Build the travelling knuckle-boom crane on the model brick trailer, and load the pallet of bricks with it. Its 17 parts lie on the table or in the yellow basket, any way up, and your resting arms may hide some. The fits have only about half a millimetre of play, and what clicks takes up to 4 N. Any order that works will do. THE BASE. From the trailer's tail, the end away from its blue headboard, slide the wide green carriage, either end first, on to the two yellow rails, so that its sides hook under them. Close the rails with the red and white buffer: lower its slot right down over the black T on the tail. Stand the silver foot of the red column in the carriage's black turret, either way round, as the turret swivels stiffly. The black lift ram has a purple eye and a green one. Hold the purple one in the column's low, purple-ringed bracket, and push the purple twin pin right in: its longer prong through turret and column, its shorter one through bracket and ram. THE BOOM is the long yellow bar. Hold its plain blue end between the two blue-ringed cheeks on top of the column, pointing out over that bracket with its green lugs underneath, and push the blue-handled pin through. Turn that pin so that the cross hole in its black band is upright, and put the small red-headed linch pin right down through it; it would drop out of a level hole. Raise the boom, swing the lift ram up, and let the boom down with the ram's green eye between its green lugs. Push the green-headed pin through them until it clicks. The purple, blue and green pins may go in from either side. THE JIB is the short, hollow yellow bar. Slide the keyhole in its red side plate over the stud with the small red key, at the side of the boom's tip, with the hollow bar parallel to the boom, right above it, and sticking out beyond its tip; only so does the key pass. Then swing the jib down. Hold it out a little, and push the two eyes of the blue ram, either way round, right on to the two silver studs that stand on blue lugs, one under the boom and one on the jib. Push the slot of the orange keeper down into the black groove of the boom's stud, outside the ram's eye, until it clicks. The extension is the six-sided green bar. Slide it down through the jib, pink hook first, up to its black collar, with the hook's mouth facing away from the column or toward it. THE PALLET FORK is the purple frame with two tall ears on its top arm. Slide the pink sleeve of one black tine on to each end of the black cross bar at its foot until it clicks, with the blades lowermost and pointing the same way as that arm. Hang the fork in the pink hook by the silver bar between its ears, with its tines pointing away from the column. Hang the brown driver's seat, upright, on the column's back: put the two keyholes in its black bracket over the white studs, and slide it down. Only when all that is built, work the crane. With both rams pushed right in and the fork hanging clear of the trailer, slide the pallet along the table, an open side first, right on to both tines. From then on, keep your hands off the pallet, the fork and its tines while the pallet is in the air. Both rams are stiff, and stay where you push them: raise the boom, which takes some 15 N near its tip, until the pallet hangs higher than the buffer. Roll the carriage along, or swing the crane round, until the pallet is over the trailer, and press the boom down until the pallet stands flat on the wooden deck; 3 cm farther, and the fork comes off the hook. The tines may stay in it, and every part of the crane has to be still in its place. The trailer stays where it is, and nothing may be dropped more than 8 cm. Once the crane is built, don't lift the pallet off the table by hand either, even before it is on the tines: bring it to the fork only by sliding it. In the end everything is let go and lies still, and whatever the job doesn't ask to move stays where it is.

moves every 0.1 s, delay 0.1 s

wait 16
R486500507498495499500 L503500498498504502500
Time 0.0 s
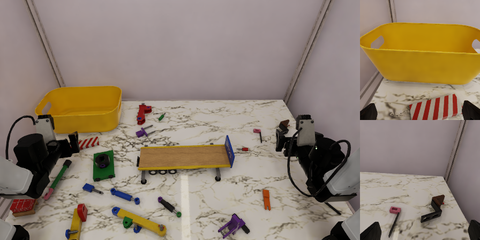C541 R602630390503507600599489498095 L396634385486521597599496515095

R473500514495490498500 L507501496495509504500
R462499520494486497500 L509500495493512506500
R455491524495483497500 L510497494493515507500
R453487522495483496500 L512497494493516507500
R454487519495483496500 L513500495492517507500
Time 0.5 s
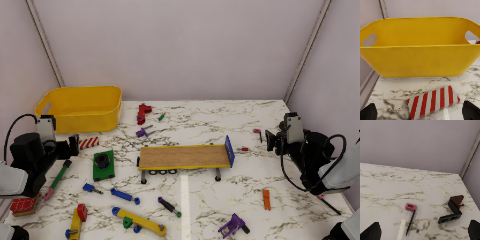C541 R589632395487516598598487515095 L398635383497528596600502503095

R452485514495482496500 L514501494491517507500
R452484511494482496500 L514501494491518508500
R452484509494482496500 L514500493492517508500
R451480504495482496500 L514501493492518508500
R451479500495481496500 L514502492491518507500
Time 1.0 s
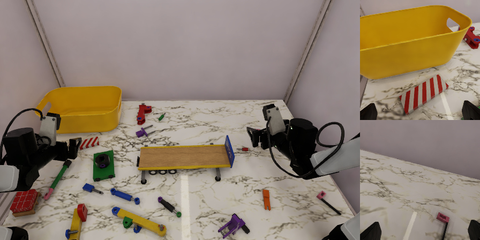C541 R573630398469525592593486535095 L402635382511537592599509485095

R453480497495482496500 L513502492491518507500
R453479494495481496500 L513501491492518507500
R453479491496481497500 L514501490492518507500
R454480488496482497500 L514501490492518507500
R454483486496481497500 L514500490491518507474
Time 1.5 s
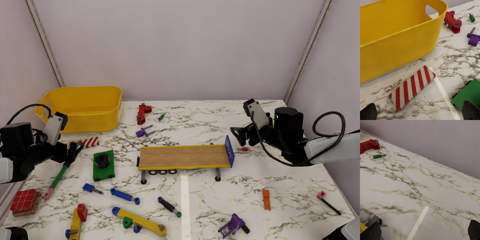C541 R555628395451535580582486556095 L406636380524548584593513465095

R453484485496481497500 L514499490492518507474
R455484486497482498500 L513500489492517506483
R455489484496482498500 L513502487491517506500
R455495482496481498500 L513504486490517506500
R456500482495481497500 L512504487490517506500
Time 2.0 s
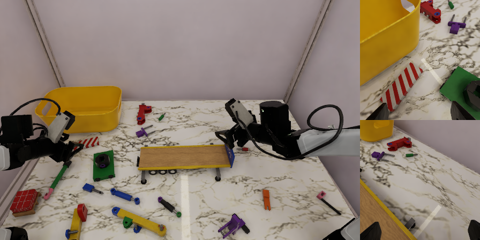C541 R537626387436542564566488574095 L411635378535559573582517446069

R457504480494481497500 L513506487490518505500
R457504478494481497500 L514508486489518505500
R457501476495481498500 L515508485489518505500
R458501473495481498500 L515506484489518505500
R459500471495481498500 L516505484489519505500
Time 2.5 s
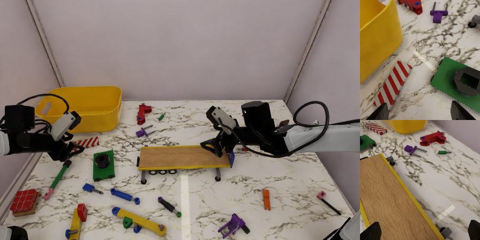C541 R522631377426551544548493588095 L413636376541569559571517431069

R461501471495481498500 L517505484489519504500
R462500469495481498500 L518506483489519504500
R463500468495481498500 L517506482488519504500
R466500468495482499500 L516505482489517503500
R474497476497485500500 L513504484491514502500
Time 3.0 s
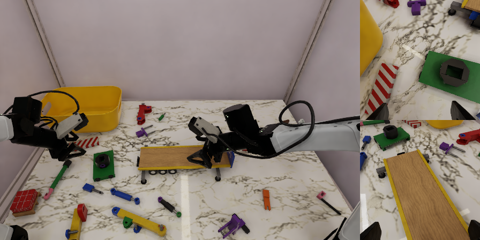C541 R510633366421556526530498596095 L416637374546577545556514419069

R484495487498490500500 L515504482489516503500
R491493496500494501500 L517504481487519505500
R494490501501497502500 L520506482486522506500
R494490502501497502500 L518509481486521506500
R494491502501497502500 L513511479488516506500
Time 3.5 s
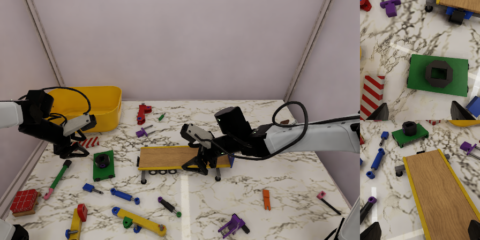C541 R507634362420558519523500597095 L422637373549583527537508408069

R494490502501497502500 L509512481490510504500
R494490502501498502500 L506511485493506502500
R494490502501498502500 L505510490495503501500
R494490503501498502500 L505511492496502501500
R494490503501498502500 L506512493496502501500
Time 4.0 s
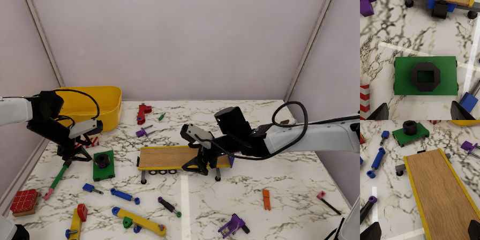C541 R507635361421558518523500597095 L425640370548586519530504405069

R494489503501498503500 L507513494496501500500
R494489503502498503500 L505513493496501500500
R494490503502498503500 L503512493496500500500
R494490503502498503500 L502509492496500500500
R494490503502498503500 L502507492496500500500
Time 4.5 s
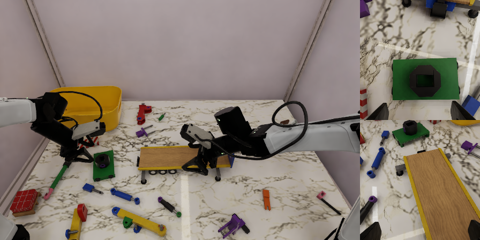C541 R507635361421558518523501597095 L426642371548586518528505404069

R494490503502498503500 L502507492496500500500
R494490503502498503500 L502507492496500500500
R494490503502498502500 L502507492496500500500
R495491503502498502500 L502507491496500500500
R497494502 L502507491496500500500
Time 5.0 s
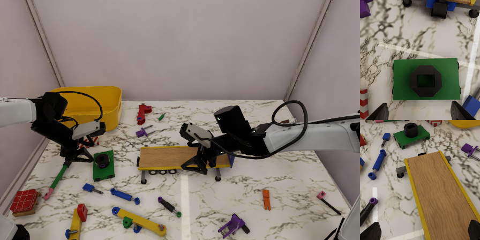C541 R506633362419556518521500598095 L426642371547586518528504404069

R499498500 L502507492496500500500
L501505494497499500500
L501505494497499500500
L501505494497499500500
L501504494497500500500
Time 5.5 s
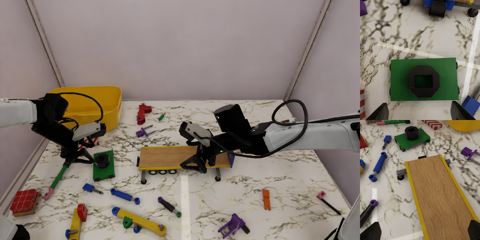C541 R506632362419556517521499598095 L426642370547586517528504404069

L501504495497500499500
L501503495
L501503495
L501503495
L501503495
L501503495
L501503496
L501502496
L501501497
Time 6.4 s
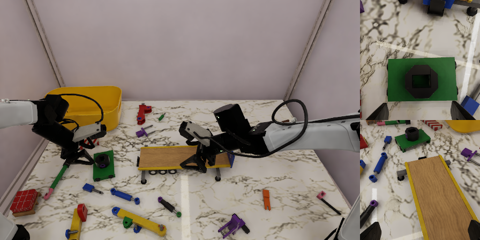C541 R506632362419556517520499598095 L426643369547587516528503404069

L501500497
L501499498
L501499498
L501499498
L501499498
L501499498
L501499498
L501499498
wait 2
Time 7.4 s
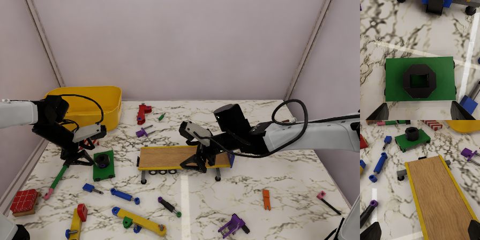C541 R506632362419556517520499598095 L426644369547587515528501404069

hold
hold
L506507502
L510514503499500500500
L511516504
L511517506
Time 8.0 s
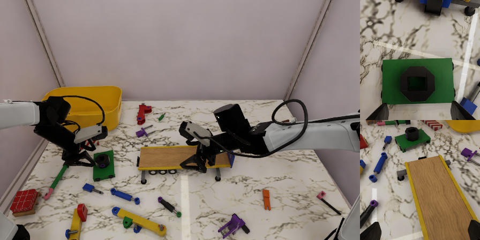C541 R506632362419556517520499598095 L428647368548587512528498404069

L508514508
L507512509503499500500
L506511508503499500500
L505509508503499501500
L505508508503499501500
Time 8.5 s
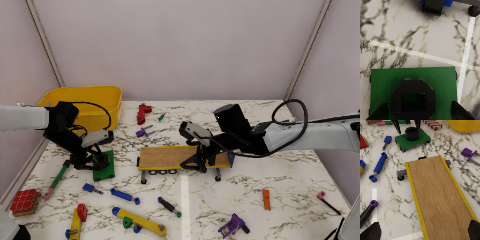C541 R506632362419556517520499598095 L431651369548587511528497404069

L505508507503499501500
L504509507503500501500
L503509506
L501506506503500501500
L500504506503499501500
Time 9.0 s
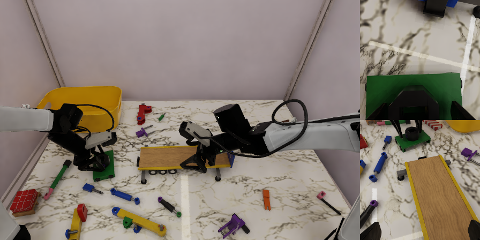C541 R506632362419556517520499598095 L433654370549587512528497404069

L499502505503499501500
L499502505503499501500
L499502504
L499501504
L499501504
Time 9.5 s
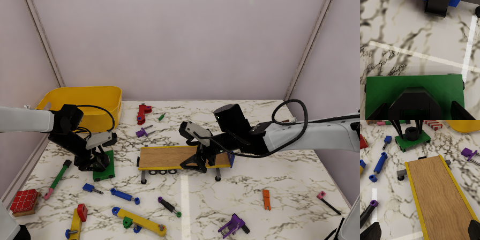C541 R506632362419556517520499598095 L433654370549586512529497404069

L499501505503500501500
L499501505503500501500
L499501504
L499501504
L499501504
L499500504
L499500504
L499500504
L499501503
L499501503
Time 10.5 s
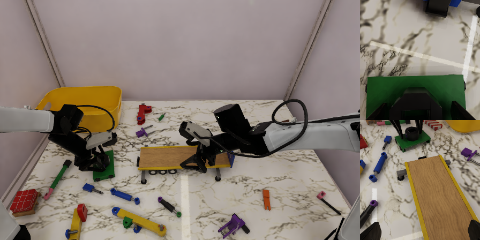C541 R506632362419556517520499598095 L433654370549586513529498404069

L499500503
L499500503
L499500503
L499500503
L499500503
L499500503
L499500502
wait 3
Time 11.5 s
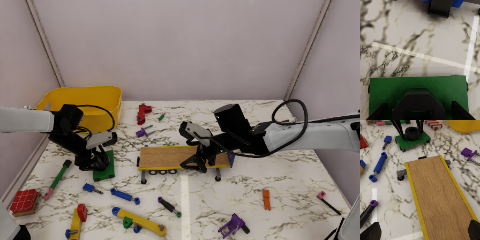C541 R506632362419556517520499598095 L433654371549586514529499404069

L499501500500500502460
L499500501500500502460
L499500500500500501460
L499500500500500501460
L499500500500500501460
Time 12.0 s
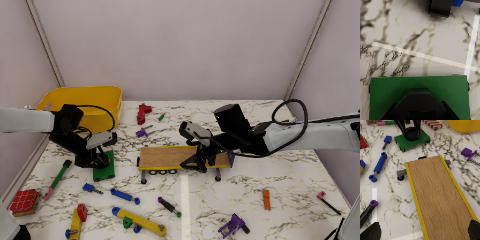C541 R506632362419556517520499598095 L433654371548586514528500404046

L499500500500500501460
hold
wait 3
L501487500500501501507
L502474500
L517472500500507501500
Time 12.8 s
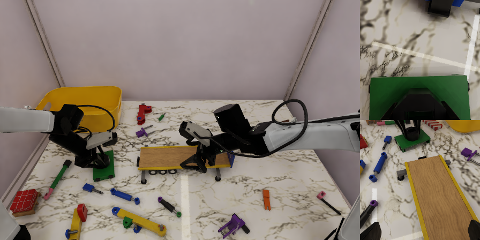C541 R506632362419556517520499598095 L433654370547587513528499404046

L531471501501513499500
L534475502502514498500
L533483500501514498500
L527492499499511498500
L524496499498510498500
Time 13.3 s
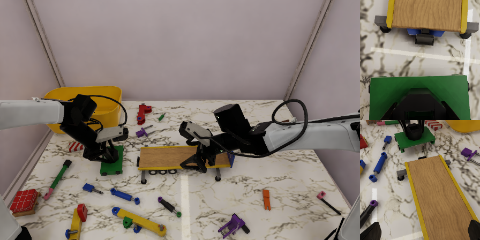C541 R506632362419556517520499598095 L445647371547588506513500401046

L521494501499508498500
L520492502500507497500
L517492503501504497500
L515492503501503497500
L511493503500502497500
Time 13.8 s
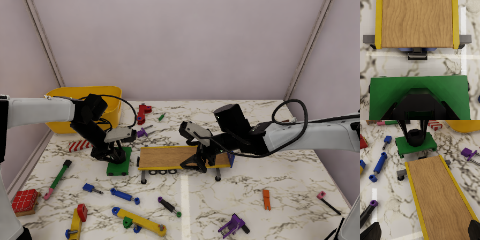C541 R506632362419556517520499598095 L450647370547588503506499400046

L511493505501501497500
L511493505500500497500
L513493505500500497500
L513493505500500497500
L510493506501499497500
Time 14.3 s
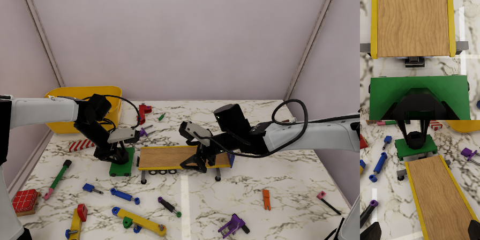C541 R506632362419556517520499598095 L453648370547588501505499400046

L507493506501499497500
L505493507501499497500
L505493507502499497500
L505493507502500497500
L505493507502500497500
L505493507502500497500
L505493507502500497500
L505493507502500497500
L505493506502500497500
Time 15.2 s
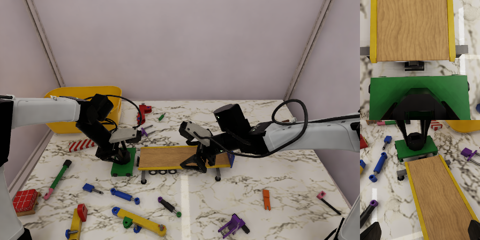C541 R506632362419556517520499598095 L453647370547588502506499400046

L504494505501500497500
L503497503
L503498501
L503498500
L503498500
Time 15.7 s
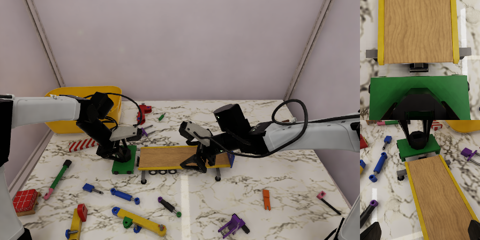C541 R506632362419556517520499598095 L454646372548588503506500400046

L502498500
L502498500
L503498500
L503498500
L503498500
L502498500
L502498500
L505497500
L508497500
L510497500
L511497500
L509498500
L506498501
L504498502
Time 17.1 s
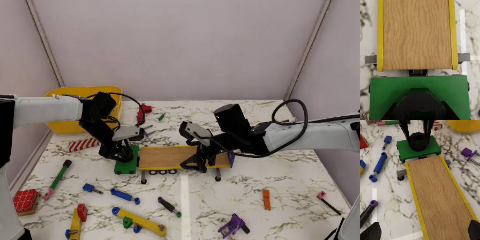C541 R506632362419556517520499598095 L456646371548588502505500400046

L503498501
L503498501
L503498500
L503498500
L503498500
L503498500
L503498500
L503498500
L503498500
L502499500
L502499499
hold
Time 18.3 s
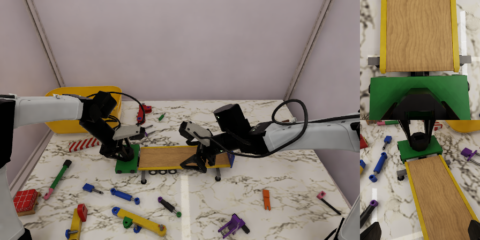C541 R506632362419556517520499598095 L457646372549587503506500400046

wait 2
L504500499
L508500498
L507500499
L508500500
L507500501
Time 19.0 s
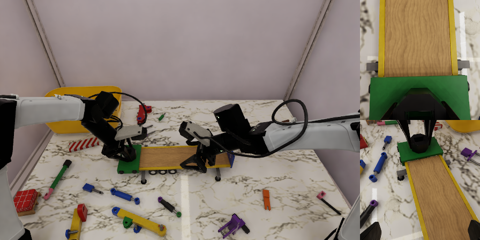C541 R506632362419556517520499598095 L459645372550587503506500400046

L507500500
L508500500
L508500500
L507500500
L505500500
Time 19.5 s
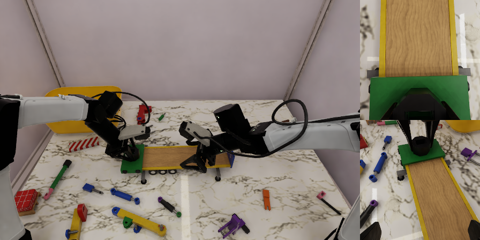C541 R506632362419556517520499598095 L462645372550587503506500400046

L502500500
hold
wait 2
L509500501
L518500501
L527500501
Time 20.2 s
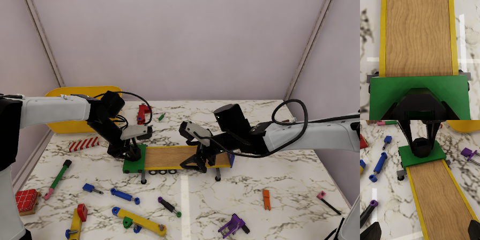C541 R506632362419556517520499598095 L465645372550587502505500400046

L529500501
L527500501
L523500501500499500500
L519500501
L512500501
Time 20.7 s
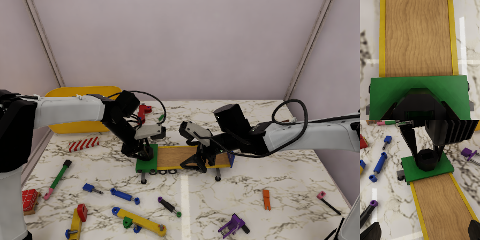C541 R506632362419556517520499598095 L475645373550587502505500400046

L510500501
L509500501
L511500501
L510500501
L510500501
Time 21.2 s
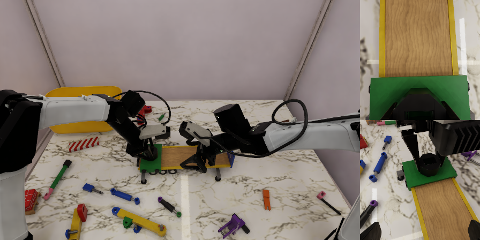C541 R506632362419556517520499598095 L478645373550587502505500400046

L510500501
L510500501
L509500501
L507500501
L505500501
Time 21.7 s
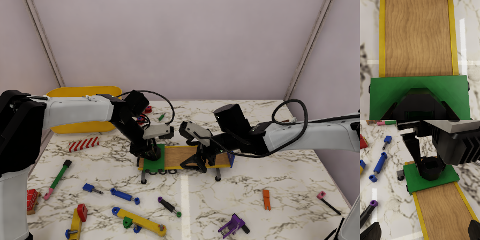C541 R506632362419556517520499598095 L481645373550587502505500400046

L503500501
hold
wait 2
L499500501501504500500
L499500501501508500500
L497500501500512500500
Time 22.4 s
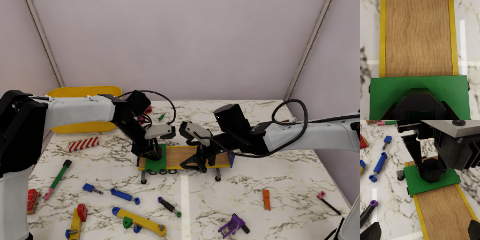C541 R506632362419556517520499598095 L482645373549587501504499400046

L496500501501515500500
L498500499501518499500
L498499498501519498500
L498499498501520498500
L498499498500520498500
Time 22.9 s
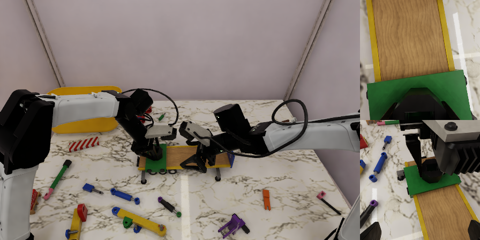C541 R506632362419556517520499598095 L482645373547588494489499401046

L498499499500520497500
L498499498500520497500
L499499498500519497500
L499499498500519497500
L499499499500515496500
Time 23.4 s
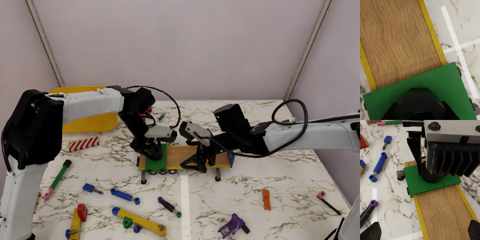C541 R506632362419556517520499598095 L482646373544589484468499405046

L499499499500510496500
L499499499499506496500
L499499499500505496500
L499499499500505496500
L499499499500505496500
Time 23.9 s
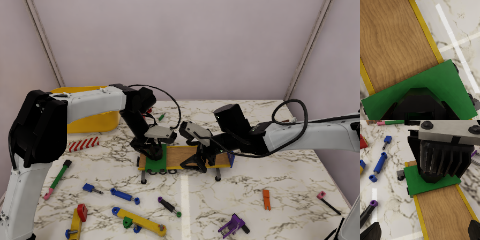C541 R506632362419556517520499598095 L482646373544588482465499406046

L499499499500505496500
L499499499500505496500
L499499499500505496500
L499499499500505496500
L499499499500504496500
L499499499500504497500
L499499499500503498500
hold
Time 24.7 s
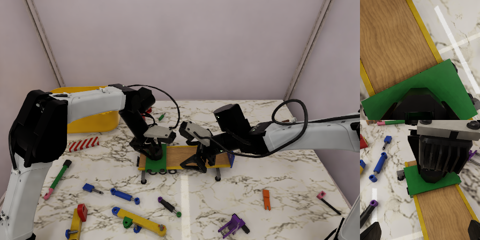C541 R506632362419556517520499598095 L482645373545587481463499407046

hold
hold
L499500500500501500516
L500500500500500500516
L499501500500498501512
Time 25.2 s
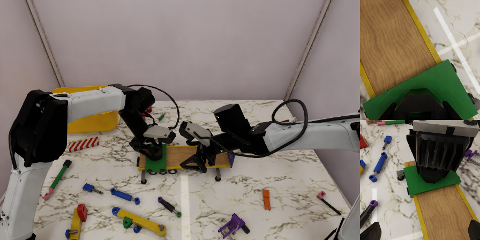C541 R506632362419556517520499598095 L483645373547586480459502409061

L496503500499496503500
L495504500498495504500
L494504499498495505500
L493504498497495505500
L493505498497495505500
L493505498497495505500
L493505499497495506500
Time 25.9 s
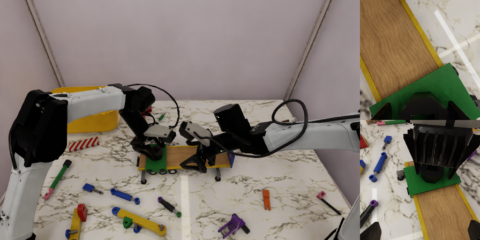C541 R506632362419556517520499598095 L484644373549585481458503409062

L493505499498495506500
L493505499498495506500
L492505498497495506500
L492505498497495506500
L493505498497495506500
L489499500497494506500
L486492501497494506500
L479483505496490507500
L472477507494487508500
L468481509491480509500
L467485510490474510500
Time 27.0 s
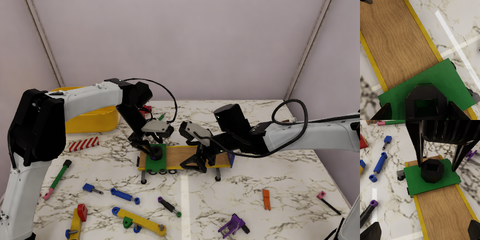C541 R506632362419556517520499598095 L480639377550585483464502407062

L468491509488470511500
L470492506486468512500
L470491505486467512500
L469489506487466512500
L468488507488465511500
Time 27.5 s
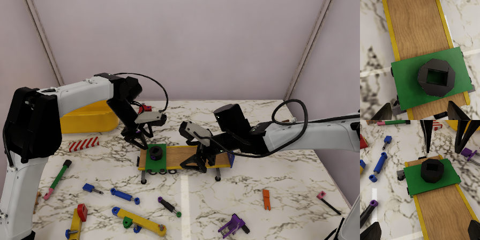C541 R506632362419556517520499598095 L472638382551585486493488401062

L467487507489465512500
L467487506488465511495
L466491504487465512495
L466494504486465512495
L465495503486464512500
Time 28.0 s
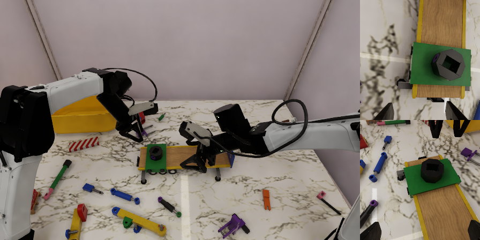C541 R506632362419556517520499598095 L466635386551586492522478405057

L465493502486464511500
L465492502487464511500
L465491502487464510500
L465492502487464510500
L465494501487464510500
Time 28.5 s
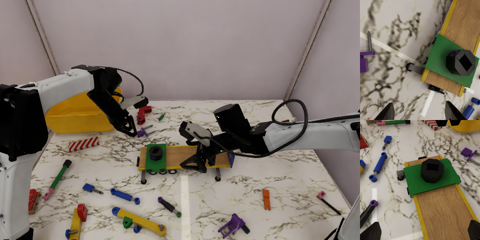C541 R506632362419556517520499598095 L457633390550587498554467423056

L464495501487464510500
L464494500487464509500
L464494500487464509500
L464493500487464508500
L464493499487464508500
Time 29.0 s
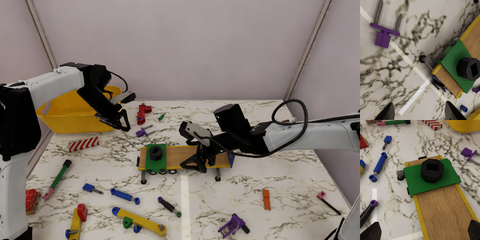C541 R506632362419556517520499598095 L449631392548587503574461446056

L464494498487464508500
L464494497487464508500
L464494496487464507500
L465494496487464507500
L464494495487464507500
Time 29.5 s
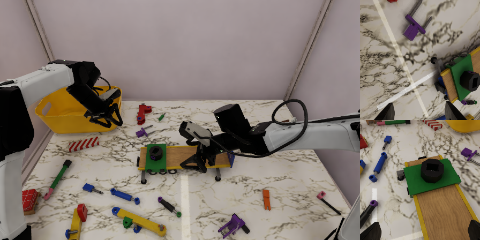C541 R506632362419556517520499598095 L440630395546588509588456481056

L464494496487463507500
L464494495487463506500
L464494494487463506500
L464495493487463505500
L464495493487463505500
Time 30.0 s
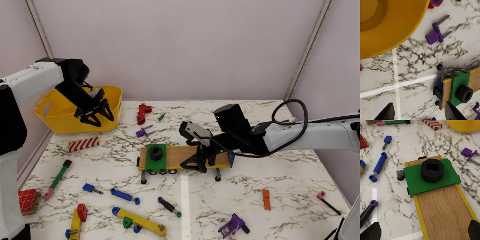C541 R506632362419556517520499598095 L432628397544589513588455512056

L464495492488463505500
L465495493488463505500
L465495492488463505500
L465494493489463505500
L464495492489463504500
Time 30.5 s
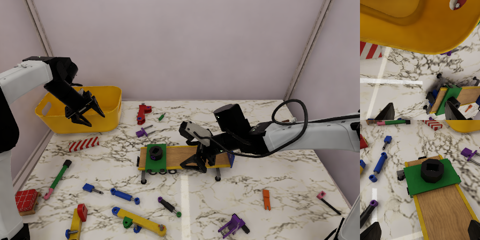C541 R506632362419556517520499598095 L423626397540590518576456548056

L464495491489463504500
L464497492488463504500
L465499492488463504500
L466502492487463504500
L466505491487463504500
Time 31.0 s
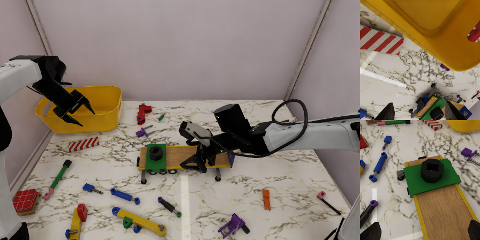C541 R506632362419556517520499598095 L415626397537590521556460572056

L466508490486464503500
L466511490485464503500
L466513491485464503500
L466517490484464504500
L467522489482464504500
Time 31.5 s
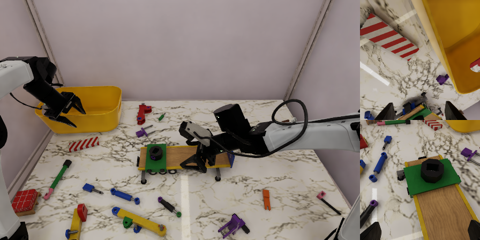C541 R506632362419556517520499598095 L407627397534591522528468590056

L467527489481465504500
L467530488480465503500
L466533487479464503500
L467533486479464503500
L467532485479464504500
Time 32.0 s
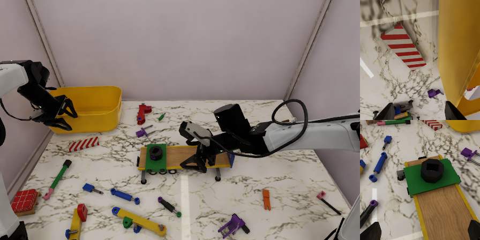C541 R506632362419556517520499598095 L399633396532593519494482598056

L470532484480467504500
L474532484482470505500
L477531484483473505500
L482528487486479506500
L485525489489484506500
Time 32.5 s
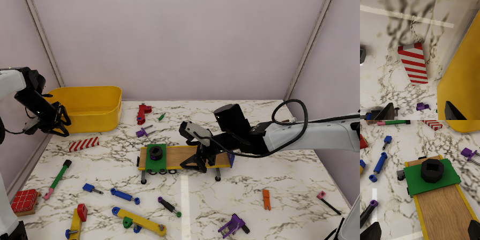C541 R506632362419556517520499598095 L395639395531594515473493596056

L487524489490488507500
L489524489491489507500
L489523490491490507500
L490524490491491507500
L490521490491491507500
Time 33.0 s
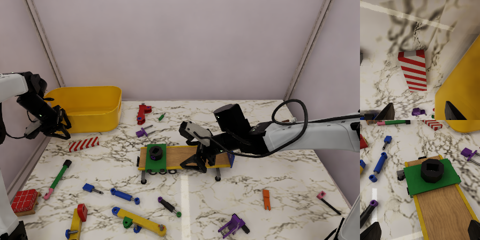C541 R506632362419556517520499598095 L395642395530594515469495595056

L490519489491492507500
L490516488492492507500
L491515487492492507500
L491515487491492507500
L491512487491492507500
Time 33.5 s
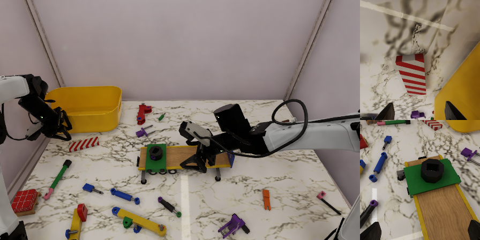C541 R506632362419556517520499598095 L395645395530594515468495595056

L490511488492492507500
L490511488492493507500
L490511488492493507500
L490511488492493507500
L490511488492493507500
L490511488492493507500
L491510489492493507500
L493508490493494505500
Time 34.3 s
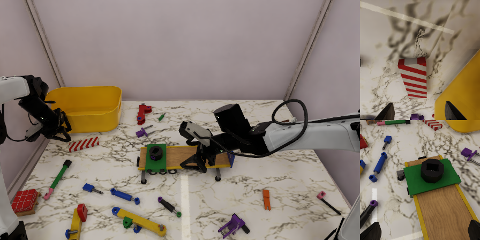C541 R506632362419556517520499598095 L393646394527595513465497594056

L495505493495496504500
L496504494496498503500
L497504495497499503500
L498504495497499502500
L498504495497499502500
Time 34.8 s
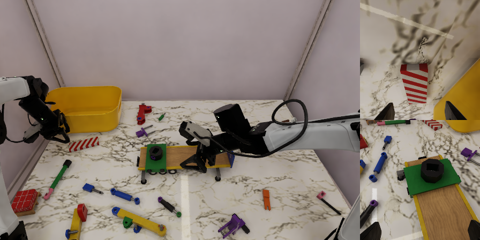C541 R506632362419556517520499598095 L392646394526596512463498593056

L498504495497499502500
L499504495497499502500
L498504495497499502500
L498504495497499502500
L498503495497499502500
L499503495497499502500
L499503495497499502500
L501513496497499502500
L503521497497499502500
L503522497497499502500
L502522501
L502518503
L502517503
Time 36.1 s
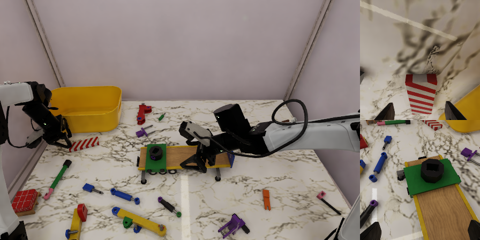C541 R506632362419556517520499598095 L394653392526596510463501593056

L501516502
L500513502
L500512502
L500512502
L501513501
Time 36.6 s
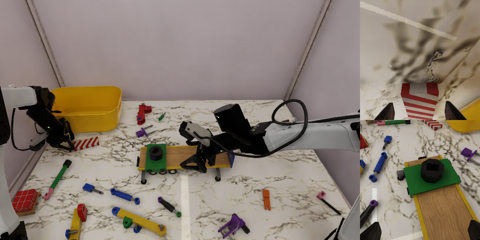C541 R506632362419556517520499598095 L394656393526596511462500593056

L501512500
L500509500
L499506500
L498504500
L498504499
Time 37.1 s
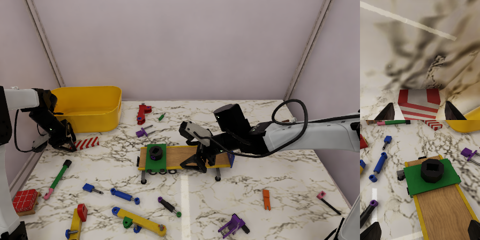C541 R506632362419556517520499598095 L395658394526596511462500593056

L499504499
L499504499
L499504498
L499504498
L498504498
L499504498
L499504499
L498504499
L498504498
L498504498
L499504498
L499504498
L499504498
L498504498
L498504498
L499503499
L499503499
L499503499
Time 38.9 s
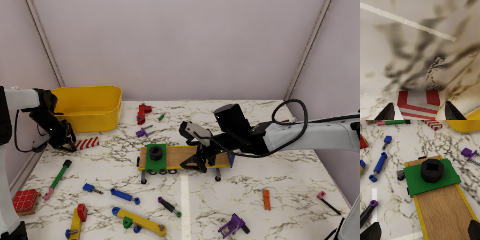C541 R506632362419556517520499598095 L395659393525596511462500593056

L499503499
L499503499
L499503499
L499503499
hold
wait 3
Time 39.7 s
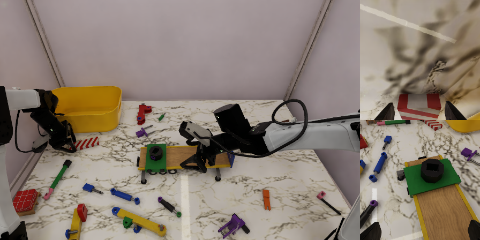C541 R506632362419556517520499598095 L395659393524597510462500592056

L501500500500500499460
L501499500500500499460
L501499500500500499460
L501499500500500499462
L501499500500500499462
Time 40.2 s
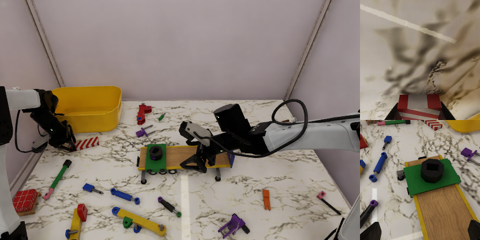C541 R506632362419556517520499598095 L395659393524597510462500592040

L501499500500500499462
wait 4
L500485500500500500507
L499470500
L500448501502501501500
L501429502504503502500
L507435500507510506500
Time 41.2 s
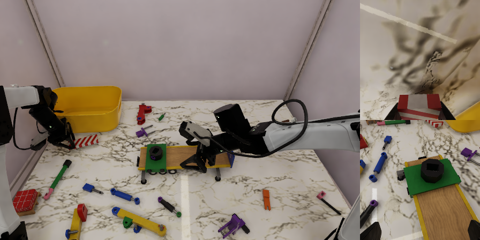C541 R506632362419556517520499598095 L394651395524597509462500593040

L512444497510515510500
L517460496512520513500
L518471498514523514500
L515479499514523515500
L511481503516523515500
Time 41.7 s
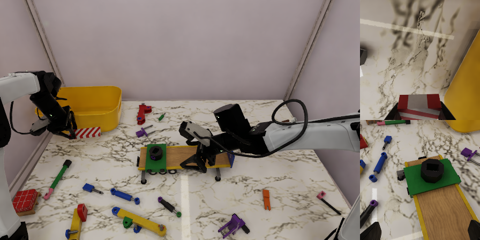C541 R506632362419556517520499598095 L402642392515598512485490598040

L510477508519523516500
L511474511521524517500
L512472512522524517500
L512472513522523517500
L512472512522523517500
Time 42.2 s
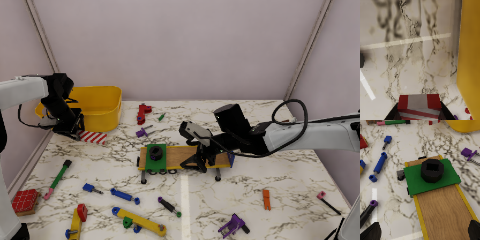C541 R506632362419556517520499598095 L409640391505597523515476596040

L511471512522522517500
L512470512523522517500
L513468512524522518500
L513467511524521518500
L514466511524521518500
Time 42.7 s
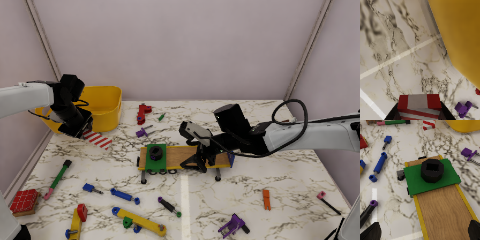C541 R506632362419556517520499598095 L415638390498593536542468585040

L513464511525520518500
L513463510525520518500
L513462508525519518500
L514461508526519518500
L514460506527518518500
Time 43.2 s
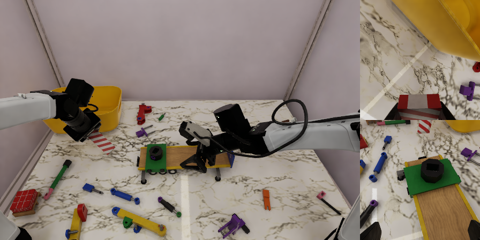C541 R506632362419556517520499598095 L423634387493584554570466562040

L514460505527517518500
L514458503528516518500
L514456502528516518500
L513455500529515518500
L512454498529514517500
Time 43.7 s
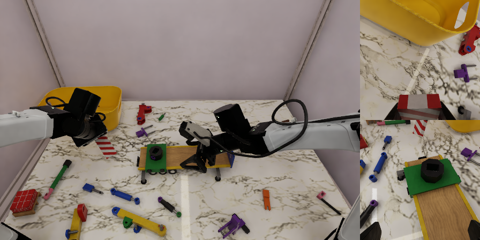C541 R506632362419556517520499598095 L430630383492572569588472539040

L511453495530513517500
L511453493530512517500
L510453489531510517500
L508453487531509516500
L505455485532508516500
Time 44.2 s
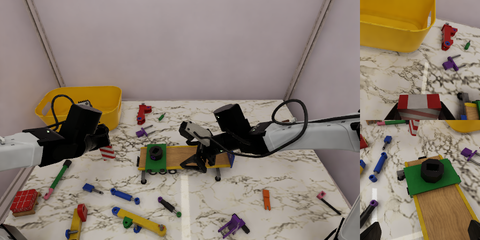C541 R506632362419556517520499598095 L436624375496554584598486514040

L502457483532506515500
L500473499528503511500
L500489514523500506500
L499500526519498502500
L499494523516498499500
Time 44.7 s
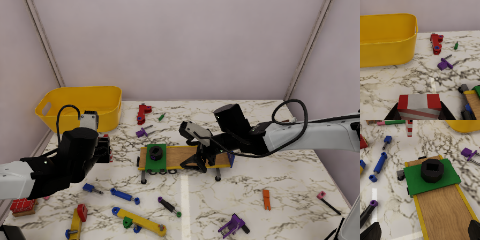C541 R506632362419556517520499598095 L438629372497538593600505501040

L498489520515498496500
L499482517516498494500
L499487517514499493500
L498494513511499495500
L499488511510499495500
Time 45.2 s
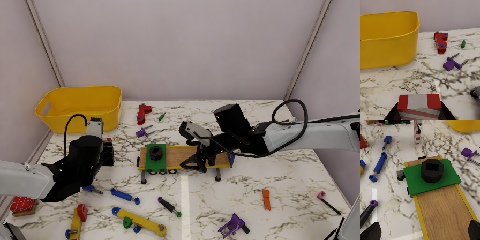C541 R506632362419556517520499598095 L437635376496534594600505502040

L501483510511499494500
L502483508511500494500
L501487507510500495500
L500490506508499496500
L500489506508499496500
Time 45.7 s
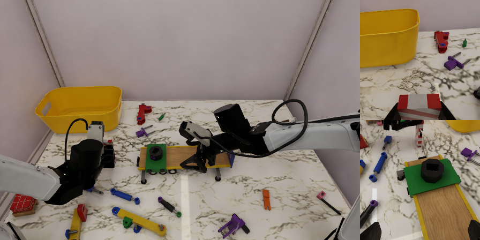C541 R506632362419556517520499598095 L437636377497530595600503502040

L499492505507499496500
L499492504506499497500
L498492504506499497500
L498492503505499498500
L497492503504499498500
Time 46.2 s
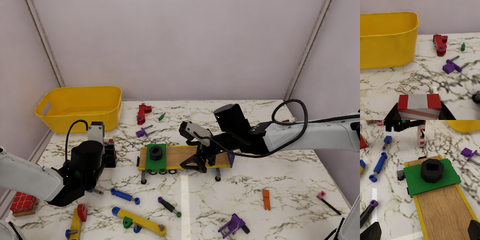C541 R506632362419556517520499598095 L438637378497528596600501502040

L497492502504499499500
L497492502504499499500
L497492502504499499500
L497492502504499499500
L497492502503499499500
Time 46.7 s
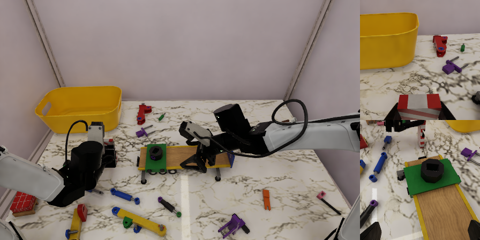C541 R506632362419556517520499598095 L438637378497527596600501502040

L497492502503499499500
L497492502503499499500
L497492502503499499500
L497492502503499499500
L497492502503499499500
L497495502503499499500
L498498502503499499500
L499501502504499500500
L500503503503499500500
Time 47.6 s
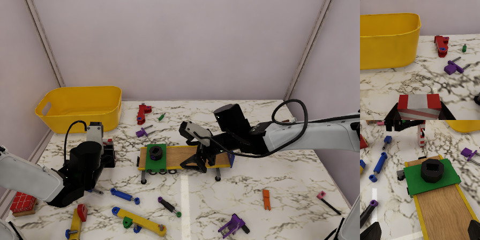C541 R506632362419556517520499598095 L437637378497526596600501503040

L499502502
L498502501
L498503500
L498503500
L498503500
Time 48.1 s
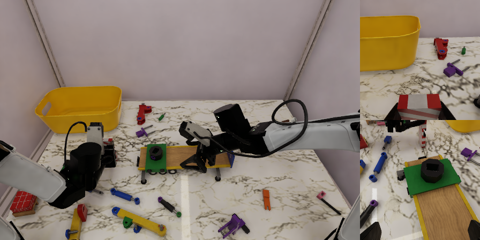C541 R506632362419556517520499598095 L437637378497524597600500503040

L498503500
L498503500
L498502500
L498502500
L498502500
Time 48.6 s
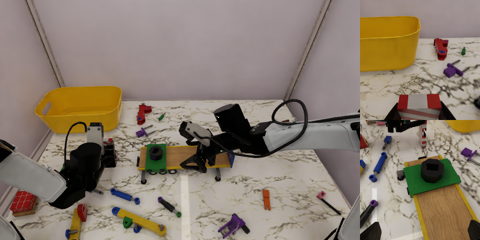C541 R506632362419556517520499598095 L437637379497524597600500503040

L498502500
L498502500
L498502500
L499502500500500501516
L499501500500500500516
L500500500500500500512
L502496500
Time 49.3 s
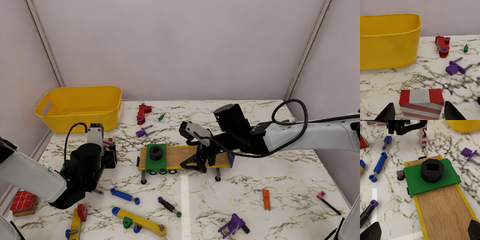C541 R506632362419556517520499598095 L436638378496525597600502504055

L503495500
L503495500
L503495500
L503495500
L503495500
L503495500
L503495500
L503495500
L503495500
L503495501
L502495501
L503495500502501498515
L503495500502501498515
L503495500502501498510
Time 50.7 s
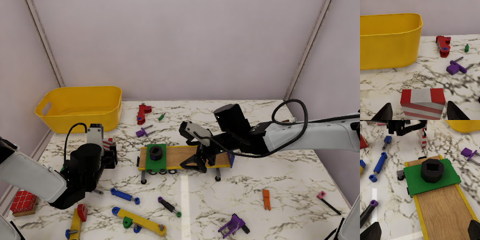C541 R506632362419556517520499598095 L436638378496525597600502504070

L503495500
L503495500
L502495500
L502493490
L502491479
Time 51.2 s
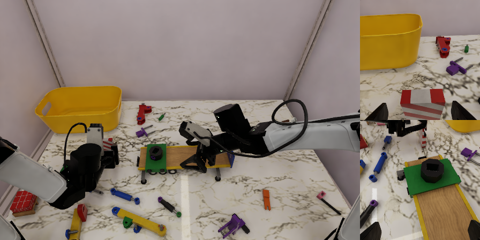C541 R506632362419556517520499598095 L436638377496525597600502504070

L502487466500499497500
L502486458498498496500
L498492468497497496500
L491502482490492494500
L486512495484488492500
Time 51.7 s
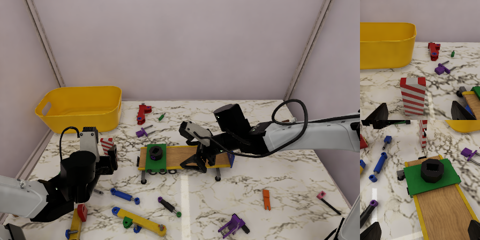C541 R506632362419556517520499598095 L439631366498524597600494503070

L486512502480486489500
L488504505480486485500
L488504504479486483500
L489509501478487483500
L491511499477488483500
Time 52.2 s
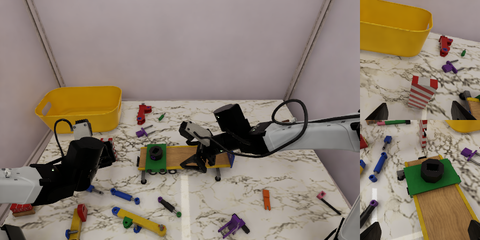C541 R506632362419556517520499598095 L435629369489543590595478523070

L491510499477488482500
L492510499477488481495
L493511498476488481495
L494512497476489482494
L495511496476489481494
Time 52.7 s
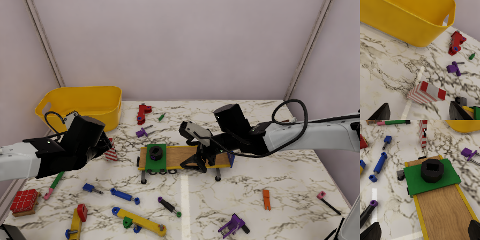C541 R506632362419556517520499598095 L432629372487561579584465541065

L495509496476489481494
L496508496476489481494
L497508496476489481494
L498507495477489480494
L498507494477488480494
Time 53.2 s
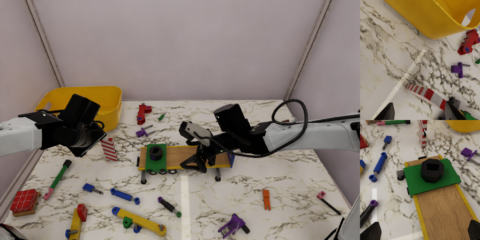C541 R506632362419556517520499598095 L429628374493579560566458562053

L498505494477488480494
L499504494477488479494
L499503494477489479494
L500503493477489479494
L501502492476489479494
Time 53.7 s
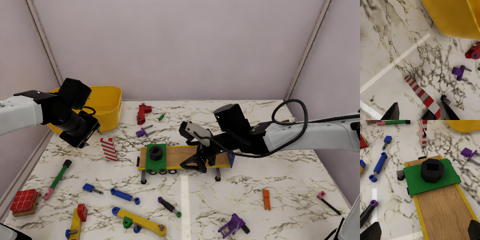C541 R506632362419556517520499598095 L426628376505590543545460580042

L502502492476489478494
L502501492476488478495
L502500491476488478500
L503499491476488478500
L503498491477488478500
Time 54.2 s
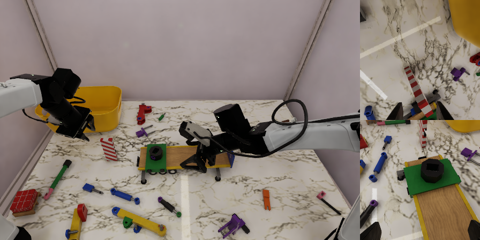C541 R506632362419556517520499598095 L424628379520595526524470592037

L503497490476488477500
L503496490476488477500
L504495491476487477500
L506496491476487477500
L508498490476487477500
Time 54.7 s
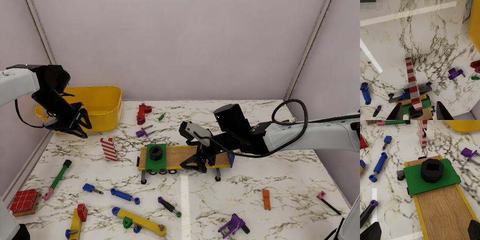C541 R506632362419556517520499598095 L422627381536592513506484598037

L511501489481491481500
L513503488486494486500
L514503488490497490500
L514504489492497492500
L514507489492498494500
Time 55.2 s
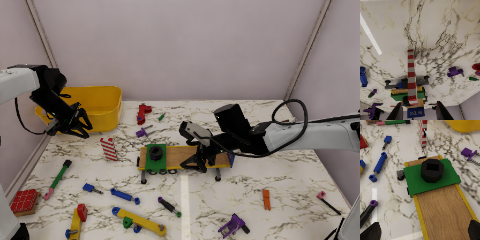C541 R506632362419556517520499598095 L423629380546588506498494600037

L514508489492498494500
L512505492494498494500
L511503493494499495500
L510501493495499495500
L509500493495499495500
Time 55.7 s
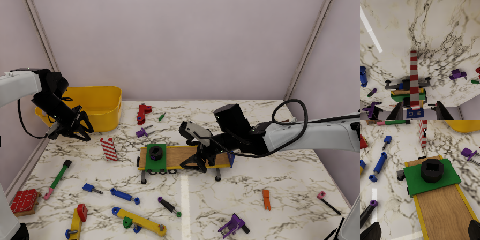C541 R506632362419556517520499598095 L423631380547588506496496600037

L509500493495499495500
L509500492494500495500
L509500491494500495500
L509500491494500495500
L509500491494500495500
L509500491494500495500
L509500491494500495500
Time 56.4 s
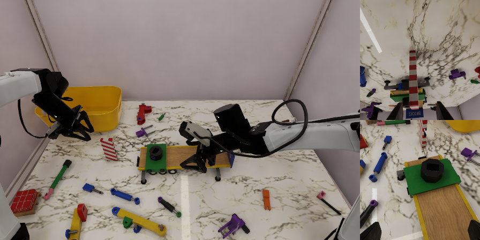C541 R506632362419556517520499598095 L424631380548588506496495600037

L508500492494500496500
L506501493495499497500
L503500495496499498500
L502499497
L501499497
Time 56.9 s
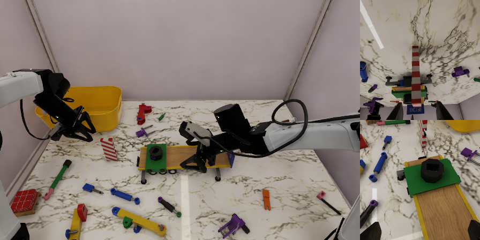C541 R506632362419556517520499598095 L426631379550586504496498600037

L500500497
L500500497
L500500497
L500500497
L500500497
L500500497
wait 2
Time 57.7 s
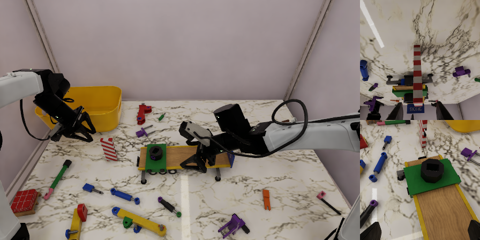C541 R506632362419556517520499598095 L426631379550586503496499600037

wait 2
L505509500
L509516501
L510517501
L511517504
L510514507504500500500
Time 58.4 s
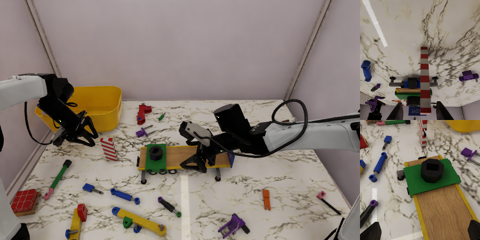C541 R506632362419556517520499598095 L429635377551586499496503600037

L508514508504500500500
L508512508504500500500
L506509508504500500500
L505509507503500500500
L505509506
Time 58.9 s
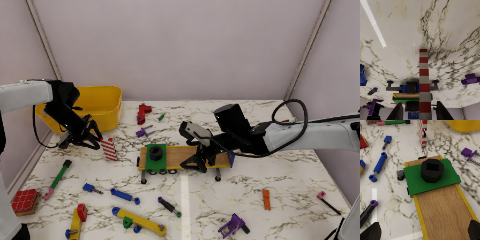C541 R506632362419556517520499598095 L431639377551586500496502600037

L505510506
L505509505
L504507505
L502504505
L501503505
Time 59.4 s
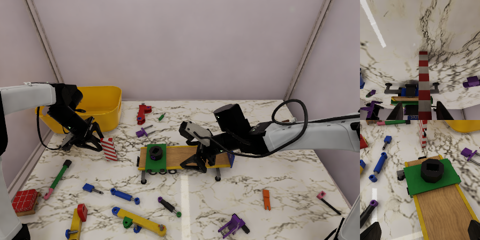C541 R506632362419556517520499598095 L432641377551586500496502600037

L501503505
L501503504
L501503504
L501503504
L501503504
L501503504
L501503504
L501502503
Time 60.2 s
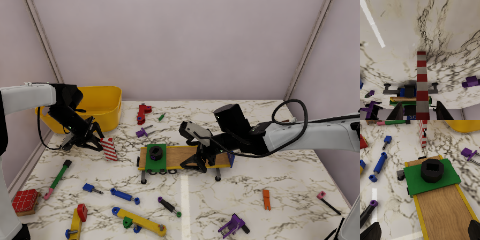C541 R506632362419556517520499598095 L432641378551586501496501600037

L500501502
hold
hold
hold
L500500500501500500464
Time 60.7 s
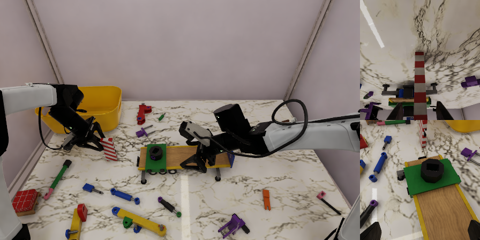C541 R506632362419556517520499598095 L433642378551586502496501600037

L499500500501500500464
L499500500501500500481
L499500500500500500488
L499500500500500500488
L499500500500500500488
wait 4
L501485499502502501507
L502471498503503502500
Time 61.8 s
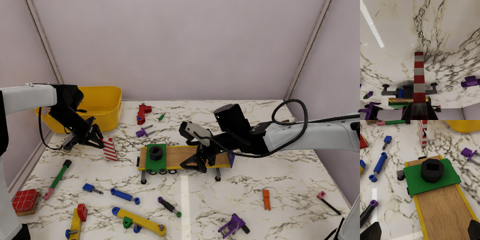C541 R506632362419556517520499598095 L433642378551586502496500600014

L506470497508507507500
L509472497513511512500
L511478494517515516500
L510481494519516518500
L506484495521516519500
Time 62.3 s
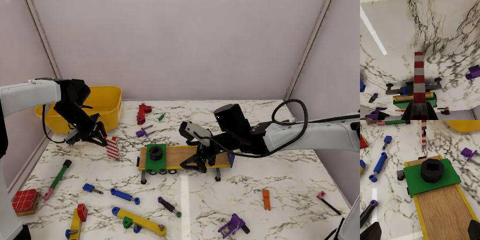C541 R506632362419556517520499598095 L438637376542591503509492599014

L504488497521515520500
L504489501522515520500
L505487504524516520500
L505486505525516519500
L504485506525515519500
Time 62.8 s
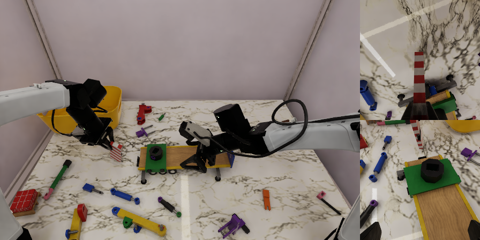C541 R506632362419556517520499598095 L443637372524596512533481592014

L504483507526515519500
L504483509526515519500
L504483509526515519500
L505481510526515519500
L505480511527515518500
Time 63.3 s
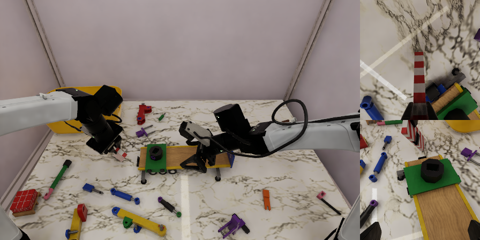C541 R506632362419556517520499598095 L449638369507596528559473576014

L506479511527515518500
L506478511527515518500
L506476512528514518500
L507476512528514518500
L507475512528514517500
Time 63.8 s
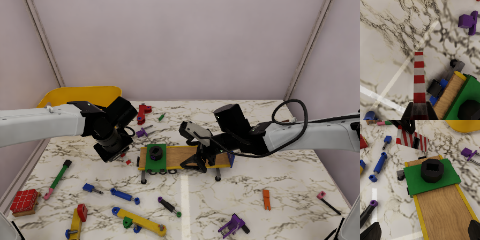C541 R506632362419556517520499598095 L453638367497590544578474557014

L507473512529514517500
L508472512529514516500
L508471512529514516500
L510469513529513516500
L510469513529513515500
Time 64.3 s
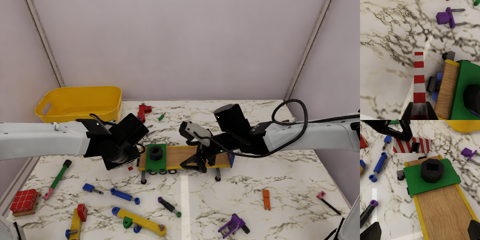C541 R506632362419556517520499598095 L458639365493578562593483532014

L511468512530513515500
L511468510530513515500
L512466510530513514500
L510470511526509510500
L506473513522504505500
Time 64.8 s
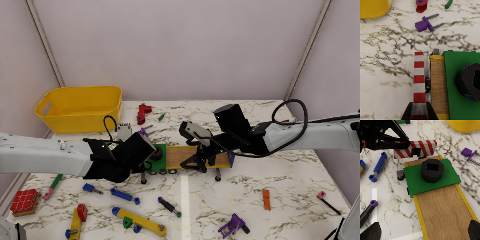C541 R506632362419556517520499598095 L462639364495562578600501507014

L504476513518501501500
L504476512515499499500
L503480510513498498500
L501484510511497498500
L499488509510496499500
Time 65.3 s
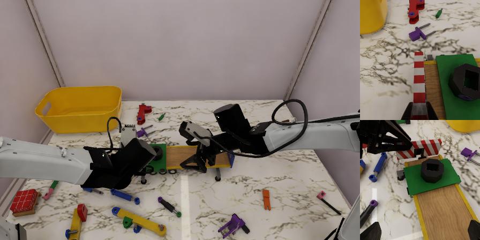C541 R506632362419556517520499598095 L464639365497557582600501503014

L498492508509496499500
L498490508509496499500
L498488508509496499500
L498486508509496499500
L498486508508496499500
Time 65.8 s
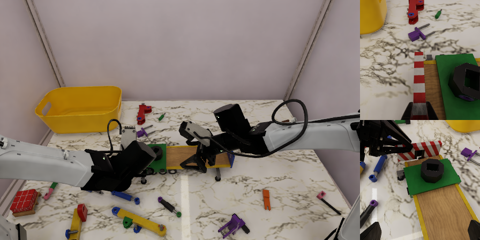C541 R506632362419556517520499598095 L464640365497556583600501503014

L498486508508496499500
L498486508508496499500
L498486508508496499500
L498486508508496499500
L498486508508496499500
L498486508508496499500
L498486508508496499500
L498487508507496499500
L499487507507497498500
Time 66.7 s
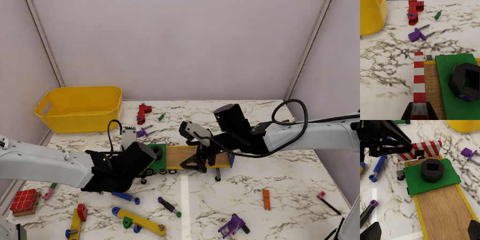C541 R506632362419556517520499598095 L464640365497555584600502503014

L500487507506497498500
L500487507506497498500
L500487507506497498500
L500487507506497498500
L500487507506497497500
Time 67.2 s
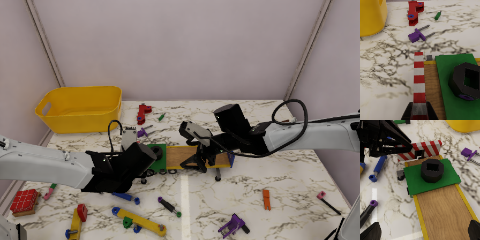C541 R506632362419556517520499598095 L464640365497554584600502503014

L500487507506497497500
L500487507506496497500
L500487507506496497500
L499490508506496497500
L498493509506496497500
L498493509505496497500
L498496510505496497500
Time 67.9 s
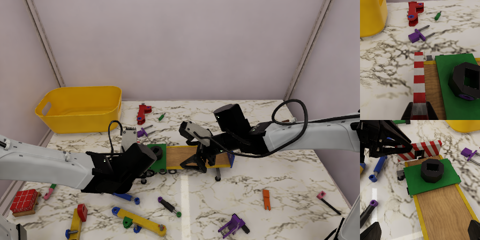C541 R506632362419556517520499598095 L464640365496554584600502503014

L498498510505496497500
L498498510505496497500
L498498510504496497500
L498498511503496497500
L498497511503496497500
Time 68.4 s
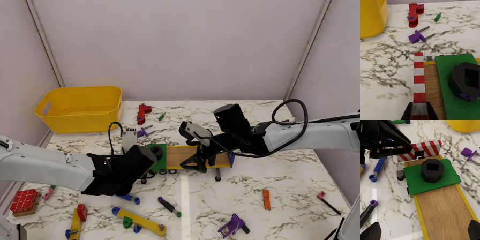C541 R506632362419556517520499598095 L464640365496552585600503503014

L497498510503497497500
L497498510503497497500
L497498510503497497500
L497497510502497497500
L497497510502497497500
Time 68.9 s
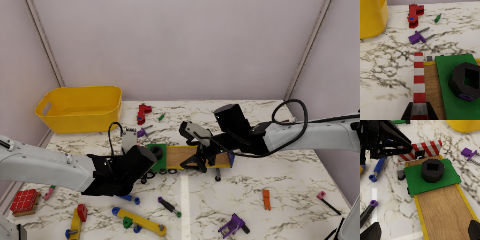C541 R506632362419556517520499598095 L464640365496551586600503503014

L497497510502497497500
L497497510502497497500
L497497510502497497500
L497497510502497497500
L497497510502497497500
L497497510502497497500
L497497510502497497500
L497497510502497497500
L497497510502497497500
L497497510502497497500
L497498510502497497500
L497497510502497497500
L497498510502497497500
L497497510502497497500
L497497510502497497500
L497497510502497497500
L497497510502497497500
L497497510502497497500
L497497510502497497500
L497497510502497497500
L497497510502497497500
L497497510502497497500
L497497510502497497500
L497497510502497497500
L497497510502497497500
L497497510502497497500
L497497510502497497500
L497497510502497497500
L497497510502497497500
L497498510502497497500
L497497510502497497500
L497497510502497497500
L497497510502497497500
L497497510502497497500
L497498510502497497500
L497497510502497497500
L497498510503497497500
L497498511503497497500
L497497510503497497500
L497497510502497497500
L497498510502497497500
L497497510502497497500
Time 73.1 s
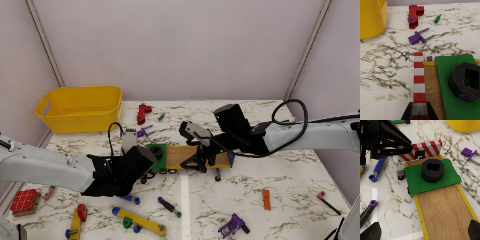C541 R506632362419556517520499598094 L464640365496551586600503503014

L497497510502497497500
L497498510502497497500
L497497510502497497500
L497498510502497497500
L497497510502497497500
L497497510502497497500
L497497510502497497500
L497497510502497497500
L497497510502497497500
L497498510502497497500
L497497510502497497500
L497497510502497497500
L497498510502497497500
L497498510502497497500
L497498510502497497500
L497497510502497497500
L497497510502497497500
L497498510502497497500
L497497510502497497500
L497498510502497497500
L497497510502497497500
L497497510502497497500
L497497510502497497500
L497497510502497497500
L497497510502497497500
L497497510502497497500
L497498510502497497500
L497497510502497497500
L497498510502497497500
L497497510502497497500
L497498510502497497500
L497497510502497497500
L497498510502497497500
L497497510502497497500
L497497510502497497500
L497498510502497497500
L497497510502497497500
L497497510502497497500
L497498510502497497500
L497497511502497497500
L497497511502497497500
L497497511502497497500
L497497511502497497500
L497497511502497497500
L497497511502497497500
L497497511502497497500
L497497511502497497500
L497497511502497497500
L497497511502497497500
L497497511502497497500
L497497511502497497500
L497497511502497497500
L497497511502497497500
L497497511502497496500
L497497511502497496500
L497497511502497497500
L497497511502497497500
L497497511502497497500
L497497511502497497500
L497497511502497497500
L497497511502497497500
L497497511502497496500
L497497511502497497500
L497497511502497496500
L497497511502497496500
L497497511502497497500
L497497511502497497500
L497497510502497497500
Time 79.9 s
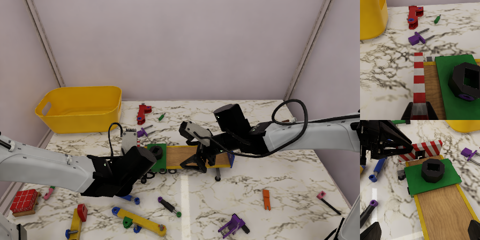C541 R506632362419556517520499598094 L464640365497550586600503502014

L497497510502497497500
L497497511502497496500
L497497510502497496500
L497497510502497496500
L497497510502497497500
L497497510502497497500
L497497510502497497500
L497497510502497497500
L497497510502497497500
L497497510502497497500
L497497510502497497500
L497497510502497497500
L497497510502497497500
L497497510502497497500
L497497510502497497500
L498496507501498498500
L498494504501499499500
L498490504
L498487504
L497484506501498498500
L497481507502498497500
L497480508502497497500
L497478509502497497500
L498478508502497496500
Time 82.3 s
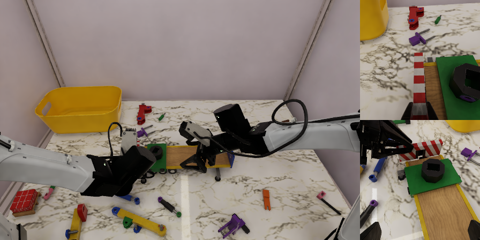C541 R506632362419556517520499598094 L464639366496550587600502503014

L498480506502498497500
L498483504
L497484503
L497484503
L497484503
L497485503
L497485503
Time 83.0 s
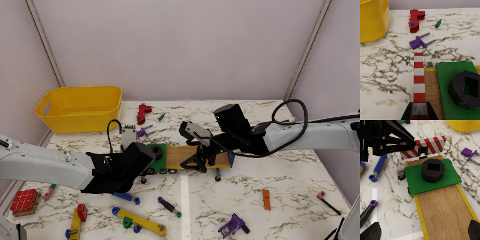C541 R506632362419556517520499598094 L463637367496549587600501504014

L498486503
L499489502
L499491502
L499491502
L499491502
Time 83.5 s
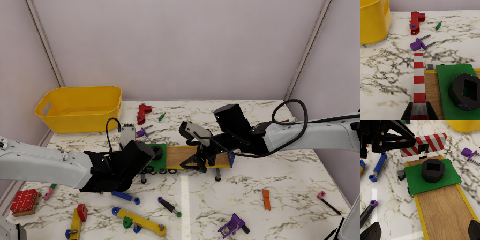C541 R506632362419556517520499598094 L463637367496549587600501504014

L499491502
L499491502
L499492502
L499494501
L499498501
hold
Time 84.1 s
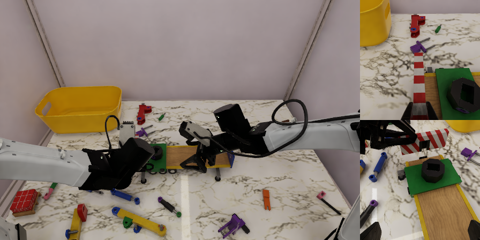C541 R506632362419556517520499598094 L463634367496548587600499505014

hold
L499503500
L499505500
L499508500
L499511500
L499513500
L499516500
L498517499
L497518499
L497516498
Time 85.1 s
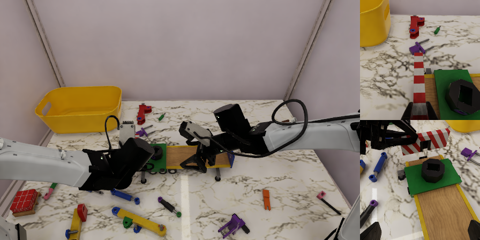C541 R506632362419556517520499598094 L464635368497548588600498505014

L497515499
L497515498
L497515498
L497515498
L497515498
L497515498
L497515498
L497515498
L497514498
L498508499
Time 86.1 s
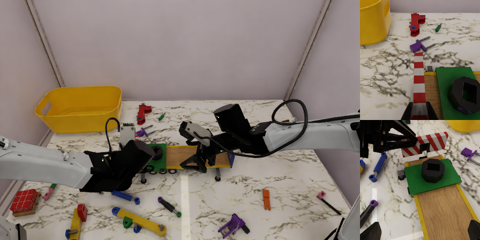C541 R506632362419556517520499598094 L463638367496549587600500505014

hold
L501498501
hold
hold
hold
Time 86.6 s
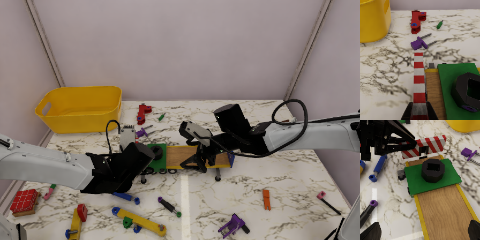C541 R506632362419556517520499598094 L463638368496548587600500505014

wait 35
L501502499
L502504499500501499500
L502504499
L502504498
L501504498
L501504498
L501504498
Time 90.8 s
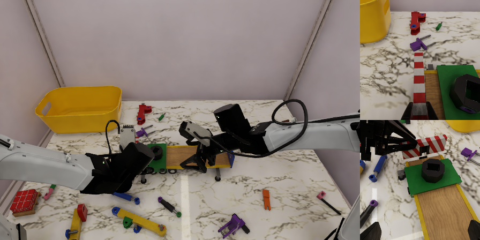C541 R506632362419556517520499598094 L463638368496548588600499505014

L501504498
L501504498
L501504498
L501504498
L501504498
L501504498
L501503499
L502503499
L502502499
L502502499
L502502499
L502502499
L502502499
L502502499
L502502499
L502502499
L501502499
L501502499
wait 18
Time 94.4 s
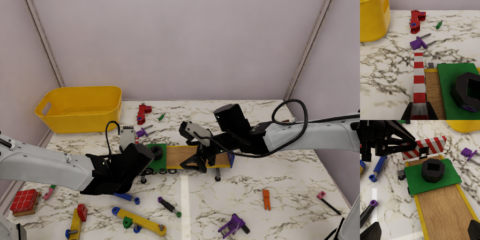C541 R506632362419556517520499598094 L463639367496548587600499505014

L500501500
L501501500
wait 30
L500503500
L501506499
L501509500
L501511500
L501509500
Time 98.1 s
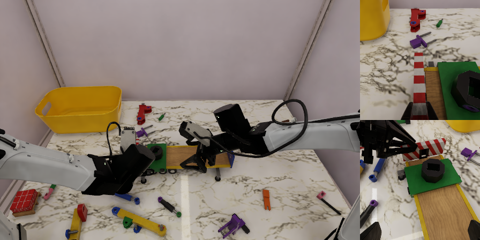C541 R506632362419556517520499598094 L463641368496549587600500505014

L500506499
L499505499
L499505499
L499505499
L499505499
L499505499
L499505499
L499505499
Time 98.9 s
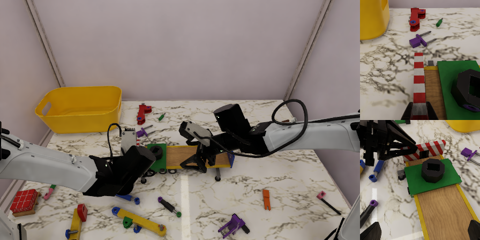C541 R506632362419556517520499598094 L464642367496548588600499505014

L500504500
L500503500
L501502499
hold
hold
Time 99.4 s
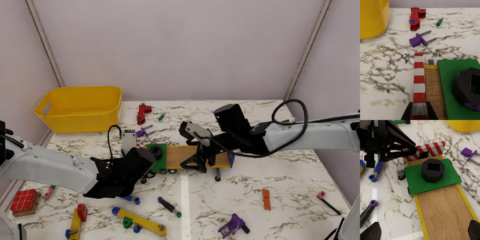C541 R506632362419556517520499598094 L464643367496548588600499505014

L499504500
L498507501
L498510501
L499508501
L500508500
L500507500
L500509500
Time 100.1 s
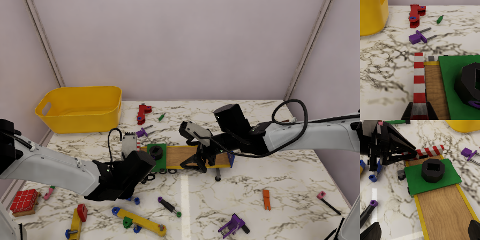C541 R506632362419556517520499598094 L464646367496548588600499505014

L500508500
L499504500
hold
hold
hold
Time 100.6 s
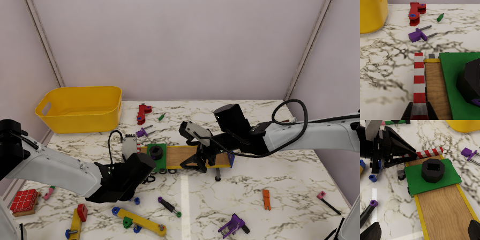C541 R506632362419556517520499598094 L464647367496547588600499505014

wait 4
L499501500499500500516
L499501500500500500516
L499501500500500500512
L497502500
L496504499
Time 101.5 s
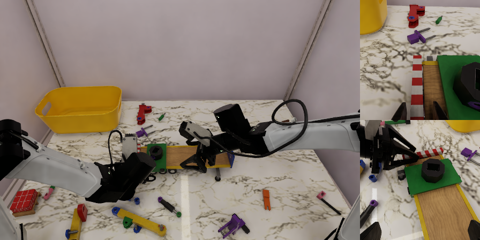C541 R506632362419556517520499598094 L465646368497546589600496505029

L495505498498500503500
L495505498498500503500
L495505498498500504500
L495505498498500504500
L495505498498500504500
L495505498498500503500
L495504498498500504500
L495504498498500503500
L496504498498500503500
L496504498498500503500
L496501492498500503500
L496498486498500503500
L500487482497500504528
L502474480496500505528
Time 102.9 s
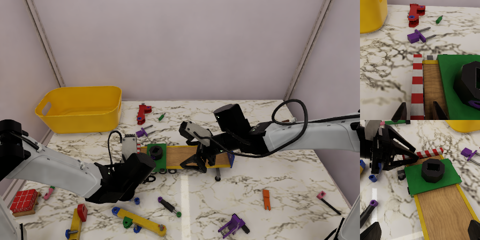C541 R506632362419556517520499598094 L465647365497548588600498505048

L506454499495499505517
L512438519493498504500
L510447533491498505500
L503466537487499508500
L498488534484501512500
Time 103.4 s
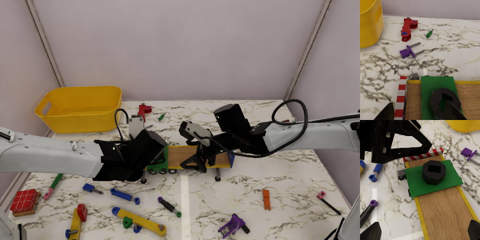C541 R506632362419556517520499598094 L472625376496551586599493508056

L497506519484503513500
L498512519484505512500
L498512523484505509500
L500508535485504507500
L499506528488503505500
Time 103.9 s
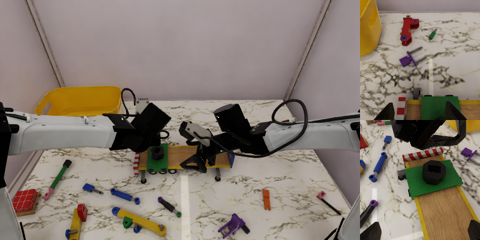C541 R506632362419556517520499598094 L472628389492562578600502509056

L496507526488504505500
L495509525487506505500
L496508535486505503500
L494506527488504503500
L491509525488504503500
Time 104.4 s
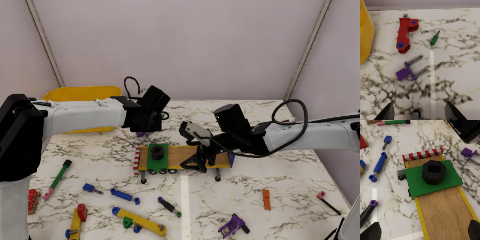C541 R506632362419556517520499598094 L471631402492569572600503508056

L490511523487506502500
L489510531486506501500
L488508524489505501500
L484510522488505501500
L484512519488506500500
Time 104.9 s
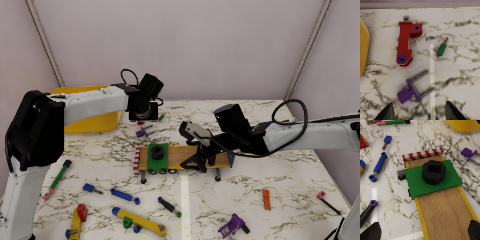C541 R506632362419556517520499598094 L466635414493576564600503506056

L484511527488506499500
L485509521490505499500
L483512516490504500500
L486511510490505499500
L491509510492505499500
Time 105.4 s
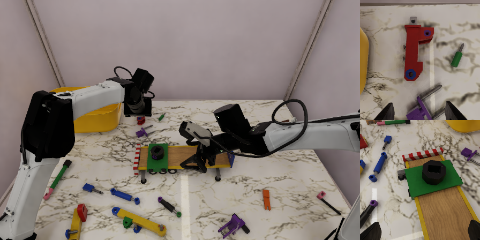C541 R506632362419556517520499598094 L460640425497582558600501504056

L489508510493505499500
L489507507493504499500
L493506504494504499500
L497505502495504500500
L499506500496503500500
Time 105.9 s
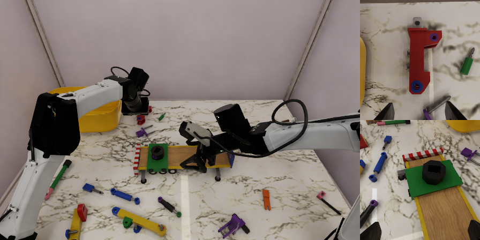C541 R506632362419556517520499598094 L457643429499584555600499503056

L500506500497503500500
L499506501497503500500
L499504503498502500500
L499502503
L499498502
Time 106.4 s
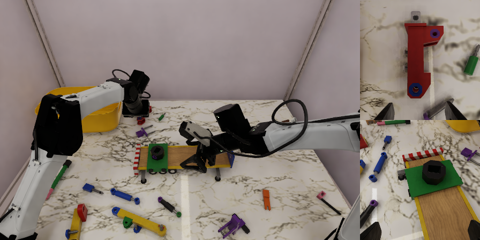C541 R506632362419556517520499598094 L457647430499585553600500502056

L498495501
L498494501
L498493501
L498493501
L498494501
L498493501
L498494501
L498494501
L498494501
L498494501
L498493501
L498494501
L499494501
L499495500
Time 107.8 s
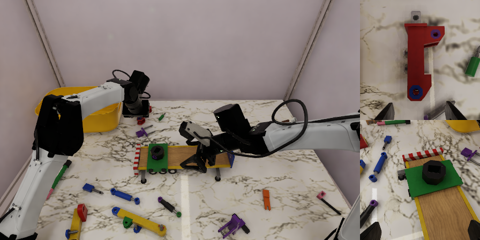C541 R506632362419556517520499598094 L457647430499585553600500502056

L500495499
L499497499
L499497499
L499497498
L499497499
L499498498
L499498498
L499506504
L499513508
L499515509
L499516508
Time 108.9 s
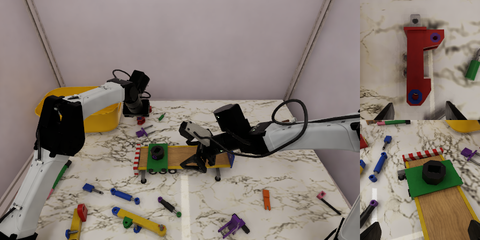C541 R506632362419556517520499598094 L457651432499585552600500502056

L500512508
L502505510
L502503510
L501502508
L500502507
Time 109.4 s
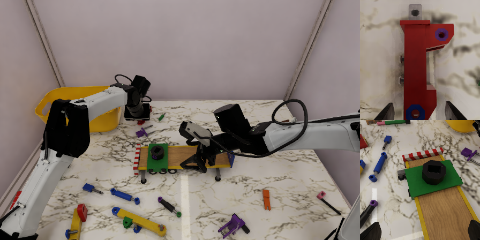C541 R506632362419556517520499598094 L457655434499586552600501502056

L500503507
L501503508
L501502507
L501500505
L500498503
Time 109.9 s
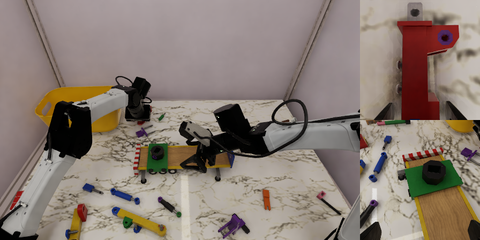C541 R506632362419556517520499598094 L457658436499586552600501502056

L500496503
L500495502
L500495502
L500495502
L500495502
L500496502
L500495502
L500495502
L500495502
L500495502
L500495502
L500495502
L500496502
L500497501
hold
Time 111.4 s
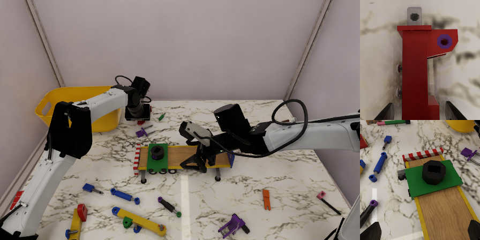C541 R506632362419556517520499598094 L457657437500585553600500501056

L501501498
L501501498
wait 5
L500501498499501500460
L500501499499501500460
L500501498499501500460
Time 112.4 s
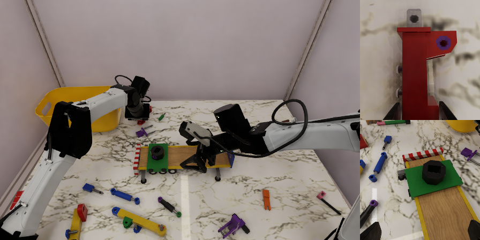C541 R506632362419556517520499598094 L457657437500585553600499500034

L500501498499500500468
L500500499499500500467
L500501498499500500467
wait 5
L501486497499501500507
L502471495
L510463485498505497500
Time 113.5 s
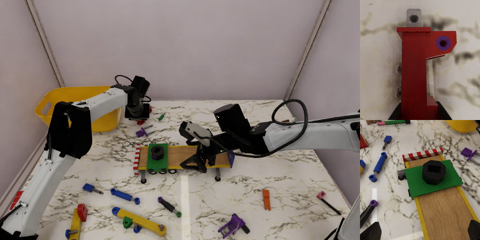C541 R506632362419556517520499598094 L457654436501586551600499500034

L517460478498508494500
L523463469497511492500
L521459473500510493500
L524448474503511490500
L528445471504512489500
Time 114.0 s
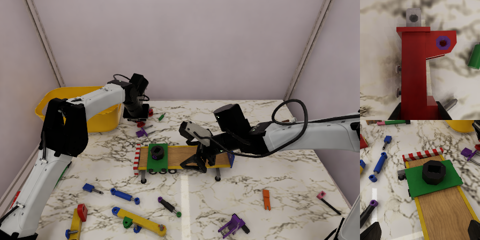C541 R506632362419556517520499598094 L460651426510590542599493492034

L530447465504513488500
L527452475506511489500
L526453475506511489500
L525454473506512488500
L524456465505513487500
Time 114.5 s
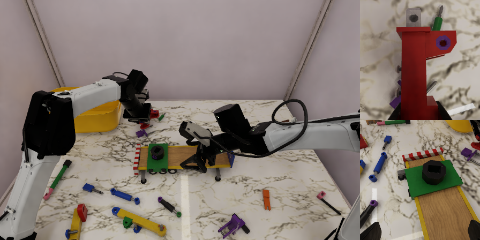C541 R506632362419556517520499598094 L466644413522591536597484481034

L520459472505511489500
L522457471506511488500
L522458470507512487500
L520463460505513487500
L518465468505511488500
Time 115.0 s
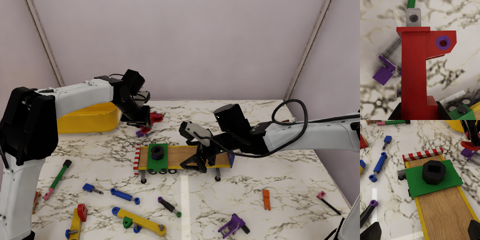C541 R506632362419556517520499598094 L469639400532590530593476473034

L519463469506511487500
L518465467506512487500
L515469458504513487500
L515470466505511488500
L516470466505512487500
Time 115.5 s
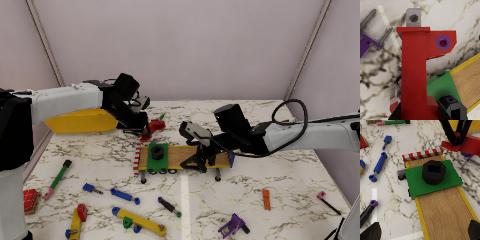C541 R506632362419556517520499598094 L471635386543587524587467465034

L515472465505512487500
L512475457504513486500
L512476464504511488500
L512476464504512487500
L512477463504512487500
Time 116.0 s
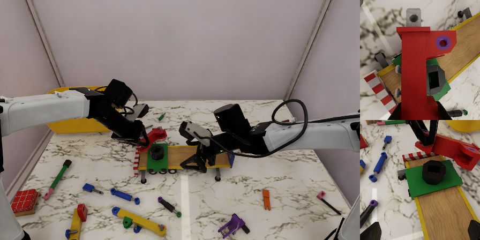C541 R506632362419556517520499598094 L472632371553583517580458457034

L509482455503513486500
L509482462503511488500
L509481462504512487500
L508483463504512486500
L505488455502513486500
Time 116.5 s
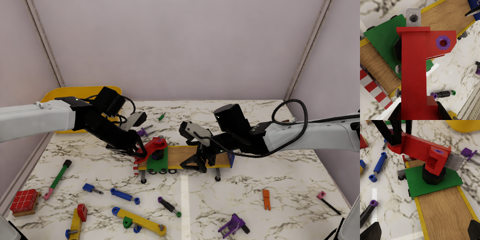C541 R506632362419556517520499598094 L471631358560579511573452451034

L506487462502512487500
L507486463503512487500
L506488462503512486500
L503493454502513486500
L504491461502512487500
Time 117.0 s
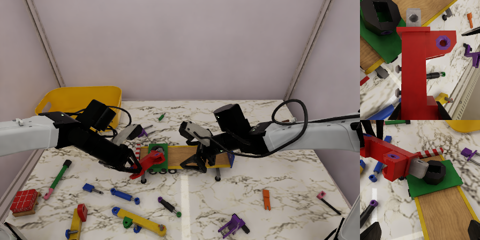C541 R506632362419556517520499598094 L469633341567574502563444446034

R496486497502500497500 L507494465501513486500
R491472494504500494500 L509499467501515486500
R486459492507499491500 L508506462499517486500
R487459493507499493500 L508502468500515488500
R491466489509499491500 L518505483500515488500
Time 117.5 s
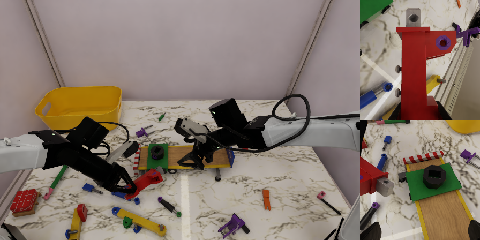C541 R501625361421559518519495598094 L468638330571570491553438443034

R497478486509500487500 L527510497500516488500
R496481484511500484500 L534521504499517489500
R497482489509500488500 L528516503499514491500
R495490486512499486500 L522498503503511489500
R495500484514499483500 L518481502506508488500
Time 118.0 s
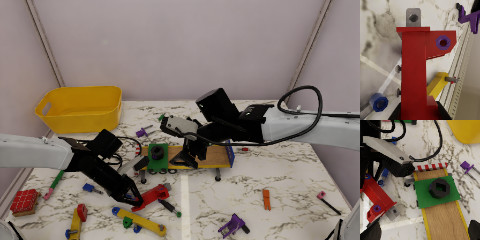C541 R497618354428566521514484598094 L473649330570568478546434441034

R493504481518498479500 L516478502505506488500
R489505478520496478500 L513482500504505490500
R491508479521496477500 L511484498503505491500
R496512483521497476500 L511484497502505491500
R500509484522498476495 L510484497502505492500
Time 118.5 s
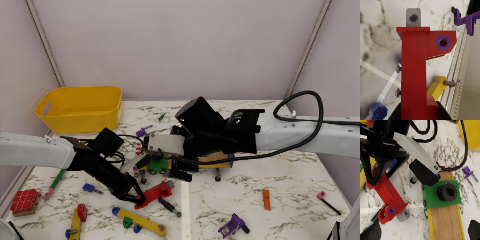C541 R492620342443575533499459591094 L475648331572566479543434438034

R501504486523497478495 L510485497502505492500
R501501484524497479494 L510485497502505492500
R501501484525496479494 L510485497502504492500
R500510482525496479494 L510485497502504492500
R500519483526496479494 L510485497502504492500
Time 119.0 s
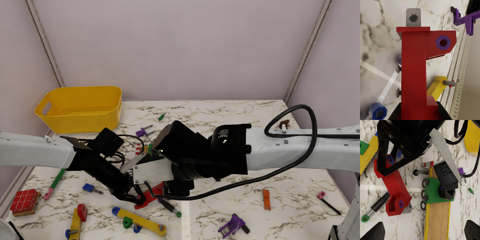C541 R490620333454576546482441579084 L475648331572566479543434438034

R502529488523497482494 L510485497501504492500
R504533493520498485494 L510485497501504492500
R506534498517499488494 L510485497501504492500
R506530501515500491494 L510485497501504493500
R503524501513500494494 L510485497501504493500
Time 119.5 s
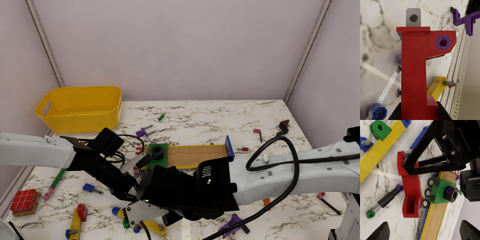C541 R490632327462572558466431563073 L475648331572566479543434438034

R501516501510500496494 L510485497501504493500
R500513505508501497494 L509485497501504493500
R499512507507501497494 L509486497501504493500
R500514509506502497500 L508487497501504493500
R501516509505502496500 L507489497501503494500
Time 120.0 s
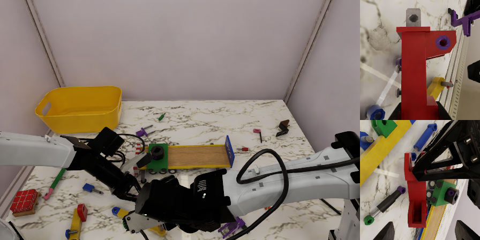C541 R488635326461569561465428559064 L475647331573565479541433438034

R502516510505502496500 L507489497502503494500
R503515510504502496500 L507489498502503494500
R504513511504502497500 L507489498502503494500
R506511510504502497500 L506490497501503495500
R506510509504502497500 L506490498501503495500
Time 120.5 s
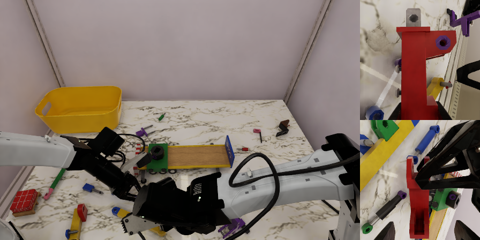C541 R487637327461569562464427558064 L476647331573565479541433438034

R506509508504502496500 L506490497501503495500
R506508507504502497500 L506490497501503495500
R506508507503503496500 L506490497501503495500
R506508507503503496500 L506490497501503495500
R507508507503503496500 L506490497501503495500
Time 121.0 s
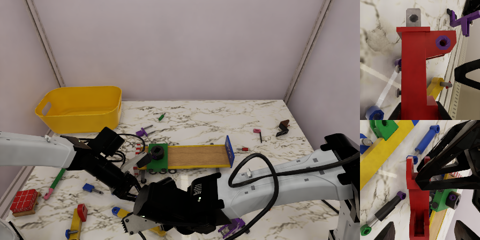C541 R487637327461568562464427558064 L476647331573565478540433438034

R507507507503503497500 L506490498501503495500
R507506507503503497500 L505491500502502496500
R507506507503503497500 L503493501502501497500
R507507507503503497500 L502495501502501498500
R507506507503503497500 L501496501
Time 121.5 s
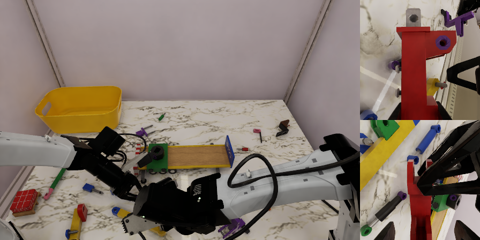C541 R487638327461568562464427558064 L477645330575562477537432437034

R507507507503503497500 L501496501
R507507507503503497500 L501496501
R507507507503503497500 L501496501
R507506507503503497500 L501496501
R507506507503503497500 L501496501
R506507507503503497500 L501497501
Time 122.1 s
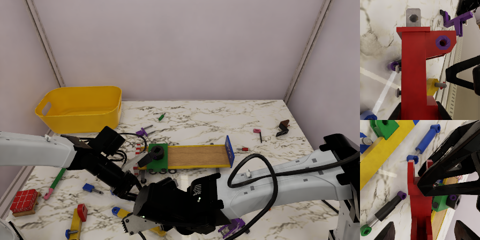C541 R487637327461568562464427558064 L477645330575562477536432436034

R506507506503502497500
R506507506503502497500
R506507506502502497500
R505506506502502497500
R505506506502502497500
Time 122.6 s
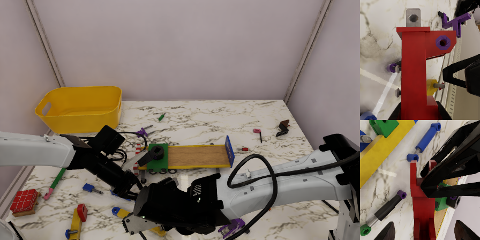C541 R487638328462568563464427558064 L477644330575562477536432436034

R505506505502502497500
R505506505502502497500
R505506505502502497500
R505506505502502497500
R505506505502502497500
R505505504502502497500
R504503503
R503501502
R503501501
R502501500
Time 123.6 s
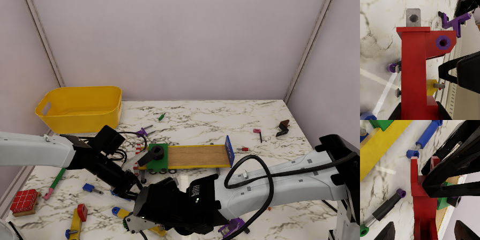C541 R488639329464568564464426557064 L477644330575562477536432436034

R502501500
R502501500
R502501500
R502500500
R502500500
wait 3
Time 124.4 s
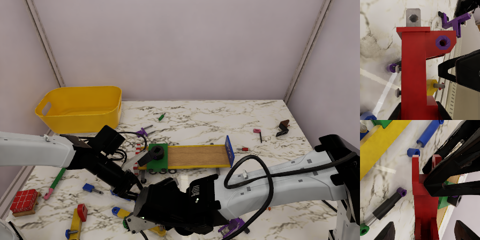C541 R488639329465568565463427557064 L477644330575562477536432436034

R500501502
R499502504
R498503506
R497504507
R496503507501499501500
R494502507
R494500504501499503500
R495501502
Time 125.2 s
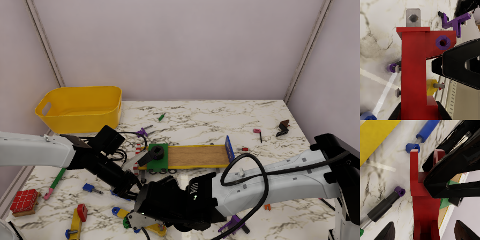C541 R488641332466568565463426557064 L477644330575562477536432436034

R496501500
R497501499
R497501499
R497501499
R497501499
R497501499
R497501499
R498501499
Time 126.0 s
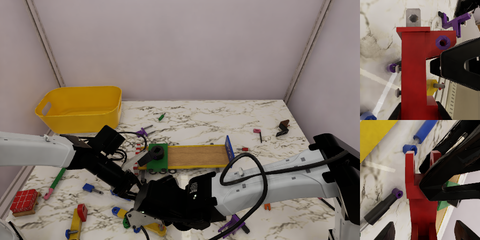C541 R488641332465567566464426557064 L477644330575562477536432436034

R498501499
hold
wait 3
R498502501
R497504504
R497506505
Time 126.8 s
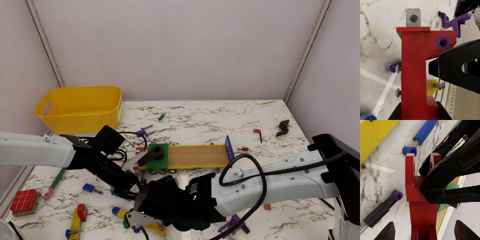C541 R487641332465567566464425556064 L477644330575562477536432436034

R497507507
R496506508
R496506508
R496504505
R495503504
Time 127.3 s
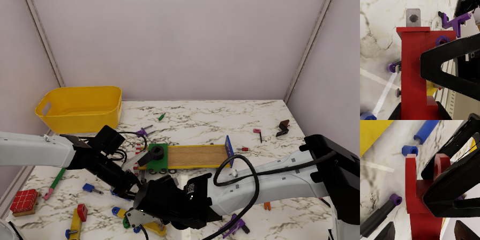C541 R487644335466566566463425556064 L477644330575562477536432436034

R494503504
R495502504
R495501503
R496498501
R495498499498499502500
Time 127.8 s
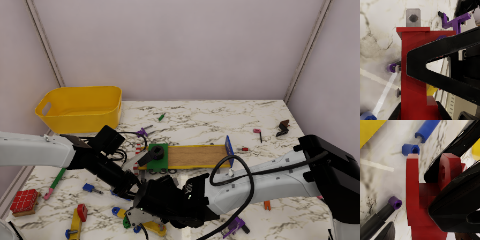C541 R486646336466566567463425555064 L477644330575562477536432436034

R496498499498499502500
R496498499498499502500
R496498499498499502500
R496498499498499501500
R496498499498499501500
R497498499
R497498500
R497498500
R497497500
R497498500
R497497500
R497497500
R497497500
R497497500
R497497500
R497497500
R497497500
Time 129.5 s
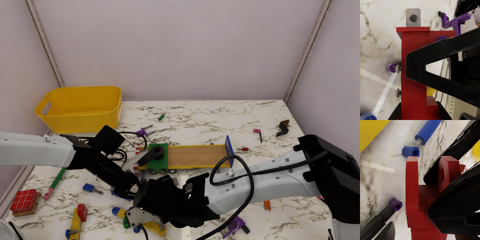C541 R486646336465567566463426556064 L477644330575562477536432436034

R497497500
R498497500
hold
hold
hold
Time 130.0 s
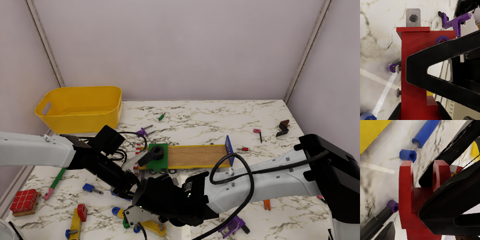C541 R485645336464567565464426556064 L477644330575562477536432436034

hold
hold
R500500500500500500460
R500500500500500500460
R500500500500500500460
R500500500500500501470
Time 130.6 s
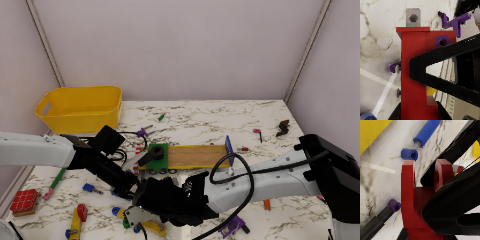C541 R485645336465567565463426557030 L477644330575562477536432436034

R500500500500500501470
R500500500500500501470
hold
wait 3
L500500500500500500515
L500501500500500500515
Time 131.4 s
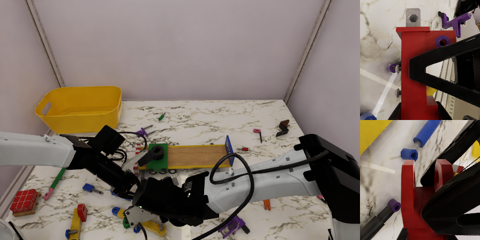C541 R485645336465568565463426557030 L477644331576561477535432435043

L500501500500500500512
hold
L498502499
R501499501 L498502498
R501498501 L498502498
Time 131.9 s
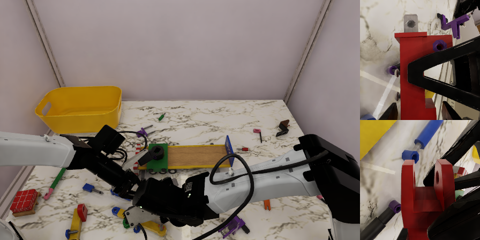C541 R485646336464568564463426557030 L478644331576561478535433435049

R501498501 L498502498
R501498501 L498502498
R501498501 L498502498
R501497501 L498502498
R501498501 L498502498
R501498501 L498502498
R501498501 L498502498
R500497501 L498502498
R500497501501500500507 L492498500
R500497501 L486493502
R500497501 L478486510503500501500
R500497501 L472479519508499501500
R500497501 L476475530517500499500
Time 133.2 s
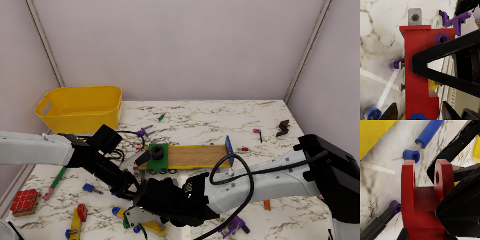C541 R485646336464567564464426557030 L473643333575562478536433435049

R500497501 L481478535523501498500
R500498500 L485484538527502499500
R500498500 L486489540529502501500
R500483501500501501500 L488490541529501501500
R500468502499501503500 L491488541529501501500
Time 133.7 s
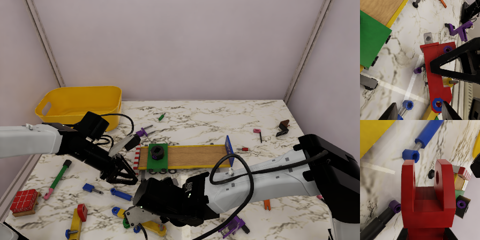C541 R485646336465568564463427557030 L467637346578563495532453417049

R499454503498502504500 L492488539527500501500
R495450509495504512500 L491487544529500500500
R491449513491506520500 L490486549531499500500
R492460515488507525500 L490486547530499500500
R491471516486507527500 L492488543527499501500
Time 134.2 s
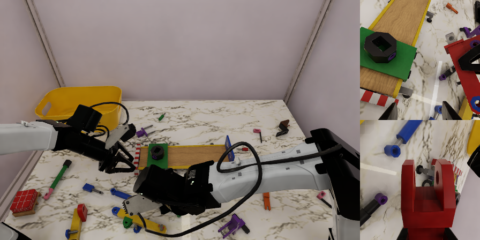C541 R486637340463568563471427562030 L465635357579561510530476408049

R488476514486506529500 L494490535522499501500
R488479512485505530500 L494492531518498501500
R488477511485505531500 L494493526514498501500
R487472512486504533500 L495495523512497502500
R487466513486504534500 L495497518508497502500
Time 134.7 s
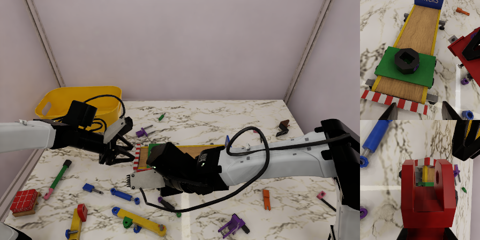C541 R485636348452566557497433575030 L464632364580557519528493404049

R488463513487503535500 L496497515506497502500
R488460513487502536500 L496498513504497502500
R489458513488501536500 L495498512503496502500
R491455512488500536500 L495498512503496502500
R492452512489499536500 L495498512503496502500
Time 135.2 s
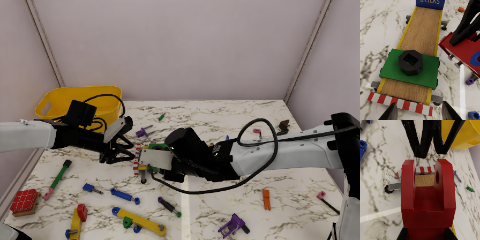C541 R486631357435556552523450583030 L464632365580556520527495404049

R495449511489498537500 L495498512503496502500
R497446510490497537500 L495498511503496502500
R499443508491496537500 L495498511503496502500
R502441507492495538500 L495498511503496502500
R505438505493493538500 L495498511503496502500
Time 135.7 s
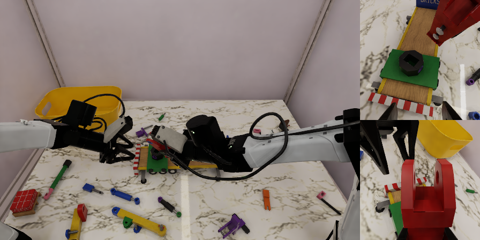C541 R490622364422540549540472587030 L464632365580556521528496404049

R509436503493491538500 L495498511503496502500
R511435502495489538500 L496498510502497502500
R513434499496488538500 L497498508502497502500
R494448502498488533500 L497498508502497502500
R476463505500488528500 L497499507502497502500
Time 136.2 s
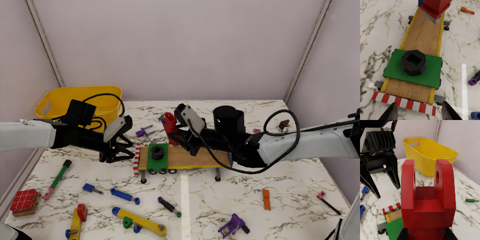C541 R496611371412515544544494590030 L463632366579557522529497404049

R468473503501489522500 L497498507501498501500
R463491504501490515500 L498498507
R466495502502492511500 L498498507
R467489501504493510500 L498498506
R469486499505494510500 L498498506
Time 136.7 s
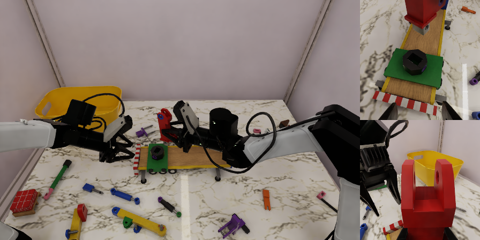C541 R488616375409509541541501591030 L463632366579557522529497404049

R474485496504494509500 L498498506
R479486494504495508500 L498498506
R483487494504495508500 L498498506
R486488495504496507500 L498498506
R487486495503496507500 L498498505
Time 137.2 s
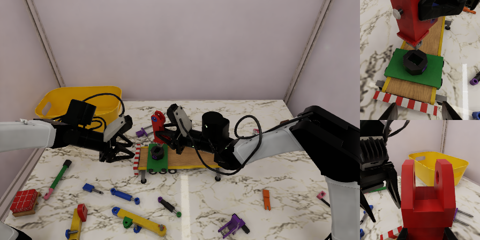C541 R484619375408507540540500592030 L463632367579557523529497404049

R487487495503496507500 L498499504
R488487494503496507500 L499500502
R488489495503496507500
R489491494503496506500
R489489494503496506500
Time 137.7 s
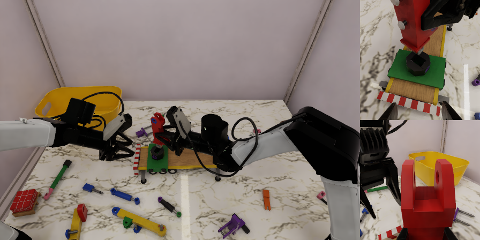C541 R483621376408506540540501592030 L463632367579557523530498405049

R490487494503496506500
R490486494503496506500
R490487494503496506500
R490488493502495505500
R490488493502495505500
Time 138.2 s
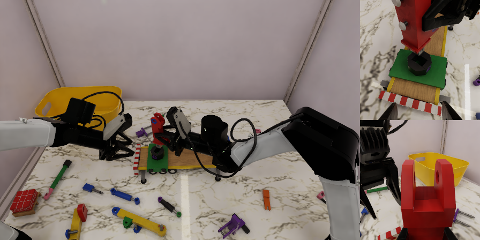C541 R483621376408505540540500592030 L463632368579557524530499405049

R490488493502496505500
R489488492502496505500
R489488492502496505500
R490488493502495505500
R490488493502496505500
R491488494502496504500
R491488495502496504500
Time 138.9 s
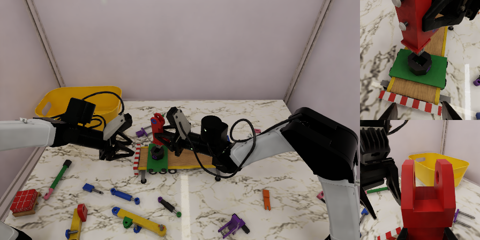C541 R483621376408504539539500592030 L462632368579557524530498405049

R492488495502497504500
R492488495502497504500
R492488495502497504500
R492488495502497504500
R492488496502496504500
R493489496502497504500
R495491498501497503500
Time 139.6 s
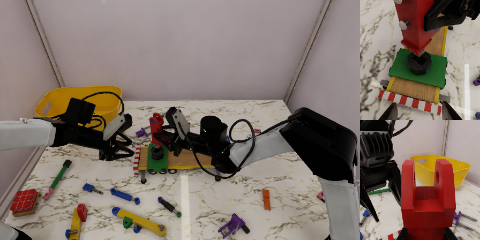C541 R481619375408502538538500592030 L462632368578557524530498405049

R497495497
R497497498
R497497498
R497497498
R497497498
R497496498
R498497499
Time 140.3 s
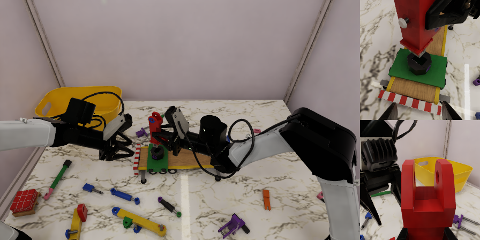C541 R481618374407501537537500593030 L462632368578557524530498405049

R499498499
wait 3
R501502501
R502505502
R502509501
R502511500
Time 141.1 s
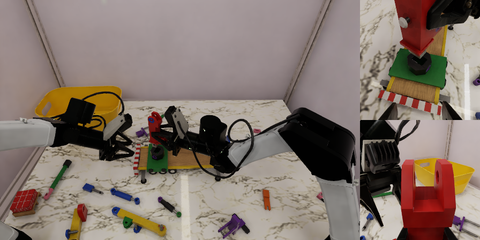C541 R480619374407500536536500593030 L462632368578557524530498405049

R502509500
R503509500
R504510499
R504510499
R504513499
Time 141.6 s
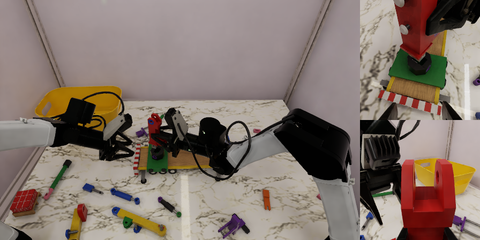C541 R480620374407498535535500594030 L462632368578557524530498405049

R505516499
R505516499
R505515498498501498500
R505513498498501497500
R506512498498501497500
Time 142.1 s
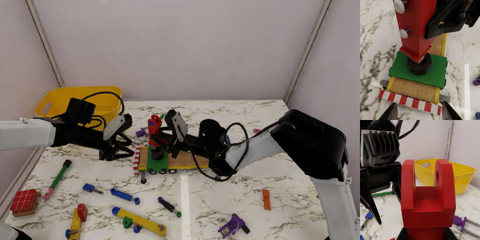C541 R480621374407497535535500594030 L462632368578557524530498405049

R505512498498501497500
R506512498498501497500
R506512498498501497500
R506512498498501497500
R506512498498501497500
R505512498498501497500
R505510499498501498500
R503505500
R502503500
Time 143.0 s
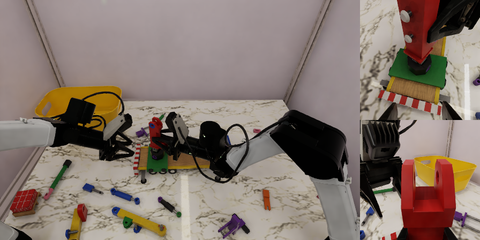C541 R481623374406499535535500594030 L462632368578557524530498405049

R502503500
R502503500
R502503500
R502503500
R502502500
R502502500
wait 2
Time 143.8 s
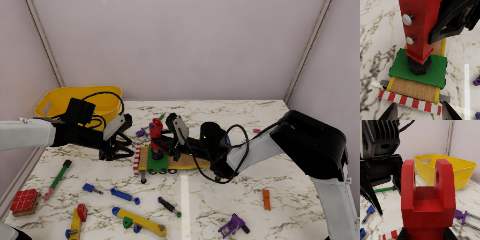C541 R481624373407500535535501593030 L462632368578557524530498405049

hold
hold
hold
hold
hold
hold
R500498501
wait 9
R501500502
R502500503
R502500503
R501500503
R501500503
R501500503
R501500503
R501500503
R501500502
hold
hold
hold
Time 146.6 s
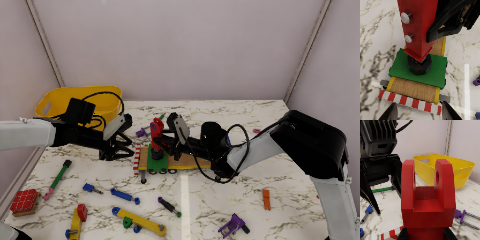C541 R482624374407501536536501593030 L462632368578557524530498405049

hold
R498500498
R497501496500499499500
R497501496
R497501496
R497501496
R497500496
R497500496
R498501497
R498500497
R498500497
R497501497
R498500497
R498500497
R498500497
R498500497
R498501497
R498501498
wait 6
R500498500
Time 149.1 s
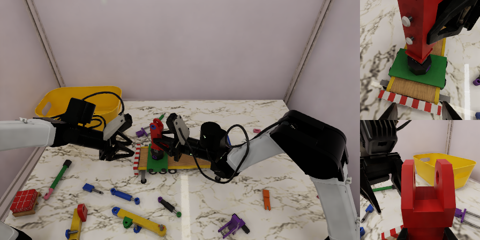C541 R481625374407501536536501593030 L462632368578557524530498405049

R499501500
R499504500
R499504500
R499507500
R500510500
R500512501
R500511500
R500510500
R500507500
R500506500
R500506500
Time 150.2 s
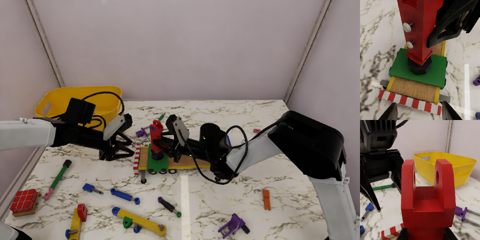C541 R481626374407502536536501593030 L462632368578557524530498405049

R500506500
R500506500
R500506500
R500505500
R501503500
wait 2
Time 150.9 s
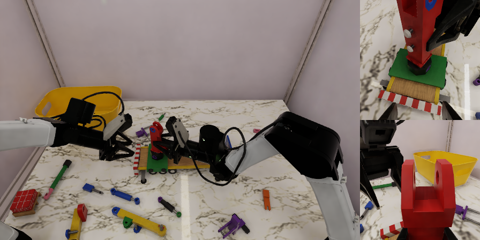C541 R481628374407501536536501593030 L462632368578557524530498405049

hold
R501502500
R501505500
R501506500
R501509500
R501512499
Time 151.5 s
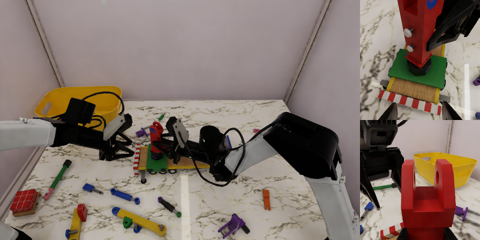C541 R481628374407500536536501593030 L462632368578557524530498405049

R501511499
R501510500
R501509500
R501509500
R501509500
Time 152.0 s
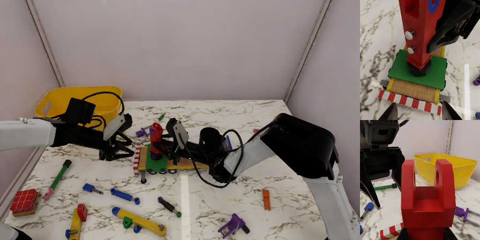C541 R481629373406498535535500594030 L462632368578557524530498405049

R501509500
R501509500
R501509500
R501509500
R501509500
R501509499
R501508500
R501508500
R501508500
R501508499
R501507499
R501506499
R500502499
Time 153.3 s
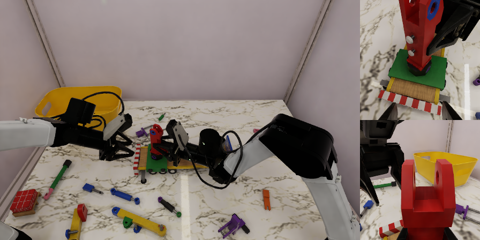C541 R481630373407499536536500593030 L462632368578557524530498405049

R500502499
hold
R500502499
R500502499
R500502499
hold
R500502499
R500501499
R500502499
R500503501
R501505503
R501505503
R501505503
R501505503
R501505503
R501505503
R501505503
R501505503
R501504503
R500504503
R500504503
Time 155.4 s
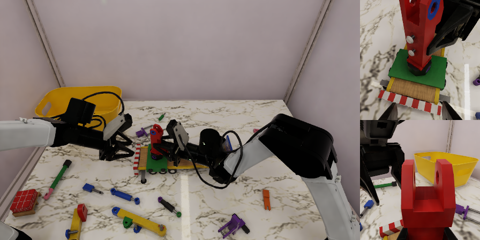C541 R481630373406499535535500594030 L462632368578557524530498405049

R500504503
R500504503
R500504503
R501505504
R502505505499500498500
R503505502
R503505499
R501505499
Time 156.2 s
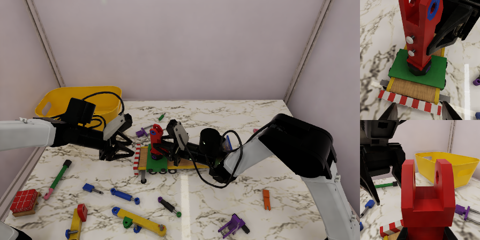C541 R481630373406499534534500594030 L462632368578557524530498405049

R498505498
R498505501
R497505504
R499505502
R500505501
R501505501
R501505501
R501505501
R501505501
R501505501
R501505501
R501505501
R501505501
R501505501
R501504501
R501503501
R501503501
R501503501
R501503501
R501503501
R500503500
R501503501
R500503500
R501503500
R501503501
R500505500
R500508500499500498500
R500507500
R500507500
R500507500
R500507500
R500507500
R500507500
R500507500
R500507500
R500507500
R500507500
R500507500
R500507500
R500507500
R500507500
R500507500
R500507500
R500507500
R500507500
R500507500
R500507500
R500507500
R500507500
R500507500
R500507500
R500507500
R500507500
R500507500
R501506502499500499500
R502505504500501500500
R503505501
R504505498
R501505498
R498505497
R498505500
R497505503
R499505502
R501505501
R501505501
R500505500
R500505501
R500505501
R501505501
R501505501
R500505501
R500505500
R501505501
R501505501
R500505501
R500505501
R500505501
R499503499500500500516
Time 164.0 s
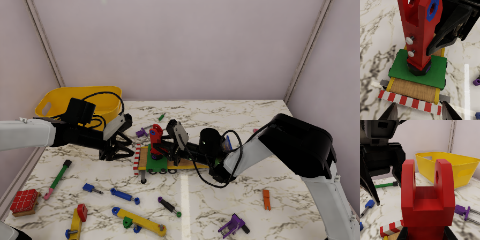C541 R481631373406500534534500594032 L462632368578557524530498405049

R498501498500500500516
R497492497501499502512
R495464494505498508500
R495460494506498508500
R495458494506498508500
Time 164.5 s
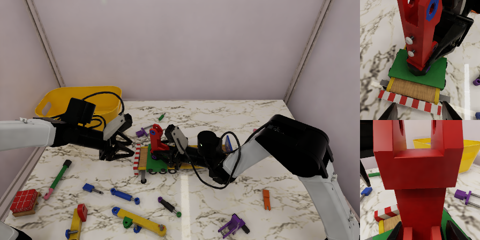C541 R482639374407509535535503594045 L462632368578557524530498405049

R494457494506498509500
R494456494506498509500
R494456494507498510500
R494455494507498510500
R494455494507498511500
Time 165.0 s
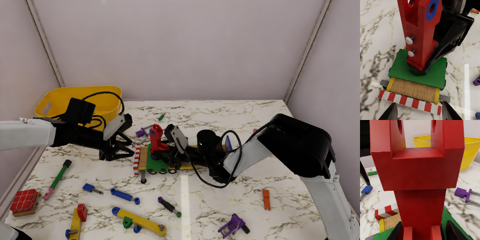C541 R482639374407511534535503594045 L462632368578557524530498405049

R494455494507498511500
R494455494507498511500
R494455494508498511500
R494455494507498511500
R494455494507498511500
R494455494507498511500
R494455494508498511500
R494455494507498511500
R494456494507498511500
R494456494508498511500
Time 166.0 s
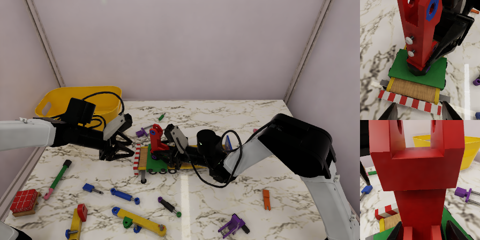C541 R482639374407512534535503594045 L462632368578557524530498405049

R494456494508498511500
R494456494508498511500
R500500500500500500500
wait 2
R499498499
R502493498 L494506513501497500500
R505490497 L489512526501494499500
R508486496 L485517538502492498500
R508486496 L487512534503493498500
R516482493 L488506537505493497500
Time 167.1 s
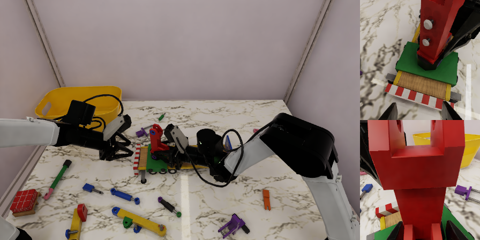C541 R483639373407515534535504594045 L458639374576559527536496407049

R522477490502499503500 L489501541506493496500
R529472487503499504500 L486504548507492496500
R520465490505499507500 L488504538505493496500
R513451486508498510500 L488505536505493496500
R509445481508498510500 L488504538505493496500
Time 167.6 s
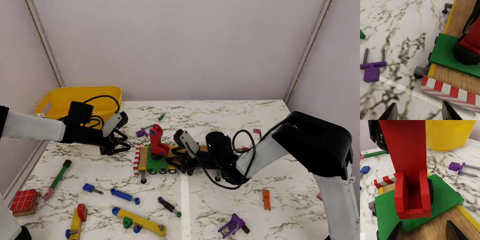C541 R493644371410526536539507592045 L454644385575556535543498410049

R514448474507498508500 L485506546505492496500
R508450480508498509500 L487504537504493496500
R501458473506500506500 L489505537504493496500
R496469467503502501500 L491505538505493496500
R496477463501503499500 L492506541505493496500
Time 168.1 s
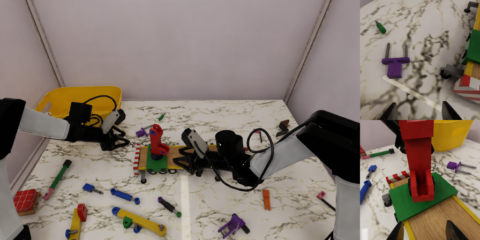C541 R500641364413532537541506591045 L450649398574553542550499413049

R495477458500505497500 L497507535504494497500
R497479462498508496500 L504506527504496498500
R500482470498508497500 L508501521504497499500
R501484470496510497500 L507498516504498500500
R501488466495510496500 L503497511503498500500
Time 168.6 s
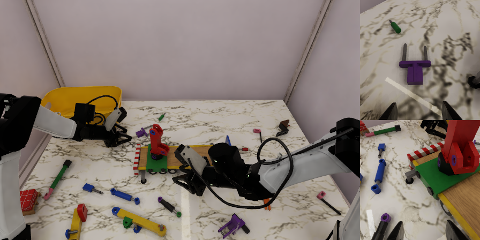C541 R500644346423550538546503589045 L450653406573551545553499415049

R500488470496510497500 L502496509503498500500
R499487467495510497500 L500497508502498500500
R498487468495511497500 L500497508502498500500
R495483473495511500500 L500498507502498500500
R489478478496511502495 L500498507
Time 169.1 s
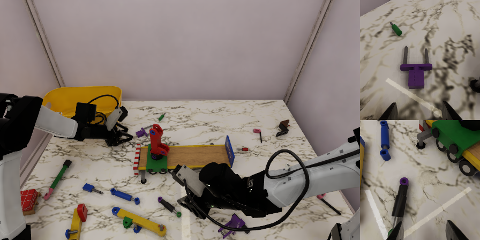C541 R506652331440570539553498585045 L450652406573550546553499415049

R484475482497510505495 L500498507
R482475484497509507494 L500499507
R482477487498509508500 L500499507
R481478491498507509500 L500499507
R477479497499506511500 L500499507
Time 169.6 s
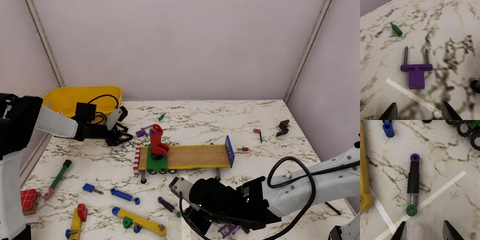C541 R507652325449576540558496582039 L450652407573550546554499416049

R474481502500504512500 L500498507
R472483504501503513500 L500498506
R471484505501502513500 L500498504
R469482506501502514500 L500499503
R467480507502502516500 L500499502
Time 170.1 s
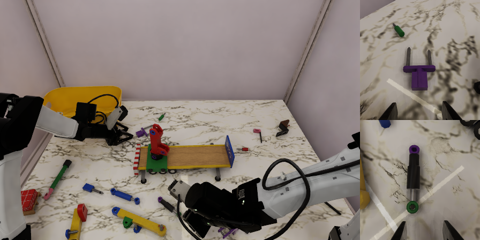C541 R507656325453579540559495581039 L450652408573550547554500416049

R468477506502502516500 L500499502
R469475506502502517500 L500499502
R469472506502502517500 L500499502
R469471506502502518500 L500499502
R469471506502502517500
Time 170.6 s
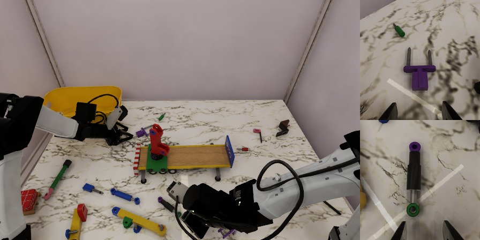C541 R507657325453579540559494581039 L450652408573550547555500416049

R470472506502502517500
R470472506502502517500
R470473506502502517500
R470473506502502517500
R470473505502502517500
R470473505502502517500
R470472506502502517500
R470472506502502517500
R470472505502502517500
R470472505502502517500
R500500500500500500500
hold
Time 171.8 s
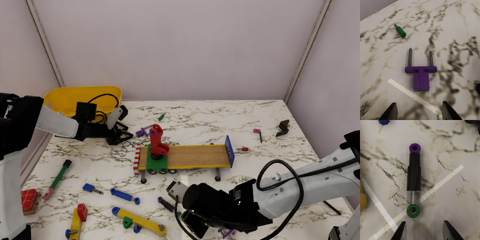C541 R508657325455580539559493581039 L450652408572550548555500416049

hold
R491494501501500505500
R486490502501501508500
R485490503501501509500
R485490503501501509500
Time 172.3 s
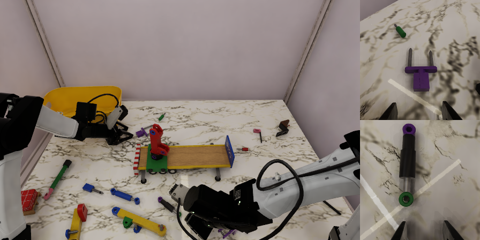C541 R510659324459582539558491581039 L450652408572550548555500416049

R485490502501501509500
R485490502501501509500
R485490502501501509500
R485490502501501509500
R485490502501501509500
R485490502501500509500
R486491502501500508500
R489492501501500506500
R491494501501500505500
R492495501501500505500
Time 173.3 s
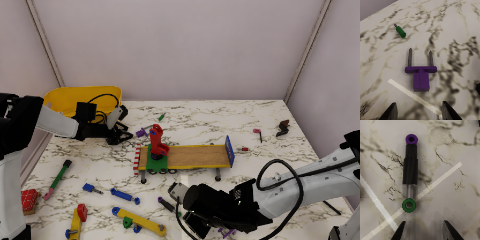C541 R508658325456581539558493581039 L450652408572550548555500416049

R492494501501500505500
R493495501500500504500
R494496500500500504500
R494496500500500504500
R494496500500500504500
R494496500500500504500
R494496500500500504500
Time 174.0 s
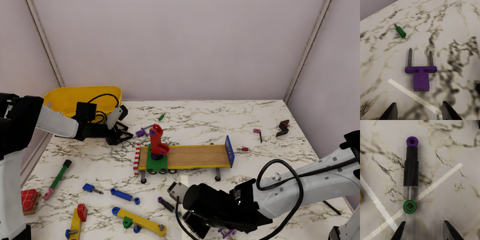C541 R508657325455580540559493581039 L450652408572550548555500416049

R495496500500500503500
R496497500
R498499500
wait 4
R491493501500501505500
R478480504501502513500
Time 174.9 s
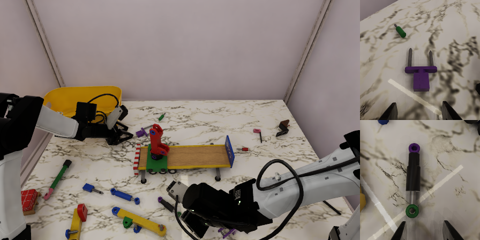C541 R507657325453579540559494581039 L450652408572550548555500416049

R471474505501503516500
R475476504501502514500
R481481503501501510500
R485485502501501507500
R488487501501500505500
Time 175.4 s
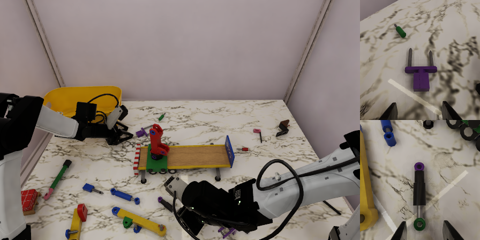C541 R502653326446573541561500579039 L450652408572550548555500416049

R489488501501500504500
R490489501501500504500
R490489501501500504500
R490489501501500504500
R491489501501500503500
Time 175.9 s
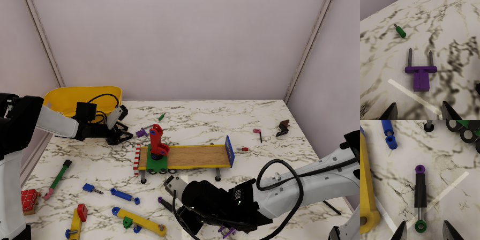C541 R502653326445573541561501579039 L450652408572550548555500416049

R491490501500500503500
R491490501500500503500
R492491500
R493492500
R493492500
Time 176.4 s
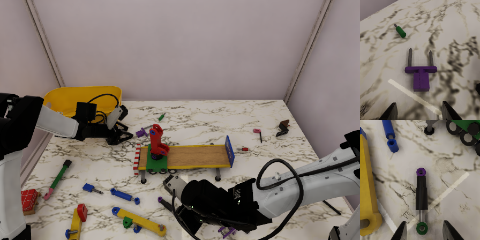C541 R501652326444572542561501579039 L450652408572550548555500416049

R494493500
R494493500
R493493500
R494493500
R494493500
R493493500
R493493500
R493492500
R494493500
R494493500
R494493500
R494493500
R494493500
R494493500
R495495500
R498498500
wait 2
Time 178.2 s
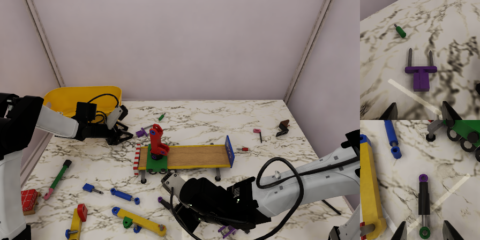C541 R499650326443571542561502579039 L450652408572550548555500416049

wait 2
R495508504 L508505504
R491513508 L514509508
R490514509 L515510509
R490513510 L513511509
R489508509 L509509509
R487505508 L508506511
R489505507 L506506511
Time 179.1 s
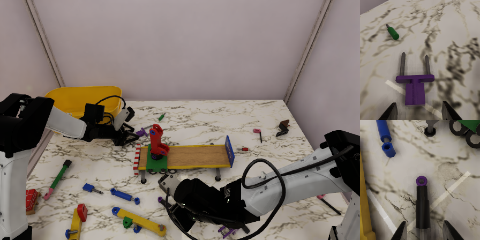C541 R496656329445572542562503578039 L456656411574550546553500415049

R492504506 L506505508
R493504505 L505505507
R492503506 L504505508
R492504506 L504505509
R493504505 L504505508
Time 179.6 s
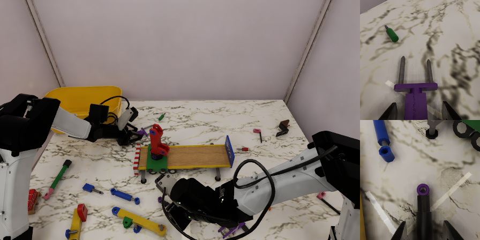C541 R493659331444572541562503578039 L459657413574550546553500415049

R495503504 L502504506
R497501503 L500503504
R498499502 L498501504
R498499502 L498501504
R498499502 L498501504
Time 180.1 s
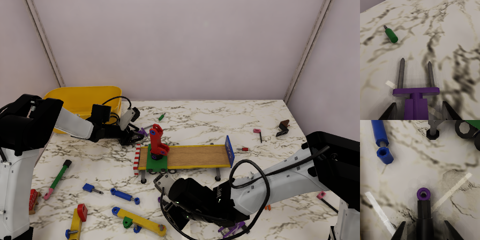C541 R493659332444572541562503579039 L460658413573550547554500416049

R498499502 L498501504
R498499502 L498501504
R498499502 L498501504
R498499502 L498501504
R499500501 L498501503
R499500501 L498501502
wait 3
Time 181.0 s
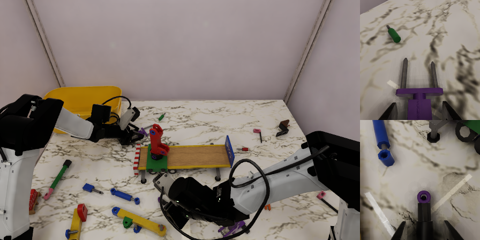C541 R492659332443571541561503579039 L460658414573550548555500416049

R500501500501501500461 L500501500500500500460
R500501500501501500461 L500501500499500500460
R500500500501501500478 L500501500499500500467
R501501500501501500484 L500501500499500500478
R501501500501501499484 L500501499499500501478
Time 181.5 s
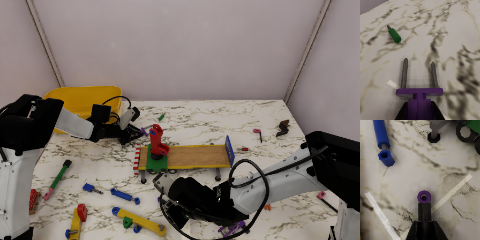C541 R492659332443571541561503579016 L460658414572550548555500416024

R501500500501501500484 L500501499499500501478
hold
hold
hold
hold
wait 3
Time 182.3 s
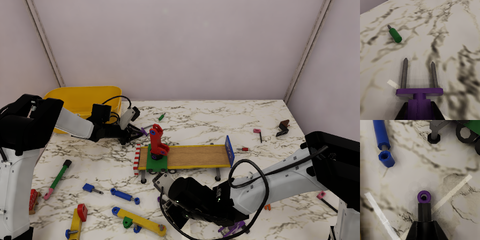C541 R492659332443570542561503579016 L460658414572550548555500416024

R502501499
R502501499
R502502499
R502502498
R501502498
R502502498
R502487498499499499507 L499501499500500500507
R503473497
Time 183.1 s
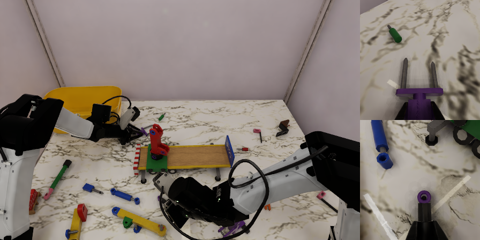C541 R492659333444571543562502579017 L460658414572550548555500416024

R508451491 L500487498
R512429485 L500473498
R519415481498500502500 L504453491501495498500
R526415479496500501500 L508433486503490497500
R525441486490501498500 L511423483506488494500
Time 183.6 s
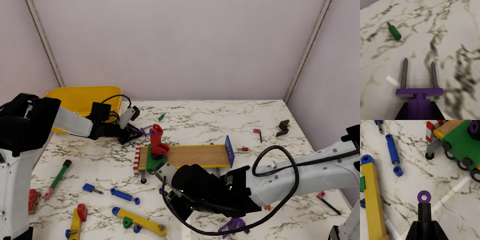C541 R495633328440568542561505579017 L461651411569553549559499419024

R521467494484500495500 L511424483508487492500
R515486498480500494500 L507434485507486490500
R510499502477499494500 L501446484505485489500
R504503502476498495500 L499447483505484488500
R498506501475497496500 L499441483508484486500
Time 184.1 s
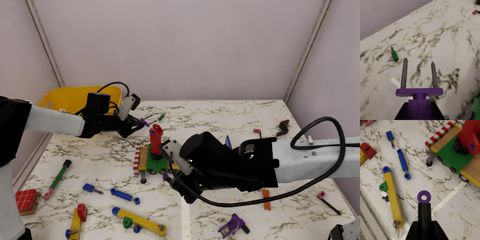C541 R497624331442575531562517576017 L463634401563549560570496429024

R497508502475497497500 L501437480510485484500
R497506502475498499500 L501438477510485482500
R497502502475498501500 L500442475509485480500
R497499502475498502500 L501449472507486479500
R497498503475498502500 L503453469506486479500
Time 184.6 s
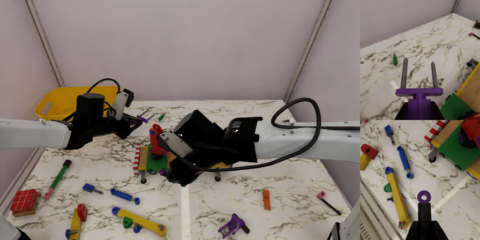C541 R494625337442580513563534570017 L466620388560538570579488439024

R498497503475498503500 L504457467506487478500
R500496503474499503500 L504462465505487477500
R501495503474499504500 L503466464504487476500
R501493502474499504500 L502469465503487476500
R501490504474499505500 L498473465502488475500
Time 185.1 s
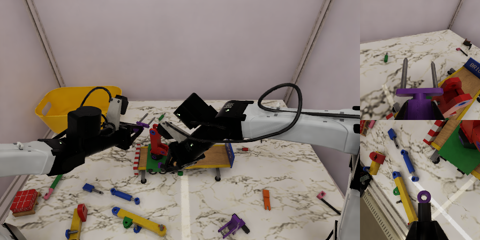C541 R493624343439579498563550560017 L470616373559531575581475447024

R502488505473499506500 L493475465501488473500
R503488503475499506500 L492478470501489474500
R505488503474499507500 L491486472499489475500
R506486502474499507500 L490495474497489476500
R505485503474499508500 L489501475496490477500
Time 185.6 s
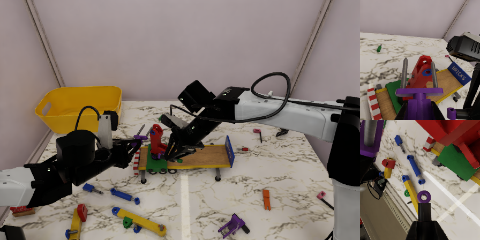C541 R493622351434573484561565545017 L469617357557524579579458456024

R506483505475499508500 L489510479494491481500
R508482505475499509500 L491513485494491484500
R508480505475499509500 L492518489493492486500
R507483499479498507500 L494509494496493488500
R509481502478499509500 L498514495495495490500
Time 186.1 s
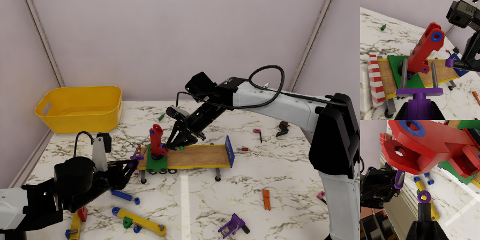C541 R494618359427563473556577529017 L467629348554530579578447466024

R511479504476499510500 L501518494494496490500
R511478506476500510500 L503521493493497491500
R514475513474501512500 L514521495490501489500
R517474514472501514500 L526513499488504485500
R515475508475500513500 L529503501490504483500
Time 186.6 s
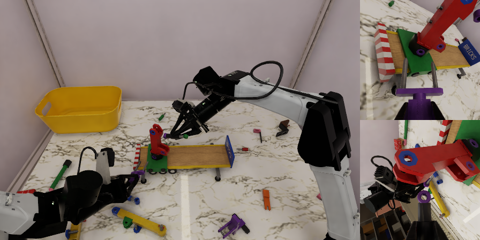C541 R497614367421551466550586513017 L468642345553541574579443475024

R511484510474500514500 L526490502495504484500
R505491510473500516500 L519480502499503485500
R495504501477499514500 L512481502501502488500
R490512495483498512500 L511482502502502489500
R489517487488497508500 L511482502502502489500
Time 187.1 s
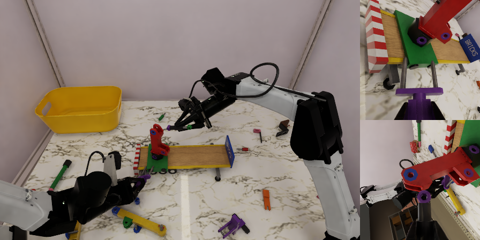C541 R499616373415535461541591492017 L472645344556542571575438478024

R488512485491497507500 L511482502502502490500
R489504486494496507500 L511482502502502490500
R492502486494496507500 L511482502502502490500
R496499488495496507500 L511482502502502490500
R499501488494496505500 L511482502502502490500
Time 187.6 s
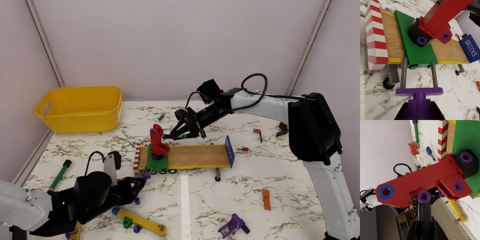C541 R495623372413532461538592490017 L472645344556542571575437478024

R501498488494496505500 L511482502502502490500
R502497488494496504500 L511482502503502490500
R503501487493495504500 L511482502503503491500
R503503487493495503500 L510483502503502492500
R503504487493495503500 L509483502503502492500
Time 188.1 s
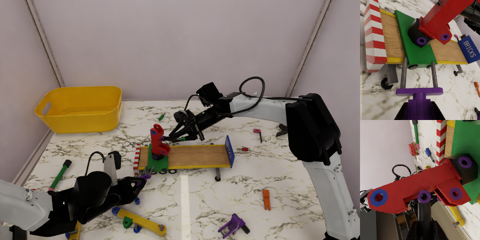C541 R494625372413531462537592490017 L472644345557542571574436479024

R503504487493495503500 L509483502503502492500
R503504487493495503500 L509483502503502492500
R503503487493495503500 L509483502503502493500
R503502487493495503500 L509483502503502493500
R502501489494496503500 L509483502503502493500
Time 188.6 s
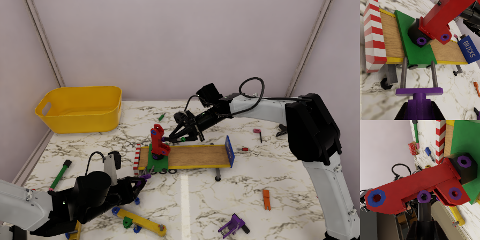C541 R495626371413530460537592489017 L472644345557542571574436479024

R502499491495497503500 L509483502503502493500
R501497493496497503500 L509484502503502493500
R501495494497498502500 L509484502503502493500
R500494494497498502500 L508485502503502494500
R500494495497498502500 L505488503503501495500
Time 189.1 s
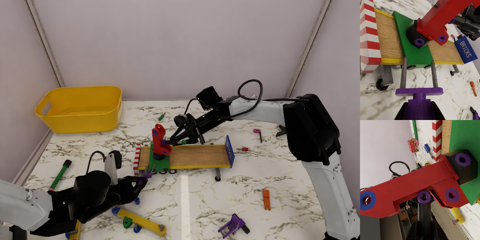C541 R495627370413529459536592488017 L474642344560539569570433477024

R501494495497498502500 L502491503502500497500
R501494495497498502500 L498496503502498499500
R501494495497498502500 L496499504502497500500
R500494494497498502500 L495499505502497500500
R501494495497498502500 L495499504502497501500
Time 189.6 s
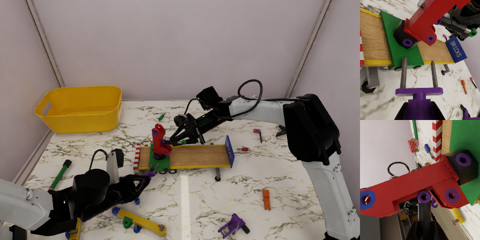C541 R495627370413528459536592488017 L476640344564536568567430474024

R501495495497498502500 L495501504501497501500
R501495496497498501500 L494502504501496502500
R500496496497498501500 L494502504501496502500
R500496496 L494502504501496502500
R500496496 L494502504501496502500
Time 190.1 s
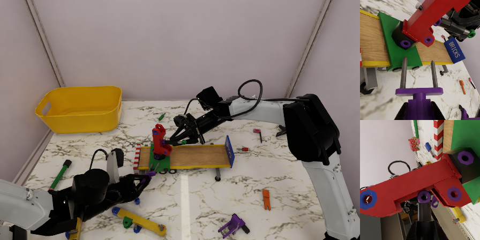C541 R495627370414527458536593487017 L476640344564536568567430474024

R500495497 L494502504501496502500
R501495497 L494502504501496502500
R501495497 L495502504501497502500
R500495496 L496502503
R500495496 L497502501
R500495496 L498502501
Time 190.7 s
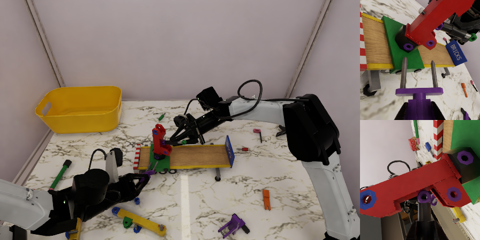C541 R495627370414527458536593487017 L475640345562535570568431475024

R501495497 L498502500
R501495497 L498502500
R501495497 L498503500
R500496498 L498503500
R500496498 L498502500
R500496498 L498502500
R500496498 L498503500
R500496498 L498502500
R500496498 L498502500
R500496499 L498502500
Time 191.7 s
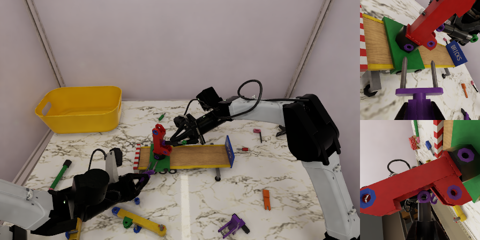C541 R495627369414527457536592486017 L475640345562535570568431475024

R500496499 L498503500
R500496499 L498503500
R499496499 L498502500
R501498499500500501500 L498502500
R504500500 L498503500
R505501500 L498502500
R506503498500501501500 L498502500
R508504498 L498503500
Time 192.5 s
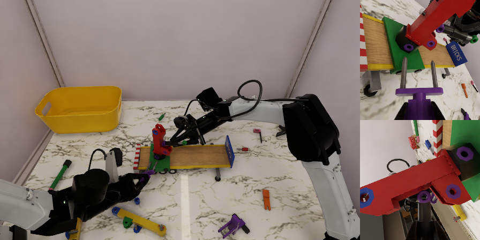C541 R496628368414526456536592485017 L475640345562535570568431475024

R507502499 L498503500
R505496502 L498503500
R505495502 L498502500
R505495502 L498502500
R505495502 L498502500
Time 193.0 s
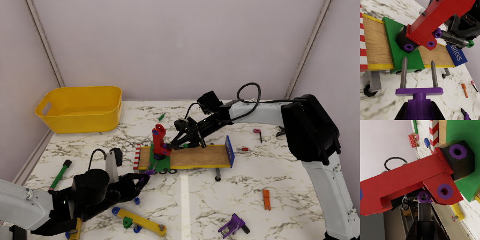C541 R496629368414524456534593485017 L475640345562535570568431475024

R505495502 L498502500
R505495502 L498502500
R505495502 L498502500
R504495503 L499502500
R502495503
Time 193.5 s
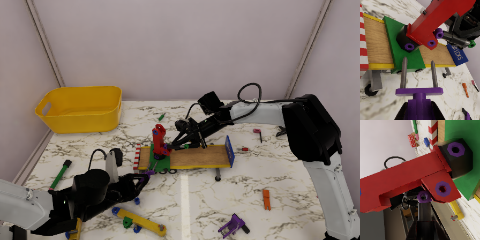C541 R497629368414525456534593485017 L475640345562536570568431475024

R501495503
R500495501
R500494501
R500494501
R500494501
R500494501
R500494501
R500494501
R500494501
R500494501
R500494501
R500494501
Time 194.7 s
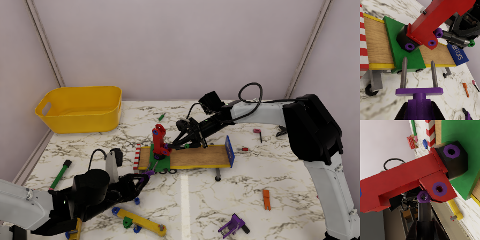C541 R497629368413526457535592485017 L475640345562536570568432475024

R500495501
R500497501
R499498501
hold
hold
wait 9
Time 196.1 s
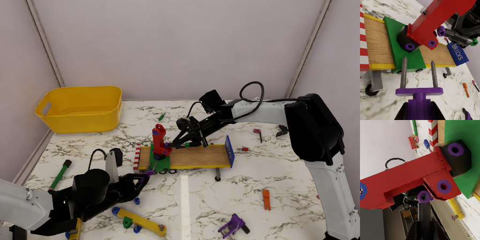C541 R497628368413526457535593485017 L475640345562536570568432475024

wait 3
R499502498
R497503496499500501500
R498503496
R498504496
R499505494
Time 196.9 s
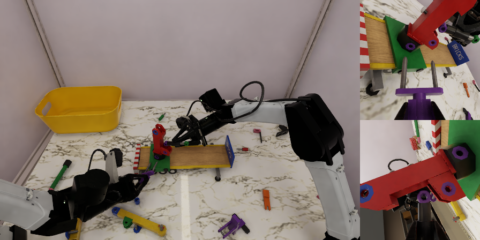C541 R497627369413525458534593485017 L475640345561536570569432475024

R500506493
R500506493
R501507492
R501507492
R501507492
R501506492
R501506492
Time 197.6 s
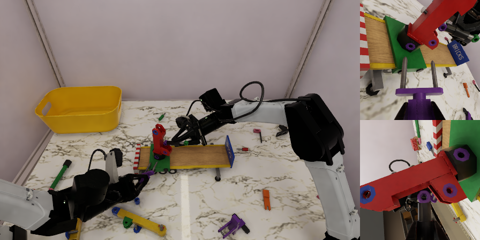C541 R497628369412525459533593485017 L475640345561536570569432475024

R500505493
R499502494
R499502494
R499502494
R500502494
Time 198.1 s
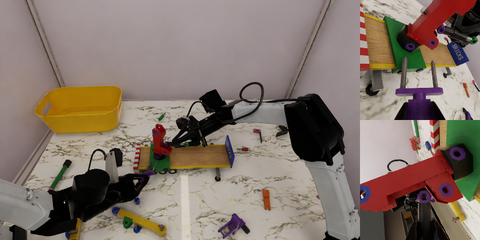C541 R497628369413525458534593484017 L475640345561536570569432475024

R500502494
R500503494
R499502494
R499502494
R499502494
R500502494
R500502494
R500502495
R500501496
R500501496
R500501496
R500501496
R500501496
R500501496
R500501495
R499501495
R500500496
R500499497
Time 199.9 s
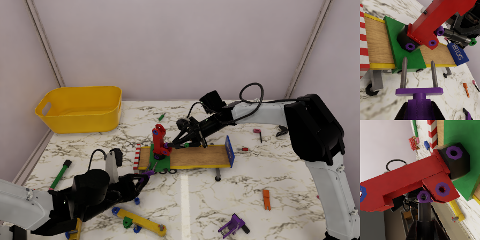C541 R497629369413525458534593484017 L475640345561536570569432475024

R500499498
R500499497
R500499497
R500499498
R500499498
R500499498
R500499497
R500499497
R500499498
R500499498
R500499498
R500499498
R500499498
R500500498
R500500498
R500499498
hold
R500499498
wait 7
R500500499
R500501498
hold
hold
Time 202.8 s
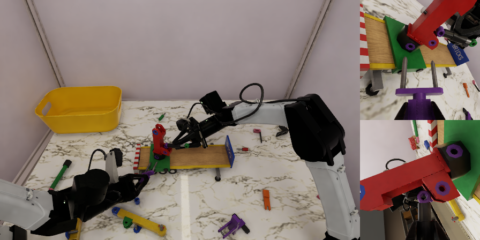C541 R497629368413525458534593484017 L475640345561536570569432475024

hold
hold
hold
R500502500
R500504500
R500507500
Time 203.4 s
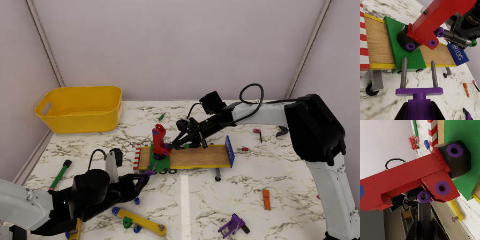C541 R497629368413525458534593485017 L475640345561536570569432475024

R500510500
R500509500
R500508500
R500507500
R500507500
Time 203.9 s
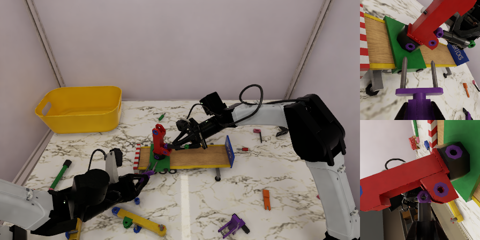C541 R497630368412524458533593486017 L475640345561536570569432475024

R500507500
R500507500
R500507500
R500507500
R500507500
R500507500
R500507500
R500507500
R500506500
R500506500
R500506500
R500506500
R500506500
R500506500
R500506500
R500506500
R500506500
R500506500
R500506500
R500506500
R500506500
R500505500
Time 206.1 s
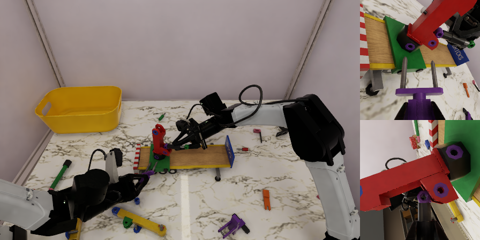C541 R497630368412523458532594486017 L475640345561536570569432475024

R500505500
R500505500
R500505500
R500505500
R500503500499502498500
R500501499499502497500
R500500499499502498500
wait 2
R500498499
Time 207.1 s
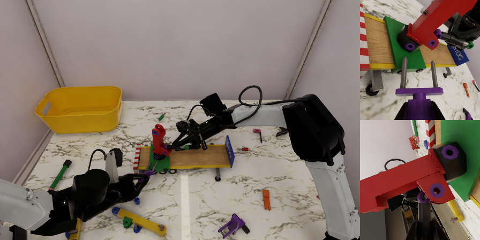C541 R497631368412524458533593483017 L475640345561536570569432475024

R500497499
R500497499
R499495499
R499495499
R499495499
R499495499
R499495499
R499495499
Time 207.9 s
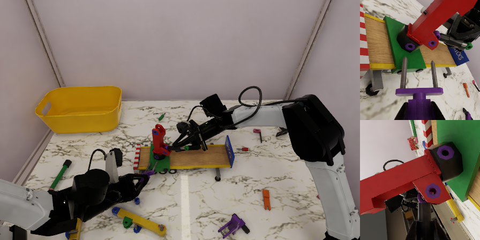C541 R497632368412524459534592482017 L475640345561536570569432475024

R499494499
R499493499
R499492499
R499492499
R499492499
R499495500
R499498500
R499500500
R499502500
R498504500502501501500
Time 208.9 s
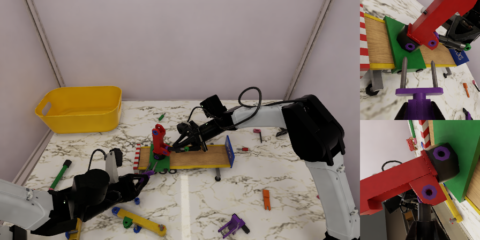C541 R497633368412525459534592483017 L475640345561536570569432475024

R498505500
R498504500
R498500500
hold
hold
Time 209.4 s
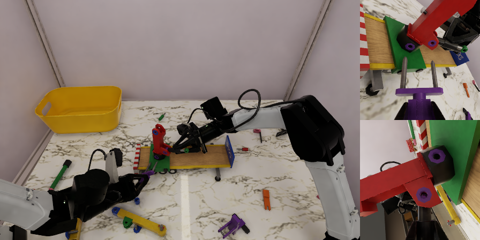C541 R497634368412524460533593483017 L475640345561536570569432475024

hold
hold
R499500500499499500500
hold
hold
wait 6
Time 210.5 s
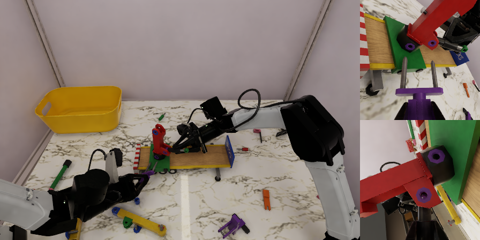C541 R497634368412525460534592482017 L475640345561536570569432475024

hold
hold
hold
hold
L501480502499501500500
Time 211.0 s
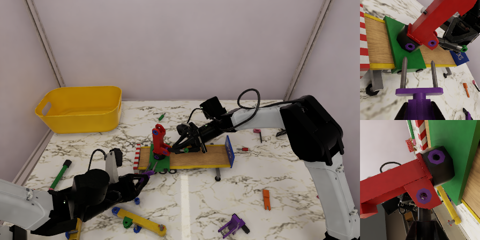C541 R497634368412525459534592482017 L475640345561536570569432475024

L503459504499502500500
L504469505499504500500
L507486503499505500500
L504521498497506505500
L503535496495506507500
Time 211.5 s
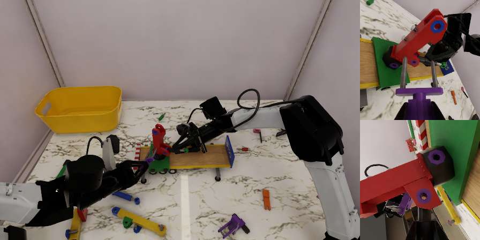C541 R497634368412524459534592483017 L476632348562534570567430475024

L503523496498506503500
L505509498500505499500
L506500498502504497500
L506499500502504498500
L505501502501503498500
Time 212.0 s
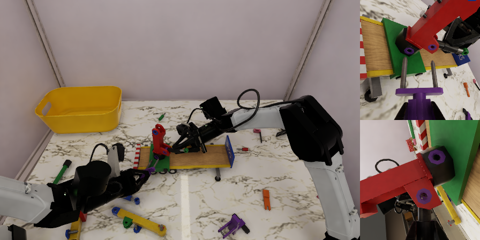C541 R497634368412524459534593483017 L476639347563539568569432475024

L505503504501503499500
L506503504501503499500
L506500502501504499500
L506496500501504498500
L506494499501503498500
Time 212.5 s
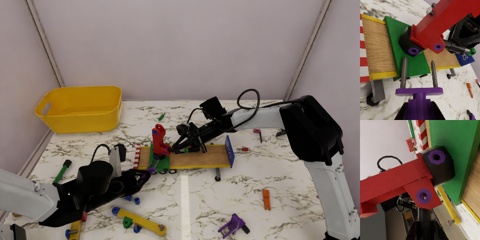C541 R497634368412524459534593483017 L476642349563539567569432475024

L506494499501503498500
L505494499501503498500
L506495499501503498500
L505495499501503498500
L505495499501503498500
L505495499
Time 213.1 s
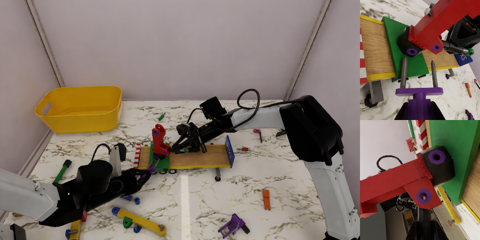C541 R497634368412524459534593483017 L476641349564539567568432474024

L505496499
L504496499
L504496499
L504496499
L504496498
L504496498
L504496499
L504497499
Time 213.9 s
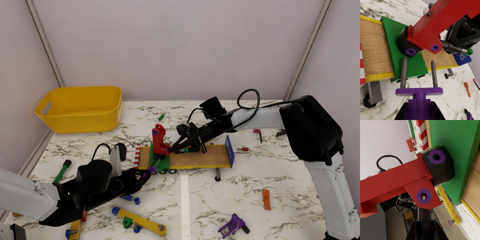C541 R497634368412524459534593483017 L476641349564539566568432474024

L504496499
L504496499
L503497499
L503497499
L503497499
L503497499
L503497499
L503497499
L503497500
L502498500
L502498500
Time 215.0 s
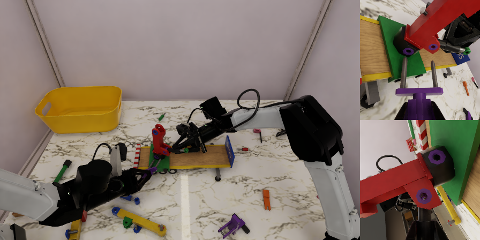C541 R497634368412524459534593483017 L477641349566538565567431472024

L502498500
L501498500
L501498500
L501498500
L501498500
L501498500
L501498500
L501498500
L502498503
L503498506
L504497508
L504498507
L503499504
L502500502
L501500502
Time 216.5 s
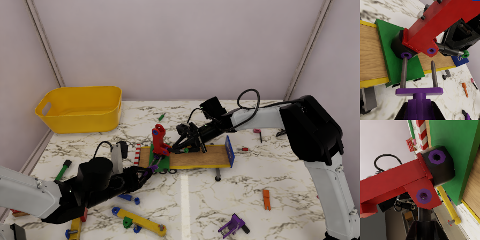C541 R497634368412524459534593483017 L478640350566537565567431472024

L501500502
L501501502
L501500502
L501500502
L501500502
L501500502
L501500502
L501501502
L501501502
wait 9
L501499503
L502499505
L502499506
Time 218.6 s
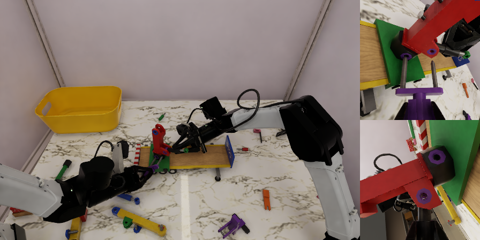C541 R497634368412524459534593483017 L478640352565538566567431473024

L503499506
L503500507
L503500507
L502500505
hold
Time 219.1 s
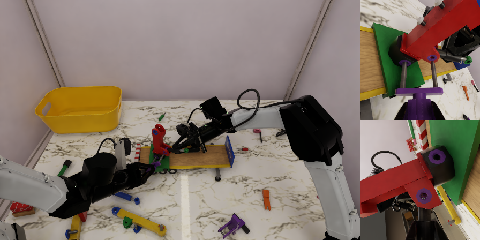C541 R497634368412524459534593483017 L479640354566538565567431473024

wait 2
L501500503
L502500506
L502500506
L502500507
L502500507501501500500
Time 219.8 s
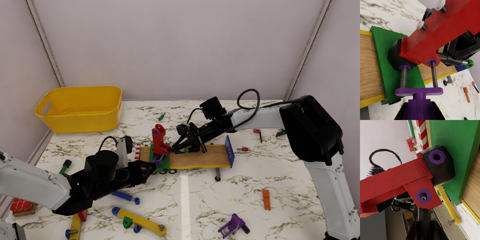C541 R497634368412524459534593483017 L480640356566538565567431472024

L502500506
L503500507
L503500507
L503500506
L502500504
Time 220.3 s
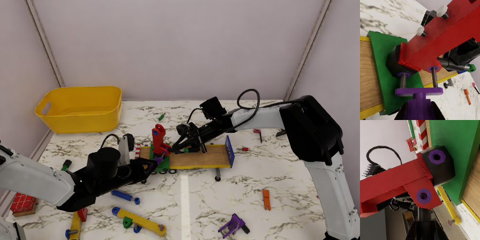C541 R497634368412524459534593483017 L481640359566537565567431471024

hold
hold
hold
R500500500500500500514
hold
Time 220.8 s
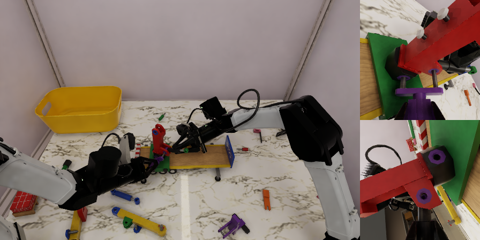C541 R497634367412524459533593482019 L481640359566537565567431471024

hold
R501501505502502499494
R502502508502503498495
R502502507502503498494
R502502507502503498500
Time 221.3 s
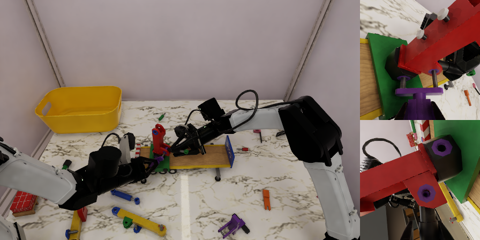C541 R496634365413522456533593482025 L481640359566537565567431471024

R502502508503503499500
R502501508503503499500
R501501508503503499500
R501501508503503499500
R501501509503503499500 L501500503
R501500509503503499500 L502500506
R501500509503503499500 L503500508
R501500508503503499500 L503500508
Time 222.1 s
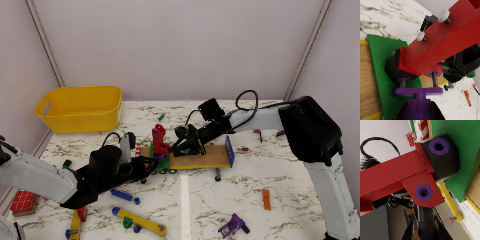C541 R496634365413522456533592481023 L482640360566537565566431471024

R501500508503503499500 L504500509
R501500509503503499500 L505500510
R501500508503503499500 L504500509
R501501508503503499500 L502500506
R501501508503503499500 L500500505
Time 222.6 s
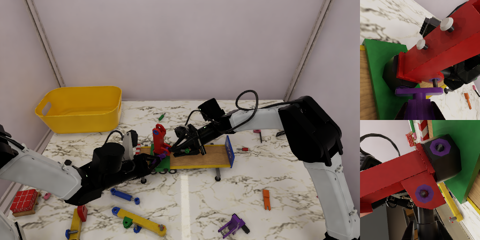C541 R496634365413522456533592481023 L483640362567537565566431471024

R501501509503503499500 L500500504
R501500509503503499500 L500500504
R501500508503503499500 L500500503
R501500509503503499500 L500500503
R501500509503503499500 L500500504
R501500509503503499500 L500500504
R501500508503503499500 L500500503
R501500509503503499500 L500500503
R501500508503503499500 L500500503
R501500508503503499500 L500500503
R501500508503503499500 L500500503
R501500506502502499513 L500500502
R501500503501501500513 L500500500500500500500
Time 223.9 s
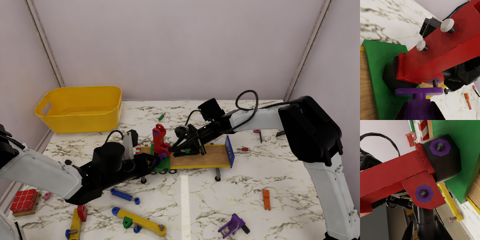C541 R496634365413522456533592481027 L483640363567537565566431471024

R501500503501501500509
R501500503
R501500503
R501500503
R501500503
R501500503
R501500503
R501499503
R501499503
R501499503
R501499503
R500499503
R501499503
R504498504
R507498505
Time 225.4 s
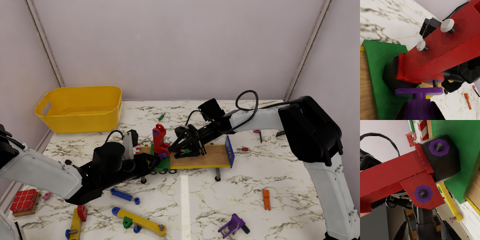C541 R497634365413522456533592481035 L483640363567537565566431471024

R515495509
R522493510
R518492508
R515487508
R512485505502497502500
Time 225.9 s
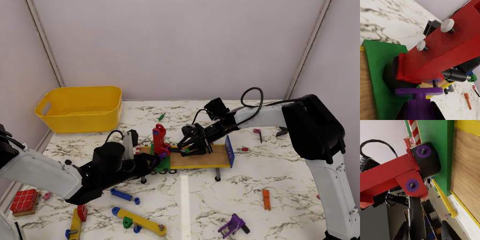C541 R503635369412525459535591480035 L483640363567537565566431471024

R508486502501497503500
R508488503500497503500
R509494502499498502500
R507493502499498502500 L502500499500497500500
R506495503499498502500 L504500499500493500500
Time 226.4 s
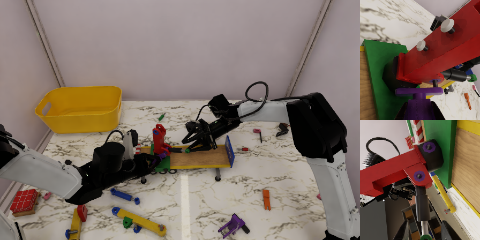C541 R507632370413525458535592482035 L483640363567537565566431471024

R503496502499498502500 L505500499500490500500
R501497501499498502500 L504500501499486499500
R499498500499498502500 L503500501499485499500
R499498500499498502500 L501500501498484499500
R498498501499499502500 L502501502498483498500
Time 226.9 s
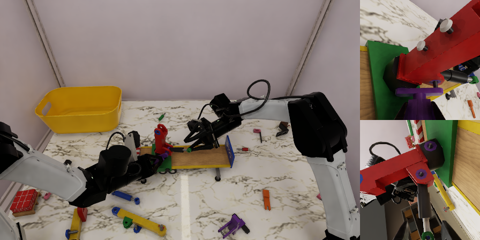C541 R508632370413525457535592482035 L485640363558536573570432478024

R498498502499499503500 L502501502497483498500
R498498502499499503500 L501501502498485498500
R498498502499499502500 L500501502497487498500
R498498501 L499501501498489497500
R498498501 L500501500498491497500
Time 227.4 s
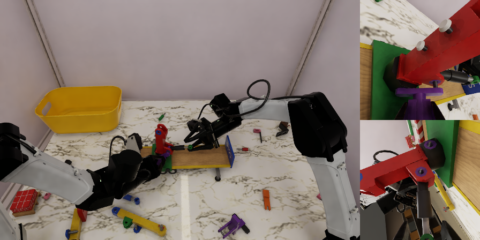C541 R508631370413525458535592483035 L487640363550536579572432486024

R498498501 L500501500498492497500
R498498501 L499501500498493498500
R498498501 L499501500497494498500
R498498501 L499501500497495498500
R499499501 L499501500498496498500
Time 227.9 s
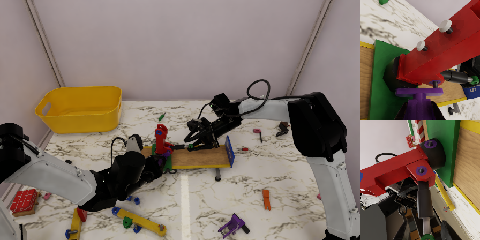C541 R507631371413524457534592483035 L487640363547536581573432488024

L499501499498496498500
L499501499498496498500
L499501500498496498500
L499501500498496498500
L499501500498496498500
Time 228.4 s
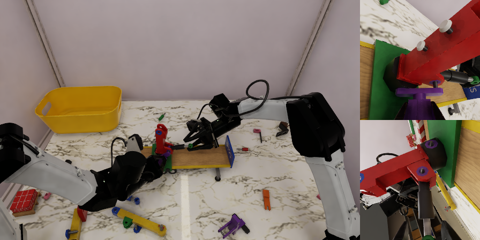C541 R507631371413523457534592482035 L487640363547536581573432489024

L499501499498496498500
L499501499498496498500
L498501500498497498500
L498501500498497498500
L498501499498497498500
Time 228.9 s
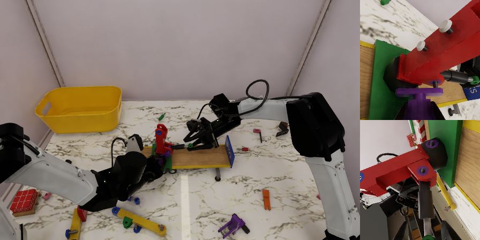C541 R507631371413523456534592482035 L487640363546536581573432490024

L496501499498495498500
L493501500499492499500
L490501500499490499500
L487501501499487500500
L484501502500487500500
L482501502500486501500
L481502502500487501500
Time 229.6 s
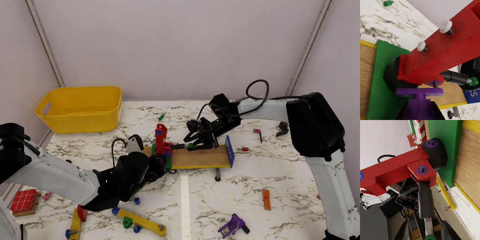C541 R507631371413523456534592482035 L487640363543536583572431493024

L481502502500487501500
L480502503500487501500
L480502502501487501500
L480502502501488501500
L481502502501488501500
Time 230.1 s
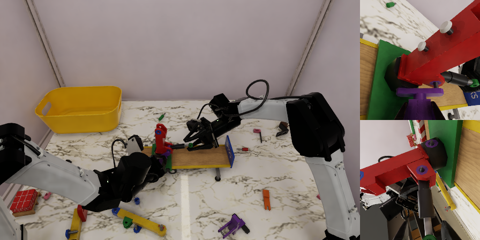C541 R507631371413523456534592482035 L487640363541537584572431495024

L480502502501488501500
L481502502501489502500
L481502502501489502500
L481502502501489501500
L481502501500489501500
L481502501500489502500
L481502501501489502500
L481502501501489501500
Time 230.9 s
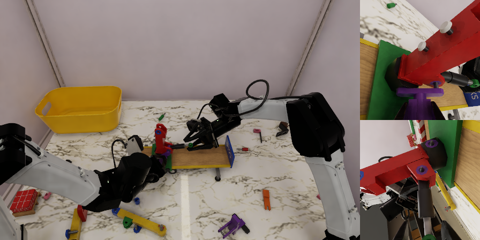C541 R507631371413523457534592482035 L487639363540537584573431495024

L481502501501489501500
L481502502501489501500
L480502502501489501500
L480502502501489501500
L481502501501490501500
L481502501501490501500
L481502501501490501500
L481502501501490501500
L481502501501490501500
L481502501501490502500
L481502502501490502500
L482502502501490502500
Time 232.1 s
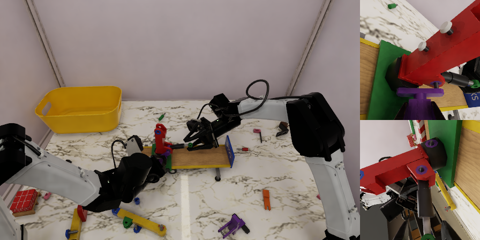C541 R507631371413523457534592482035 L487639363539536584572431496025

L482502502500491502500
L482502502500491502500
L482502502500491502500
L483502501500492502500
L483502501500492502500
L483502501500492502500
L483502501500492502500
L486502501500493501514
L490501501500495501514
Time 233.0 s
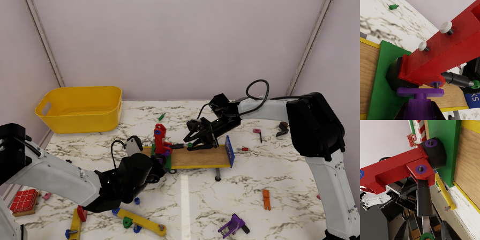C541 R507631371413523457534592482035 L486640363537536586572431498027

L494501500500498502511
L503501497500504502500
L508502496499507502500
L509502495499508502500
L510501495499508502500
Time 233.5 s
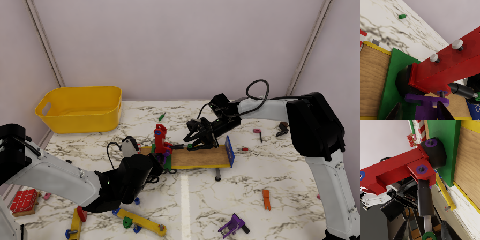C541 R507631371413523457534592482035 L483639364532535588571430502038

L510501495499508502500
L510501495499508502500
L510501495499508502500
L510501495499508502500
L510501495499508502500
L509501496499507502500
L506500497500505501500
L505500498500504501500
L504500499500503501500
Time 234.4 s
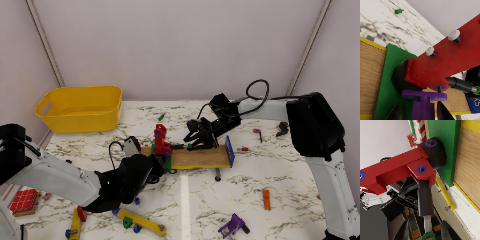C541 R507631371413523457534592482035 L485640363535536586572431499038

L503499499
L503499499
L503499499
L503499499
L503499499
L503499499
L502499499
L502499500
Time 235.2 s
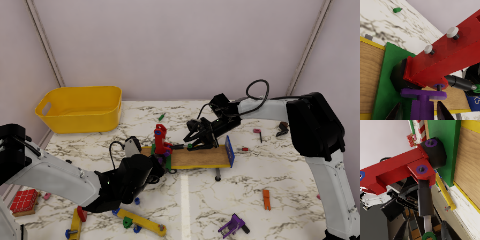C541 R507631371413523457534592482035 L486640363537536586573432498038

hold
hold
hold
R507498511506503498506 L498496494
R514496522512507495506 L495494487
R515481520517506498500 L488491480500503501500
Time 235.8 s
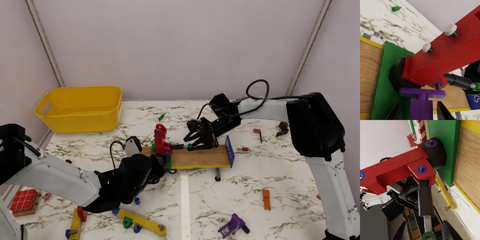C541 R508631372412524458534592483041 L486639363538536585572431497038

R513466513521504502500 L480494476500505504500
R507458504521501505500 L479500479500505506500
R499447490524497507500 L480507485501510511500
R496446482526495508500 L481513490501515514500
R495459481522495506500 L483516492500515514500
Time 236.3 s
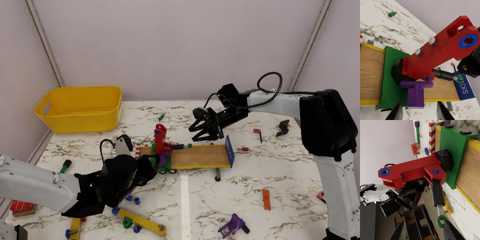C541 R511619376410526466528596501041 L479634356545536582575435488038

R487474473522494502500 L481513495501516514500
R479489464523493497500 L483511495501519515500
R481499467519495495500 L486513493501517513500
R479504466520495493500 L485514492501518514500
R480506468522495493500 L486515490501520515500
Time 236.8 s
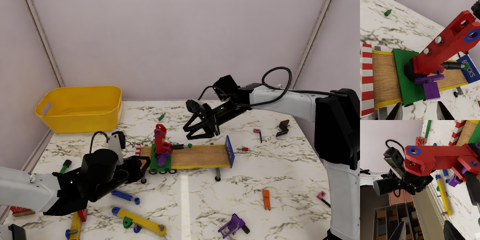C541 R504615364414534463528594521041 L473634356554539575579445472038

R484507474521497493500 L486516491500518514500
R483508470523496492500 L484514491500519515500
R482509466524495492500 L485516489500522516500
R486506473522496494500 L486518489499519514500
R486506471524496494500 L484519488499521515500
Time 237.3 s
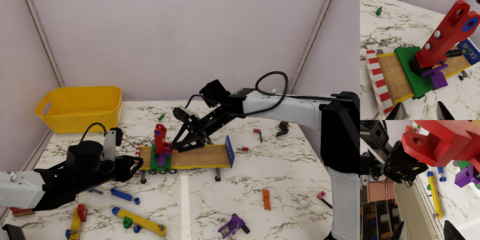C541 R497619353420547464532586539041 L467633357560544567579456458038

R487506470526495494500 L484520486499523516500
R492504478522497495500 L487519486498519513500
R491503475524496495500 L486515487499521513500
R490503471526495495500 L487512486500524514500
R491509467529494494500 L481510489501526515500
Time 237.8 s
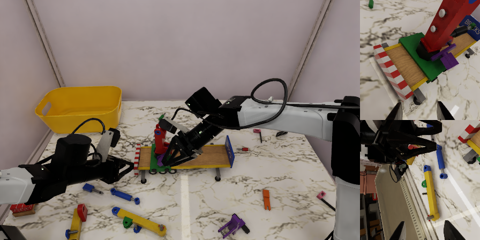C541 R492622342426559468534574558041 L460638355565554554575468442038

R491511465531493494500 L481506490502527516500
R493517466531492494500 L483507487501529515500
R495523472530492494500 L483509484500529516500
R498518485524495495500 L488511484498524512500
R500521488523494495500 L487514483497523512500
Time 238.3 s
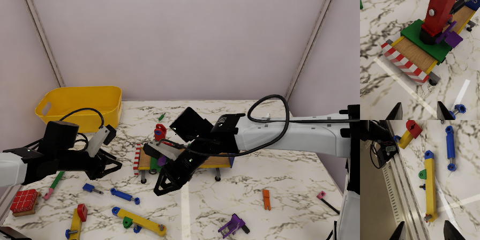C541 R488631325436573476529553580041 L451636356566563542562486423038

R501523488524493495500 L486515482496524512500
R502522488521494495500 L488512486496519510500
R501529485519493494500 L486510487496520510500
R499532486519492494500 L485511484496522511500
R500528493516495495500 L487511486495518509500
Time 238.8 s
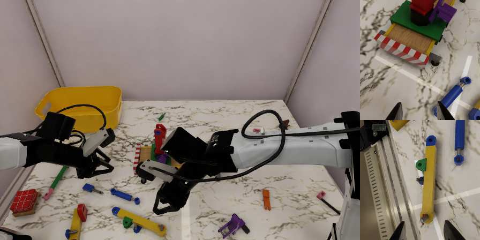C541 R487638317442580484522534591041 L445638355563573528544496410038

R497532498512497495500 L485510485496520510500
R493533502509499496500 L483511483496522510500
R494526503507500498500 L479510485496524512500
R496518503506500499500 L476510486496525514500
R498507503506500500500 L476511483496526515500
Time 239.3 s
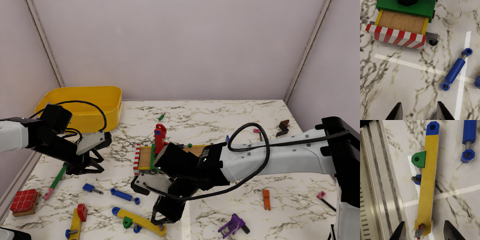C541 R486646317445583487522530593041 L438638354557580517524503403038

R500503502506500501500 L474512482496526516500
R501504501506500500500 L472512481496526517500
R501504501506500500500 L470512482495525517500
R502505501505500500500 L470511482495525517500
R502505501505500499500 L470511482495525518500
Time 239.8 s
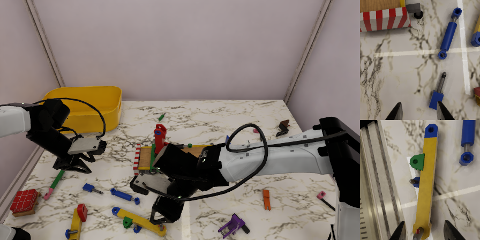C541 R485646317444582487522529593041 L429639354544590506494510401038

R502505501505500499500 L471513482494524517500
R502505500505500499500 L474515482494522516500
R503505501505500499500 L479515483493517513500
R502505501505500499500 L486516484493511509500
R503505501505500499500 L492515486492506505500
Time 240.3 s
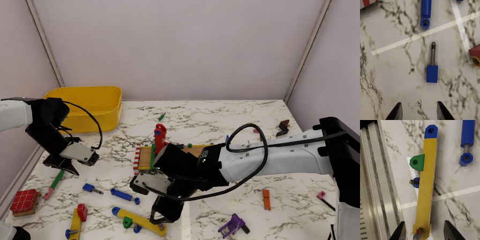C541 R485646318444582488522529593041 L422641352528596500468510406038

R502505500505500499500 L496517486492502503500
R502505500505500499500 L499519486491501502500
R502505500505500499500 L500521485491500501500
R503505501505500499500 L501521486491500501500
R503505501505500499500 L501519486492500501500
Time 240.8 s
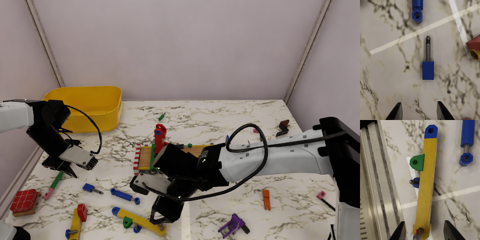C541 R485646318444582488522528593041 L421644352526596499466508406038

R503505500504500499500 L501515487492500501500
R503505500504500499500 L500513487492500501500
R503505500503500499500 L500511487492500501500
R503505500503500500500 L501511487492500501500
R503505500503499500500 L501512486492500501500
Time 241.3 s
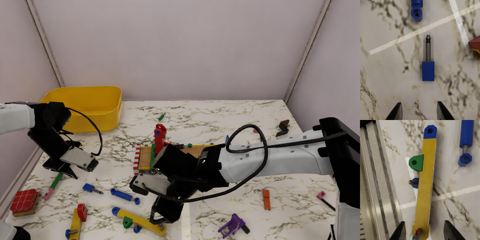C541 R485646318445582489522528593041 L421645352526596499466509406038

R503504500503499499500 L501511486491500501500
R502503500503499499500 L500511486491499501500
R502503500 L500511486491499501500
R502503500 L500511486491499501500
R502503500 L500511486491499501500
R502503499 L501511486491499500500
R502503499 L501511486491499500500
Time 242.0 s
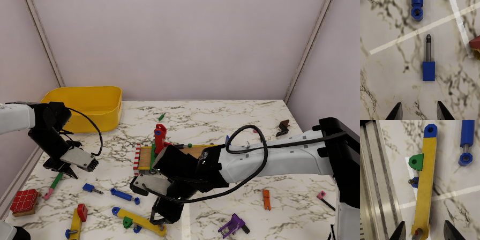C541 R485647318445583489522527594041 L421645352526597499466508406038

R502503500 L501510487492500500500
R502502500 L501508488494500500500
R502503500 L501507488494500500500
R502503500 L501507489494499500500
R502503500 L501506489494499500500
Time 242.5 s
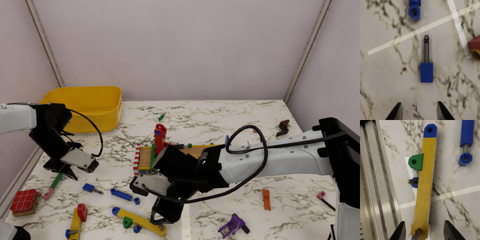C541 R485647318445583489522527594041 L421646351526597498466507406038

R502502500 L501506490494499500500
R502502500 L501506490494500500500
R502502500 L501506490494500500500
R502502500 L501506490494500500500
R502502500 L501506490494499500500
R502502500 L501506490494499500500
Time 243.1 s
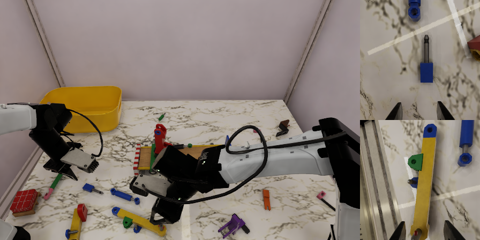C541 R485647318445583490522526594041 L421646351526597497466507406038

R502502500 L501506490495500500500
R502502500 L501505490495500500500
R502502500 L501505490495500500500
L501504491495500500500
L501504491495500500500
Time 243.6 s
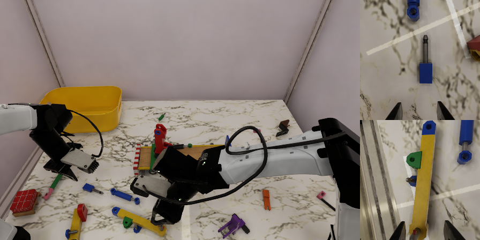C541 R486648318446584491522525594041 L421647351526597497466506406038

L501504491495499500500
R499498500 L501504491495499500500
L501504491495500500500
L501504491495500500500
L501504491495500500500
L501504491495500500500
L501504491495499500500
L501504491495499500500
L501504491495499500500
L501504491496500500500
L501504491495500500500
L501504491496500500500
L501503492496499500500
L501503492496499500500
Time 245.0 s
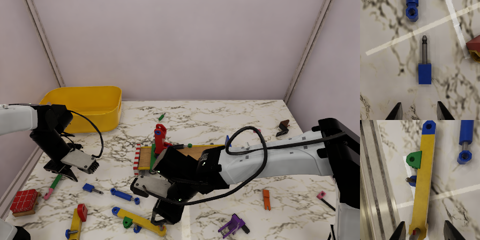C541 R485648318446583491522525594041 L421647350526597495466505406038

L501503492496499500500
L500502493496499500500
L500503493496499500500
L500502493496499500500
L500502493496499500500
L500502493496499500500
L500503493496499500500
L500503493496499500500
L500502493497499500500
L500502494497499500500
L500502494497499500500
L501501494
L500501494
R494507499 L503511494
R490514499 L505519493
R489516499 L506520494
R488522499 L507520498
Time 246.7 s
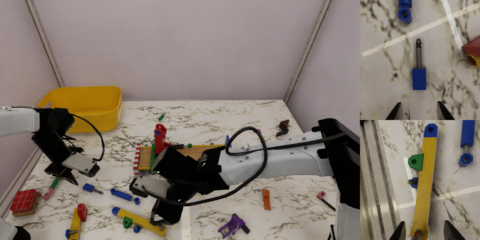C541 R484648317444582491520524595041 L422652347525596491465501406038

R489526500 L506516503
R489525500 L506515503
R489521501 L505514503
R489516501 L504511503
R489514502 L504510503
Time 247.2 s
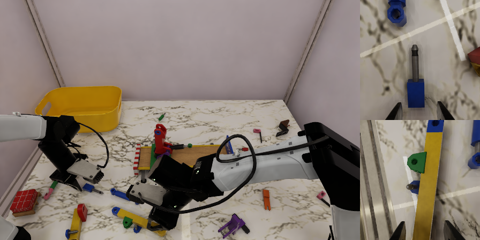C541 R482653316445583491520524595041 L423656347525596492465501406038

R488513502 L504510502
R488514502 L504511502
R488512502 L504509501
R489510503 L503506502
R490507503 L502504502
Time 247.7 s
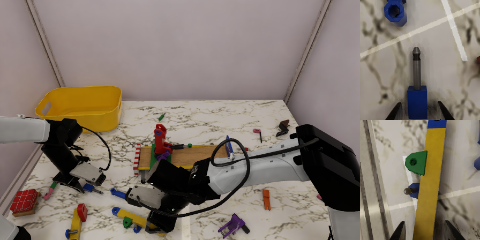C541 R481656316446583491520524595041 L424659348525596492466502406038

R491505503 L502503501
R492505503 L501503500
R492506503 L501502500
R492506503 L501502500
R492506503 L501502500
R492506503 L501502500
R492506503 L501502500
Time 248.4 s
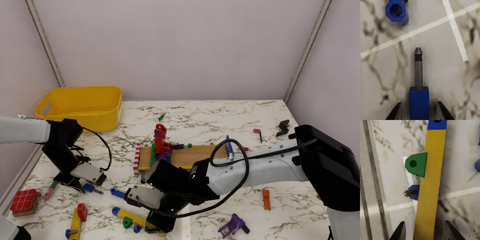C541 R480656316445583491520524595041 L424659348525596493466502406038

R494506502 L501502500
R498504501 L501502500
L501502500
hold
hold
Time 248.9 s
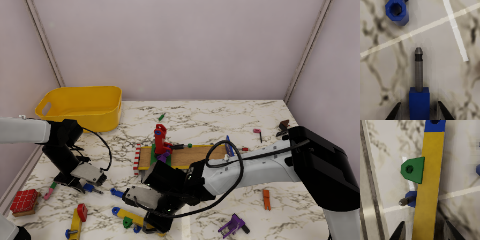C541 R479658316446583491522525594041 L424660348525596493466502406038

hold
hold
R499499501500500501460 L501499499500501500462
R499499500500500501460 L501499499500501500463
R499499500500500501475 L501499499500501500480
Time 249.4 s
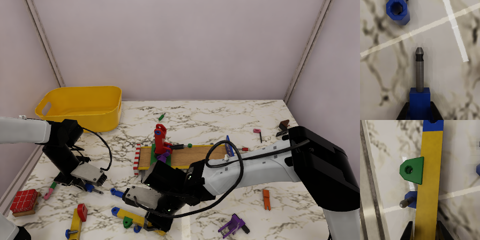C541 R479658317445583491522524594020 L424660348525597493466502406020

R500500499500500500480 L501499500500501500482
R500500499500500500480 L500499500500501500482
R500500499500500500480 L500499500500501500482
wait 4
R501486501501500500507 L501485499499499499507
R503471503 L502471499498499499500
R508462512510500498500 L509465499493494495500
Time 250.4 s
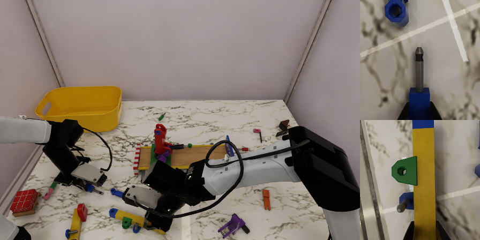C541 R479657317447584492523524594021 L425658348525596491466500406020

R513454520517500497500 L516463500489489492500
R518450526524499496500 L521469496484485489500
R521449531528498495500 L523475491480482488500
R521451534530498494500 L524480489477481488500
R523455534531498493500 L525480490476480488500
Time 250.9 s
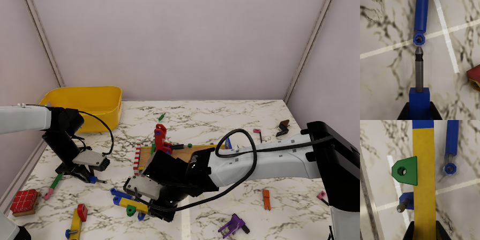C541 R483647324451587510524502597021 L430650348536592483479490403020

R524457534531499493500 L526477492477480488500
R525456534531499493500 L527476493477480487500
R525453535532499493500 L528476493477480487500
R525453536532499493500 L529476493477480486500
R526454536532499492500 L529475494477480486500
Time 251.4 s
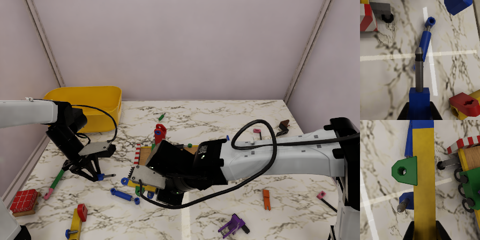C541 R489636335458582538520468593021 L438644347552580471497468405020

R527456535532500492500 L529474495477480486500
R529458535532500491500 L529473497478481486500
R530459534533500491500 L529473498478481486500
R529459535533500492500 L529473498478481486500
R528457535533501492500 L529472499477480486500
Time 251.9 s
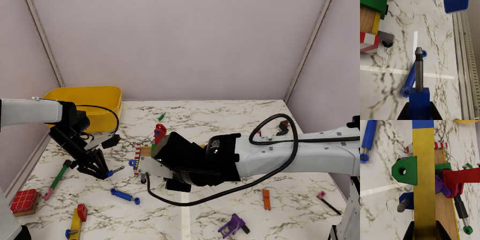C541 R496625346463568564511435575021 L448638346570563467511445417020

R527455537533502493500 L529473499477480485500
R528453539533503494500 L528473499477480485500
R529453540534503494500 L528475499477480485500
R530452540534503495500 L528474501479480485500
R528450538534503495500 L528471503481480484500
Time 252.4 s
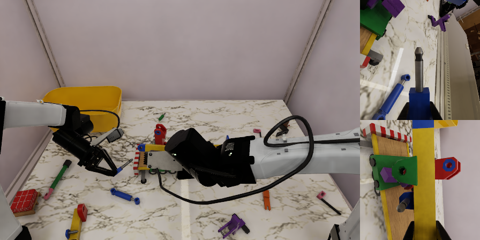C541 R502616356466548581503415552021 L456634344583547469519424438020

R527449537534503496500 L528467505483481483500
R527447536534503496500 L528465506484481483500
R528447534534503496500 L527465508484482483500
R524457527528503498500 L527465509484482483500
R520468520523503500500 L527463512485482482500
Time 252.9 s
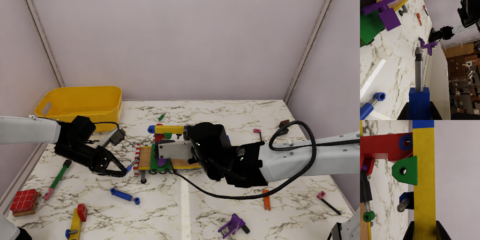C541 R508607368468521592493402520021 L464630342593531481522410463020

R515481511516502502500 L528461513485482482500
R512492506511502503500 L529459511484481481500
R511497505507502503500 L530455509484481481500
R510498505504503502500 L529452508486480481500
R509500505503503501500 L526451509488479481500
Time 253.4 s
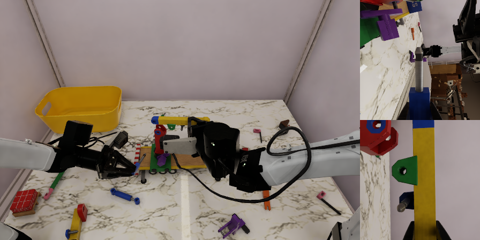C541 R510603370467508594496400508021 L472628343598519491518402488020

R509502505502503501500 L520452510493482483500
R509503505501503500500 L515453512496483484500
R509504505 L511456514499485485500
R509505505 L508463513501487488500
R509505505 L507469510501488489500
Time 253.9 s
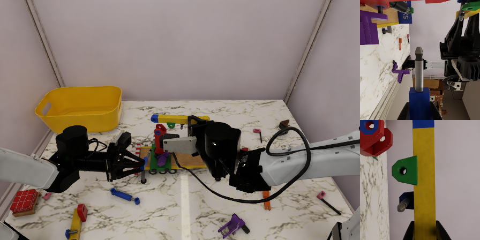C541 R510602370467508594497400507021 L478621344600509503509400503020

R509505505 L506473508501489491500
R509505505 L504475508502490491500
R509505505 L503476508503491492500
R509505504 L501477508506492493500
R506504503 L500478507507494494500
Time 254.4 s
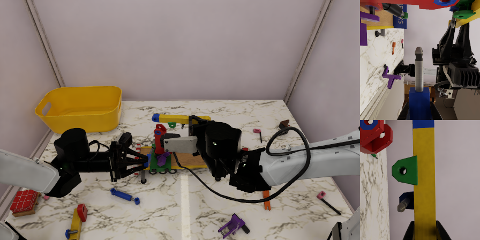C541 R511603371468508595496400507021 L480619344599506509506401509020

R503501501 L499479506508495494500
L498479505508496494500
L498479505508496494500
L498480504508496494500
L498480504508496494500
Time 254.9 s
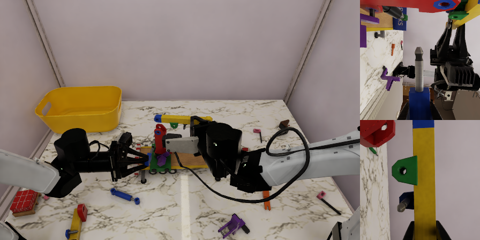C541 R512603371469508595496400507021 L480619345599506510505401510020

L498480504508496494500
L499480505509496494500
L499480505509496494500
L499480505509496495500
L499481505508496495500
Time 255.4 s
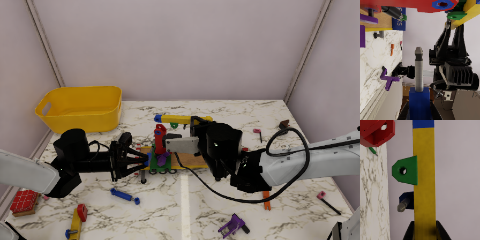C541 R512603371469507595496400507021 L480619345599506510505401510020

L499481504508497495500
L499481504508497495500
L499481504508497495500
L499481504508497495500
L499481504508497495500
L499482504508497495500
L499484504507497496500
L499490503504498497500
L499495502502498498500
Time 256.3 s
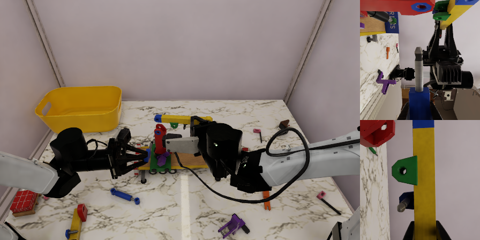C541 R512603371469507595496400507021 L479615345599502512501400504020

L500496502
L500497502
L500498501
hold
hold
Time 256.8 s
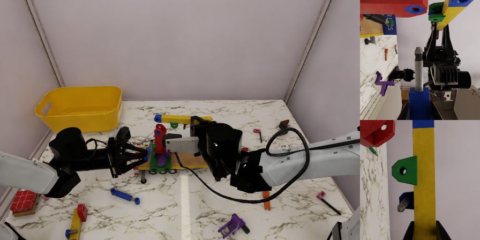C541 R512604371469507595496400507021 L479614346599501513500400503020

R500503499
R499506498
R499508498500500501500
R498510497
R498509498
R497510497500500501500
R497510497
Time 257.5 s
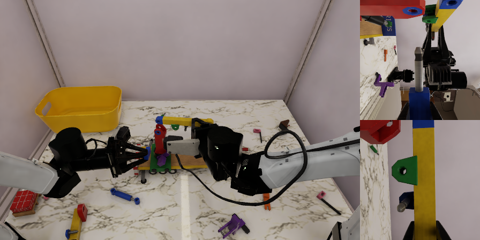C541 R513606371470507595496400506021 L479614346599500514500400503020

R496508497
R496510497500500502500
R495510496
R495509496
R495507496
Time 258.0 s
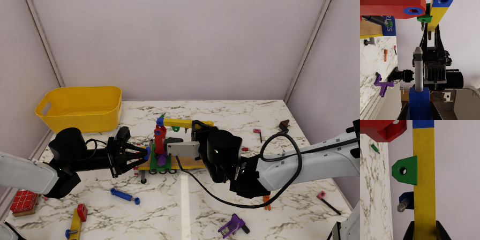C541 R513608371471506596497400506021 L479614346599500514500400503020

R495504496
R495503496
R495504495
R496504496
R497504497
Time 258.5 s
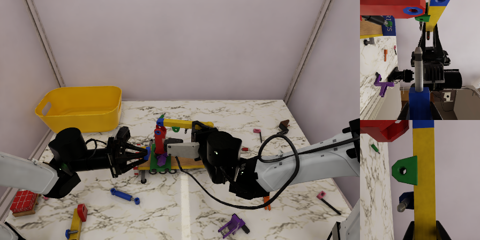C541 R513609371471506596498400506021 L479614346599500514500400503020

R497502498
R498502499
R498502499
R498502499
R498502498
R498501498
R498501499
R498501499
R498501499
R498501499
R498501499
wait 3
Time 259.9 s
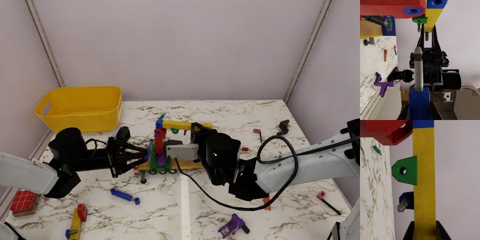C541 R512610370470506595499400506021 L479614346599500514500400503020

hold
hold
R499500500
R499501499
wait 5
R501502502
R501505503
R501505503
R500506501
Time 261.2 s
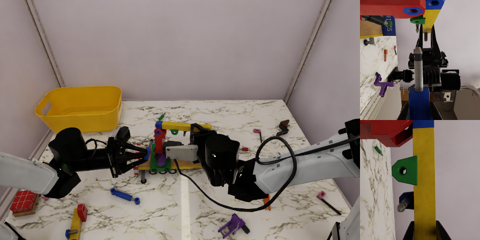C541 R512611370470507595498400506021 L479614346599500514500400503020

R501507500
R501507500
R502506500
R501504500
R502502500
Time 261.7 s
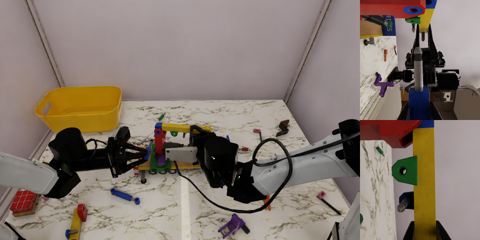C541 R512612370470506595498400506021 L479614346599500514500400503020

R501502500
R501502500
R501502500
R501502500
R501502500
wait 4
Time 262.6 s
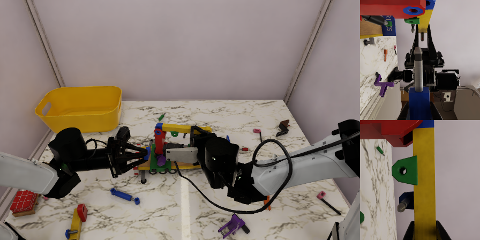C541 R512613370470506595499400506021 L479614346599500514500400503020

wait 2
R500503501
R500506501
R501509501
R501509501
R501505501
hold
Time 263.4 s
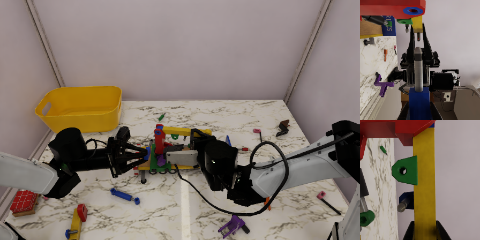C541 R512616370470506595498400506021 L479614346599500514500400503020

hold
hold
hold
L503502505501501501500
L505504509
L507504513502501501500
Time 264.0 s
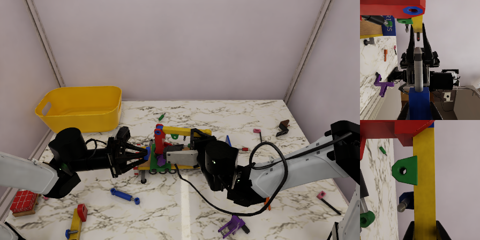C541 R512616370470506595499400506021 L479614346599500514500400503020

L508505515
L508503514503502501500
L506501511503502501500
L506499511504502500500
L504500512
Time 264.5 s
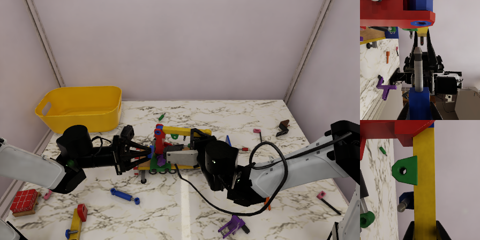C541 R512616370470506595499400506021 L482616349599501512501400502020

L503502512
L502500510
L501499508
L500498508
L500499507
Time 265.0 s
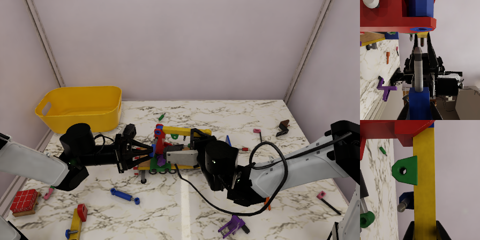C541 R512616370470506595499400506021 L483616350599502511502400502020

L500499507
L500499508
L500499508
L500499507
L500499508
L500499508
L500499508
L500499508
L500499508
L500499506
L500500503
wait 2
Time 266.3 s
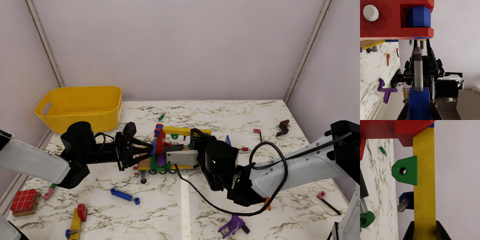C541 R512616370470506595499400506021 L482616352599502512502400501020

hold
L501500503
L501499506
L501499507
L500498505
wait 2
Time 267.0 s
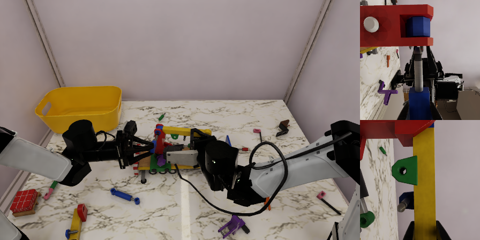C541 R512616370470506595499400506021 L483616354599502511501400501020

hold
L500500502
L501499505
L501499508
L501500510
L501501507
L501501504
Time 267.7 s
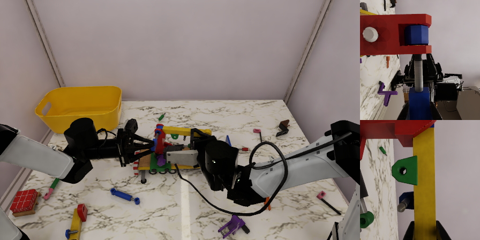C541 R512616370470506595499400506021 L483616357599501511501400500020

hold
hold
hold
R500500500499500501514
hold
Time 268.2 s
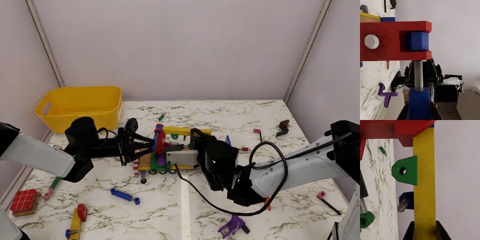C541 R512616370470506595499400506023 L483616357599501511501400500020

hold
R500500500500500500494
R500500500499500501495
R500500500499500500494
hold
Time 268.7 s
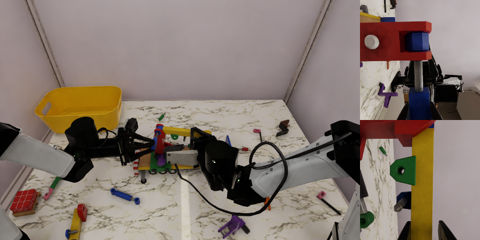C541 R512616370470506595499400506028 L483616357599501511501400500020

hold
hold
hold
hold
L501500506
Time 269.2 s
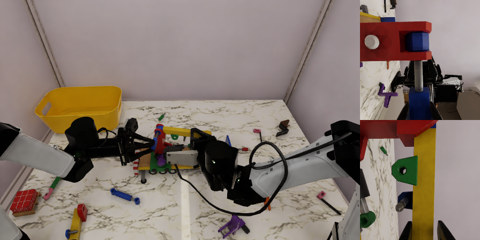C541 R512616370470507595498400507027 L483616357599501511501400500020

R499497500 L502500512
R499497500 L502500512
R499496500 L501500513
R499495500 L500500511
R499495500 L500500511
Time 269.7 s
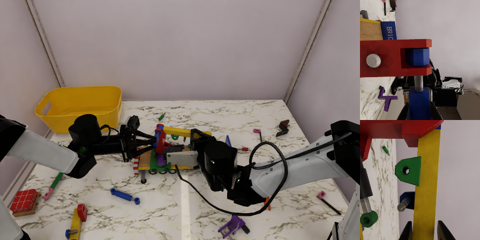C541 R512617370470508595497400508027 L484616361599501511501400500020

R499495500 L500501509
R499495500 L499501508
R499495500 L500500510
R499495500 L501500513
R499495500 L501500516499497500500
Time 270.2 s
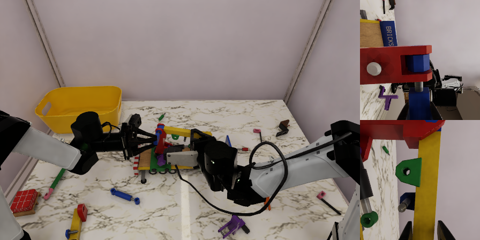C541 R512617370470508595497400508027 L485616362600501507501400499020

R499495500 L500500516499496500500
R499495500 L500500515499495500500
R499495500 L499500515499494500500
R499495500 L499500514499493500500
R499496500 L499500514499493500500
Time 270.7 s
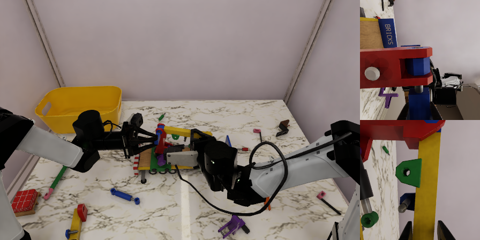C541 R512617370470508595497400508027 L485616362600501505501400500020

R499496500 L499500514499493500500
R499496500 L499500514499493500500
R499496500 L498500514498493500500
R500496500 L499500514499493500500
R500496500 L499500513499494500500
R500497500 L498501511499495500500
R500497500 L498501511499495500500
R500497500 L498500510499495500500
R500497500 L498500509499495500500
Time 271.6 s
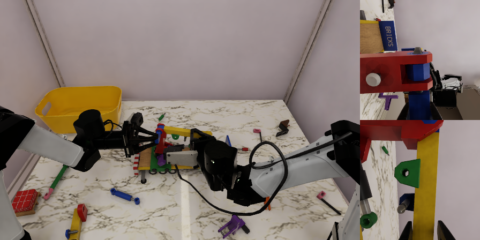C541 R512616370470508595498400507027 L485616363600501506501400500020

R500497500 L498501509499495500500
R500497500 L498500509499495500500
R500497500 L498500509499495500500
R500497500 L498501509499495500500
R500498500 L498501509499495500500
R500498500 L498500509499495500500
L498501509499495500500
L498501509499495500500
L498501509499495500500
L498501509499495500500
L498500509499495500500
L498500509499495500500
L498501509499495500500
L498501509499495500500
L498501508499495500500
L498501508499495500500
L498501509499495500500
L498501508499495500500
L498501508499495500500
L498501508499495500500
L498501508499495500500
L498501508499495500500
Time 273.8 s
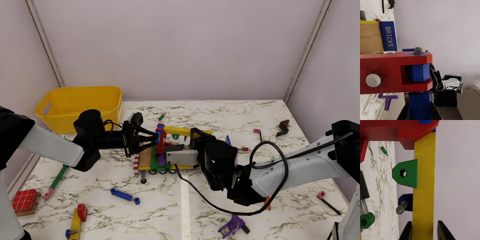C541 R512616370470507595499400507027 L485616363600501506501400500020

L498501508499495500500
L499501504499497500500
L499501499500498500500
L500500495500500500500
L500500491
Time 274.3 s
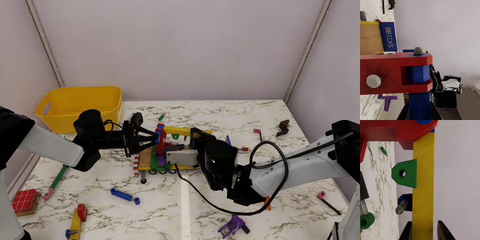C541 R512616370470507595499400507027 L485616364600501507501400500020

L500501486
L499501481
L498500476
L497500472499502501500
L497500469500503502500
L497500465500505502500
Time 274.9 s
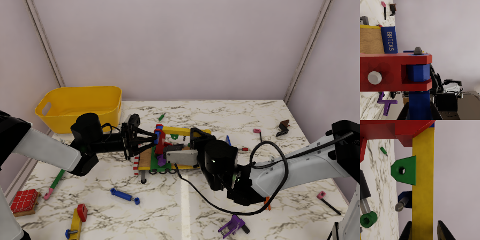C541 R512615370470507595499400507027 L484616363598501518501400500020

L498500466499507502500
L499500463499510501500
L500500463499511501500
L500500461499512501500
L500500458499512501500
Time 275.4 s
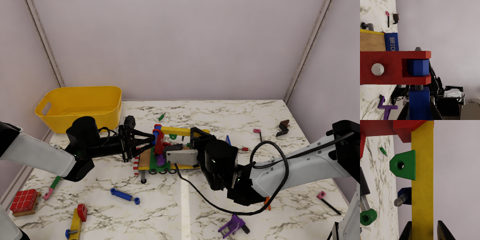C541 R512615370470507595499400507027 L483616362597502524502400500020

L500500456499514501500
L501500455499515501500
L502500455499516501500
L502500456499517501500
L503500457499517501500
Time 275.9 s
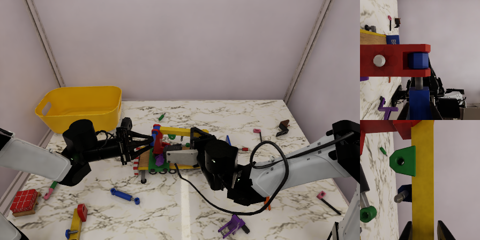C541 R512615370470507595499400507027 L482616359596503526503400500020

L504500463499516500500
L504500467500515500500
L504500467500515500500
L504500467500515500500
L504500467500515500500
L504499467500515500500
L504500468500515500500
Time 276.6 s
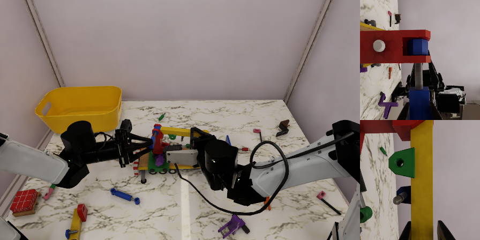C541 R512615370470507595499400507027 L481616357597503525503400501020

L504500469500515500500
L504500473500514500500
L504500474500513500500
L504500474500513500500
L504500474500513500500
L504500474500513500500
L504500474500513500500
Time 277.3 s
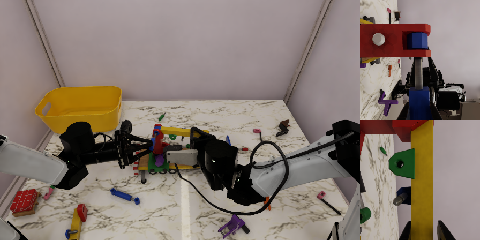C541 R512615370470507595499400507027 L482616356597503524503400501020

L504500475500513500500
L504500478500512500500
L503499483500510500500
L500498492500505500500
L499498497
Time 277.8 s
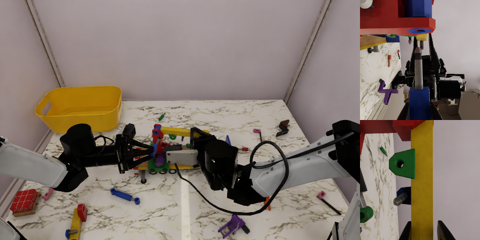C541 R512615370470507595499400507027 L483616350599503514503400501020

L499498498
L499498498
L499498498
L499498498
L499498499
L499498499
hold
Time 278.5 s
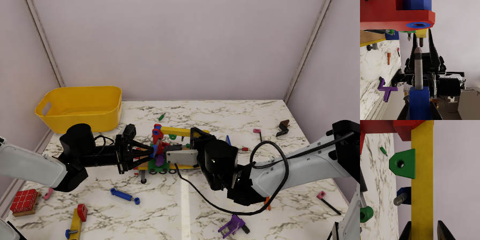C541 R512615370470507595499400507027 L483616349599503512503400501020

hold
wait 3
L500499505
L500499508
L500499510
L500499510
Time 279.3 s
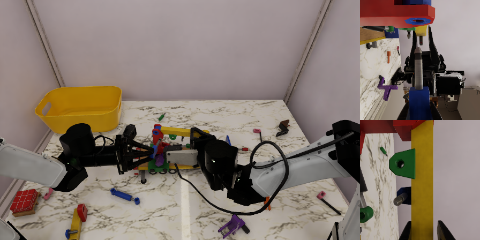C541 R512615370470507595499400507027 L483616349599503511503400501020

L501499514
L502501515
L502502516
L502503514
L501503511
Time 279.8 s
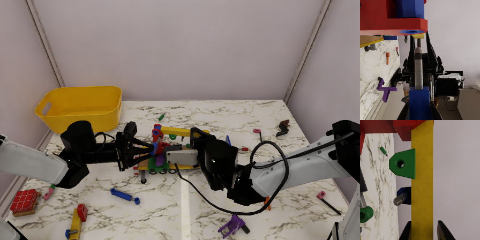C541 R512615370470507595499400507027 L483615351599503511503400500020

L501503509
L501502509
L501502509
L501502509
L501502509
L501502509
L500502508
L500502505
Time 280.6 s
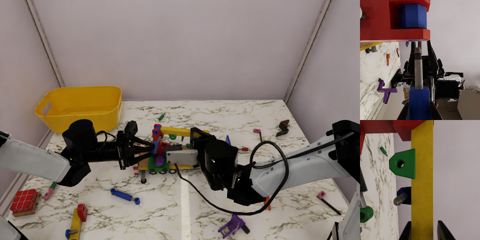C541 R512615370470507595499400507027 L484615353599503511503400501020

L500501502
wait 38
L497500501501498500500
L495500501501496499500
L494500501501494499500
L492501501500493499500
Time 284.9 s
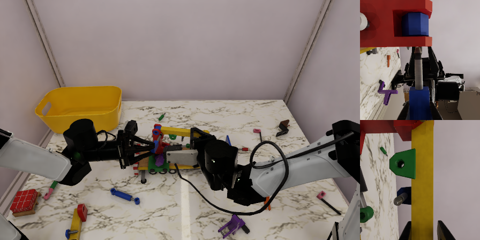C541 R512615370470507595499400507027 L483615354599502513502400500020

L491502501499492500500
L490501501499492499500
L491498501500493499500
L493497501500495499500
L494497500500496499500
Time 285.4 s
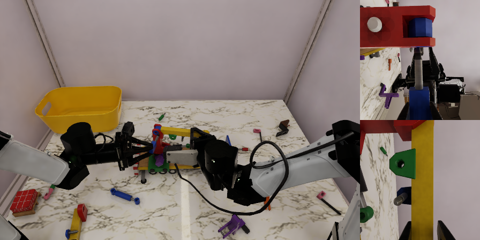C541 R512615370470507595499400507027 L482617354598502517502400500020

L495497500500496499500
L495497500500496499500
L495497500500496499500
L495497500500497499500
L495497500500497499500
L495497500500497500500
L495497500500497500500
L495497500500497500500
L495498500500497500500
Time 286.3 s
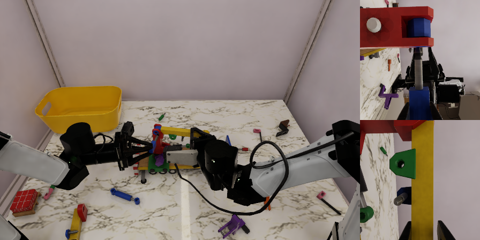C541 R512615370470507595499400507027 L482616354598502518502400500020

L495499500500497500500
L495500500499497500500
L496502500499497500500
L496503500
L496502500
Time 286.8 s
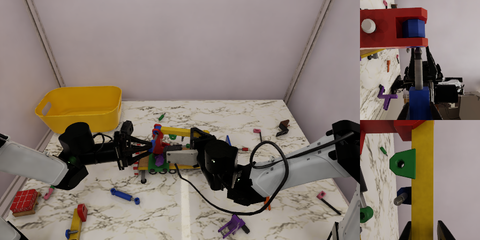C541 R512615370470507595499400507027 L482616354598501519501400499020

L496501500
L497501500
L497501500
L497501500
L497501500
L497501500
L497500500
L498499500
L499498500
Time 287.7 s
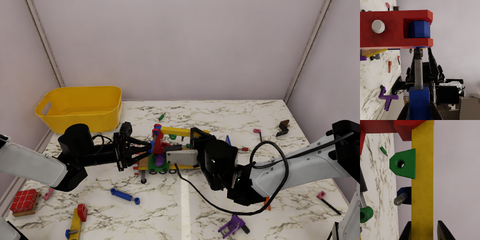C541 R512615370470507595499400507027 L481616354598502521502400500020

L499498499
L499499499
L499498498
L499498498
L499499498
L499499499
hold
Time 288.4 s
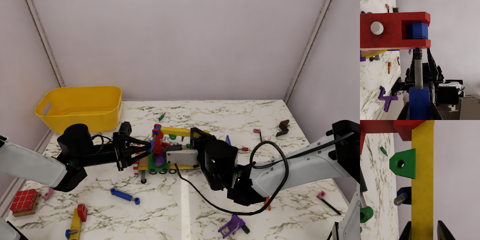C541 R512615370470507595499400507027 L481616354598502522502400500020

hold
L501499502500500500500
L502499504500498501500
L503499507
L503499510
L504500509
L504500507
L503501506
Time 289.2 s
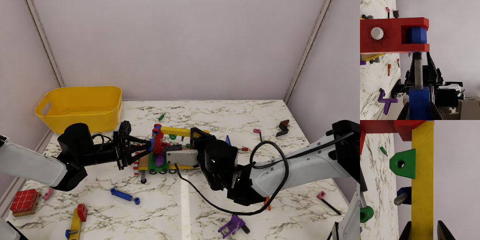C541 R512615370470507595499400507027 L481616355597502523502400500020

L503501506
L503501506
L503501506
L503501506
L503501506
L503501505
L502501503
hold
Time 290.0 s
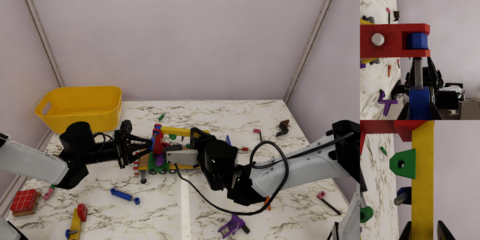C541 R512615370470507595499400507027 L481616357597502523502400501020

hold
hold
hold
hold
hold
hold
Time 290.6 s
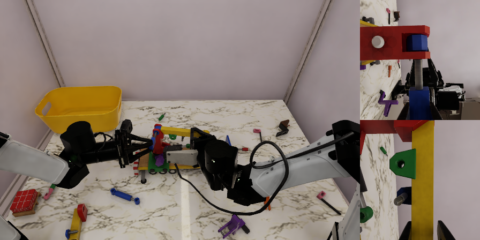C541 R512616370470507595499400507027 L482616357597502523502400500020

L501500506
L502500511
L503500515
L503500513
L502500509
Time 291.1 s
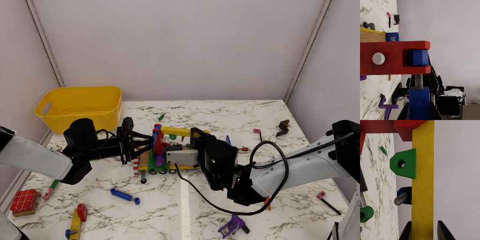C541 R512616370470507595499400507027 L482616362597502525502400500020

L501500504
L501500503500501500500
L501500504
L501500506
L501500507500500500500
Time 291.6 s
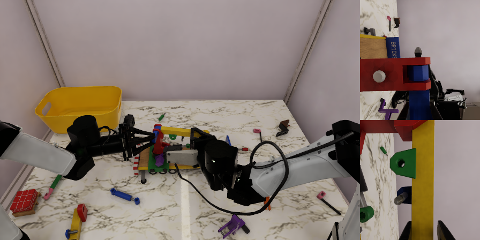C541 R512616370470507595499400507027 L483616365597502525502400500020

L501500504
L501500502
L500500502
hold
L500500502
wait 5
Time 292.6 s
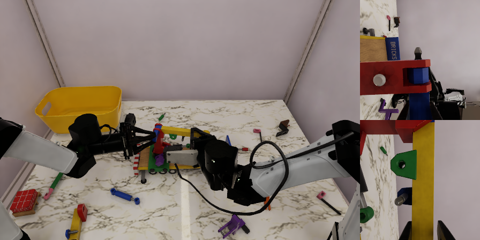C541 R512616370470507595499400507027 L483616365597502524502400499020

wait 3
R500500500500500500513 L500501501500500500514
R500500500500500500513 L500501501500500500505
R500500500500500500509
L500502496499501500495
L500502494
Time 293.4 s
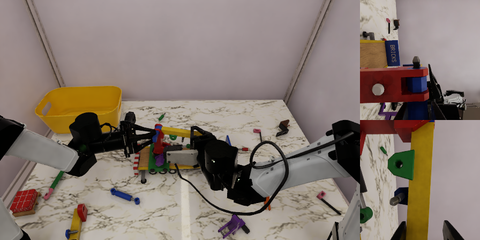C541 R512616370470507595499400507039 L483615367597502525502400499025

L500502494
L500502494
L500502494
L500502494
L500502494
L500503494
L500502494
L500502495
L501501495
L501501495
L501500495
L501500495
L501500495
L501501495
L501501495
L500500496
L501500496
L501499496
R502499492 L501499496
R504499485 L501499496
R506488473 L501500496
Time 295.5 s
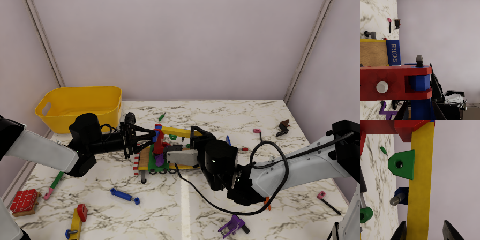C541 R513617370470508595497400508039 L483616367597502525503400500025

R507473465 L501499496
R506445465501501503500 L500499497
R508428470501502504500 L500499497
R512424481498504506500 L500499497
R514423490495504508500 L501499497
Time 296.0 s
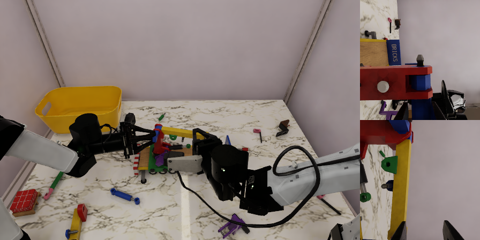C541 R513601358467506594500400506039 L483616366597503525503400500025

R512443503490504512500 L501499497
R508465513485504515500 L501498498
R504488523482504517500 L500498498
R500503529481504518500 L500498498
R497511530480503519496 L500498498
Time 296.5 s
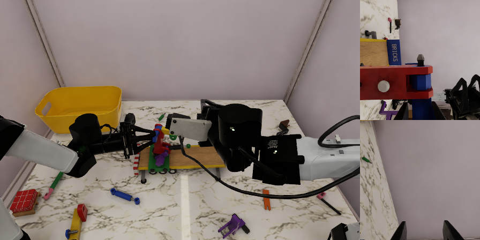C541 R516584365472513595524405520039 L483616366597503525503400500025

R495515529480503520500 L501499497
R497512528480503522500 L501498497
R500508527481505524500 L501498497
R502506525481506525500 L500498498
R502506524481506525500 L500498498
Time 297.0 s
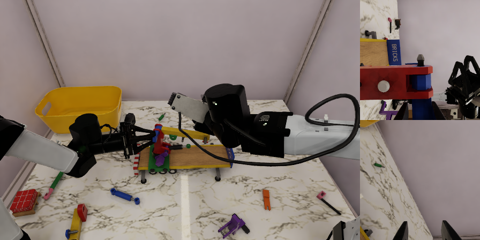C541 R517589376474528592548420537036 L483616366597503525503400500025

R504507523481507524500 L500498498
R505508523481508524500 L501498497
R507508522482509523500 L501498497
R508508521482510523500 L501498498
R509508519482510523500 L500499498
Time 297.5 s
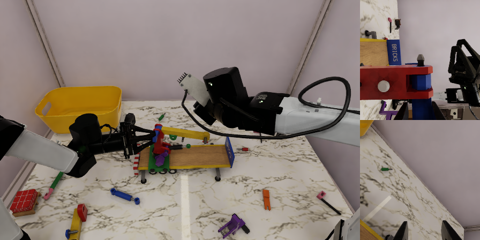C541 R520593386476540589568442544036 L483616366597503525503400500025

R510507519482511523500 L500499498
R511507517482512523500 L500498498
R512507516482513522500 L500498498
R513507515482513522500 L500499498
R514507514482514521500 L500499498
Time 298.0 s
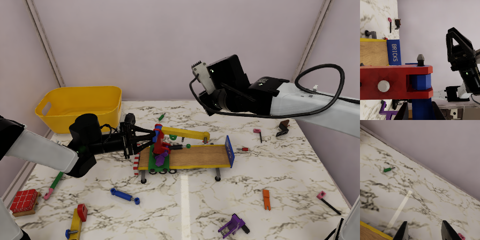C541 R525596394479552583586470541036 L483616366597503525503400500025

R515507513483515521500 L500498498
R515507512483515521500 L500498498
R515508510483515521500 L500499498
R516507510483516520500 L500499498
R516506509483517520500 L500499498
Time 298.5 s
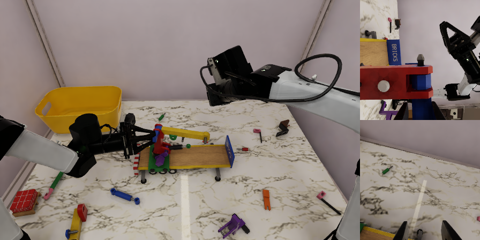C541 R531600400481563576597499526036 L483616366597503525503400500025

R517505508484517520500 L500499498
R517506506484517519500 L500498498
R518506505484517519500 L500498498
R518505504484518518500 L500499499
R518505503484519518500 L500499499
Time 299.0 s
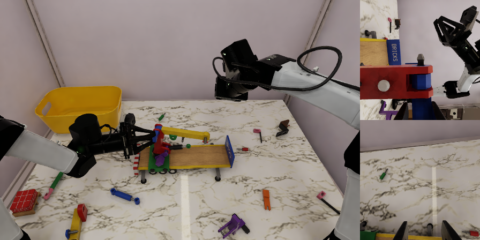C541 R539603405482572567597525499036 L483616366597502525502400500025

R518506502484519518500 L500498499
R518505501484519518500 L501498499
R519505500484519517500 L501499498
R519504500484520517500 L501499498
R518504499484520516500 L500499499
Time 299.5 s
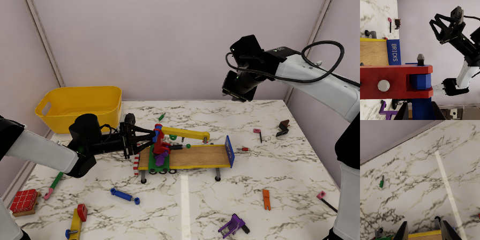C541 R546605408482579559588539474036 L483616366597502525502400500025

R518505498484520516500
R518505497484521516500
R519505495484521516500
R519504495484521516500
R518503494484521515500
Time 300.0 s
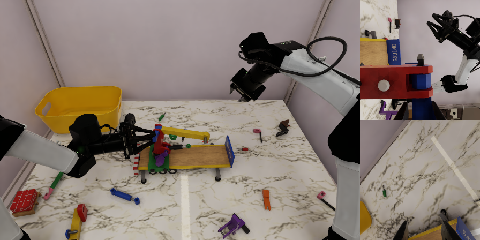C541 R553607409481585550569547446036 L483616366597502525502400500025

R517502494484521515500
R517503493484521515500
R517504491483522515500
R518503490483522514500
R517503489483522514500
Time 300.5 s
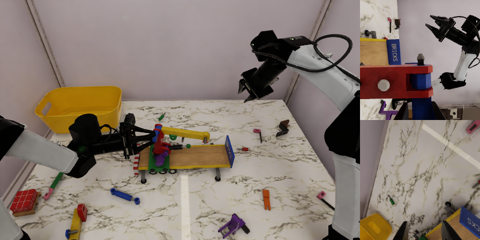C541 R561608410479589541543546422036 L483616366597502525502400500025

R516503488483522513500
R516506486482522513500
R515507486482522513500
R515513485481522512500
R515518484480522512500
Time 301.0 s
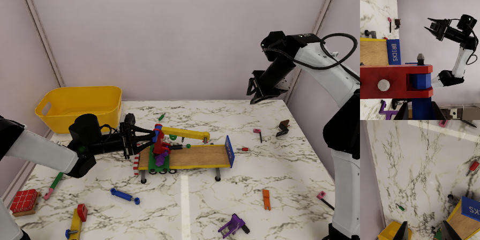C541 R568611408475592531511534407036 L483616366597502525502400500025

R512528482480519509500
R510539479479515507500
R507544477480511505500
R504541477484507503500
R502538478488504502500
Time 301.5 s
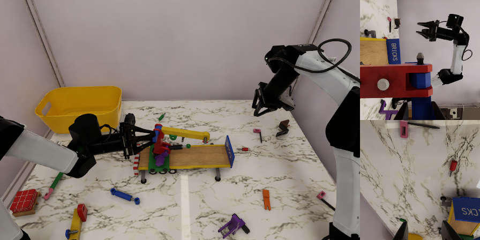C541 R573625403475596515494514401036 L483616366597502525502400500025

R502537476490502501500
R501522481494501501500
R501513483497501502500
R500505486499501502500
R500507483498501502500
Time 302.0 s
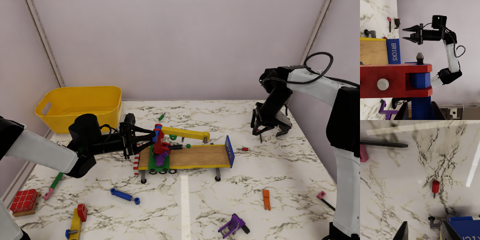C541 R574641397476597504493502400036 L483616366597502525502400500025

R500506484
R500503486498500501500
R499500489
R497496493
R497497493
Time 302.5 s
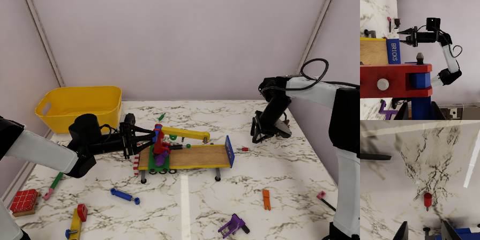C541 R574647394476597502492500400036 L483616366597502525502400500025

R496497492
R496498492
R495499491
R495497491
R495495491
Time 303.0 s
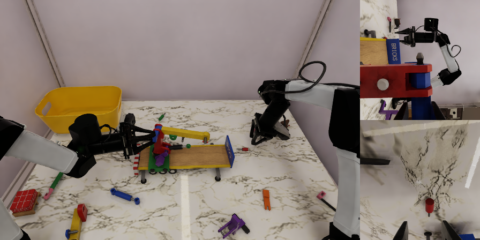C541 R574650394476597503492501400036 L483616366597502525502400500025

R496493491
R496493491
R496493490
R496493489
R496493489
R496493489
R496493489
R496492489
R497492489
R497492489
R497493489
R496493489
R496493489
R496493489
R496492489
R497492490
R498492492
R498493492
R498493492
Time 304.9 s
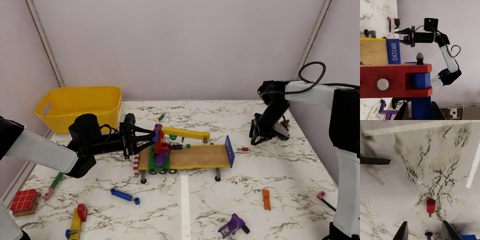C541 R574650394475597503492501400036 L483616366597502525502400500025

R499494493
R499495495
R499496495
R499497495
R499496496
R496506496
R494514496
R494516496
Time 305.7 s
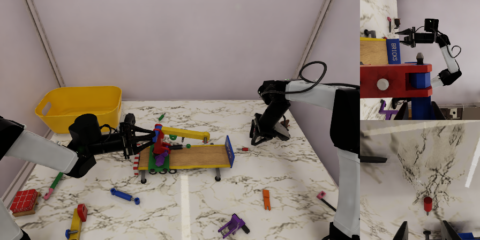C541 R573651392476597501492499400036 L483616366597502525502400500025

R493516500500499501500
R493515503
R494516503
R494518501
R495517501
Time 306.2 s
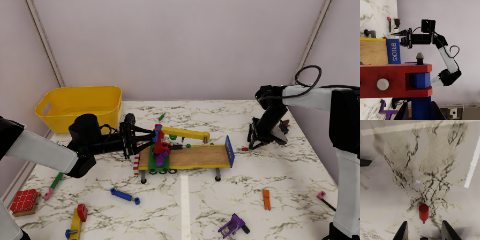C541 R571654392475597502492500400036 L483616366597502525502400500025

R495517501
R496519500
R496521499498499501500
R496522498497499500500
R497519499497499500500
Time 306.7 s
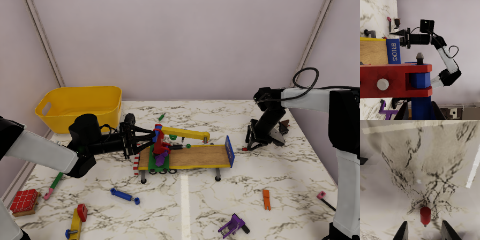C541 R570656392474597504493502400036 L483616366597502525502400500025

R497516499497499500500
R498514499
R499513499
R499513498497500500500
R499513498497500500500
R499513498497500500500
R499513498497500500500
R499513498497500500500
R499513498497500500500
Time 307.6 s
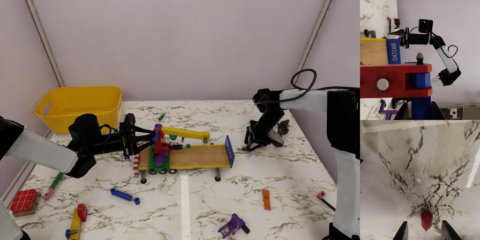C541 R570658393474596503493502400036 L483616366597502525502400500025

R499510498
R499509498
R500509498
R500509498
R500509498
R499509498
R499509498
R500508498
R500506498
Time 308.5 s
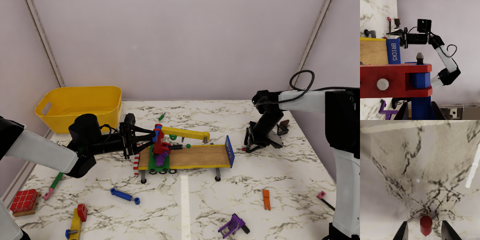C541 R570659392474596503493501400036 L483616366597502525502400500025

R500505499
R499505499
R499505499
R500505499
R500505499
R500505499
R499505499
R500505499
R500504499
R500504499
R499503499
R499503499
R500503499
R500503499
R500503499
R500503499
R500503499
R500503499
R500503499
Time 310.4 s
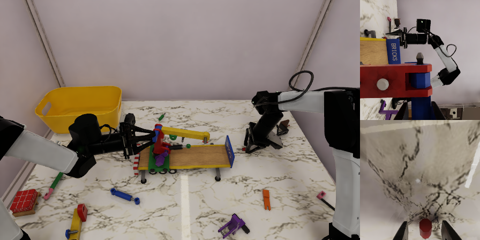C541 R570660392474596502493500400036 L483616366597502525502400500025

hold
hold
hold
hold
R500500500500499500464
R500500500500499500464
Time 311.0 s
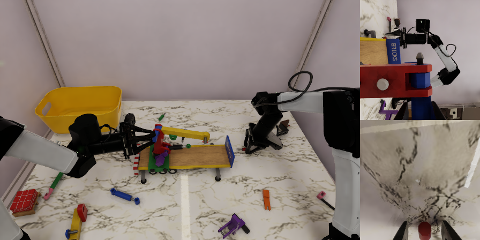C541 R570660392474596501493499400020 L483616366597502525502400500025

R500500500500499500480
R500499500500499500488
R500499500500500500488
R500499500500500500488
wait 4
R498485501501498499507 L500500500500500500495
R497470503502497499500 L500500500500500500495
R491465508508490498500 L500499500500500500494
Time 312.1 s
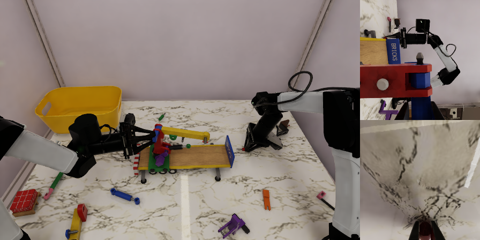C541 R569659392474597500494499400012 L483616366597502525502400499021

R484462514513484497500 L500501500500500500494
R480465516518479496500 L500501500500500500495
R478464518520477495500 L500501500500500500495
R479461522523477494500 L500501500500500500507
R480456526526477495500
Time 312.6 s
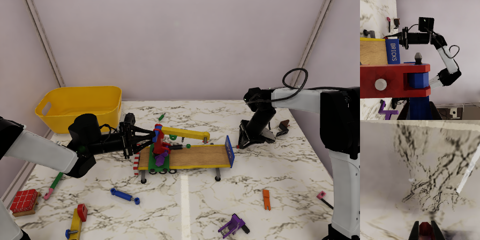C541 R561655392476597503515507401012 L483616366597502525502400499020

R478453528528477495500
R477450529529477495500
R475449529529477495500
R474448529530477495500
R473446528530478495500
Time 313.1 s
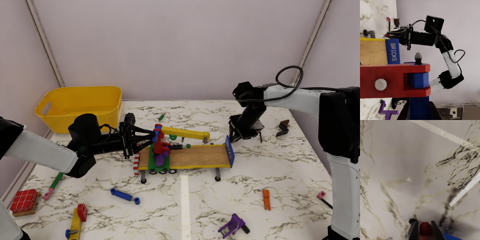C541 R551649396477596517546526415012 L483616366597502525502400499020

R473444527530478495500
R471440526531478495500
R469437525531478496500
R463435521532477497500
R459433517531476498500
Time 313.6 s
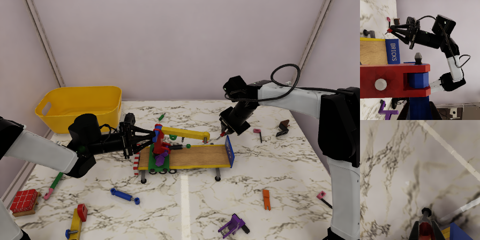C541 R542642399478593530566537435012 L483616366597502525502400499020

R461433516532478498500
R466432517533480497500
R468432517534481497500
R468432516534482497500
R467434515534482497500
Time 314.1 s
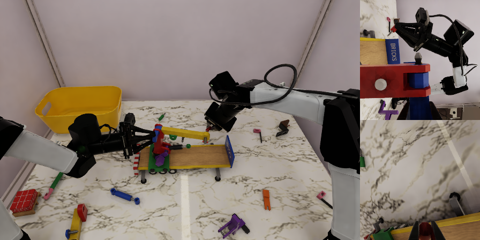C541 R528632398471585543583545467012 L483616366597502525502400499020

R466436513534482497500
R465439511534482497500
R466440510534483497500
R467441507535484497500
R468442503535485497500
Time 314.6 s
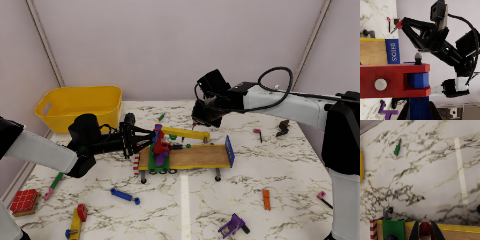C541 R513625397462574555590544502012 L483616366597502525502400499020

R469443499535485497500
R468440497535486498500
R469437495536487499500
R469434493536488500500
R470432490537489500500
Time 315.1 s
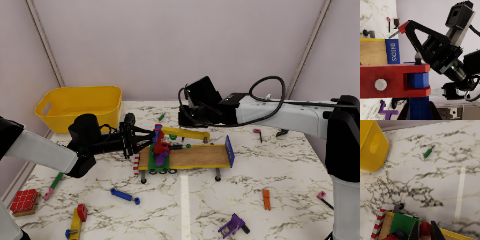C541 R500620390454561564589532534012 L483616366597502525502400499020

R471430488537490501500
R475431486536491502500
R480433486533493503500
R485435489530496504500
R493440496524499506500
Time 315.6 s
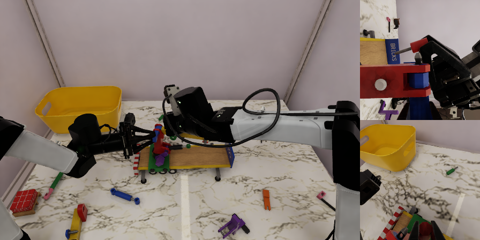C541 R488612381444545570581513557012 L483616366597502525502400499020

R496445497521500506500
R496447496519500508500
R495447493519499509500
R495449492518500509500
R498452494515500509500
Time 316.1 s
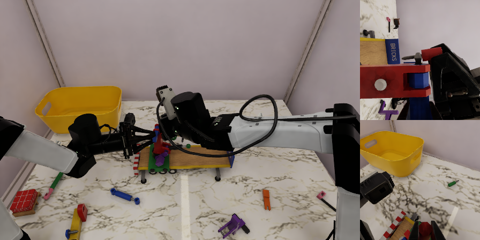C541 R485610379443536574580502561013 L483616366597502525502400499020

R500455498512501510500
R500459498510501511500
R500462498509501511500
R499464498509500511500
R499464498508500510500
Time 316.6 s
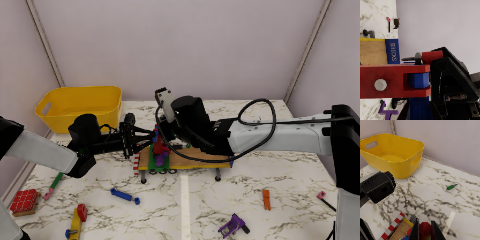C541 R485610379443533575580500560013 L483616366597502525502400499020

R499464498508500510500
R499464498507500509500
R499464498507500509500
R500464498507500509500
R500463498507500509500
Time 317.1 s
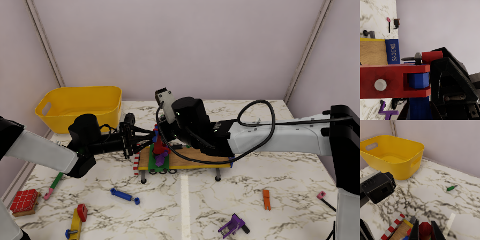C541 R485610379443533575580500561013 L483616366597502525502400499020

R500464498507500509500
R500464498506500509500
R500464498506500510500
R500464498506500509500
R500464498506501509500
R500464498506501509500
R500464498506500509500
R500500500500500500500
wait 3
R500489500502501503500
R500472499505501507500
R500463498507501510500
R499463498506500509500
R499464498506500509500
R499464498506500509500
R499464498506500509500
R499464498506500509500
R499464498506500509500
R499464498506500509500
R499465498506500509500
R499467498506500509500
R499474499504500507500
R499485500503500505500
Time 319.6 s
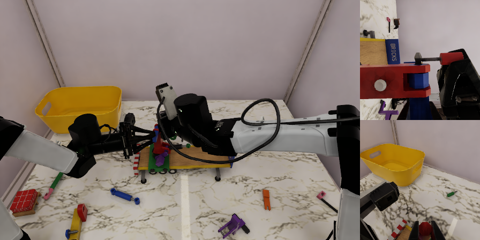C541 R484602378440525576579503561012 L483616366597502525502400499020

R502495503
R502498503
R502499503
R503500503
R503501503
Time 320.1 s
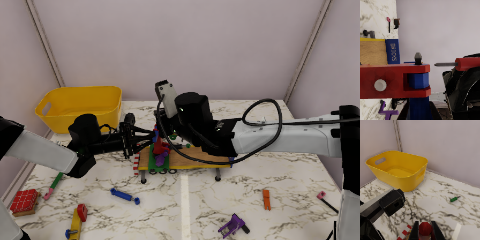C541 R484601377439523576579503562013 L483616366597502525502400499020

R503501503
R503501503
R503501503
R503501503
R503501503
R503501502
R503501502
R502501502
R502501502
R502501502
R502501502
R502501502
R502501502
R502501502
R502501502
R502500502
R502500502
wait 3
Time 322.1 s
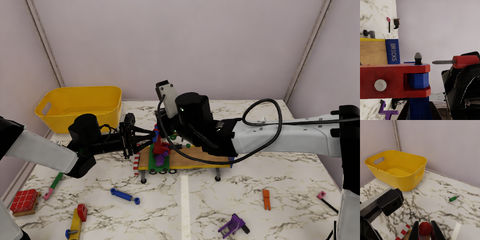C541 R484602378440524576579503561013 L483616366597502525502400499020

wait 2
R500501501
R501503501499500501500
R501506502
R501508502499499502500
R500506501
R498504500
R497501499
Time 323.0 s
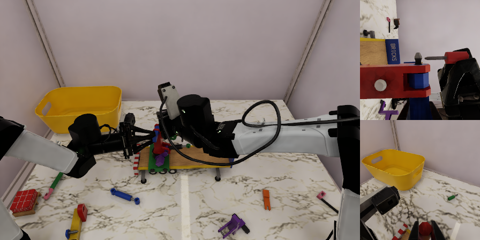C541 R486604379440523577579503561013 L483616366597502525502400499020

R496500499
R497501499
R497501499
R497502499
R497502499
R497502499
R497502499
R497502499
R497501499
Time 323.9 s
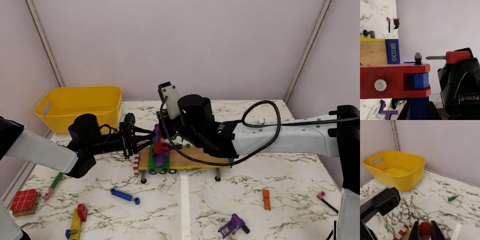C541 R485603379440523576579504561013 L483616366597502525502400499020

R498502499
R498502499
R498502500
R499502500
R499502500
R499502500
R499502500
hold
R499502500
R499502500
R499502500
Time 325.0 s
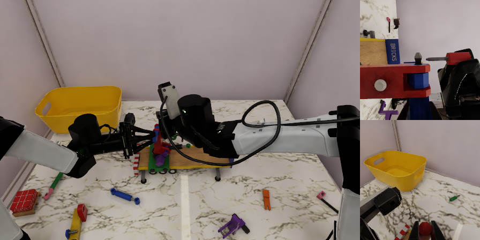C541 R485603379439523576579505562013 L483616366597502525502400499020

hold
R499502500
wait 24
R498500498499500499500
R496501496499500498500
R496501496
R496501497
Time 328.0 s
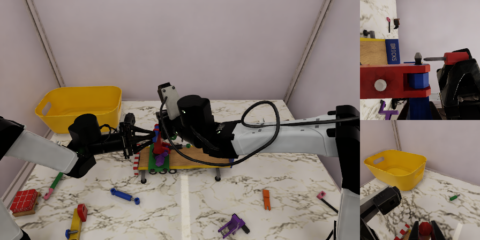C541 R485604379439524576579505561013 L483616366597502525502400499020

R498500498
R498499498
R498499498
R498499498
R498499498
R498499498
hold
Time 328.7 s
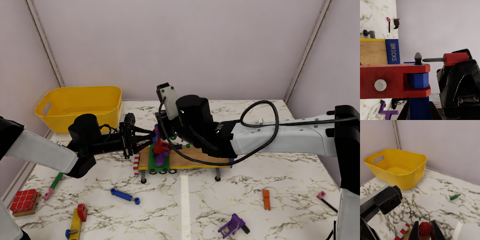C541 R484604378439524575578504562013 L483616366597502525502400499020

hold
hold
hold
hold
hold
hold
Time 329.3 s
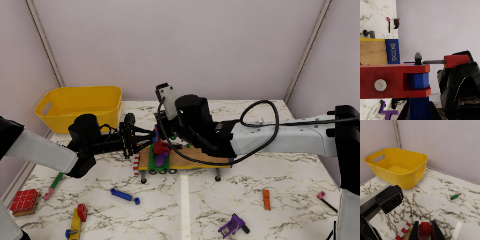C541 R484604378439525575578504562013 L483616366597502525502400499020

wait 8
R502499502
R504499503501501501500
R504499503
R502499501
R502499501
R502499501
R502499501
R502499500
R502500500
R502501500
R503502500
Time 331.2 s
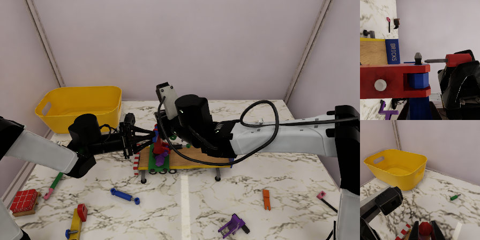C541 R484603378439524576579505561013 L483616366597502525502400499020

R503503500
R503503500
R503503500
R503504500
R503504500
R503504500
R503504500
R503504500
R503504500
R503503500
R502502500
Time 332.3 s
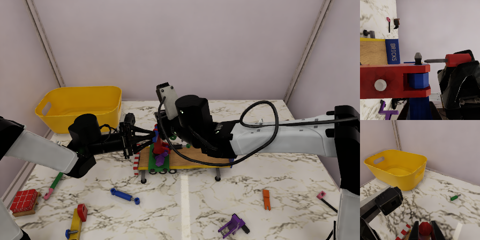C541 R484604378439523576579505561013 L483616366597502525502400499020

R502502500
R502501500
R502501500
R502500500
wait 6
R501498500
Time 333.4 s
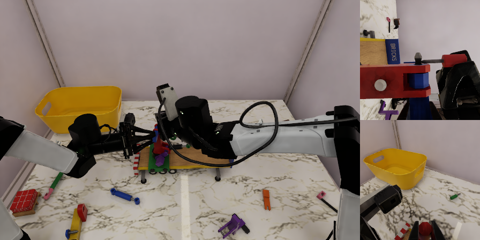C541 R484605378440524576579504561013 L483616366597502525502400499020

R501498501
R501498501
R501498500
R501498500
R501498501
R501498500
R501497501
R501498501
R501497501
R501497501
R501497501
R501497501
R501497501
R501497500
R501497500
R501497500
R501497501
R501500501
R500503501
R500504501
R500506501
R500508500
R500507501
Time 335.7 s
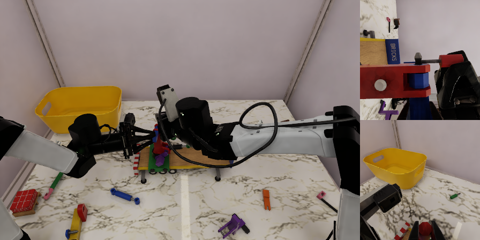C541 R484605378440523576579505561013 L483616366597502525502400499020

R499507501
R499507500
R499506501
R499507501
R499507501
R499507501
R499507501
R499506501
R499506501
R499506501
R499506501
R499506501
R498509499
R497511498500499497500
R496512498
R496510498
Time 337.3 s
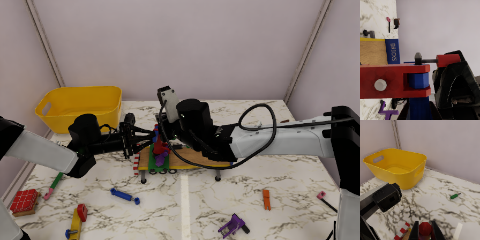C541 R484607378440524576579504561013 L483616366597502525502400499020

R497507498
R497504497
R497504497
R497504497
R497504497
R497504497
R497504497
R497504497
R498503497
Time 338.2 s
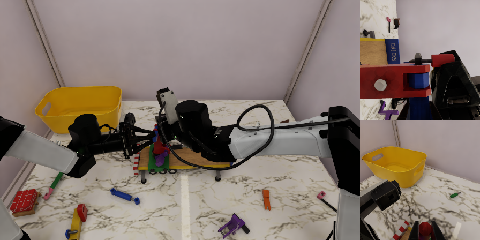C541 R484608378440524576579503561013 L483616366597502525502400499020

R498502498
hold
hold
R500501500500500500514 L500500500500500500514
R500500500500500500513 L500500500500500500512
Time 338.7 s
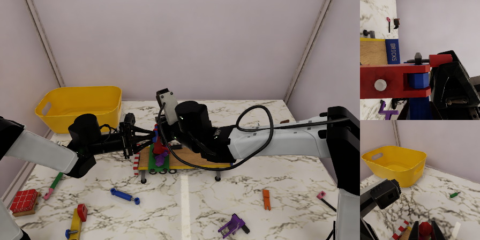C541 R484608378440524576579503561015 L483616366597502525502400499023

R500500500500500500510 L500500500500500500508
hold
L500498500
L500497500
L500497500
L500497500
L500497500
L500497500
L500497500
L500497500
L500498500
L500497500
L500498500
R504498494 L494498500
R508496488 L488498500
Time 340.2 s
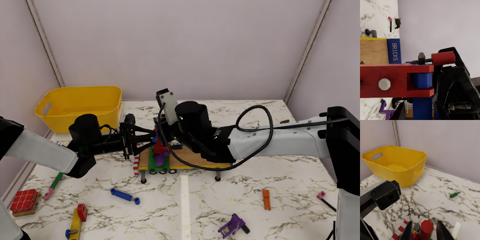C541 R484609378440524576579503561025 L483617366597503525503400501032

R514485482500500500516 L482498497
R518465477501500502516 L477498495
R520451478498501506511 L478495494
R520439483496503511500 L482494494
R517449490496504511500 L489493494503500499500
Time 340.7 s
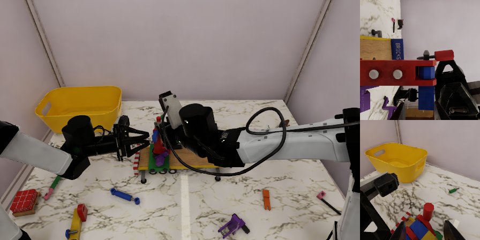C541 R489601371439524575578505562041 L476618365597503526503400502032

R516467489493505515500 L491493495503500499500
R516479489491506519500 L492493495503500499500
R519486485489506524500 L493493497503500499500
R523487483488506527500 L494495497
R523483483488506531500 L495495497
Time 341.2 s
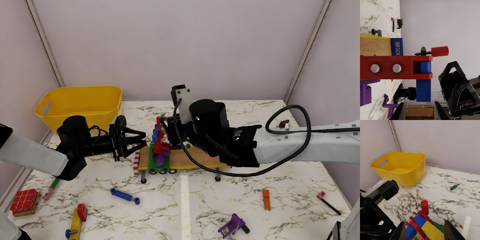C541 R495602367440524576580525555041 L475617364597503525503400502032

R522479485488506533500 L496495498
R522478485489506534500 L496495498
R522480485488506534500 L496495498
R522482484488506534500 L496495498
R523483485488505534500 L496495498
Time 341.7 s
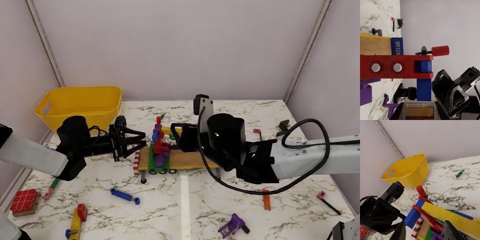C541 R502603361439518577572554544041 L475617364597503525503400502032

R524484485488505533500 L496495498
R524485486488505533500 L496494499
R524485486488504533500 L497495499
R524486485488504533500 L499497500
R526489485488503533500
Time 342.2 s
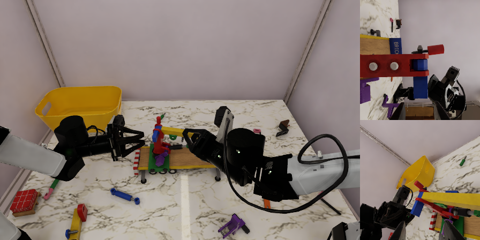C541 R510604356439512578554579530041 L474616364597502526502400500032

R526489486488503533500
R526490486487502533500
R525490487487502533500
R525492486487502533500
R526494487487501533500
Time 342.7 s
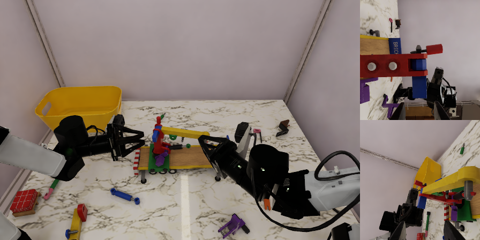C541 R520607350439505579523597512041 L474616364597502526502400499032

R519505494488501531500
R512513503488501530500
R500516512492500523500
R493517517495500516500
R492509519499500511500
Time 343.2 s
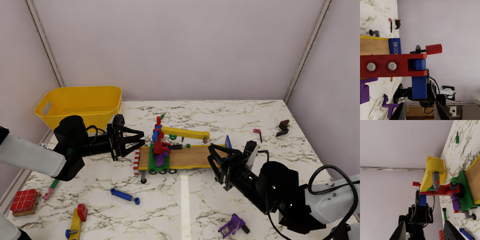C541 R523616351441502581503600499041 L474616364597502526502400499032

R491501514501498510500
R490495511502498509500
R489490511502497508500
R488487511502498507500
R488483512502498507500
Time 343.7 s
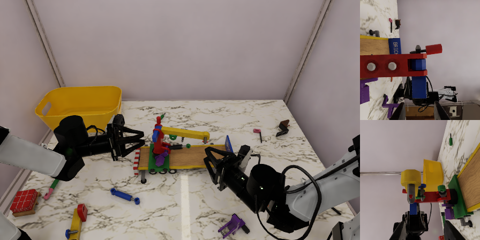C541 R522622355441501581500600499041 L474616364597502526502400499032

R487483512502498506500
R488486511501498505500
R488488511501498504500
R489489509501498504500
R491490507501498503500
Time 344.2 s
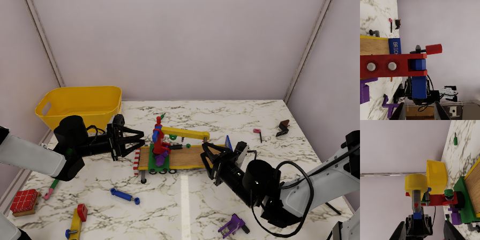C541 R520620357441499581497600499041 L474616364597502526502400499032

R493490506501498503500
R493489505501498503500
R494489505501498503500
R493489504501498503500
R493489504501498503500
R494489505501498503500
R494489505501498503500
R494489505501498503500
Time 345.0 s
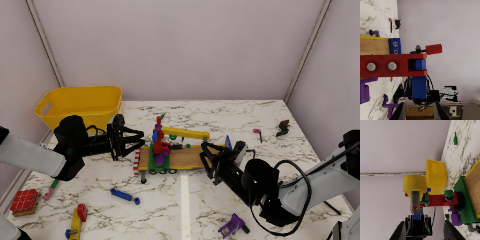C541 R519620358441499581497600499041 L474616364597502526502400499032

R494489504501498503500
R494489504501498503500
R494491503501499503500
R495493503
R496493503
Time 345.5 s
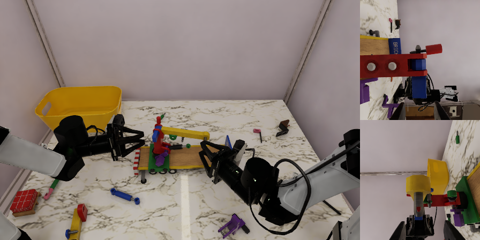C541 R519619358441498580496600500041 L474616364597502526502400499032

R496493503
R496493502
R496493503
R496493503
R496493503
R496493502
R496493502
R497494502
R498496502
R498496502
R498496502
R498496502
R498496502
R498497501
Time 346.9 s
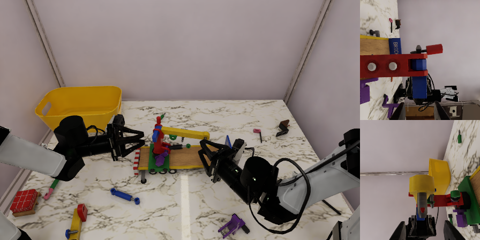C541 R518618359441497580495600500041 L474616364597502526502400499032

R498497501
R498498501
R498498501
R498498501
R498498501
R498498501
R498498501
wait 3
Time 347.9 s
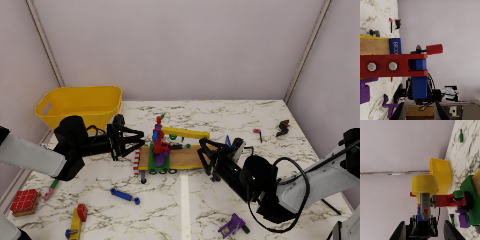C541 R517618359440496580494600500041 L474616364597502526502400499032

hold
R495499508
R491499515
R490499516
R490502514
R491504511
R491505510498498498500
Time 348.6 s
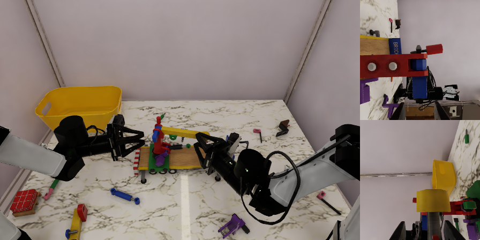C541 R514616365441494580492600501041 L474616364597502526502400499032

R492505510498499498500
R494506507498499498500
R494506505498499497500
R494507505498499497500
R494506507499499497500
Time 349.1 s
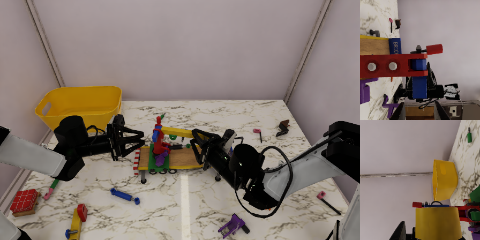C541 R512616368440495580492600501041 L474616364597502526502400499032

R495506506
R497506504
R498506501
R499504500
R499504500
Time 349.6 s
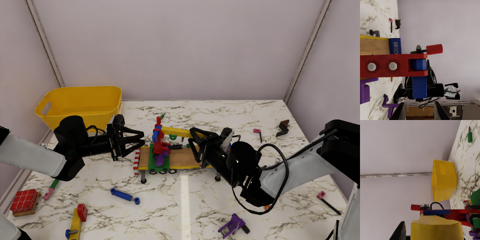C541 R511616369440495580492600501041 L474616364597502526502400499032

R499504500
R499504500
R499504500
R500504500
R500505500
R500504500
R500503500
R500503500
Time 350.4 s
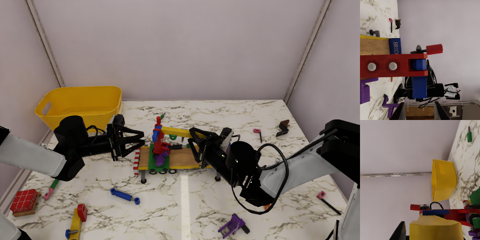C541 R510617369440496580493600500041 L474616364597502526502400499032

R500503500
R500503500
R500503500
R500502500
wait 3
R500500500500500500495
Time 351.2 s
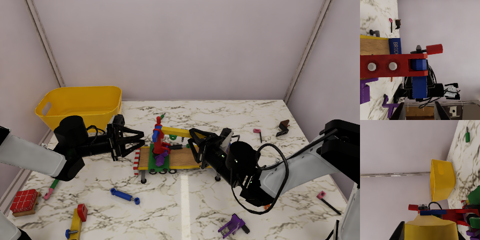C541 R510617369440497580494600500041 L474616364597502526502400499032

R500500500500500500495
R500500500500500500494
R500500499500500500494
R500500499500500500494
R500500500500500500494
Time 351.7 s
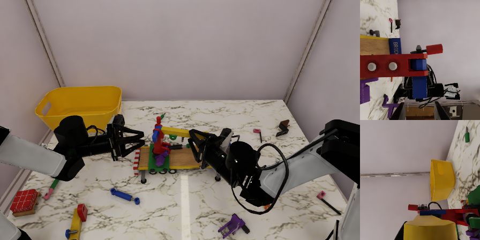C541 R510617369440497580494600500031 L474616364597502526502400499032

R500500500500500500494
R500500500500500500494
R500500500500500500495
hold
hold
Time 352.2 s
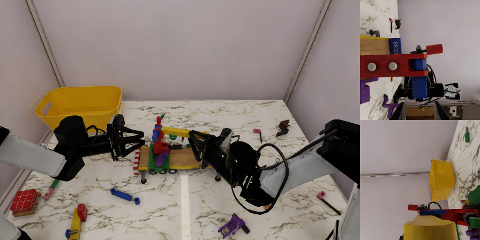C541 R510617369440497580494600500023 L474616364597502526502400499032

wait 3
R500493499499500492500
R499485499498500484500
R498477499497500478500
R499472498497500474500
R498474498497500472500
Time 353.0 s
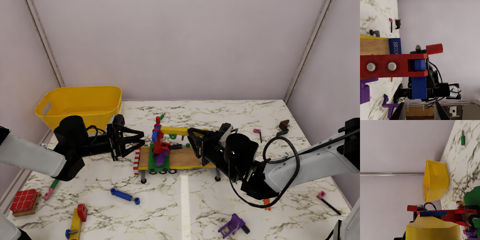C541 R509611370440509579512599497023 L474616364597502526502400499032

R497481497496500470500
R496482496496500470500
R496482495496500470500
R499485494497501473500
R500487494498501476500
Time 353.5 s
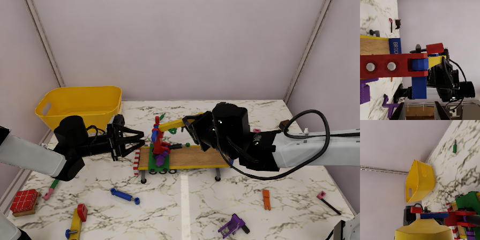C541 R506603371445532578542590493023 L474616364597502526502400499032

R502491494499501481500
R501494496499501485500
R501497497500502489500
R501499498500502491500
R502500498501502493500
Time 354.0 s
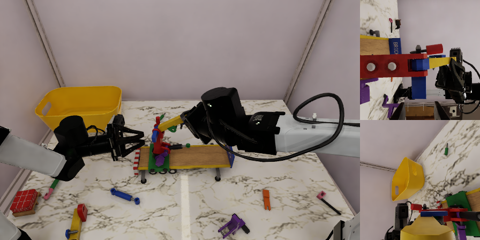C541 R505601370450541576554584491023 L474616364597502526502400499032

R502498499502502495500
R501497499503502497500
R501496499503502498500
R500495499503502499500
R500495499503502499500
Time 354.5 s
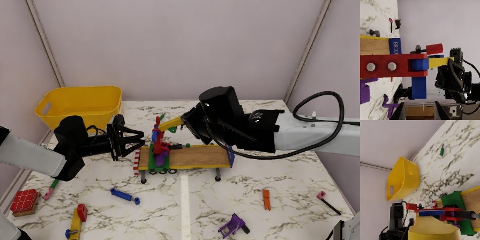C541 R506601370451543576557582490023 L474616364597502526502400499032

R500495499503502499500
R500495499503502499500
R500495499503502499500
R500495499503502499500
R500495499502502499500
R500496501
R501497501
hold
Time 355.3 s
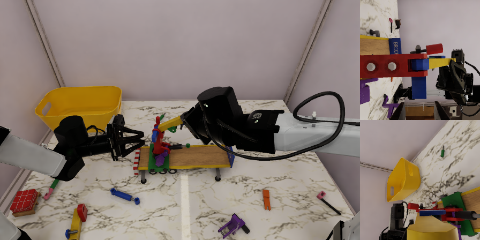C541 R505600370452542577557582491023 L474616364597502526502400499032

hold
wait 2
L500482494508500499508
L500463488516499498508
L503456487524497498506
L506455487529495499500
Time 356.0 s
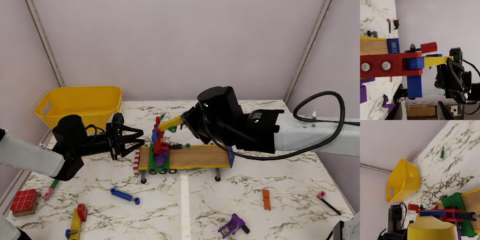C541 R506600370453542578558581491023 L474609362597498526501401490039

L511470493528491501500
L514483499526489504500
L513486502526486505500
L511484504528485505500
L510480504529484505500
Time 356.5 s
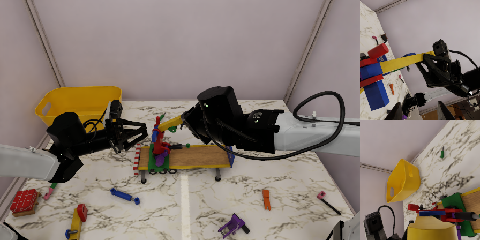C541 R506600370453542578558581491023 L479602360594493532507409460040

L510479503529484505500
L509478502529484506500
L508476502529483506500
L507474502529483507500
L506474502529482507500
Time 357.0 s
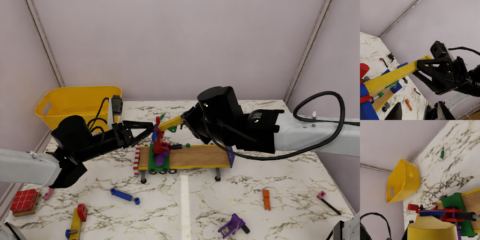C541 R506600370453542578558581491023 L483599359590490542522426436040

L506475502528482508500
L506475502528482509500
L507479502527482510500
L507481503527482511500
L508487504526482513500
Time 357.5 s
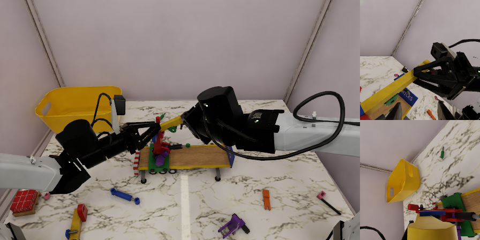C541 R506600370453542578558581491023 L487596358583487554543455422040

L509491505525481514500
L511498506523481516500
L513505507521481517500
L512508507520482518500
L511508506520482518500
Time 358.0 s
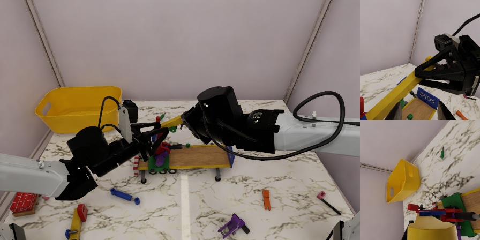C541 R506600370453542578558581491023 L492602358576492564563485424040

L509505504520483518500
L509504502520484518500
L509502500520484518500
L510502500520484518500
L511502499520484518500
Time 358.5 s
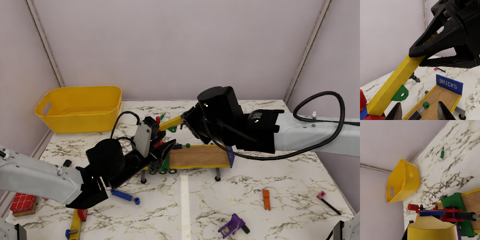C541 R506600370453542578558581491023 L496610357568499574573519434040

L511503499520484518500
L509503499519484518500
L507502499518484517500
L504502501517483517500
L503502502517483517500
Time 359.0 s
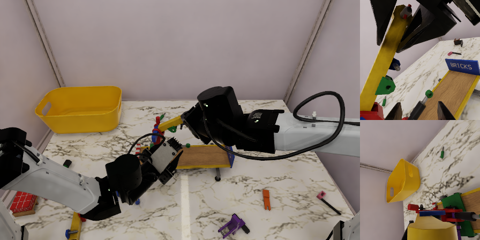C541 R506600370453542578558581491023 L500618356556502583571550451040

L500503503516482517500
L498504504515482517500
L496505503514481518500
L495505502513481518500
L494507500512482519500
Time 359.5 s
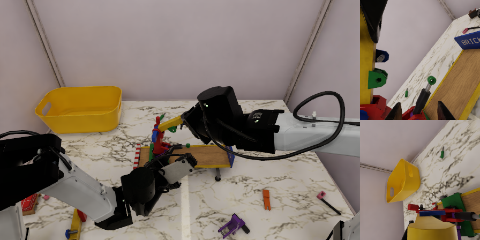C541 R506600370453542578558581491023 L500625357542502591561573470040

L493508498511482519500
L492510496509482519500
L491511495509482519500
L491511496507483519500
L491510498506484518500
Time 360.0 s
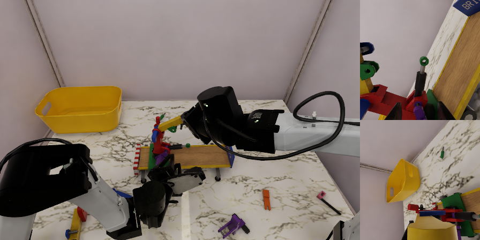C541 R506600370453542578558581491023 L497634356523501597539591489040

L492506499505486514500
L496500502504490507500
L499496504503494503500
L501494506502496500500
L503493507501498498500
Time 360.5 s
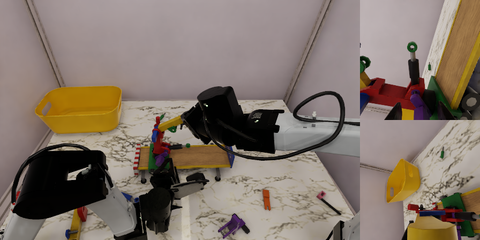C541 R506600370453542578558581491023 L496636356515500599529596495040

L504494508501498498500
L503496511
L503497509
L504498505
L504498502
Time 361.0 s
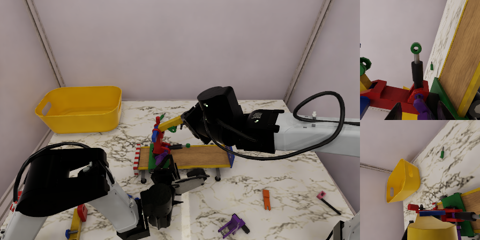C541 R506600370453542578558581491023 L495635359512499599529596497040

L505498501
L505498501
L505498501
L505498501
L504497501
L504498500
L502499500
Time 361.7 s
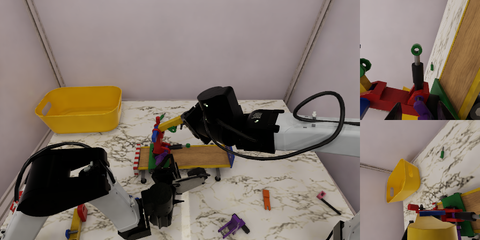C541 R506600370453542578558581491023 L496635360512499599530595497040

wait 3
L502499510
L503499518500500499500
L503499520
L502501520
L503503515499501500500
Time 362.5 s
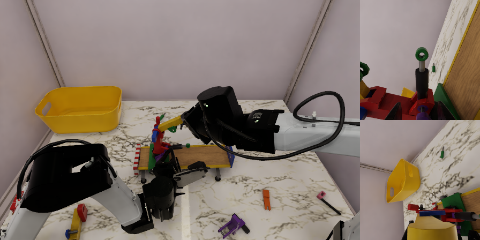C541 R506600370453542578558581491023 L496634366511498599532595498040

L505503513
L505503512
L504503510
L503503509
L503503508
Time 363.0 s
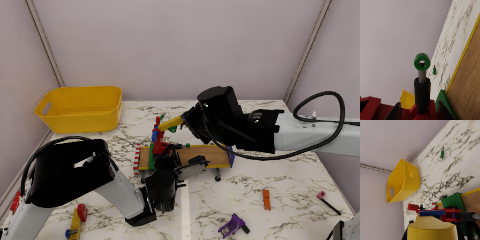C541 R506600370453542578558581491023 L497634370511498599532595498040

L503502509
L503502508
L502502505
L502503502
L501503501
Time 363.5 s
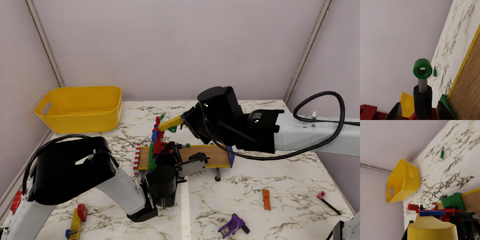C541 R506600370453542578558581491023 L497634372511498599532595498040

L501503501
L501502500
L501502500
L501502500
L501502501
L501502500
L501502500
L501502501
L501502501
L501502500
L501502501
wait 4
L500502500500500499495
L500501500500500499495
L500501500500500500494
L500499500500500499494
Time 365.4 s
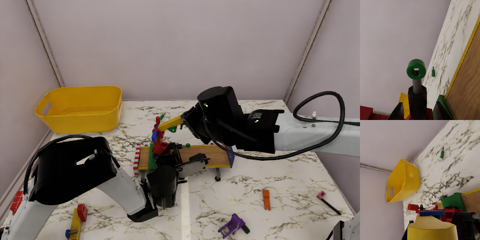C541 R506600370453542578558581491023 L498635372512499599531595497033

L500498500500500499494
L500498500500500499494
L500498500500500499494
L500498500500500499494
L499498500500500500494
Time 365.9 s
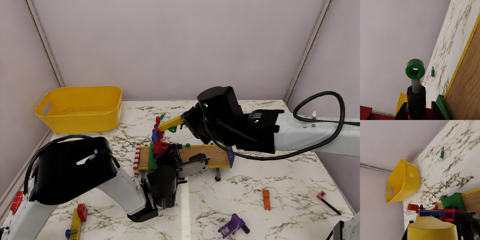C541 R506600370453542578558581491023 L498635372512499599532595497022

L499498500
L499497500
L499498500
L499498500
L499498500
L498496500499500493500
L498494500498501485500
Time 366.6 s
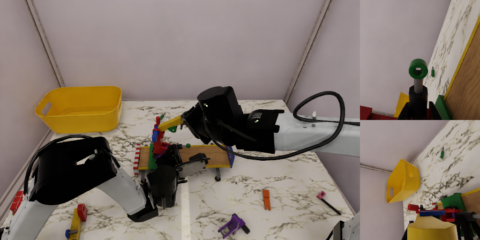C541 R506600370453542578558581491023 L498635372512499599534594497020

L497493500497501479500
L496491500496501475500
L494490500496501474500
L493489500495501473500
L492489499495501472500
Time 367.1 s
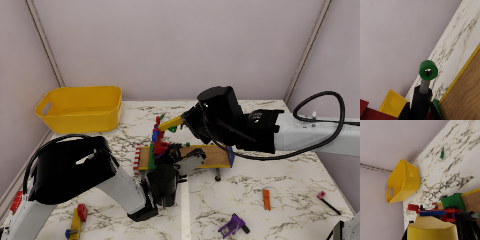C541 R506600370453542578558581491023 L498634373513499599559581493020

L491489499495501472500
L490490499496500472500
L489490499496500472500
L489491500496500472500
L488491500495500471500
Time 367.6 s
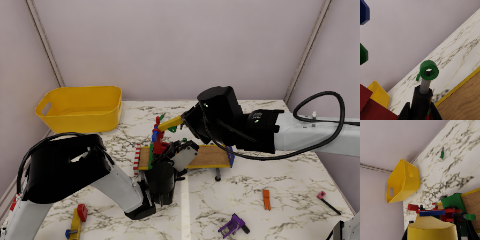C541 R506600370453542578558581491023 L497632373514499599579560490020

L488492500496500475500
L489494500496500478500
L490495500497499484500
L490495500498499487500
L491496499498499491500
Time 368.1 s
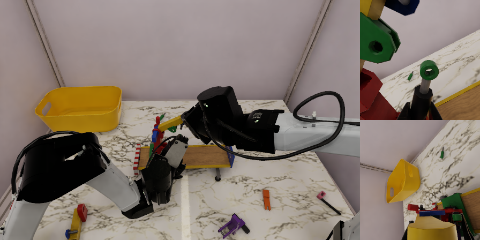C541 R506600370453542578558581491023 L495631373514499599592537488020

L491496499498499493500
L492497499499499496500
L492497499
L492497499
L493497499
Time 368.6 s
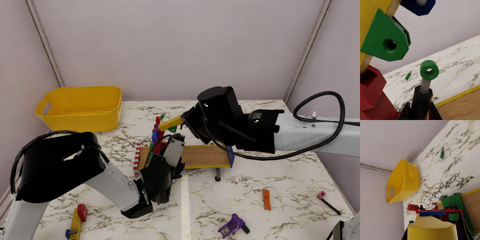C541 R506600370453542578558581491023 L495631373514499599594532487020

L493497499
L493497499
L493497499
L493497499
L493497499
L495497499
L497498500
L498497500
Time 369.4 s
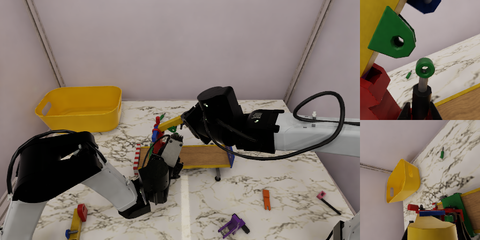C541 R506600370453542578558581491023 L494631373514500599594533487020

L499497500
L499497500
L499497500
L499497500
L499497500
L499497500
L499497500
L499497500
R502505500502499507500 L499497500
R505509501503499511500 L499497500
R506510500503499515500 L499498500
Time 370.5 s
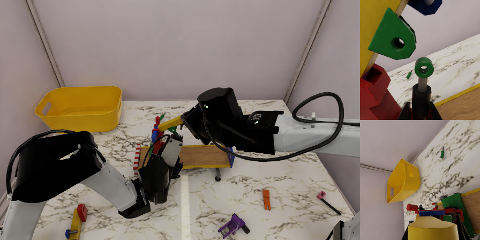C541 R507604369451539578554584492023 L493630373514500599594533487020

R503500500503499513500
R502499502502499512500 L500499500500500499495
R502499502502499511500 L500499500500500499495
R504500501502499512500 L500499500500500499494
R504500501502499512500 L500500500500500499494
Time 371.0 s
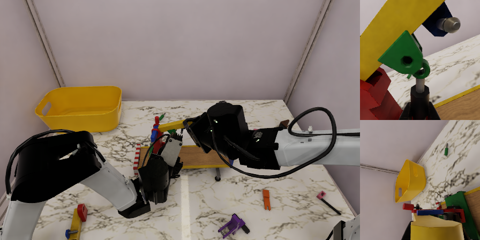C541 R508607369447531579543590494023 L493630373513500599594533487017

R504500501502499512500 L500500500500500499495
R503498502502499510500 L500500500500500499495
R502496502501499507500 L500499500500500499507
R501493502501499505500
R501493502501500503500
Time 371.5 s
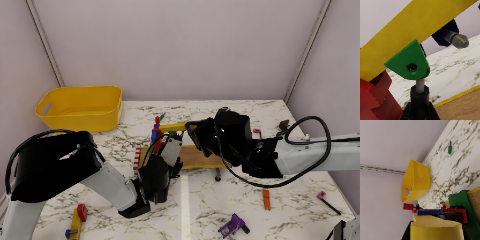C541 R508609369444526579536593495023 L493630373513500599594532487017

R501493502501500503500
R502493502
R502493502
R502493502
R502493502
R502493502
R502493502
R502493502
R502493502
R501494502
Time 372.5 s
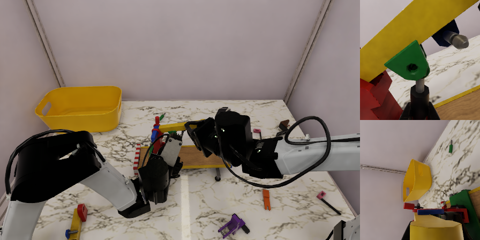C541 R508608369444525579535593495023 L493630373513500599594532487017

R501494501
R501495501
R501496500
R501496500
R501496501
R501497501
R501497501
R501497500
R501497500
R501497500
R501497501
R501497500
R501497500
R501497500
R501498500
R501498501
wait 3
L499500500500500498500
L498500501499500496500
L498500501499500496500
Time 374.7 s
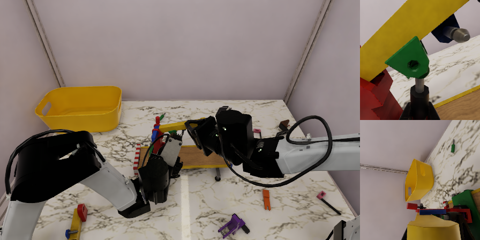C541 R508607369443524578534594496023 L493630373513500599594530487017

L499500501500500497500
hold
hold
hold
R501503499500500504500
R501506499501500507500
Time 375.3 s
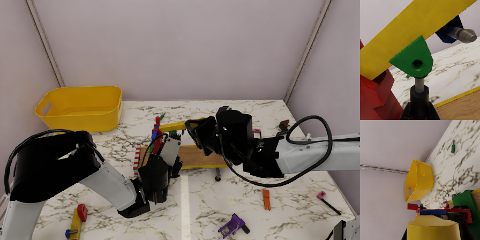C541 R509607369443523579533594496023 L493630373513500599595529487017

R501507499500500507500
R500507500501500509500
R499505501501500510500
R499508500501500510500
R498511501501500509519
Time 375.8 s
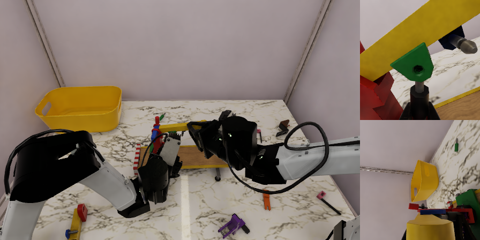C541 R510608369441516579522597497026 L493630373513500599595529487017

R497512501501499509519
R496513502500499506513
R496513501499499503500
R495514501
R495515500
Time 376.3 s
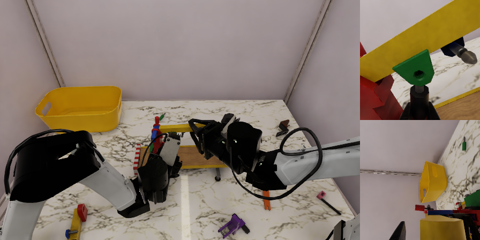C541 R511607369441509580514599499041 L493630373513500599595529487017

R495516500498499498500 L500501500500500500514
R495516500498499497500 L500501500500500500510
R495517500498499497500 L500502500499500500507
R495517500497499497500 L502505498498500503500
R495517500497499497500 L502507498498500504500
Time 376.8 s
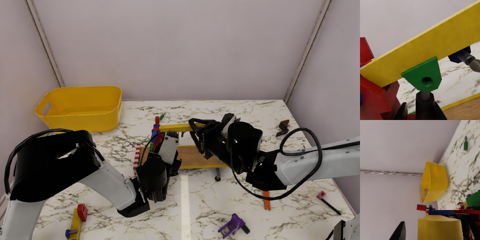C541 R511607369441508580513599499041 L492628374513498599596525488027

R495517500498499497500 L502507498498500504500
R495517501498499497500 L502507498498500504500
R495517500498499497500 L502507498498500504500
R495517500498499496500 L502507498498500504500
R495517500498499496500 L502507498498500504500
R495517500497499496500 L502507498498500504500
R495517500498499496500 L502507498498500504500
R495517500498499496500 L502506498498500503500
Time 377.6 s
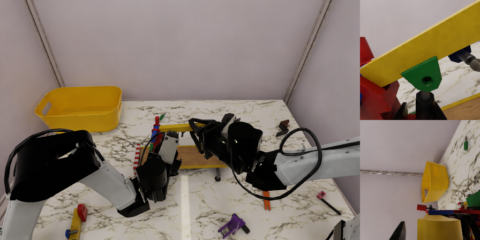C541 R511607369441508580513599499041 L492629374513498599596526488027

R495517500498499496500 L502505498
R495517500497499496500 L501503499
R495517500498499496500
R495515500498499497500
R496513500498499497500 L502500499
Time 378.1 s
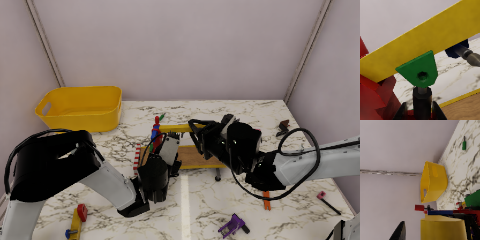C541 R510609369441509580514599499041 L492630374512500599595528488027

R496512500498499497500 L502500499
R496511500498499497500
R496512500498499497500
R496511500498499497500
R496511500498499498500
R496512500498499497500
R496511500498499497500
R496511500498499497500
R496511500498499498500
R496511500498499498500
R496512500498499497500
R496511500498499497500
R496511500498499498500
R496511500498499497500
R496511500498499497500
R496511500498499498500
R496512500498499497500
R496512500498499497500
R496511500498499497500
R496511500498499498500
R496511500498499498500
R496512500498499497500
R496512500498499497500
R496511500498499498500
R496511500498499498500
R497509499
R497507499499499498500
R497505499
R498504499499499499500
R498504499
R498503499
R498503499
R498503499
R498503499
R498503499
R498503499
R498503499
R498502499
R499502500
hold
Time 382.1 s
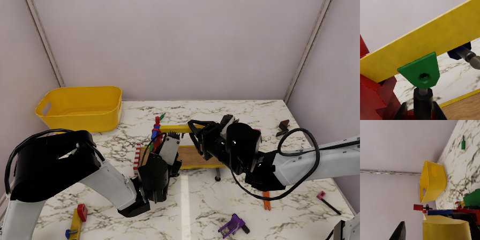C541 R510609369440510579514599498041 L492630374512500599595528489027

hold
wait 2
R504500496500501500500 L498500492
R508500491 L497500484
R513500479 L500495472500502500510
R517499468500499499500 L502489461501504500510
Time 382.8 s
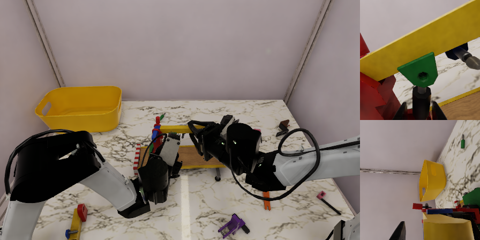C541 R511610368440511579515599498041 L493631371514500599595528487030

R515497471 L500484467501504499506
R511495471499499498500 L503469472502505496500
R510499473498499496500 L506460476503507495500
R511504470497499493500 L509457475503509496500
R511506477497500493500 L507468480502508499500
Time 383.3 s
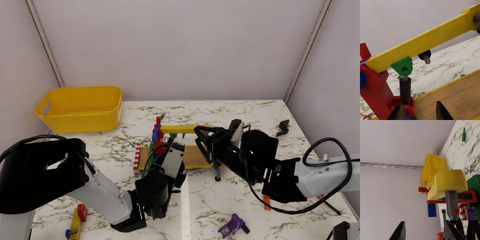C541 R515604355435510576514599499041 L499621358524497597595523477037

R509501488498502495500 L507467485502509500500
R511499501499504497500 L506465493502509500500
R512495507499506498500 L507457496502510498500
R510493507500506500500 L505464497502507498500
R509488507501506501500 L501464509501504496500
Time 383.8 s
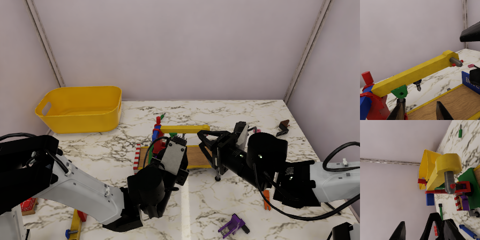C541 R517604353436513575517599497041 L502610354534493594593520468037

R507485507501505502500 L496466520501502496500
R507482508502505502500 L492463529500500494500
R507481508502505503500 L491465525500500494500
R506481507502505503500 L490462523500501492500
R505484506502504502500 L488463523500502493500
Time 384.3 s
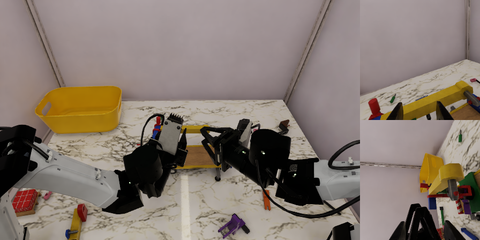C541 R518601354437512577516599497041 L501600364532490594594513469037

R505485506502504502500 L485461528500501492500
R505486506502504502500 L486466523500501493500
R504487505502504502500 L488468525500501494500
R503487504502504502500 L490473528499503495500
R503488504501504502500 L489473536498503495500
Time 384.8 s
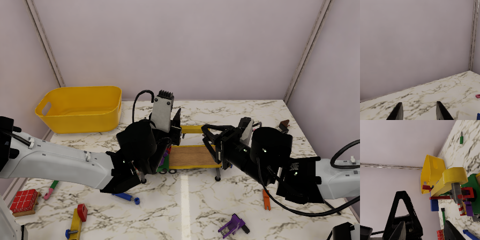C541 R519601355438512578515599497041 L496590375531488594595506470037

R503488504501503502500 L490477530498502496500
R503488504501503502500 L493483530497503497500
R503489504502503501500 L498491531495505499500
R502489503502503502500 L499494540494505500500
R502488503502503502500 L498499535495504500500
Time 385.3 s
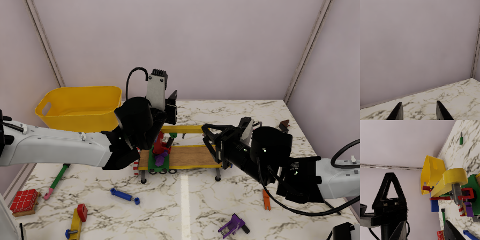C541 R519601355438512578516599497041 L493583387531488594595500469037

R502488503502503502500 L498511535492504502500
R502488503502503502500 L497519534490505503500
R502488503502503502500 L494518541489505502500
R502488503502503502500 L492513534491504501500
R502490503502502501500 L492519532491504502500
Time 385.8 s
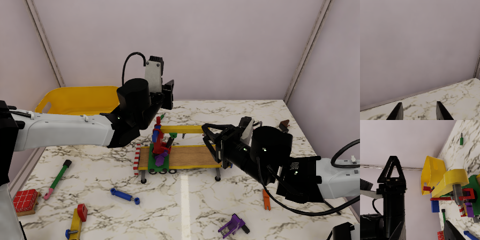C541 R519599356439511579514599498041 L489586404533497594594497467037

R502493502 L494525529490505503500
R501497501 L493528533489505503500
L492524528490503502500
L492528524491503503500
L494532520491503504500
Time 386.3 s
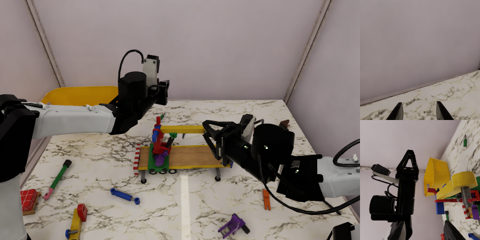C541 R519598356440510579513599498041 L486595414535507593594496465037

L495537521491504506500
L494531518492502505500
L492533516492502505500
L492533514492502505500
L491537515492503505500
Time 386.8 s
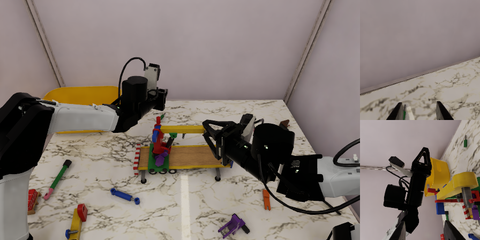C541 R519598356440510579514599499041 L485610420537520591593498462037

L491531513493502505500
L489534512493502505500
L489534510493502505500
L489537511492503505500
L489531510494502505500
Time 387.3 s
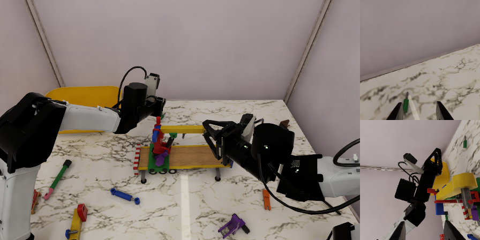C541 R519598356440510579514599499041 L482623423538530587592498461037

L487534510493502505500
L487534509493502505500
L486538509492503506500
L487532508493503505500
L487531507493503505500
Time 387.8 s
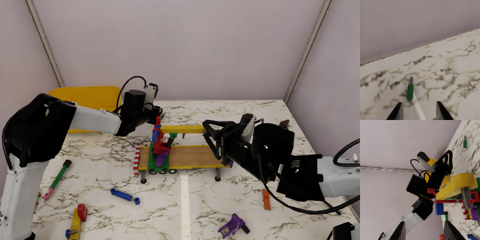C541 R519598356440510579514599499041 L478638426538541583591498459037

L489526507495502504500
L491524507495502503500
L491523506496502503500
L491520506496502503500
L493511505498502502500
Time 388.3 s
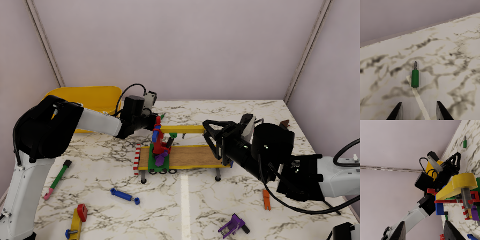C541 R519598356440510579514599499041 L475649428538548579591498458037

L496506507
L499502508
L500503510
L500504510
L499505509
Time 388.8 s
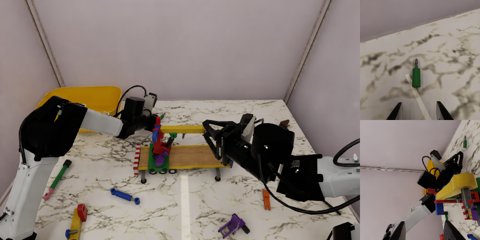C541 R519598356440510579514599499041 L476651430539548578590497457037

L498505509
L497504507
L496502505
L495501504
L495500503
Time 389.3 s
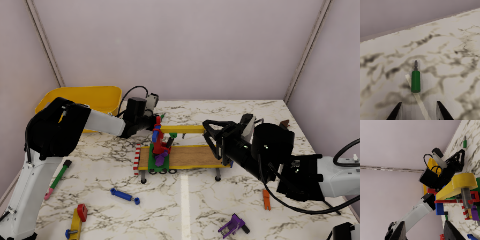C541 R519598356440510579514599499041 L477652432539549578590497457037

L495499503
L495500503
L495500503
L495500503
L495500503
L495500503
L495500502
L496501501
L498501500
hold
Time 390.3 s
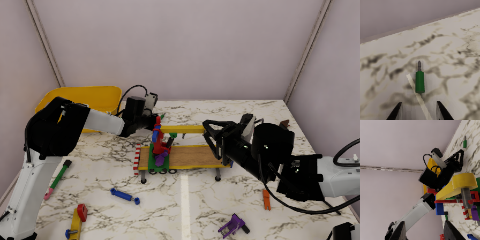C541 R519598356440510579514599499041 L475652433538549578590498457037

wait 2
L505505507
L509509513
L510509514
L509511511
L507510508
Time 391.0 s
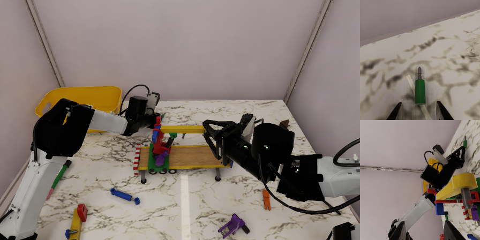C541 R519598356440510579514599499041 L477655437539549578590498457037

L508506509
L507505508
L506505505
L505505504
L506505504
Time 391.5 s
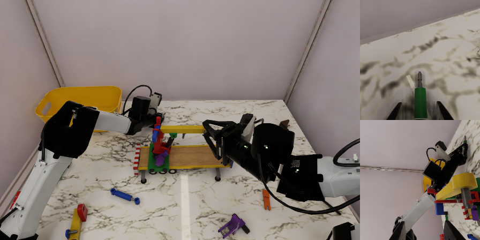C541 R519598356440510579514599499041 L479657440539549578590498457037

L506505505
L506504504
L504503502
L503501500
L503500499
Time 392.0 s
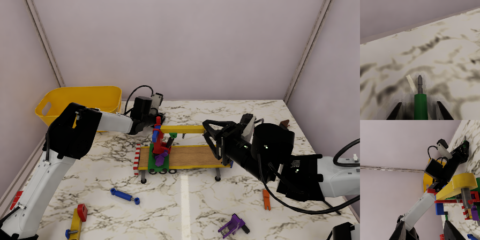C541 R519598356440510579514599499041 L480659442538549578590498457037

L503499499
L503499499
L503499499
L503499499
L503499499
L503499499
L503499499
L503499499
L503499499
L503500499
L502500499
hold
L501500499499500500464
L501500499499500500464
L501500499499500500481
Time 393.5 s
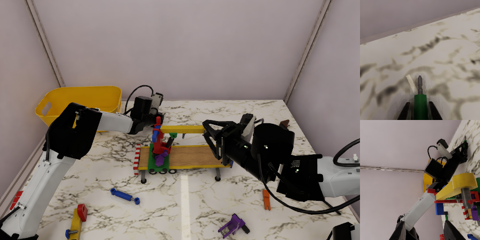C541 R519598356440510579514599499041 L480659442538549578590498457013

L501500500500500500488
L501500499500500500488
L501500499500500500488
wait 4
L501486499500500500507
L501471499
L507449496499499500500
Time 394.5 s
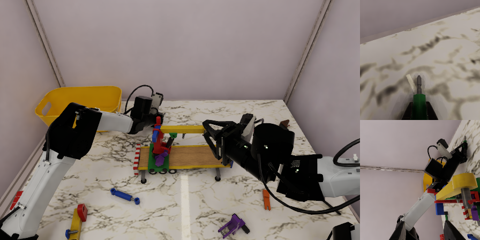C541 R519598356440510579514599499041 L480659442538551577590498457014

L513429492498498499500
L512430493
L515414489502497497500
L513410485502496496500
L506431487501496498500
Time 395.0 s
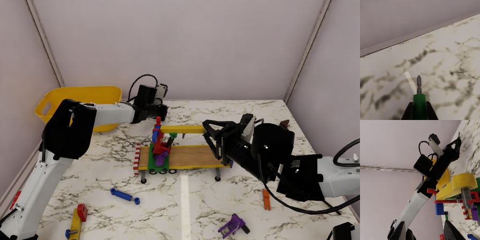C541 R519598356440510579514599499041 L486643440538553575590498456014

L504428482500495497500
L503425476500494498500
L506423464498493498500
L504431471500494497500
L506429464500493496500
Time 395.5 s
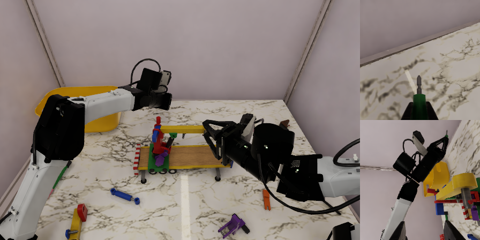C541 R519598356440510579514599499041 L492622430537555575591496458014

L505441463500492496500
L505452459498491497500
L504455459499490497500
L501463469500492497500
L499466467500492497500
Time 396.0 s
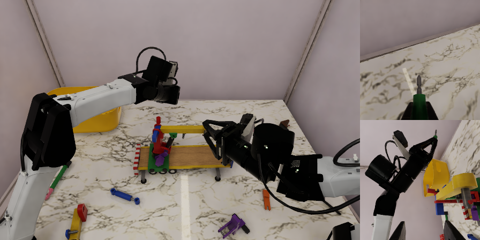C541 R519598356440510579514599499041 L499611417535557575592493462014

L497468465500491497500
L496468459500490497500
L493470467501491498500
L494470464501491497500
L493472463501491497500
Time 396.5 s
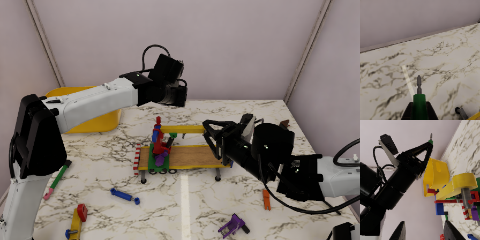C541 R519598356440510579514599499041 L503605404532557575594491467014

L491475457500490498500
L488477468501490498500
L488474465502491498500
L485474464502490497500
L484475457502490498500
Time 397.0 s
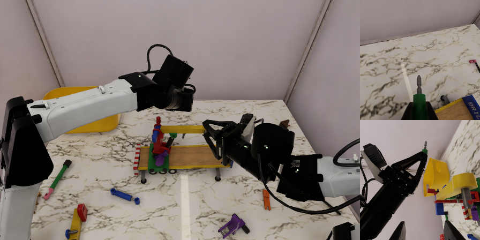C541 R519598356440510579514599499041 L505600390529558577595490472014

L482477468502490498500
L482475466503491497500
L479478465503490497500
L476480460503489498500
L477480470503490498500
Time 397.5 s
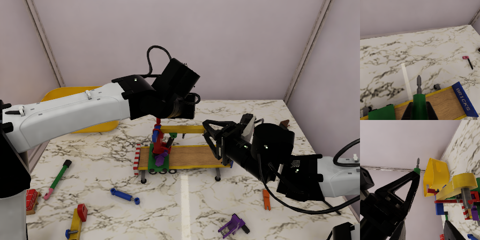C541 R519598356440510579514599499041 L504596377526556578596488476014

L479488468504491497500
L476498467505490497500
L474508463505490498500
L479512469506490495500
L485515476507491493500
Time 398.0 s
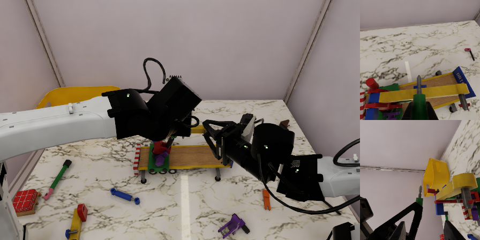C541 R519598356440510579514599499041 L501600362522556580597490479014

L485521484508491492500
L487513493507491493500
L486512494507492492500
L486507495507493491500
L484512492507494492500
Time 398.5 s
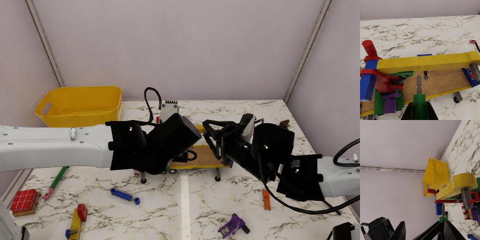C541 R519598356440510579514599499041 L498612356520554582598489483014

L485510492507494493500
L487503496507494492500
L489497503506494492500
L489494508506495493500
L489492510506495494500
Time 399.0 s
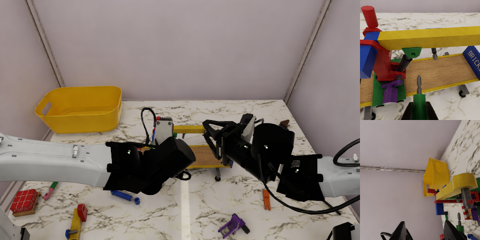C541 R519598356440510579514599499041 L497620352521551583598486484014

L489492509505496495500
L489491511505495497500
L490489514505495497500
L490489515504496498500
L491490515504496499500
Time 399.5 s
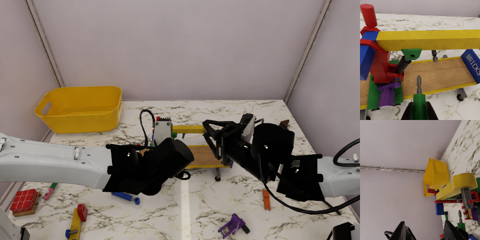C541 R519598356440510579514599499041 L497620354522550584597483485014

L491491512504497499500
L492492509503497499500
L493493506503498499500
L493494506502498500500
L493494506502497500500
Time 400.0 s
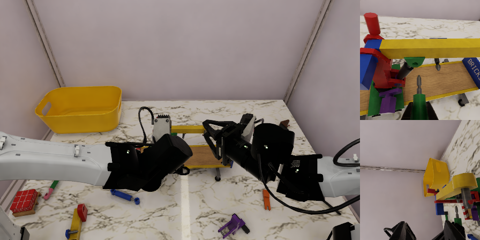C541 R519598356440510579514599499041 L496619356521549585597483485014

L492494506502497500500
L492494505502497499500
L493494505502497499500
L492494505502497500500
L492494505502497499500
L492494505502497499500
L492494505502497499500
L492494505502497499500
L493495508503497500500
L494496510503497501500
L496497510504498502500
L498498509504498502500
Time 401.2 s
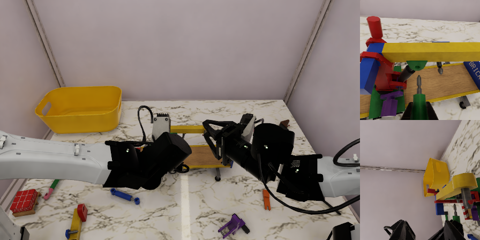C541 R519598356440510579514599499041 L495619358520548585598483486014

L499498507503499502500
L498500506503498502500
L497501505502498502500
L498501504502498502500
L498501504502498502500
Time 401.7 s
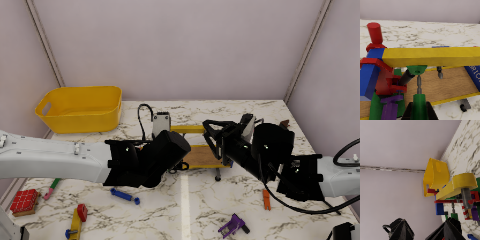C541 R519598356440510579514599499041 L496618358521547586598484485014

L497501504502498502500
L497501504502498502500
L498501504502498502500
L498501504502498502500
L498501504502498502500
L497501504502498502500
L497501504502498502500
L498501504
L498501503
L498502503
L498502503
L498502503
L498502503
L498502503
L499502503
L499501502
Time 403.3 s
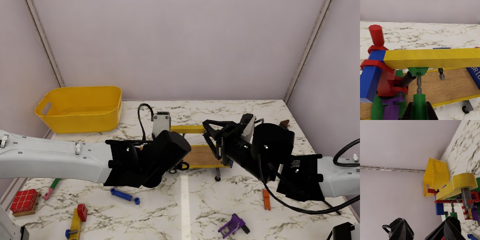C541 R519598356440510579514599499041 L495619359519546587598486486014

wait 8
L501498501
L501498501
L501498501
hold
hold
hold
hold
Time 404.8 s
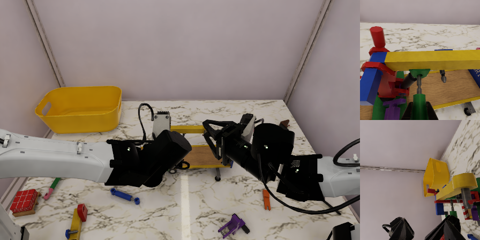C541 R519598356440510579514599499041 L495618360519546587598486486014

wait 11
L500502500499500500500
L500502500
L500502500
L500502499
L500502499
L500502499
L500502499
L500502499
L500502499
L500502499
L500502499
hold
hold
hold
hold
hold
hold
L501500502499501500500
L501500505
L501500506
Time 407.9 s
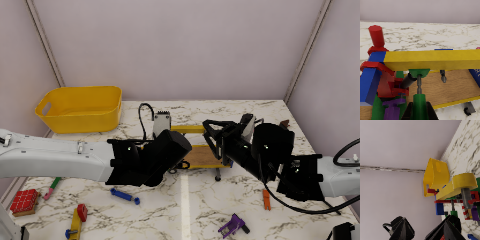C541 R519598356440510579514599499041 L495619360519547586598486486014

L501499508
L502499509
L501499509
L501499507
L500500505
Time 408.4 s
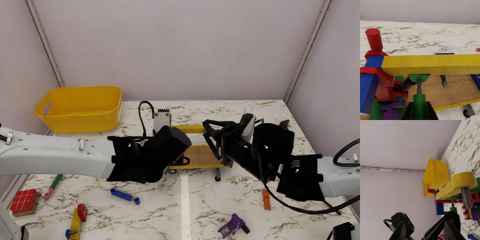C541 R519598356440510579514599499041 L496618362519547586598484487014

L500500503
L500500503
L500500503
L500500503
L500500502
hold
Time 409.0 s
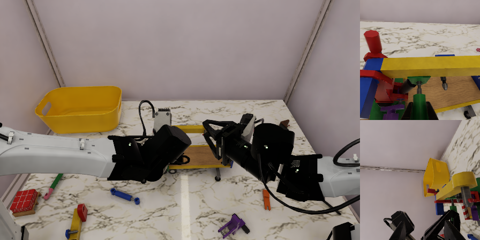C541 R519598356440510579514599499041 L496619363519547586598485486014

hold
hold
L500500505
L501500508
L501500510
L501500510500499500500
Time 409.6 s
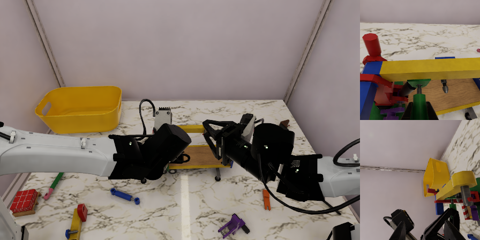C541 R519598356440510579514599499041 L496618365519547586598485486014

L501500509
L502500509
L501500506
L500500503
L499500503
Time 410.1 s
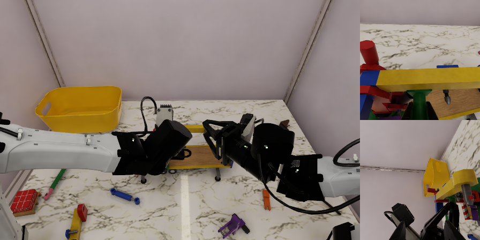C541 R519598356440510579514599499041 L497618367519547586598486486014

L499500503
L499500503
L499500503
L499500503
L499500503
L500500502
L500500502
L500500502
L499500502
L499500502
L500500502
L501500500500500500516
L502500498500501500516
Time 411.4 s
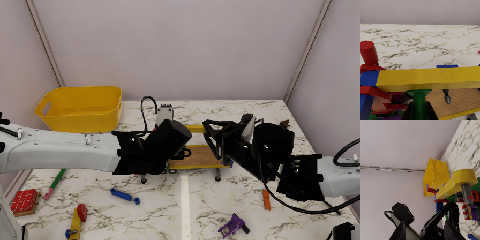C541 R519598356440510579514599499041 L496619368518548586598486487023

L502500494500501500512
L506497485
L506496484
L506496485
L504496487
L504496487
L504496487
L504496487
L504496487
L503496488
L501496492
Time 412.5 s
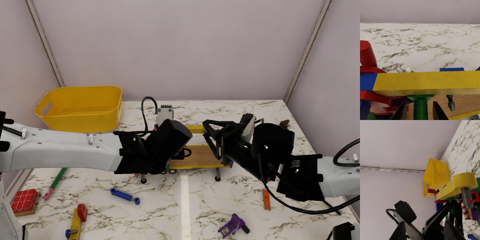C541 R520598356440510579514599499041 L497620367519548586598487486029

L497496496
L495496499
L494496500
L494496500
L494496500
L494496500
L494496500
L495496500
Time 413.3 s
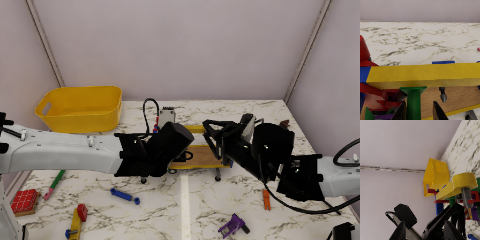C541 R520598356440510579514599499041 L497620366519548586598486485029

L496497500
L498498501
hold
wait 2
L497501502500499500495
L495501503500499500495
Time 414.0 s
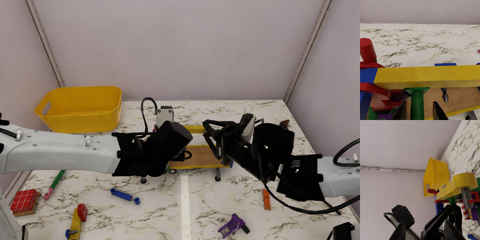C541 R520598356440510579514599499041 L497619366519547586598486486028

L496501502500499500494
L498500501500500500494
L499498501500500499494
L499498501500500499494
L499498501500500499494
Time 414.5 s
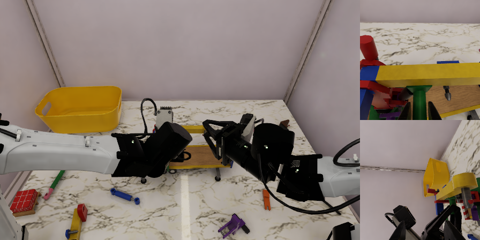C541 R520598356440510579514599499041 L496619365519548586598486486016

L500499501500500499494
L500499501500500500495
L500500501500500500495
L500500503500500500495
L501499505500500500507
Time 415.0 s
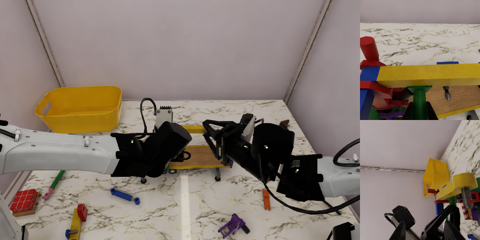C541 R520598356440510579514599499041 L496619365519547586598486486013

L501499505
L501499504
L501499503
L500499502
L500499502
L500499502
L500500502
L500500502
L500499502
L500499502
L500499502
L500499502
L500499502
L500499502
L500500502
L500500502
L500500502
L500500501500500500515
L500500500500500500515
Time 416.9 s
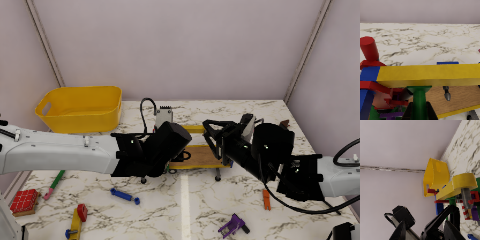C541 R520598356440510579514599499041 L496619366519547586598486486022

L500500500500500500511
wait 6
L499497492
L498493486
L496480478500500500509
L493467473500500500509
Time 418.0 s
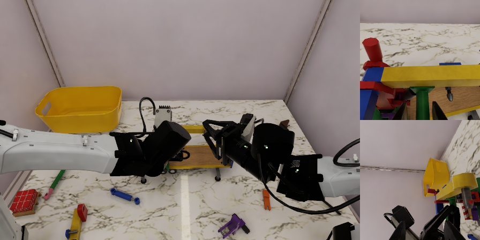C541 R520598356440510579514599499041 L495617363519548586598487486033

L482463489495499503506
L471461508490498505500
L461476521485497507500
L454496524480498509500
L460513514479501510500
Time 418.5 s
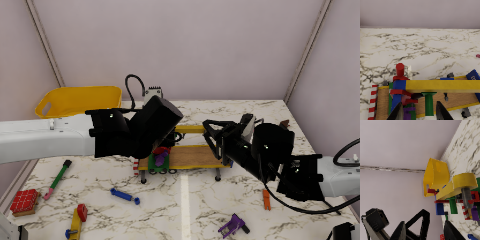C541 R520598356440510579514599499041 L483603367513557581599488493036

L463518505476504509500
L463513501476505507500
L467507500478504504500
L464502496478503501500
L464501492477503500500
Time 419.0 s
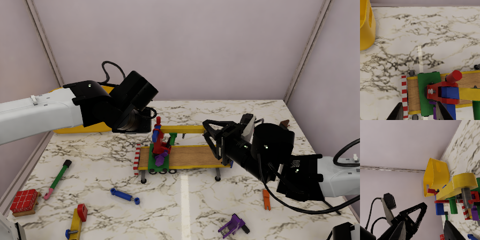C541 R520598356440510579514599499041 L469606371507574567600493497036

L469502489479504499500
L467500486478503497500
L466499481476502495500
L473498481479502495500
L472495476478501493500
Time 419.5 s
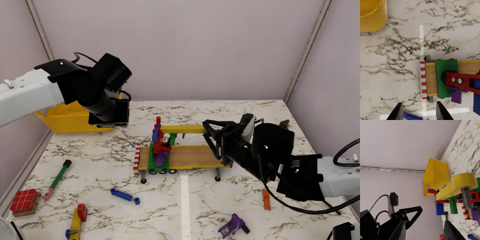C541 R520598356440510579514599499041 L453605370508587548599489503036

L474495469477501491500
L481496472480502491500
L479501468479500491500
L480506463477500491500
L486508469480501493500
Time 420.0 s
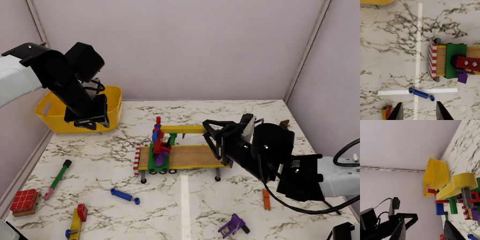C541 R520598356440510579514599499041 L443604362514594530598482510036

L487518468479501496500
L490528466478502498500
L490535465477501499500
L489538464478501500500
L491537465481501501500
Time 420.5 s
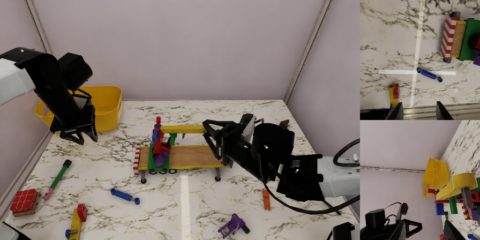C541 R520598356440510579514599499041 L436612352514599509597485517036

L492537464482501502500
L495527473486501501500
L495526473487501501500
L495527471486501501500
L492533465484500502500
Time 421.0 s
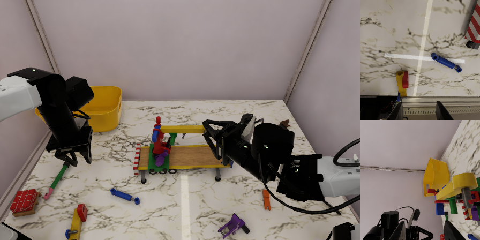C541 R520598356440510579514599499041 L431625340508599491598494519036

L495525472487500501500
L497523475489500500500
L498520478491500500500
L498521477490500500500
L499519478490500500500
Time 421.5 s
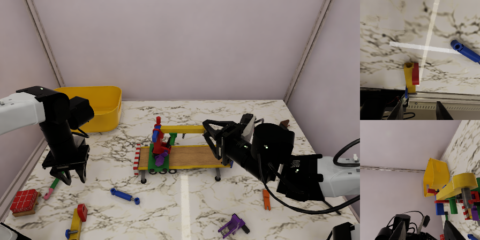C541 R520598356440510579514599499041 L428634333504598481598500519036

L500516482492500499500
L502514486493500498500
L503513488495500498500
L505512490495500498500
L505512490496500498500
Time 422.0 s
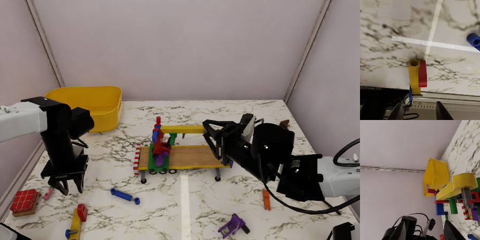C541 R520598356440510579514599499041 L427638330503598478598502519036

L505511491496499498500
L506511490496499498500
L506509491496499498500
L505506491495499498500
L505504492495499498500
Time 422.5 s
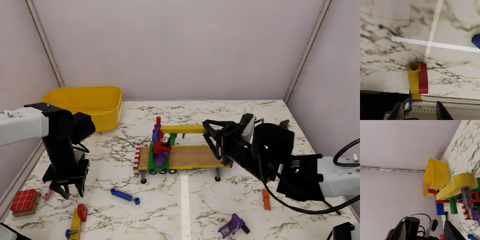C541 R520598356440510579514599499041 L427641329503598478598502519036

L505503492495499498500
L504502492495499498500
L504502491495499498500
L504502491495499498500
L504502491495499498500
L504502491495499498500
L504502491495499498500
L503502492495499498500
L502502493496499499500
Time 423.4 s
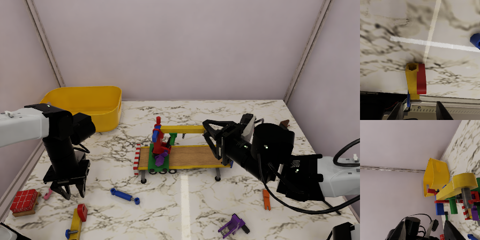C541 R520598356440510579514599499041 L428641329505597477598500519036

L501501495497500500500
L500501496
L500501496
L500501496
L500501496
L499501497
L499501497
L499501497
L499501497
L499501497
L499501497
L499501497
L500510495
L500518493
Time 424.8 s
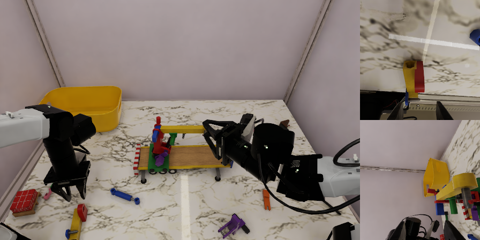C541 R520598356440510579514599499042 L428642328505597476598500519036

L500520495
L503519500
L505516506503500498500
L506515506503500498500
L506514506503500498500
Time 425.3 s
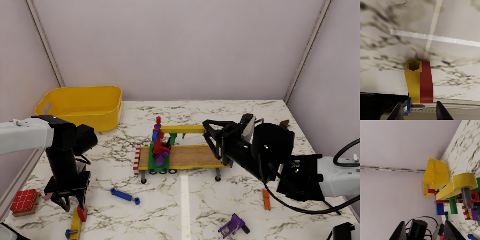C541 R520598356440510579514599499042 L428648323503596472598502519036

L505511506503500498500
L505510505504500498500
L504510506503499498500
L504511505503500499500
L504509506503499499500
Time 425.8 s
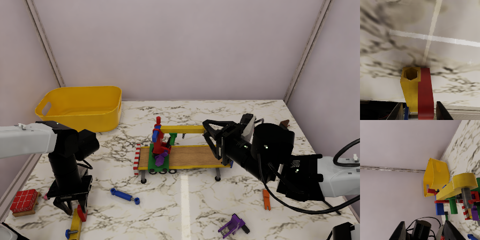C541 R520598356440510579514599499042 L428652323504596472598502519036

L504506506503500499500
L503504507503500499500
L503502507503500498500
L502502506
L502502505
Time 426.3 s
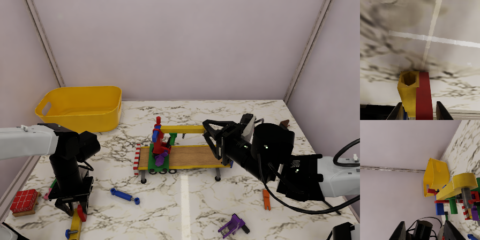C541 R520598356440510579514599499042 L429653323504596473598501519036

L502502505
L502501506
L502501506
L502501506
L503501506
L502501506
L502501506
L502501506
L502501506
L502501506
L502501505
L502500504
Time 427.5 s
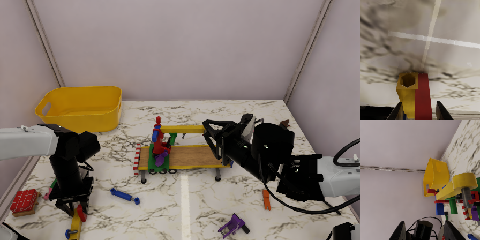C541 R520598356440510579514599499042 L429653323505596473598501519036

L502500504
L501500504
L501500504
L501500504
L502500504
L501500504
L501500504
L501500503
L502500503
L502500503
L501500503
L501500503
L501500503
L501500503
L501500503
L501500503
L501500503
L501500502
hold
L501500501500500500464
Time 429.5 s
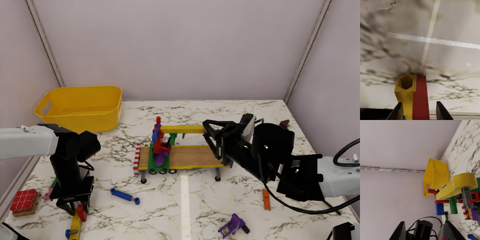C541 R520598356440510579514599499042 L429654324505597474598500519036

L500500501500500500464
L500500501500500500481
L500500500500500501488
L500500500500500501488
L500500500500500501487
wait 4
R499480498500500498514 L500485502501500500507
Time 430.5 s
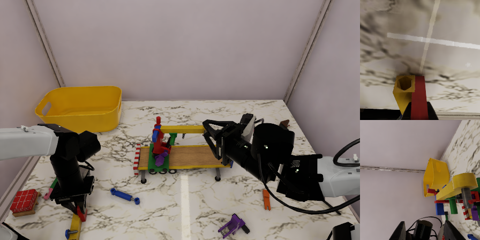C541 R520598356440510579515599499044 L429654324505597474598500519014

R498460496502499496514 L500471502
R497465492504497492509 L506459508504503499500
R497478487507495489500 L511452513508505498500
R497505484507494484500 L513451514510507498500
R495515487504495484500 L507466506506506499500
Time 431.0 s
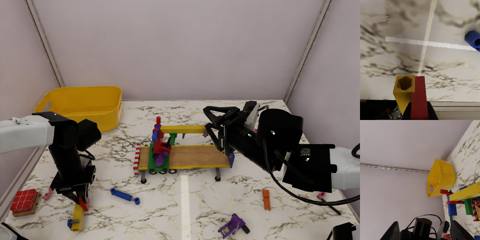C541 R519588355439509579519598504055 L434642329508598481599495516014

R494522486505494483500 L509470508508507499500
R495527485507493481500 L513472511511509498500
R495528484507493482500 L516471513513510498500
R495532481509492479500 L524475521518512495500
R494531479511490478500 L528482525520513494500
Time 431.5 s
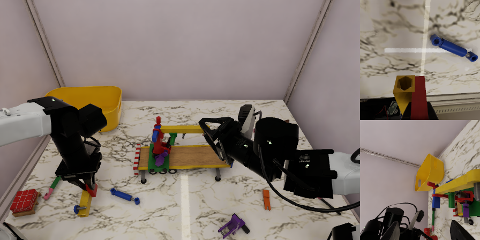C541 R517596350436516575539591514055 L440633333509599492599491505014

R494533478512489476500 L535488528523514492500
R495533478513488476500 L543488534526514490500
R496523483511491483500 L535488530522510491500
R497523482511490483500 L537487530522510490500
R497524481512489483500 L540486529523510489500
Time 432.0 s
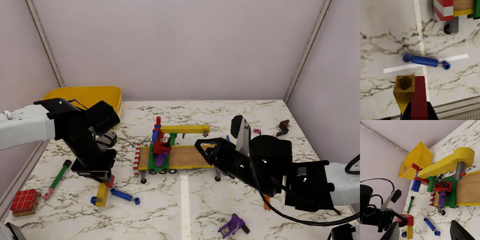C541 R517606344433523571556578528055 L451633339516598508598485490014

R497520484510491486500 L535487525520509491500
R498522482511490485500 L540485523521510489500
R498521482511489485500 L542485523521510489500
R499520483510490486500 L537486520519508490500
R499522482511489485500 L541483518520509488500
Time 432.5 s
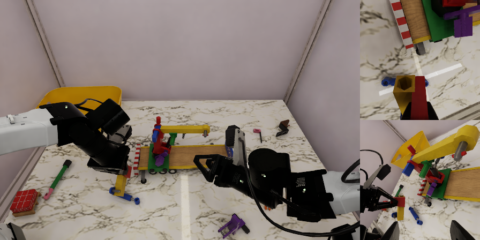C541 R517614339430528566565563543055 L464630344528593523594478475014

R499522482512489485500 L544482517520509487500
R499520483510490487500 L539483516519508489500
R495529487510490487500 L543479513519508487500
R490536491510490487500 L545477512520507486500
R489539493509490488500 L541479511519506486500
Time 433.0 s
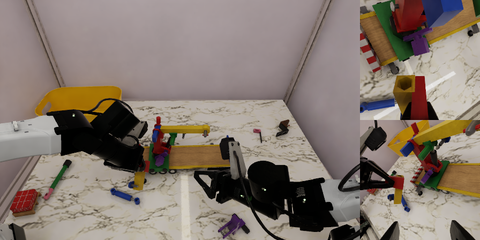C541 R516625335429533562570544557055 L478626345542584535588473460014

R486541499507492491500 L542484509518506486500
R483534505505494497500 L542489509518506485500
R480530508504496501500 L542493509518506485500
R485523508503497503500 L536491509516505486500
R488509507502498504500 L532492509515503486500
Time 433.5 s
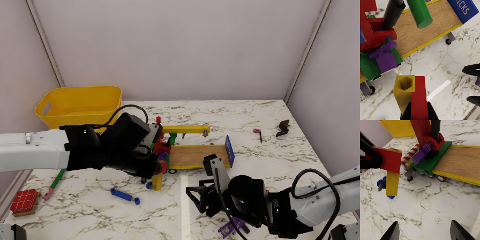C541 R511641337429538559570535562055 L489629344553575540581470450014

R490497506502498506500 L529491509515502486500
R491495505502498505500 L527494507514502487500
R491498505502499503500 L524495506512502488500
R491499504 L521491507512502488500
R491497504 L519488508511501488500
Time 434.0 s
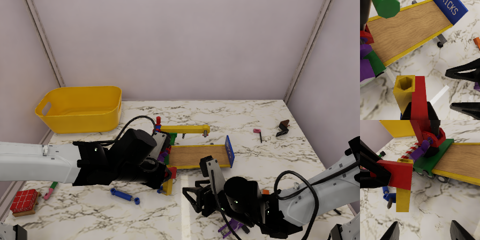C541 R509642338428536559569536562055 L494634343558569542578468445014

R490494505501499503500 L518487508511501489500
R490493505501499504500 L518487507510501490500
R490493505501499503500 L517488506510501491500
R490494504501499503500 L515489506509501491500
R491494503501499503500 L513487506508500492500
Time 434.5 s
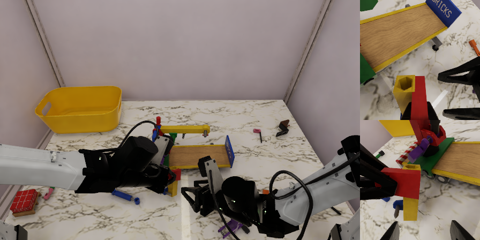C541 R508643339428535559569537562055 L498636343562565544575467442014

R492494503501499502500 L511485507508500492500
R493494502 L510483508507500493500
R493494502 L509483507507500493500
R493494502 L508485507507500494500
R494495502 L507485507507500494500
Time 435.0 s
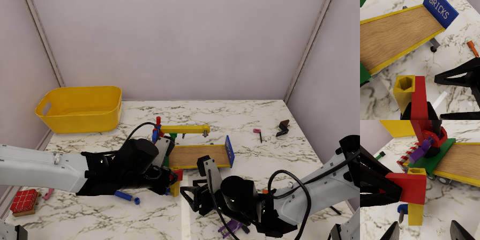C541 R508643339427535559569537562055 L499636343563563544574466442014

R494495502 L507485507506499494500
R494495502 L507486506506499495500
R494495502 L507485507506499495500
R494495502 L507486507506499495500
R494495502 L507485507506500494500
R495496502 L507486507506500495500
R497499501 L507485506506500495500
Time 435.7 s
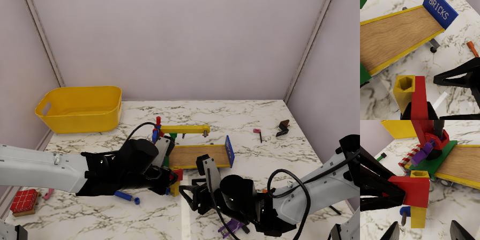C541 R506641339427534559568537563055 L499636343563563545574467442014

L507486506506500495500
L507486506506499494500
L507486507506499495500
L507486507506499495500
L507485506506500495500
L507485506506500494500
L507485506506500494500
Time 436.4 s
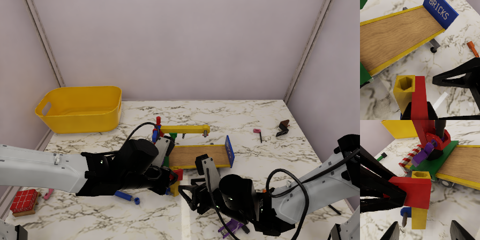C541 R506642339427534559568537563055 L499636343563563545574467442014

L507485506506500494500
L507485506506500495500
L507485506506500495500
L507486506505499495500
L506486506505499495500
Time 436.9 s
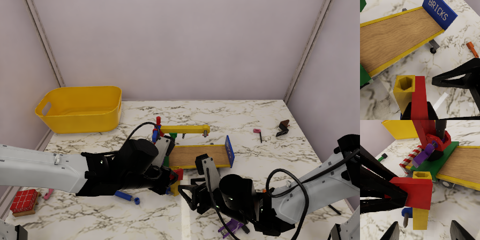C541 R506641340427533559568537563055 L499636343564562545574467441014

L506487506505499495500
L506487505505500495500
L506487505504500495500
L506487505504500495500
L506488505504500495500
L506488505504500495500
L506488505504500495500
L506488504504500496500
L506488504504500496500
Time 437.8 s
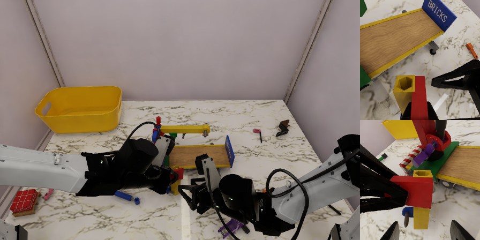C541 R506641340427533559568537563055 L499635343564561546574467441014

L505489504504500496500
L504490504504499496500
L504490504503499496500
L504491504503499497500
L503492503503499497500
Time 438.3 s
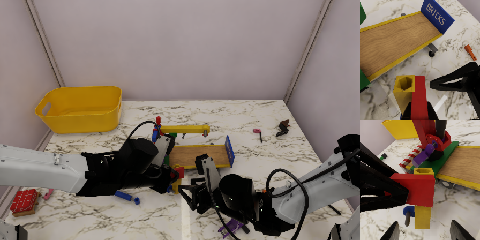C541 R506641340427533559568537563055 L500634344565560546573467441014

L503492503503499497500
L503492503503499497500
L503492503503500497500
L503492503503500497500
L503493502502500498500
L502494502
L502494502
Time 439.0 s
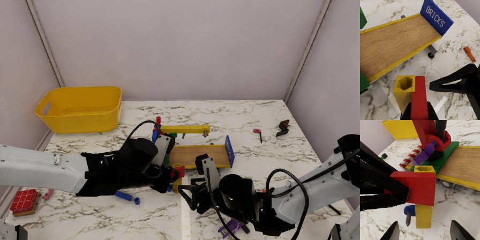C541 R506641340427533559568537563055 L500634344565559547573467440014

L502494502
L502494502
L502494502
L502494502
L502494502
L502494502
L502494502
L502495502
L502495502
L502495501
L502496501
L502496501
L502496501
L501496501
L501496501
L502496501
L502496501
R498501501 L502496501
R496503502 L501496501
R494504504500500501500 L501496501
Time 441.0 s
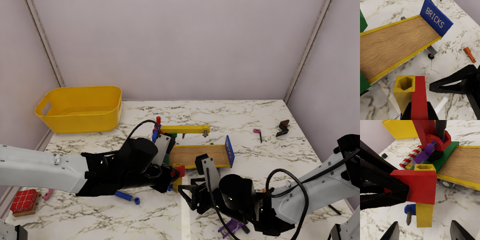C541 R506642340427534559568537563055 L500633344566559547573467440014

R493504505 L502496501
R495501504 L502496500
R494498504501500503500 L502496500
R493497504501500503500 L501496501
R494497504501500503500 L501496501
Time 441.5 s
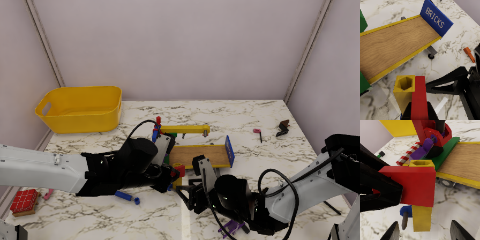C541 R504644341427534559568537563055 L500633344566559547573467440014

R496497503 L501496501
R498496501 L502496500
R499496501 L502496500
R499496500 L502496501
R499496500 L501496501
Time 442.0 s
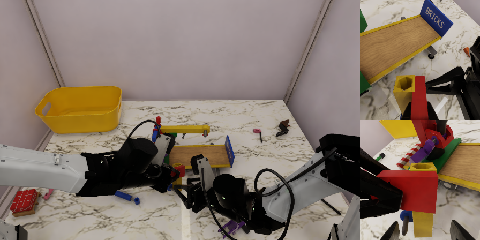C541 R503644342427534559568538563055 L500633344566559547573467440014

R499497500 L501496501
R499497500 L502496501
R499497500 L502496500
R499497500 L502496500
R499497500 L501496501
R499497500 L501496501
R499498500 L502496501
L502496500
L502496500
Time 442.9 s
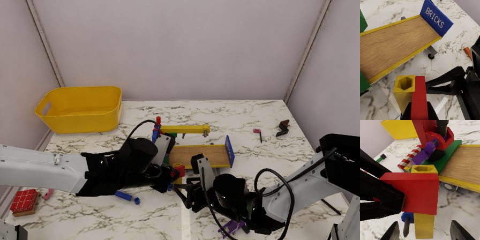C541 R503644342426532559568538563055 L500633344566559548573467440014

L501496501
L501496501
L501496501
L502496500
L502496500
L502496500
L501496501
L501496501
L501496501
L502496500
L502496501
L502496500
L501497501
L501498500
L501498500
L501498500
L501498500
L501498500
L501498500
L500498500
L500498500
L501498500
L500498500
L501498500
L501498500
R498501502 L500498500
R496501505 L501498500
R496501504 L501498500
R496501506 L500498500
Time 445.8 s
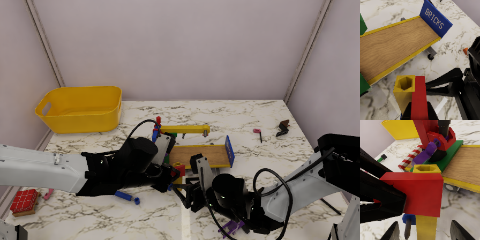C541 R502644342426532559567538563055 L500633344566558548573467440014

R497501507 L500498500
R497501507 L500498500
R496501507 L501498500
R496501507 L501498500
R496501506 L501498500
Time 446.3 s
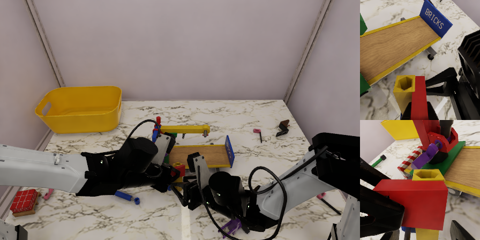C541 R500644344426532559567538563055 L500633344566558548573467440014

R499501505 L501498500
R501501503 L501498500
R501500502 L500498500
R501500502
R502500502
R502500502
R501500502
R501500502
R501500502
R501500502
R502500502
R501500502
R501500502
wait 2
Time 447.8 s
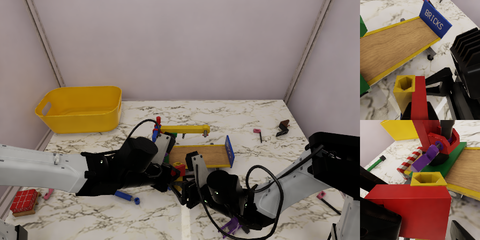C541 R499645345426532559567538563055 L500633344566558548573467440014

hold
hold
hold
hold
hold
R501501500500500499460
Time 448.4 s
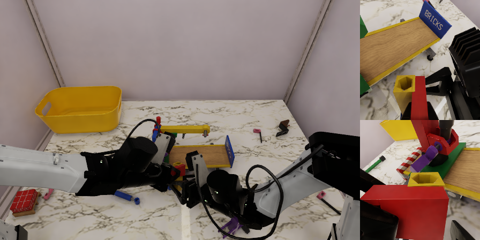C541 R499645345426532559567538563048 L500632344566558548573467440014

R500501500500500500460
R501501500500500500460
R500500500500500500478
R500500500500500500478
R500501500500500500478
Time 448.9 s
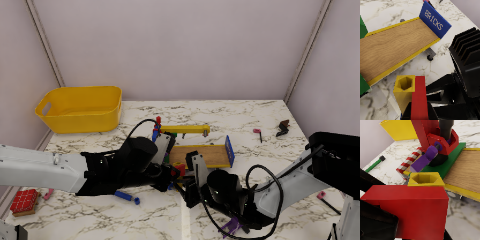C541 R499645345426532559567538563022 L500632344566558548573467440014

R500501500
hold
R500500500
hold
L500501500500500500515
L500500500500500500515
L500501500500500500512
L499502499
L499503499
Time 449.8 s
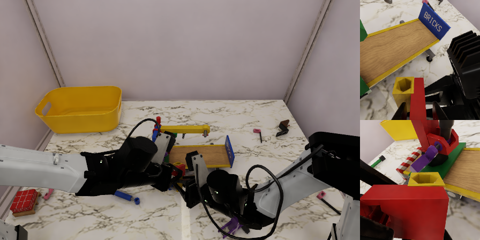C541 R499645345426532559568538563022 L501632345567557548572466440029

L498503499
L498503499
L498504499
L498504499
L498505499
L498504499
L498505499
L498505499
L498505499
L498505499
R500500500500500500507 L492501496
L487497492
L478487489
L469482486498499504500
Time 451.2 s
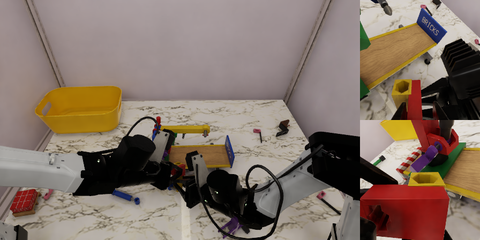C541 R499645345426532559568538563022 L500627344569553549571465439029

L472491487497499506500
L473490491496499507500
L475491494496499509500
L475485496495500509500
L481484497496500507500
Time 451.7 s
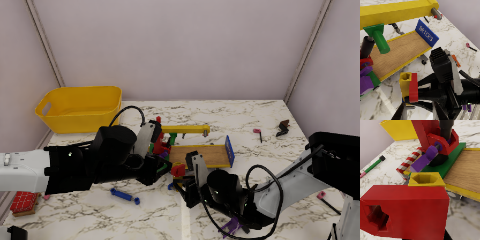C541 R499645345426532559567538563022 L492613340569553550571464439029

L482482499497500506500
L481487498496501507500
R500485503505501497500 L483492497496502508500
R500471506510502494500 L485492497497502507500
R500461508513502492500 L488496496497502506500
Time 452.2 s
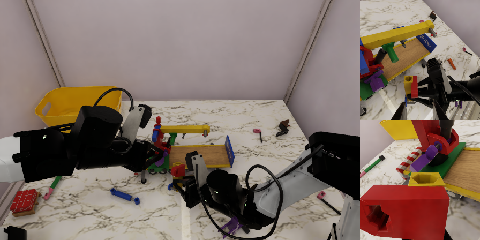C541 R499645346427534559568535564022 L487603341568553550572464440029

R502446509517503492500 L490502496497502507500
R505440508519504491500 L491504498497502506500
R508449506517504490500 L493504499497501506500
R511455506518505486500 L495504499497501505500
R513458506519506483500 L496505499498501504500
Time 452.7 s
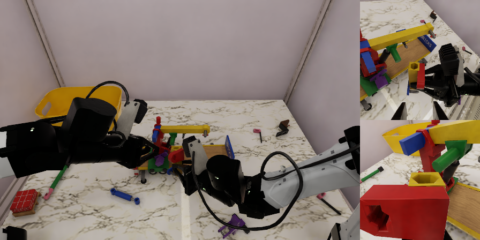C541 R500626350432527568573514567022 L485601340567555550572465440029

R514461506521507481500 L497507499498502504500
R514460507523507481500 L497508499498502504500
R515465507523508480500 L497508499498502504500
R515468508523508480500 L497508499498501504500
R516470507522509480500 L497509499498501504500
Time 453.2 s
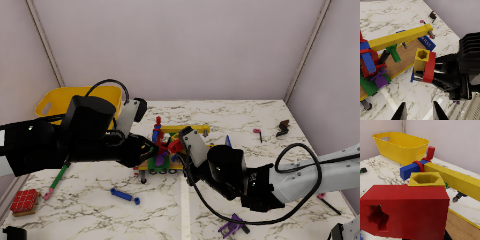C541 R503616353442523578576481562022 L485601340567555549572465440029

R516469506522509480500 L497508499498501504500
R517466506521510480500 L498506499498501503500
R517464506520510480500 L498506500498501503500
R518464505519511480500 L498505500499501503500
R519465504518511479500 L499505500
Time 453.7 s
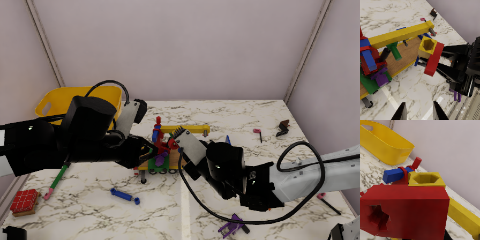C541 R506609356454516587572449547022 L485602340567556549572466440029

R520467502517512478500 L499504500
R520468501516512478500 L499504500
R521468500515512478500 L499504500
R522468500515513477500 L499504500
R524468499513513477500 L499504500
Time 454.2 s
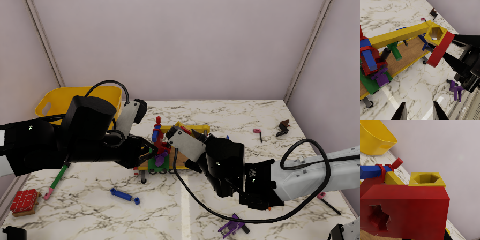C541 R510603357466511594560426530022 L485602340567556549572466440029

R524468499512514477500 L499504500
R524468497511514477500 L500503500
R525469497510514477500 L501503500
R526472495508514476500 L501503500
R526473495507515476500 L501503500
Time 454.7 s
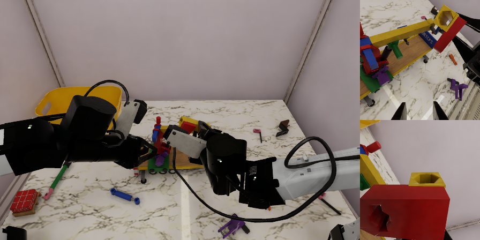C541 R516596358482505598538408512022 L484602340566557548573467440029

R526478493506515476500 L501503500
R526485492505515475500 L501503500
R525499492503515475500 L501503500
R525509492503516476500 L501503500
R524521492501515478500 L501503500
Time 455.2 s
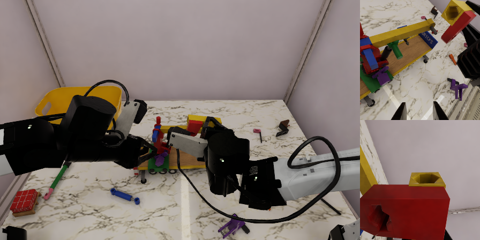C541 R523592357498501600512401501022 L484602340566557548572467440029

R522531492500513479500 L501503500
R519534493499511480500 L501503501
R516527494499509484500
R514518499499507489500
R512512502499505493500
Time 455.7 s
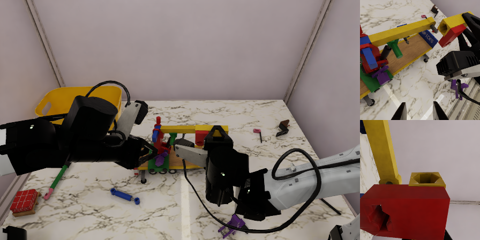C541 R528600356510499599492400500022 L484603340566558548573467440029

R510510504499503495500
R509511503499502495500
R509512506499502495500
R508512507499501495500
R506512509499501495500
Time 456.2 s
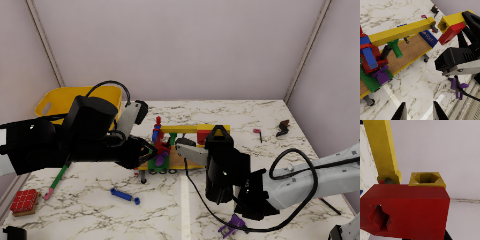C541 R529600358513499599491400500022 L484603340566558548573467440029

R506512508499500495500
R504511506499499495500
R502511503499498496500
R501511501499498496500
R501511500498498496500
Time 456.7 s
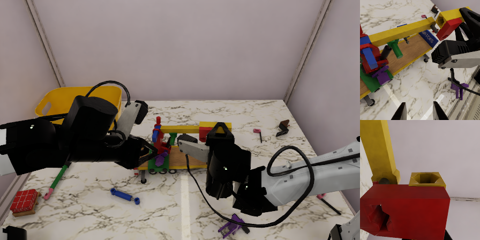C541 R530600360514499599491400500022 L484603340566558548573467440029

R501511500498499496500
R502512500498499495500
R502510500499499496500
R502509500499499497500
R502509500499499497500
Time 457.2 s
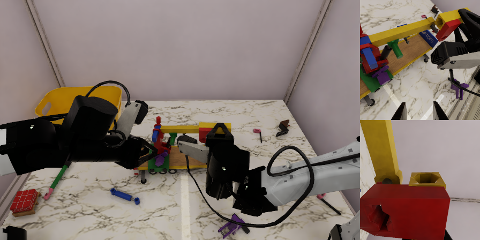C541 R530600360514499599490400500022 L484603340566558548573467440029

R502510500499499496500
R502510500499499496500
R502510500499499496500
R502510500499499496500
R502511500499499496500
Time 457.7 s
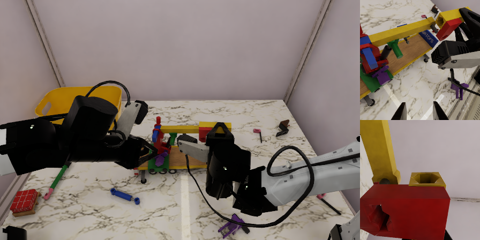C541 R530600360514499599491400500022 L484603340566558548573467440029

R502511500498499496500
R502512500498499496500
R502512500498499496500
R502510500499499496500
R502509500499499497500
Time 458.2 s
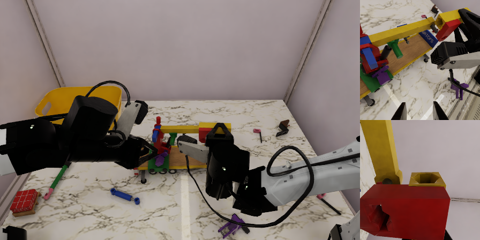C541 R530600360514499599490400500022 L484603340566558548573467440029

R502509500499499497500
R502510500499499497500
R502510500499499497500
R503510502499499496500
R503510504499499496500
R504510506499499496500
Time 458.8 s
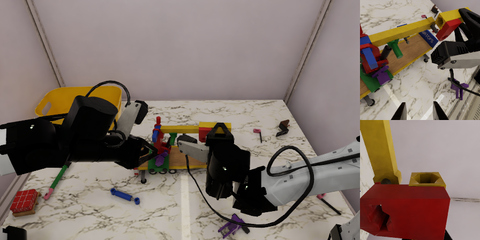C541 R530600360514499599491400500022 L484603340566558548573467440029

R503511507499499496500
R502511505499499496500
R501511503499498496500
R501511501499498496500
R501510500499498496500
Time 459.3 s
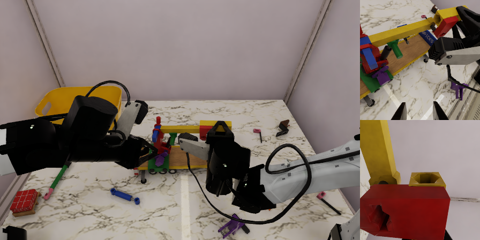C541 R531600362514499599490400500022 L484603340566558548573467440029

R502510500499499496500
R502511500498499496500
R502511500498499496500
R502512500498499496500
R502510500499499496500
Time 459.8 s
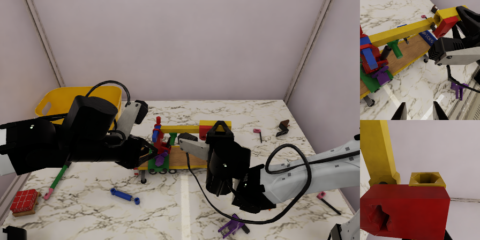C541 R531600362514499599490401500022 L484603340566558548573467440029

R502510500499499496500
R502510500499499497500
R502510500499499496500
R502511500499499496500
R502511500499499496500
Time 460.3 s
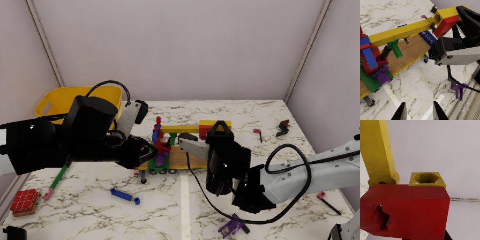C541 R531600362514498599490400500022 L484603340566558548573467440029

R502511500498499496500
R502511500498499496500
R502512500498499496500
R502510500499499497500
R502510500499499497500
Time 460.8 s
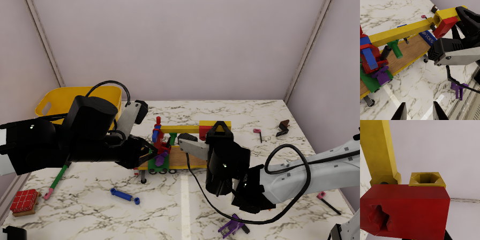C541 R530600362514499599490401500022 L484603340566558548573467440029

R502509500499499497500
R502510500499499496500
R502510500499499496500
R502510500499499496500
R502511500498499496500
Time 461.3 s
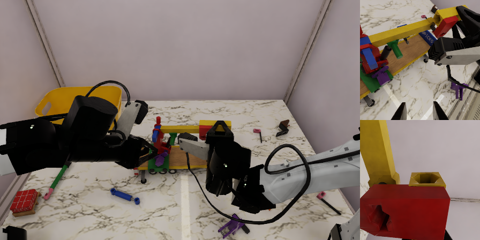C541 R530600362514498599490400500022 L484603340566558548573467440029

R502511500498499496500
R502511500498499496500
R502510500499499497500
R502509500499499497500
R502509500499499497500
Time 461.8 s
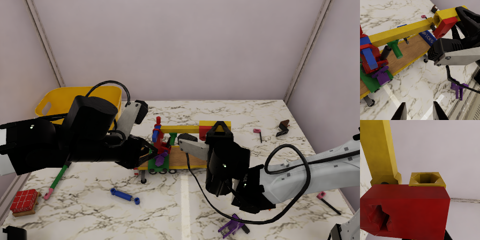C541 R530600362514499599490401500022 L484603340566558548573467440029

R502510500499499497500
R503510500499499497500
R502510500499499497500
R502510500499499496500
R502510500498499496500
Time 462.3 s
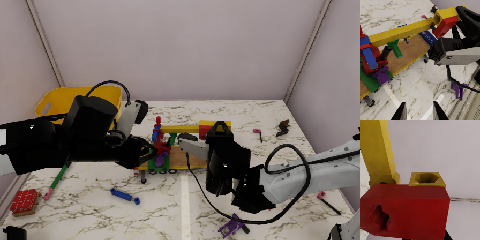C541 R530600362514498599490400500022 L484603340566558548573467440029

R502510500498499496500
R502511500498499496500
R502509500499499497500
R503509500499499497500
R502508500499499497500
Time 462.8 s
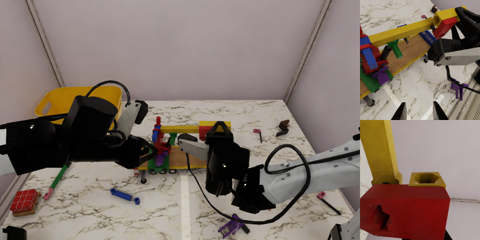C541 R530600362514499599490401500022 L484603340566558548573467440029

R503509500499499497500
R503509500499499497500
R502509500499499497500
R502509500499499497500
R502509500499499497500
R502509500499499496500
R502509500499499496500
R503509500499499496500
R502510500499499496500
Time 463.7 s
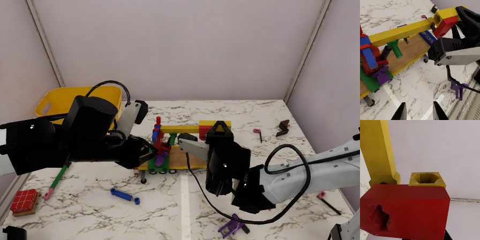C541 R530600362514498599490401500022 L484603340566558548573467440029

R502510500498499496500
R502511500498499496500
R502511500498499496500
R503510500499499497500
R503509500499499497500
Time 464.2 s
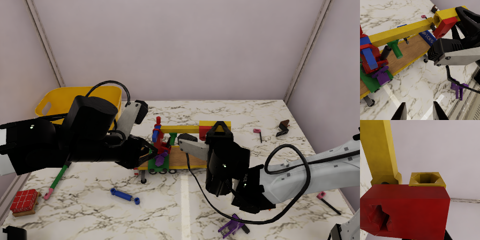C541 R530600362514499599489401500022 L484603340566558548573467440029

R503509500499499497500
R502509500499499497500
R503509500499499497500
R502509500499499497500
R502509500499499497500
R502510500499499497500
R503510501499499496500
R503511501499498496500
R503511501499498496500
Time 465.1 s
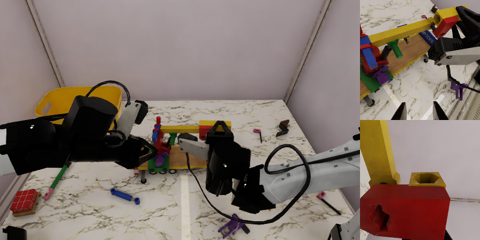C541 R531600362514498599490400500022 L484603340566558548573467440029

R503512501499498496500
R502511500499499496500
R502511500498499496500
R502511500498499496500
R502511500498499496500
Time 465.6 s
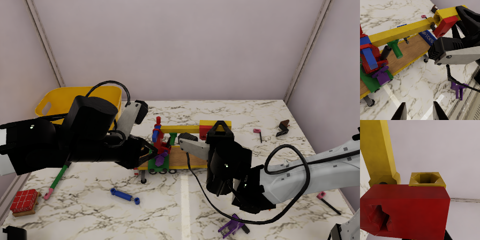C541 R531601362514498599489401500022 L484603340566558548573467440029

R502510500499499497500
R502509500499499497500
R502509500499499497500
R502509500499499497500
R502510500499499497500
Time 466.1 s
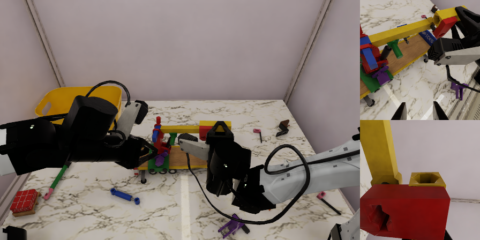C541 R531601362514498599490401500022 L484603340566558548573467440029

R502510500499499496500
R502510500499499496500
R502510500498499496500
R502510500498499496500
R502511500498499496500
R502509500499499497500
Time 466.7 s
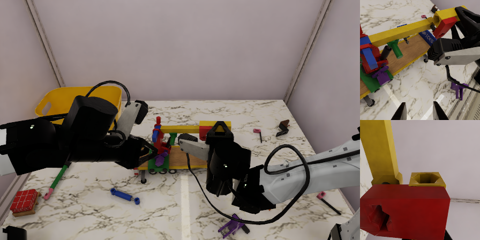C541 R531601362514499599489401500022 L484603340566558548573467440029

R503508500
R502508500
R502509500499499497500
R502509500499499497500
R502509500499499497500
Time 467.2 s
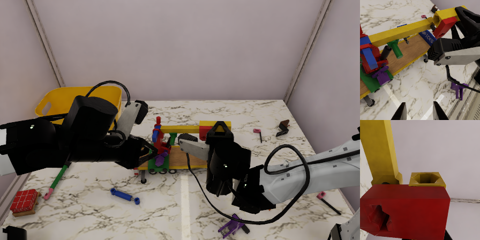C541 R531601362514498599490401500022 L484603340566558548573467440029

R502509500499499497500
R502509500499499497500
R502509500499499496500
R502509500499499497500
R502507500499499497500
R501505501
R501504500
R501504500
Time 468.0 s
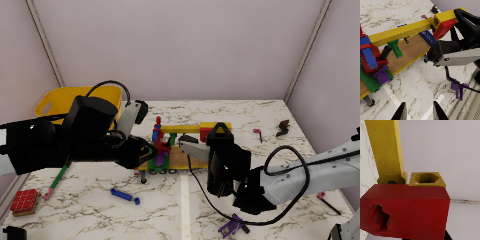C541 R531602362513499599488401500022 L484603340566558548573467440029

R501504500
R501504500
R501504500
R501504500
R501504500
R501504500
R501503500
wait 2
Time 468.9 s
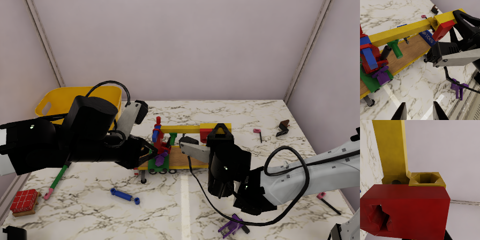C541 R531603362513499599486401501022 L484603340566558548573467440029

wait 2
R499499499
R498498498
R498498498
R498498498
R498497498
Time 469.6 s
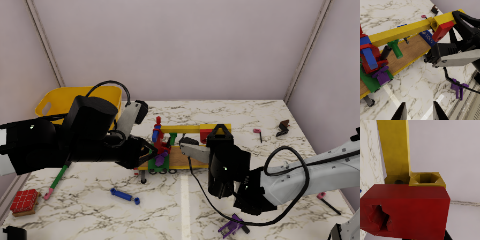C541 R531603362513499599485401501022 L484603340566558548573467440029

R498497498
R498497498
R498497498
R498497498
R498497498
R498497498
R498497499
R498497500
R499497500
R499497500
R499497500
R499497500
R499497500
R499497500
R499497500
R499498500
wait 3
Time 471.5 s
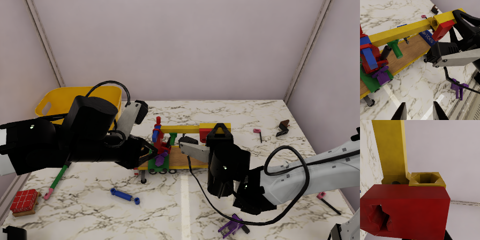C541 R531603363513499599487401501022 L484603340566558548573467440029

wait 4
R501500503
R502500506
R503500507
R502500509
R503500511
R503500511
R501500508
R499500506
R500500505
R500500505
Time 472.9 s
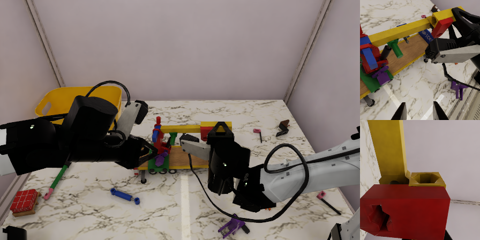C541 R532603364514499599487401501022 L484603340566558548573467440029

R500500505
R500500505
R500500505
R500500505
R500500505
R500500504
R500500503
hold
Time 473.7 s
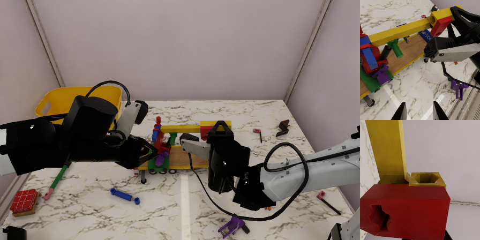C541 R532603365513499599486401501022 L484603340566558548573467440029

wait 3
R501500504
R501500507
R501500509
R501500509
R501500509500499500500
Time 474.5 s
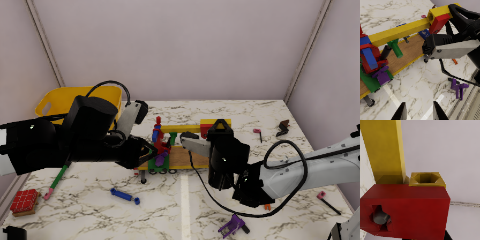C541 R532602368513499599486401501022 L484603340566558548573467440029

R501500509
R500500506
R500500503
hold
hold
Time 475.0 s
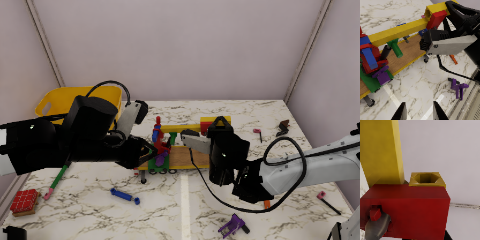C541 R532602370512499599486401501022 L484603340566558548573467440029

hold
R502503501501499508500
R504505501501499516500
R506508500502498522500
R507511499502498525500
R507513498503498526500
R507513498503498526500
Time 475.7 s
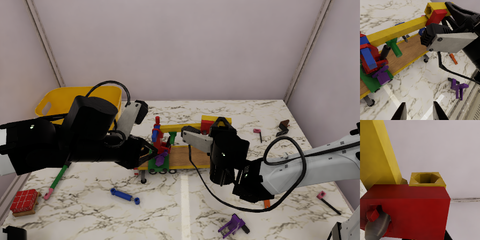C541 R533604370512500599508400499022 L484603340566558548573467440029

R506511498503498522500
R505512498503498522500
R505512498503499523500
R505512498503499521500
R505510498502499515500
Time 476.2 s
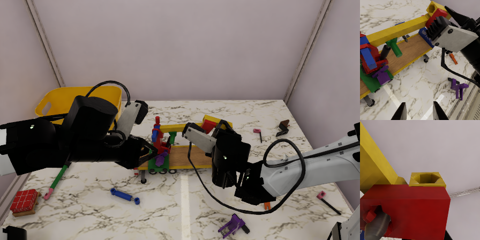C541 R534607370511500599532405497022 L484603340566558548573467440029

R504508498502499509500
R504506498501499505500
R504505498501500503500
R504505498
R504505498
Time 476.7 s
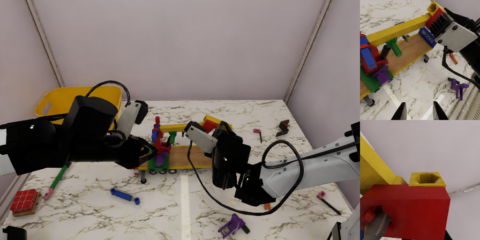C541 R534608370511500599538408496022 L484603340566558548573467440029

R504505497
R504505498
R504505497
R504505497
R504505498
R504505498
R504505498
R502506499501499509514
R501508501501498517500
R500511501502498524500
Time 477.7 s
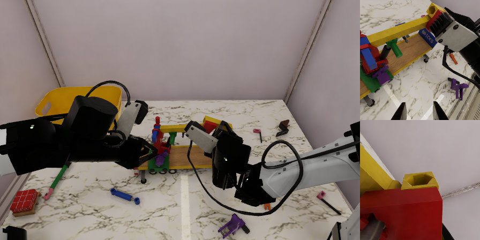C541 R534607371510500599547412495035 L484603340566558548573467440029

R500515500502498526494
R499518498502498527495
R498520497502498528494
R498518497502498529494
R497517497502499529495
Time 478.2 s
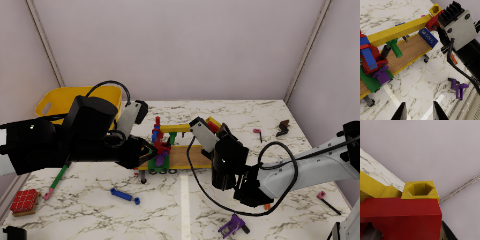C541 R533612371509501600573432494026 L484603340566558548573467440029

R497516497503499529500
R496516496503499529500
R495515496503499529500
R494513496503499530500
R493512495503499530500
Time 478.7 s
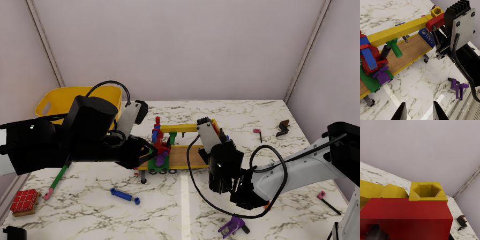C541 R532616372509501600590458492025 L484603340566558548573467440029

R492511495503499530500
R490510496503500530500
R489508496504500530500
R487505497504500530500
R487503497504500530500
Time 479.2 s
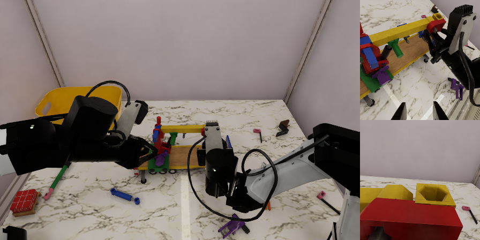C541 R529621372508502600599492492025 L484603340566558548573467440029

R490501497503500522500
R491500496503500521500
R491500496502501521500
R491500496502501519500
R490500497502501520500
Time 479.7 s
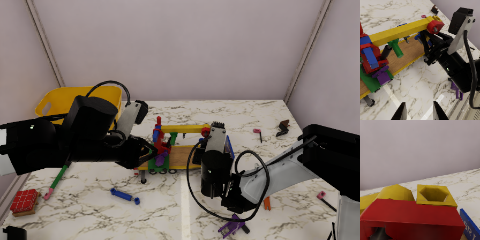C541 R525622372507501600597522493025 L484603340566558548573467440029

R491502497502501520500
R492502496502501517500
R494501495501501511500
R497500495501502506500
R498499495500502503500
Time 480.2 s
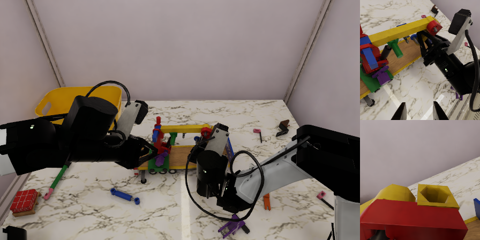C541 R523622373507501600592539493025 L484603340566558548573467440029

R499499496
R499499495
R500499495
R499499495
R500499495500502497500
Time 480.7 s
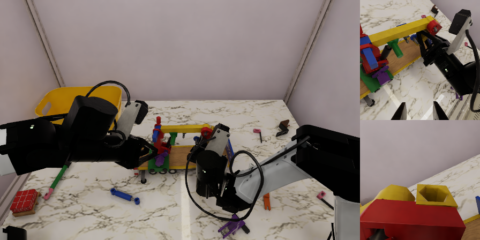C541 R523622373507501600591541493025 L484603340566558548573467440029

R500499495500502497500
R499499495500501497500
R500499495
R500499495
R499499495
R500499498500501498516
R501499500500501499516
R502500503500501499511
R502500506
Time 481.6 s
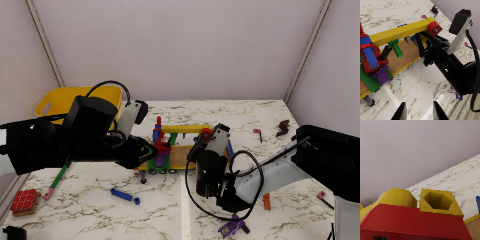C541 R523622373507501600591541493041 L484603340566558548573467440029

R502500508
R502501510
R501500510
R501500508
R502500506
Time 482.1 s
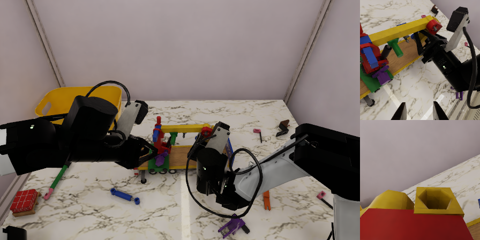C541 R523622375507501600591542493041 L484603340566558548573467440029

R503501505
R503501505
R503501504
R503501504
R504501504500502498500
R504501504500502498500
R504501504500502497500
R504501504499502497500
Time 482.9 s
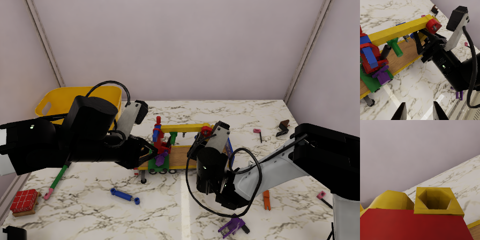C541 R523622375506501600590543494041 L484603340566558548573467440029

R504501504499502497500
R504501504499502497500
R504501504499502497500
R504501504499502497500
R503501499499502497500 L496506499500506505510
R502501494499502497500 L492513499501512510510
R501501486499502497500 L488519498501518514507
R500501477499501496500 L487524496501522517500
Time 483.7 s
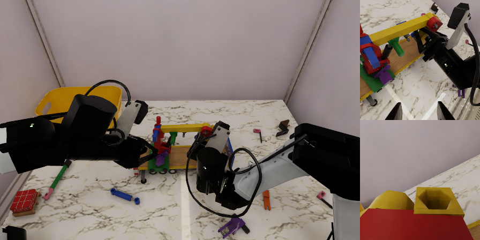C541 R523622375506501600590543494041 L482605342565561545571471436039

R499501464499501496500 L487525492501525519500
R500501454499502496500 L488524490501527519500
R509497449499499492514 L488520490501527518500
R517489449499496489514 L488518490501527517500
R521487464499497489509 L491512490501521513500
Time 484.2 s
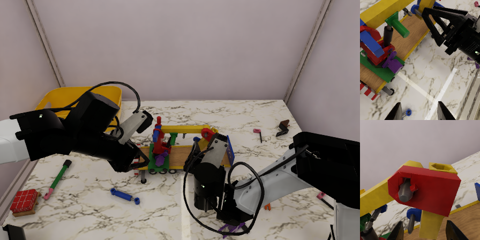C541 R521622359499501600592540500054 L476615342559576529556487418039

R524487466500495487500 L491512490501521512500
R524494465500492483500 L491512490501520512500
R524503463500491480500 L491510493500518511500
R523498461502488481500 L489513494500519513500
R525492463503487483500 L487514493500521514500
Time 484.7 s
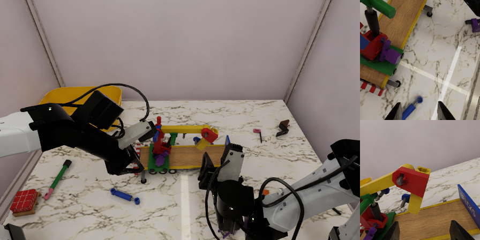C541 R529620347488501599595528511054 L473620341551584519540496409039

R522494473503490485500 L490510493499517511500
R512481491502494495500 L490510492499517511500
R502471508502498504500 L490509491499516510500
R499467517501500508500 L489510492499517511500
R499460521501501510500 L488512493499517511500
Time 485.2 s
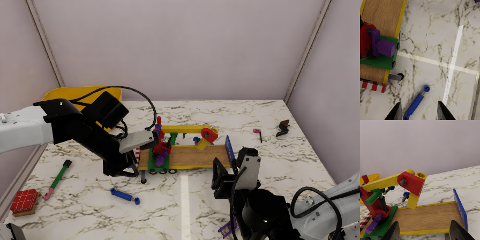C541 R533613345484499599595529516054 L470625341544589512525501403039

R499456520502500511500 L488512494499517512500
R501457520502499511500 L487512494499516512500
R500470513501499506500 L489507495499513510500
R498472516502495501500 L487508496500513511500
R495472519502492496500 L486509496500513512500
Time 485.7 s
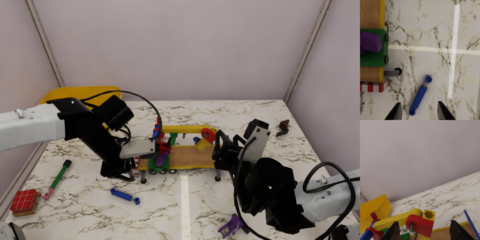C541 R534598354486494599589544515054 L467630340534594506507504400039

R495469525503490494500 L485511496500514513500
R490471526503486489500 L483515496500517515500
R483478523503481483500 L481517496500520517500
R479491519502479476500 L480518496500522519500
R476499516502477472500 L479518495500523520500
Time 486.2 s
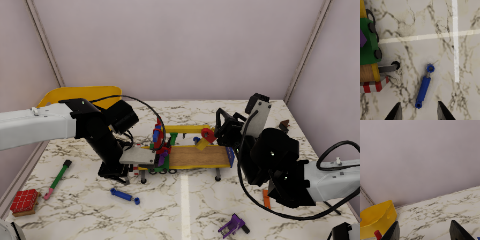C541 R533589365476492597589538525054 L464636341521598503490505401039

R477505511501477471500 L479520494500523520500
R479507507501476472500 L479522494500523519500
R482508503501475473500 L483525493500517515500
R485507500501475475500 L487528492499512511500
R488507498501474476500 L489523491498507508500
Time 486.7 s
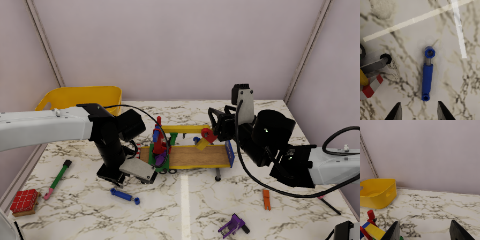C541 R528594372451505587587510548054 L458645341504600502468503405039

R490508495501473477500 L494514493498505505500
R493509491500472479500 L497506494498504503500
R495509487500471481500 L497503493498503503500
R497507483499470483500 L495503492497502503500
R499506479499469485500 L495503491497502504500
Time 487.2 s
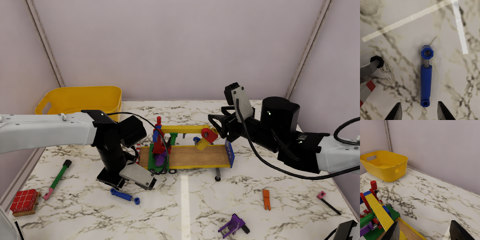C541 R529600373432522570571496571054 L458647342503600502467503406039

R503503474498467488500 L495503491497502504500
R506502470498466490500 L495503491497502504500
R509499464498465493500 L495503491497502504500
R510495460498465496500 L495503491497502504500
R512490454498464500500 L495503491497502503500
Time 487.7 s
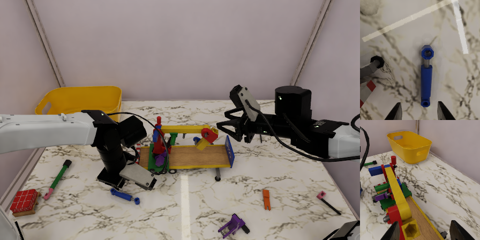C541 R535602368416533543544497590054 L459647341503600502466503406039

R514485452497465503500 L494502493497501503500
R518479451498465508500 L494502494497501502500
R520476450497466512500 L495501495498500502500
R514491470498474509500 L495501495498500502500
R507506489500481504500 L495501496
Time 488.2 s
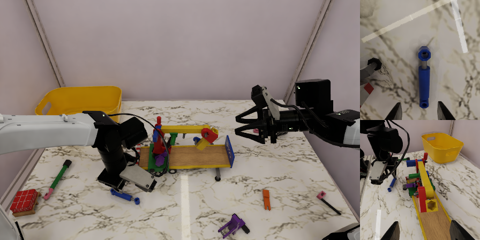C541 R544598359405527515517504598054 L458647341502600502465503406039

R500517504501487500500 L495501496
R496525512501492497500 L495501496
R495524513502496496500 L496501496
R493517511504497496500 L495501496
R493512511506498496500 L496501496
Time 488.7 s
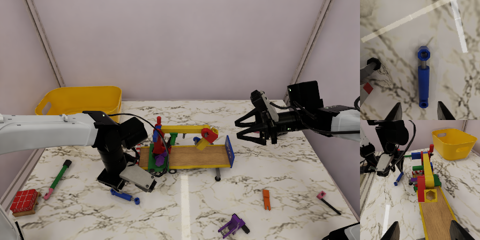C541 R543607364405530509511507599054 L458647341502600501465502406039

R493510511506499496500 L496501496
R490507507506499497500 L497501497
R489505504506498498500 L497501497
R487502502505498499500 L497501497
R486502501504498499500 L497501497
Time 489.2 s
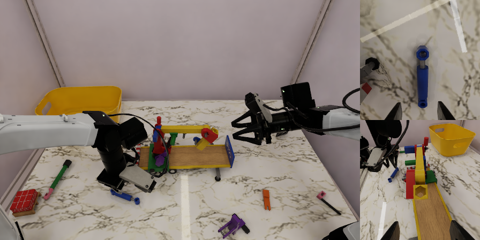C541 R541610367406532510512504599054 L458647341502600501465502406039

R487503501504499499500 L497501497
R487503501503499499500 L497501497
R490503500 L497501497
R493504499 L497501497
R495503498 L498500498
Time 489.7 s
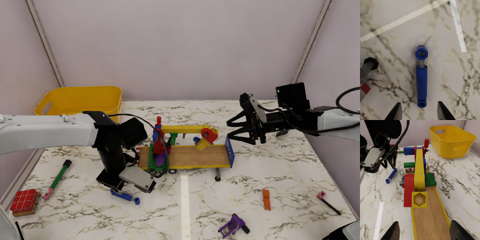C541 R538610368406532511512501599054 L457647340501600500465501406039

R496503498
R496504497
R496504497
R496504497
R496504497
R496504497
R496503497
R498503497
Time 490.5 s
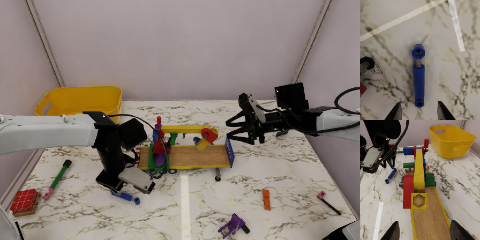C541 R538611368406532510511501599054 L457647340500600500465500406039

R499502498
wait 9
L501509501
L502518501
L501520500
L501524499
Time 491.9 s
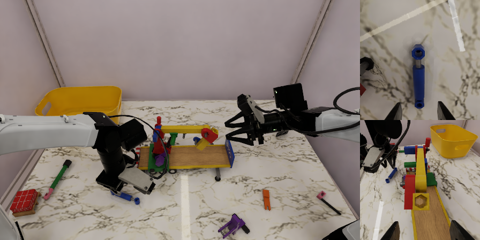C541 R537611368406533510511501599054 L457651339499600499465499406039

L502521500
L503519502
L503517502
L503515501
L503514501
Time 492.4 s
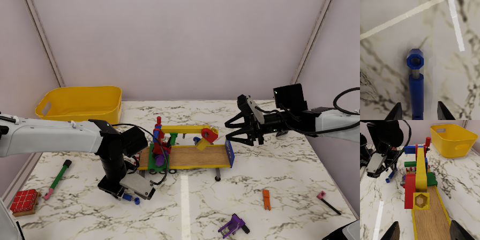C541 R537611368406533510511501599054 L457655339500600499465499406039

L502514500
L502515500
L501514500
L501510500
L501508500
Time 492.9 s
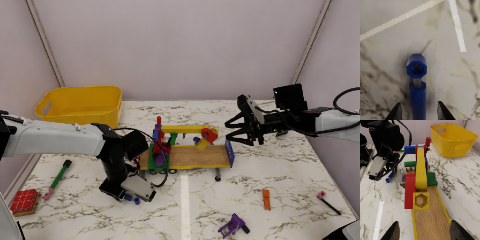C541 R537611368406533510511501599054 L457658340500600499465499406039

L501506499
L501506499
L500506499
L500506498
L500506498
L500506498
L500506498
L499506499
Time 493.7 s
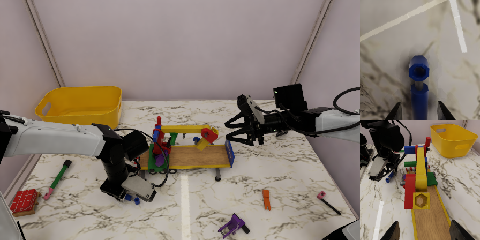C541 R537611368406533510511501599054 L457659340500600500464500407039

L499505499
L500503500
hold
hold
L500501500500500500461
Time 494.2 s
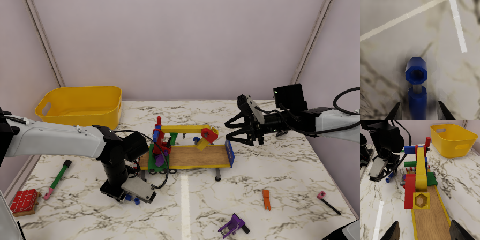C541 R537611368406533510511501599054 L457659339500600500464500407031

L500501500500500500461
L500501500500500500479
L500501500500500500485
L500501500500500500485
L500501500500500500485
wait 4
L502486500501500500507
L504471500503500500500
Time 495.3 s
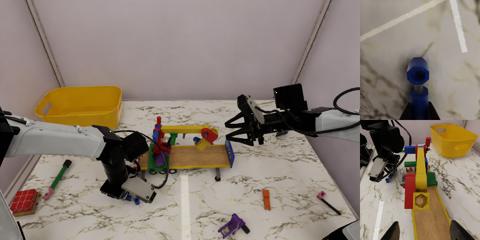C541 R537611368406533510511501599054 L457659339500600500464500407017

L514465502511500499500
L525460505519500497500
L531460507526500496500
L533462511530499495500
L535463516532497494500
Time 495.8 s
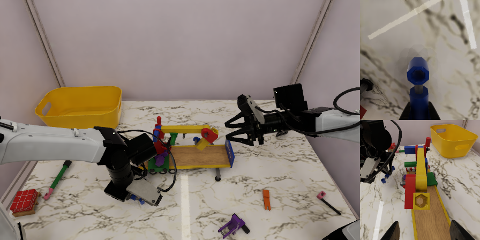C541 R537611368406533510511501599054 L465652337498598519459517410017

L537462520533496492500
L539460521534496491500
L541458522535496490500
L541458522536496490500
L540459522536496491500
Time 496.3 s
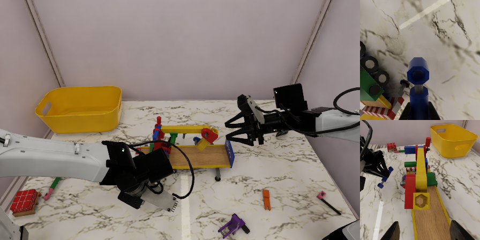C541 R537611368406533510511501599054 L478645339503586552457548423017

L539461521535496491500
L539462521535495492500
L539459520535496491500
L540457519536496490500
L539456518536496490500
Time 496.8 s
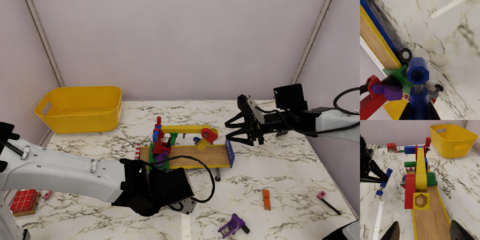C541 R537611368406533510511501599054 L491639342506563578458572445017

L539454517536497490500
L540453516536497490500
L539451515536497490500
L538450513536497490500
L535450511533497490500
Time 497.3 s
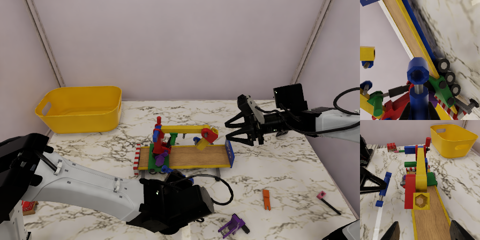C541 R537611368406533510511501599054 L503634345511535593458586472017

L527454509528496490500
L518460510522495491500
L512465511518495492500
L509468511514495492500
L506472510512496493500
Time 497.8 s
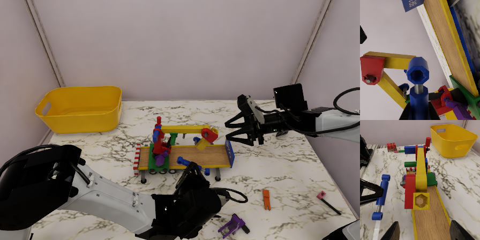C541 R537611368406533510511501599054 L513627348514510599461592496017

L503476509508496494500
L500479512506496494500
L498481514504496494500
L497483516503496494500
L497485514502497495500
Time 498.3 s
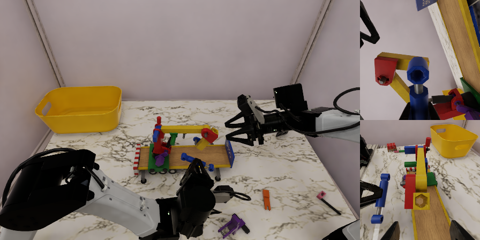C541 R537611368406533510511501599054 L515624350513504599462593501017

L499485510501497495500
L500486507501498495500
L500486506501498495500
L501486506501498495500
L501486506501498495500
L500486506501498495500
L501486506501498495500
L501486506501498495500
L501486506501498495500
L501486506501498495500
L501486506501498495500
L500487506501498495500
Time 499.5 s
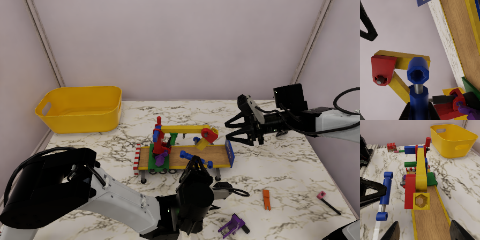C541 R537611368406533510511501599054 L515623351512503599464593501017

L499490505501499496500
L498493503
L499495501
L499495500
L499496500
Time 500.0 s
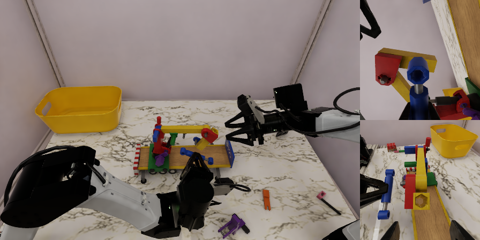C541 R537611368406533510511501599054 L514622352511503599465594501017

L499496500
L499496500
L499496500
L499496500
L499496500
L499497500
L499497500
L499498500
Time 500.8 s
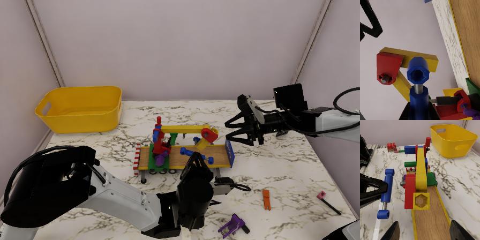C541 R537611368406533510511501599054 L514621352511502599466594502017

L499498500
L499498500
L499498500
L499498500
L499498500
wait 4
R490504500501501502500
R483507499502502503500
R482507500502502503500
R482503504503503504500
R485500509504504504500
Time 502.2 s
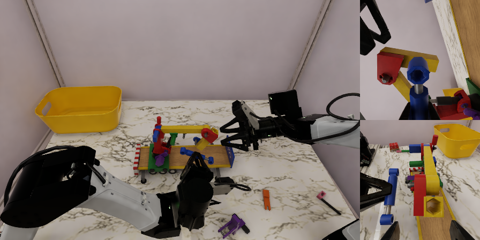C541 R532613365405530509510500600054 L514621352511502599466594502017

R487503509503504503500
R488506508502504502500
R489507507501503502500
R490509508500503501500
R491509509499503501500
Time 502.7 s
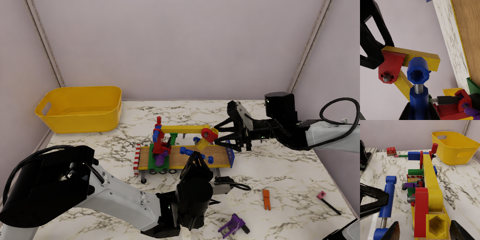C541 R528614365405527512512496599054 L514621352511502599467594502017

R490508509499503500500
R491508508
R494507507
R497506507
R498505507
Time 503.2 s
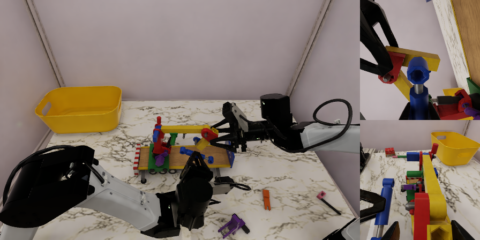C541 R526614365405527513513496599054 L514621352511502599467594502017

R498506507
R498506507
R499506507
R499506506
R499505506
R498505506
R498505506
R498505506
R499505506
R499505506
R499504505
R498503504
R498502504
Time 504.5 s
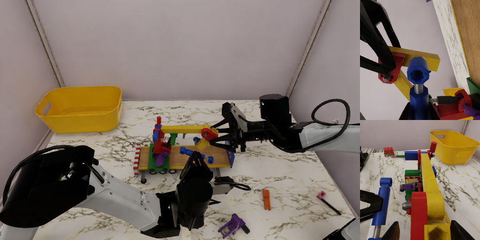C541 R525615366405527514514497599054 L514621352511502599467594502017

R499502504
R499503504
R499503504
R499503504
R499503504
R499503504
R499503504
R499501503
R499499502
R499498501
R500498502
R500498502
R500498502
R499498501
R499498501
R499498501
R500498502
R500498502
R500498501
R499498501
R499498501
R499498501
R500498501
R500498501
R500498501
R499498501
R499498501
R499498501500500501495
R500498501500500501495
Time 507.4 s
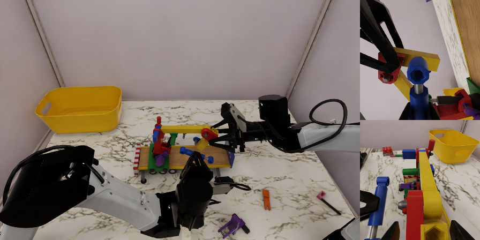C541 R525616367405528514514498599052 L514621352511502599466594502017

R500498502500500500494
R500499501500500500494
R499499500500499500494
R499499500500499500494
R499500500500499500494
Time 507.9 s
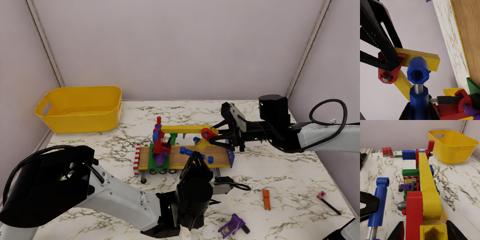C541 R525616367405527514514498599043 L514621352511502599466594502017

R500499500500499500494
R499499500500499500494
R499499500500499500494
R499499500500499500494
R499499500500499500494
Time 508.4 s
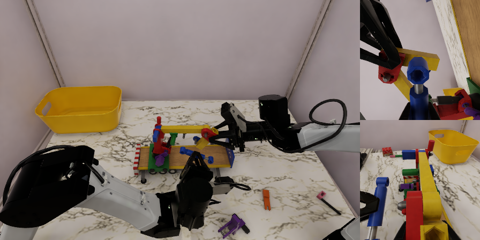C541 R525616367405528514514498599034 L514621352511502599466594502017

R499499500500499500495
R499499500500499500495
R499499500500499500507
hold
hold
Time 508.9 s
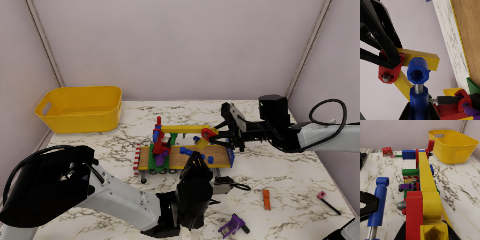C541 R525616367405528514514498599034 L514621352511502599466594502017

hold
hold
hold
R501499499498499492500
R503498498495499485500
R504498498494500477500
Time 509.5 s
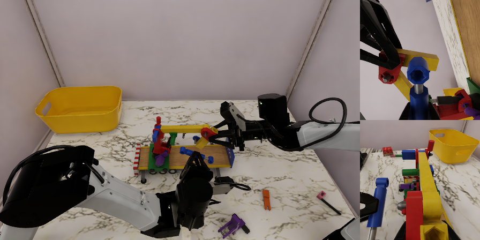C541 R525614368407534513513499599034 L514621352511502599466594502017

R506501496494500473500
R509505495494501470500
R511508495494501469500
R512508495494502468500
R512508495495502468500
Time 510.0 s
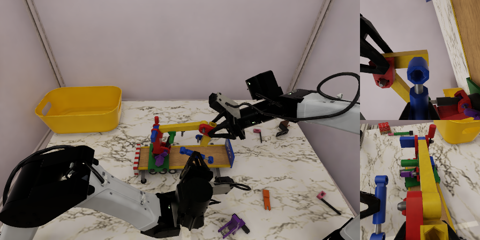C541 R525612368420559509512501599034 L514621352511502599466594502017

R512508495496501471500
R511508495497501475500
R511507496498501481500
R509505496498501485500
R508503497499501488500
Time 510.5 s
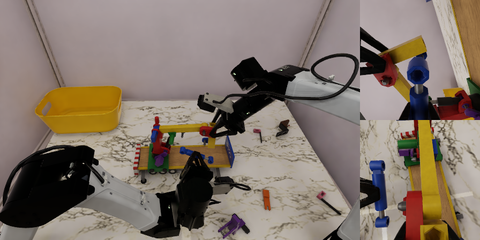C541 R526612367439579507513502599034 L514621352511502599466594502017

R506502498500501491500
R506502499500500493500
R505502499501500496500
R504501500501500497500
R503501500
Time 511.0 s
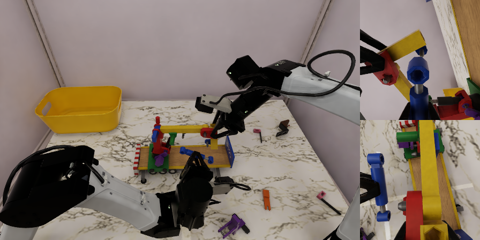C541 R527613367444583506513502599034 L514621352511502599466594502017

R503501500
R503500500
R503500500
R503500500
R503500500
R503500500
R502500500
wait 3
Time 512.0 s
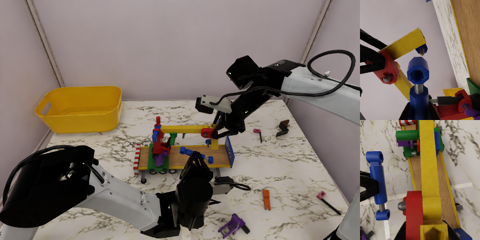C541 R527613367445583506513501599034 L514621352511502599466594502017

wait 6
L500501507501500501500
L501501512502501501500
L501501516
L502503516503502501500
L503505512502502501500
L505507509502503501500
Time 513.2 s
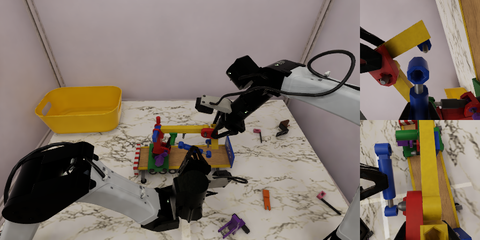C541 R527613367445583507513501599034 L513619358510500599467594503017

L505509508502503502500
L505509509501502502500
L505509509
L505509506
L505507504
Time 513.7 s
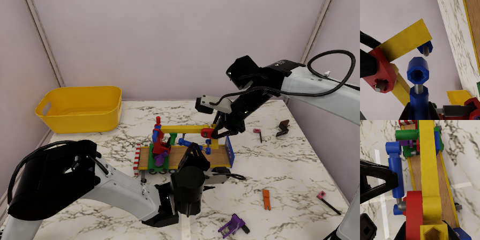C541 R527613367446584507513500599034 L513620360511500599466594504017

L506507501
L506506501
L505506501
L505506501
L505507501
L505507501
L505507501
L505507501
L505506501
L505505501
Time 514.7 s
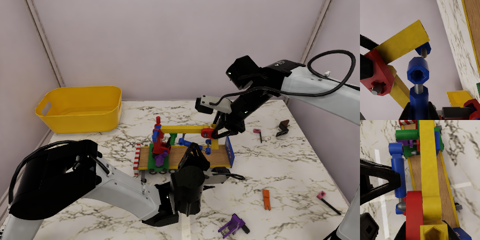C541 R527613367446584507513500599034 L513622361512500599464593504017

L504501501
L503496501
L503496501
L502496501
L502496501
L502496501
L502496501
L502496501
L502496501
L502498501
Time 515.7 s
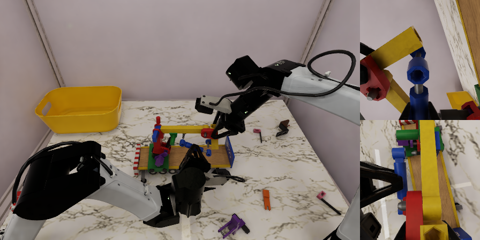C541 R527613366446584507513500599034 L514621361512500599465594505017

hold
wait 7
R500500499499500498500
R499500498499500495500
R500499499499501493500
R501499500499501492500
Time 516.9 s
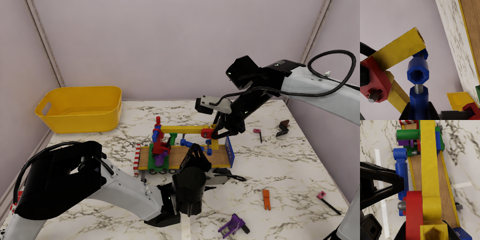C541 R527612366447584507513499599034 L514621361512500599465594505017

R501501502498502493500
R500504503497502494500
R500505504497502496500
R500504504498501497500
R500503504498501498500
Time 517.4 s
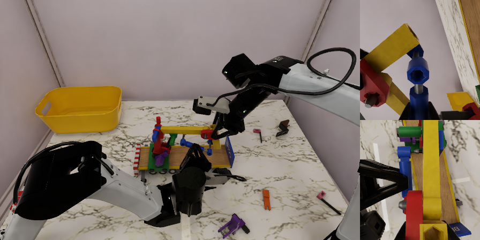C541 R527612365451587507512499599034 L514621361512500599465594505017

R499503504498501498500
R499503504498501498500
R500503504498501498500
R500503504498501498500
R499503504498501498500
R499503504498501498500
R499503504
R499503504
R499503504
R500503504
R499503503
R499502503
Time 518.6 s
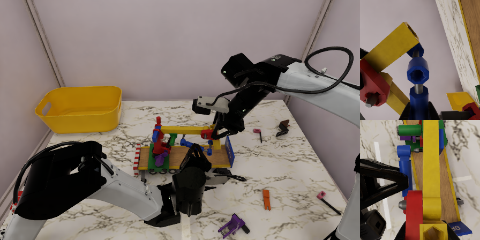C541 R527612365453588505513501599034 L514621361512500599465594505017

R499502503
R499502504
R499502504
R499502503
R499502503
R499502504
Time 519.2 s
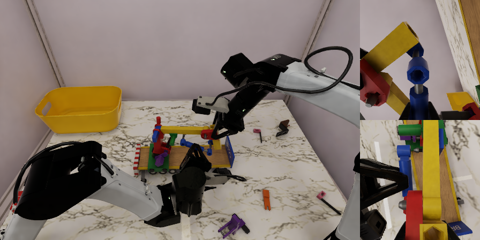C541 R527612365453588505513501599034 L514621361512500599465594505017

R499502504
R499502503
R499502503
R499502503
R499502504
R499502504
R499502503
R499502503
R499502503
R499502503
R499502503
R499503501502502503500
R499503499504504507500
R499503499504504507500
R499502499503502506500
R499502499501501503500
R499502499
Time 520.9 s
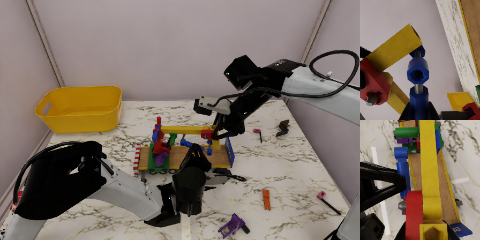C541 R527612365449586510516499599034 L514621361512500599465594505017

R499502499
R499502499
R499502499
R499502499
R499502499
R499502499
hold
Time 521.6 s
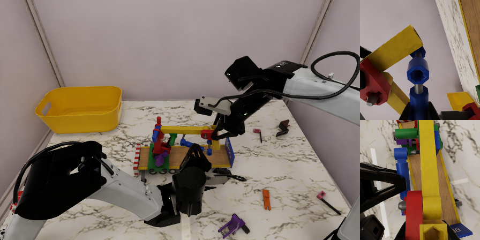C541 R527612365448585511517498599034 L514621361512500599465594505017

hold
hold
hold
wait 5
L499500501502502500500
L498500503503504499500
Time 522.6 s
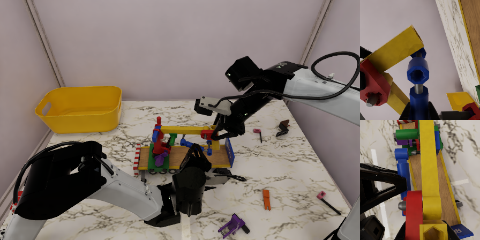C541 R527612365447584510517498599034 L515621361513499599466594506017

L498501502502504499500
L496504501501503501500
L497505499
L498505499
L497505499
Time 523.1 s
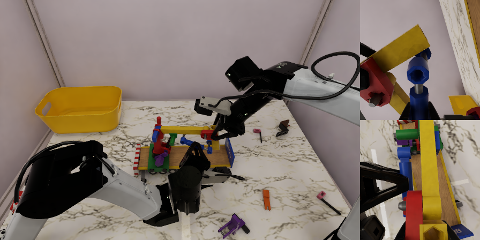C541 R527612365447584510517498599034 L515620362515497599467594508017

L497505499
L497505499
L497505499
L497505499
L497504500
L498501500
hold
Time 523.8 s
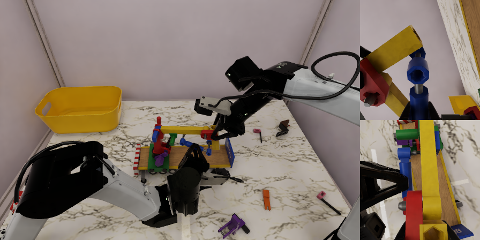C541 R527612365447584510517498599034 L514622362516498599465593508017

hold
hold
hold
hold
hold
hold
L500498500
L500498500
L500498500
L500498500
L500498500
L500498500
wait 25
L500498500
L500497500
L500497500
L500497500
L500497500
L500497500
L500498500
hold
hold
hold
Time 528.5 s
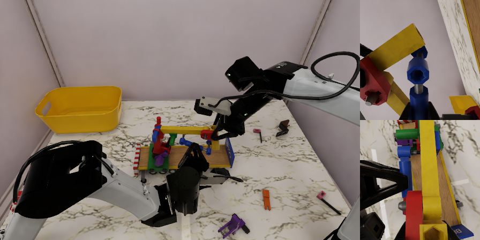C541 R527613365447584510517498599034 L514621362516497599466594508017

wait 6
L501501503
L501502506
L501502508
L501503510
L502502509
L501502509
L501502508
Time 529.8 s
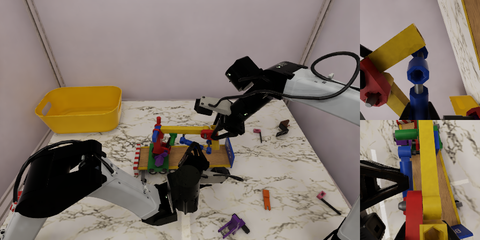C541 R527613365447584511517498599034 L514621362516498599465593508017

L501501508
L501501508
L501501508
L501501507
L501500506
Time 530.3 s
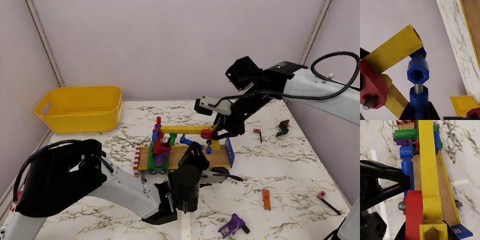C541 R527613365447584511517498599034 L514622363517498599464593508017

L500500505
L500500505
L500500505
L500500505
L500500505
L500500505
L500500504
L500499503
hold
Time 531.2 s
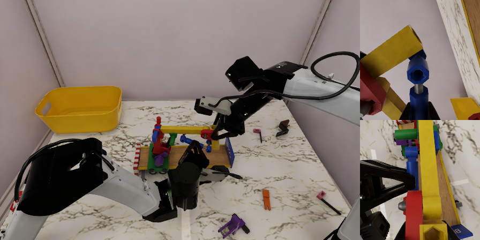C541 R527613365447584511517498599034 L514622365517498598465593508017

L500499498
L500500498
L500500498
L500500498
L500500498
L500500498
L500499498
L500500498
L500500498
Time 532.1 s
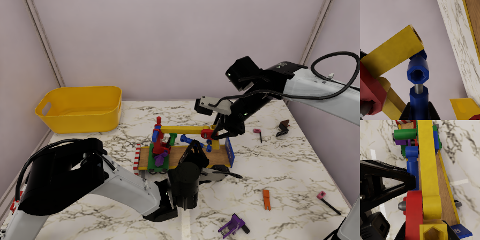C541 R527613365447584511517498598034 L514622365517498598465593508017

R500499500500500500514 L500500498
L500500498
R500498500 L500500498
R498489502503500503494 L501502496
R497485503505500504495 L501502496
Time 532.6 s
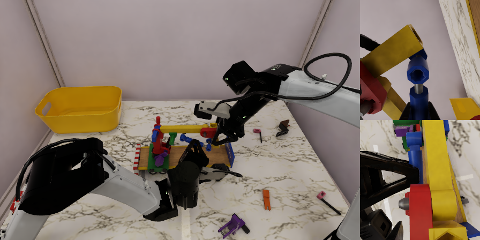C541 R528616364451587507517502598045 L514621365517497599466594508017

R497485503505500505494 L501501496
R496484502505499505494 L501501496
R497484502505499505495 L501501496
R496484501504499505500 L501501497
R496484501504499505500 L501501497
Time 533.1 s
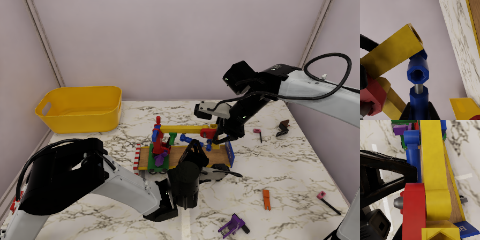C541 R529617365452587507518501598037 L514621365517497599467594508017

R495484501504499505500 L501502497
R495484501504499506500 L501502497
R495484501504499506500 L501502502
R496484502504499506500 L502501506
R495484501504499506500 L503501508499499501500
R495484501504499506500 L502502508
R494484500504499506500 L502502509
R494484500504499506500 L502502511
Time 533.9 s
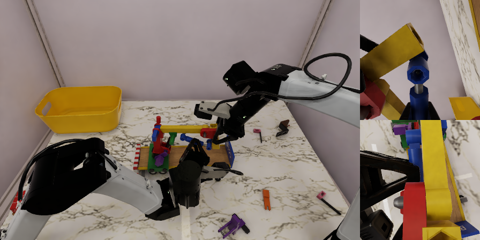C541 R529617365452587508518501598037 L515621366514497599467594507017

R495484500504499506500 L502502514
R495484500504499506500 L502502516
R495484499503499506500 L502502515
R495484498503498506500 L502502514
R495484498503498506500 L501502508
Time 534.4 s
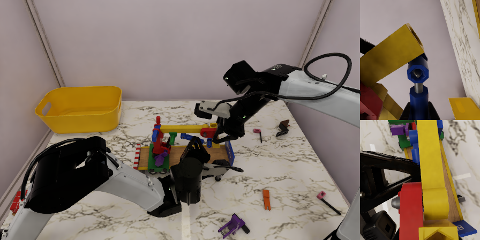C541 R529617366452587509519500598037 L515621369514497599468594507017

R495484498503498506500 L501502504
R495484498503499506500 L501502503
R495484498503499506500 L500503503
R495484498503499506500 L500502503
R495484498503499506500 L500502503
R495484498503498506500 L500502503
R495484498503498506500 L501502503
R495484498503498506500 L500502503
R495484498503499506500 L500502503
R495484498503499506500 L500502503
R495484498503499505500 L500502503
R495484499503499505500 L501501505499500501500
R495484499503499506500 L501500508499501500500
R495484499503498506500 L501499509
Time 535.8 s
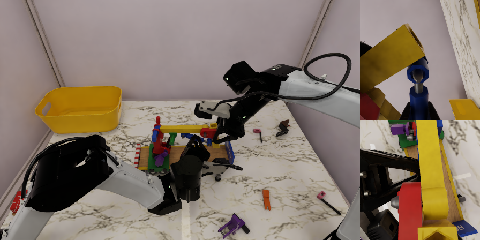C541 R529617366452587509519500598037 L515621370514498599467594507017

R494484498503498505500 L501499508
R494484496502498505500 L501499507
R494484496502498505500 L501500506
R494484496502498505500 L501500506
R494484496502498505500 L501499506
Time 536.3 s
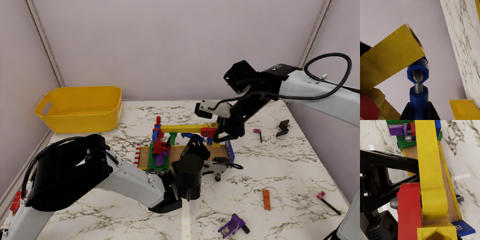C541 R529617366452587510519500598037 L515621371514498599468594507017

R494484496502498505500 L501500506
R494484496502498505500 L500500506
R494485496502498505500 L501500506
R494485496502498505500 L501500506
R495485496502498505500 L500500506
R495485496502498505500 L500500506
R495486496502498505500 L500500506
R494486496502498505500 L500500506
R494486496502498505500 L500500506
R495486496502498505500 L500500506
R495486496502498505500 L500500506
R494486496502498505500 L500500506
R495486496502498505500 L500500506
R497491498501499503513 L501500503500501500514
R500495500501500502513 L501500500500501500514
R501498502501501500509 L502501498500501500511
R505502508502502499500 L503504489
R506504508503502499500 L503504486
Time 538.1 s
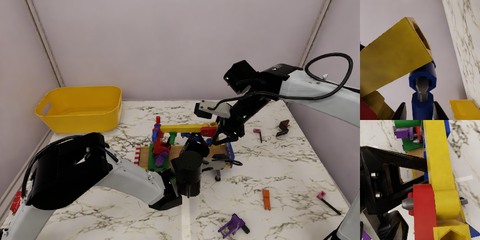C541 R528616365450586507517502598049 L515620373514497599469595507030

R507507509503502499500 L502504483
R507510509503502499500 L502505481
R507510510503502499500 L501505480
R507507512504502500500 L500505481
R506502513505502500500 L499504483
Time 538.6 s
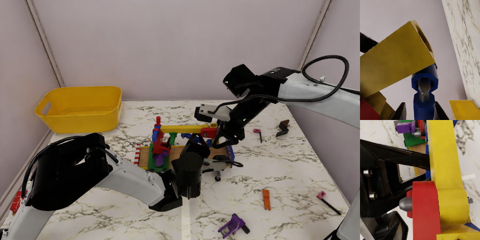C541 R529619363451587505517504598050 L516620371515497599469595507030

R505500514505502500500 L498505485
R505499514506502500500 L497505487
R505499514506502500500 L497505487
R505499514505503500500 L497505487
R505499514505503500500 L498505487
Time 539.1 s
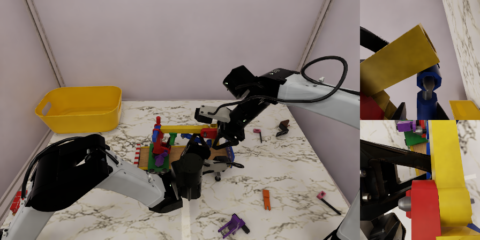C541 R529619364451587505517504599050 L516620371515497599469595507030

R505499514505503500500 L498505487
R505499514505503500500 L498506487
R505499514505503500500 L498505487
R505499514505503500500 L498505487
R505499513505503500500 L498505487
R504500510504502500500 L498505487
R503500507503501499500 L498505487
R503500504503501499500 L498505489
R503499504503501499500 L498502493
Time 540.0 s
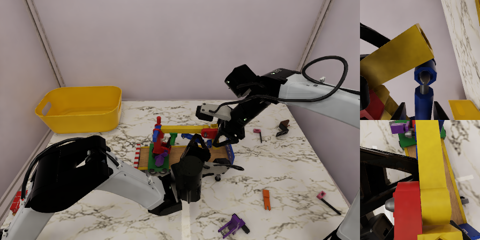C541 R529619366450586507518502598050 L516622368515498599468595507030

R503500504503501499500 L497498498
R503499504 L497496500
R503499503 L497497500
R503499503 L498497501
R503499503 L498497501
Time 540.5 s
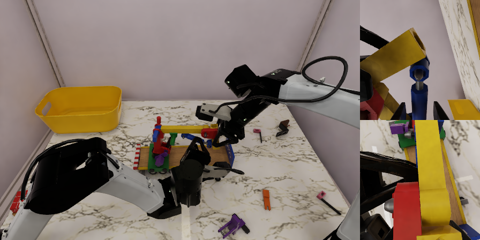C541 R529619366450586508518502598050 L516622367515498599468595507030

R503499503 L498497501
R503500503 L498497501
R503500503 L498497501
R502500502 L498497500
R502500502 L499498500
R502500502
R502500501 L499502500
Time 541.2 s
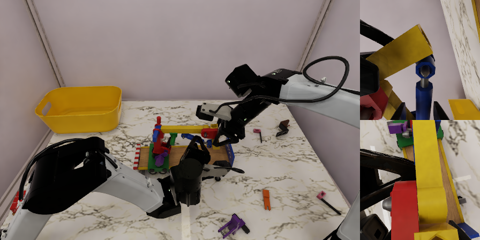C541 R530619366450586509518500598050 L515620367515497599469595507030

R502500501 L500503500
R502500501 L500503500
R502501501 L500502500
R501501502 L500502500
L500502500
L500502500
L500502501
R499500498500500500495 L499503504
R497500494500499500495 L499503508
R497500494500499500494 L499504509
R497500495500499500494 L500504511500500500500
R497499496500499500494 L500504511
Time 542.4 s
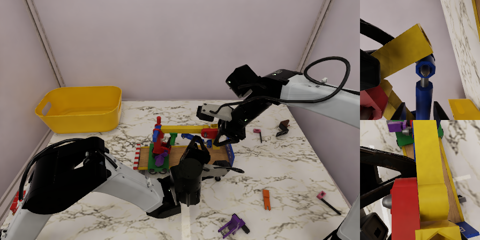C541 R530619366450586509518500598042 L515621368515497599469595507030

R497500496500499500494 L500504509
R497500496 L502504506500500500495
R496500496 L503504505500501500495
R496500496 L503504505500501500494
R497500496 L503504505500501500494
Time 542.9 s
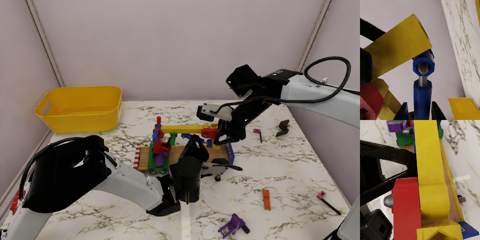C541 R530619366450586509518500598036 L514620369514497599469595507025

R497500496 L503504505500501500494
R497500496 L503504505500501500494
R497500496 L504504504500501500494
R496500496 L504504503500501500494
R497500496 L504504502500501500494
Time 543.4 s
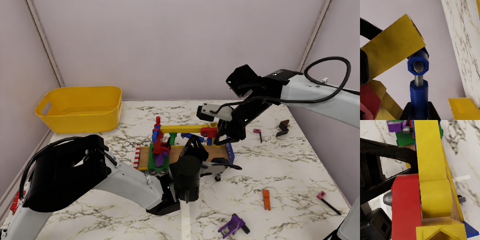C541 R530619366450586509518500598036 L514620370514497599469595507017

R498500497 L504503501500501500495
R498500497 L504504501500501500495
R498500497 L504504501500501500507
R498500497 L504504501
R498500498 L504504501
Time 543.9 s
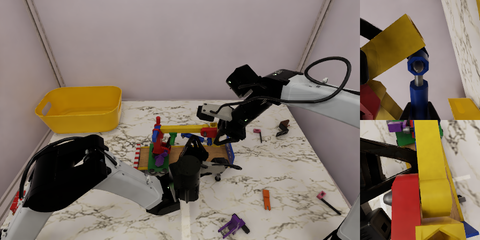C541 R530619366450586510518500598036 L514621370514497599469595507017

R498500498 L504503501
R498500498 L504503501
R498500497 L503503501
R497500497 L503502503
R498500497 L503502506
R498500497 L503502508
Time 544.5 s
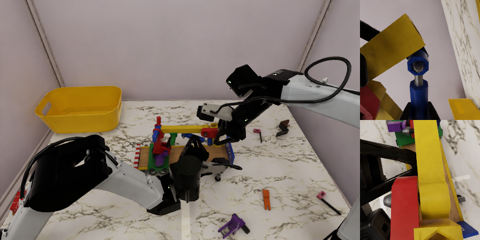C541 R530619367451586510519499598036 L514621370514497599469595507017

R498500496 L504502510
R498500496 L504502509
R497500495 L503503508
R497500494 L503503507
R497500494 L503503507
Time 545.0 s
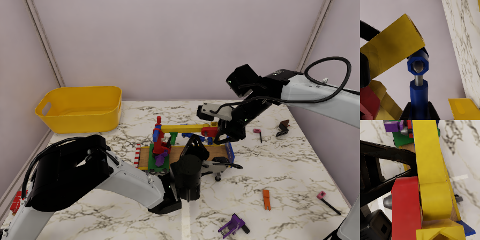C541 R530619367451586511519498598036 L514621370513497599469595507017

R497500494 L503503505
R497500494 L503503502
R497500494 L503503502
R497500494 L503503503
R498500494 L503503503
R498500494 L503503502
R498500494 L503503502
R498500494 L503503503
R498500494 L503503503
R498500494 L503503502
R498500495 L502503503
R498500495 L503503502
R498500495 L503503502
R498500495 L503503502
R498500495 L502503503
R498500495 L503503502
R498500495 L503503502
R498500495 L503503502
R498500495 L503503502
R498500496 L503503503
R498500496 L503503503
R498500496 L503503502
R499500497499500500515 L501502501500501500515
R500500499500500500515 L500501500500500500515
R501500502501501500510 L500501500500500500511
R506499513503504499500 L499502498
R508500516504504499500 L499502497
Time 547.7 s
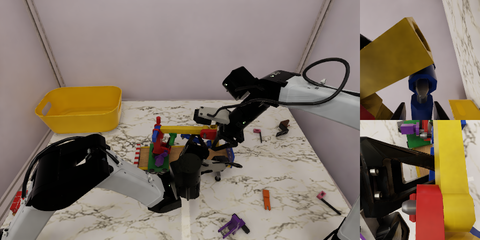C541 R528619362450586506514502599051 L515620371514497599469595508031

R508500516504504499500 L499502497
R508500516504504499500 L499502497
R508500516504505499500 L499502497
R508500516504505499500 L499502497
R508500516504505499500 L499502498
R508500516504504499500 L499502498
R508500515504504499500 L499502498
R507500514504504499500 L499502498
R505500513503503499500 L499502498
R505500512504503499500 L499502498
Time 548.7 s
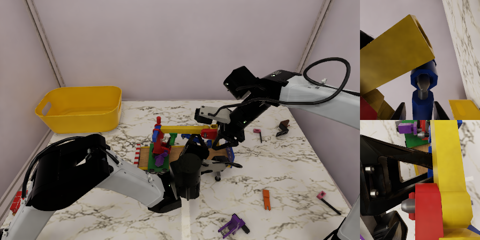C541 R529619363450586506515502599051 L515620371514497599469595508031

R505500512504503499500 L500502498
R505500512504503499500 L500502498
R505500512504503499500 L500502499
R505500512504503499500 L499502499
R505500512503503499500 L499502499
R504500511503503499500 L500502499
R502501508503502499500 L499502499
R500500506
R500500505
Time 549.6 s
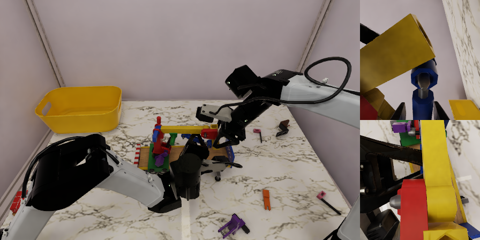C541 R530619365450586509517500599051 L515620371514497599469595508031

R501501504 L499502499
R501501503 L499502499
R500501503
R501501503
R501501503
R501501503
R500501503
R501501503
R501501503
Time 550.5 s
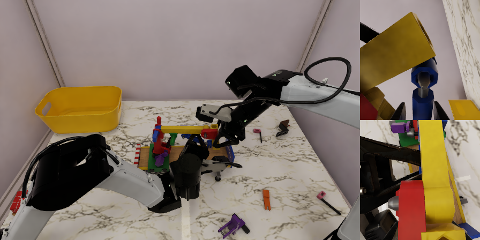C541 R529619365450586509517500598051 L514620371514497599470595508031

R501500503
R501500503
R501501503
R501501503
R501501503
R501500503
R501500503
R500500503
R500500502
R500500502
R500500502
R500500502
R500500502
hold
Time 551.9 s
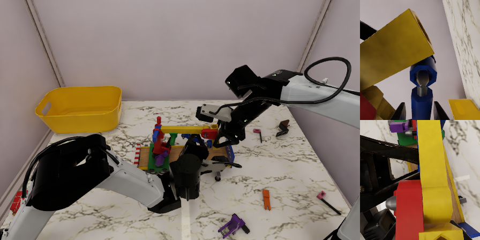C541 R530619366451586510518499598051 L514621371514497599469595507031

hold
hold
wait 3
R503497501 L500501494
R506494503500501500500 L499502489
R512482501 L496502476
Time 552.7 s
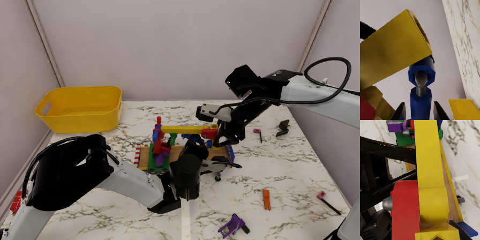C541 R530619366451586511518498598051 L514622371514497599468595507031

R519471499 L495500463
R521473496497505499500 L493502456498502498500
R520477495495508499500 L490507453496503500500
R519488493492511498500 L488505455495503498500
R514496493492509497500 L490489472497501493500
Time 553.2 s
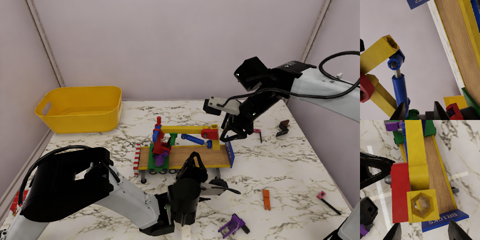C541 R536614365453588511526502597051 L513632353520503598461592505032

R516501494489513496500 L487478480496503489500
R519504494488518496500 L483473484495505486500
R521505494487521495500 L480463497493509484500
R522506493486522495500 L484452508492512480500
R520507491487518495500 L491452515493512481500
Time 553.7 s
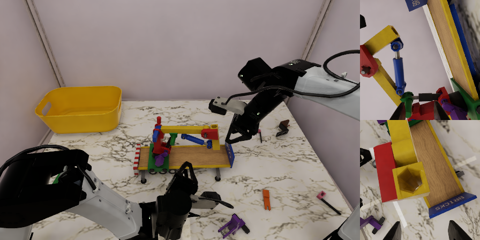C541 R541615364458590509544511589051 L506624349528507596473596501032

R521510489486519494500 L489453518492513480500
R523513488486520493500 L486458517491515482500
R520511488487517494500 L488468510492515485500
R521511488487519494500 L486462509492515483500
R522511488487520493500 L485459507491517482500
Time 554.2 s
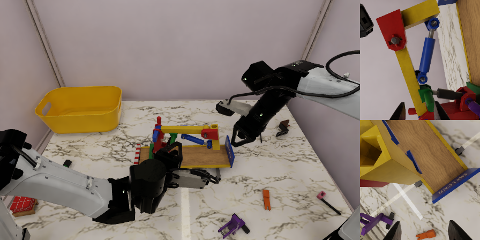C541 R546617362464593506560518578051 L500613355539509592489599495032

R520510488489517494500 L488467505492515485500
R522512487488519493495 L484464508490515484500
R524514486487521492495 L484464509487516484500
R520512488489517493494 L488475506489514488500
R520513489489517493494 L491477515487511491500
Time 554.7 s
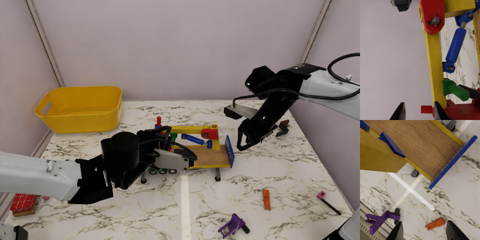C541 R553621359472596503577521560044 L491601361553512584505598483032

R519513489489517494494 L500482522485511494500
R520514488489517493500 L503483530483510496500
R522516486488519493500 L497477538481507495500
R522517486488520492500 L496482535479507496500
R520516486489518493500 L496490527480508498500
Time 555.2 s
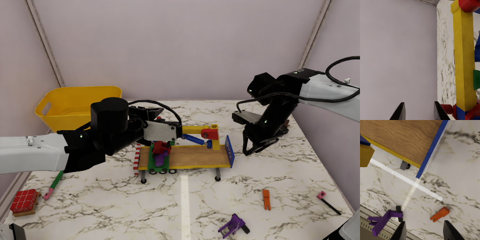C541 R558626357477597498589521541040 L488596376558525578508593464032

R521517486489519492500 L490491525478507497500
R522518484489520491500 L485490523476506496500
R520516486490518492500 L487489518480505495500
R522517485490520491500 L485488512480506493500
R524518483490522491500 L485492504478508493500
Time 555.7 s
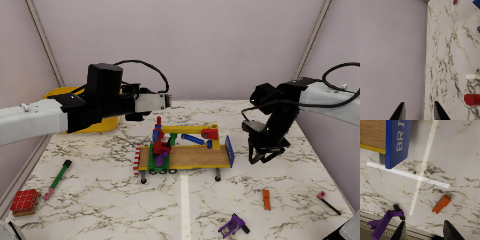C541 R563632353484598492597517519040 L481594386560541568510581442032

R527521480489525489500 L488504494475510493500
R528522479489526488500 L490511487473510494500
R526523481490526488500 L495520476472511494500
R524526480491525488500 L497521472471512494500
R518528484493518491500 L495516473471510493500
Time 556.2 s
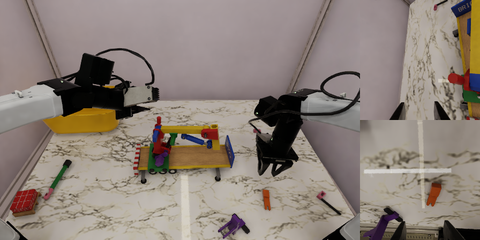C541 R571640347492599485599507492040 L476602383566556550508561421032

R512529488496512493500 L494510473472509491500
R507520494498507496500 L494504472472508490500
R505512498499504497500 L495501471473507490500
R503504500499502498500 L497496477480506491500
R504502498498501497500 L498493479481505491500
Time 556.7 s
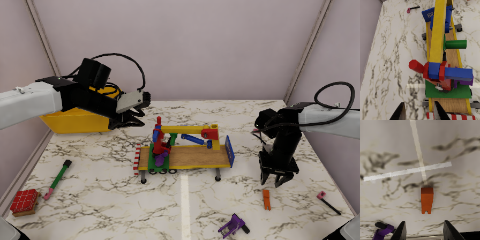C541 R573647345493599485598504483040 L473609375572564526506532405032

R505502496497501497500 L498491481483504491500
R505502495497501497500 L498490483483504491500
R505502495497501497500 L498489486487503492500
R505502495497501497500 L499488487488503492500
R506502495497500497500 L499487487488503492500
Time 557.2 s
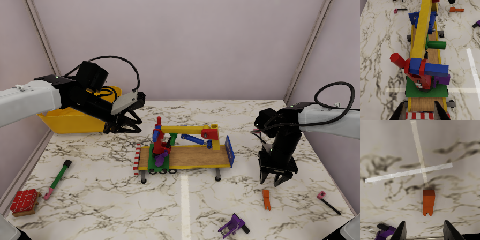C541 R572647345493599486598504482040 L471611370576564514506514401032

R506502494496500497500 L499486487488502491500
R506502494496500497500 L498486488487502491500
R506502494496500497500 L499486489488502491500
R506502494496500497500 L500486491491502493500
R506502494496500497500 L501486494495502494500
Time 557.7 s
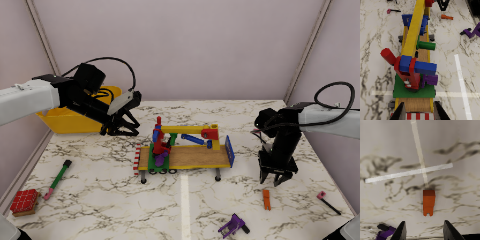C541 R572647345493599486598504482040 L470611367579562506507501400032

R506502494496500497500 L502485495497502494500
R505502494497500497500 L502485497499502494500
R504502495497500498500 L502485497499502494500
R502502497 L502485498499502495500
R501502497 L502485498499502495500
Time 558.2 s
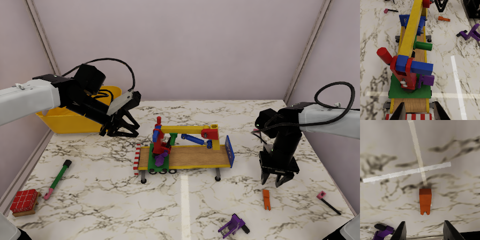C541 R573647344495599485598502482040 L470611366579561504506499400032

R501502498 L501485498500502495500
R501502498 L502486499500502495500
R501502498 L501486498500502495500
R501502498 L501486499500501495500
R501502498 L501486498500501495500
R501502498 L502486498500502495500
R501502499 L501486498500502495500
R500502499 L501486499500502495500
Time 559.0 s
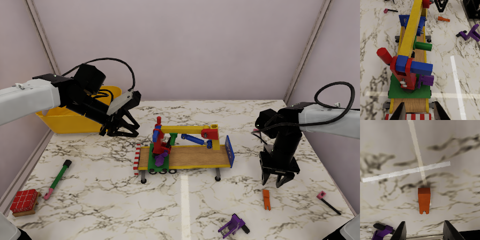C541 R574647344495599484598502482040 L470611366579561504506499400032

L502486498500502495500
L502486498500502495500
L502486498500502495500
R499510498 L501486499500502495500
R498518496500499500500 L502486498500502495500
R498520496 L501487499500501495500
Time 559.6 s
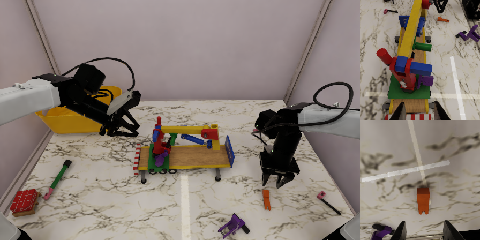C541 R575649343496598482598501481040 L470610366580560504506499400032

R496519500 L501489499500501496500
R494516504504498501500 L501490499500501496500
R493515504504498501500 L501490499500501497500
R494514504503499501500 L501490499500501497500
R494511504503499501500 L501490499500501497500
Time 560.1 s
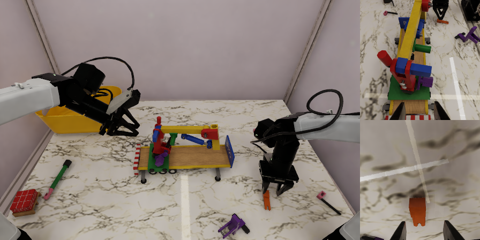C541 R575655341497598481598500482040 L470610366580560503506498400032

R494510504503499501500 L501490499500501497500
R494510503503499501500 L501490499500501497500
R495511503503500501500 L501491500501501497500
R495510503 L500494499
R495506503 L499497499
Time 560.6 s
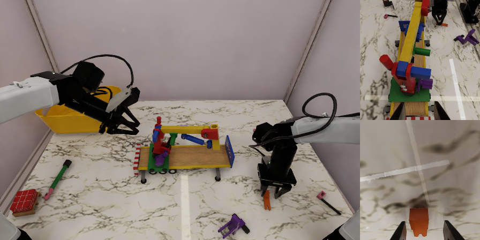C541 R575659341497598481598500482040 L470608366581558503505498400032

R495503504 L499498499
R495502504
R495502503
R496502503
R496502502
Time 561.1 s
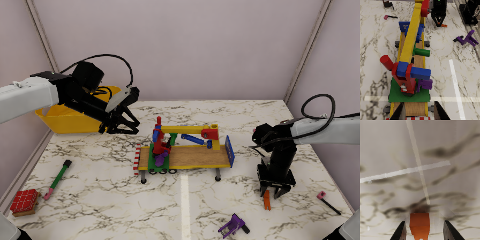C541 R574659341496598482598500482040 L470607366582558503505498400032

R496501502
R496501502
R496501502
R496501502
R496501502
R496501502
R496501502
R496501502
R498501502
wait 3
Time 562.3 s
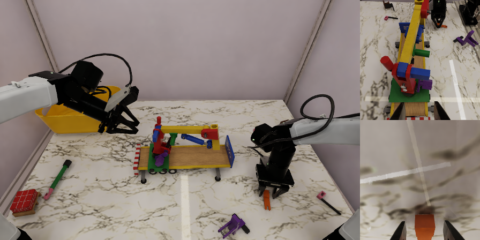C541 R574660342496599483598501482040 L470607366582558503505499400032

hold
hold
R500500500500500500460
R500500500500500500460
R500500500500500500477
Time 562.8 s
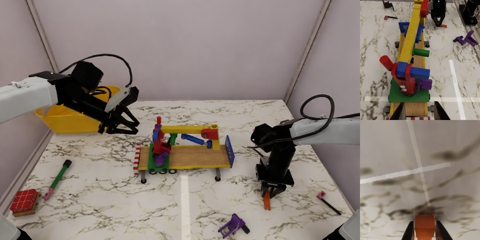C541 R574660342496599483598501482017 L470607366582558503505499400032

R500500499500499500483
R500500500500500500483
R500500500500500500483
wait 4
R499485501501499499507
R499471502
R493458515509498496500
R487447530517497493500
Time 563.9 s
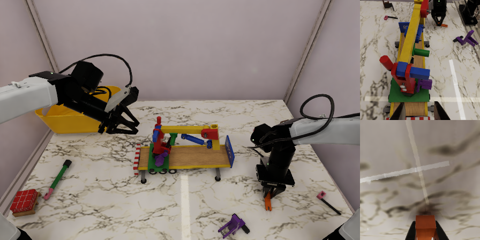C541 R574657342498598483599499483017 L470607366582558503505499400032

R480442539525496492500
R480442540527497491500
R481442537528499492500
R482439535529501493500
R480433533530502495500
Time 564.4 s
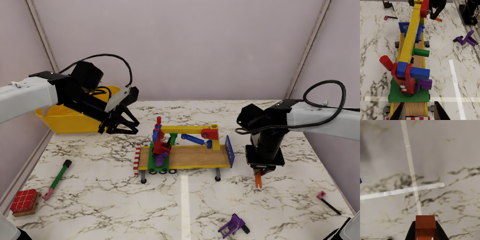C541 R563640354507599512599494490017 L470607366582558503505499400032

R479428531531502497500
R479423527532503499500
R480420523533504501500
R480417517533505503500
R481414513533506505500
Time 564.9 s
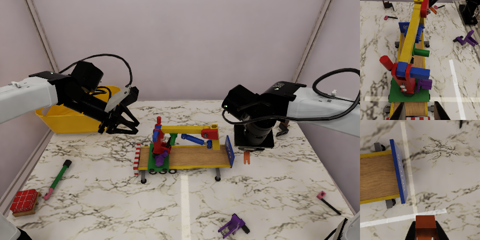C541 R551617362508588546599496490017 L470607366582558503505499400032

R478416510534506505500
R474418509534507505500
R471432508531507503500
R469446510527507501500
R468461511524507497500
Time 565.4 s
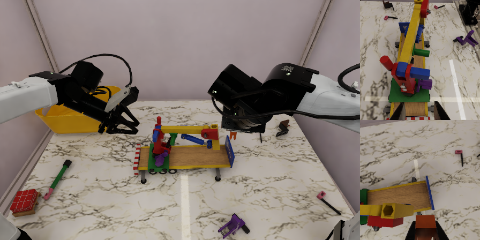C541 R537595362503570571599506490017 L470607366582558503505499400032

R481473510518507497500
R479475506518506498500
R477474502519505499500
R466472500521504499500
R472477500518503499500
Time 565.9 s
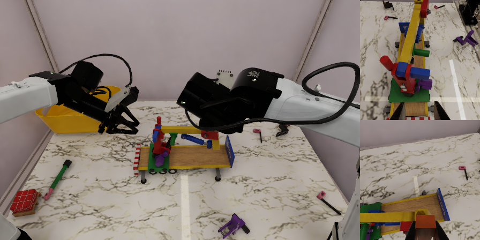C541 R525592363509557582599503488017 L470607366582558503505499400032

R473485503517503496500
R474488506518503494500
R468487510520503493500
R466495508520502491500
R470499506518502491500
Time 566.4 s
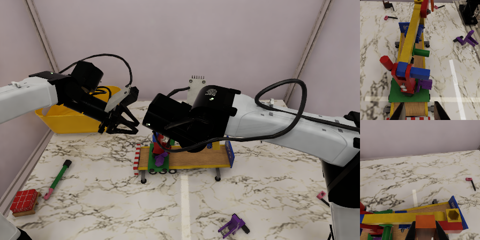C541 R510596363513543589599495488017 L470607366582558503505499400032

R477497506516502492500
R482491507515502494500
R488485507513502497500
R494486506511502498500
R497487504510501500500
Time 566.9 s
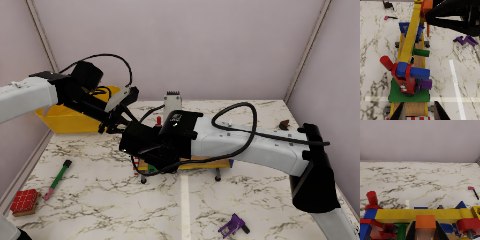C541 R503602364516532593598486488018 L470607366582558503505499400032

R499489503508501501500
R500490502507501500500
R501490502506501501500
R502490502506501501500
R503494502506501501500
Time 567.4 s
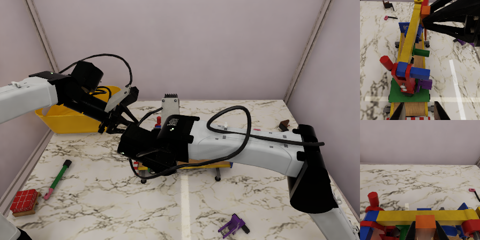C541 R502605364517530594598486487018 L470607366582558503505499400032

R504493501505501501500
R503488501506501501500
R503481501506501503500
R503479501506501503500
R504480501506501502500
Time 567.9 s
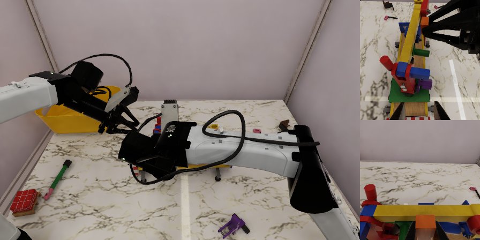C541 R502607364517530594598485487018 L470607366582558503505499400032

R504480500506501502500
R504480500505501502500
R504479500505501502500
R504479501505501501500
R504479500505501501500
R504479501505501501500
R504479500505501501500
R504479501505501502500
R504479500505501502500
R500500500500500500500
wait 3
R501493500502500501500
R503483501504500501500
R504478501506501502500
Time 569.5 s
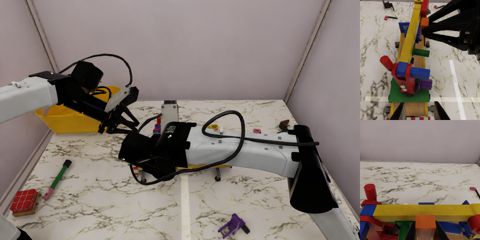C541 R502608364517530594598485487018 L470607366582558503505499400032

R504476501506501502500
R504476500506501503500
R504476501505501502500
R504476501505501502500
R504476501505501502500
R504476500505501502500
R504476500505501502500
R504476501505501502500
R504476501505501503500
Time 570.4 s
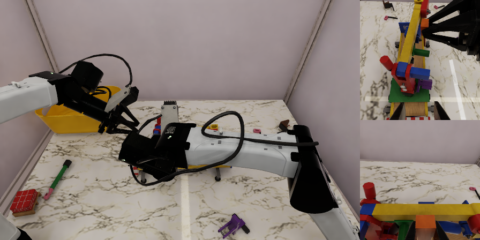C541 R502608364517530594598484487018 L470607366582558503505499400032

R504476501506501503500
R503476501506501503500
R503476501505501503500
R503476501505501503500
R503476501505501503500
R500500500500500500500
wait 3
R501506497
R502512494
R503518492
R504519491
R508519491
R513519493501500504500
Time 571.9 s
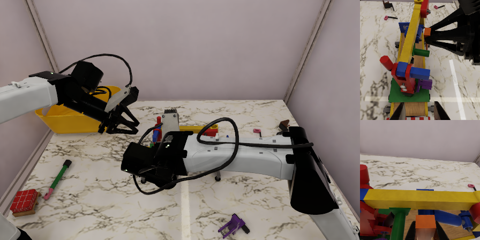C541 R504618361519530593597478488018 L470607366582558503505499400032

R518517495501500505500
R517507496502500508500
R511496498503500510500
R508494500502500510500
R506496502502500508500
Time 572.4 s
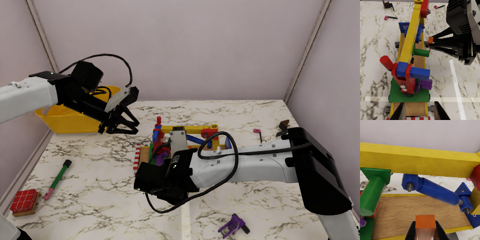C541 R509626359518530594597479488018 L470607366582558503505499400032

R507499502501500506500
R507498503501500505500
R506495503501501505500
R505493505501501505500
R504493507501501504500
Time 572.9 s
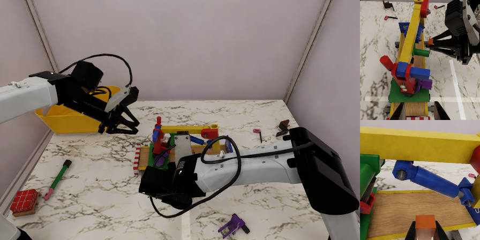C541 R511629359517530594597481488018 L470607366582558503505499400032

R505495509501501504500
R506495510501501503500
R506492508501501503500
R504490506501500503500
R503488505501500503500
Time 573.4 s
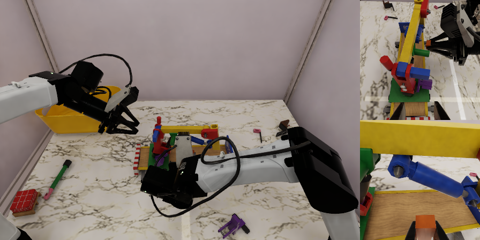C541 R512631361517530594598481488018 L470607366582558503505499400032

R504488504500500503500
R504487504500501503500
R504488504500501503500
R504488504500501503500
R504488504500501503500
R504488504500501503500
R504488504
R504488504
R504488504
R504489504
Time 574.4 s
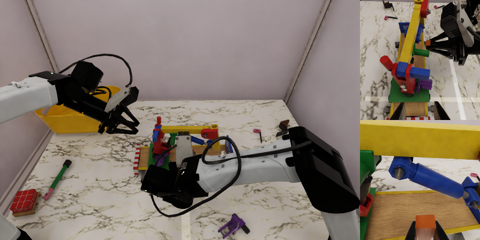C541 R512630361517530594598482488018 L470607366582558503505499400032

R503492502
R501497501
R500502499
R500503499
R499503499
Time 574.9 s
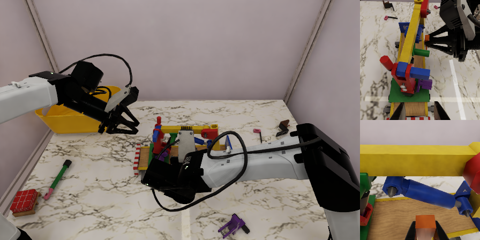C541 R512628362517530594598485487018 L470607366582558503505499400032

R499503499
R500503499
R500503499
R499503499
R500503499
R499503499
R499503499
R499503499
R500503499
R499503499
R499503499
R499503499
R499503499
R499503499
R499503500
R499502500
R499502500
R499502500
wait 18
R500496501502500500500
R501485504504501502500
R502479506506502502500
R503480505506502502500
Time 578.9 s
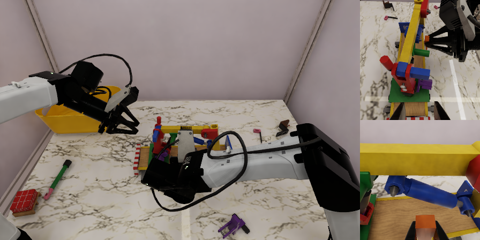C541 R512627362516530594598485488018 L470607366582558503505499400032

R503480505506502502500
R503481505505502502500
R504481504505502502500
R504481504505502502500
R504481504505502502500
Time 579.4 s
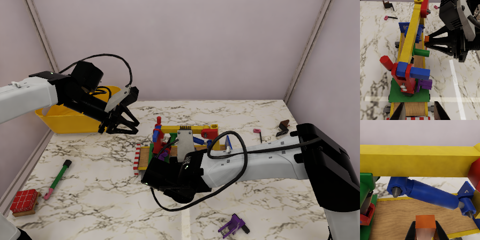C541 R512627362516530594598485488018 L470607366582558503505499400032

R504481504505502502500
R504481504505502502500
R504481504505502502500
R504482504505502503500
R504483503505502503500
R503483503504502503500
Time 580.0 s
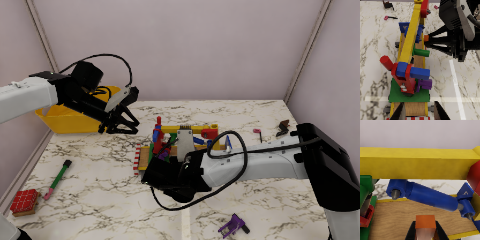C541 R512627362517529594598485487018 L470607366582558503505499400032

R504484502504502502500
R504484502504502502500
R504484502504502502500
R504484502504502502500
R504484502504501502500
R504484502504501502500
R504484502503502502500
R505485502503502502500
R505485502503502502500
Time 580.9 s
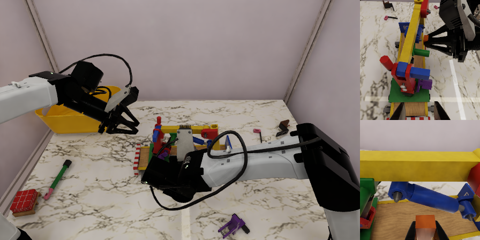C541 R512626363517528594598485487018 L470607366582558503505499400032

R504485502503502502500
R504485502503502502500
R504485502503502502500
R504485502504502503500
R504486502504502503500
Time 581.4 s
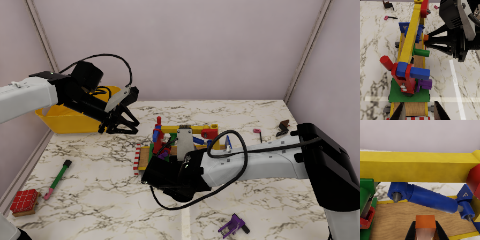C541 R512626363517528594598484487018 L470607366582558503505499400032

R504486502503501502500
R503487501503501503500
R503487501503501503500
R503487501503501503500
R503487501503501502500
R503487501503501503500
R503487501503501503500
R503487501503501503500
R503488501503501503500
R503488501503501503500
R503489501502501502500
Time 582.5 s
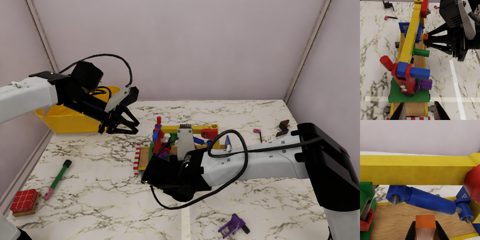C541 R512625363517527595598486486018 L470607366582558503505499400032

R503491501
R503493501
R502493501
R502493500
R502493500
R502493500
R502493500
R502493500
R502493500
R502493500
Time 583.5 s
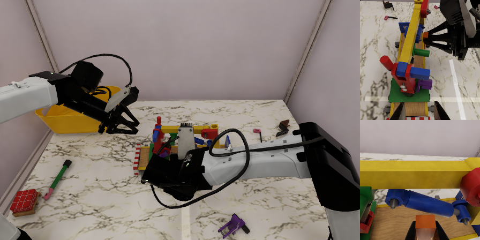C541 R512624363517527595598486486018 L470607366582558503505499400032

R502493500
R502493500
R501493500
R502493503501500501490
R502493505
R502494507
R502496508
R502499508
R502501507
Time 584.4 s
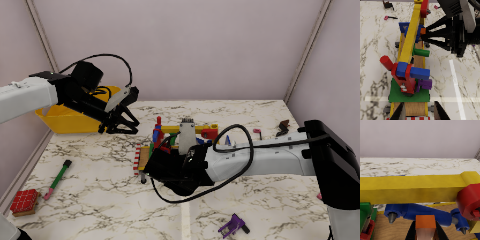C541 R512621365517526595598488485017 L470607366582558503505499400032

R502503505
R502504502
R502505501
R502505500
R502505500
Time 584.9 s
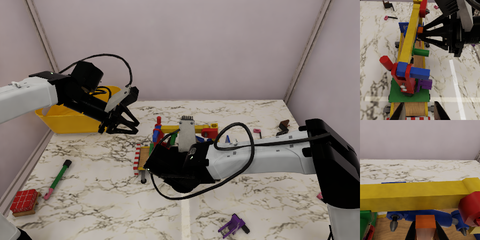C541 R512621367517525595598488485017 L470607366582558503505499400032

R503505500
R503505500
R503505500
R503505500
R503505500
R503505500
R503505500
R502505500
R501504501
R500503501
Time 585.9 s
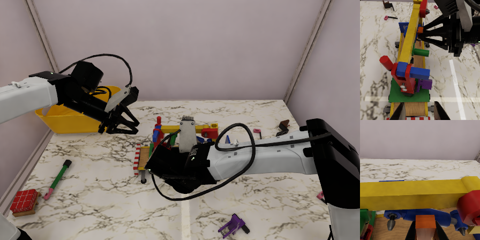C541 R513621367517525595598487486017 L470607366582558503505499400032

R500503500
R500503500
R500503500
R500503500
R500503500
R500503500
R500503500
R500503500
R500503500
R500502500
R500502500
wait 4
R498500495500499501507
R497499490
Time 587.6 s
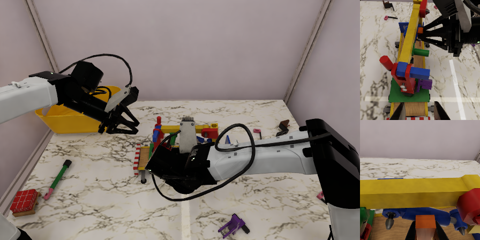C541 R513622366517526595598486486018 L470607366582558503505499400032

R495490489
R493480488500498500500
R490469490
R488460492
R488456492
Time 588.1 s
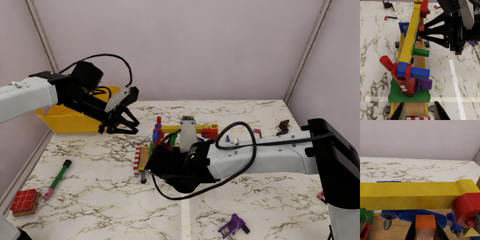C541 R512616366518526595598486486018 L470607366582558503505499400032

R490456493
R490458493
R489460493
R486472495
R484486496
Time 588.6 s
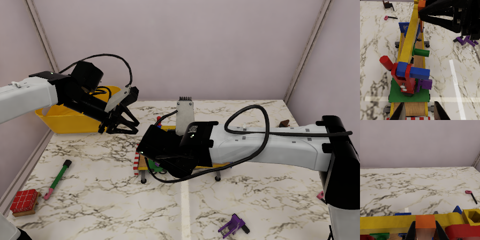C541 R510600366516526595599492486018 L470607366582558503505499400032

R483502497499499496500
R485512496499499494500
R485513497499499495500
R485510497499498496500
R483506498
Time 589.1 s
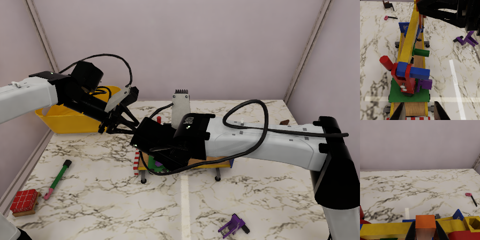C541 R508600367517526595598489485018 L470607366582558503505499400032

R481506498
R482508496
R484509496499498497500
R487509494499498496500
R489508494499498497500
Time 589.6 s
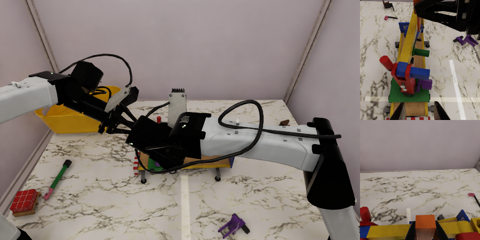C541 R505600367517526595598490485018 L470607366582558503505499400032

R489508494499498497500
R489508494500498497500
R489508495500498497500
R489508494500498497500
R490508495500498497500
R489508495500498498500
R489508495
R489508494500498498500
R489508494500498497500
R489508494500498497500
R490508495500498497500
R490508495500498497500
R490508495500498497500
R489508494500498498500
R489508494500498498500
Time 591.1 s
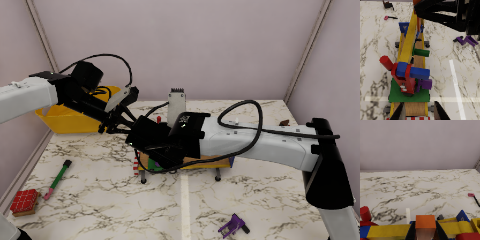C541 R505600367516526595598489486018 L470607366582558503505499400032

R491508496
R491508496
R492507497
R492507497
R493507497
R492507497
R492507497
R492507497
R493507497
R493507497
R494509500
R494511502499500498500
R495513504
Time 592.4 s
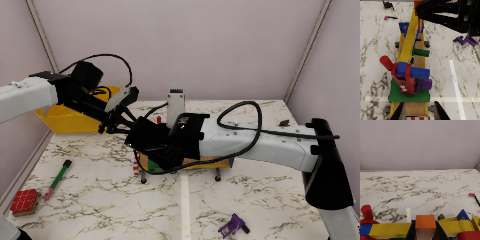C541 R504600367516526595599490486018 L470607366582558503505499400032

R495515504
R496516505
R497517505499500497500
R498515505499501497500
R497510503
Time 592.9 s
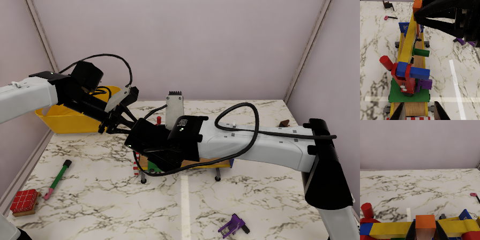C541 R504602368516526595598489486018 L470607366582558503505499400032

R497510503
R497509502
R497508502
R497507502
R497507502
R497507502
R497507502
R497507502
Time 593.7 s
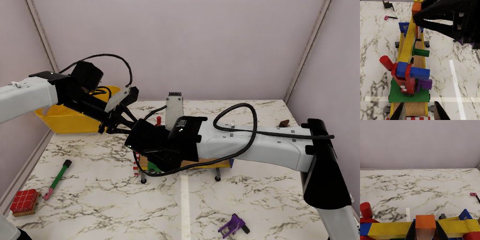C541 R504603368516526595598488486018 L470607366582558503505499400032

R498506502
R499502501
hold
hold
hold
hold
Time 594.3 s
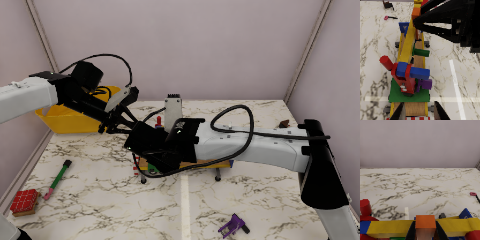C541 R503604368517526595598487486018 L470607366582558503505499400032

hold
R499502501
R499502501
hold
hold
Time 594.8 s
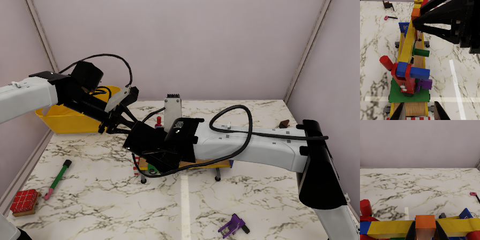C541 R503605368517526595598487486018 L470607366582558503505499400032

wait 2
R500502500
R501504500499500501500
R501507500
R502509500
R501509500
R501509499
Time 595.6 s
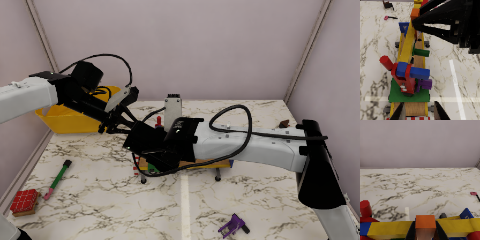C541 R503605369517527595598488486018 L470607366582558503505499400032

R501508499
R501508499
R501508499
R501508499
R501507499
R501507499
R501507499
R501507499
R501507499
R501506499
R501503499
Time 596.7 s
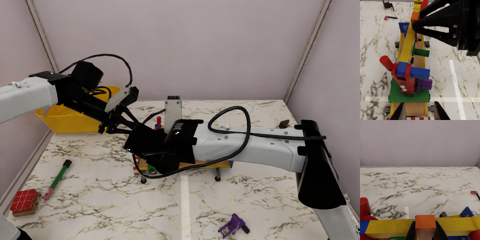C541 R503607368517527595598487486018 L470607366582558503505499400032

hold
hold
hold
hold
hold
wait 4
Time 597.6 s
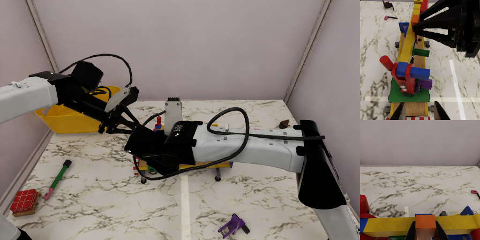C541 R503608368517527595598487486018 L470607366582558503505499400032

hold
R500501498
R500504498
R499506497
R499506497
R499504497
R498502498
R498502498
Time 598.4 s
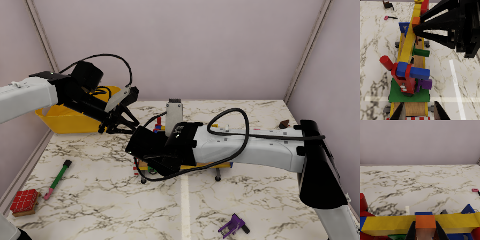C541 R504609368517528595598489486018 L470607366582558503505499400032

R498502498
R498502498
R498502498
R498502498
R499502498
R499501498
hold
R500501500500500499516
R500501500500500500516
R500500500500500500512
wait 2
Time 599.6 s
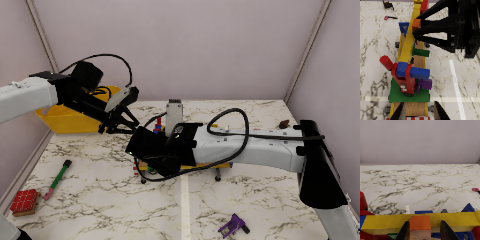C541 R504609368517528594598489486033 L470607366582558503505499400032

hold
R499496493 L488506503495494504517
R497494486 L477512505491488509517
R497489477498499500522 L465518507487483513511
R496483471496498502522 L459522507484480516500
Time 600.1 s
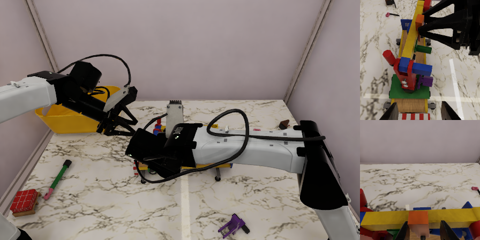C541 R503608365516529594598489486040 L466609367579561506512494401048

R497482473490494503514 L457523505483479517500
R500484477485491503500 L457523504483479518500
R510482493480489504500 L457522504483479518500
R521469508478488507500 L457522505483479518500
R529461519480487509500 L459521506484479517500
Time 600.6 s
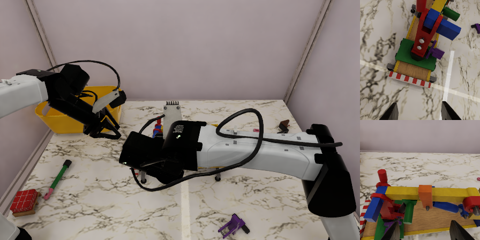C541 R504602357504548588600494499054 L450617370563577511539480410048

R530460527482486509500 L460521505484480517500
R521471524486485507500 L467517503486484514500
R515482520487480504500 L465517504486483515500
R513489517488476502500 L462518504486482516500
R515496514488472501500 L457520504484480517500
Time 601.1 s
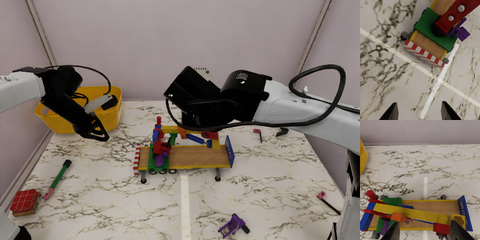C541 R515593366490562577599502512054 L439622372550586509558475422048

R516494511489471503500 L454521504483479518500
R514494504491468504500 L454521504483479519500
R510494500493466505500 L454520503482479519500
R507494497496465506500 L454520501482479519500
R506492495499465507500 L453519500482478519500
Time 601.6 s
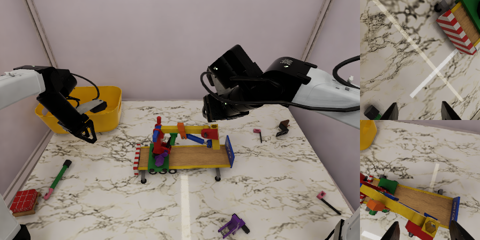C541 R527595369469574560592507538054 L424630375533594503578474443048

R505489492503465509500 L452519498482478519500
R504485489506465511500 L453518498482478520500
R503485490509465512500 L453518498482479520500
R502485491511465513500 L453517498481479520500
R501490494512465512500 L454519496482479519500
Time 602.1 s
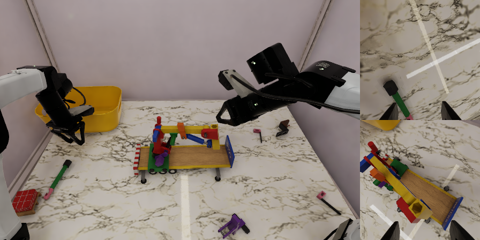C541 R536596365444571543572515568054 L407638378514598490595483472048

R501494495513465512500 L455520494482480519500
R501499496513465512500 L467524488486485515500
R501502497514464512500 L478526486489491511500
R502502497516465514500 L487518486493495508500
R503501496518466515500 L491513490495498506500
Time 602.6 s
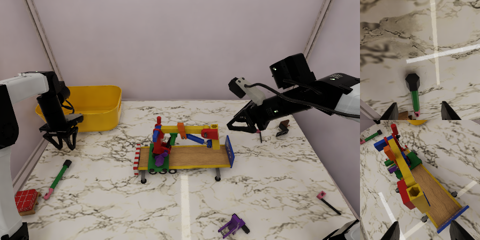C541 R541602365426562526545516588054 L400646376507598479599491488048

R499498496515474513500 L492507495497499505500
R498496496517476515500 L493504496497499504500
R498495496517478516500 L493504494497499504500
R500497498515481515500 L493504494496499504500
R496494500513485512500 L493504494496499504500
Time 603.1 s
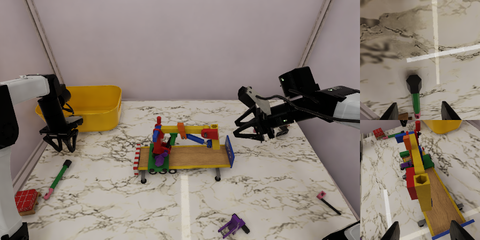C541 R544607364416552516525512596054 L399646377506598480599491488048

R489490501511489509500 L493504493496499504500
R486493501508491507500 L493504493496499504500
R485497502506493506500 L493504493496500504500
R485500502504494505500 L493504493496500504500
R485501502503495505500 L493504493496500504500
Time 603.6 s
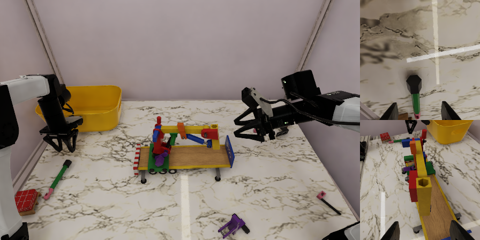C541 R541606364412546515519505598054 L399646377506598480599492488048

R488501502502495504500 L493504493496500504500
R492499503502496504500 L493504493496500504500
R494499503501497503500 L494503493496500503500
R495498503501497503500 L496503494497499502500
R495498502501497503500 L498501495
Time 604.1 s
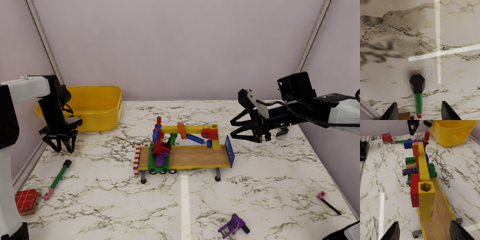C541 R540606364412546514518504598054 L398647376503598478599494488048

R495498502501497503500 L499500495
R495498502501497503500 L499499496
R495498502501497503500 L499499497
R495498502501497503500 L499499497
R495498501501497503500 L499499497
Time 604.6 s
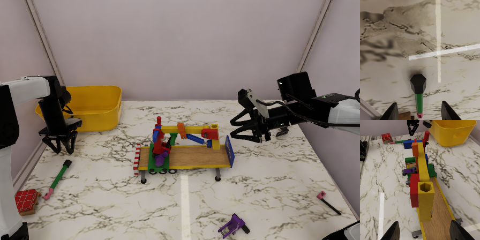C541 R540606365412545514517504598054 L398647376503597478599494488048

R496497500501497503500 L500499497
R497497500501498502500 L500499497
R498497499 L500499497
R499498499 L500499498
L500499498
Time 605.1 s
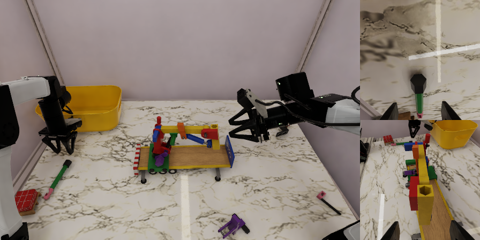C541 R539606365411544513516503599054 L398647376503597478599494489048

R499498499 L500498498
R499498499 L500498498
L500498498
R499498499 L500498498
L500498498
L500499498
R490503501 L501508496
R483506502 L502516494
R482507503 L502518495
R485509505 L501517500
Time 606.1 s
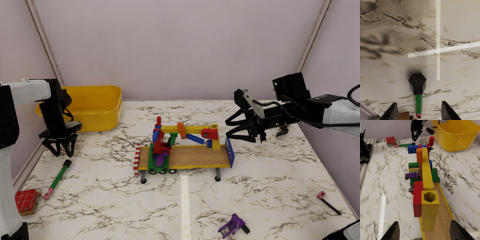C541 R534606363410542509512504599054 L398651372503596473599494490048

R489510508499504499500 L501514505504501501500
R491511509499505498500 L501514505504501501500
R492511508499504498500 L501512505504501501500
R494510507500504498500 L501509506504501500500
R495509507500504498500 L502509506504501500500
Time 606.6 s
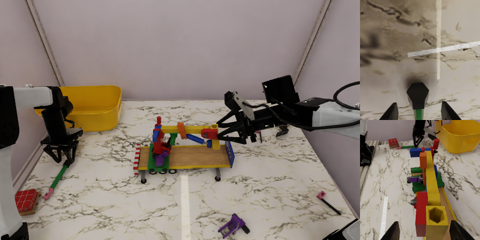C541 R529608364409541508511505599054 L398656371503596474599494490048

R495509508501504497500 L502509505503501500500
R495509508501504497500 L502510504503501500500
R496509508500504497500 L502509504
R498506507501505498500 L502507504
R501504507501505498500 L502504505
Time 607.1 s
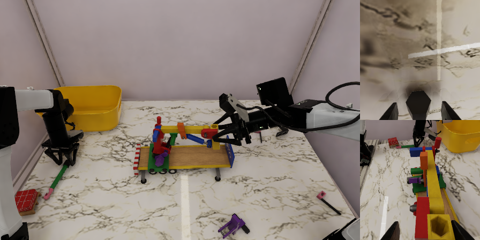C541 R526610364410542508511505599054 L398659371503597475599494490048

R502503507501504498500 L502503505
R503504506501504498500 L502502505
R503504506501504498500 L502502504
R503504505501504498500 L502502504
R503504505501504498500 L502502504
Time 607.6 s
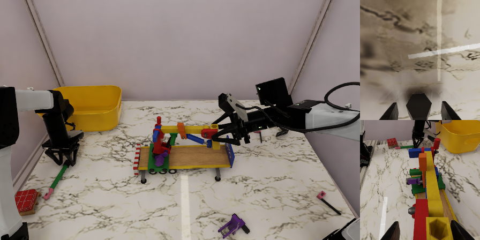C541 R526610365409541508512505599054 L398659371503597475599495489048

R503505505500504498500 L502502504
R503505505500504498500 L502502504
R503505505500504498500 L502502504
R503505505501503498500 L502502503
R503505505501503497500 L502501502
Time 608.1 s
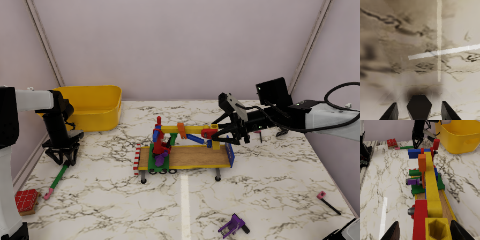C541 R526610365409541509512505599054 L398659372503597477599495489048

R503505504501503497500
R503505504501503497500
R503505505500503497500
R503505505500504497500
R503505505500504497500
R503505504501503497500
R503505504501503498500
R503505504501503498500
R503505504501503498500
R503505504501503498500
R503505504501503498500
R503504504500503498500
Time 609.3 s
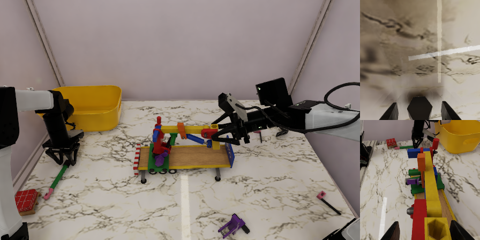C541 R526611365410542510513505599054 L398659372503597477599495489048

R502502503501502498500
R502500502
hold
hold
hold
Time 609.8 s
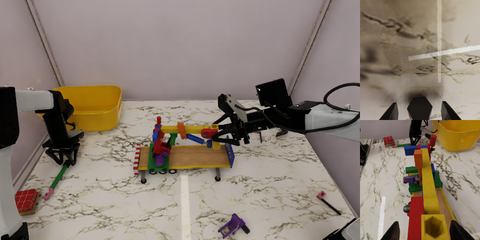C541 R527611366411543511515504599054 L398659372503597477599495489048

hold
hold
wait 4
R500498500
R499498501
R499497501
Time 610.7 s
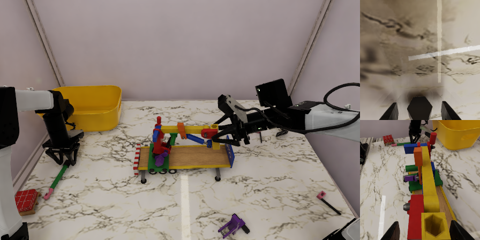C541 R527612365411544511514505599054 L398659372503597477599495489048

R499497501500500501482 L500500500500500500460
R500497501500500501482 L500500500500500500460
R500497501500500501488 L500500500500500500468
R499497500 L500500500500500500477
R499497500 L500500500500500500477
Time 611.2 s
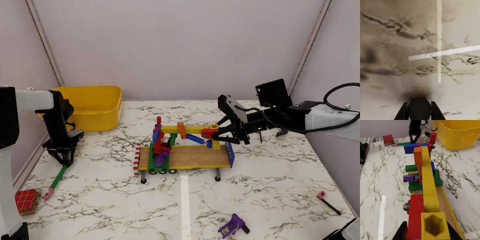C541 R527612365411544511514505599037 L398659372503597477599495489025

R499497500 L500500500500500500477
R499497500
R499497500
R499497500
R499497500
R499497500
R499497500
R499497501
R499497501
R499497500
R499497500
R499497500
R499497500
R499497501
R499497501 L501485499500500499507
R499497501 L502471498501501499500
R498497497501502501500 L511460494504503495500
R497497494501505501500 L520450491508506492500
R498498491501507501500 L525445488512507489500
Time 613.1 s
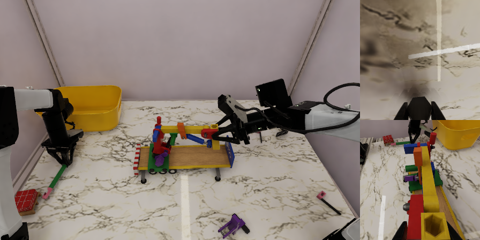C541 R527611365411543512515505599037 L398655371504597478599494488025

R499499489501509500500 L532446484513509487500
R500500490500510500500 L534452481512510486500
R500501489499509500500 L533459481511510485500
R499502485498509501500 L534460482511510485500
R498502483498510501500 L534459483512510484500
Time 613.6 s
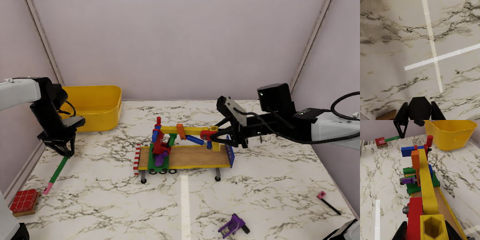C541 R526610362413543522525502597037 L409638367515599493596484477025

R497502482498511501500 L534459484512510485500
R496502481498512501500 L535458483512510484500
R495502482498513501500 L535458482512510484500
R495503482498513501500 L535459482512510484500
R495502483498513501500 L535458482512510484500
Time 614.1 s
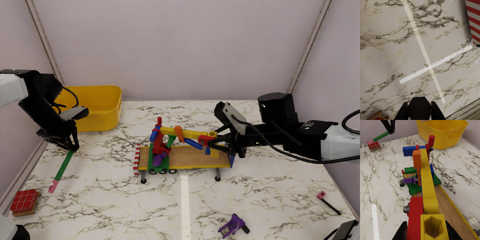C541 R523610355417544534539502592037 L420624361530595507589475462025

R494503483498514501500 L536458482512511483500
R494503484498514502500 L535459482512510484500
R493503485498514502500 L535458482513511483500
R493502486498514502500 L536457482513511483500
R494502487499514502500 L535457482513511483500
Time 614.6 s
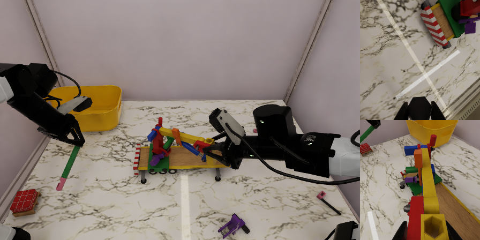C541 R520610349423544546552503585037 L431611356544588516580469449025

R493502486499514502500 L535456482513511483500
R493503486499515502500 L536454483514510483500
R493503487499515502500 L535454485514510483500
R492503488499515502500 L536450487515510482500
R491504490498515502500 L536448489516509481500
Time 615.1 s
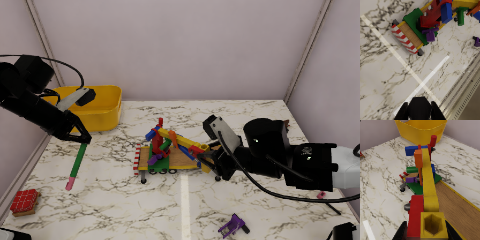C541 R516610343430543557564503576037 L442600349558580519569465436025

R489504491498515501500 L535446491517509481500
R487503491498515501500 L536444490518509481500
R486503491498515501500 L536441489519510480500
R486503492498514501500 L535442489518509480500
R486502492499515501500 L535441489518510480500
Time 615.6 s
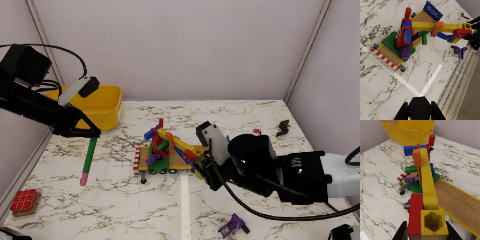C541 R512610339439543566575503567037 L452589344569568522558466426025

R486502492499515501500 L535439489519509480500
R486502492499514501500 L534439489519509480500
R485501493499515501500 L533438488519509479500
R485501493499515501500 L532436487519510479500
R485501493499514502500 L531436488519509480500
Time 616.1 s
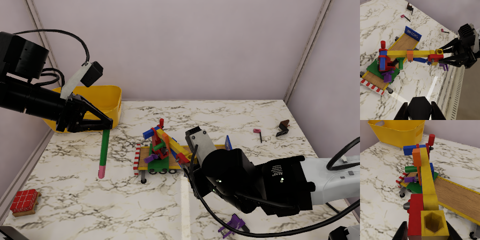C541 R506610335450544575584503554037 L463577339581554524545469416025

R491503496499511502500 L523446491516507483500
R492503496499511501500 L520449492515506484500
R490503496500510501500 L516452493514505485500
R487501495500510501500 L516453492514505486500
R491503496500508501500 L512457493513504487500
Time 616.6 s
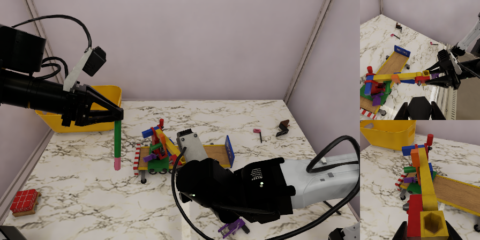C541 R502610333458544580589504545037 L471569336588543521535473410025

R493503497500508501500 L509458495512503488500
R493502498500508501500 L508460496512502488500
R491502497501508501500 L508461495512502489500
R492502497501507501500 L507463496511502489500
R493503497501507500500 L505464497511501490500
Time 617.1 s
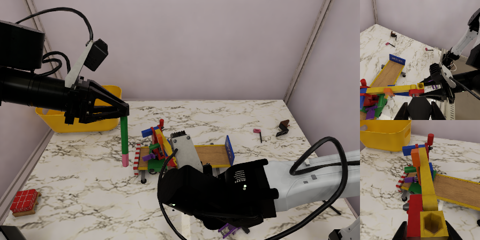C541 R499610332464545582592504538037 L474565335590538520531475408025

R492502497501507500500 L504465498510501490500
R490502497501508500500 L504465497510501490500
R492503497501507500500 L503466497510501490500
R496503498502505500500 L502467497510501491500
R499503500502504500500 L501468498509501492500
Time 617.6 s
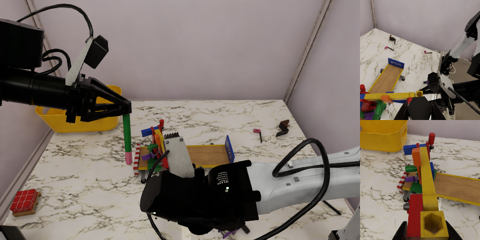C541 R496610331470546584595505532037 L475563335591536520530476408025

R500502500502503500500 L501470497509501492500
R499502500502502500500 L501470498509501492500
R499501500503502500500 L501473498508501493500
R499501500503502500500 L501474498508501493500
R499501500503502500500 L501474498508501493500
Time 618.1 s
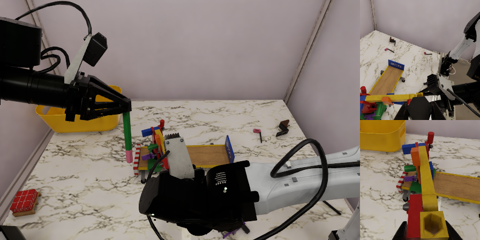C541 R496611331470546584595505531037 L475562335591535520529476407025

R499501500503502500500 L501473498508501493500
R499501500503502500500 L501473498508501493500
R499501500503502500500 L501474498508501493500
R499501500503502500500 L501474498508501493500
L501474498508501493500
L501474498508501493500
L501474498508501493500
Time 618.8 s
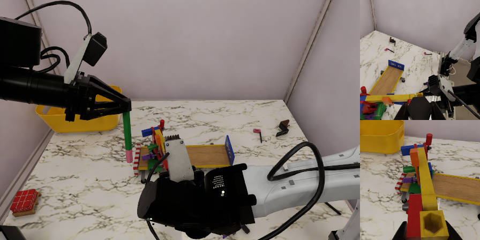C541 R496611331472544585595504530037 L475562335592535520529477407025

L501476498507501493500
L501481498506501495500
L500489498503500497500
L500493498
L500496498
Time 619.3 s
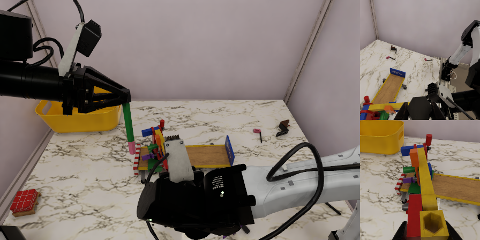C541 R496611331472543586596504529037 L476557335593529522528481406025

L499496499
L499497499
L499497499
L499497499
L499497500
L499497500
L499497500
L499497500
L499497500
L499497500
L499497500
L499498500
hold
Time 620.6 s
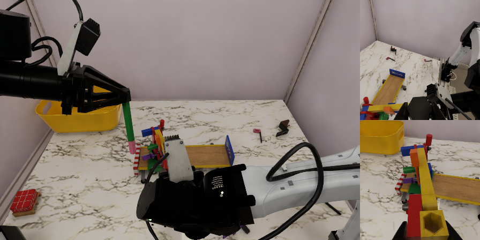C541 R496611331472543586596504529037 L476556334593528522528481406025

hold
hold
R500500500500500500516
R500500500500500500516
R501500500500500499511
R504499501
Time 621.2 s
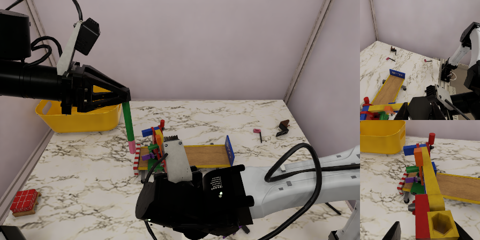C541 R495611330471544585595506530052 L476556334593528522528481406025

R505498501
R505498501
R505498501
R505498501
R505498501
R504498501
R504498501
R504498501
R504499501
R504499501
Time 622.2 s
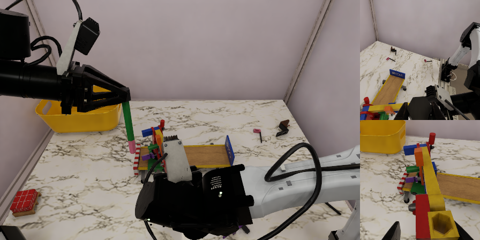C541 R495611330471544585595505530053 L476556334593528522528481406025

R504499501
R504499500
R504499501
R504499501
R507495494
R509492486
R518482480
R526473477
R529469481
R532464487503502501500 L514504504500500499500
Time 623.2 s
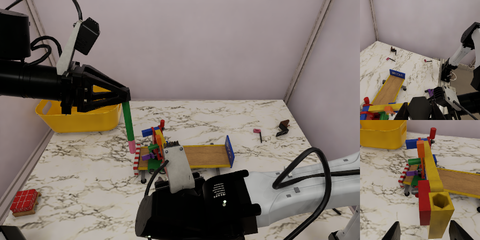C541 R497610322470547583595503532053 L476556334593528522528481406025

R533462495504504501500 L528507509500500498500
R534465499504504501500 L540510513499500497500
R529470500505504500500 L545519519497499498500
R526475501505503499500 L542524522496498500500
R522477501505503499500 L535522519497497500500
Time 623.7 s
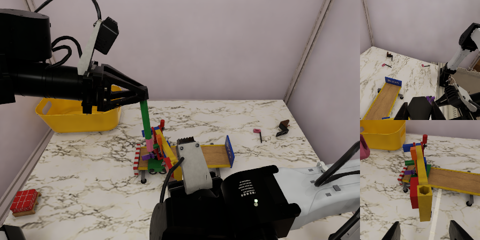C541 R505601319470547583595505532053 L489558337595525520525480405025

R519479502505503500500 L529516515
R518480504505503501500 L523513512499498499500
R518480504505502501500 L517517509
R518479504505502501500 L512520507
R517479503505502501500 L509523504
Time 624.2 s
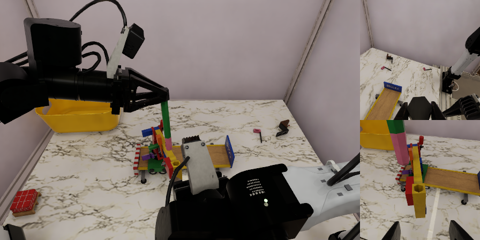C541 R507599318471547583595504531053 L495560339595523521526480405025

R515481503505502501500 L508520503
R513483504505502501500 L506518502
R513484505505502501500 L505517501
R512484506505502501500 L504519501
R512484506505502501500 L503519500
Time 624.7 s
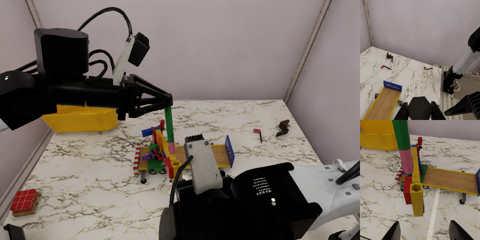C541 R507599317471548583595504531053 L496564340595524521526480406025

R512484506505502501500 L502514500
R512484506505502501500 L502510499
R511484505505502501500 L501507499
R511484505505502501500 L501507498
R511484505505502501500 L500508499
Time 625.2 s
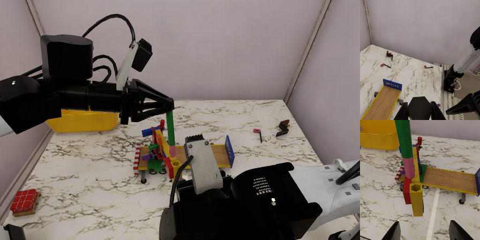C541 R508599317471548583595504531053 L496565340595524521526480406025

R511485506505502501500 L500508499
R511485506505502501500 L500508499
R511485506505502501500 L500508499
R511485505505502501500 L500508499
R511485505505502501500 L500507499
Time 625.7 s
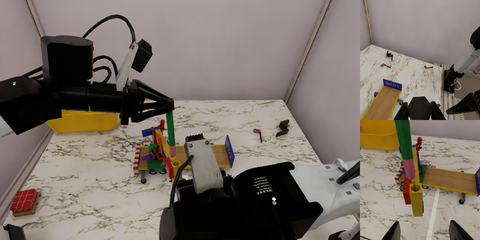C541 R508599317471548583595504531053 L496566340595525521527480406025

R511485505505502501500 L500503499
R511485506505502501500
R510485506505502501500
R509486505504502501500
R508488504504501501500
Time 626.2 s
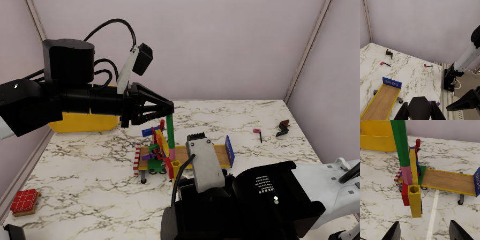C541 R508598318472547584595504530053 L496567340594525521527479406025

R507490503504501501500
R507491503504501501500
R507491503503501501500
R507491504503501501500
R507492504503501501500
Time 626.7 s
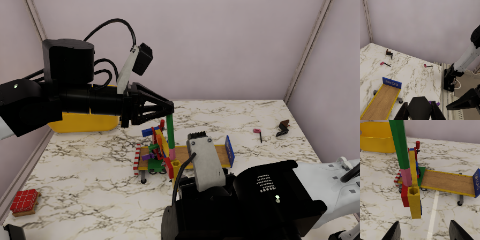C541 R509597318472546584595504530053 L496567340594525521527479406025

R507492503503501501500
R507492503503501501500
R507492503503501501500
R507492503503501501500
R507492503503501501500
R507492503503501501500
R507492503503501501500
R507492503503501501500
R506493503503501500500
R505497502
R503502501
R502504501
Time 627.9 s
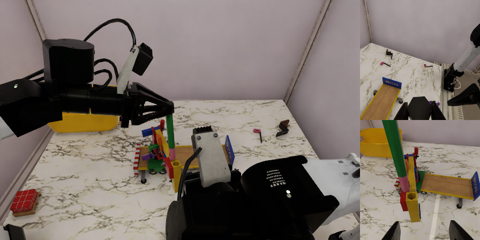C541 R510594319471543585595506529053 L496567340594525521527479406025

R501505501
R501505500
R501505500
R501505500
R501505501
R501505500
R501505500
R501505500
R501505500
R501505500
R501505500
R501505500
R501505500 L502503500
R501505500 L503505499500499500500
R500504501 L505508499500498501500
R500502500 L505510500500497501500
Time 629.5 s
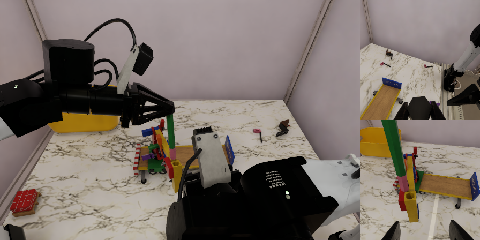C541 R510594319472543586596504529053 L497567339594525521527480406025

L505511501500497502500
L505512503500496502500
L504509503500497501500
L503508503
L501506504
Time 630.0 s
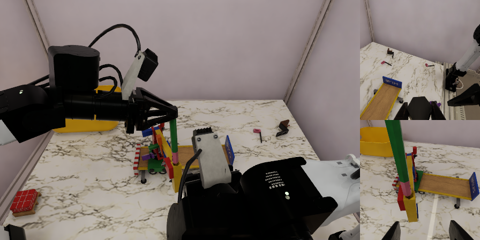C541 R511594319472543586596504529053 L498570338594526524529481406025

L501505503
L501505503
L501505502
L501505502
L501505502
L501505502
L501505502
L501505502
L501505502
L501505502
L501503502
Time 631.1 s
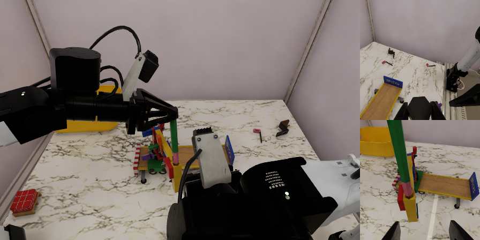C541 R511594319472543586596504529053 L498570339593526525530480407025

L501502501
L501501501
L501502501
L501502501
L500502501
L501502501
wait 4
L500505501
L500507501
L501510500
L501510498
L500507498
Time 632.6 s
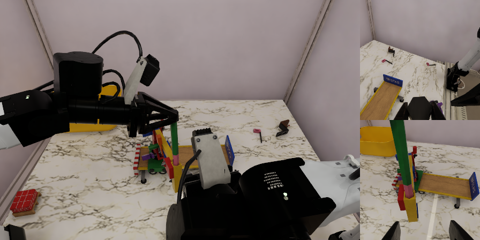C541 R511595319472544586596503529053 L499573339593526525530479407025

L499509498
L499506497
L499503497
L498500498
L498496499
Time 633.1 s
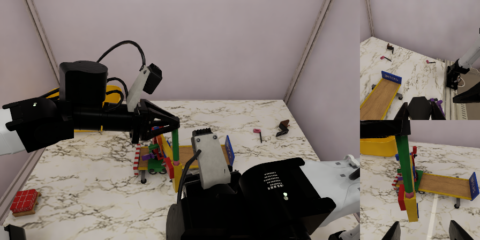C541 R511595319472544586596503529053 L499578339593528524530478407025

L498494499
L498494499
L498494499
L498494499
L498494499
L498494499
L498495499
L499497499
hold
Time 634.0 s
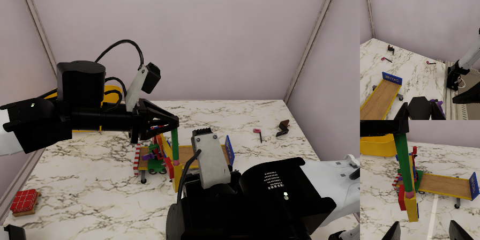C541 R510595319472543586596503529053 L499576338593526525531479407025

hold
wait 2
L501515497
L502529494
L502541492
L503543493499500500500
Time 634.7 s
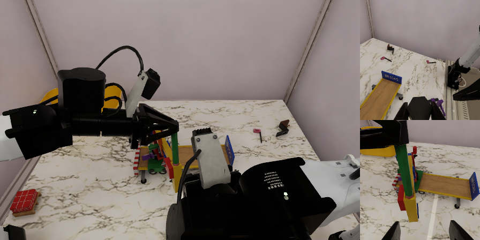C541 R510595319472543586596503529053 L499586336593528524530480407025

L503525497
L502519498
L502515498500499497500
L502519497
L502516498
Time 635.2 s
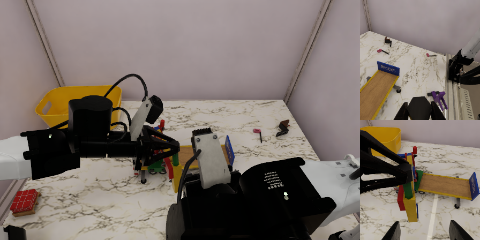C541 R510595319472543586596503529053 L500596334593528524530480407025

L502512499
L502510500
L502512500
L502514500
L502514499
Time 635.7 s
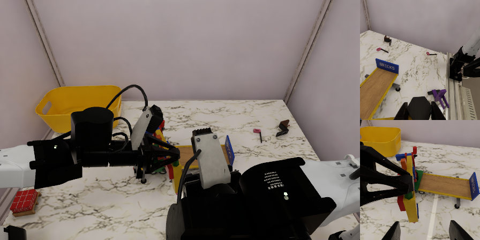C541 R510595319472543586596503529053 L500598333594526524530481406025

L502515499
L502517499
L502519499497500502500
L502516499497500502500
L502514500497500502500
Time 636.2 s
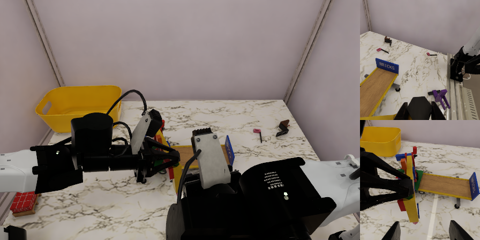C541 R510595319472543586596503529053 L500600333594524525530481406025

L502513500497500502500
L502513500497500503500
L502513500497500503500
L502514500497500503500
L502513500497500503500
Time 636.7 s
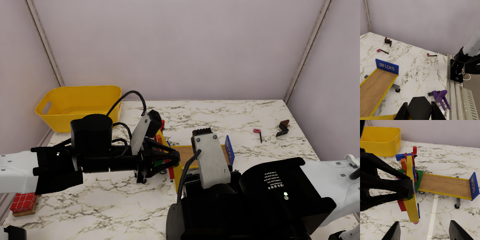C541 R510595319472543586596503529053 L500600333594523526530481407025

L502513500497500503500
L502513500497500503500
L502513500497500503500
L502513500497500503500
L502514500497500503500
L502514500496501503500
L501509502496500503500
L500505505496499503500
L500500506496499502500
L500496506496499502500
L501495504497499502500
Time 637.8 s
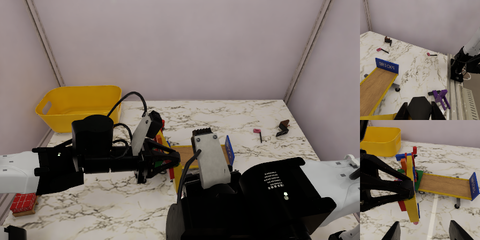C541 R510595319472543586596503529053 L500601333594524525530480407025

L501495504497499501500
L501496504
L501497504
L501497504
L501497504
L501497504
L501497504
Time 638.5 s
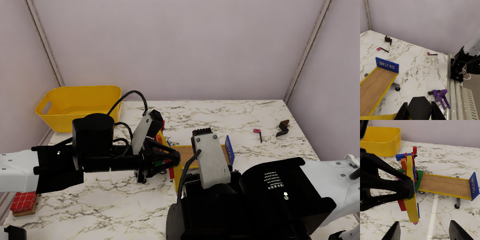C541 R510595319472543586596503529053 L500600333593525526531480407025

L501497504
L501498503
hold
hold
hold
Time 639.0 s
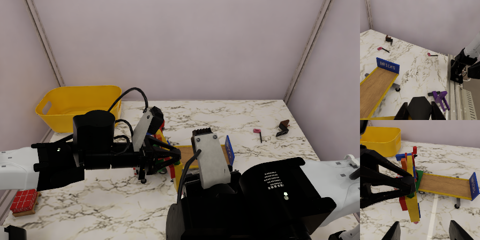C541 R510595319472543586596503529053 L500599334593525526532478408025

hold
hold
hold
hold
hold
hold
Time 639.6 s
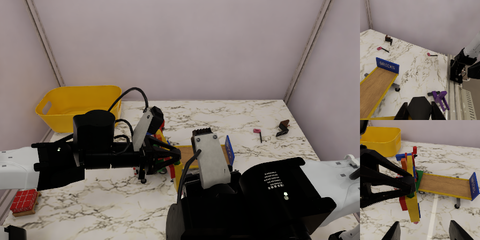C541 R510595319472543586596503529053 L500599334593525526531478408025

hold
L500504498500499501500
L500506496499498502500
L500507496499497502500
L499510496499495502500
L498513497498493503500
L497512497499494503500
L497512497499495503500
L497511497499497502500
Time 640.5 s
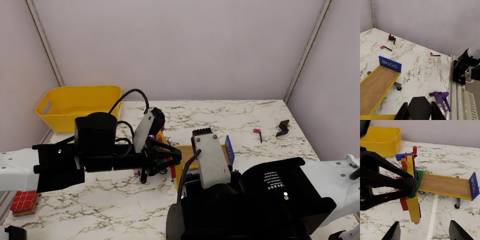C541 R510595319472543586596503529053 L501600334592526530536478409025

L496510497499498502500
L496510497
L496510497
L497510496
L497510496
L497509497
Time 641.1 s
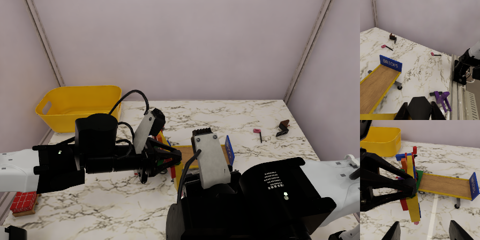C541 R510595319472543586596503529053 L501601334591527530537478410025

L497506498
L497506498
L497506498
L497506498
L497506498
L497506498
L497505498
L498501499
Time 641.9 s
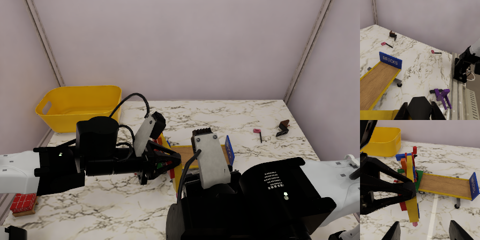C541 R510595319472543586596503529053 L500603333591529531537478410025

L498499500
hold
hold
R510505510497504501495 L494500498500503500500
R521510520495508502495 L490500497500506500500
R530515528492512503494 L486500494500510500500
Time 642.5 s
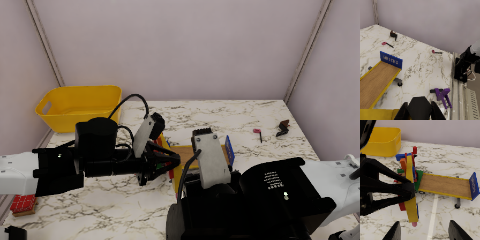C541 R511595319473543586596505528048 L499602333591528531537478410025

R531516526492511503494 L488500495500510500500
R533515526490511504494 L488502492500512501500
R534517524490511504494 L487503491500513502500
R538520528488512504494 L484503491501514502500
R531518523490510504494 L486503491501512502500
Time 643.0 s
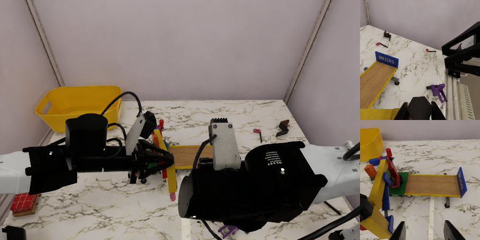C541 R522599331486549586599509512039 L495602332594527521528477407025

R530518522489510505494 L485504491501513502500
R529519521489510506494 L485503492501513502500
R534522525488512506494 L483504493501514502500
R528519520489510505494 L485503492500512502500
R527519520489509505500 L485503493501512501500
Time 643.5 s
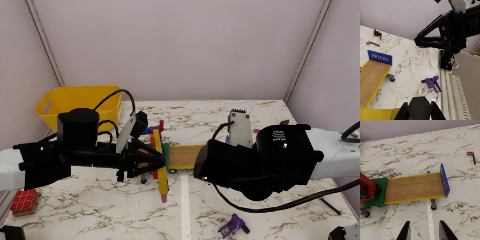C541 R534604342497556583599513494028 L490602331596527510517477404025

R527520520489509506500 L484503493501513501500
R533524524488511506500 L482503494500514501500
R527519519490509505500 L485503494500512501500
R525518518490508505500 L484503494500512502500
R525520518490507505500 L484503495500513502500
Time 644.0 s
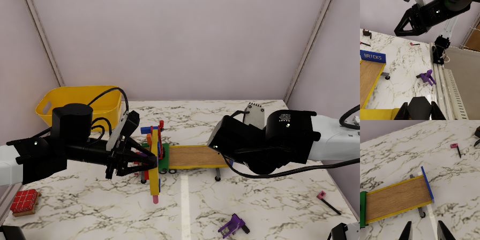C541 R544609353507564577596518477027 L485602330596526499505478403025

R531523523488509505500 L481503496500514502500
R526519518490507504500 L485502496500512502500
R523518517490506505500 L491502496500509502500
R522520518490506505500 L496502496499506501500
R529523523489509506500 L497501497499505501500
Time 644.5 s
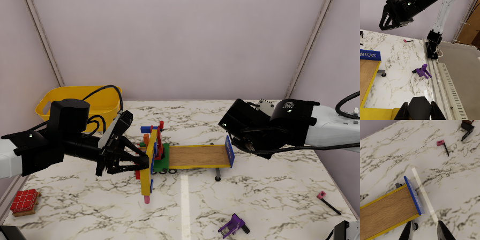C541 R554613361514570570591519463027 L481602330596528492498479402025

R524520518490507505500 L498501497499504501500
R521522517489506505500 L498501497499504501500
R520525518488506504500 L498501497499504501500
R525528524487508505500 L498501497499504501500
R520524520490506504500 L498501497499504501500
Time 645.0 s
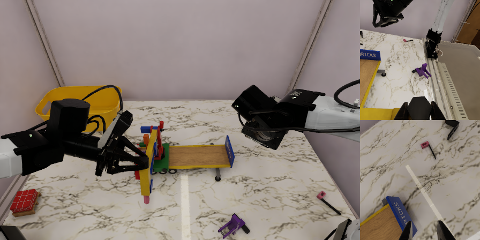C541 R566619371522577560583517447027 L481602330596528492498479402025

R517519521491506506500 L498501498499504501500
R515514523492506507500 L498501498499504500500
R521516529491509508500 L498501497499504500500
R518514524492507507500 L498501498499503500500
R518515522492507507500 L499501498499503500515
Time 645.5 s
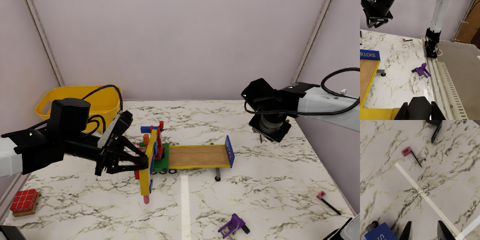C541 R577625381528583548573514433027 L481602330596528491497479402025

R517515522492507508500 L499501498499503500515
R522516527491509508500 L499501498498503500511
R519515521491507507500 L500499497498503500500
R520517519490507506500 L500499498498503499500
R520516518490507507500 L500498498499503499500
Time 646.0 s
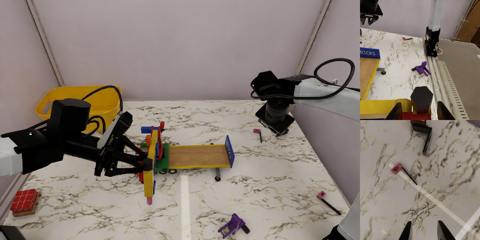C541 R585629391529588539563513423027 L481603330595529491497478402039

R525517523489509508500 L501497498499503499500
R522516517491507507500 L501497498499503499500
R522517516490508507500 L501497498499499500500
R520517515489508507500 L501497498499495501500
R524517522489510508500 L502497498500492502500
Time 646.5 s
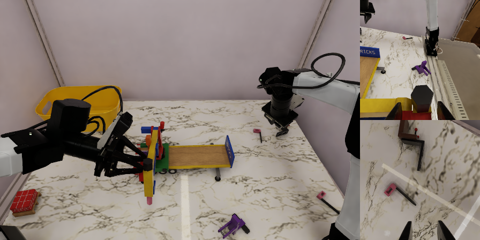C541 R595633401529591528552509415027 L480603331595530492499478402039

R521517515490509507500 L501497498500492502500
R522520510489509507500 L501499497499491502500
R518518507490508507500 L501502499497490503500
R516516511491508508500 L501503499497489503500
R516517508492508507500 L501502499497490503500
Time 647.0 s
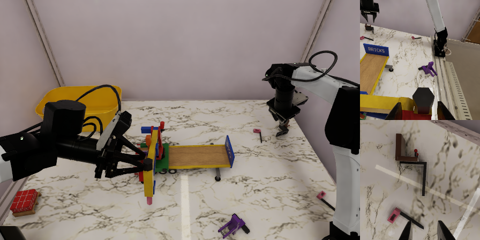C541 R604638411529594518542505409027 L481602330594533504511480403039

R510514500492506506500 L500502500498493502500
R505515495493504506500 L500503500497492503500
R501514493495502505500 L500503500497492503500
R501516495497502505500 L501502498497492503500
R502517496497502505500 L501501499498492502500
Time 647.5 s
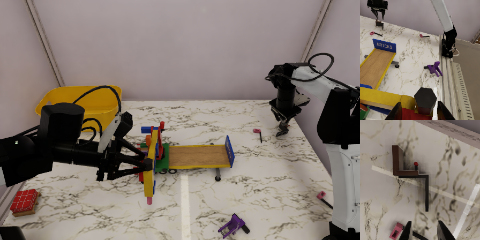C541 R607641413528595513538501407027 L481603330592537512521480404039

R503520495496502505500 L501500500498492502500
R502519495496502505500 L501500500498494501500
R501518495496501505500 L501500500498490502500
R499517494496501504500 L501498501498486504500
R499516494496501504500 L502498500498482505500
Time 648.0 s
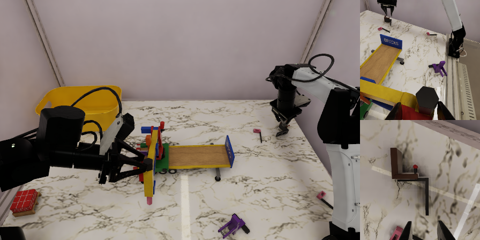C541 R608643413528595513537502407027 L481604330589541521531481407039

R499515494496501504500 L501496503499479506500
R499515493496501504500 L500494507499477505500
R499514493496501504500 L498495509498475505500
R499514493496501504500 L497495511498474505500
R499514494496501504500 L497495511498473506500
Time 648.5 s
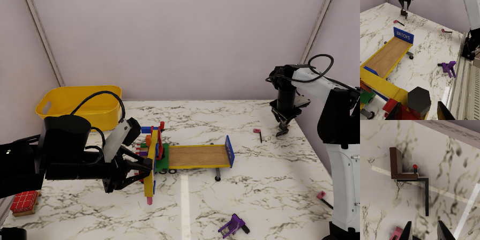C541 R608643413528595513537501407027 L482604328577549540554484417039

R499514494496501504500 L498496512498473506500
R499514494496501504500 L498496512498473505500
R499513494497501504500 L496496512498473505500
R499513494497501504500 L495496511498473505500
R499512494497501504500 L495496510498473505500
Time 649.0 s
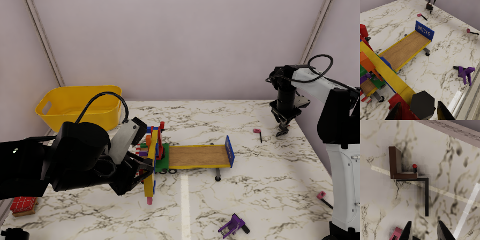C541 R608644413528595511537500407027 L482605330561557556573489432039

R500508496498501504500 L495497509498473505500
R500507496498501503500 L494497508499480503500
R500507496498501503500 L494497507500486501500
R500507496498501503500 L493496505500491500500
R500507496498501503500 L496495504501494499500
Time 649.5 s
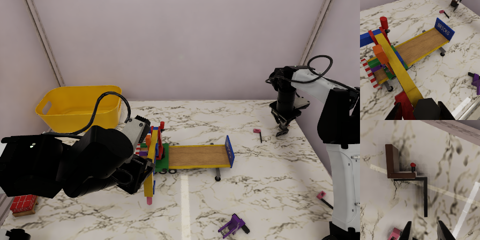C541 R608645413527596511537501407027 L481605331546561565585491448039

R500507496498501503500 L497495503501495499500
R500507496498501503500 L499495503502496499500
R500507497498501503500 L499495503502497499500
R500505497 L499495503502497500500
R499503499 L499495503501497500500
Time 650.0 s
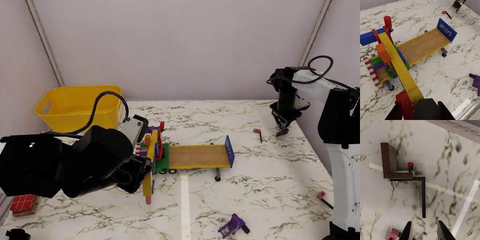C541 R608646412525596510536500407027 L481605331545561565585491449039

R498502499 L499495503501497500500
R498502499 L499495503501497499500
R499502499 L500495502502497499500
R499502499 L501495502502497499500
R499502499 L500495502502497499500
R499502499 L500496503502497499500
R499502499 L500496503501497499500
R499502499 L500496503501497499500
R499502499 L500496503502497499500
R499502499 L500496502
L500496502
L500496503502497499500
L500496503502497499500
L500496503501497499500
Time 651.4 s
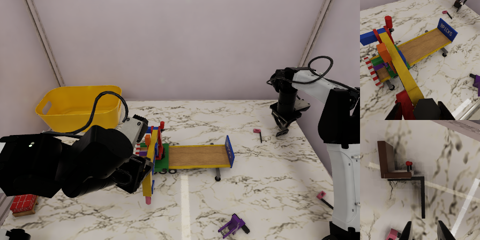C541 R608646412524597509536500407027 L481605331545561565586491449039

L500496502
L500496502
L500496502
L500496503
L500496502
L500496502
L500496502
L500496502
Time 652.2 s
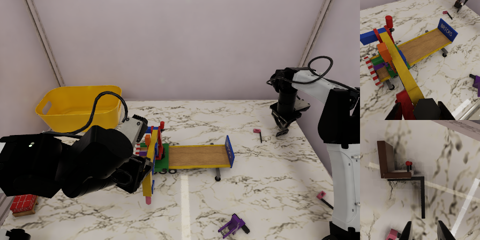C541 R608646412524597509536500407027 L481605331545561565586491450039

L501496503
L501496503
L501496502
L500497502
L500497502
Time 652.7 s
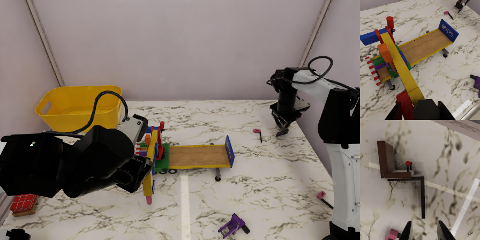C541 R608646412524597509536500407027 L481605332544561566587491451038

L500497502
R502507501 L491497503502503499495
R504514502 L482497504502506498495
R506521503 L474498505502509498494
R507524504 L469499506502511499500
R508522506 L468503508502511502500
R509518507 L471504509502512504500
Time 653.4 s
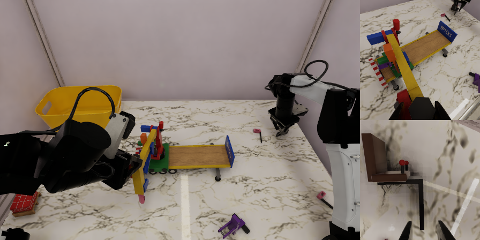C541 R609655411524597507535498406027 L471603333551559563582489443033

R509514508 L473504511503512504500
R509511506 L473505513503513505500
R507507505 L473506514503513505500
R506503504 L474506515503513506500
R505500503 L477506516504513505500
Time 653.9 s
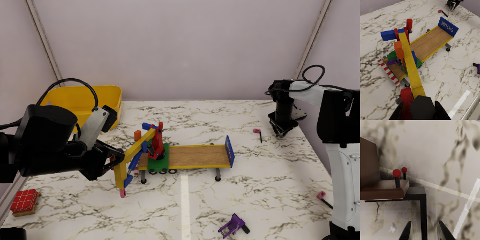C541 R610658412524597508535499406027 L461602338556560558576491436033

R505500502 L480506516504514505500
R505499502 L482506516504515504500
R505499501 L484506517504516504500
R505499501 L486505517504517503500
R505499501 L488504518504518503500
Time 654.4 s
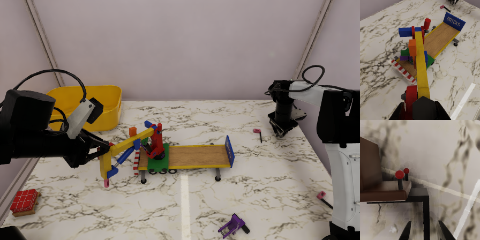C541 R610659413524597509535500406027 L450603346559561553569495428033

R505499501 L490501519505518502500
R505499501 L491500520505518502500
R505499501 L493500521505517502500
R504499501 L493499522505517501500
R503499501 L493499524506516501500
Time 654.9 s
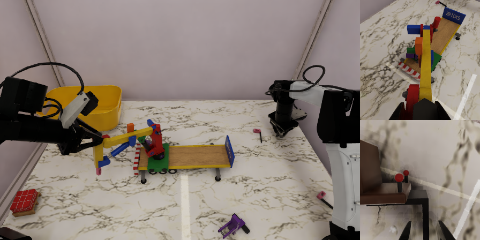C541 R611659413524597509535500406027 L445604355564562544558498419033

R503499501 L493498525506516500500
L494497526507515500500
L496497527507515500500
L497496527507514499500
L499497524507513499500
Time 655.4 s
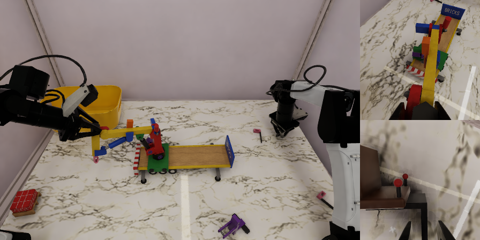C541 R611659413524597509536500407027 L442604366568563537547501412033

L500497520506511498500
L501497513505509498500
L501497511505508497500
L501497511504507497500
L501497512504507497500
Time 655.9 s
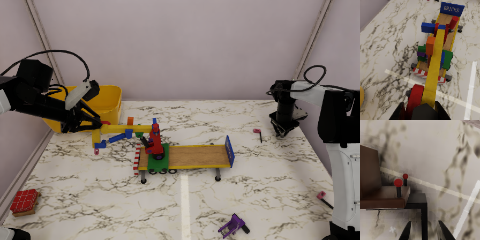C541 R611659413524597509536500407027 L441605370570563534541503409033

L501497511504506497500
L502497510504505497500
L502497510504505496500
L502497510504505496500
L501496511504505496500
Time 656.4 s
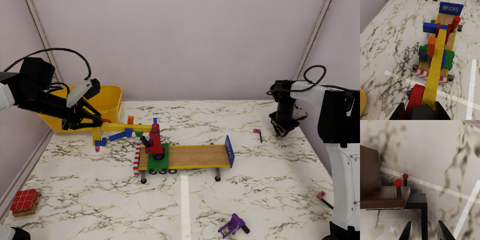C541 R611659413524597509536500407027 L441605372571563532538504408033

L501496509504504496500
L501496507503504497500
L501496505503503497500
L501496505503503496500
L501496505504502496500
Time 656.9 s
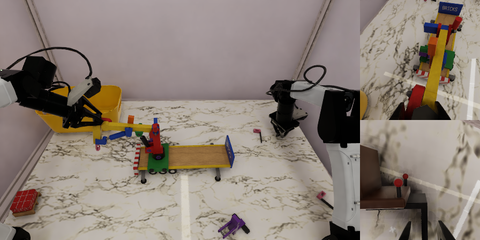C541 R611659413524597509536500407027 L441605373571563531537504407032

L501496505504502496500
L501496505504502496500
L501496505504502496500
L501496505504502496500
L501497505503502496500
L502497504503502497500
L502498504503502498500
L501498503503502498500
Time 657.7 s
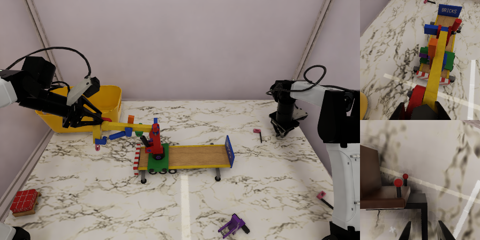C541 R611659413524597509536500407027 L441604374573562531536504407033

L501498503503502498500
L501498503502501498500
L501498503
L501498503
L501498503
L501498503
L501498503
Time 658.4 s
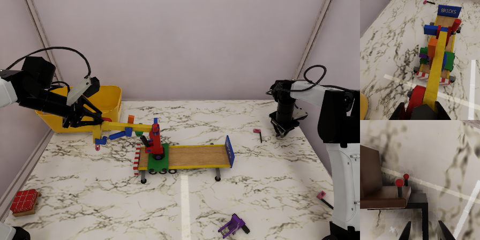C541 R611658413524597509536500407027 L441604374573561531535505407033

L501498502
L501498501
L501498500
L501499500
hold
hold
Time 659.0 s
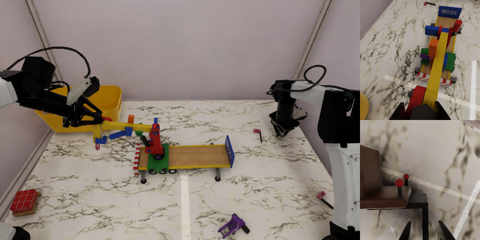C541 R611658413524597509536500407027 L441604375574560531535505407032

hold
hold
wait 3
R499500500500500500473 L501499499500501500510
R500500500500500500473 L501499499500501500510
R500500500500500500486 L501499499500500500507
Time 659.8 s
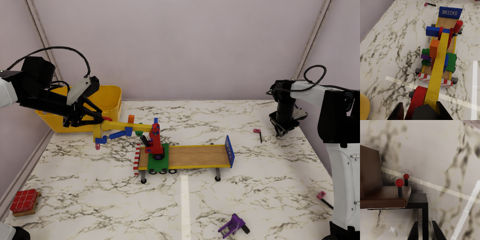C541 R611658413524597509536500407005 L441604376574559533535507407042

R500500500500500500495 L501501496
R500500500500500500495 L501501496
R499500500500500500495 L501501495
L501501495
L501501495
L501501495
L501502495
L501501495
L501501496
L501501496
L501501496
L501501496
L501501496
L501501496
L501501496
L501501496
R498486498501499500507 L495496493
R496471497501497501500 L488491490
R485467489504491504500 L485478487
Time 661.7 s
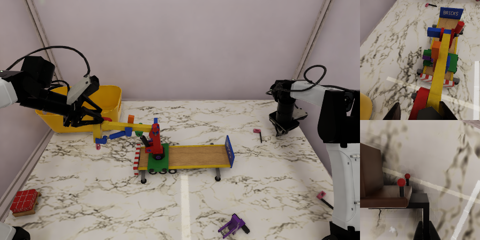C541 R611657413524597510536500407005 L440604375573560532536505407042

R474463482508485507500 L483464484499500499500
R476468481508486506500 L489464486
R474470485510485506500 L503463484500500497500
R476475494512485506500 L517465480498500496500
R475485488510483507500 L527462478496499494500
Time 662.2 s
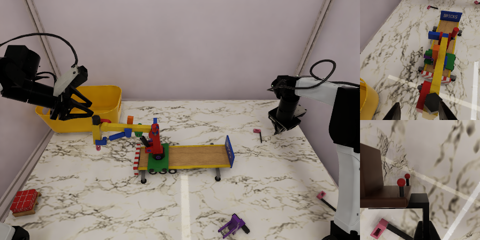C541 R603649407516597518548508413005 L437594373573559534538506408042

R481488489508487506500 L524467482497499495500
R480483492510486506500 L527476480496497493500
R477481492511485506500 L530486479494494492500
R473481487511483507500 L537491477494493490500
R478483490509486506500 L529493485495494492500
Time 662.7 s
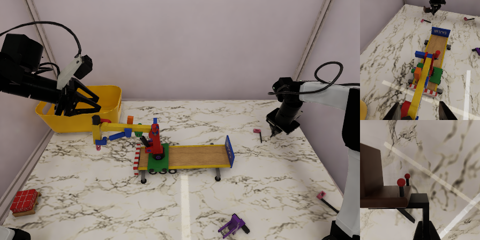C541 R595647400504597525561518422005 L451586362579553531538498407042

R477482492510486506500 L526494488496492490500
R477483491511485507500 L526496489496492488500
R473485485511484507500 L531502482494492486500
R470481482512482508500 L534496474494494482500
R465478484514480509500 L531490475495493480500
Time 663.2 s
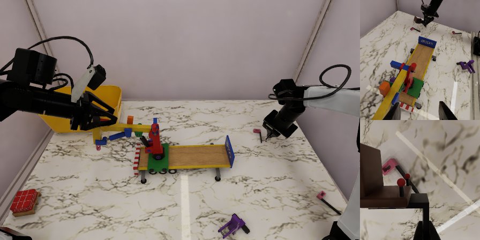C541 R587644395492594533570528434005 L463589352585544529540484410042

R468479487513481509500 L524488481496492481500
R467480485513480510500 L522487480494494480495
R465481483514479510500 L521487478493495478495
R471485484512482508500 L516489484494495481500
R467482483513480509500 L515488479492497480500
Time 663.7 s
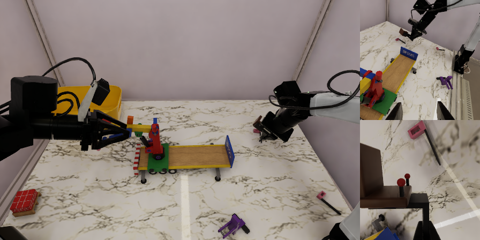C541 R577640388477590538577540451005 L471590340592530527536468412038

R463479483515478511500 L513484477492497478500
R471484486512482509500 L510487482493498482500
R468482483513481510500 L508487478492499481500
R464479482514479511500 L507484478491500479500
R470484484512482509500 L505488484492499483500
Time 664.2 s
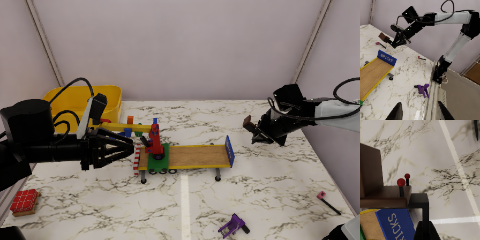C541 R566635381459582540580553473005 L476590328597513520524450417038

R467481481513480510500 L513487491494499487500
R465479481515479511500 L520483503497497490500
R471484483513482509500 L518488508499496493500
R469482481513481510500 L512491508500496495500
R464479480515479512500 L503489510501494496500
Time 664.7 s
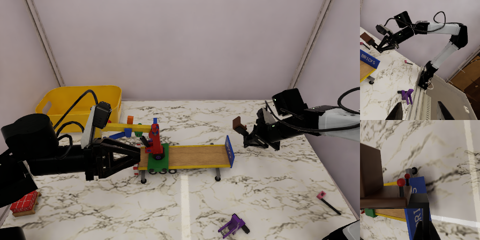C541 R556631375445574538578562494005 L481590325598507516518443420038

R471483482513482510500 L499486508503494495500
R468481478514480511500 L499488507503495496500
R466478478515479512500 L499488507503496496500
R472481482513482510500 L499490506503496497500
R469480479514480511500 L500490506503496497500
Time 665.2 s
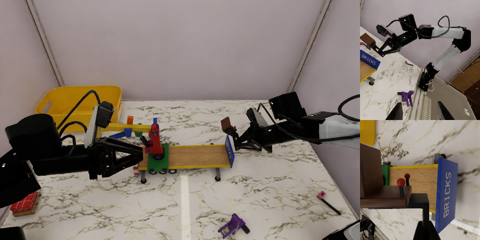C541 R546628369432565533572568513005 L481589326598506518518443420038

R466478477515478512500 L500491505502496497500
R472482480513482511500 L500491506502496497500
R470480477514480512500 L499491506502496497500
R467477475515479513500 L499491506503496497500
R474480479513482511500 L499491506503496497500
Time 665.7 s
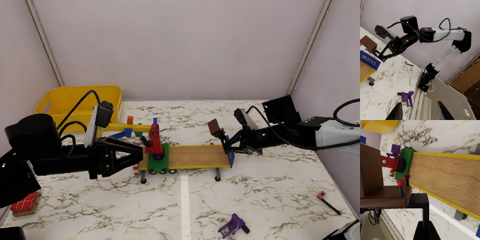C541 R536624362421556524561572532005 L481589326598506518518443420038

R471478476514480512500 L500491505503496497500
R468478474515478513500 L499491506502496497500
R475482478513482512500 L499492506502496497500
R472482476514480512500 L499492506502496497500
R469484473513479512500 L500492505503497497500
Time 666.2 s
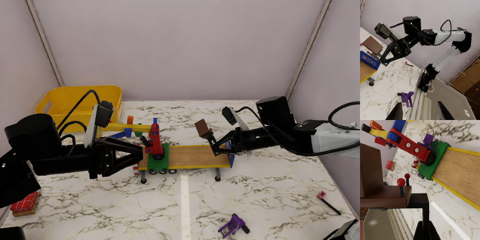C541 R525618355412545513545574551005 L481588326598505518518443420038

R476488478511482510500 L500492505503497498500
R472487476512481511500 L499493505502496498500
R470483475514479513500 L500493505502497498500
R476484481513482512500 L500493505502497498500
R472480478514480513500 L499493506502496498500
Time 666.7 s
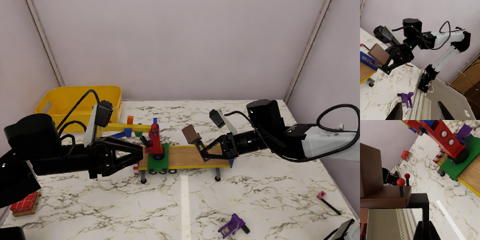C541 R515617347407537498527572564005 L481588326598505518518443420038

R469475477515479514500 L500493505502497498500
R474474482514482513500 L500493505502497498500
R473473480514482514500 L500493505502497498500
R477475480514482514500 L500493505502497498500
R477475481513482514500 L500493504502497498500
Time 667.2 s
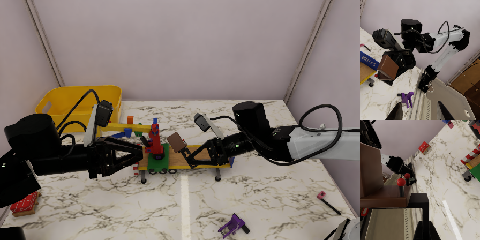C541 R506613340406529483508568573005 L481588326598505518518443420038

R483478487512486512500 L500493505502497498500
R485480487511487511500 L500493505502497498500
R488481487510489510500 L499493505502497498500
R488482487510489510500 L500493505502497498500
R490484489509490509500 L500493504502497498500
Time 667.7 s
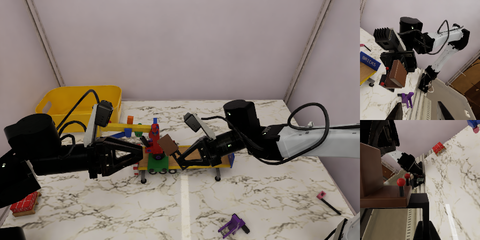C541 R500610336407524474495563577005 L481588326598505519518443420038

R491485490508491509500 L500493504502497498500
R492485491508491508500 L500493505502497498500
R492485491507491508500 L499493505502497498500
R494486492507492508500 L499493505502497498500
R495488492506493507500 L500493504502497498500
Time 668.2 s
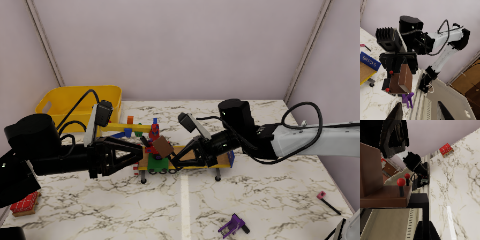C541 R497608334408522469488560579005 L481588326598505519518443420038

R495489492506493507500 L500493504502497498500
R496489493506494507500 L500493504502497498500
R497488494506494507500 L499493505502497498500
R499489495505495506500 L499493504502497498500
R499489496505496506500 L499494504502498498500
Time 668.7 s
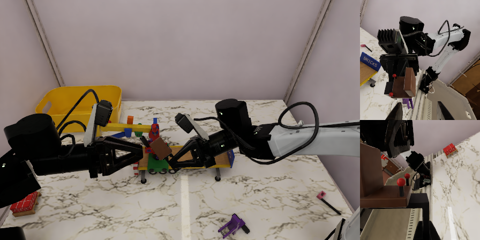C541 R496608333408521467485559579005 L481588327598505520519444420038

R499489496505496506500 L500494503502498498500
R499490496505496506500 L500494503502498498500
R499490496505496506500 L500495502
R499490496505496505500 L500495503
R499490496505496505500 L500496503
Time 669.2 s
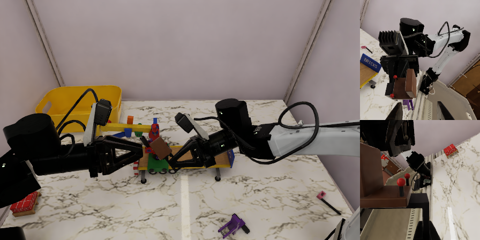C541 R496608333408521467485559579005 L481587327598504520519444419038

R499490496504496505500 L500496503
R500491496504496505500 L500496502
R500493496504496505500 L500496502
R500492496504496505500 L500496502
R500492496504496505500 L500496502
R500492496504496505500 L500496502
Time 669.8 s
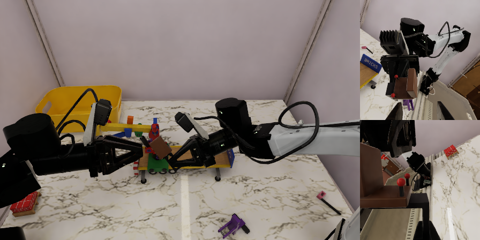C541 R496607333408521467484558580005 L481587327598504521520444420038

R500492496504496505500 L500496502
R500492495504496505500 L500496501
R500493496503497504500 L500497501
R500495497503498503500 L500497501
R500496498502499502500 L500497501
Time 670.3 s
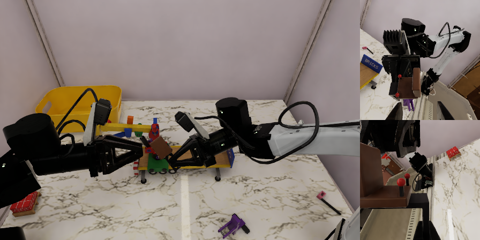C541 R496606333408519465481557580005 L481587327598504521520444419038

R500497498 L500497501
R500497499 L500497501
R500497499 L500497501
R500497499 L500498501
R500497499
R500497499
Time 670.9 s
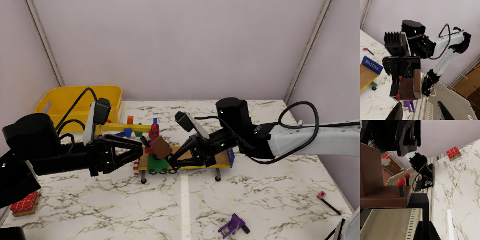C541 R496606333408519465481556580005 L481587327598503522520444419038

R500497499
R500498499
R500498499
hold
hold
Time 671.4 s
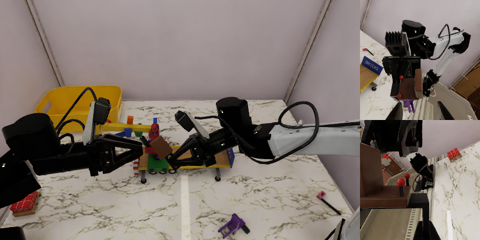C541 R496606333408518465480555581005 L481586327598503522520445419038

hold
L503500500
L506500501
L506500501
L508501503
L508498503500501500500
L508497503
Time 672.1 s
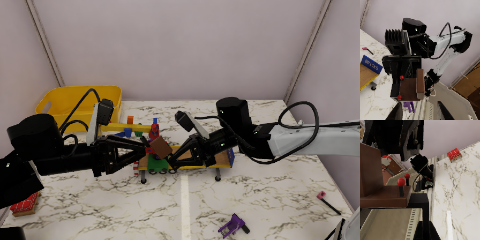C541 R496606332408518465480555581005 L483588328598504522520444420038

L505495502
L503494500
L502494499
L501494498
L501495499
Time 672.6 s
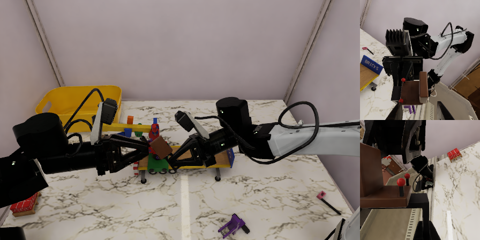C541 R496606332408518465480555581005 L484588329598504522520444420038

L501495499
L502495499
L501495499
L502496499
L502496498
L501496498
L501496499
L501496499
L501496499
L501496499
L501496499
L501496499
L501497499
L501498499
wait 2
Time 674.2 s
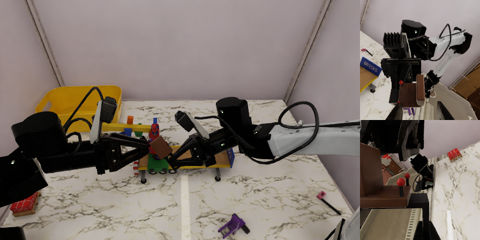C541 R496606332408518465480555581005 L484587328598503521519444419038

hold
L503500500
L506500501
L508501502
L509501502
L509500503
L509498504
L508498504
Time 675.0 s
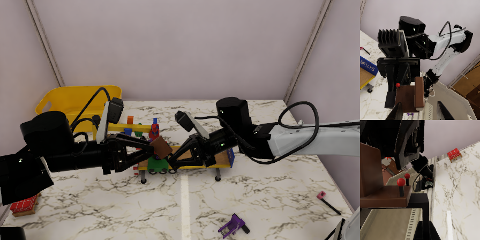C541 R496606332408518465480555581005 L488587328598504519518444419038

L508498505
L508498504
L508498505
L506498504
L503498504
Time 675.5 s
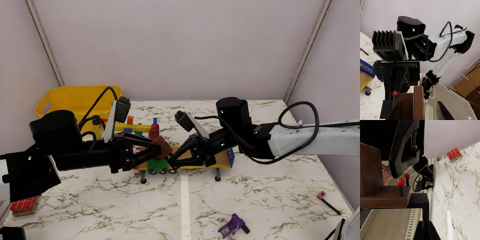C541 R496606332408518465480555581005 L491587329598504519518444419038

L500498503
L500498503
L500499502
L500499502
L500499502
L499499502
L499500502
L499500502
L499500502
L499500502
L499499502
L499500502500498499463
L500500502500499499463
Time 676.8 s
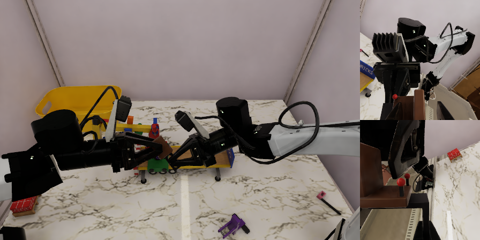C541 R496606332408518465480555581005 L491587330598503520519444419015

L500500501500499499481
L500501501500499500492
L500501501500499499492
L500501501500499499492
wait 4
R500500500500500500515
R500500500500500500515
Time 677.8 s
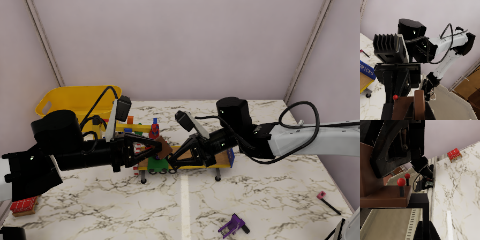C541 R496606332408518465480555581008 L491587330598503521519445419010

R500500500500500500512
L499505500
L499507499498501503492
L499506499498501503492
L500505499498501502492
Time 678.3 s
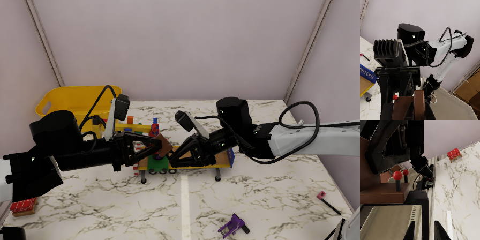C541 R496606332408518465480555581020 L491586330598501522519445419010

L500505499498501502492
L500505499498501503492
L500505499498501503492
L500505499498501503492
L500505499498501503492
L500505499498501503492
L499505499498501502492
L500504499
L500503499
L500503499
L500503499
L500503499
L500503499
L500503499
L500503499
L500503499
L500503499
L499503499
R506499502 L500503499499501502507
R512498504 L500503499
R523498510501500500500 L500502498
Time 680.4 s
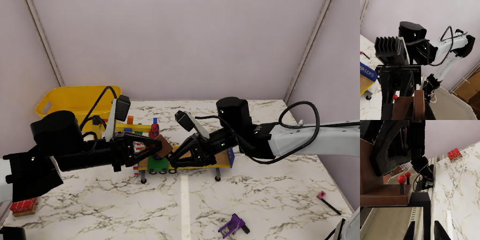C541 R497604332408517464479554581020 L491587330598502522519444419010

R534501517502501500500
R537510528505504501500
R536519532508505501500
R529526529508504501500
R526528530510504501500
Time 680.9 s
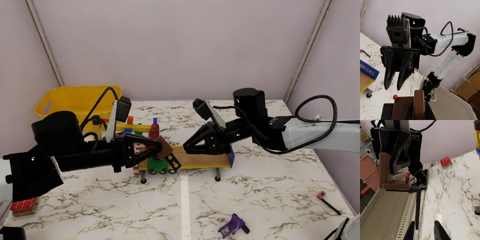C541 R507602343405516471481544588020 L491587330598503522520444420010

R526529532512505502500 L500498499
R523529531511504502500 L500497499
R523532534512505503500 L503500507501495502500
R523533535512505503500 L506503514501490506500
R522533532510505503500 L507504518501488507500
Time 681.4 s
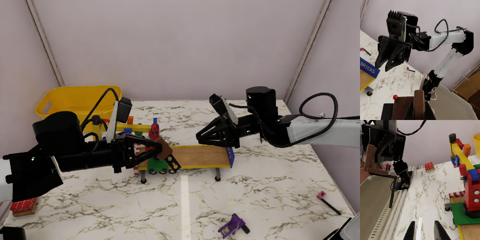C541 R517607356403514482486525596020 L492588331597506524524443421010

R523531534511505503500 L509506523501484509500
R524530535512505504500 L508510526501482511500
R522528532511504504500 L507511526501482511500
R524529534512505504500 L506511527501481511500
R525529534512505504500 L505511528502480512500
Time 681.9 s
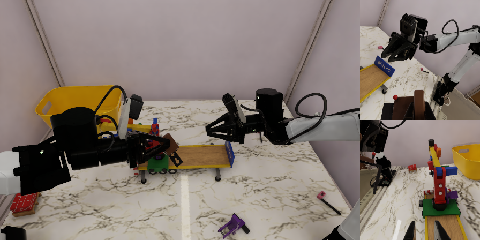C541 R524611370401509491492507599020 L496592338590518540543446428010

R523528531511505504500 L504510526502482511500
R517524521506503502500 L505510529502480512500
R509519509 L505512532502478514500
R504515501 L508514535502475515500
R503515501 L507515536501474516500
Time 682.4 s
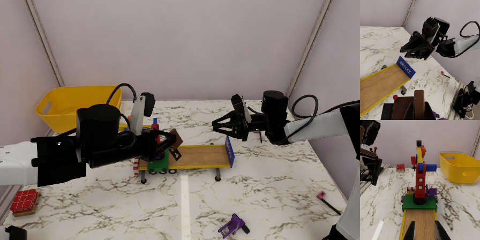C541 R529614376400506495495496600020 L500596346577530556563453438010

R503517501496501499500 L505517536501473517500
R503518502495501499500 L502516536501472517500
R503518502495501498500 L501516535501472517500
R503520501494501498500 L500517534500472517500
R503521501493501498500 L499517534500472517500
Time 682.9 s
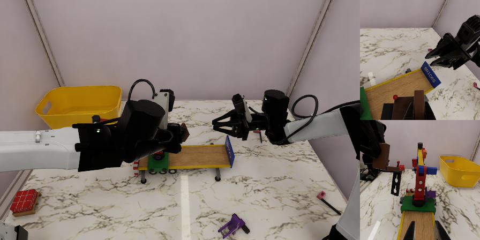C541 R529613376400505495494492600020 L505601358552542574585468458010

R503521501492501498500 L498518533500472518500
R503521502492501498500 L497518532500472518500
R503521501492501497500 L495519530500472519500
R503522502492502497500 L493519527500473519500
R503522502492502497500 L490518523500475518500
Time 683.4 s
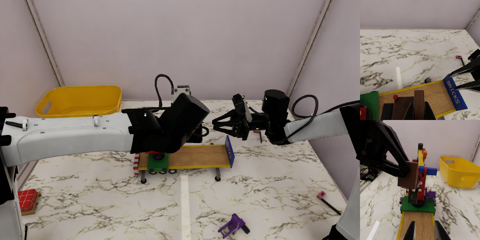C541 R529612376400505494494492599020 L511606371522550584597483485010

R503522502491502497500 L486515518501478517500
R503522502491502497500 L478512512501483515500
R503522502491502497500 L472508507502487513500
R503522502491502497500 L471504504502490510500
R503522502491502497500 L478500503503492508500
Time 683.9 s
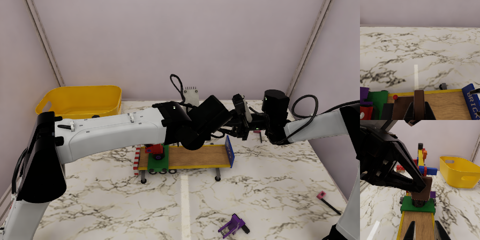C541 R529612376400505494494492599020 L510611375503554584600494500010

R503521502492502498500 L479499503503494506500
R503518502493502498500 L478498503503495505500
R503510503496502499500 L477498503503495505500
R502502503 L476495504504495504500
R502500503 L480486505505495501500
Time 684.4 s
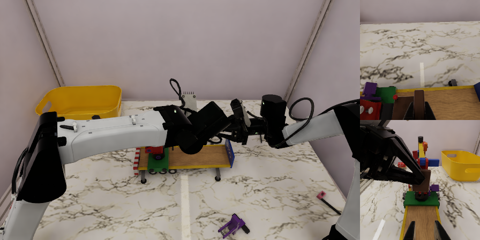C541 R529618375400506494494498600020 L507616374499556583600500501010

R502500503 L482481506506495500500
R502500503 L485478506506496499500
R502500503 L486480505506496499500
R502500503 L486481505506496500500
R502500503 L485482505505496500500
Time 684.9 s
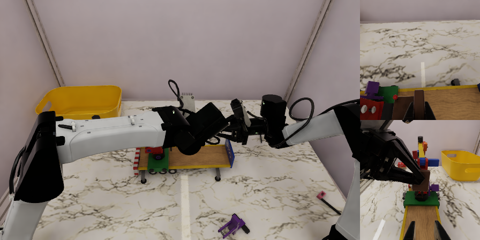C541 R529618376400506495495499600020 L506616374499555583600500502010

R501500503 L485482505505496500500
L485482505505496500500
L485482505505496500500
L485483505505496500500
L486483505505496500500
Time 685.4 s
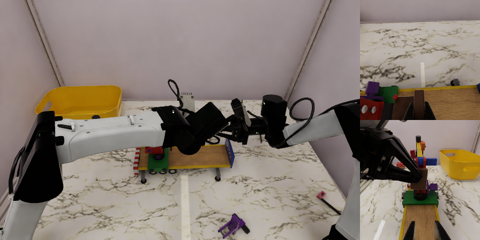C541 R529618376400507496496499600020 L506615374499555583600500502010

L487484505505496500500
L490487504504497501500
L491489504504497501500
L491490503504497501500
L491490503504497501500
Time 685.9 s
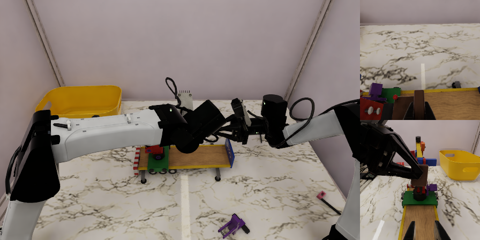C541 R529618376400506496496499600020 L505614375498554584600499503010

L491490503504497501500
L492490503504497501500
L492490503503497501500
L493491503503498500500
L493491502502498500500
L493492502502498500500
L493492502502498500500
L493492502502498500500
L494492502
L494492502
L494493502
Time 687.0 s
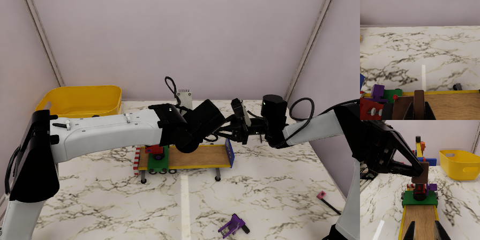C541 R529618376400506496496499600020 L504612375497553585600499504010

L495495501
L495496501
L495496501
L495496501
L495496501
L496497501
L496497501
L497498501
L497498501
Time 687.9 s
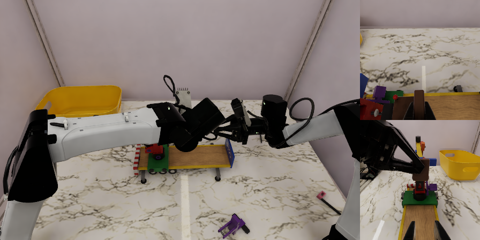C541 R529618376400506496496499600020 L503611375496552585600499505010

L497498501
L497498501
L497498500
L498499500
L498499500
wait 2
L496499500
L493499501501498499500
L493498501
L493497502501498498500
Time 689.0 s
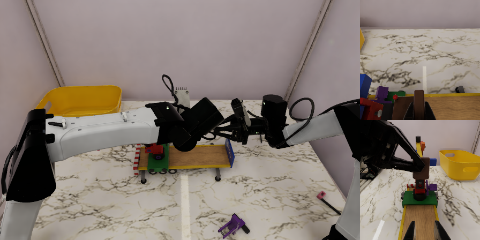C541 R529618376400506496496499600020 L501611376495552585600500506010

L494496502501498497500
L496498501501498497500
L498499501501499497500
hold
hold
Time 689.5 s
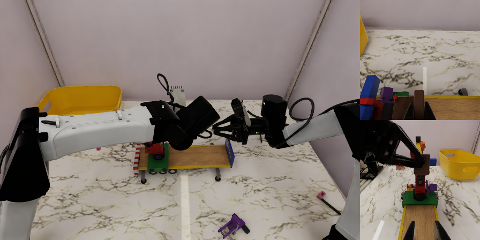C541 R529618376400506496496499600020 L499610376494551586600498508010

L502499501
L502499501
hold
hold
hold
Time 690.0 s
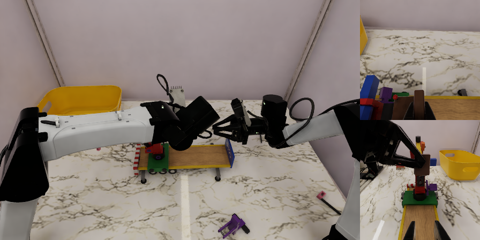C541 R529618376400506496496499600020 L499610376495551586600497508010

L498500500
L495500499
L495500499
L494499500
L493501500
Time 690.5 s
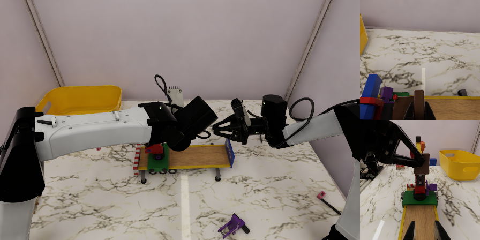C541 R529618376400506496496499600020 L498610376495551586600496508010

L493501500
L497500500
hold
L499502500
L499502500
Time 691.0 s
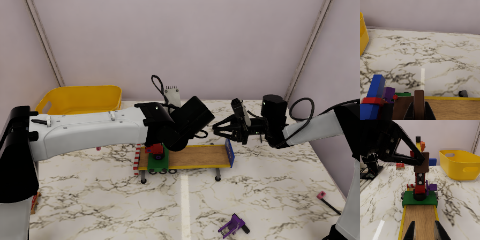C541 R529618376400506496496499600020 L497610375495550586600495508010

L499502500
L499502500
L499502500
L499502500
L499502500
L499502500
L499502500
L499502500
L500505500
L501508499
L501510499
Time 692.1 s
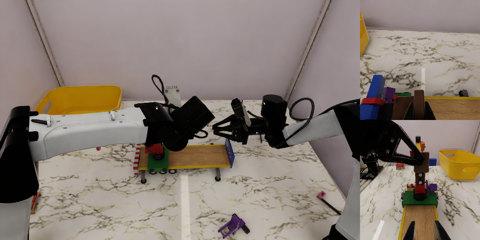C541 R529618376400506496496499600020 L497610376495550586600496508010

L501512499
L501511499
L501509499
L501508499
L501508499
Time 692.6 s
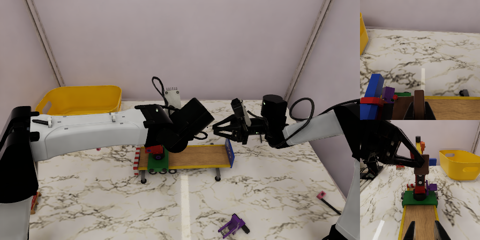C541 R529618376400506496496499600020 L497611376496550586600495508010

L501508499
L501508499
L501508499
L501508499
L501508499
L501508499
L501507499
L501507499
L501507499
L501507499
L501507499
L501507499
L501507499
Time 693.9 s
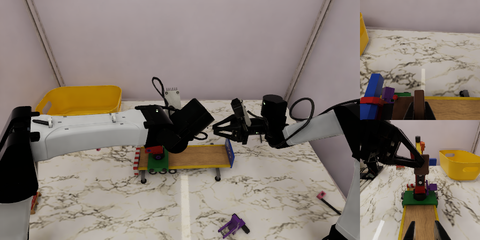C541 R529618376400506496496499600020 L497612375495550586600495508010

L501505499
L501503500
hold
hold
L500500500500500501516
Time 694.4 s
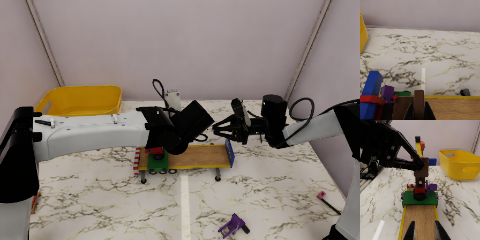C541 R529618376400506496496499600020 L497613375495550586600496508010

L500500500500500501516
L500500500500500500512
L501497500
L502496501
L503494501
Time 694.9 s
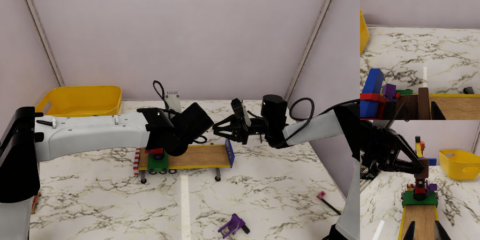C541 R529618376400506496496499600020 L496614375494551586600498508025

L503494501
L503494501
L503494501
L503494501
L503494501
L503494501
L503494501
L503494501
L503494501
R512505508499501493509 L503491496
R524510516499502486508 L503487490
R527510516499502485505 L503486488
R534514514498503482500 L507484478500503499521
R536521508495502479500 L511482468500506499521
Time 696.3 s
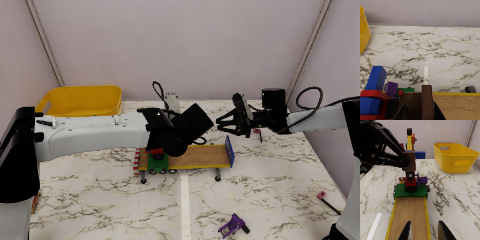C541 R535619384402517500499498600028 L496615374493552585600499509033

R530520504495501481500 L511481468500506499514
R533524506494501480500 L511488466498510501500
R535531504492502478500 L514493465496514501500
R531528503492501480500 L514493468496514500500
R534524506494502480500 L517498466494517500500
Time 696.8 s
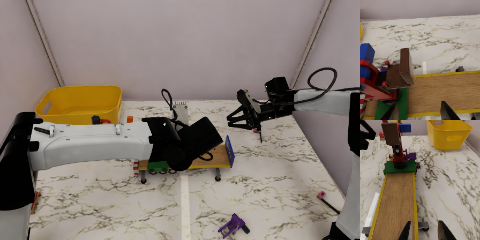C541 R547623392408540504504499600028 L501617362500556583600504498047

R535522507494502479500 L523499462493520500500
R531519507495502482500 L522498466493519499500
R534520510495502481500 L525499464493520499500
R536521510494503479500 L527499462493521499500
R532517509495502482500 L524497466494519498500
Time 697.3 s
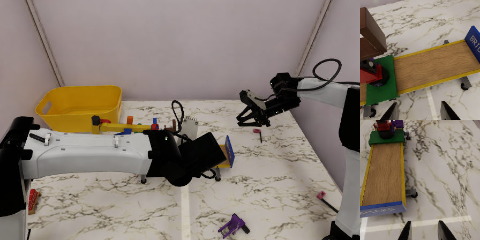C541 R559629400422562507508499600028 L508624350513565575597508476047

R535518510495503480500 L526498462493521499500
R537518510494503480500 L527499461492522499500
R532516509495503482500 L524497466493520498500
R535518511495503481500 L526500463493521499500
R537519510494503479500 L527504460492522499500
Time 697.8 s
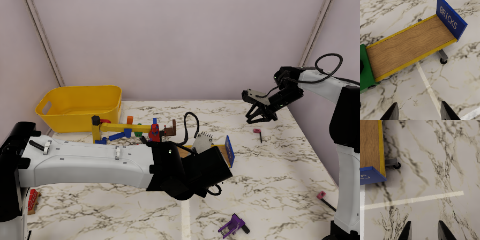C541 R569633407436576509512498599028 L514629339523572565590509458047

R533516510495503482500 L525502464493520499500
R536517511495503481500 L527506461492521500500
R539518510494504480500 L528510459491522501500
R535515509494503482500 L527510463492520501500
R535518509494503481500 L530512460492522501500
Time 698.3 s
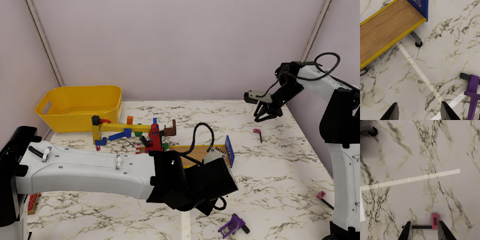C541 R581637416456589512516495599028 L520634328532579552579508439047

R534521507493503481500 L533509459491523500500
R529519504494503483500 L532504463492521499500
R520521499494502488500 L532503464493520498500
R512520493494502493500 L528504468493518498500
R506517494496501497500 L526504471494516498500
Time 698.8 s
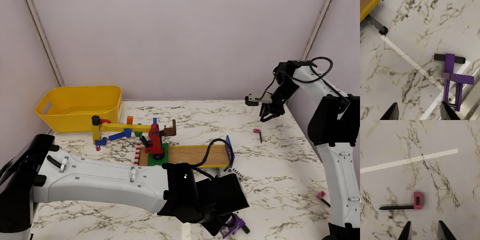C541 R589643420472595511517494598028 L527640317536585537566505425047

R502518494496501498500 L525502474495514497500
R501515495497501499500 L522498478496512496500
R501508497 L521497484497509496500
R500504498 L520496488498507495500
R499502497 L520497492498506495500
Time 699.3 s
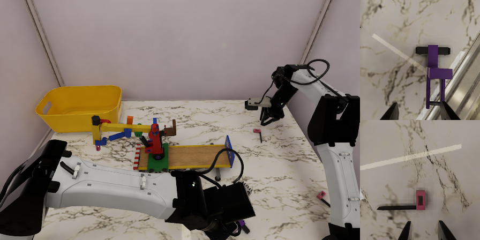C541 R590648420474596508517496598028 L531644313537588530559503419047

R499502496 L518498493499506495500
R499502496 L518498494499505495500
R499502495 L519497494499505494500
R499501495 L519495493499504494500
R499501495 L518492493499504494500
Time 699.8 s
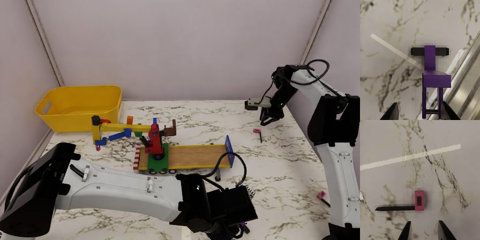C541 R590648420474596509517496598028 L532648313537588529558503418047

R499501495 L517490493499504494500
R499501495 L515489493499504494500
R499501495 L515490493499504494500
R499501495 L514490492499504494500
R499501495 L514490493499504494500
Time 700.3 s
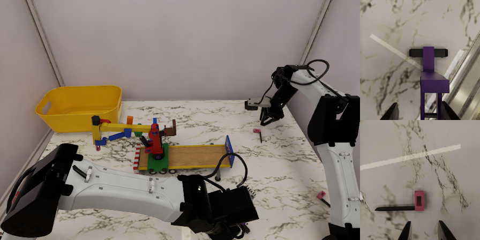C541 R590648420474596509517496598028 L532648313537588529558503418047

R499501495 L514490493499504494500
R499501495 L513490493499504495500
R499501495 L513490492499504495500
R499501495 L513491492499504495500
R499499496 L513491492499504495500
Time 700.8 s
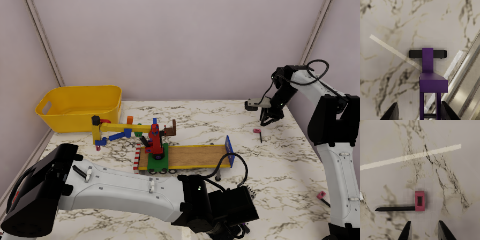C541 R590649419474596507518497598028 L533648313538588529558502418047

R499496498 L512491493499504495500
R499494499 L513490493499504495500
R499494499 L513490493499504495500
R499494499 L513490492499504495500
R499493500 L513491492499504495500
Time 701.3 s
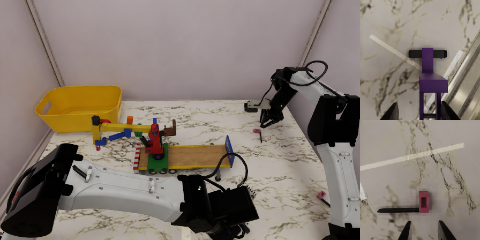C541 R590650419474596506518499598028 L533648313538588529557502418047

R499492501 L513490492499504495500
R499492500 L512491493499504495500
R499492500 L512491493499504495500
R499492500 L512491493499504495500
R499492500 L513491492499504495500
R499492500 L512491493499504495500
R499492500 L512491494499504495500
R499492501 L510491495499503496500
R499492501 L510491495500503496500
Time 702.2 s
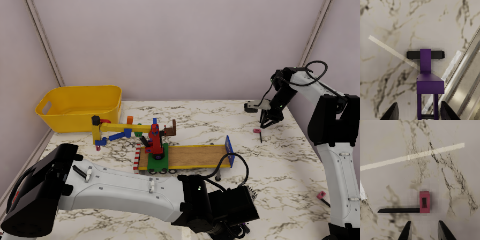C541 R590650419474596506518499598028 L534647312539588528557501418047

R499493501 L509491495500503496500
R500494501 L509491496500503496500
R499494501 L509492496500502496500
R499494501 L509491496500502496500
R499494501 L509492496500502496500
R499494501 L509492497500502496500
R499494501 L509492497500502496500
R500494501 L509492496500502496500
R500494501 L509492496500502497500
R500495501 L508492496500502497500
R500497500 L508492497500502497500
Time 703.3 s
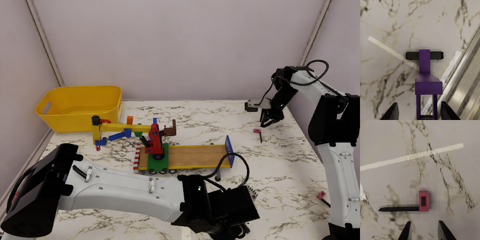C541 R590649419474596507518498598028 L534647312540587528556501417047

R500498500 L508493496500502497500
R500498500 L507493496500502497500
L507493496500502497500
L507493497500502497500
L507493497500502497500
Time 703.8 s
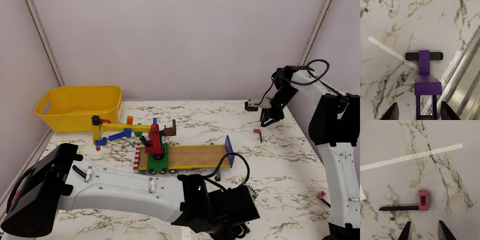C541 R590648419474596508518497598028 L534647312540587528556501417047

L507493497500502497500
L507493496500502497500
L507493496500502497500
L507493497500502497500
L507493497499502497500
L507493497499502497500
L507493497499502497500
L507493497500502497500
L507493497500501497500
L507493497500501497500
L506494498
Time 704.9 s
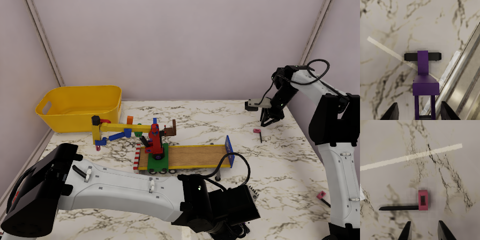C541 R590648419474596507518497598028 L535647312540587528556501417047

L505495498
L505495498
L505495498
R496510501 L509504502
R493517502 L512510505
R493519502 L513513506
R494518505 L513515504
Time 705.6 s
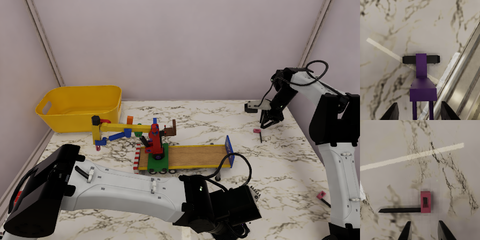C541 R589652418474596506518499598028 L536649312541587528555500416047

R494515507 L512512505
R495514507 L513507506
R496512506 L512505506500500497500
R497512504 L510503506
R497513503 L509504506
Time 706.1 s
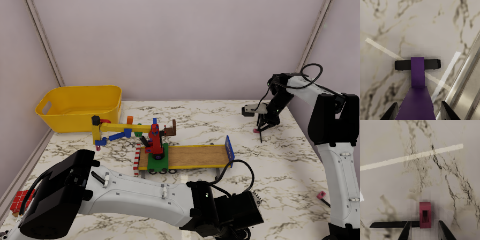C541 R588656419474596508518497598028 L539654313541587527554501416047

R497513502 L509504506
R496514503 L509505507
R497513502 L508504507
R497511502 L506502506
R498510501 L505499505
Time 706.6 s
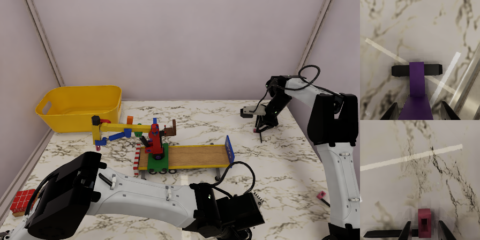C541 R587658420474596509518496598028 L540657314541587527554501416047

R499509501 L505497504
R500509500 L505497504
R500509499 L504497504
R499509499 L504497504
R499509499 L504498504
R500508500 L504498504
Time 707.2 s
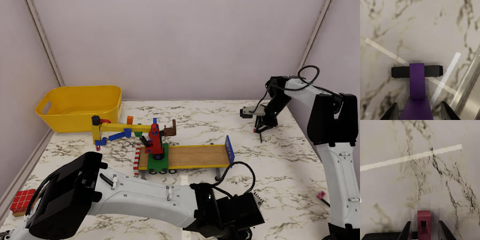C541 R587658420474596509518496598028 L540656314541587527554500416047

R500508500 L504498504
R499508500 L504498504
R500508500 L504498504
R500508500 L504498504
R500508500 L502499503
R499508500
R500508500
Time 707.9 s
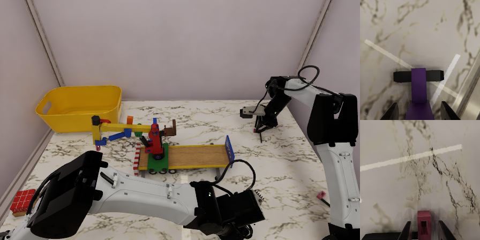C541 R587658420474596509518496598028 L541656315543586527555500416047

R500508500
R499508500
R500508500
R499508500
R499508500
R500508500
R500508500
R499508500
R500507500
R500507500
R500508500
R499508500
R500508500
R500508500
R499507500
R499507500
R500508500
R500508500
R500508500
R499507500
R499508500
R500508500
R500508500
R499508500
R499508500
R499508500
R500507500
R500507500
R500507500
R500507500
R500507500
R500507500
R500507500
R500507500
R500506500
R500505500
R500504500
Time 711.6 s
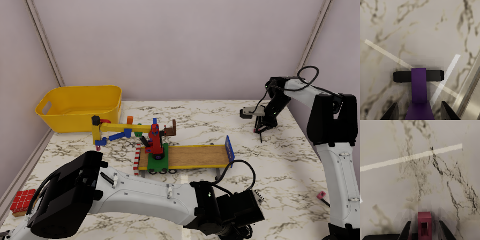C541 R587659420474596508519497598028 L541656315542586527555500416047

R500504500
R500504500
R500505500
R500505500
R499504500
R499504500499499500472 L501500500500500500460
R500504500499499500472 L500500500500500500460
R500504500499499500485 L500500500500500500470
R500504500499499500487 L500500500500500500478
R500504500499499500487 L500500500500500500478
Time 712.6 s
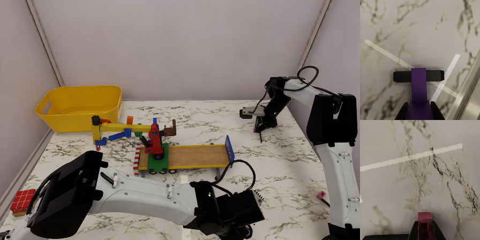C541 R587659420474596508519497598013 L541656315543586527554499416024

R500504500499499500487 L500500500500500500478
R500504500
R500504500
R500504500
R500504500
R500504500
R500504500
R500504500
R500504499
R500504499
R500504499
R500504499
R500504499
R500504499
R498490499 L499485501501500501490
R497475498 L497471502502501502490
R485467494500497503490 L494469505506503506490
R473465488500496506490 L492469508510505508490
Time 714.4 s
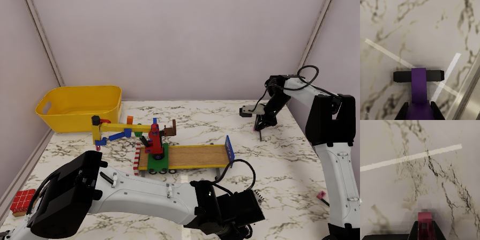C541 R585655421474596509518495598013 L541653315540588527553502415024

R464468481499495508490 L489473511513506509490
R469469484500496508490 L489481510511505508490
R467462483502496509490 L487483511512505509490
R466457482503496511490 L489480512513506509490
R463455479503496512490 L489478514516507509490
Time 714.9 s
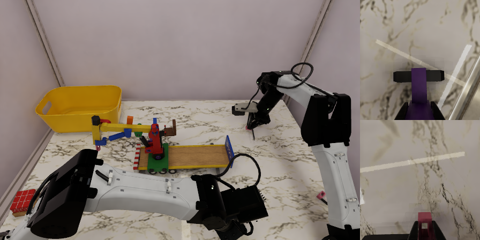C541 R574651416469595505511499599013 L537651317533589532546515412024

R470460484503497511490 L492480512513505507490
R469460482503497511490 L490481512514505508490
R466462480503496512490 L490480512514506509490
R462461475502495513490 L489479513516506510490
R469463482504496511490 L491481511513505508490
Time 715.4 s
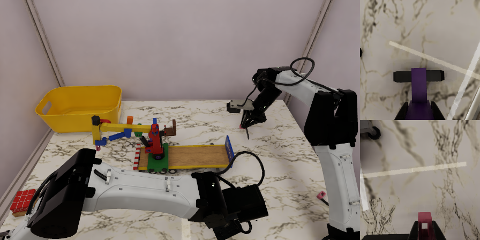C541 R563643408460592502506500600013 L533649321526587541535531412024

R467460481504496512490 L490482511514505508490
R468461478503496513490 L489482512514506509490
R465461472502495514490 L488481513516507510490
R472465478503496512490 L489482511514505509490
R471465476503495513490 L488481512514505509490
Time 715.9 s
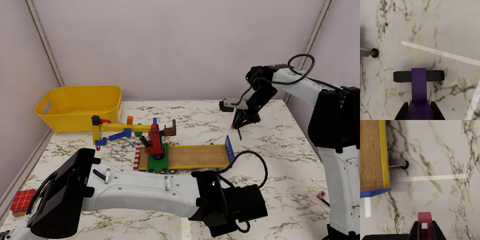C541 R553636400452588500500500600013 L530647325520585549525544414024

R468466474503494514490 L487480512515505510490
R465467467502493515490 L486479513516506511490
R471469474502495513490 L488480510514505509490
R471468472502495513490 L488480510515506509490
R471469471502495514490 L486479510516506510490
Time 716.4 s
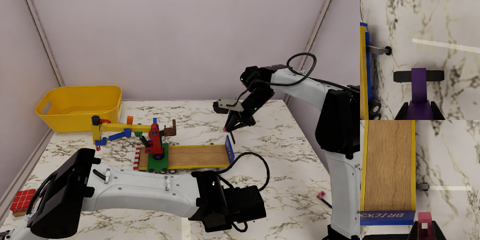C541 R543631391446584496493500600013 L527646328516581557515555418024

R468472465501494515490 L484479511517507511490
R474473472501495514490 L487477509514505508490
R473472470502494514490 L488473510515506508490
R474474467501493515490 L489469511516506507490
R474476459500492516490 L487468512517507508490
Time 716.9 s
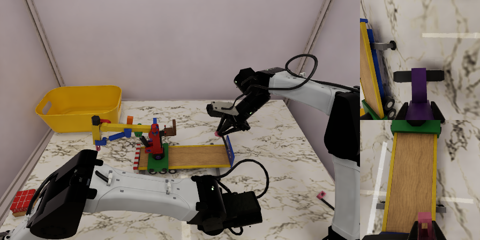C541 R534629379438578490486502599013 L522647331509575565498565424024

R479476468501494514490 L490469510515506505490
R480475466501494515490 L492468510516506505490
R479475464500493515490 L493467510516506505490
R479477455499492516490 L491467512518507506490
R483477465499493514490 L493469509515505504490
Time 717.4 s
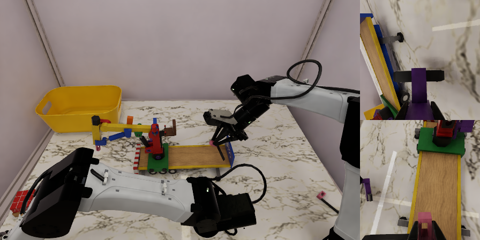C541 R529627367433572483479503598013 L519645334507569572485572432024

R483479463499493514490 L492468510517506506490
R483481464499493514490 L492466512518507506490
R485486463498493513490 L491467512518507507490
R486489472499495512490 L488465514521509509490
R484491483501496511490 L489463516523510510490
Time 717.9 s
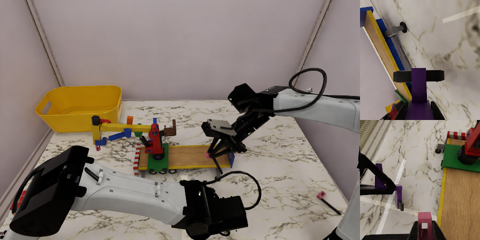C541 R524626354429566476471504596013 L514644337506561579469576444024

R489491491501498509490 L491465513520507507490
R489493494501499508490 L493464513520507506490
R491493495500499507490 L496464513519506505490
R491496493500499507490 L492466513519506506490
R493494494500499506490 L496467510516504503490
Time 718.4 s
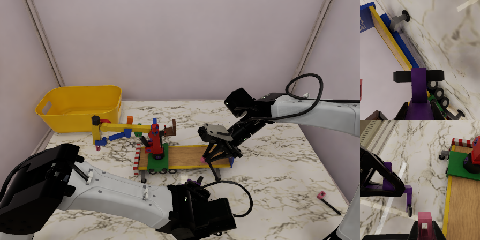C541 R521628352427564476471502596013 L510641339509548587449578463024

R494493493499499506490 L497467510514503501490
R496491495499499506490 L497468511514502501490
R498491495499499505490 L494469511513501501490
R498491494499499505490 L493470512513501501490
R498491494499498505490 L493470512513500501490
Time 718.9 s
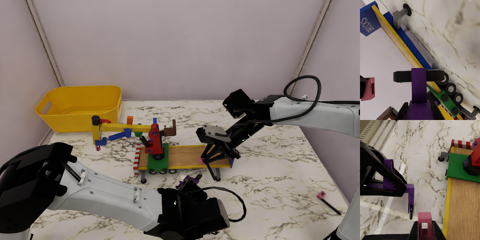C541 R520628352426564477471501596013 L509639341512542590442577472024

R499491494499498505490 L494471510512500500490
R499491494499498505490 L496471509511499499490
R499491494499498505490 L497473508509498497490
R498491493499498505490 L497474507507497496490
R498491493499498505490 L496475506506496495490
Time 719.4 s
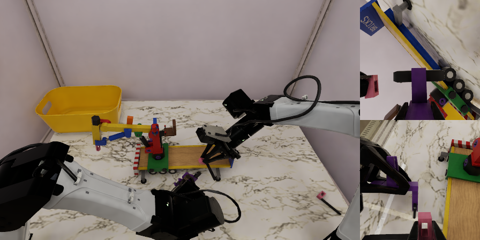C541 R520628352426564477471501596013 L508638342514537592438576479024

R498491493499498505490 L495476506506496495490
R499491494499498505490 L495476505506496496490
R499491494499498505490 L495476505506496496490
R499492494500498504490 L495477505505496496490
R499492495500498504490 L495477505505496495490
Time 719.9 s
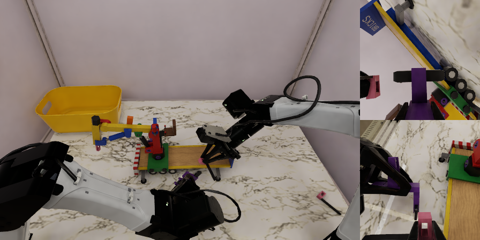C541 R520628352426563476471502596013 L508638342515537592438576480024

R499492495500499504490 L495477505505496495490
R499492496500499504490 L495477505505496495490
R499492495500499504490 L495477505505496496490
R499492495500499504490 L495478505505496496490
R499492495500499504490 L495478505505496496490
R499491495500499504490 L495478505505495496490
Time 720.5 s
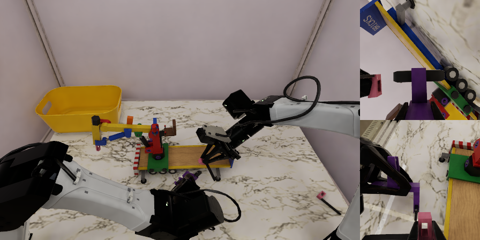C541 R520629352426563476471502596013 L509637343515536592438576480024

R499490496500499504490 L495478505505495496490
R499490496500499504490 L495478505505495495490
R499490496500499504490 L495478505505495495490
R499490496500498504490 L495478505505496495490
R499490496500498504490 L495478505505496495490
R499491496501499504490 L495478505505496496490
R500500500500500500490 L500500500500500500490
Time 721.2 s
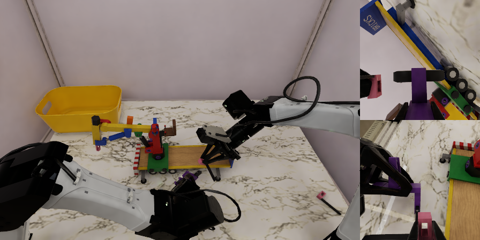C541 R520628352425562475470502595013 L508637343515536592438576480024

hold
hold
hold
L499498501
L499498501
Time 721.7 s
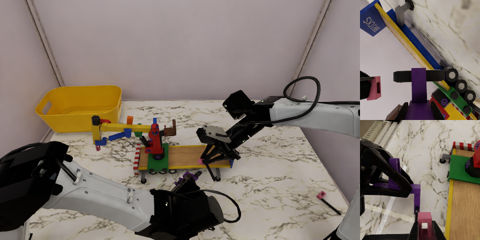C541 R520628352425562475470502595013 L509638342515537592438576480024

R500497499500500501490 L499498501
R500493497501499502490 L499498501
R500491497501499503490 L499498501
R500491497501499503490 L499498501
R500491497501499503490 L499497501
R499491496501499503490 L499498501
R499491496501499503490 L499498501
R500492497 L499498501
R500495498 L499498501
R500497498 L499498501
R500497497 L499498501
R500497498 L499498501
R500497498 L499498501
R500497498 L499498501
R499497497 L499498501
R500497497 L499498501
R500498498
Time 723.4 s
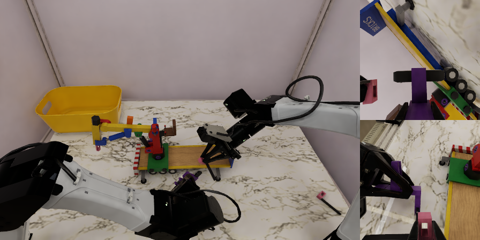C541 R520627351425561476470501595013 L509638342515536592438576480024

R500498498
R500498498
R500498498 L499493501501499499490
R500498499 L497483503504497496490
R500498499 L496477504505496495490
R500498499 L497479503504496495490
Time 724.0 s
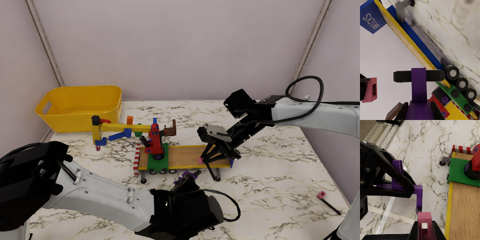C541 R520627351425561476470501595013 L508636343513534593439577481024

R500498499 L498482502502497496490
R500498498 L500486501501499496490
R500498498 L501488500501499497490
R499498499 L501488500
L501488500
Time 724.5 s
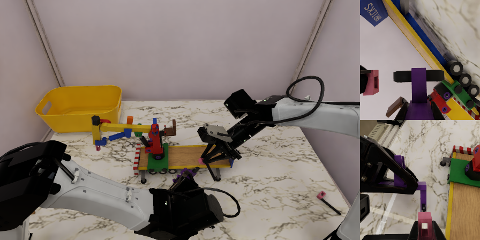C541 R520626351424560475470501595013 L507635344512532594440578481024

L501488500
L502489500
L502489500
L502489500
L502489500
L502489500
L502489500
L502491500
L502494500
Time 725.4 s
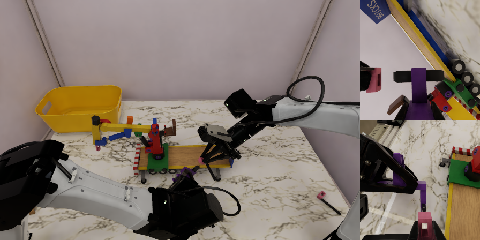C541 R519626351424560475470501595013 L507632344512531594442579482024

L501498500
hold
hold
hold
hold
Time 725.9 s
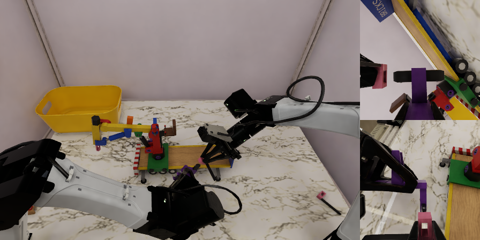C541 R519626351424560475470501595013 L507632344512531594442579482024

hold
R499502499
R497504499
R496506499
R495508498
R497508498
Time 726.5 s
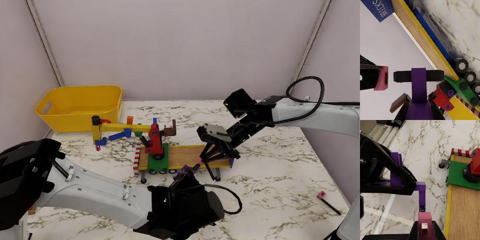C541 R518626351423559476469499595013 L507631344512531594442579481024

R499508499
R500507500
R501507500
R501508499
R501508500
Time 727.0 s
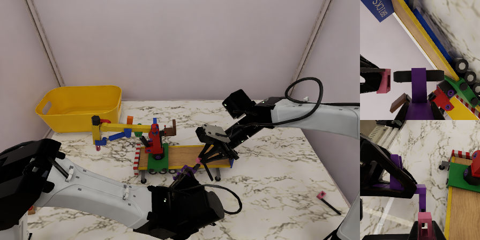C541 R518627351423559476470500595013 L507631344512531594442579481024

R501508499
R501507499
R501507500
R502508499
R502507499
R502508499
R501507499
R501507499
R501507499
R501507500
R501507500
R501507500
R501507500
R501507500
R501507500
R501506500
R501505500
R501504501
R500504501
R500503501
R500503501
R500503501
R500503501
R500503501
R500503501
R500503501
R500503501
R500503501
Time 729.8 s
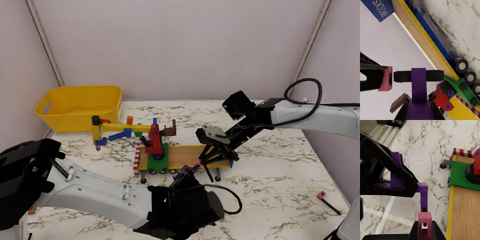C541 R518628350424559475470501595013 L507631344512531594442579481024

R500502501
hold
hold
hold
hold
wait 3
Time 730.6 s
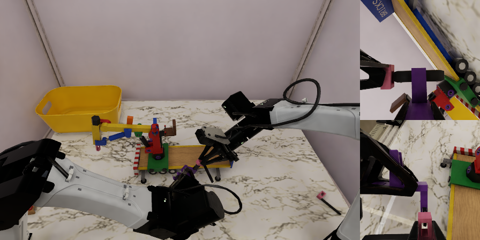C541 R518628350424560476470501595013 L507632344512531594442579481024

hold
R499502500
R497504500
R496506499
R497506499
R499505499
R499503499
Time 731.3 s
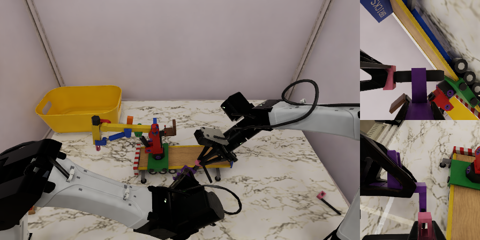C541 R517629351424560476470500595013 L507632344512531594442579481024

R499503498
R499503498
R499503498
R499502498
R500502498
hold
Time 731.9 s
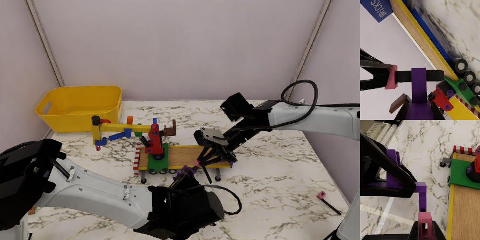C541 R517629351424560476470500595013 L507632344512531594442579481024

hold
hold
hold
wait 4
R498502499500500500508
R496505499
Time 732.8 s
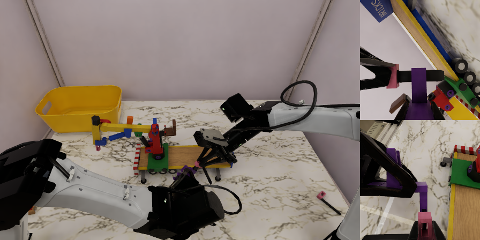C541 R517630350424560476470500595013 L507632344512531594442579481024

R494507498
R493509498
R493509498
R493511497 L502498500
R492512497 L503497499
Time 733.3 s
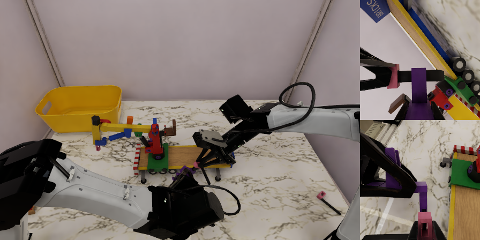C541 R516631350423560477471500596014 L506633344511532594440577481024

R492512496 L503497499500501497490
R493511496 L504496499500501496490
R494510497 L504496499500501496490
R496508497 L504496499500501496490
R496507497 L504496499500501496490
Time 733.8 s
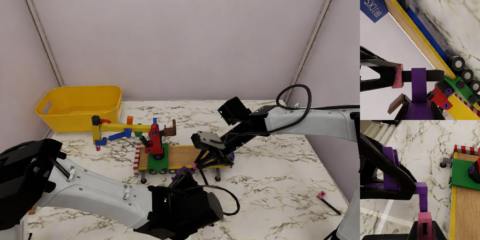C541 R515632350423559476471501596014 L506633344511532594439577481024

R497506497 L504496499500501496490
R497506497 L504496499500501496490
R497506497 L504496499500501496490
R497506497 L504496499500501497490
R497506497 L503496499
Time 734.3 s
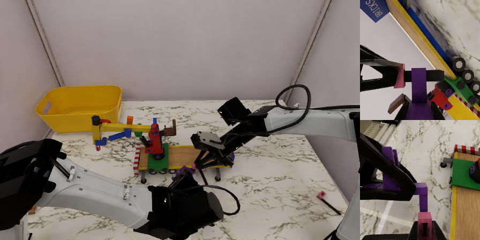C541 R515633350423559476471501596014 L506633344511532594440578481024

R497506497 L503496499
R497506498 L503496499
R498505498 L504496499500501497490
R498504498 L504495499500501497490
R499503498 L504495499500501496490
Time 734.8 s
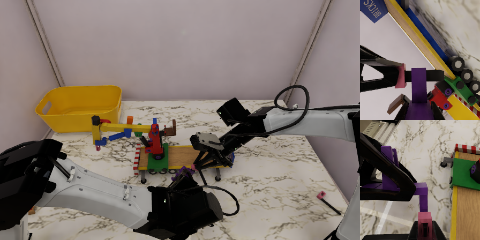C541 R514633350423560477471500596014 L506633344511532594439577481024

R499503498 L505495499500501496490
R499503498 L505494499500501496490
R499503498 L505494499500500496490
R499502498 L505494499500500496490
R499503498 L505494499500501496490
R499503498 L505494499500500496490
R499503498 L505494499500500496490
R499502498 L505494499500501496490
R499502498 L504494500500500496490
R498503498499499501500 L504494500500500496490
R497505498499499502500 L505494499500501496490
R496505499499498503500 L505494499500501496490
R496506499499498504500 L505494499500501495490
R496504499499498504500 L506493499500500495490
R498503498499498503500 L507491499500500494490
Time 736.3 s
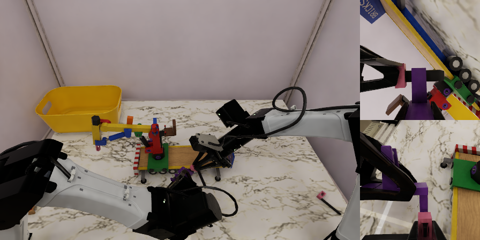C541 R513635350422558476471500596014 L505634344510533594437576481024

R499501498 L507490500500500494490
R499501498 L508490500500500493490
R499501498 L508489500500500493490
R499501498 L509489499501500493490
L509489499501500493490
R500501498 L509489499501500493490
L508489500500500493490
L508489500500500493490
R500500498 L508489501501500493490
R500500498 L508489500501500493490
L508489500501500493490
L508489500500500493490
L508489500500500493490
R498503498 L508489500501500493490
R496505499499499503500 L508489500501500493490
R496505499 L508489500501500493490
R495507498499499503500 L509489500501500492490
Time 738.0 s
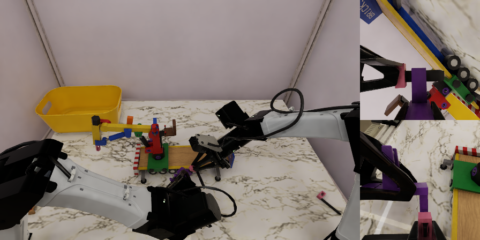C541 R513635350421556476470499595014 L504635344509533594436574480024

R494508498 L510488500501500491490
R494508498499499502500 L511488500501500491490
R496507498 L511487500501500490490
R497506497 L512486500501500489490
R498505497 L513485500501500488490
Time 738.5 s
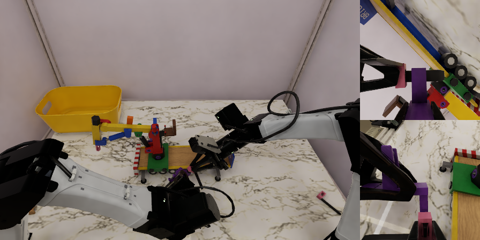C541 R511636351419554475470499595014 L503636344508534594434572480024

R498504497 L513485499501500488490
R498504497 L513485499501500488490
R498504497 L513485499501500488490
R498504497 L513485499501500488490
R498504496 L514485499501500488490
R498504496 L514485499501500488490
R498504497 L513485499501500488490
R498504497 L514485499501500488490
R498504497 L513485499501500488490
R498504497 L514485499501500488490
R498504497 L513485499501500488490
R498504497 L513485499501500488490
R497504497499499500500 L515483499501500487508
R497505498499499502500 L516482498501501486500
R496505498499499503500 L517481498502501486500
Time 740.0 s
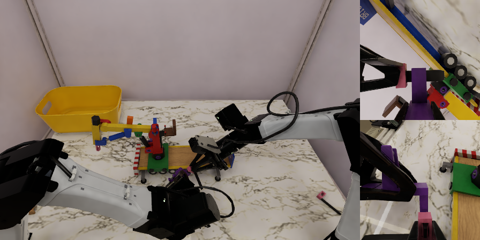C541 R511637350419553475470499595014 L503636345508534594434572480024

R495505498499498503500 L518479498502501485500
R496504499 L518478497502500484500
R497502499 L517477497502500485500
R498501499 L517477497502500485500
R498501499 L517477497502500485500
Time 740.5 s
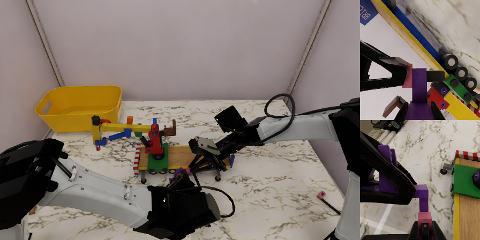C541 R510638350418551474469499595014 L504636344509534594435573480024

R498501499 L517477497502501485500
R498501499 L517477497502501485500
R498501499 L517477497502500485500
R498501499 L517477497502500485500
R498501499 L517477497502501485500
R498501499 L517477497502501485500
R498501499 L517477497502501485500
R498501499 L517477497502500485500
R498501499 L517477497502501485500
R498501499 L517477497502500485500
R498501499 L517477497502500485500
R500500500 L500500500500500500500
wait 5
R500499500500500500515
R500500500500500500515
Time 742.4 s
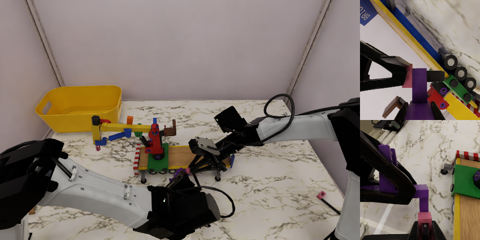C541 R510638350418551474468498595017 L504636344509534593434573480024

R500499500500500500511
R502497503 L496501500
R504497506 L495501500501499504500
R505497506 L495501500501499504500
R505497507 L495501500501499504500
R505497507 L495501500501499504500
R505497506 L495501500501499504500
R504497506 L495501500501499504500
R504497506 L495501500501499504500
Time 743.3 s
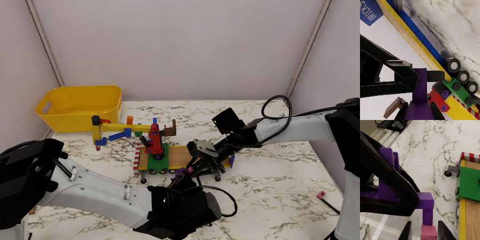C541 R509639349418550471466499594028 L505635344511534593437575480024

R505497507500503499500 L495501500501499503500
R505497507500503499500 L495501500501499503500
R505497507500503499500 L496501501
R505497507500503499500 L496501501
R505497507500503499500 L496501501
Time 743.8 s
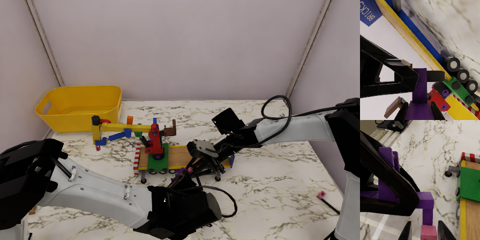C541 R509639348418550471466499594028 L505635344510534593436574480024

R509494507 L496501501501499502490
R514491508 L496501501
R525484511 L496501501
R536476515 L496501502
R541468517499507496500 L496501502
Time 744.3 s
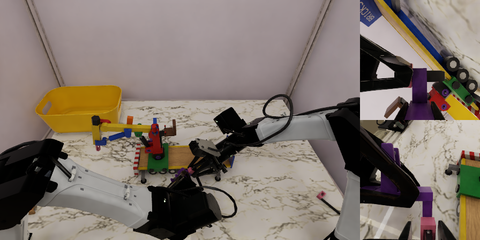C541 R515638351419551471468502595028 L505635344510534594436574480024

R541462516498510493500 L497501501
R533456511496513491500 L498503500
R527453508495516489500 L499504500
R527458506493520487500 L498504499492497497490
R529465505490523486500 L498503498486494494490
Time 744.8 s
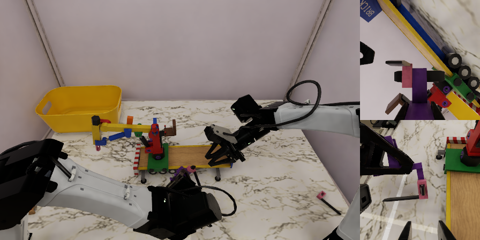C541 R525629354422558478481511598028 L504634344508532594437575480024

R532473506489525485500 L497504497481491491490
R532478507490526486500 L494512495476490491490
R532484508490527486500 L487522494473489494490
R532489508491527486500 L484528494471488496490
R533494507492528487500 L483530494471488496490
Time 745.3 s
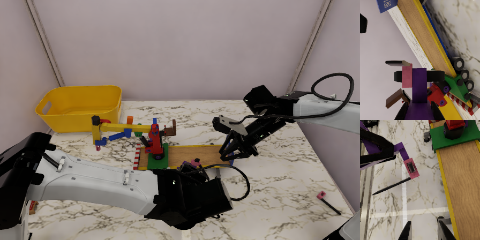C541 R537625355431571490514526595028 L507626344505548588459581459024

R534499506492529487500 L483530493470488496490
R536503504492529487500 L484529491470488495490
R537506503492530487500 L486527490470488494490
R537506503492530488500 L487526489470488494490
R537507502493531488500 L487526488469488494490
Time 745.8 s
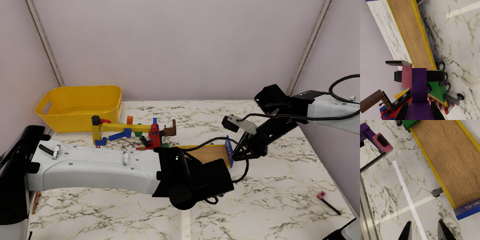C541 R547629355442581501546532583028 L505626344503567574479573435024

R538505502494531489500 L488524487469488493490
R538505502495531489500 L489523487469488493490
R539505501495531490500 L489523485469488493490
R539505501496532490500 L491520484469488492490
R539506500496532490500 L491519483468488491490
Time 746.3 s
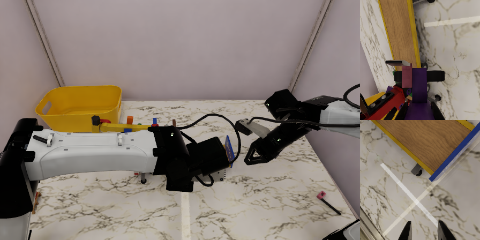C541 R558632355454588510571530563028 L503627343504582558498558418024

R539505499497532490500 L492517482468488490490
R539505499498533490500 L493515482468488490490
R540505498499533491500 L494511481469488489490
R541504498500533491500 L496506480469489487490
R541504498500533491500 L496504479469489486490
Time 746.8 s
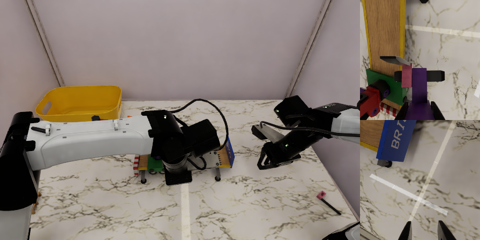C541 R570636353469594517591523534028 L501630343508593536519534408024

R541503497501534491500 L496501478469489486490
R541504496501534491500 L496498477469489485490
R541504494502534491500 L496497476469489484490
R542503494503534491500 L496497476469489484490
R542503493504534490500 L497498476469489484490
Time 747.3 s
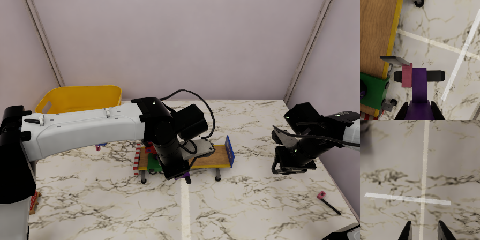C541 R583639350487596524599514497028 L499629341520597513540504408024

R542503493504534490500 L500497477469489483490
R542502492505534490500 L502496477469490482490
R542502491506534491500 L503494477470490481490
R543501490507534490500 L504492478473492482490
R543501490508534490500 L505491479475493483490
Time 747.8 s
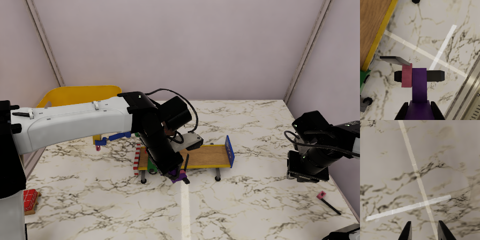C541 R595642346505596527593506464028 L498629339534594496554477419024

R542500489508534490500 L507491480479496485490
R542500488509534490500 L506492481481498487490
R541499487510534489500 L505493482484499489490
R541499486510534489500 L504493483486500490490
R540500487510532489500 L502493484488501491490
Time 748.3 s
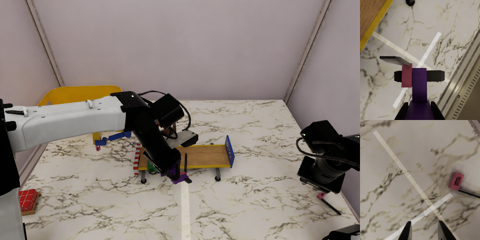C541 R604644341521593529578502438028 L499629338541591490557466425024

R538501489510529490500 L502493485489502492490
R533501491509524491500 L502494485490503493490
R525498495508518492500 L502495486490503493490
R520499501507512493500 L501495486490503493490
R517500504507509494500 L501495486490503493490
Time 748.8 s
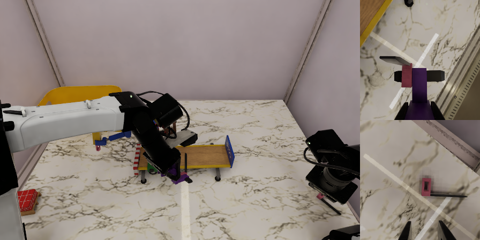C541 R612646338533591527562501421028 L499628338542590489557464426024

R516503505506507495500 L501495486491504494490
R515503506506506495500 L501495485491504494490
R514502508506505495500 L501496485491504494490
R514503508505504495500 L501495485491504494490
R513501507504503495500 L501495485491504494490
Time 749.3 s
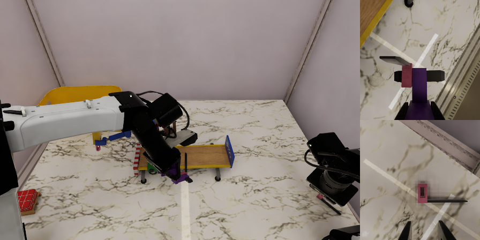C541 R614649338534590527558502419028 L499628338543590489557464426024

R512499506504503495500 L501496485491504494490
R510497505504502495500 L501495485491504494490
R509497504504502495500 L501495485491504494490
R509497503503502495500 L501496485491504494490
R510496503503502495500 L501496485491504494490
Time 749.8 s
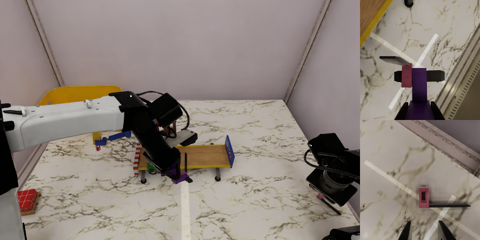C541 R615650339534590528558503419028 L499628338543590489557464426024

R510496503503502495500 L501495485491504494490
R509496503503503495500 L501495485491504494490
R509496503503503496500 L501495485491504494490
R509496503503503496500 L501496485491504494490
R509496503503503496500 L501496485491504494490
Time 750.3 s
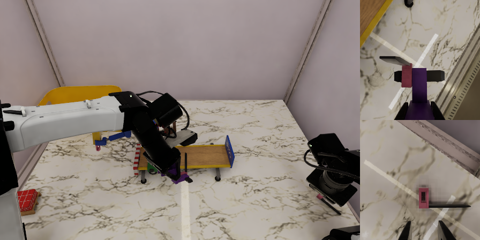C541 R615650339534590527559502419028 L499628338543590488557463426024

R509495503504503496500 L501495486491503494490
R509496503504503496500 L502495488492503494490
R509495503504503496500 L502495488492503494490
R509496503503503496500 L502495488492503494490
R509496503503503496500 L502495488492503495490
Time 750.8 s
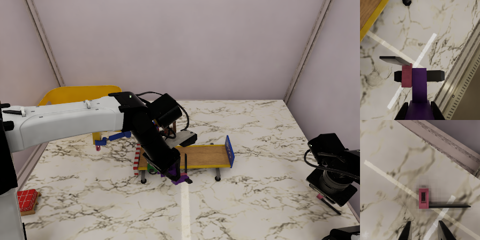C541 R615650339535590527558502419028 L499628337543589487557462427024

R509496503503503496500 L501495488493503495490
R509496503503502496500 L501495488493503495490
R509495503503502496500 L501495488493503495490
R508496502503502496500 L501496488493503495490
R507496502503502496500 L501496488493503495490
R507496502503502496500 L501496488493503495490
R507496502503502496500 L502496489493503495490
R506496502503502496500 L502495489493503495490
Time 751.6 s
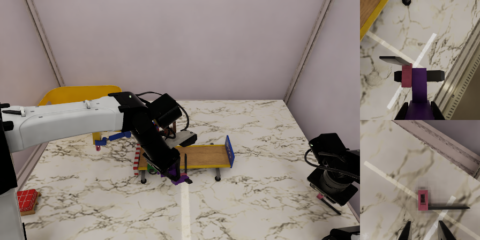C541 R616650339535590528558502419028 L499628337543589487556462427024

R506496502503502496500 L502495489493503495490
R506496502503502496500 L502495490494503495490
R506496502503502496500 L502496490494503495490
R506496502503501497500 L502496491494503496490
R505497501503501497500 L502496491494503496490
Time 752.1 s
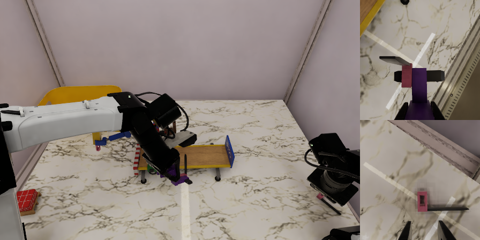C541 R616649339536589528558502418028 L499628337544589486556461427024

R504497501502501498500 L502496491494503496490
R504498501502501498500 L502496491494503496490
R504497501502501498500 L502496491494503496490
R503497501502501498500 L503496491494503496490
R504498501502501498500 L503496491494503496490
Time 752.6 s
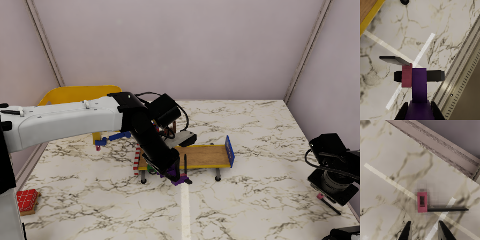C541 R616649339536589528558502418028 L499628337544588485556460427024

R504497501502501498500 L502497491495503496490
R504497501502501498500 L502497492495503497490
R503498501502501498500 L502497492496502497490
R504497501502501498500 L502497493496502497490
R504497501502501498500 L502497493496502497490
R504497501502501498500 L502497493496502497490
R504498501502501498500 L502497493496502497490
R504498501 L502497493496502497490
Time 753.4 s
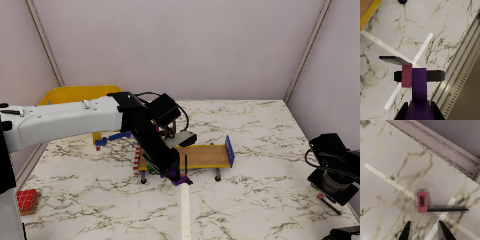C541 R616649339537589529558502418028 L499628336545588484555458428024

R503499502 L501498494496502497490
R503499502 L500498495497502498490
R503499502 L500499497
R503500501
R503500500
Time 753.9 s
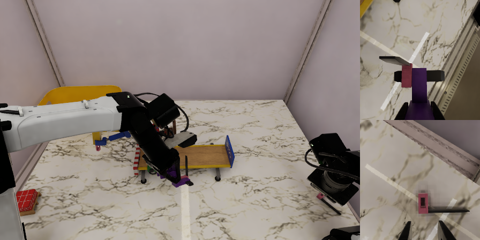C541 R616649340537588529558503418028 L500627335547586481554455429024

R503500500
R503499500
R503499501
R503499501
R503499501
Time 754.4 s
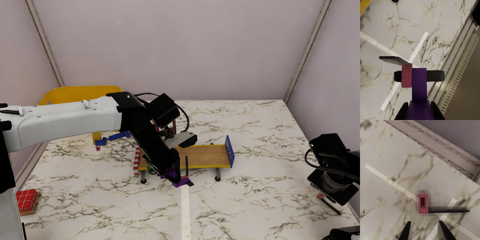C541 R616649340537588529558503418028 L500627335547586480553455428024

R503499501
R503499500
R502499500
hold
hold
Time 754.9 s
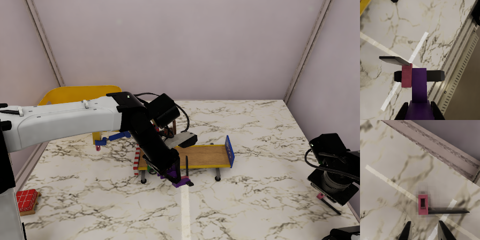C541 R617649340538588530557503418028 L500627335547586480552455428024

hold
hold
L499502500
L499502501
L499502501
hold
hold
hold
L500502499
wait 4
R504509503
R507516505
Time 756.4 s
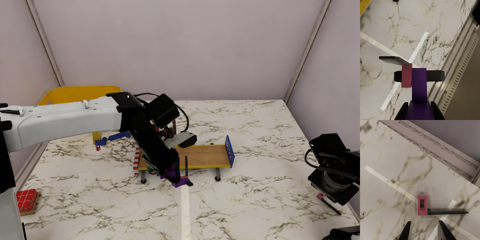C541 R617649340538587530557503418028 L499627335547586480553455428024

R508517506
R506516509
R504512512
R503512512501497501500
R502511510501497502500
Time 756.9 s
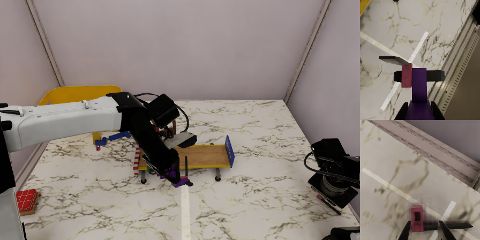C541 R621655341541587528555501417028 L499627335547586480553455428024

R500509509501497502500
R499509509501498502500
R498509508501498503500
R499511507500498503500
R499509506500498503500
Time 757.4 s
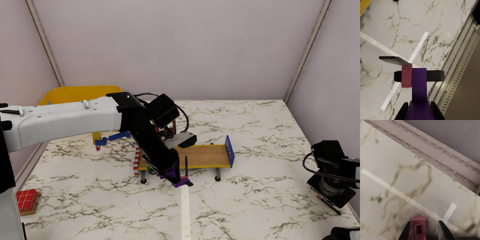C541 R623659342541587528555501417028 L499627335547586480553455428024

R498506506500498503500
R496504506501497503500
R496503504501497503500
R496503503500498503500
R496502503500498503500
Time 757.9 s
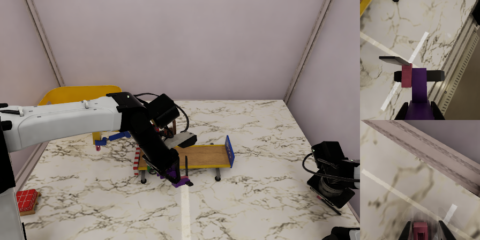C541 R623660343541587529556501417028 L499627335547586480553455428024

R496502503500498503500
R496502503500498503500
R496502503500498503500
R496502503500498503500
R496502503500498503500
R496501503500499503500
R497501502
R498501502
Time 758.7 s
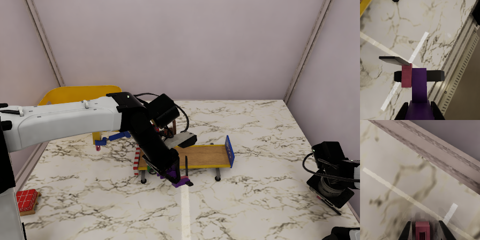C541 R622660343539587529557502418028 L499627335547586480553455428024

R499499502
R500499502
R500499502
R500499502
R500499502
R499499502
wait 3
R499499502500500500472
R499499502500500500472
R499499502501500501485
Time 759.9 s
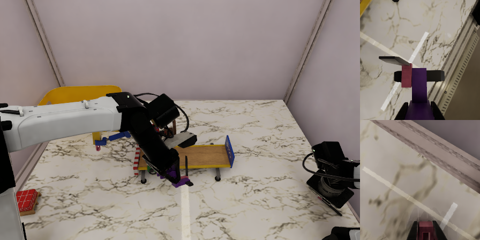C541 R622660343539588529557502418014 L499627335547586480553455428024

R499499501501499501487
R499499501501499501487
R499499501501500501487
R499499501
R499499501
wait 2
R499499501
hold
R499499501
hold
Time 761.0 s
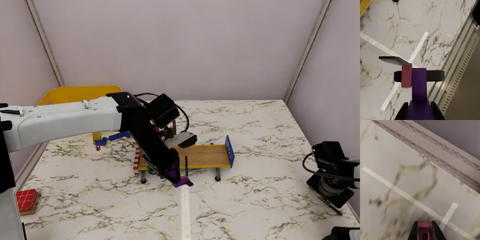C541 R622660343538588529557502418014 L499627335547586480553455428024

hold
hold
hold
hold
hold
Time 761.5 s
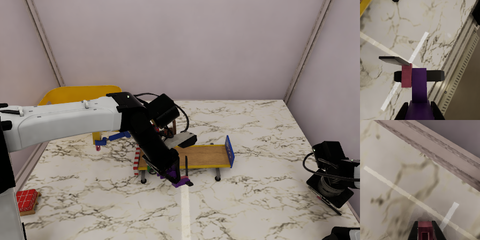C541 R622660343537588529557503418014 L499627335547586480553455428024

R499485502500498499490
R498471504500496499490
R490470511501489497490
R484476518501481496490
R477490516499475494490
R475496517498473493490
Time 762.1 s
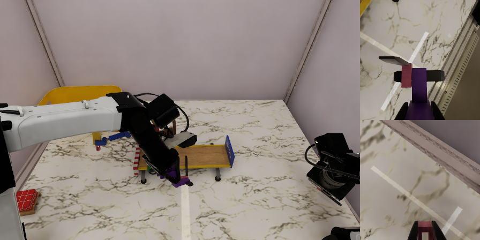C541 R617652348534586538569504428014 L499627335547586480553455428024

R474495520500472492490
R473494524502471493490
R472493524503471492490
R470493524504471492490
R468493523505471492490
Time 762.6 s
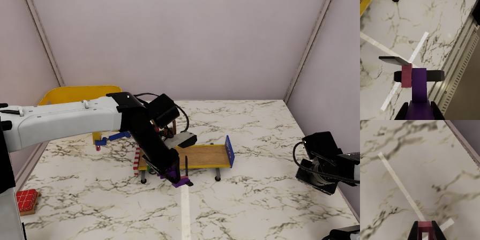C541 R606651354524583550590500456014 L499627335547586480553455428024

R466493522505471492490
R466493520506472492490
R465493518506472492490
R464493516507472492490
R464494514507472491490
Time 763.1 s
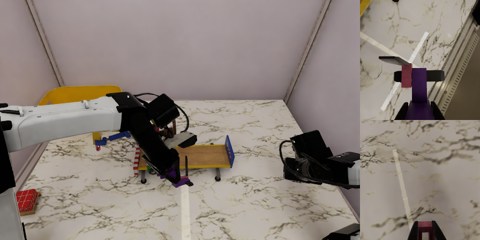C541 R595648359512579560599496485014 L499627335547586480553455428024

R463494511507473491490
R462495509507473491490
R462496507507473491490
R462495506508473491490
R461495504509473491490
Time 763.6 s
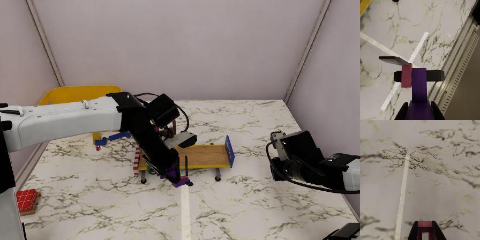C541 R579645362496572569597487520014 L499627335547586480553455428024

R460495502509473491490
R460495499510473491490
R460494497510473491490
R459493495511474492490
R459493494512474492490
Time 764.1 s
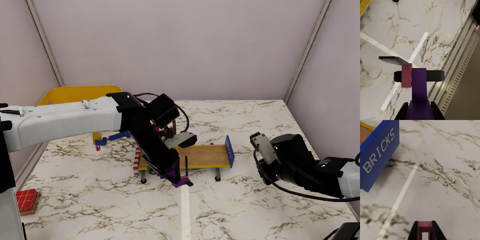C541 R565641361478566572584475548014 L499627335547586480553455428024

R459493492512474492490
R460493491513474492490
R460491489514475493490
R459490487514475493490
R460490484515475493490
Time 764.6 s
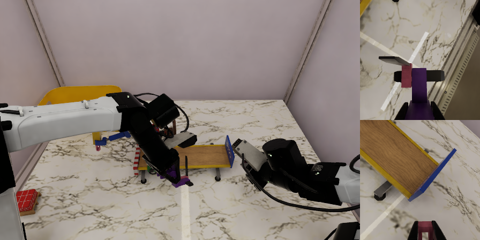C541 R550638356460559571563461567014 L499627335547586480553455428024

R460489483515475494490
R461488481516475495490
R462488479516475495490
R462488476517476495490
R463488474517476496490
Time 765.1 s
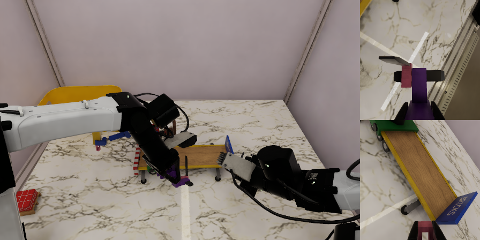C541 R536633348443550565538446575014 L499627335547586480553455428024

R464488472518476496490
R466487472518477497490
R467486469519477498490
R467485467519477499490
R469485465520477499490
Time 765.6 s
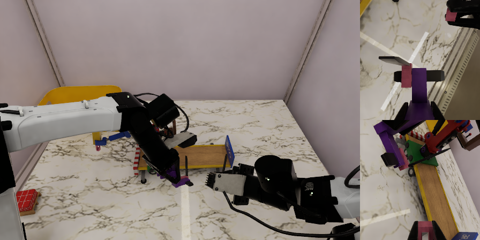C541 R524629336427541555514431571014 L499627335547586480553455428024

R472485465520478500490
R480489475515484501490
R482491477514486501490
R483492480513488501490
R484493480512488502490
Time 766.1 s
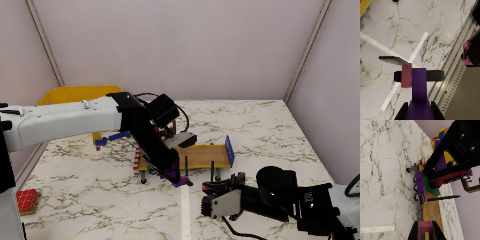C541 R518625327418534546501420561014 L499627335547586480553455428024

R486494482510490502490
R489497492507493502490
R490500499505495502490
R490503503504497502490
R493500503503498503490
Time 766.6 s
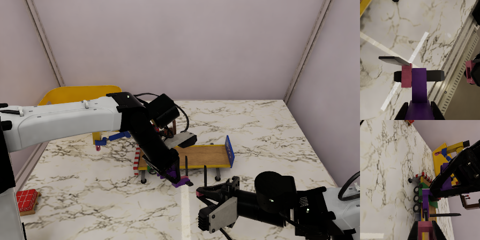C541 R514626324414532541495416555014 L499627335547586480553455428024

R493498504503499504490
R493495505502499504490
R493498507502499504490
R493499508502499503490
R493496505502499504490
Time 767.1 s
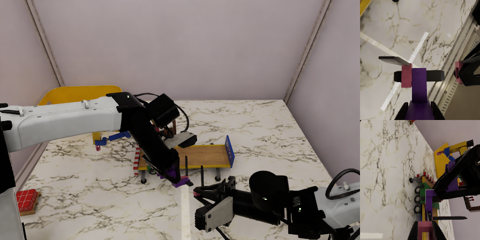C541 R512628326414532540494416554014 L499627335547586480553455428024

R494493503502499504490
R494491501502499504490
R495490501502499504490
R495491501502499504490
R495491501502499504490
R495491502502500504490
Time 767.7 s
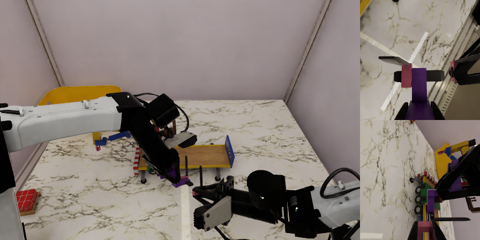C541 R512629326414532540494416554014 L499627335547586480553455428024

R496491502502500504490
R496491502502500504490
R496491502502500504490
R496491502502500504490
R496491502502500504490
R496492502501500504490
R497495501
R498496501
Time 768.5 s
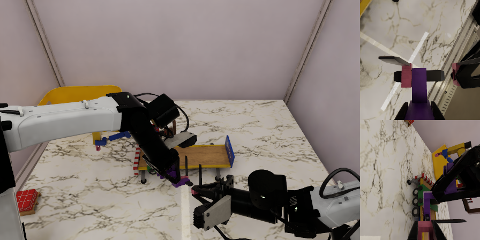C541 R511627326413529540497415553014 L499627335547586480553455428024

R499498500
R499498500
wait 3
R498500503
R497502505501500500490
R497501506
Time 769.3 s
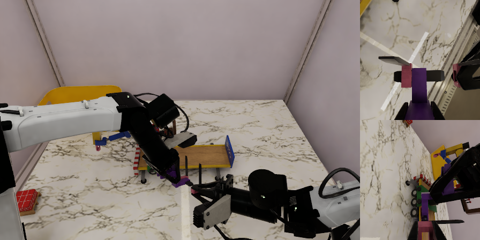C541 R511628327413529541497415553014 L499627335547586480553455428024

R496501506501501500490
R495498506
R494497505
R495495505
R496494503
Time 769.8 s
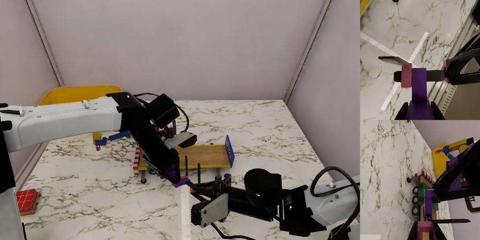C541 R510629329414530541496415553014 L499627335547586480553455428024

R497493501
R496494501
R497494500
R497494500
R497495500
R497495500
R497494500
R497495500
R497495501
R497495500
R497495500
R497495500
R497495501
R497495501
R497495500
R498496500
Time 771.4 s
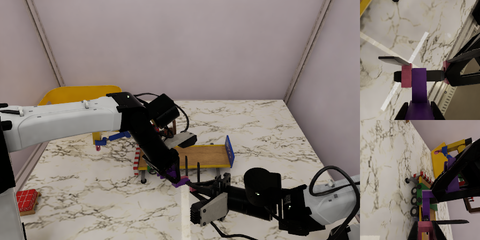C541 R510629329414529541497415553014 L499627335547586480553455428024

R498496500
R498496500
R498496500
R498496500
R498496500
R498497500
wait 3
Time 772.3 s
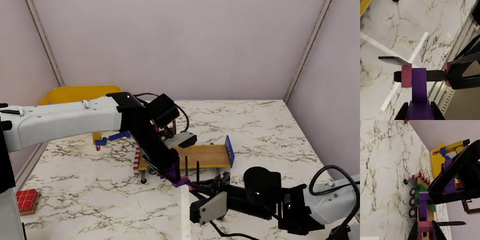C541 R509627329413528541498415552014 L499627335547586480553455428024

hold
R498502502500500499490
R497503504
R496503505
R498504504
R499502503
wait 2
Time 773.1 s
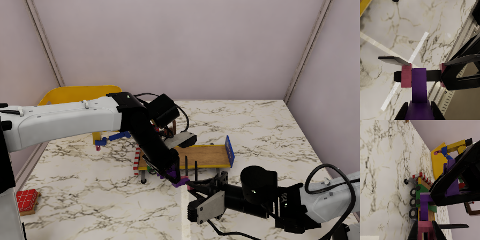C541 R508628330414529541497415552014 L499627335547586480553455428024

hold
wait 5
R499502503501500499508 L500500500500500501508
R498505506
R497507508 L501499498499501500500
R497507509500501499500 L503497496
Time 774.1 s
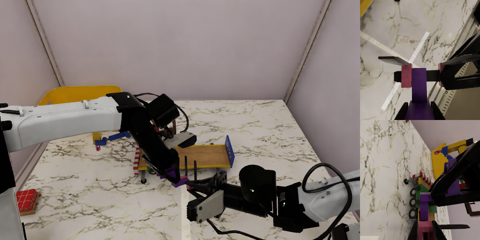C541 R507629331413529540496415552014 L499628335546587481554456428024

R498506509 L506495494498502497500
R499507509 L508493493497503496500
R499508510500503498500 L509492491497503495500
R499508511500503498500 L511491490497504494500
R501507510499504498500 L511491490497504494500
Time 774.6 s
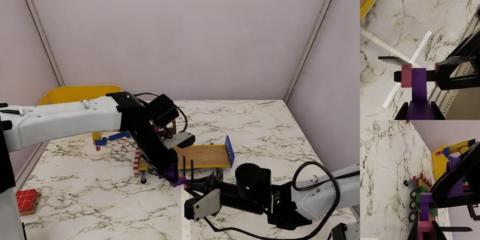C541 R506631333413529540495414552014 L498628335544588482555457428024

R502506508499504498500 L511490491497504493500
R503505507499504498500 L512490490497504493500
R504505507499504498500 L512490490497504493500
R504505507499504498500 L512490490497504493500
R504505506499504498500 L512490490497504493500
R504505506499503498500 L512490490497504493500
R504505506499503498500 L511491491497504494500
R504505506499504498500 L511491491497504494500
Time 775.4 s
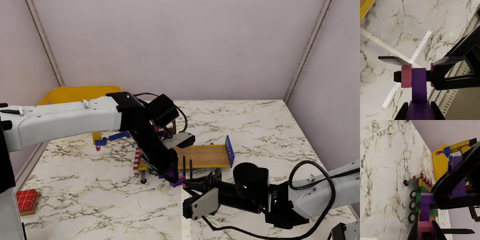C541 R505631333413529540495414552014 L499628335546587480554455429024

R504505506499503498500 L509492493498503495500
R503505505499503498500 L507493494498503496500
R503505505499503498500 L507493494498503496500
R503505505499504498500 L507493494498503496500
R504505505499504498500 L507493494498503496500
R503505505499503498500 L507493494498503496500
R503505505499503498500 L507493495498502496500
R504505505499503498500 L507493495498502496500
R504505505499504498500 L507493495498502496500
R503505505499504498500 L507493495498502496500
R503505505499503498500 L507493495499502496500
R501502501500501499490 L504496497499501497490
R499499497500499500490 L502498500499501498490
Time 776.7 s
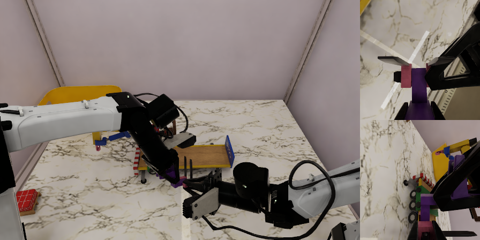C541 R505631333413529540495415552014 L499628335546587480554455429024

R500499497 L499500502499500499490
R500499498 L497502504500499500490
L498502505
L498502505
L498502505
L498502505
L498502505
L498502504
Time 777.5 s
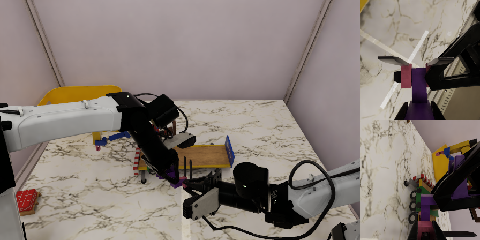C541 R505631333412529539495415552014 L499628334546586479554454429024

L498502504500499500527
L498502504501499501527
L497503505501499501522
L491508509504497506500
R500498499 L490509510505496507500
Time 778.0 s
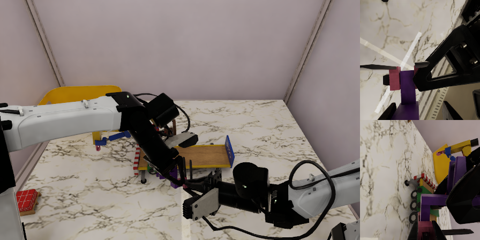C541 R505631333413530539494415552014 L501626333551582475549449430051

R500498499 L490509510505496507500
L490510510505496507500
L490509510505496507500
L490510510505496507500
L487504511505496507500
L485499512505496507500
L480490514505496507500
L476483515505496507500
L474480514504496508500
R500504500 L475487513504495508500
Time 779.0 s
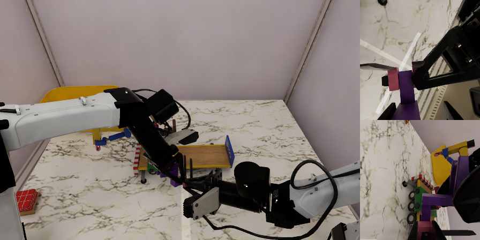C541 R505629333412527539496414551014 L501620334552582475547448429051

R500505500 L473491511504495509500
R500506500 L472494510504495510500
R501506500 L471493510504495510500
R501506500 L471493511504495510500
R501506501 L471494511505495510500
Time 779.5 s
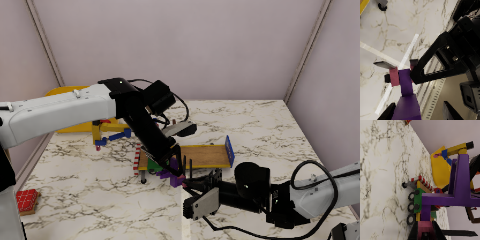C541 R505629332412527539496414551014 L499616335553581474546447429051

R501506501 L471496510504495511500
R501506501 L471497510504495511500
R501506501 L471497510504494511500
R501506501 L472498510504494511500
R501506501 L473501509505494512500
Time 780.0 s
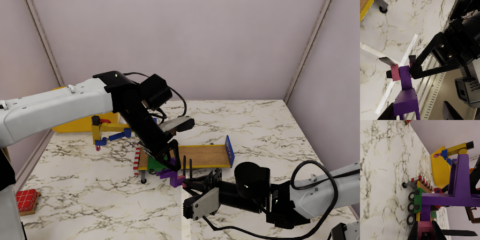C541 R505629332412527539496414551014 L498613336554580474546446429051

R501506501 L474503509505494512500
R501505501 L474505509505494512500
R501505501 L474505509505494512500
R501504501 L474505509505494512500
R501504501 L474505509505494512500
R501504500 L474505509505494512500
R501504500 L474505509505494512500
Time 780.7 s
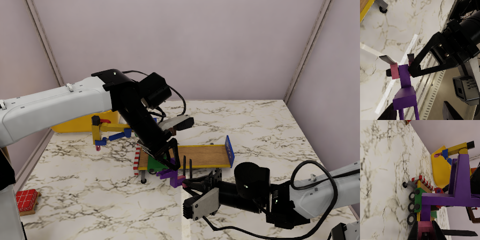C541 R505630332412528539496414551014 L497613335553580474546446429051

R501504500 L476506509505495511500
R500503501 L480508509505495510500
L485511510505496510500
L489513510505497509500
R500498500 L490514510504497509500
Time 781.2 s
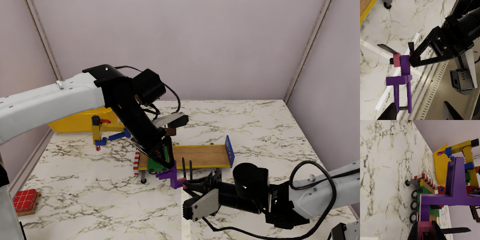C541 R505632333413530539494415552014 L494610335552582475549448430051

R499497500 L491513510505497508500
R499497500 L491513511505497508500
R500497500 L492513511505497508500
R500497500 L492513511505497508500
R499497500 L492513511505497508500
R499497500 L492513511505497508500
R499497500 L492513511505497508500
R499497500 L493512510504498507500
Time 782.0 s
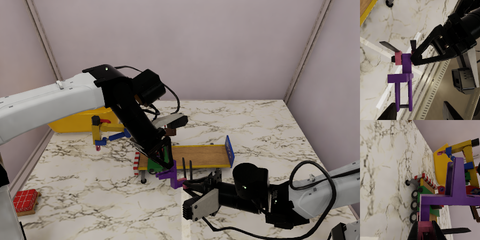C541 R505632333413530539494415552014 L493611336550583476550450430051

R499497500 L494510508503498506500
R500497500 L496509506502498505500
R499497500 L497508505502499504500
R499497500 L498507505501499503500
R499497500 L498507504501499503500
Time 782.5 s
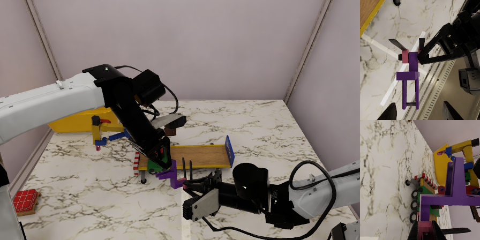C541 R505632333413530539494415552014 L492612337548585479552453429051

R499497500 L499507504
R499497500 L498507504
R500497500 L498507504
R500497500 L499507504
R500498500 L499507504
R499497500 L499507504
R499497500 L499507504
R499497500 L499507504
R500498500 L499506503
R500498500 L499506503
R499498500 L500505502
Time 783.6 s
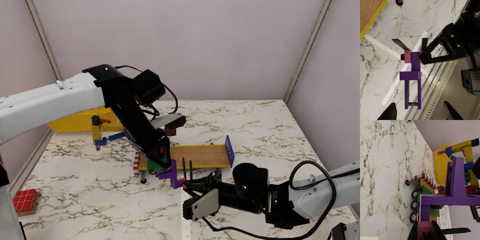C541 R505632333413530539494415552014 L491612337547586480553454429051

R500498500 L500505501
R500497500 L500505501
R499497500 L500505501
R500497500 L500505501
R500497500 L500505501
R501499497496495497490 L500504501
R502501495492490493490 L500504501
R504502493488486490490 L500502500
R504499490485483488490
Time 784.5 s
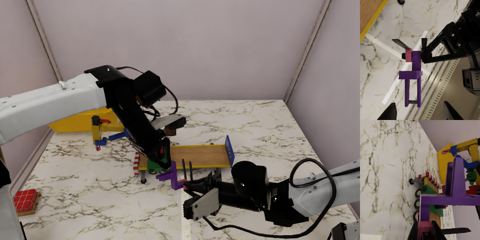C541 R506633334413536534488418556014 L491613338546586480554455429051

R505500485484481487490
R506505481483479485490
R508510479483478484490
R510511478482478483490
R511511477482478484490
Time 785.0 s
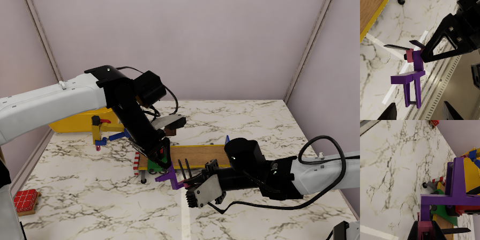C541 R507631333415552512467431565014 L491613338546586480554455429051

R511513477481477483490
R513518475480477482490
R515518475479477481490
R517516473479478482490
R518513473478478483490
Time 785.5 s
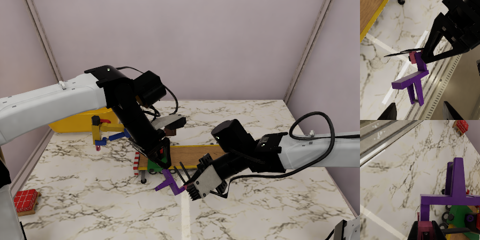C541 R507633332426565486444450566014 L491613338546586480554455429051

R519511472477478483490
R520510471476478483490
R521508470476478483490
R523506469475479483490
R522502470479484487490
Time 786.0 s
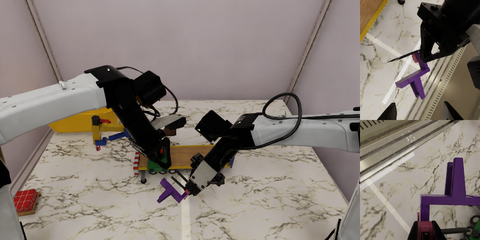C541 R508637330446574460422474557014 L491613338546586480554455429051

R521499472482489491490
R520496474486493495490
R515493479488496497490
R511492482489497498490 L499503499506505496508
R509492484489498499490 L499506499511509492508
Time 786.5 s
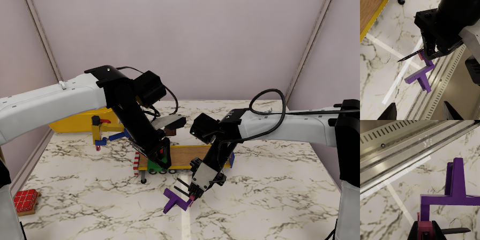C541 R511638327452574453418481553014 L491614338546586480554455429054

R508492484489498499490 L498506498517513488505
R508492485490498499490 L501496500523516483500
R508492485490498499490 L505488503527518480500
R508492485490498499490 L508487504528519479500
R508492485490498499490 L509491504528519479500
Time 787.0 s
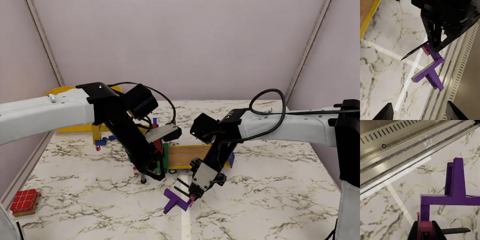C541 R511638327452574453418481553014 L488620335551585486538463415059

R508492485490498499490 L509494504527519480500
R508492485490498499490 L509493504528519480500
R507492486490498499490 L510489504528519479500
R507492486490499499490 L510488503528519478500
R507493487491499499490 L510488503528520478500
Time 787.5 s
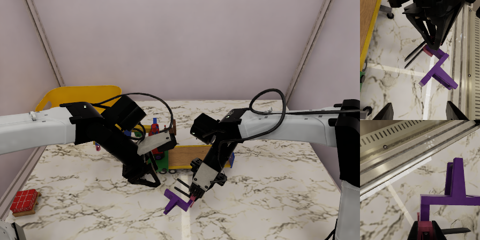C541 R511638326452574452417481553014 L486625334562579495516482403059

R507495488491499499490 L510487503528520478500
R507495488491499499490 L510487503527520478500
R507495488492499498490 L509486503527520477500
R507495488492499498490 L509485502527520477500
R507496488492499498490 L509484501527521477500
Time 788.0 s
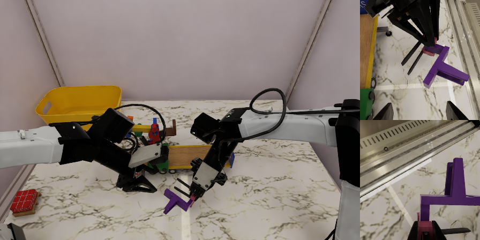C541 R511638326452573451417481553014 L486629334573568500495505400059

R506495488492499498490 L509483500528521477500
R506496488492499498490 L509483499528521477500
R506495488492499498490 L508484499528521477500
R506496488492499499490 L507483498528521477500
R506496488492499499490 L507483498528521477500
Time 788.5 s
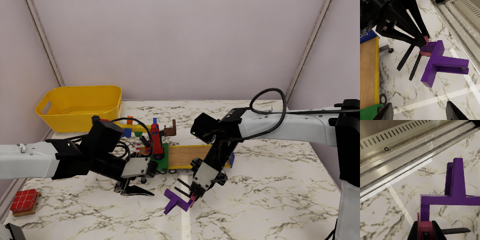C541 R512637326452573451417482553014 L485632334584554499477534409059

R506496488492499499490 L506484497528521477500
R506496488492499498490 L505486496528522478500
R507496488492499498490 L504489496527522479500
R506497489493499498490 L504491495527522480500
R505497491494499499490 L503492493527521480500
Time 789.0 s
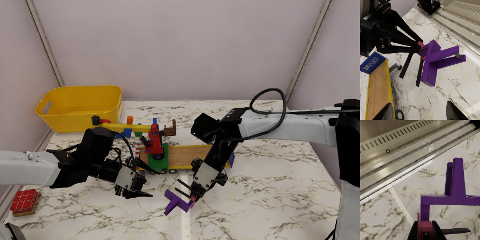C541 R512637325453572450417483553014 L485632333591540494469559425059

R505497492494499499490 L502492492527521480500
R505497492495499499490 L501493492527521480500
R505497492495500499490 L500493493527521479500
R505498492495500498490 L499493492527521480500
R505498492495500498490 L498494491527522480500
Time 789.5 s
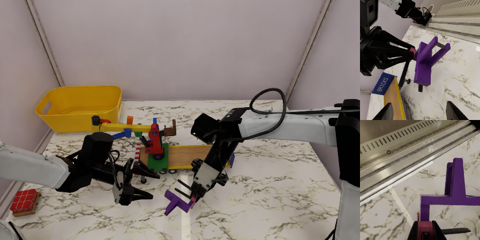C541 R512637325453572449417483553014 L485635332595526482468582452059

R505498492495500498490 L498494490527522480500
R505498492495500498490 L497495490526522480500
R505498492495500498490 L502494490521517484500
R505498493495500499490 L506490492516512487500
R504498494496500499490 L509488493512509490500
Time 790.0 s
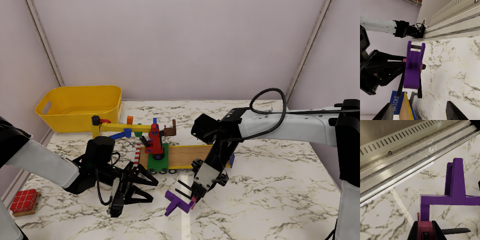C541 R512637324453571448417484553014 L484637330594519472473593474059

R503499496 L511489493508507492500
R502499497 L512491493506506494500
R502500498 L513493493505506494500
R502500498 L510492495504504495500
R502500498 L508492498503503496500
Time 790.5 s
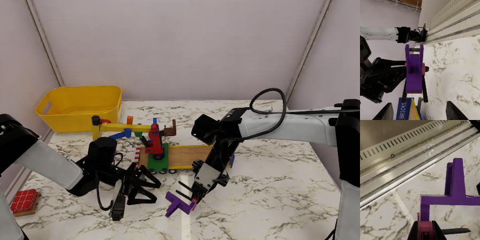C541 R513636324453571447417485553014 L487637329594516469477596482059

R502500498 L505491499502502497500
R502500498 L504492499502502497500
R502500498 L504493499502502498500
R502500499 L504493499501502498500
R502500499 L504493499501502498500
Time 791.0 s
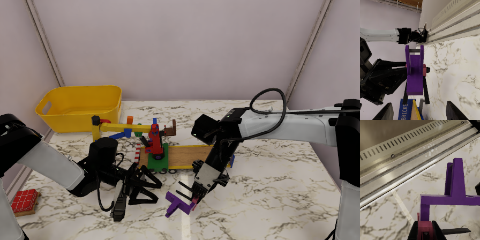C541 R513636324453570447417486554014 L487637329594516469478596482059

L504493499501502498500
L504493499501502498500
L504493499501502498500
L504493499501502498500
L504494498501502498500
L502495498
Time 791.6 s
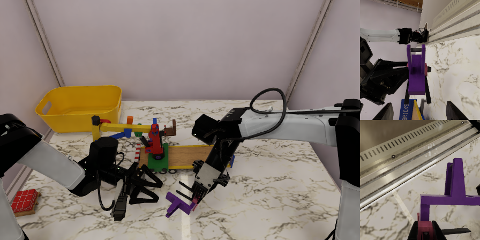C541 R513636324453570446417486554014 L488636329594515468478596483059

L501497498
L500498499
L500498499
L500498499
L500498499
L500498499
L500498499
hold
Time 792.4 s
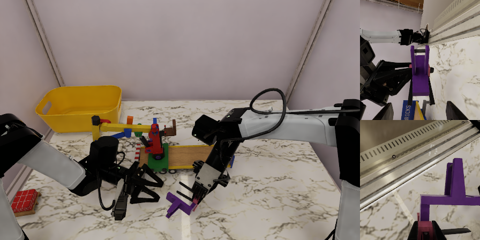C541 R513637323454570446417487554014 L489635329593515467479596484059

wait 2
L502501498
L505501497
L507502497
L508504498500500500500
L508506500
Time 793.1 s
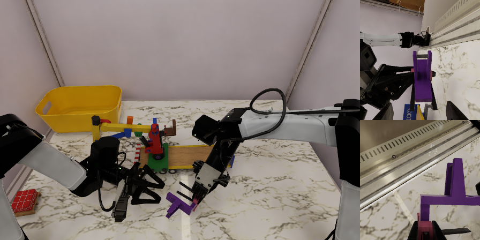C541 R513637323454570446417487554014 L490635327593514465480597484059

L508506501
L506505502
L505503504
L503503505
L502503505
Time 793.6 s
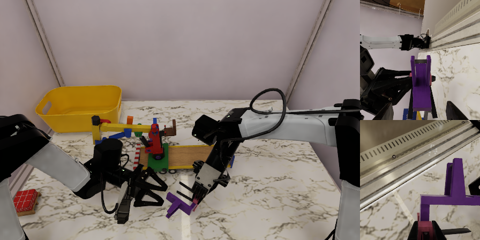C541 R513637323454570446417487554014 L492635326592513464480597484059

L502504504
L502504504
L502505504
L502504504
L502505504
L501505504
L501505504
L501505504
L501505504
L501505504
L501504504
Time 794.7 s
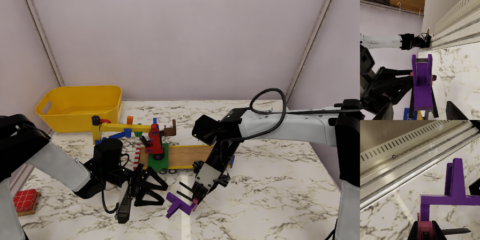C541 R513637323454570446417487554014 L492635327593513465480597484059

L501503503
L500502501
hold
hold
hold
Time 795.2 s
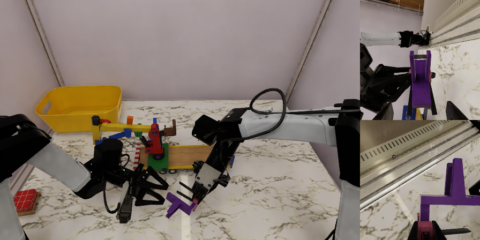C541 R513637323454570446417487554014 L492636327593514466479596484059

L503502499499501500500
L506502497
L508502496
L510500496
L511498498
L511498499
L511498500
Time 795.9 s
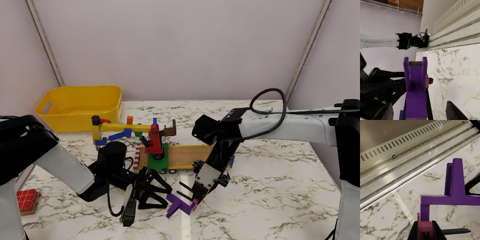C541 R513636323454570446417486554014 L495637325592514465479596483059

L510498500
L508498501
L508498500
L508499500
L507498500
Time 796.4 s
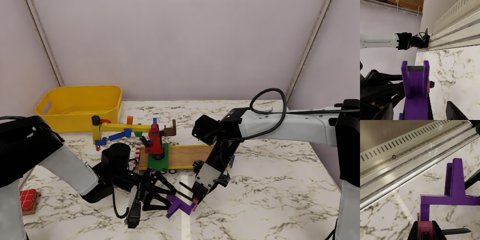C541 R513636323454570446417486554014 L498638324593514465479596483059

L505498501
L503497502
L502497502
L502497502
L502498501
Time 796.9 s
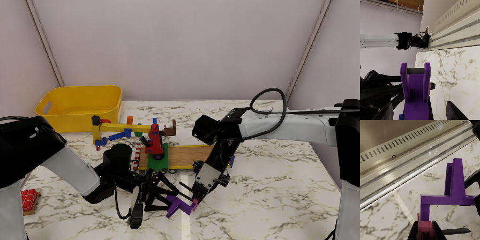C541 R513636323454570446417486554014 L499638324593514465479596483059

L501498501
hold
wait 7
L500500500501500500460
L500500500501500500460
L500500500501500500460
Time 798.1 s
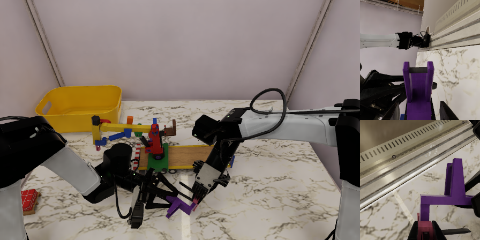C541 R513636323454570446417486554014 L500637325593514466479596484024

L500500500500500500477
L500500500500500500478
L500500500501500500478
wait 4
R500500500500500500515
R500500500500500500515
R500500500500500500514
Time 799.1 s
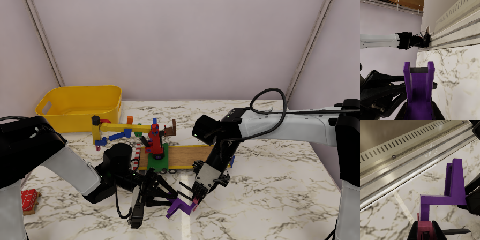C541 R513636323454570446417486554027 L499638325593514466479596484024

hold
L500498499
L500497499
L500497499
L500497499
L500497499
L500497499
L500497499
L500497500
L500498500
L500497500
L500498500
R502498502 L500498500
R504495504 L500497500
R509488509 L500497500
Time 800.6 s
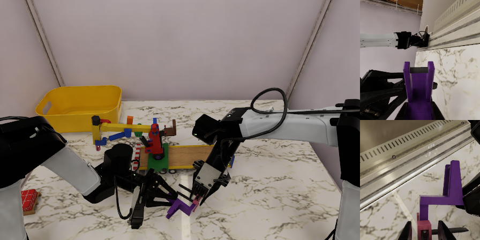C541 R514636324453570446417487554028 L500638325593515466478596484024

R513481513 L500497500
R515473517 L500498500
R515469518 L500498500
R512476511 L500497500
R508486503 L500497500
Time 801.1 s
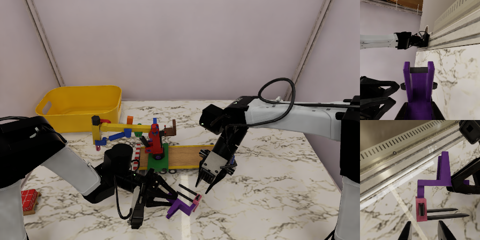C541 R518629331452570448418485555028 L500638325593515466478596484024

R505494497499498499500 L489494510495495503490
R502495497 L479490520491490508490
R500496498 L479491519491491508490
R500496499 L470493522487488511490
R499496499 L465501519482487514490
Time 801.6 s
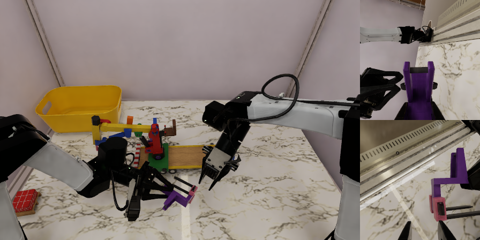C541 R519629330453570447417486555028 L494632331595517473477595478024

R499496499 L457506515477485517490
R499496499 L452505512475483517490
R488496503504504504500 L451508506473483517490
R477497506508510507500 L451513503471483517490
R466498509511515511500 L452519502470483516490
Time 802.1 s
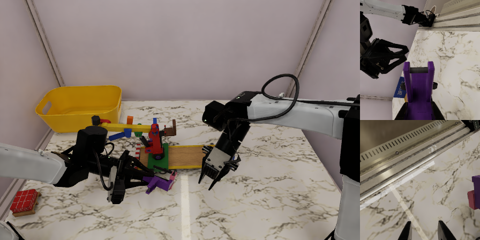C541 R517629331449570451420483558028 L478628337596526490472584454024

R461497510513518513500 L452522502469483516490
R456496515515520514500 L453525502469484515490
R454498522517522515500 L454525502468484514490
R453498526517524515500 L456522500470485511490
R452497527518525515500 L459517499471485509490
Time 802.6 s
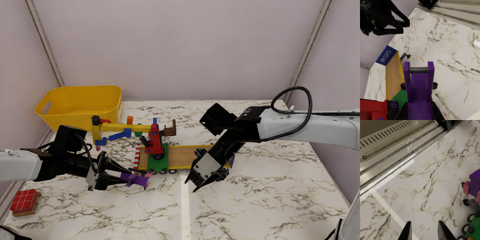C541 R507631331434568468434467567028 L462634340592538500474563427024

R451493528518525516500 L461510496473486506490
R451490529519526518500 L463506493473486504490
R452487530519527519500 L467498499475487496490
R453486531519527519500 L472491505477488489490
R454486532518528520500 L477496512476490485490
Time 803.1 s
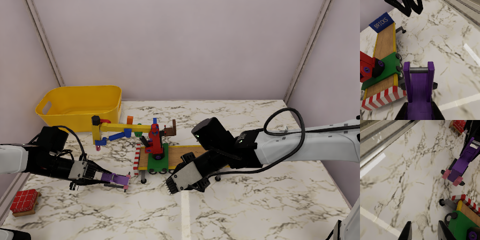C541 R490632335419559498458445572028 L446636344589544511492539409024

R454490532517528519500 L482504515474491482490
R457496531516528518500 L484514514472491481490
R459496530516529518500 L484518512472490481490
R460492530516529519500 L485515516475490482490
R461487530517529521500 L485512520478491482490
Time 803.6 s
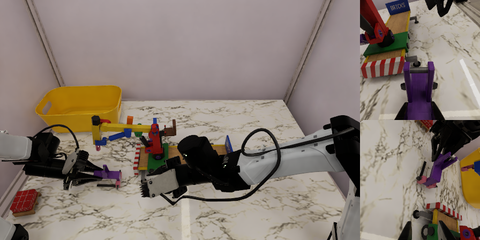C541 R477635338415547523480431569028 L439645350592536511507513401024

R460481531517529522500 L490502525485493485490
R458472531518529525500 L494496526490495487490
R469467527514523522500 L498494516494497491490
R474466525513522522500 L499494507494498492490
R479469522512521520500 L500495499493498492490
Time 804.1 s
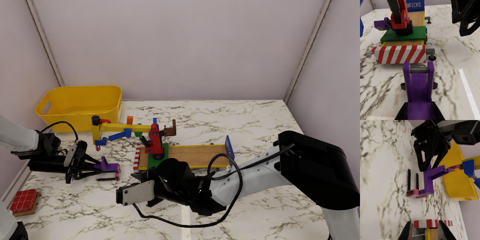C541 R464637343417530548505419558028 L436647360594531513511506401024

R477472522512521520500 L501495497492498492490
R484479517509517516500 L501495497493498492490
R489481513508515514500 L501495497493498492490
R491479511507513513500 L501495497493498492490
R488477511508513514500 L501495497493498492490
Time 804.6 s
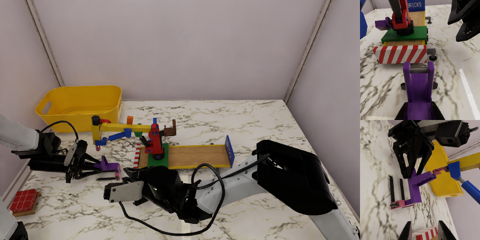C541 R458636347422518559519416551028 L436647360594531513511506401024

R489480510507513513500 L501495497493498492490
R491484509507512512500 L501495497493498492490
R492486509506512511500 L501495497493498492490
R493485508506511511500 L500494497494498492490
R495484507505510510500 L500494498495498493490
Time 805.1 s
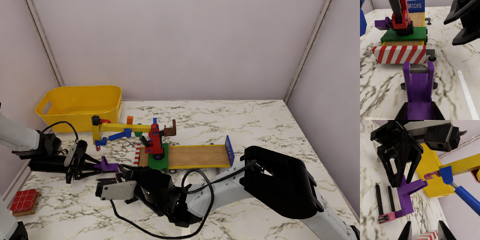C541 R454636349425511565526415545028 L436647359595529512512502401024

R499484506504509509500 L500494499497498495490
R501485504503507509500 L500495500499499497490
R501485504503507509500 L500496500
R500486503502506508500 L500497500
R500487503502506508500 L500497500
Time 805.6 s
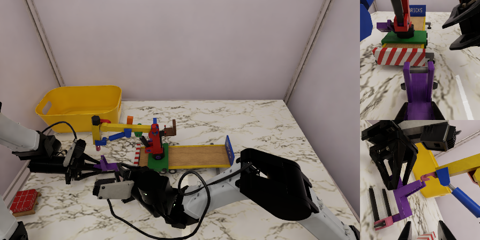C541 R454635349426509567529414543028 L436647359596527512513500401024

R500488503502506508500 L500497500
R500488503502506508500 L500497500
R500488503502506508500 L500497500
R500488503502506508500 L500497500
R500488502502505508500
R500489502502505507500
R501490502502504506500
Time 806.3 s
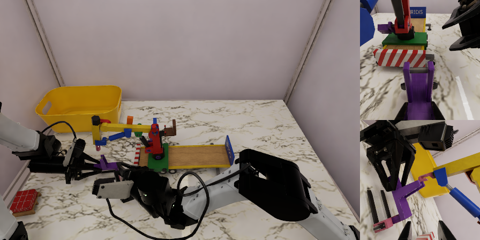C541 R453634349427507568531415542028 L437646359596525513513499401024

R501491503501504505500
R501491503501504505500
R501491502501504505500
R501492502501504505500
R501492502501504505500
R501491502501504505500
R501492502501504505500
R501492502501504505500
R501491503501504505500
R501492503501504505500
R501491502501504505500
R501492502501504505500
R501492502501504505500
R501492502501504505500
R501492502501504505500
R501492502501504505500
R500492502501503505500
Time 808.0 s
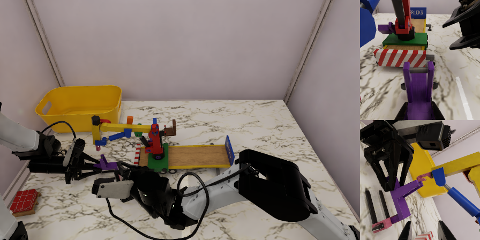C541 R454633350429505570534415541028 L436646359596525513513499401024

R500494502501502504500
R500496502
hold
hold
hold
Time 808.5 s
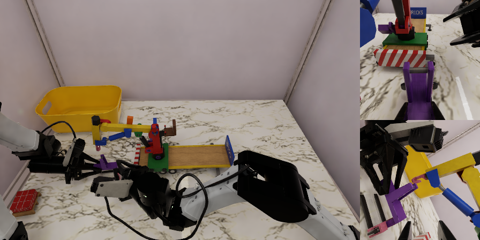C541 R453632350429503571536416540028 L436646359596525513513499401024

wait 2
L499500504501501501490
L498500508502502502490
L497500513503503502490
L496502517504503503490
L497506517502503503490
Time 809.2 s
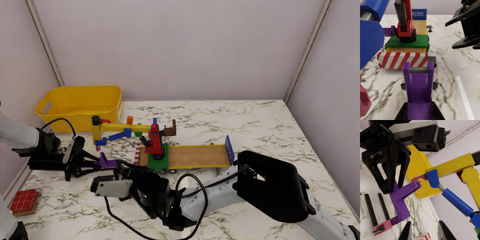C541 R453631350429502571537416540028 L436644362596525512512502401024

L498509514499502503490
L498509514499502503490
L499509513499502503490
L499510512499502503490
L499510510499501503490
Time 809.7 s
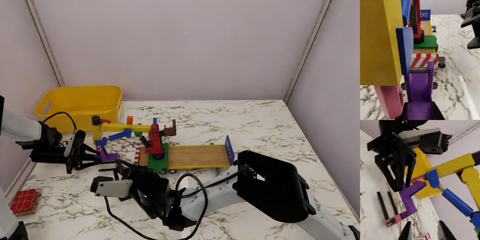C541 R453631350429502571537416540028 L435643367596525512512503401024

L500511510499501503490
L500510510499502503490
L500510511499502503490
L500511509499502503490
L501511503498502503490
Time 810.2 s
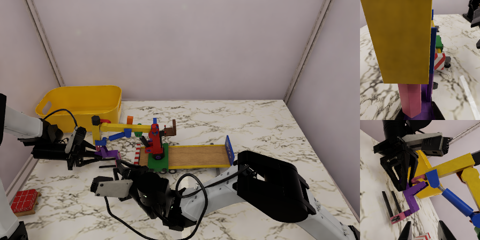C541 R453631350429502571537416540028 L434643370596525512512503401024

L501511501498502503490
L501511501499502503490
L501511501499502503490
L501511502499502503490
L501511502499502503490
L501511502500502503490
L501511502500502503490
L501511502500502503490
L501511502500502503490
L501511502500502503490
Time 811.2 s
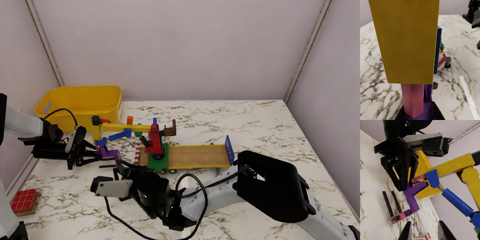C541 R453631350429502571537416540028 L434643370596525512512502401024

L501511502500502503490
L501508501
L500505500
L500503500
L500502500
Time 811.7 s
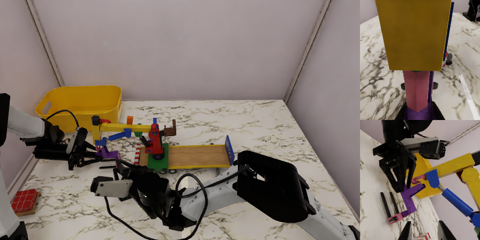C541 R453631350429502571537416540028 L434645371596526511511502401024

L500502500
L500502500
hold
L500502500
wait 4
L498498500500500502490
L496496501500500504490
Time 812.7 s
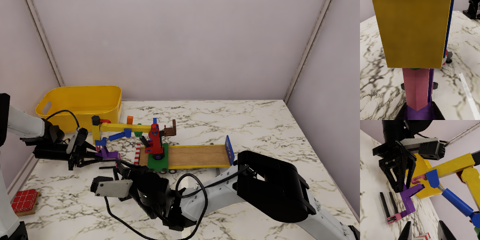C541 R453631350429502571537416540028 L434646371596528511511502401024

L494494500500500505490
L494491500500500506490
L496491498500500504490
L497491498501500503490
L497490499
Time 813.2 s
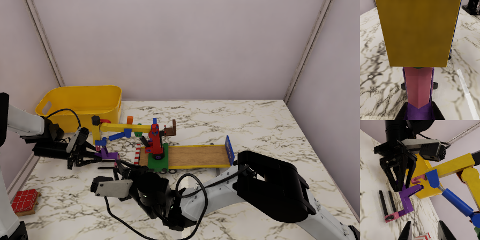C541 R453631350429502571537416540028 L433646371594532509509500400024

L498490500
L498490501503500501490
L498490501503499501490
L498490501503499501490
L498490501
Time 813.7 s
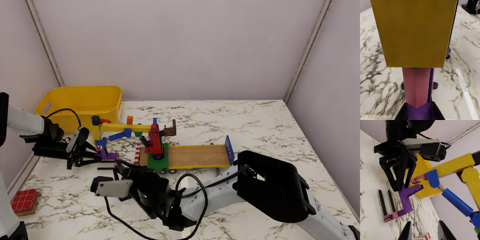C541 R453631350429502571537416540028 L433646370594533509509501400024

L498490501
L498491501
L498491500
L498491501
L498491501
L498491501
L498491501
L498491501
L498492500
L498494500
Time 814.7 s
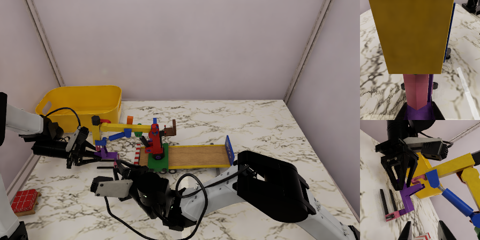C541 R453631350429502571537416540028 L433645371594533509509502400024

L498495500
L498495500
L498495500
L498495500
L498496500
L498497499
L499500499
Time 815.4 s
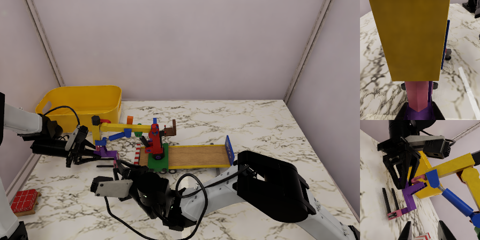C541 R453631350429502571537416540028 L433644371594534510509504401024

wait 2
L497501498
L494501498
L493500497
L492500498
L492499499
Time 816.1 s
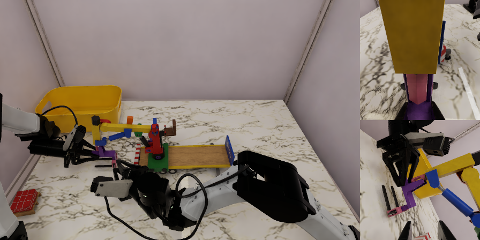C541 R453631350429502571537416540028 L431643370594534511511503401024

L492499500
L494501500
L497503499
L499504500
L499504501
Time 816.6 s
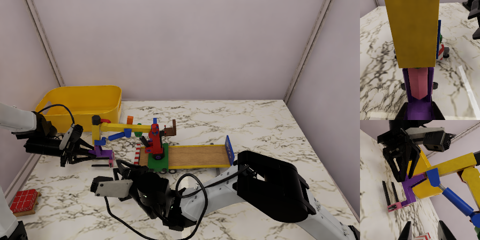C541 R453631350429502571537416540028 L429642370593535510509504401024

L499504501
L499504501
L499504501
L499504501
L499504501
L499503502
L499502502
hold
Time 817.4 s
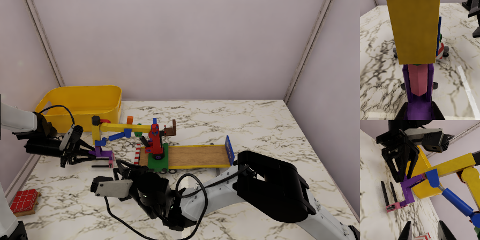C541 R453631350429502571537416540028 L429643370593535510509503401024

hold
hold
L500502500499500498490
L499505500498499497490
L498506500498499497490
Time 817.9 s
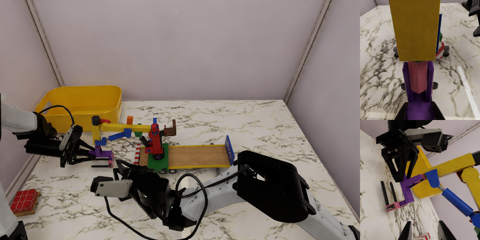C541 R453631350429502571537416540028 L429644370593534510509503400024

L498506499498498497490
L498505499499498497490
L499504499499498497490
L499504499500498497490
L499503499
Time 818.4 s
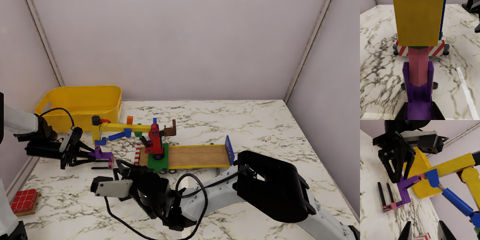C541 R453631350429502571537416540028 L428646370594533510510500401024

L499502499
L499502499
L499502499
L499502499
L499502499
L499502499
L499502499
L499502500
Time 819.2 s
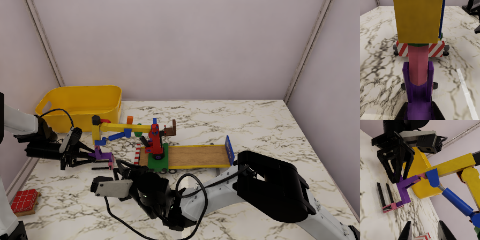C541 R453631350429502571537416540028 L428646370594531511511500401024

hold
hold
hold
hold
hold
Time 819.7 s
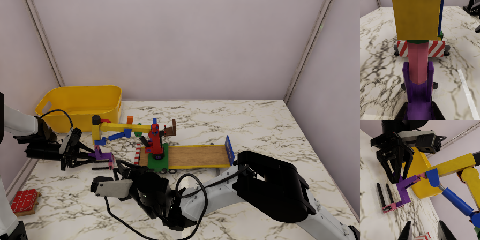C541 R453631350429502571537416540028 L428646370594531511511501401024

hold
L500500499499500500523
L500500500500500500523
L500500500500500500522
L502501498
L504501497
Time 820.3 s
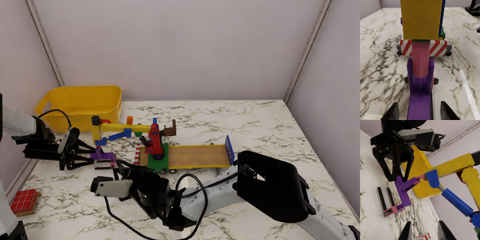C541 R453631350429502571537416540028 L427646371594530513513502401046

L504501497
L504501497
L504501497
L504501497
L504502497
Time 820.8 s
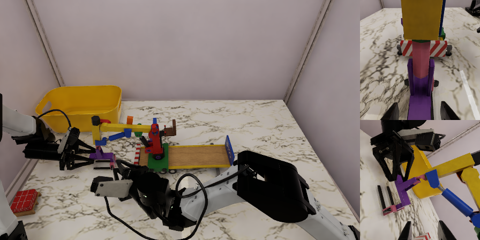C541 R453631350429502571537416540028 L427646371594530513513502401046

L504501497
L504501497
L504501497
L504501497
L504501497
L504501497
L498500497499502505500
L491499496498501509500
L483496495497499515500
L477493494497497519500
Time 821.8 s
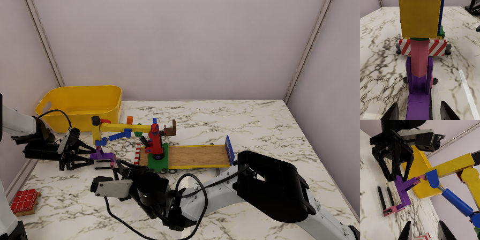C541 R453631350429502571537416540028 L426647370594533512512500401046

L471489493497491522535
L469489491495485522535
L472495488490483521521
L473499490487481520500
L474502492485481518500
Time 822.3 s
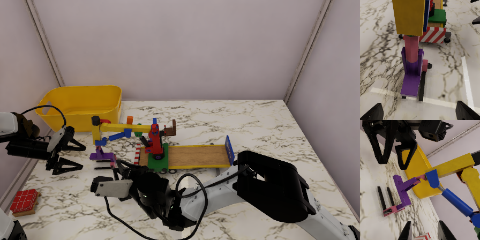C541 R453631350429502571537416540028 L418642365583552521525498403081

L473503491483480518500
L473502490482479517500
L473501489482479518500
L473501487482478517500
L473501486481478517500
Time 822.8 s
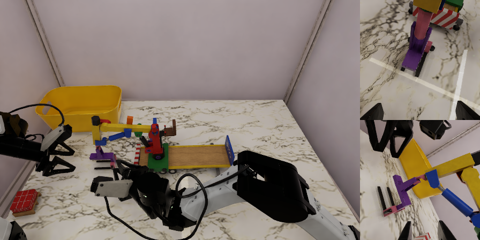C541 R453631350429502571537416540028 L411641361566571525548486414081

L472501484480478517500
L472501483480478517500
L472500482480478517500
L471498483481478517500
L470496484482478518500
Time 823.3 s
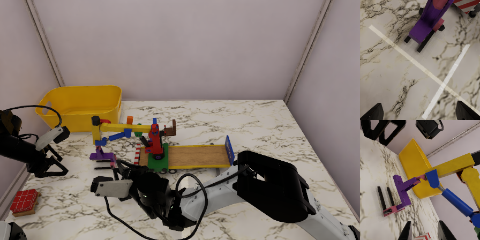C541 R453631350429502571537416540028 L405642354550585519568475431081

L470494485482478518500
L469492486483478519500
L469492486483478519500
L470492485483478519500
L470491484483478519500
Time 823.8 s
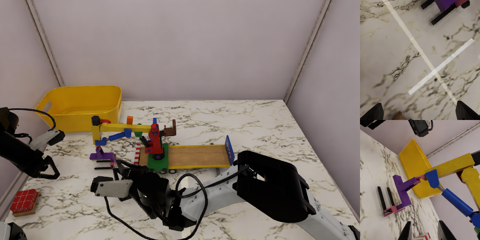C541 R453631350429502571537416540028 L397642349533594508585474454081

L471491484483478520500
L470490483483479520500
L471491483483479520500
L470492482482479520500
L471493482481479519500
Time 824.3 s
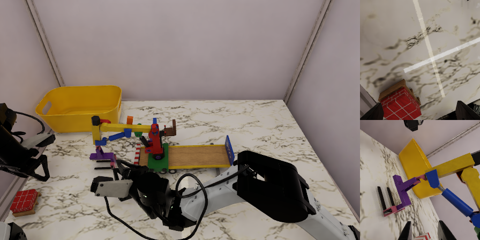C541 R453631350429502571537416540028 L391640343519598496596481477081

L471493481481480519500
L472497482481481519500
L474500484482484518500
L478501487486488515500
L482502492490492513500
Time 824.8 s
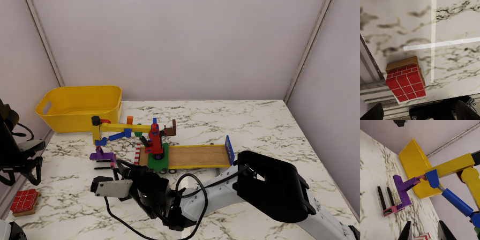C541 R453631350429502571537416540028 L385641337509597476600491501081

L486502496494495510500
L488503498495498509500
L489505499495499508500
L489507499495500507500
L490507499496500507500
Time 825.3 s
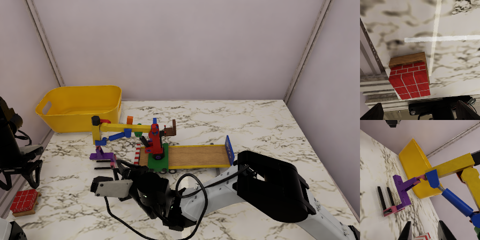C541 R453631350429502571537416540028 L384643337508595471600493504081

L490505500497500507500
L490503500498500507500
L490502500499500507500
L490501500499501507500
L490501500499501507500
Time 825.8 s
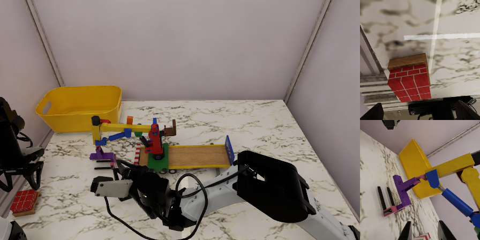C541 R453631350429502571537416540028 L384644337507595470600494504081

L490501500499501507500
L490501500499501507500
L491501500499501507500
L491501500499501507500
L491500500499501507500
L490500499499500507500
L490501499499500507500
L490500499499500507500
L490500499499500507500
L490500499499500507500
L490500500499501507500
L490500500499501507500
L491500500499501506500
L493500500499500505500
L493500500499500505500
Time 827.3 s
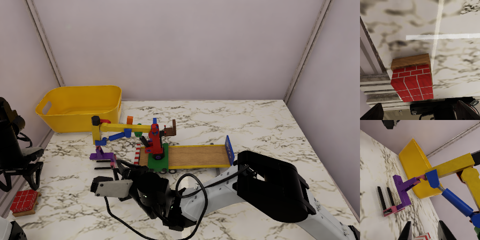C541 R453631350429502571537416540028 L383644336506595469600495504081

L494500500499500505500
L494500500499501505500
L494500500499501504500
L494500500499501504500
L493500500499501504500
L493500500499501504500
L494500500499501504500
L494500500500501504500
L493500500500501504500
L493500500499501504500
L494500500500501504500
L494500500500501504500
L494500500499501504500
L494500500499501504500
L494500500499501504500
L493500500500501504500
L494505495503495505500
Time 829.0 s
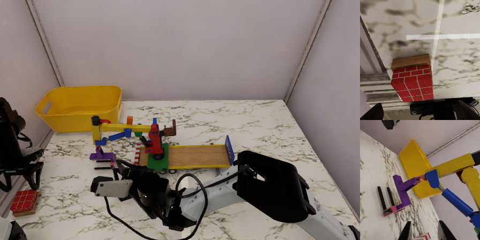C541 R453631350429502571537416540028 L383645336505595469600496505081

L495511490507490504500
L496515488510487504500
L495512493513486505500
L494507502512489505500
L495507507509493504500
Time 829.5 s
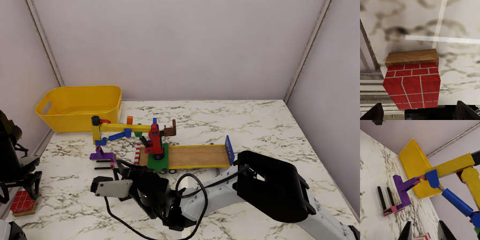C541 R453631350429502571537416540028 L384650330505596474599499515081

L495508509507496502500
L495509507505497502500
L496506505504497501500
L496506505503498501500
L496507504503498501500
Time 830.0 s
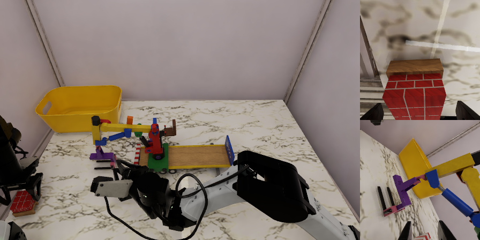C541 R453631350429502571537416540028 L383653332504597478599500516081

L496510503502498501500
L497510502
L496507503
L496504504502498501500
L496501504502498501500
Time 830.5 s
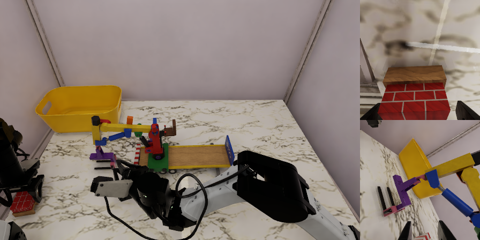C541 R453631350429502571537416540028 L383655332504597478599500516081

L497501503
L497501502
L497501502
L497501502
L497501502
L497501501
L497501501
hold
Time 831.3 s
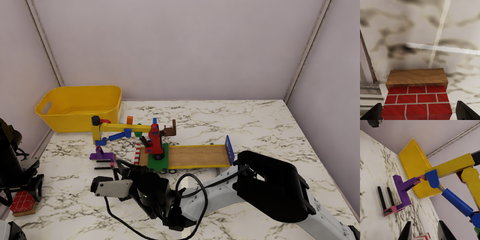C541 R453631350429502571537416540028 L382655332504598479598500518081

hold
hold
L500500500500499500495
L500500500500499500495
L500500500500500500494
L500500500500500500494
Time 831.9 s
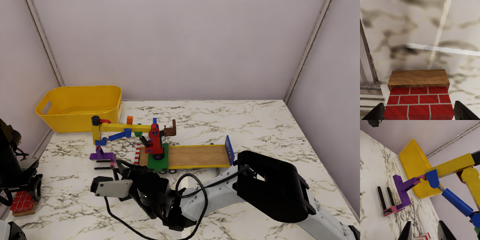C541 R453631350429502571537416540028 L382655332504598479598500518075

L500500500500500500494
L500500500500500500494
L500500500500500500494
L500500500500500500494
L500500500500500500494
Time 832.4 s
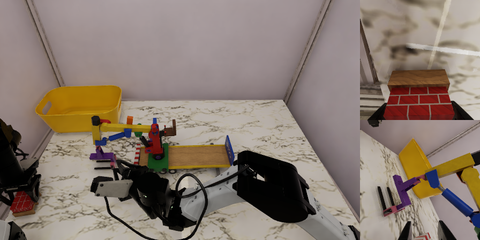C541 R453631350429502571537416540028 L382655332504598479598500518063

L500500500500500500494
L500500500500500500494
L500500500500500500494
L500500500500500500494
L500500500500500500494
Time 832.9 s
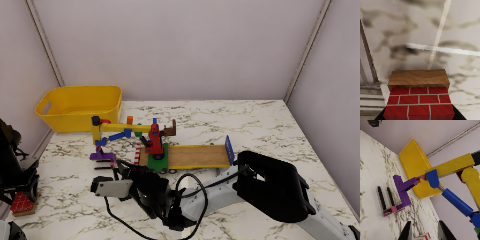C541 R453631350429502571537416540028 L382655332504598479598500518052

L500500500500500500494
L500500500500500500494
L500500500500500500494
L500500500500500500495
L500500500500500500495
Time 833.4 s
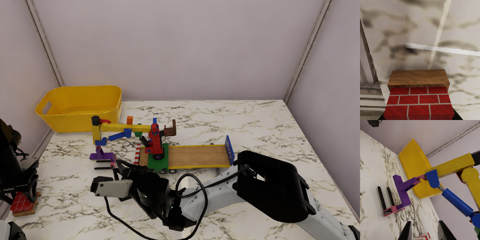C541 R453631350429502571537416540028 L382655332504598479598500518050

L500500500500500500507
hold
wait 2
L503502505
L507505510500501500500
L512504518500502500500
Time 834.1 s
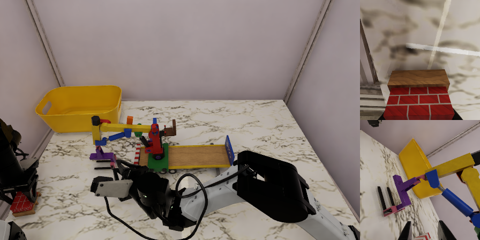C541 R453631350429502571537416540028 L382655332504598479598500519050

L516504525
L521504532502504499500
L523504537504503498500
L523504540505502498500
L523504543506501498500
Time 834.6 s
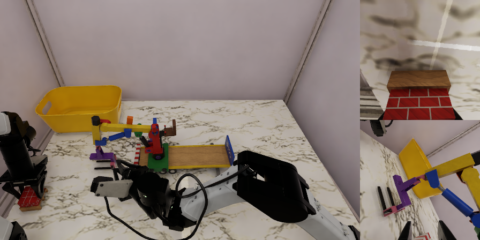C541 R453631350429502571537416540028 L387655338501596473599503514050

L523504545507501498500
L523504546508501498500
L523503546508501497500
L523503547508501497500
L524503547508501498500
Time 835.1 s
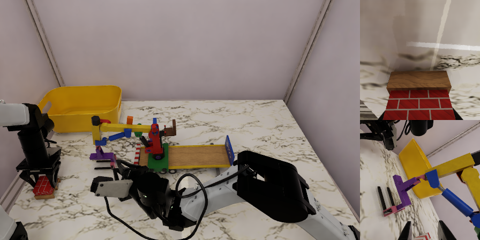C541 R453631350429502571537416540028 L394655349501596472599502510050

L524503546508501498500
L523503543508501498500
L521503539507501498500
L518503535507501498500
L514503528506501498500
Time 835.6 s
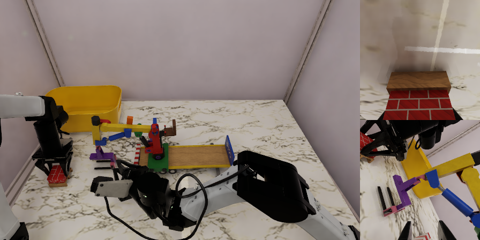C541 R453631350429502571537416540028 L399656359501596473600502509050

L513503525506501499500
L512503524506501499500
L513503525506501499500
L513503525506502499500
L513503525506502499500
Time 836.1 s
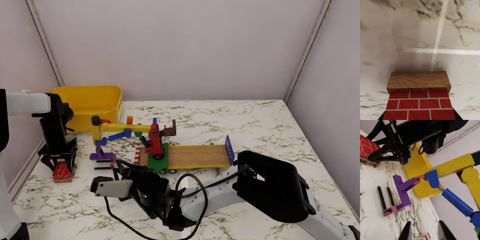C541 R453631350429502571537416540028 L401656362501596474600502509050

L513503524506502499500
L511503522506502499500
L510503519506501499500
L508503517506501499500
L508503517506501499500
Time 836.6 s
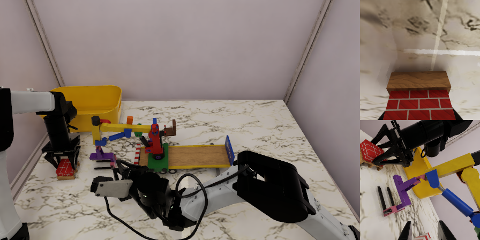C541 R453631350429502571537416540028 L402656364500597474600502508050

L508503517506501499500
L508503517506501499500
L508503517506501499500
L508503517506501499500
L507503516506501499500
L505503513505501499500
L503503510504500499500
L502503509504500499500
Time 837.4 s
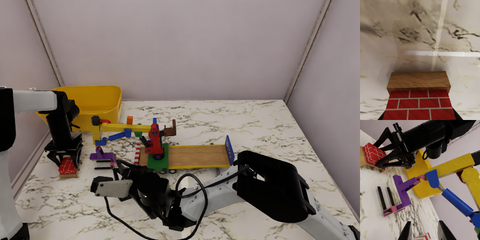C541 R453631350429502571537416540028 L403656366500597475600502507050

L502503509504500499500
L502503509504500499500
L502503509504500499500
L502503509504500499500
L502503509504500499500
L502503509504500499500
L502503509504500499500
L502503509504500499500
L502503509504500499500
L501501504502500499529
L499499499500500500529
L499499497499500500520
L497495488495500501500
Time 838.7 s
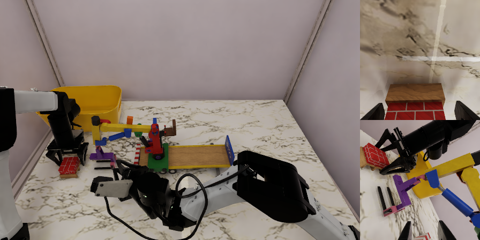C541 R453631350429502571537416540028 L404657370502598481600500507078

L495484485494500502500
L495474484494500502500
L494466483493497501506
L493462480492494500506
L492467477490486499500
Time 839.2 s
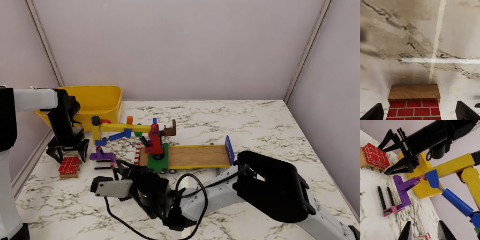C541 R453631350429502571537416540028 L405654372502598483600499509084

L493472474489480497500
L491477474489475496500
L490479475489472496500
L492480477489472496500
L494480479489472495500
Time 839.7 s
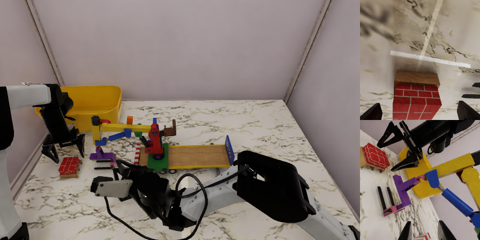C541 R453631350429502571537416540028 L403651371512597480594495534084

L495480479489472495500
L495481479489471495500
L495482478489471494500
L496482478489471494500
L496483478489471494500
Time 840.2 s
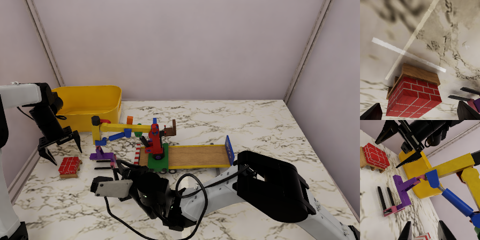C541 R453631350429502571537416540028 L402649371525595483577491563084

L497484477488471494500
L498486476489471494500
L498487478490471494500
L497487480491470494500
L497485483493470494500
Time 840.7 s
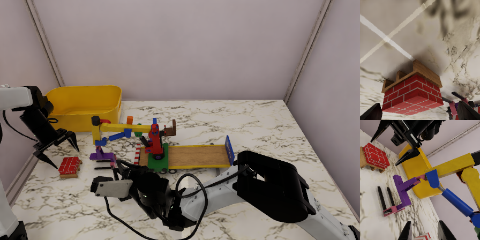C541 R453631350429502571537416540028 L401650369537592485551493586084

L497485485493470494500
L497485485493471494500
L497486486493471494500
L497487485493471494500
L498488485493471494500
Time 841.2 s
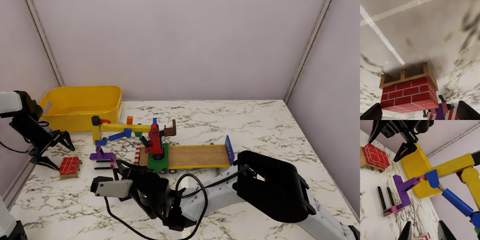C541 R453631350429502571537416540028 L400650369547588498515495599084

L499489485493471494500
L500489486494478495500
L501490487495486496500
L501490487496492497500
L501490486496496498500
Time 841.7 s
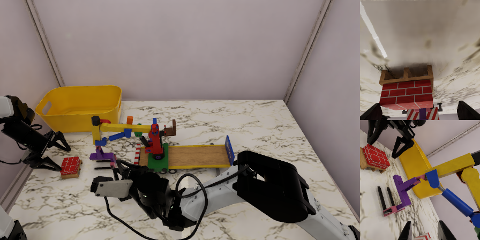C541 R453631350429502571537416540028 L399650369550587505495497600084

L501490485496497498500
L501490484496498498500
L501490484497499498500
L501490484497499498500
L501490484497499498500
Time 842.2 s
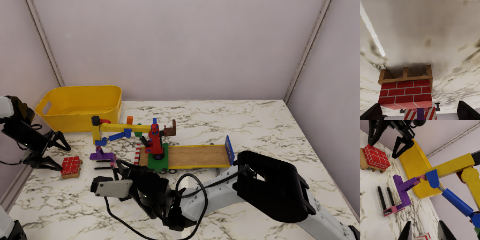C541 R453631350429502571537416540028 L399650369550586506494497600084

L500490484496499499500
L500490483496499499500
L500490483496499499500
L500490484497499499500
L500490484497499499500
L500490484497499499500
L500490483496499499500
L500490483496499499500
L500491485497499499500
L500492485496499499500
L500492485496499499500
L500491486497499499500
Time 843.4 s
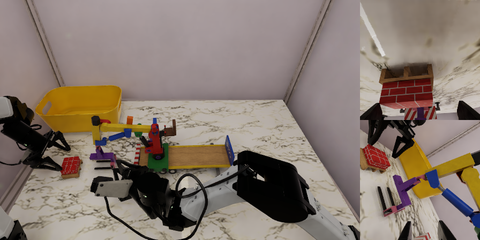C541 R453631350429502571537416540028 L399649369550586506494497600084

L500491486497499499500
L500491486497499499500
L500492487497499499500
L500492487497499499500
L500492488496499499500
L501494488496500499500
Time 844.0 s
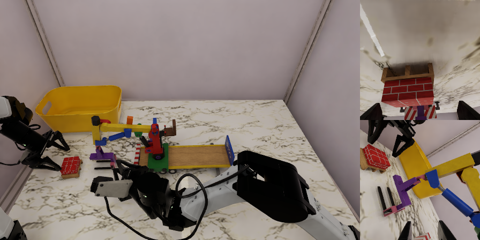C541 R453631350429502571537416540028 L399648368550587507493496600084

L502495488496500498500
L502495488496500499500
L502495488496500499500
L502495489496500499500
L502495488496500499500
L503499488496496498500
L504504487496492498500
L504507488496491498500
L503507493498493499500
L500502498499495500500
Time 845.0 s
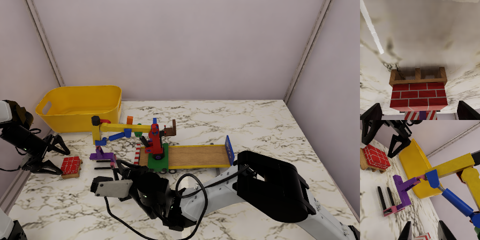C541 R453631350429502571537416540028 L401651365551586507487500599084

L500502498
L500503497
L501503495
L501505494
L501506494
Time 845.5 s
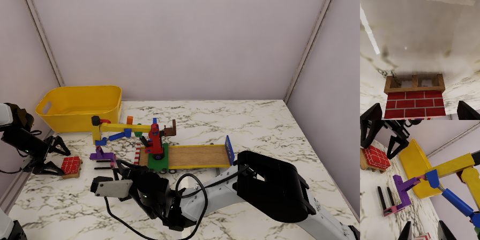C541 R453631350429502571537416540028 L400653367550586510485498599084

L501506494
L501504494
L501503494
L502503493497500499500
L502503492497500499500
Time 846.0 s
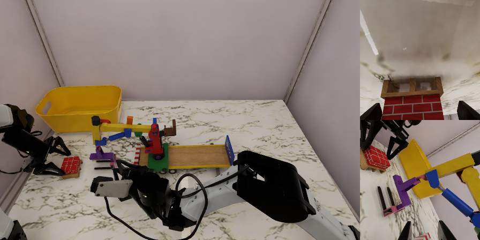C541 R453631350429502571537416540028 L400654367549586511485496599084

L502503492496500499500
L502502492496500499500
L502501492496500499500
L502501492496500499500
L502501492496500499500
L502501492496500499500
L502501492496500499500
L502501493496500499500
L502501493496500499500
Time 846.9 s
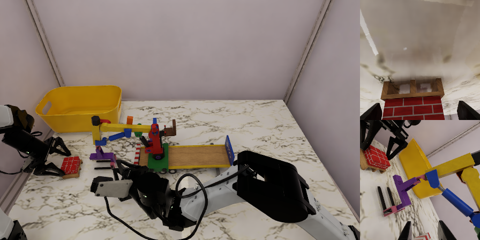C541 R453631350429502571537416540028 L400654367549586510484497599084

L502501494497500499500
L501501495
L501501495
L501501495
L501501495
L501501495
L501501495
L501501496
L500501497
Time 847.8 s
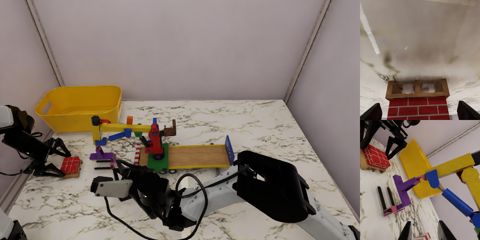C541 R453631350429502571537416540028 L401654365550586509484499599084

L500500499
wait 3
L499500500500500500495
L499500500500500500495
L499500500500500500494
L499500500500500500494
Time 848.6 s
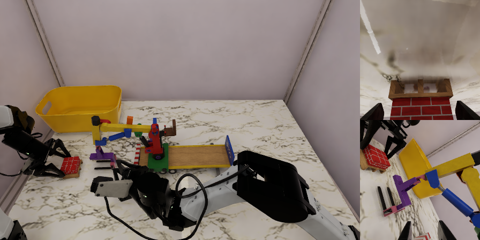C541 R453632350429502571537416540028 L401654365550586508484500599079

L499500500500500500494
L499500501500500500494
L499500501500500500494
L499500501500500500494
L499500501500500500494
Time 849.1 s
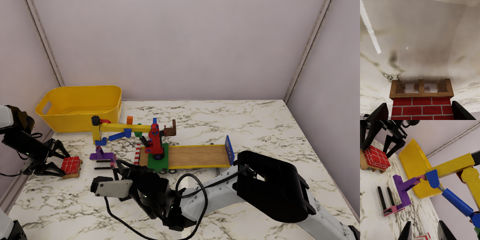C541 R453632350429502571537416540028 L401654365550586508484500599068

L499500501500500500494
L499500502501500500494
L500501502501500500494
L500500502501500500494
L500501502500500500494
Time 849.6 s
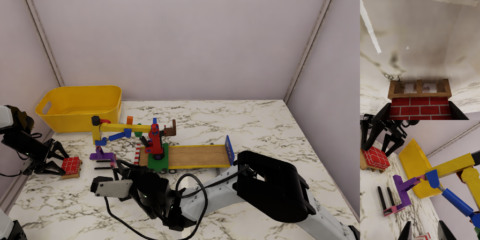C541 R453632350429502571537416540028 L401654365550586508484500599058

L500500502500500500494
L500501502501500500495
L500500502501500500495
L500500502501500500507
hold
hold
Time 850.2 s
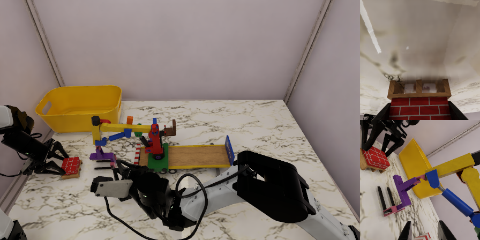C541 R453632350429502571537416540028 L401654365550586508484500599058

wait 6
L505501505500503500500
L510502508500506500500
L515502511500508501500
L518503511500509501500
L515503507500508501500
L513503504500506501500
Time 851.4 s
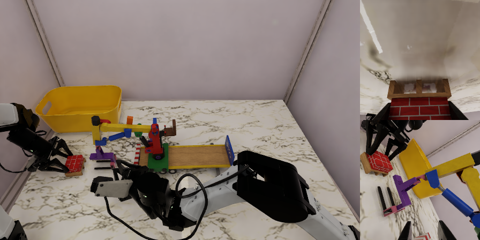C541 R453632350429502571537416540028 L404654368551586505490500599058

L512503503500504501500
L513503503500504501500
L512503503500503501500
L511503502
L510503502
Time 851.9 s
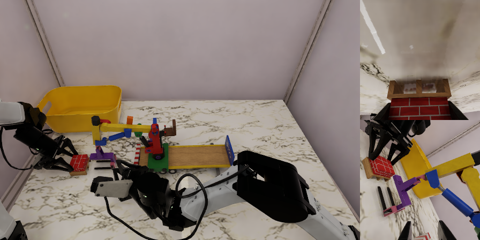C541 R453632350429502571537416540028 L407654368551586504493500600058

L512503501
L513503501
L510503500
L507503499
L505503498
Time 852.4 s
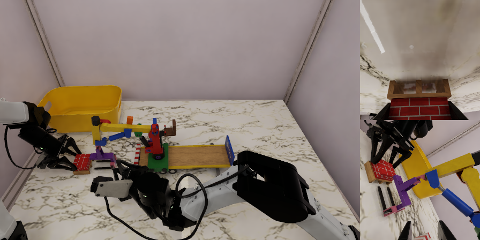C541 R453632350429502571537416540028 L410654369552586504493500600058

L504503498
L504503498
L504503498
L504503498
L504503498
L503503498
L502503497
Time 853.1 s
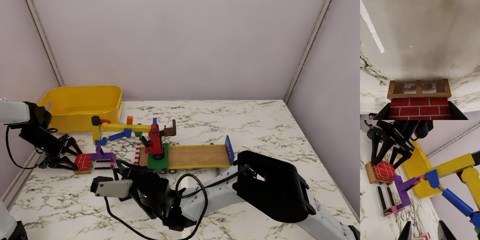C541 R453632350429502571537416540028 L410654370552585504492500600058

L501503497
L500503497
L500503497
L500503497
L500503497
L500503497
L500503497
L500503497
L500503497
L504503497
L508503497
L512503497
L513503497
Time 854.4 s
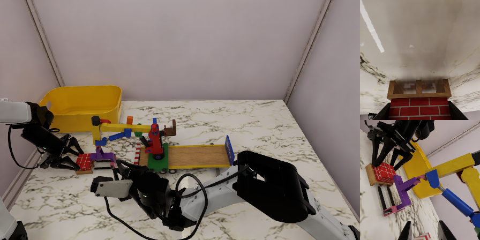C541 R453632350429502571537416540028 L413654370552585504493499600058

L513503497
L512503498
L512503498
L512503499
L500500500500500500500
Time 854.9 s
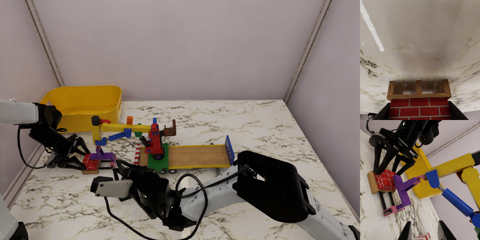C541 R453632350429502571537416540028 L418655370552585504493500600058

L500500500
L498500499
L497500499
L500500499
L503501499
L505501499
L508501499
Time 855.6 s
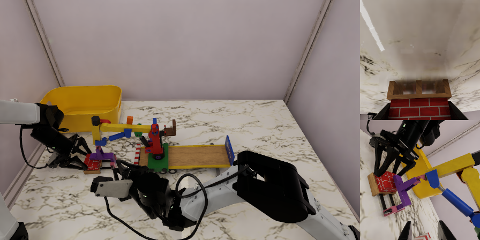C541 R453632350429502571537416540028 L419655370552585504493500600058

L509501499499500501500
L509502499
L508501499
L506501499
L506501499500499501500
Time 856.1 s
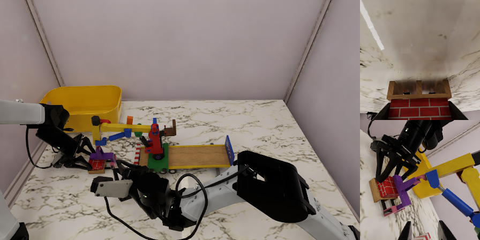C541 R453632350429502571537416540028 L424655370553585504493500600058

L506501499
L507502499
L507502499500499502500
L507502499
L507501499
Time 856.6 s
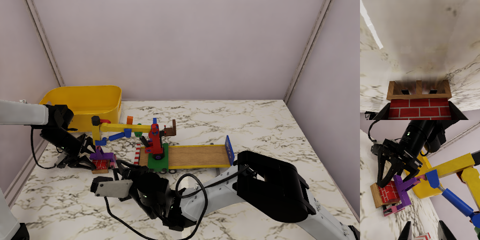C541 R453632350429502571537416540028 L427655370553585504492500600058

L504502499
hold
L498501499
L497501499
L497502499
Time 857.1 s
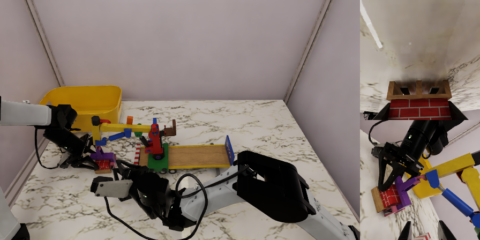C541 R453632350429502571537416540028 L428655371553585505492500600058

L497501499
L497501499
L497501499
L497502499
L497501499
L497501499
L497501499
L497501499
L497501499500500501525
L498500499500500500525
L499499500500500499518
L499496504
L498496504
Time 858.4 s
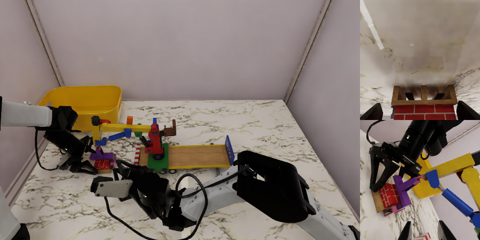C541 R453632350429502571537416540028 L428656369552586503492501600083

L498495504
L498495504
L499496504
L498496504
L498496504
L498495504
L499495504
L499496504
L499496504
L498496504
R515500499499497500500 L496492504
R530499499498493501500 L494488504
R543497498497490502500 L492485503
R533480502498492506500 L493485504
R531463506498492512500 L489477505502501500500
R532462504498490513500 L484468506504501500500
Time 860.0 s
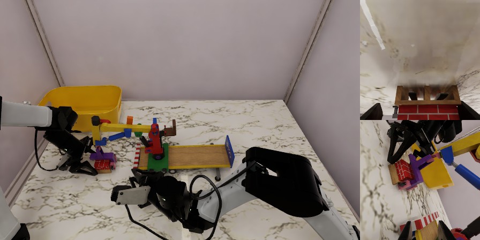C541 R467637349424509564529416546028 L428655369551586502493502600083

R542472500497488510500 L480461506504501500500
R533477501498491509500 L483466504504501500500
R532476501498490510500 L485467500506504502500
R533476498498489510500 L488469497509508504500
R542480497497487508500 L486467497511510506500
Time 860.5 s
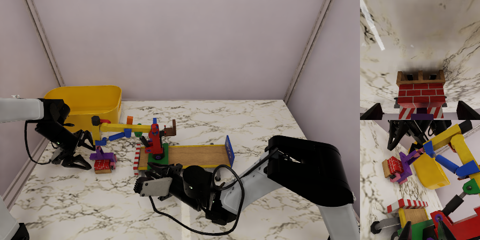C541 R480636349418509556527419552028 L424648369550587503495499600083

R532477500498490508500 L488470500511509505500
R531474500498490509500 L487471501511509506500
R532477497498488509500 L487473501512510507500
R542484495497487507500 L486471501513511508500
R533484497498490507500 L488473502512509506500
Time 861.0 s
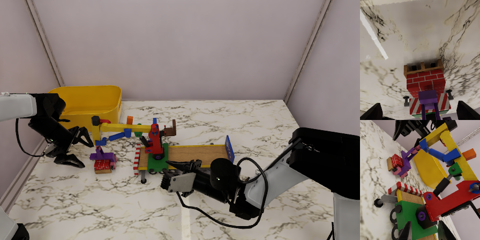C541 R497633351412510547524423559028 L421641367543590508509488599083

R532482496498489508500 L489472506513508506500
R533482493498487508500 L490472509514508506500
R543486493497486506500 L489470511516508507500
R534485496498489506500 L491472511515507506500
R532483493499488506500 L493467514516504505500
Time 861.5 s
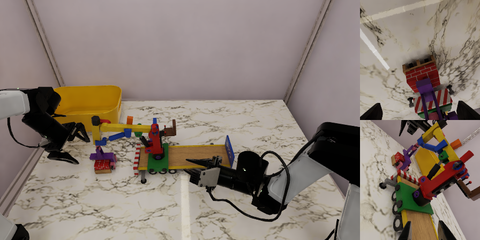C541 R510631352408508539521427565028 L419636368538592514517478596083

R532486490498486506500 L495462518518501504500
R543491491497486505500 L496457522521499504500
R534491493498488504500 L496461522519498503500
R528490489498488504500 L498454523521497502500
R524491487498487504500 L499449525523495501500
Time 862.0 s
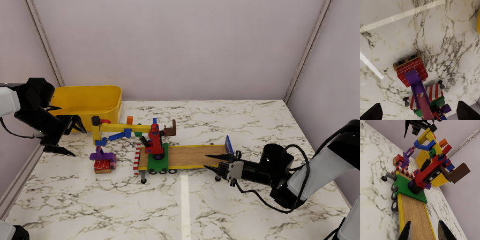C541 R523628352404504528517430569028 L418627371533590529518464592083

R524494488498489503500 L499449525523494501500
R523495492498491502500 L499441524525494500495
R518496490498491502500 L499437524526493500495
R515496490499492502500 L498440522525493499495
R515498492498493501500 L508443526527496501495
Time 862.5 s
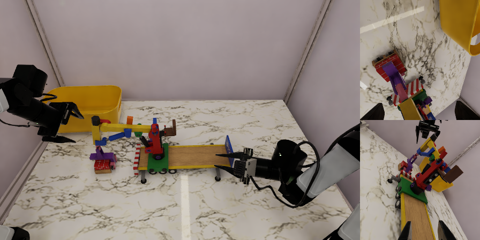C541 R530627352402502521514431571028 L419615375530583547513447584078

R513499492498494501500 L516446531530498503495
R510499493498495501500 L515456529525499503495
R507500494498497500500 L516460530527499505495
R505501494 L514463530528498507495
R504501496 L515455522532497507495
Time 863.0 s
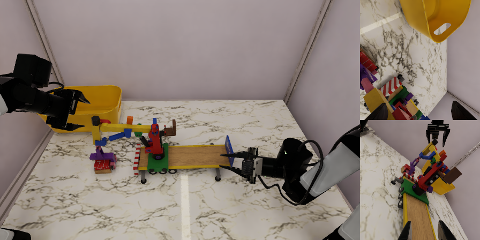C541 R533626351401501517512432572028 L428605382527570566520429568068

R504502497 L516443514535496505495
R504502497 L506445511530495502495
R504503497 L509444509530493500495
R504503497 L517450507530492499495
R504503498 L517462506525493499495
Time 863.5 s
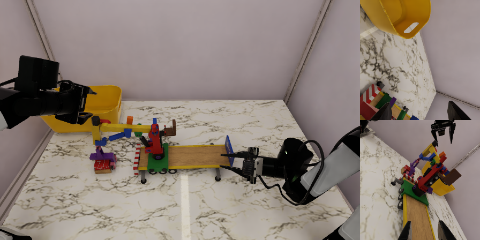C541 R533626351401501517512431572028 L435595382523552582523415548060

R504503498 L523466501526492497495
R504503498 L522469499526489495495
R504503498 L519471498525488494495
R504503498 L520467490526487490495
R504503498 L515463486527485486495
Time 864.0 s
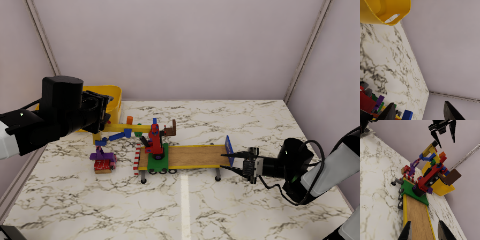C541 R533626350401501517511432572028 L451596377521534592523407529051

R503503498 L509464485525485485495
R501503499 L506465477523485482495
R500503499 L500467474521484479495
R500503500 L496471472519484478500
R500503500 L493482472516485481500
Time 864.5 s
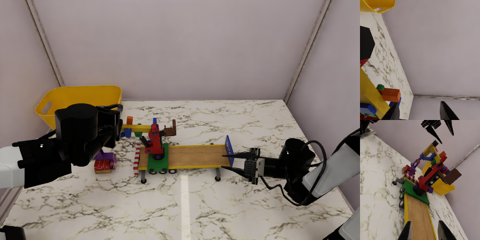C541 R534626350401502517511432572028 L459595364517513598510401511044

R500502500 L490493475513484484500
R500502500 L487504475510484487500
R500503500 L488499484508486489500
R500502500 L488507494504487497500
R500502500 L487516503502488504500
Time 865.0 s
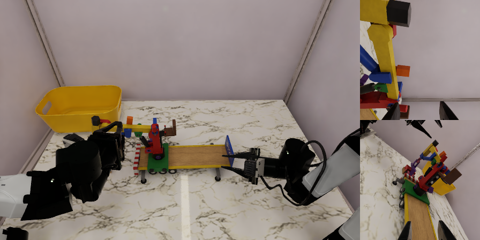C541 R534626350401502517511432573028 L460599355509504600502400504044

R500502500 L489524505500490509500
R500502500 L484526501500491509500
R500502500 L480518498502491506500
R500502500 L477510496504491502500
R500502500 L480505497505491501500
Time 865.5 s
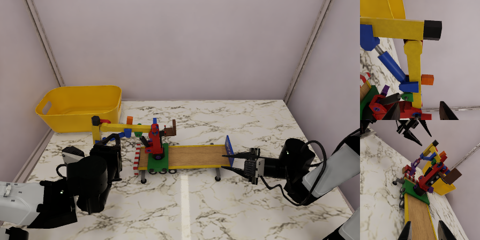C541 R534626350401502517511432573028 L453612354498505600512401505044

L484501498504492500500
L490497504503494500500
L494493509503496499500
L496493512502497499500
L497494514502498500500
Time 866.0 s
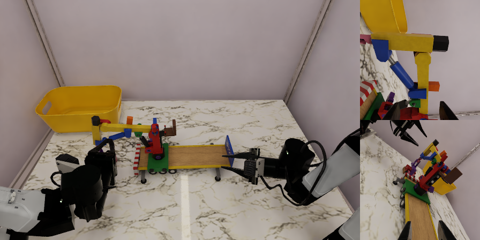C541 R534626350401502517511433573028 L451613354495503600511401503044

L498494515
L500494515
L501495512
L502494509
L502493507
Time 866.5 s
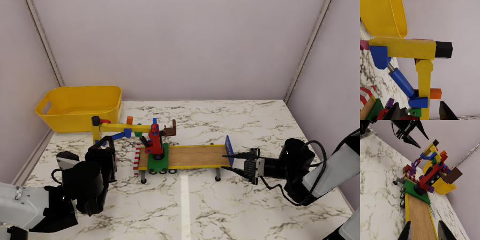C541 R534626350401502517511433573028 L449613357493503600511401503044

L502493507
L501493506
L501493506
L501493506
L501493506
L501493506
L501493506
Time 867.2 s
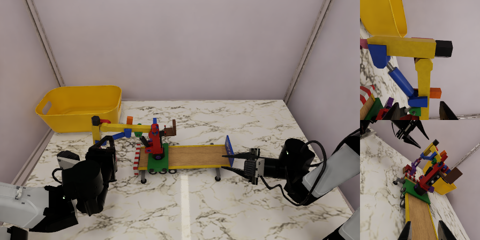C541 R534626350401502517511433573028 L449613357494503600512401503044

L501493506
L502493504
L503494503
L502496501
L502496501
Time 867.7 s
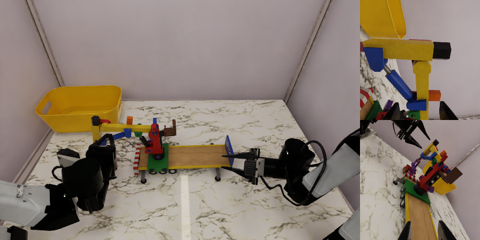C541 R534626350401502517511433573028 L449613358493502600513401503044

L502496501
L501496501
L501496501
L501496501
L502496501
L501496501
L501496501
L501497501
L501497501
L501497501
L501497501
L501497501
L501497501
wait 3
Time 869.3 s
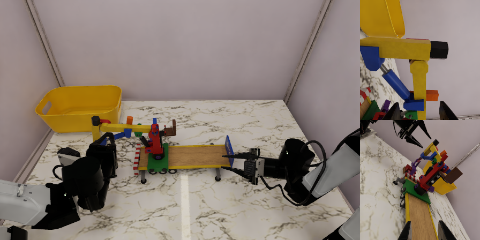C541 R534626350401502517511433573028 L450612359493502600512401502044

hold
L499500510
L499500519
L499501519
L502501518
L504500514501502500500
L503499514
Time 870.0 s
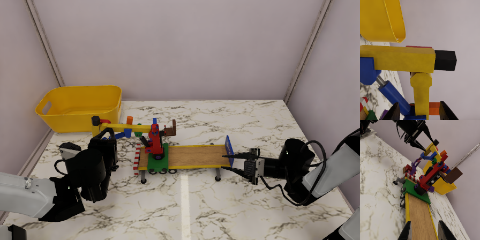C541 R534626350401502517511433573028 L448612366491502600513401503044

L503498512
L503498509
L502497508
L502498508
L501499509
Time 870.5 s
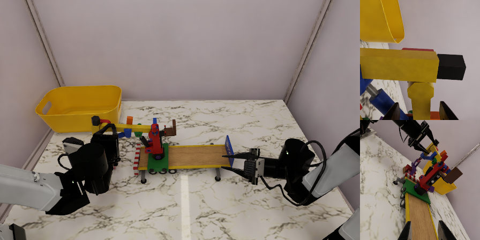C541 R534626350401502517511433573028 L448612369491502600512401503044

L502499508
L502500505
L502499502
L502499500
hold
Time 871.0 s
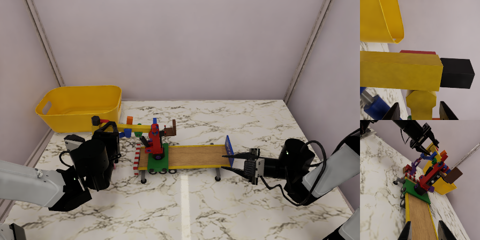C541 R534626350401502517511433573028 L448612371492502600513401503044

hold
hold
hold
hold
hold
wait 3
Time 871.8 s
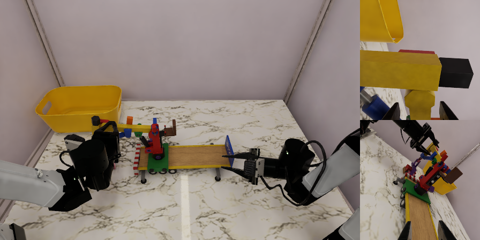C541 R534626350401502517511433573028 L449612372492501600512401502044

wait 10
L502500500
L504500500501501500500
L504501500
L503500499
L501499499501500500460
L500499499501500500460
L500499499500500500475
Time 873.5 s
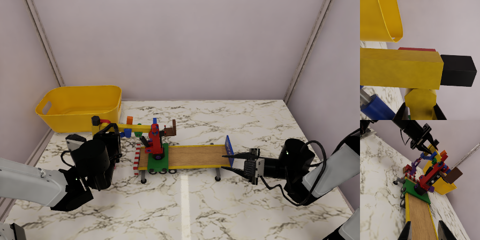C541 R534626350401502517511433573028 L449612372492500600512401501020

L500501499500500500482
L500501499500500500482
L499501499500500500482
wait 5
L499490500502500504490
L499479500503500508490
L500470500505499510490
L501462499506499512490
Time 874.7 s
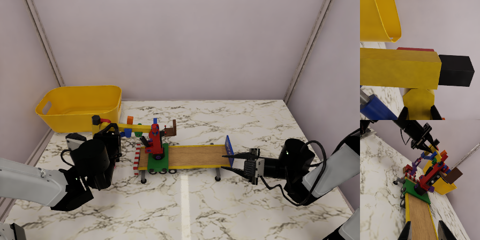C541 R534626350401502517511433573028 L450611372493499600516401500020

L503460499506499514490
L503459500505498515490
L503458500504497517490
L504455500504497520490
L504453500504497521490
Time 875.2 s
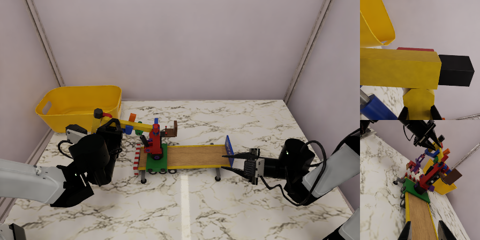C541 R534626350401502517511433573028 L452605372494498600534406501020

L505453499504497522490
L504453499504497521490
L503452499504497521490
L501458499504498516490
L498463498504498511490
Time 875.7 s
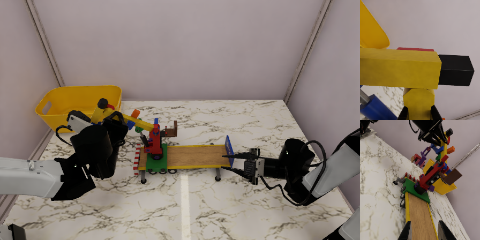C541 R534626350401502517511433573028 L455599373494499600552415502020

L496468498504498506490
L495470497505498504490
L495477498503498503490
L495482498502498502490
L495485498502498502490
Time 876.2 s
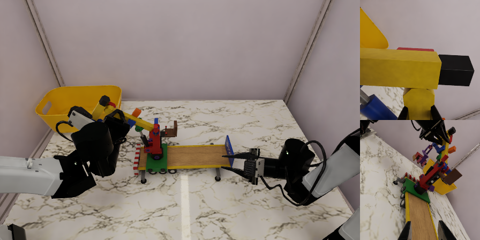C541 R534626350401502517511433573028 L455598373494499600554416503020

L495488498501498502490
L495491498
L495494499500498501490
L496497499
L496500499499499501490
L496500499
L496500499
L497499498
L498499498
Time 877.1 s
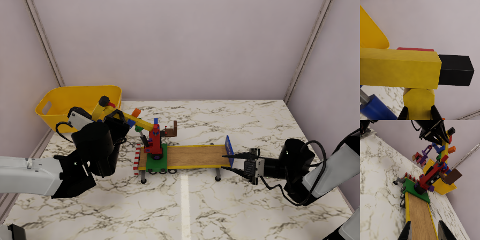C541 R534626350401502517511433573028 L455599373493499600553415503020

L497499498
L497499498
L497499499
L497499498
L497499498
L498499498
L497499498
L497499499
L497499499
L497499498
L498508499498501498490
L498516500498502493490
L504517499498503494490
L513515498498504497490
L523512499497504500490
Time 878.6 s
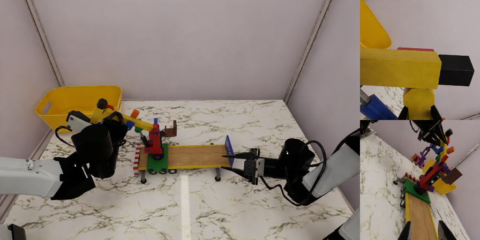C541 R534626350401502517511433573028 L454601373492499600546411503020

L529511499497504502490
L537510499497504503490
L539510499497504503490
L541509499497504504490
L542509499497503504490
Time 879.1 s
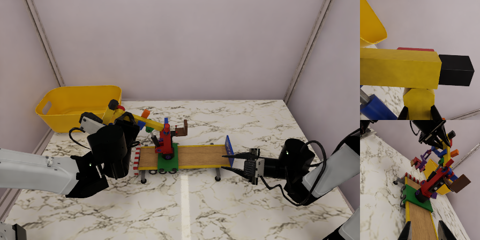C541 R534626350401502517511433573028 L466601373493499600545411502020

L544509499497503504490
L546509499497503504490
L546509499497503505490
L546509499497503505490
L546509498497503505490
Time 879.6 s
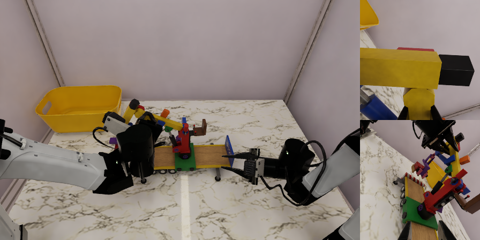C541 R534626350401502517511433573028 L480601374494499600545410502020

L545509498497503505490
L543509498497503505490
L540509498498502505490
L536509498498502505490
L533509498498502505490
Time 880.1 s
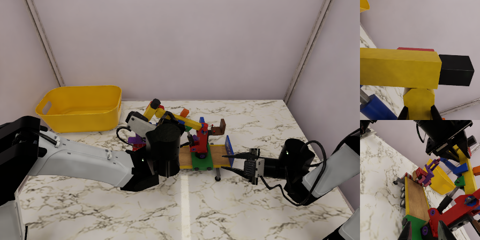C541 R534626350401502517511433573028 L494601375494499600544410502020

L524509498497503506490
L520509498497503506490
L518509498497503506490
L517509498498503505490
L516510497498503505490
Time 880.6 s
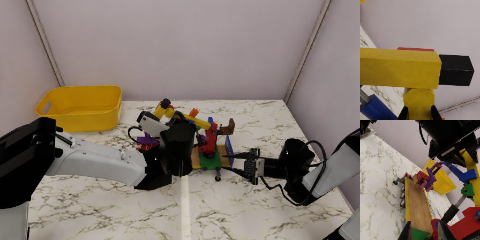C541 R534626350401502517511433573028 L500601375493499600544410502020

L514510497498503505490
L512510498498503505490
L511509498498503506490
L506504499498501504490
L501499500499499502490
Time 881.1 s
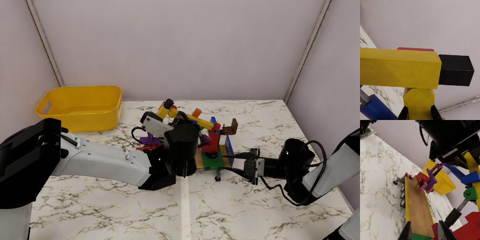C541 R534626350401502517511433573028 L501601375493499600544410502020

hold
hold
hold
L502500499
L502500499
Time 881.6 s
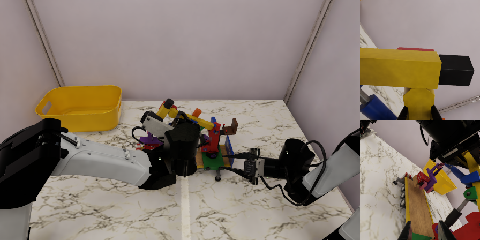C541 R534626350401502517511433573028 L501601375493500600544410503020

hold
hold
hold
hold
hold
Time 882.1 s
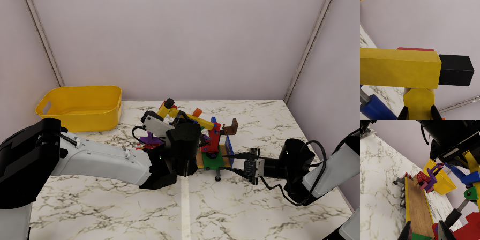C541 R534626350401502517511433573028 L502601375493500600545411503020

hold
hold
L497504501500500495490
L495507501501500490490
L493508502501500488490
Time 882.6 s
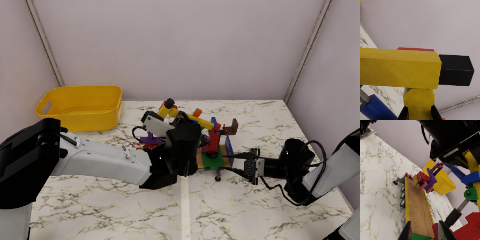C541 R534626350401502517511433573028 L501601375492500600543410504020

L493510501502500484490
L493511502502501480490
L494512501502501478490
L493512502502501478490
L495510502502501480490
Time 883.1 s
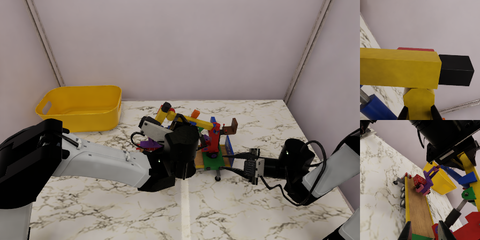C541 R534626350401502517511433573028 L500604374492500600534406503020

L496507502502501483490
L497504502502501485490
L498503502502501487490
L498503502502501487490
L497502502501501494490
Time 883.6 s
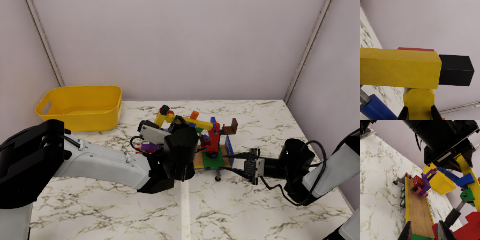C541 R534626350401502517511433573028 L500605374491500600531405503020

L497501502501501501490
L497501502
L497501501
L497501501
L496501501
L496502502
L496502502
L496501502
L496502502
L496502502
L496502501
L496502501
L496502501
L496502502
L495501502500500500514
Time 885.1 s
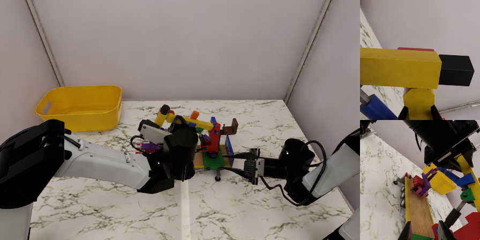C541 R534626350401502517511433573028 L500605374492500600532405503020

L496501501500500500509
L497501501500500501508
L497501501
L496501501
L497501500
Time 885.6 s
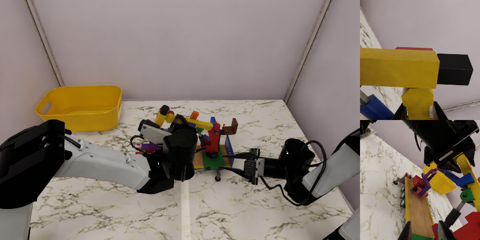C541 R534626350401502517511433573028 L500605374492500600533406503029

L497501501
L497501501
L496501501
L497501501
L497501501
L496501501
L496501501
L497501501
L497501501
L497501496
L498500492
L498501481
L498501472
L496498463
L493492463500498497500
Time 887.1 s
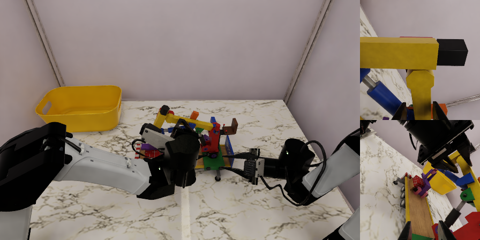C541 R534626350401502517511433573028 L503608366496501600537407502029

L489487470501496495500
L485481477501495494500
L484482482500495495500
L485485485500495496500
L486488488500495497500
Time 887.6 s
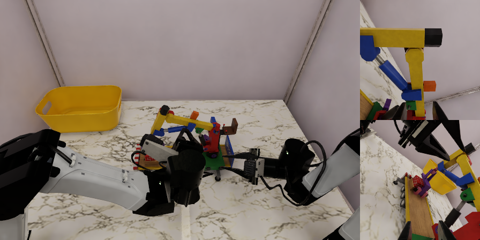C541 R534626350401502517511433573028 L504604358496501600535406502029

L488489489500496497500
L488490491500496497500
L488488491500496497500
L488486492501496496500
L488486493501496496500
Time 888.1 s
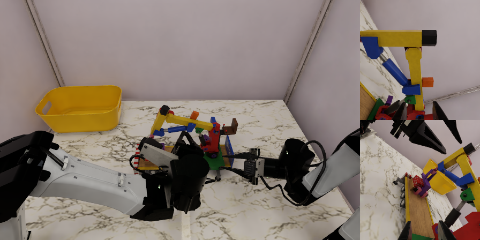C541 R534626350401502517511433573028 L503604354496501600536407502029

L489485493501496495500
L489486495501497495500
L489486497501497495500
L489487498501497496500
L489488499501497496500
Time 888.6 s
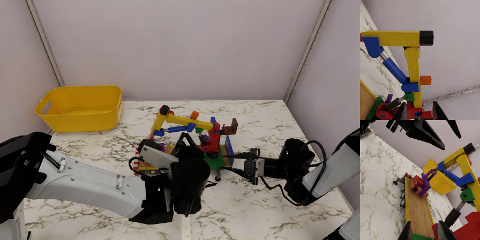C541 R534626350401502517511433573028 L504603352495501600536407502029

L489488499501497496500
L489488499500497495500
L489489499500497495500
L489489499500497496500
L490488499501497495500
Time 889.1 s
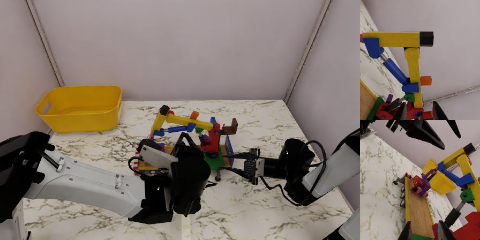C541 R534626350401502517511433573028 L503603352495501600536407503029

L490488499501497495500
L490488499501497495500
L490488499501497495500
L490488499501497495500
L490488499501497495500
L490488499501497495500
L490488499501497495500
L491489500501497496500
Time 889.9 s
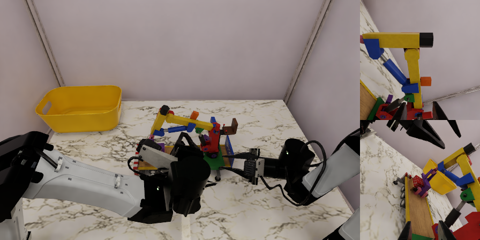C541 R534626350401502517511433573028 L502602352495501600535406503029

L493493500501498497500
L496499500
L498504500
L499505500
L500505500
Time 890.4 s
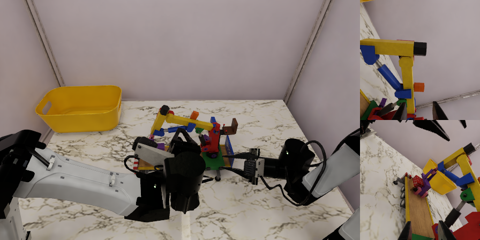C541 R534626350401502517511433573028 L501599352493500600530405502029

L500505500
L500505501
L500506500
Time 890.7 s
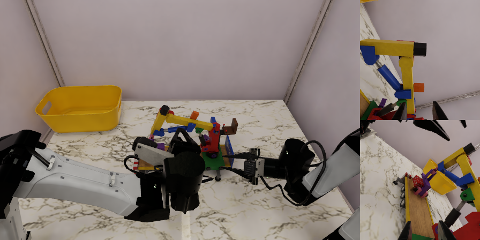C541 R534626350401502517511433573028 L501599352492500600530405502029

done
